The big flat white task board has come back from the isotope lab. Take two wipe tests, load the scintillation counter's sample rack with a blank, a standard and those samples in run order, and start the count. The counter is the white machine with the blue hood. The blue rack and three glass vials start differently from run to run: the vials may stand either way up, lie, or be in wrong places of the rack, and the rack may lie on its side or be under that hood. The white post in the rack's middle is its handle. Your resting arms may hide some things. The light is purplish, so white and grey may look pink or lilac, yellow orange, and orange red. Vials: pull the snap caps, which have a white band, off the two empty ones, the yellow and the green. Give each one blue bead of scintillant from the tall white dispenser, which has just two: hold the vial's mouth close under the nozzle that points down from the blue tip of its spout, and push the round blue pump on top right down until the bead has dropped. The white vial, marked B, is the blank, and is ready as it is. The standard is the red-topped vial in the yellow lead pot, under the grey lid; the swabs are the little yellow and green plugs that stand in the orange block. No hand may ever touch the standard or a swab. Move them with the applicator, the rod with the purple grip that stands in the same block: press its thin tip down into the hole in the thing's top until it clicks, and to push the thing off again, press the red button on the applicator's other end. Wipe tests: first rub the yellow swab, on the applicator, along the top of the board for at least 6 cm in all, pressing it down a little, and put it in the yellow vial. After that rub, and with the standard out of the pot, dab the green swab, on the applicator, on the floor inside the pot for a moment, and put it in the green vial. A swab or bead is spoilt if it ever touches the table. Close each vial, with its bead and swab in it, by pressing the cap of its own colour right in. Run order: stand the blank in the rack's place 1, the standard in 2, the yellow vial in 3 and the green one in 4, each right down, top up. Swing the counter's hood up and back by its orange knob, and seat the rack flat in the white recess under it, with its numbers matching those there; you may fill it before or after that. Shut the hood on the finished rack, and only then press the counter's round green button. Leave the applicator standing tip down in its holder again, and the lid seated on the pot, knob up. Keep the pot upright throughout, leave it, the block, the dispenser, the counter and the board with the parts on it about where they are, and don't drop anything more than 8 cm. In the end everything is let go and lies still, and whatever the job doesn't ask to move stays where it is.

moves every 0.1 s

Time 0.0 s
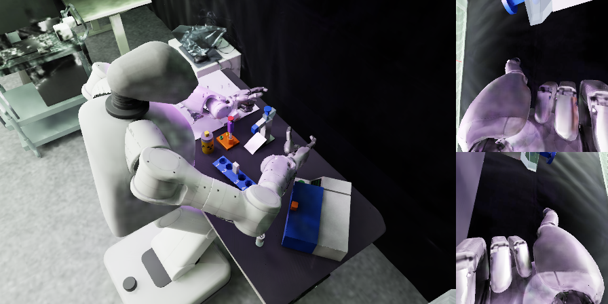C552 R571748464503500600414449503094e519701354 L539747523594481471534553577095e415716514

R492494496496495495500 L492495496506504503500
R485488492492490491500 L483489492512509505500
R485485490491489490493 L480486495514510506492
R484485491491488490493 L480487494513510506492
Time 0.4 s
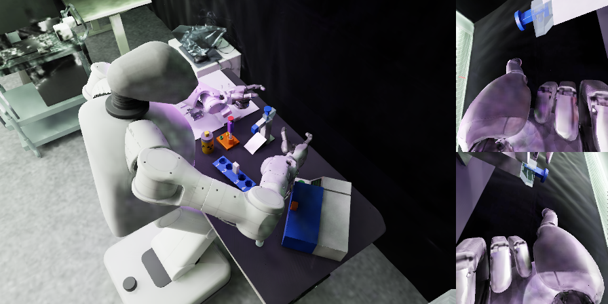C552 R565744461489512599408460495089e520694348 L533742519590494457541543580089e408708521

R484485490491488490493 L480487494513510505494
R484485490491489489500 L480487493513510506500
R484486490491489489495 L480486493514510506495
R484486491491488490500 L480486494514510506500
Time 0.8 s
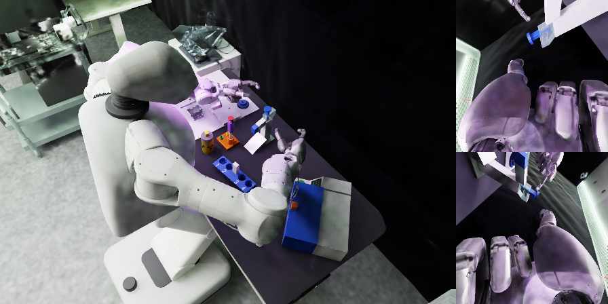C552 R557738457475528593405474482081e520684342 L524737515582511444551530581082e400698526

R484485491491488490495 L480487494513509506500
R484485491491489490500 L480486493513509505500
R484485490491489490495 L481487493513510506494
R484485490491488489500 L481487493513510506494
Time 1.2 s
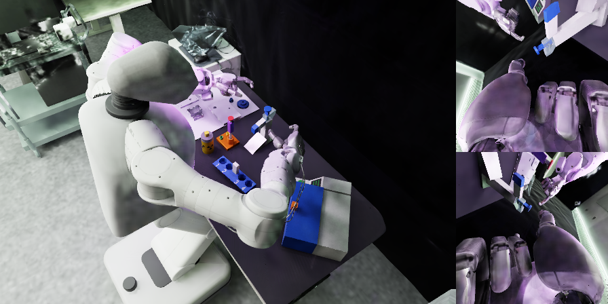C552 R550732453465545582407485468073e519677336 L516732511571530437561519577076e391690528

R484485491491488489495 L480486493514510505494
R484485491491489490500 L480486493514510506500
R484485491491489490495 L481486493513510506495
R484485491491488490500 L481486493513510506500
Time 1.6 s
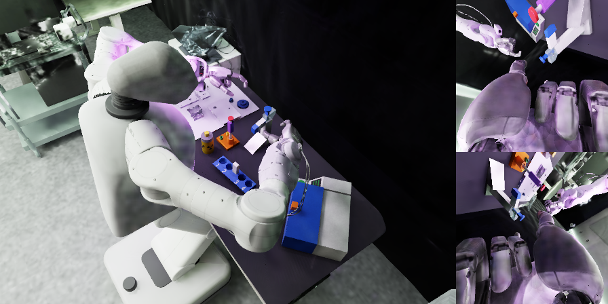C552 R542725449459561568412493453066e517671332 L507726508557549434571510570068e383683528

R484485491491488489495 L481487492513510506500
R484486491491489489500 L481487492514510505500
R483486491491489490495 L480487493514510505494
R483485491491488490500 L480486493513509506494
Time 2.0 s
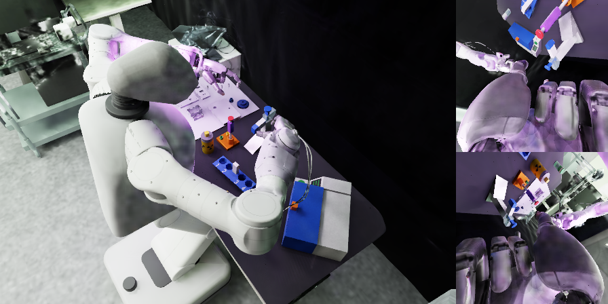C552 R535720446459576550421499438058e515666329 L499721504542567439581503559062e377680527

R484485491491488489495 L481486492513509506494
R483485492491488489500 L481486492514510505500
R483485492491489490495 L481487492514510505495
R483485492491489490500 L481487492513510506500
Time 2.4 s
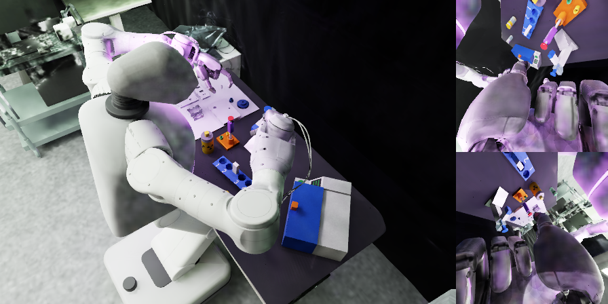C552 R528714442464587534432500427052e513662327 L491716500529580447588500548055e373678526

R483486491491488489500 L481486492513510506500
R483485491492488489500 L481486492514510505500
R491491496495493494500 L488491495509506503494
R498498500 L495496498504503502494
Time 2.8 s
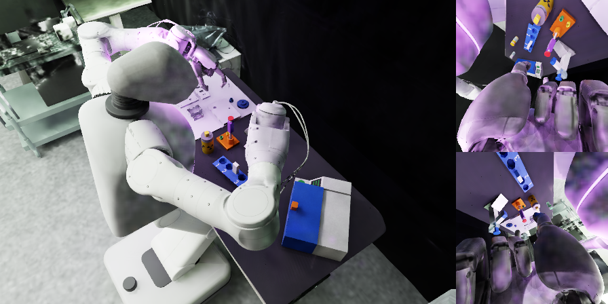C552 R522709439472594519444500417050e513659328 L484711497517590459593499536050e371677525

L496498499502502502500
L497497498502502501500
L497498498
L497498499502501501500
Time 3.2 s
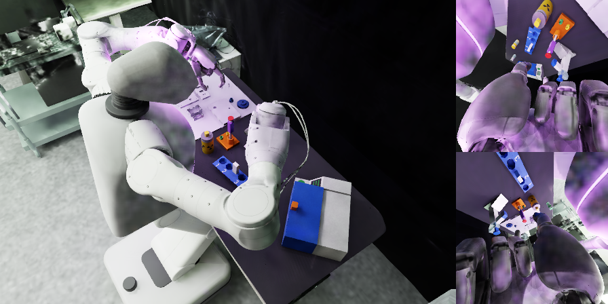C552 R522709439472594519444500417050e513659328 L483710497514591461594500534047e371676525

L497498499502502501500
L497498499502502501500
L497498499502501501500
L498498499502501500500
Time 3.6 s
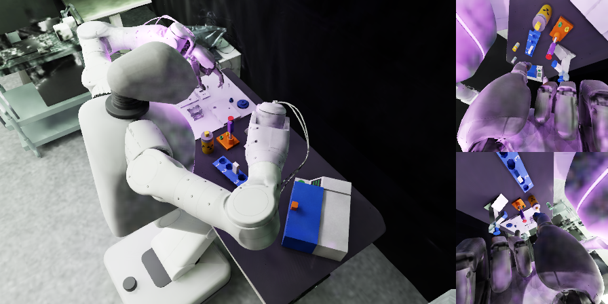C552 R522709439472594519444500417050e513659328 L482710496512592463595500532047e371676525

L497498499502502501500
L497498499502502501500
L498498499503501501500
L498499499
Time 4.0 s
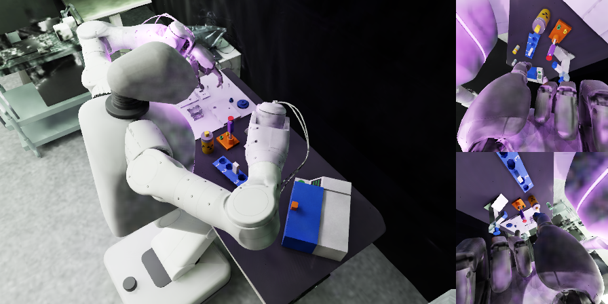C552 R522709439472594519444500417050e513659328 L481709496510594467596500530047e371676525

hold
hold
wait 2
R499506500501501501495
R497511500501502501495
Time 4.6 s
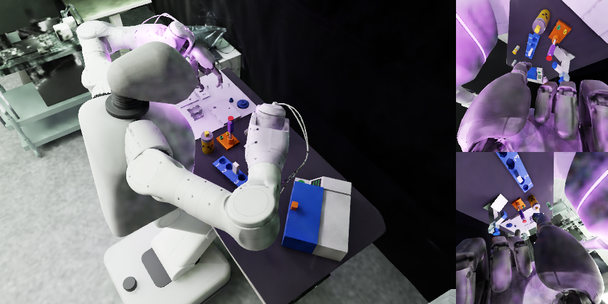C552 R522711439471594520443500418046e513659328 L480709496510594467596500530047e371676525

R497513499501502501500
R498514499501502501500
R498514500501503501500
R498513500501503501500
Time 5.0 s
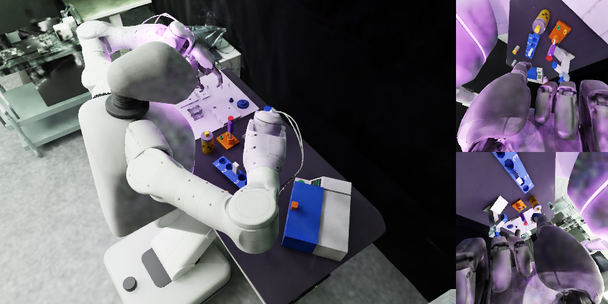C552 R520717439471593522440500420045e513661327 L480709496510594467596500530047e371676525

R498512500
R498513500501502501500
R497514500
R497514499501502501500
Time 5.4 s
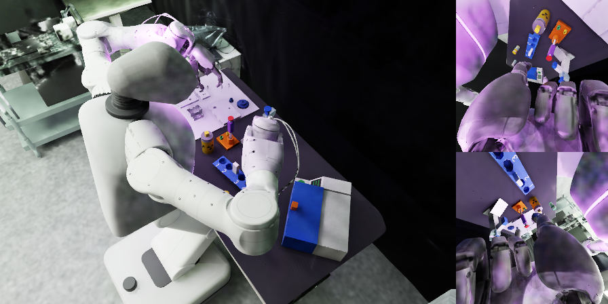C552 R519722439470592524438501421045e513663327 L480709496510594467596500530047e371676525

R498513500501503501500
R498513500501503501500
R497514500501502501500
R497513499501502501500
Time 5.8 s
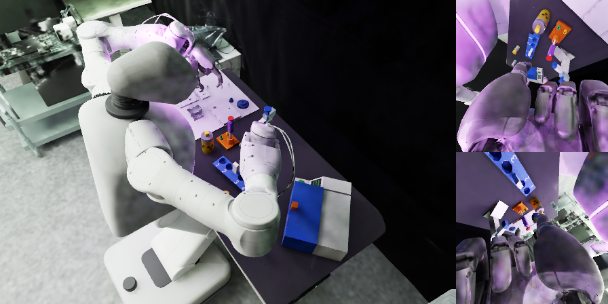C552 R518727439470592526436501423045e513665327 L480709496510594467596500530047e371676525

R498513499501502501500
R498513500501502501500
R498513500501502501500
R497514500501502501500
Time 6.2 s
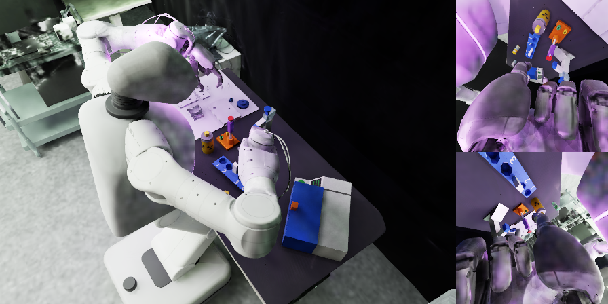C552 R517734439469591529434501425045e514667327 L480709496510594467596500530047e371676525

R497514500501503501500
R497514500501503501500
R497513500
R497513500501502501494
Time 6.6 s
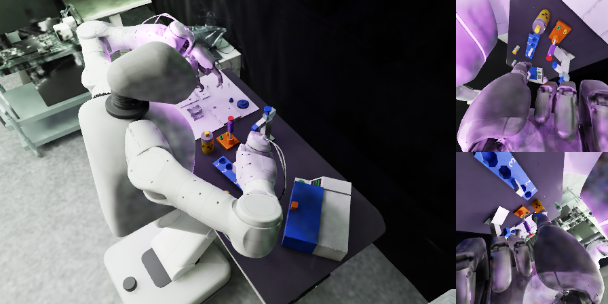C552 R516739439469590531431501427043e515668328 L480709496510594467596500530047e371676525

R498513500501502502494
R498513499501502502500
R497513500
R498514500501502501500
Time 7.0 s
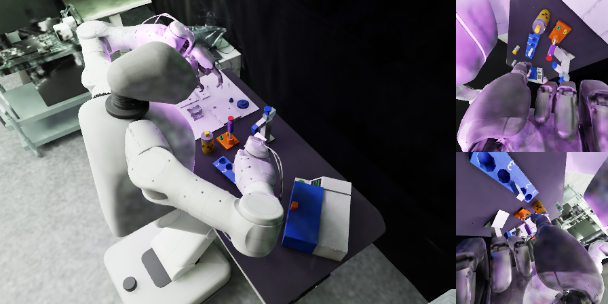C552 R514745439468589533429501429038e515670329 L480709496510594467596500530047e371676525

R498513500501503501500
R498512500
R498508500
R499507500501501501500
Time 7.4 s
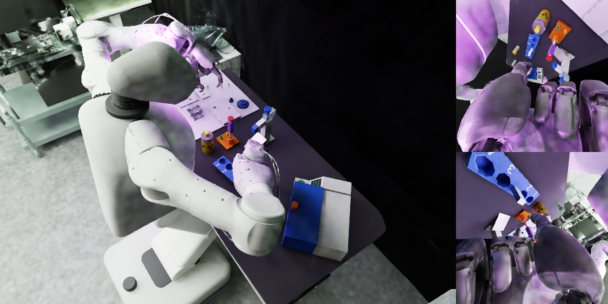C552 R514749439468588534428501431038e516672330 L480709496510594467596500530047e371676525

R499508500501502501500
R499508500
R499507500500501500500
R499507500500502500500
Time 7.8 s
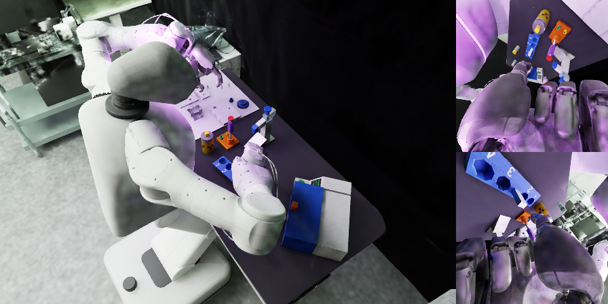C552 R513753439468588536426500432038e517673331 L480709496510594467596500530047e371676525

R499506500
R499505500501501501500
R500505500
R499505500
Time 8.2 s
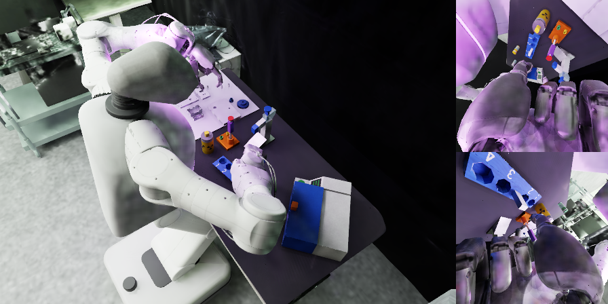C552 R513755439467587537426500433038e517674332 L480709496510594467596500530047e371676525

R499504500
R500503500
R500503500500501500500
R500504500
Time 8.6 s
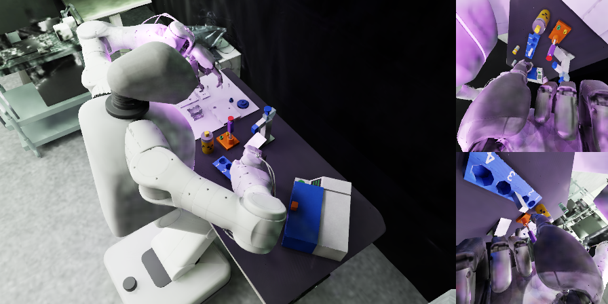C552 R512756439467587537425500433038e517674332 L480709496510594467596500530047e371676525

R500504500501501500500
R500503500
R500503500500501501500
R500503500
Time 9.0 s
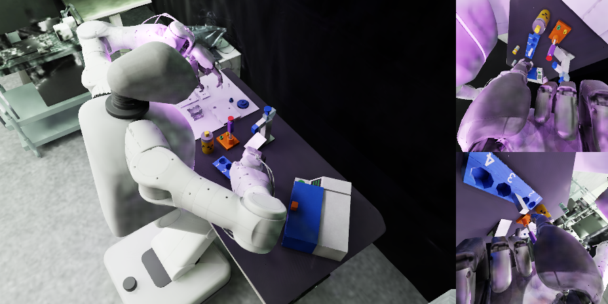C552 R512758438467587538425500434038e518675333 L480709496510594467596500530047e371676525

R499504500
R499504500
R500503500501501500500
hold
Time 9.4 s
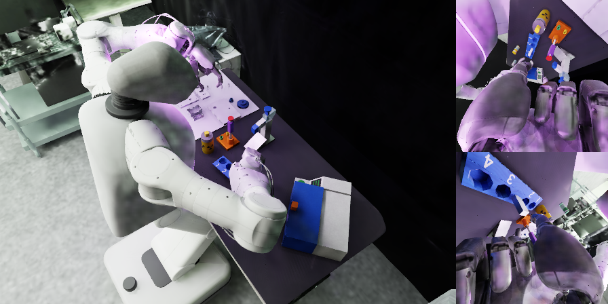C552 R511759439467586538424500435038e518676334 L480709496510594467596500530047e371676525

hold
hold
hold
R499505502
R497510504
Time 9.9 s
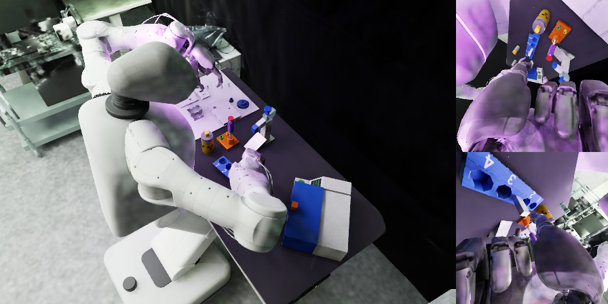C552 R511761439467586539424501435038e518677334 L480709496510594467596500530047e371676525

R496509504
R496509504
R496511505499500500500
R496509504
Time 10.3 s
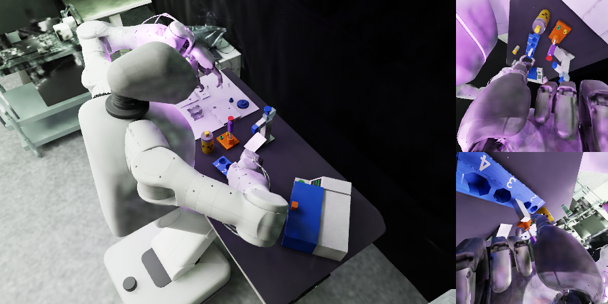C552 R510765441467587538424500435038e520679338 L480709496510594467596500530047e371676525

R496509504
R496511504
R496509503
R497507503
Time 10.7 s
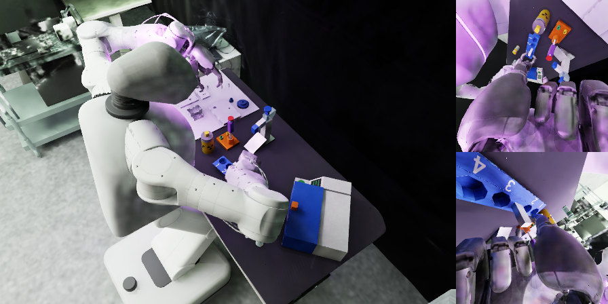C552 R509769442467587538424500435038e521681341 L480709496510594467596500530047e371676525

R498506503
R498503502500499500462
R499501501500499500462
R500500500500500500489
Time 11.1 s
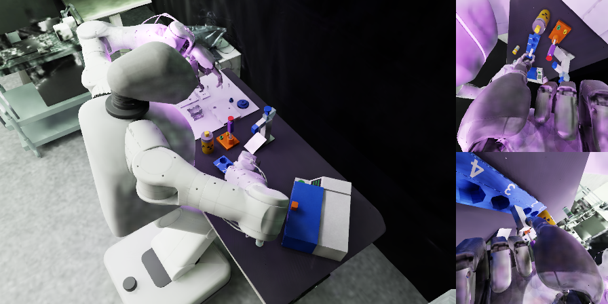C552 R508770443467587538424500435014e521681342 L480709496510594467596500530047e371676525

R500500500500500500489
R500500500500500500489
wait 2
R502490497
R504480494500498500490
R507486491
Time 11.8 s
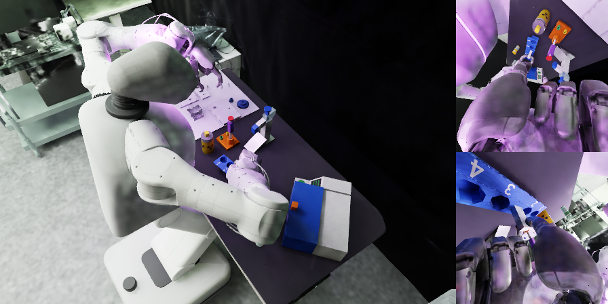C552 R509766441467587537425500433014e520679339 L480709496510594467596500530047e371676525

R508495489500498500490
R508499488500497500490
R509499489500497500490
R508499490
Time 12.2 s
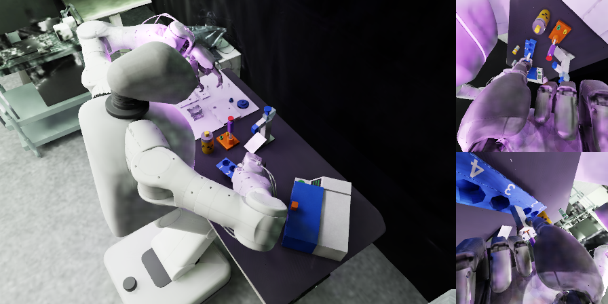C552 R512765436465587536428499431014e518677335 L480709496510594467596500530047e371676525

R507498491500498500490
R506499492
R505499493500499500490
R504499493500498500490
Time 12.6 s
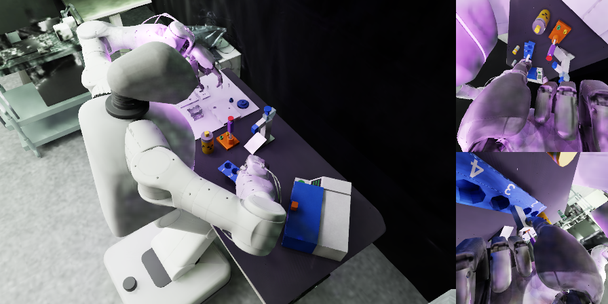C552 R515764433464587535430499429014e517677332 L480709496510594467596500530047e371676525

R505499494
R505499495
R504499495500499500490
R503500495
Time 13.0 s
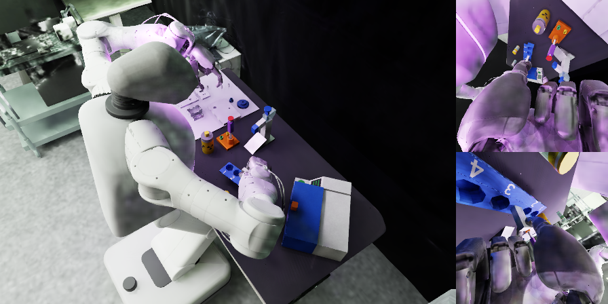C552 R516764431464587534431499428014e516676330 L480709496510594467596500530047e371676525

R503500496500499500490
R502499497
R502499497500499500490
R502500497
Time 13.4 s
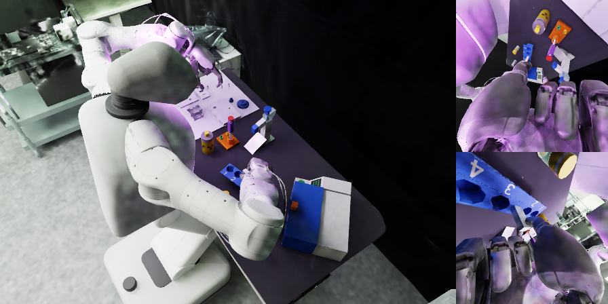C552 R517764429463587534432499427014e515676329 L480709496510594467596500530047e371676525

R503500497500499499490
R502499497
R502499497
R502499497500499501490
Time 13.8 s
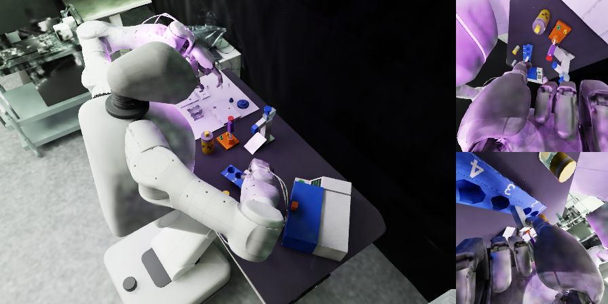C552 R518764428464587533432500426014e515676328 L480709496510594467596500530047e371676525

R502499497
R502500497
R502500497501499500490
R502499498
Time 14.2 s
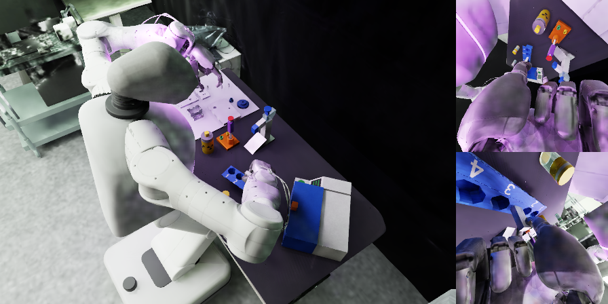C552 R519764426462587533433500425014e515676327 L480709496510594467596500530047e371676525

R502499498
hold
hold
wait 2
R500502500
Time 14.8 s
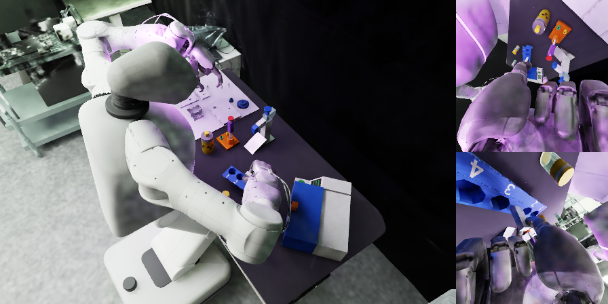C552 R519764426462586533433500425014e514676327 L480709496510594467596500530047e371676525

R499503500
R499503501
R499504501500500499490
R499504500
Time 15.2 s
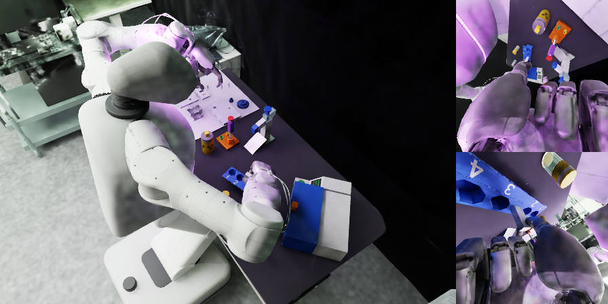C552 R519765426463587533434500425014e515676328 L480709496510594467596500530047e371676525

R499503500
R500503500
R500504500
R499504501
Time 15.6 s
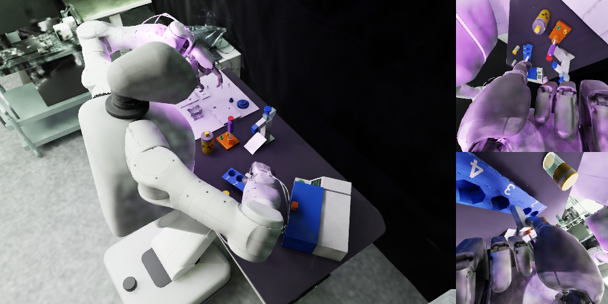C552 R519767426463587533434500425014e515676328 L480709496510594467596500530047e371676525

R499504501500500499490
R499503500
R499503500
R500504500
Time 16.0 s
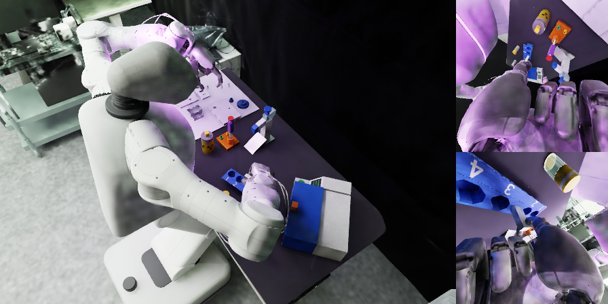C552 R519768426464587533434501425014e515677329 L480709496510594467596500530047e371676525

R500504500
R499503501
R499503501
R500504500
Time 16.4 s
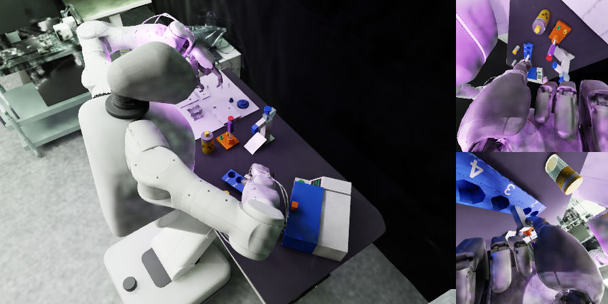C552 R519770426464587533434501425014e516677330 L480709496510594467596500530047e371676525

R500504500500500499490
R500500500
R500500500
hold
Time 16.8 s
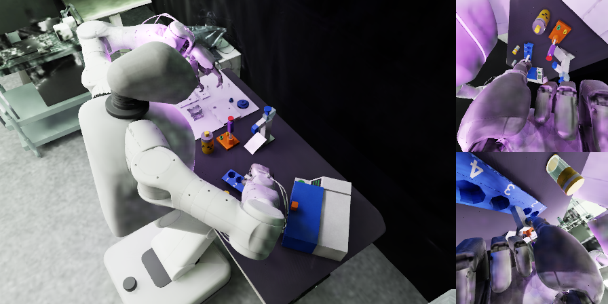C552 R519770426465587533434502425014e516678330 L480709496510594467596500530047e371676525

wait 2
R500501500500500500516
R500500500500500500516
R500500500500500500512
hold
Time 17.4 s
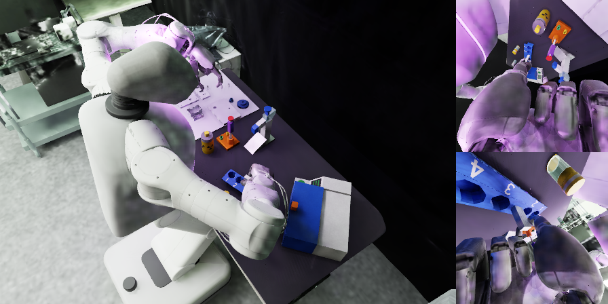C552 R519770426465587533434502425025e516677330 L480709496510594467596500530047e371676525

hold
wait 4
R500478500
R500455500
R502469500
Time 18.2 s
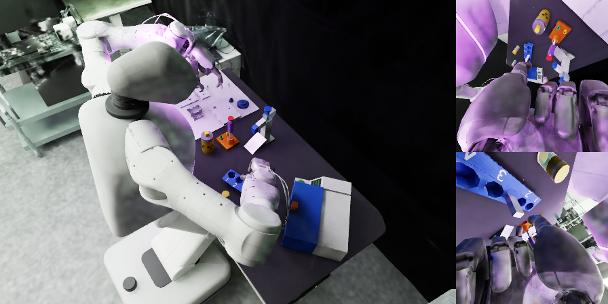C552 R519760426465587533434502425025e513674325 L480709496510594467596500530047e371676525

R502492500
hold
hold
R497500494502501502506
R494499489503503504506
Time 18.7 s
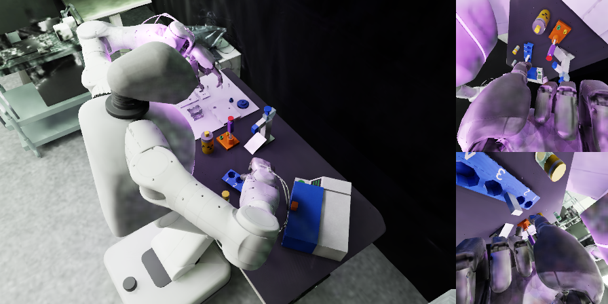C552 R518759425464586535433502426029e511674323 L480709496510594467596500530047e371676525

R493500488503503504500
R493500488503503503500
R492499487503503503500
R494499491503502503500
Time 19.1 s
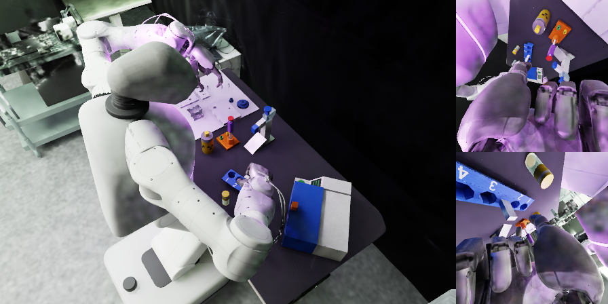C552 R515759420461583541430502429030e507675317 L480709496510594467596500530047e371676525

R495501492503502503506
R494503489503503503506
R493504488503503503500
R493503488503503503500
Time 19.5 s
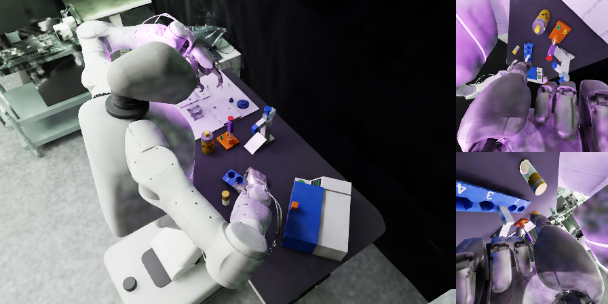C552 R513760416460579545427502432035e504676314 L480709496510594467596500530047e371676525

R493503488503503504500
R494503491503502503500
R495505492502502502505
R495507490502502503505
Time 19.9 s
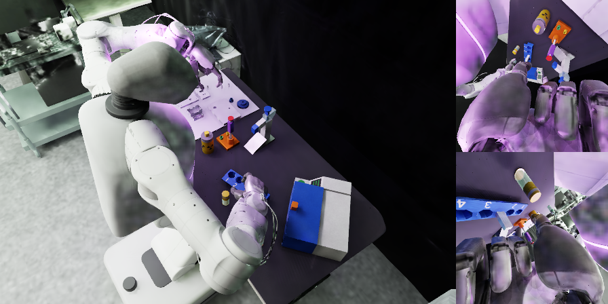C552 R510761411458575550424501435037e501676311 L480709496510594467596500530047e371676525

R494508490503502503500
R494509490503502503500
R494508491502502503500
R495507492502502502500
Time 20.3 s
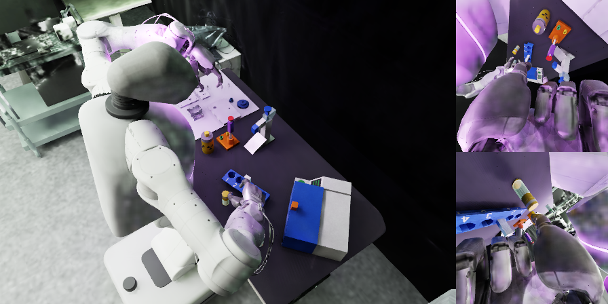C552 R508764408456572554423501436038e500677310 L480709496510594467596500530047e371676525

R496506493502502502500
R496506493502502502506
R497506494502501501506
R497506495501501501500
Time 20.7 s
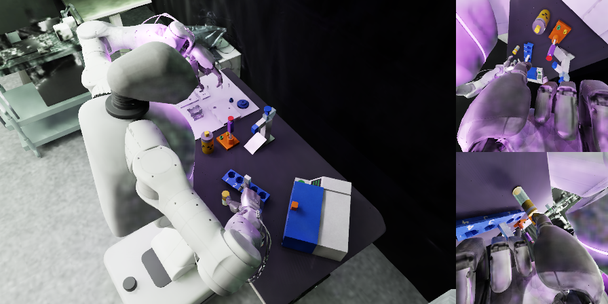C552 R506767405456569558421501439043e500677310 L480709496510594467596500530047e371676525

R497505496501501502500
R497504496
R497504497501501501500
R498503497
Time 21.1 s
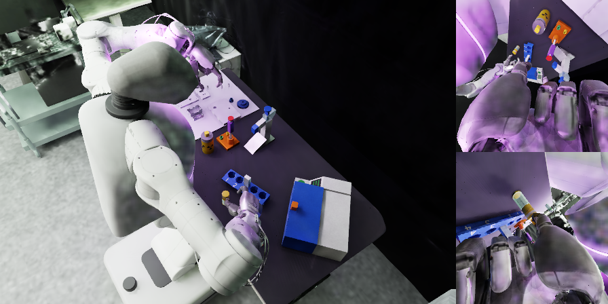C552 R505769403456567559420500440043e500678311 L480709496510594467596500530047e371676525

R498503497
R498503497501500501500
R498503498
R498503498501501501500
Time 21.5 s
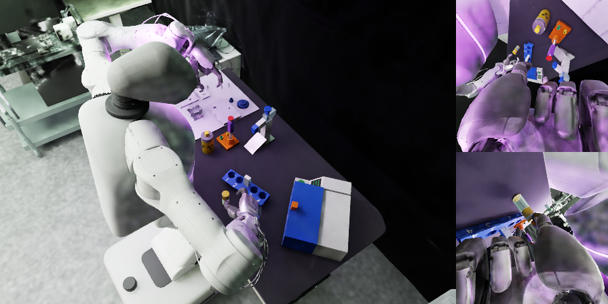C552 R504770402455566560420500440043e501678311 L480709496510594467596500530047e371676525

R499502498
R498502498
R498502498501500501500
R499503497
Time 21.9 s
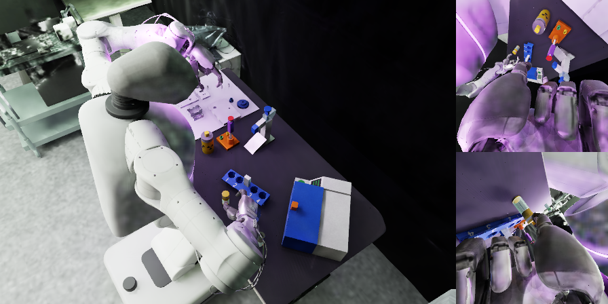C552 R504771401455565561419500441043e501679312 L480709496510594467596500530047e371676525

R499503498
R498502498501501501500
R498502498
R498502498
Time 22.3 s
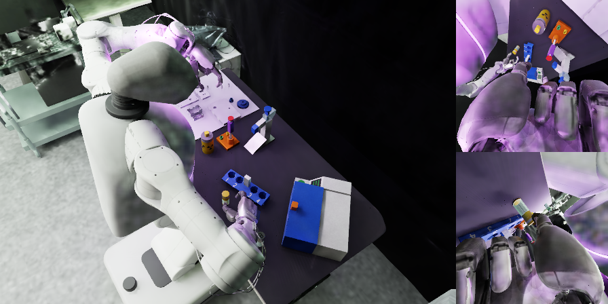C552 R503772400455564562419500442043e502679312 L480709496510594467596500530047e371676525

hold
hold
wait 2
R499504504 L502502495501504499500
R497507508 L504505490501507499500
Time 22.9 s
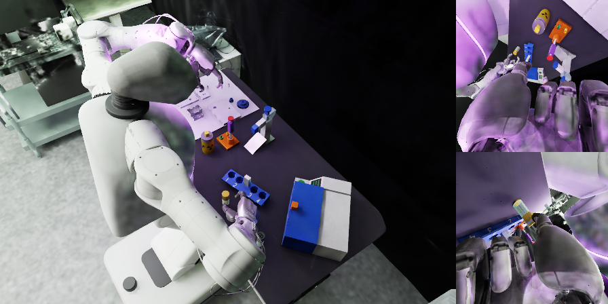C552 R503773401455564562419500442043e502680313 L481709495510594467596500527047e372676525

R496508509 L505506488501507499500
R496508509 L506506488502507499500
R496506508 L505505490502506499500
R496506508 L505505490502506499500
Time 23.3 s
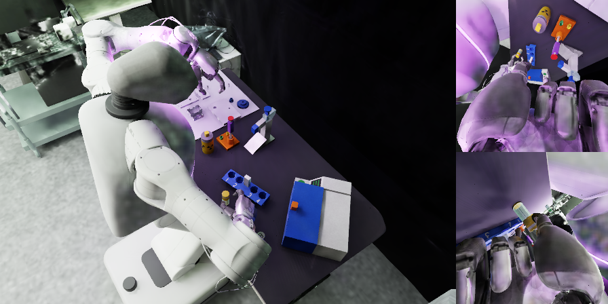C552 R501776404455564562419500441043e506682317 L483711490508595469598498518047e376676527

R495507508 L505506489502506499500
R494508508 L505506488501507499500
R494508508 L505506488501507499500
R495507507e500509502 L505506490502506499500
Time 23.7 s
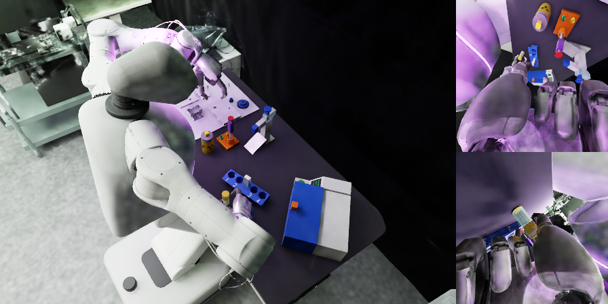C552 R499779408455564562419500441043e510685322 L485714485506595470600496508047e380676528

R497505505e497508499 L505506490502506499500
R497504501 L505506488502507499500
R497503503 L505506488502507499500
R498503503 L505506488501507499500
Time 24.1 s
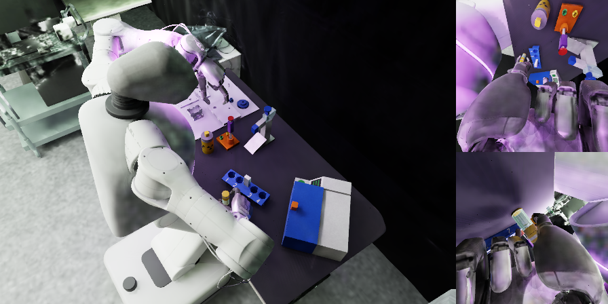C552 R498781410455564562419500442043e509687322 L487716480505596473600494497047e385676529

R498502503 L504505490501506499500
R499501502500501500460 L505505490502506499500
R500500501500501500460e495503495 L505506488502507499500
R500500500500500500480e495503494 L505506487502507499500
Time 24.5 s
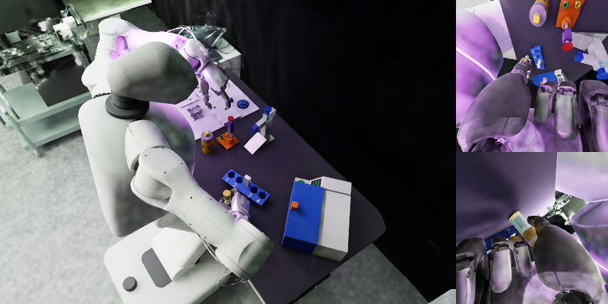C552 R498781411455564563418500442022e509688322 L489718476504597475599493488047e390676529

R499501498499500500480 L505506488502507499500
R500500500500500500480 L505505490501506499500
L505505490501506499500
L505506489502507499500
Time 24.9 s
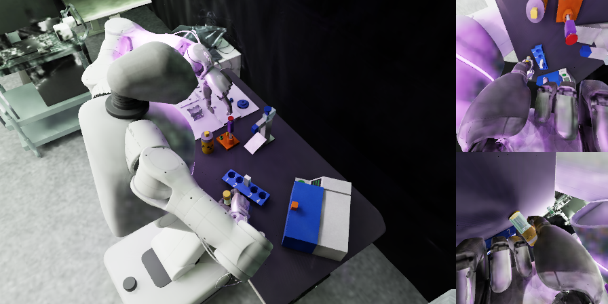C552 R497781410455564562418500442022e508689321 L491721471503597477597491477047e396676530

L505506488502507499500
L505506488502507499500
Re496502495 L504506489501506500500
R500494501e494499492 L504505490501505500500
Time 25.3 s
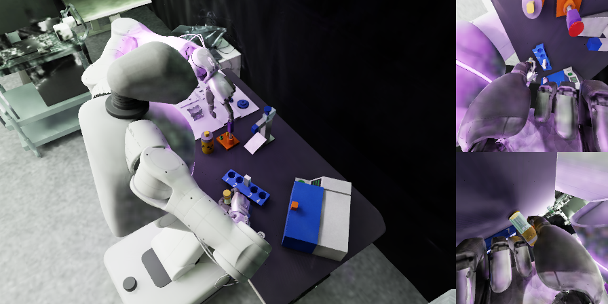C552 R497781411455564563419500442022e507689320 L493723466502598479594491468047e402676529

R499490500499499500490 L504505491502506499500
R501487502 L504505491502506499500
R502486502 L504504491501505499500
R502486502500499500490 L504504491501505499500
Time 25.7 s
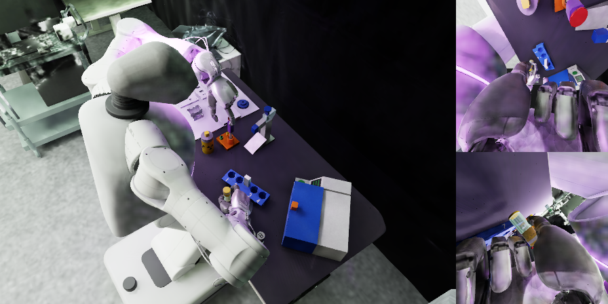C552 R498775411454564562419499441022e505686317 L495725463502598482591491461047e407676529

R501486502 L504505491501506499500
R500491502 L502503494501504500500
R502493505499498499490 L502503494501503500500
R502491508499497499490 L503504493501504499500
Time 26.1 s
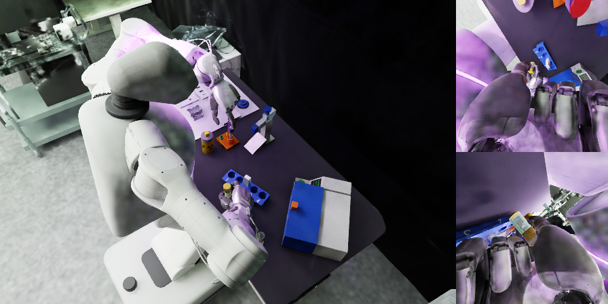C552 R498771413453565560421499439022e505684316 L496727460502599483589491455047e410676528

R503490510500497499490 L504504492501505499500
R503490510500496499490 L504504492501505499500
R502490510500496499490 L504505491501505499500
R502490510500496500490 L503505491502505500500
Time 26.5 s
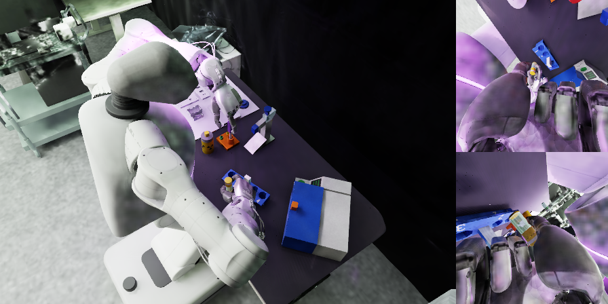C552 R499767417451565558424500435022e505683316 L498728456502599485585490448047e415676527

R502491509499497500490 L503504492502504500500
R502491509499497499490 L503503493501504499500
R502492510500496499490 L503504492501505499500
R502491511500496499490 L504505492501505499500
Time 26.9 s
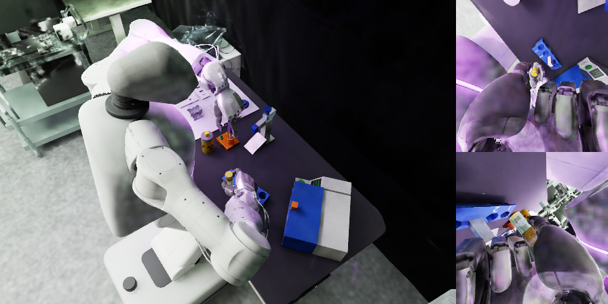C552 R500763421448566554428500431022e507682317 L499730453502599487581491443047e419676526

R502491511499496499490 L504504491501505499500
R502491511499496500490 L503504491501505500500e512494495
R503491511500497500490 L503505492501505500500e512493495
R502492510500497499490 L504503493501505499500
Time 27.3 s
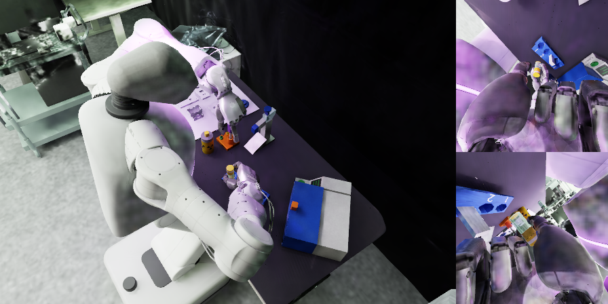C552 R501760426446567551431500427022e508682320 L501732450502599488577491437047e423674524

R502494511499496499490 L502502496
R503495512499496499490
R503495513500495499490
R503495513500495500490
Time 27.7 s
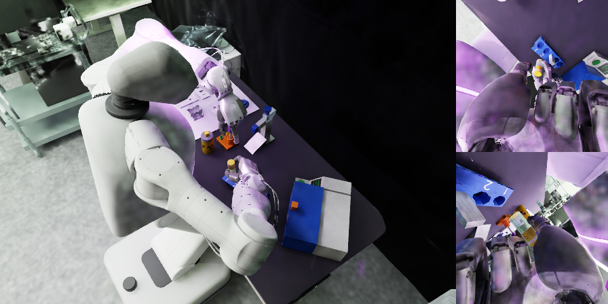C552 R502758431444568547436500423022e511682323 L501732449502599488576491436047e425674524

R502495513499496500490
R502495512499496499490 Le501493499
R502495511500496499490 Le501492499
R501497507
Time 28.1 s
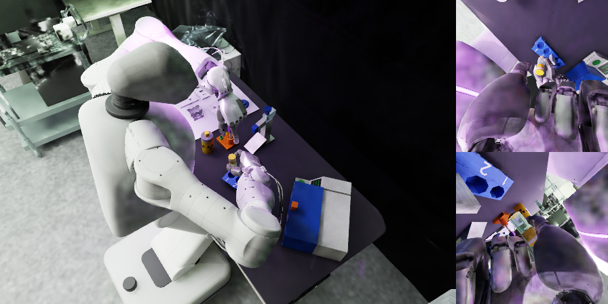C552 R503756436442569543440500420022e514682328 L501732449502599488576491435047e425672524

R501499506500498500490
R502499507499497499490
R502498508499497499490
R501498508500497500490
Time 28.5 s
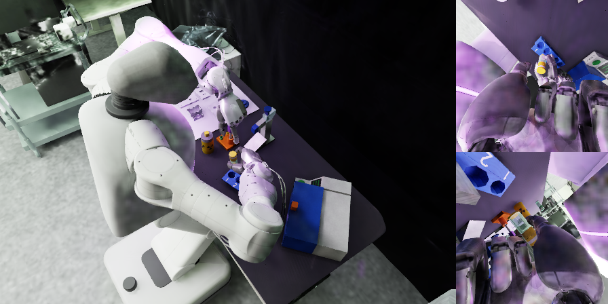C552 R504755438441569541443500418022e516683330 L501732449502599488576491435047e425672524

R501499507
R501499506500498500490
R501499505
R501499505499498499490 Le501493499
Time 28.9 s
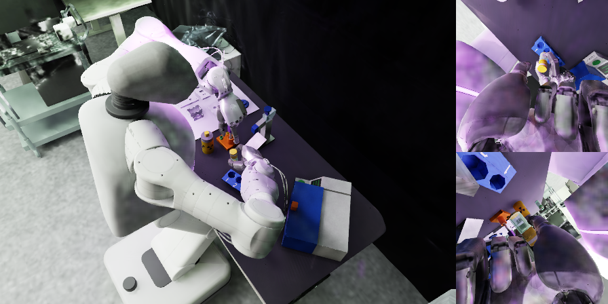C552 R504755441440570539446500416022e517683333 L501732449502599488576491435047e425672523

R501500504 Le501492499
R501500504500498500490
R500500503
R500499503
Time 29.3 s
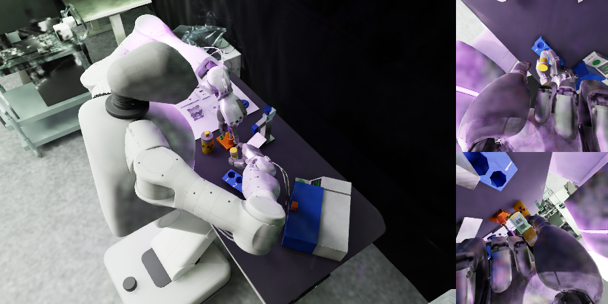C552 R504755442439570537448500415022e518683335 L501732449502599488576491435047e425670523

R501499504500499499490
R501499504
R501500503500498500490
R501500503
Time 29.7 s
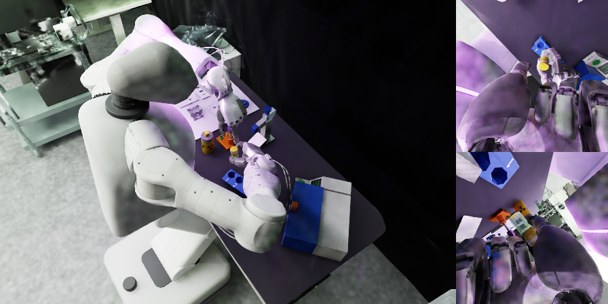C552 R505755444439570536449500414022e519683337 L501732449502599488576491435047e425670523

R500499504499499500490
R500499504 Le501494499
R501499504500499499490 Le501493499
R501500502
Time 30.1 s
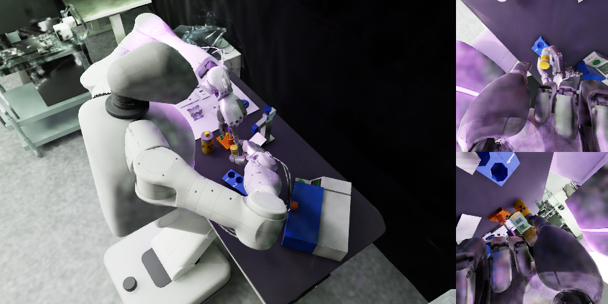C552 R505754445438571535450500413022e519683338 L501732449502599488576491435047e426669523

hold
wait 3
L503504498
L506509496
L507512495
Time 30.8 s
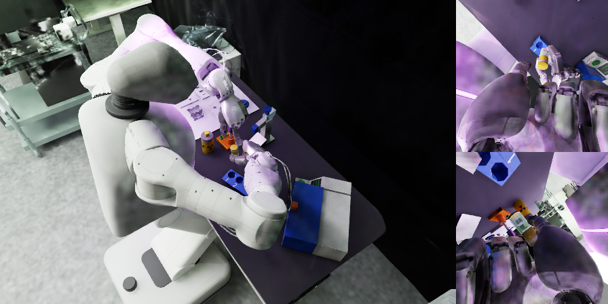C552 R505754445439571535450500413022e519683338 L503734448502599488576491436047e428670522

L507511495
L505512496
L503514497
L502514497500499500500
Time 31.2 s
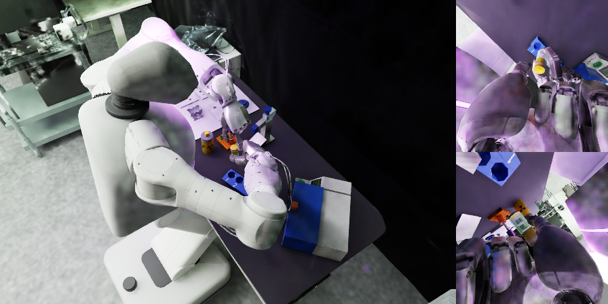C552 R505754445439571535450500413022e519683338 L505740447502599488576491436047e431672521

L501511498
L500509499
L500509499
L500506499501500500460e503498498
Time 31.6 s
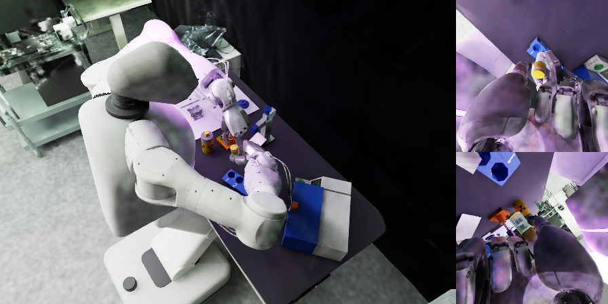C552 R505754445439571535450500413022e519683338 L505743446502599488577491436036e432673520

L500502500501500500460e502496499
L500500501500500500477
L500500500500500500477
L500500500500500500477
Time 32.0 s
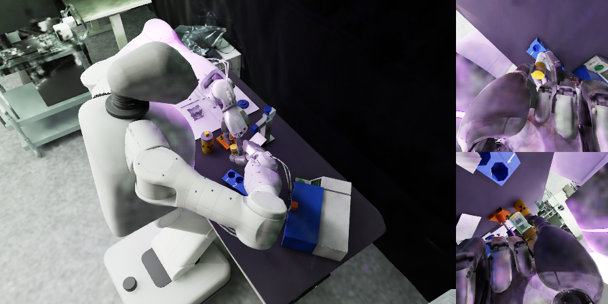C552 R505754446439571535450500413022e519683338 L505744446502599489577491436026e432673520

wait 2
L500496500
L499493500
L499492501
L499492501
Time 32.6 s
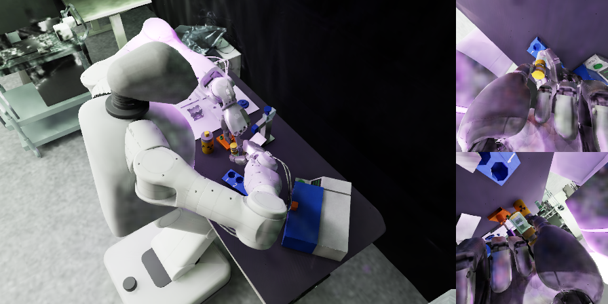C552 R505754446439571535450500413022e519683338 L505741446502599488577491436026e431672520

L494493501500498501490
L488495501500496501490
L487496501501496501490
L487495501501496501490
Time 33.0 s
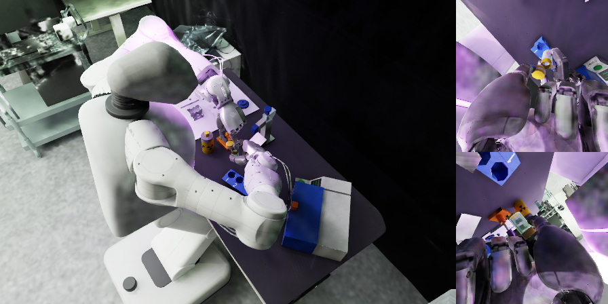C552 R505754446439571535450500413022e519683338 L500739446501599489580492440026e428670522

L487495501500495501490
L491497502500496501490
R504500501 L491503501500497501490
R509499503 L489507501501496501490
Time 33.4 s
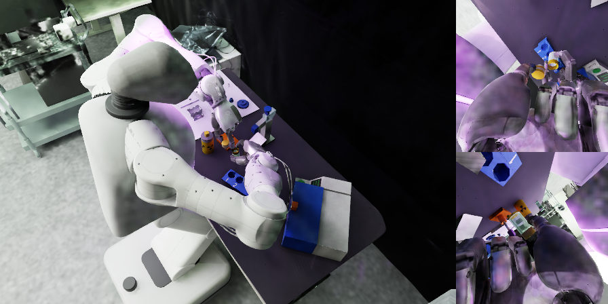C552 R506754446439571535450500413022e520683339 L496739447501599489583493445026e424670524

R510499504 L488509501501496501490
R509499504500501501490 L489509500500496501490
R509499503 L489510501500496501490
R510499503 L488509501500496501490
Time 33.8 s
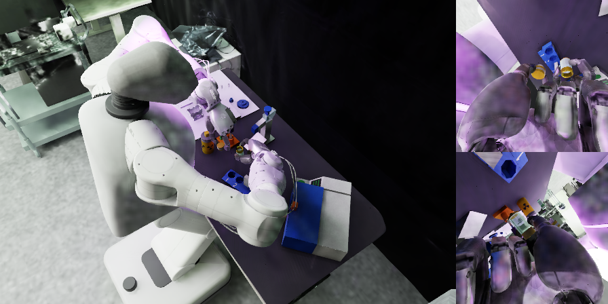C552 R511754447438570535449499414022e520683340 L491742447501599490587494450026e421672525

R510499504 L489509501501496501490
R508498504501501500490 L490508501501497501490
R506494500 L492510500500497501490
R505490496500502501490 L493512500
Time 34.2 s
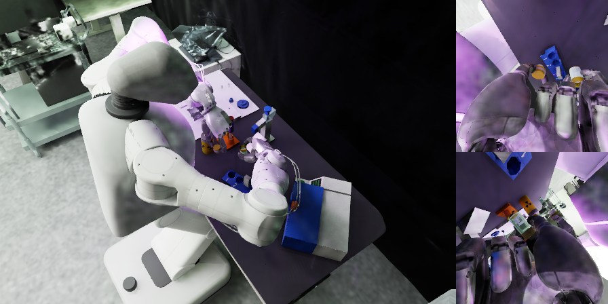C552 R514753448439570536449500414022e520683341 L488746447500600490589496454026e419674526

R505488495 L493512500500498500490
R505488495501502501490 L493512501500497500490
R505487495 L493513500500497501490
R505488494500502500490 L493513500
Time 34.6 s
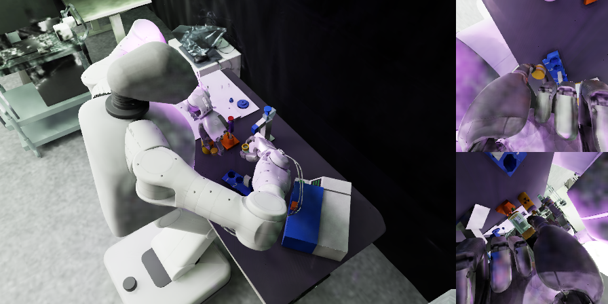C552 R516748445439569538446499416022e519681337 L485752447499600490591496458026e417677526

R505488495 L492512500501498501490
R505489495500502501490 L493511500501497501490
R505489495 L494512500
R505488494501502501490 L494513500500498500490
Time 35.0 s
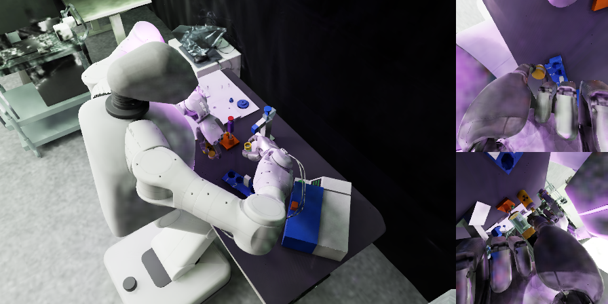C552 R518743443439568540444499417022e517679333 L482757447499600491592498461026e417679526

R504487495 L494513500
R504488495500502500490 L494513500500498500490
R504488494 L494513500
R505488494500502501490 L494513500500498501490
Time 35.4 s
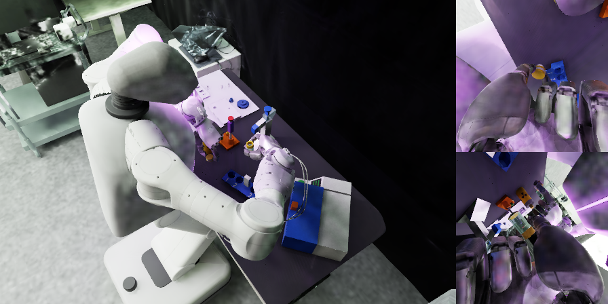C552 R519738440440568542442498418022e516677329 L480762447499600491593498464026e416682526

R504487495 L494513500
R504489495501502500490 L494512500500498501490
R504489495 L494512500
R505488495501502501490 L495513500500498500490
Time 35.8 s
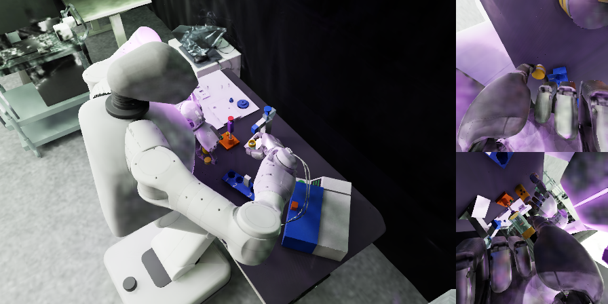C552 R521734438440567543440499420022e514676326 L477767448498600491594499466026e416684526

R505487495500503501490 L495513500500497500490
R504488495 L494513500
R504488495501502501490 L494513500500498501490
R504488495 L494513500
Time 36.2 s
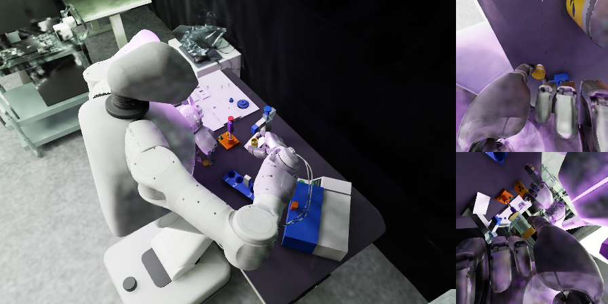C552 R523728436441566546438498422022e511675323 L475773448498600491595499470026e416687526

R505488494500502501490 L494513500501498500490
R504488495500503501490 L494512500
R505488498501505501490 L496507500
R507487500501506502490 L499502500
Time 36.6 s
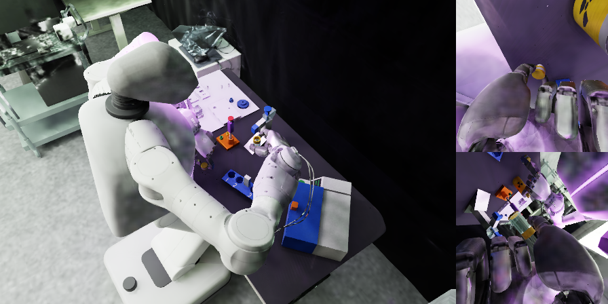C552 R525723434442565549433497425022e509674320 L473777448498600492596500472026e416689526

R508487501501506502490
R507488501501506502490
R507488501501507502490
R504492500501504501490
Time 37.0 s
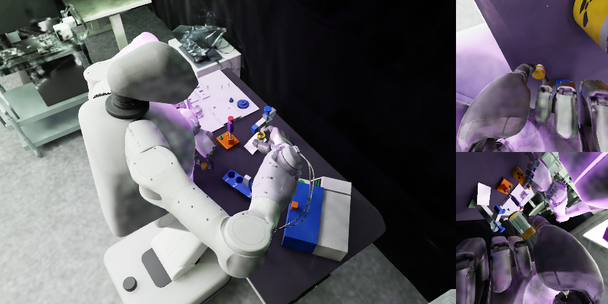C552 R528719435445562555427496432022e508673318 L473777448498600492596500472026e416689526

R504496505501505502490
R506497511501509503490
R506496512501510503490
R504497509501507503490
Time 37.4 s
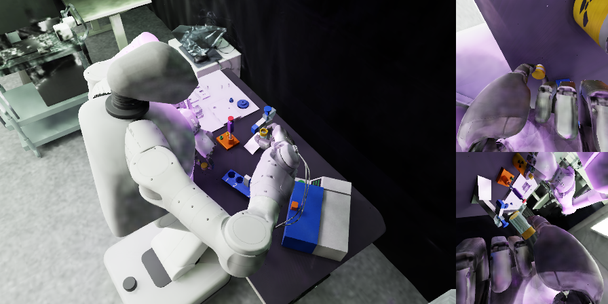C552 R530717438449560562420494440022e508673318 L473777448498600492596499471026e416689526

R502501509501506502490
R502503512501507502490
R502504513501508503490
R503504513501508503490
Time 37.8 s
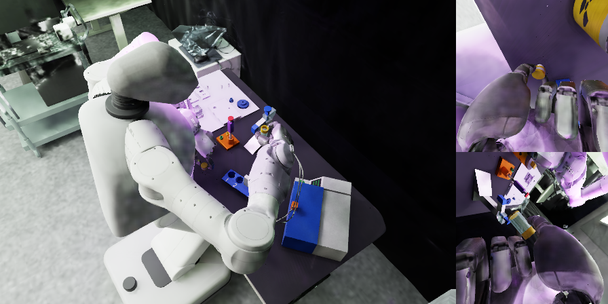C552 R531718443455557569414492450022e510674321 L473777448498600492596499471026e416689526

R501503509501505502490 Le496505500
R499506507501503502490 Le495505500
R499509508501504502490
R498510510500504501490
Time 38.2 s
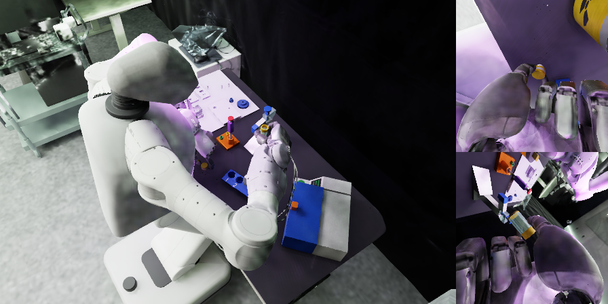C552 R531721447458555572411490455022e512675323 L473777448498600492596499471026e415690526

R497510510500504501490
R498510510501504502490
R498511509501504502490
R498510509500504501490
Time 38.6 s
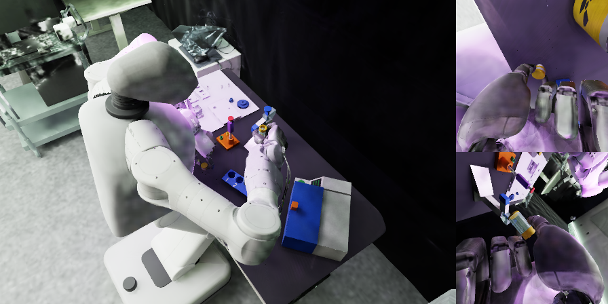C552 R531726450461553575409488461022e514677327 L473777448498600492596499471026e415690526

R497510508
R496511507501502501490
R496512506
R496513506500501501490
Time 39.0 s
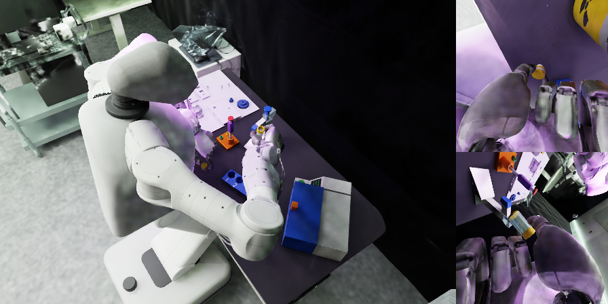C552 R529730453462552577408487463022e516678330 L473777448498600492596499471026e415690526

R496512506500502501490
R496512506
R496512507
R497510506500501500490
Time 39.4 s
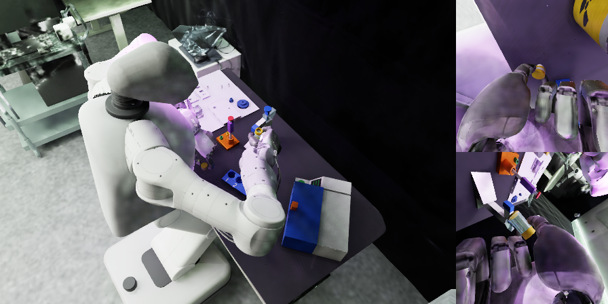C552 R528735456464552577407487465022e518681334 L473777448498600492596499471026e414691526

R496510505
R496511506500502501490 Le496504500
R496512506 Le496505500
R496512506501501500490
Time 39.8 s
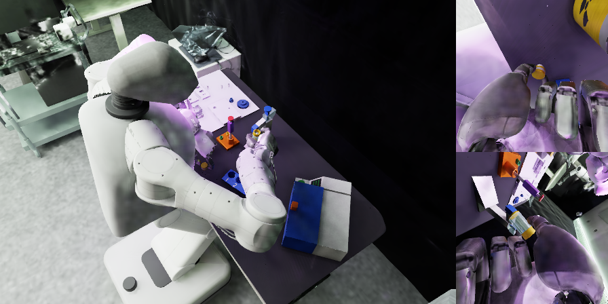C552 R526740458465552578406486467022e519683337 L473777448498600492596499471026e413692526

R496512506501502500490
R495512507
R495512507500501501490
R497510505
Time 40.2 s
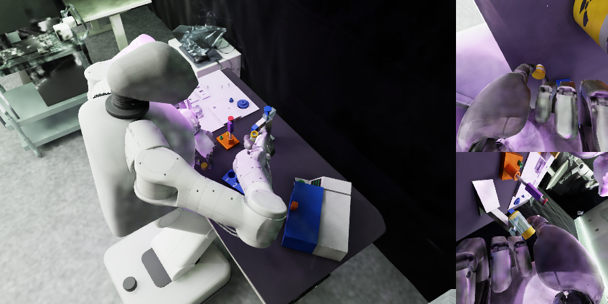C552 R525745461466551579406485469022e520686341 L473777448498600492596499471026e413692526

R497510505500501500490
R496511506500502500490
R495512506
R496512506500501501490
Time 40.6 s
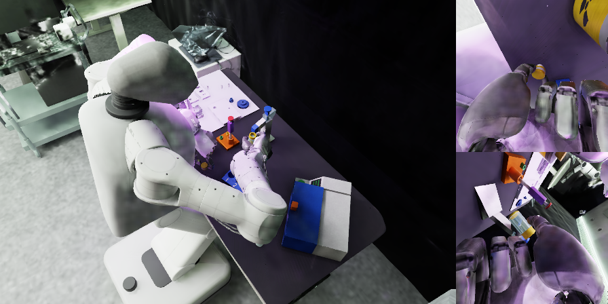C552 R523750463468551580405485471022e521689344 L473777448498600492596499471026e413692526

R496512506501502501490
R495512507
R495512507
R496510505500501500490
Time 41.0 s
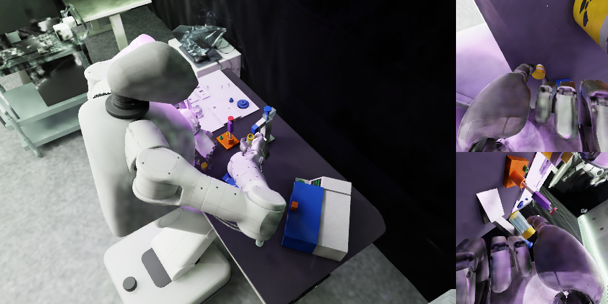C552 R522755465469550581405484473022e521692348 L473777448498600492596499471026e413692526

R497510505
R497511507500501501490
R496511508e497514506
R496511507501502501490e496515505
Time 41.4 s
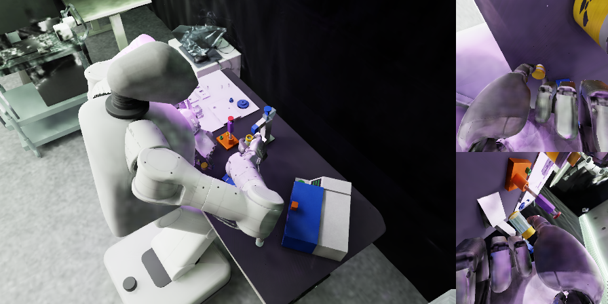C552 R520760468470550581405484475022e520696351 L473777448498600492596499471026e413692526

R496513506
R496512507
R496511507500501500490
R497509506 Le496504500
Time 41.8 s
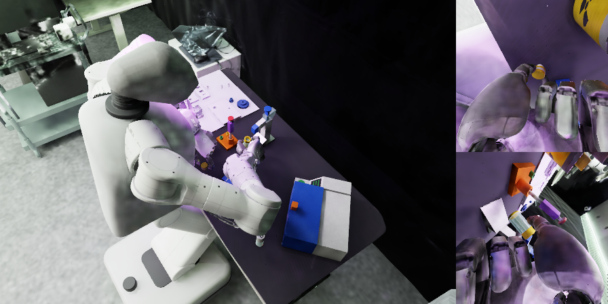C552 R519764470471549582404483476022e519700354 L473777448498600492596499471026e413692526

R498507507 Le496504500
R500506508e495512503
R500506507501501500490e494513502
R499507505
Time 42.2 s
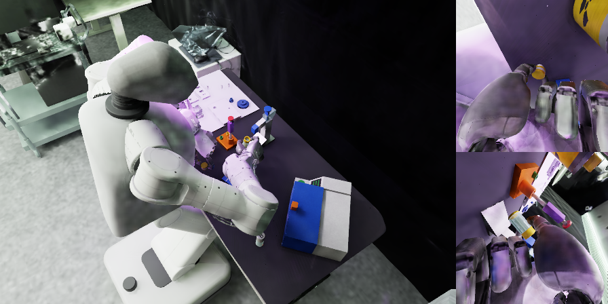C552 R519768473472549582404483477022e518705357 L473777448498600492596499471026e412693526

R499504506
R500504506
R500504505
R499503504
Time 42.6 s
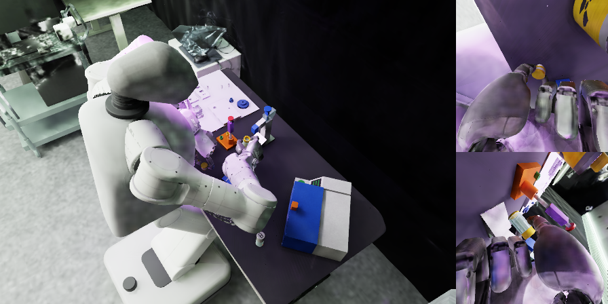C552 R519769475472549583404483477022e517706359 L473777448498600492596499471026e412693526

R500503504e496508500
R500503504e495509499
R499503503
R500502503
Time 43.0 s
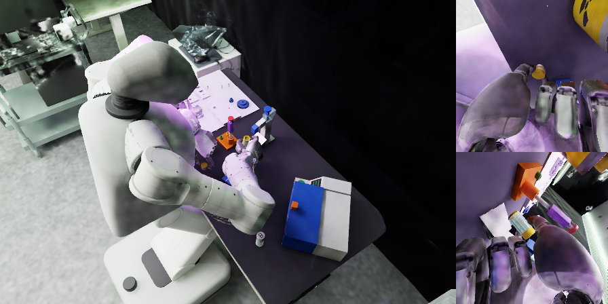C552 R519771477472549583404483477022e516709359 L473777448498600492596499471026e412693526

R500502503
R499502503
R500502503500500501490
R500502503
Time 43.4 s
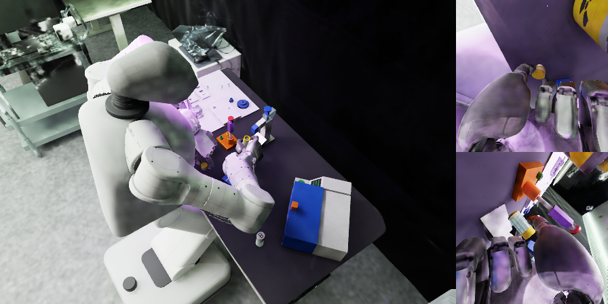C552 R519772478472549583404483478022e516710360 L473777448498600492596499471026e412693526

R500502503
R499502503e496507500
R499502503e495508500
R500503502
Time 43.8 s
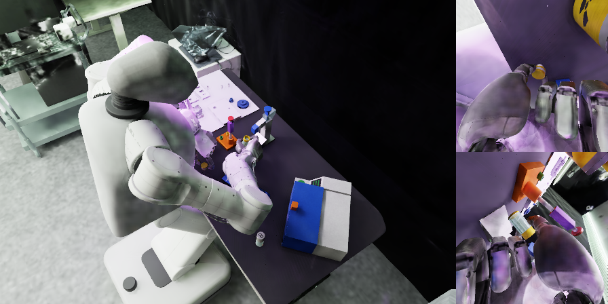C552 R519773479472549583404482478022e514712361 L473777448498600492596499471026e412693526

R500502502
hold
hold
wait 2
L500506500499500501490
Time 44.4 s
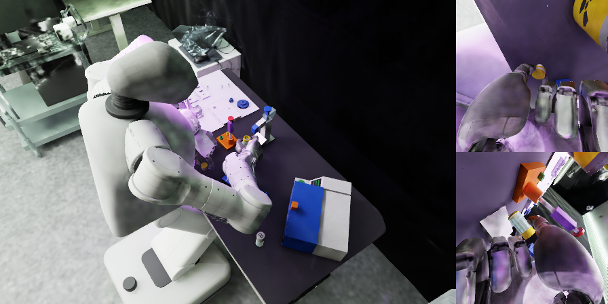C552 R519773479472549583404482477022e514712361 L473777448498600492596500471026e413693526

L500512499
L500514499
L500509499
L500505499
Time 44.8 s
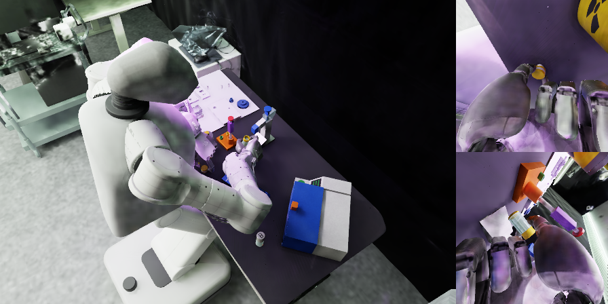C552 R519773479472549583404482477022e514712361 L473782448497600491596500471026e414695525

L501505499
L501504500500499500519
L500502501500499500519
L499502501500500500517
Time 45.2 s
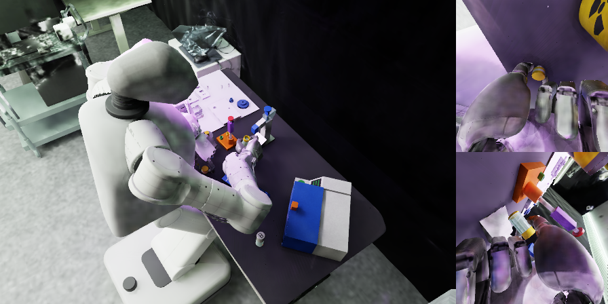C552 R519773479472549583404482477022e514712361 L473783448497600491596500472037e414696524

hold
hold
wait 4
L503477502
L506455504
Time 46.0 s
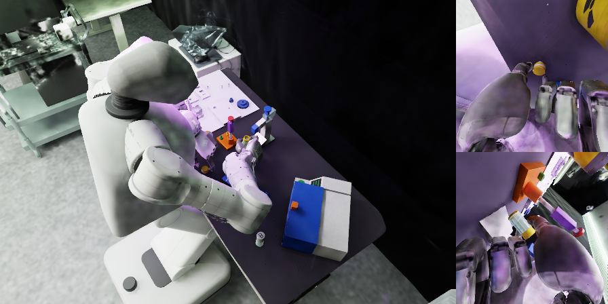C552 R519773479472549583404482477022e514712361 L474776448497600490596500471039e413693525

L520455514501497500496
L530463521502496500500
L535467524502497499493
L536468525501496499495
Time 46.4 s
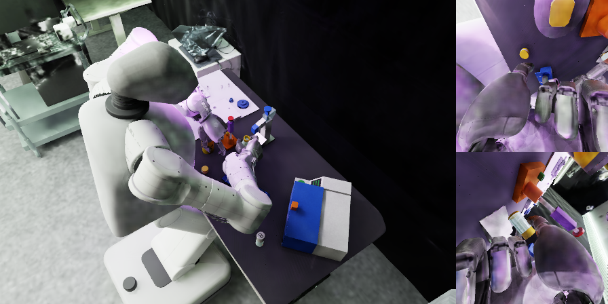C552 R519773479472549583404482477022e514712361 L487760456498600492597500476034e413685527

L536469524501496500494
L536469524502497500500
L536469524502497500493
L537470525501496500495
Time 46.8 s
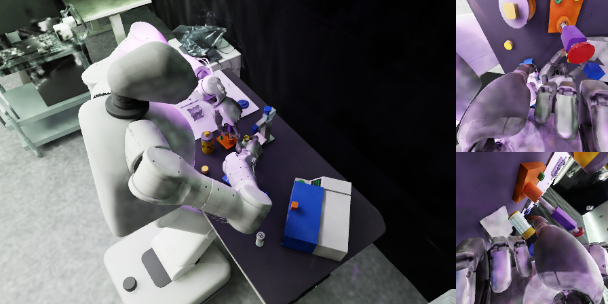C552 R519773479472549583404482477022e514712361 L502747467498600494598501482024e417679527

L526481517501497499493
L514491508
L510494506
L510493507500499500500
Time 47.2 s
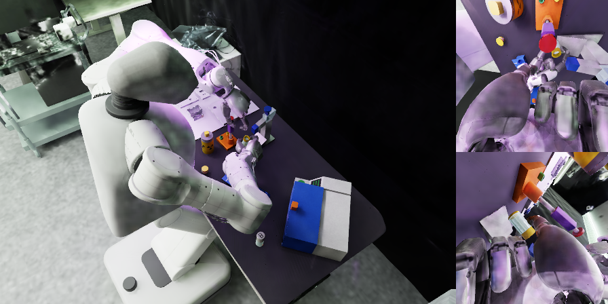C552 R519773479472549583404482477022e514712361 L509743472499600495599500484017e420676526

L510494507
L510494506500499501500
L510493506501499501500
L509494506
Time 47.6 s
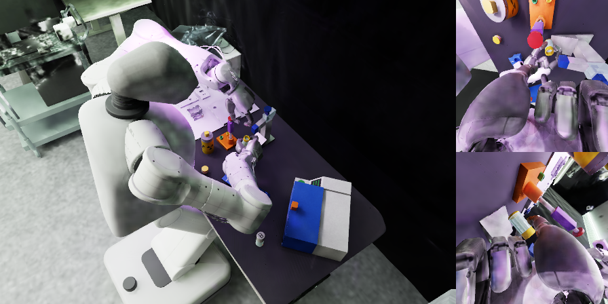C552 R519773479472549583404482477022e514712361 L513740475499600496599501485017e422675525

L509495506500499500495
L510495507500498500495
L511495507
L511495506
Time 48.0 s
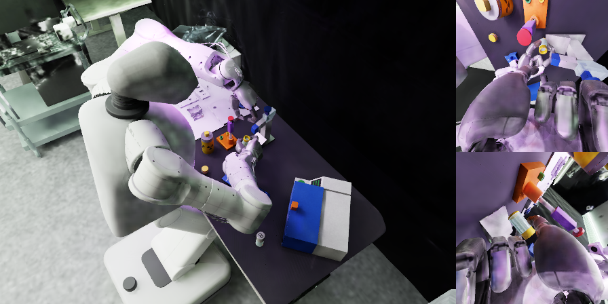C552 R519773479472549583404482477022e514712361 L517738477499600496599501487012e424675524

L510495506501499500500
L510495507
L511495507501499500500
L510496506
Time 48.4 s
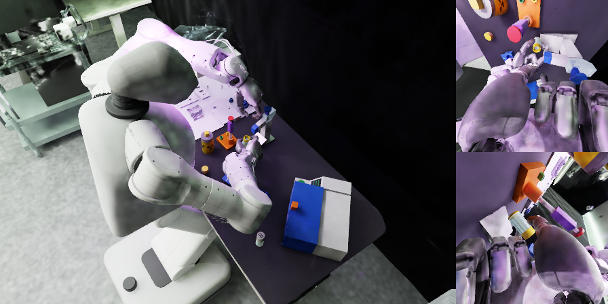C552 R519773479472549583404482477022e514712361 L522736481499600497599501488012e427673523

L509496506500499500500
L510495507
L511495507500499500500
L511495507501498500500
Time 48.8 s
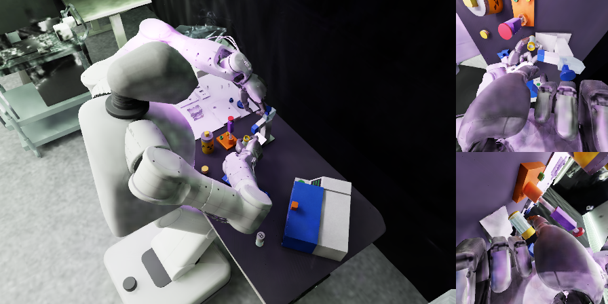C552 R519773479472549583404482477022e514712361 L527734484499600497600501490012e429673521

L511495507
L511495506
L511495506500499499500
L509495506
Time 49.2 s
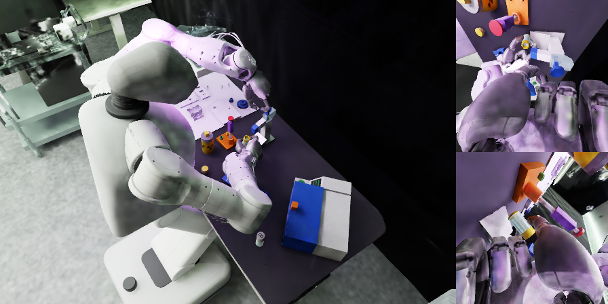C552 R519773479472549583404482477022e514712361 L531732487500600498600500492012e432672520

L508496505501499500489
L508496505501499500489
L508497505
L507497504
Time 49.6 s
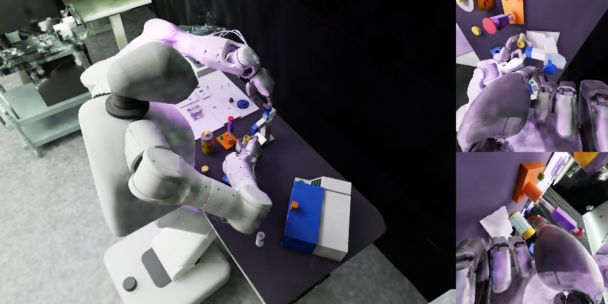C552 R519773479472549583404482477022e514712361 L535731489500600498600500493000e434671518

L506497503
L505497503
L505498503500499500500
L505498503
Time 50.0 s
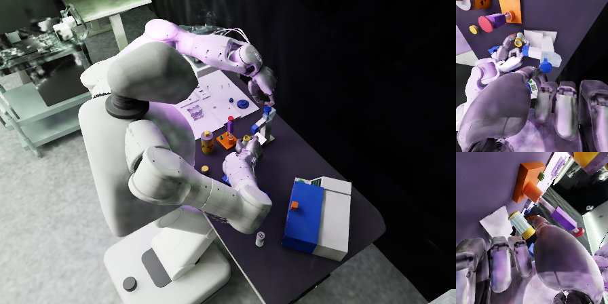C552 R519773479472549583404482477022e514712361 L537730490500600499600500494000e436671517

L504498502
L503498502
L503499502
L503499502
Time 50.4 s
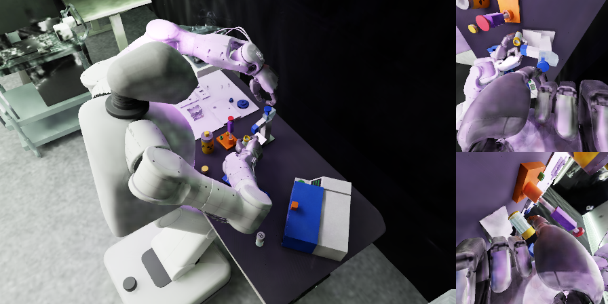C552 R519773479472549583404482477022e514712361 L538729491500600498600500494000e437671517

L503498501
L503498501501499500500
L503499502
L503499502
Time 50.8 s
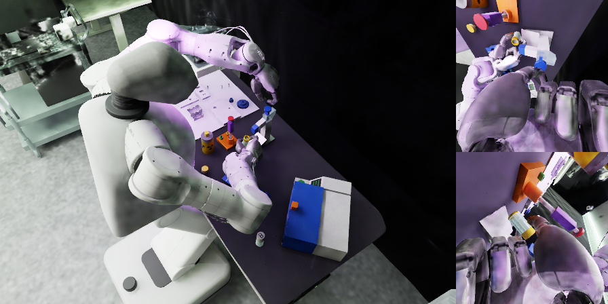C552 R519773479472549583404482477022e514712361 L540729492500600499600500495000e438671516

L503499502
L503498502
L503498501
L503498501
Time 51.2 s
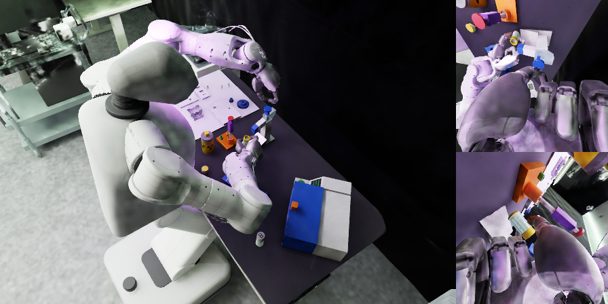C552 R519773479472549583404482477022e514712361 L541728493500600499600500495000e439670515

L502499501
hold
hold
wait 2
R506499503 L501506498
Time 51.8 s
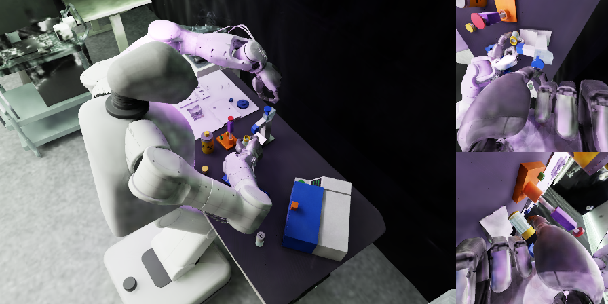C552 R519773480472549583404483478022e514712361 L541729493500600499600500495000e439671515

R511498505 L501511496
R508498504 L501509496
R507499504 L501508497
R509499505 L501510497
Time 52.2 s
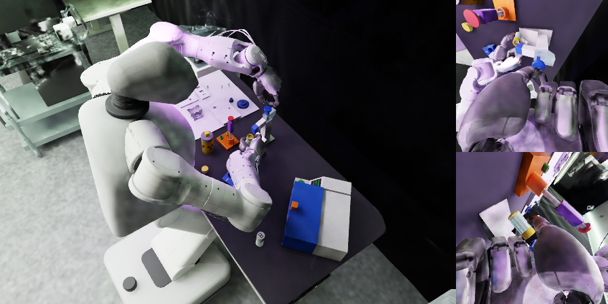C552 R523773481472549583404483478022e514712363 L542732491500600499600500495000e440672514

R509498505 L501510496
R508498504 L501505498
R507499504
R506499503
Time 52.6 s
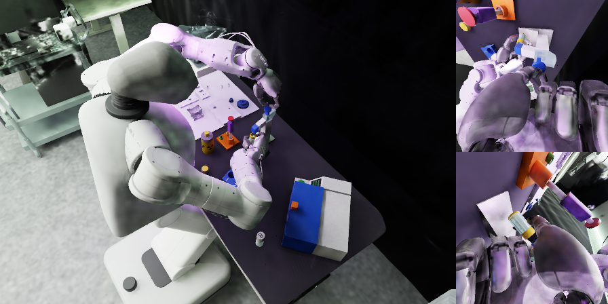C552 R527772483472549583404483478022e515712364 L542734491500600499600500495000e441673514

R506499503
R504499502
L500503500
L500505500
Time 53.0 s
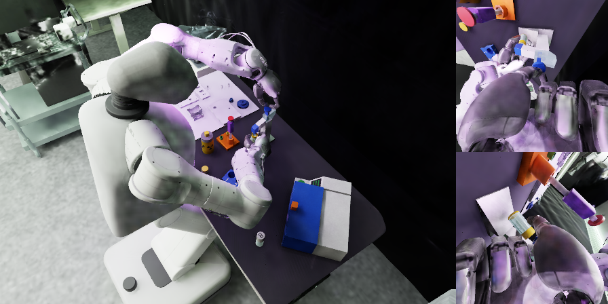C552 R528772484472549583404483478022e515711365 L542735491500600499600500495000e441673514

L500505500
L500505500
L500504500
L500504500
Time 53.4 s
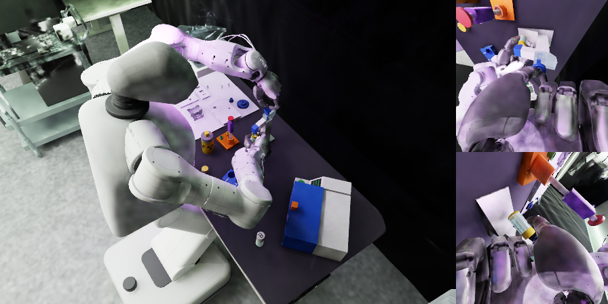C552 R528772484472549583404483478022e515711365 L542737491500600499600500495000e441674514

L500503500
L500503500
L500503500
L500504500
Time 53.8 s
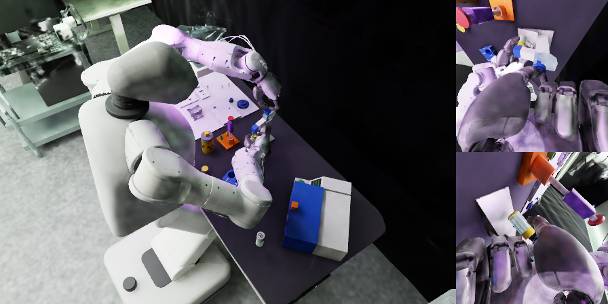C552 R528772484472549583404483478022e515711365 L542738491500600499600500495000e441675514

L500504500
L500504500
L500504500
L500504500
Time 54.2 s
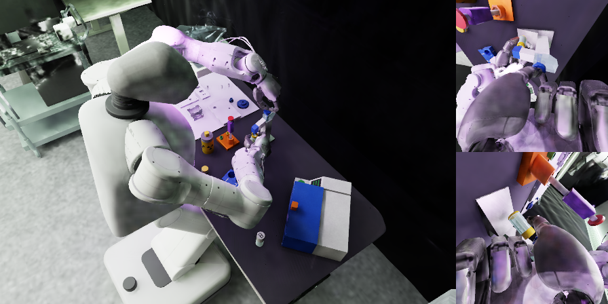C552 R528772484472549583404483478022e515711365 L542740491500600499600500495000e441676514

L500504500
L500502500
hold
hold
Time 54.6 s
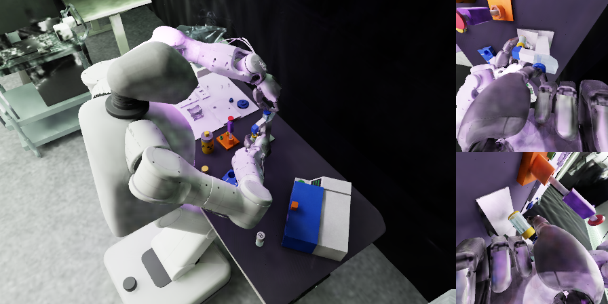C552 R528772484472549583404483478022e515711365 L542740491500600499600500495000e441676514

hold
hold
hold
hold
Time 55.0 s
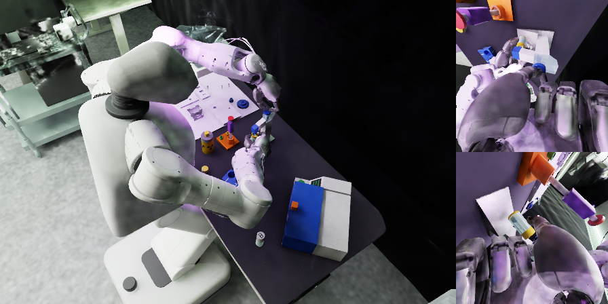C552 R528772484472549583404483478022e515711365 L542740491500600499600500495000e441676514

hold
hold
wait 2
R496501497 L500494500
R492501494 L500488500
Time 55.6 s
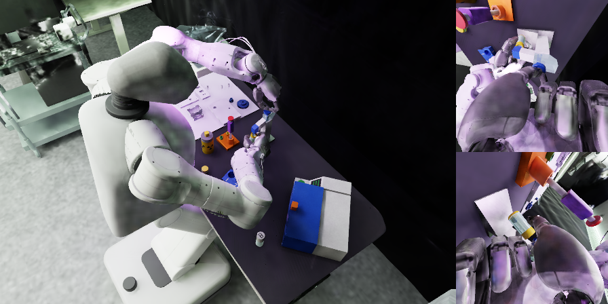C552 R527772483472549583404482477022e515711364 L542739491500600499600500495000e441675514

R491502492 L500485500
R491501491 L500486500
R494501494 L500491500
R493501494 L499491500
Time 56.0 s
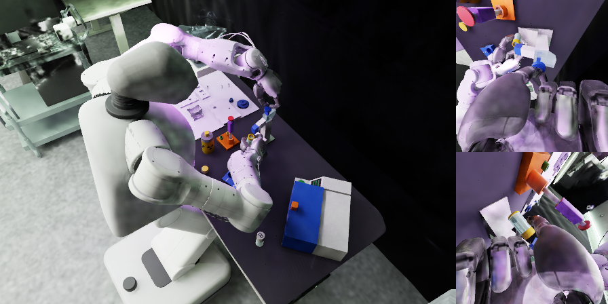C552 R523772480472549583404482477022e515711361 L542734491500600500600500495000e441673514

R490499493500499500490 L499488500
R489499492 L500486500
R489499492499498499490 L500486499
R492500493 L500489499
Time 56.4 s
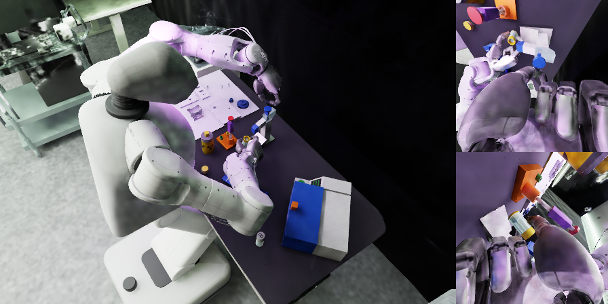C552 R518772478470549582405482475022e515711359 L542729491500600500600500495000e440671514

R492497495500498500490 L500494500
R489496495500496500490
R489495494499495499490
R489494494499495499490
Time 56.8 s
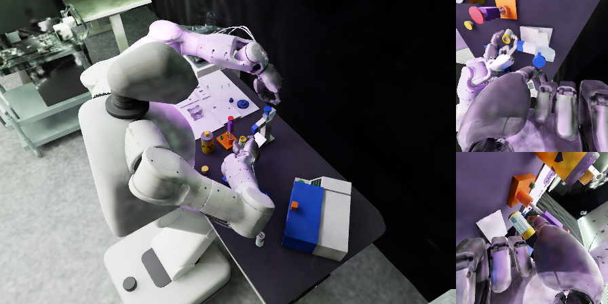C552 R514770475466550580406483471022e516709357 L542728491500600500600500495000e440670514

R489495495499495500490
R489495495499495500490
R489494495500495499490
R493496496500497499490
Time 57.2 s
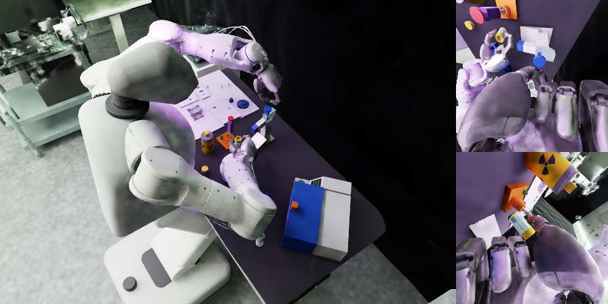C552 R509767473460551576409483463022e517707354 L542728491500600499600500495000e440670514

R492497496500497500490
R489496495499496500490
R488495495499495500490
R489495495500495499490
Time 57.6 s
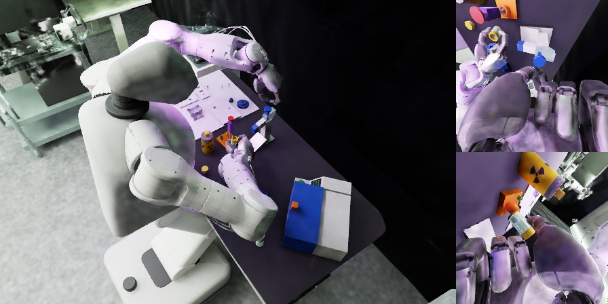C552 R505766472456551574411482459022e517705353 L542728491500600499600500495000e440670514

R489495495500495499490
R489495495499495500490
R489495495499495500490
R493497496500497499490
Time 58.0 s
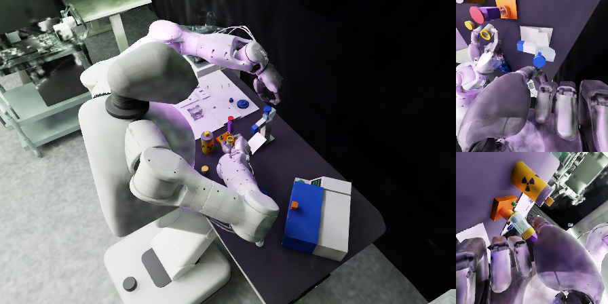C552 R500764470450552570414482452022e518703351 L542728491500600499600500495000e440670514

R492497496500497499490
R489496496500496499490
R488496496500495499490
R488497495499495499490
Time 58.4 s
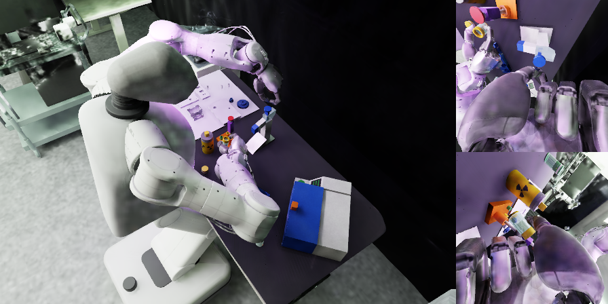C552 R495762468447553567417483448022e518702350 L542728491500600499600500495000e440670514

R488496495499495499490
R488496495500495500490
R488497495500495500490
R487498496500495499490
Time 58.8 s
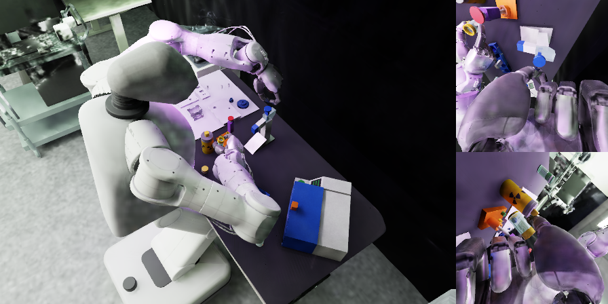C552 R489760466442553562421483441022e518701349 L542728491500600499600500495000e440670514

R487498496500495498490
R487498496500494499490
R487499496500494499490
R487499496500495498490
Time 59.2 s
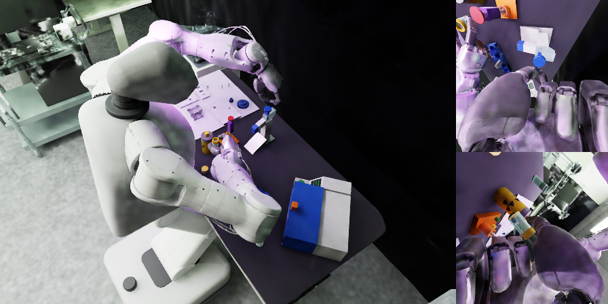C552 R484760464438555557426485434021e518700349 L542728491500600499600500495000e440670514

R487498497500495499490
R489499497500496499490
R489500497501495499490
R487500497500494499490
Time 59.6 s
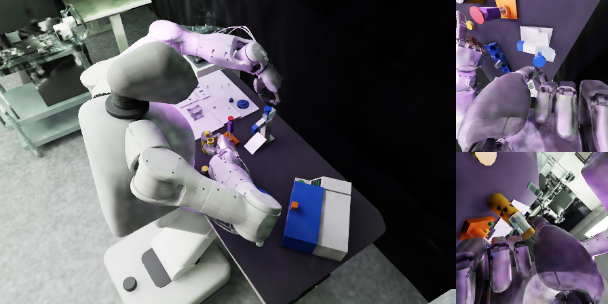C552 R479759463435555552431486429021e519700350 L542728491500600499600500495000e440670514

R486501497500494498490
R486501498500494498490
R486500498500494499490
R487500497500494499490
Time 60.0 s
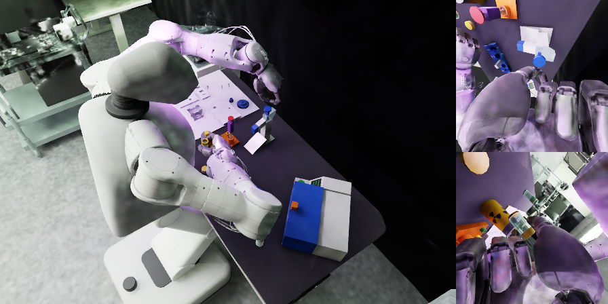C552 R473760462432557546437487423021e519700351 L542728491500600499600500495000e440670514

R487502497500494498490
R487503499501494498490
R486504499501493499490
R486505498500493499490
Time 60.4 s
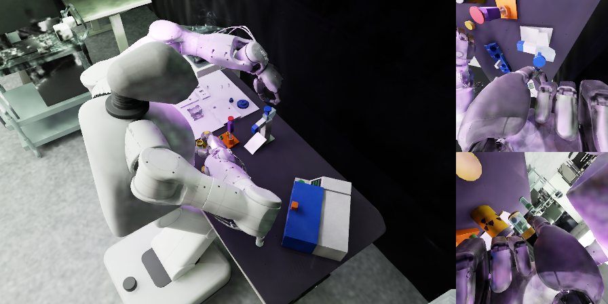C552 R467761461429558540444489418021e519700354 L542728491500600499600500495000e440670514

R486504498500493498490
R492502499500496499490
R494505501501496499490
R492509502501494499490
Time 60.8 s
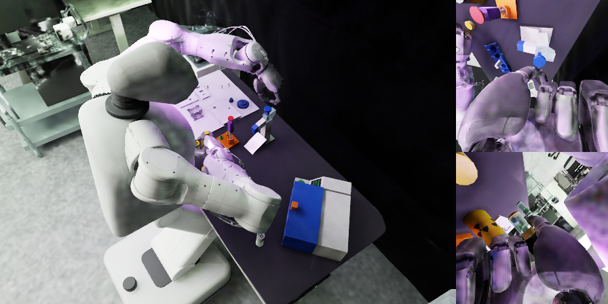C552 R463763461427559535451491414021e519701357 L542728491500600499600500495000e440670514

R490510502501493499490
R492509502501494498490
R493508501501494499490
R493507501501495499490
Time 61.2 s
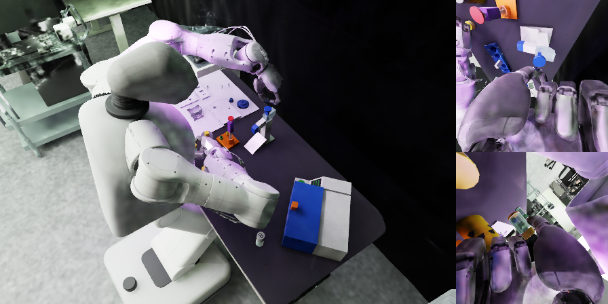C552 R460767462426560529458493409021e519703361 L542728491500600499600500495000e440670514

R494507502500496499490
R496507502500496499490
R497506501501497499490
R497506501501497500490
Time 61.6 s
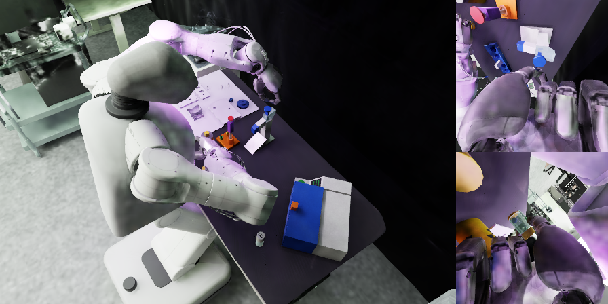C552 R459769463425561526463494407021e519704364 L542728491500600499600500495000e440670514

R497505502
R497505501501498499490
R498505501
R498504501500498500490
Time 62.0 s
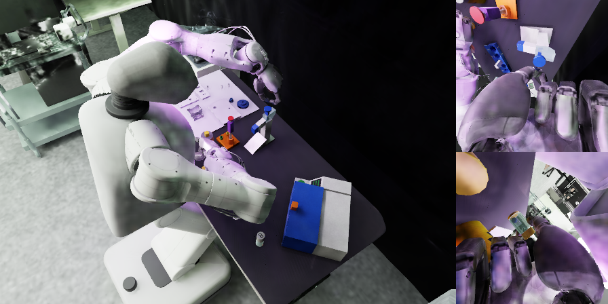C552 R458771464425561525465495407021e518705365 L542728491500600499600500495000e440670514

R498503501
R499503501500498500490
R499503501
R498503501501498499490
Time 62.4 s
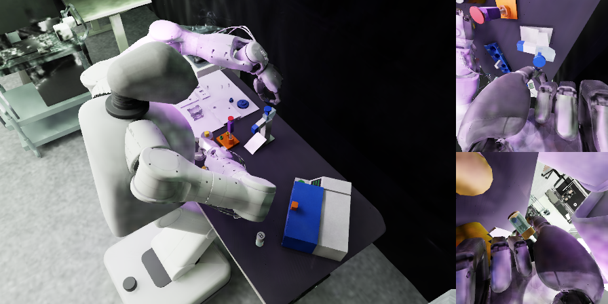C552 R457773464424561523468495405021e518706367 L542728491500600499600500495000e440670514

R498504500
R498504501
R498503501500498500490
R498503501
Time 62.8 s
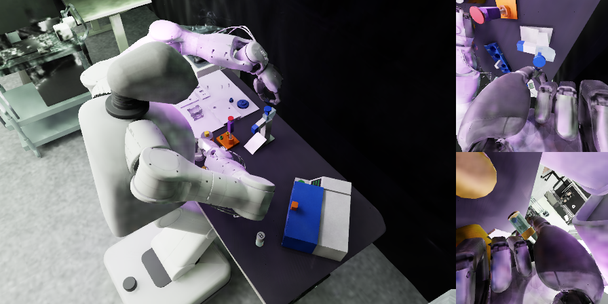C552 R457774465424562521470496405021e518706368 L542728491500600499600500495000e440670514

R499503501501498500490
R498503500
R499502500
hold
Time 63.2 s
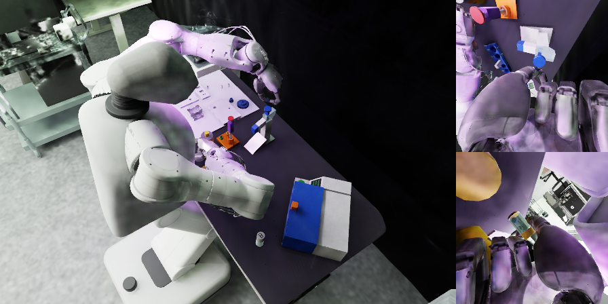C552 R456775465424561521471496404021e517707369 L542728491500600499600500495000e440670515

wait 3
R500503500 L494501500500499500514
R500506499 L488502500499499500507
R499507499 L486502501
R499507500 L486502501
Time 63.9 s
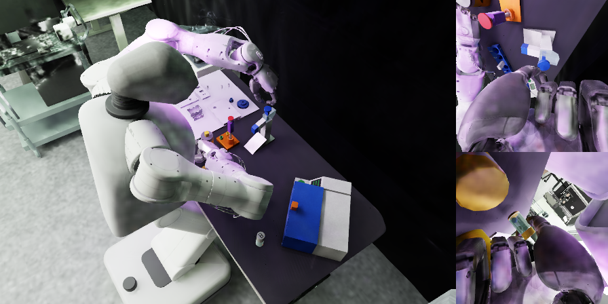C552 R456777465424561521471496404021e517708370 L537729491500600498600500495005e436671517

R500506500500499499490 L486502501
R500507499 L486502501
R500507499 L486502501
R500506499 L488502501499500500500
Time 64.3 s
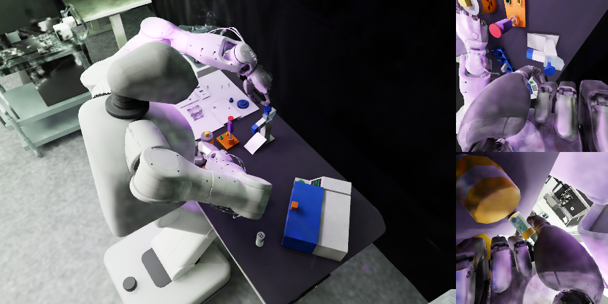C552 R456780464424562520472497404021e516709370 L531729491500600498600500495005e431671521

R500504500 L488502501499500500506
R499502500 L487502500499500500506
R499501500 L487502500
R500502500 L487502501
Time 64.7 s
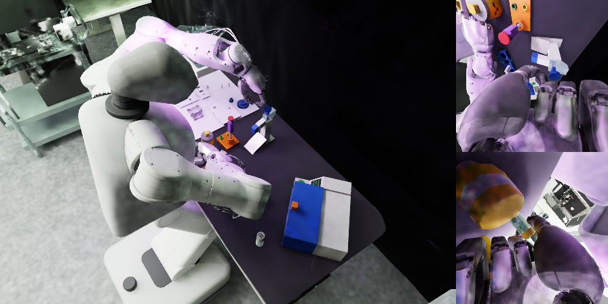C552 R456781464424562520472497404021e516710371 L526730491500600497600500495008e426671523

R500502500 L486502501
R500502499 L486502501
R500502499 L486503501499500500500
R500502499 L488502501
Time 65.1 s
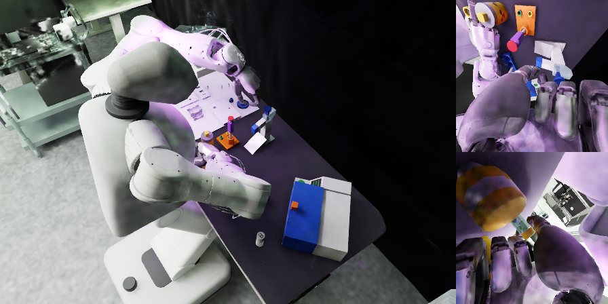C552 R456781464424562520472497404021e515710371 L521731491500600496600500495008e421671525

R500502499499500500523 L488502500499500500505
R500502499499500500523 L487502500499500500505
R500502499499500500518 L486502501
L486502501
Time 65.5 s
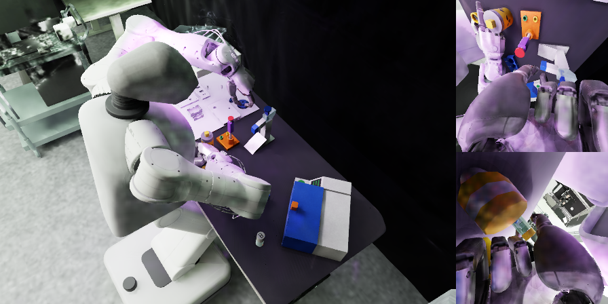C552 R456782464424562520472497404039e515710371 L515732491499600495600500495012e416672527

L487502501
L487502501
L487502501499500500500
L488502501
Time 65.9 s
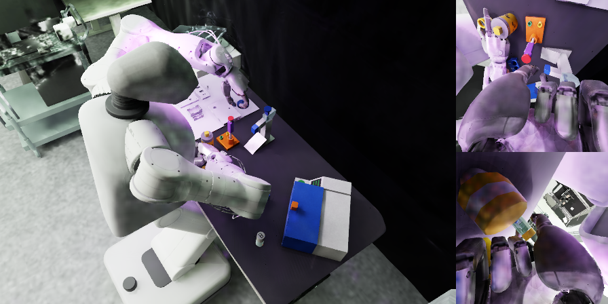C552 R456782464424562520472496404039e515710371 L509732492499600494600500495012e411672528

L488502500499500500506
L487502500499500499506
L486502501
L486503501
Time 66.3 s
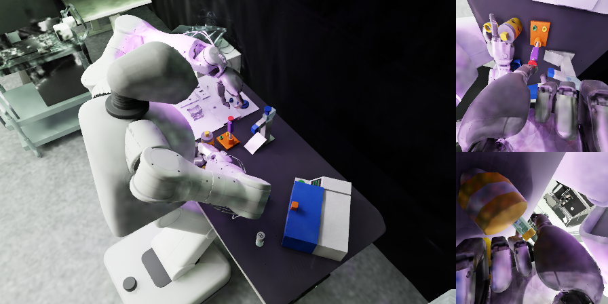C552 R456782464424562520472496404039e515710371 L504733491500600493600500495017e405673529

L487503501
L487502501
L487502501499500500500
L488502500
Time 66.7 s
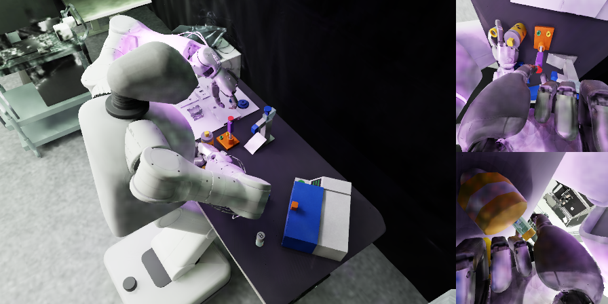C552 R456782464424562520472496404039e515710371 L498734492500600492600500495017e399674530

R500494500 L488502500500500500506
R500489500 L487503501500500500506
R501486500 L487503501
R501486500 L487503500
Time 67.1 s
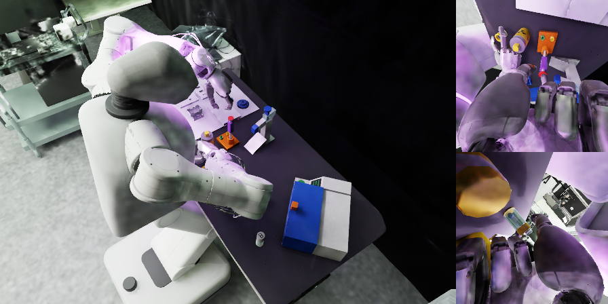C552 R456778464424562519472496404039e517708370 L492736492499600492600500495022e393674529

R501486501 L486504500499500500500
R501486500 L486504501
R501486500 L486503501
R501488500 L488503500
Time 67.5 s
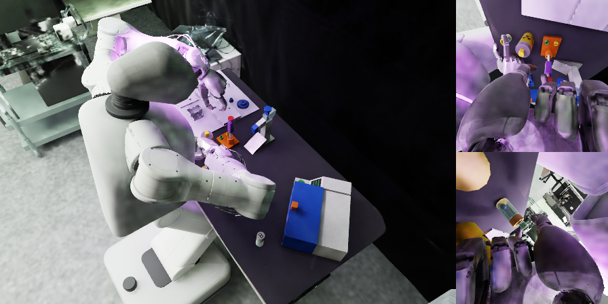C552 R456772464424562519472496404039e518705368 L486737492499600491600500495022e387675529

R501494500 L489504500499500500505
L488504500499500500505
L487505500
L486505500
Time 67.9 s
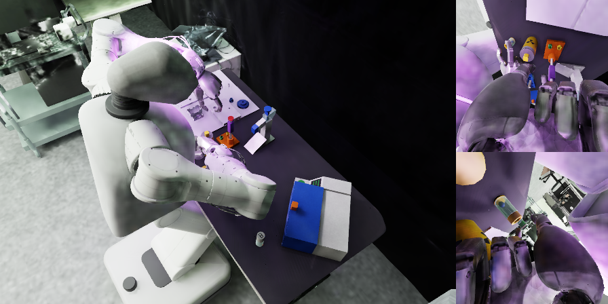C552 R456771464424562520472496404039e518704368 L481738492499600490600500495026e383676528

L486505501499500500500
L487505501
L487505500
L489504500
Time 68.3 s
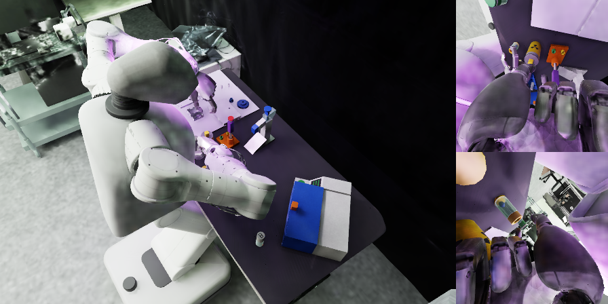C552 R456771464424562520472496404039e518704368 L475741492499599489600500495026e376677527

L489504500499500500506
L487505500499500500506
L487506500
L487506500
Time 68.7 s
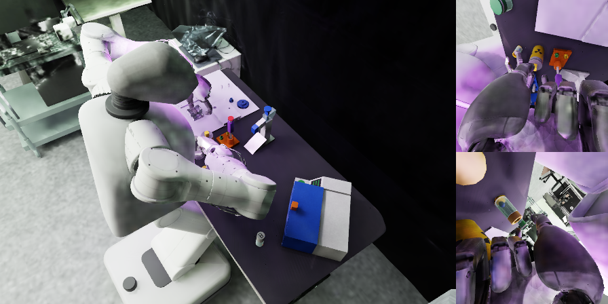C552 R456771464424562520472496404039e518704368 L470743492499599489600500495031e371678525

L487506500
L487505500499500500500
L487505500
L488505500
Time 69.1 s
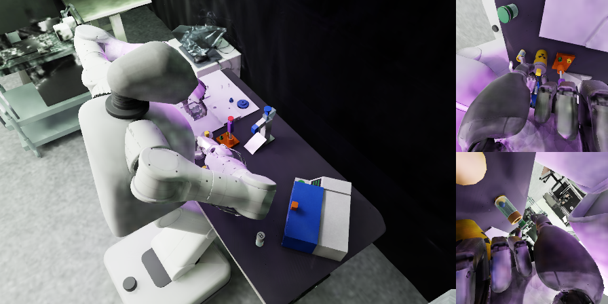C552 R456771464424562520472496404039e518704368 L464745492499599488600500495031e365679522

L488505500499500500505
L488506500499500500505
L487506500
L487505500
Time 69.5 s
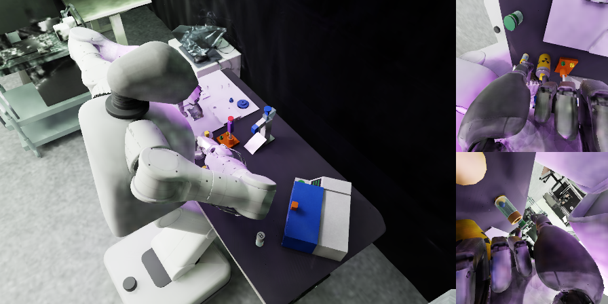C552 R456771464424562520472496404039e518704368 L459747493499599487600500495034e360679520

L487505500
L487506500499500500500
L487506500
L488505500
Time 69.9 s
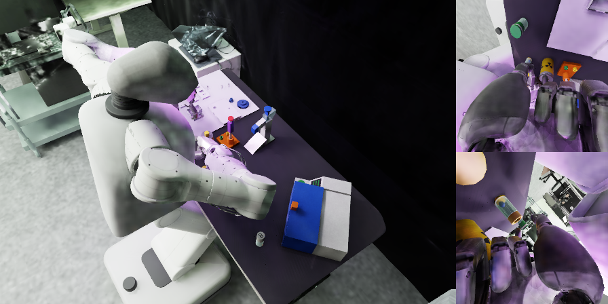C552 R456771464424562520472496404039e518704368 L454749493499599486600500495034e355679517

L488505500499500500506
L488505500499500500506
L487505500
L487506500
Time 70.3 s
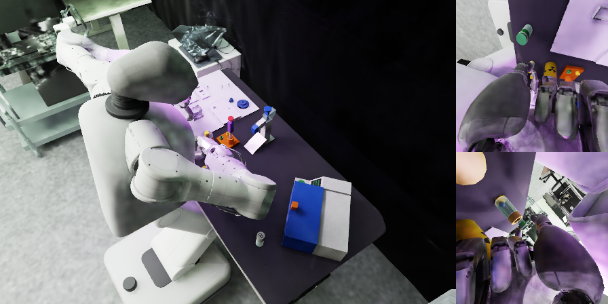C552 R456771464424562520472496404039e518704368 L449751493499599485600500495039e351679513

L487506500
L487505500499500500500
L487505500
L488505500
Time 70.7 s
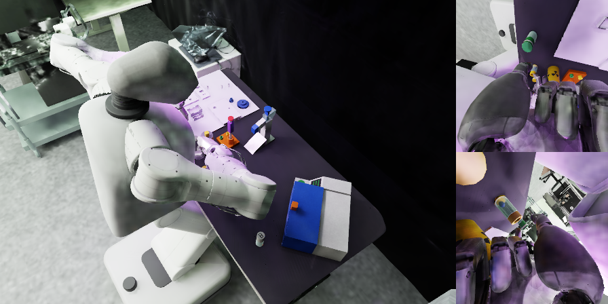C552 R456771464424562520472496404039e518704368 L443754493499599484600500495039e346679509

L490505500499500500505
L491504500499500500505
L491504500e497490497
L492504500e498489498
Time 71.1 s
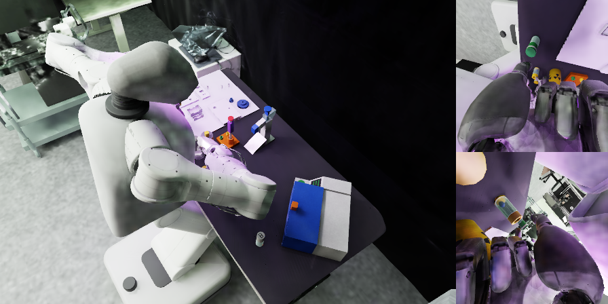C552 R456771464424562520472496404039e518704368 L440755493499599484600500495043e344677507

L492504499
L493503500
L494502500
L495502500
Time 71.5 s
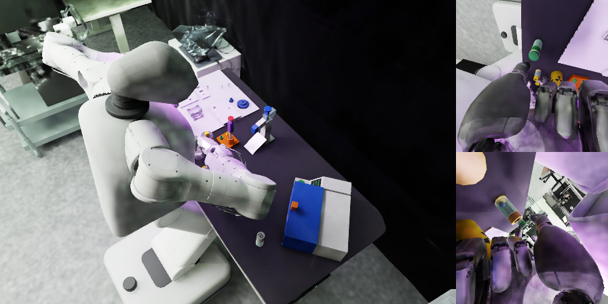C552 R456771464424562520472496404039e518704368 L437756493499599484600500495043e343675506

L495502499e501490501
L495502499e502489502
L495503499
L497502500
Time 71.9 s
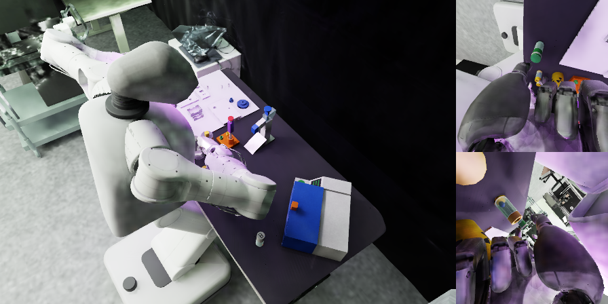C552 R456771464424562520472496404039e518704368 L435757493499599483600500495043e343672506

L497501500
L496501500499500500500
L496502500
L497502500e503491502
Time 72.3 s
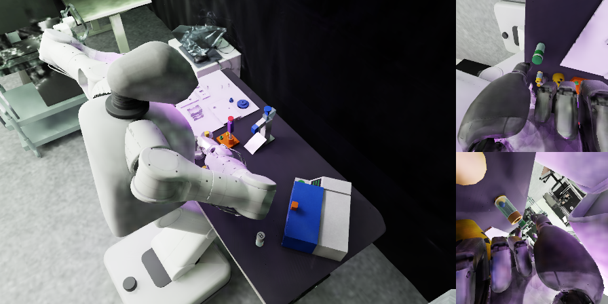C552 R456771464424562520472496404039e518704368 L433758493499599483600500495043e342672505

L497501500e504490503
L496502499
L496502499
L496502500
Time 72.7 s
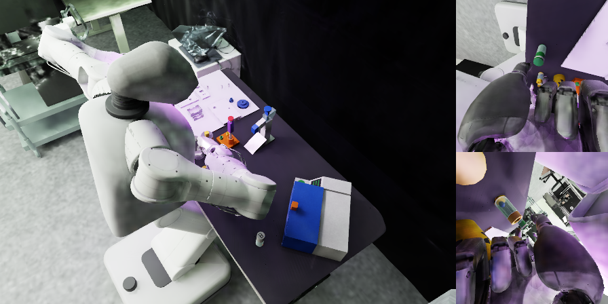C552 R456771464424562520472496404039e518704368 L432758493499598483600500495043e343669505

L497501500
hold
Le503495503
Le503495503
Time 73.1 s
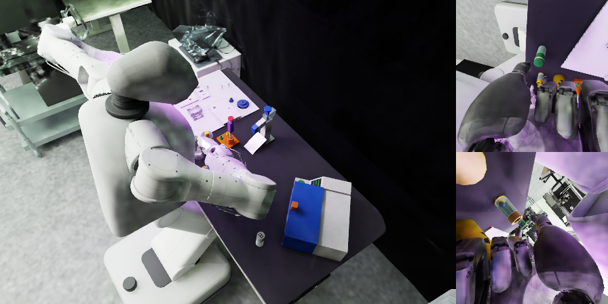C552 R456771464424562520472496404039e519704368 L431759493499599483600500495043e343668505

hold
hold
hold
R502500495499499499500 L501504499
R504500489497499499500 L502507498
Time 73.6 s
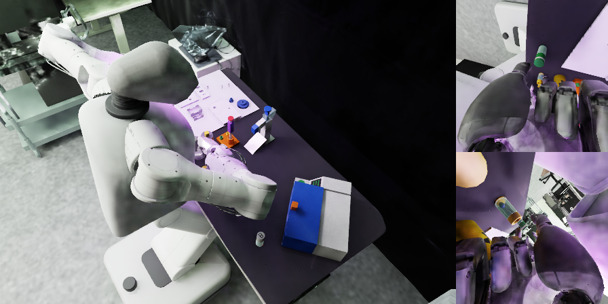C552 R457771463424563518473495404039e519703367 L432760493499598482600500495043e344668506

R505500487497499499500 L502508498
R506500487497499498500 L502508498
R506500487497499498500 L502508498500501499500
R506500487496499498500 L502508497
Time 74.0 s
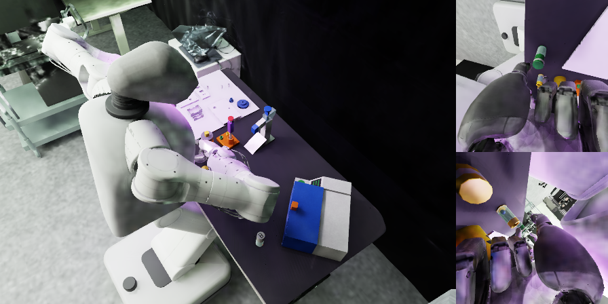C552 R459771458425565515474492404039e520701364 L432762492500598482600499495043e346669508

R505501487496499498500 L502508497
R504500491 L501505499e507498506
R504500491498499499500 L500505499e506498506
R505500488497499499500 L499508497
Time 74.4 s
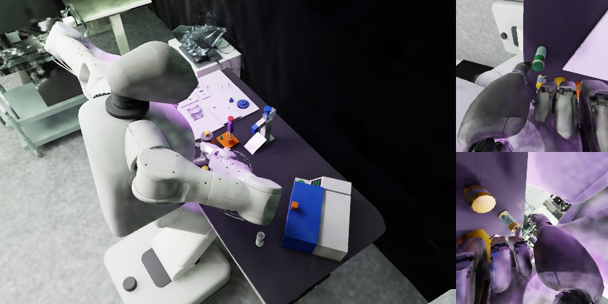C552 R461771453426567511475488404039e521698361 L433765491500598482600499495043e348669511

R505500487497499498500 L500508498
R505500487497499498500 L499507498
R506500487496499499500 L499507498
R506501487496499499500 L500508498
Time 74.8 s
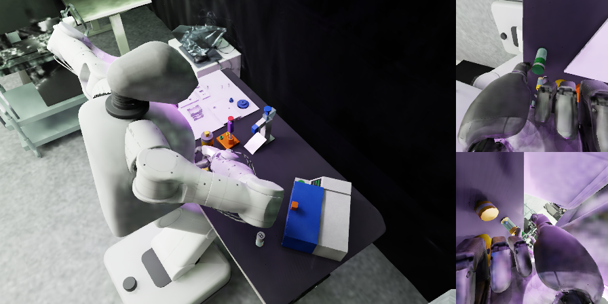C552 R463771447428569506476483404039e522695357 L433768490500598482600499495043e350671512

R505500487497499498500 L500508498
R504500491 L500505499
R505500492498500499500 L500503499
R506499490497499499500 L499503499
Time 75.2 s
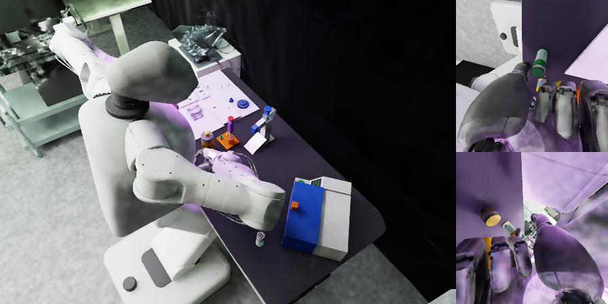C552 R465771442429570502477480405039e522692354 L433771489500598482600499495043e351672513

R508499488497499498500 L499503500
R508498488498499498500 L500502500
R508499488498499498500 L500502500
R507499488497499498500 L500503500
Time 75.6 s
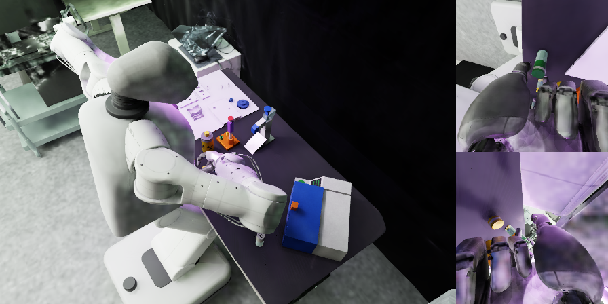C552 R468770437431572498478476405039e522689350 L433771489500598482600499495043e351672514

R507498488497499498500 L500503499
R505499493 L500502499
R507498496 L499501500500500500460
R511496495501500499500 L499500501500500500460
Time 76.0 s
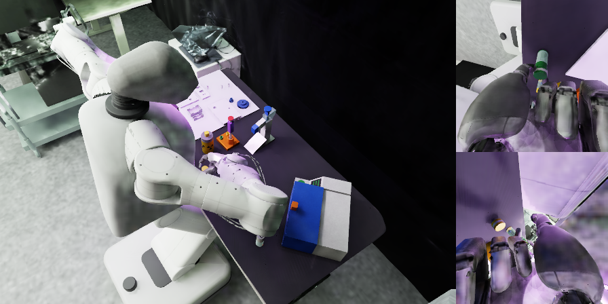C552 R471769434432573497478475406039e522687348 L433772489500598482600499495025e352672514

R513495495501501498500 L500500501500500500478
R512495495501500498500 L500501500500500500478
R512495495501500498500 L500501500500500500478
R512495495500500498500
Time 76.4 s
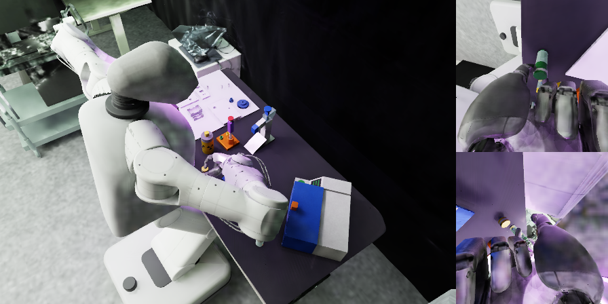C552 R477767432434575498477477405039e521685344 L433772489500598482600499495025e352672514

R512495495500500498500
R508497497
R508497499502500499500
R511495501503501498500
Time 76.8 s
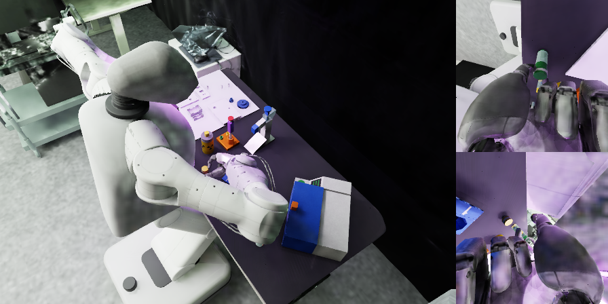C552 R481765431436577499476479405039e521683341 L433772489500598482600499495025e352672514

R513493502503501498500 Le503497502
R512493502503501499500 Le503496502
R513494502503501499500 L498501499
R513494501503500498500
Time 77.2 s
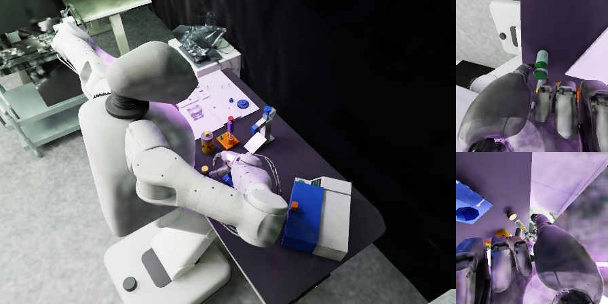C552 R486762432437578503475484405039e520681339 L433772489500598482600499495025e353672515

R512494501503500498500
R508496501
R509496502502501499500 L501495501
R511494503502501499500 L502490501
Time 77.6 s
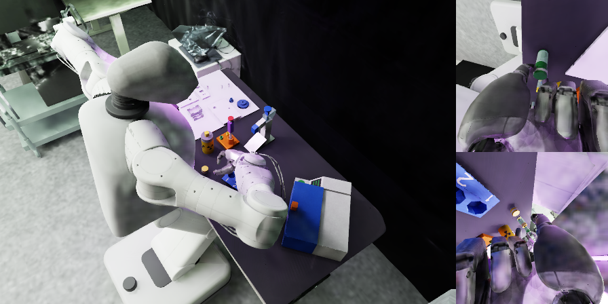C552 R490760433439579506474487404039e519680338 L433771489500598482600499495025e352671514

R513494503503501499500 L503488502
R513494503503501498500 L504488502
R512494503502501498500 L504488501501501500490
R512494503503501499500 L503488501
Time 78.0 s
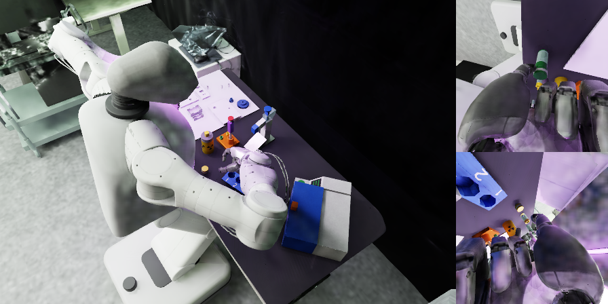C552 R495758434441580510472492404039e519679337 L435765490500598483600499494025e351670513

R513494503503501499500 L503488502
R509496502 L502492501
R507497504 L506494502500501499490
R509498506500502500500 L510493503501502498490
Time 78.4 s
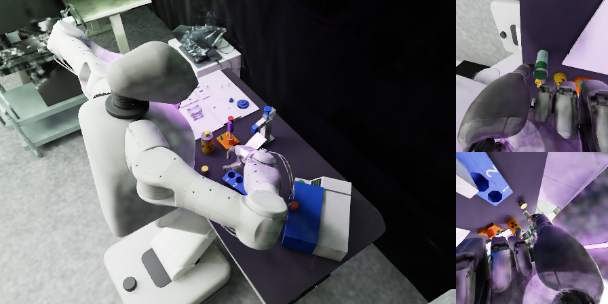C552 R499756435441580513471494405039e519679337 L436762490500598483600498493025e350669512

R510498507 L511493504
R511498507 L511493503501501499490
R510498508500501500500 L512493503501502499490
R510498508500502500500 L512492503
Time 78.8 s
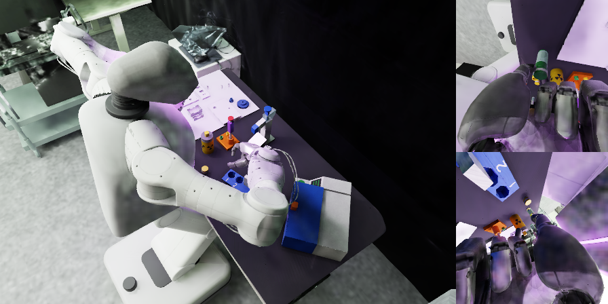C552 R504755438442580514468494405039e520679339 L442759492502599484600496491025e351671513

R511499508499502500500 L511492504501502499490
R508499506 L508495503
R503501508 L509495503501501499490
R501503511 L511493503501501499490
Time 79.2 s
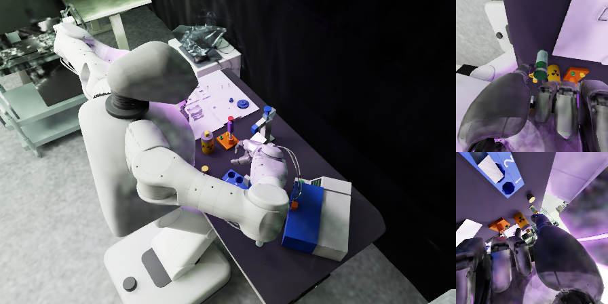C552 R507755442442580514467493406039e521679342 L446756493503599486599495489025e353672515

R500504513500501499500 L511492503501501499490
R500504513 L511493503501502499490
R500504513 L512493503501502499490
R500504513499500500500 L512492503501501498490
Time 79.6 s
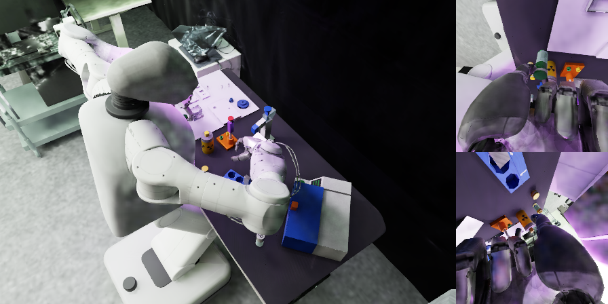C552 R508757447443581515466493406039e523681347 L451753494505599487599493486025e355674516

R500504513 L511493504501501498490
R500503510 L509495503
R496503509501499499500 L509494502501502500490
R494503510503498498500 L510493503502502499490
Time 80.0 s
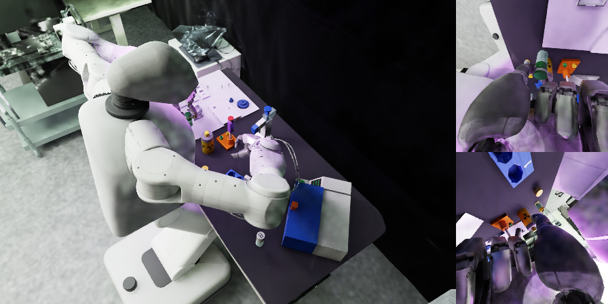C552 R507758452443581515467494406039e523682351 L455750495506599488598492484025e357676518

R493503510503498498500 L512493503
R493504510503498498500 L512493503501501499490
R493504511504498498500 L512492503501502499490
R493503511504498498500 L511492503501502499490
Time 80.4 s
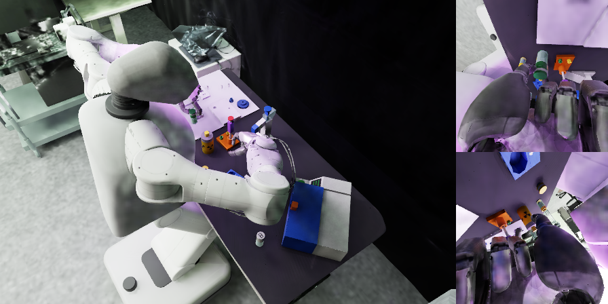C552 R504759456445582517469500405039e524683355 L460747496508599490598491482025e360677520

R493503510503498498500 L511493503501502498490
R494503508503498498500 L509495502
R497501504 L510494500500501499490
L511493499500502499490
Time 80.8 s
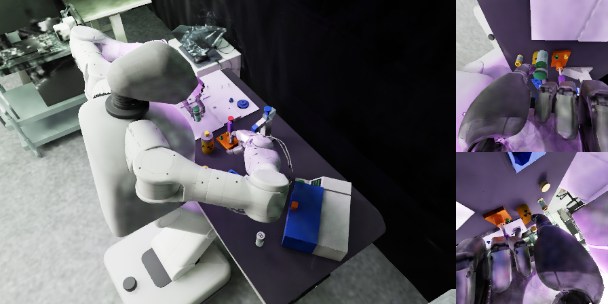C552 R502760459447582519471504404039e524685357 L465744497509599490597489480025e363679521

L512493499500502498490
L512494499500502498490
L512494499
L513493499500502499490
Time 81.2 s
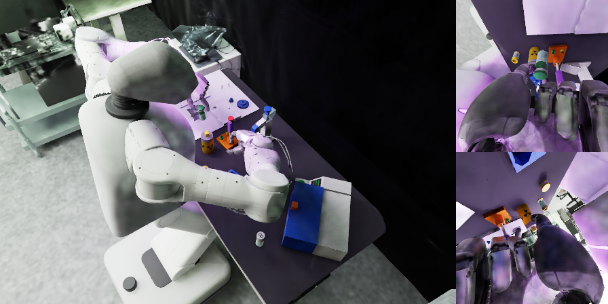C552 R502760459447582519471504404039e524685357 L470742496511599490596486477025e366680523

L513493499500502498490
L509495499
L507497495500502499490
L509498492499503498490
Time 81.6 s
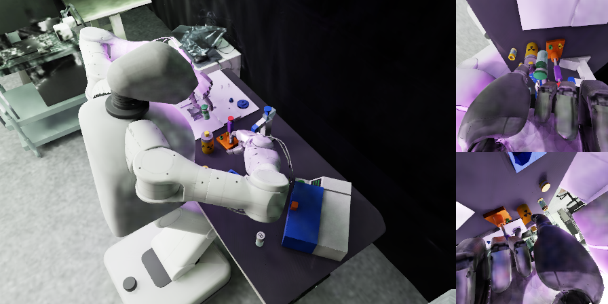C552 R502760459447582519471504404039e524685357 L473740495513599489596485475025e369682524

L510499490499503498490
L510499490499502498490
L509499490499502498490
L509498490499503499490
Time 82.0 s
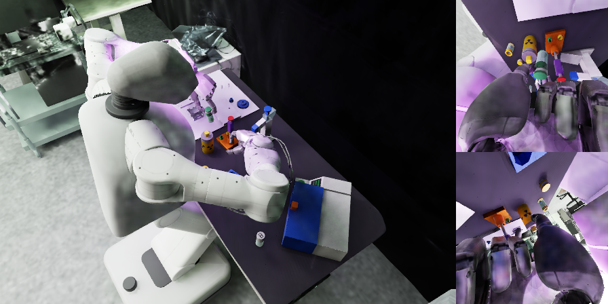C552 R502760459447582519471504404039e524685357 L478739490516598487594481471025e374683526

L510498490499503499490
L507499493
L506502493499502499490
L506504490499503500490
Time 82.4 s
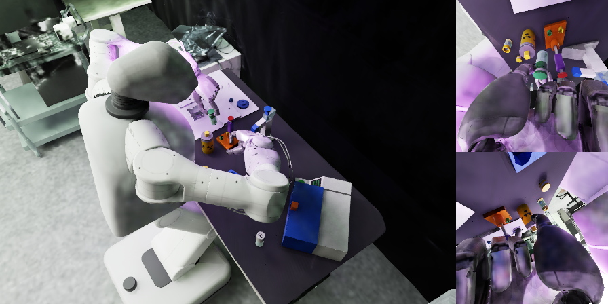C552 R502760459447582519471504404039e524685357 L481739487516597485593479468025e378685527

L506505488500504501490
L506505489500504501490
L507505489500504500490
L507505489500504500490
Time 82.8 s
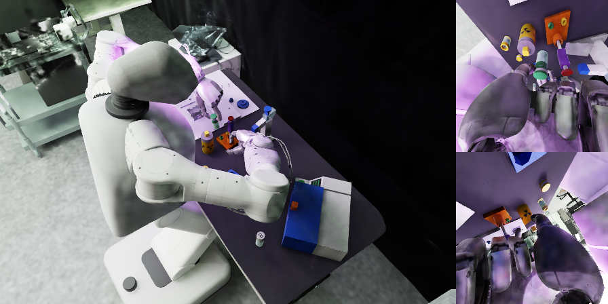C552 R502760459447582519471504404039e524685357 L484741483515598484591480464025e382687527

L506505488500504500490
L505503491500503500490
L505504492500503501490
L505506490501504501490
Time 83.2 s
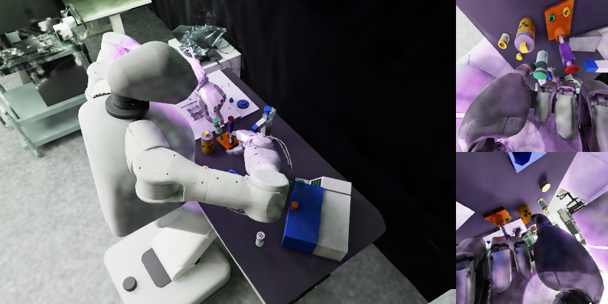C552 R502760459447582519471504404039e524685357 L486743478514598483589480459025e387689528

L505507489501504500490
L505507489500503500490
L505507489500504501490
L506506489500504501490
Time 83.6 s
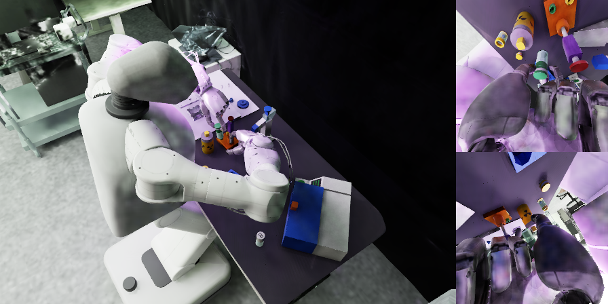C552 R502760459447582519471504404039e524685357 L488746473512598482587481454025e393691528

L505506489500503500490e514497501
L504505491501503500490e512494501
L505503493500502499490
L503505493499501498490
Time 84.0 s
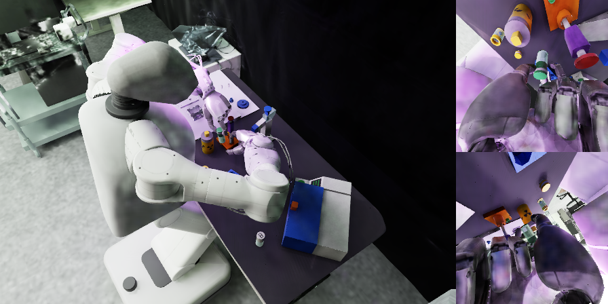C552 R502760459447582519471504404039e524685357 L490748469511598482585481451025e397691528

L502506493
L502505493500501499490
L503504494
L503503495500501498490e506495501
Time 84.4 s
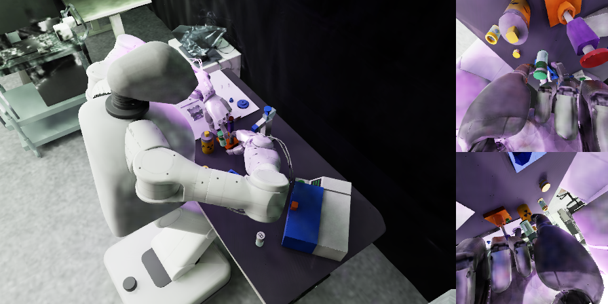C552 R502760459447582519471504404039e524685357 L491750466513597481584479450025e399692528

L502503496e505493501
L502502497
L501502496500501499490
L502502496
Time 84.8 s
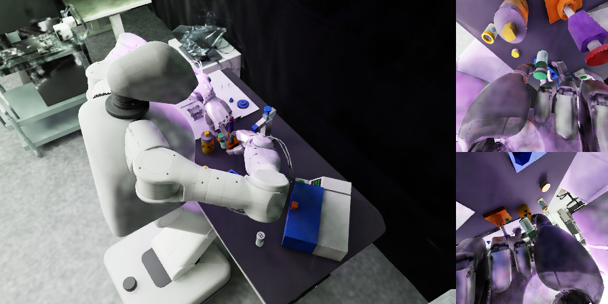C552 R502760459447582519471504404039e524685357 L492751464515597481583477449025e401691528

L502503497
L501503498500500499490
L501502498
L501502497e504494501
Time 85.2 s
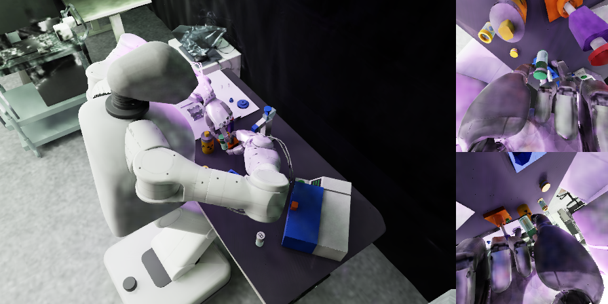C552 R502760459447582519471504404039e524685357 L492752463516597481583477449025e402691528

L501502497499501499490e505493501
L502501498
L501502498
L501502497
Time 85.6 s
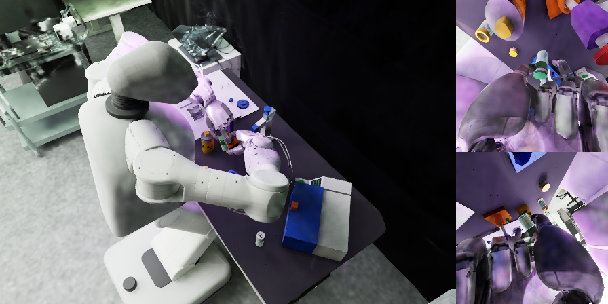C552 R502760459447582519471504404039e524685357 L492753462516597480582475449025e403690528

L501502497500500499490
L501502498
L501501498
hold
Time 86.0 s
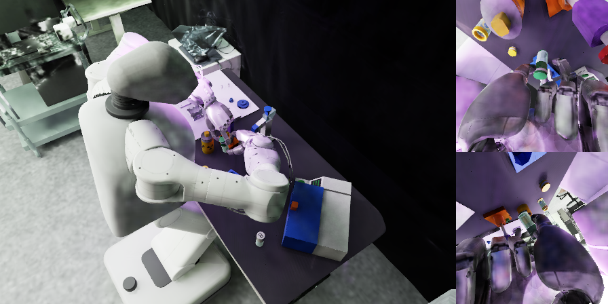C552 R502760459447582519471504404039e524685357 L493753461517596479582474449025e404690528

hold
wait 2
R496497501499501503500
R491494503499501505500
R489493504499500506500
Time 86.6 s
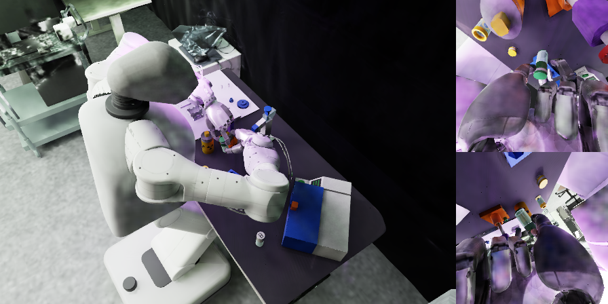C552 R501759459444581519470502404039e524685357 L493753461517596480582474449025e404690528

R490500503499500504500
R490508502
R492509502
R495506501
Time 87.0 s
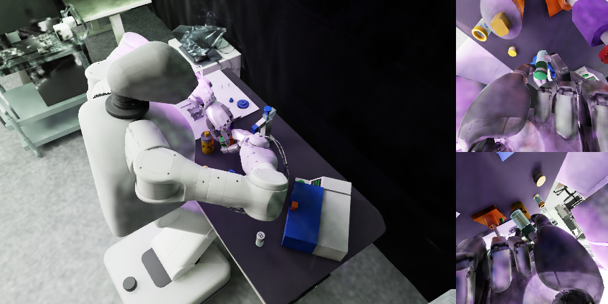C552 R496760461441579518470500404039e524686359 L493753461517596480582474449025e404690528

R497505501 Le502494501
R498504501500500500460 Le502494501
R499501500500500500460
R500500499500500500478
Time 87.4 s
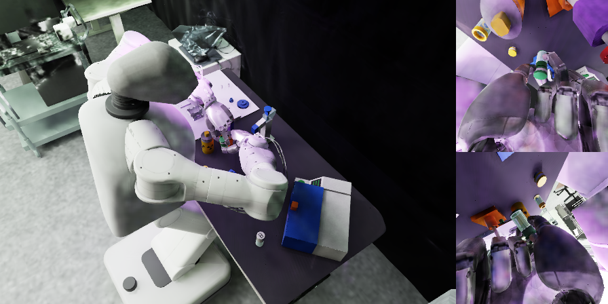C552 R496761461441579519470500405024e524687359 L493753461517596480582475448025e404689528

R500500499500500500478
R500501499500500500478
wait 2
L499497501
L498494501
L499492501
L499492501
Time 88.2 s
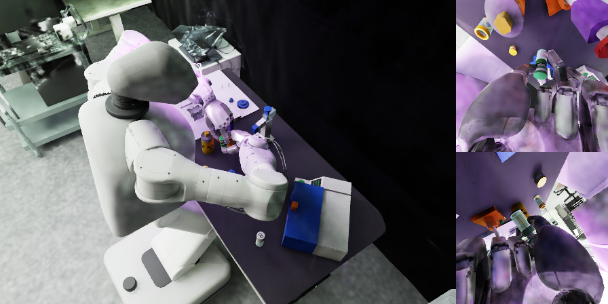C552 R496762461441579519470500405024e524687359 L492751461517596480582474449025e403688528

L499495500
hold
R500498500500508502490
R500497499500515505490
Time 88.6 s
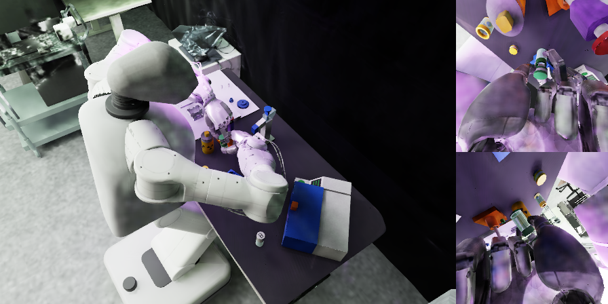C552 R496761461441577523463499407024e523688357 L492750461517596480582474449025e403688528

R500497498500517505490
R500498499501518505490
R502499500501518505490
R504500500500517505490
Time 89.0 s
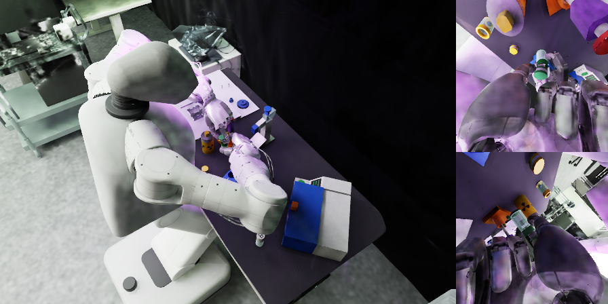C552 R496761460444573539440496420024e522690350 L492750461517596480582474449025e403688528

R504501501500514504490 L496500495500501501490
R505503502501510503490 L493500490501502501490e504495500
R505503503501509503490 L493500488501502502490e505494500
R504503503500509503490 L495499489
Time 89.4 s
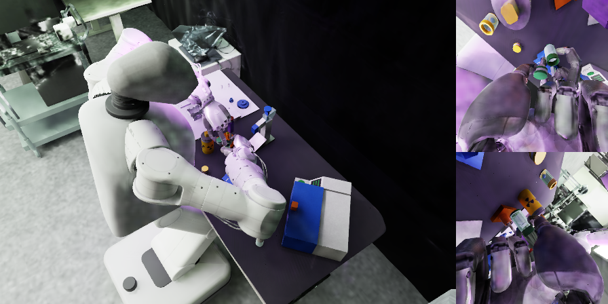C552 R498762461448570548428494431024e521692349 L490750457515597480581477446025e405686528

R503503503500507502490 L495504490501501501490
R504503503500505502490 L496509491501501502490
R504502503500505502490 L497510491
R504502503500505501490 L497510490500501501490
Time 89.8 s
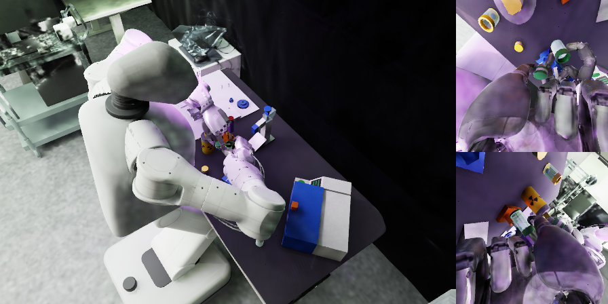C552 R500764461450570552423491437024e521693349 L489753454513597481581479446025e407688528

R504501504501505501490 L495510489500502502490
R504499506502505502490 L493510487500502503490
R504497508503505502490 L492511484500503503490
R505495510503506501490 L490511482499504503490
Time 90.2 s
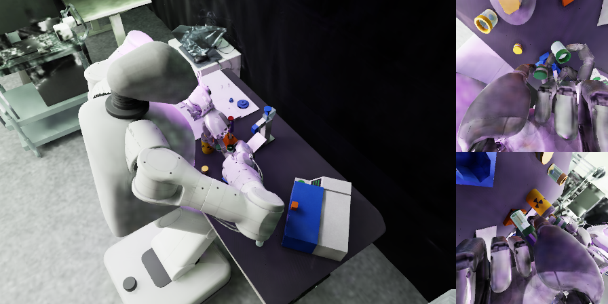C552 R501768460451570553419488442024e520695349 L489756454512598484582481446025e409689527

R500500500500500500490 L500500500500500500490
R500500500500500500490 L500500500
R498502496 L504497508
R497498498 L502497504
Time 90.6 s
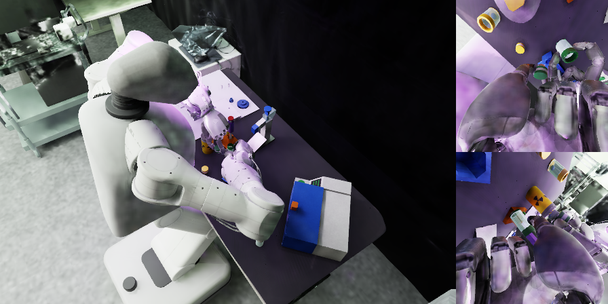C552 R502767461453569554418488444024e520695349 L488756453511598483582482445025e408689527

R498498499 L502499503
L502500502
L502500501
L502500501
R503501504501502500490 L502500502
R507502508501505501490 L502500502
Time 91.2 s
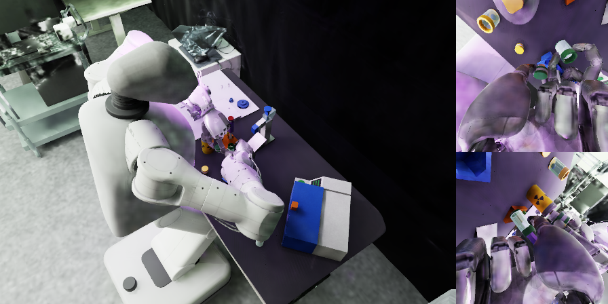C552 R503767462454569556417488446024e520695349 L488756453511598483582482446025e408688527

R509503509501507501490
R510503509501507501490
R510503509501506501490
R508502508501505501490
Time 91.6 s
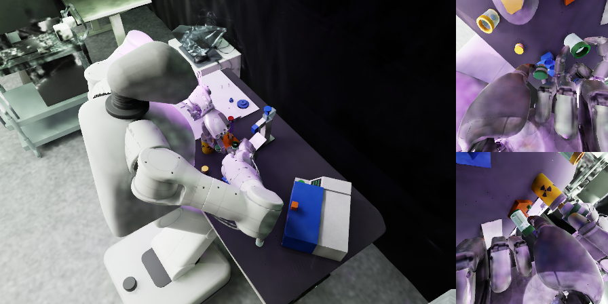C552 R507768465459568561412488454024e520698352 L488756453511598484582481446025e408688527

R508502508501505501490
R509503509502506501490
R510503509502507501490
R510503509501507501490 Le503495500
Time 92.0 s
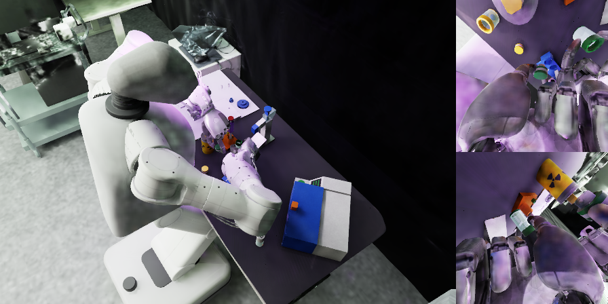C552 R511769469464566566408488462024e520700354 L488756453511598484582481446025e408688527

R510503509501507501490 Le504494500
R507502507501505501490
R507502507501505501490e501500510
R510503509501506501490e501500512
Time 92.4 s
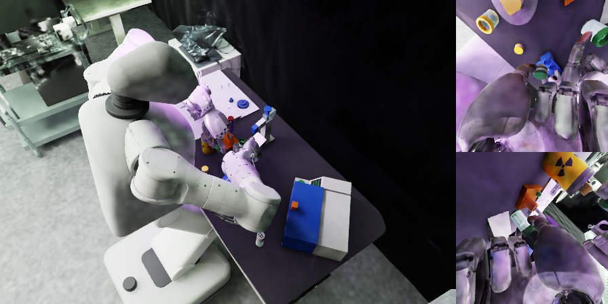C552 R515771472469564570406487470024e519701358 L489756454512598484582481446025e409687528

R510502510501506501490
R510502510501507501490
R510503509501507501490
R507502507501505501490
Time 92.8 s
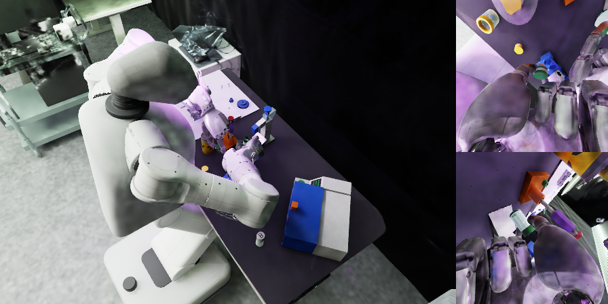C552 R519772475475563573403486479024e519703361 L488756453512598484582481446025e409687528

R503501504 L496503496
L492507493500500501490
L491508492
L491508492
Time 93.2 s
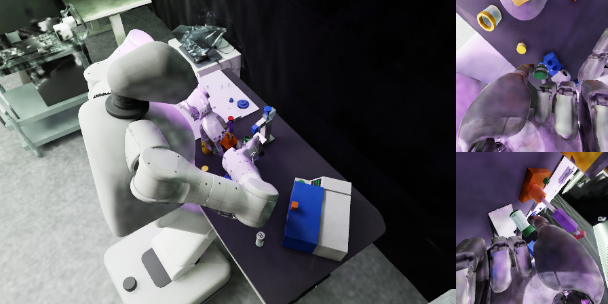C552 R520772476475563574403486480024e519704362 L486758451511598483582482446025e409688527

L491508491501501501490
L491508491e506498499
Re502496503 L491508492e505498499
Re502495503 L495504495
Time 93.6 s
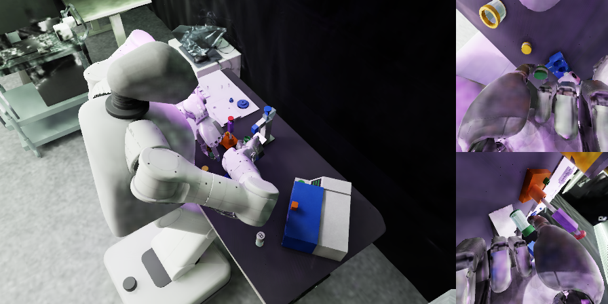C552 R520772476476563574403485480024e519703363 L482761448510598484582483445025e411688527

L498506494500500502490
L498509491501500503490
L497511490
L497511491501500502490
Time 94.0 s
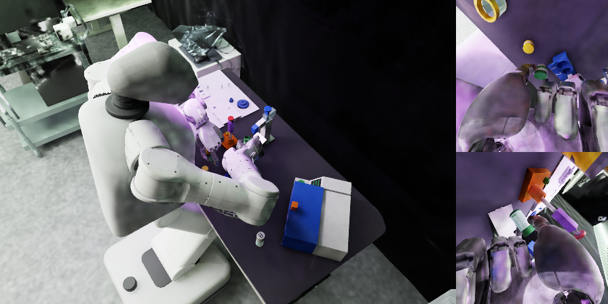C552 R520772476476563574403486480024e519703363 L482764444507599485582485445025e414690526

L497511491501500503490
L497510490
L498509491501501502490e513500496
L498508494e512498497
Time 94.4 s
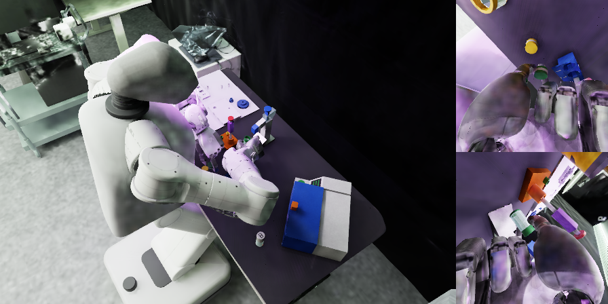C552 R520772476476563574403486480024e519703363 L480769440504599486583489445025e418691524

L500506494501500502490
L499507494
L499507494501500502490
L499506494
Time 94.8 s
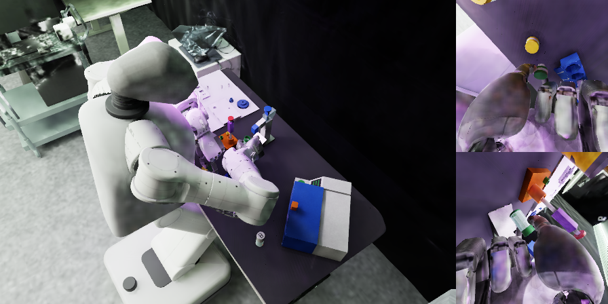C552 R520772476476563574403486480024e519703363 L480772438501599488583492445025e422692523

L499505494
L499505496500501501490
L499505497501501502490
L499504496
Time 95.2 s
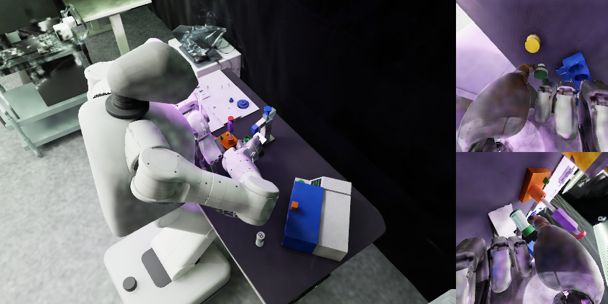C552 R520772476476563574403486480024e519703363 L480774436499599488583494444025e424694522

L499504496
L499504497
L499503498500500501490
L500503498
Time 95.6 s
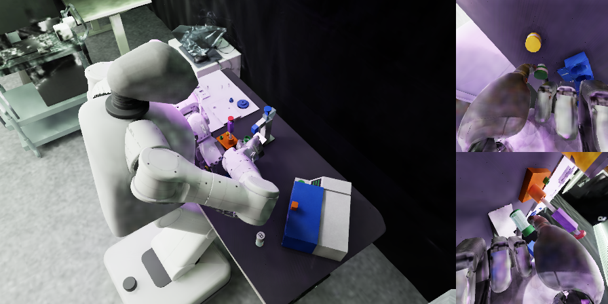C552 R520772476476563574403486480024e519703363 L480775435499599488583494444025e425695521

L499503497
L499503497501500501490
L499503498
L499503498
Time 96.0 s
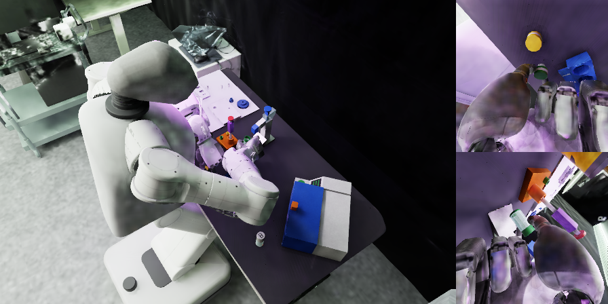C552 R520772476476563574403486480024e519702363 L480776434498599489583496444024e426695520

Re502496503 L500503498500500501490
Re502496503 L500503497
L499503497
L499503498500500501490
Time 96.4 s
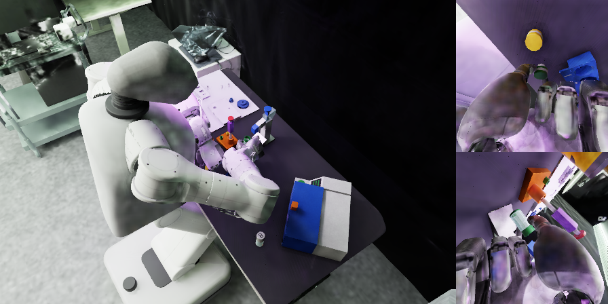C552 R520772476476563574403486480024e520701364 L480777433497599489583496444024e427696519

L499502499
hold
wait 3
L499506499
L499512499
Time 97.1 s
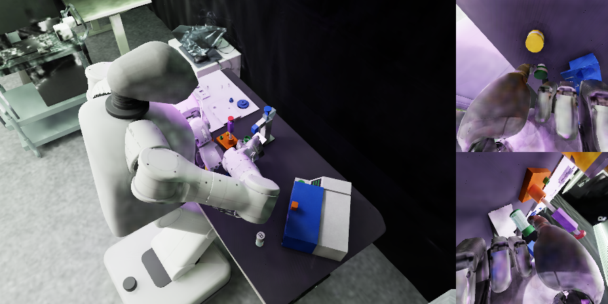C552 R520772476476563574403486480024e520701364 L479779433496599489583497444024e427697519

L499514499500501501490
L499509499
L499506499
L500506499
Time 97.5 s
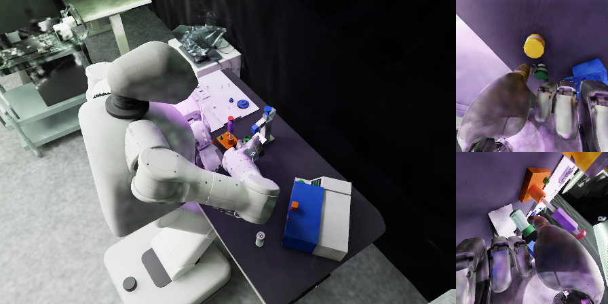C552 R520772476476563574403486480024e520701364 L479783432495599489583498444024e428699518

L500504499500500499520
L500501500501500499520
L500501501501500500516
hold
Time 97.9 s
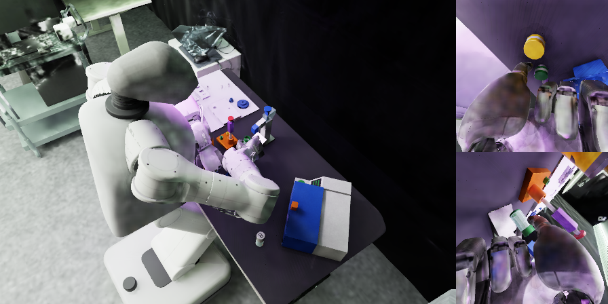C552 R520772476476563574403486480024e520701364 L479784432495599490582498443039e428699518

hold
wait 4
L501477505500499500500
L502454509500498500500
L504451522501494500500
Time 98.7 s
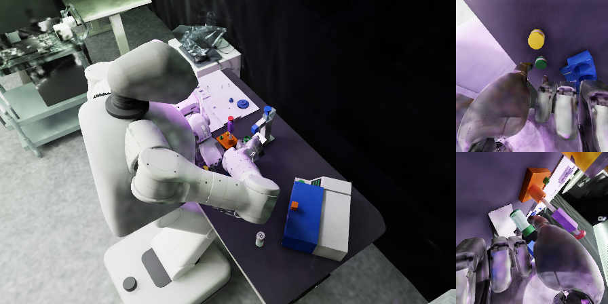C552 R520772476476563574403486480024e520701364 L479772435495599489584498446039e425693521

L504456532502491500500
L504458537503490499493
L503458537503489499493
L507460537502489500493
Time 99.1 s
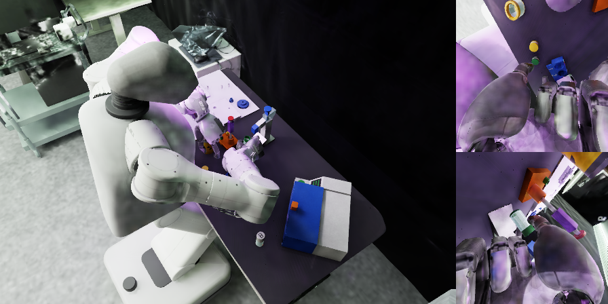C552 R520772476476563574403486480024e520701364 L481753450497600492591499459033e412683527

L512461538502489500500
L512475526502493499495
L510489513501496499500
L508494508
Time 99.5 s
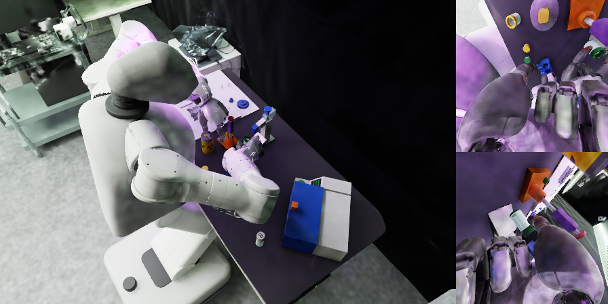C552 R520772476476563574403486480024e520701364 L486744459499600494595499467026e407679529

L509493508501498500500
L509493508501497500500
L509493508
L509493509501498500500
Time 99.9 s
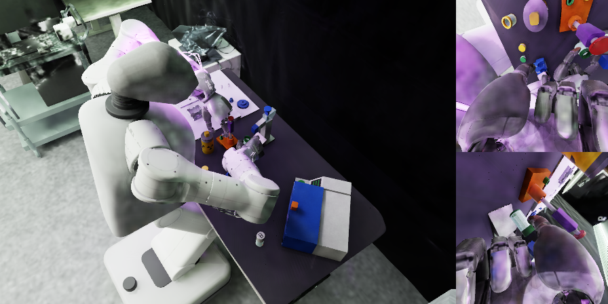C552 R520772476476563574403486480024e520701364 L490741463499600495596500471026e408677529

L508494508501497500500
L509495507
L511496506500498500500
L512497506
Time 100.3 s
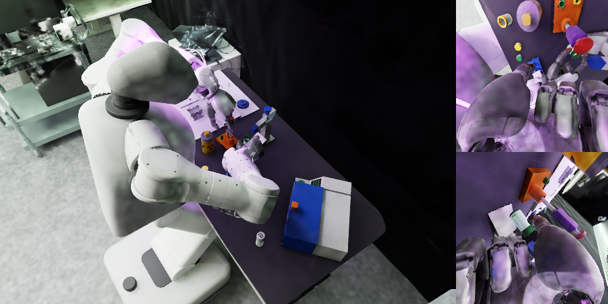C552 R520772476476563574403486480024e520701364 L494739466499600495596500474026e409677528

L512497506501498500500
L512496506
L512496506500498500500
L512496506500498500500
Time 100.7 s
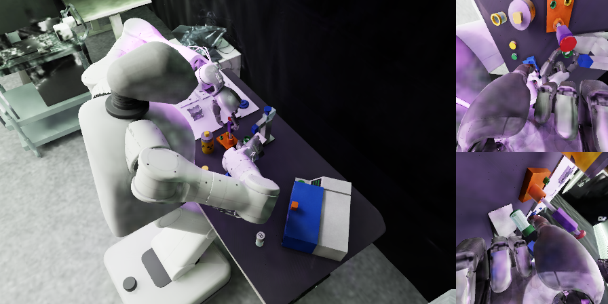C552 R520772476476563574403486480024e520701364 L499738468499600496597500476026e412676528

L511497506501498500500
L511497505501498500495
L512497506500498500495
L512496506
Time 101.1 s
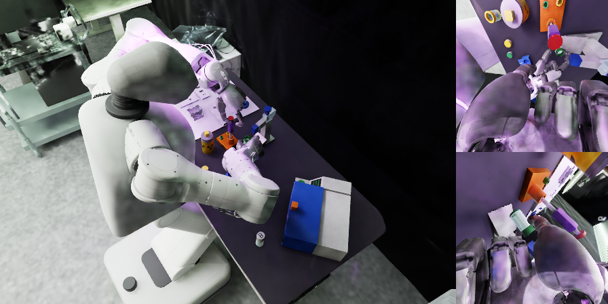C552 R520772476476563574403486480024e520701364 L504737471499600497598500479021e415675527

L512496506500498500500
L512497506
L512497506501498500500
L512496505
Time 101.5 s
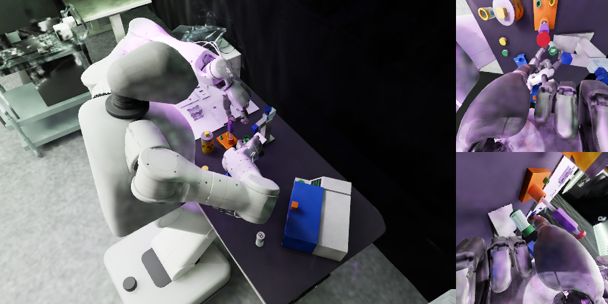C552 R520772476476563574403486480024e520701364 L510735474500600497598500482021e418675526

L511497505501498500500
L511497506
L512497506500498500500
L512496506
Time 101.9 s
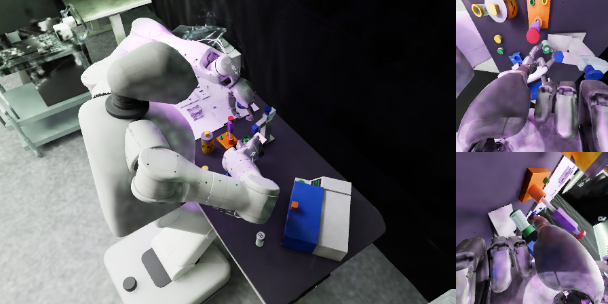C552 R520772476476563574403486480024e520701364 L515733476500600498599500484021e421674525

L512497506501498500500e508494497
L512497506
L512496505500498500500
L512496505
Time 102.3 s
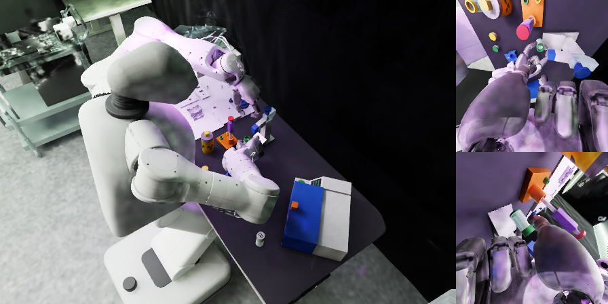C552 R520772476476563574403486480024e520701364 L520732479500600498599500487021e425672524

L512497505501498500500
L512497506501498500494
L511497506500498500494
L511497506
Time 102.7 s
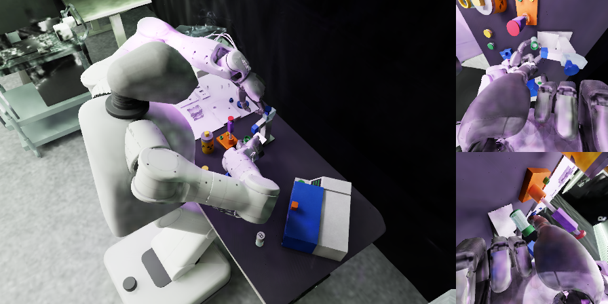C552 R520772476476563574403486480024e520701364 L524731481500600499599500490015e428672522

L512497506501499500500
L512497506
L512497506500498500500
L512497506
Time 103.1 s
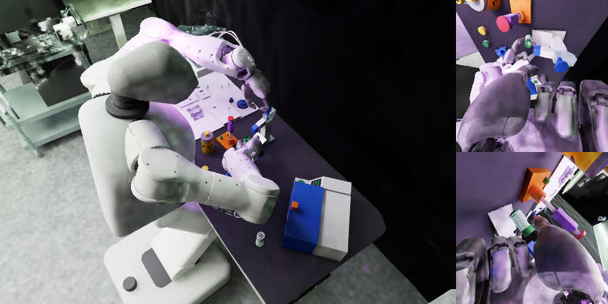C552 R520772476476563574403486480024e520701364 L530729484500600499600500492015e431671520

L511497505500499500500
L506499503
L506500503501499500486
L508500505501499500486
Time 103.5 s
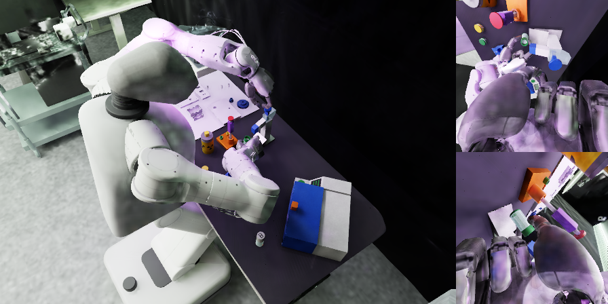C552 R520772476476563574403486480024e520701364 L534728486500600500600500494000e434671519

L508500505
L507499505
L506499504
L506500504
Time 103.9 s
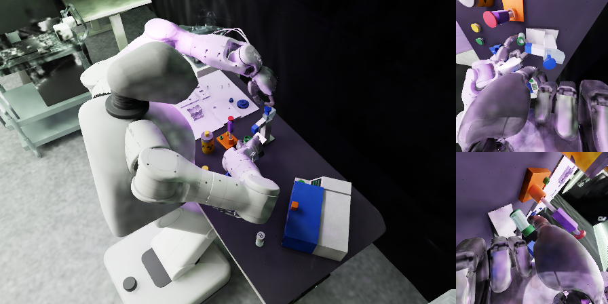C552 R520772476476563574403486480024e520701364 L536728488500600500600500494000e436671517

L506500504
L505500503
L504500502
L504500502
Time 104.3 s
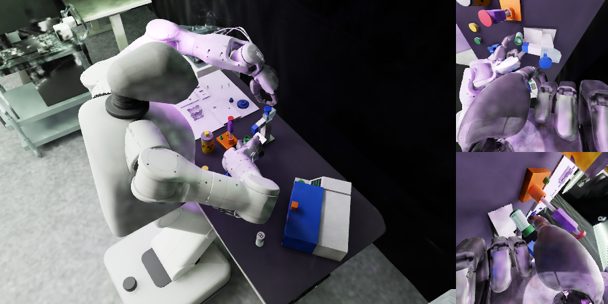C552 R520772476476563574403486480024e520701364 L538728489500600500600500494000e437671516

L503500503
L503500502
L503500502
L503500502
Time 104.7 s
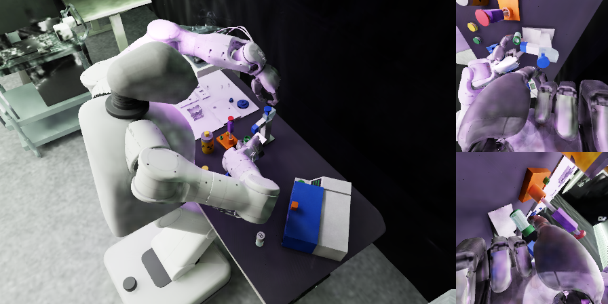C552 R520772476476563574403486480024e520701364 L540728490500600500600500494000e438670516

L503501502
L503501502
L503500502
L503500502
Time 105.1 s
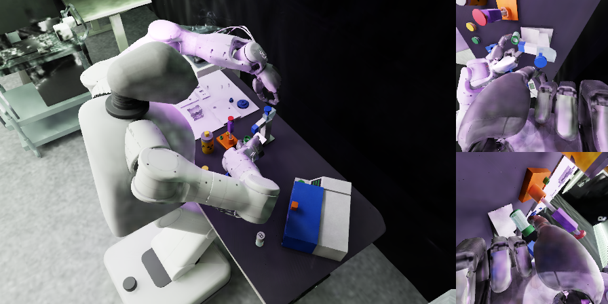C552 R520772476476563574403486480024e520701364 L541728491500600500600500494000e440671515

L503500502500499500500
L503500502
L502501502
hold
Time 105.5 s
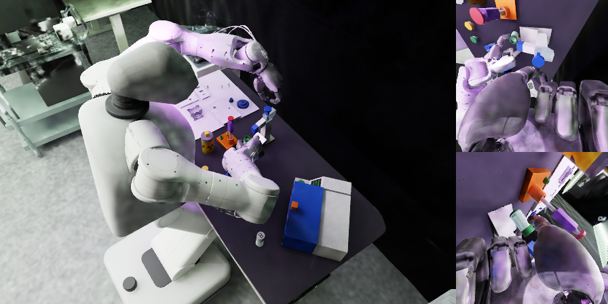C552 R520772476476563574403486480024e520701364 L542727491500600500600500495000e440671514

hold
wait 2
R505500503 L500506499
R509499505 L500512499
R507499504 L499510499
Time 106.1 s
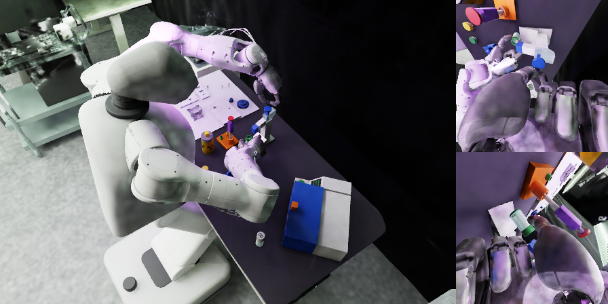C552 R522772477476563574403486480024e520702365 L542730491500600500600500494000e441672514

R507499504 L499509499
R508499505 L500510499
R508499505 L500511499
R504499503 L500506500
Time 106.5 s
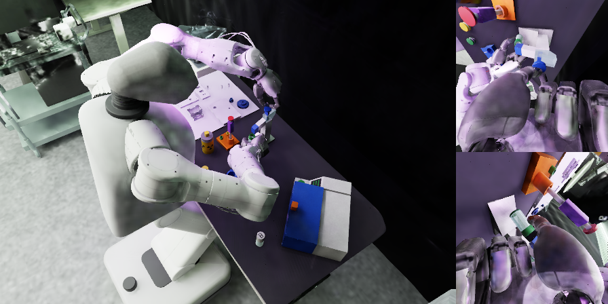C552 R525772479476563574403486480024e520702366 L542734491500600500600500494000e441674514

R504499503
R506500504
R506499504
R505499504
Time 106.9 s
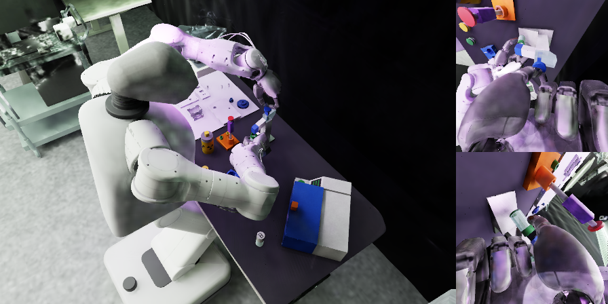C552 R528771480476563574403486480024e520702367 L542735491500600500600500494000e441674514

R503500502
L500502500
L500504500
Re502495503 L500505500
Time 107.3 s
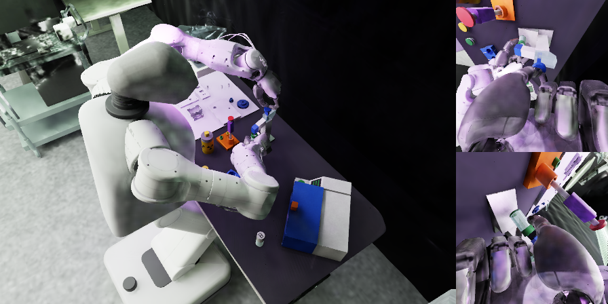C552 R528771481475563574403486480024e520702367 L542735491500600500600500495000e441674514

Re502495503 L500505500
R501498501 L500504500
L500504500
L500503500
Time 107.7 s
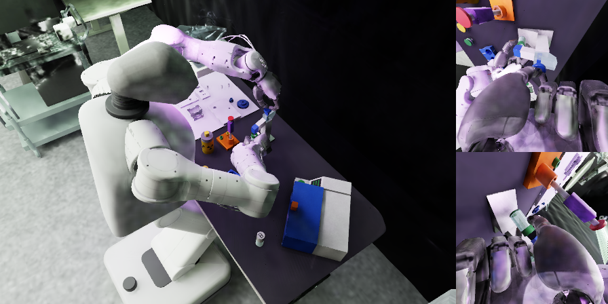C552 R528771481476563574403486480024e520700368 L542737491500600500600500495000e441675514

L499503500
L500504500
L500505500
L499504500
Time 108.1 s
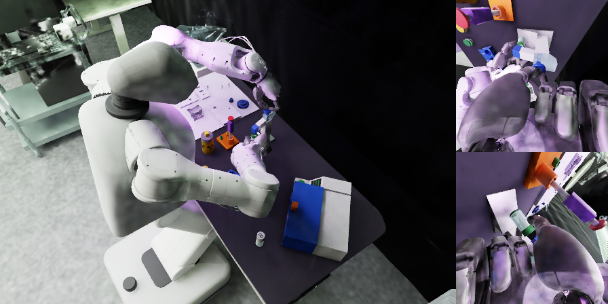C552 R528771481476563574403486480024e520700368 L542738491500600500600500495000e441676514

L499504500
L500505500
L500505499
L500504499
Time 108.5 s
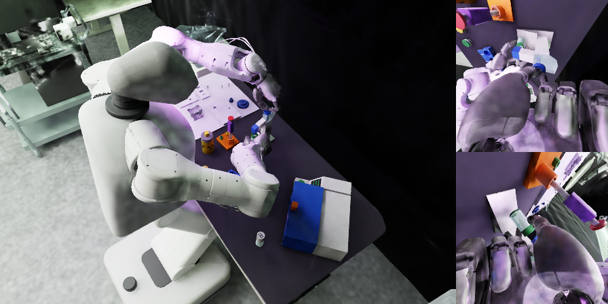C552 R528771481476563574403486480024e520700368 L542740491500600500600500495000e441676514

L499502500
hold
hold
hold
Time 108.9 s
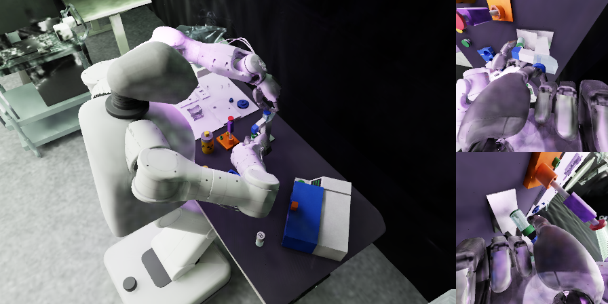C552 R528771481476563574403486480024e520700368 L542740491500600500600500495000e441676514

hold
hold
hold
hold
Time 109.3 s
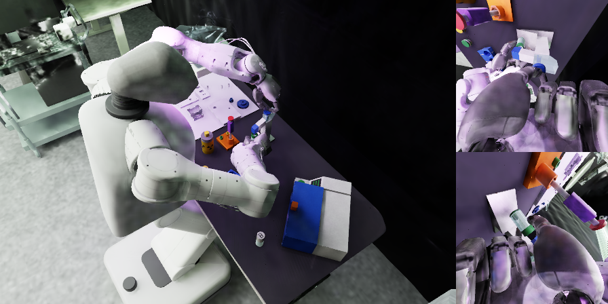C552 R528771481476563574403486480024e520700368 L542740491500600500600500495000e441676514

hold
hold
hold
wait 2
R496501497 L500494500
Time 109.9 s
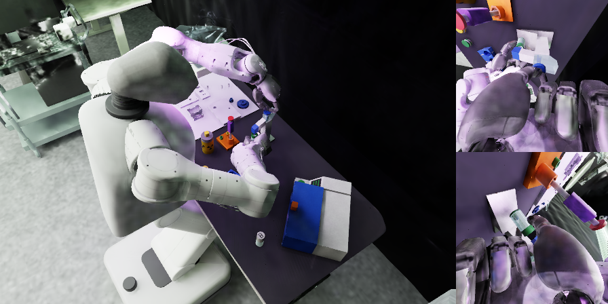C552 R528771481476563574403486480024e520700368 L542740491500600500600500495000e441676514

R491501493 L500488500
R490501492 L501485500
R491501492 L501485500
R494501494 L501490500
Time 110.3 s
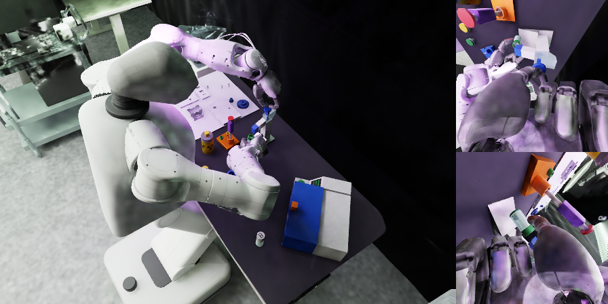C552 R524771478475563574403486480024e520700365 L542735491500600500600500495000e441674514

R494501494 L501491499
R491501492 L500488499
R489501491 L501486500
R489501491 L501486500
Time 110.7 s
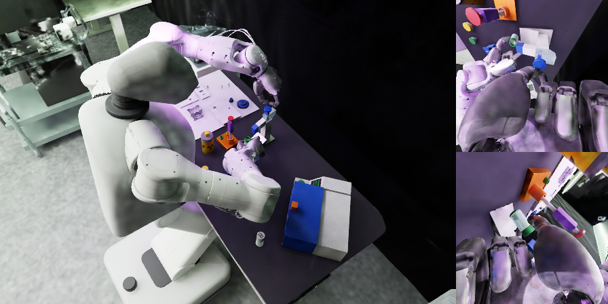C552 R520772475475563574403486480024e521700363 L542730491500600500600500495000e440672514

R491501492 L501488500
R493497493500498499490 L501494500
R493493494501496499490 L501498500
R493490494501496499490
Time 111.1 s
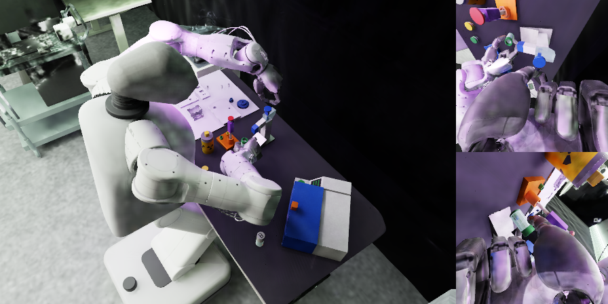C552 R516770472473562574404487476024e521698361 L542728491500600500600500495000e440671514

R492490493500496499490
R492491493500495499490
R495494496501497499490
R500492499501496499490
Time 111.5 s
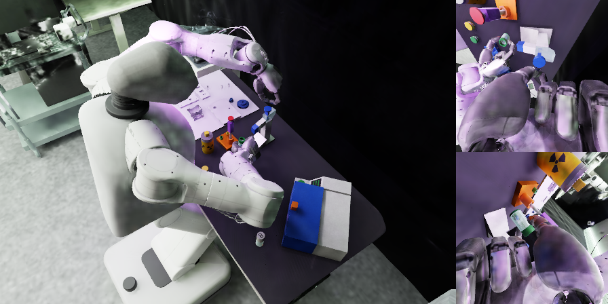C552 R514767470470562573405488471024e521696358 L542728491500600500600500495000e440671514

R501488500501494499490
R503486501501494499490
R502486501501493499490
R502485501501493499490
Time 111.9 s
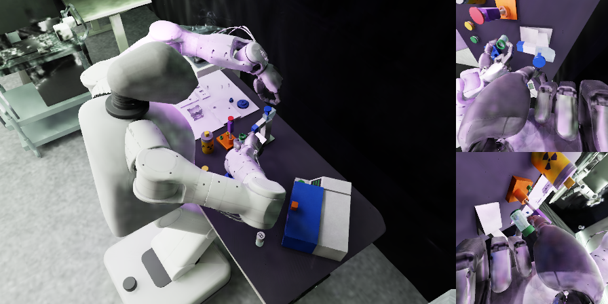C552 R514760470463562570409490461024e522692355 L542728491500600500600500495000e440671514

R502490500500496499490
R503491500500494499490
R503488500501490499490
R504486500502490498490
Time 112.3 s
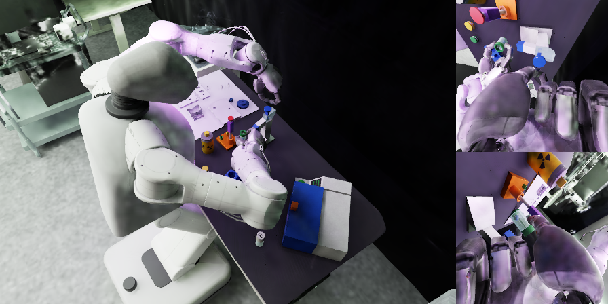C552 R515756470456561566414492450024e523689354 L542728491500600500600500495000e440671514

R503491500501493498490
R503496497501490498490
R503498495502485498490
R504505494502486498490
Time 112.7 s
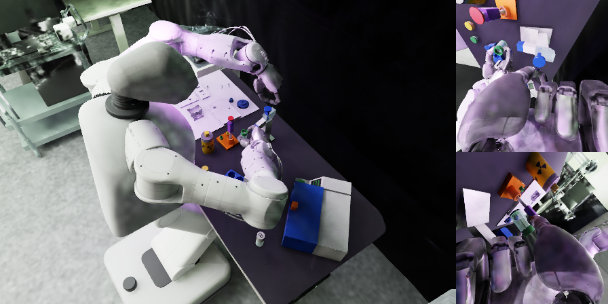C552 R516754469447561559424496436024e523688354 L542728491500600500600500495000e440671514

R502511493501489498490
R500513493501489498490
R500509495501492498490
R499510496501494499490
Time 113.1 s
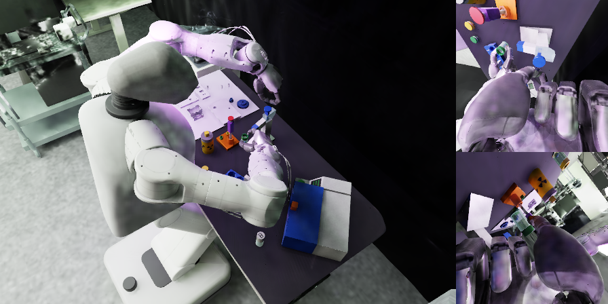C552 R517758467442562553432499427024e523689355 L542728491500600500600500495000e440671514

R499513496501493499490
R498514496500493499490
R498513496500493499490
R499512496501494499490
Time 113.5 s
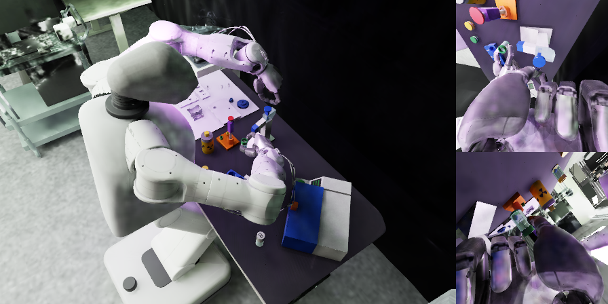C552 R517764465437562547441501419024e523692359 L542728491500600500600500495000e440671514

R499508498501496499490
R497507501
R496508503500498500490
R496508503
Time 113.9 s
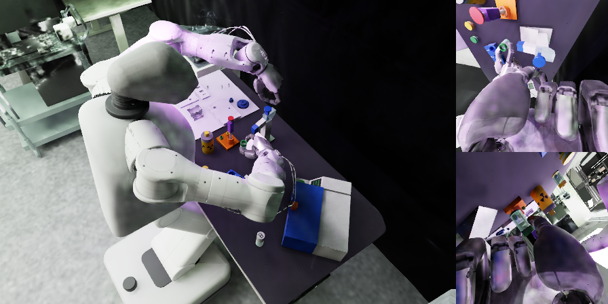C552 R516767465436562545444501417024e522694361 L542728491500600500600500495000e440671514

R497507503
R497506502500499500490
R497506502
R498505502500499499490e497509501
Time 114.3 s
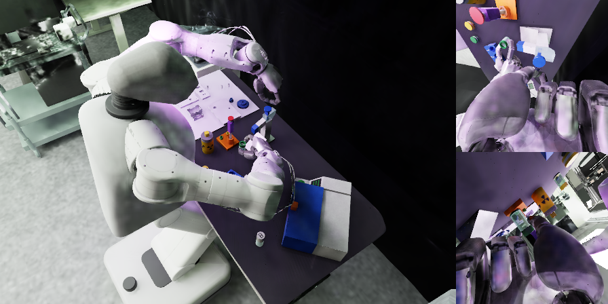C552 R515769466435562544445502417024e522696363 L542728491500600500600500495000e440671514

R498505502e497509500
R498505501500499500490
R498504502
R498504502
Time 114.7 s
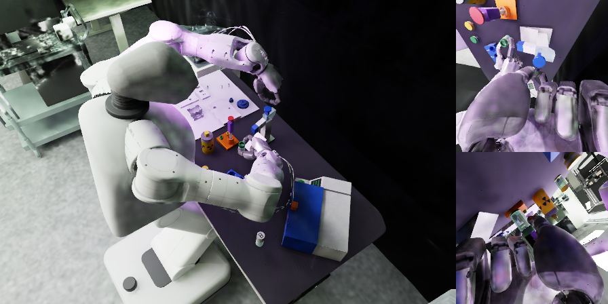C552 R514771467435562543446502416024e521698363 L542728491500600500600500495000e440671514

R498504501
R498503501
R498503501500499500490
R498503501
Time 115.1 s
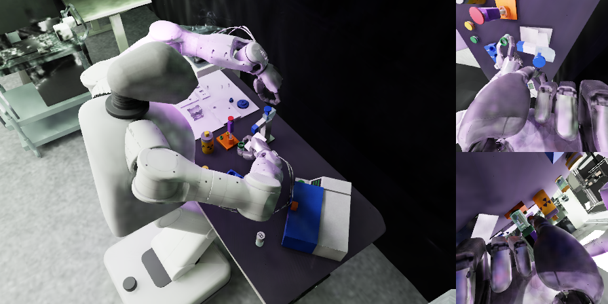C552 R514772468435562543446502416024e521699364 L542728491500600500600500495000e440671514

R498504501
R499504501
R498504502500499500490
R498503502e497508500
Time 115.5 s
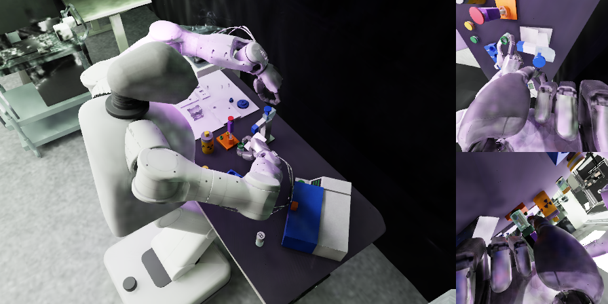C552 R513773468434562543447502415024e520700365 L542728491500600500600500495000e440671514

R498503501e497508498
R500503499
hold
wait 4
R500506500500499499490
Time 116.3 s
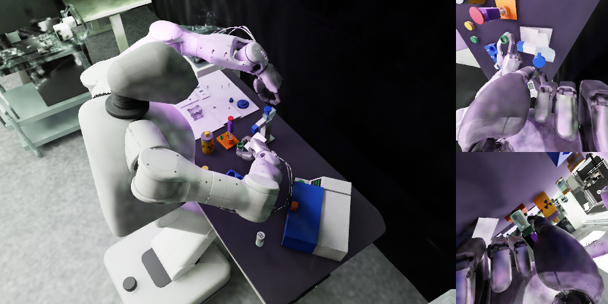C552 R513775468434562542447502415024e520702365 L542728491500600500600500495000e440671514

R500512500
R498514501
R499513501
R499509500
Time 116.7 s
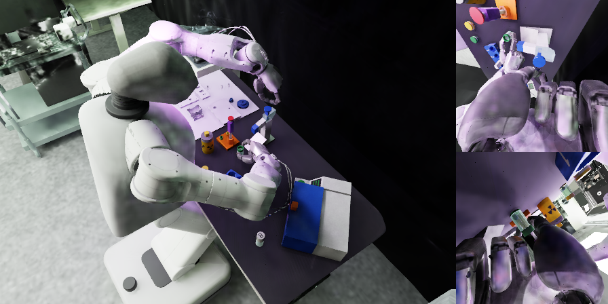C552 R513780468434563542448502415024e518705368 L542728491500600500600500495000e440671514

R498507500
R499504500500500500520
R499502500499500500520
R499502499499500500516
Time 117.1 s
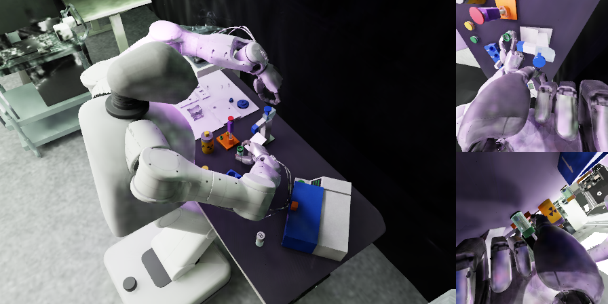C552 R513781468434563542448502415038e518705368 L542728491500600500600500495000e440671514

hold
hold
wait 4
R508481492
R516461484499500499500
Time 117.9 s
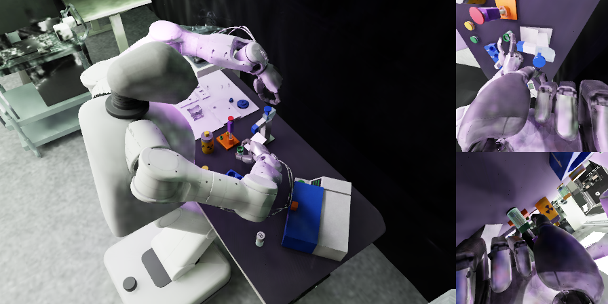C552 R514775466434563541448502414039e519703365 L542728491500600500600500495000e440671514

R515470483
R507488486499501498500e502492480
R502494487498501498500e500496483
R503494487498501498500
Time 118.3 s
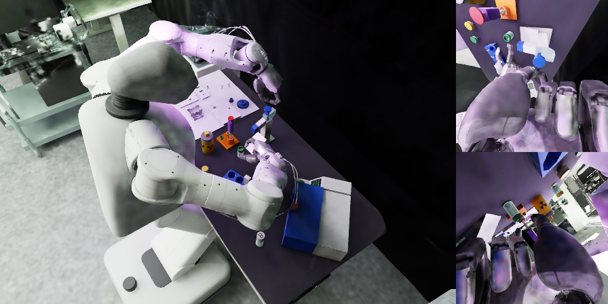C552 R517769460436566541447502415039e521697356 L542728491500600500600500495000e440671514

R504493488498501498500
R503493488498501498500
R503494488
R503495489499501498500
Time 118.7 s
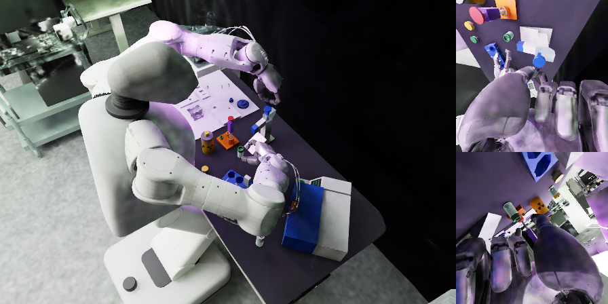C552 R518766455439568540446501416039e521694351 L542728491500600500600500495000e440671514

R502495489498501498500
R503495487498501498500
R503495486498501498500
R503495487498501498500
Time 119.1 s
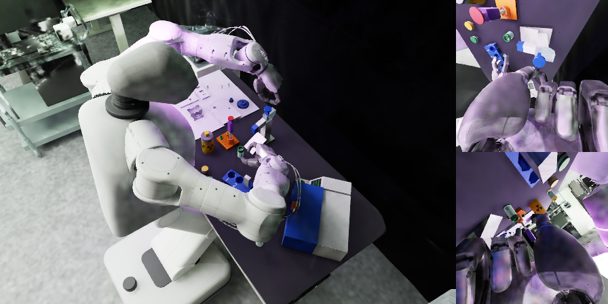C552 R519764450441571539446501416039e520690345 L542728491500600500600500495000e440671514

R503495487499501498500
R502496487499501498500
R502496487498501498500
R502496488498501498500
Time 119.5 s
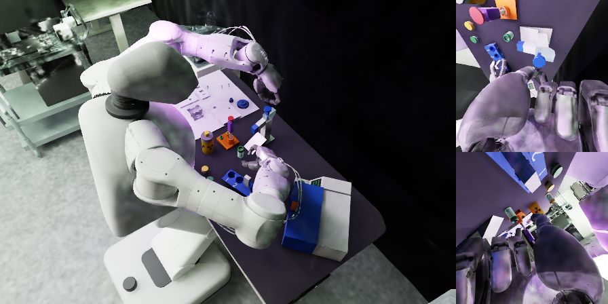C552 R520762445444574538445501417039e519688340 L542728491500600500600500495000e440671514

R503497488498501498500
R503497487498501498500
R503497486498501498500
R503498486498501498500
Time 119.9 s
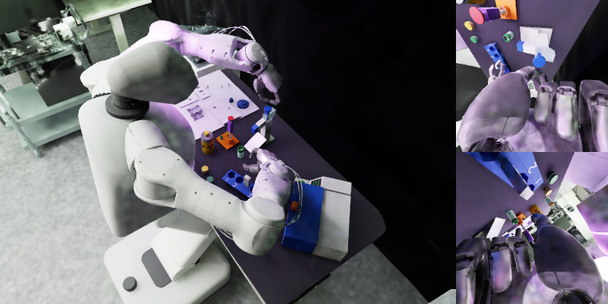C552 R520761440446576537444500417039e518685336 L542728491500600500600500495000e440671514

R502498486499501498500
R502497486499501498500
R503497486498501498500
R503498488498501498500
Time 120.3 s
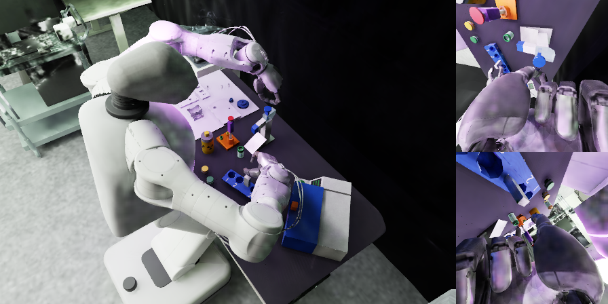C552 R521760433449579536443500418039e515683330 L542728491500600500600500495000e440671514

R502499488498501498500
R502500486498501498500
R503500486498501498500
R503500486498501498500
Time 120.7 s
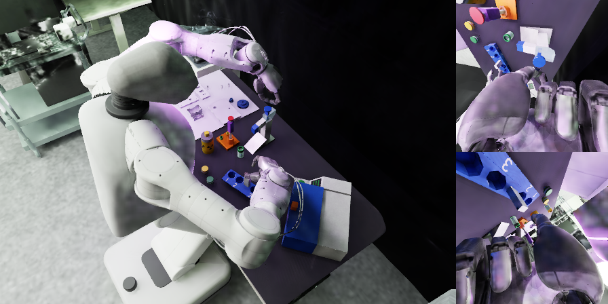C552 R522760428452581534442500419039e513682326 L542728491500600500600500495000e440671514

R502499486498501498500
R502499486498501498500
R503500486498501497500
R503500487499501498500
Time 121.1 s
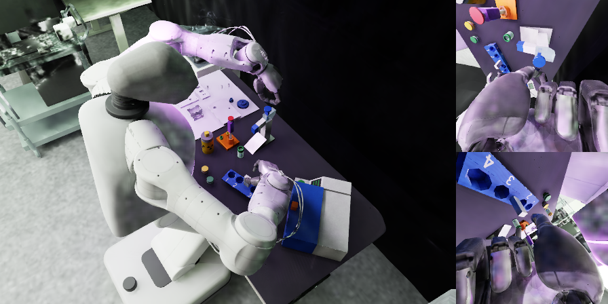C552 R523760422456584532441500420039e510680321 L542728491500600500600500495000e440671514

R502500487499501498500
R502500487498501498500
R503500486498502498500
R502500486498501498500
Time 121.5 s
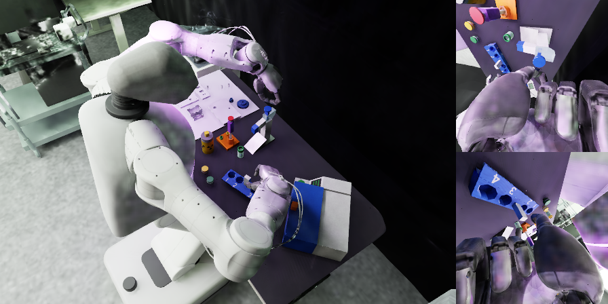C552 R524760416459586531439499420039e507679317 L542728491500600500600500495000e440671514

R502500486498501498500
R502500486498501498500
R503500485498501498500
R502500487
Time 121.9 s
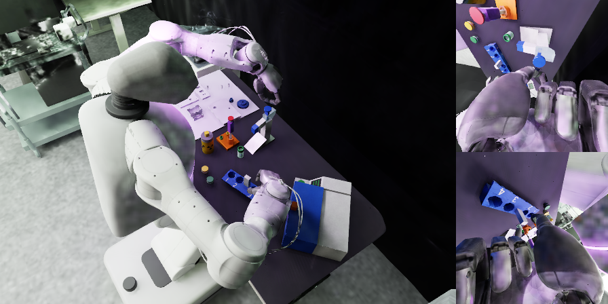C552 R525760411461587529438499421039e504678314 L542728491500600500600500495000e440671514

R502500488499501498500
R502500487498501497500
R502500486498501498500
R502500486498501498500
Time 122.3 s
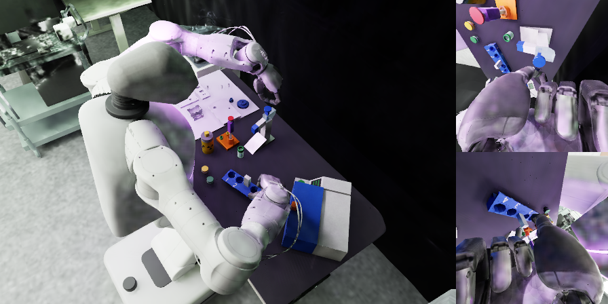C552 R526760405465590527437499422039e500676310 L542728491500600500600500495000e440671514

R502500486498501498500
R502500486498501498500
R502500486498501498500
R502500487
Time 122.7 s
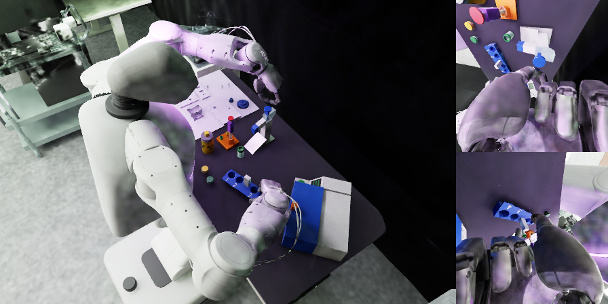C552 R526760399468591525436499423039e496675307 L542728491500600500600500495000e440671514

R502500487499501498500
R502500486498501497500
R502500486498501498500
R502500486498501498500
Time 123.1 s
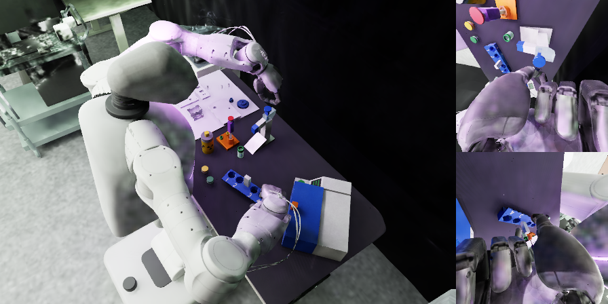C552 R527760394471593524436499424039e492675305 L542728491500600500600500495000e440671514

R502500486
R502500486498501498500
R503500486498501497500
R502500488
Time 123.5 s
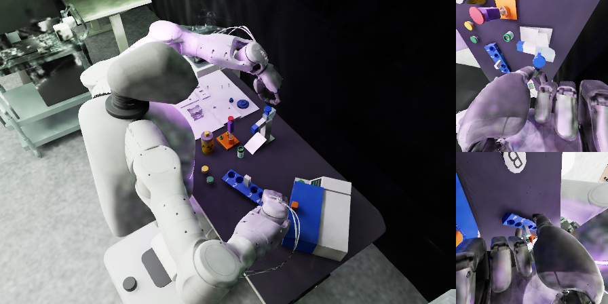C552 R528760388474594522435500424039e488674302 L542728491500600500600500495000e440671514

R502500488499501499505
R502500486498502498505
R502500485498501498500
R502500486498501498500
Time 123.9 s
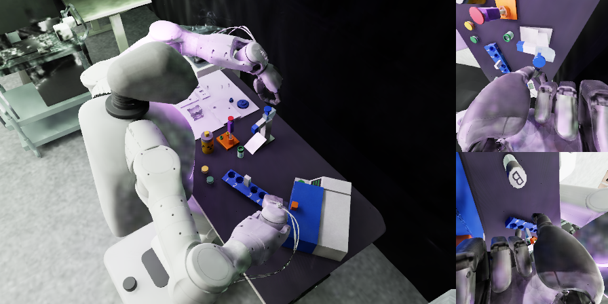C552 R529760382478595520434500425043e484673300 L542728491500600500600500495000e440671514

R502500486498501498500
R502500486498501498500
R502500486498501498500
R502500488499501498500
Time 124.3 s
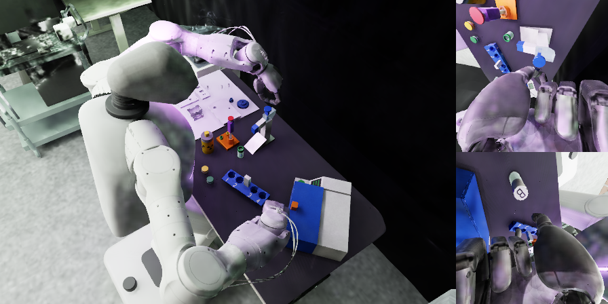C552 R530760376481597517432500426043e480672299 L542728491500600500600500495000e440671514

R501500489499501498500
R501500489
R501500490499500499500
R502500491498501498500
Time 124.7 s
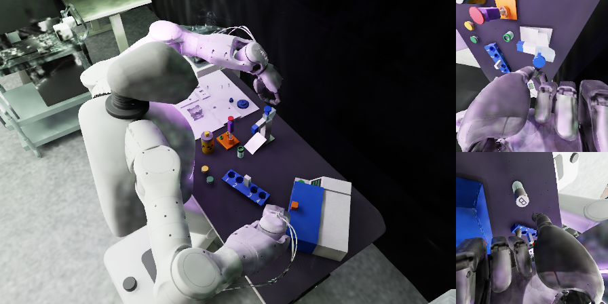C552 R530760372483597516432500427043e478671298 L542728491500600500600500495000e440671514

R501500493
R501500493
R501500493499500499500
R501500494e500494500
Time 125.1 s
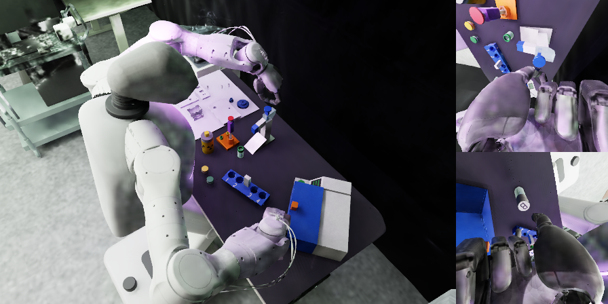C552 R531759369485598514432500427043e476671297 L542728491500600500600500495000e440671514

R501500495e500493501
R500501495499501500500
R500500496
R500500496
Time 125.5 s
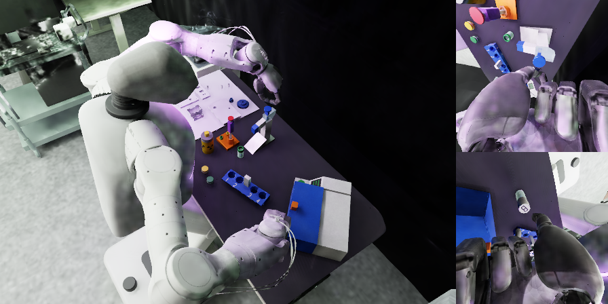C552 R531759367486598514431500428043e475669297 L542728491500600500600500495000e440671514

R500500497500500499500
R501500496
R501501496
R500501496499500499500
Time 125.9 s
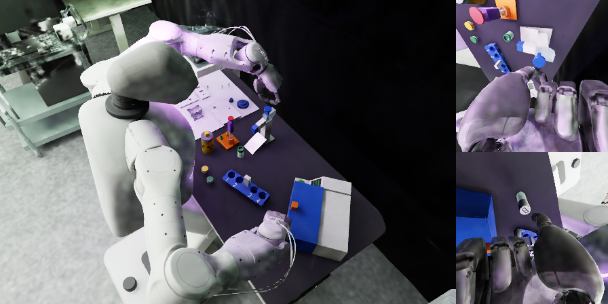C552 R531760365487598513431501428043e475669297 L542728491500600500600500495000e440671514

R500500496
R501500496
R501500497
R500500497499501499500e501494501
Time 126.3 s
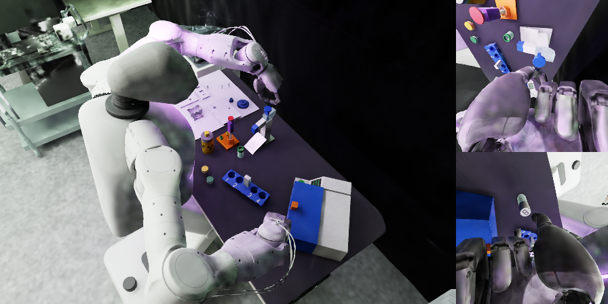C552 R532759364488598513431501428043e474668297 L542728491500600500600500495000e440671514

R500500497e501493501
R499501498
hold
hold
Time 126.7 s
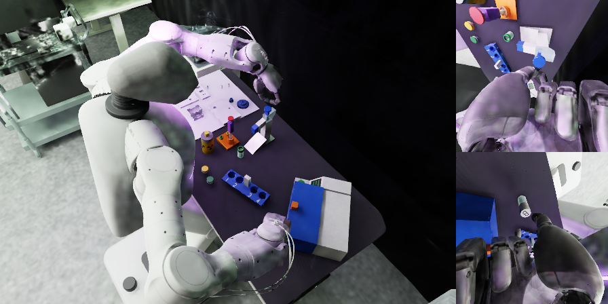C552 R531760363488599512431501428043e474667297 L542728491500600500600500495000e440671514

hold
R498505500
R496511500
R496514501
R496514501500500501500
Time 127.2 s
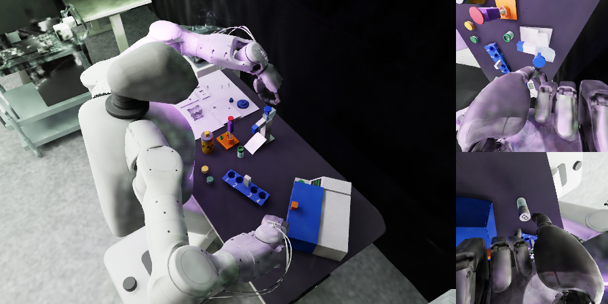C552 R530764363488599512430501428043e476667297 L542728491500600500600500495000e440671514

R496513501
R497513502
R497514503
R497514503
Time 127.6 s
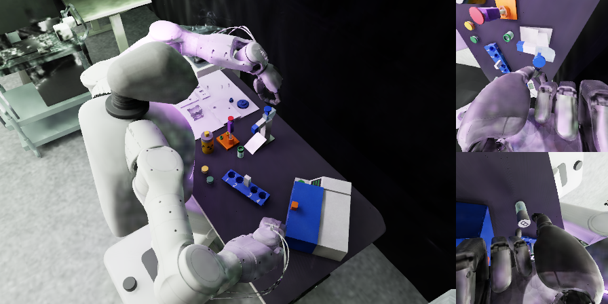C552 R529769364488598513430500428043e479669298 L542728491500600500600500495000e440671514

R497512502
R497510502
R499505501500500500460
R500501500500500500460
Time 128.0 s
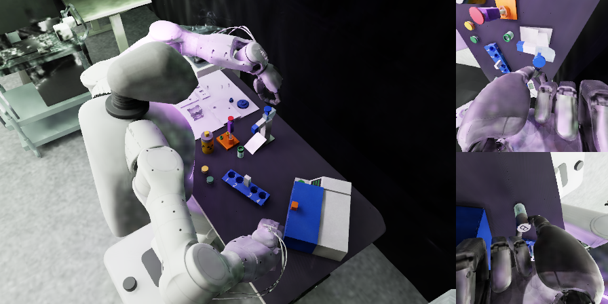C552 R528773365488598513430500428025e481669299 L542728491500600500600500495000e440671514

R500500500500500500477
R500500501500500500477
R500500500500500500477
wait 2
R497484507500498500490
R495468513500496500490
R495478513500495500490
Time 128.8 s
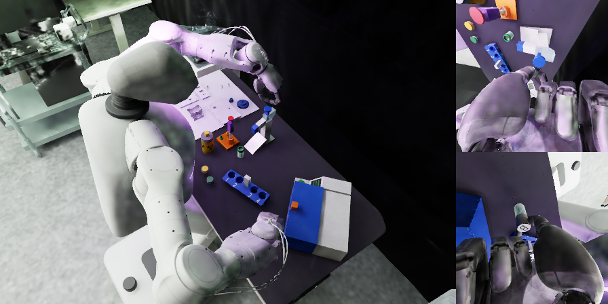C552 R527765368487598512433500426025e478668298 L542728491500600500600500495000e440671514

R495493512500496500490
R495498513500496500490
R496498513500496500490
R495498514500496500490
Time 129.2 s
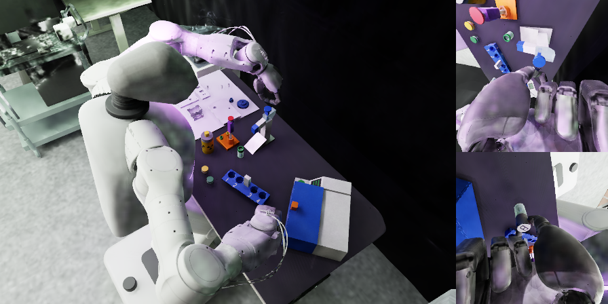C552 R525764373486598512437500422025e480669298 L542728491500600500600500495000e440671514

R495498514500496500490
R495498513500496500490
R497499508
R497499508500497499490
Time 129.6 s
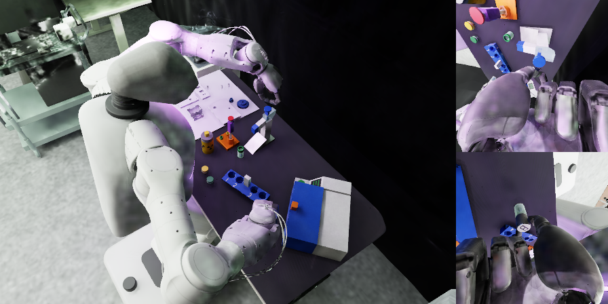C552 R523763378486598511441500419025e482670299 L542728491500600500600500495000e440671514

R496498511500496499490
R495498513500496500490
R495498514500496500490
R495498514500496500490
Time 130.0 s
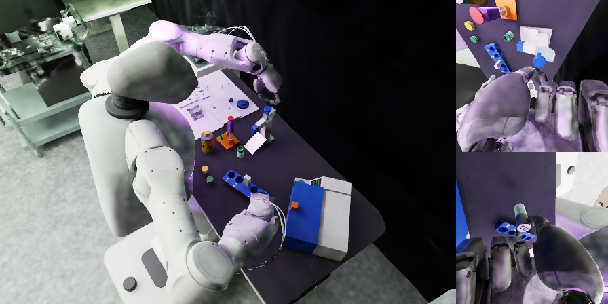C552 R521762384485598510446500416025e485671301 L542728491500600500600500495000e440671514

R495498513500496500490
R495497513500496500490
R497498508500497500490
R497499508500497500490
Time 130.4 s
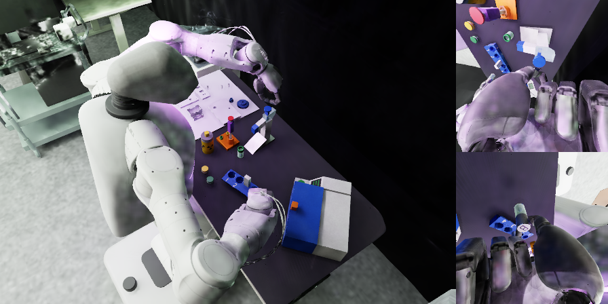C552 R519762388484598509450500413025e487672302 L542728491500600500600500495000e440671514

R496498512499496500490
R495498514500496500490
R495498513500496500490
R495498513500496499490
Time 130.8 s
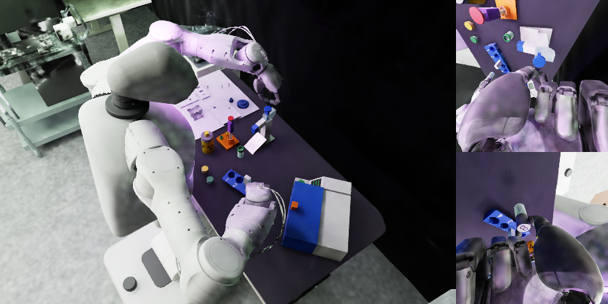C552 R517761393484598508455500411025e491673304 L542728491500600500600500495000e440671514

R495498514500496499490
R495498513500496500490
R497498508500497500490
R496498509500497500490
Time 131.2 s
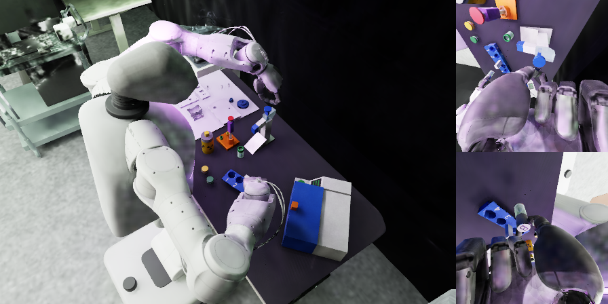C552 R515760398484598507460500408025e494675306 L542728491500600500600500495000e440671514

R495498512500496500490
R495498513500496500490
R495498513500496500490
R495498514500496500490
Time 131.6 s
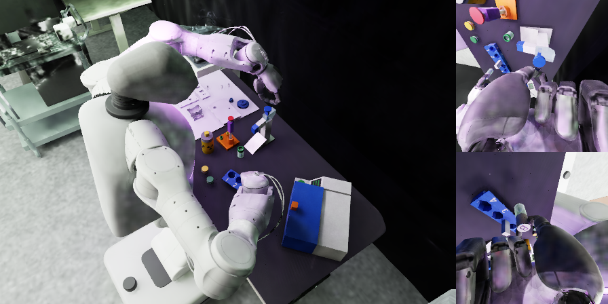C552 R513759403484598506465500406025e497676308 L542728491500600500600500495000e440671514

R495497514500496500490
R495497513500496500490
R496499508
R496499509500497500490
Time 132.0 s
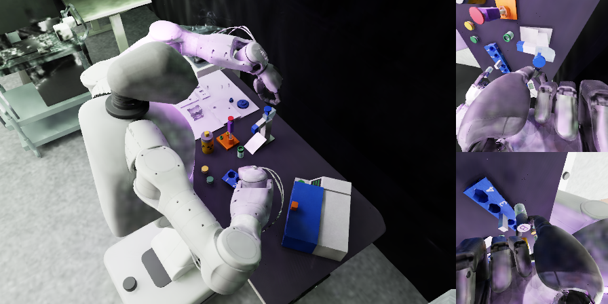C552 R511758408483598506470500405025e501677311 L542728491500600500600500495000e440671514

R496498512500496500490
R495497513500496500490
R495498513500496500490
R495498513500496500490
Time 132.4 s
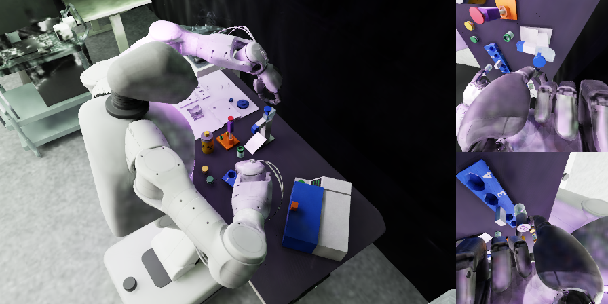C552 R509758413483598505475500403025e504679314 L542728491500600500600500495000e440671514

R495498513500496500490
R494498513500496500490
R496498509500497500490
R497499509500497500490
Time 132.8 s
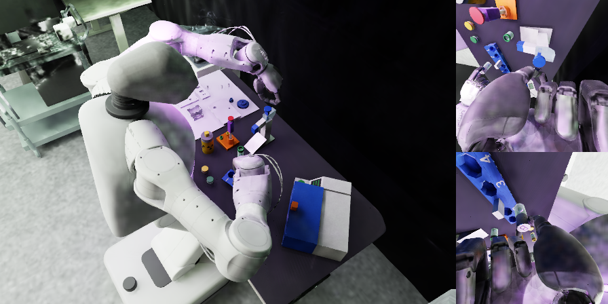C552 R507757418483598504480500402025e508680319 L542728491500600500600500495000e440671514

R496499512500497500490
R495499513500496500490
R496499513500496500490
R496499514500496500490
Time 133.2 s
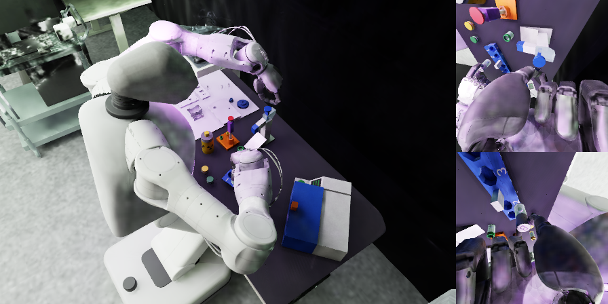C552 R506757423483598503485500401025e511681323 L542728491500600500600500495000e440671514

R496499513500496500490
R496499512500497500490
R496500509
R498502508500499500490
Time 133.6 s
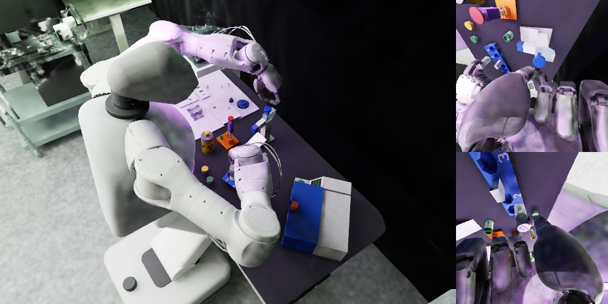C552 R504756428483598502489500401025e514683328 L542728491500600500600500495000e440671514

R500503508
R500503508500499500490
R500503507
R500503507
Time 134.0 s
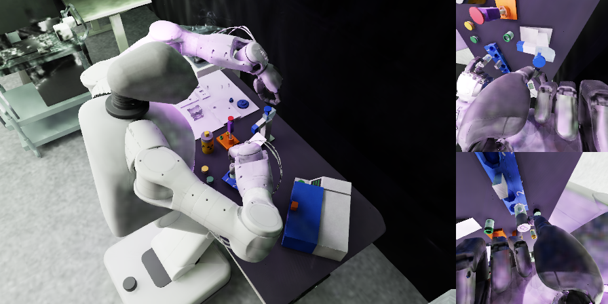C552 R504758431483598502490500400025e516684331 L542728491500600500600500495000e440671514

R500503506500499500490
R499503505
R499502505
R500502504
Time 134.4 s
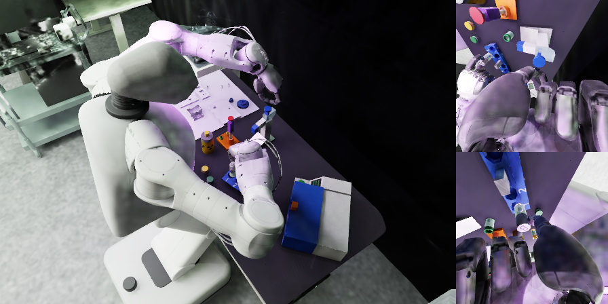C552 R504759433483598502491500400025e517684333 L542728491500600500600500495000e440671514

R500502504
R500502504
R500501503
R500501503500499500490
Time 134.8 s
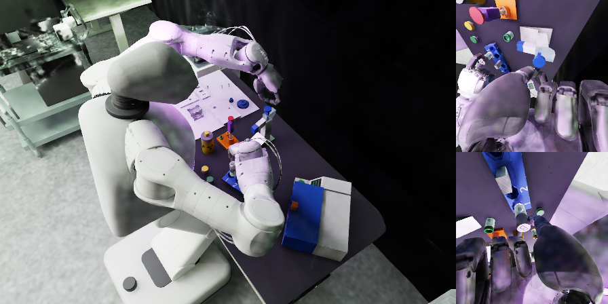C552 R504759435483598502491500400025e518685335 L542728491500600500600500495000e440671514

R500502504
R499502504
R499501503
R500501503
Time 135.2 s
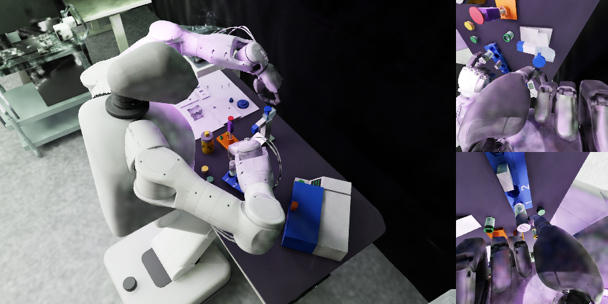C552 R504760436483598502492500400025e518686336 L542728491500600500600500495000e440671514

R501502503
R500502504
R500501503
hold
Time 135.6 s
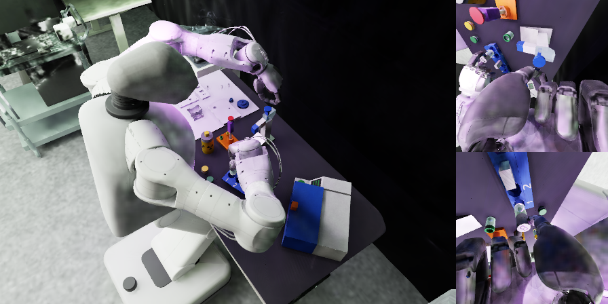C552 R504761437483598502492500400025e519686337 L542728491500600500600500495000e440671514

hold
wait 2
R499502501
R498503501
R498503501499499500490
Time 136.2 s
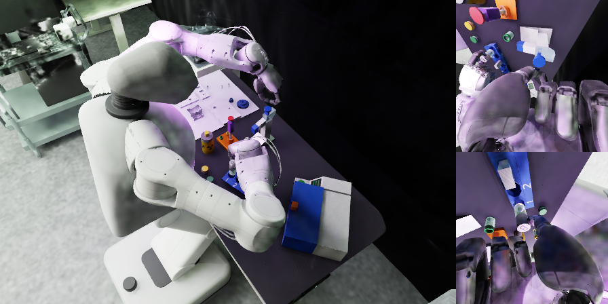C552 R504761437483598502492500400025e519686338 L542728491500600500600500495000e440671514

R499503501
R499503501
R499504501499500499490
R499504501
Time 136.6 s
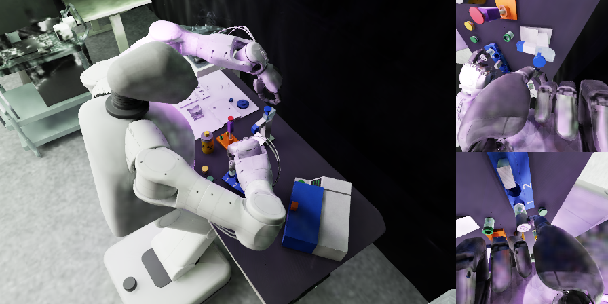C552 R503763438483599500493499400025e519687339 L542728491500600500600500495000e440671514

R499503500
R499503500
R499504501499500499490
R499503501
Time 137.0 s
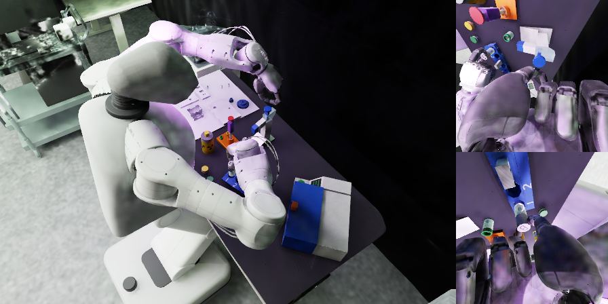C552 R503764438484599499493498400025e519687340 L542728491500600500600500495000e440671514

hold
hold
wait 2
R500502500
R500503500
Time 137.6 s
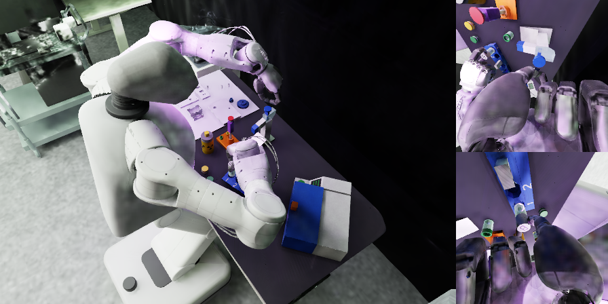C552 R503765438484599499493498400025e519688340 L542728491500600500600500495000e440671514

R500504500
R500504500
R500503500
R501503500
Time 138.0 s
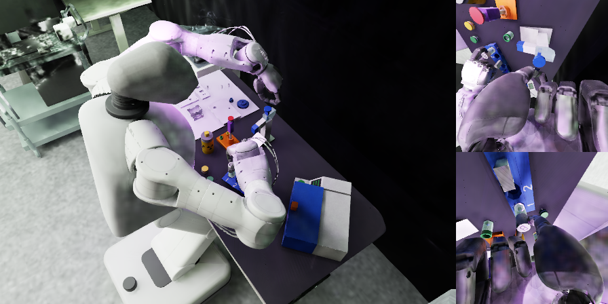C552 R503766438484599499493498400025e519688341 L542728491500600500600500495000e440671514

R501503500
R500503500
R500504500
R500503500
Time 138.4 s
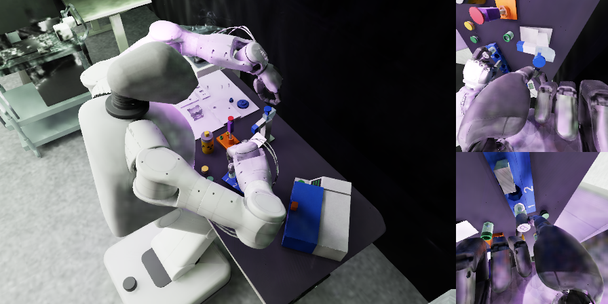C552 R503768438484599499493498400025e519689341 L542728491500600500600500495000e440671514

R500503500
R500503500
R500504500
R500504501
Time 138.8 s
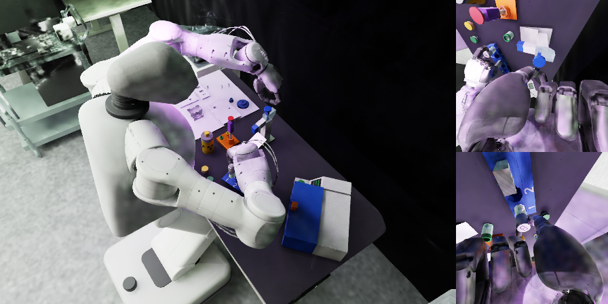C552 R503769438484599499493498400025e519689341 L542728491500600500600500495000e440671514

R500503501
R500503500
R500503500
R500503500
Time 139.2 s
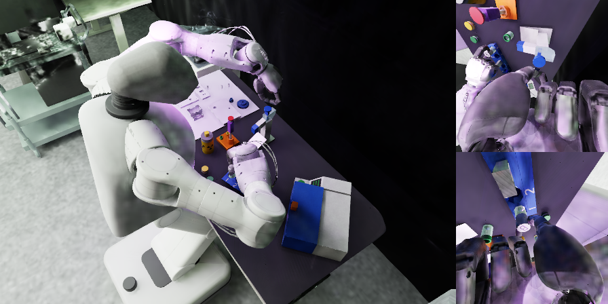C552 R503770438484599499493498400025e519690342 L542728491500600500600500495000e440671514

R501503500
R501503500
hold
hold
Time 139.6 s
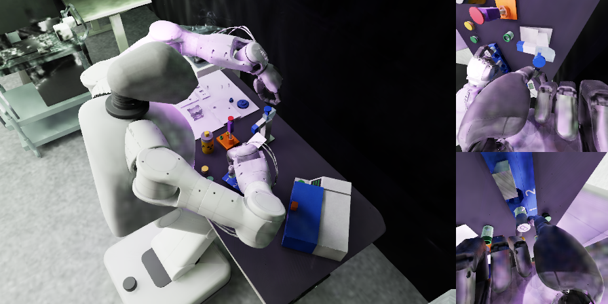C552 R503771438484599499493498400025e519690342 L542728491500600500600500495000e440671514

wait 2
R500501500500500500517
R500501500500500500517
R500500500500500500515
hold
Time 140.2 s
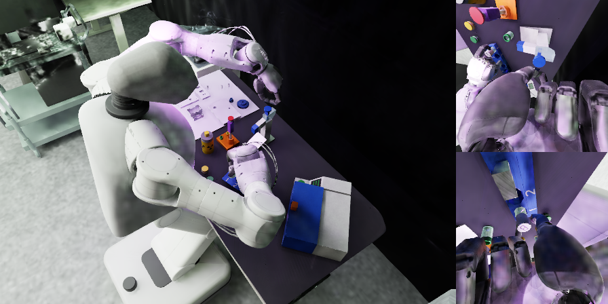C552 R503772438484599499493498400036e519690342 L542728491500600500600500495000e440671514

hold
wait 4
R497479504501502502500
R495458507502504503500
R496470509502505504500
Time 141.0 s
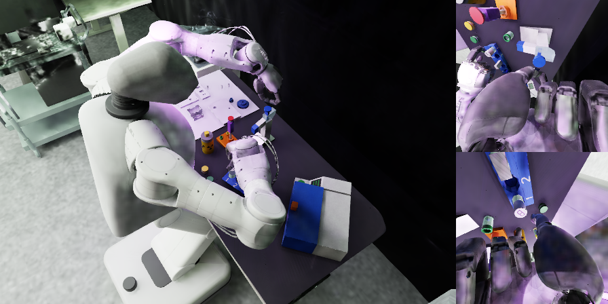C552 R502762440481598501490499401037e519688340 L542728491500600500600500495000e440671514

R495489510502505505500
R494495511502505505500
R494495512502505505500
R494496510502505505500
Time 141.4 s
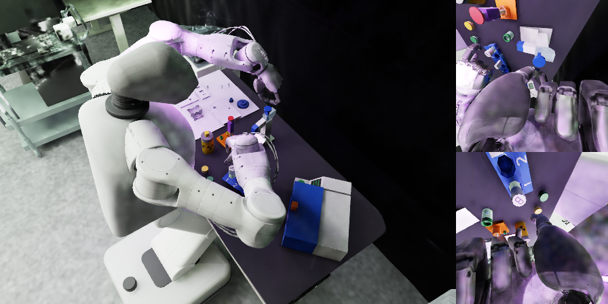C552 R499758445474596506481501402037e520689341 L542728491500600500600500495000e440671514

R493497510502505505500
R493497511502505505500
R493497512502505505500
R493497512503505505500
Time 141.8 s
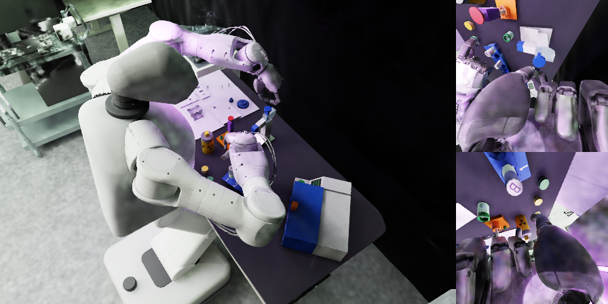C552 R497757450467594512474503404037e520691343 L542728491500600500600500495000e440671514

R494498510502504504500
R494498509502505505500
R494497511502506506500
R493497512502505505500
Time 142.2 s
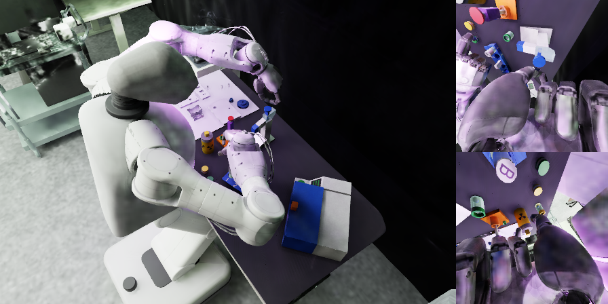C552 R494756454462591517466504406037e520693345 L542728491500600500600500495000e440671514

R493497512502505505500
R494498509502504505500
R494498509502505504500
R493497511502506505500
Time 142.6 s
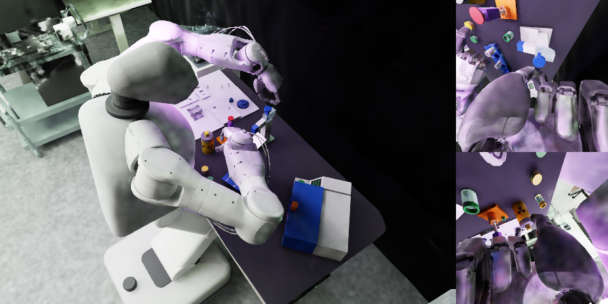C552 R492755459457587523459504409037e519696346 L542728491500600500600500495000e440671514

R492497512502505506500
R493497512503505505500
R494498510502504504500
R494498509502504505500
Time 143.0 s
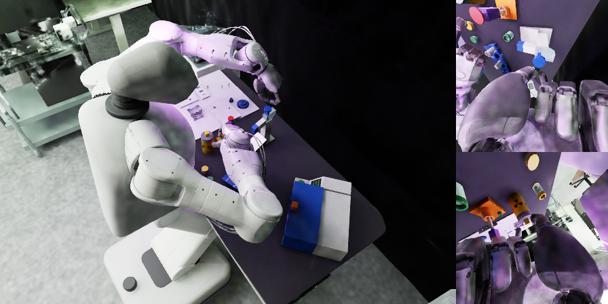C552 R489753463453583529452504412037e519698349 L542728491500600500600500495000e440671514

R495497510502505505500
R495498509501505504500
R495498509502504504500
R495498508502503504500
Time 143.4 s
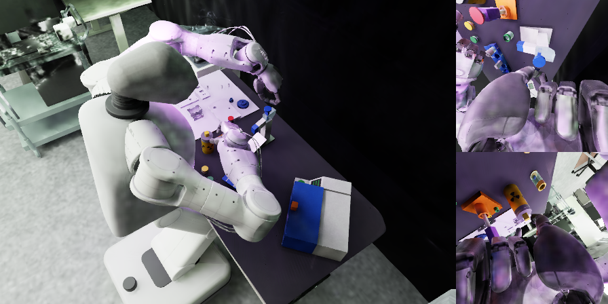C552 R487752467450579535446503416037e518701350 L542728491500600500600500495000e440671514

R495499507501503503500
R496499505501503502500
R497499504501502502496
R497499505501502503500
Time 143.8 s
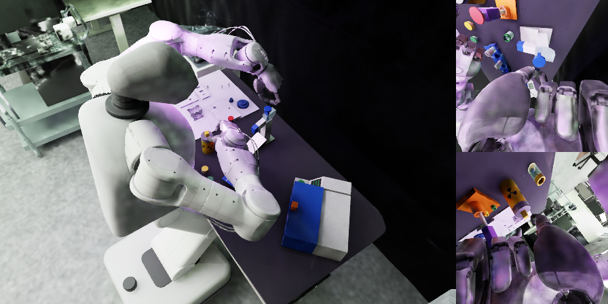C552 R485752469448577538443502418036e518702351 L542728491500600500600500495000e440671514

R497499505501502503500
R497499504501502502500
R498499504
R498499504500502502500
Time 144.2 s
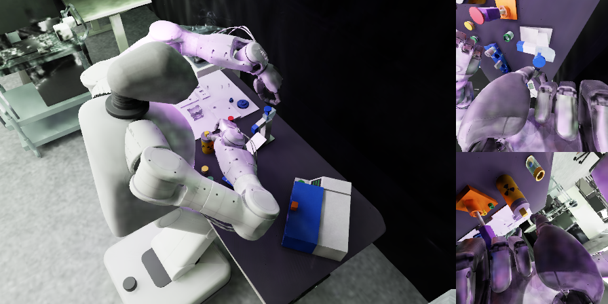C552 R484751471447575540441502419035e518703352 L542728491500600500600500495000e440671514

R498499504
R498499503501502501500
R498499503
R498500503501501502500
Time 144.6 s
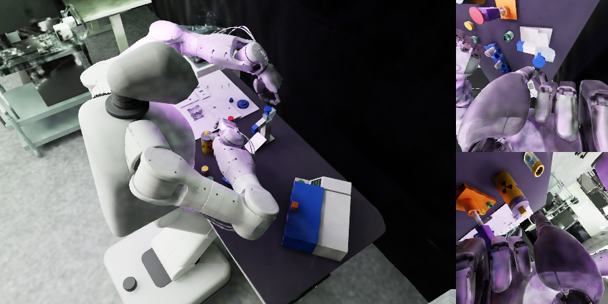C552 R484751472447574542439501421035e517704353 L542728491500600500600500495000e440671514

R498500503
R498499503500502502500
R498499503
R498499503501501501500
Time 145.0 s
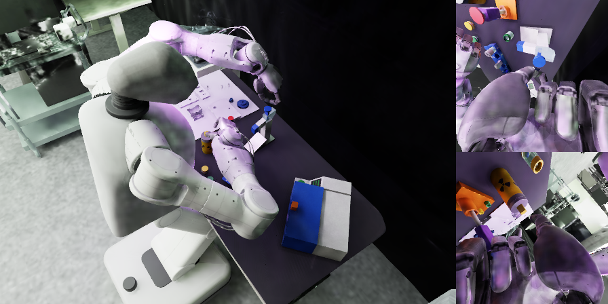C552 R483750474446572544437500422035e517705354 L542728491500600500600500495000e440671514

R498499503501501502500
R498500503
hold
hold
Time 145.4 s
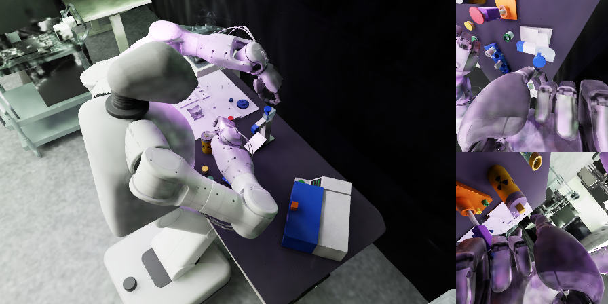C552 R482750475445571544437500422035e517706355 L542728491500600500600500495000e440671514

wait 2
R497505501500501500500
R494509503
R492511504
R492511504501501500500
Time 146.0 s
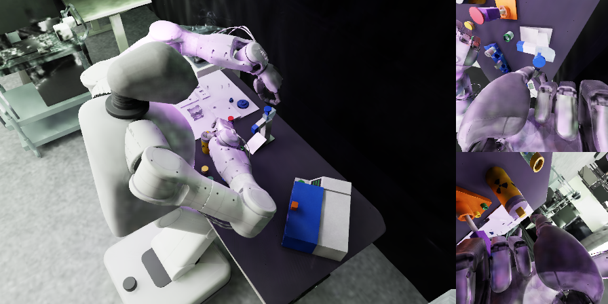C552 R480753476446571545436500423035e516708356 L542728491500600500600500495000e440671514

R492511504
R493511505
R493511506
R493511505
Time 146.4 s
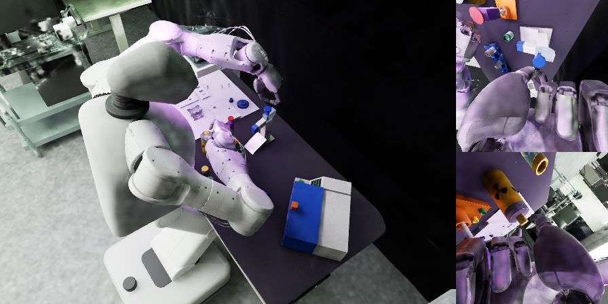C552 R477758478446571546435500424035e515711359 L542728491500600500600500495000e440671514

R494510504
R495508504
R497504502500500500466
R499501501500500500466
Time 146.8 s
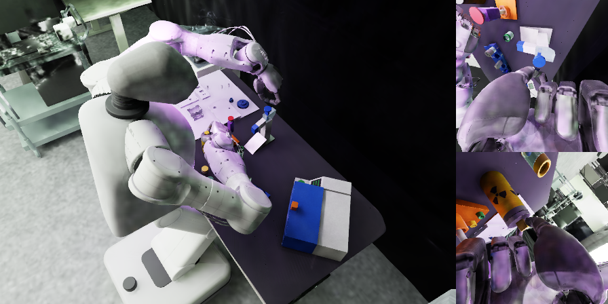C552 R476761479446570546435500424014e514713361 L542728491500600500600500495000e440671514

R500500500499500500488
R500500500499500500488
R500501499500500500488
hold
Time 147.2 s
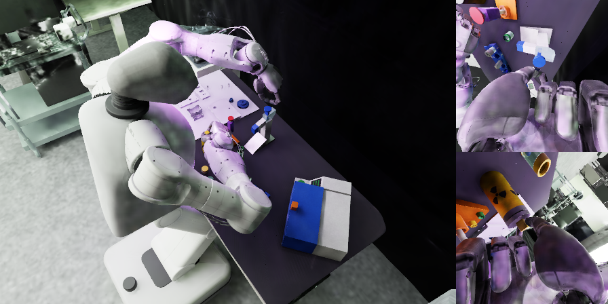C552 R476761479446570546435500424014e514712361 L542728491500600500600500495000e440671514

hold
R506489496
R511477493
R514483493
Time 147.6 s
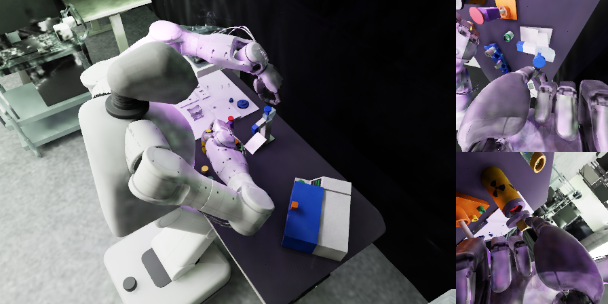C552 R478756477446571546435500424014e515710358 L542728491500600500600500495000e440671514

R513495493
R512499493
R512498493
R513498493500501500490
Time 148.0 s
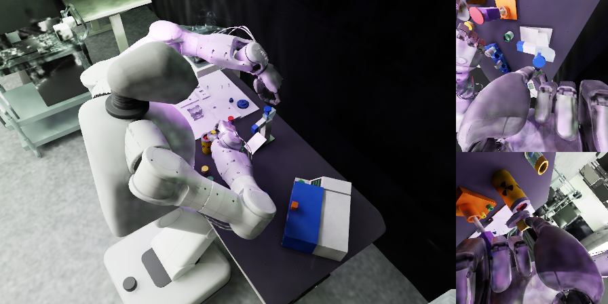C552 R484755474446571546435500424014e516707354 L542728491500600500600500495000e440671514

R513498493
R512498493
R511498494
R511498494
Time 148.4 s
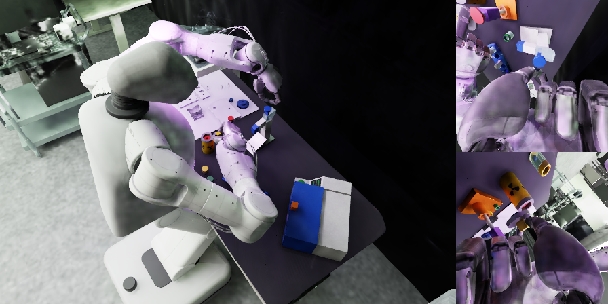C552 R488754472446571546435500424014e516706351 L542728491500600500600500495000e440671514

R512498493500501500490
R512498493
R512498493
R513498493
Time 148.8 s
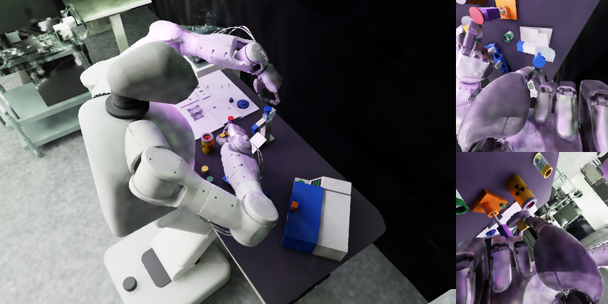C552 R493754469447571547434500425014e517704348 L542728491500600500600500495000e440671514

R513498493500501500490
R512498493
R511499494
R512499494
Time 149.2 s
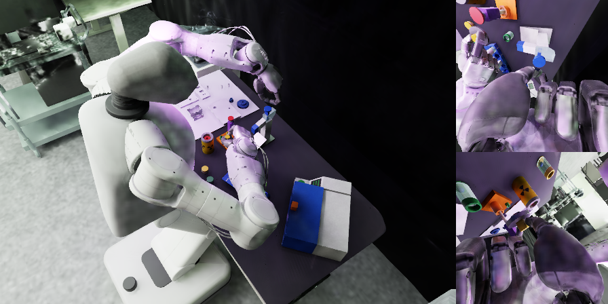C552 R498753466447571547433500426014e516702345 L542728491500600500600500495000e440671514

R512499494500501500490
R513500493
R513500493
R513500494
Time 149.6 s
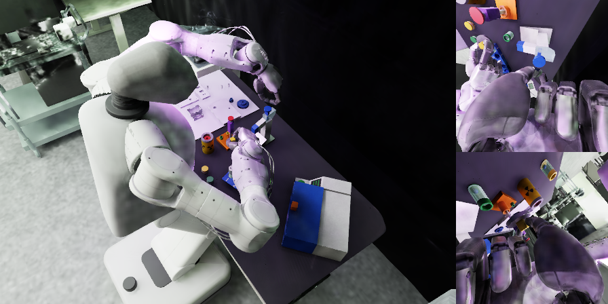C552 R503753463448571548433500426014e516700342 L542728491500600500600500495000e440671514

R513500494500501500490
R513500494
R511499494
R510502496
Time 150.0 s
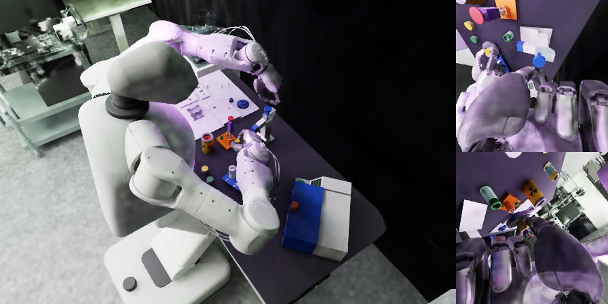C552 R509754461448571548432500427014e516699340 L542728491500600500600500495000e440671514

R512505497500501500490
R512506497
R512506497
R512506498500501500490
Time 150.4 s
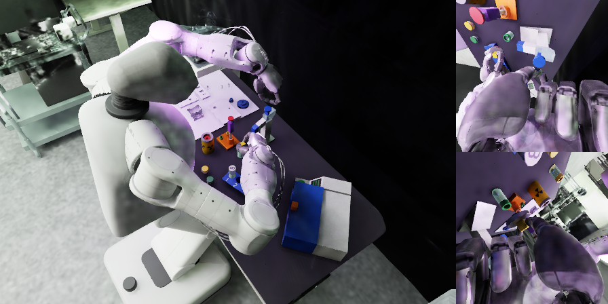C552 R514756459449571549431500428014e516699340 L542728491500600500600500495000e440671514

R511506498
R511506497
R509505498501501500490
R508507500
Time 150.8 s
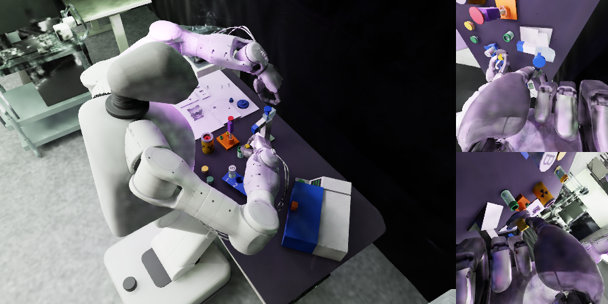C552 R518758458449571549430500428014e516700341 L542728491500600500600500495000e440671514

R508509501
R508510501
R509510501500501500490
R509510501
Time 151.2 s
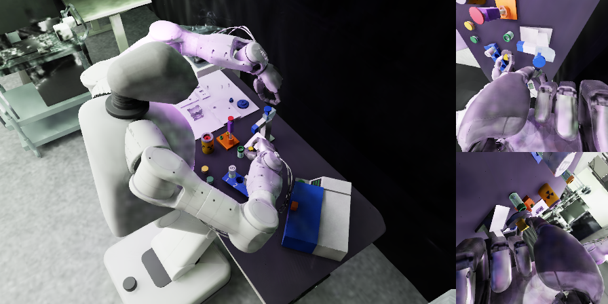C552 R523763458450571550429500429014e516702343 L542728491500600500600500495000e440671514

R508510501
R508510501
R507509501500501500490
R506508502
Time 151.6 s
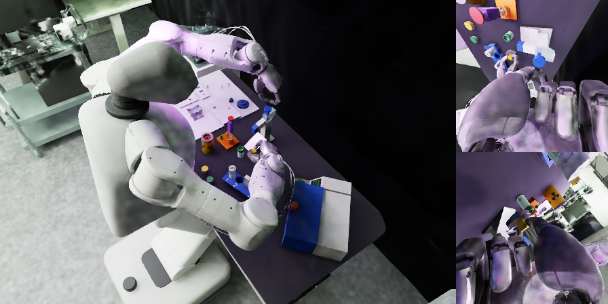C552 R526768459450571551428500430014e516703345 L542728491500600500600500495000e440671514

R506508502
R505507501
R504506501
R504506501
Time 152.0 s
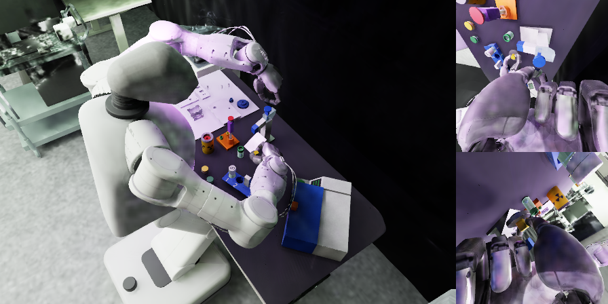C552 R529771459450571551428500430014e516705347 L542728491500600500600500495000e440671514

R504505501
R504504501500501500490
R503504501
R503504501
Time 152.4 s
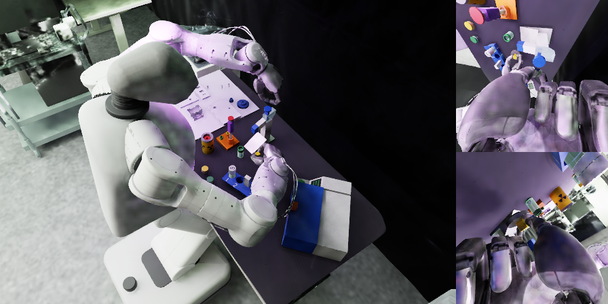C552 R530773459451571551428500431014e516705349 L542728491500600500600500495000e440671514

R502503501
R502503501
R502502501
R502502501
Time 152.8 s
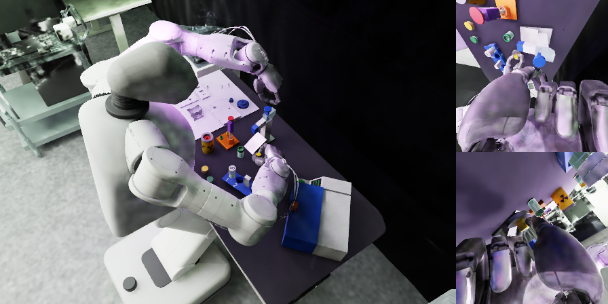C552 R531774459451571551428500431014e516706349 L542728491500600500600500495000e440671514

R502502501
R501502501
R501503500
R502503500
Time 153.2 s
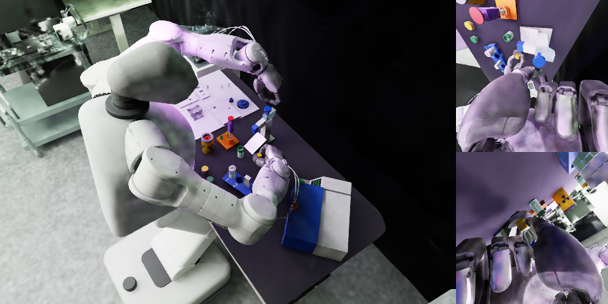C552 R532775459451571551428500431014e516707350 L542728491500600500600500495000e440671514

R502502501
R502502501
R502502501
R501502501500501500490
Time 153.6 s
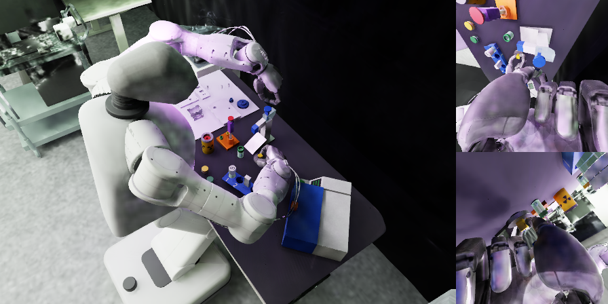C552 R533776459451571551427500431014e516707351 L542728491500600500600500495000e440671514

hold
hold
hold
hold
R500502500 L494500502499498500514
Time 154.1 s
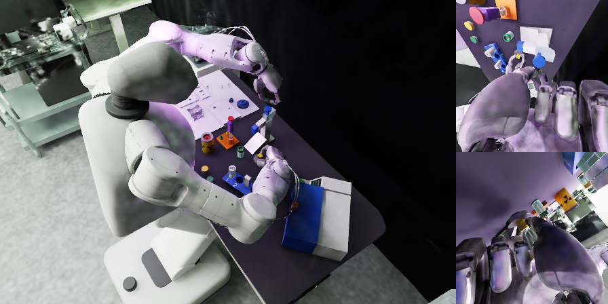C552 R533776459451571551427500432014e516707351 L542728491500600500600500495000e440671514

R500505500 L489500505497497499508
R500507501 L487501507496497499505
R500507501 L487501507497496499500
R499506501501499499490 L487500506497496499500
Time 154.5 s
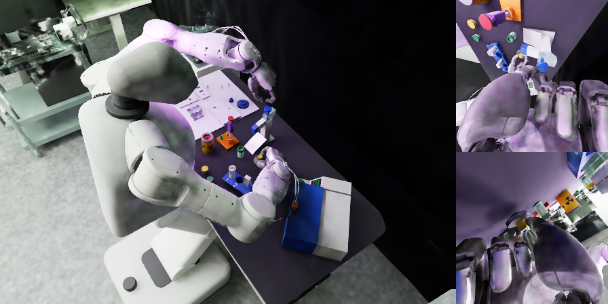C552 R533779460452571552427500432014e515709353 L536728493502600495600498500007e433672519

R499506501 L487501506496497499500
R500506501 L488501506497497499500
R500504500 L489501506497496499505
R499502500 L488500506496496500505
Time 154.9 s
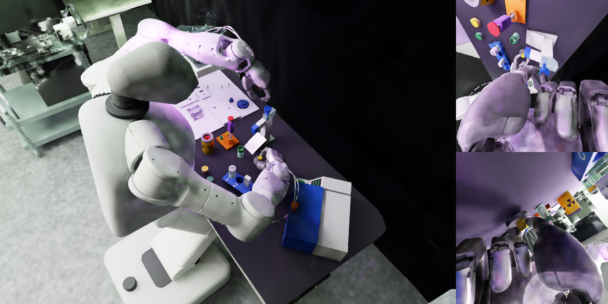C552 R533781460452571552427501431014e515710354 L531728496503599490600497505008e427673523

R500502500 L487501507496497500500
R500502500 L487501507497497499500
R499502500 L487501506497496499500
R499502500 L487500506496496499500
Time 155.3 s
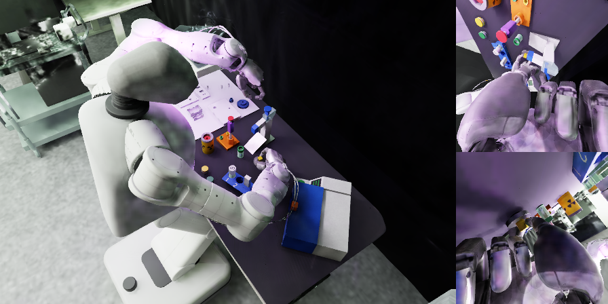C552 R533782460452571552427501431014e515710354 L526728498505599485599497510009e420675525

R500502500 L489500506497497499500
R500501500500499500519 L489502506497497499507
R500500500500499500519 L487503505496496499507
R500500500500500500514 L486503505496496499500
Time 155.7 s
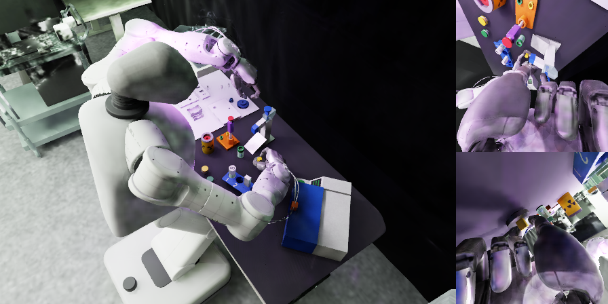C552 R533782460451570552428501431027e515710355 L521729500507598481599496515015e413676527

L487503505496496499500
L487503505496496499500
L487503505496496499500
L493502503498497500500
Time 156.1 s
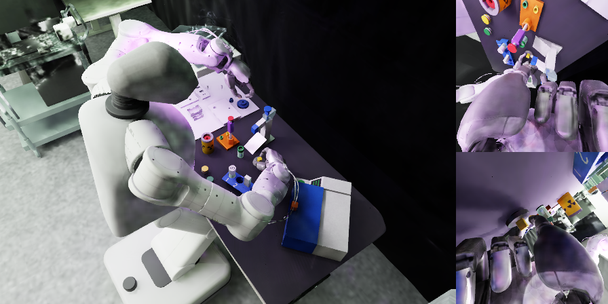C552 R533782460451570552428501431027e515710355 L516730502510597476598495521015e407678529

L493504502498497500506
L490507501496497499506
L488508502495496499500
L488508502496495499500
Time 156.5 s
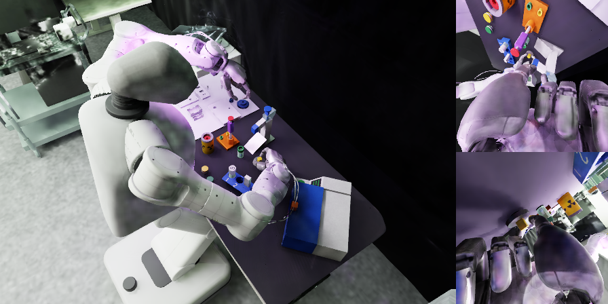C552 R533782460451570552428501431027e515710355 L512732503512595472597496525020e403679529

L488508502496495499500
L491506501497497499500
R502496497 L493507500497497499507
R505492494 L494509499497497499507
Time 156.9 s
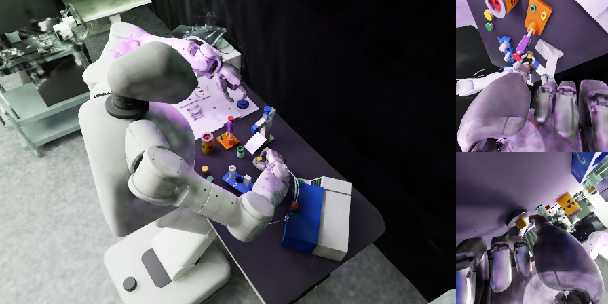C552 R534781459451571552428501431027e515710354 L508735503516593467595495532024e397680529

R508490493 L494510498497497500500
R508489493 L494510498497497500500
R507489493 L493510498497497499500
R507490493 L493510498497497499500
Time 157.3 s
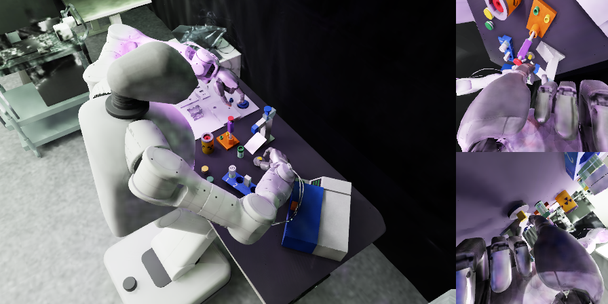C552 R537777456452571552428501431027e516707351 L505739502518592464593496536026e394682529

R507490493 L493510498497497499500
R506492494 L495508499497497499500
R503496497 L495509498497497500507
L494511496497497500507
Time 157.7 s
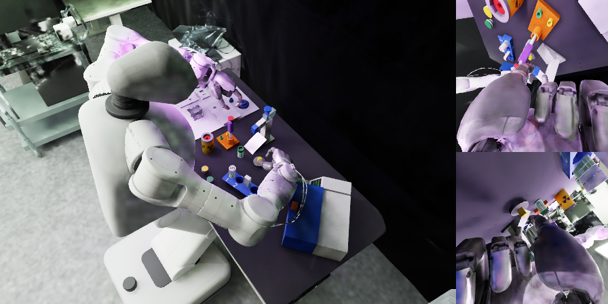C552 R539775454452571552427501431027e516705349 L503743501520590461592496540030e392683529

L494513496496496499500
L494513497496496499500
L494513497497497499500
L494511496497497499500
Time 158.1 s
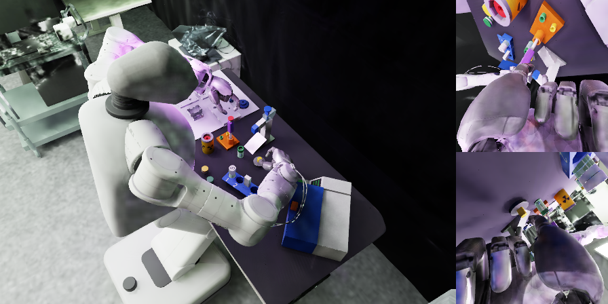C552 R539774454452571552428501431027e516705349 L501748500524588458590497544032e390685529

L495510497497497500500
L497507498
L497507498498498500506
L496507498498498499506
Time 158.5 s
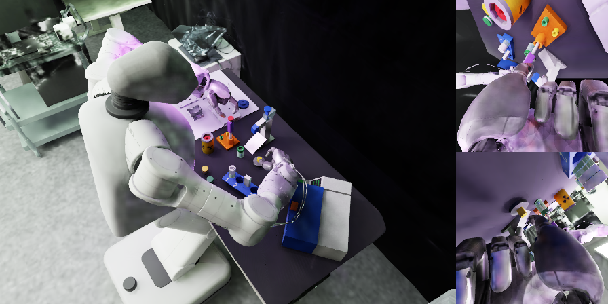C552 R539774454451571552428501431027e516705349 L499752499526586456588498548035e389686529

L496508498498498499500
L497507498498498500500
L497506498
L497505498499498500500
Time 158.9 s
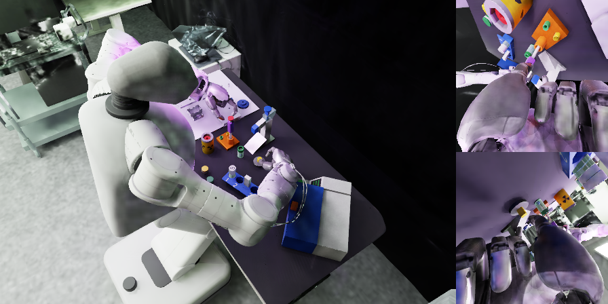C552 R539774454451571552428501431028e516705349 L498754498527585454587499550037e388687528

L497505499498498499500
L498505499
L498505499
L498504499499499500500
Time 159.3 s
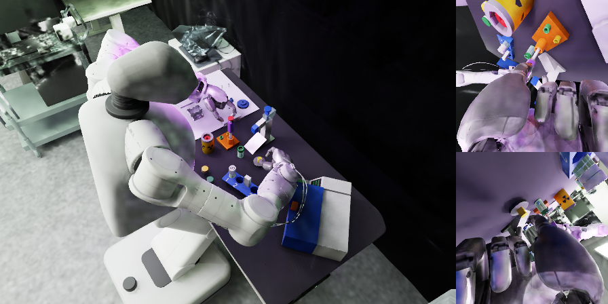C552 R539774454451571552428501431028e516705349 L497756497529584453586499551037e388687528

L498503499
L499503499499499500500
L499504499
L498504499499499500500
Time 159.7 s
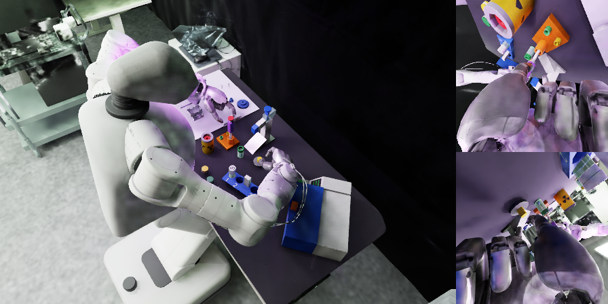C552 R539774454451571552428501431028e516705349 L497757497529583453585500552037e387688528

L498503499499498500500
L498503499
L498504499499499500500
L499504499
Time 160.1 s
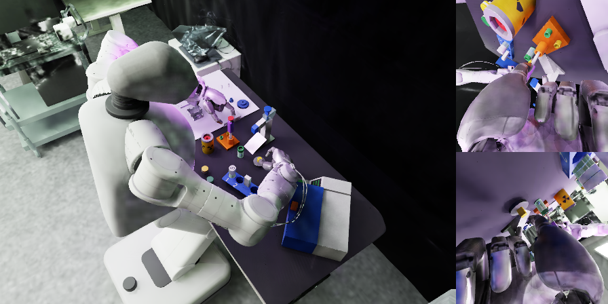C552 R539774454451571552428501431028e516705349 L496759497530583452584500554037e387688528

L499503499499499499500
L499502499
L499502499
hold
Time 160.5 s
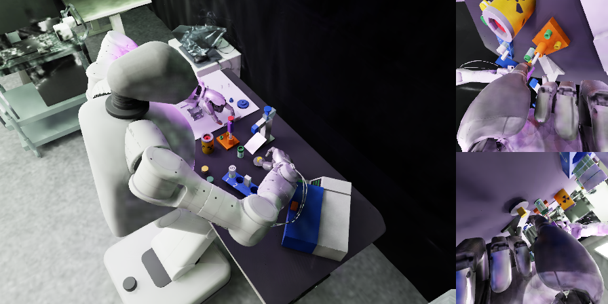C552 R539774454451571552428501431028e516705349 L496760496531582452584500555037e387689528

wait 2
L502501494499499500500
L504501489
L504502487499499501500
L504502488499498501500
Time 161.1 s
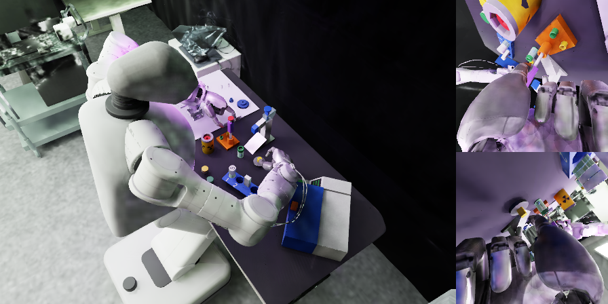C552 R539774454451571552428501431028e516705349 L497760492532582452583501556037e389690528

L506502488
L507502488
L507502488
L506502490
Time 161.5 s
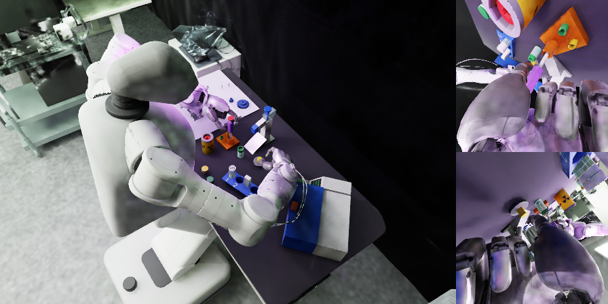C552 R539774454451571552428501431028e516705349 L500761487532581451582501557037e393691528

L505502492
L504501494
L502501497501500500462
L501500499501500500462
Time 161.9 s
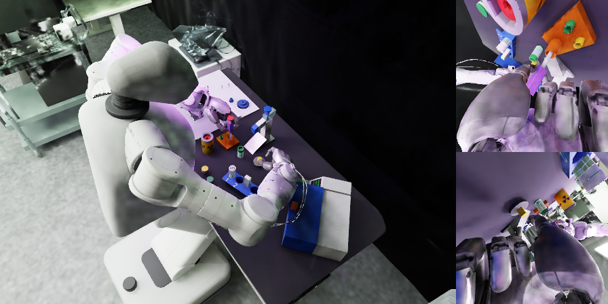C552 R539774454451571552428501431028e516705349 L501761485532582452582501557019e395692528

L500500500500500500484
L500500500500500500484
L500500500500500500484
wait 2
L500485500
L500471500
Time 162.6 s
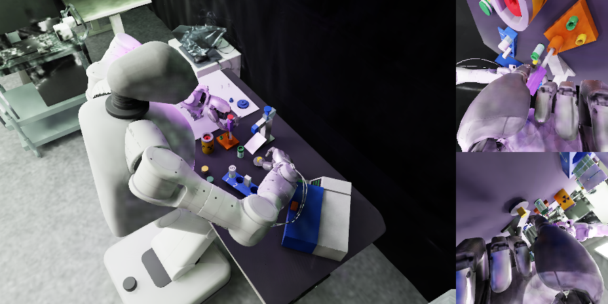C552 R539774454451571552428501431028e516705349 L501759485532582452582501557019e394691528

L499467505
L497469509500499500490
L496482512500498500490
L496495513500498500490
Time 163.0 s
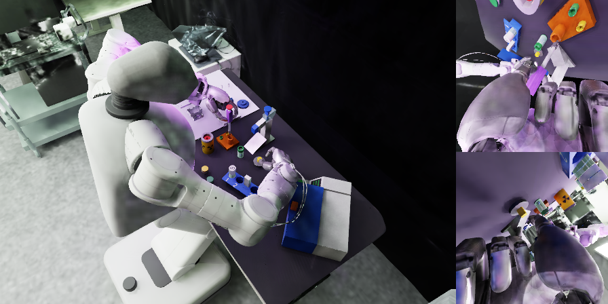C552 R539774454451571552428501431028e516705349 L500748489533582452582501558019e389687528

L495500513500498500490
L495500514500497500490
L495499514
L495499513500498500490
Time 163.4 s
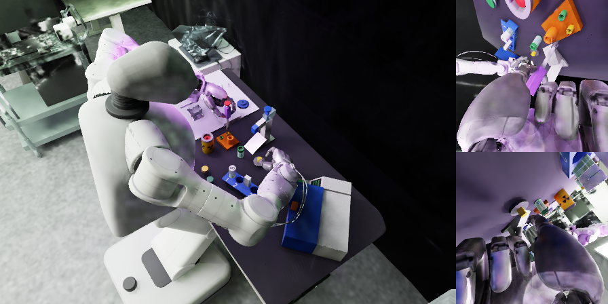C552 R539774454451571552428501431028e516705349 L498747494534582454580501560019e385686528

L495500512
L497500510500499500490
L497502508
L496504506
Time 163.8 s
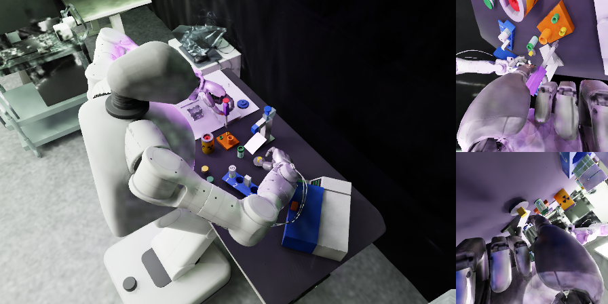C552 R539774454451571552428501431028e516705349 L496748498535582454579501561019e383685528

L496505506
L496505506500499500490
L497504506
L497504505
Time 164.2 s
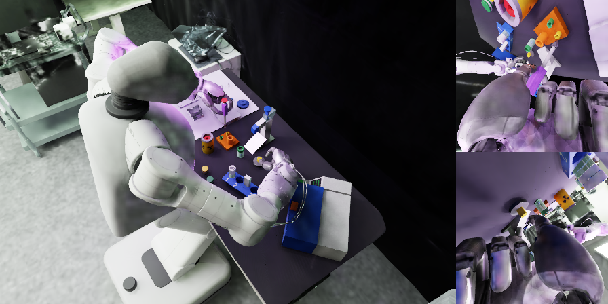C552 R539774454451571552428501431028e516705349 L495750500535582454578501562019e382685527

L497504504
L498503504
L498502504
L498502503
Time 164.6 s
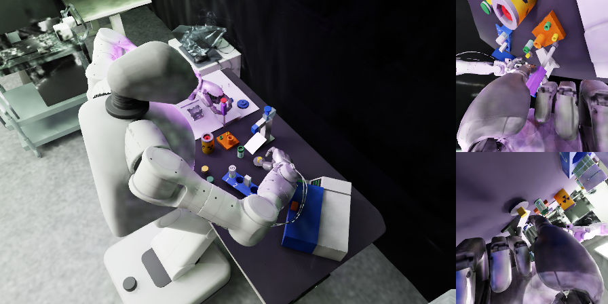C552 R539774454451571552428501431028e516705349 L494751502535582454578501562019e381685527

L498503503
L498503503
L498502503
L499502503
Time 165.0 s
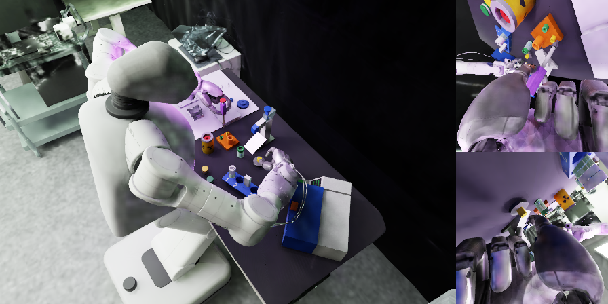C552 R539774454451571552428501431028e516705349 L493752503535582454578501562019e381685527

L499502503
L498502503
L498502503
L498502503
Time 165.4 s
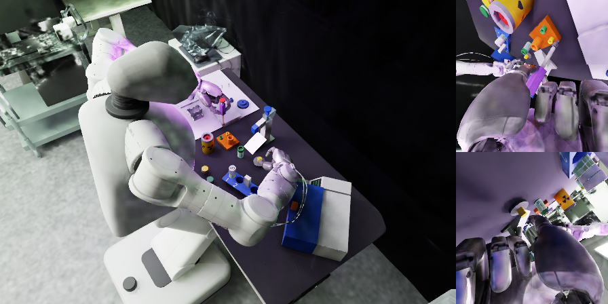C552 R539774454451571552428501431028e516705349 L493753504535582454578501562019e380685527

L498502502500499500490
L499502502
hold
hold
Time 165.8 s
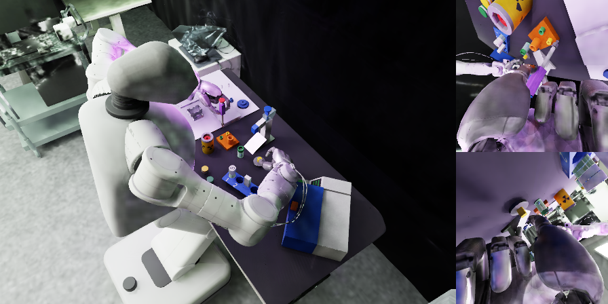C552 R539774454451571552428501431028e516705349 L492753505535582455578501563019e380685527

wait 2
L501500499
L502500497
L502501497
L502501497
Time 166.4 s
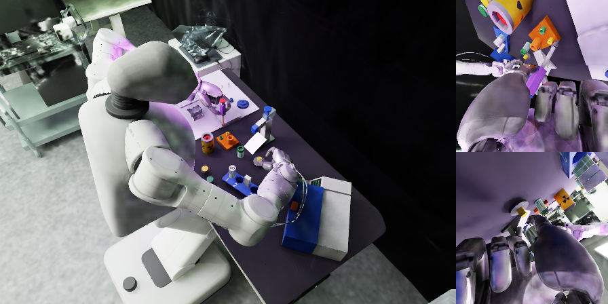C552 R539774454451571552428501431028e516705349 L493754504535582455578501563019e381686527

L503500497
L503500497
L501500498
L501500498
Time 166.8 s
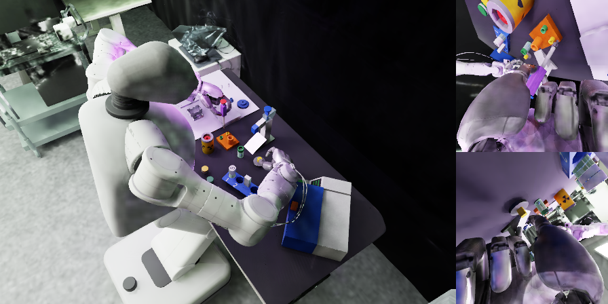C552 R539774454451571552428501431028e516705349 L494754503535582455578501563019e382686527

L502500498
L503500497
L503500497
L502500497
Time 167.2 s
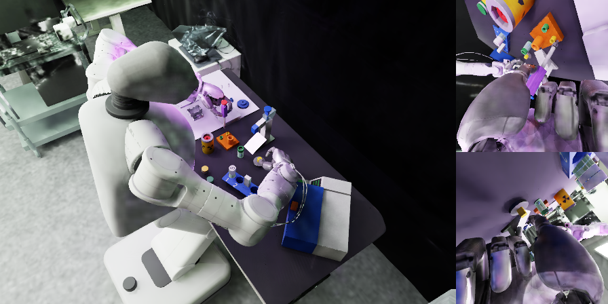C552 R539774454451571552428501431028e516705349 L495754502535582455578501563019e383686528

L502501497
L502501498
L502500498
L502500498
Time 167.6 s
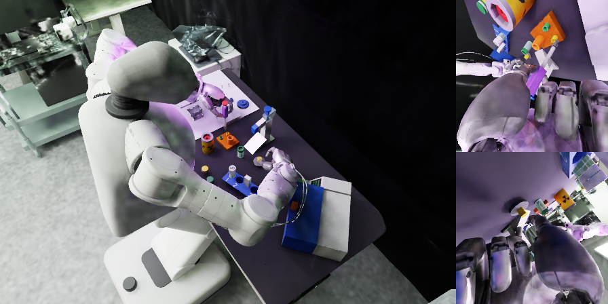C552 R539774454451571552428501431028e516705349 L495754501535582455578501563019e384687528

L502500497
L502500497
L502500497
L502500497
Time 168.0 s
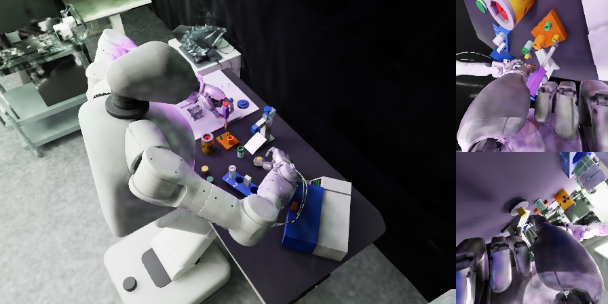C552 R539774454451571552428501431028e516705349 L496754500535582455578501563019e385687528

L502500498
L502501498
L502501497
L502502497
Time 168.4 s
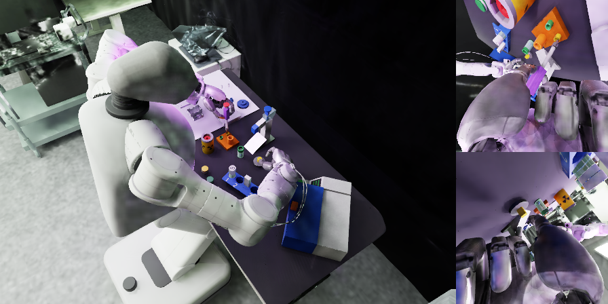C552 R539774454451571552428501431028e516705349 L497755498535582455578501563019e386687528

L502502498
L502501498
L502501498
L501502498
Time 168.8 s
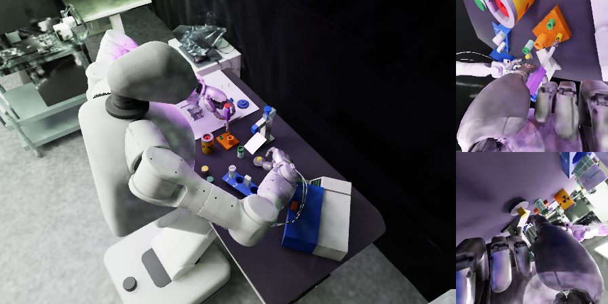C552 R539774454451571552428501431028e516705349 L498755497535582454578501563019e387688528

L501504499
L501504500
L500504500
L500503500
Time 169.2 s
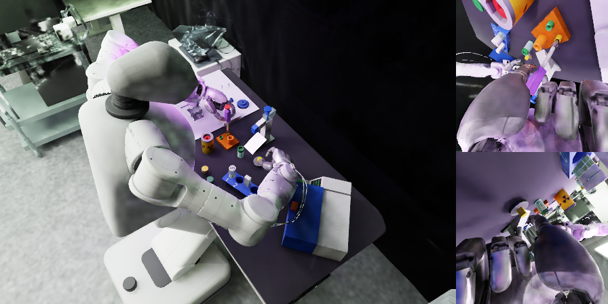C552 R539774454451571552428501431028e516705349 L498757497535582455578501563019e387688528

L500503499
L500504499
L500504500
L500504500
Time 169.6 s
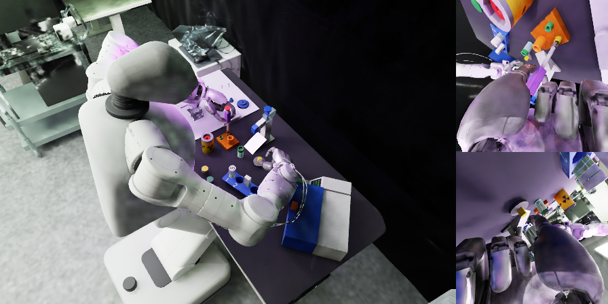C552 R539774454451571552428501431028e516705349 L498758497536582455578501563019e388689528

L500504500
L500503500
L500503500
L500502500
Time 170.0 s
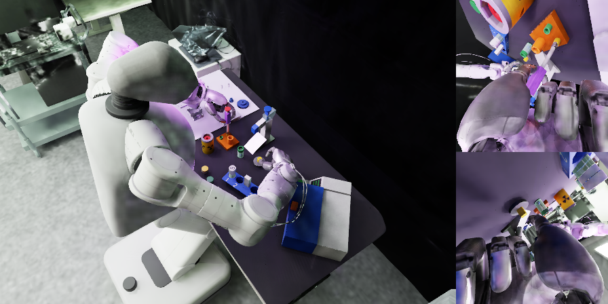C552 R539774454451571552428501431028e516705349 L498759497536582455578501563019e388689528

L500502500
L500502500
L500500500
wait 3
L498486501
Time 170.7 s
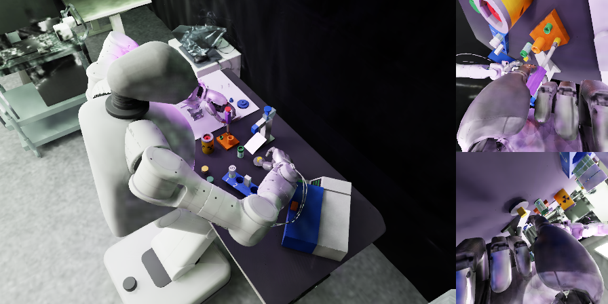C552 R539774454451571552428501431028e516705349 L498758497535582454578501563019e388689528

L496472502
L493480505
L489495507500501499490
L488500506
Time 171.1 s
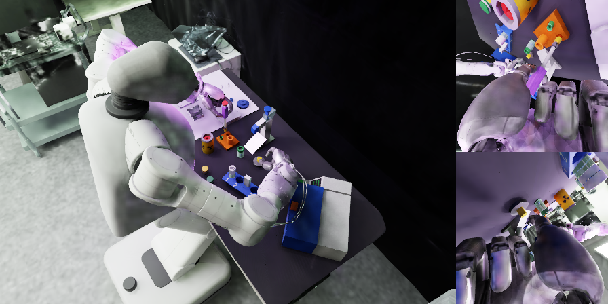C552 R539774454451571552428501431028e516705349 L495753499535582454578501562019e382686528

L488500506
L487500506
L487501507500501500490
L487501507
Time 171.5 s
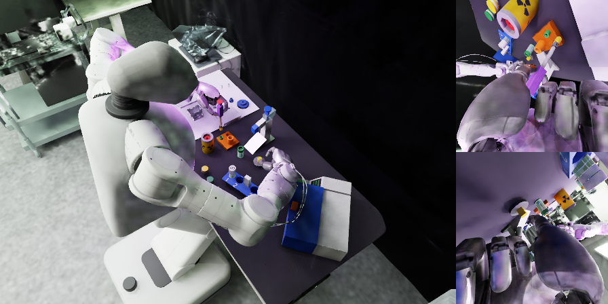C552 R539774454451571552428501431028e516705349 L489753502535581454579501561019e377685527

L491500505
L491500505500501500490
L488500506
L487501507500501500490
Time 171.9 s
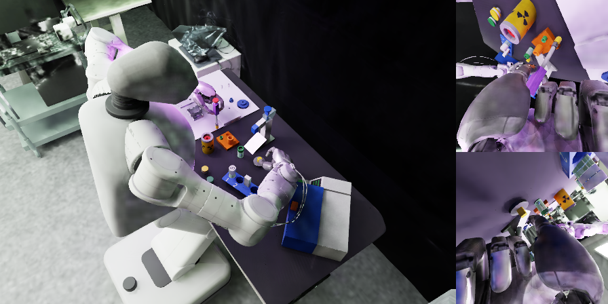C552 R539774454451571552428501431028e516705349 L485753504534582453580501560019e373683525

L488501506
L488501506500501500490
L487500506
L487500507500501500490
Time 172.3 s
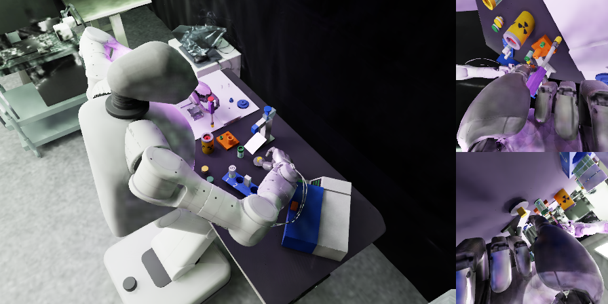C552 R539774454451571552428501431028e516705349 L479753507534582453581501559019e369682524

L490501505
L491501505
L489500506501501500490
L487500507
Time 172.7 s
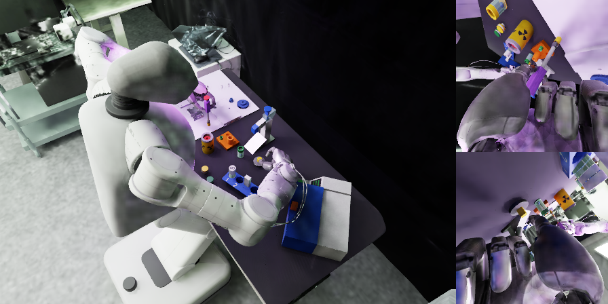C552 R539774454451571552428501431028e516705349 L475754509533582453581501558019e365681522

L487501507500501500490
L488501506
L488501507500501500490
L488500506
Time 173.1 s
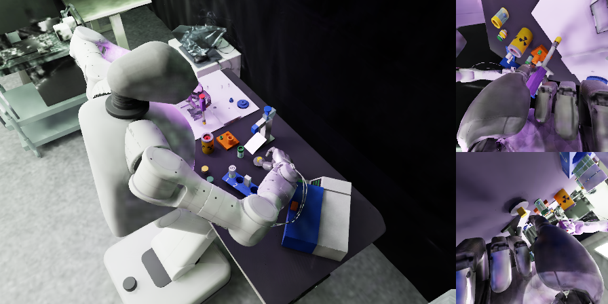C552 R539774454451571552428501431028e516705349 L470754512532582452582501557019e362679521

L490500505
L491501504500501499490
L491501504
L492500505
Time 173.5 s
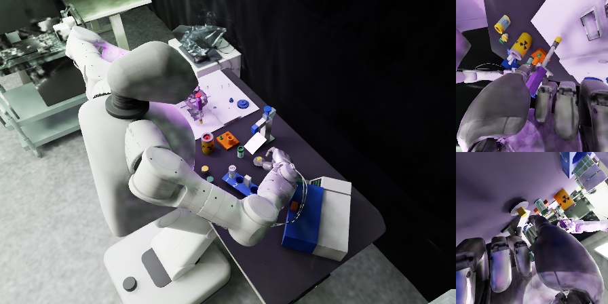C552 R539774454451571552428501431028e516705349 L466754514532582452583501556019e359679519

L493500505
L493500504500501500490
L494500503
L495500503
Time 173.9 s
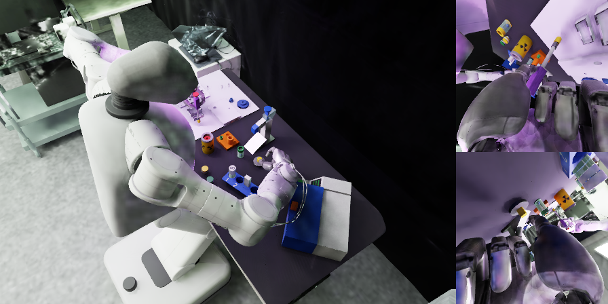C552 R539774454451571552428501431028e516705349 L463754515532582452583501556019e358678518

L495500503
L496500502
L496500502
L496500502
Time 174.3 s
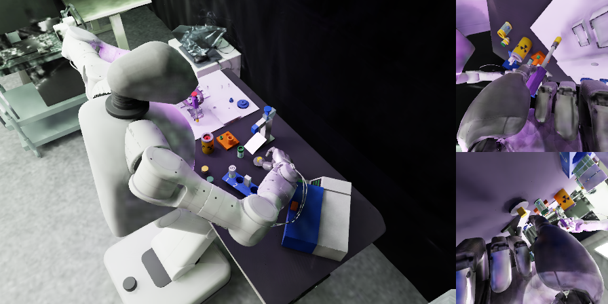C552 R539774454451571552428501431028e516705349 L461754516532582452583501556019e357678518

L497500502
L497500502
L496500502500501500490
L496500502
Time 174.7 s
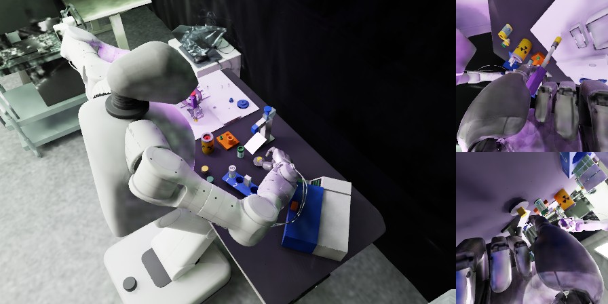C552 R539774454451571552428501431028e516705349 L460754517531582451583501555019e356677517

L497500502
L497500501
L497501501
L497500502
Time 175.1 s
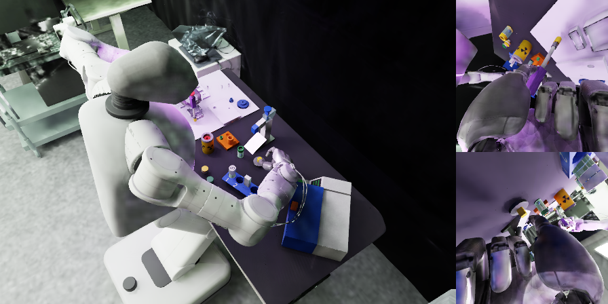C552 R539774454451571552428501431028e516705349 L459755517531582451584501555019e355677517

L497500502
L498500501
hold
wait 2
L503501496
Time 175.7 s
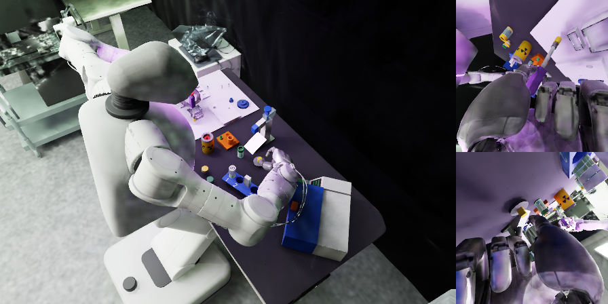C552 R539774454451571552428501431028e516705349 L458755518531582451583501555019e355677517

L505502493
L506503492
L505503492500501501490
L505502493
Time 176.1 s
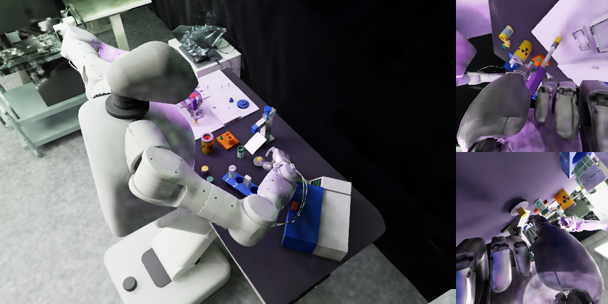C552 R539774454451571552428501431028e516705349 L460756515530582451584501555019e356677518

L504502495
L503502495
L503502495
L504501495
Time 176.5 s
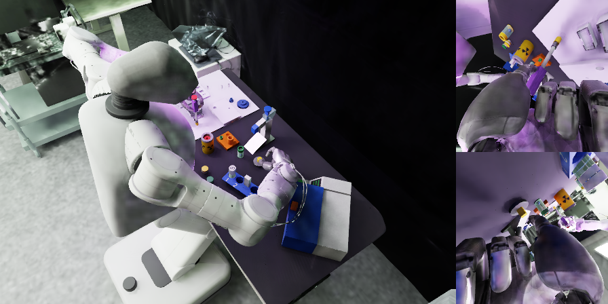C552 R539774454451571552428501431028e516705349 L461757513530582451584502554019e358678518

L503501496
L503501496
L503502496
L502501497
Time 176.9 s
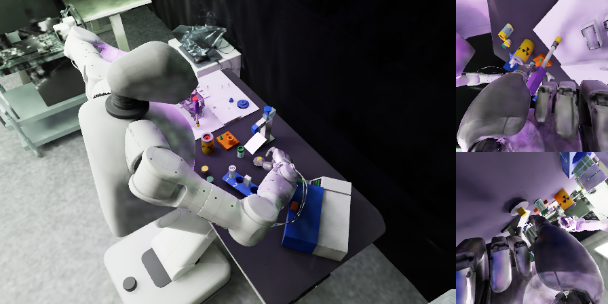C552 R539774454451571552428501431028e516705349 L463757511530582451584502554019e358678519

L502501497
L502501497
L502501497
L503501497
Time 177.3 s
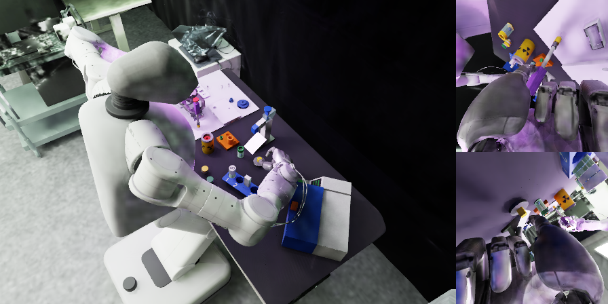C552 R539774454451571552428501431028e516705349 L463758510530582451584502554019e359679519

L502501497500500501490
L501502498
L501503499
L501504499
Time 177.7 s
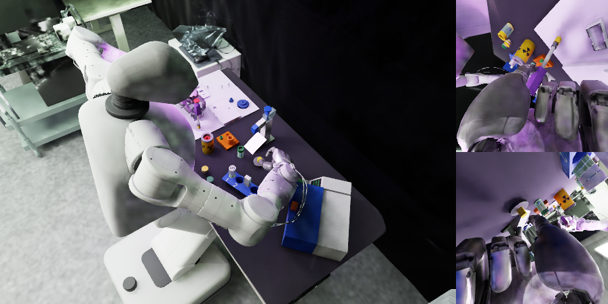C552 R539774454451571552428501431028e516705349 L464758509529582451584502554019e360679520

L500503500
hold
hold
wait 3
L501502499
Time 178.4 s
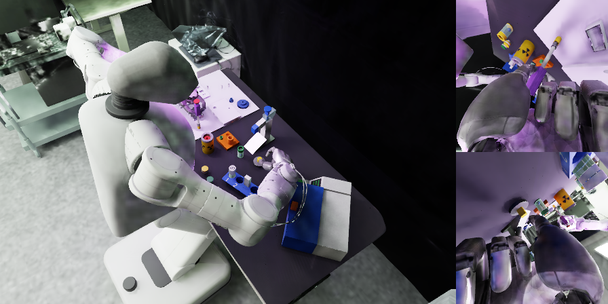C552 R539774454451571552428501431028e516705349 L464759509529582451584502554019e360679520

L501502499
hold
hold
L502505497
L502506496
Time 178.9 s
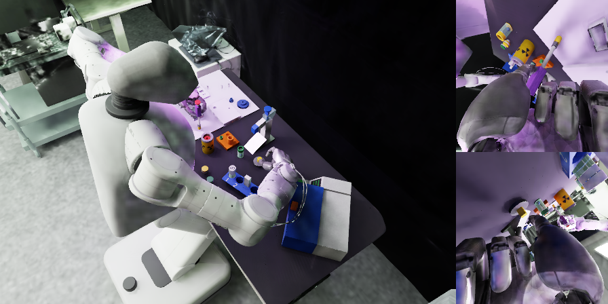C552 R539774454451571552428501431028e516705349 L465760509530582451584502554019e361680520

L500504498
L498503501
L497501502
L497501502
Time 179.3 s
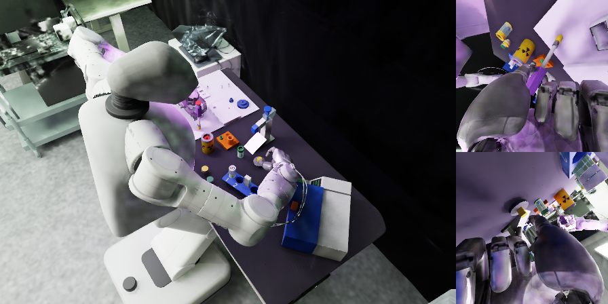C552 R539774454451571552428501431028e516705349 L465760508530582451584501554019e361680520

L502501505
L508501507
L510501509
L511500509
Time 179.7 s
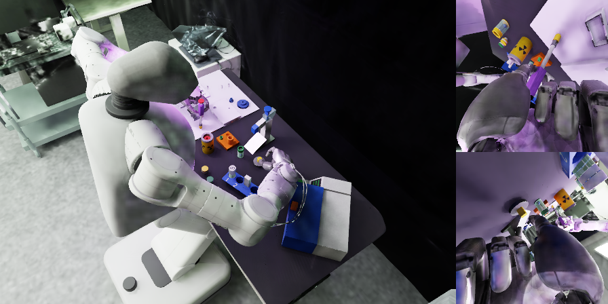C552 R539774454451571552428501431028e516705349 L468760510530582451584502554019e364681522

L511500509
L511501508
L511501507
L511500508
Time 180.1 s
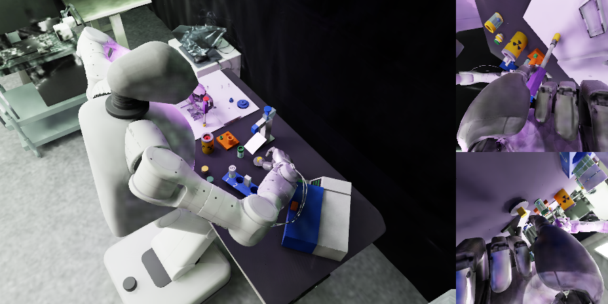C552 R539774454451571552428501431028e516705349 L472760514530582451584502554019e368682523

L512500508
L512500508
L511500508
L511500508
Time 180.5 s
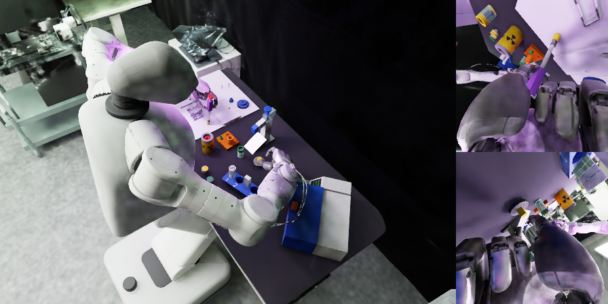C552 R539774454451571552428501431028e516705349 L478760518530582451584502554019e372683525

L502500501
L492500494
L493502494
L493502495
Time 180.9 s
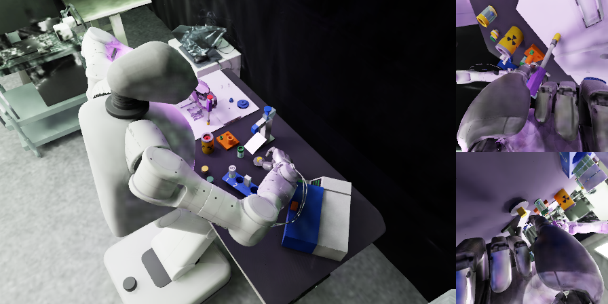C552 R539774454451571552428501431028e516705349 L477760517530582451584502554019e371683525

L491501494
L491501495
L492501496
L492501496
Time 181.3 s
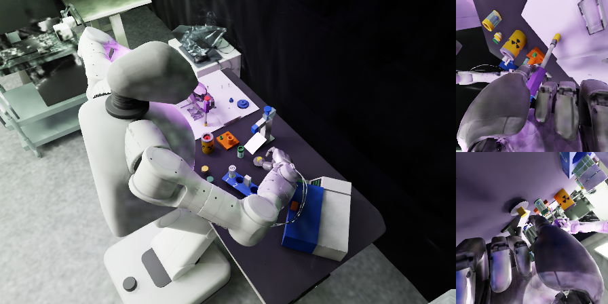C552 R539774454451571552428501431028e516705349 L473760514530582451584502554019e368682524

L492501496
L493501496
L494501496
L495501497
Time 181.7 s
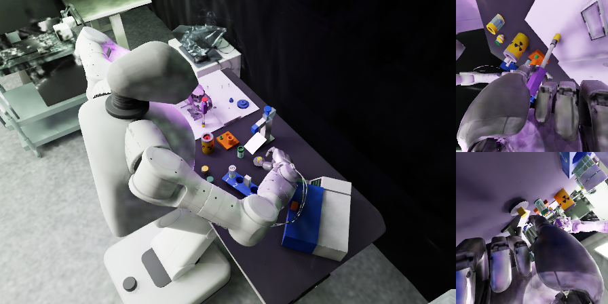C552 R539774454451571552428501431028e516705349 L471760513530582451584502554019e366681523

L495501497
L495501497
L495501497
L495501498
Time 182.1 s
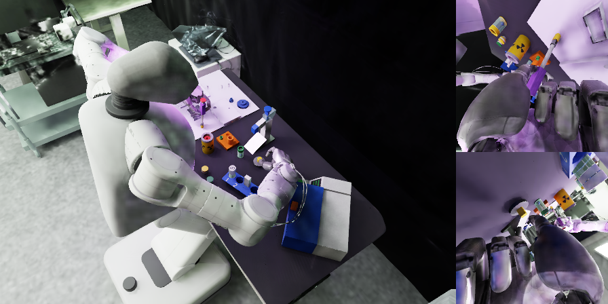C552 R539774454451571552428501431028e516705349 L469760512530582451584502554019e365681522

L497501498
L497501498
L496501498
L496501498
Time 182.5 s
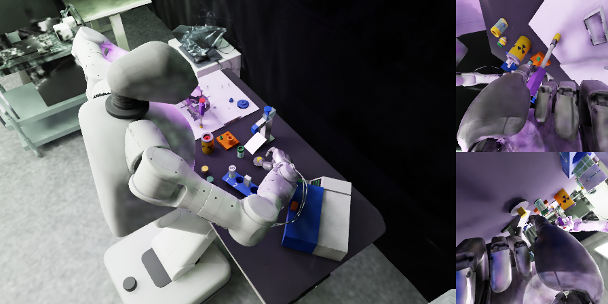C552 R539774454451571552428501431028e516705349 L468760511530582451584502554019e364681522

L496501497
L495501497
L495501498
L496501498
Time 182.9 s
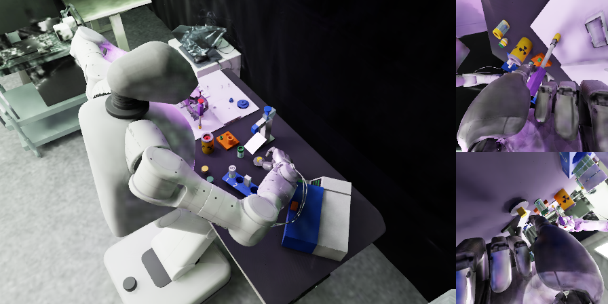C552 R539774454451571552428501431028e516705349 L467760510530582451584502554019e363680521

L496501498
L497501498
L498501499
hold
hold
L500500500
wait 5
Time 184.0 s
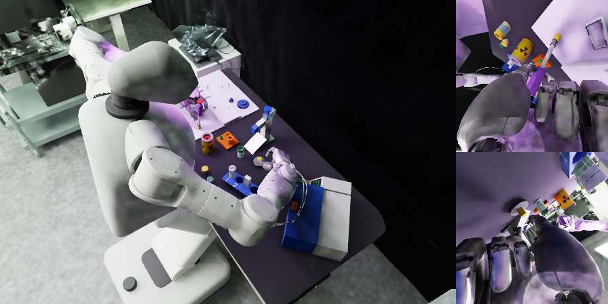C552 R539774454451571552428501431028e516705349 L466760510530582451584502554019e362680521

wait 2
L500490500
L500480500
L501485501
L501496501
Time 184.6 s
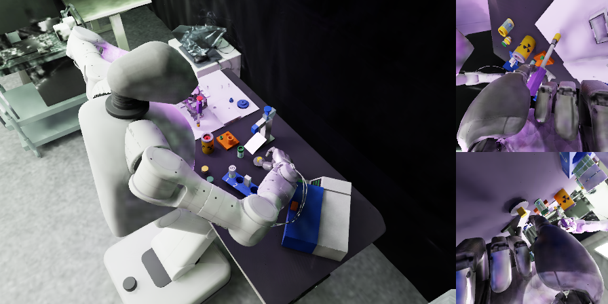C552 R539774454451571552428501431028e516705349 L466755509529582451584503554019e360679520

hold
hold
R495496500499498499500
R490493499499496498500
R490492499500496497500
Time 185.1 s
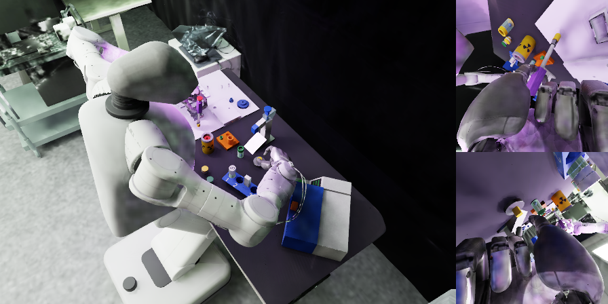C552 R536772454451572549430502428028e516704348 L466755509529582451584503554019e360679520

R490492499500496497500
R490492499500496498500
R489492498499496498500
R489492498499496497500
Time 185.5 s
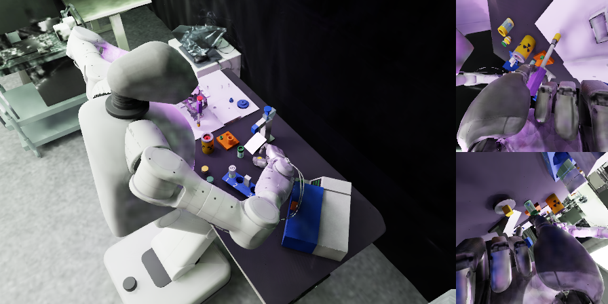C552 R532769454450573546434503425028e517702346 L466755510529582451584502554019e360679520

R493494499500498498500
R493494499500498498496
R490492499500496497500
R489491499500496497500
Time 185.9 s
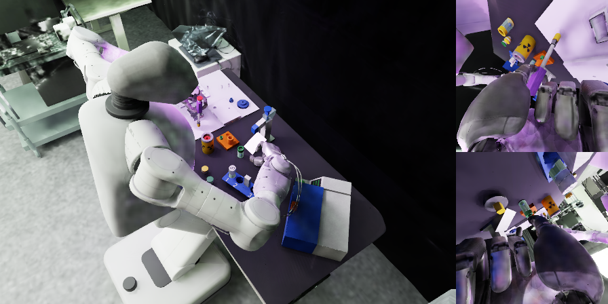C552 R527765454451575544439506421026e517700343 L466755510529582451584502554019e360679520

R489492498499496498500
R490492498499496498500
R490492499500496497500
R490492499500496497500
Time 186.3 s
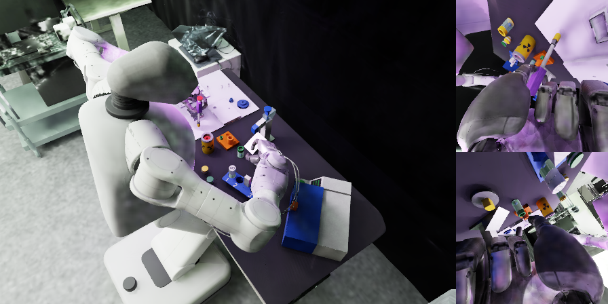C552 R522762453451577540444508417026e517698342 L466755510529582451584502554019e360679520

R492494499500497498500
R492494499500497498500
R490493499499497498500
R490492499499496498500
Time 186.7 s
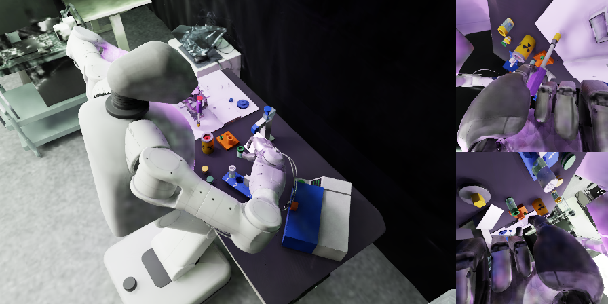C552 R518759453452579537448509415026e517696340 L466755510529582451584502554019e360679520

R490492498500496497500
R489491498500496497500
R489492499500496498500
R490492499500496498500
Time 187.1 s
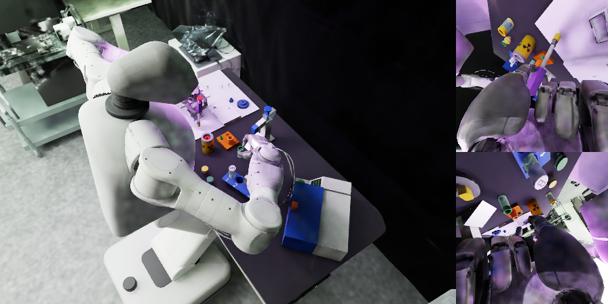C552 R514755452452581535454511412026e517694339 L466755510529582451584502554019e360679520

R492494499499497498500
R492494499499497498495
R490492499500497497495
R490491499500496497500
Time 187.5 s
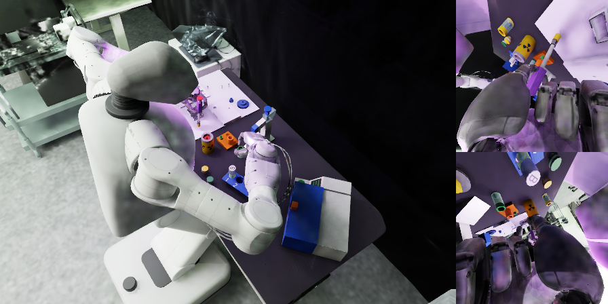C552 R510752452453582532458512410021e517693338 L466755510529582451584502554019e360679520

R490492499500496497500
R489492499500496497500
R489492499499496498500
R489492499500496498500
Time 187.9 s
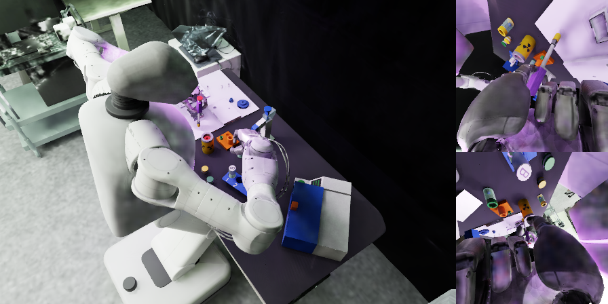C552 R505748452455584529465513407021e518691338 L466755510529582451584502554019e360679520

R492494499500497498500
R480484498499493495500 L499486492500505499490
R465473497499487491500 L498472485500510499490
R474479499500489493496 L498480487500508499490
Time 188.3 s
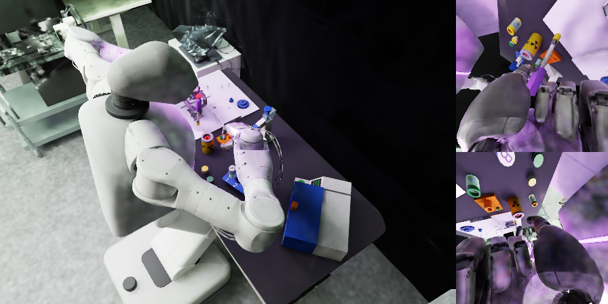C552 R496742451458588523477514404021e518688338 L466749506526582449588502548019e358678519

R486490500500494496500 L499493491500506499490
R488493501500495497500 L499497491500506500490
R488492501500495497500 L500497491501506500490
R488492501500495496500 L499497491501506499490
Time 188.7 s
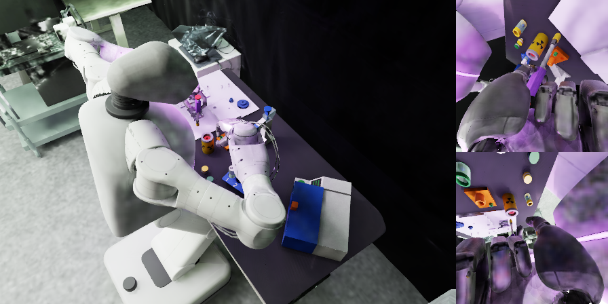C552 R490738451461590519486515402017e519687339 L465747502523582447592501540019e358678519

R490493501500495497500 L499497492500505499490
R490494502499494497500 L499498491500506500490
R488494502499494496500 L499499489500507500490
R487493503500494496500 L499499488500507499490
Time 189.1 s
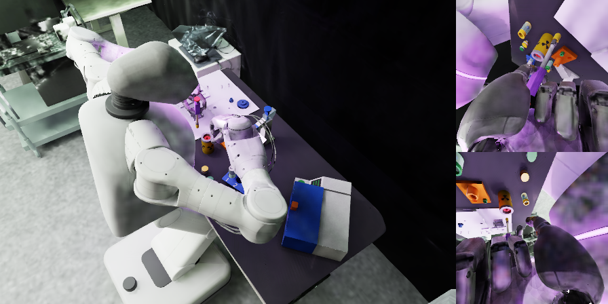C552 R485735452464592515495514401017e521686342 L465746498519581445595500532019e359678519

R488493503500493496500 L499499489500507499490
R489494502500494496500 L499499490500506500490
R489495503500494496494 L499500490500507500490
R489495504500493496494 L499500488500508499490
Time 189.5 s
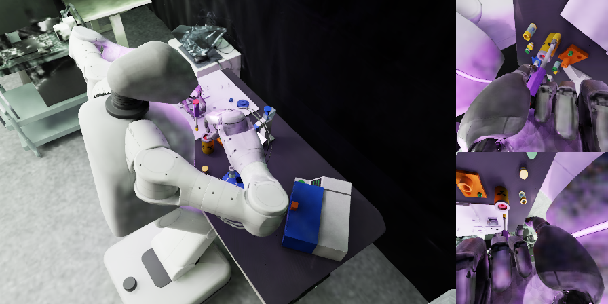C552 R481733453469594512505514401013e522685347 L465745494514581443598499522019e361679520

R488494504500493495500 L499500487500508499490
R487494504499493495500 L499500487500508500490
R492496503499495497500 L499501492500505500490
R492497504500495497500 L500501492501506499490
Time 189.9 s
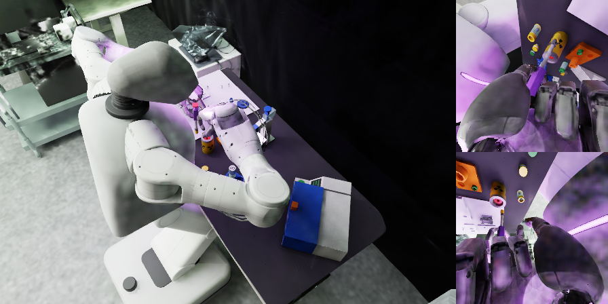C552 R476730454473596509515513402010e523683352 L464745489509581442599498512019e363680521

R489496505500493496500 L499500488501508499490
R487495505500492495500 L499500486500509500490
R489496505500492495500 L499500487500508500490
R489496505499492495500 L499500488500508499490
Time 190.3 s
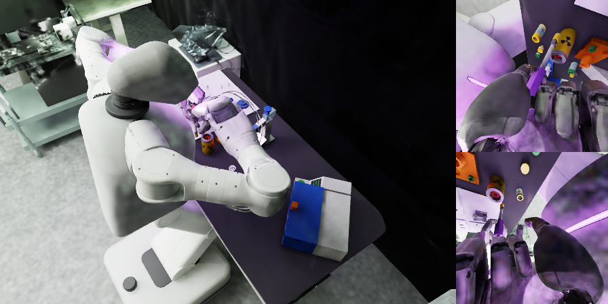C552 R471728457480598505528511405010e525681360 L464745483502581441600497498019e367681523

R488496505499492495500 L499501487500509499490
R488496505500492495500 L499501487500508499490
R489496505500493496500 L499500487500508499490
R490496505500494496500e500488517 L499500488500507499490
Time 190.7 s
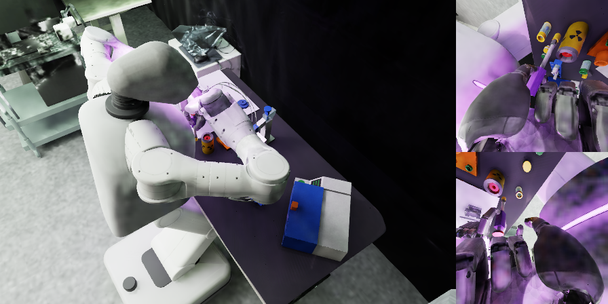C552 R466727459486599503539508408010e525678367 L463745478496581441599495486019e371682525

R491497504500494496500e500487516 L499500490500506500490
R492497504500494497500 L499500491500506500490
R492497503499495497500 L500501491501506500490
R493497503499496497500 L500501492501505500490
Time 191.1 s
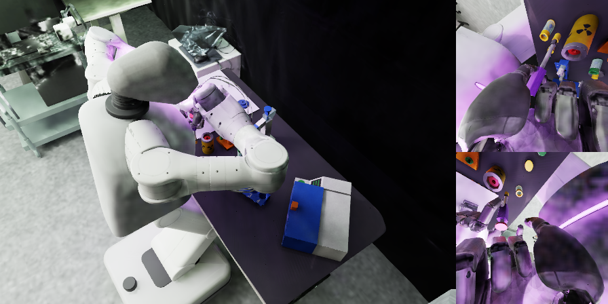C552 R463725460491600501546505411010e525675373 L463745474491581442597495478019e374683526

R494498503500496498500 L499500494500504499490
R495499502500497498500 L499500495500503499490
R496499502500497498490 L500501497
R496498502500497498490
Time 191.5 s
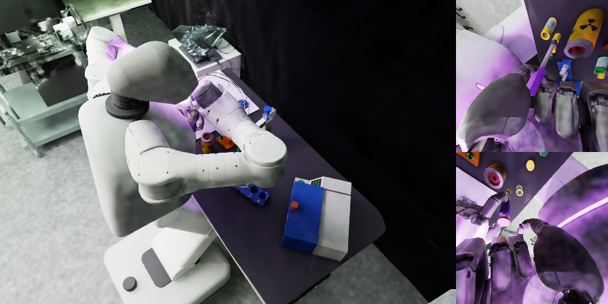C552 R461725461493600501550504414000e524673376 L463745472490581442596494475019e375683526

R496498502500497498500
R496499502e498490506
R496499502500498499500e498489506
R497499502500498499500
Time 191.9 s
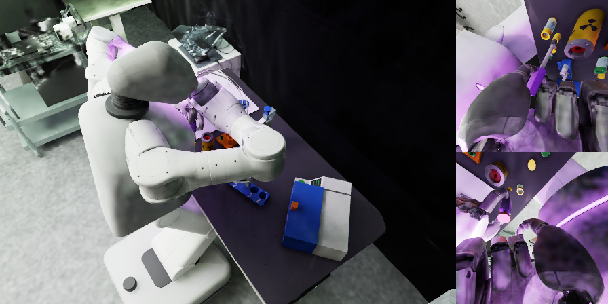C552 R459724462495600501553503415000e524670379 L463745472490581442596494474019e375683526

R497499501500498499500
R497499501500498498500
R497499501500498498500
R497499502500497499500
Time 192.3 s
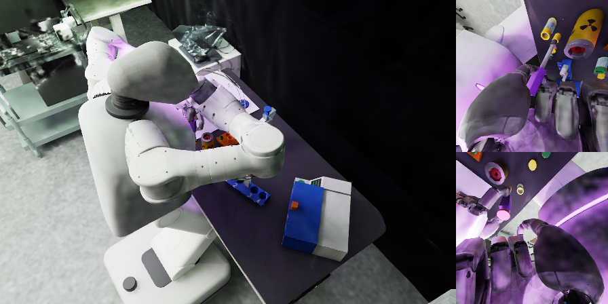C552 R458724462497600500556502417000e523668381 L463745472490581443596494474019e375683526

R497499502
R496499501500498499500e497489506
R496499501500498498500e497487507
R497498502
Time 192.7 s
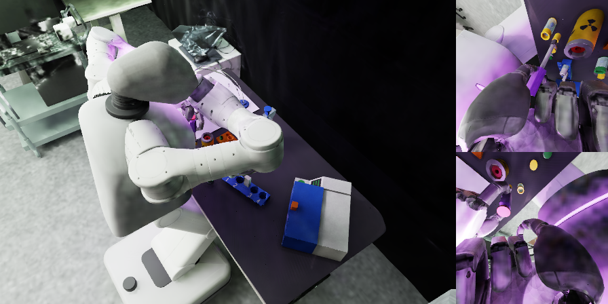C552 R457723463499600500558501418000e522666383 L463745472490581443596494474019e375683526

hold
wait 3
R500500500 L499500499
R500501500 L498500498
L498500497
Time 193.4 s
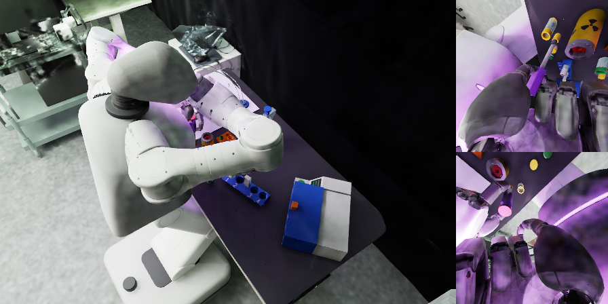C552 R456723463499600500558501419000e522665383 L463745472490581443596494474019e375683526

R500501500 L498500497
L498500497
R500501500e499493501 L498500497
R500501499e498492501 L498500497
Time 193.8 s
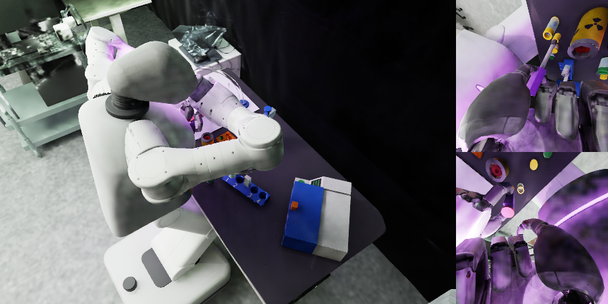C552 R456724463499600500558501419000e522664383 L462746470490581443596494474019e374683526

L498500497
R500501500 L498500497
L498500498
L498500498
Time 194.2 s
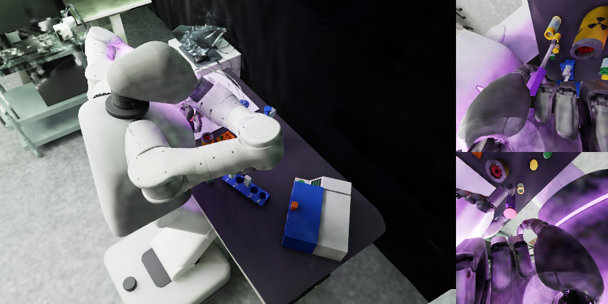C552 R456724463499600500558500419000e522663383 L461746469490581443596494474019e374683526

R500501499 L498500497
L498500497
Re498493501 L498500497
Re498492502 L498500497
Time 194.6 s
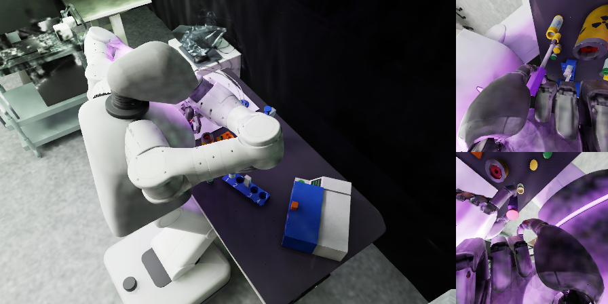C552 R456724463499600500558501418000e522662383 L460746468490581443596494474019e373683526

R500500500 L498500497
R499501499 L498500497
L498500497
R500501500 L498500497
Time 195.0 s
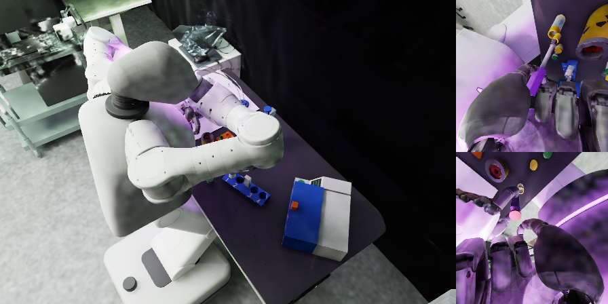C552 R456725463499600500558501418000e522662383 L459746467490581443596494474019e373683525

L498500497
R500501500 L498499497
L498499497
R500501499 L498500497
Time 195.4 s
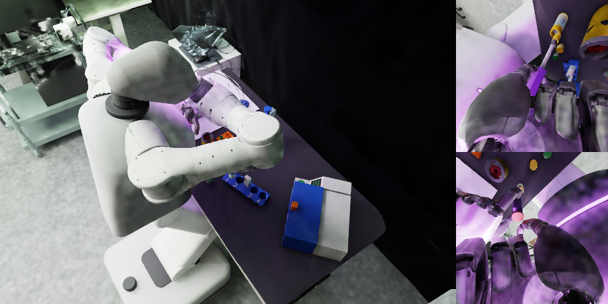C552 R456725463499600500558501419000e522662383 L459746465490581443596494474019e372683525

Re498494501 L498501497
Re498493502 L498500497
R500501500 L498501498
R499503499 L498502499
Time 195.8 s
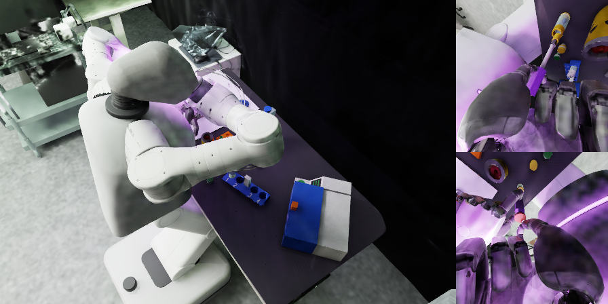C552 R456725462499600500558501418000e521660384 L458746464490581443596494474019e372683525

R499504499 L499503498
R500504500 L499503498
R500503500 L499502499
R500502500 L500502499
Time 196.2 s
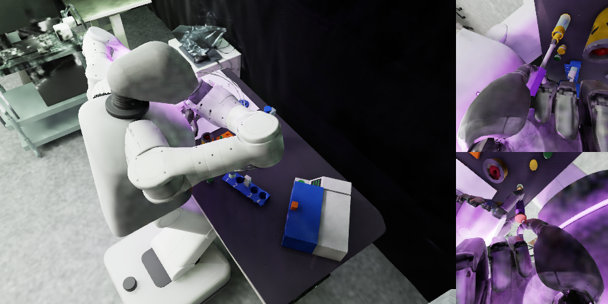C552 R456727462499600500558501418000e521661384 L457747464490581443596494474019e372683525

R500503500 L500502500
R500504500 L500503500
R500504500 L500503500
R500503499e499496502 L500503500
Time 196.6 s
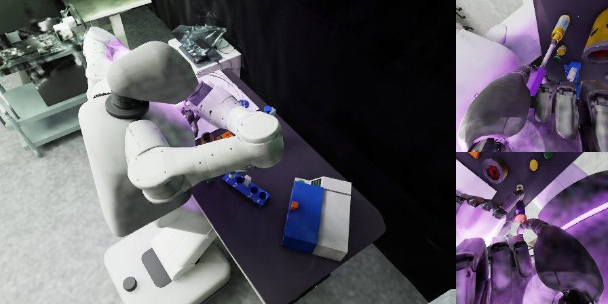C552 R456728462499600500558501419000e522661384 L458748464490581443596494474019e373683525

R500503499e498495502 L500502500
R500503500 L500502500
R499503500 L500503500
R499503500 L500503500
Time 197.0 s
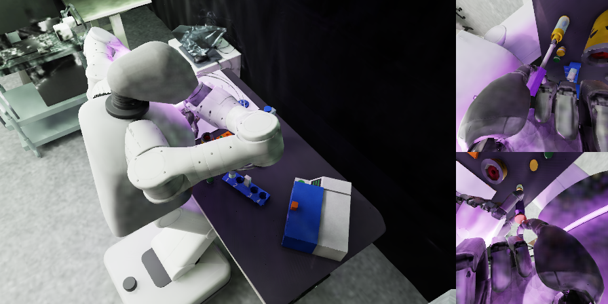C552 R456730462499600500558501418000e521660384 L458749464490581443596494474019e373683525

R500504500 L500503500
R500504500 L500503500
R500503500 L500503500
R500503499 L500503500
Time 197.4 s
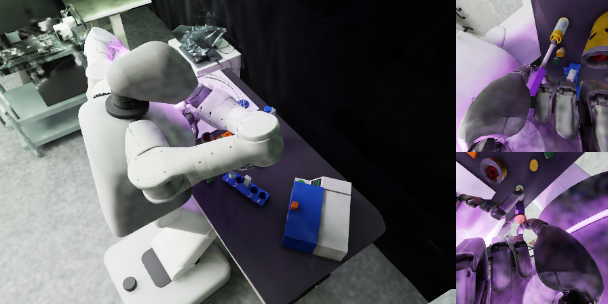C552 R456731462499600500558501419000e521661385 L458751464490581443596494474019e373684525

R500503499 L500503500
R500503500 L500503500
R500504500 L500503500
R500504500 L500503500
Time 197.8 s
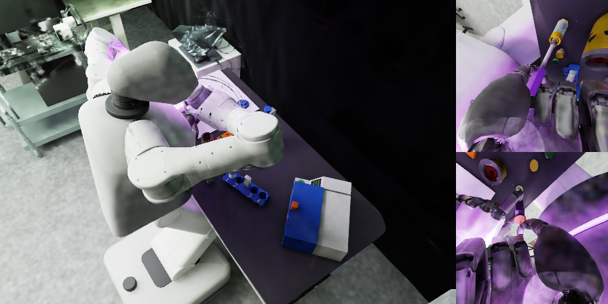C552 R456733462499600500558501419000e521662385 L458752464490581443596494474019e374684526

R500503500 L500503500
hold
Le503496501
Le503496501
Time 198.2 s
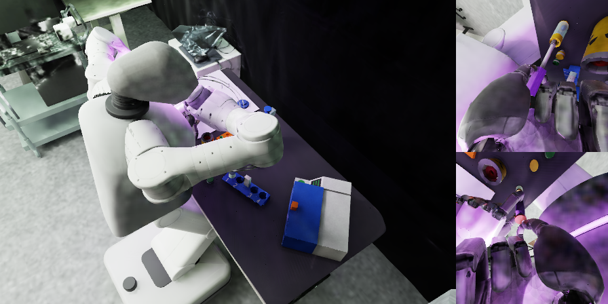C552 R456733462499600500558501419000e521662385 L457753464490581443596494474019e375684526

L501498501
hold
hold
R500502500
R500503500
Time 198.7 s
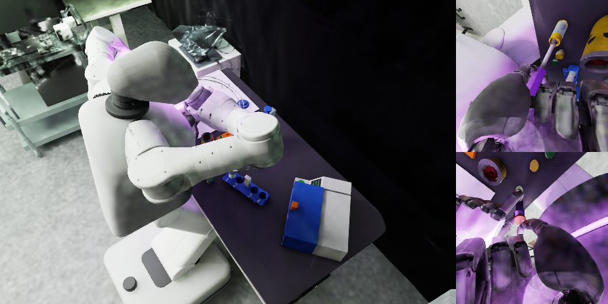C552 R456734462499600500558501419000e521662385 L457753464490581443596494474019e375683526

R500503500
R500503500
R500503499
R500503499
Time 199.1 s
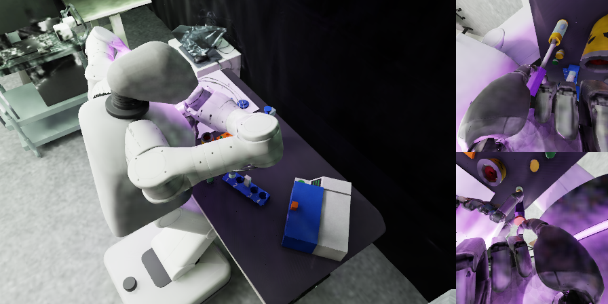C552 R456735462499600500558501419000e521663385 L457753464490581443596494474019e375683526

R500504500
R500504500
R500503500
R500503499
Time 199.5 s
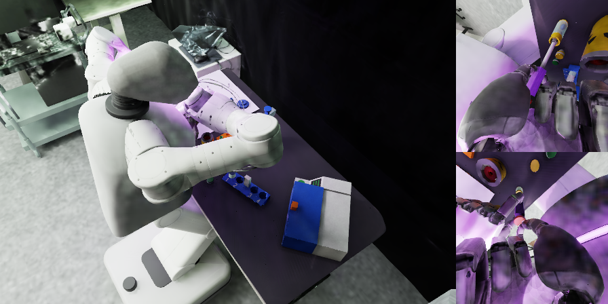C552 R456736462499600500558501419000e521664386 L457753464490581443596494474019e375683526

R500504499
R500504500
hold
hold
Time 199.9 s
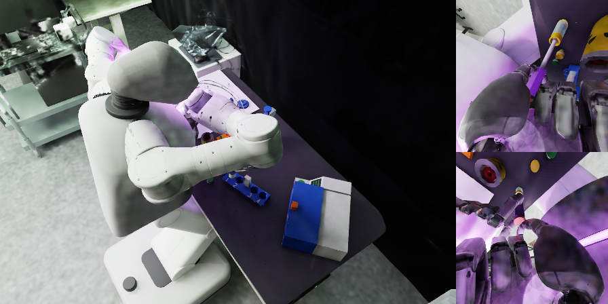C552 R456738462499600500558501419000e521664386 L457753464490581443596494474019e375683526

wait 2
R500494500
R500488500
R500485499
R500486499
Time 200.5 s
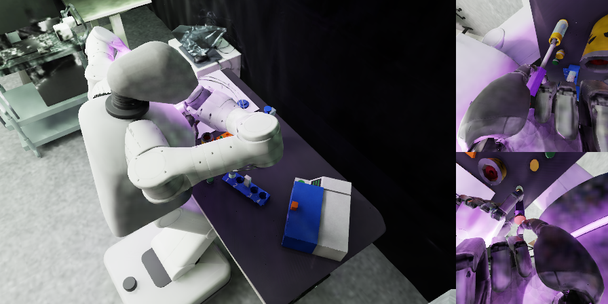C552 R456733462499600501558501419000e521662385 L457753464490581443596494474019e375683526

R500486500
R500486500
R500491499
R500479499 L501487502500499501490
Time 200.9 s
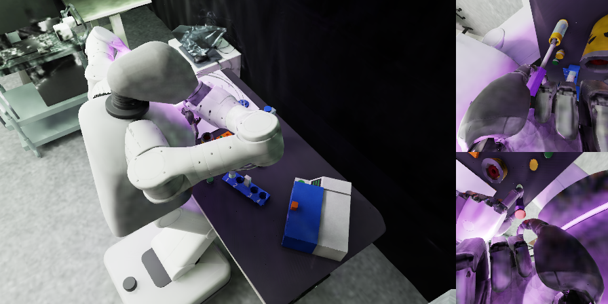C552 R456727462499600500558501419000e521659384 L457751464490581442597494475019e374683526

R500463500 L502475505
R501475500 L501483510501497500490
R501494500e497491500 L500494513502495500490
Re498493501 L500497514502494500490
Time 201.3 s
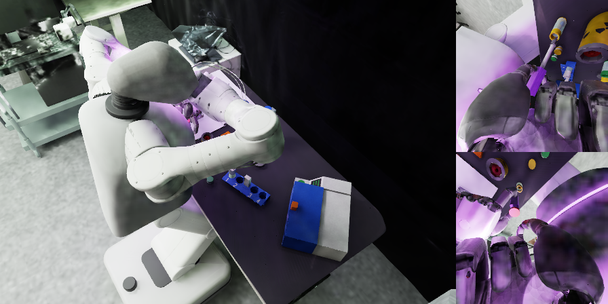C552 R456719462499600500558501419000e520655382 L458746468492582443598495480019e369681524

L500497514502495500490
L500498514502495500490
L500498514502495500490
L500499509501497500490
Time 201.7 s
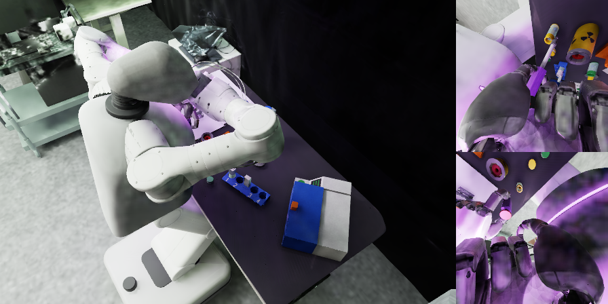C552 R456719462499600500558501419000e520654382 L458745473496583445599495486019e365680522

L501499509501497500490
L502498512501496500490
L502497514502495500490
L501497514502495500490
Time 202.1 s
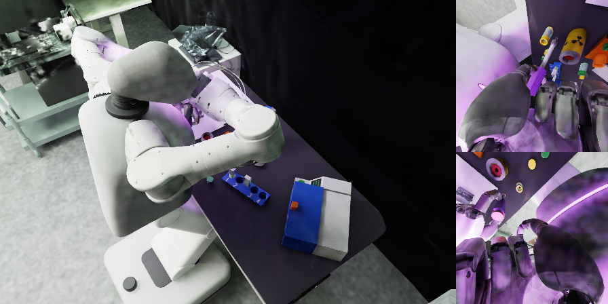C552 R456719462499600500558501419000e520654382 L458744478500585447600495492019e363679521

L501497514501495500490
L502498514501495501490
Re498494501 L502499511501497501490
Re498494501 L505498508
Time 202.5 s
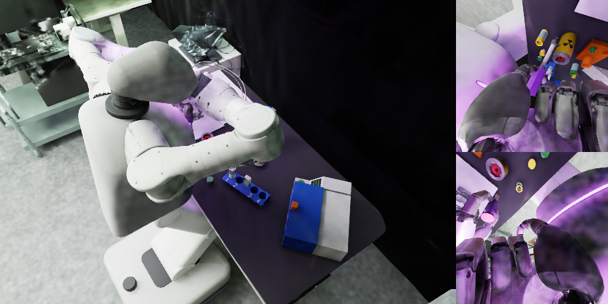C552 R456719462499600500558501419000e520653382 L459743483502585448600496497019e361679520

L509496508500499500490
L511496508499499499490
L510496508
L510496507499499500490
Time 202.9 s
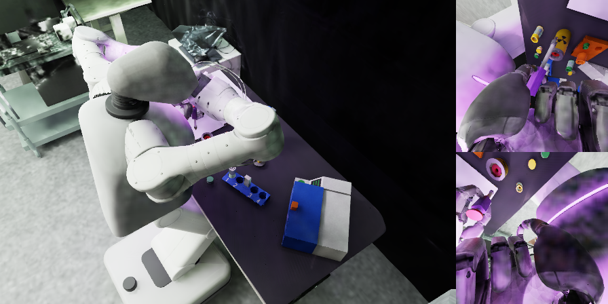C552 R456719462499600500558501419000e520652382 L464741487503585447600495499019e364679522

L509497507
L508498506
L508498503499500500490
L508498501
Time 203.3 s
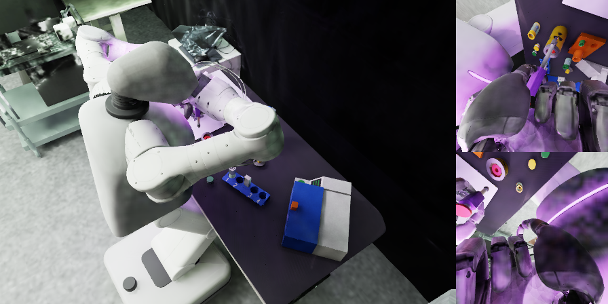C552 R456719462499600500558501419000e520652382 L467740489503584446600496499019e367680523

L508498500499501500490
L507498500498502500490
L506498500
Re498494501 L506499501
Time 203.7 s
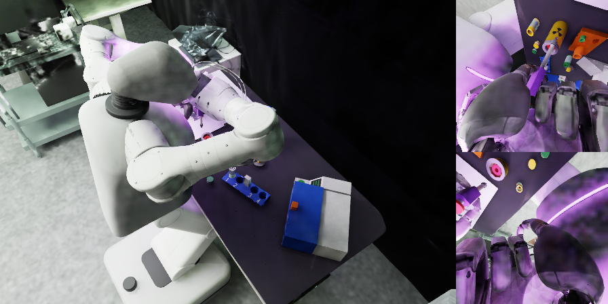C552 R456719462499600500558501419000e520652382 L470739489502583444600495498019e370680525

Re498494501 L506499501499501500490
L505499500
L504499500
L504499500499501500490
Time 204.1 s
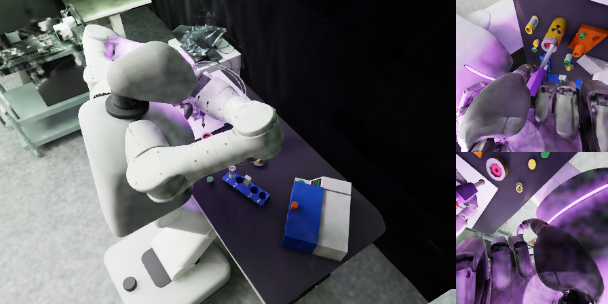C552 R456719462499600500558501419000e519651383 L472738489502582443600495496019e373680525

L504500500
L503500500
L503499500
L504499501499500500490
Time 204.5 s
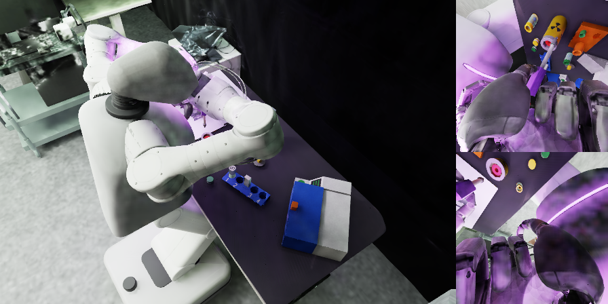C552 R456719462499600500558501419000e519651383 L474738489502582442600495496019e374680526

L504499501
L503499500499501500490
L503500500
L504500500
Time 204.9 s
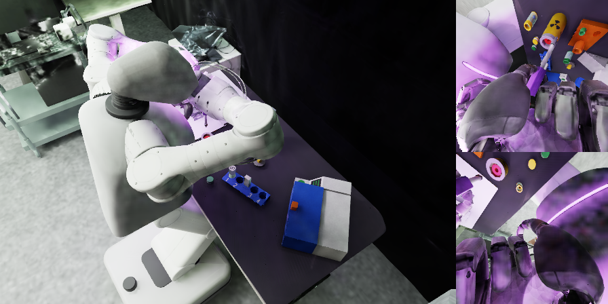C552 R456719462499600500558501419000e519651383 L475738489501581442600495495019e376680527

L504499500499501500490
Re498495501 L502500500
Re498495501
hold
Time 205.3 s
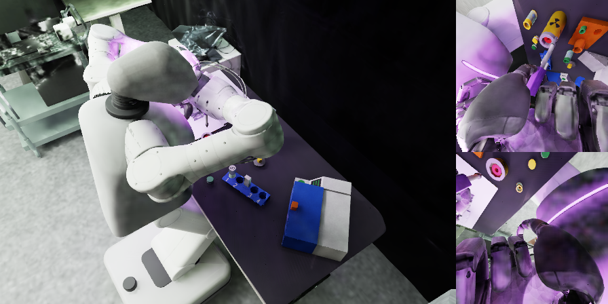C552 R456719462499600500558501419000e519650383 L476738489501581441600495494019e377681527

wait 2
L500500499
L500500497
L500500496
L500500496
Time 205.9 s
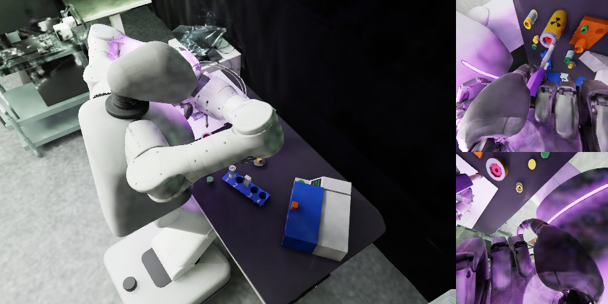C552 R456719462499600500558501419000e519650383 L476738488501581441600495494019e377681527

L500500496
L500501496
L500501498
L500500498
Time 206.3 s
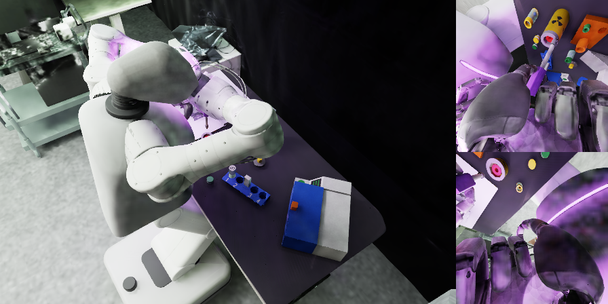C552 R456719462499600500558501419000e519650383 L476738487501581441600495494019e377681527

L500500497
L500500496
L500500496501500499490
L500500496
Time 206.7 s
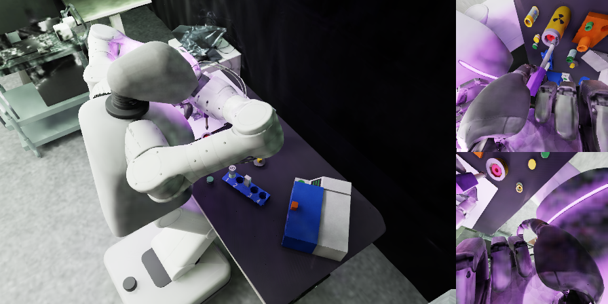C552 R456719462499600500558501419000e519650383 L476738485501581441600494494019e377681527

L500501497
L500501498
L500501498
L500500497
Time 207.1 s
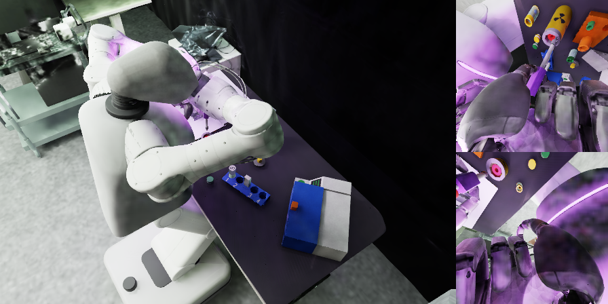C552 R456719462499600500558501419000e519650383 L476738484501581441600494494019e377681527

L500500496
L500501496
L500501496
L500500496
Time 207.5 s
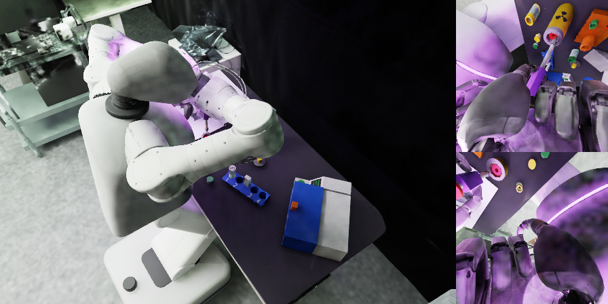C552 R456719462499600500558501419000e519650383 L476738482501581442600494494019e377681527

L500500498
L500500498
L500501497
L500501496
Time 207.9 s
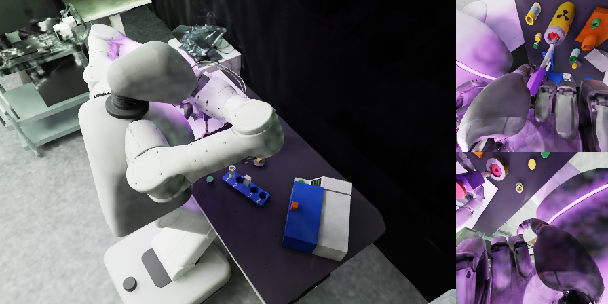C552 R456719462499600500558501419000e519650383 L476738481501581442600494494019e377681527

L500500496
L501500496
L501500496
L500500497
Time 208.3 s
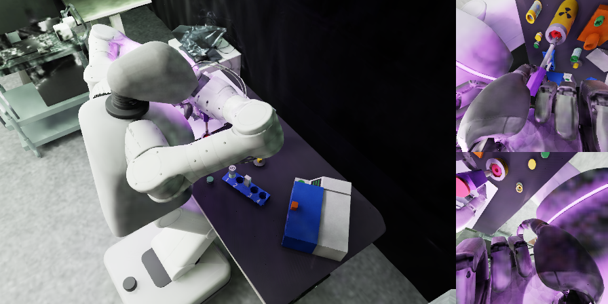C552 R456719462499600500558501419000e519650383 L476738480501581442600494494019e378681527

L500501498
L500502498
L500503497
L500503497
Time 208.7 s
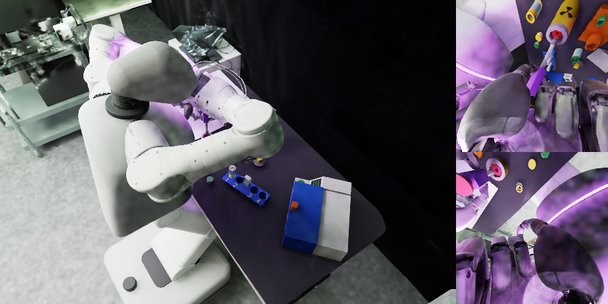C552 R456719462499600500558501419000e519650383 L476739479501581441600494494019e378681527

L500503497
L500502498
L500502499
L500503500
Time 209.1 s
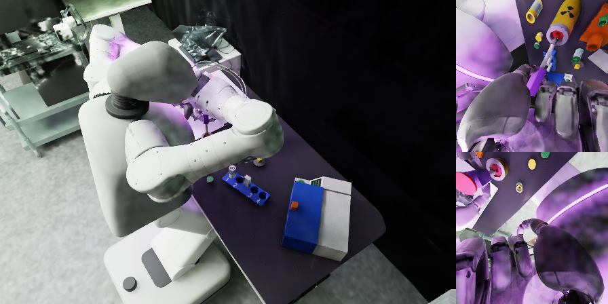C552 R456719462499600500558501419000e519650383 L476740478501581441600494494019e378681527

L500504500
L500504500
L500504500
L500504500
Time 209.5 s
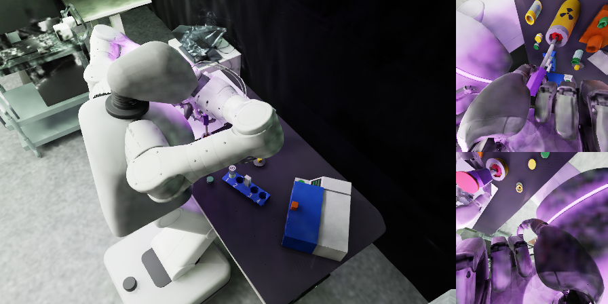C552 R456719462499600500558501419000e519650383 L476742478501581441600494494019e379682527

L500504500
L500504501
L500504501
L500504500
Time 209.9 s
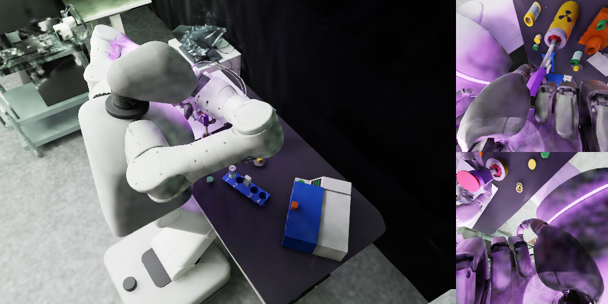C552 R456719462499600500558501419000e519650383 L476743478501581441600494494019e379682527

L500504500
L500504500
L500504500
L500505501
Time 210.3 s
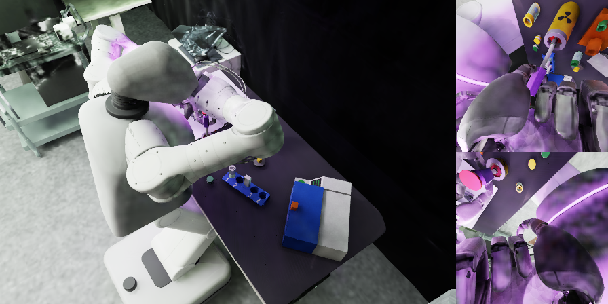C552 R456719462499600500558501419000e519650383 L476744478501581441600494494019e380682527

L500505501
L500504501
L500503501
L500504501
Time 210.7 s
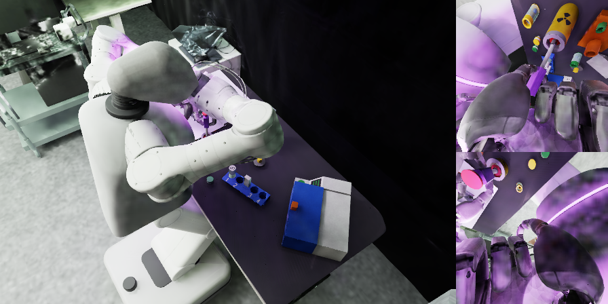C552 R456719462499600500558501419000e519650383 L476746478501581441600494494019e380683528

L500504500
L500502500
hold
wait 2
L500500500
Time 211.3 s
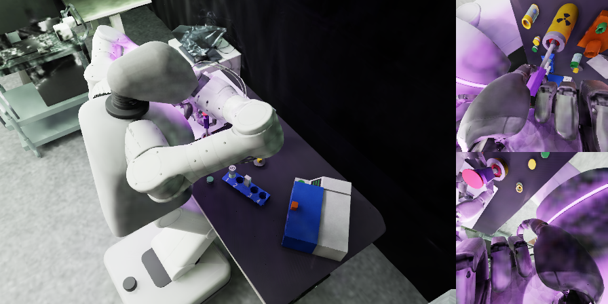C552 R456719462499600500558501419000e519650383 L476746478501581441600494494019e381683528

hold
hold
hold
R502505498 L500495501
R505510497 L500490501
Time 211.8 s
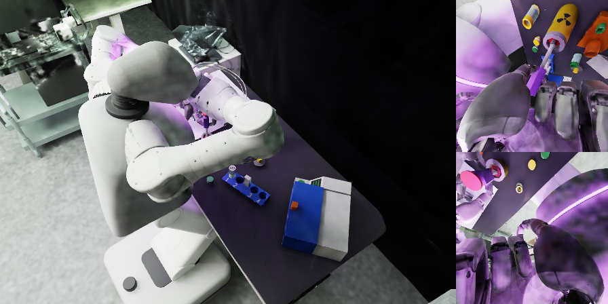C552 R457721461499600500558501419000e519650382 L476745478501581442600494494019e380682527

R507512496500501499500 L500488500
R507512496 L500488500
R506512496 L500487500
R506512496500501499500 L500487500
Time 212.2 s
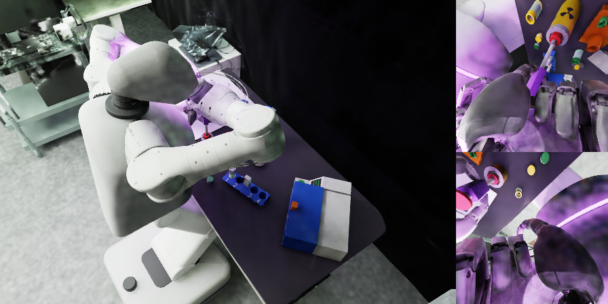C552 R459726460501600500557500418000e520652381 L476740478501581442600494494019e378681527

R505508498 L500491500
R507502496501502500500 L500492500
R511499494501502499500 L500490499
R513498494500502499500 L501489499
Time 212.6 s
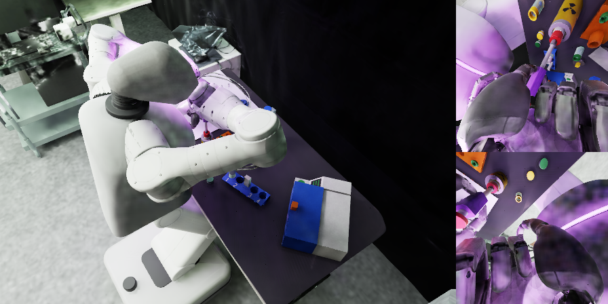C552 R463727458502600501555500416000e521652377 L476736478501581442600494494019e377681527

R512498493500502499500 L501489500
R512498493501503499500 L500489500
R513498493501503499500 L500489500
R513498493 L500489500
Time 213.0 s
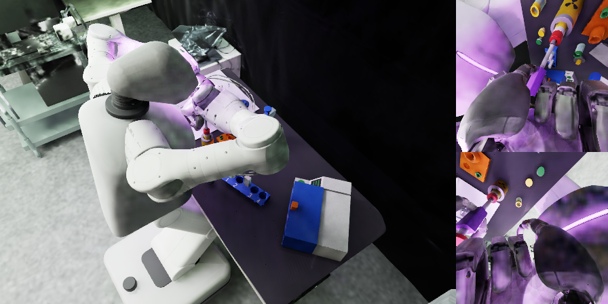C552 R467726455503600502552500415000e521652372 L476733478501581442600494494019e376680527

R511498494500502499500 L500491499
R511497494e498493489 L500491499
R512497494501502499500e498493488 L501490499
R512497494501503498500 L501489499
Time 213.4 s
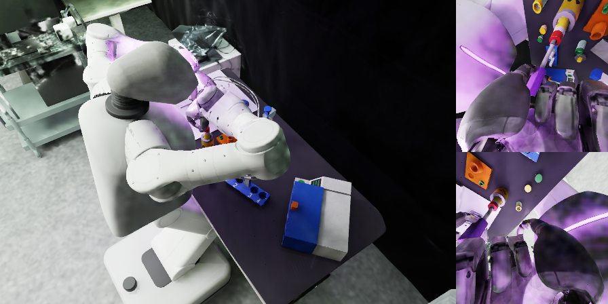C552 R473725452505600502550500413000e521650366 L476728478501581442600494494019e375679526

R512497493500503498500 L500489499
R512497493 L501489500
R513497493501502499500 L501489500
R513497493 L501489499
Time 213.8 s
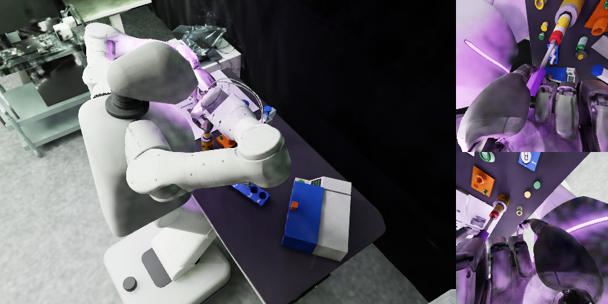C552 R478724449506600503547499412000e520649361 L476724478501581442600494494019e375679526

R510497494501502499500 L501491499
R510497495 L505493496499502500490
R512497494500502499500 L509494493499503500490
R512497493500503499500 L511493492500503500490
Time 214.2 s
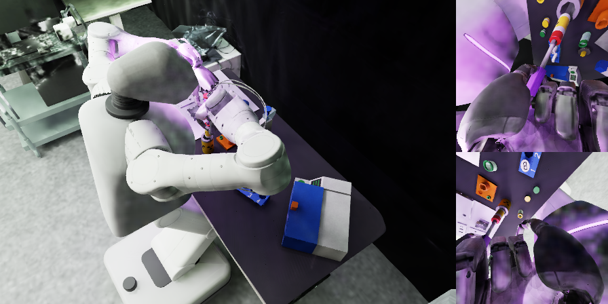C552 R482722447508600503545499411000e520649356 L478722476500581441600494492019e378678527

R512497493501503499500 L511493492500503500490
R512497493 L511494492500503499490
R512497493500502499500e495494489 L511494492500503499490
R512497494500503498500e495493490 L511493492499503500490
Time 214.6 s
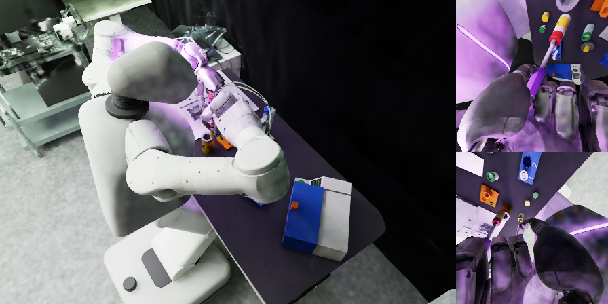C552 R487721444509600503541499409000e519648351 L483719473498581442599494488019e384678529

R511497495 L509494493499503500490
R511497494501502499500 L509498492
R511497493 L510502491500502500490
R512497493500502499500 L511503491
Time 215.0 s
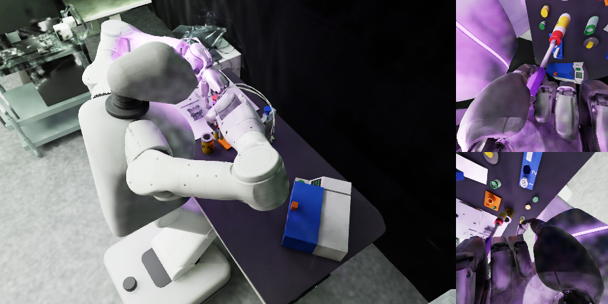C552 R492720441511599504539499408000e517648345 L488719470496581442599494485019e391678529

R512497494500503499500 L511503491499502500490
R512497493501502499500e494495490 L511503491
R512497493501502499500e494494490 L511503490500502500490
R511496494501502499500 L511503491500502500490
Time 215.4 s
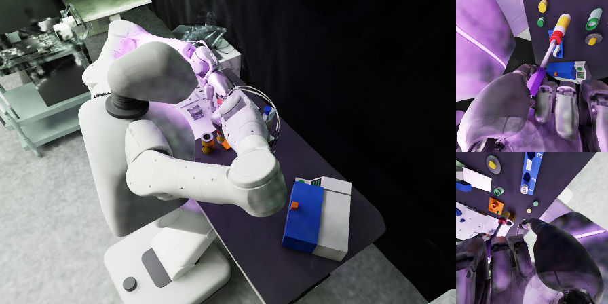C552 R497719439513599505535500406000e515647341 L492720466494581442598494482019e398678530

R511497494500502499500 L510503491499502500490
R512497493500502499500 L510504491
R512497493501502499500 L510505491500502500490
R512497494501503499500 L510505491
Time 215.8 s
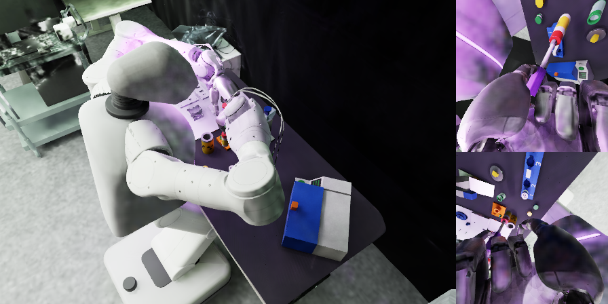C552 R501718436514599505533500406000e514648337 L496722464493581442598495480019e403679529

R512497494e494495493 L510505491
R512497493500502499500e494494493 L510506491
R511496493500502498500 L510506491499502500490
R511497493500502498500 L510505491
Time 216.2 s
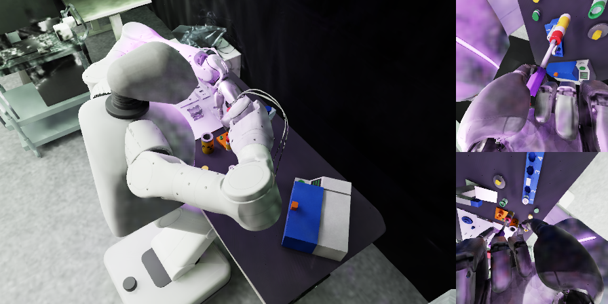C552 R507716433516599505530500404000e512647334 L501725460492581442598495479019e410680528

R512497494501502499500 L510505491
R507498496 L510506491
R502500499 L509506491500501500490
Re498495502 L509506491500502500490
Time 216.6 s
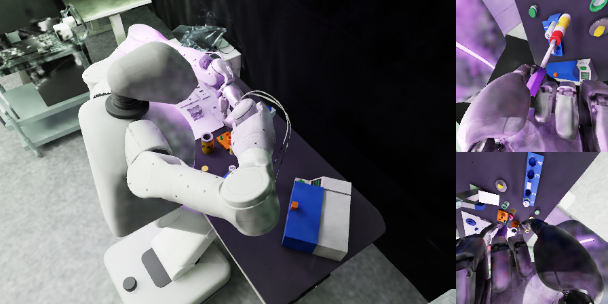C552 R509716432517598505528500404000e511648332 L505728456491581442597495478019e416681527

Re498494502 L509506491
L509505490
L509505490499501499490
L509506490
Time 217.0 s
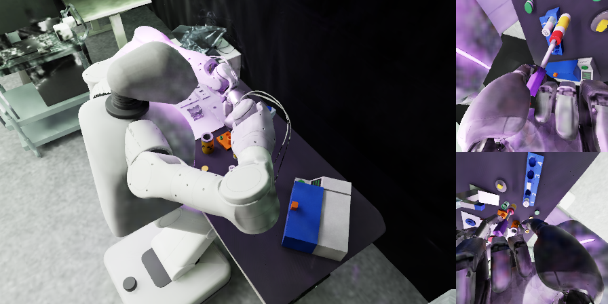C552 R509716432517598505528500404000e511646332 L509730453491581442597494476019e421683525

L508506491500502500490
L505503494
L502503494
L501505493
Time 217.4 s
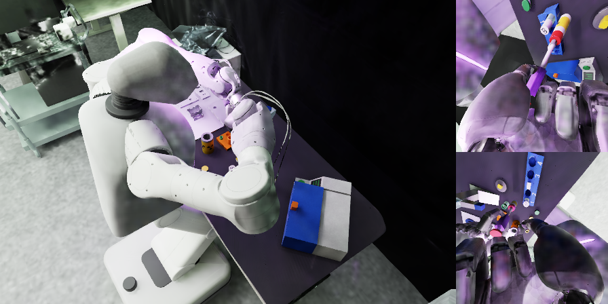C552 R509716432517598505528500404000e511646332 L511732450490581443597494475019e424683524

L501505492
L501504492
L501504493
L501504494
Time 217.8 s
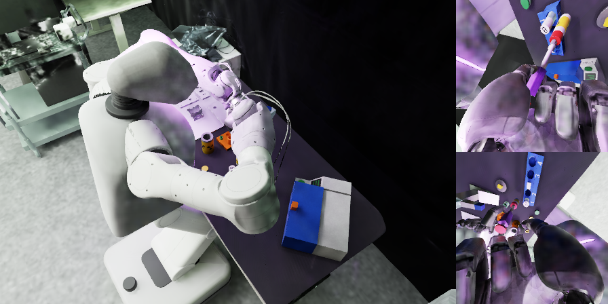C552 R509716432517598505528500404000e511646332 L511734447490581443597494475019e426685523

L501503494
L501503495
L501502495
L501502496
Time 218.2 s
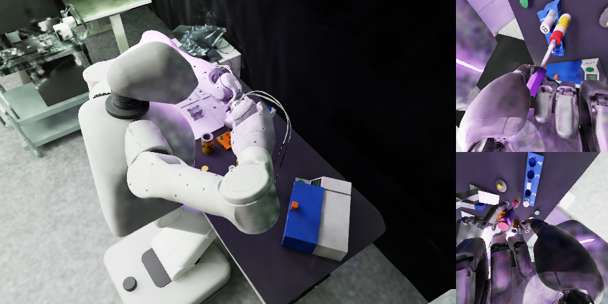C552 R509716432517598505528500404000e511646332 L512736445490581443597494475019e427686522

L501502496
L501502496
L501501496
L501501497
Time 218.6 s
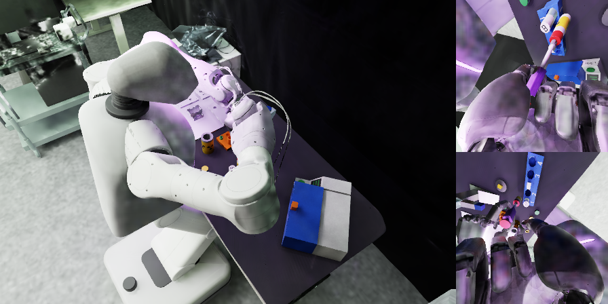C552 R509716432517598505528500404000e511646332 L512737444490581443597494475019e428686522

L501502497
L500502497
L500502496
L501501496
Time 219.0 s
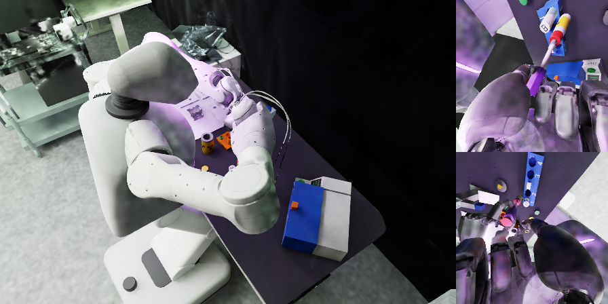C552 R509716432517598505528500404000e511646332 L512738443490581443597494475019e428687521

L501501496
L501502497
L500501497
hold
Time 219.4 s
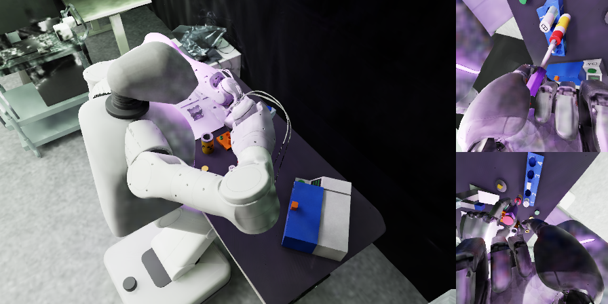C552 R509716432517598505528500404000e511646332 L512738442490581443597494475019e429687521

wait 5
L500500498
R500500499 L500500497
R500501499 L500500497499501500490
L500500497
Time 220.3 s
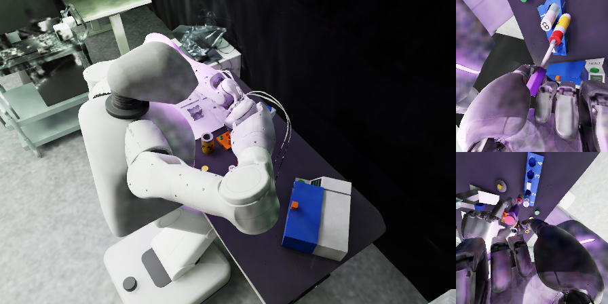C552 R509716432517598505528500404000e511646332 L512738441490581442596494474019e429687520

L500500497
R500501500 L499500496
R500501500 L499500496
R500501499 L500500497
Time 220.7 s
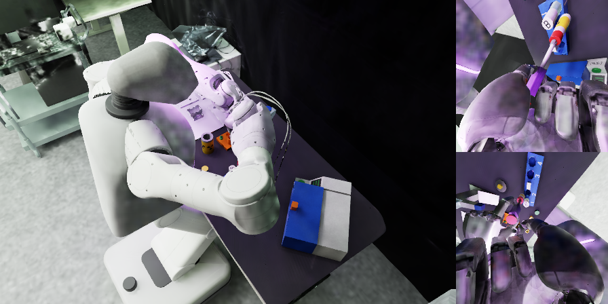C552 R509716432517598505528500404000e511647332 L512738439489581442596494474019e430688520

R500501499 L500500497
R500501500 L500499496
R500501500 L500499496
R500501499 L499500497
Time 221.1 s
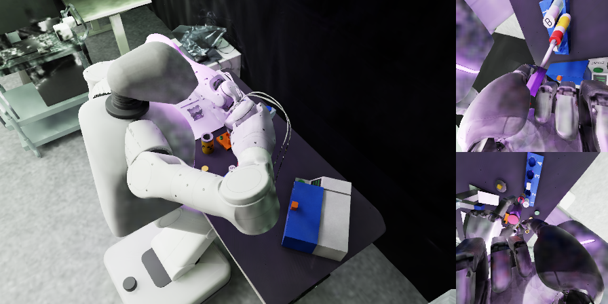C552 R509716431517598505528500404000e511647332 L512738438489581442596494474019e430688520

R500501499 L499500497
R500501500 L500500496
R500501500 L500500496
R500501499 L500500497499500499490
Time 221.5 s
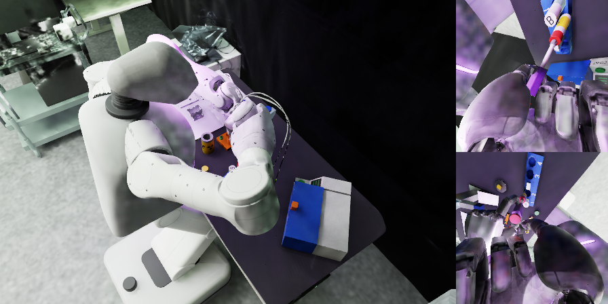C552 R509717431517598505528500404000e511647332 L512738436489581442596494474019e431688520

R500501499 L500500497
R500501500 L499500497
R500501500 L499500496
R500501499 L500500496
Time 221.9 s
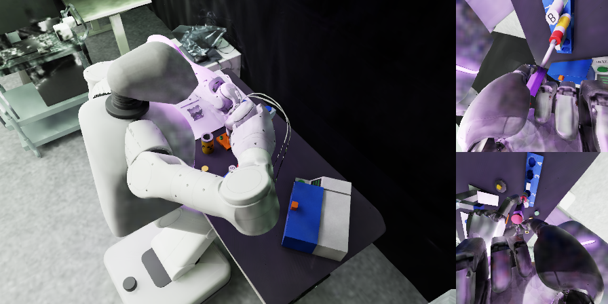C552 R509717431517598505528500404000e511647331 L511738435490580441596493474019e431688519

R500501499 L500500497
R500501500 L500500497
R500501500 L500500496
R500501500 L500500496
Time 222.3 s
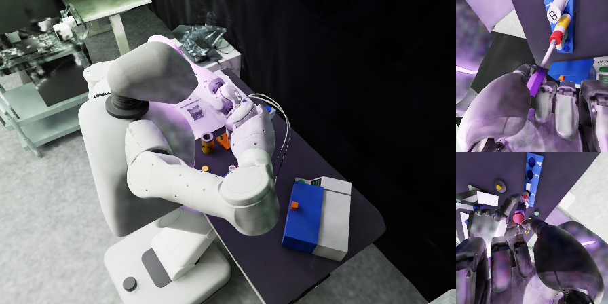C552 R509717431517598505528500404000e511647331 L511739433490580441596493474019e432689519

R500501499 L499500497
R500502499 L499500497
R500503500e499496502 L500501497
R500503500e499496502 L500502497
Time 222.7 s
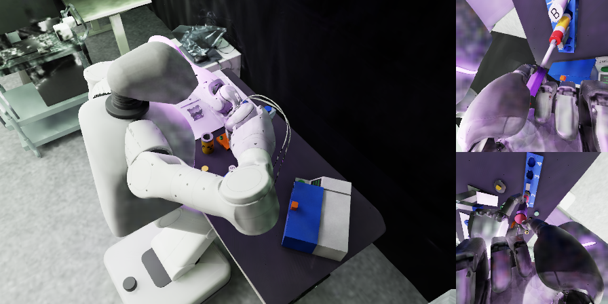C552 R509719431517598505528500404000e511647332 L511739432490580441596493474019e432689519

R499502500 L500502497499500500490
R499502499 L500501498
R500503499 L500502500
R500503500 L500503500
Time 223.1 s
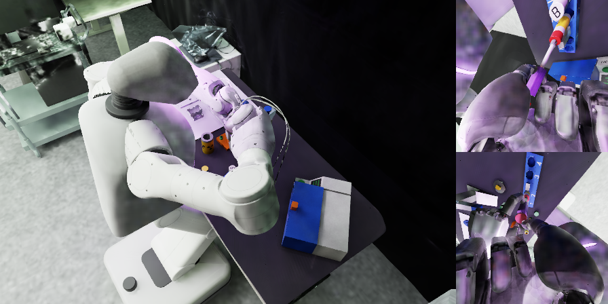C552 R509719431517598505528500404000e511647332 L511740431490580441596493474019e432690518

R500504500 L500503500
R500504499 L500503500
R500504499 L500503500
R500503500 L500503500
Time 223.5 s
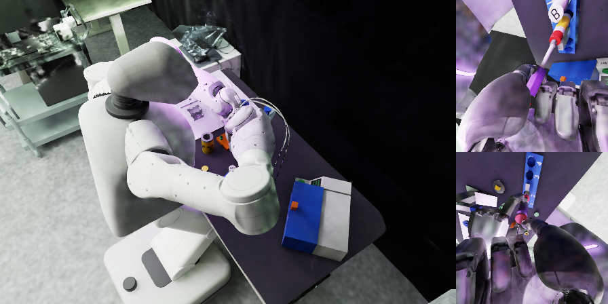C552 R509721430517598505528500404000e511647332 L511741431490580441596493474019e432690518

R500503500 L500503501
R500504500 L500503501
R500504499 L500503500
R500504499 L500503500
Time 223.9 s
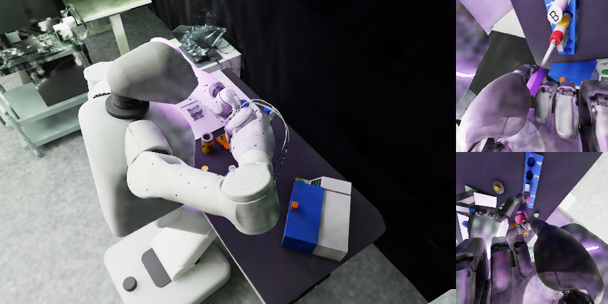C552 R509722430517598505528500404000e511647332 L511742431490580441596493474019e432691518

R500504500 L500503500
R500503500 L500503500
Re499495502 L500502500
Re499495502
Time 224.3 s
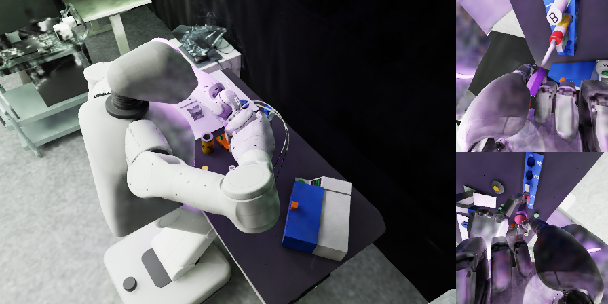C552 R509723430517598505528500404000e511647333 L511743431490580441596493474019e432691518

hold
hold
hold
R500502500
R500503500
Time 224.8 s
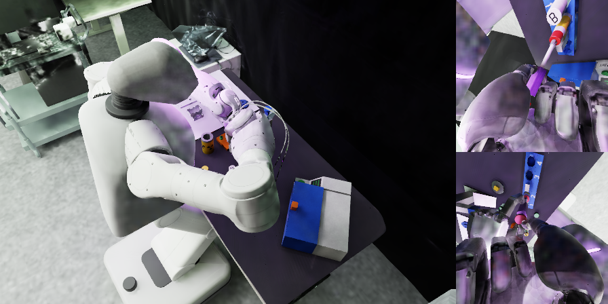C552 R509724430517598505528500404000e511646333 L511743431490580441596493474019e432691518

R500504500
R500504500
R500504500
R500504500
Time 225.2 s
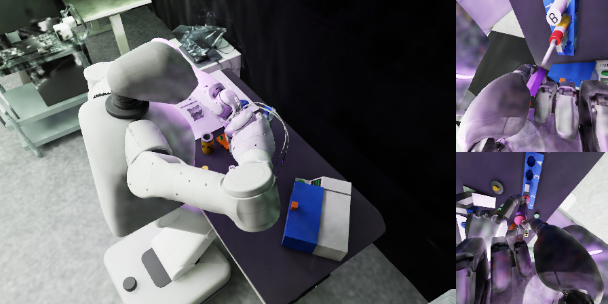C552 R509725430517598505528500404000e512647334 L511743431490580441596493474019e432691518

R500504500
R500503500
R500503499
R500504499
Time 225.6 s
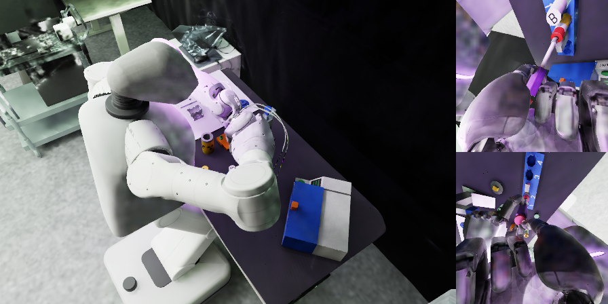C552 R509727430517598505528500404000e512647334 L511743431490580441596493474019e432691518

R500504500e500495504
R500504500e500495505
hold
hold
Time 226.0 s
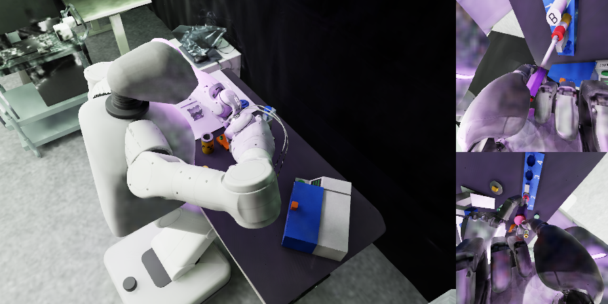C552 R509728430517598505528500404000e512646335 L511743431490580441596493474019e432691518

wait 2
R500494500
R500488500
R500486500
R500486500
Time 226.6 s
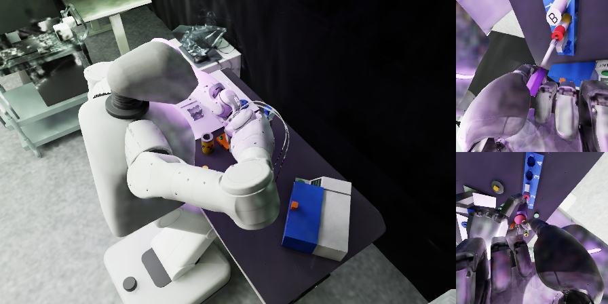C552 R509723430517598505528500404000e511645334 L511743431490580441596493474019e432691518

R500485500
R500485500
R500491500
R500479500 L498489509501497499490
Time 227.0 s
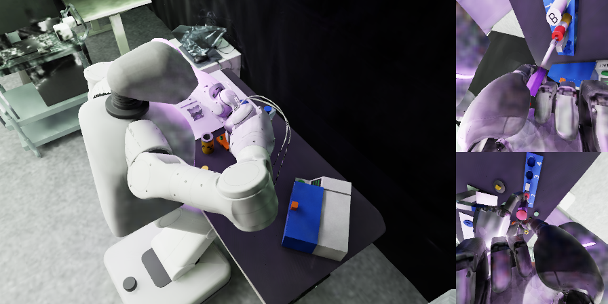C552 R509717430517598505528500404000e509644332 L511742432491580441596492475019e432691518

R500463500 L495477517501494499490
R501475500e498505493 L495485518501494500490
R501493500e503510496 L495497515500495500490
L495501514500496500490
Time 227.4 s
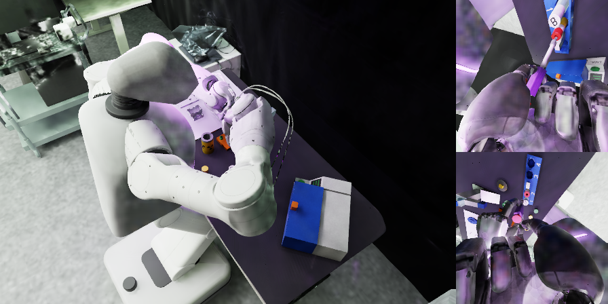C552 R509709430517598505528500404000e508645330 L508737438496580441598492482019e425688523

L496501514500496500490
L496501514500496500490
L495501514500496500490
L495501514500496500490
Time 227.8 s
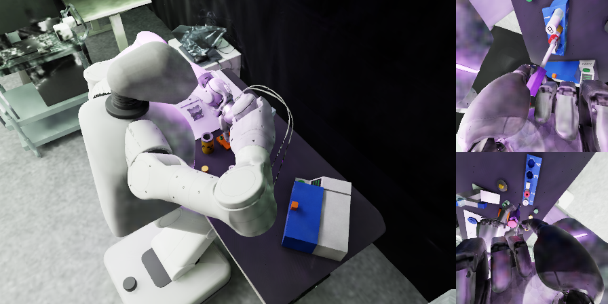C552 R509709430517598505528500404000e508645330 L506737444499580440599492488019e419688525

Re503506499 L495501514500496500490
Re503507499 L495501514501496500490
L495501514501495500490
L495501514500495500490
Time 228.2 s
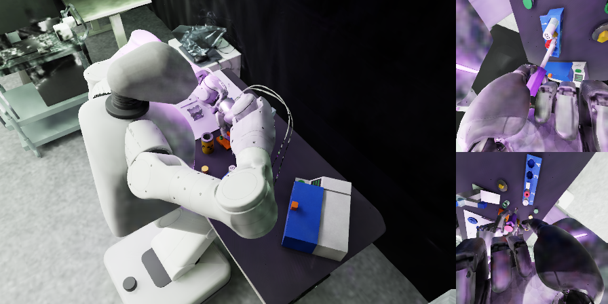C552 R509709430517598505528500404000e509646329 L504737449503580440599492494019e413687527

L495501514500496500490
L495501514500496500490
L495501514500496500490
L495502514500496500490
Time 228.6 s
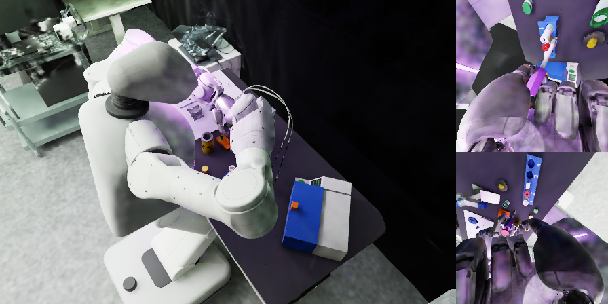C552 R509709430517598505528500404000e509647329 L502738455506580440600492500019e408687528

L496502513500496500490
L495502513501496500490
L495503514501496500490
L495503514500496500490
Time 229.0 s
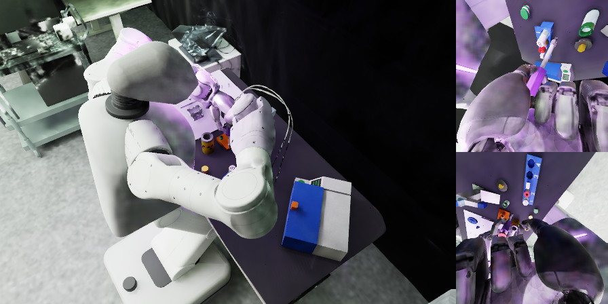C552 R509709430517598505528500404000e509647329 L500738460510580441600492505019e403686529

L495503513500496500490
L495503513500496500490
L495503514500496500490
L495503514500496500490
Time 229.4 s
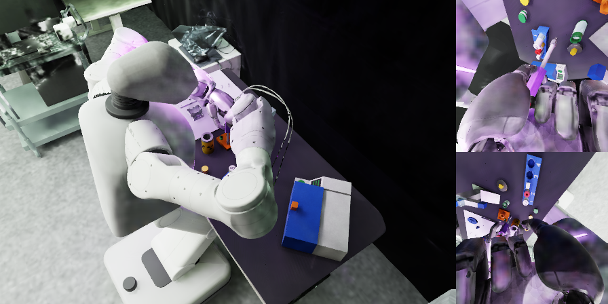C552 R509709430517598505528500404000e509647329 L498739466513580442599492511019e397686529

L495503513500496500490
L495504513500496500490
L495505513500496500490
L495506513501496501490
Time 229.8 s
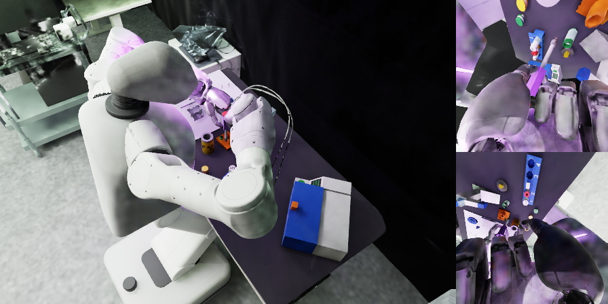C552 R509709430517598505528500404000e509647329 L496741471517580442598492516019e393685529

L495506513501496501490
L495505513500496500490
L495505513500496500490
L495505512500497500490
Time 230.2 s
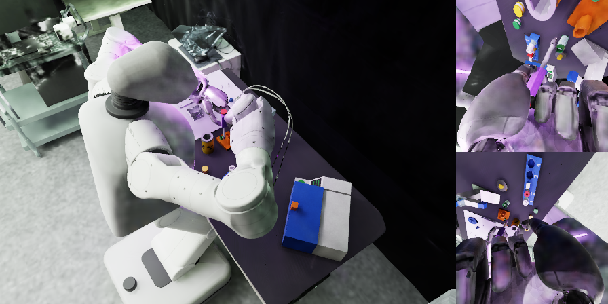C552 R509709430517598505528500404000e509647329 L494743476519580443597492522019e389685529

L495505512500497500490
L495506513500496500490
L495507513500496500490
L495507513500496500490
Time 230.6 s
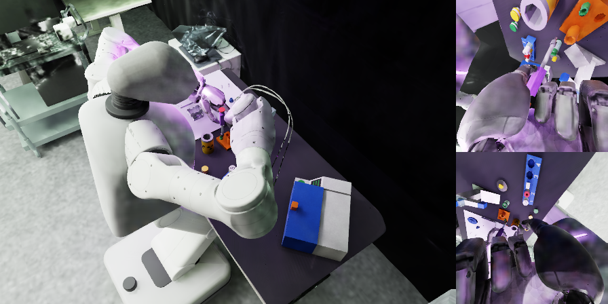C552 R509709430517598505528500404000e509647329 L492745482523580444596492528019e385685528

L495506513501496500490
L495506513501496500490
L496506513500496500490
L495506512500497500490
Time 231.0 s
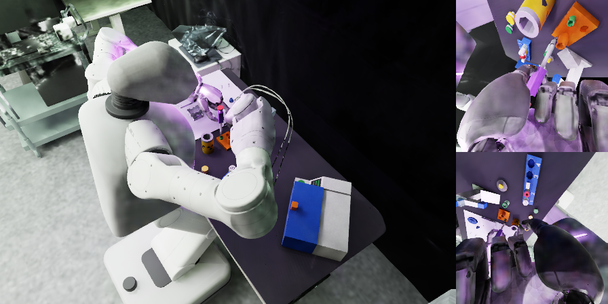C552 R509709430517598505528500404000e509647329 L490748487526580446594492533019e382685528

L495506512500497500490
L497504508
L498504506500498501490
L497504508500497500490
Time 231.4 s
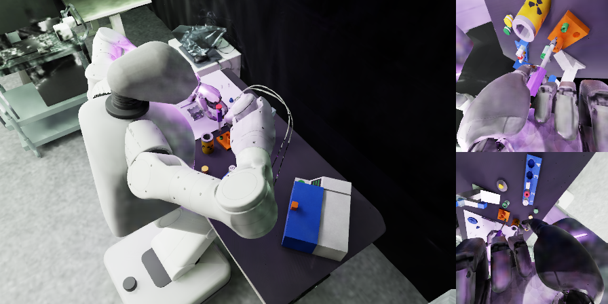C552 R509709430517598505528500404000e509647329 L489749490528580447593492536019e380685527

L496504509500497500490
L497504509
L497504508500498500490
L497504506
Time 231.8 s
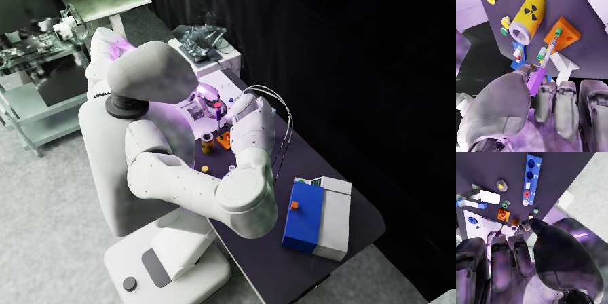C552 R509709430517598505528500404000e509647329 L488751494530580448592492539019e379685527

L498503506500498500490
L498503506
L498503505500498501490
L498502504
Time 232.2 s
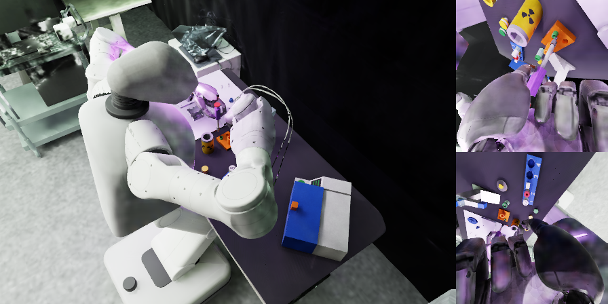C552 R509709430517598505528500404000e509647329 L487752496531580448591492541019e378684527

L498502504500499500490
L498502504
L498502503500499500490
L499502503
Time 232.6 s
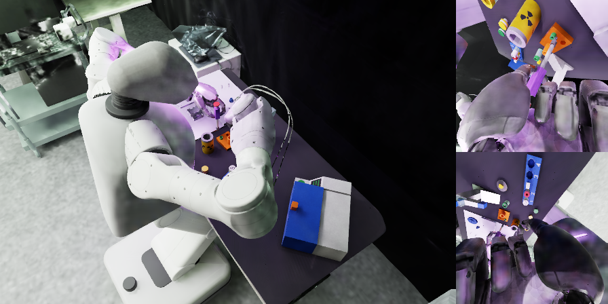C552 R509709430517598505528500404000e509647329 L487752497531580449590492542019e377684526

L499502504501498500490
L499502504
L498502503
L498502503
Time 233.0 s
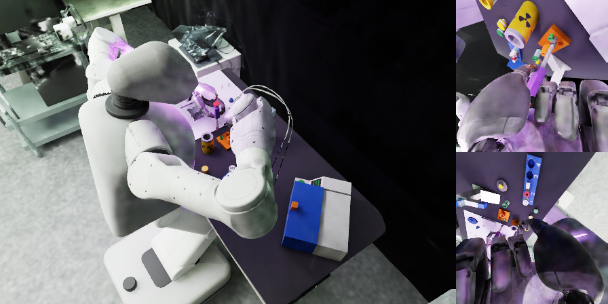C552 R509709430517598505528500404000e509647329 L486753498532580450590492544019e377684526

L498502504500499500490
L499502504
L499502503500499500490
L499501502
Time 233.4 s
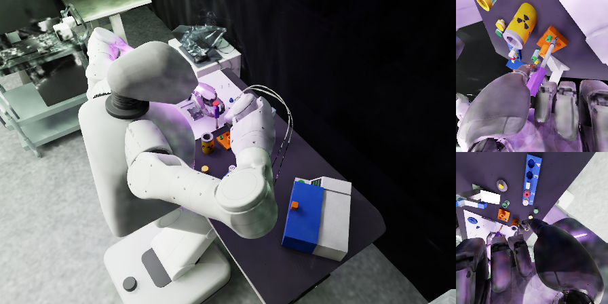C552 R509709430517598505528500404000e509647329 L486753499533580450589491545019e376684526

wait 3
L501501499
L502501497
L502501497
L502500497
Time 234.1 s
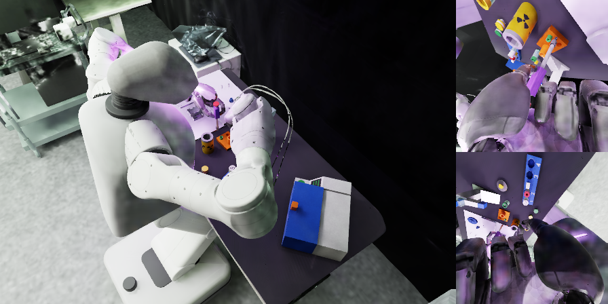C552 R509709430517598505528500404000e509647329 L486754499533580450589492545019e377685526

L502500496
L502501496
L501501498
L501500498
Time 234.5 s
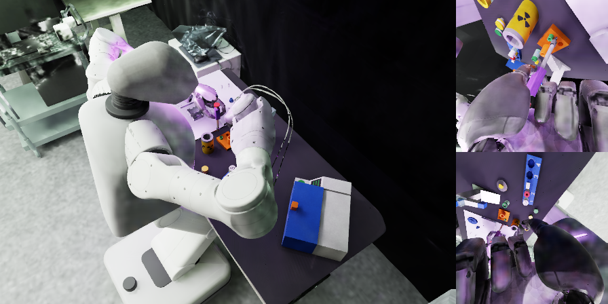C552 R509709430517598505528500404000e509647329 L487754498533580450589492545019e378685527

L502500497500500501490
L502501497
L502500497
L502500497
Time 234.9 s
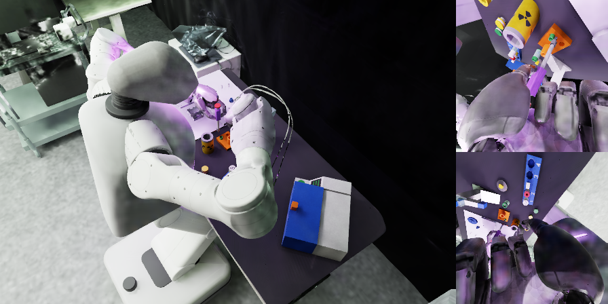C552 R509709430517598505528500404000e509647329 L488754497532580450589492545019e378685527

L502501496
L501500497
L501500498
L502501498
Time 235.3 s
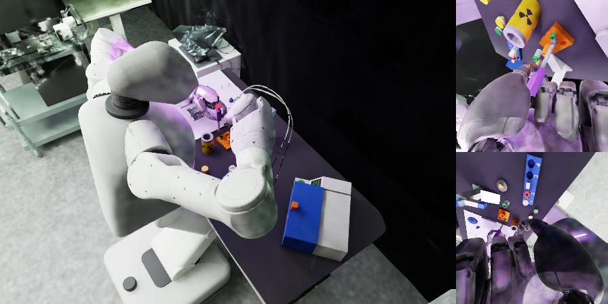C552 R509709430517598505528500404000e509647329 L488754495532580450589492545019e379685527

L503501497
L502500497
L502500497
L502501496
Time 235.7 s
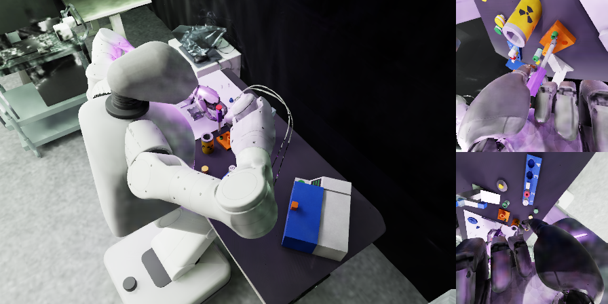C552 R509709430517598505528500404000e509647329 L489754494532580450589492545019e380686527

L501501497
L501501498
L502501498
L502502497
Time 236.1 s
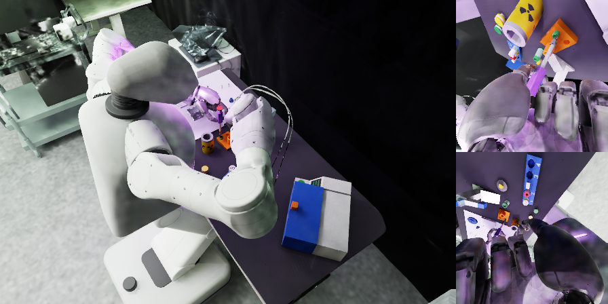C552 R509709430517598505528500404000e509647329 L490755493532580450589492545019e381686527

L502502497499499501490
L502502497
L501501497
L501502498
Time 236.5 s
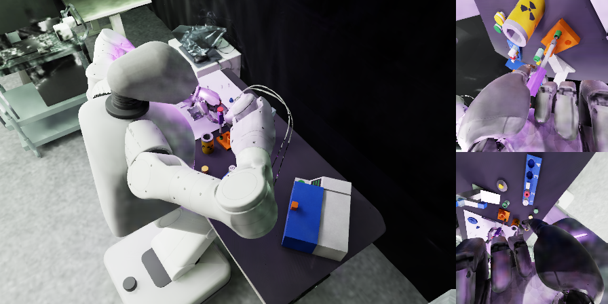C552 R509709430517598505528500404000e509647329 L490755492532580449589494546019e382686527

L501504499
L500504500
L500504500
L500504499
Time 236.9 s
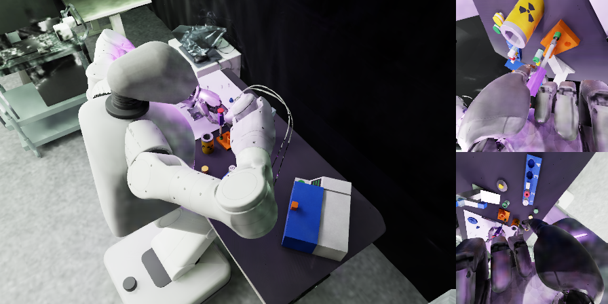C552 R509709430517598505528500404000e509647329 L491757492532580449589494546019e383687527

L500504499
L500504500
L500504500
L500504500
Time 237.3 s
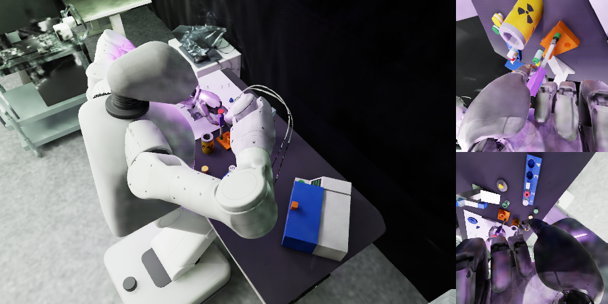C552 R509709430517598505528500404000e509647329 L491758492532580449589493546019e383687527

L500504500
L500504500
L499504500
L500503500
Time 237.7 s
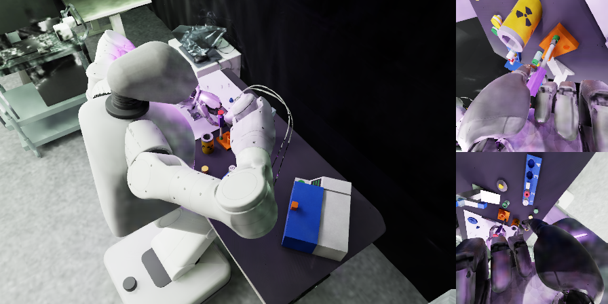C552 R509709430517598505528500404000e509647329 L491760492532580449589493546019e384688528

L500503500
L499502500
L500500500
hold
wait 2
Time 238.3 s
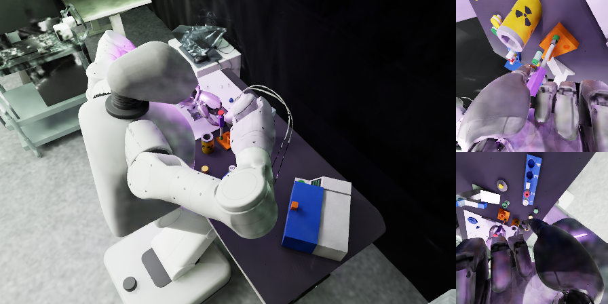C552 R509709430517598505528500404000e509647329 L491760492532580449589493546019e384688527

L499485500500501500490
L498470500501502499490
L489459498501508499490
L479454495500515500490
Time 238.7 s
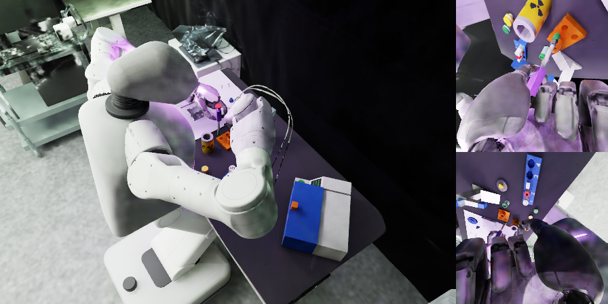C552 R509709430517598505528500404000e509647329 L488749490529580448591493540019e379684527

L476462496500517499490
L476472496500518499490
L484486497500512500490
L493496499500505500490
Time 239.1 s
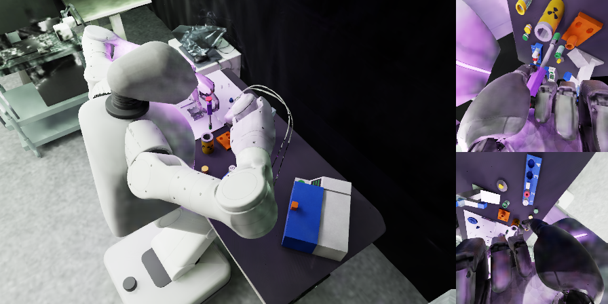C552 R509709430517598505528500404000e509647329 L479737488516580442598493517019e372681525

L496500499
L496499500500503500490
L496499499500503500490
L497499499500503499490
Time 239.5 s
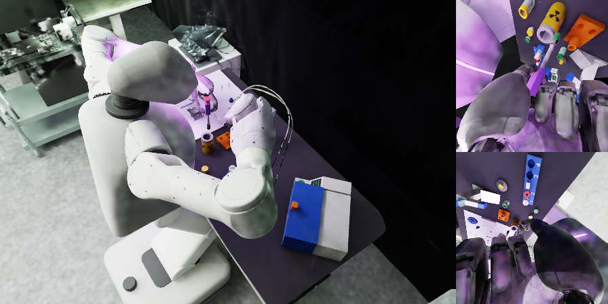C552 R509709430517598505528500404000e509647329 L477737488513580441599493513019e371681525

L496500499500503499490
L497500500500502500490
L497499500500502500490
L496499499501503500490
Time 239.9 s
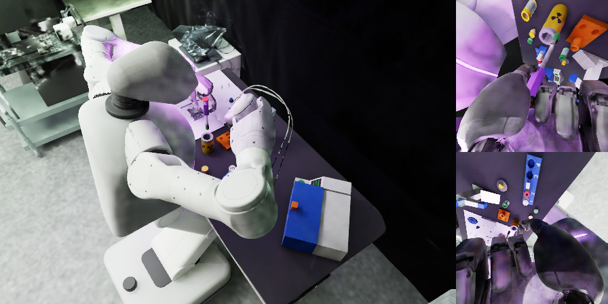C552 R509709430517598505528500404000e509647329 L476737488511580441599493509019e371681525

L496499499501503500490
L497499499500503500490
L497500499500503499490
L498500500
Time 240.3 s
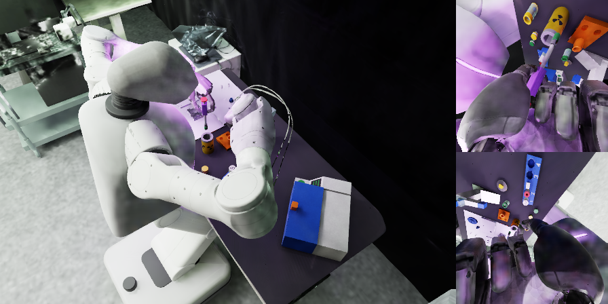C552 R509709430517598505528500404000e509647329 L474737487509580441600493506019e371680525

hold
hold
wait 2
L501500494
L502500488
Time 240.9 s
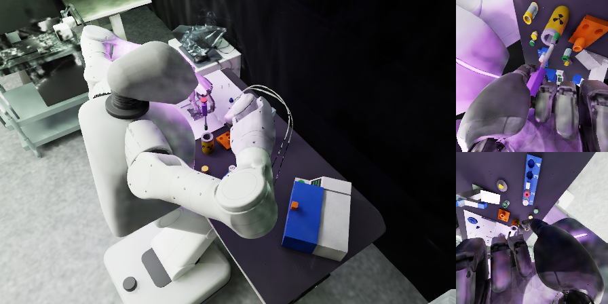C552 R509709430517598505528500404000e509647329 L474737486509580441600492505019e371681525

L502500485
L502500485
L502500491
L501505494
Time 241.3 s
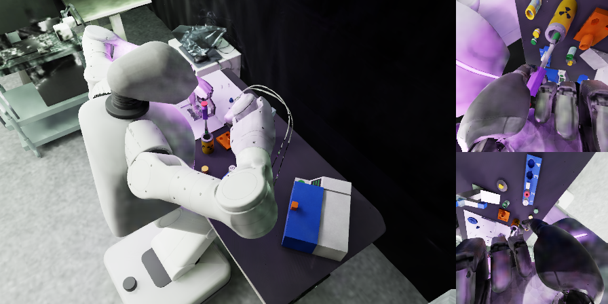C552 R509709430517598505528500404000e509647329 L475737481509580441600492505019e372681525

L501509493
L501511491
L501512491
L501507495
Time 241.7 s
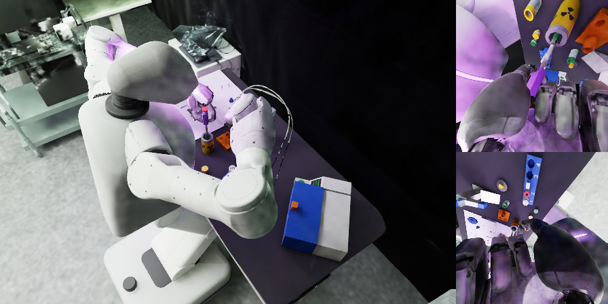C552 R509709430517598505528500404000e509647329 L475741478509580441600492505019e374682526

L500508498
L500512500
L500514500
L500513499
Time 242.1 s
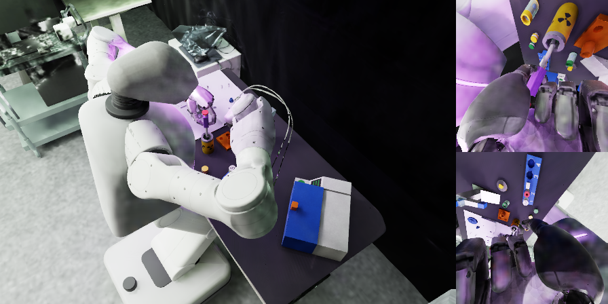C552 R509709430517598505528500404000e509647329 L476746478509580441600492505019e376683526

L500511499
L500510500
L500507500
L500507499
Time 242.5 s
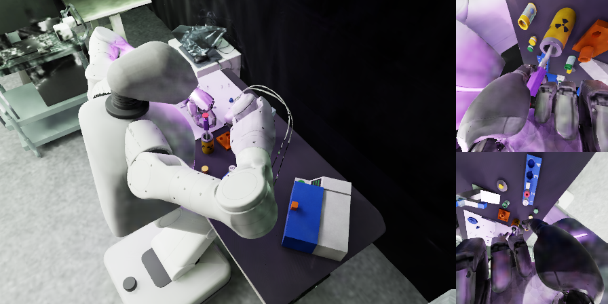C552 R509709430517598505528500404000e509647329 L476750478509580441600492505019e377684527

L500508499
L500507499
L500506500
L500506500
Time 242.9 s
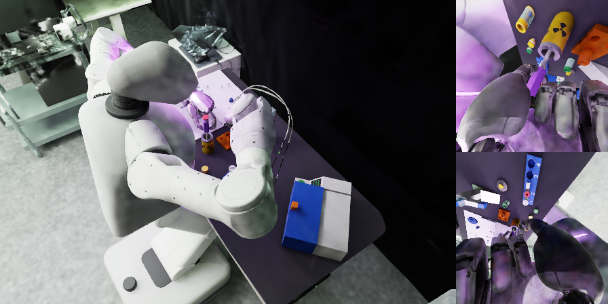C552 R509709430517598505528500404000e509647329 L476753478509580441600492505019e379685527

L500506500
L500505499
L500504499
L500504500
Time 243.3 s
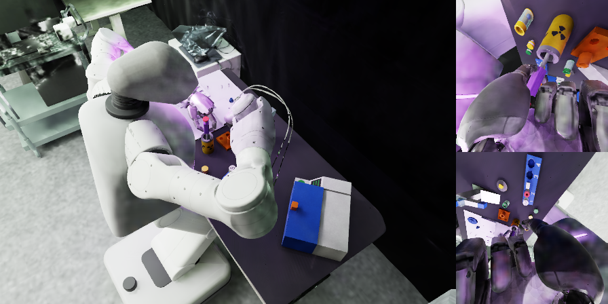C552 R509709430517598505528500404000e509647329 L476755478509580441600492505019e380685527

L500504500
L500504500
L500504500
L500503499
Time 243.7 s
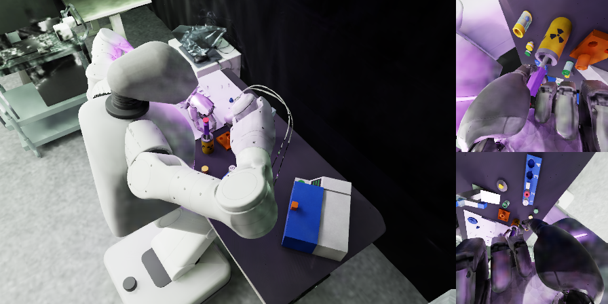C552 R509709430517598505528500404000e509647329 L476757478509580441600492505019e380686527

L500503499
L500504500
L500504500
L500504500
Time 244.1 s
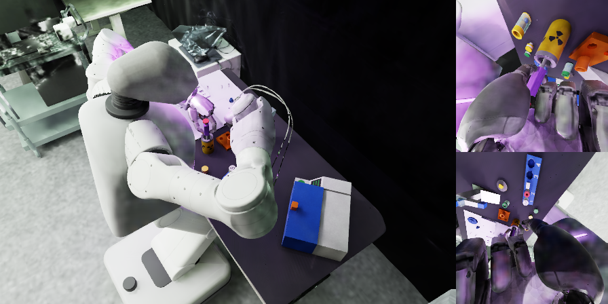C552 R509709430517598505528500404000e509647329 L476758478509580441600492505019e381686527

L500503499
hold
hold
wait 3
L500502499
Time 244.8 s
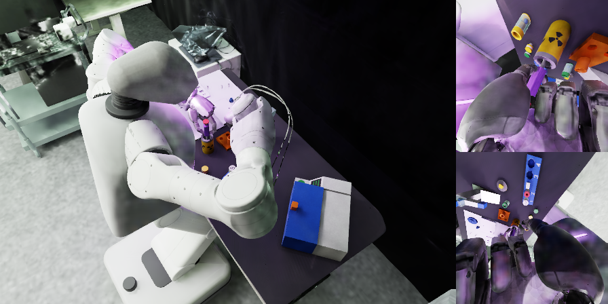C552 R509709430517598505528500404000e509647329 L476759478509580441600492505019e381687527

hold
hold
hold
L501505497
L501506496
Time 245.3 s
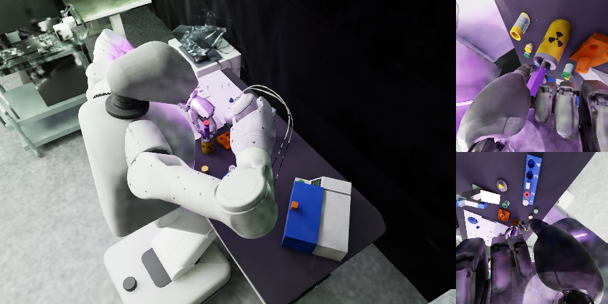C552 R509709430517598505528500404000e509647329 L476760477510580441599491505019e382687527

L500503498
L499502501
L499501502
L498501502
L498501502
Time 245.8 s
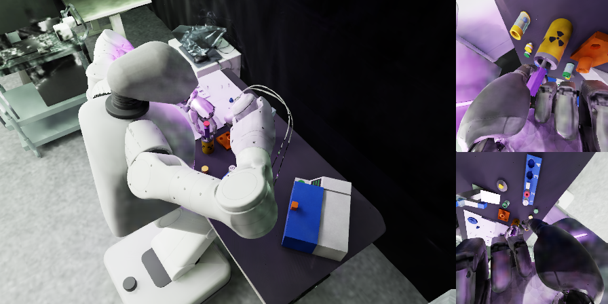C552 R509709430517598505528500404000e509647329 L476760477510580441599491505019e382687527

L499501502
hold
hold
hold
hold
hold
hold
hold
L499500501
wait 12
L500494500
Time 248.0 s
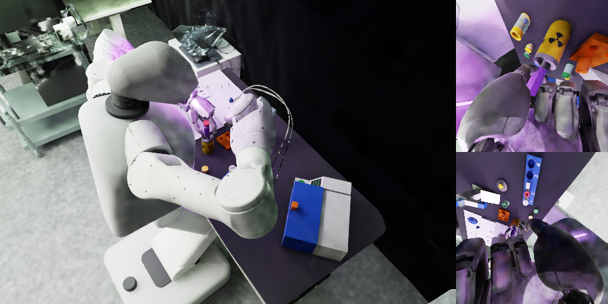C552 R509709430517598505528500404000e509647329 L476759477509580441600492505019e382687527

L500488500
L501485501
L501485501
L501484500
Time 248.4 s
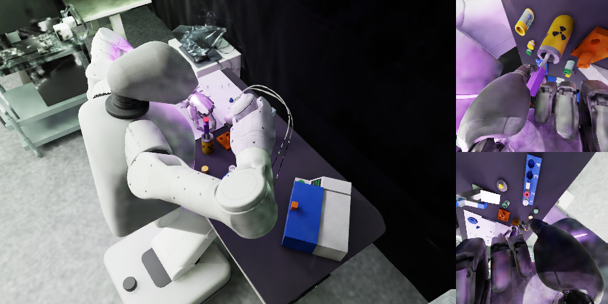C552 R509709430517598505528500404000e509647329 L475754477509580441600493505019e379685527

L501484500
L501485500
L501490500
L501490500
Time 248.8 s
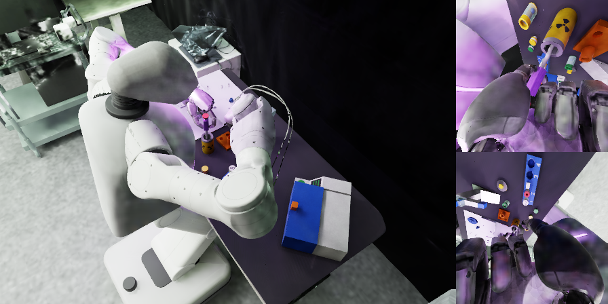C552 R509709430517598505528500404000e509647329 L475749478509580441600493505019e377684527

L501486500
L501485500
L501485500
L501485500
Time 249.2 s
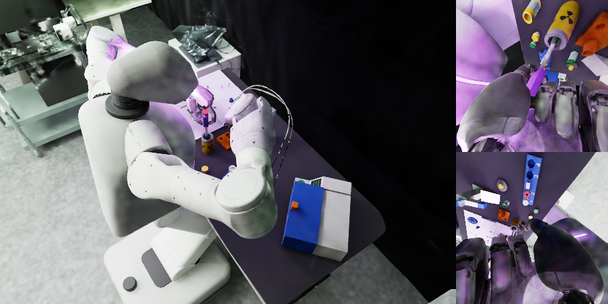C552 R509709430517598505528500404000e509647329 L475744478509580441600493505019e375682526

L501484501
L501484501
L500490500
R500502506 L505494499
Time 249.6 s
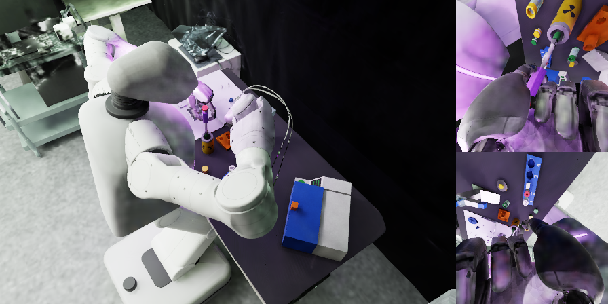C552 R509710431517598505528500404000e509646330 L476739478509580441600493505019e374681526

R501505511 L510493499
R500506513 L512492500500501500490
R500505513 L512493500
R500505513501500501500 L512493499500502499490
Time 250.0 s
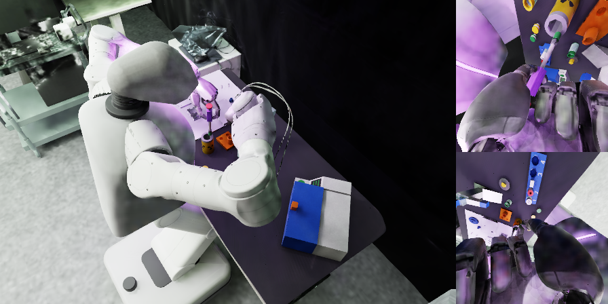C552 R510711435517598505528500404000e511644335 L480736478508581441600493504019e377682527

R500505513 L512493499
R500504511 L510493499
R500504511 L511497499
R501504512 L514499500499501500490
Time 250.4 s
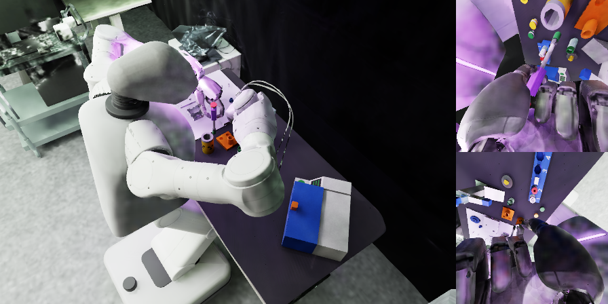C552 R510714441516599506528501404000e513643341 L485735478508581441600493503019e382682528

R500505513 L515499499
R500505513501500500500 L514499498500502499490
R500505512e501492515 L514500499
R500505512e500491515 L515500499
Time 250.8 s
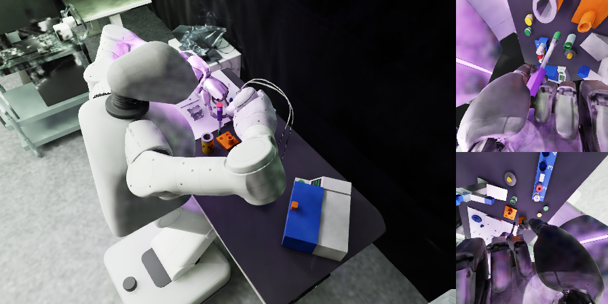C552 R510716446516598507528502404000e515642347 L491735478507581441600493501019e389683529

R501504513501500500500 L515500499500502500490
R500503508 L509499499
R500503507 L509501498
R500504511 L512504499
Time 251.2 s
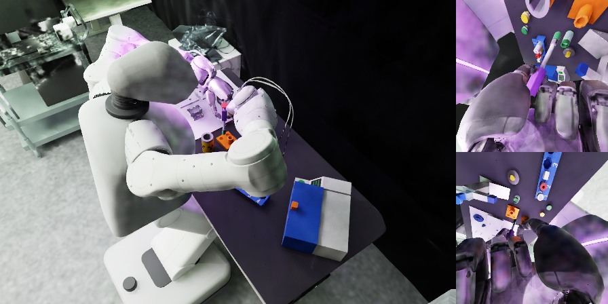C552 R511717450516598508528503404000e515641351 L496736478505581442600493500019e394683529

R500504513 L513505499499501499490
R500504512501500501500 L513505499
R500505512 L513505498499502500490
R500505512e499495516 L512505498
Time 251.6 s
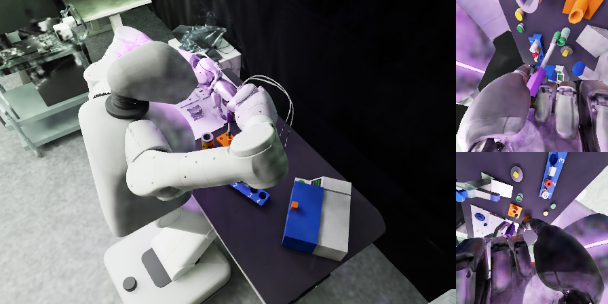C552 R511719456515599509527504404000e517641357 L501739478504581441600493498019e400685529

R500504511e499494515 L511505498
R500502508 L509503499
R500503508 L508503499500501499490
R500503509 L508503499
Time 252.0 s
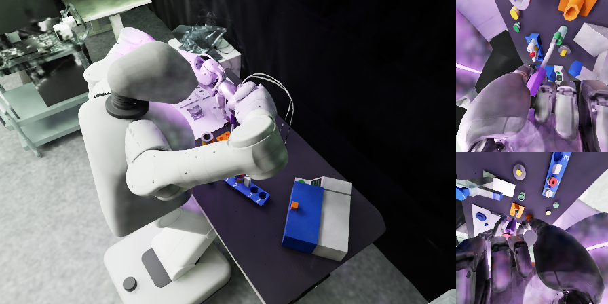C552 R511720459515598509527504404000e516640361 L504740478504581441600493497019e404685529

R500503508 L507504498
R500503507501500501500 L507504498
R500502506 L506503499500501499490
R500502506 L506502499
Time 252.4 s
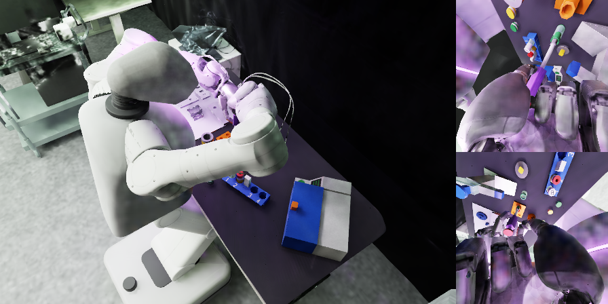C552 R511721462514599509527505404000e517641364 L507742478504581441600493497019e407686528

R500502506 L506502499
R500502505 L505502499499501500490
R500501504 L504502499
R499501504e498496506 L504502499
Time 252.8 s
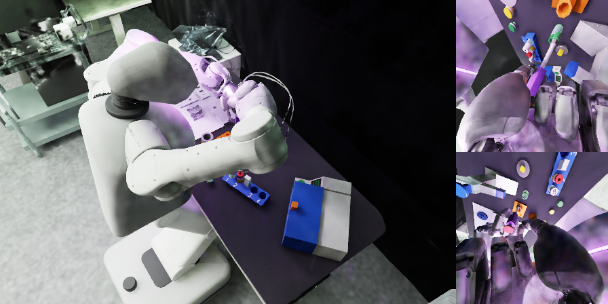C552 R511722464514599509527505404000e517641366 L509744478503581441600493496019e410687527

R499501504e497496506 L504501499
R500501503 L503501499
R500501503 L503501499
R500501504 L504501499
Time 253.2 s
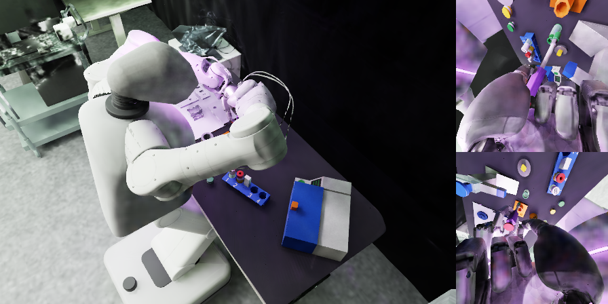C552 R511723465514599509527505404000e517641368 L510745478503581441600493496019e411688527

R500501504 L504501498
R500501503 L503501498
R500501503 L503501499500501499490
R500501504 L504501499
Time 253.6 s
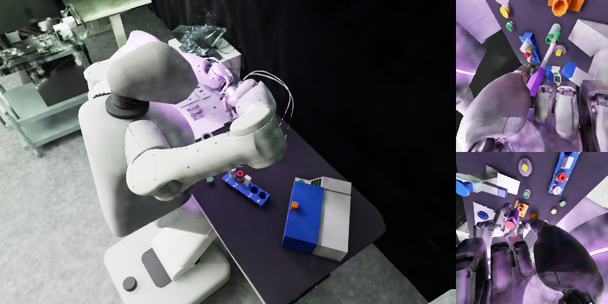C552 R512723466514599509527505404000e517641369 L511745478503581441600493496019e412688527

R500501504 L504501499
R500501503 L503501499
L502500499
hold
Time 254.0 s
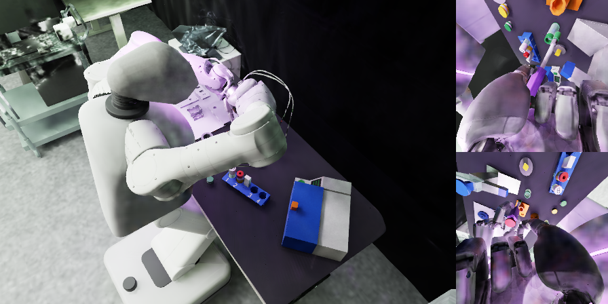C552 R512723467514599509527505404000e517641370 L512746478503581441600493495019e414688526

hold
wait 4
L500500499
R500501500 L500500497
L500500496
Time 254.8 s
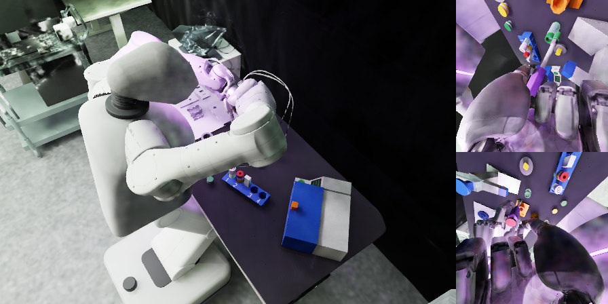C552 R512723468514599509527505404000e517641370 L512746477503581441600492495019e414688526

L500500496
R500501500 L500500497
L501499497
L501499496
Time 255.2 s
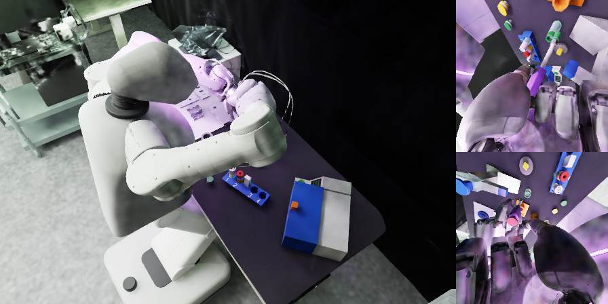C552 R511724468514599509527505404000e517641371 L512746476503581441600492495019e414689526

R500501499 L500500496
L500500496
L500500497
L500500497
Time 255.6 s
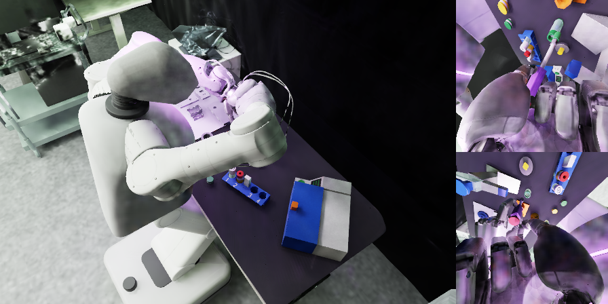C552 R511724467514599509527505404000e517641371 L512746475503581441600492495019e414689526

R500501500 L500500496
L500499496
L500499496
R500501500 L501500497
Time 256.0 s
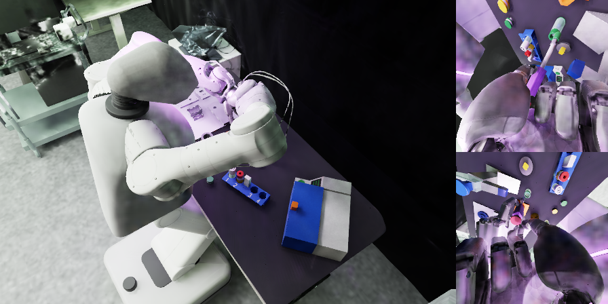C552 R511724467514599509527505404000e517642371 L512746473503581441600492495019e414689526

L501500497
L500500496
R500501500 L500500496
L500500496
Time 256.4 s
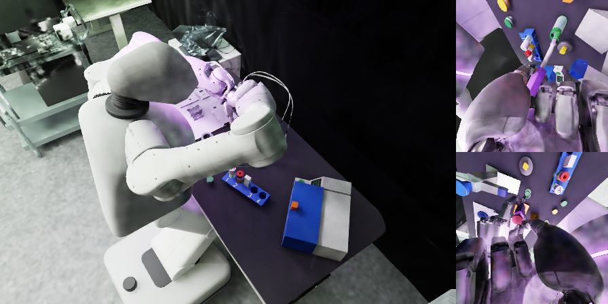C552 R511725467514599509527505404000e517642371 L512746472503581441600492495019e415689526

Re497495501 L500499497
R500501500e497495501 L500499497499500500490
L501500496
R499500500 L501500496
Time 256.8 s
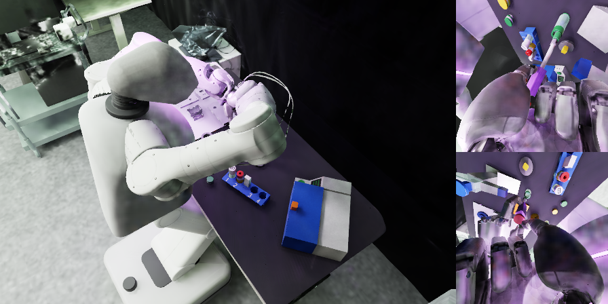C552 R512725467514599509527505404000e517641371 L513746470503580440600492495018e415689526

R499500500 L500500496
R500501499 L500500496
R500502500 L500501497
R500503500 L500502498
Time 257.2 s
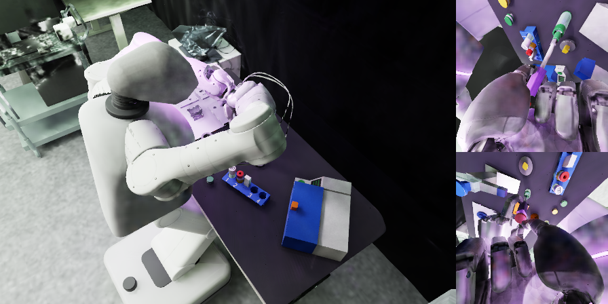C552 R511726467514599509527505404000e517641371 L513746469503580440600492495018e415689526

R500503500 L500502498
R500503500 L500503499
R500503500 L500503499
R500503500 L500503499
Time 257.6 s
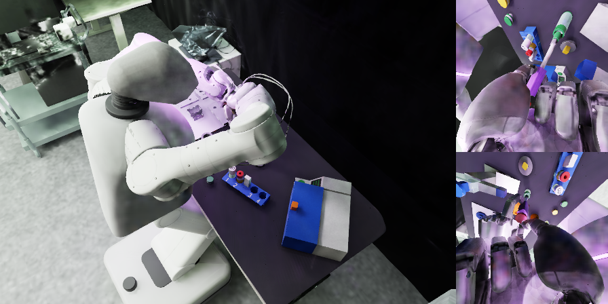C552 R511727467514599509527505404000e517641372 L512747468503580440600492495018e416690525

R500503500 L500503500
R500504500 L500503500
R500504500 L500503500
R500504500 L500503500
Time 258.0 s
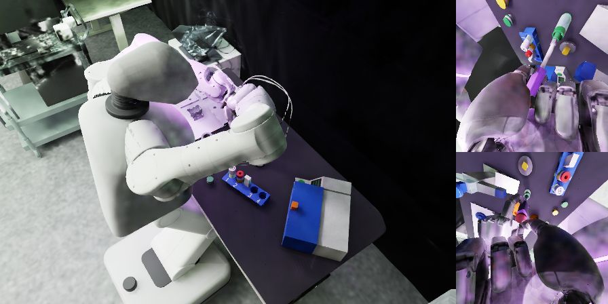C552 R511728467514599509527505404000e517642372 L513748468503580440600492495018e416690525

R500503500 L500503500
R500503500 L500503500
R500503500 L500503500
R500503500 L500503500
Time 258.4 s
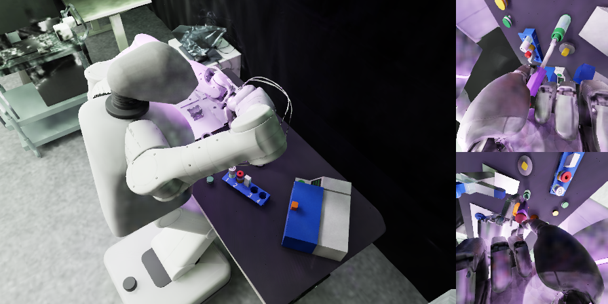C552 R511730467514599509527505404000e517643373 L513750468503580440600492495018e416691525

R500503500 L500503500
R500504500 L500503500
R500503500 L500502500
R500503500 L500503500
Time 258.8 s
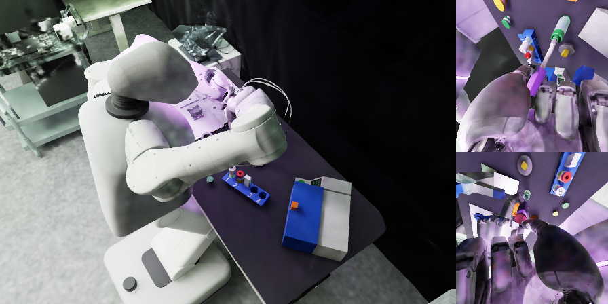C552 R511731467514599509527505404000e518643373 L513751468503580440600492495018e416691525

R500503500 L500503500
R500504500 L500503500
R500504500 L500503500
R500503500 L500503500
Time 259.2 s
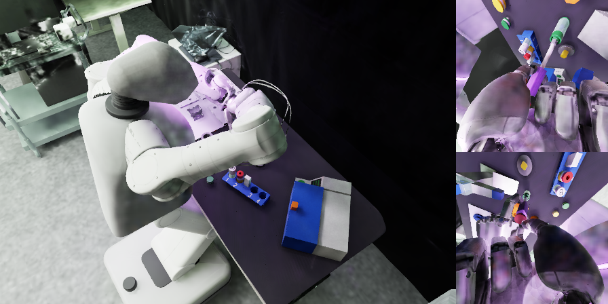C552 R511733467514599509527505404000e518644373 L513752468503580440600492495018e417692525

R500503500 L500503500
hold
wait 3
R500501500
R500503500
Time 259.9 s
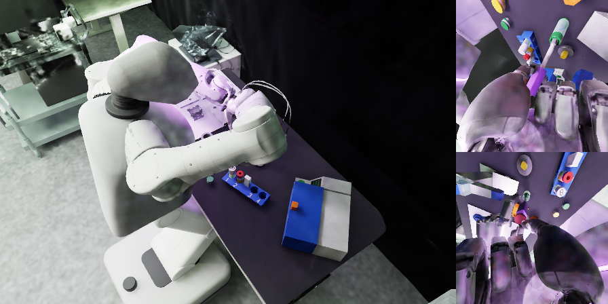C552 R511734467514599509527505404000e518644374 L513753468503580440600492495018e417692525

R500503500
R500503500
R501503500
R501504499
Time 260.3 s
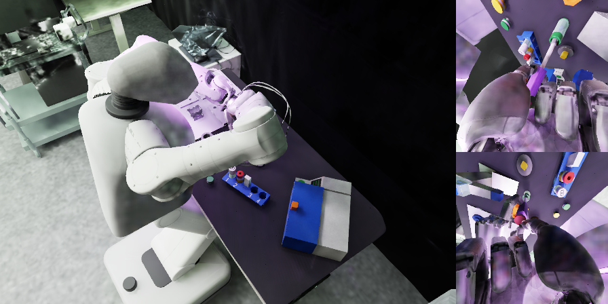C552 R511735467514599510528505404000e518645374 L513753468503580440600492495018e417692525

R500504499
R500503499
R501503500
R501504500
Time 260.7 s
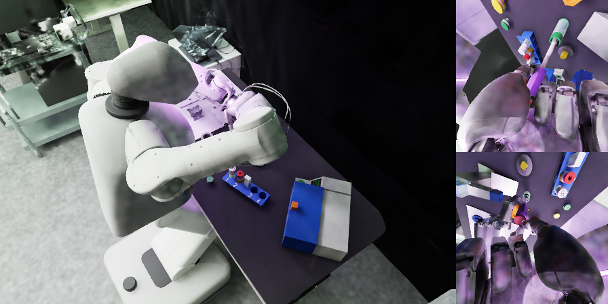C552 R511736467514599510527505404000e518645375 L513753468503580440600492495018e417692525

R500504499
R500504499
R500502500
hold
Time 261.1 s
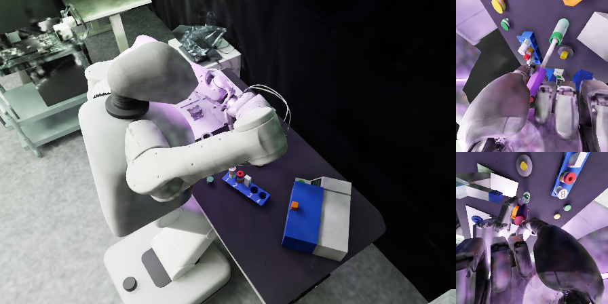C552 R511737467514599510527505404000e519646375 L513753468503580440600492495018e417692525

hold
hold
R500494499
R500488499
R500486499
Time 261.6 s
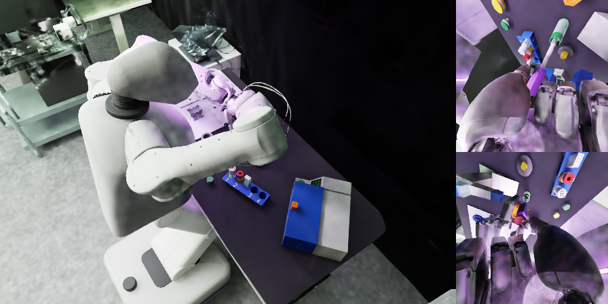C552 R511735467514599510527505404000e518645374 L513753468503580440600492495018e417692525

R500486500
R500486500
R500486499
R500491499
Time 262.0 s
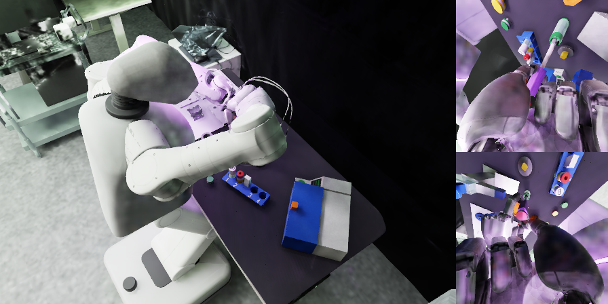C552 R511729467514599509527505404000e517642372 L513753468503580440600492495018e417692525

R500479500 L498484503
R500464499 L496469506500499499490
R501475500 L496476511500497499490
R500494500 L495490512
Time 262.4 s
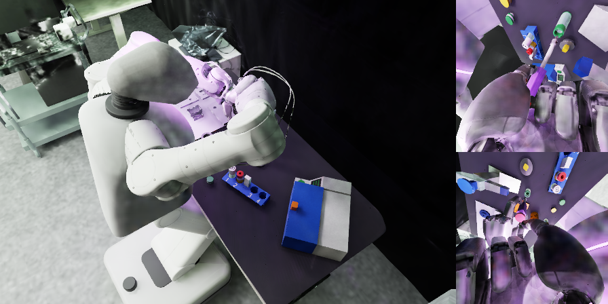C552 R511719467514598510527505404000e515638369 L511744471505580440600491497018e412688527

L494494511500498501490
L494493511500497500490
L494493511500497500490
L494493511500497500490
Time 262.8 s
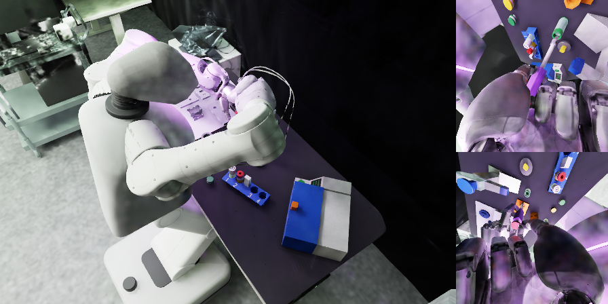C552 R511719467514599510528505404000e515638369 L508741476507580440600492501018e408687528

L494493511
L496495508
L496499508500498500490
L494501511500497500490
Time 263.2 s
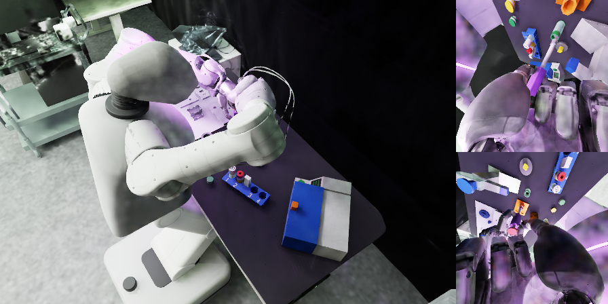C552 R511719467514599509527505404000e515638369 L507740480509580440600491504018e404686528

L493502513500497500490
L493502512500497500490
Re497495501 L493502512500497500490
Re497495501 L494502513500497501490
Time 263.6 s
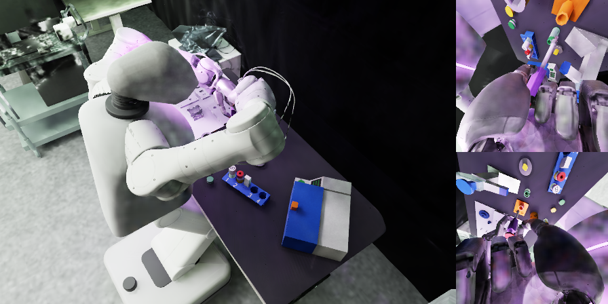C552 R511719466514599509527505404000e515638369 L504740485512580441599492508018e399685529

L494502512500498501490
L495501509500498500490
L496504507
L496507506501499500490
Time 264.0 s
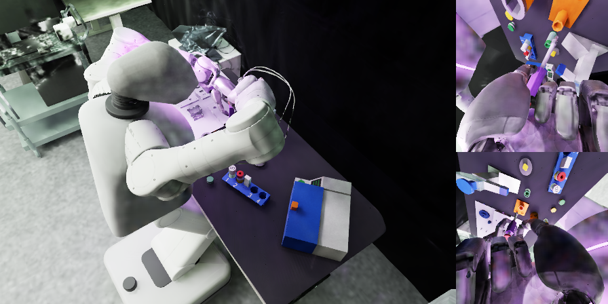C552 R511719467514599509527505404000e515637370 L502741488513580441599492510018e397685529

L497507506501499500490
L497506505500498500490
L497506504
L498506504
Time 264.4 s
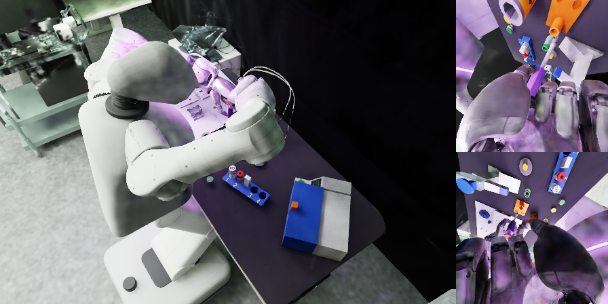C552 R511719467514599509527505404000e515637370 L501744490514580442599492512018e396686529

L498505504
L498504504
L498504503500499500490
L498504503
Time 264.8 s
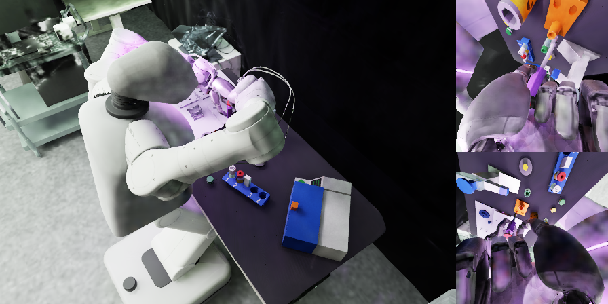C552 R511719467514599509527505404000e515637370 L500746492515580442599492513018e395686529

L498503503
Re497495501 L499503502
Re497495501 L499503502500499500490
L499503502
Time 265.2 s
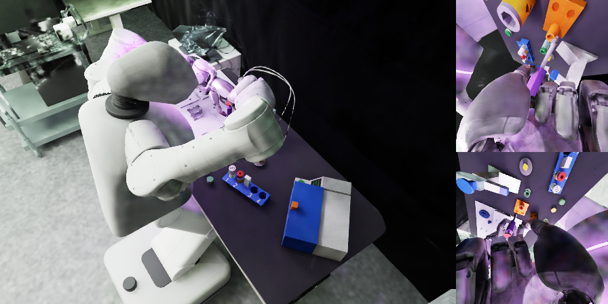C552 R511719467514599509527505404000e514636370 L500747493515580442599491514018e395686529

L498503503
L498503503
L499504502
L499503502500499500490
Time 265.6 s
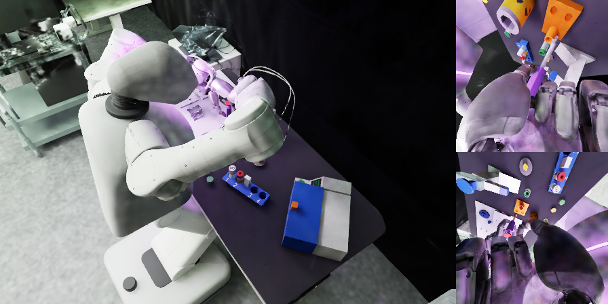C552 R511719467514599509527505404000e514636370 L499748494515580442599491514018e394687529

L498503502
L498503503
L499502501
hold
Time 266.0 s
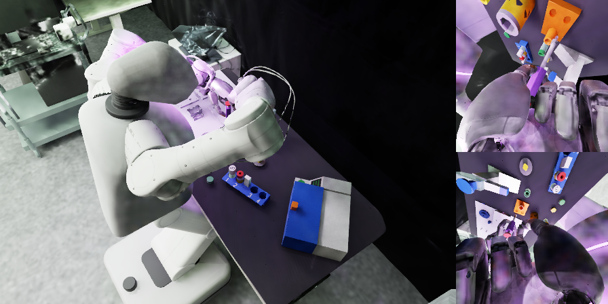C552 R511719467514599509527505404000e514636370 L499749494516580442598491515018e394687529

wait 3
L500501499
L501501497
L501500496
L501500496
L501500497
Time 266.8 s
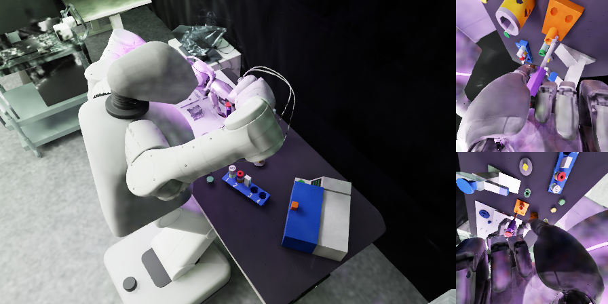C552 R511719467514599509527505404000e514636370 L499749493516580442598492515018e394687529

L501500497
L501500498
L501500497500500501490
L501500496
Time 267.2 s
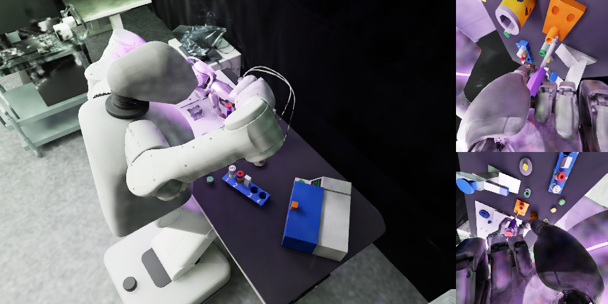C552 R511719467514599509527505404000e514636370 L499749492515580442599492515018e395687529

L501500496
L501500497
L501500496
L501500496
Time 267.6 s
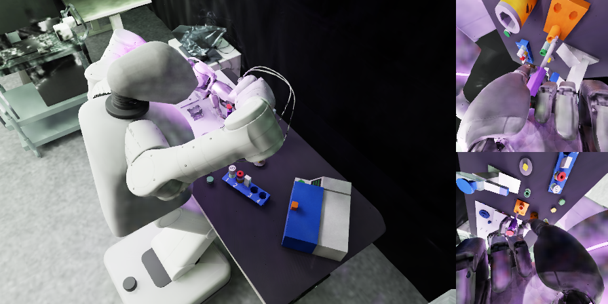C552 R511719467514599509527505404000e514636370 L500749491515580442599492515018e395687529

L501500497
L501500498
L501500497
L501500496
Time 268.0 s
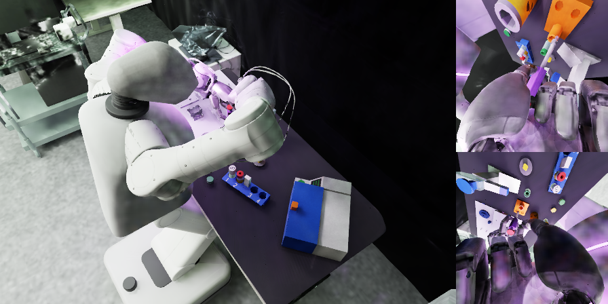C552 R511719467514599509527505404000e514636370 L500749489515580442599492515018e396687529

L501500496
L501500496
L501500496
L501500497
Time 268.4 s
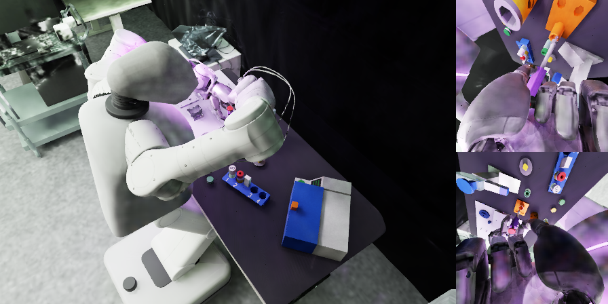C552 R511719467514599509527505404000e514636370 L501749488515580442599492515018e396688529

L501501498
L501501497
L501501496
L501501496
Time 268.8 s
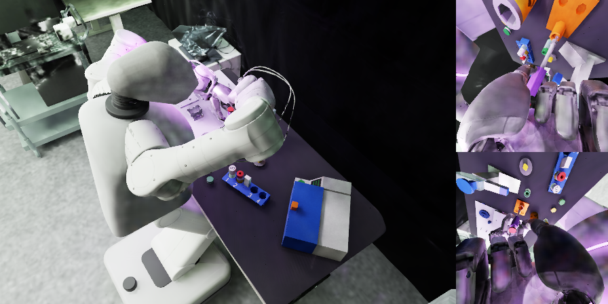C552 R511719467514599509527505404000e514636370 L501750487515580442599492515018e397688529

L501501497
L501501497
L501502498
L500503499
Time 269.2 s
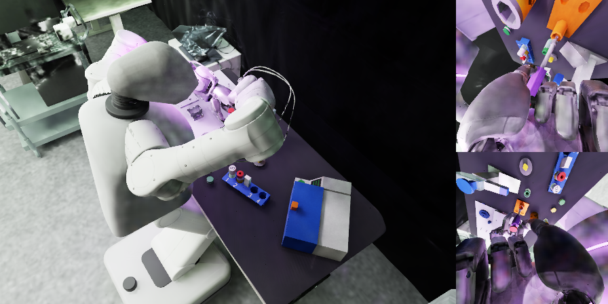C552 R511719467514599509527505404000e514636370 L501750485515580442599492515018e398688529

L500504500
L500504500
L500504500
L500504500
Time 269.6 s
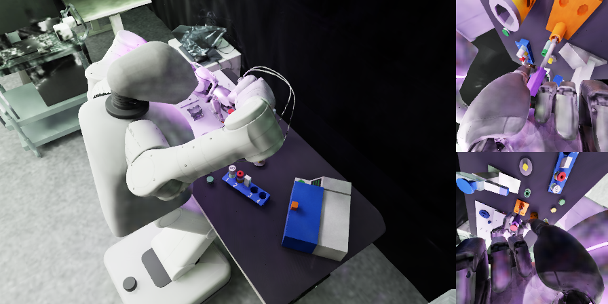C552 R511719467514599509527505404000e514636370 L501752486515580442599492515018e398689528

L500504500
L500504500
L500504500
L500504500
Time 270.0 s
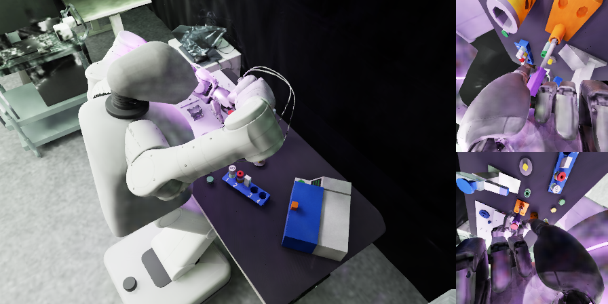C552 R511719467514599509527505404000e514636370 L501753485515580442599492515018e399689528

L500504500
L500504500
L499504501
L499504501
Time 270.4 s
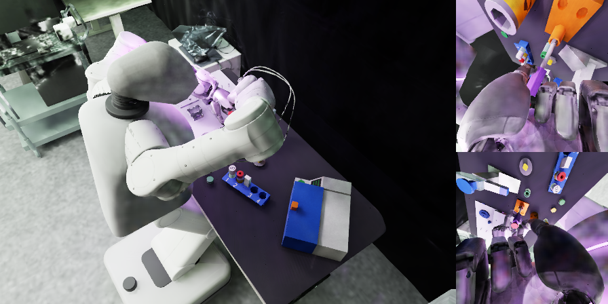C552 R511719467514599509527505404000e514636370 L502755485515580441599492515018e399690528

L500505501
L500505501
L499505501
L500504500
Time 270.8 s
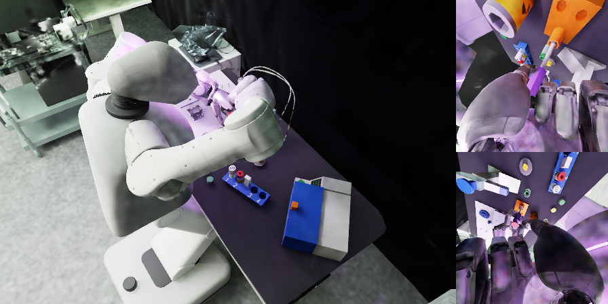C552 R511719467514599509527505404000e514636370 L501756485515580442599492515018e399690528

L500504500
L500504500
L500504501
L500504501
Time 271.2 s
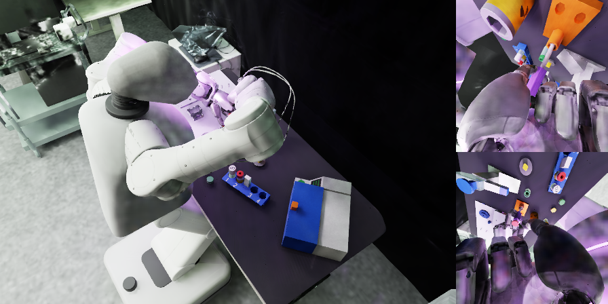C552 R511719467514599509527505404000e514636370 L501758485515580442599492515018e400691528

L500504500
L500504500
L500504500
L500504500
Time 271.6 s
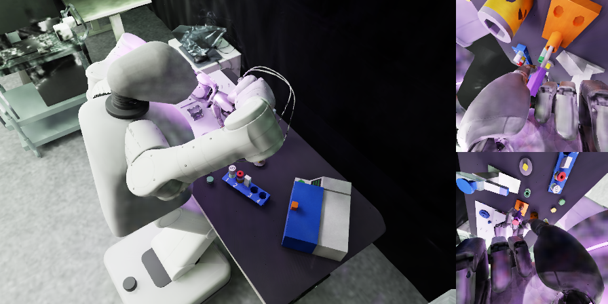C552 R511719467514599509527505404000e514636370 L501760485515580442599492515018e401692528

L500504500
L500504500
L500504500
L500504500
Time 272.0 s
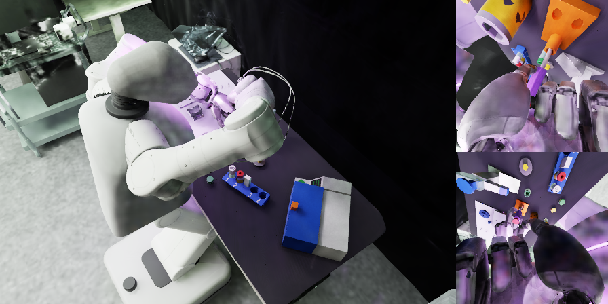C552 R511719467514599509527505404000e514636370 L502761485515580442599492515018e401692528

L499502500
hold
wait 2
R503505498502503503514 L500500501501500501526
R506510497502507505507 L500500501501500501526
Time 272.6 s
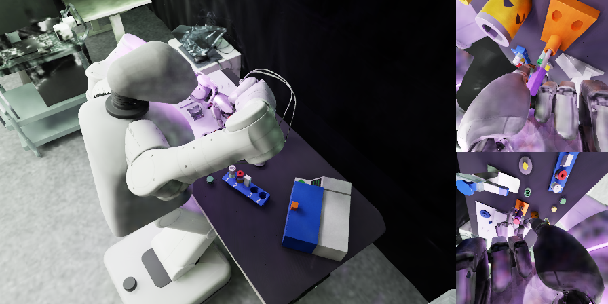C552 R512721466512599511524507403004e515637369 L501762486515580442599493515028e401692528

R507512497501508505500 L500500500500500500521
R506512497501508505500
R506513497502508506500
R507513497502508506505
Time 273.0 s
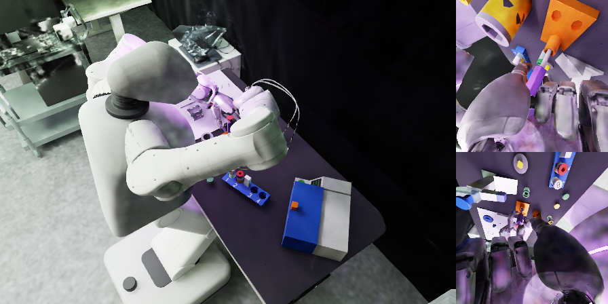C552 R515726465505599512512511401005e517641367 L501762485515580442599493515040e401692528

R507512497501508505500
R507512497501508505500
R504507498501504503500
R504507498501504503500 L499499506
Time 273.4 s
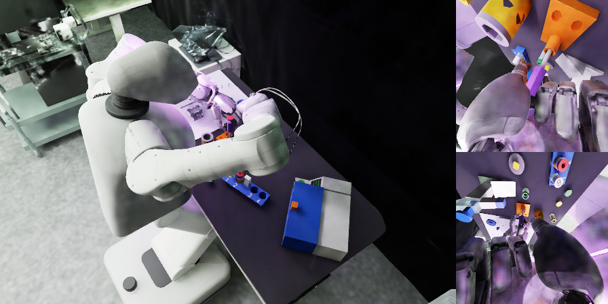C552 R517730464500599513502513401006e519645366 L501762486515580442599493515040e401692528

R506510497502506504500 L497498512
R506512497502508505500 L497498514
R506511497501508505500 L497497514
R504508498501505504500 L498498509
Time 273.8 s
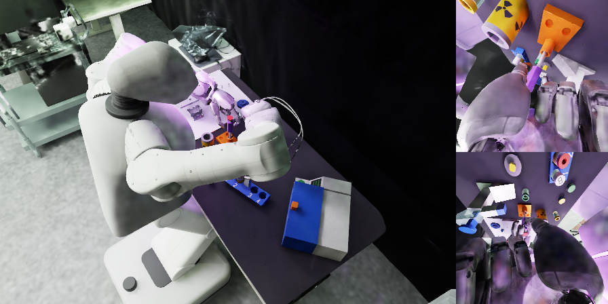C552 R519734463496599515492515401006e520648364 L500761491515580442599493515040e399691528

R505508498501505504507 L498498509
R506510497501506505507 L497498512
R506512497502507505500 L497498514
R506512497502508505500 L497497514
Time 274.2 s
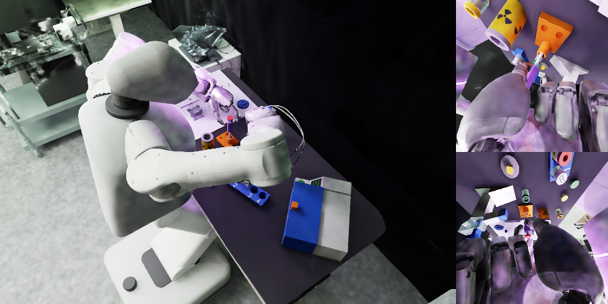C552 R522739462490598518481516403011e522652363 L499760496515580442599493515040e398691528

R505508498501505503500 L498498510
R505508498501505503500 L499499504
R506511497501507505500
R507512496501508506500
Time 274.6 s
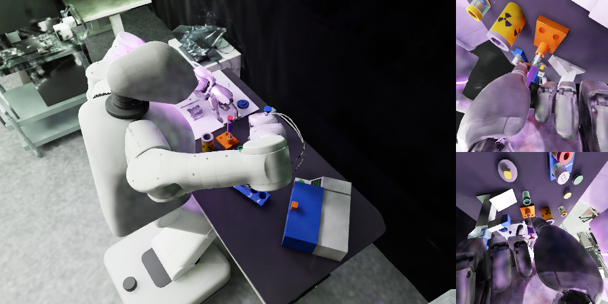C552 R524743461486597521471516406011e523655362 L498760498515580442599493515040e397690528

R507512497502508505500
R504507498501505503500
R504508498501505503507
R506511498501507504507
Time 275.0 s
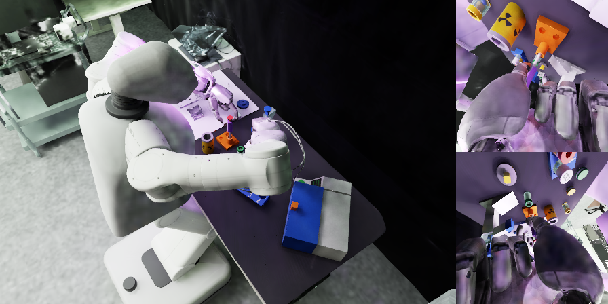C552 R526747460482595524462516409016e523659360 L498760498515580442599493515040e397690528

R507513497501507506500
R507512497502507506500
R503507498501505503500
R504507498501505503505
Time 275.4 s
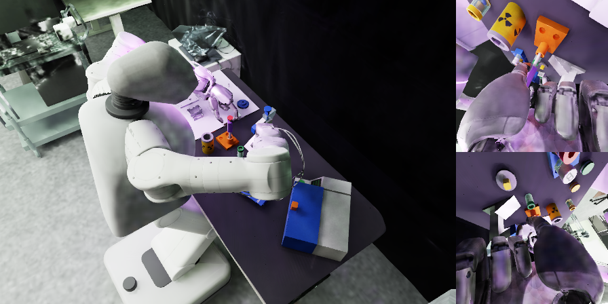C552 R528751459478594528452515413018e524663359 L498760498515580442599493515040e397690528

R506510497501507505505
R507513496501508505500
R506512497502508505500
R506512497502508505500
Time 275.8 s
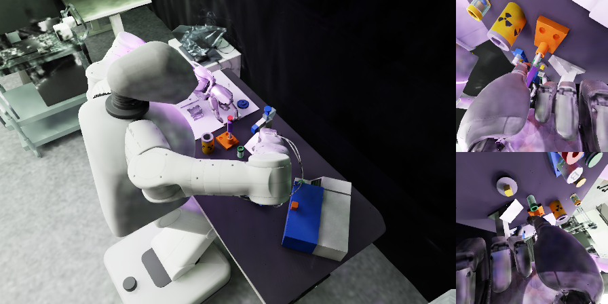C552 R530755458475591532443513419021e524666358 L498760498515580442599493515040e397690528

R507512497501507505500
R507513497501507505500
R506512497502508505500
R504507497501505503500
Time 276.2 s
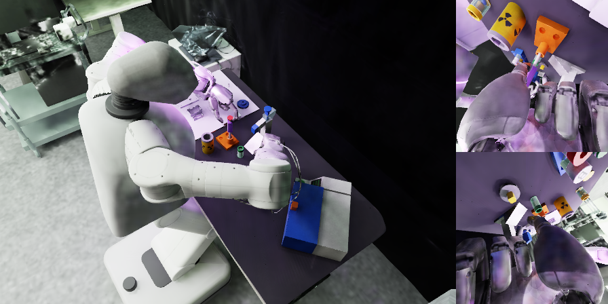C552 R533761456472589537433510426021e525671358 L498760498515580442599493515040e397690528

R504507498501504503508
R505508498501505504508
R504509497501505504500
R504508498501505503500
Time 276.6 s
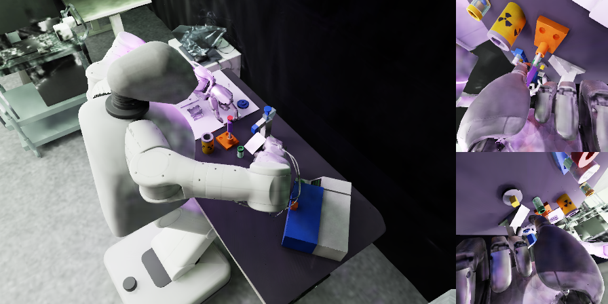C552 R535764456470587540428507431028e525674357 L498760498515580442599493515040e397690528

R503507498501505503500
R504506498501504503500
R503505498500503502500
R502504499500503502500
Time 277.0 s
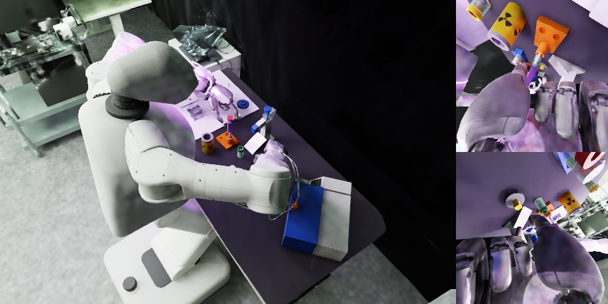C552 R536766455470585542424505435028e525676357 L498760498515580442599493515040e397690528

R503504499501503502500
R503505499501503502500
R502504499
R502503499500502501500
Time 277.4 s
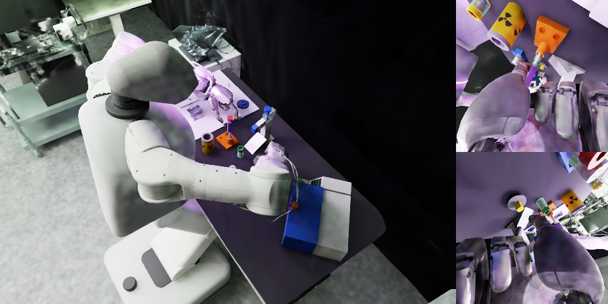C552 R537768454469584544421504438028e525678357 L498760498515580442599493515040e397690528

R502503499501502502500
R502504499501502502500
R502504499500502501500
R502503499500502501500
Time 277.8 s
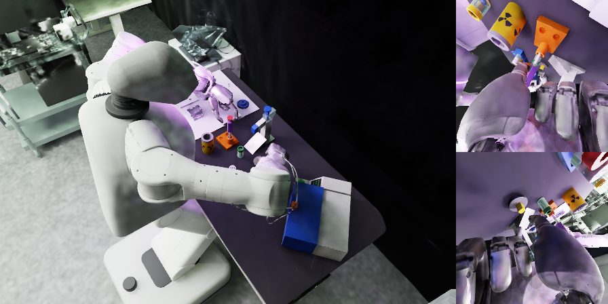C552 R538770454468583546420502441028e525679357 L498760498515580442599493515040e397690528

R502503499501502501500
R502503499501502501500
R501503499500502502500
R501503499500502502500
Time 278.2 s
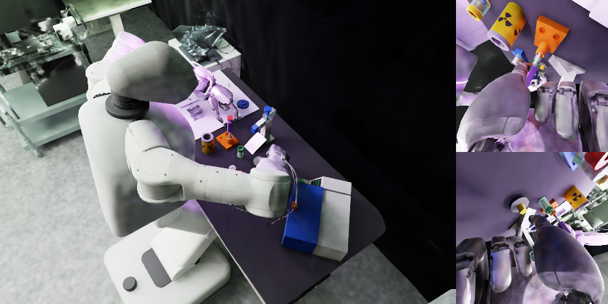C552 R538771454468582547418501443028e524680357 L498760498515580442599493515040e397690528

R502503499500502501500
R502502500
hold
hold
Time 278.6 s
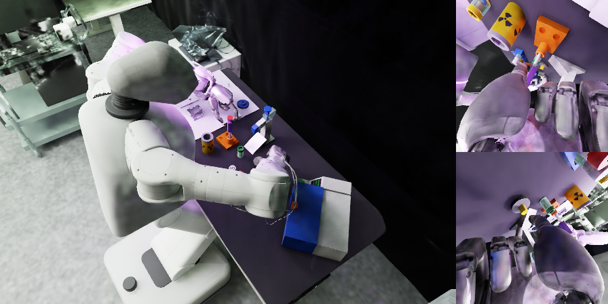C552 R539771454468582548417500444028e524681357 L498759498515580442599493515040e397690528

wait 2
R497505502
R494510505500501501500
R493512506
R494511505
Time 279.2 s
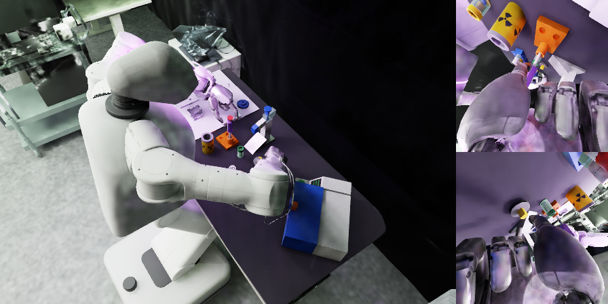C552 R537775456468582548417500445028e524683359 L498760498515580442599493515040e397690528

R494511505
R495511506
R495512507
R495512507
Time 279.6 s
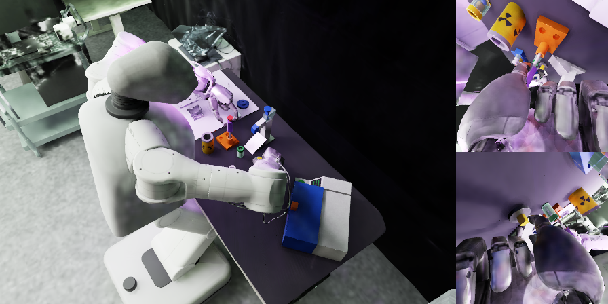C552 R535780458468582548416500445028e524687363 L498759498515580442599493515040e397690528

R495510506
R496508505
R498504503500500500470
R499501501500500500470
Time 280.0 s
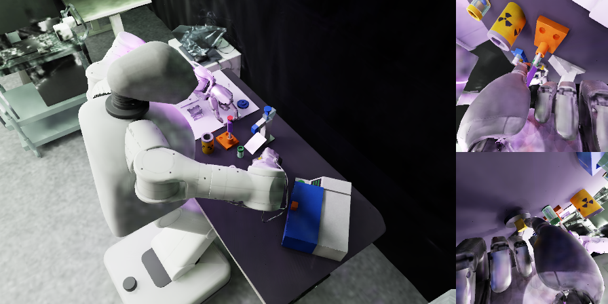C552 R533783460468582548417500445010e524689365 L498759498515580442599493515040e397690528

R500500500500500500493
hold
hold
hold
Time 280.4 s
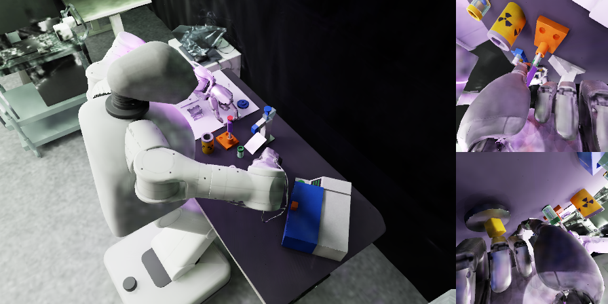C552 R534783460468582548416500445000e524689365 L498759498515580442599493515040e397690528

hold
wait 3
R502485498500501500514
R504471495500501500506
R508479492500502499515
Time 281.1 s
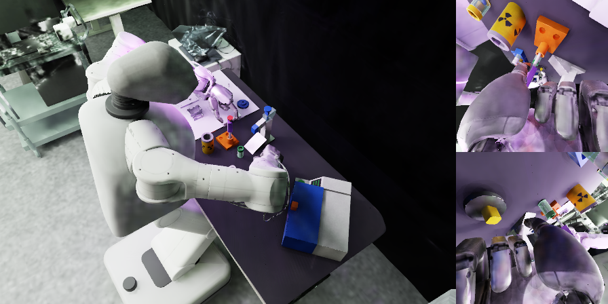C552 R534776459468582549416500446008e524684362 L498759498515580442599493515040e397690528

R509492490500503499513
R509497489500503500507
R509497489500503500500
R508497489500503500500
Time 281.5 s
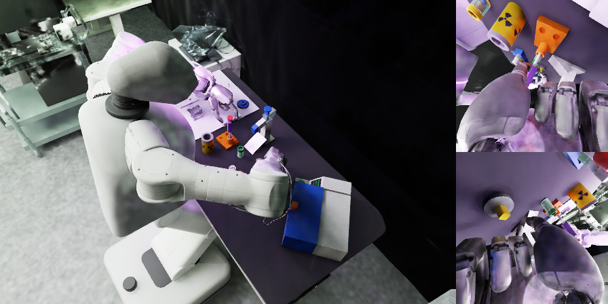C552 R538774454471582550414500449015e524682357 L498759498515580442599493515040e397690528

R509496489500503500500
R509496489500503500500
R506497491
R506498493500502500517
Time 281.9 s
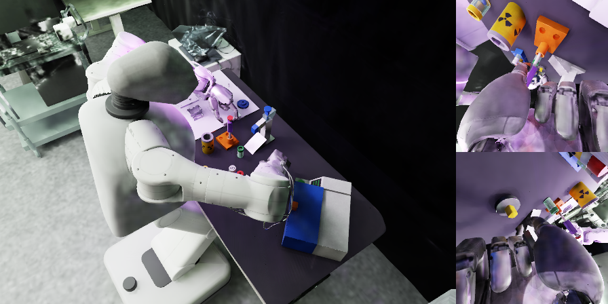C552 R541773450472582551412500453019e524681354 L498759498515580442599493515040e397690528

R506498493500503500517
R505499493500502500509
R505499493500502499500
R505498494
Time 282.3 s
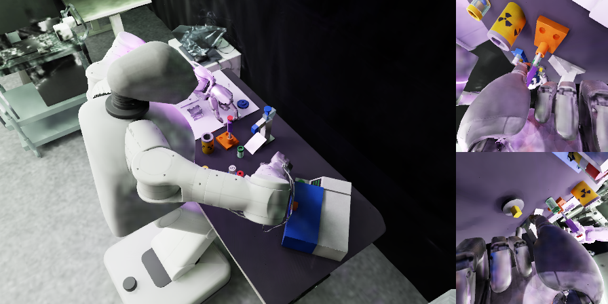C552 R543773447474582551411500455031e524680352 L498759498515580442599493515040e397690528

R505498495500501500500
R504498495
R503499496500502500500
R503499496
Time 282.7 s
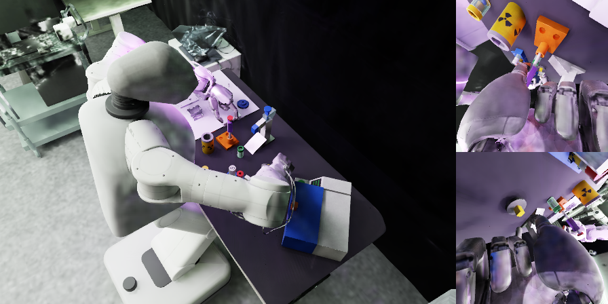C552 R544772445475582552410500457031e523680350 L498759498515580442599493515040e397690528

R503499496
R503499497
R502499497500501500500
R502499497
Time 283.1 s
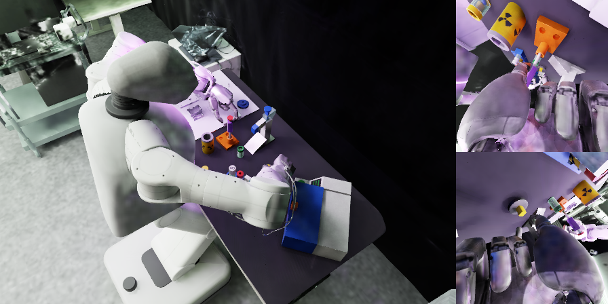C552 R545772443476582552409500458031e523680349 L498759498515580442599493515040e397690528

R503499497
R503499498500501500500
R503499497
R503499497
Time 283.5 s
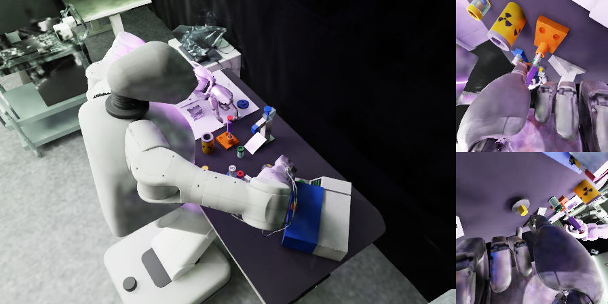C552 R546772442476582552409500459031e523679348 L498759498515580442599493515040e397690528

R502499497500501500500
R502499497
R502499497
R502499498501501500500
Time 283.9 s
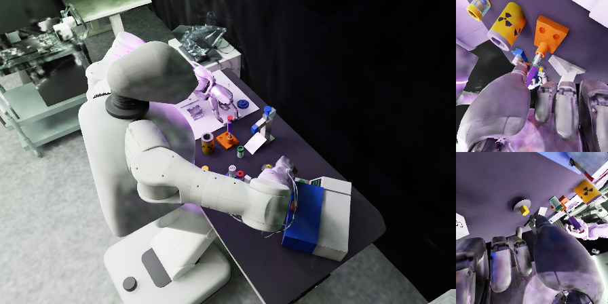C552 R547772441477582552408500460031e523679347 L498759498515580442599493515040e397690528

hold
hold
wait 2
R497504503500497499500
R495509506500494499500
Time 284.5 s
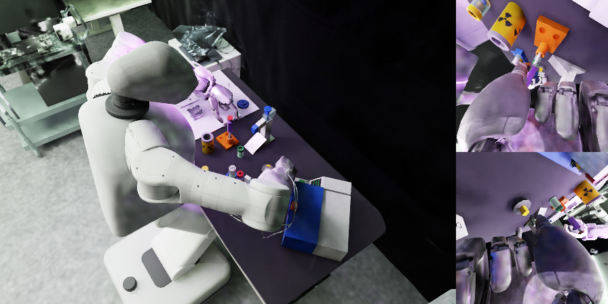C552 R547773442476582552409500458031e523680348 L498759498515580442599493515040e397690528

R494511507499493500500
R494511507499493500500
R494511507500496500500
R494511507
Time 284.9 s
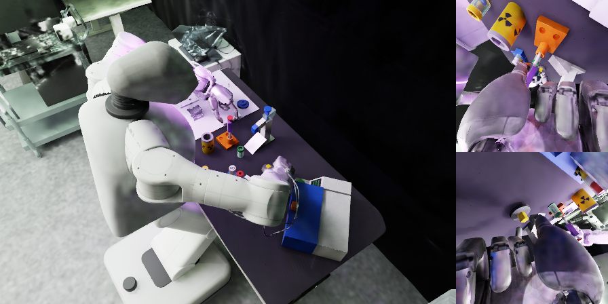C552 R544777445472582550413500451031e524683352 L498759498515580442599493515040e397690528

R495511508
R496510508
R496509506
R497508505
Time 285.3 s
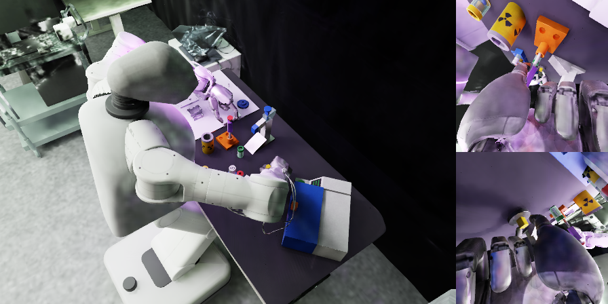C552 R543781447472582550413500451031e524686356 L498759498515580442599493515040e397690528

R499504503500499500467
R500501501500499500467
R500500500500500500488
R499500500500500500488
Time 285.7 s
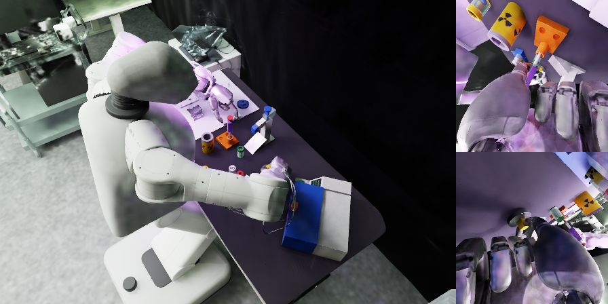C552 R542782448471582550413500450014e524685356 L498759498515580442599493515040e397690528

R500500500500500500488
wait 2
R497482502500499500490
R493465503
R481462510500495499490
R466467515500491499490
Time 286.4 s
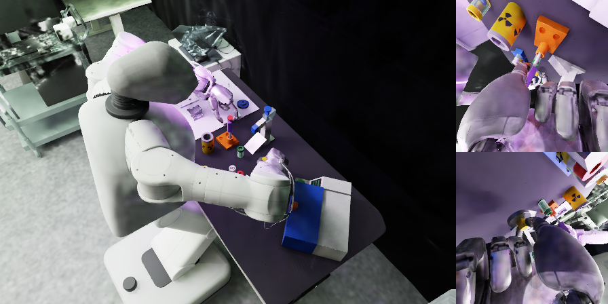C552 R537771450469582548415500447014e524679353 L498759498515580442599493515040e397690528

R461468517500490500490
R461468517500490500490
R474478512500493499490
R486489507500496499490
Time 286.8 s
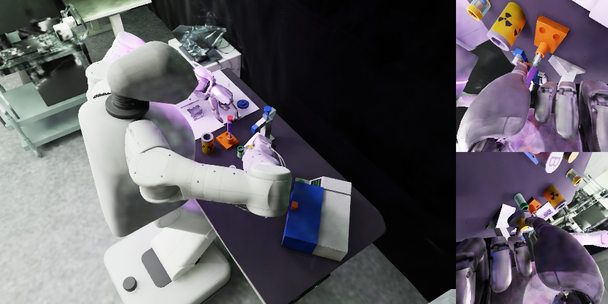C552 R522759457463582544423500436014e524672354 L498759498515580442599493515040e397690528

R489494505500497500490
R488494505500497500490
R488494505500497500490
R489493505500497500490
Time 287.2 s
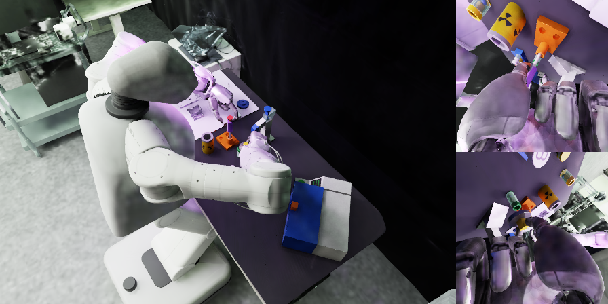C552 R517756459461582542426500433014e524671355 L498759498515580442599493515040e397690528

R489493505500497499490
R490494505
R489497505500497500490
R487498506500496500490
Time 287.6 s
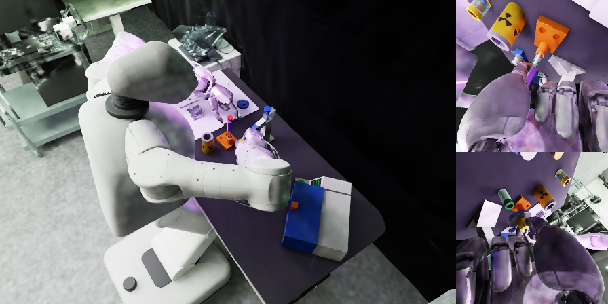C552 R512754461460582541429500430014e525670357 L498759498515580442599493515040e397690528

R486498506500497500490
R487498505500497500490
R488498505500497500490
R487499506500496500490
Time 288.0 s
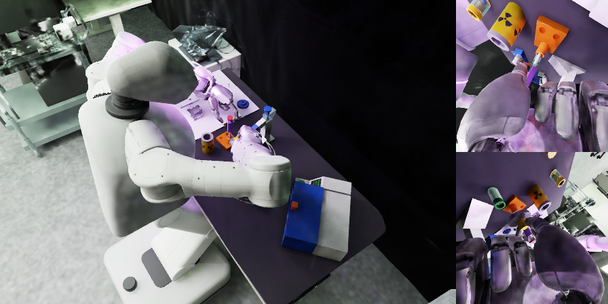C552 R507753463458582539432500427014e525670359 L498759498515580442599493515040e397690528

R487499506500496500490
R488499505500497500490
R488500505500497499490
R487502505500497499490
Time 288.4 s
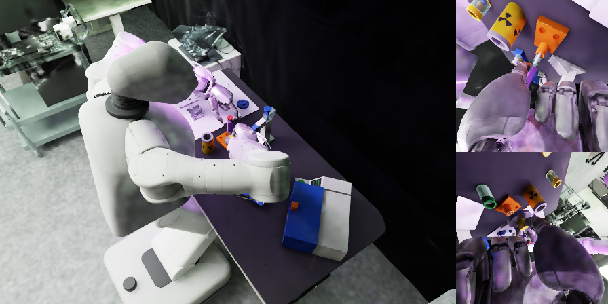C552 R502753466456582537436500423014e525670363 L498759498515580442599493515040e397690528

R487502506500497500490
R487502506500497500490
R487502505500497500490
R487502505500497500490
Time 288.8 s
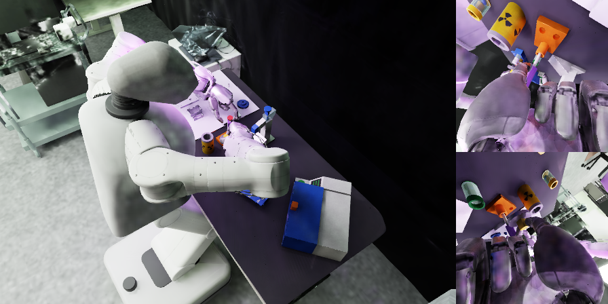C552 R496754468455582535439500421014e525671366 L498759498515580442599493515040e397690528

R487502506500496500490
R488502506500497500490
R489503505500497500490
R490502504
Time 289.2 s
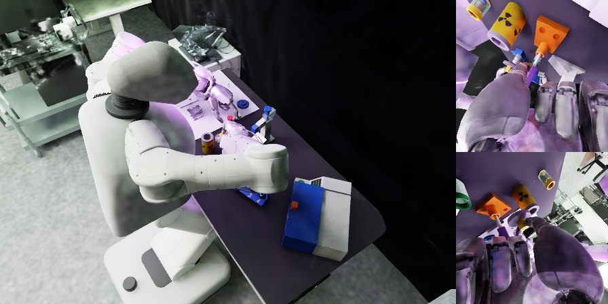C552 R492755470453582533442500418014e525672370 L498759498515580442599493515040e397690528

R491502504500498500490
R492502503500498499490
R493501503500498499490
R494501503500498500490
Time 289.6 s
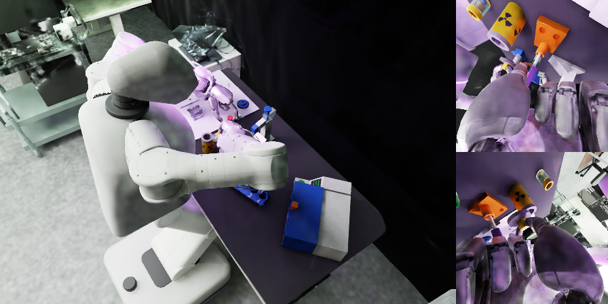C552 R488756471453582532445500417014e525672372 L498759498515580442599493515040e397690528

R494501503
R494501502500498500490
R495501502
R496501502
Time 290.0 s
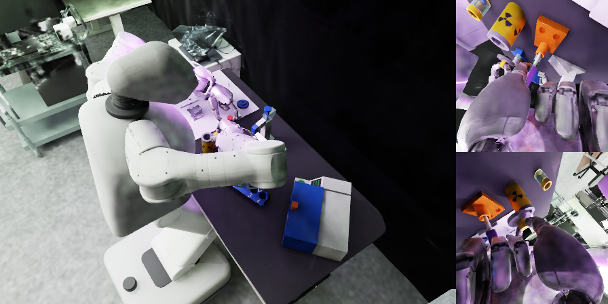C552 R486756472452582531446500416014e525673374 L498759498515580442599493515040e397690528

R496501502
R497501502500499500490
R497501501
R497501501
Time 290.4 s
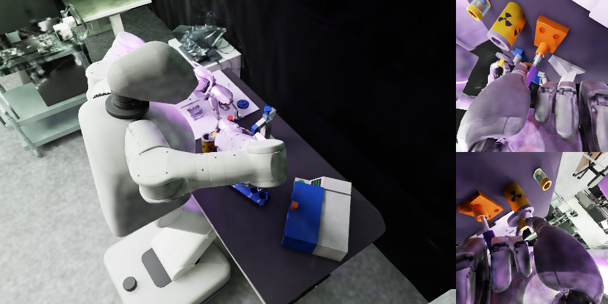C552 R485757473451582530447500415014e525673375 L498759498515580442599493515040e397690528

R496501502500499500490
R496500502
R497500501500498500490
R497501501
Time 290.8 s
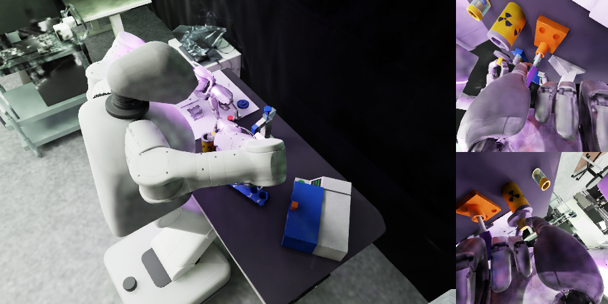C552 R483757473451582529448500414014e524673376 L498759498515580442599493515040e397690528

R496501502
R496501502
R497500501
hold
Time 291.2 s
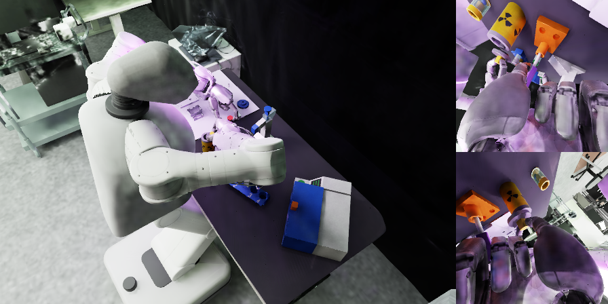C552 R482757474451582529449499414014e524674377 L498759498515580442599493515040e397690528

hold
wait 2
R499500502
R498500502500499499490
R497501502
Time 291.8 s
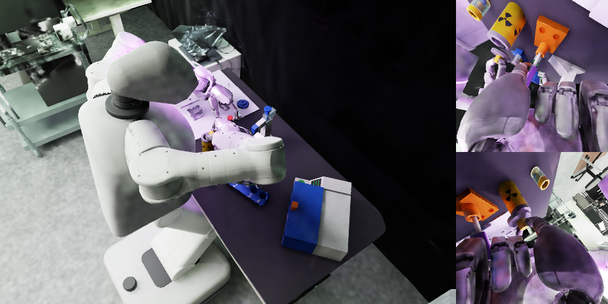C552 R481757474451582529449500414014e524674378 L498759498515580442599493515040e397690528

R497501502
R498500502
R498500502
R498501501
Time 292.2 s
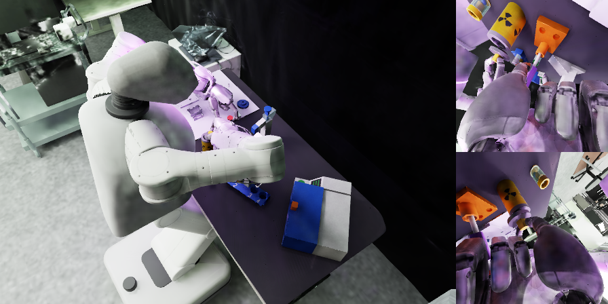C552 R480757475451582529450500414014e524674379 L498759498515580442599493515040e397690528

R498500502
R498500502
R497501502
R497501502
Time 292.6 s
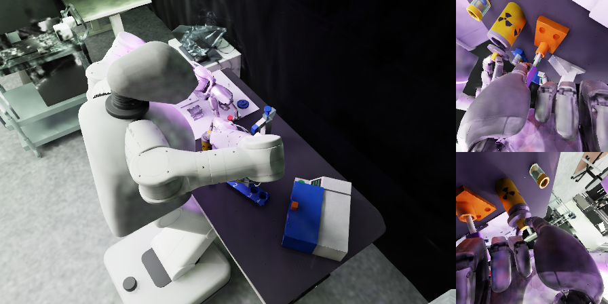C552 R479757476451582529450500414014e524674380 L498759498515580442599493515040e397690528

R498500502
R498500502
R497501502
R497501502499500500490
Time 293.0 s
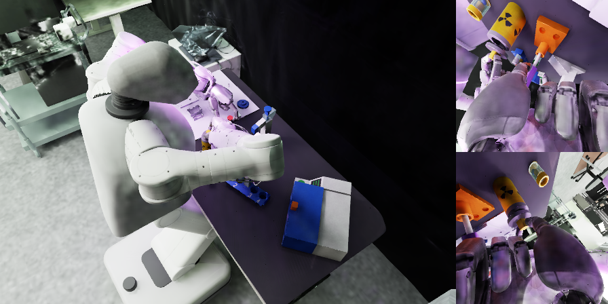C552 R478757477451582528450500414014e523675381 L498759498515580442599493515040e397690528

R497501502
R497501502
R498501502
R498500502
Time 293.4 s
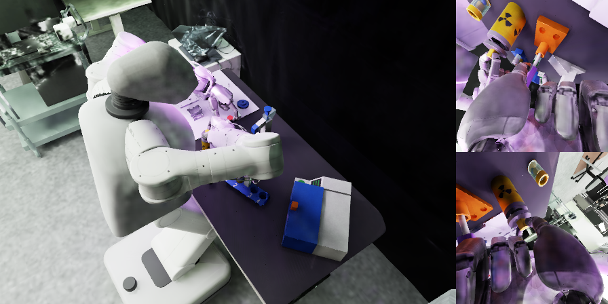C552 R477758478451583528450500414014e523675382 L498759498515580442599493515040e397690528

R498502502
R499503501
R499504501
R499504501
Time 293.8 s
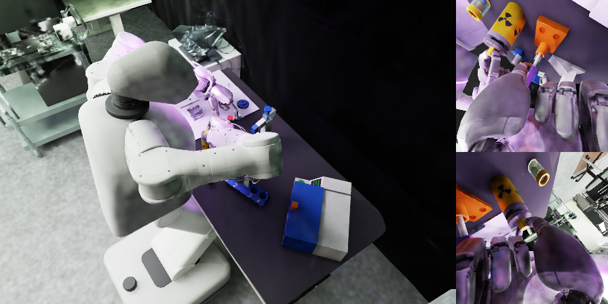C552 R476759478451583528450499414014e523676383 L498759498515580442599493515040e397690528

R500503500
R500503500
R500504500
R500504500
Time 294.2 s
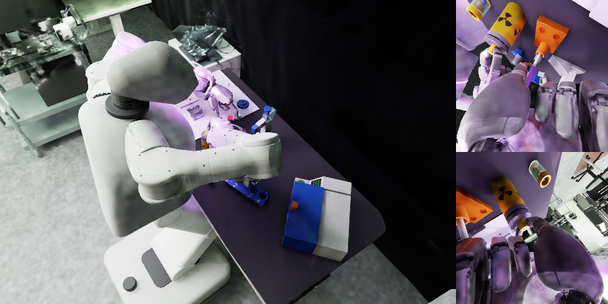C552 R476760478451583528450499414014e523676384 L498759498515580442599493515040e397690528

R500503500
R500503500
R500503500
R500500500
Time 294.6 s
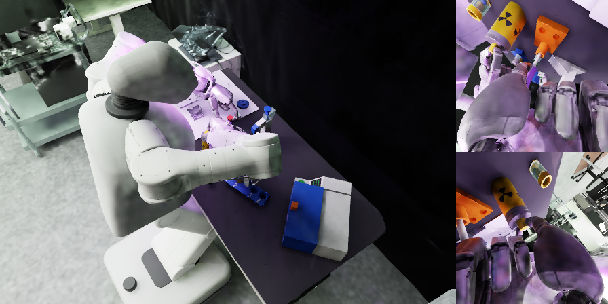C552 R476761479451582528450500414014e523677384 L498759498515580442599493515040e397690528

hold
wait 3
R500500500500500500518
R500500500500500500518
R500500500500500500514
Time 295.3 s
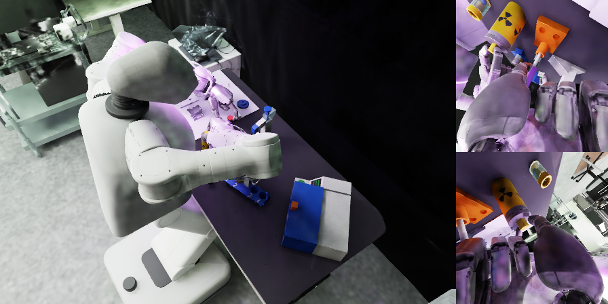C552 R476761479451583528450500414026e523677384 L498759498515580442599493515040e397690528

hold
hold
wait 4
R502481495500499499500
R504462491500498497500
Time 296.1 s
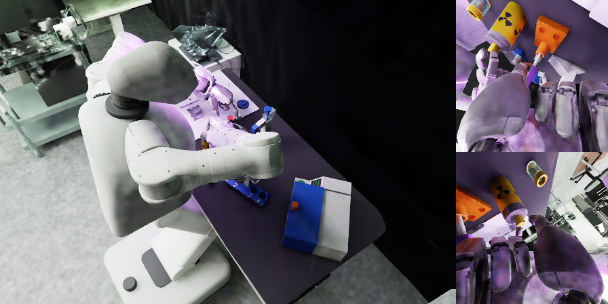C552 R476755477452583527451500413028e523674382 L498759498515580442599493515040e397690528

R508476490500497496500
R507497489499497496500
R506503488498497496500
R506502488499496496500
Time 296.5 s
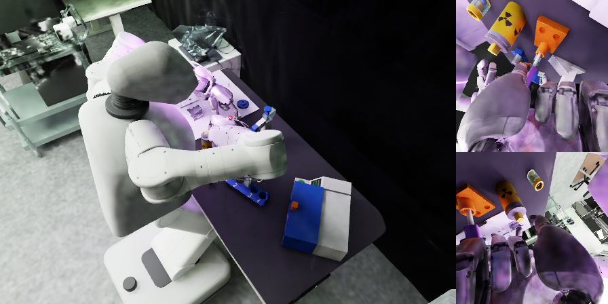C552 R479752472456586524455501411028e524668378 L498759498515580442599493515040e397690528

R506503488499496496500
R506503488499496496500
R503501493500498497500
R503502493500498497507
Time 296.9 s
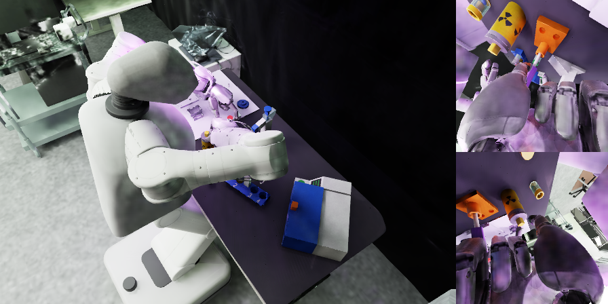C552 R481753468459589521459502409028e524666376 L498759498515580442599493515040e397690528

R505504490499497496507
R506505488499496496500
R506505488499496496500
R505505488499496496500
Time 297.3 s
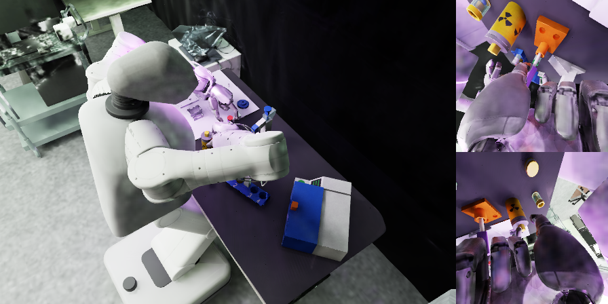C552 R483756463464592517464503407034e524664374 L498759498515580442599493515040e397690528

R504504490499497496500
R504505490499496495500
R504506489499495494500
R504507489498495494500
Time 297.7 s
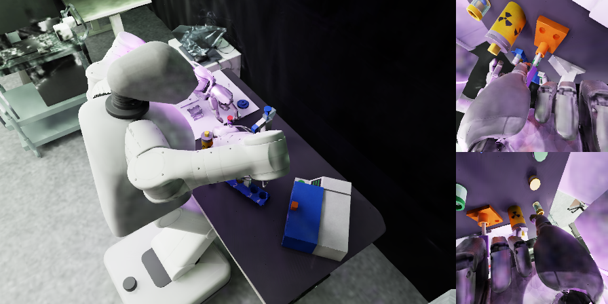C552 R484758459469594514470504405034e524662373 L498759498515580442599493515040e397690528

R504506489498495494500
R502504493499497496500
R500505495499496496506
R499507494499494494506
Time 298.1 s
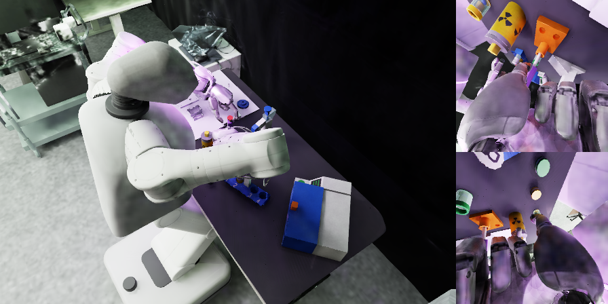C552 R486760456475596510476504403036e523661374 L498759498515580442599493515040e397690528

R499507494499495494500
R499506495499496495500
R499504497499497497500
R498504499499497497500
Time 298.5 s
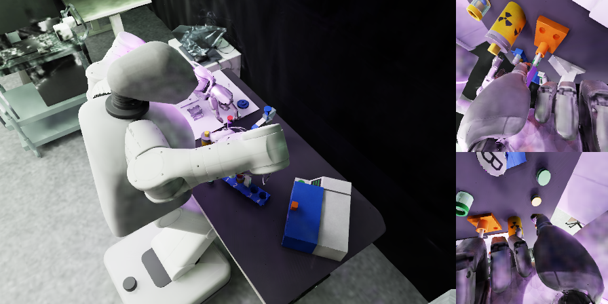C552 R485763453482598507483504402038e523660376 L498759498515580442599493515040e397690528

R498505499499496495500
R497505499499496495500
R497504500499496496500
R497504500499497497500
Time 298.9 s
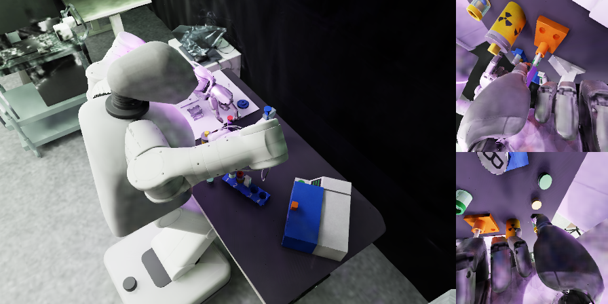C552 R484765453488599505489503401038e522659380 L498759498515580442599493515040e397690528

R498504500499497497500
R498503499499498497500
R499502500499498498506
R498503500500497498506
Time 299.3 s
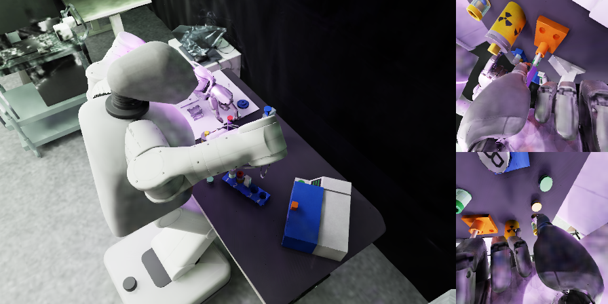C552 R483766453491600503492502400042e522659382 L498759498515580442599493515040e397690528

R498503500500497497500
R498503500499498497500
R498503500499498497500
R498503500499498498500
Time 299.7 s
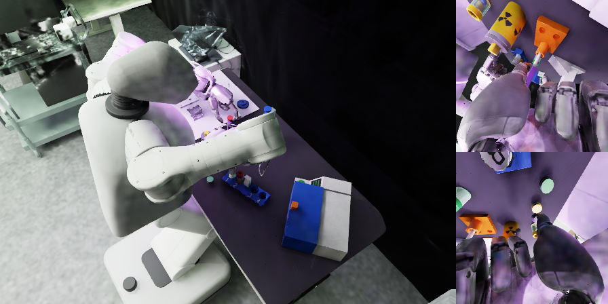C552 R482767453495600502495501400043e521659385 L498759498515580442599493515040e397690528

R498503499499497498500
R498503499500497497500
R498503500500498497500
R498503500499498498500
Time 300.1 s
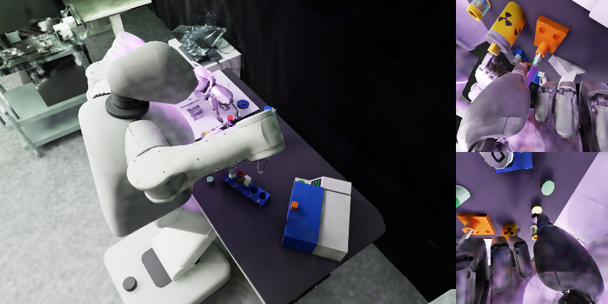C552 R482768453499600501498501400043e520659386 L498759498515580442599493515040e397690528

R498502500
hold
hold
hold
R499504496
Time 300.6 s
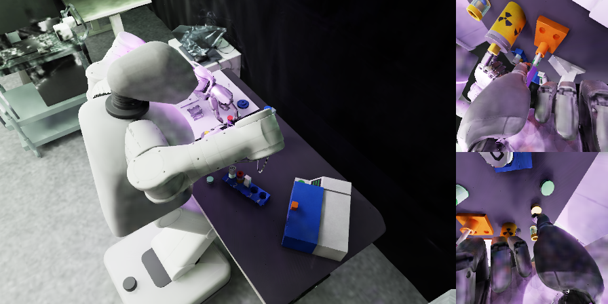C552 R481769453500600500500500400043e520659387 L498759498515580442599493515040e397690528

R497508492
R496509490
R497506493
R497507493
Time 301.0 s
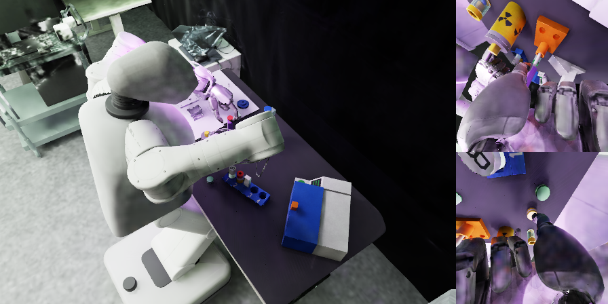C552 R480772450500600500500500400043e520661387 L498759498515580442599493515040e397690528

R496509491
R495509490
R497506493
R497508497e503512496
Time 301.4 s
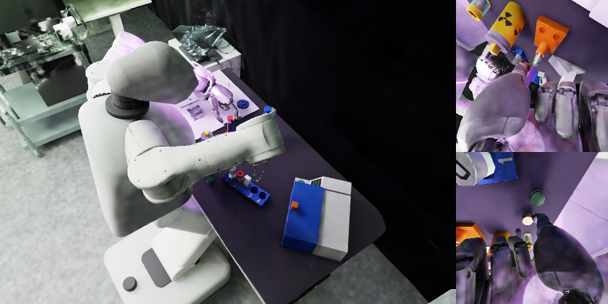C552 R478776446500600500500500400043e521664387 L498759498515580442599493515040e397690528

R495512499e503517498
R494513499
R494513500
R496509500
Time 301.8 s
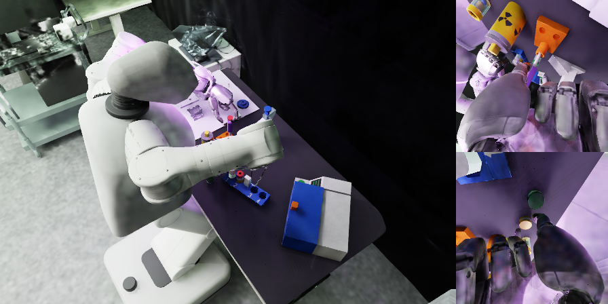C552 R476780446500600500500500400043e521669388 L498759498515580442599493515040e397690528

R496508500
R496510500e502515497
R497506500500500499460e502512495
R500502500500501500460
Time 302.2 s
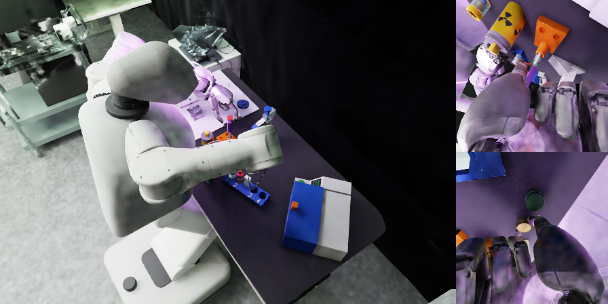C552 R475784446500600500500500400025e522674387 L498759498515580442599493515040e397690528

R500500500500500500477
R500500500500500500478
R500500500500500500478
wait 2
R500482500500498500490
R500465499500497500490
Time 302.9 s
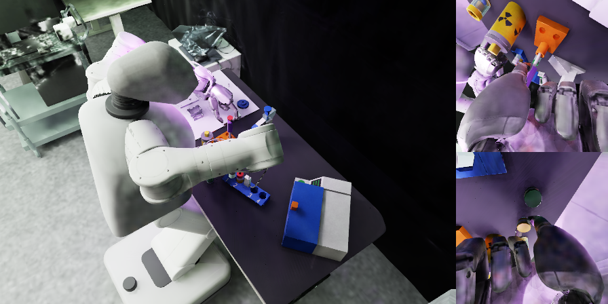C552 R475778446500600500501500400024e522670386 L498759498515580442599493515040e397690528

R503461499501491500490
R504463498500484500490
R502468502500482499490
R500473505501483499490
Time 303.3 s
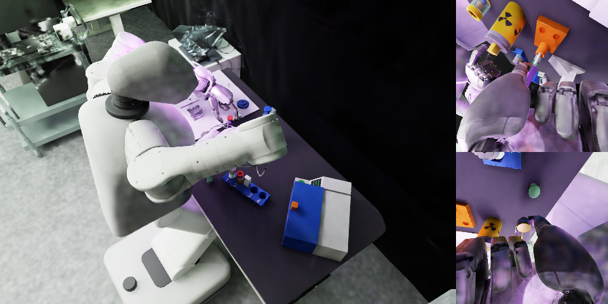C552 R475764446500600500524500403024e521657382 L498759498515580442599493515040e397690528

R496485508501486500490
R493494511500490500490
R491497511500491500490
R492498510500491500490
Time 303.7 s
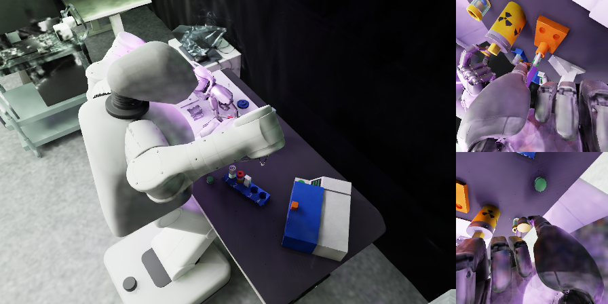C552 R472761450500600501539500408024e519654386 L498759498515580442599493515040e397690528

R493501510500493500490
R492504510500494500490
R491505510500494500490
R492504511500495500490
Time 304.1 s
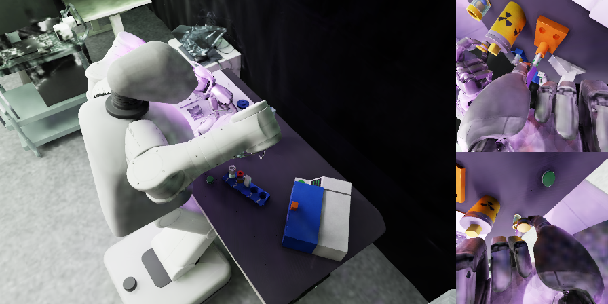C552 R469762455500600501547500412024e518656391 L498759498515580442599493515040e397690528

R492504511500495500490
R492504510500495500490
R492504509500495500490
R495503505500497500490e502510502
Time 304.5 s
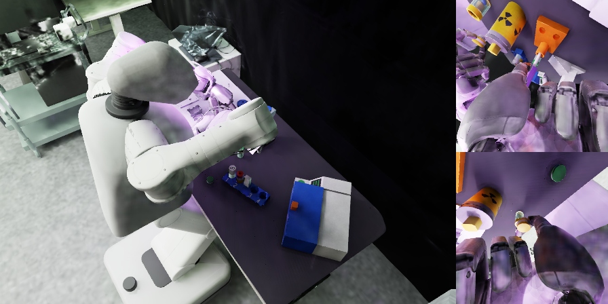C552 R466764458501600501552500415024e516658396 L498759498515580442599493515040e397690528

R496503505500497501490e503512500
R496503507500497501490
R494503507500497500490
R495503506500497500490
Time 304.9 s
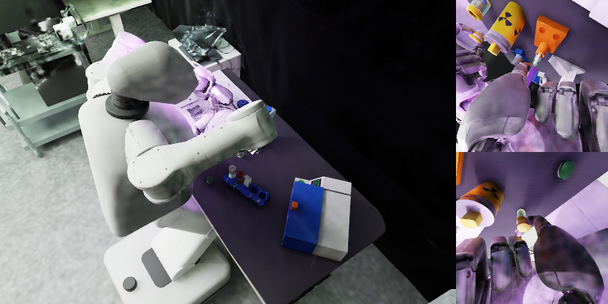C552 R465765461500600501556501417024e516661398 L498759498515580442599493515040e397690528

R495503505
R496502505500498500490e502512500
R496502505e503513498
R497503504499498500490
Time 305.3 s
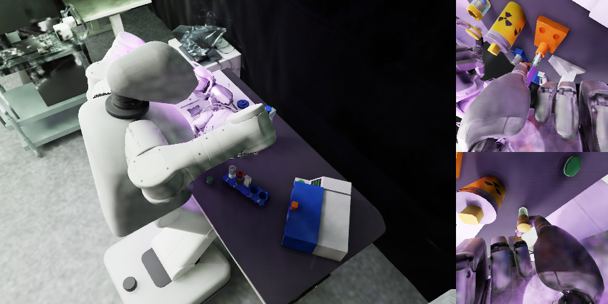C552 R463766463500600500559500419024e516665399 L498759498515580442599493515040e397690528

R497502503
R497501503
R498501503500499500490e503510497
R498502503500498500490e503512496
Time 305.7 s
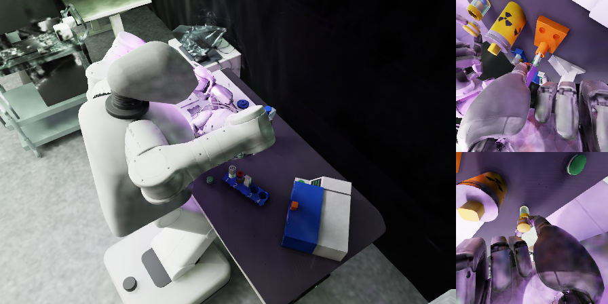C552 R462767465500600500561500421024e516667399 L498759498515580442599493515040e397690528

R499502502
R498501502
R498501503500499500490
R498502503500498500490
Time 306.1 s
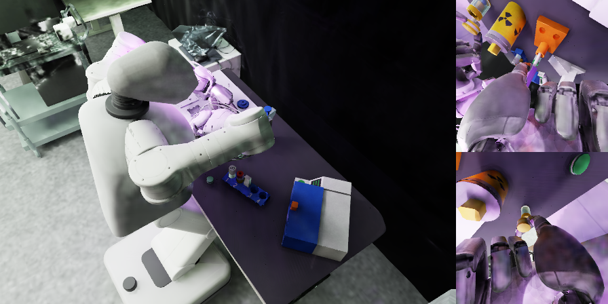C552 R461767466500600500562500421024e516669400 L498759498515580442599493515040e397690528

R498502502e502510498
R498501502e503512496
R498501503500499500490
R498501503
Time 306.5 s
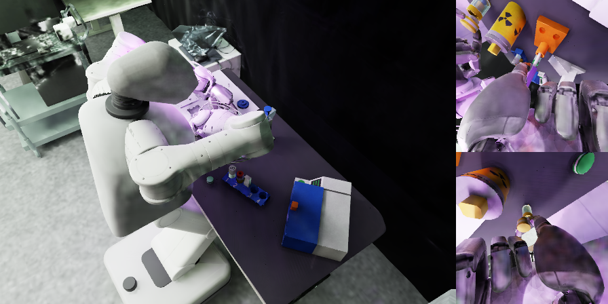C552 R460768467500600500563500422024e516672400 L498759498515580442599493515040e397690528

R498501502
hold
Re502505497
Re502505497
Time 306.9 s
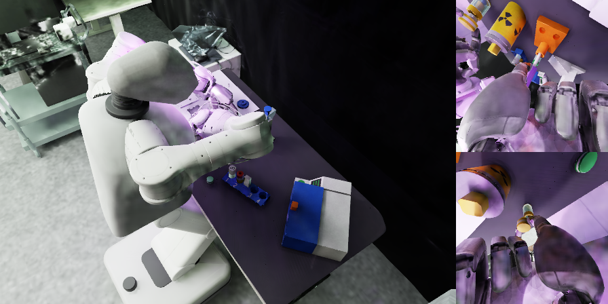C552 R460768467500600500563500423024e516673400 L498759498515580442599493515040e397690528

hold
hold
hold
R500500498
R499501497
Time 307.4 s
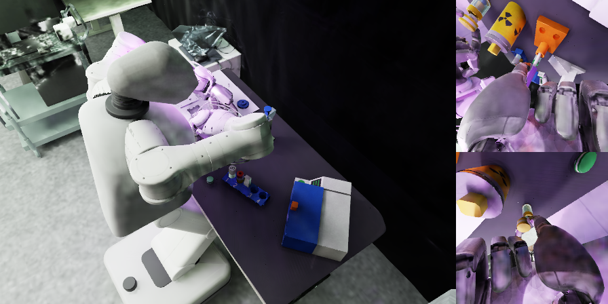C552 R460768467500600500563500423024e517674399 L498759498515580442599493515040e397690528

R498501497
R498501497
R499500497e503507494
R499500497e503508493
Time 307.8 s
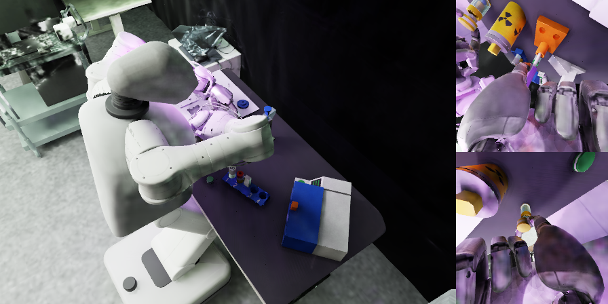C552 R459768466501600500563500423024e517675398 L498759498515580442599493515040e397690528

R499501497
R499502498
R499502498500499501490
R498502498
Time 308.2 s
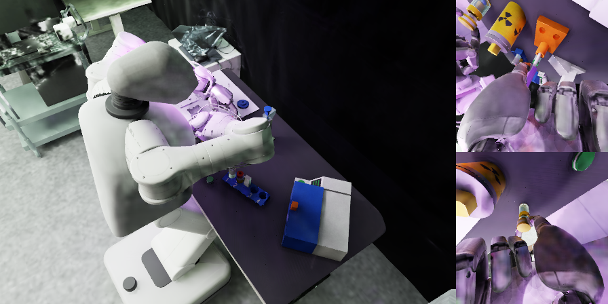C552 R459769465500600500564500423024e518676397 L498759498515580442599493515040e397690528

R499503498
R499503498
R499503499e501508496
R499503499e501509496
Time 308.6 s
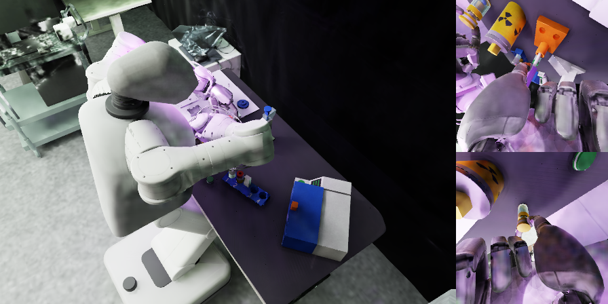C552 R458770464500600500564501423024e518678396 L498759498515580442599493515040e397690528

R500504499
R500504500
R500504500
R500502500
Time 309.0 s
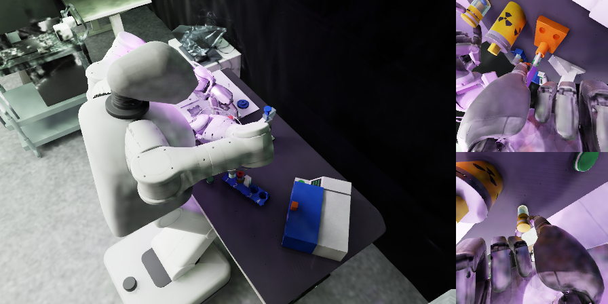C552 R458772464499600500564500423024e518680396 L498759498515580442599493515040e397690528

R499502500
R499503500
R500503500
R500502500
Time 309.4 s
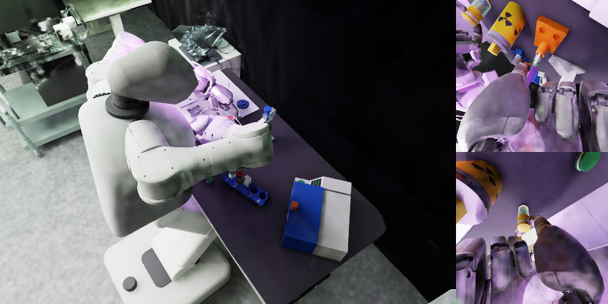C552 R458772464499600500564501423024e518680396 L498759498515580442599493515040e397690528

R500502500
hold
R500500500
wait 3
R502485498
R504470496500501500490
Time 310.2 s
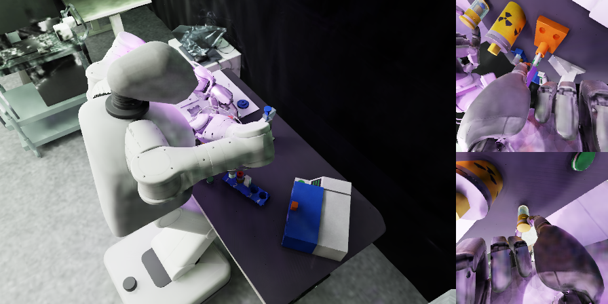C552 R458768464499600500564501423024e519678395 L498759498515580442599493515040e397690528

R508478494501502501490
R509492492501503501490
R509496491501503501490
R510495491501503501490
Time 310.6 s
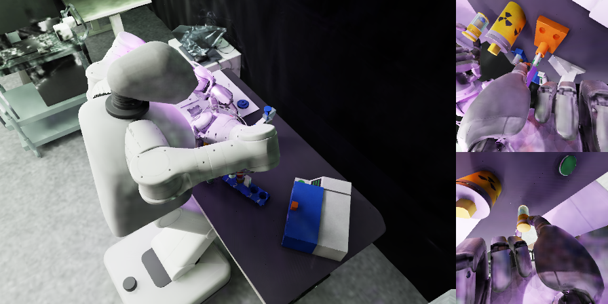C552 R462764460498600501561502421024e521674389 L498759498515580442599493515040e397690528

R510495491501503501490
R510495491501503501490
R510495491501503501490
R508496492
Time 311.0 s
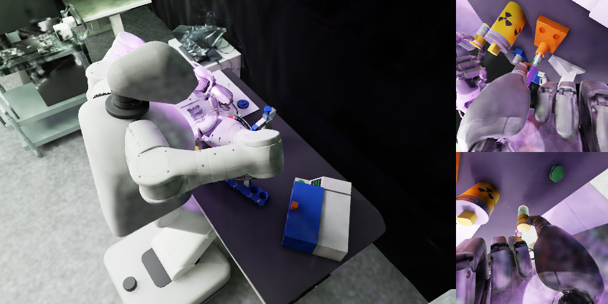C552 R466762456497600503558504418024e523673382 L498759498515580442599493515040e397690528

R508496492501503501490
R509496492501503501490
R510496491501503501490
R510495491501503501490
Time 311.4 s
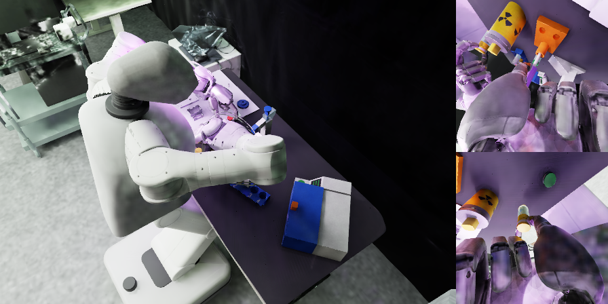C552 R470760452495600504554506416024e524671375 L498759498515580442599493515040e397690528

R510495491501503501490
R510496491501503501490
R510496490501503501490
R508496492
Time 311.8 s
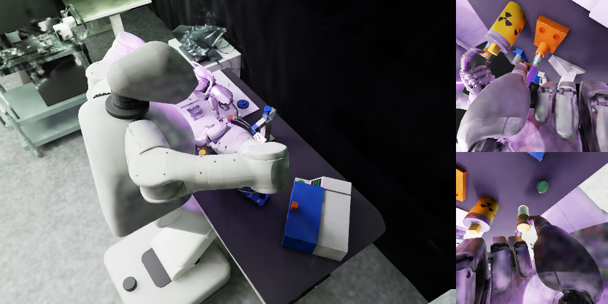C552 R474758448494600506551508414024e525670368 L498759498515580442599493515040e397690528

R508496492501502500490
R509496491501503501490
R510496491501503501490
R510495491501503501490
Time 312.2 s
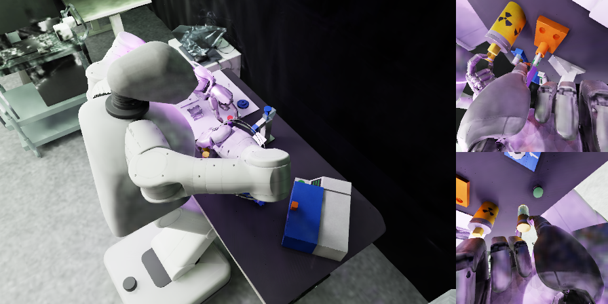C552 R478757445494600507547509412024e525669362 L498759498515580442599493515040e397690528

R510495491501503501490
R509496491501503501490e498492486
R509496490501503501490e498492486
R508496492
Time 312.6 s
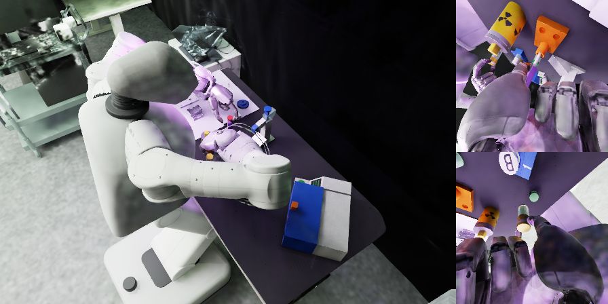C552 R482755441493599508543511411024e524666355 L498759498515580442599493515040e397690528

R509496492501503501490
R510496492501503501490
R510496491501503501490
R509496491501503501490
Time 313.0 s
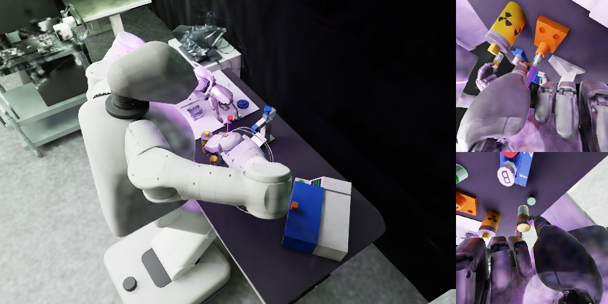C552 R486754437492599510539512409024e523666349 L498759498515580442599493515040e397690528

R510496491501504501490
R510496491501504501490
R510496491500503501490
R509497492500503500490
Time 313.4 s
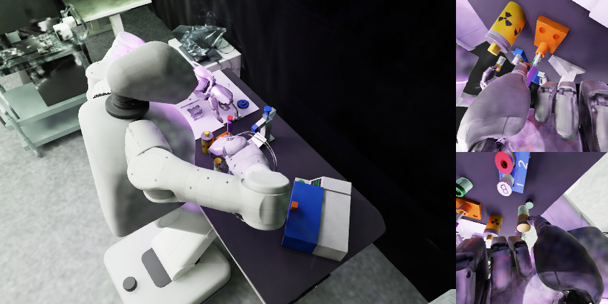C552 R490752433491599511534513407024e521665342 L498759498515580442599493515040e397690528

R509497493501503500490
R510497492501504501490
R510497491500504501490
R510497491500504501490e495494489
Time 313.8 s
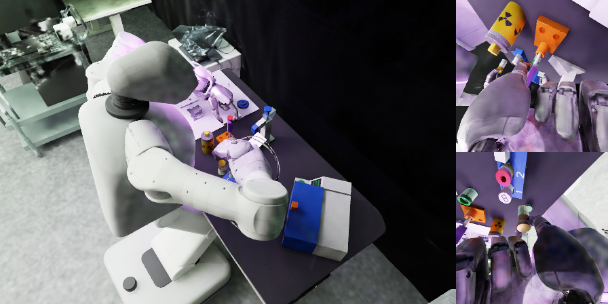C552 R494751429491599512529514405024e518665336 L498759498515580442599493515040e397690528

R511497492500504501490e494494490
R511496493501504501490
R510497492501504501490
R509497493500504501490
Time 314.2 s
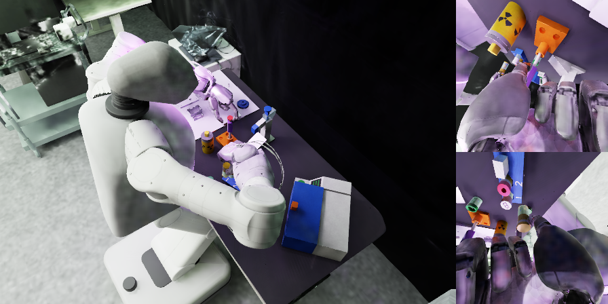C552 R499750426490599513524515404024e516665331 L498759498515580442599493515040e397690528

R510498493500504500490
R511498492500505500490
R511498492500505501490
R511498492500505501490
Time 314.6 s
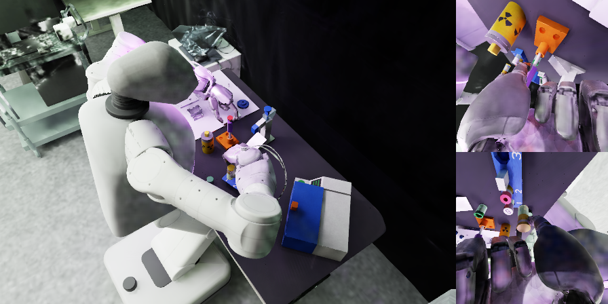C552 R503749422491599513517515403024e513665326 L498759498515580442599493515040e397690528

R511498492500505501490
R512498492500505501490e494497492
R512499492500505500490e494497492
R509498494501504500490
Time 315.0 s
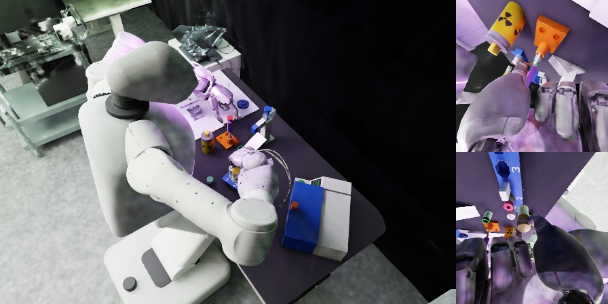C552 R508749419491599514510515402024e510665322 L498759498515580442599493515040e397690528

R509499494500504500490
R511499493500505500490
R512499493500506500490
R512500493500506500490
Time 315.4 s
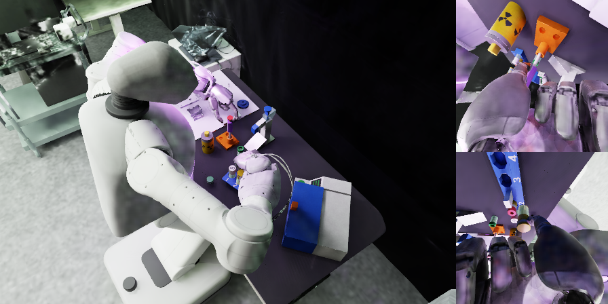C552 R512748416492599515502515401024e507667318 L498759498515580442599493515040e397690528

R512500493500506501490
R512500493499506501490
R509499495499504500490
R509501496499505500490
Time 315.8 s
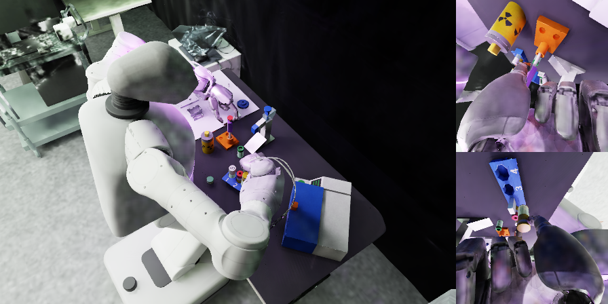C552 R516748414492599514496514401024e505668316 L498759498515580442599493515040e397690528

R511503496499507500490
R513504496499508499490
R513504496499509499490
R509503497499507500490
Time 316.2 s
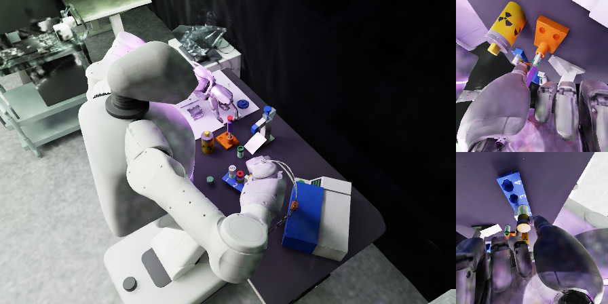C552 R522750412495599513484512402024e505668315 L498759498515580442599493515040e397690528

R506505501498506500490e505494506
R505508504497506499490e509492511
R505507506497506499490
R504508505497506500490
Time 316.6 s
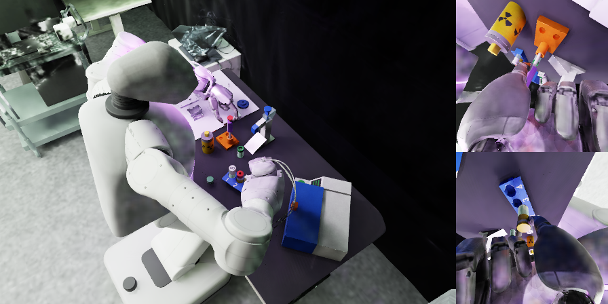C552 R524753413497600509474508404024e507666318 L498759498515580442599493515040e397690528

R503507504498505499490
R502505503499504499490
R501504503499503500490
R501505504498503500490
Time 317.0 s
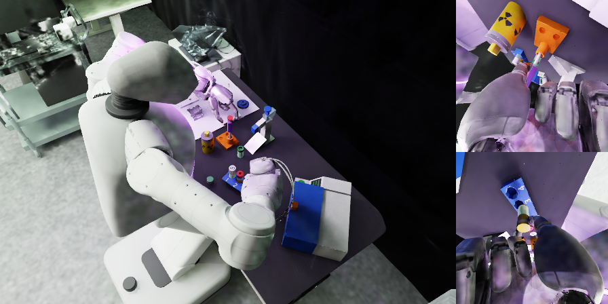C552 R525756414498600507469506405024e509666321 L498759498515580442599493515040e397690528

R501505504498503500490
R500504504499502500490
R500504503499502499490
R500503503499502499490
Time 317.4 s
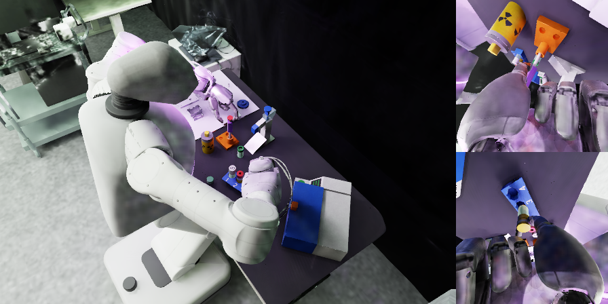C552 R526757416499600505466505406024e511665324 L498759498515580442599493515040e397690528

R500503503499502500490
R500503503
R500503502499502500490
R500502502
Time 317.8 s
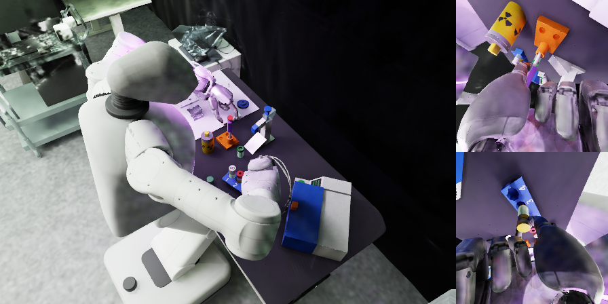C552 R526759416499600504463503407024e513665326 L498759498515580442599493515041e397690528

R500502503499501500490
R501503503499502500490
R501503502
R500503502499502500490
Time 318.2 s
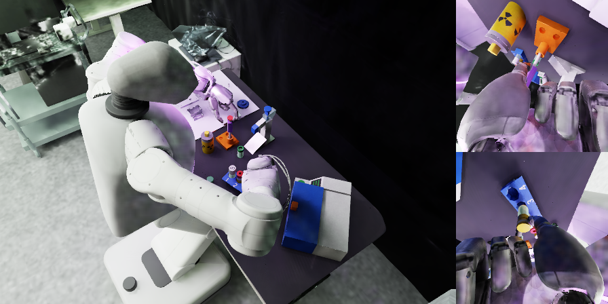C552 R526760417499600502461502408024e514665328 L498759498515580442599493515041e397690528

R500503503
R500503503499501500490
R500502502499501499490
hold
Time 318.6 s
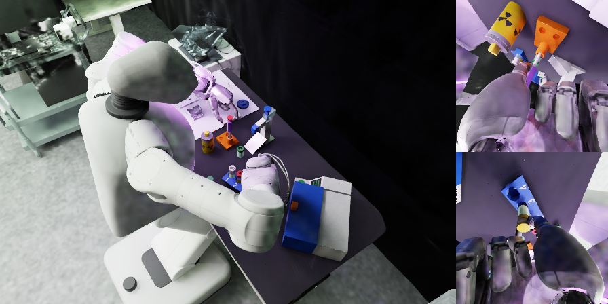C552 R526761418500600501459501409024e515664329 L498759498515580442599493515041e397690528

hold
hold
hold
R500501501
R500503501
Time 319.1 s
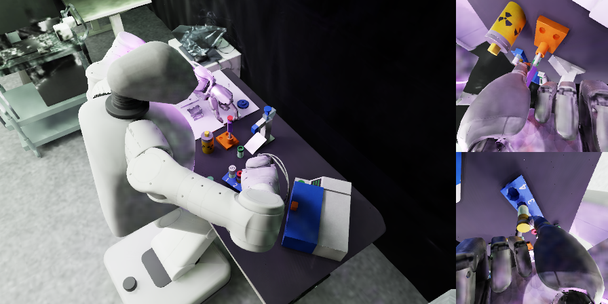C552 R526761418500600501460501409024e515665330 L498759498515580442599493515041e397690528

R501503501
R501503501
R500503501
R500503501501501499490
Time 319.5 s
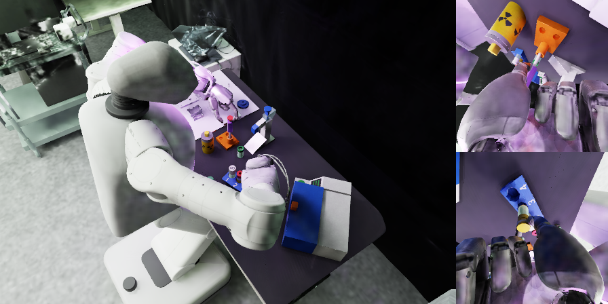C552 R526763419501600501459501409024e516665331 L498759498515580442599493515041e397690528

R501503501
R500504501
R500502501
hold
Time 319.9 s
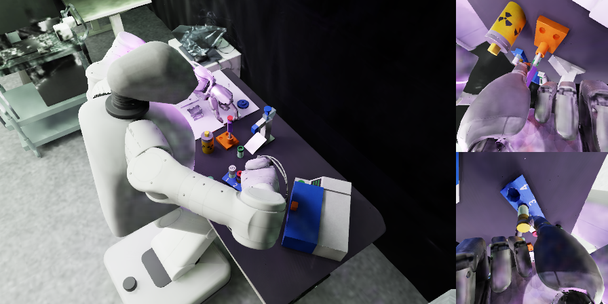C552 R526764419501600502459502409024e516665331 L498759498515580442599493515041e397690528

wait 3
R500502500
R500503500
R500504500
R500504500
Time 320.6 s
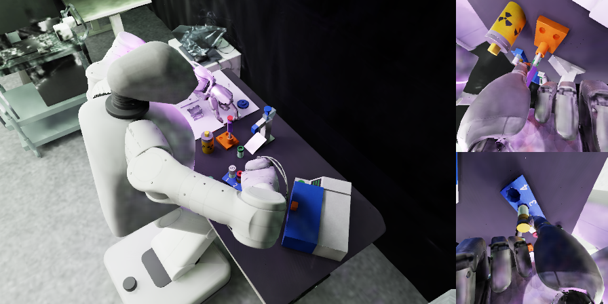C552 R526765419501600502459502409024e517666332 L498759498515580442599493515041e397690528

R500503500
R500503500
R500504500
R500504500
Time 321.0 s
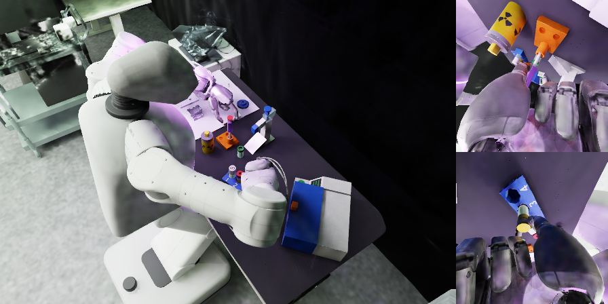C552 R526766419501600502459502409024e517666333 L498759498515580442599493515041e397690528

R500504500
R500503500
R500503500
R500504500
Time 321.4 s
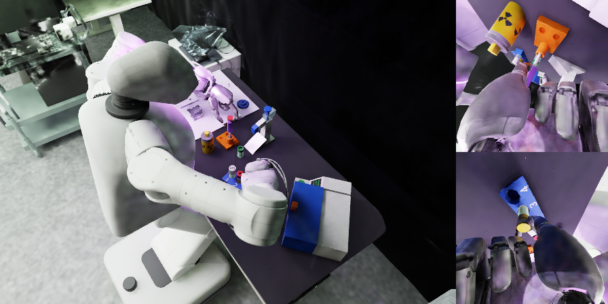C552 R526767419501600502459502409024e517666333 L498759498515580442599493515041e397690528

R500504500
R500504500
R500503500
R500503500
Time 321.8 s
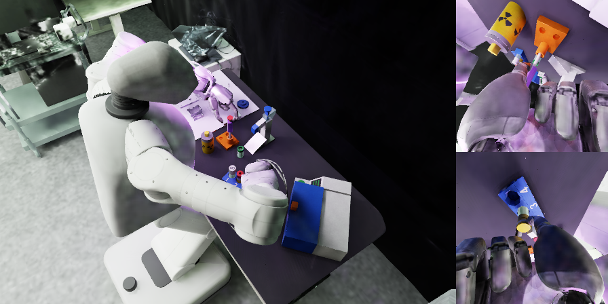C552 R526769419501600502459502409024e518667334 L498759498515580442599493515041e397690528

R500504500
R500504500
R500504500
R500503500
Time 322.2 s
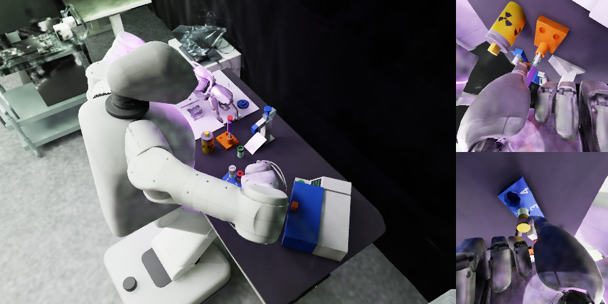C552 R526771419501600502459502409024e518668335 L498759498515580442599493515041e397690528

hold
hold
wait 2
R500500500500499499518
R500500500500500499518
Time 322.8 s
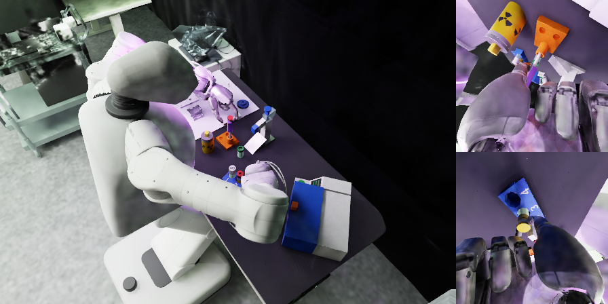C552 R527771419502600502459502409024e518668335 L498759498515580442599493515041e397690528

R500500500500500500516
hold
hold
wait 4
R496479502500498501500
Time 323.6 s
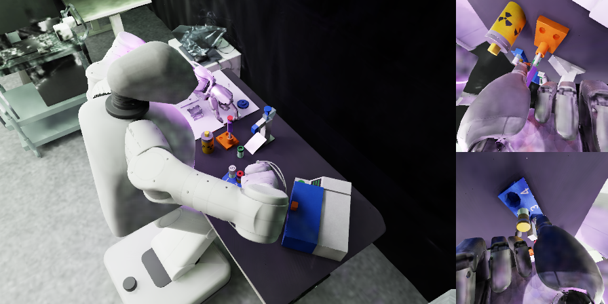C552 R526769419502600502460502408037e518667335 L498759498515580442599493515041e397690528

R492457503500495501500
R492468504500494500500
R491487505500494500500
R489494505499493501500
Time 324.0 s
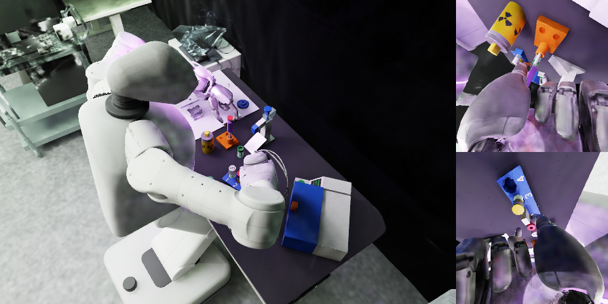C552 R522759421500600501468501405037e516663331 L498759498515580442599493515041e397690528

R489494506500492501500
R489494505500493500500
R489496505500493500500
R488497506500492501500
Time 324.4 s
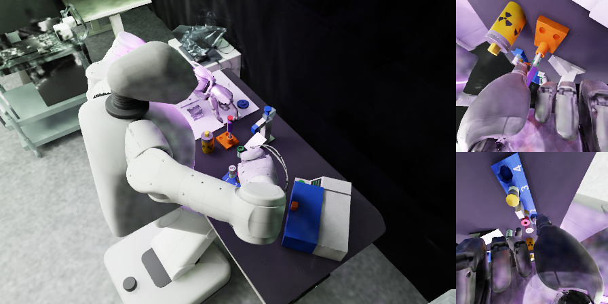C552 R517757424499600501479501402037e516662333 L498759498515580442599493515041e397690528

R487497506499492501500
R488497506499492501500
R491498504500493500500
R491501504500493500500
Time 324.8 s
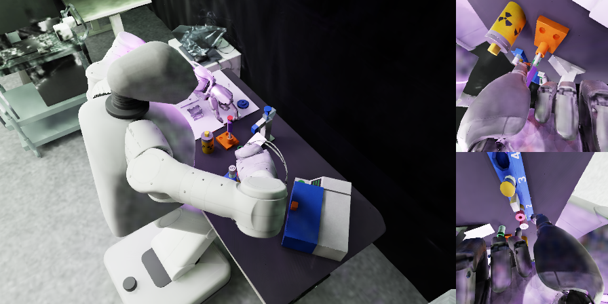C552 R512756426498600501490500400037e518661336 L498759498515580442599493515041e397690528

R488503505500493501500
R487503506500492501500
R488503506500492501500
R490503504500494501500
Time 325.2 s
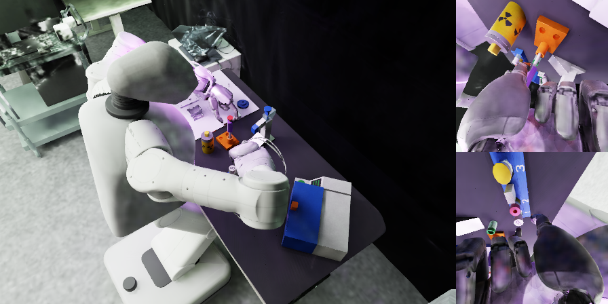C552 R507757428496600500501500400037e520661341 L498759498515580442599493515041e397690528

R491505504499494500505
R490508505499493500505
R489509505500493501500
R489508504500493501500
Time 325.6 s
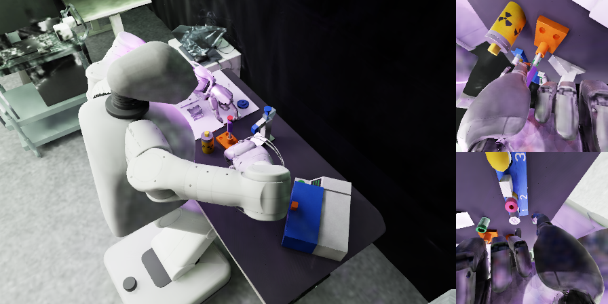C552 R503760430495600499511500401041e521661346 L498759498515580442599493515041e397690528

R490508504500493501500
R493506503500495500500
R493507503500496500500
R492510504500495501500
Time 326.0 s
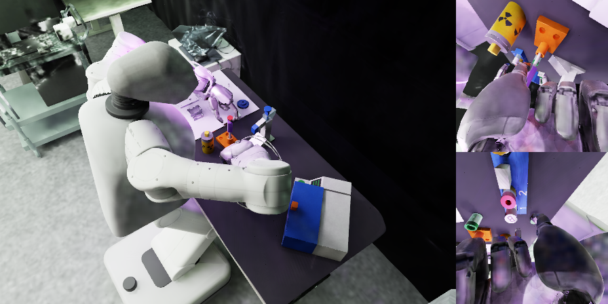C552 R500763432495600499518500402041e523663351 L498759498515580442599493515041e397690528

R491511504499494501500
R491511504499494500500
R491510504500494500500
R492509503500495501500
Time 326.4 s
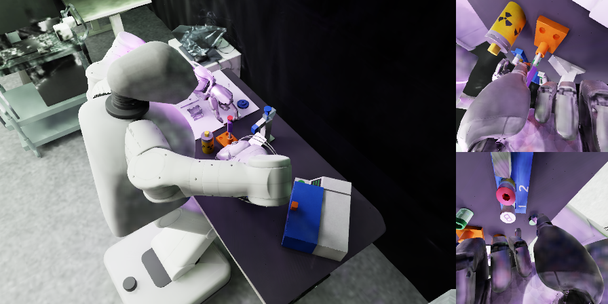C552 R496767434494600498527500404041e524665357 L498759498515580442599493515041e397690528

R493509503500496501500
R496505502
R496504501500498500500
R495506502500497500500
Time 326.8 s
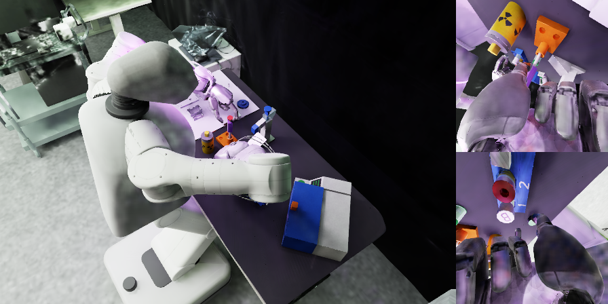C552 R494770434493600498531500405041e525666359 L498759498515580442599493515041e397690528

R495506502500496500500
R496506502500497500500
R496505502500497500500
R496505502
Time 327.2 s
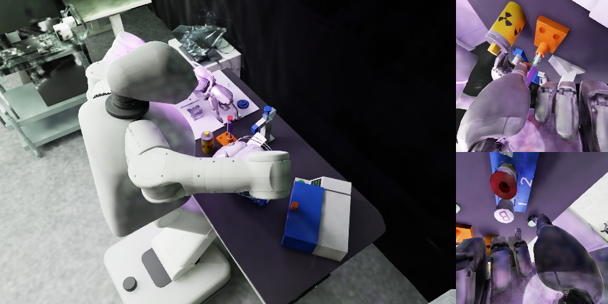C552 R492772435493600497535500406041e525668362 L498759498515580442599493515041e397690528

R496504502500498500500
R497504501
R498503501500498501500
R498503501
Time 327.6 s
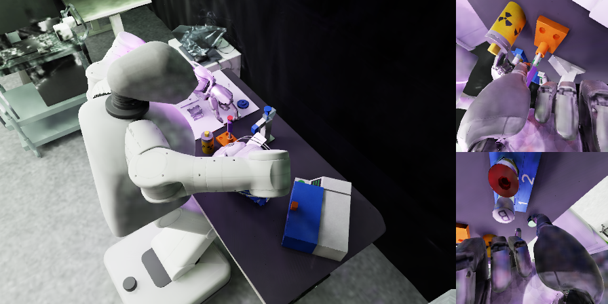C552 R491773436493600497537500407041e525669364 L498759498515580442599493515041e397690528

R497503501500498500500
R497503501
R498503501
R498503501500498500500
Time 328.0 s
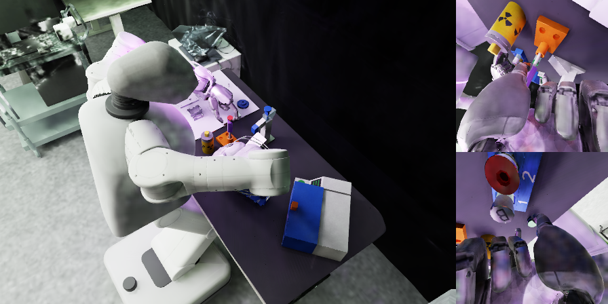C552 R490775436493600497539500408041e525670365 L498759498515580442599493515041e397690528

R498503501
R498503501
R498503501500499500500
R498503501500498500500
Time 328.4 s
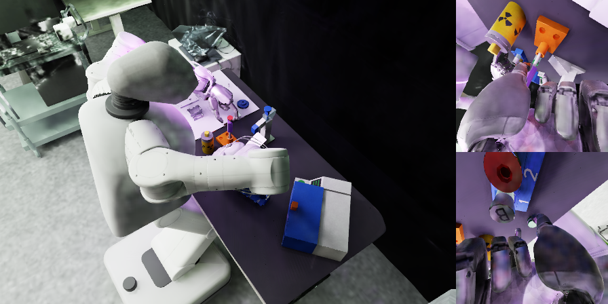C552 R489776437493600497541500409041e525671367 L498759498515580442599493515041e397690528

R498503501
R498501501
hold
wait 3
R497504497
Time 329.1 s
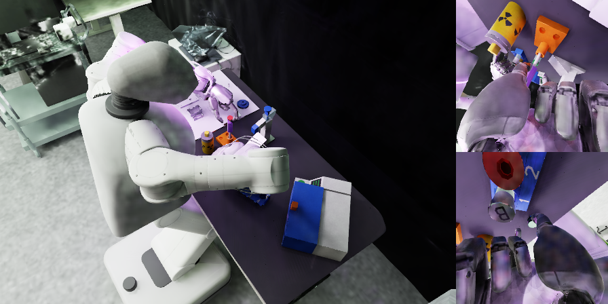C552 R488777437493600497542500409041e525671368 L498759498515580442599493515041e397690528

R493508494
R491509493
R493507494500499501500
R493507495
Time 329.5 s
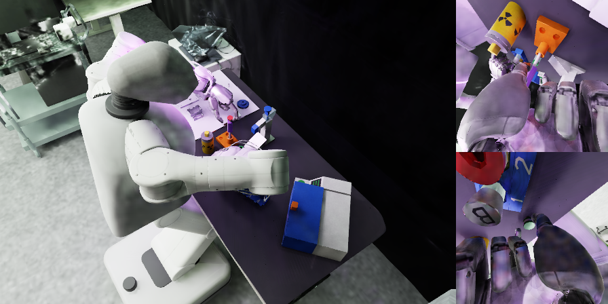C552 R485780434492600497542500409041e525673368 L498759498515580442599493515041e397690528

R491509495
R490509495
R493506496e500500508
R495505498e499498509
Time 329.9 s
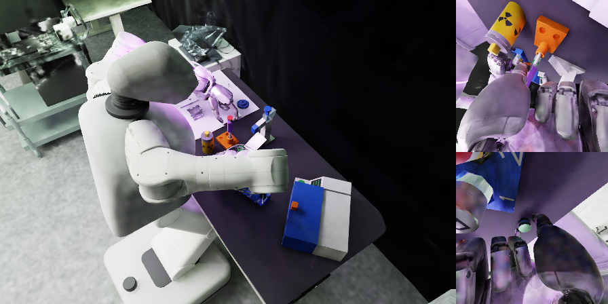C552 R482783433492600497542500409041e525675370 L498759498515580442599493515041e397690528

R496504499
R497503498500500500460
R499501499500500500460
R500500500500500500477
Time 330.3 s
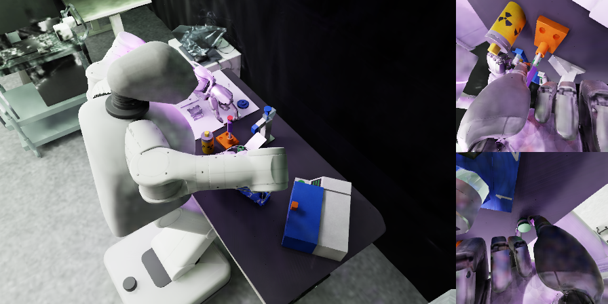C552 R481784432492600497542500409026e525674370 L498759498515580442599493515041e397690528

R500500500500500500477
R500500500500500500477
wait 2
R502483503500502500490
R505466506500504500490
R508475509501505499490
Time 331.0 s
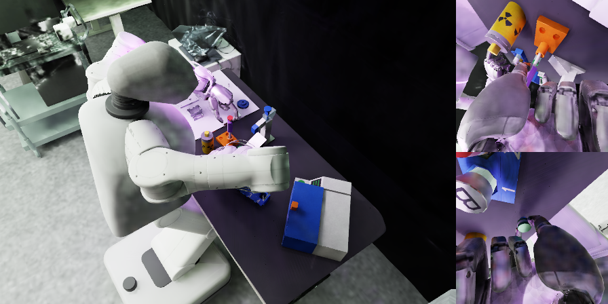C552 R482777434492600497540500408026e525670368 L498759498515580442599493515041e397690528

R508489510501505499490
R507494510501505500490
R508494511501505499490
R508494510501506499490
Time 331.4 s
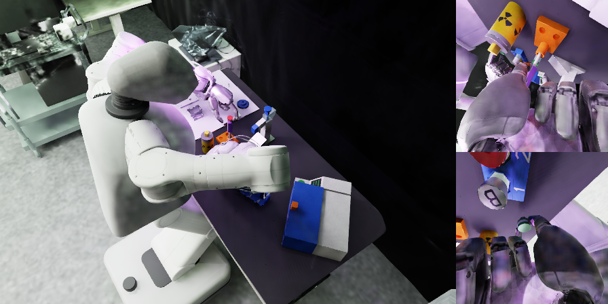C552 R485773438493600499533501406026e525668367 L498759498515580442599493515041e397690528

R508493510501506500490
R508494510501505500490
R508494510501505499490
R508494510501505499490
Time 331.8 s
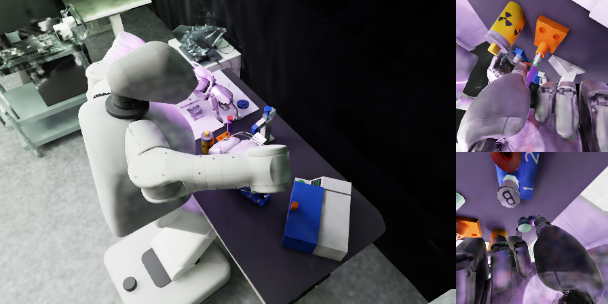C552 R489770443494600501525503403026e525668367 L498759498515580442599493515041e397690528

R508495510501506500490
R508495510501506500490
R508495510501506500490
R509495510501506500490
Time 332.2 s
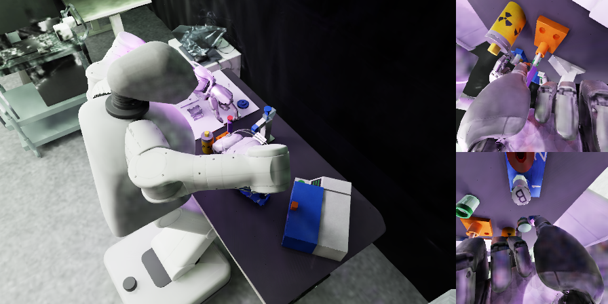C552 R492768447494600503516504401026e525667367 L498759498515580442599493515041e397690528

R507496508501504500490
R507496509500505500490
R509496510500506500490
R509496510501506500490
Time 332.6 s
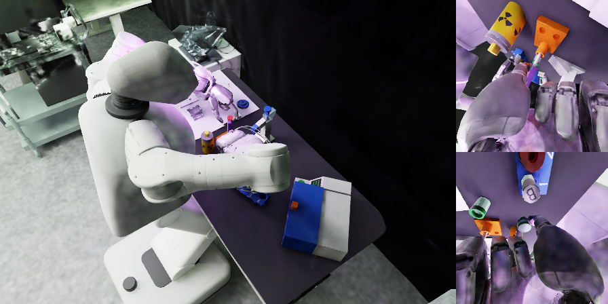C552 R496766451494600504508505400026e525667367 L498759498515580442599493515041e397690528

R509497510501506500490
R509497510500506501490
R508496510500506501490
R509497510500506501490
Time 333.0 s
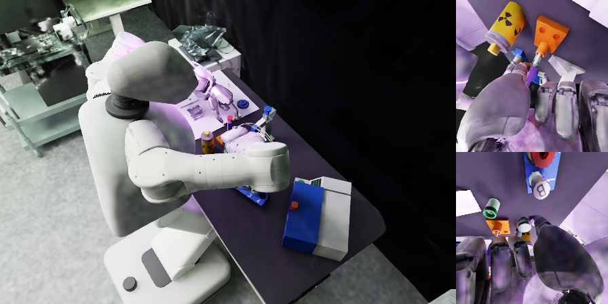C552 R499765455494600505500505400026e525668368 L498759498515580442599493515041e397690528

R510498510500507501490
R509498510501507501490
R509498509501507501490
R510498509500507501490
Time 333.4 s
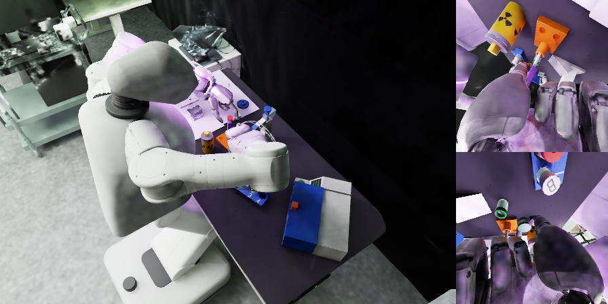C552 R503764459493599507490506401026e525669369 L498759498515580442599493515041e397690528

R507499507500505500490
R507501506500505500490
R509503505499506501490
R510503505499506501490
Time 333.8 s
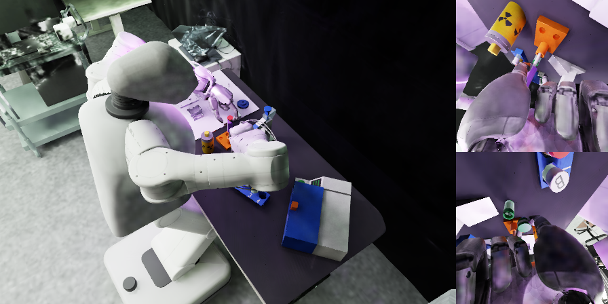C552 R507764462493599507481505402026e525670370 L498759498515580442599493515041e397690528

R509502505499506501490
R507502505499506500490
R506502504499505500490
R505502503500503501490
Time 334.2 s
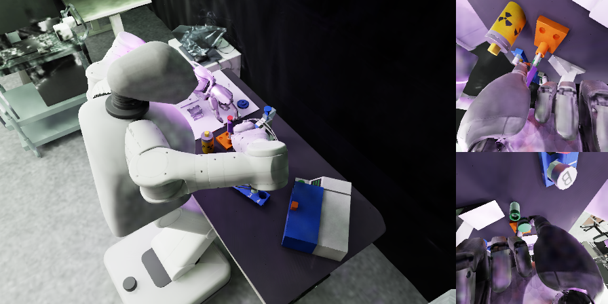C552 R511765464492600506473504404026e525671372 L498759498515580442599493515041e397690528

R505502502500503500490
R505503501499503500490
R505503501499503500490
R504503502499503501490
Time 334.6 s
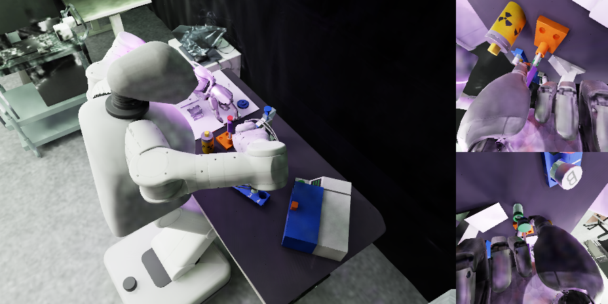C552 R512766464493600506469503405026e525672372 L498759498515580442599493515041e397690528

R503502502499503501490
R503502501
R504502501500502500490
R503502501499502500490
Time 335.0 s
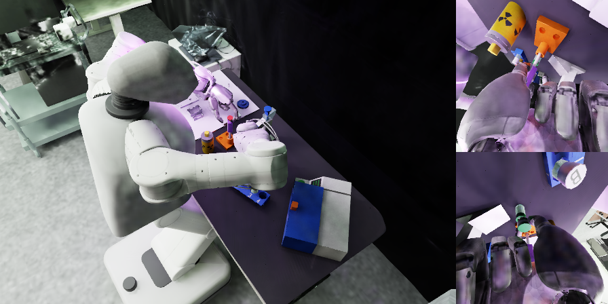C552 R514767465492600505465502406026e525673373 L498759498515580442599493515041e397690528

R503502501499502500490
R503502501500502500490
R503502501500502500490
R503501501500502500490
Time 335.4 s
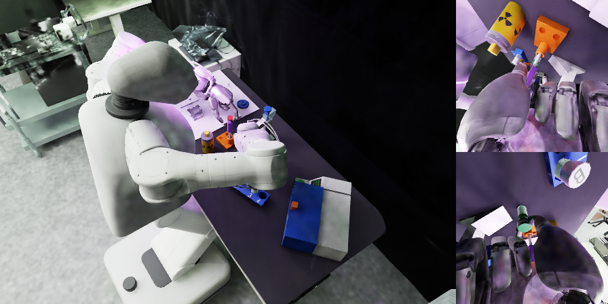C552 R515767465492600504463501407026e525673373 L498759498515580442599493515041e397690528

R503501501499502500490
R503502501499502500490
R502502501500502500490
R502502501500502501490
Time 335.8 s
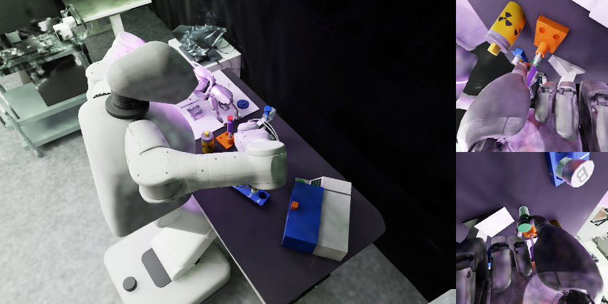C552 R517768465492600504460500408026e525674374 L498759498515580442599493515041e397690528

R502501501
hold
hold
hold
R498500501
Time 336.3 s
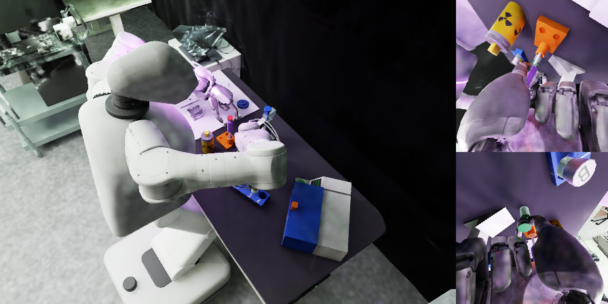C552 R517768466492600504460500409026e525674374 L498759498515580442599493515041e397690528

R497500502
R497500502
R497500502
R498501502
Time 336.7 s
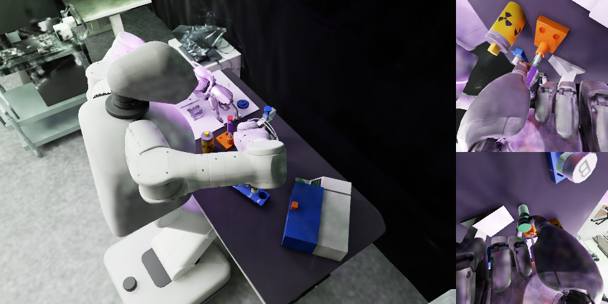C552 R516768467492600504460500408026e525674375 L498759498515580442599493515041e397690528

R498501502
R498500502
R498500502
R497501502
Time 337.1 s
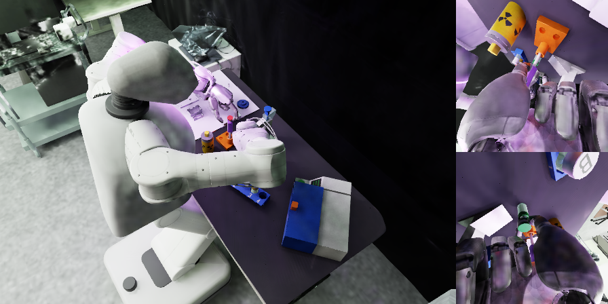C552 R515769468492600504460500408026e524674376 L498759498515580442599493515041e397690528

R497501502
R497501502
R498501502
R499502501
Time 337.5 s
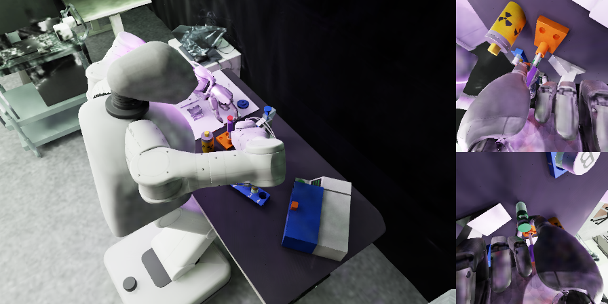C552 R513769468492600504460500408026e524675377 L498759498515580442599493515041e397690528

R500503500
R500503500
R500503501
R500503501
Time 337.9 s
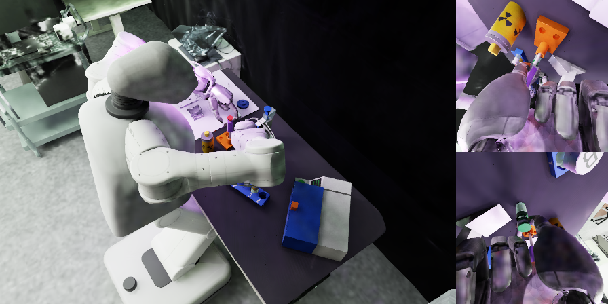C552 R513770468491600504460500409026e524676377 L498759498515580442599493515041e397690528

R500503500
R501504500
R501504500
R500504499
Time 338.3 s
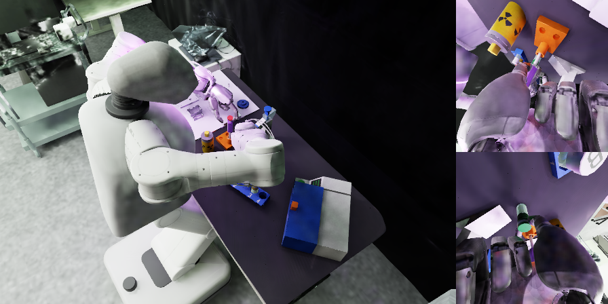C552 R513771469492600504459500409026e524676378 L498759498515580442599493515041e397690528

R500503500
R500503500
R500502500
R500502500
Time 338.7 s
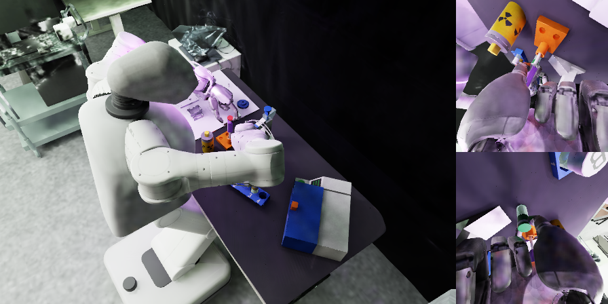C552 R513773469492600504459500409026e524677378 L498759498515580442599493515041e397690528

hold
hold
R500500500
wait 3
R501486497
R503471495
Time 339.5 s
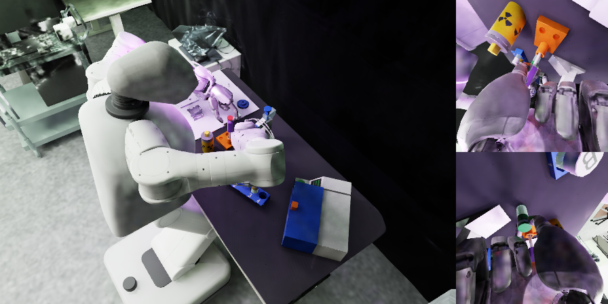C552 R513769468492600504460500408026e524675377 L498759498515580442599493515041e397690528

R507478493
R507492489501501500490
R507497488
R508497488500502500490
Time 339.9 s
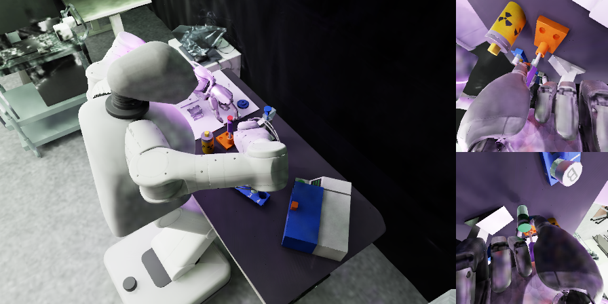C552 R516765463492600504459500409026e525672371 L498759498515580442599493515041e397690528

R507497488
R507497488
R507497488
R506497491500501500490
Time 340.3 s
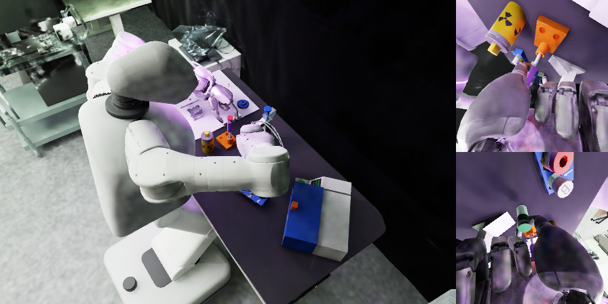C552 R519764458492600504458500409026e525670366 L498759498515580442599493515041e397690528

R506497491
R506497489500501500490
R507497488
R507497488501501500490
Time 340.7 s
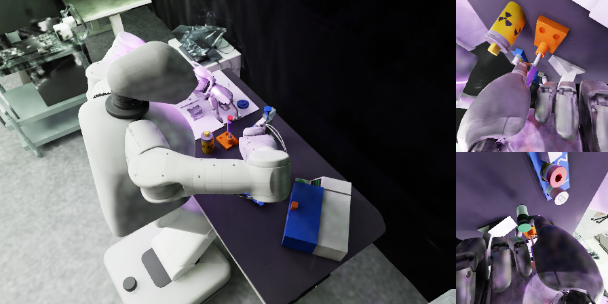C552 R521763454491600504456500410026e525669361 L498759498515580442599493515041e397690528

R507497488
R507498488500502500490
R508497488
R506498491
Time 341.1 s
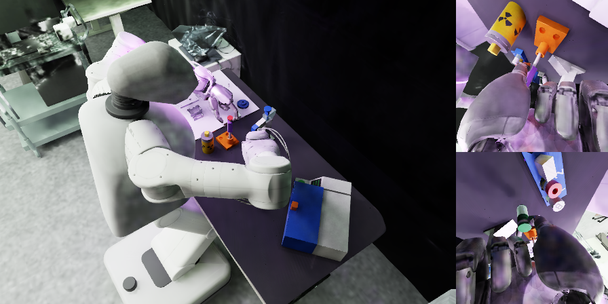C552 R524762449491600504455500411026e524668356 L498759498515580442599493515041e397690528

R506498491
R506497489
R507497488500501499490
R507497488500502500490
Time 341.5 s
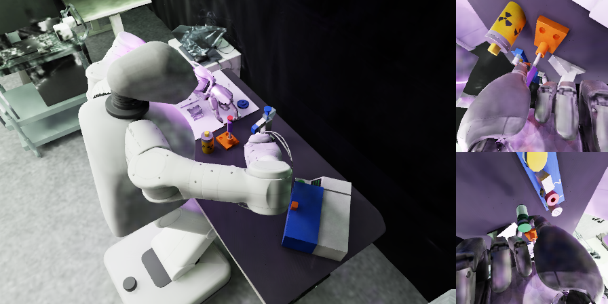C552 R527761444492600504454500411026e524667352 L498759498515580442599493515041e397690528

R507497488
R507497488
R507497488501501499490
R506498490
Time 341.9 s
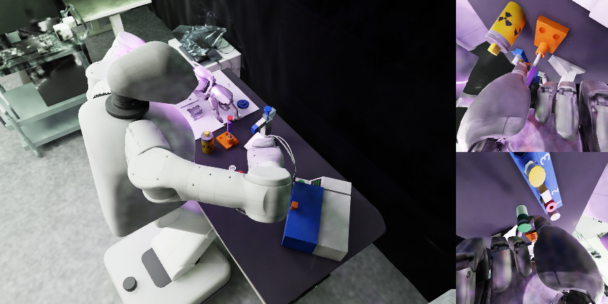C552 R529760439492600505453500412026e522666347 L498759498515580442599493515041e397690528

R506498490
R506497489500501500490
R507497488
R507498488
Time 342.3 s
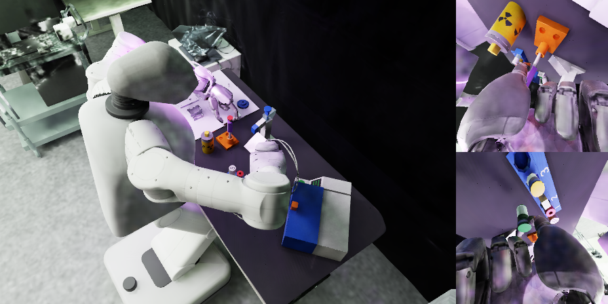C552 R532759434492600505452500412026e521666342 L498759498515580442599493515041e397690528

R507497488500501500490
R507497488
R507497488500502500490
R506498491
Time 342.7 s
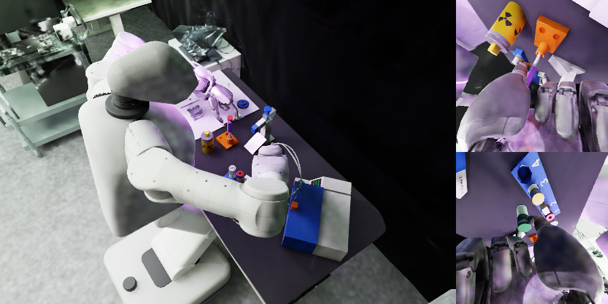C552 R534758429492600505450500413026e519665338 L498759498515580442599493515041e397690528

R505498490
R505498488501501500490
R506498488
R506498488500502500490
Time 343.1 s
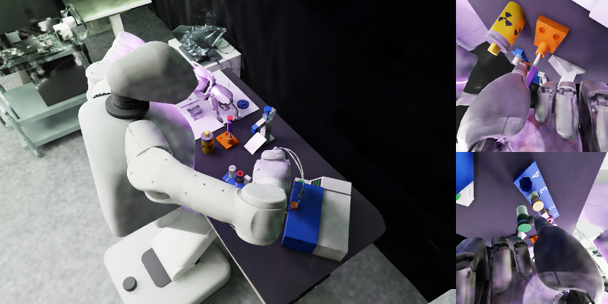C552 R537757424492600505449500414026e517666333 L498759498515580442599493515041e397690528

R506498488
R505499488500502500490
R504499489
R504499490
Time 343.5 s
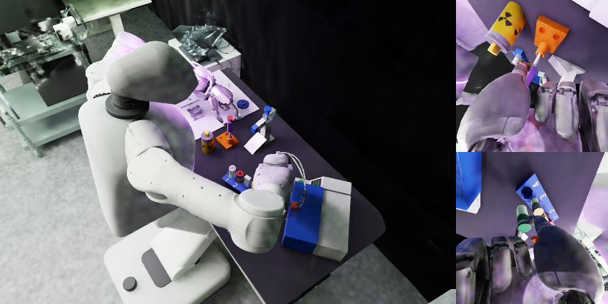C552 R538757420492600505447500415026e515666330 L498759498515580442599493515041e397690528

R503499494
R500500495500502500490
R497502495500504500490
R497503495500504500490
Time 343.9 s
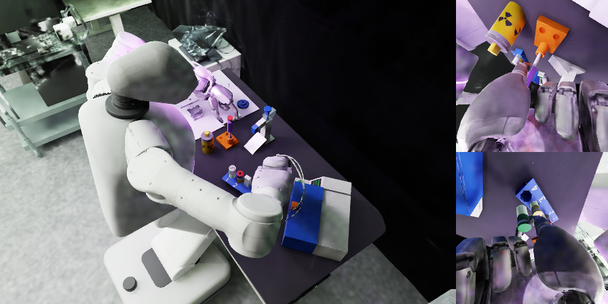C552 R538758417492600505444500417026e514666327 L498759498515580442599493515041e397690528

R497503495
R497503495500502500490
R498502496500503499490
R498502497
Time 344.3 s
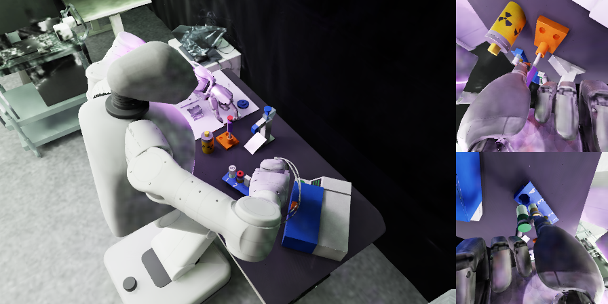C552 R537759415493600505441500419026e513667325 L498759498515580442599493515041e397690528

R498502497501502500490
R498502497
R498501497500502500490
R498501498
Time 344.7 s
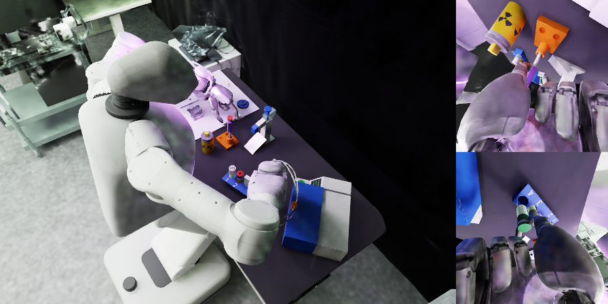C552 R536759414493600506439500421026e512668324 L498759498515580442599493515041e397690528

R499501498
R499502497500502500490
R498502497
R498501497
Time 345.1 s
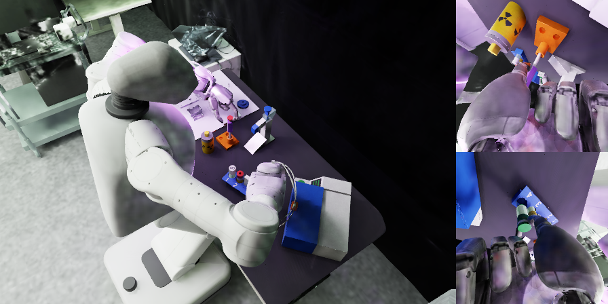C552 R535760413493600506438500422026e511668323 L498759498515580442599493515041e397690528

R498501498500502500490
R498501498
R498502497500502500490
R500501498
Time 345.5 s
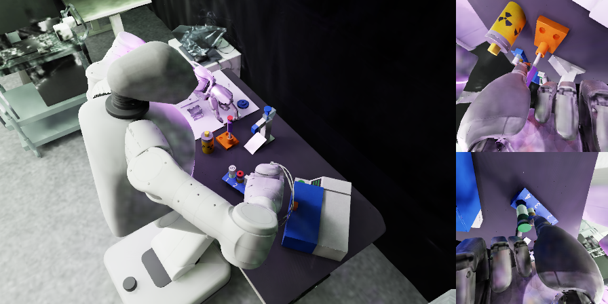C552 R535761412493600506436500423026e511668322 L498759498515580442599493515041e397690528

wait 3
R500501500
R500503501
R500504501
R500503501499500500490
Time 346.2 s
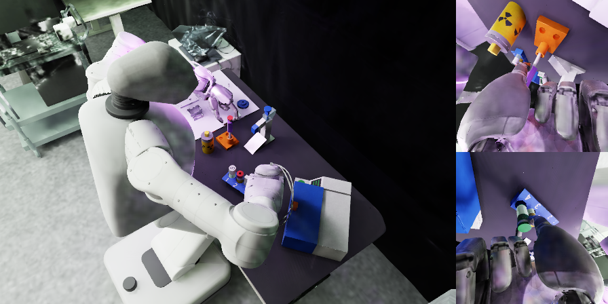C552 R535762412493600506436500423026e511669323 L498759498515580442599493515041e397690528

R500503501
R500504501
R500504501499500499490
R500503501
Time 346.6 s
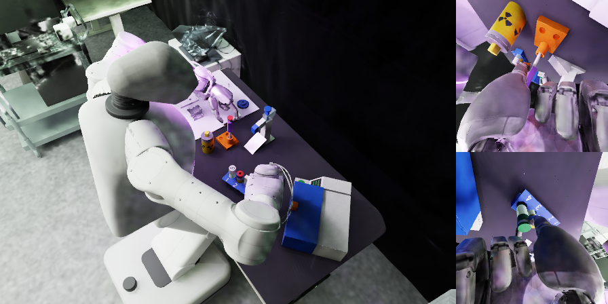C552 R535763412494600504435499424026e512669324 L498759498515580442599493515041e397690528

R500501500
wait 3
R500501500
R500503500
R500504500
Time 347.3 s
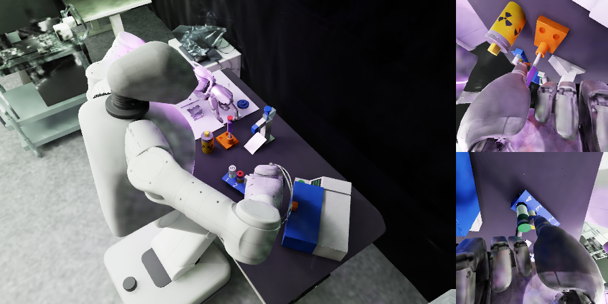C552 R535764412494600504436499424026e512669325 L498759498515580442599493515041e397690528

R500504500
R500503500
R500503500
R501504501
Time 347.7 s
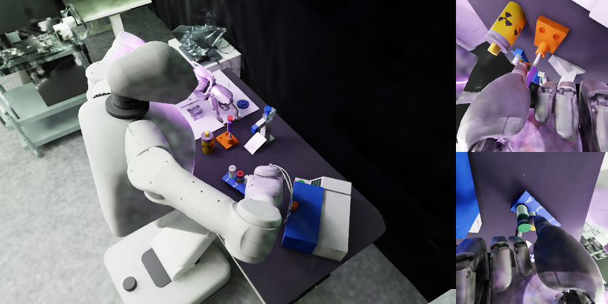C552 R535766412494600504436499424026e513669325 L498759498515580442599493515041e397690528

R500504501
R500504500
R500503500
R500503500
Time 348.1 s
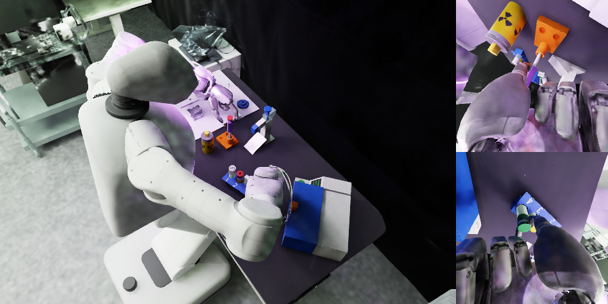C552 R535767412494600504436499424026e514669326 L498759498515580442599493515041e397690528

R500503500
R500504500
R500504500
R500503500
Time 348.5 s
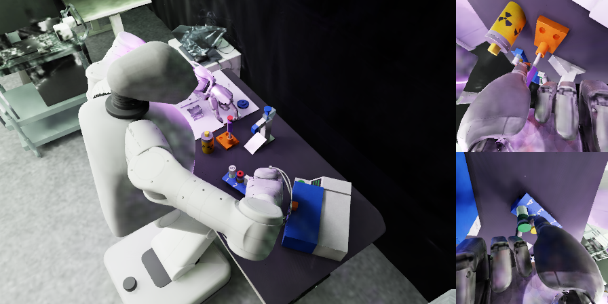C552 R535769412494600504436499424026e514670327 L498759498515580442599493515041e397690528

R500503500
R500504501
R500504501
R500503500
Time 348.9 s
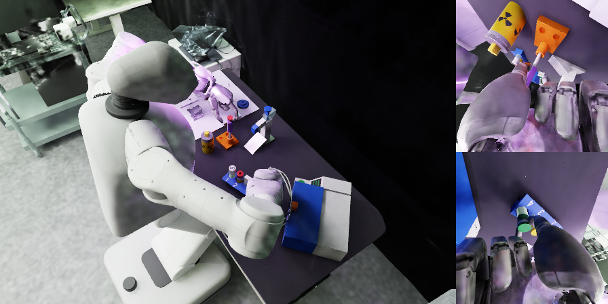C552 R535770412494600504436499423026e515670328 L498759498515580442599493515041e397690528

R500503500
hold
hold
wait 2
R500500500500500500517
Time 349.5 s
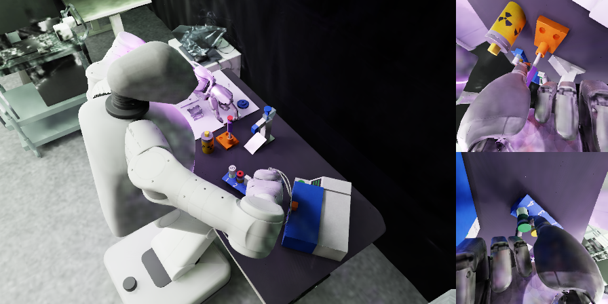C552 R535771412494600504436499424026e515670328 L498759498515580442599493515041e397690528

R500500500500500500517
R500500500500500500515
hold
hold
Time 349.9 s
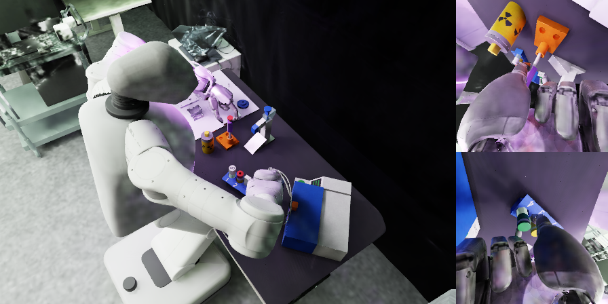C552 R535771412494600504436499424037e514670327 L498759498515580442599493515041e397690528

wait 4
R502479497502502500500
R504458495504505500500
R508469493506508500500
R509487491507509500500
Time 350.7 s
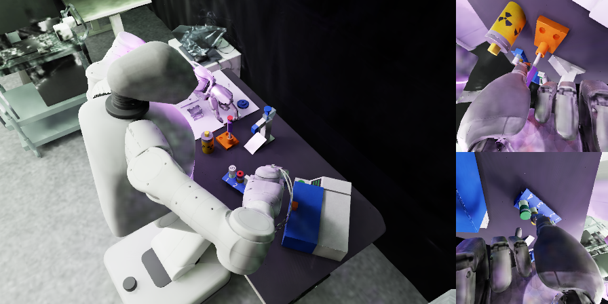C552 R537759410495599511430504429037e508670319 L498759498515580442599493515041e397690528

R508493490507509501500
R505495494504507501500
R505497493505507500500
R508497491507509500500
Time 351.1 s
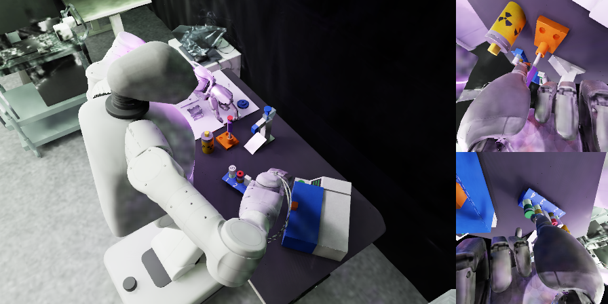C552 R539757407496598519423509437037e503672314 L498759498515580442599493515041e397690528

R509497489507510501500
R508496490507510501500
R508496490508511500500
R508497490507510500500
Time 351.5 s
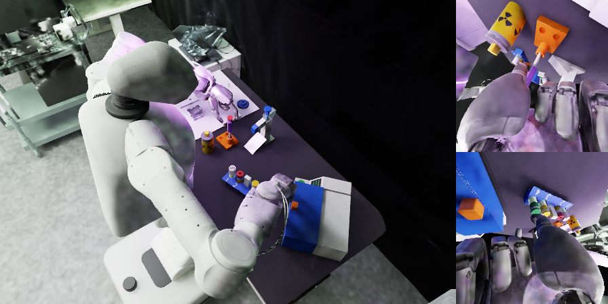C552 R544756403500595531413515452037e497674308 L498759498515580442599493515041e397690528

R508497489507510501500
R508497489508511501500
R508497490507510500500
R508497490507510500500
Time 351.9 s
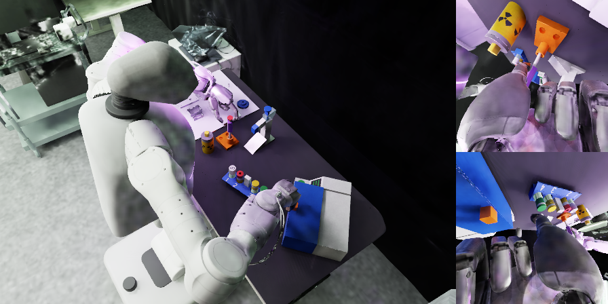C552 R547754398505591541407520468037e492676304 L498759498515580442599493515041e397690528

R508497490508511501500
R508497490507510501500
R508497490507509500500
R507497491507509500500
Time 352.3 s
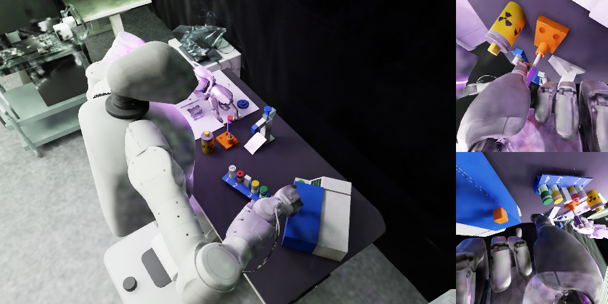C552 R551753394511586550404522484037e488678302 L498759498515580442599493515041e397690528

R506498492505508501500
R506498493504507501500
R505498493505506500500
R505498494505506500500
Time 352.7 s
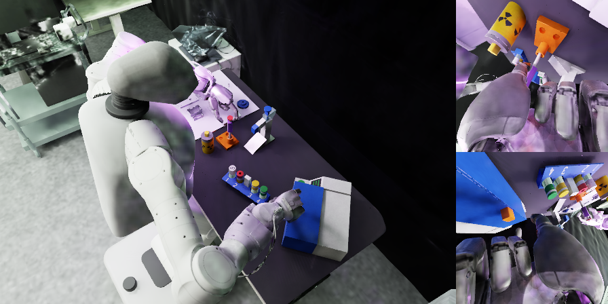C552 R553752391516582554403522495037e486679301 L498759498515580442599493515041e397690528

R504498495504506500500
R504498495503505500500
R503498496503504501500
R503499496503504501500
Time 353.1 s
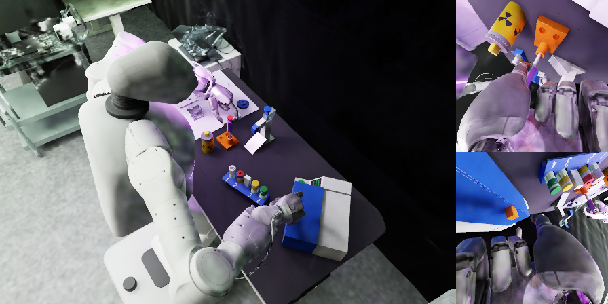C552 R555751389520580557402522503037e484679300 L498759498515580442599493515041e397690528

R503499497502503500500
R503499497502503500500
R502499497502503500500
R502499497502503500500
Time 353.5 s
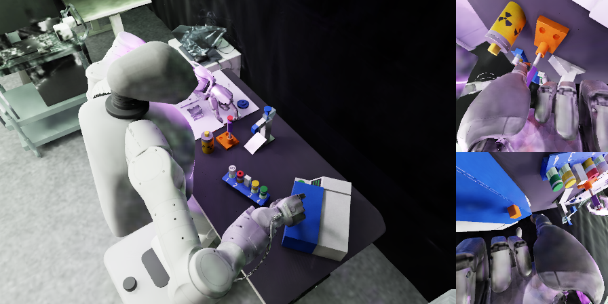C552 R556751388522578558403522507037e484679300 L498759498515580442599493515041e397690528

R502499497502503500500
R502499497502502500500
R502499498502502500500
R503499498502503500500
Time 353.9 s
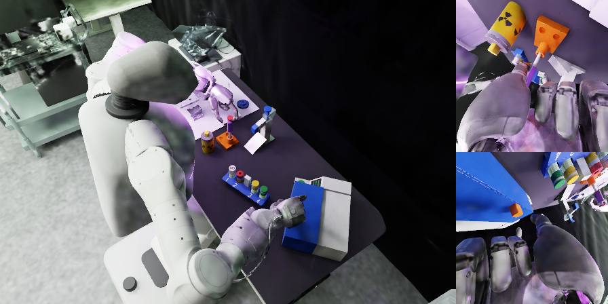C552 R556750387524577560403522511037e483680300 L498759498515580442599493515041e397690528

R503499497502503501500
R502499497502503501500
R502499497502503500500
R502499498502503500500
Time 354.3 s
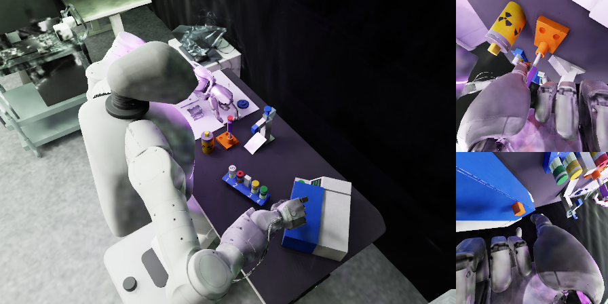C552 R558750386527575561404521517037e483680300 L498759498515580442599493515041e397690528

R502499498
R501500499
hold
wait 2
R500504502
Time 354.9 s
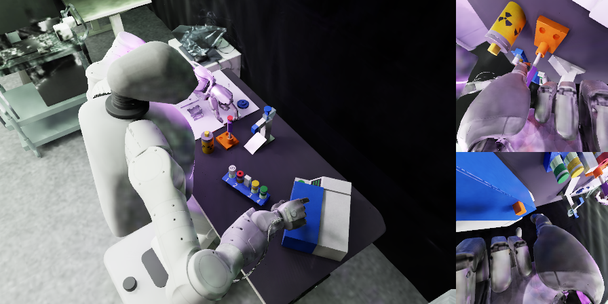C552 R558750385527574561404520518037e483680300 L498759498515580442599493515041e397690528

R501507504
R501508504
R501507503
R501507503501500500500
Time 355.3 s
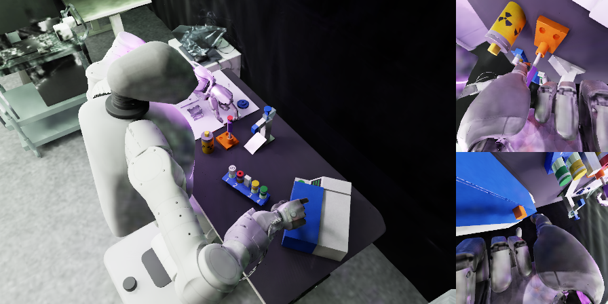C552 R558753387527574561404521518037e488678302 L498759498515580442599493515041e397690528

R501506503
R500505503
R500505502
R501505502
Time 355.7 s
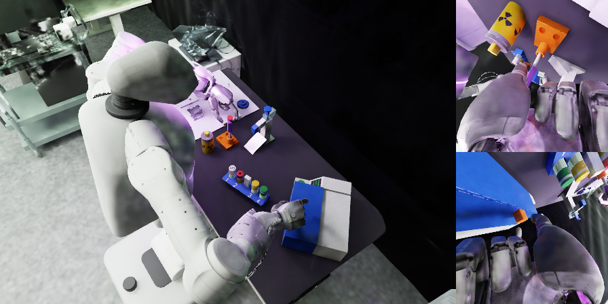C552 R559756388528574562404520518037e493677305 L498759498515580442599493515041e397690528

R501505502
R500504502
R500503502
R500503501
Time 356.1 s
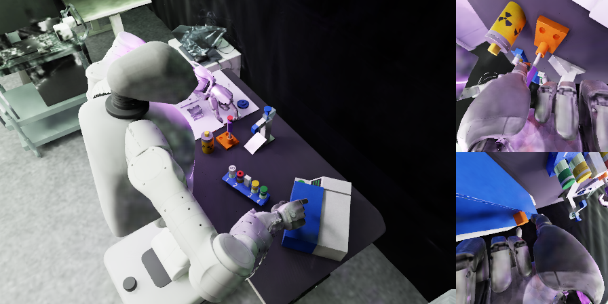C552 R559757389527574562404520518037e496676307 L498759498515580442599493515041e397690528

R500503501
R500504501
R500504502
R500503502
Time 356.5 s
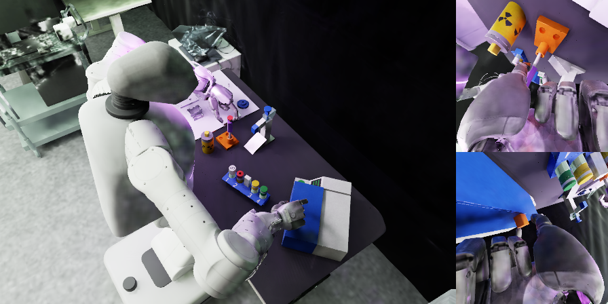C552 R559758389527574562404520518037e498675309 L498759498515580442599493515041e397690528

R500503501
R500504501
R500504502
R500503502
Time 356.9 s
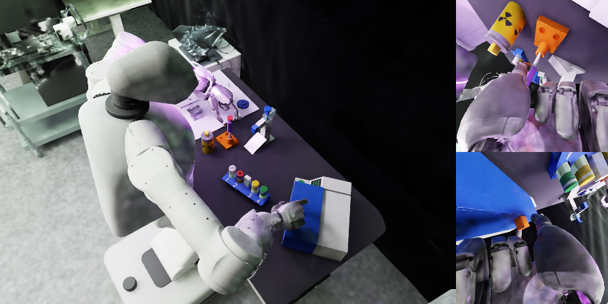C552 R560760390527574562404520518037e500674311 L498759498515580442599493515041e397690528

R500501500500500500461
R500500500500500500461
R499501500500500500483
R499501500500500500483
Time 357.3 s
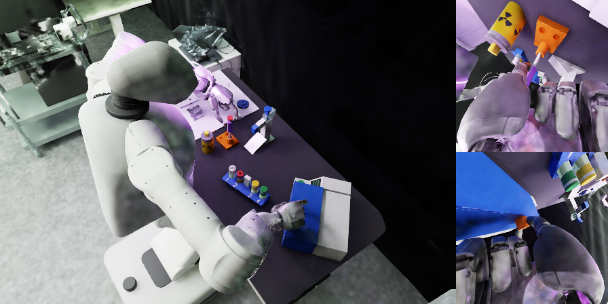C552 R560760390528573562404521519019e500674311 L498759498515580442599493515041e397690528

R499501500500500500483
R500500500499499508490
R500499500499499512490
R500499499500499506490
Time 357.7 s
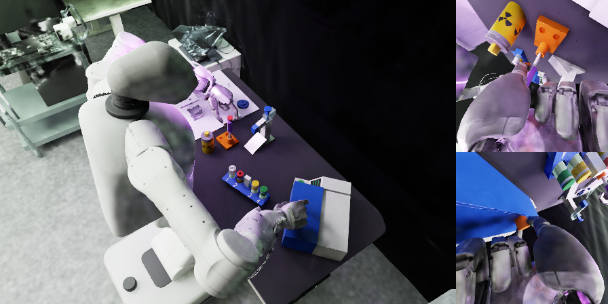C552 R560760390520576562402512518019e498675309 L498759498515580442599493515041e397690528

hold
hold
hold
hold
R502491499503501507490
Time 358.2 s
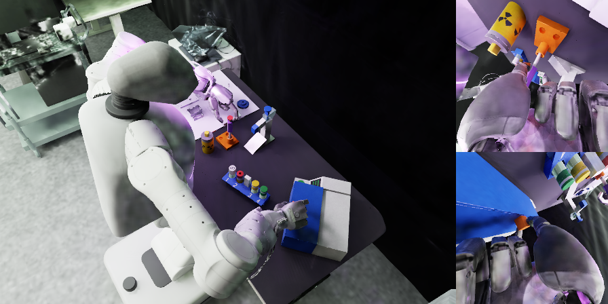C552 R560759390518576562402509518019e497675308 L498759498515580442599493515041e397690528

R505482498506502514490
R507480497507501516490
R509482498507501516490
R510483498506501516490
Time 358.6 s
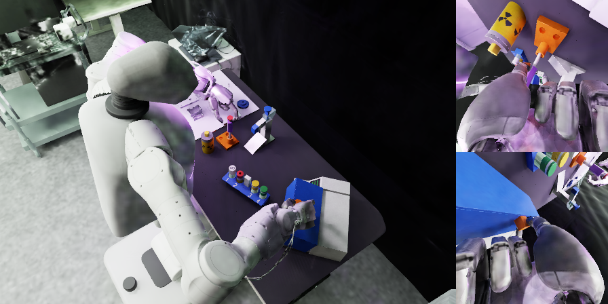C552 R562754388502573568403485519019e490677304 L498759498515580442599493515041e397690528

R511483498506500516490
R512484498506500516490
R513485498505500516490
R514486498505500516490
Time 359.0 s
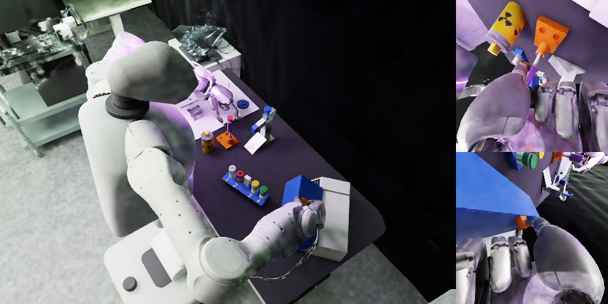C552 R566748387482565574412456517019e494676306 L498759498515580442599493515041e397690528

R515487497506500516490
R516488497506500516490
R516488497505500516490
R514491498504501513490
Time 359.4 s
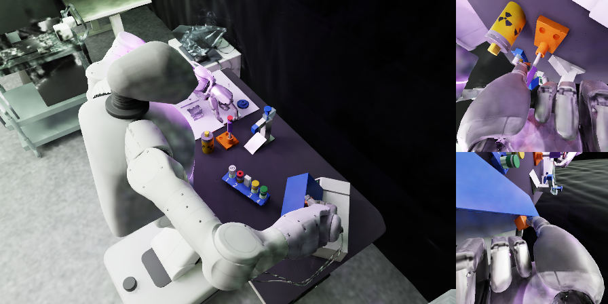C552 R571744385467553578426434513019e502671312 L498759498515580442599493515041e397690528

R512493499504501509490
R510494500504500508490
R509494500503500507490
R509495500503500506490
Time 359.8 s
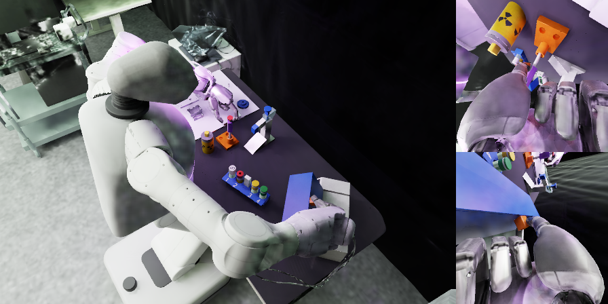C552 R575742384460545580435424510019e507669318 L498759498515580442599493515041e397690528

R508495500503501505490
R508496500503501505490
R508496500503501505490
R507496500502500504490
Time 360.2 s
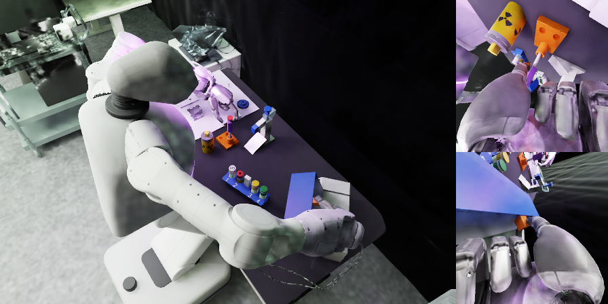C552 R577742384457539581442419508019e510669322 L498759498515580442599493515041e397690528

R506496500502500503490
R505496501502501502490
R506496501502501502490
R506496500502501503490
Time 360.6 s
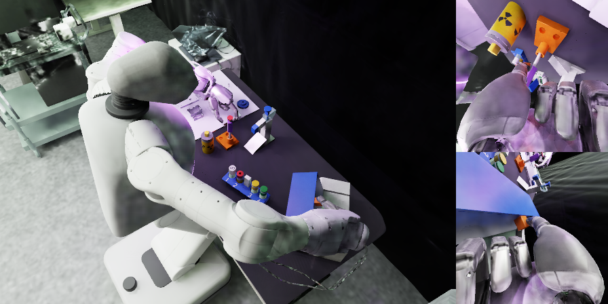C552 R578742383455536582447416507019e513669325 L498759498515580442599493515041e397690528

R506496500502501503490
R506496500503501503490
R506496500503501503490
R506496500502500503490
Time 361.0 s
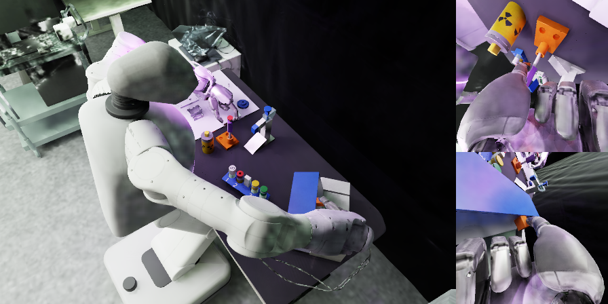C552 R579741383453532582451413506019e515670328 L498759498515580442599493515041e397690528

R506496500502500503490
R506496501503501503490
R506496501503501503490
R505496501
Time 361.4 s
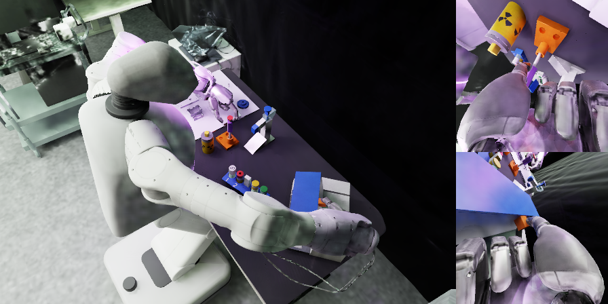C552 R581741382451528583456410504019e517671332 L498759498515580442599493515041e397690528

R504496501
R503496501
R503496502
R503496502
R503496501
R503496501
R503496502
R503496502
R503496501501501500521
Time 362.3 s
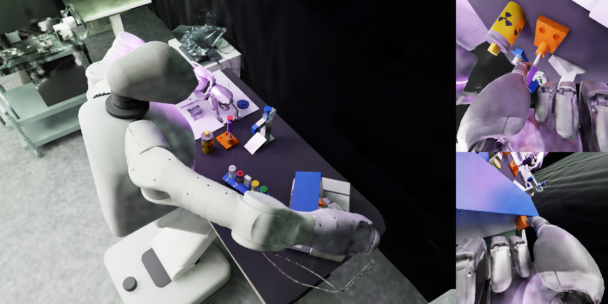C552 R581741382451528583456410504019e517672332 L498759498515580442599493515041e397690528

R503496501501501500521
R503496502502501499517
hold
hold
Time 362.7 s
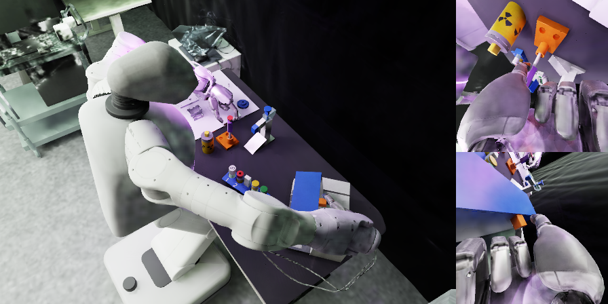C552 R582740383452527584456410503035e517671332 L498759498515580442599493515041e397690528

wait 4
R510489488498499498500
R521477476496498496500
R505473484492496492500
R484475495489494489500
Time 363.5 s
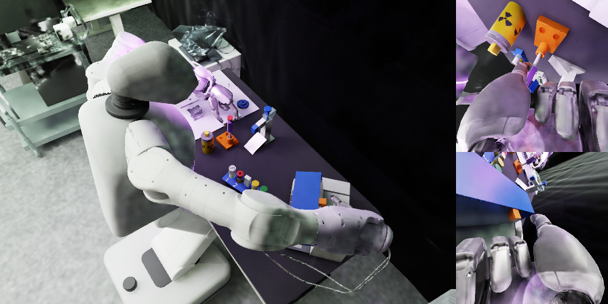C552 R585733377451536580450414508035e516668331 L498759498515580442599493515041e397690528

R481473497490494487500
R481476498490493488500
R484483498492493490500
R488490499494494492500
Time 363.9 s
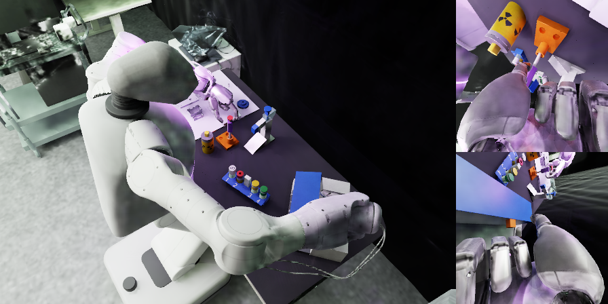C552 R576724376451557566434426514035e505664317 L498759498515580442599493515041e397690528

R488493500494494493500
R493495500496496495500
R493497500496495495500
R488499500494492493500
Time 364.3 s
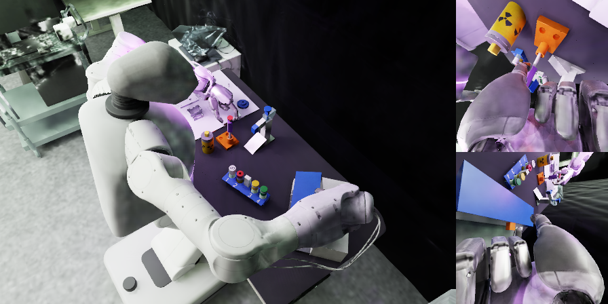C552 R572722376451566557426434514035e502666313 L498759498515580442599493515041e397690528

R489498501495493494500
R490500501494492494500e495502495
R488502502493489492500
R490501502496492494500
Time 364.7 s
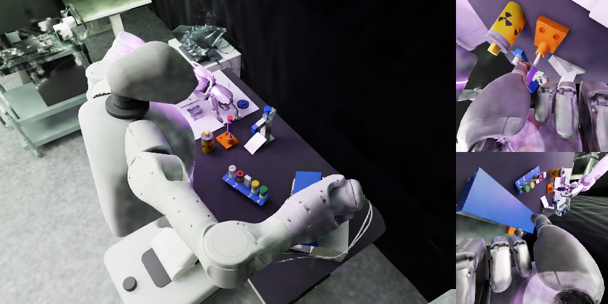C552 R568723376452575545419442510035e499667310 L498759498515580442599493515041e397690528

R490502502496492494500
R488503503493488491500
R493501503496492494500
R493502504497492494500
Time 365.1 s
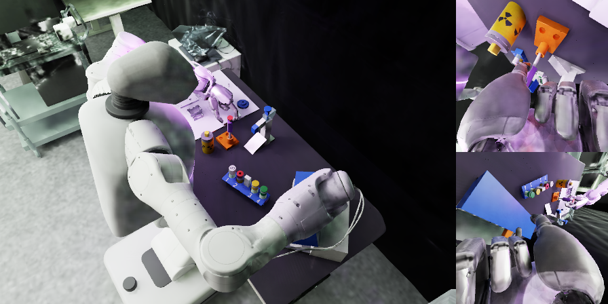C552 R564724378455583532412452501035e498670309 L498759498515580442599493515041e397690528

R490504505494488491500
R490504507494487490500
R491504508495487490500
R491504508495486490500
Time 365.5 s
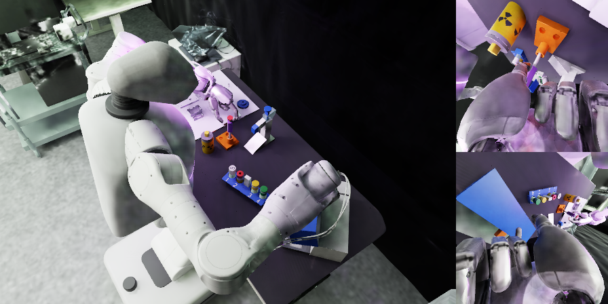C552 R560726381464592516407465487035e497672308 L498759498515580442599493515041e397690528

R492505509495486489500
R493506510496487490500
R493507510496488491500
R495505507497492494500
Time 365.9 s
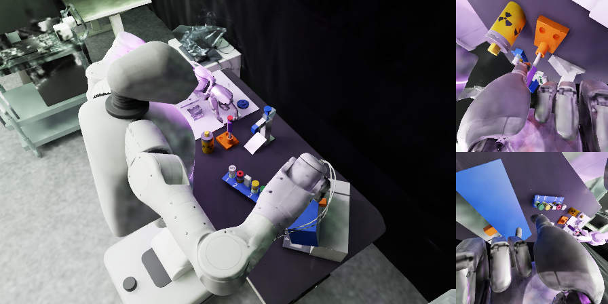C552 R557728384475597504407478471035e496672307 L498759498515580442599493515041e397690528

R495506506498493494500
R494508508497491493500
R494508508497491493500
R495508508497491494500
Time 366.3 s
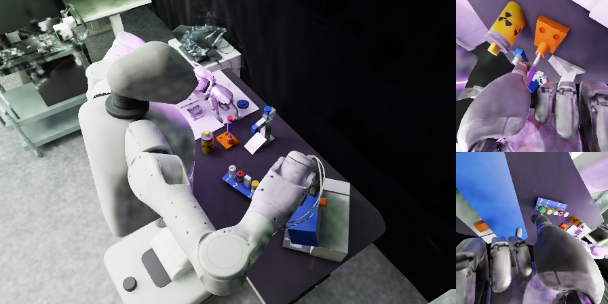C552 R555731388485599498409486460035e496672308 L498759498515580442599493515041e397690528

R494510509497492494500
R494510509496492494500
R496507506497494496500
R496507506498494496500
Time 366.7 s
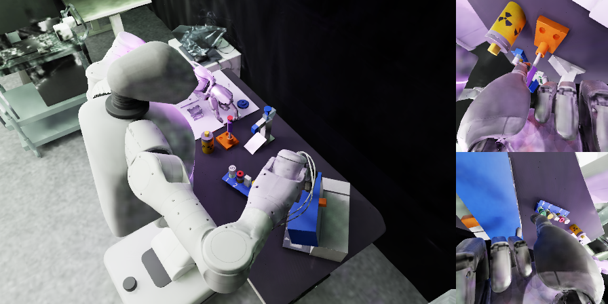C552 R553735391494600492413491451035e498670309 L498759498515580442599493515041e397690528

R495509508498493495500
R495510509497493494500
R496510508497493495500
R496510507497493495500e505501504
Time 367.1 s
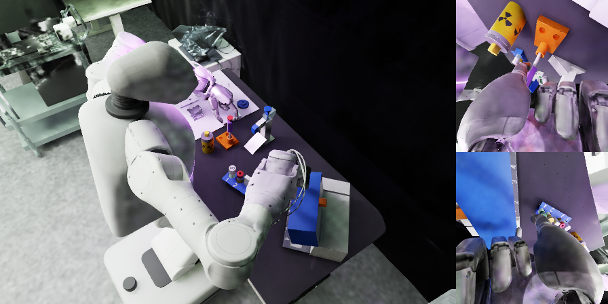C552 R552738395503599488418496443035e500668311 L498759498515580442599493515041e397690528

R496511508497493495500e505502504
R495514507497494496500
R496511508497494495500
R497507504498496497500
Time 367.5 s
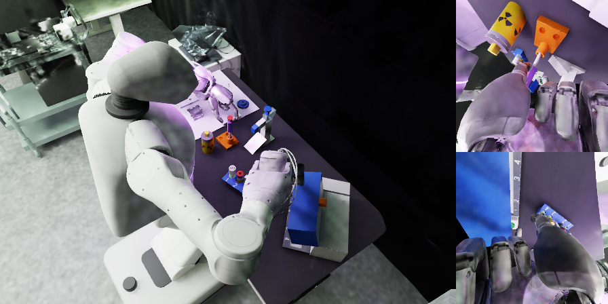C552 R550743398511598485423499436035e503668313 L498759498515580442599493515041e397690528

R502508503499497498500
R505511503499496497500
R505512504498495496500
R505512504498496497500
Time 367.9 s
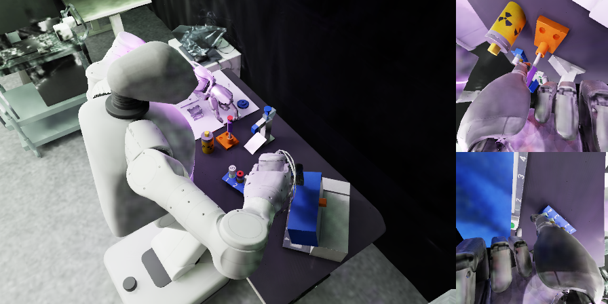C552 R552747400516597484428501431035e505666316 L498759498515580442599493515041e397690528

R506512504498496497500
R504508502499497498500
R507501499
R511496497
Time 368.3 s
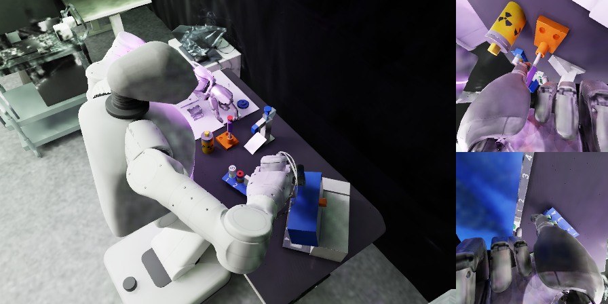C552 R554749400519597484430501429035e507665318 L498759498515580442599493515041e397690528

R513494497
R513494497
R512495497
R515486496
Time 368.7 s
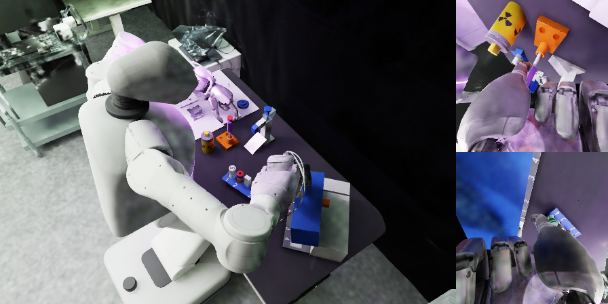C552 R559747399518597484430501428035e507665318 L498759498515580442599493515041e397690528

R519476494
R523474493
R525477492
R520484494
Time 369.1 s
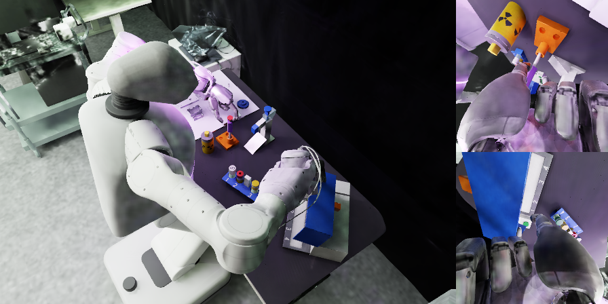C552 R568737396519597484430501429035e506663318 L498759498515580442599493515041e397690528

R514490496
R512492496
R512492496
R512493497
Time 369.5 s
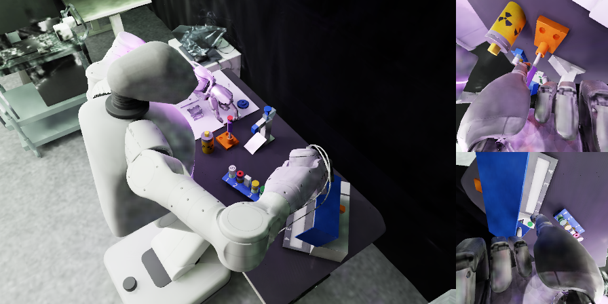C552 R573734394519597483430501429035e507662319 L498759498515580442599493515041e397690528

R512494497
R513495497
R513496497
R512496497
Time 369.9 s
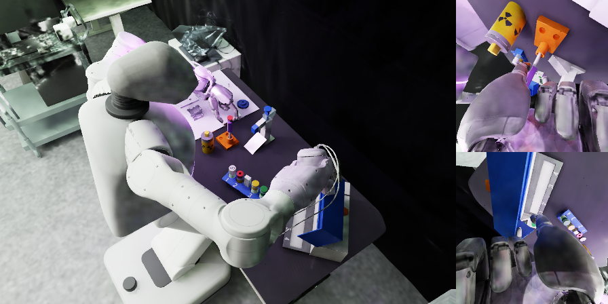C552 R578732393519597484430501429035e508661320 L498759498515580442599493515041e397690528

R511496497
R508497498
R502498500
R497498501
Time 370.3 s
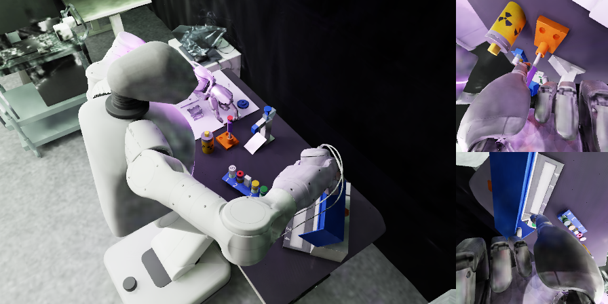C552 R580732392518597484430501428035e508661321 L498759498515580442599493515041e397690528

R495498501
R494499502
R494500502
R495500501
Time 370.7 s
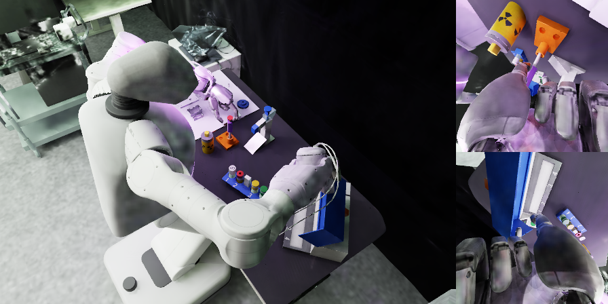C552 R577731393519597484430502429035e507661320 L498759498515580442599493515041e397690528

R495500501
R496499501
R496499501
R497500501
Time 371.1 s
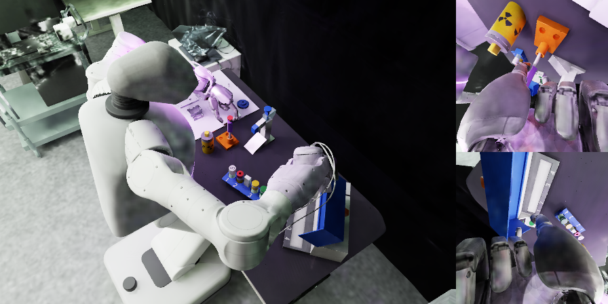C552 R575731394519597484430502429035e507662319 L498759498515580442599493515041e397690528

R497500501
R497500500
R497500500
R497500501
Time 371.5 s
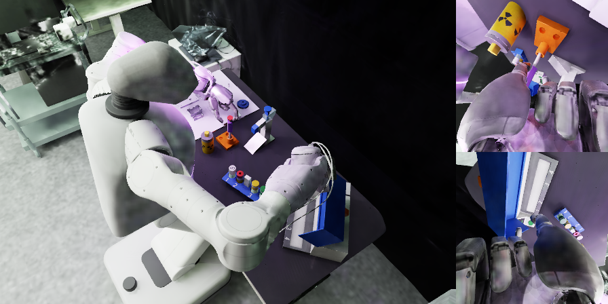C552 R574731394519597484430502429035e506662318 L498759498515580442599493515041e397690528

R497499501
R497499501
R497500501
R497500501
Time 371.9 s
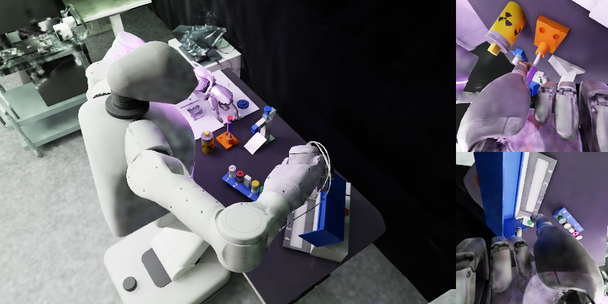C552 R572731394519597484430502429035e506662318 L498759498515580442599493515041e397690528

R497500501
hold
hold
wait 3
R495502502501500501500
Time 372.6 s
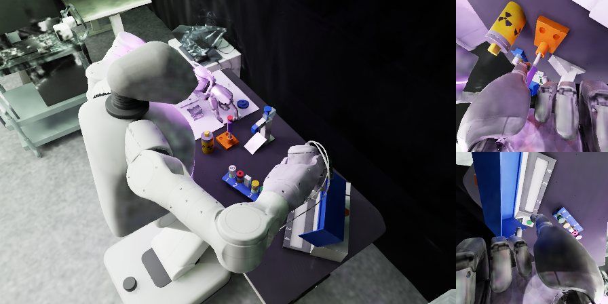C552 R572731395519597483430502429035e506662318 L498759498515580442599493515041e397690528

R490505505502500502500
R489506506502499502500
R489506507502499503500
R489506507502499503500
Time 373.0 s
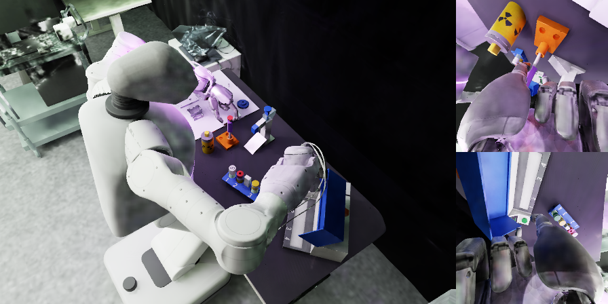C552 R567734397516598487430501428035e506663317 L498759498515580442599493515041e397690528

R489506506502499502500
R489506506502499502500
R494504504
R494504504501499502500
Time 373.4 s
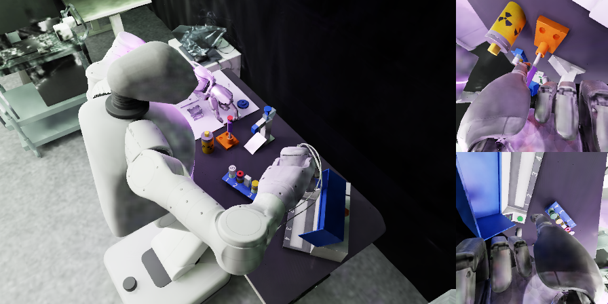C552 R563736400513599489431501427035e506664317 L498759498515580442599493515041e397690528

R490505506502499503500
R489506507502499503500
R489506506
R489506506502499502500
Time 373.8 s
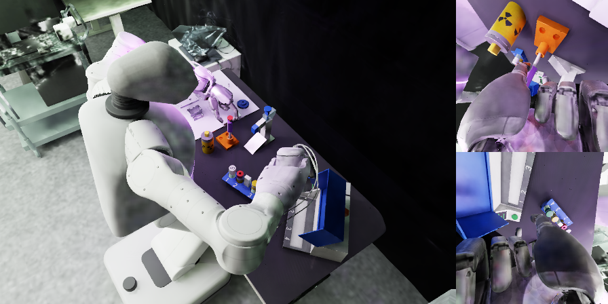C552 R558738402510599492432501426035e506664317 L498759498515580442599493515041e397690528

R489506507502499503500
R489506507502499503500
R493503504
R493504503501499501500
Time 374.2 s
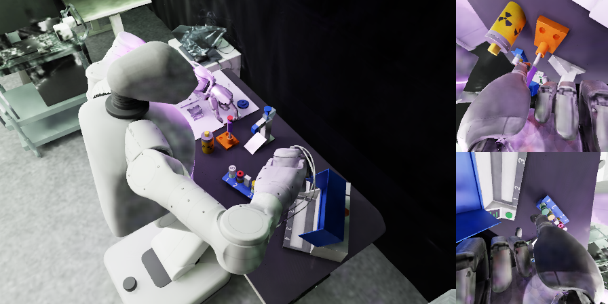C552 R555740405506600495433500426035e506664318 L498759498515580442599493515041e397690528

R491505505502499502500
R489506507502499503500
R489506507502499503500
R489506506502499503500
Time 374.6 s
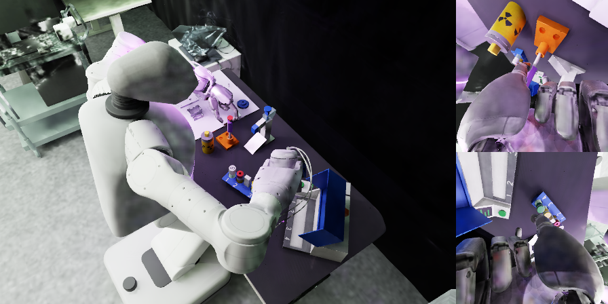C552 R550742407502600498434500425035e507665318 L498759498515580442599493515041e397690528

R489506506502499502500
R489506507502499502500
R493504504
R493504504501499502500
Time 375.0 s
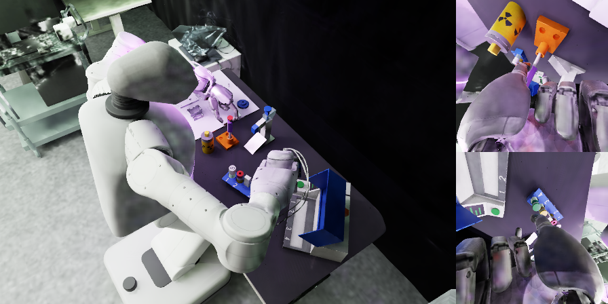C552 R546744410500600500435500424035e507665319 L498759498515580442599493515041e397690528

R490505506502499502500
R489506507502499502500
R489507506502499503500
R489506506502499503500
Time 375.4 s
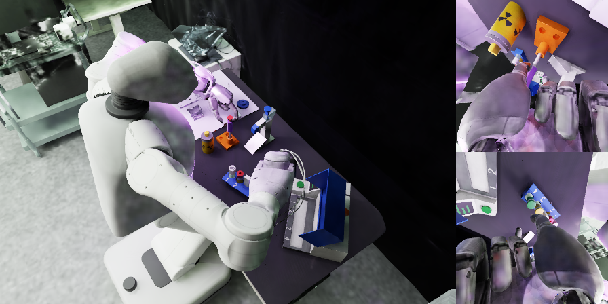C552 R542747412496600503436500423035e508665320 L498759498515580442599493515041e397690528

R489506506502499503500
R489506507502499502500
R493504504
R493504504501499502500
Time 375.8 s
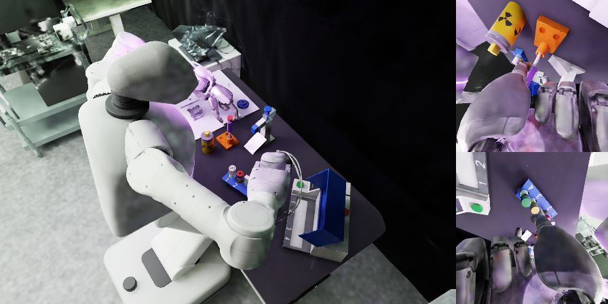C552 R538749415493600506437500422035e509665321 L498759498515580442599493515041e397690528

R490505506502499503500
R488506507502499503500
R489506506502499502500
R489506506502499502500
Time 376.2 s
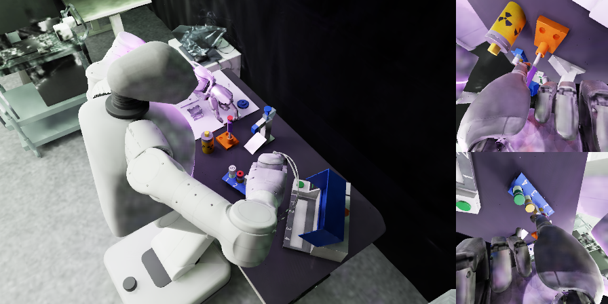C552 R534751417490599508438500422035e510666322 L498759498515580442599493515041e397690528

R489506506502499503500
R490506506501499502500
R493504504501499501500
R493503504501499502500
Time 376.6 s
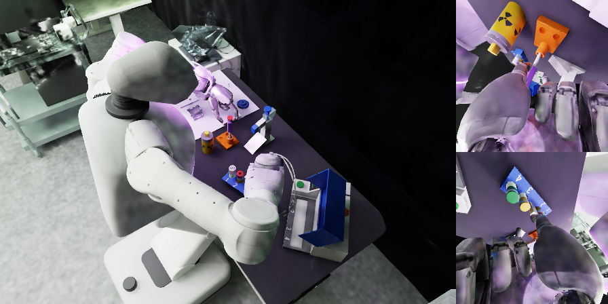C552 R530753419486599510439500421035e512666324 L498759498515580442599493515041e397690528

R493504504501499502500
R493504505501499502500
R494503504
R495503503501499501500
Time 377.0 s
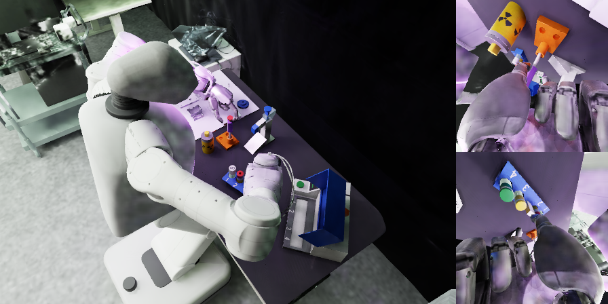C552 R527755421484598512440499420035e513666325 L498759498515580442599493515041e397690528

R494503503
R495503503501500501500
R496502503
R496502502501499501500
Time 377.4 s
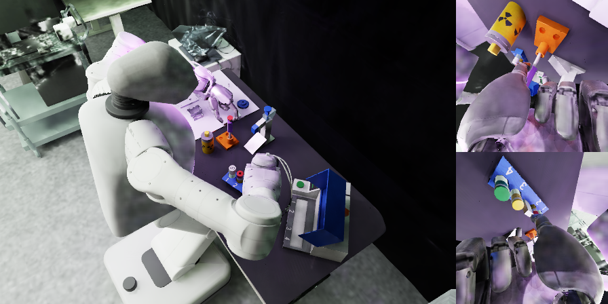C552 R525756422482598513440500420035e513666326 L498759498515580442599493515041e397690528

R496502502
R497502502
R497502502501500501500
R497501502
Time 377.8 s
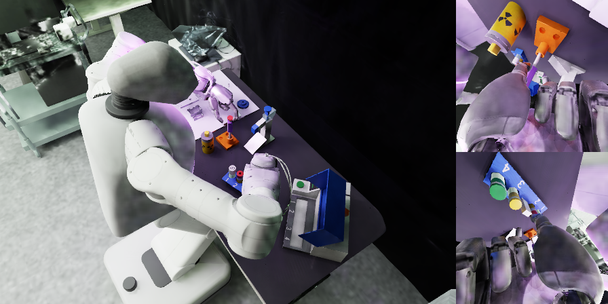C552 R524756423481597514440500420035e514667327 L498759498515580442599493515041e397690528

R497501502
R497502502
R497502502501499501500
R497502502
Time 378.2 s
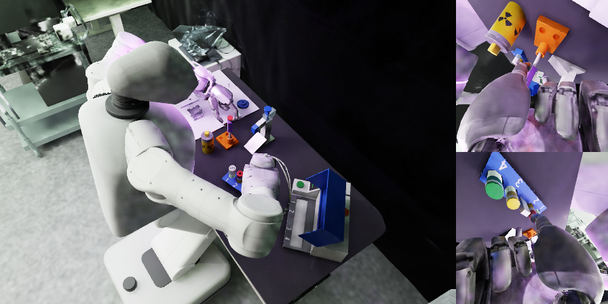C552 R523757424480597515441500419035e514667327 L498759498515580442599493515041e397690528

R497502502
R497501502
R497501501501500501500
R498501501
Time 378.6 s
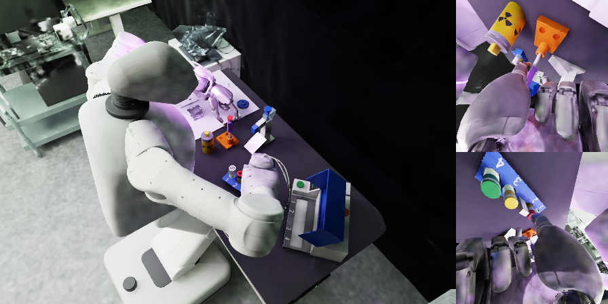C552 R522757424480597515441500419035e514667328 L498759498515580442599493515041e397690528

hold
hold
hold
R498506500
R497511500
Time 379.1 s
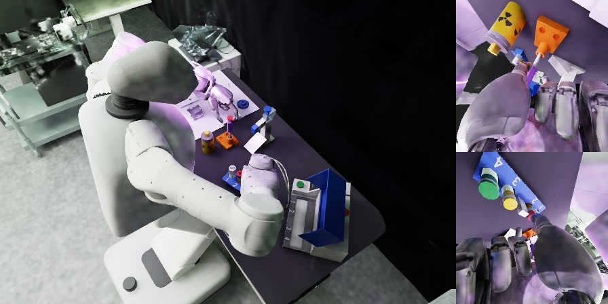C552 R521759424479597516441500419035e515668329 L498759498515580442599493515041e397690528

R496514500
R496514500
R497509499
R497509500
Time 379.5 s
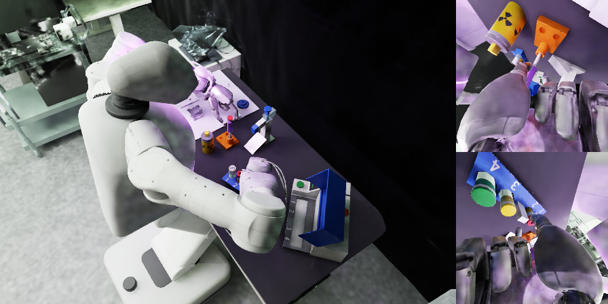C552 R520763424479597516441500419035e516669331 L498759498515580442599493515041e397690528

R497512502
R497512502
R498511501
R498510501
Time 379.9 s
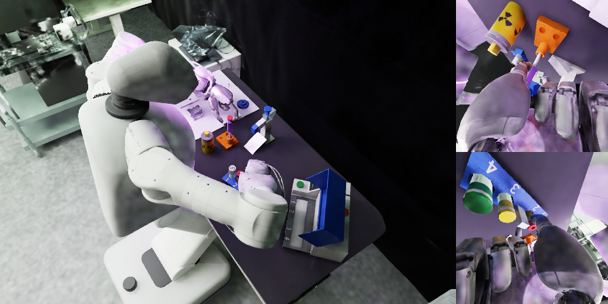C552 R519769425479597516441500419036e518671334 L498759498515580442599493515041e397690528

R498506501500500500463
R499502500500500500463
R500500500499500500489
R500500500499500500490
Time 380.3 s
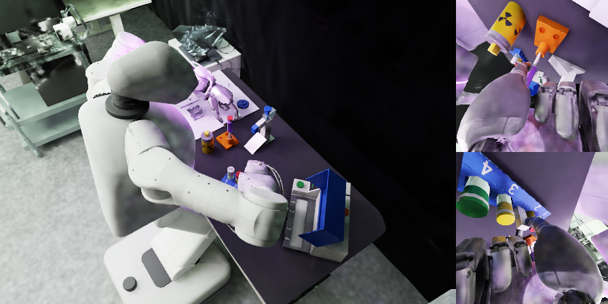C552 R518769425479597515441500420013e518671335 L498759498515580442599493515041e397690528

R500500500500500500490
hold
hold
R502487498
R504474496500502500490
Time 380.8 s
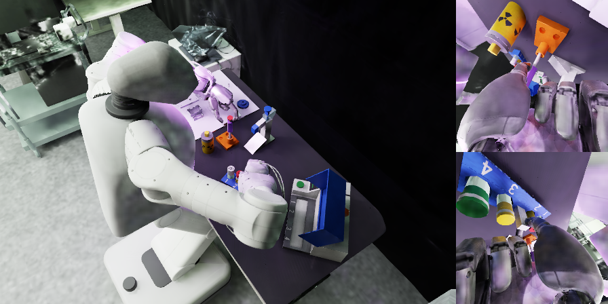C552 R519766424479597515440499420013e517670333 L498759498515580442599493515041e397690528

R508481494500506500490
R510493492500508500490
R509498490500507500490
R509498490501507499490
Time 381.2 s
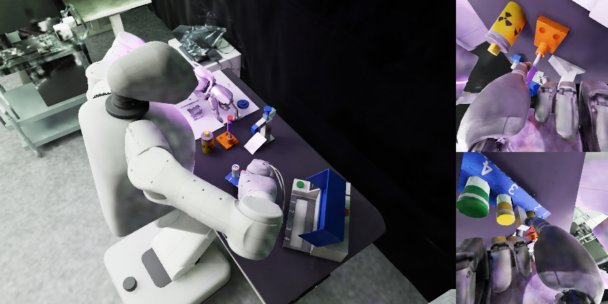C552 R522763421480597517433499425013e514669327 L498759498515580442599493515041e397690528

R510498490500508499490
R510498490500508500490
R510499490500507500490
R510499490500507500490
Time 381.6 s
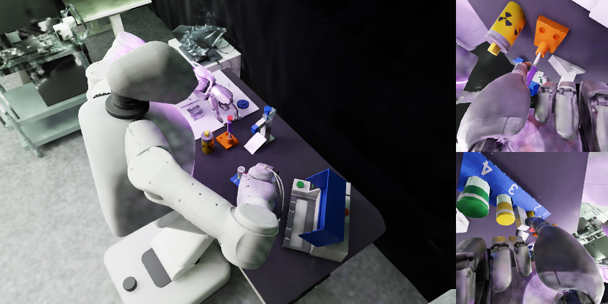C552 R527762416483597519425500434013e511670322 L498759498515580442599493515041e397690528

R510499490500508500490
R509499490500508500490
R509499491500507500490
R510499490501507500490
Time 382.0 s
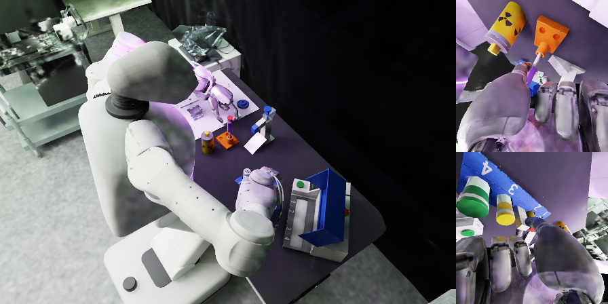C552 R531762412485597521418500443013e508671318 L498759498515580442599493515041e397690528

R510499490501508500490
R510499490500508500490
R509499491500507500490
R510499490500508500490
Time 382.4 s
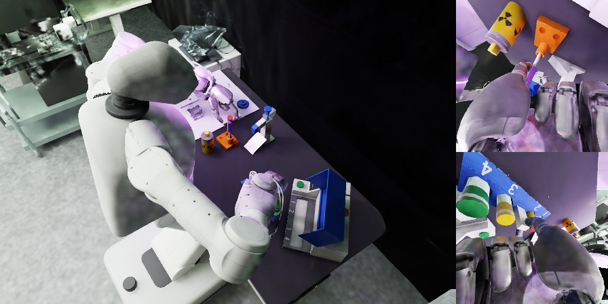C552 R535762408488597523412500453013e505672315 L498759498515580442599493515041e397690528

R510498490500508500490
R509498490500507500490
R510499490500507500490
R510499490500508500490
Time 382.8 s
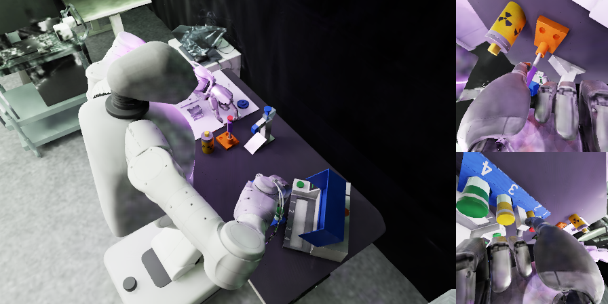C552 R539761403490597524407499463013e502673312 L498759498515580442599493515041e397690528

R510499491500508499490
R509499491500507499490
R508499492500506500490
R508499492500506500490
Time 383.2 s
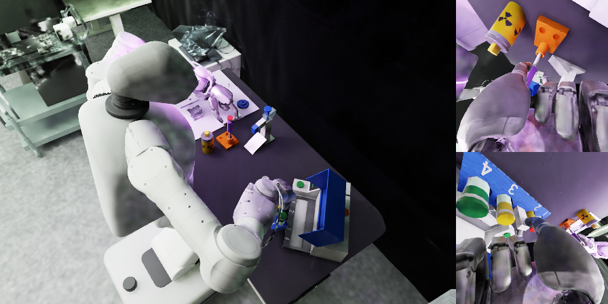C552 R542761399493597524404500473013e500673311 L498759498515580442599493515041e397690528

R508499493500506500490
R507499494501505500490
R505498496501503500490
R504499496500503500490
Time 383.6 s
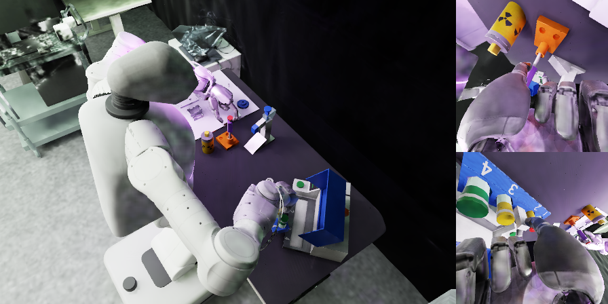C552 R545761397494597525402500479013e499674309 L498759498515580442599493515041e397690528

R505499496500504499490
R505499496500504499490
R504499496
R504499496500502500490
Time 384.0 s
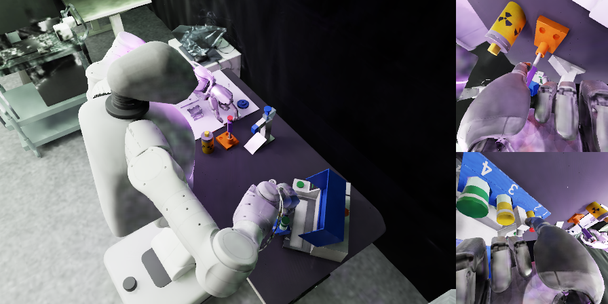C552 R546761395496597525401500484013e498674309 L498759498515580442599493515041e397690528

R504499497500503500490
R503499498
R503499498500502500490
R503499497
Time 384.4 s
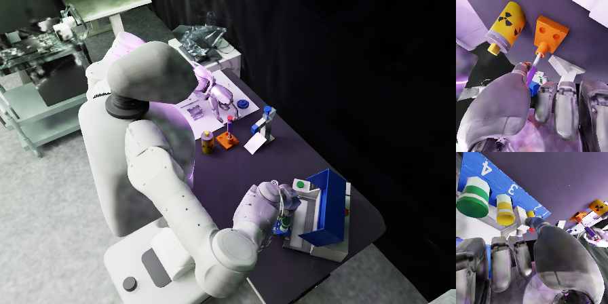C552 R547761394497597525401500487013e498674308 L498759498515580442599493515041e397690528

R503500497500502500490
R503500498501502500490
R503499498501502500490
R503499498500502500490
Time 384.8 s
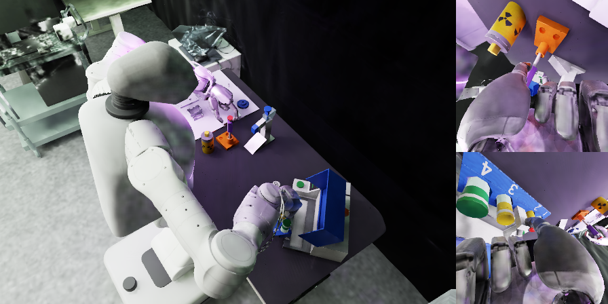C552 R548761393497597526401500490013e497674308 L498759498515580442599493515041e397690528

R503499498500502500490
R503499498500502500490
R503499497500502499490
R502500498
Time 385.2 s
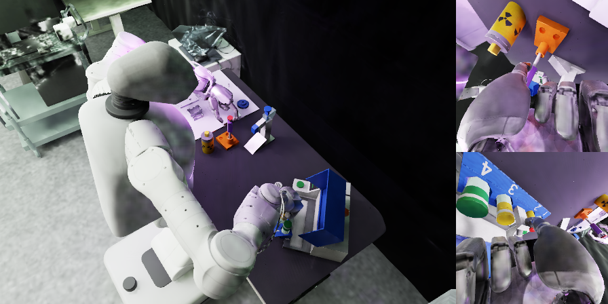C552 R550761392498597526400500493013e497674308 L498759498515580442599493515041e397690528

hold
hold
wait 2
R506499499500504500490
R512500497500507500490
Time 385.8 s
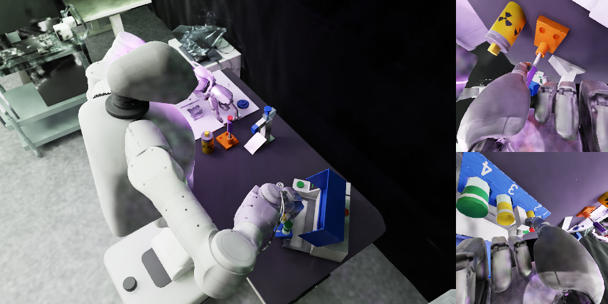C552 R551761391499597526400500497013e497674308 L498759498515580442599493515041e397690528

R514500497500507500490
R513500497499507500490
R509500498499505500490
R509500498500504499490
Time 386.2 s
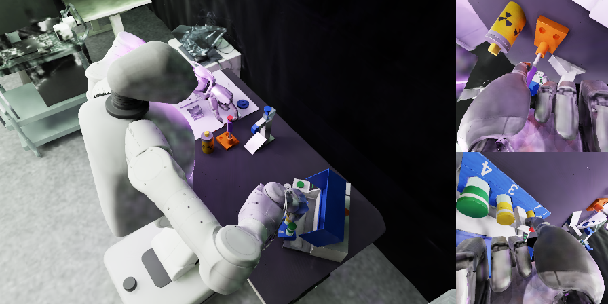C552 R556761390502597525400501506013e500673311 L498759498515580442599493515041e397690528

R512500498500506499490
R512500498500507500490
R511500498500506500490
R510500498499505500490
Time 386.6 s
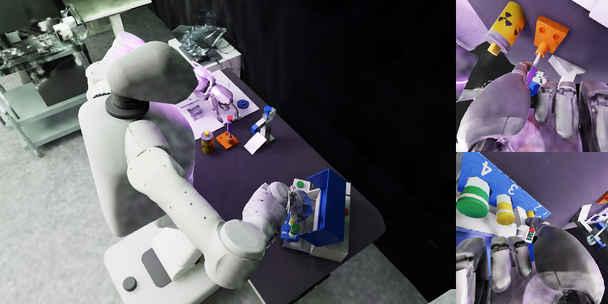C552 R560761388504597525401500514013e503672313 L498759498515580442599493515041e397690528

R506498500499503499490
R508496500500503498490
R508498499500504499490
R507500499500504500490
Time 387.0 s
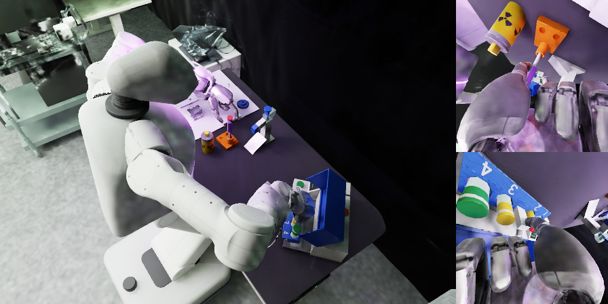C552 R563761388506597524402501520013e508663320 L498759498515580442599493515041e397690528

R508499500500503500490
R506501498500503500490
R505501499500503500490e507489512
R505500499e507488514
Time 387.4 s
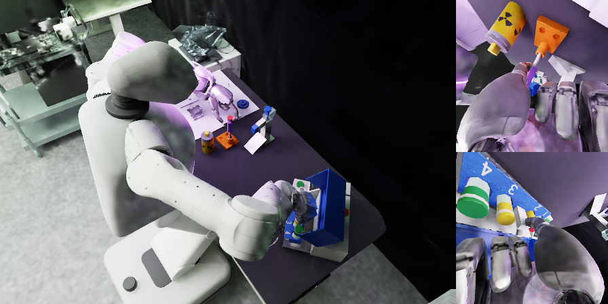C552 R566762387507597524403501525013e510661324 L498759498515580442599493515041e397690528

R505499500499501499490
R504500500499502499490
R504500499500502500490
R502500499e506487515
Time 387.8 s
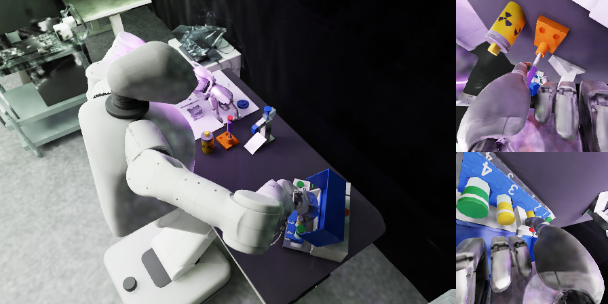C552 R567762387508597523404501527013e512659327 L498759498515580442599493515041e397690528

R501502500500501500490e508484520
R503501501
R502503500500502500490
R501503500e505492515
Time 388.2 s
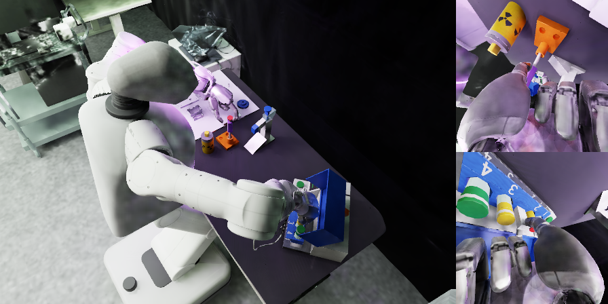C552 R568763387508597523404501529013e514655332 L498759498515580442599493515041e397690528

R501503499e506489519
R503502500500501500490
R502503500
R502503500500502500490e505494516
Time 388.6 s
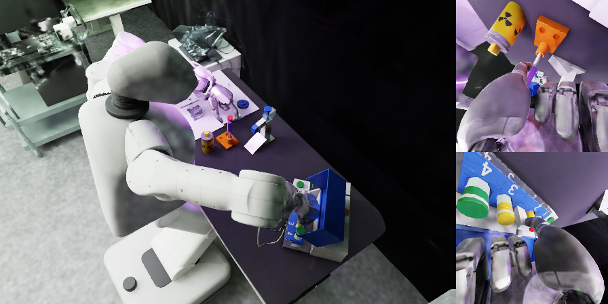C552 R569764386509597523405501531013e516653337 L498759498515580442599493515041e397690528

R501502500e505490520
hold
hold
hold
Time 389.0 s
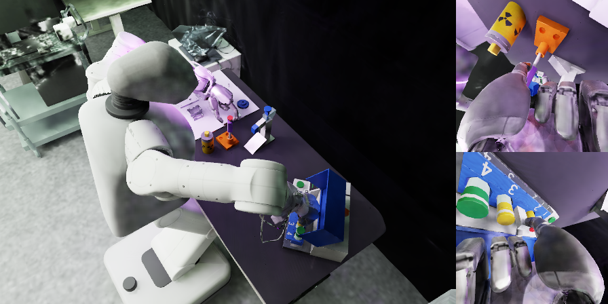C552 R569764386509597523405501532013e517651342 L498759498515580442599493515041e397690528

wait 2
R499501499
R499502499
R498503499e503495514
R498502500e503493517
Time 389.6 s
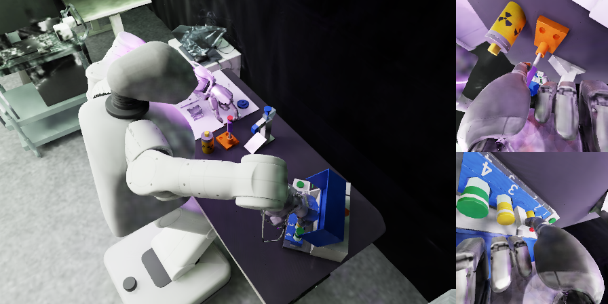C552 R568765386509597523405501532013e518650344 L498759498515580442599493515041e397690528

R499501501
R500503500
R500504499
R500503499e503498513
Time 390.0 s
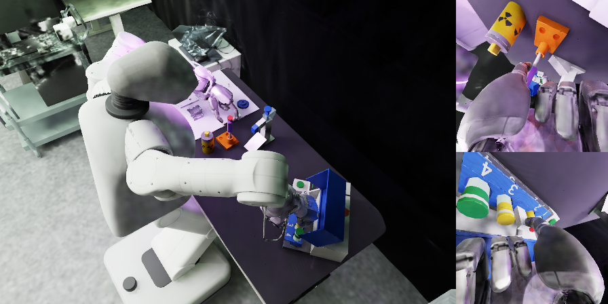C552 R568766386509597523405501532013e518650346 L498759498515580442599493515041e397690528

R500503500e503497515
R500503501
R500503500
R500503500
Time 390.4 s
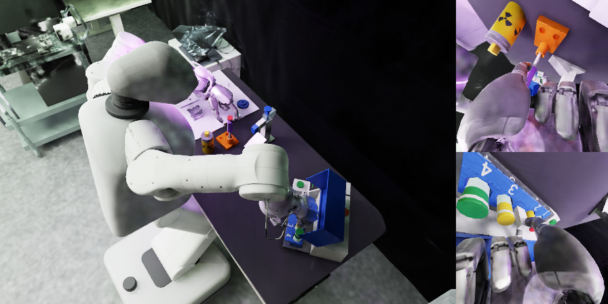C552 R568767386509597523405502532013e519650350 L498759498515580442599493515041e397690528

R499502500
R500500500
R500500500
hold
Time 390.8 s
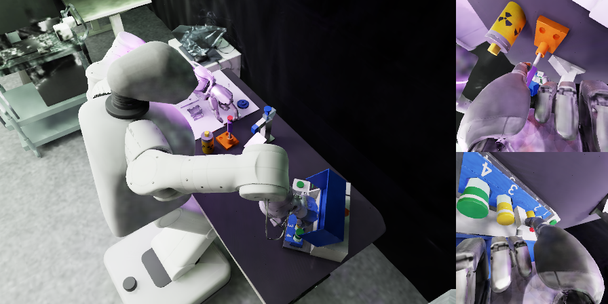C552 R568767386509597523405502532013e519650350 L498759498515580442599493515041e397690528

hold
R500500500500500500518
R500500500500500500518
R500500500500500500513
hold
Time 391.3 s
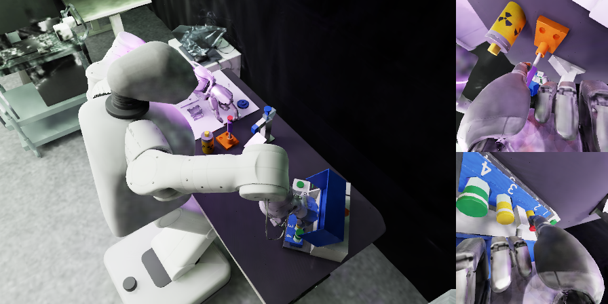C552 R568767386509597523405502532025e519649349 L498759498515580442599493515041e397690528

hold
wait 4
R499488499
R498476497
R500471497
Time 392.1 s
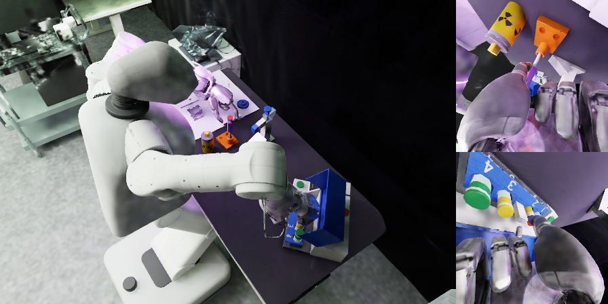C552 R568761385509597523405502531025e517645348 L498759498515580442599493515041e397690528

R500470497
R500483498e492483504
R500496499e498493508
hold
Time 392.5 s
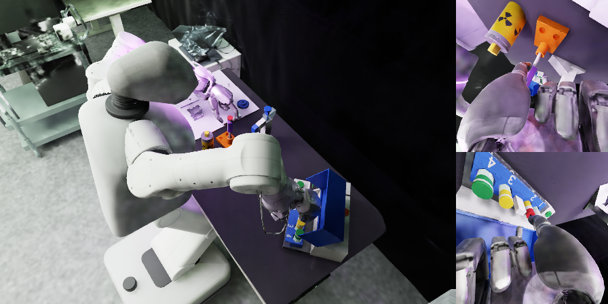C552 R568755385509597523405502532025e513639348 L498759498515580442599493515041e397690528

hold
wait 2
R494493500504494497500
R487485500509488494500
R486482499510487493500
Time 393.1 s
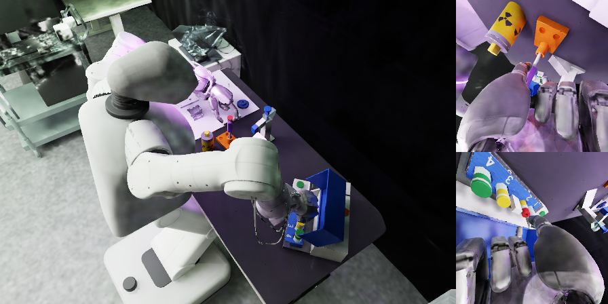C552 R565752385511595530403504523025e511638344 L498759498515580442599493515041e397690528

R486483499510487493500
R486480495510487493495
R487476492510487493495
R494469479506492494494
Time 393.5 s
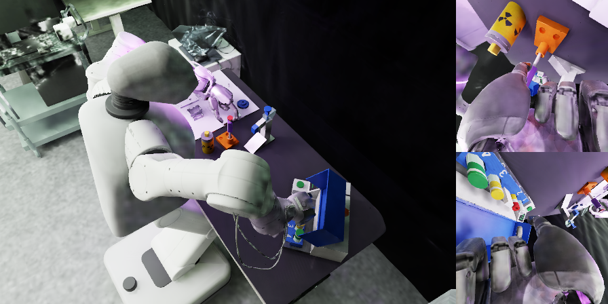C552 R559742381513588547401513503022e504633335 L498759498515580442599493515041e397690528

R500465466501497495500e483465525
R508465461496503497500
R512470458492507499500
R510481471494505500500
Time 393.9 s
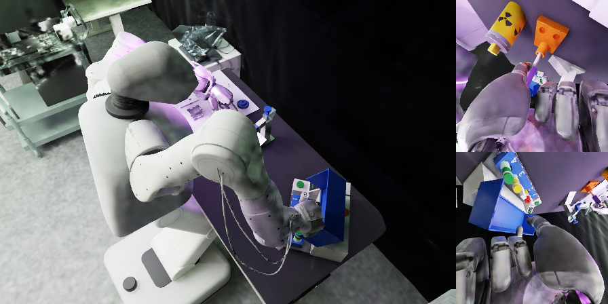C552 R561729365518589541402517507019e498621347 L498759498515580442599493515041e397690528

R507491485496502500500
R506495488497501500500
R506495488497501500500
R506495488498502501500
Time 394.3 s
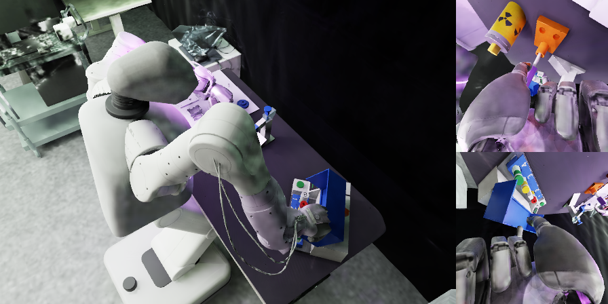C552 R564727360519591537402517508019e497620349 L498759498515580442599493515041e397690528

R506495488498502501500
R506495489497501501500
R505496491
R506499491498500501494
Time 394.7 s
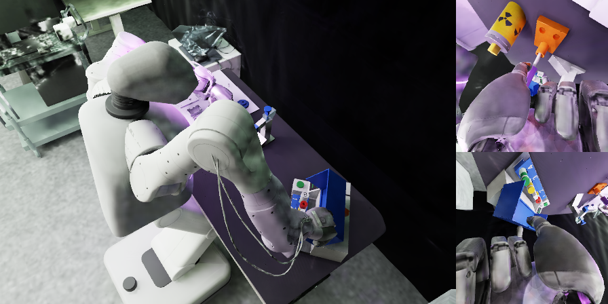C552 R566725356518592534402516509019e496619351 L498759498515580442599493515041e397690528

R508501489497500501494
R509502489497499502500
R509502490498499502500
R508502489498499502500
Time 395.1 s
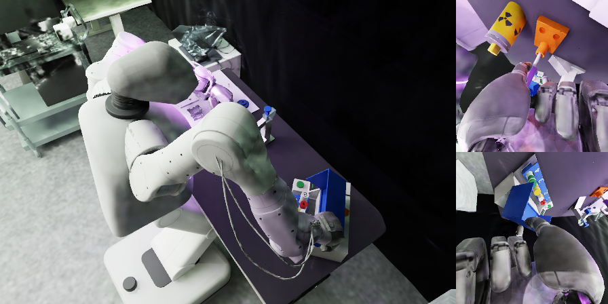C552 R570725351515594530401514508013e498621350 L498759498515580442599493515041e397690528

R508502489497499502500
R509502489497499502500
R507501491
R507503492498499502500
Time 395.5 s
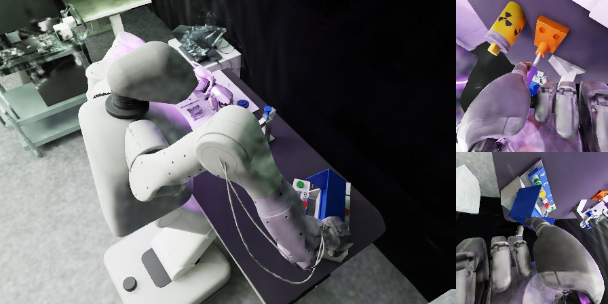C552 R574726346513596526401512506013e500623350 L498759498515580442599493515041e397690528

R509505492497498502500
R509506492497497502500
R509506491498498503500
R509505491498498503500
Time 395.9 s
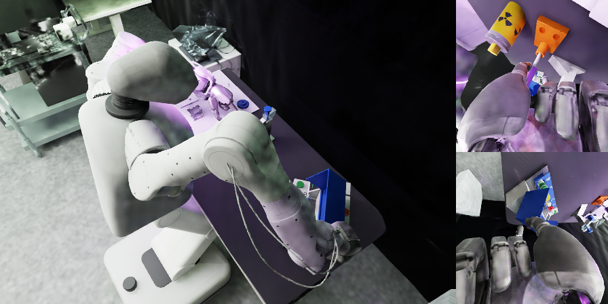C552 R577728343509597523400509502013e503625350 L498759498515580442599493515041e397690528

R509505491498498502500
R510506491498498502500e504508487
R508505493498498502500e502507486
R508504493498498502500
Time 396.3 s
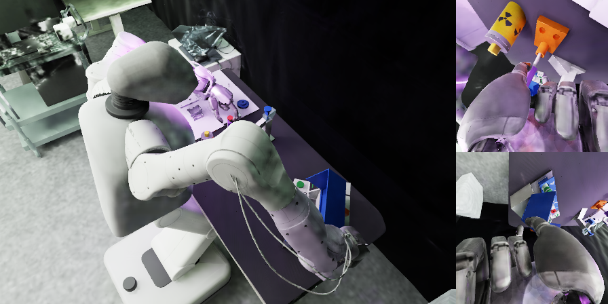C552 R582730339505598520400505498013e506629346 L498759498515580442599493515041e397690528

R509505491497498502500
R509506491497498503500
R509506492498498503500e504511487
R509506491498498502500e502511484
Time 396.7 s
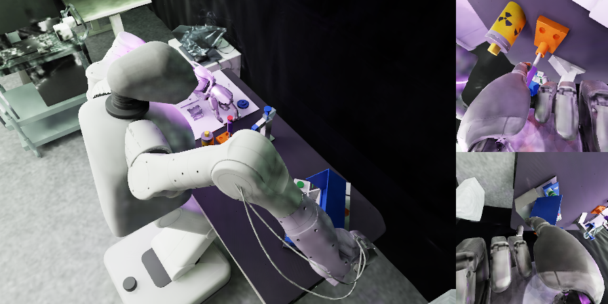C552 R585732336501599517400502495013e508633343 L498759498515580442599493515041e397690528

R510505491498498502500
R510506491498498503500
R508506492498498502500
R508507495e502512487
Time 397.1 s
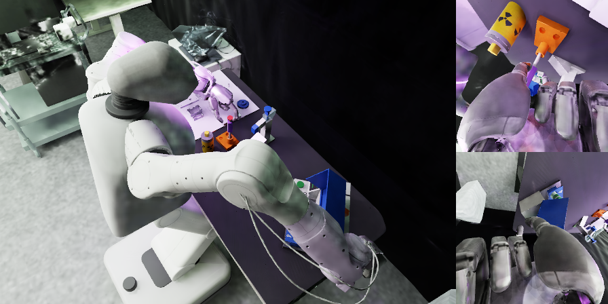C552 R590734333498599513400499491013e511639341 L498759498515580442599493515041e397690528

R509509497500498502500e502515484
R510509497
R509510497500498501500
R510510497500497501500
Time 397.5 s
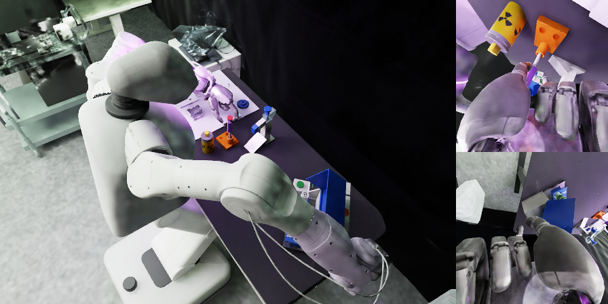C552 R595738332496599514401497488013e512645336 L498759498515580442599493515041e397690528

R510511497500498502500e503521486
R509511497500498502500e502521485
R506507496
R503507502501500500495
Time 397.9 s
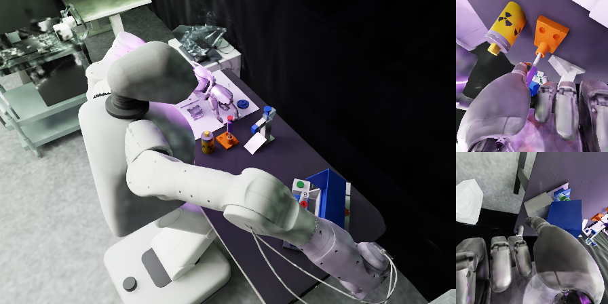C552 R598741331494599514401496485010e514653333 L498759498515580442599493515041e397690528

R504508508503500499495
R504509509504499499500e498513489
R503510509504499499500e498514487
R503510507504501499500
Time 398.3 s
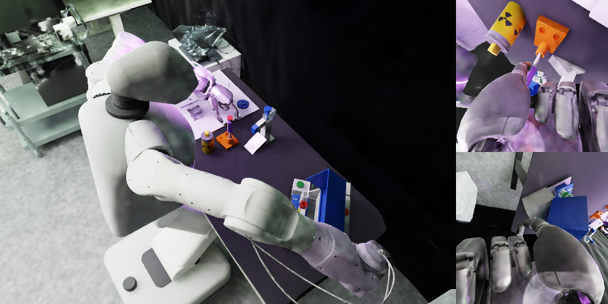C552 R599744335495598519401498484004e514657330 L498759498515580442599493515041e397690528

R504509508504500499500
R504509509504499498500
R503508507503500499500
R502507508503500499500e498511493
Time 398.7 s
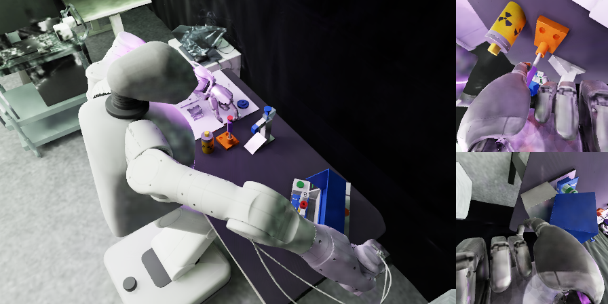C552 R601748339497597524401501483004e515661331 L498759498515580442599493515041e397690528

R502508510504500499500e498512491
R502509509505501499500
R502509510504500498500
R501508510504500498500
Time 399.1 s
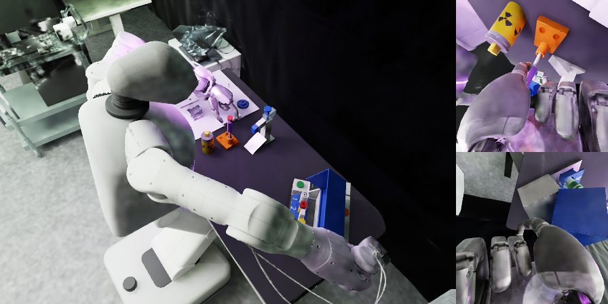C552 R602752344499595531401505484004e515666329 L498759498515580442599493515041e397690528

R502508511504500499500
R502508511504500499500
R501507509504500499500e499512496
R498503509504500499496e495506490
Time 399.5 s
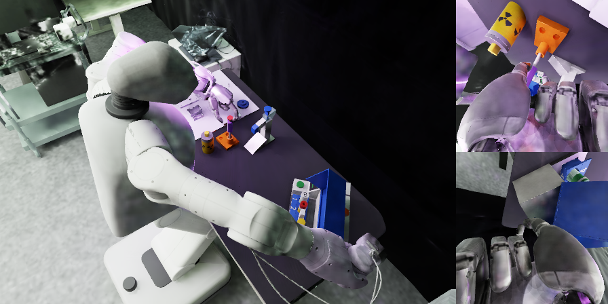C552 R603754349501593537402507483002e515669329 L498759498515580442599493515041e397690528

R494500508503500499500
R493497511504500498500
R494497511504500498500
R495498509503500499500
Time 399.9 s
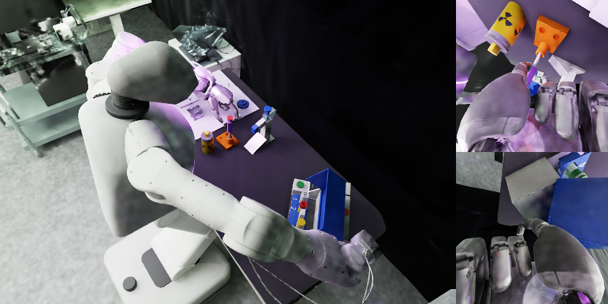C552 R600754353503591541402510484000e512668324 L498759498515580442599493515041e397690528

R485485509
R475470509e463491456
R482473508e465503460
R490485506502501498500
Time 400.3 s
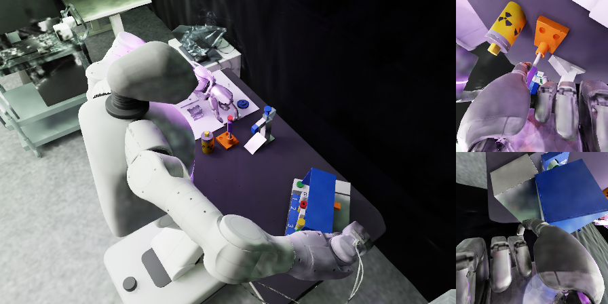C552 R592746356503591542402511483000e501668312 L498759498515580442599493515041e397690528

R489493503
R489492503
R489492505
R489494504
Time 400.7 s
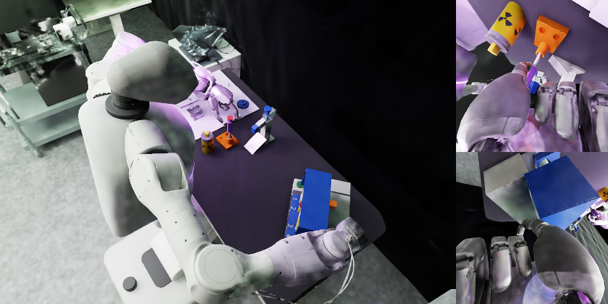C552 R587742358504591542402512483000e491683304 L498759498515580442599493515041e397690528

R491497501e490504495
R490499501e492499495
R487501503
R485502502
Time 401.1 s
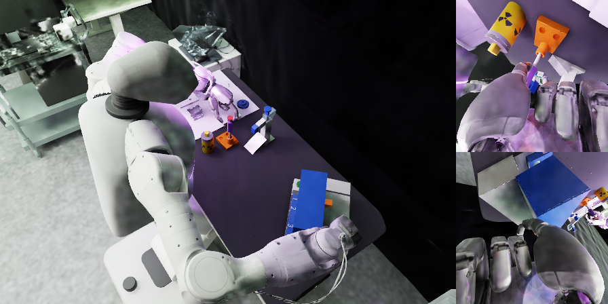C552 R583741359504591542402512483000e486685302 L498759498515580442599493515041e397690528

R485501502
R486500502e489503496
R487500503e490501496
R490501502500500501500
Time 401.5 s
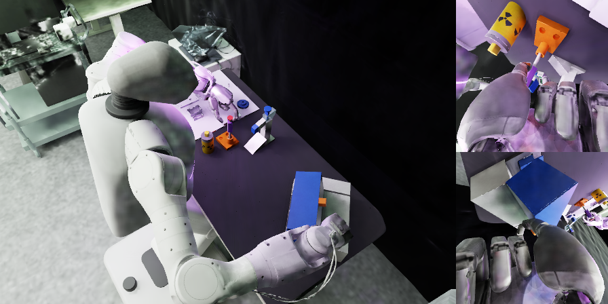C552 R577741361503591542402511484000e481688300 L498759498515580442599493515041e397690528

R490502502500499502500
R488504502
R487505503500499501500
R487505502500499502500
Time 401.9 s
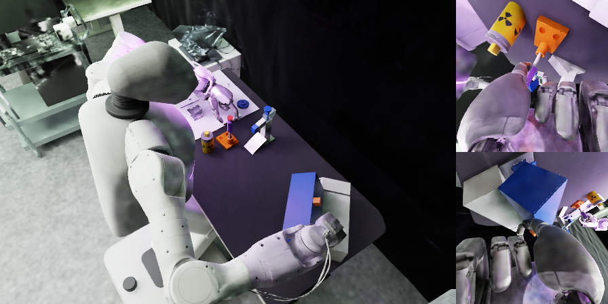C552 R572742362501591542402509482000e478689299 L498759498515580442599493515041e397690528

R487505502e494496497
R487505503499499501500e495494497
R490504502
R492506501500499502500
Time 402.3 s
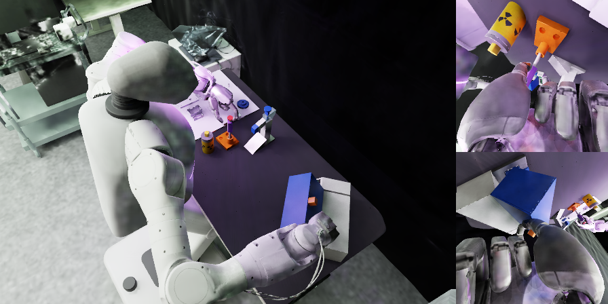C552 R567744363499591542402508480000e476688298 L498759498515580442599493515041e397690528

R490508502500498503500
R489509502500498502500
R489509502500498502500
R490509502499498502500e502491499
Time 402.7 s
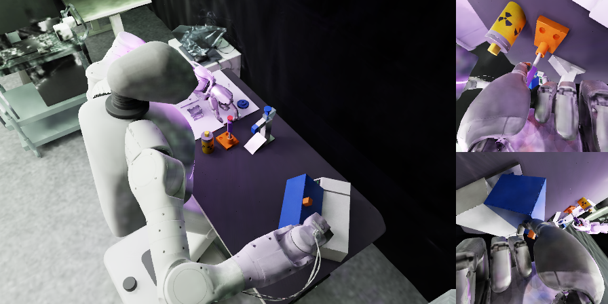C552 R563748364494591542403504477000e475688298 L498759498515580442599493515041e397690528

R491508502499498502500e503489499
R492508502500498502500
R496504501
R497504501
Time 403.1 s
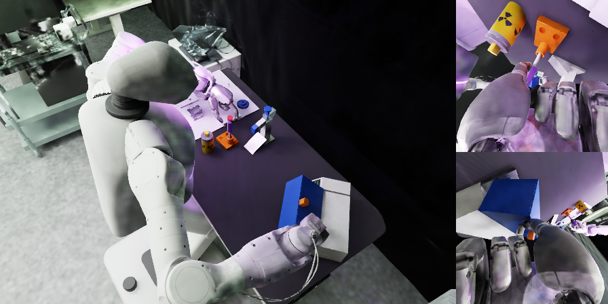C552 R560750365492591541403502475000e475686298 L498759498515580442599493515041e397690528

R496506501
R496507500500500501500
R497506500e504493500
R497505501e505492500
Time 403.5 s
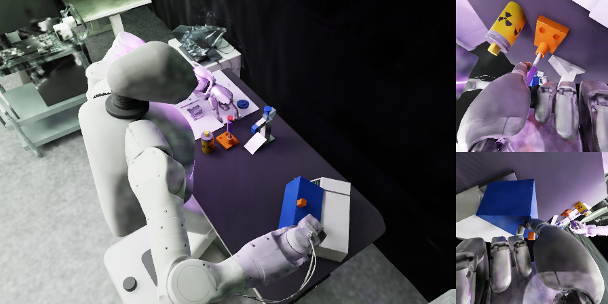C552 R559753365491591542403502475000e476685298 L498759498515580442599493515041e397690528

R497506500499499501500
R498505500
R498504500
R498504500
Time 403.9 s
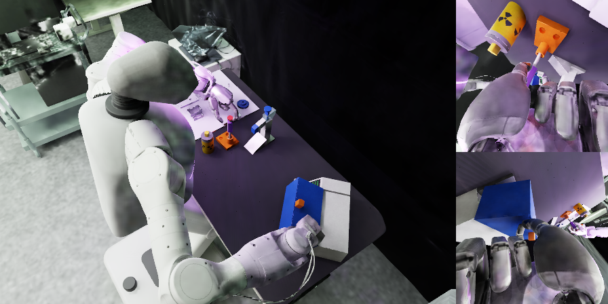C552 R558755366490591541403501474000e477683298 L498759498515580442599493515041e397690528

R498504500
R499503500
R499503500
R499503500
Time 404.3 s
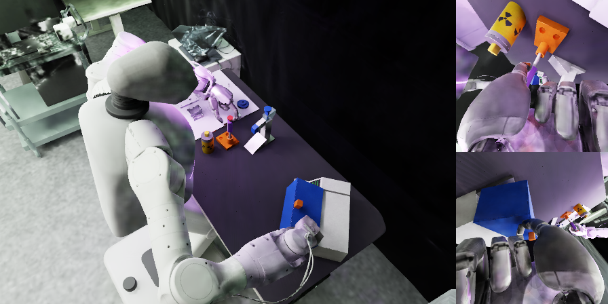C552 R557756366490591541403501474000e477683298 L498759498515580442599493515041e397690528

R498504500
R498504501e504494501
R499503500500499501500e505494501
R498503500
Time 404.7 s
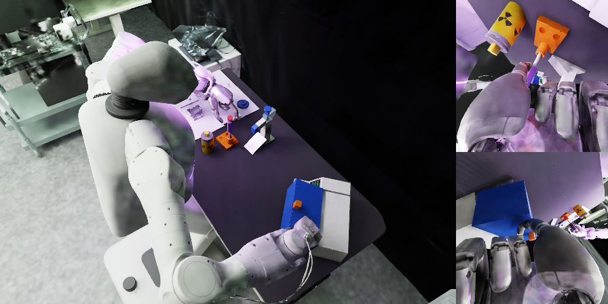C552 R556757366489591541404501473000e478682298 L498759498515580442599493515041e397690528

R498503500
R499503501
hold
hold
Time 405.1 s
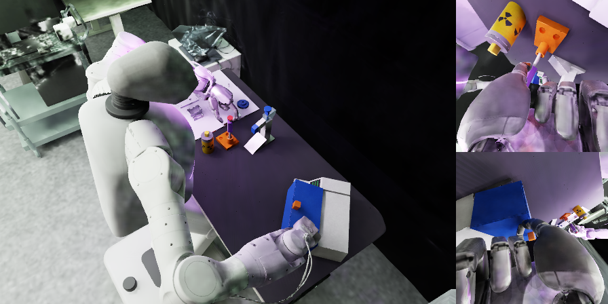C552 R556758366489591541404500473000e478682298 L498759498515580442599493515041e397690528

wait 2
R499501499
R499503499
R499504500
R499504500
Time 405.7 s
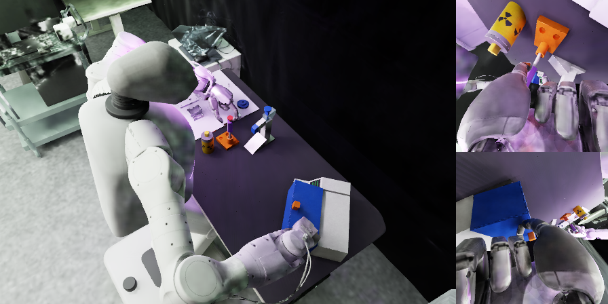C552 R555759366489591541404500473000e478682298 L498759498515580442599493515041e397690528

R499503500
R499503500
R499503500
R500502500
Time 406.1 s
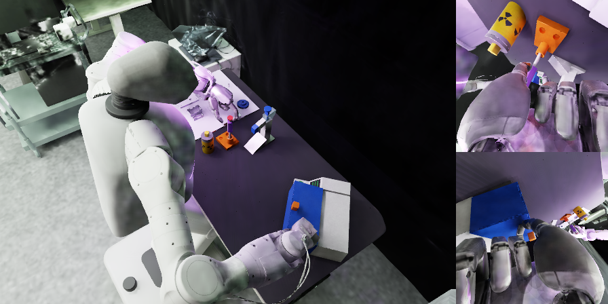C552 R555761366489591541404500473000e479682298 L498759498515580442599493515041e397690528

R500502500
hold
R500501499
R500502499
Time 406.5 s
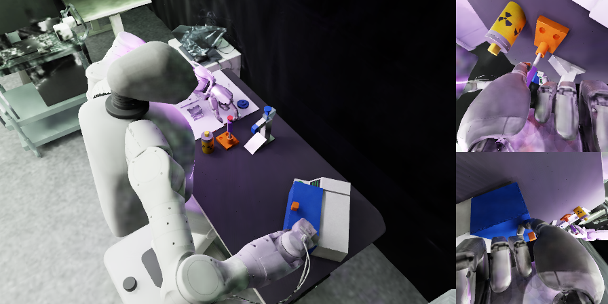C552 R555761366489591541404500473000e479682298 L498759498515580442599493515041e397690528

hold
R500501500
R500502500
hold
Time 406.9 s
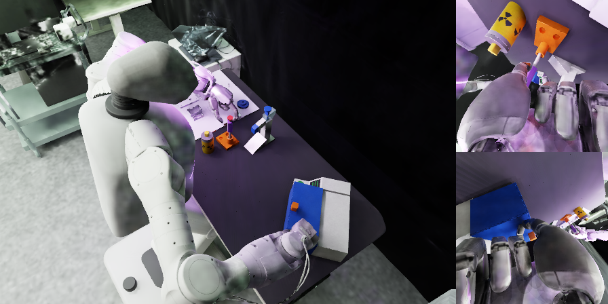C552 R555762366489591541404500473000e480681299 L498759498515580442599493515041e397690528

R500501500
R500502500
hold
R500501500
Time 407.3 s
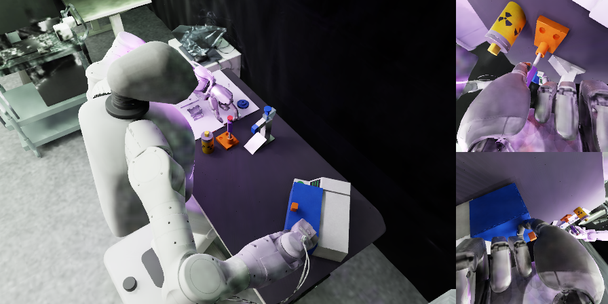C552 R555763366489591541404500473000e480681299 L498759498515580442599493515041e397690528

R500501500
R500502500
hold
R500501500
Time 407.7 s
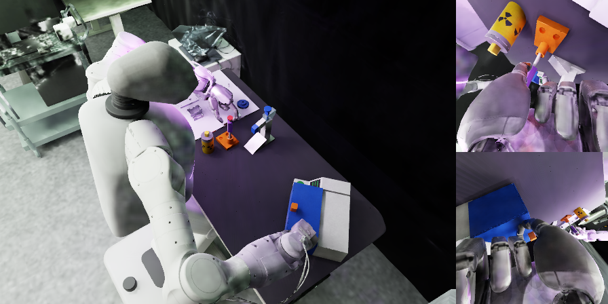C552 R555763366489591541404500473000e480681299 L498759498515580442599493515041e397690528

R500502500
R500500500
R500500500
hold
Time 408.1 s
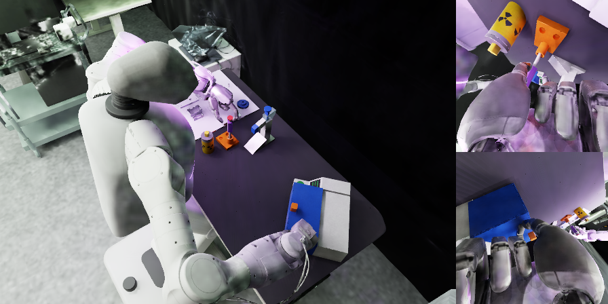C552 R555763366489591541404500473000e480681299 L498759498515580442599493515041e397690528

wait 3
R503479504499500499500
R505457509498499499500
R508457520494498498500
R511464532491498496500
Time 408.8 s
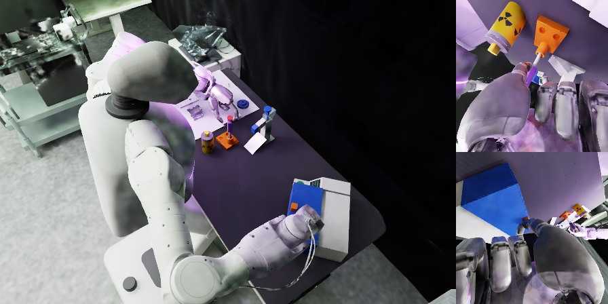C552 R558748373490593535404501472000e479682298 L498759498515580442599493515041e397690528

R509478527493498497500
R505490516496498498500
R504494512497498499500
R504495513497499499500
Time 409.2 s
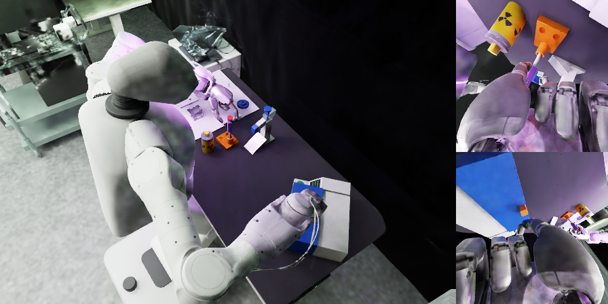C552 R560743380492595529405501469000e485679301 L498759498515580442599493515041e397690528

R504495513497499498500
R503494513497499499500
R504494512496499499500
R503496510497499499500
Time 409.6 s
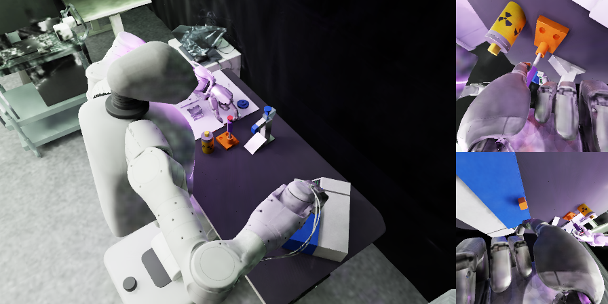C552 R562741385494597523405501468000e491677304 L498759498515580442599493515041e397690528

R503498511498499499500
R504499512497499499500
R504498513496498498500
R504499514496498498500
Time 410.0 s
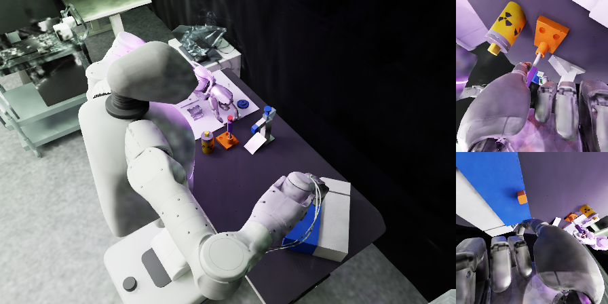C552 R563740390495598519406502466000e495674306 L498759498515580442599493515041e397690528

R504499514496499499500
R504499513497499499500
R504499513497499499500
R504499511497499499500
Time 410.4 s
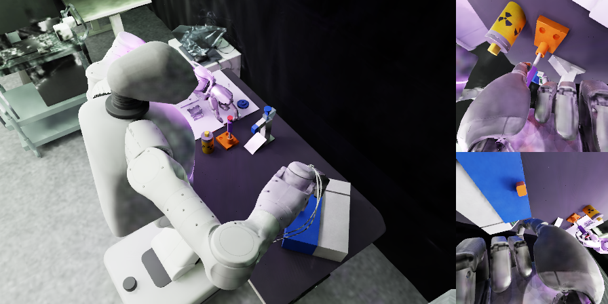C552 R565739396497599514406502465000e501671312 L498759498515580442599493515041e397690528

R504501511497499499500
R504503512497499499500
R504503513496499498500
R504503513496499498500
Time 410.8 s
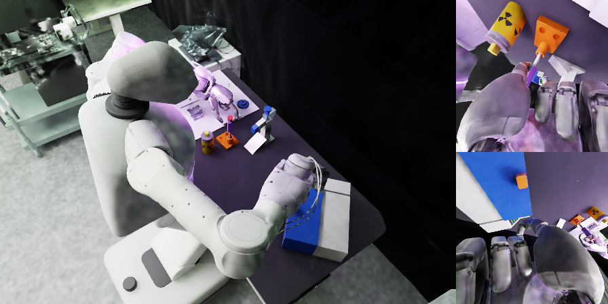C552 R567740401499600508407502463000e506668317 L498759498515580442599493515041e397690528

R503503514497498499500
R504503514497499499500
R504503513496499499500
R503502510497499499500
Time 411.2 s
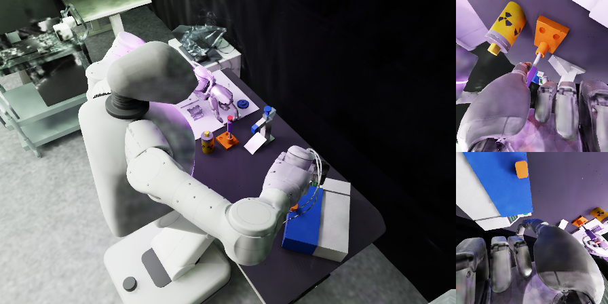C552 R569741406500600503408502462000e511666323 L498759498515580442599493515041e397690528

R503505509498499499500e507503510
R503508510497499499500e508503512
R502510510496499499500
R503509511497499499500
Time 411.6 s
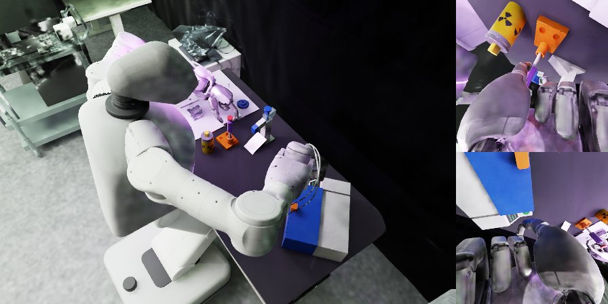C552 R570744410502600499408501461000e515666329 L498759498515580442599493515041e397690528

R503509511498499499500
R503509511498499499500
R503509511497499499500
R502507509
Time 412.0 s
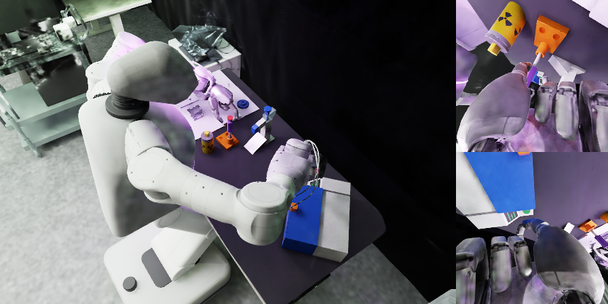C552 R572748415504600495409501459000e518666335 L498759498515580442599493515041e397690528

R502508507498499499500
R502511506
R502513507498500499500
R502513507
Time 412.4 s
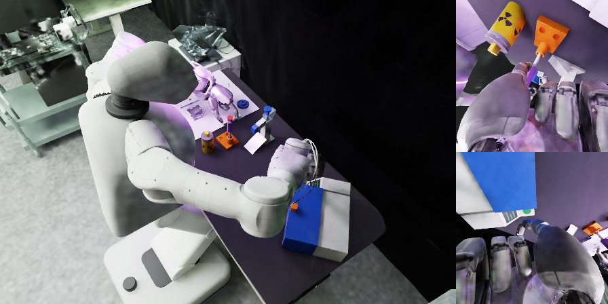C552 R573752418505600493409502459000e520667340 L498759498515580442599493515041e397690528

R501512508498499500500
R502512507
R502512507498499499500
R501510506
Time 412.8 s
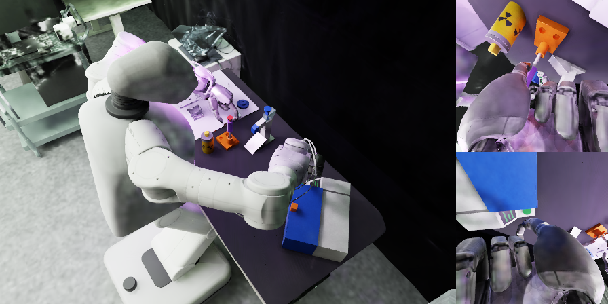C552 R574757420506599490409501458000e522669345 L498759498515580442599493515041e397690528

R501509505
R501509504499500500500
R501508504498499500500
R501508504
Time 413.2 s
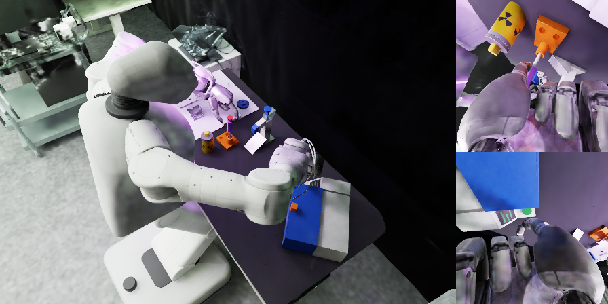C552 R574760422506599489409501458000e523670348 L498759498515580442599493515041e397690528

R501507504499500499500
R501506504
R501506503499499500500
R500505502
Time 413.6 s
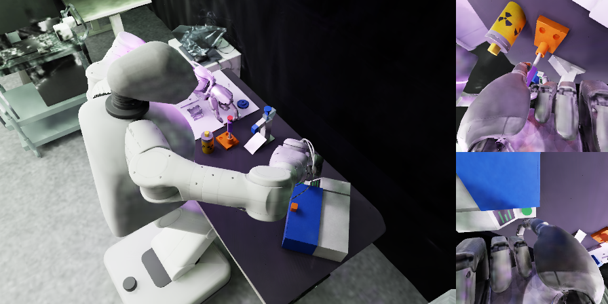C552 R575763424507599487410501457000e524671351 L498759498515580442599493515041e397690528

R500505502
R501504502
R501504503499500499500e501498507
R500504502e501498508
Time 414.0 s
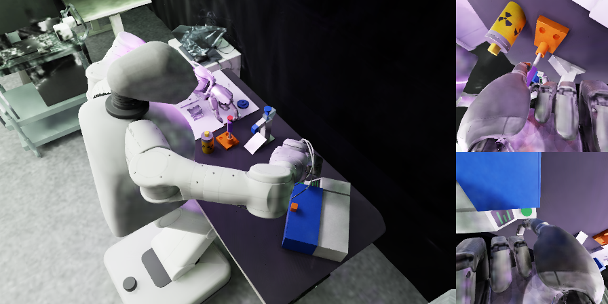C552 R575765424507599486410501457000e524671353 L498759498515580442599493515041e397690528

R500502502
R501503502
R501503502
R500503502
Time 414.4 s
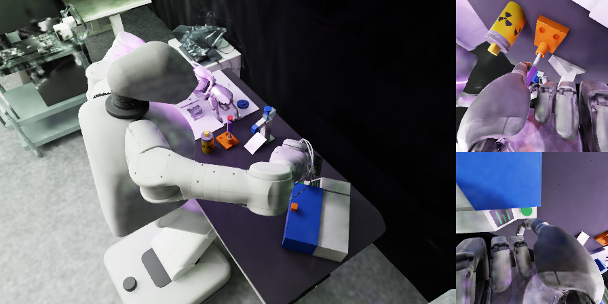C552 R575766425508599486410501457000e524672354 L498759498515580442599493515041e397690528

R500504502499500500500
R500504502
R500503502
R501503502
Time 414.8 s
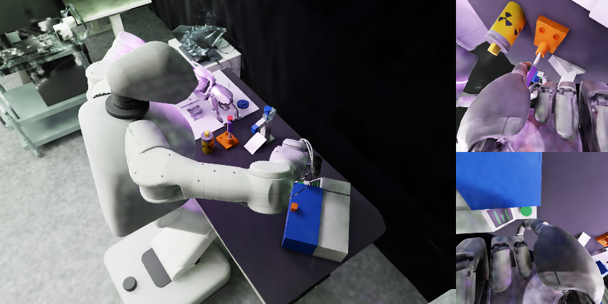C552 R575767426508599485410501457000e525672356 L498759498515580442599493515041e397690528

R501503501
hold
hold
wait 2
R499502501
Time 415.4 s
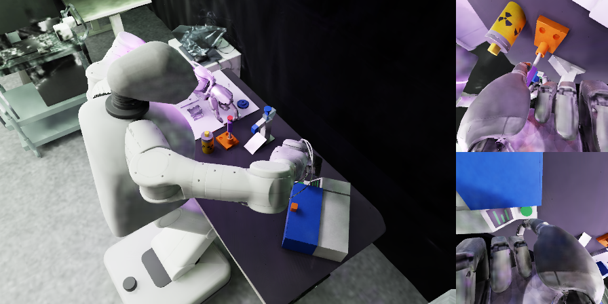C552 R575768426508599485410501457000e525673357 L498759498515580442599493515041e397690528

R499505501
R500505500499499500500
R500504500
R500504500
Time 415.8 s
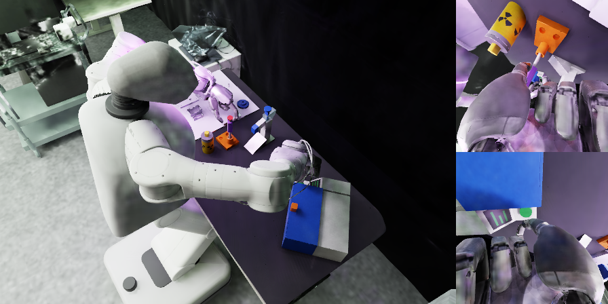C552 R575770426508599485410500456000e525674357 L498759498515580442599493515041e397690528

R500504500
R500503500
R500503500
R500504500
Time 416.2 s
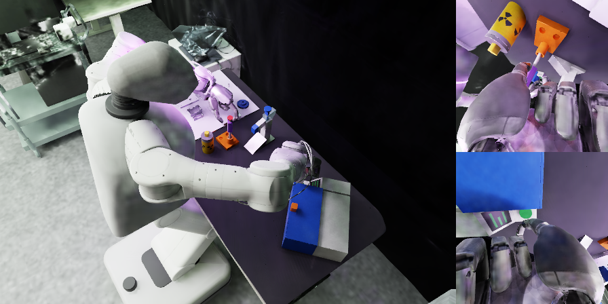C552 R575771426508598485410500456000e525674358 L498759498515580442599493515041e397690528

R500504500
R500504500
R500504500
R500503500
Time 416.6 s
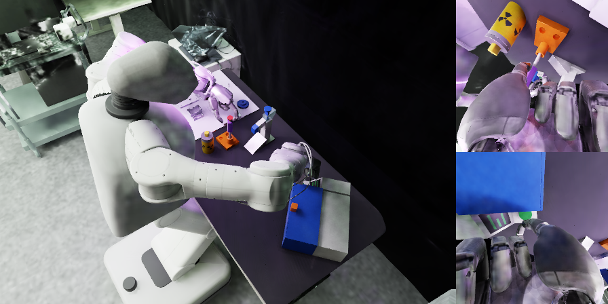C552 R575773426508598485410500456000e525675359 L498759498515580442599493515041e397690528

R500503500
R500504500
R499503500
hold
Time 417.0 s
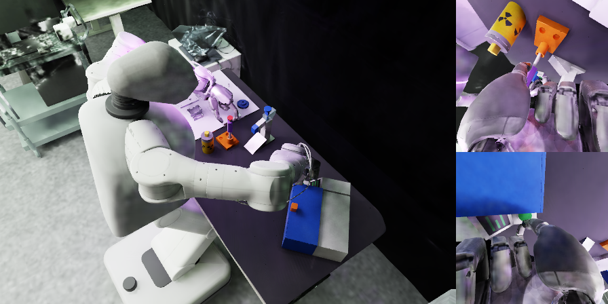C552 R575774426508598485410500456000e525676359 L498759498515580442599493515041e397690528

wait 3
R501501500
R501503500
R500503500
R500503500
R501503499
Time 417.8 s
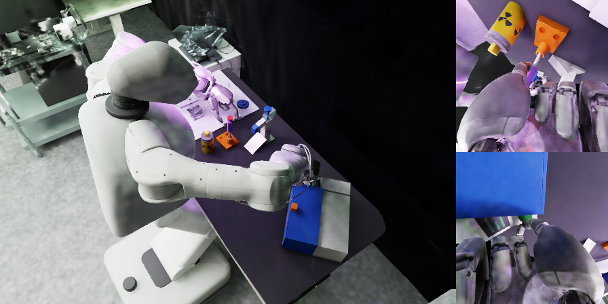C552 R575775426508598485410500456000e525677360 L498759498515580442599493515041e397690528

R500502500
hold
R500501500
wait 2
R500501500
hold
R500501500
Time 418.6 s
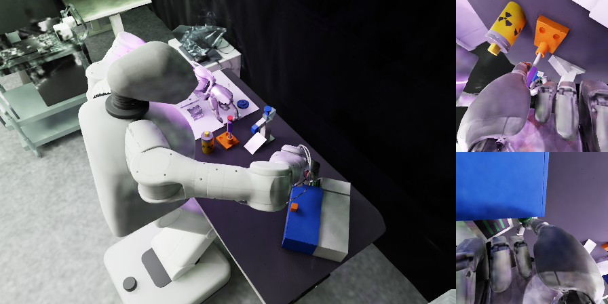C552 R575776426508598485410500456000e525677360 L498759498515580442599493515041e397690528

hold
R500501500
hold
R500501500
R500501500
R500501500
R500501500
R500501500e500497505
R500502500e500497505
hold
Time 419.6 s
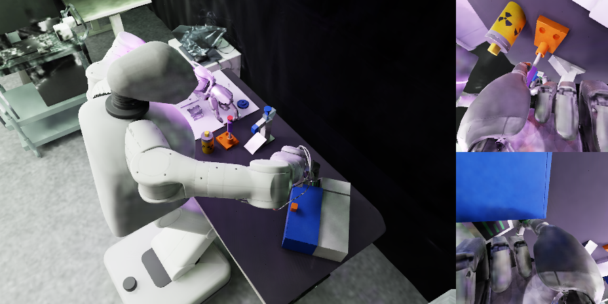C552 R576777426508598484410501456000e525677361 L498759498515580442599493515041e397690528

hold
R500501500
R500502500
hold
hold
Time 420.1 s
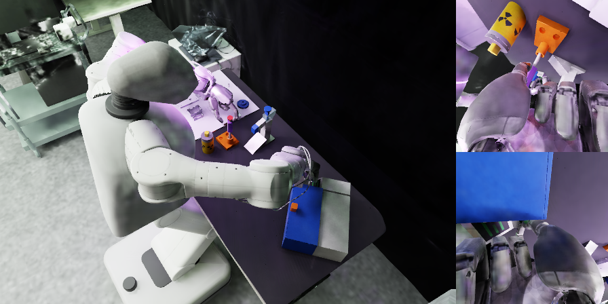C552 R576778426508598484410500456000e525677361 L498759498515580442599493515041e397690528

R499501500
hold
R500501500
R500501500
R500502500
hold
R500500500
hold
R500499500
R499499499
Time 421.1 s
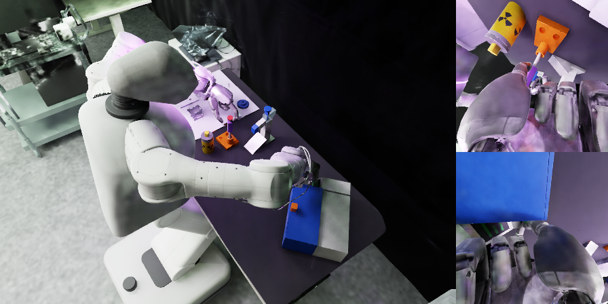C552 R576778426508598484410500456000e525677362 L498759498515580442599493515041e397690528

hold
hold
hold
hold
R500483500
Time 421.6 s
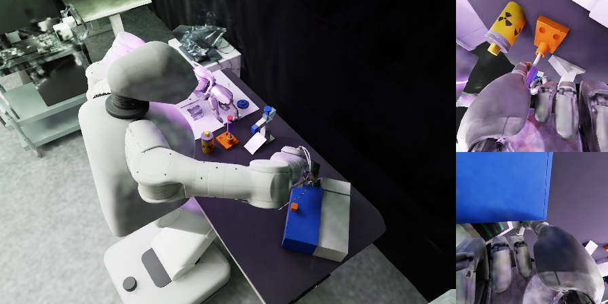C552 R575777426508598484410500456000e525676361 L498759498515580442599493515041e397690528

R500467501
R502474507500500500524
R501488511500500500524
R499493513501500500516
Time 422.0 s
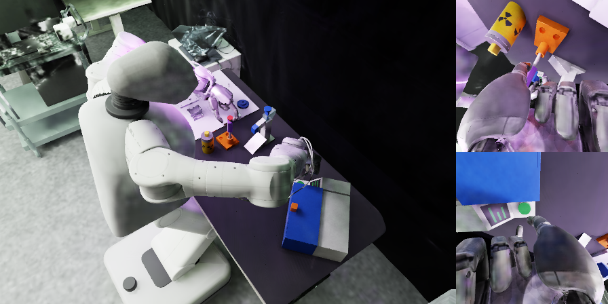C552 R575768429507598484410500456021e525672360 L498759498515580442599493515041e397690528

R500493513
R500493513
R500494512
R500495510
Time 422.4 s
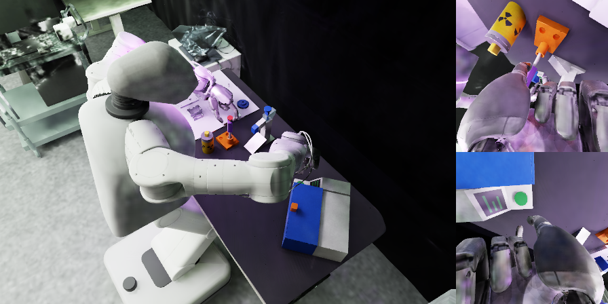C552 R575766434507599485410500456021e525672363 L498759498515580442599493515041e397690528

R500496509500500499527
R500497509500500499527
R500497509500500500514e500495510
R500497508e500495510
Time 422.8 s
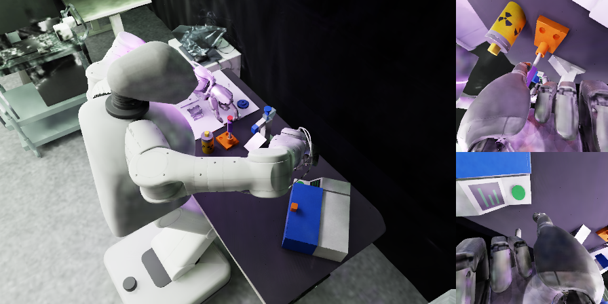C552 R575765437508598484410500456047e525671366 L498759498515580442599493515041e397690528

R501496508
R500498506
R500498506
R500498506
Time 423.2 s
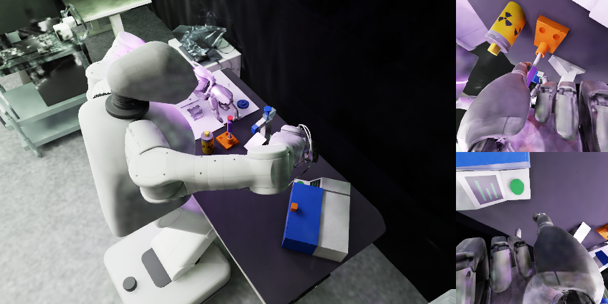C552 R575764439508598484410500456047e525670368 L498759498515580442599493515041e397690528

R500499505
R500499505
R500498504
R500498504
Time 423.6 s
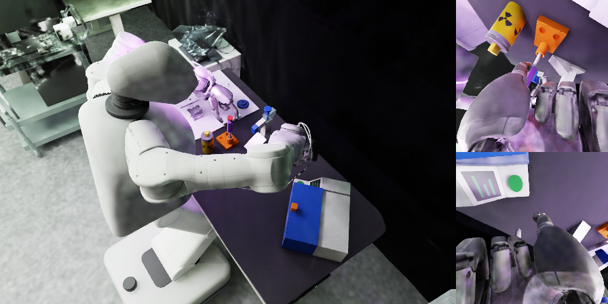C552 R575764441508598484410500456047e525670370 L498759498515580442599493515041e397690528

R500499504
R500499505e499495508
R500498504e499494508
R500497506
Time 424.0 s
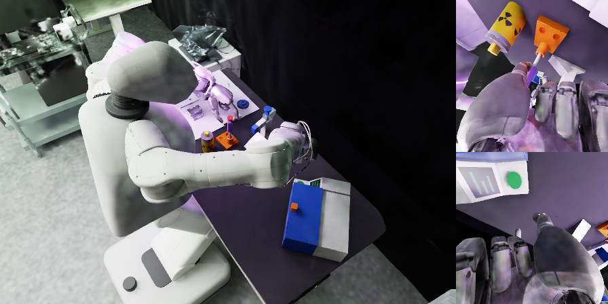C552 R575763442508598484410500456047e525669372 L498759498515580442599493515041e397690528

R500498505
R500498504
R500499504
R500499503
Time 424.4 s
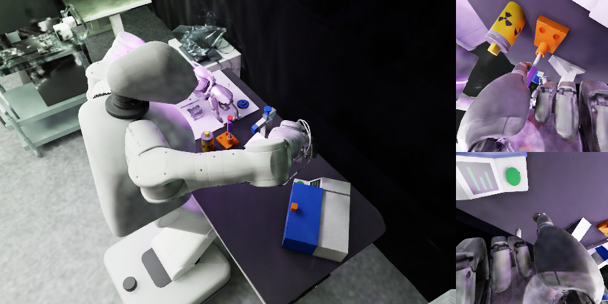C552 R575763444508598484410500456047e525669373 L498759498515580442599493515041e397690528

hold
hold
hold
hold
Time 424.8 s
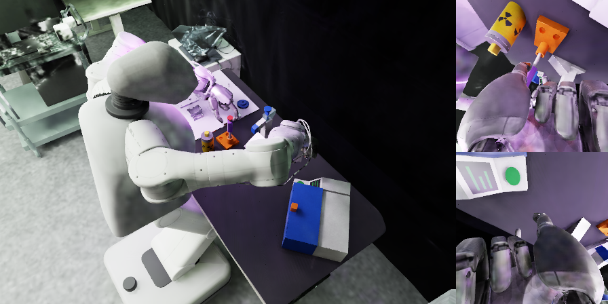C552 R575763444508598484410500456047e525669373 L498759498515580442599493515041e397690528

hold
hold
hold
hold
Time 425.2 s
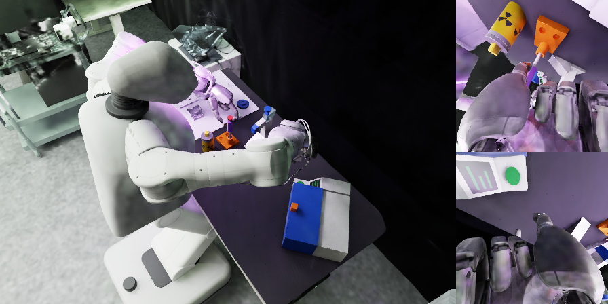C552 R575763444508598484410500456047e525669373 L498759498515580442599493515041e397690528

hold
hold
hold
hold
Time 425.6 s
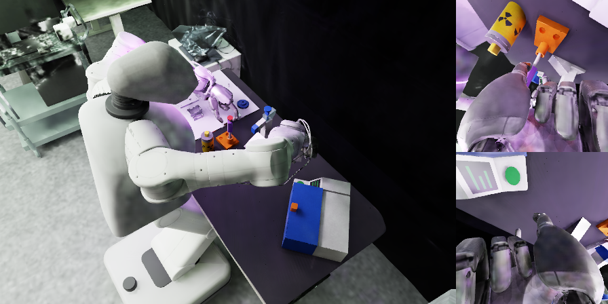C552 R575763444508598485410500456047e525669373 L498759498515580442599493515041e397690528

done
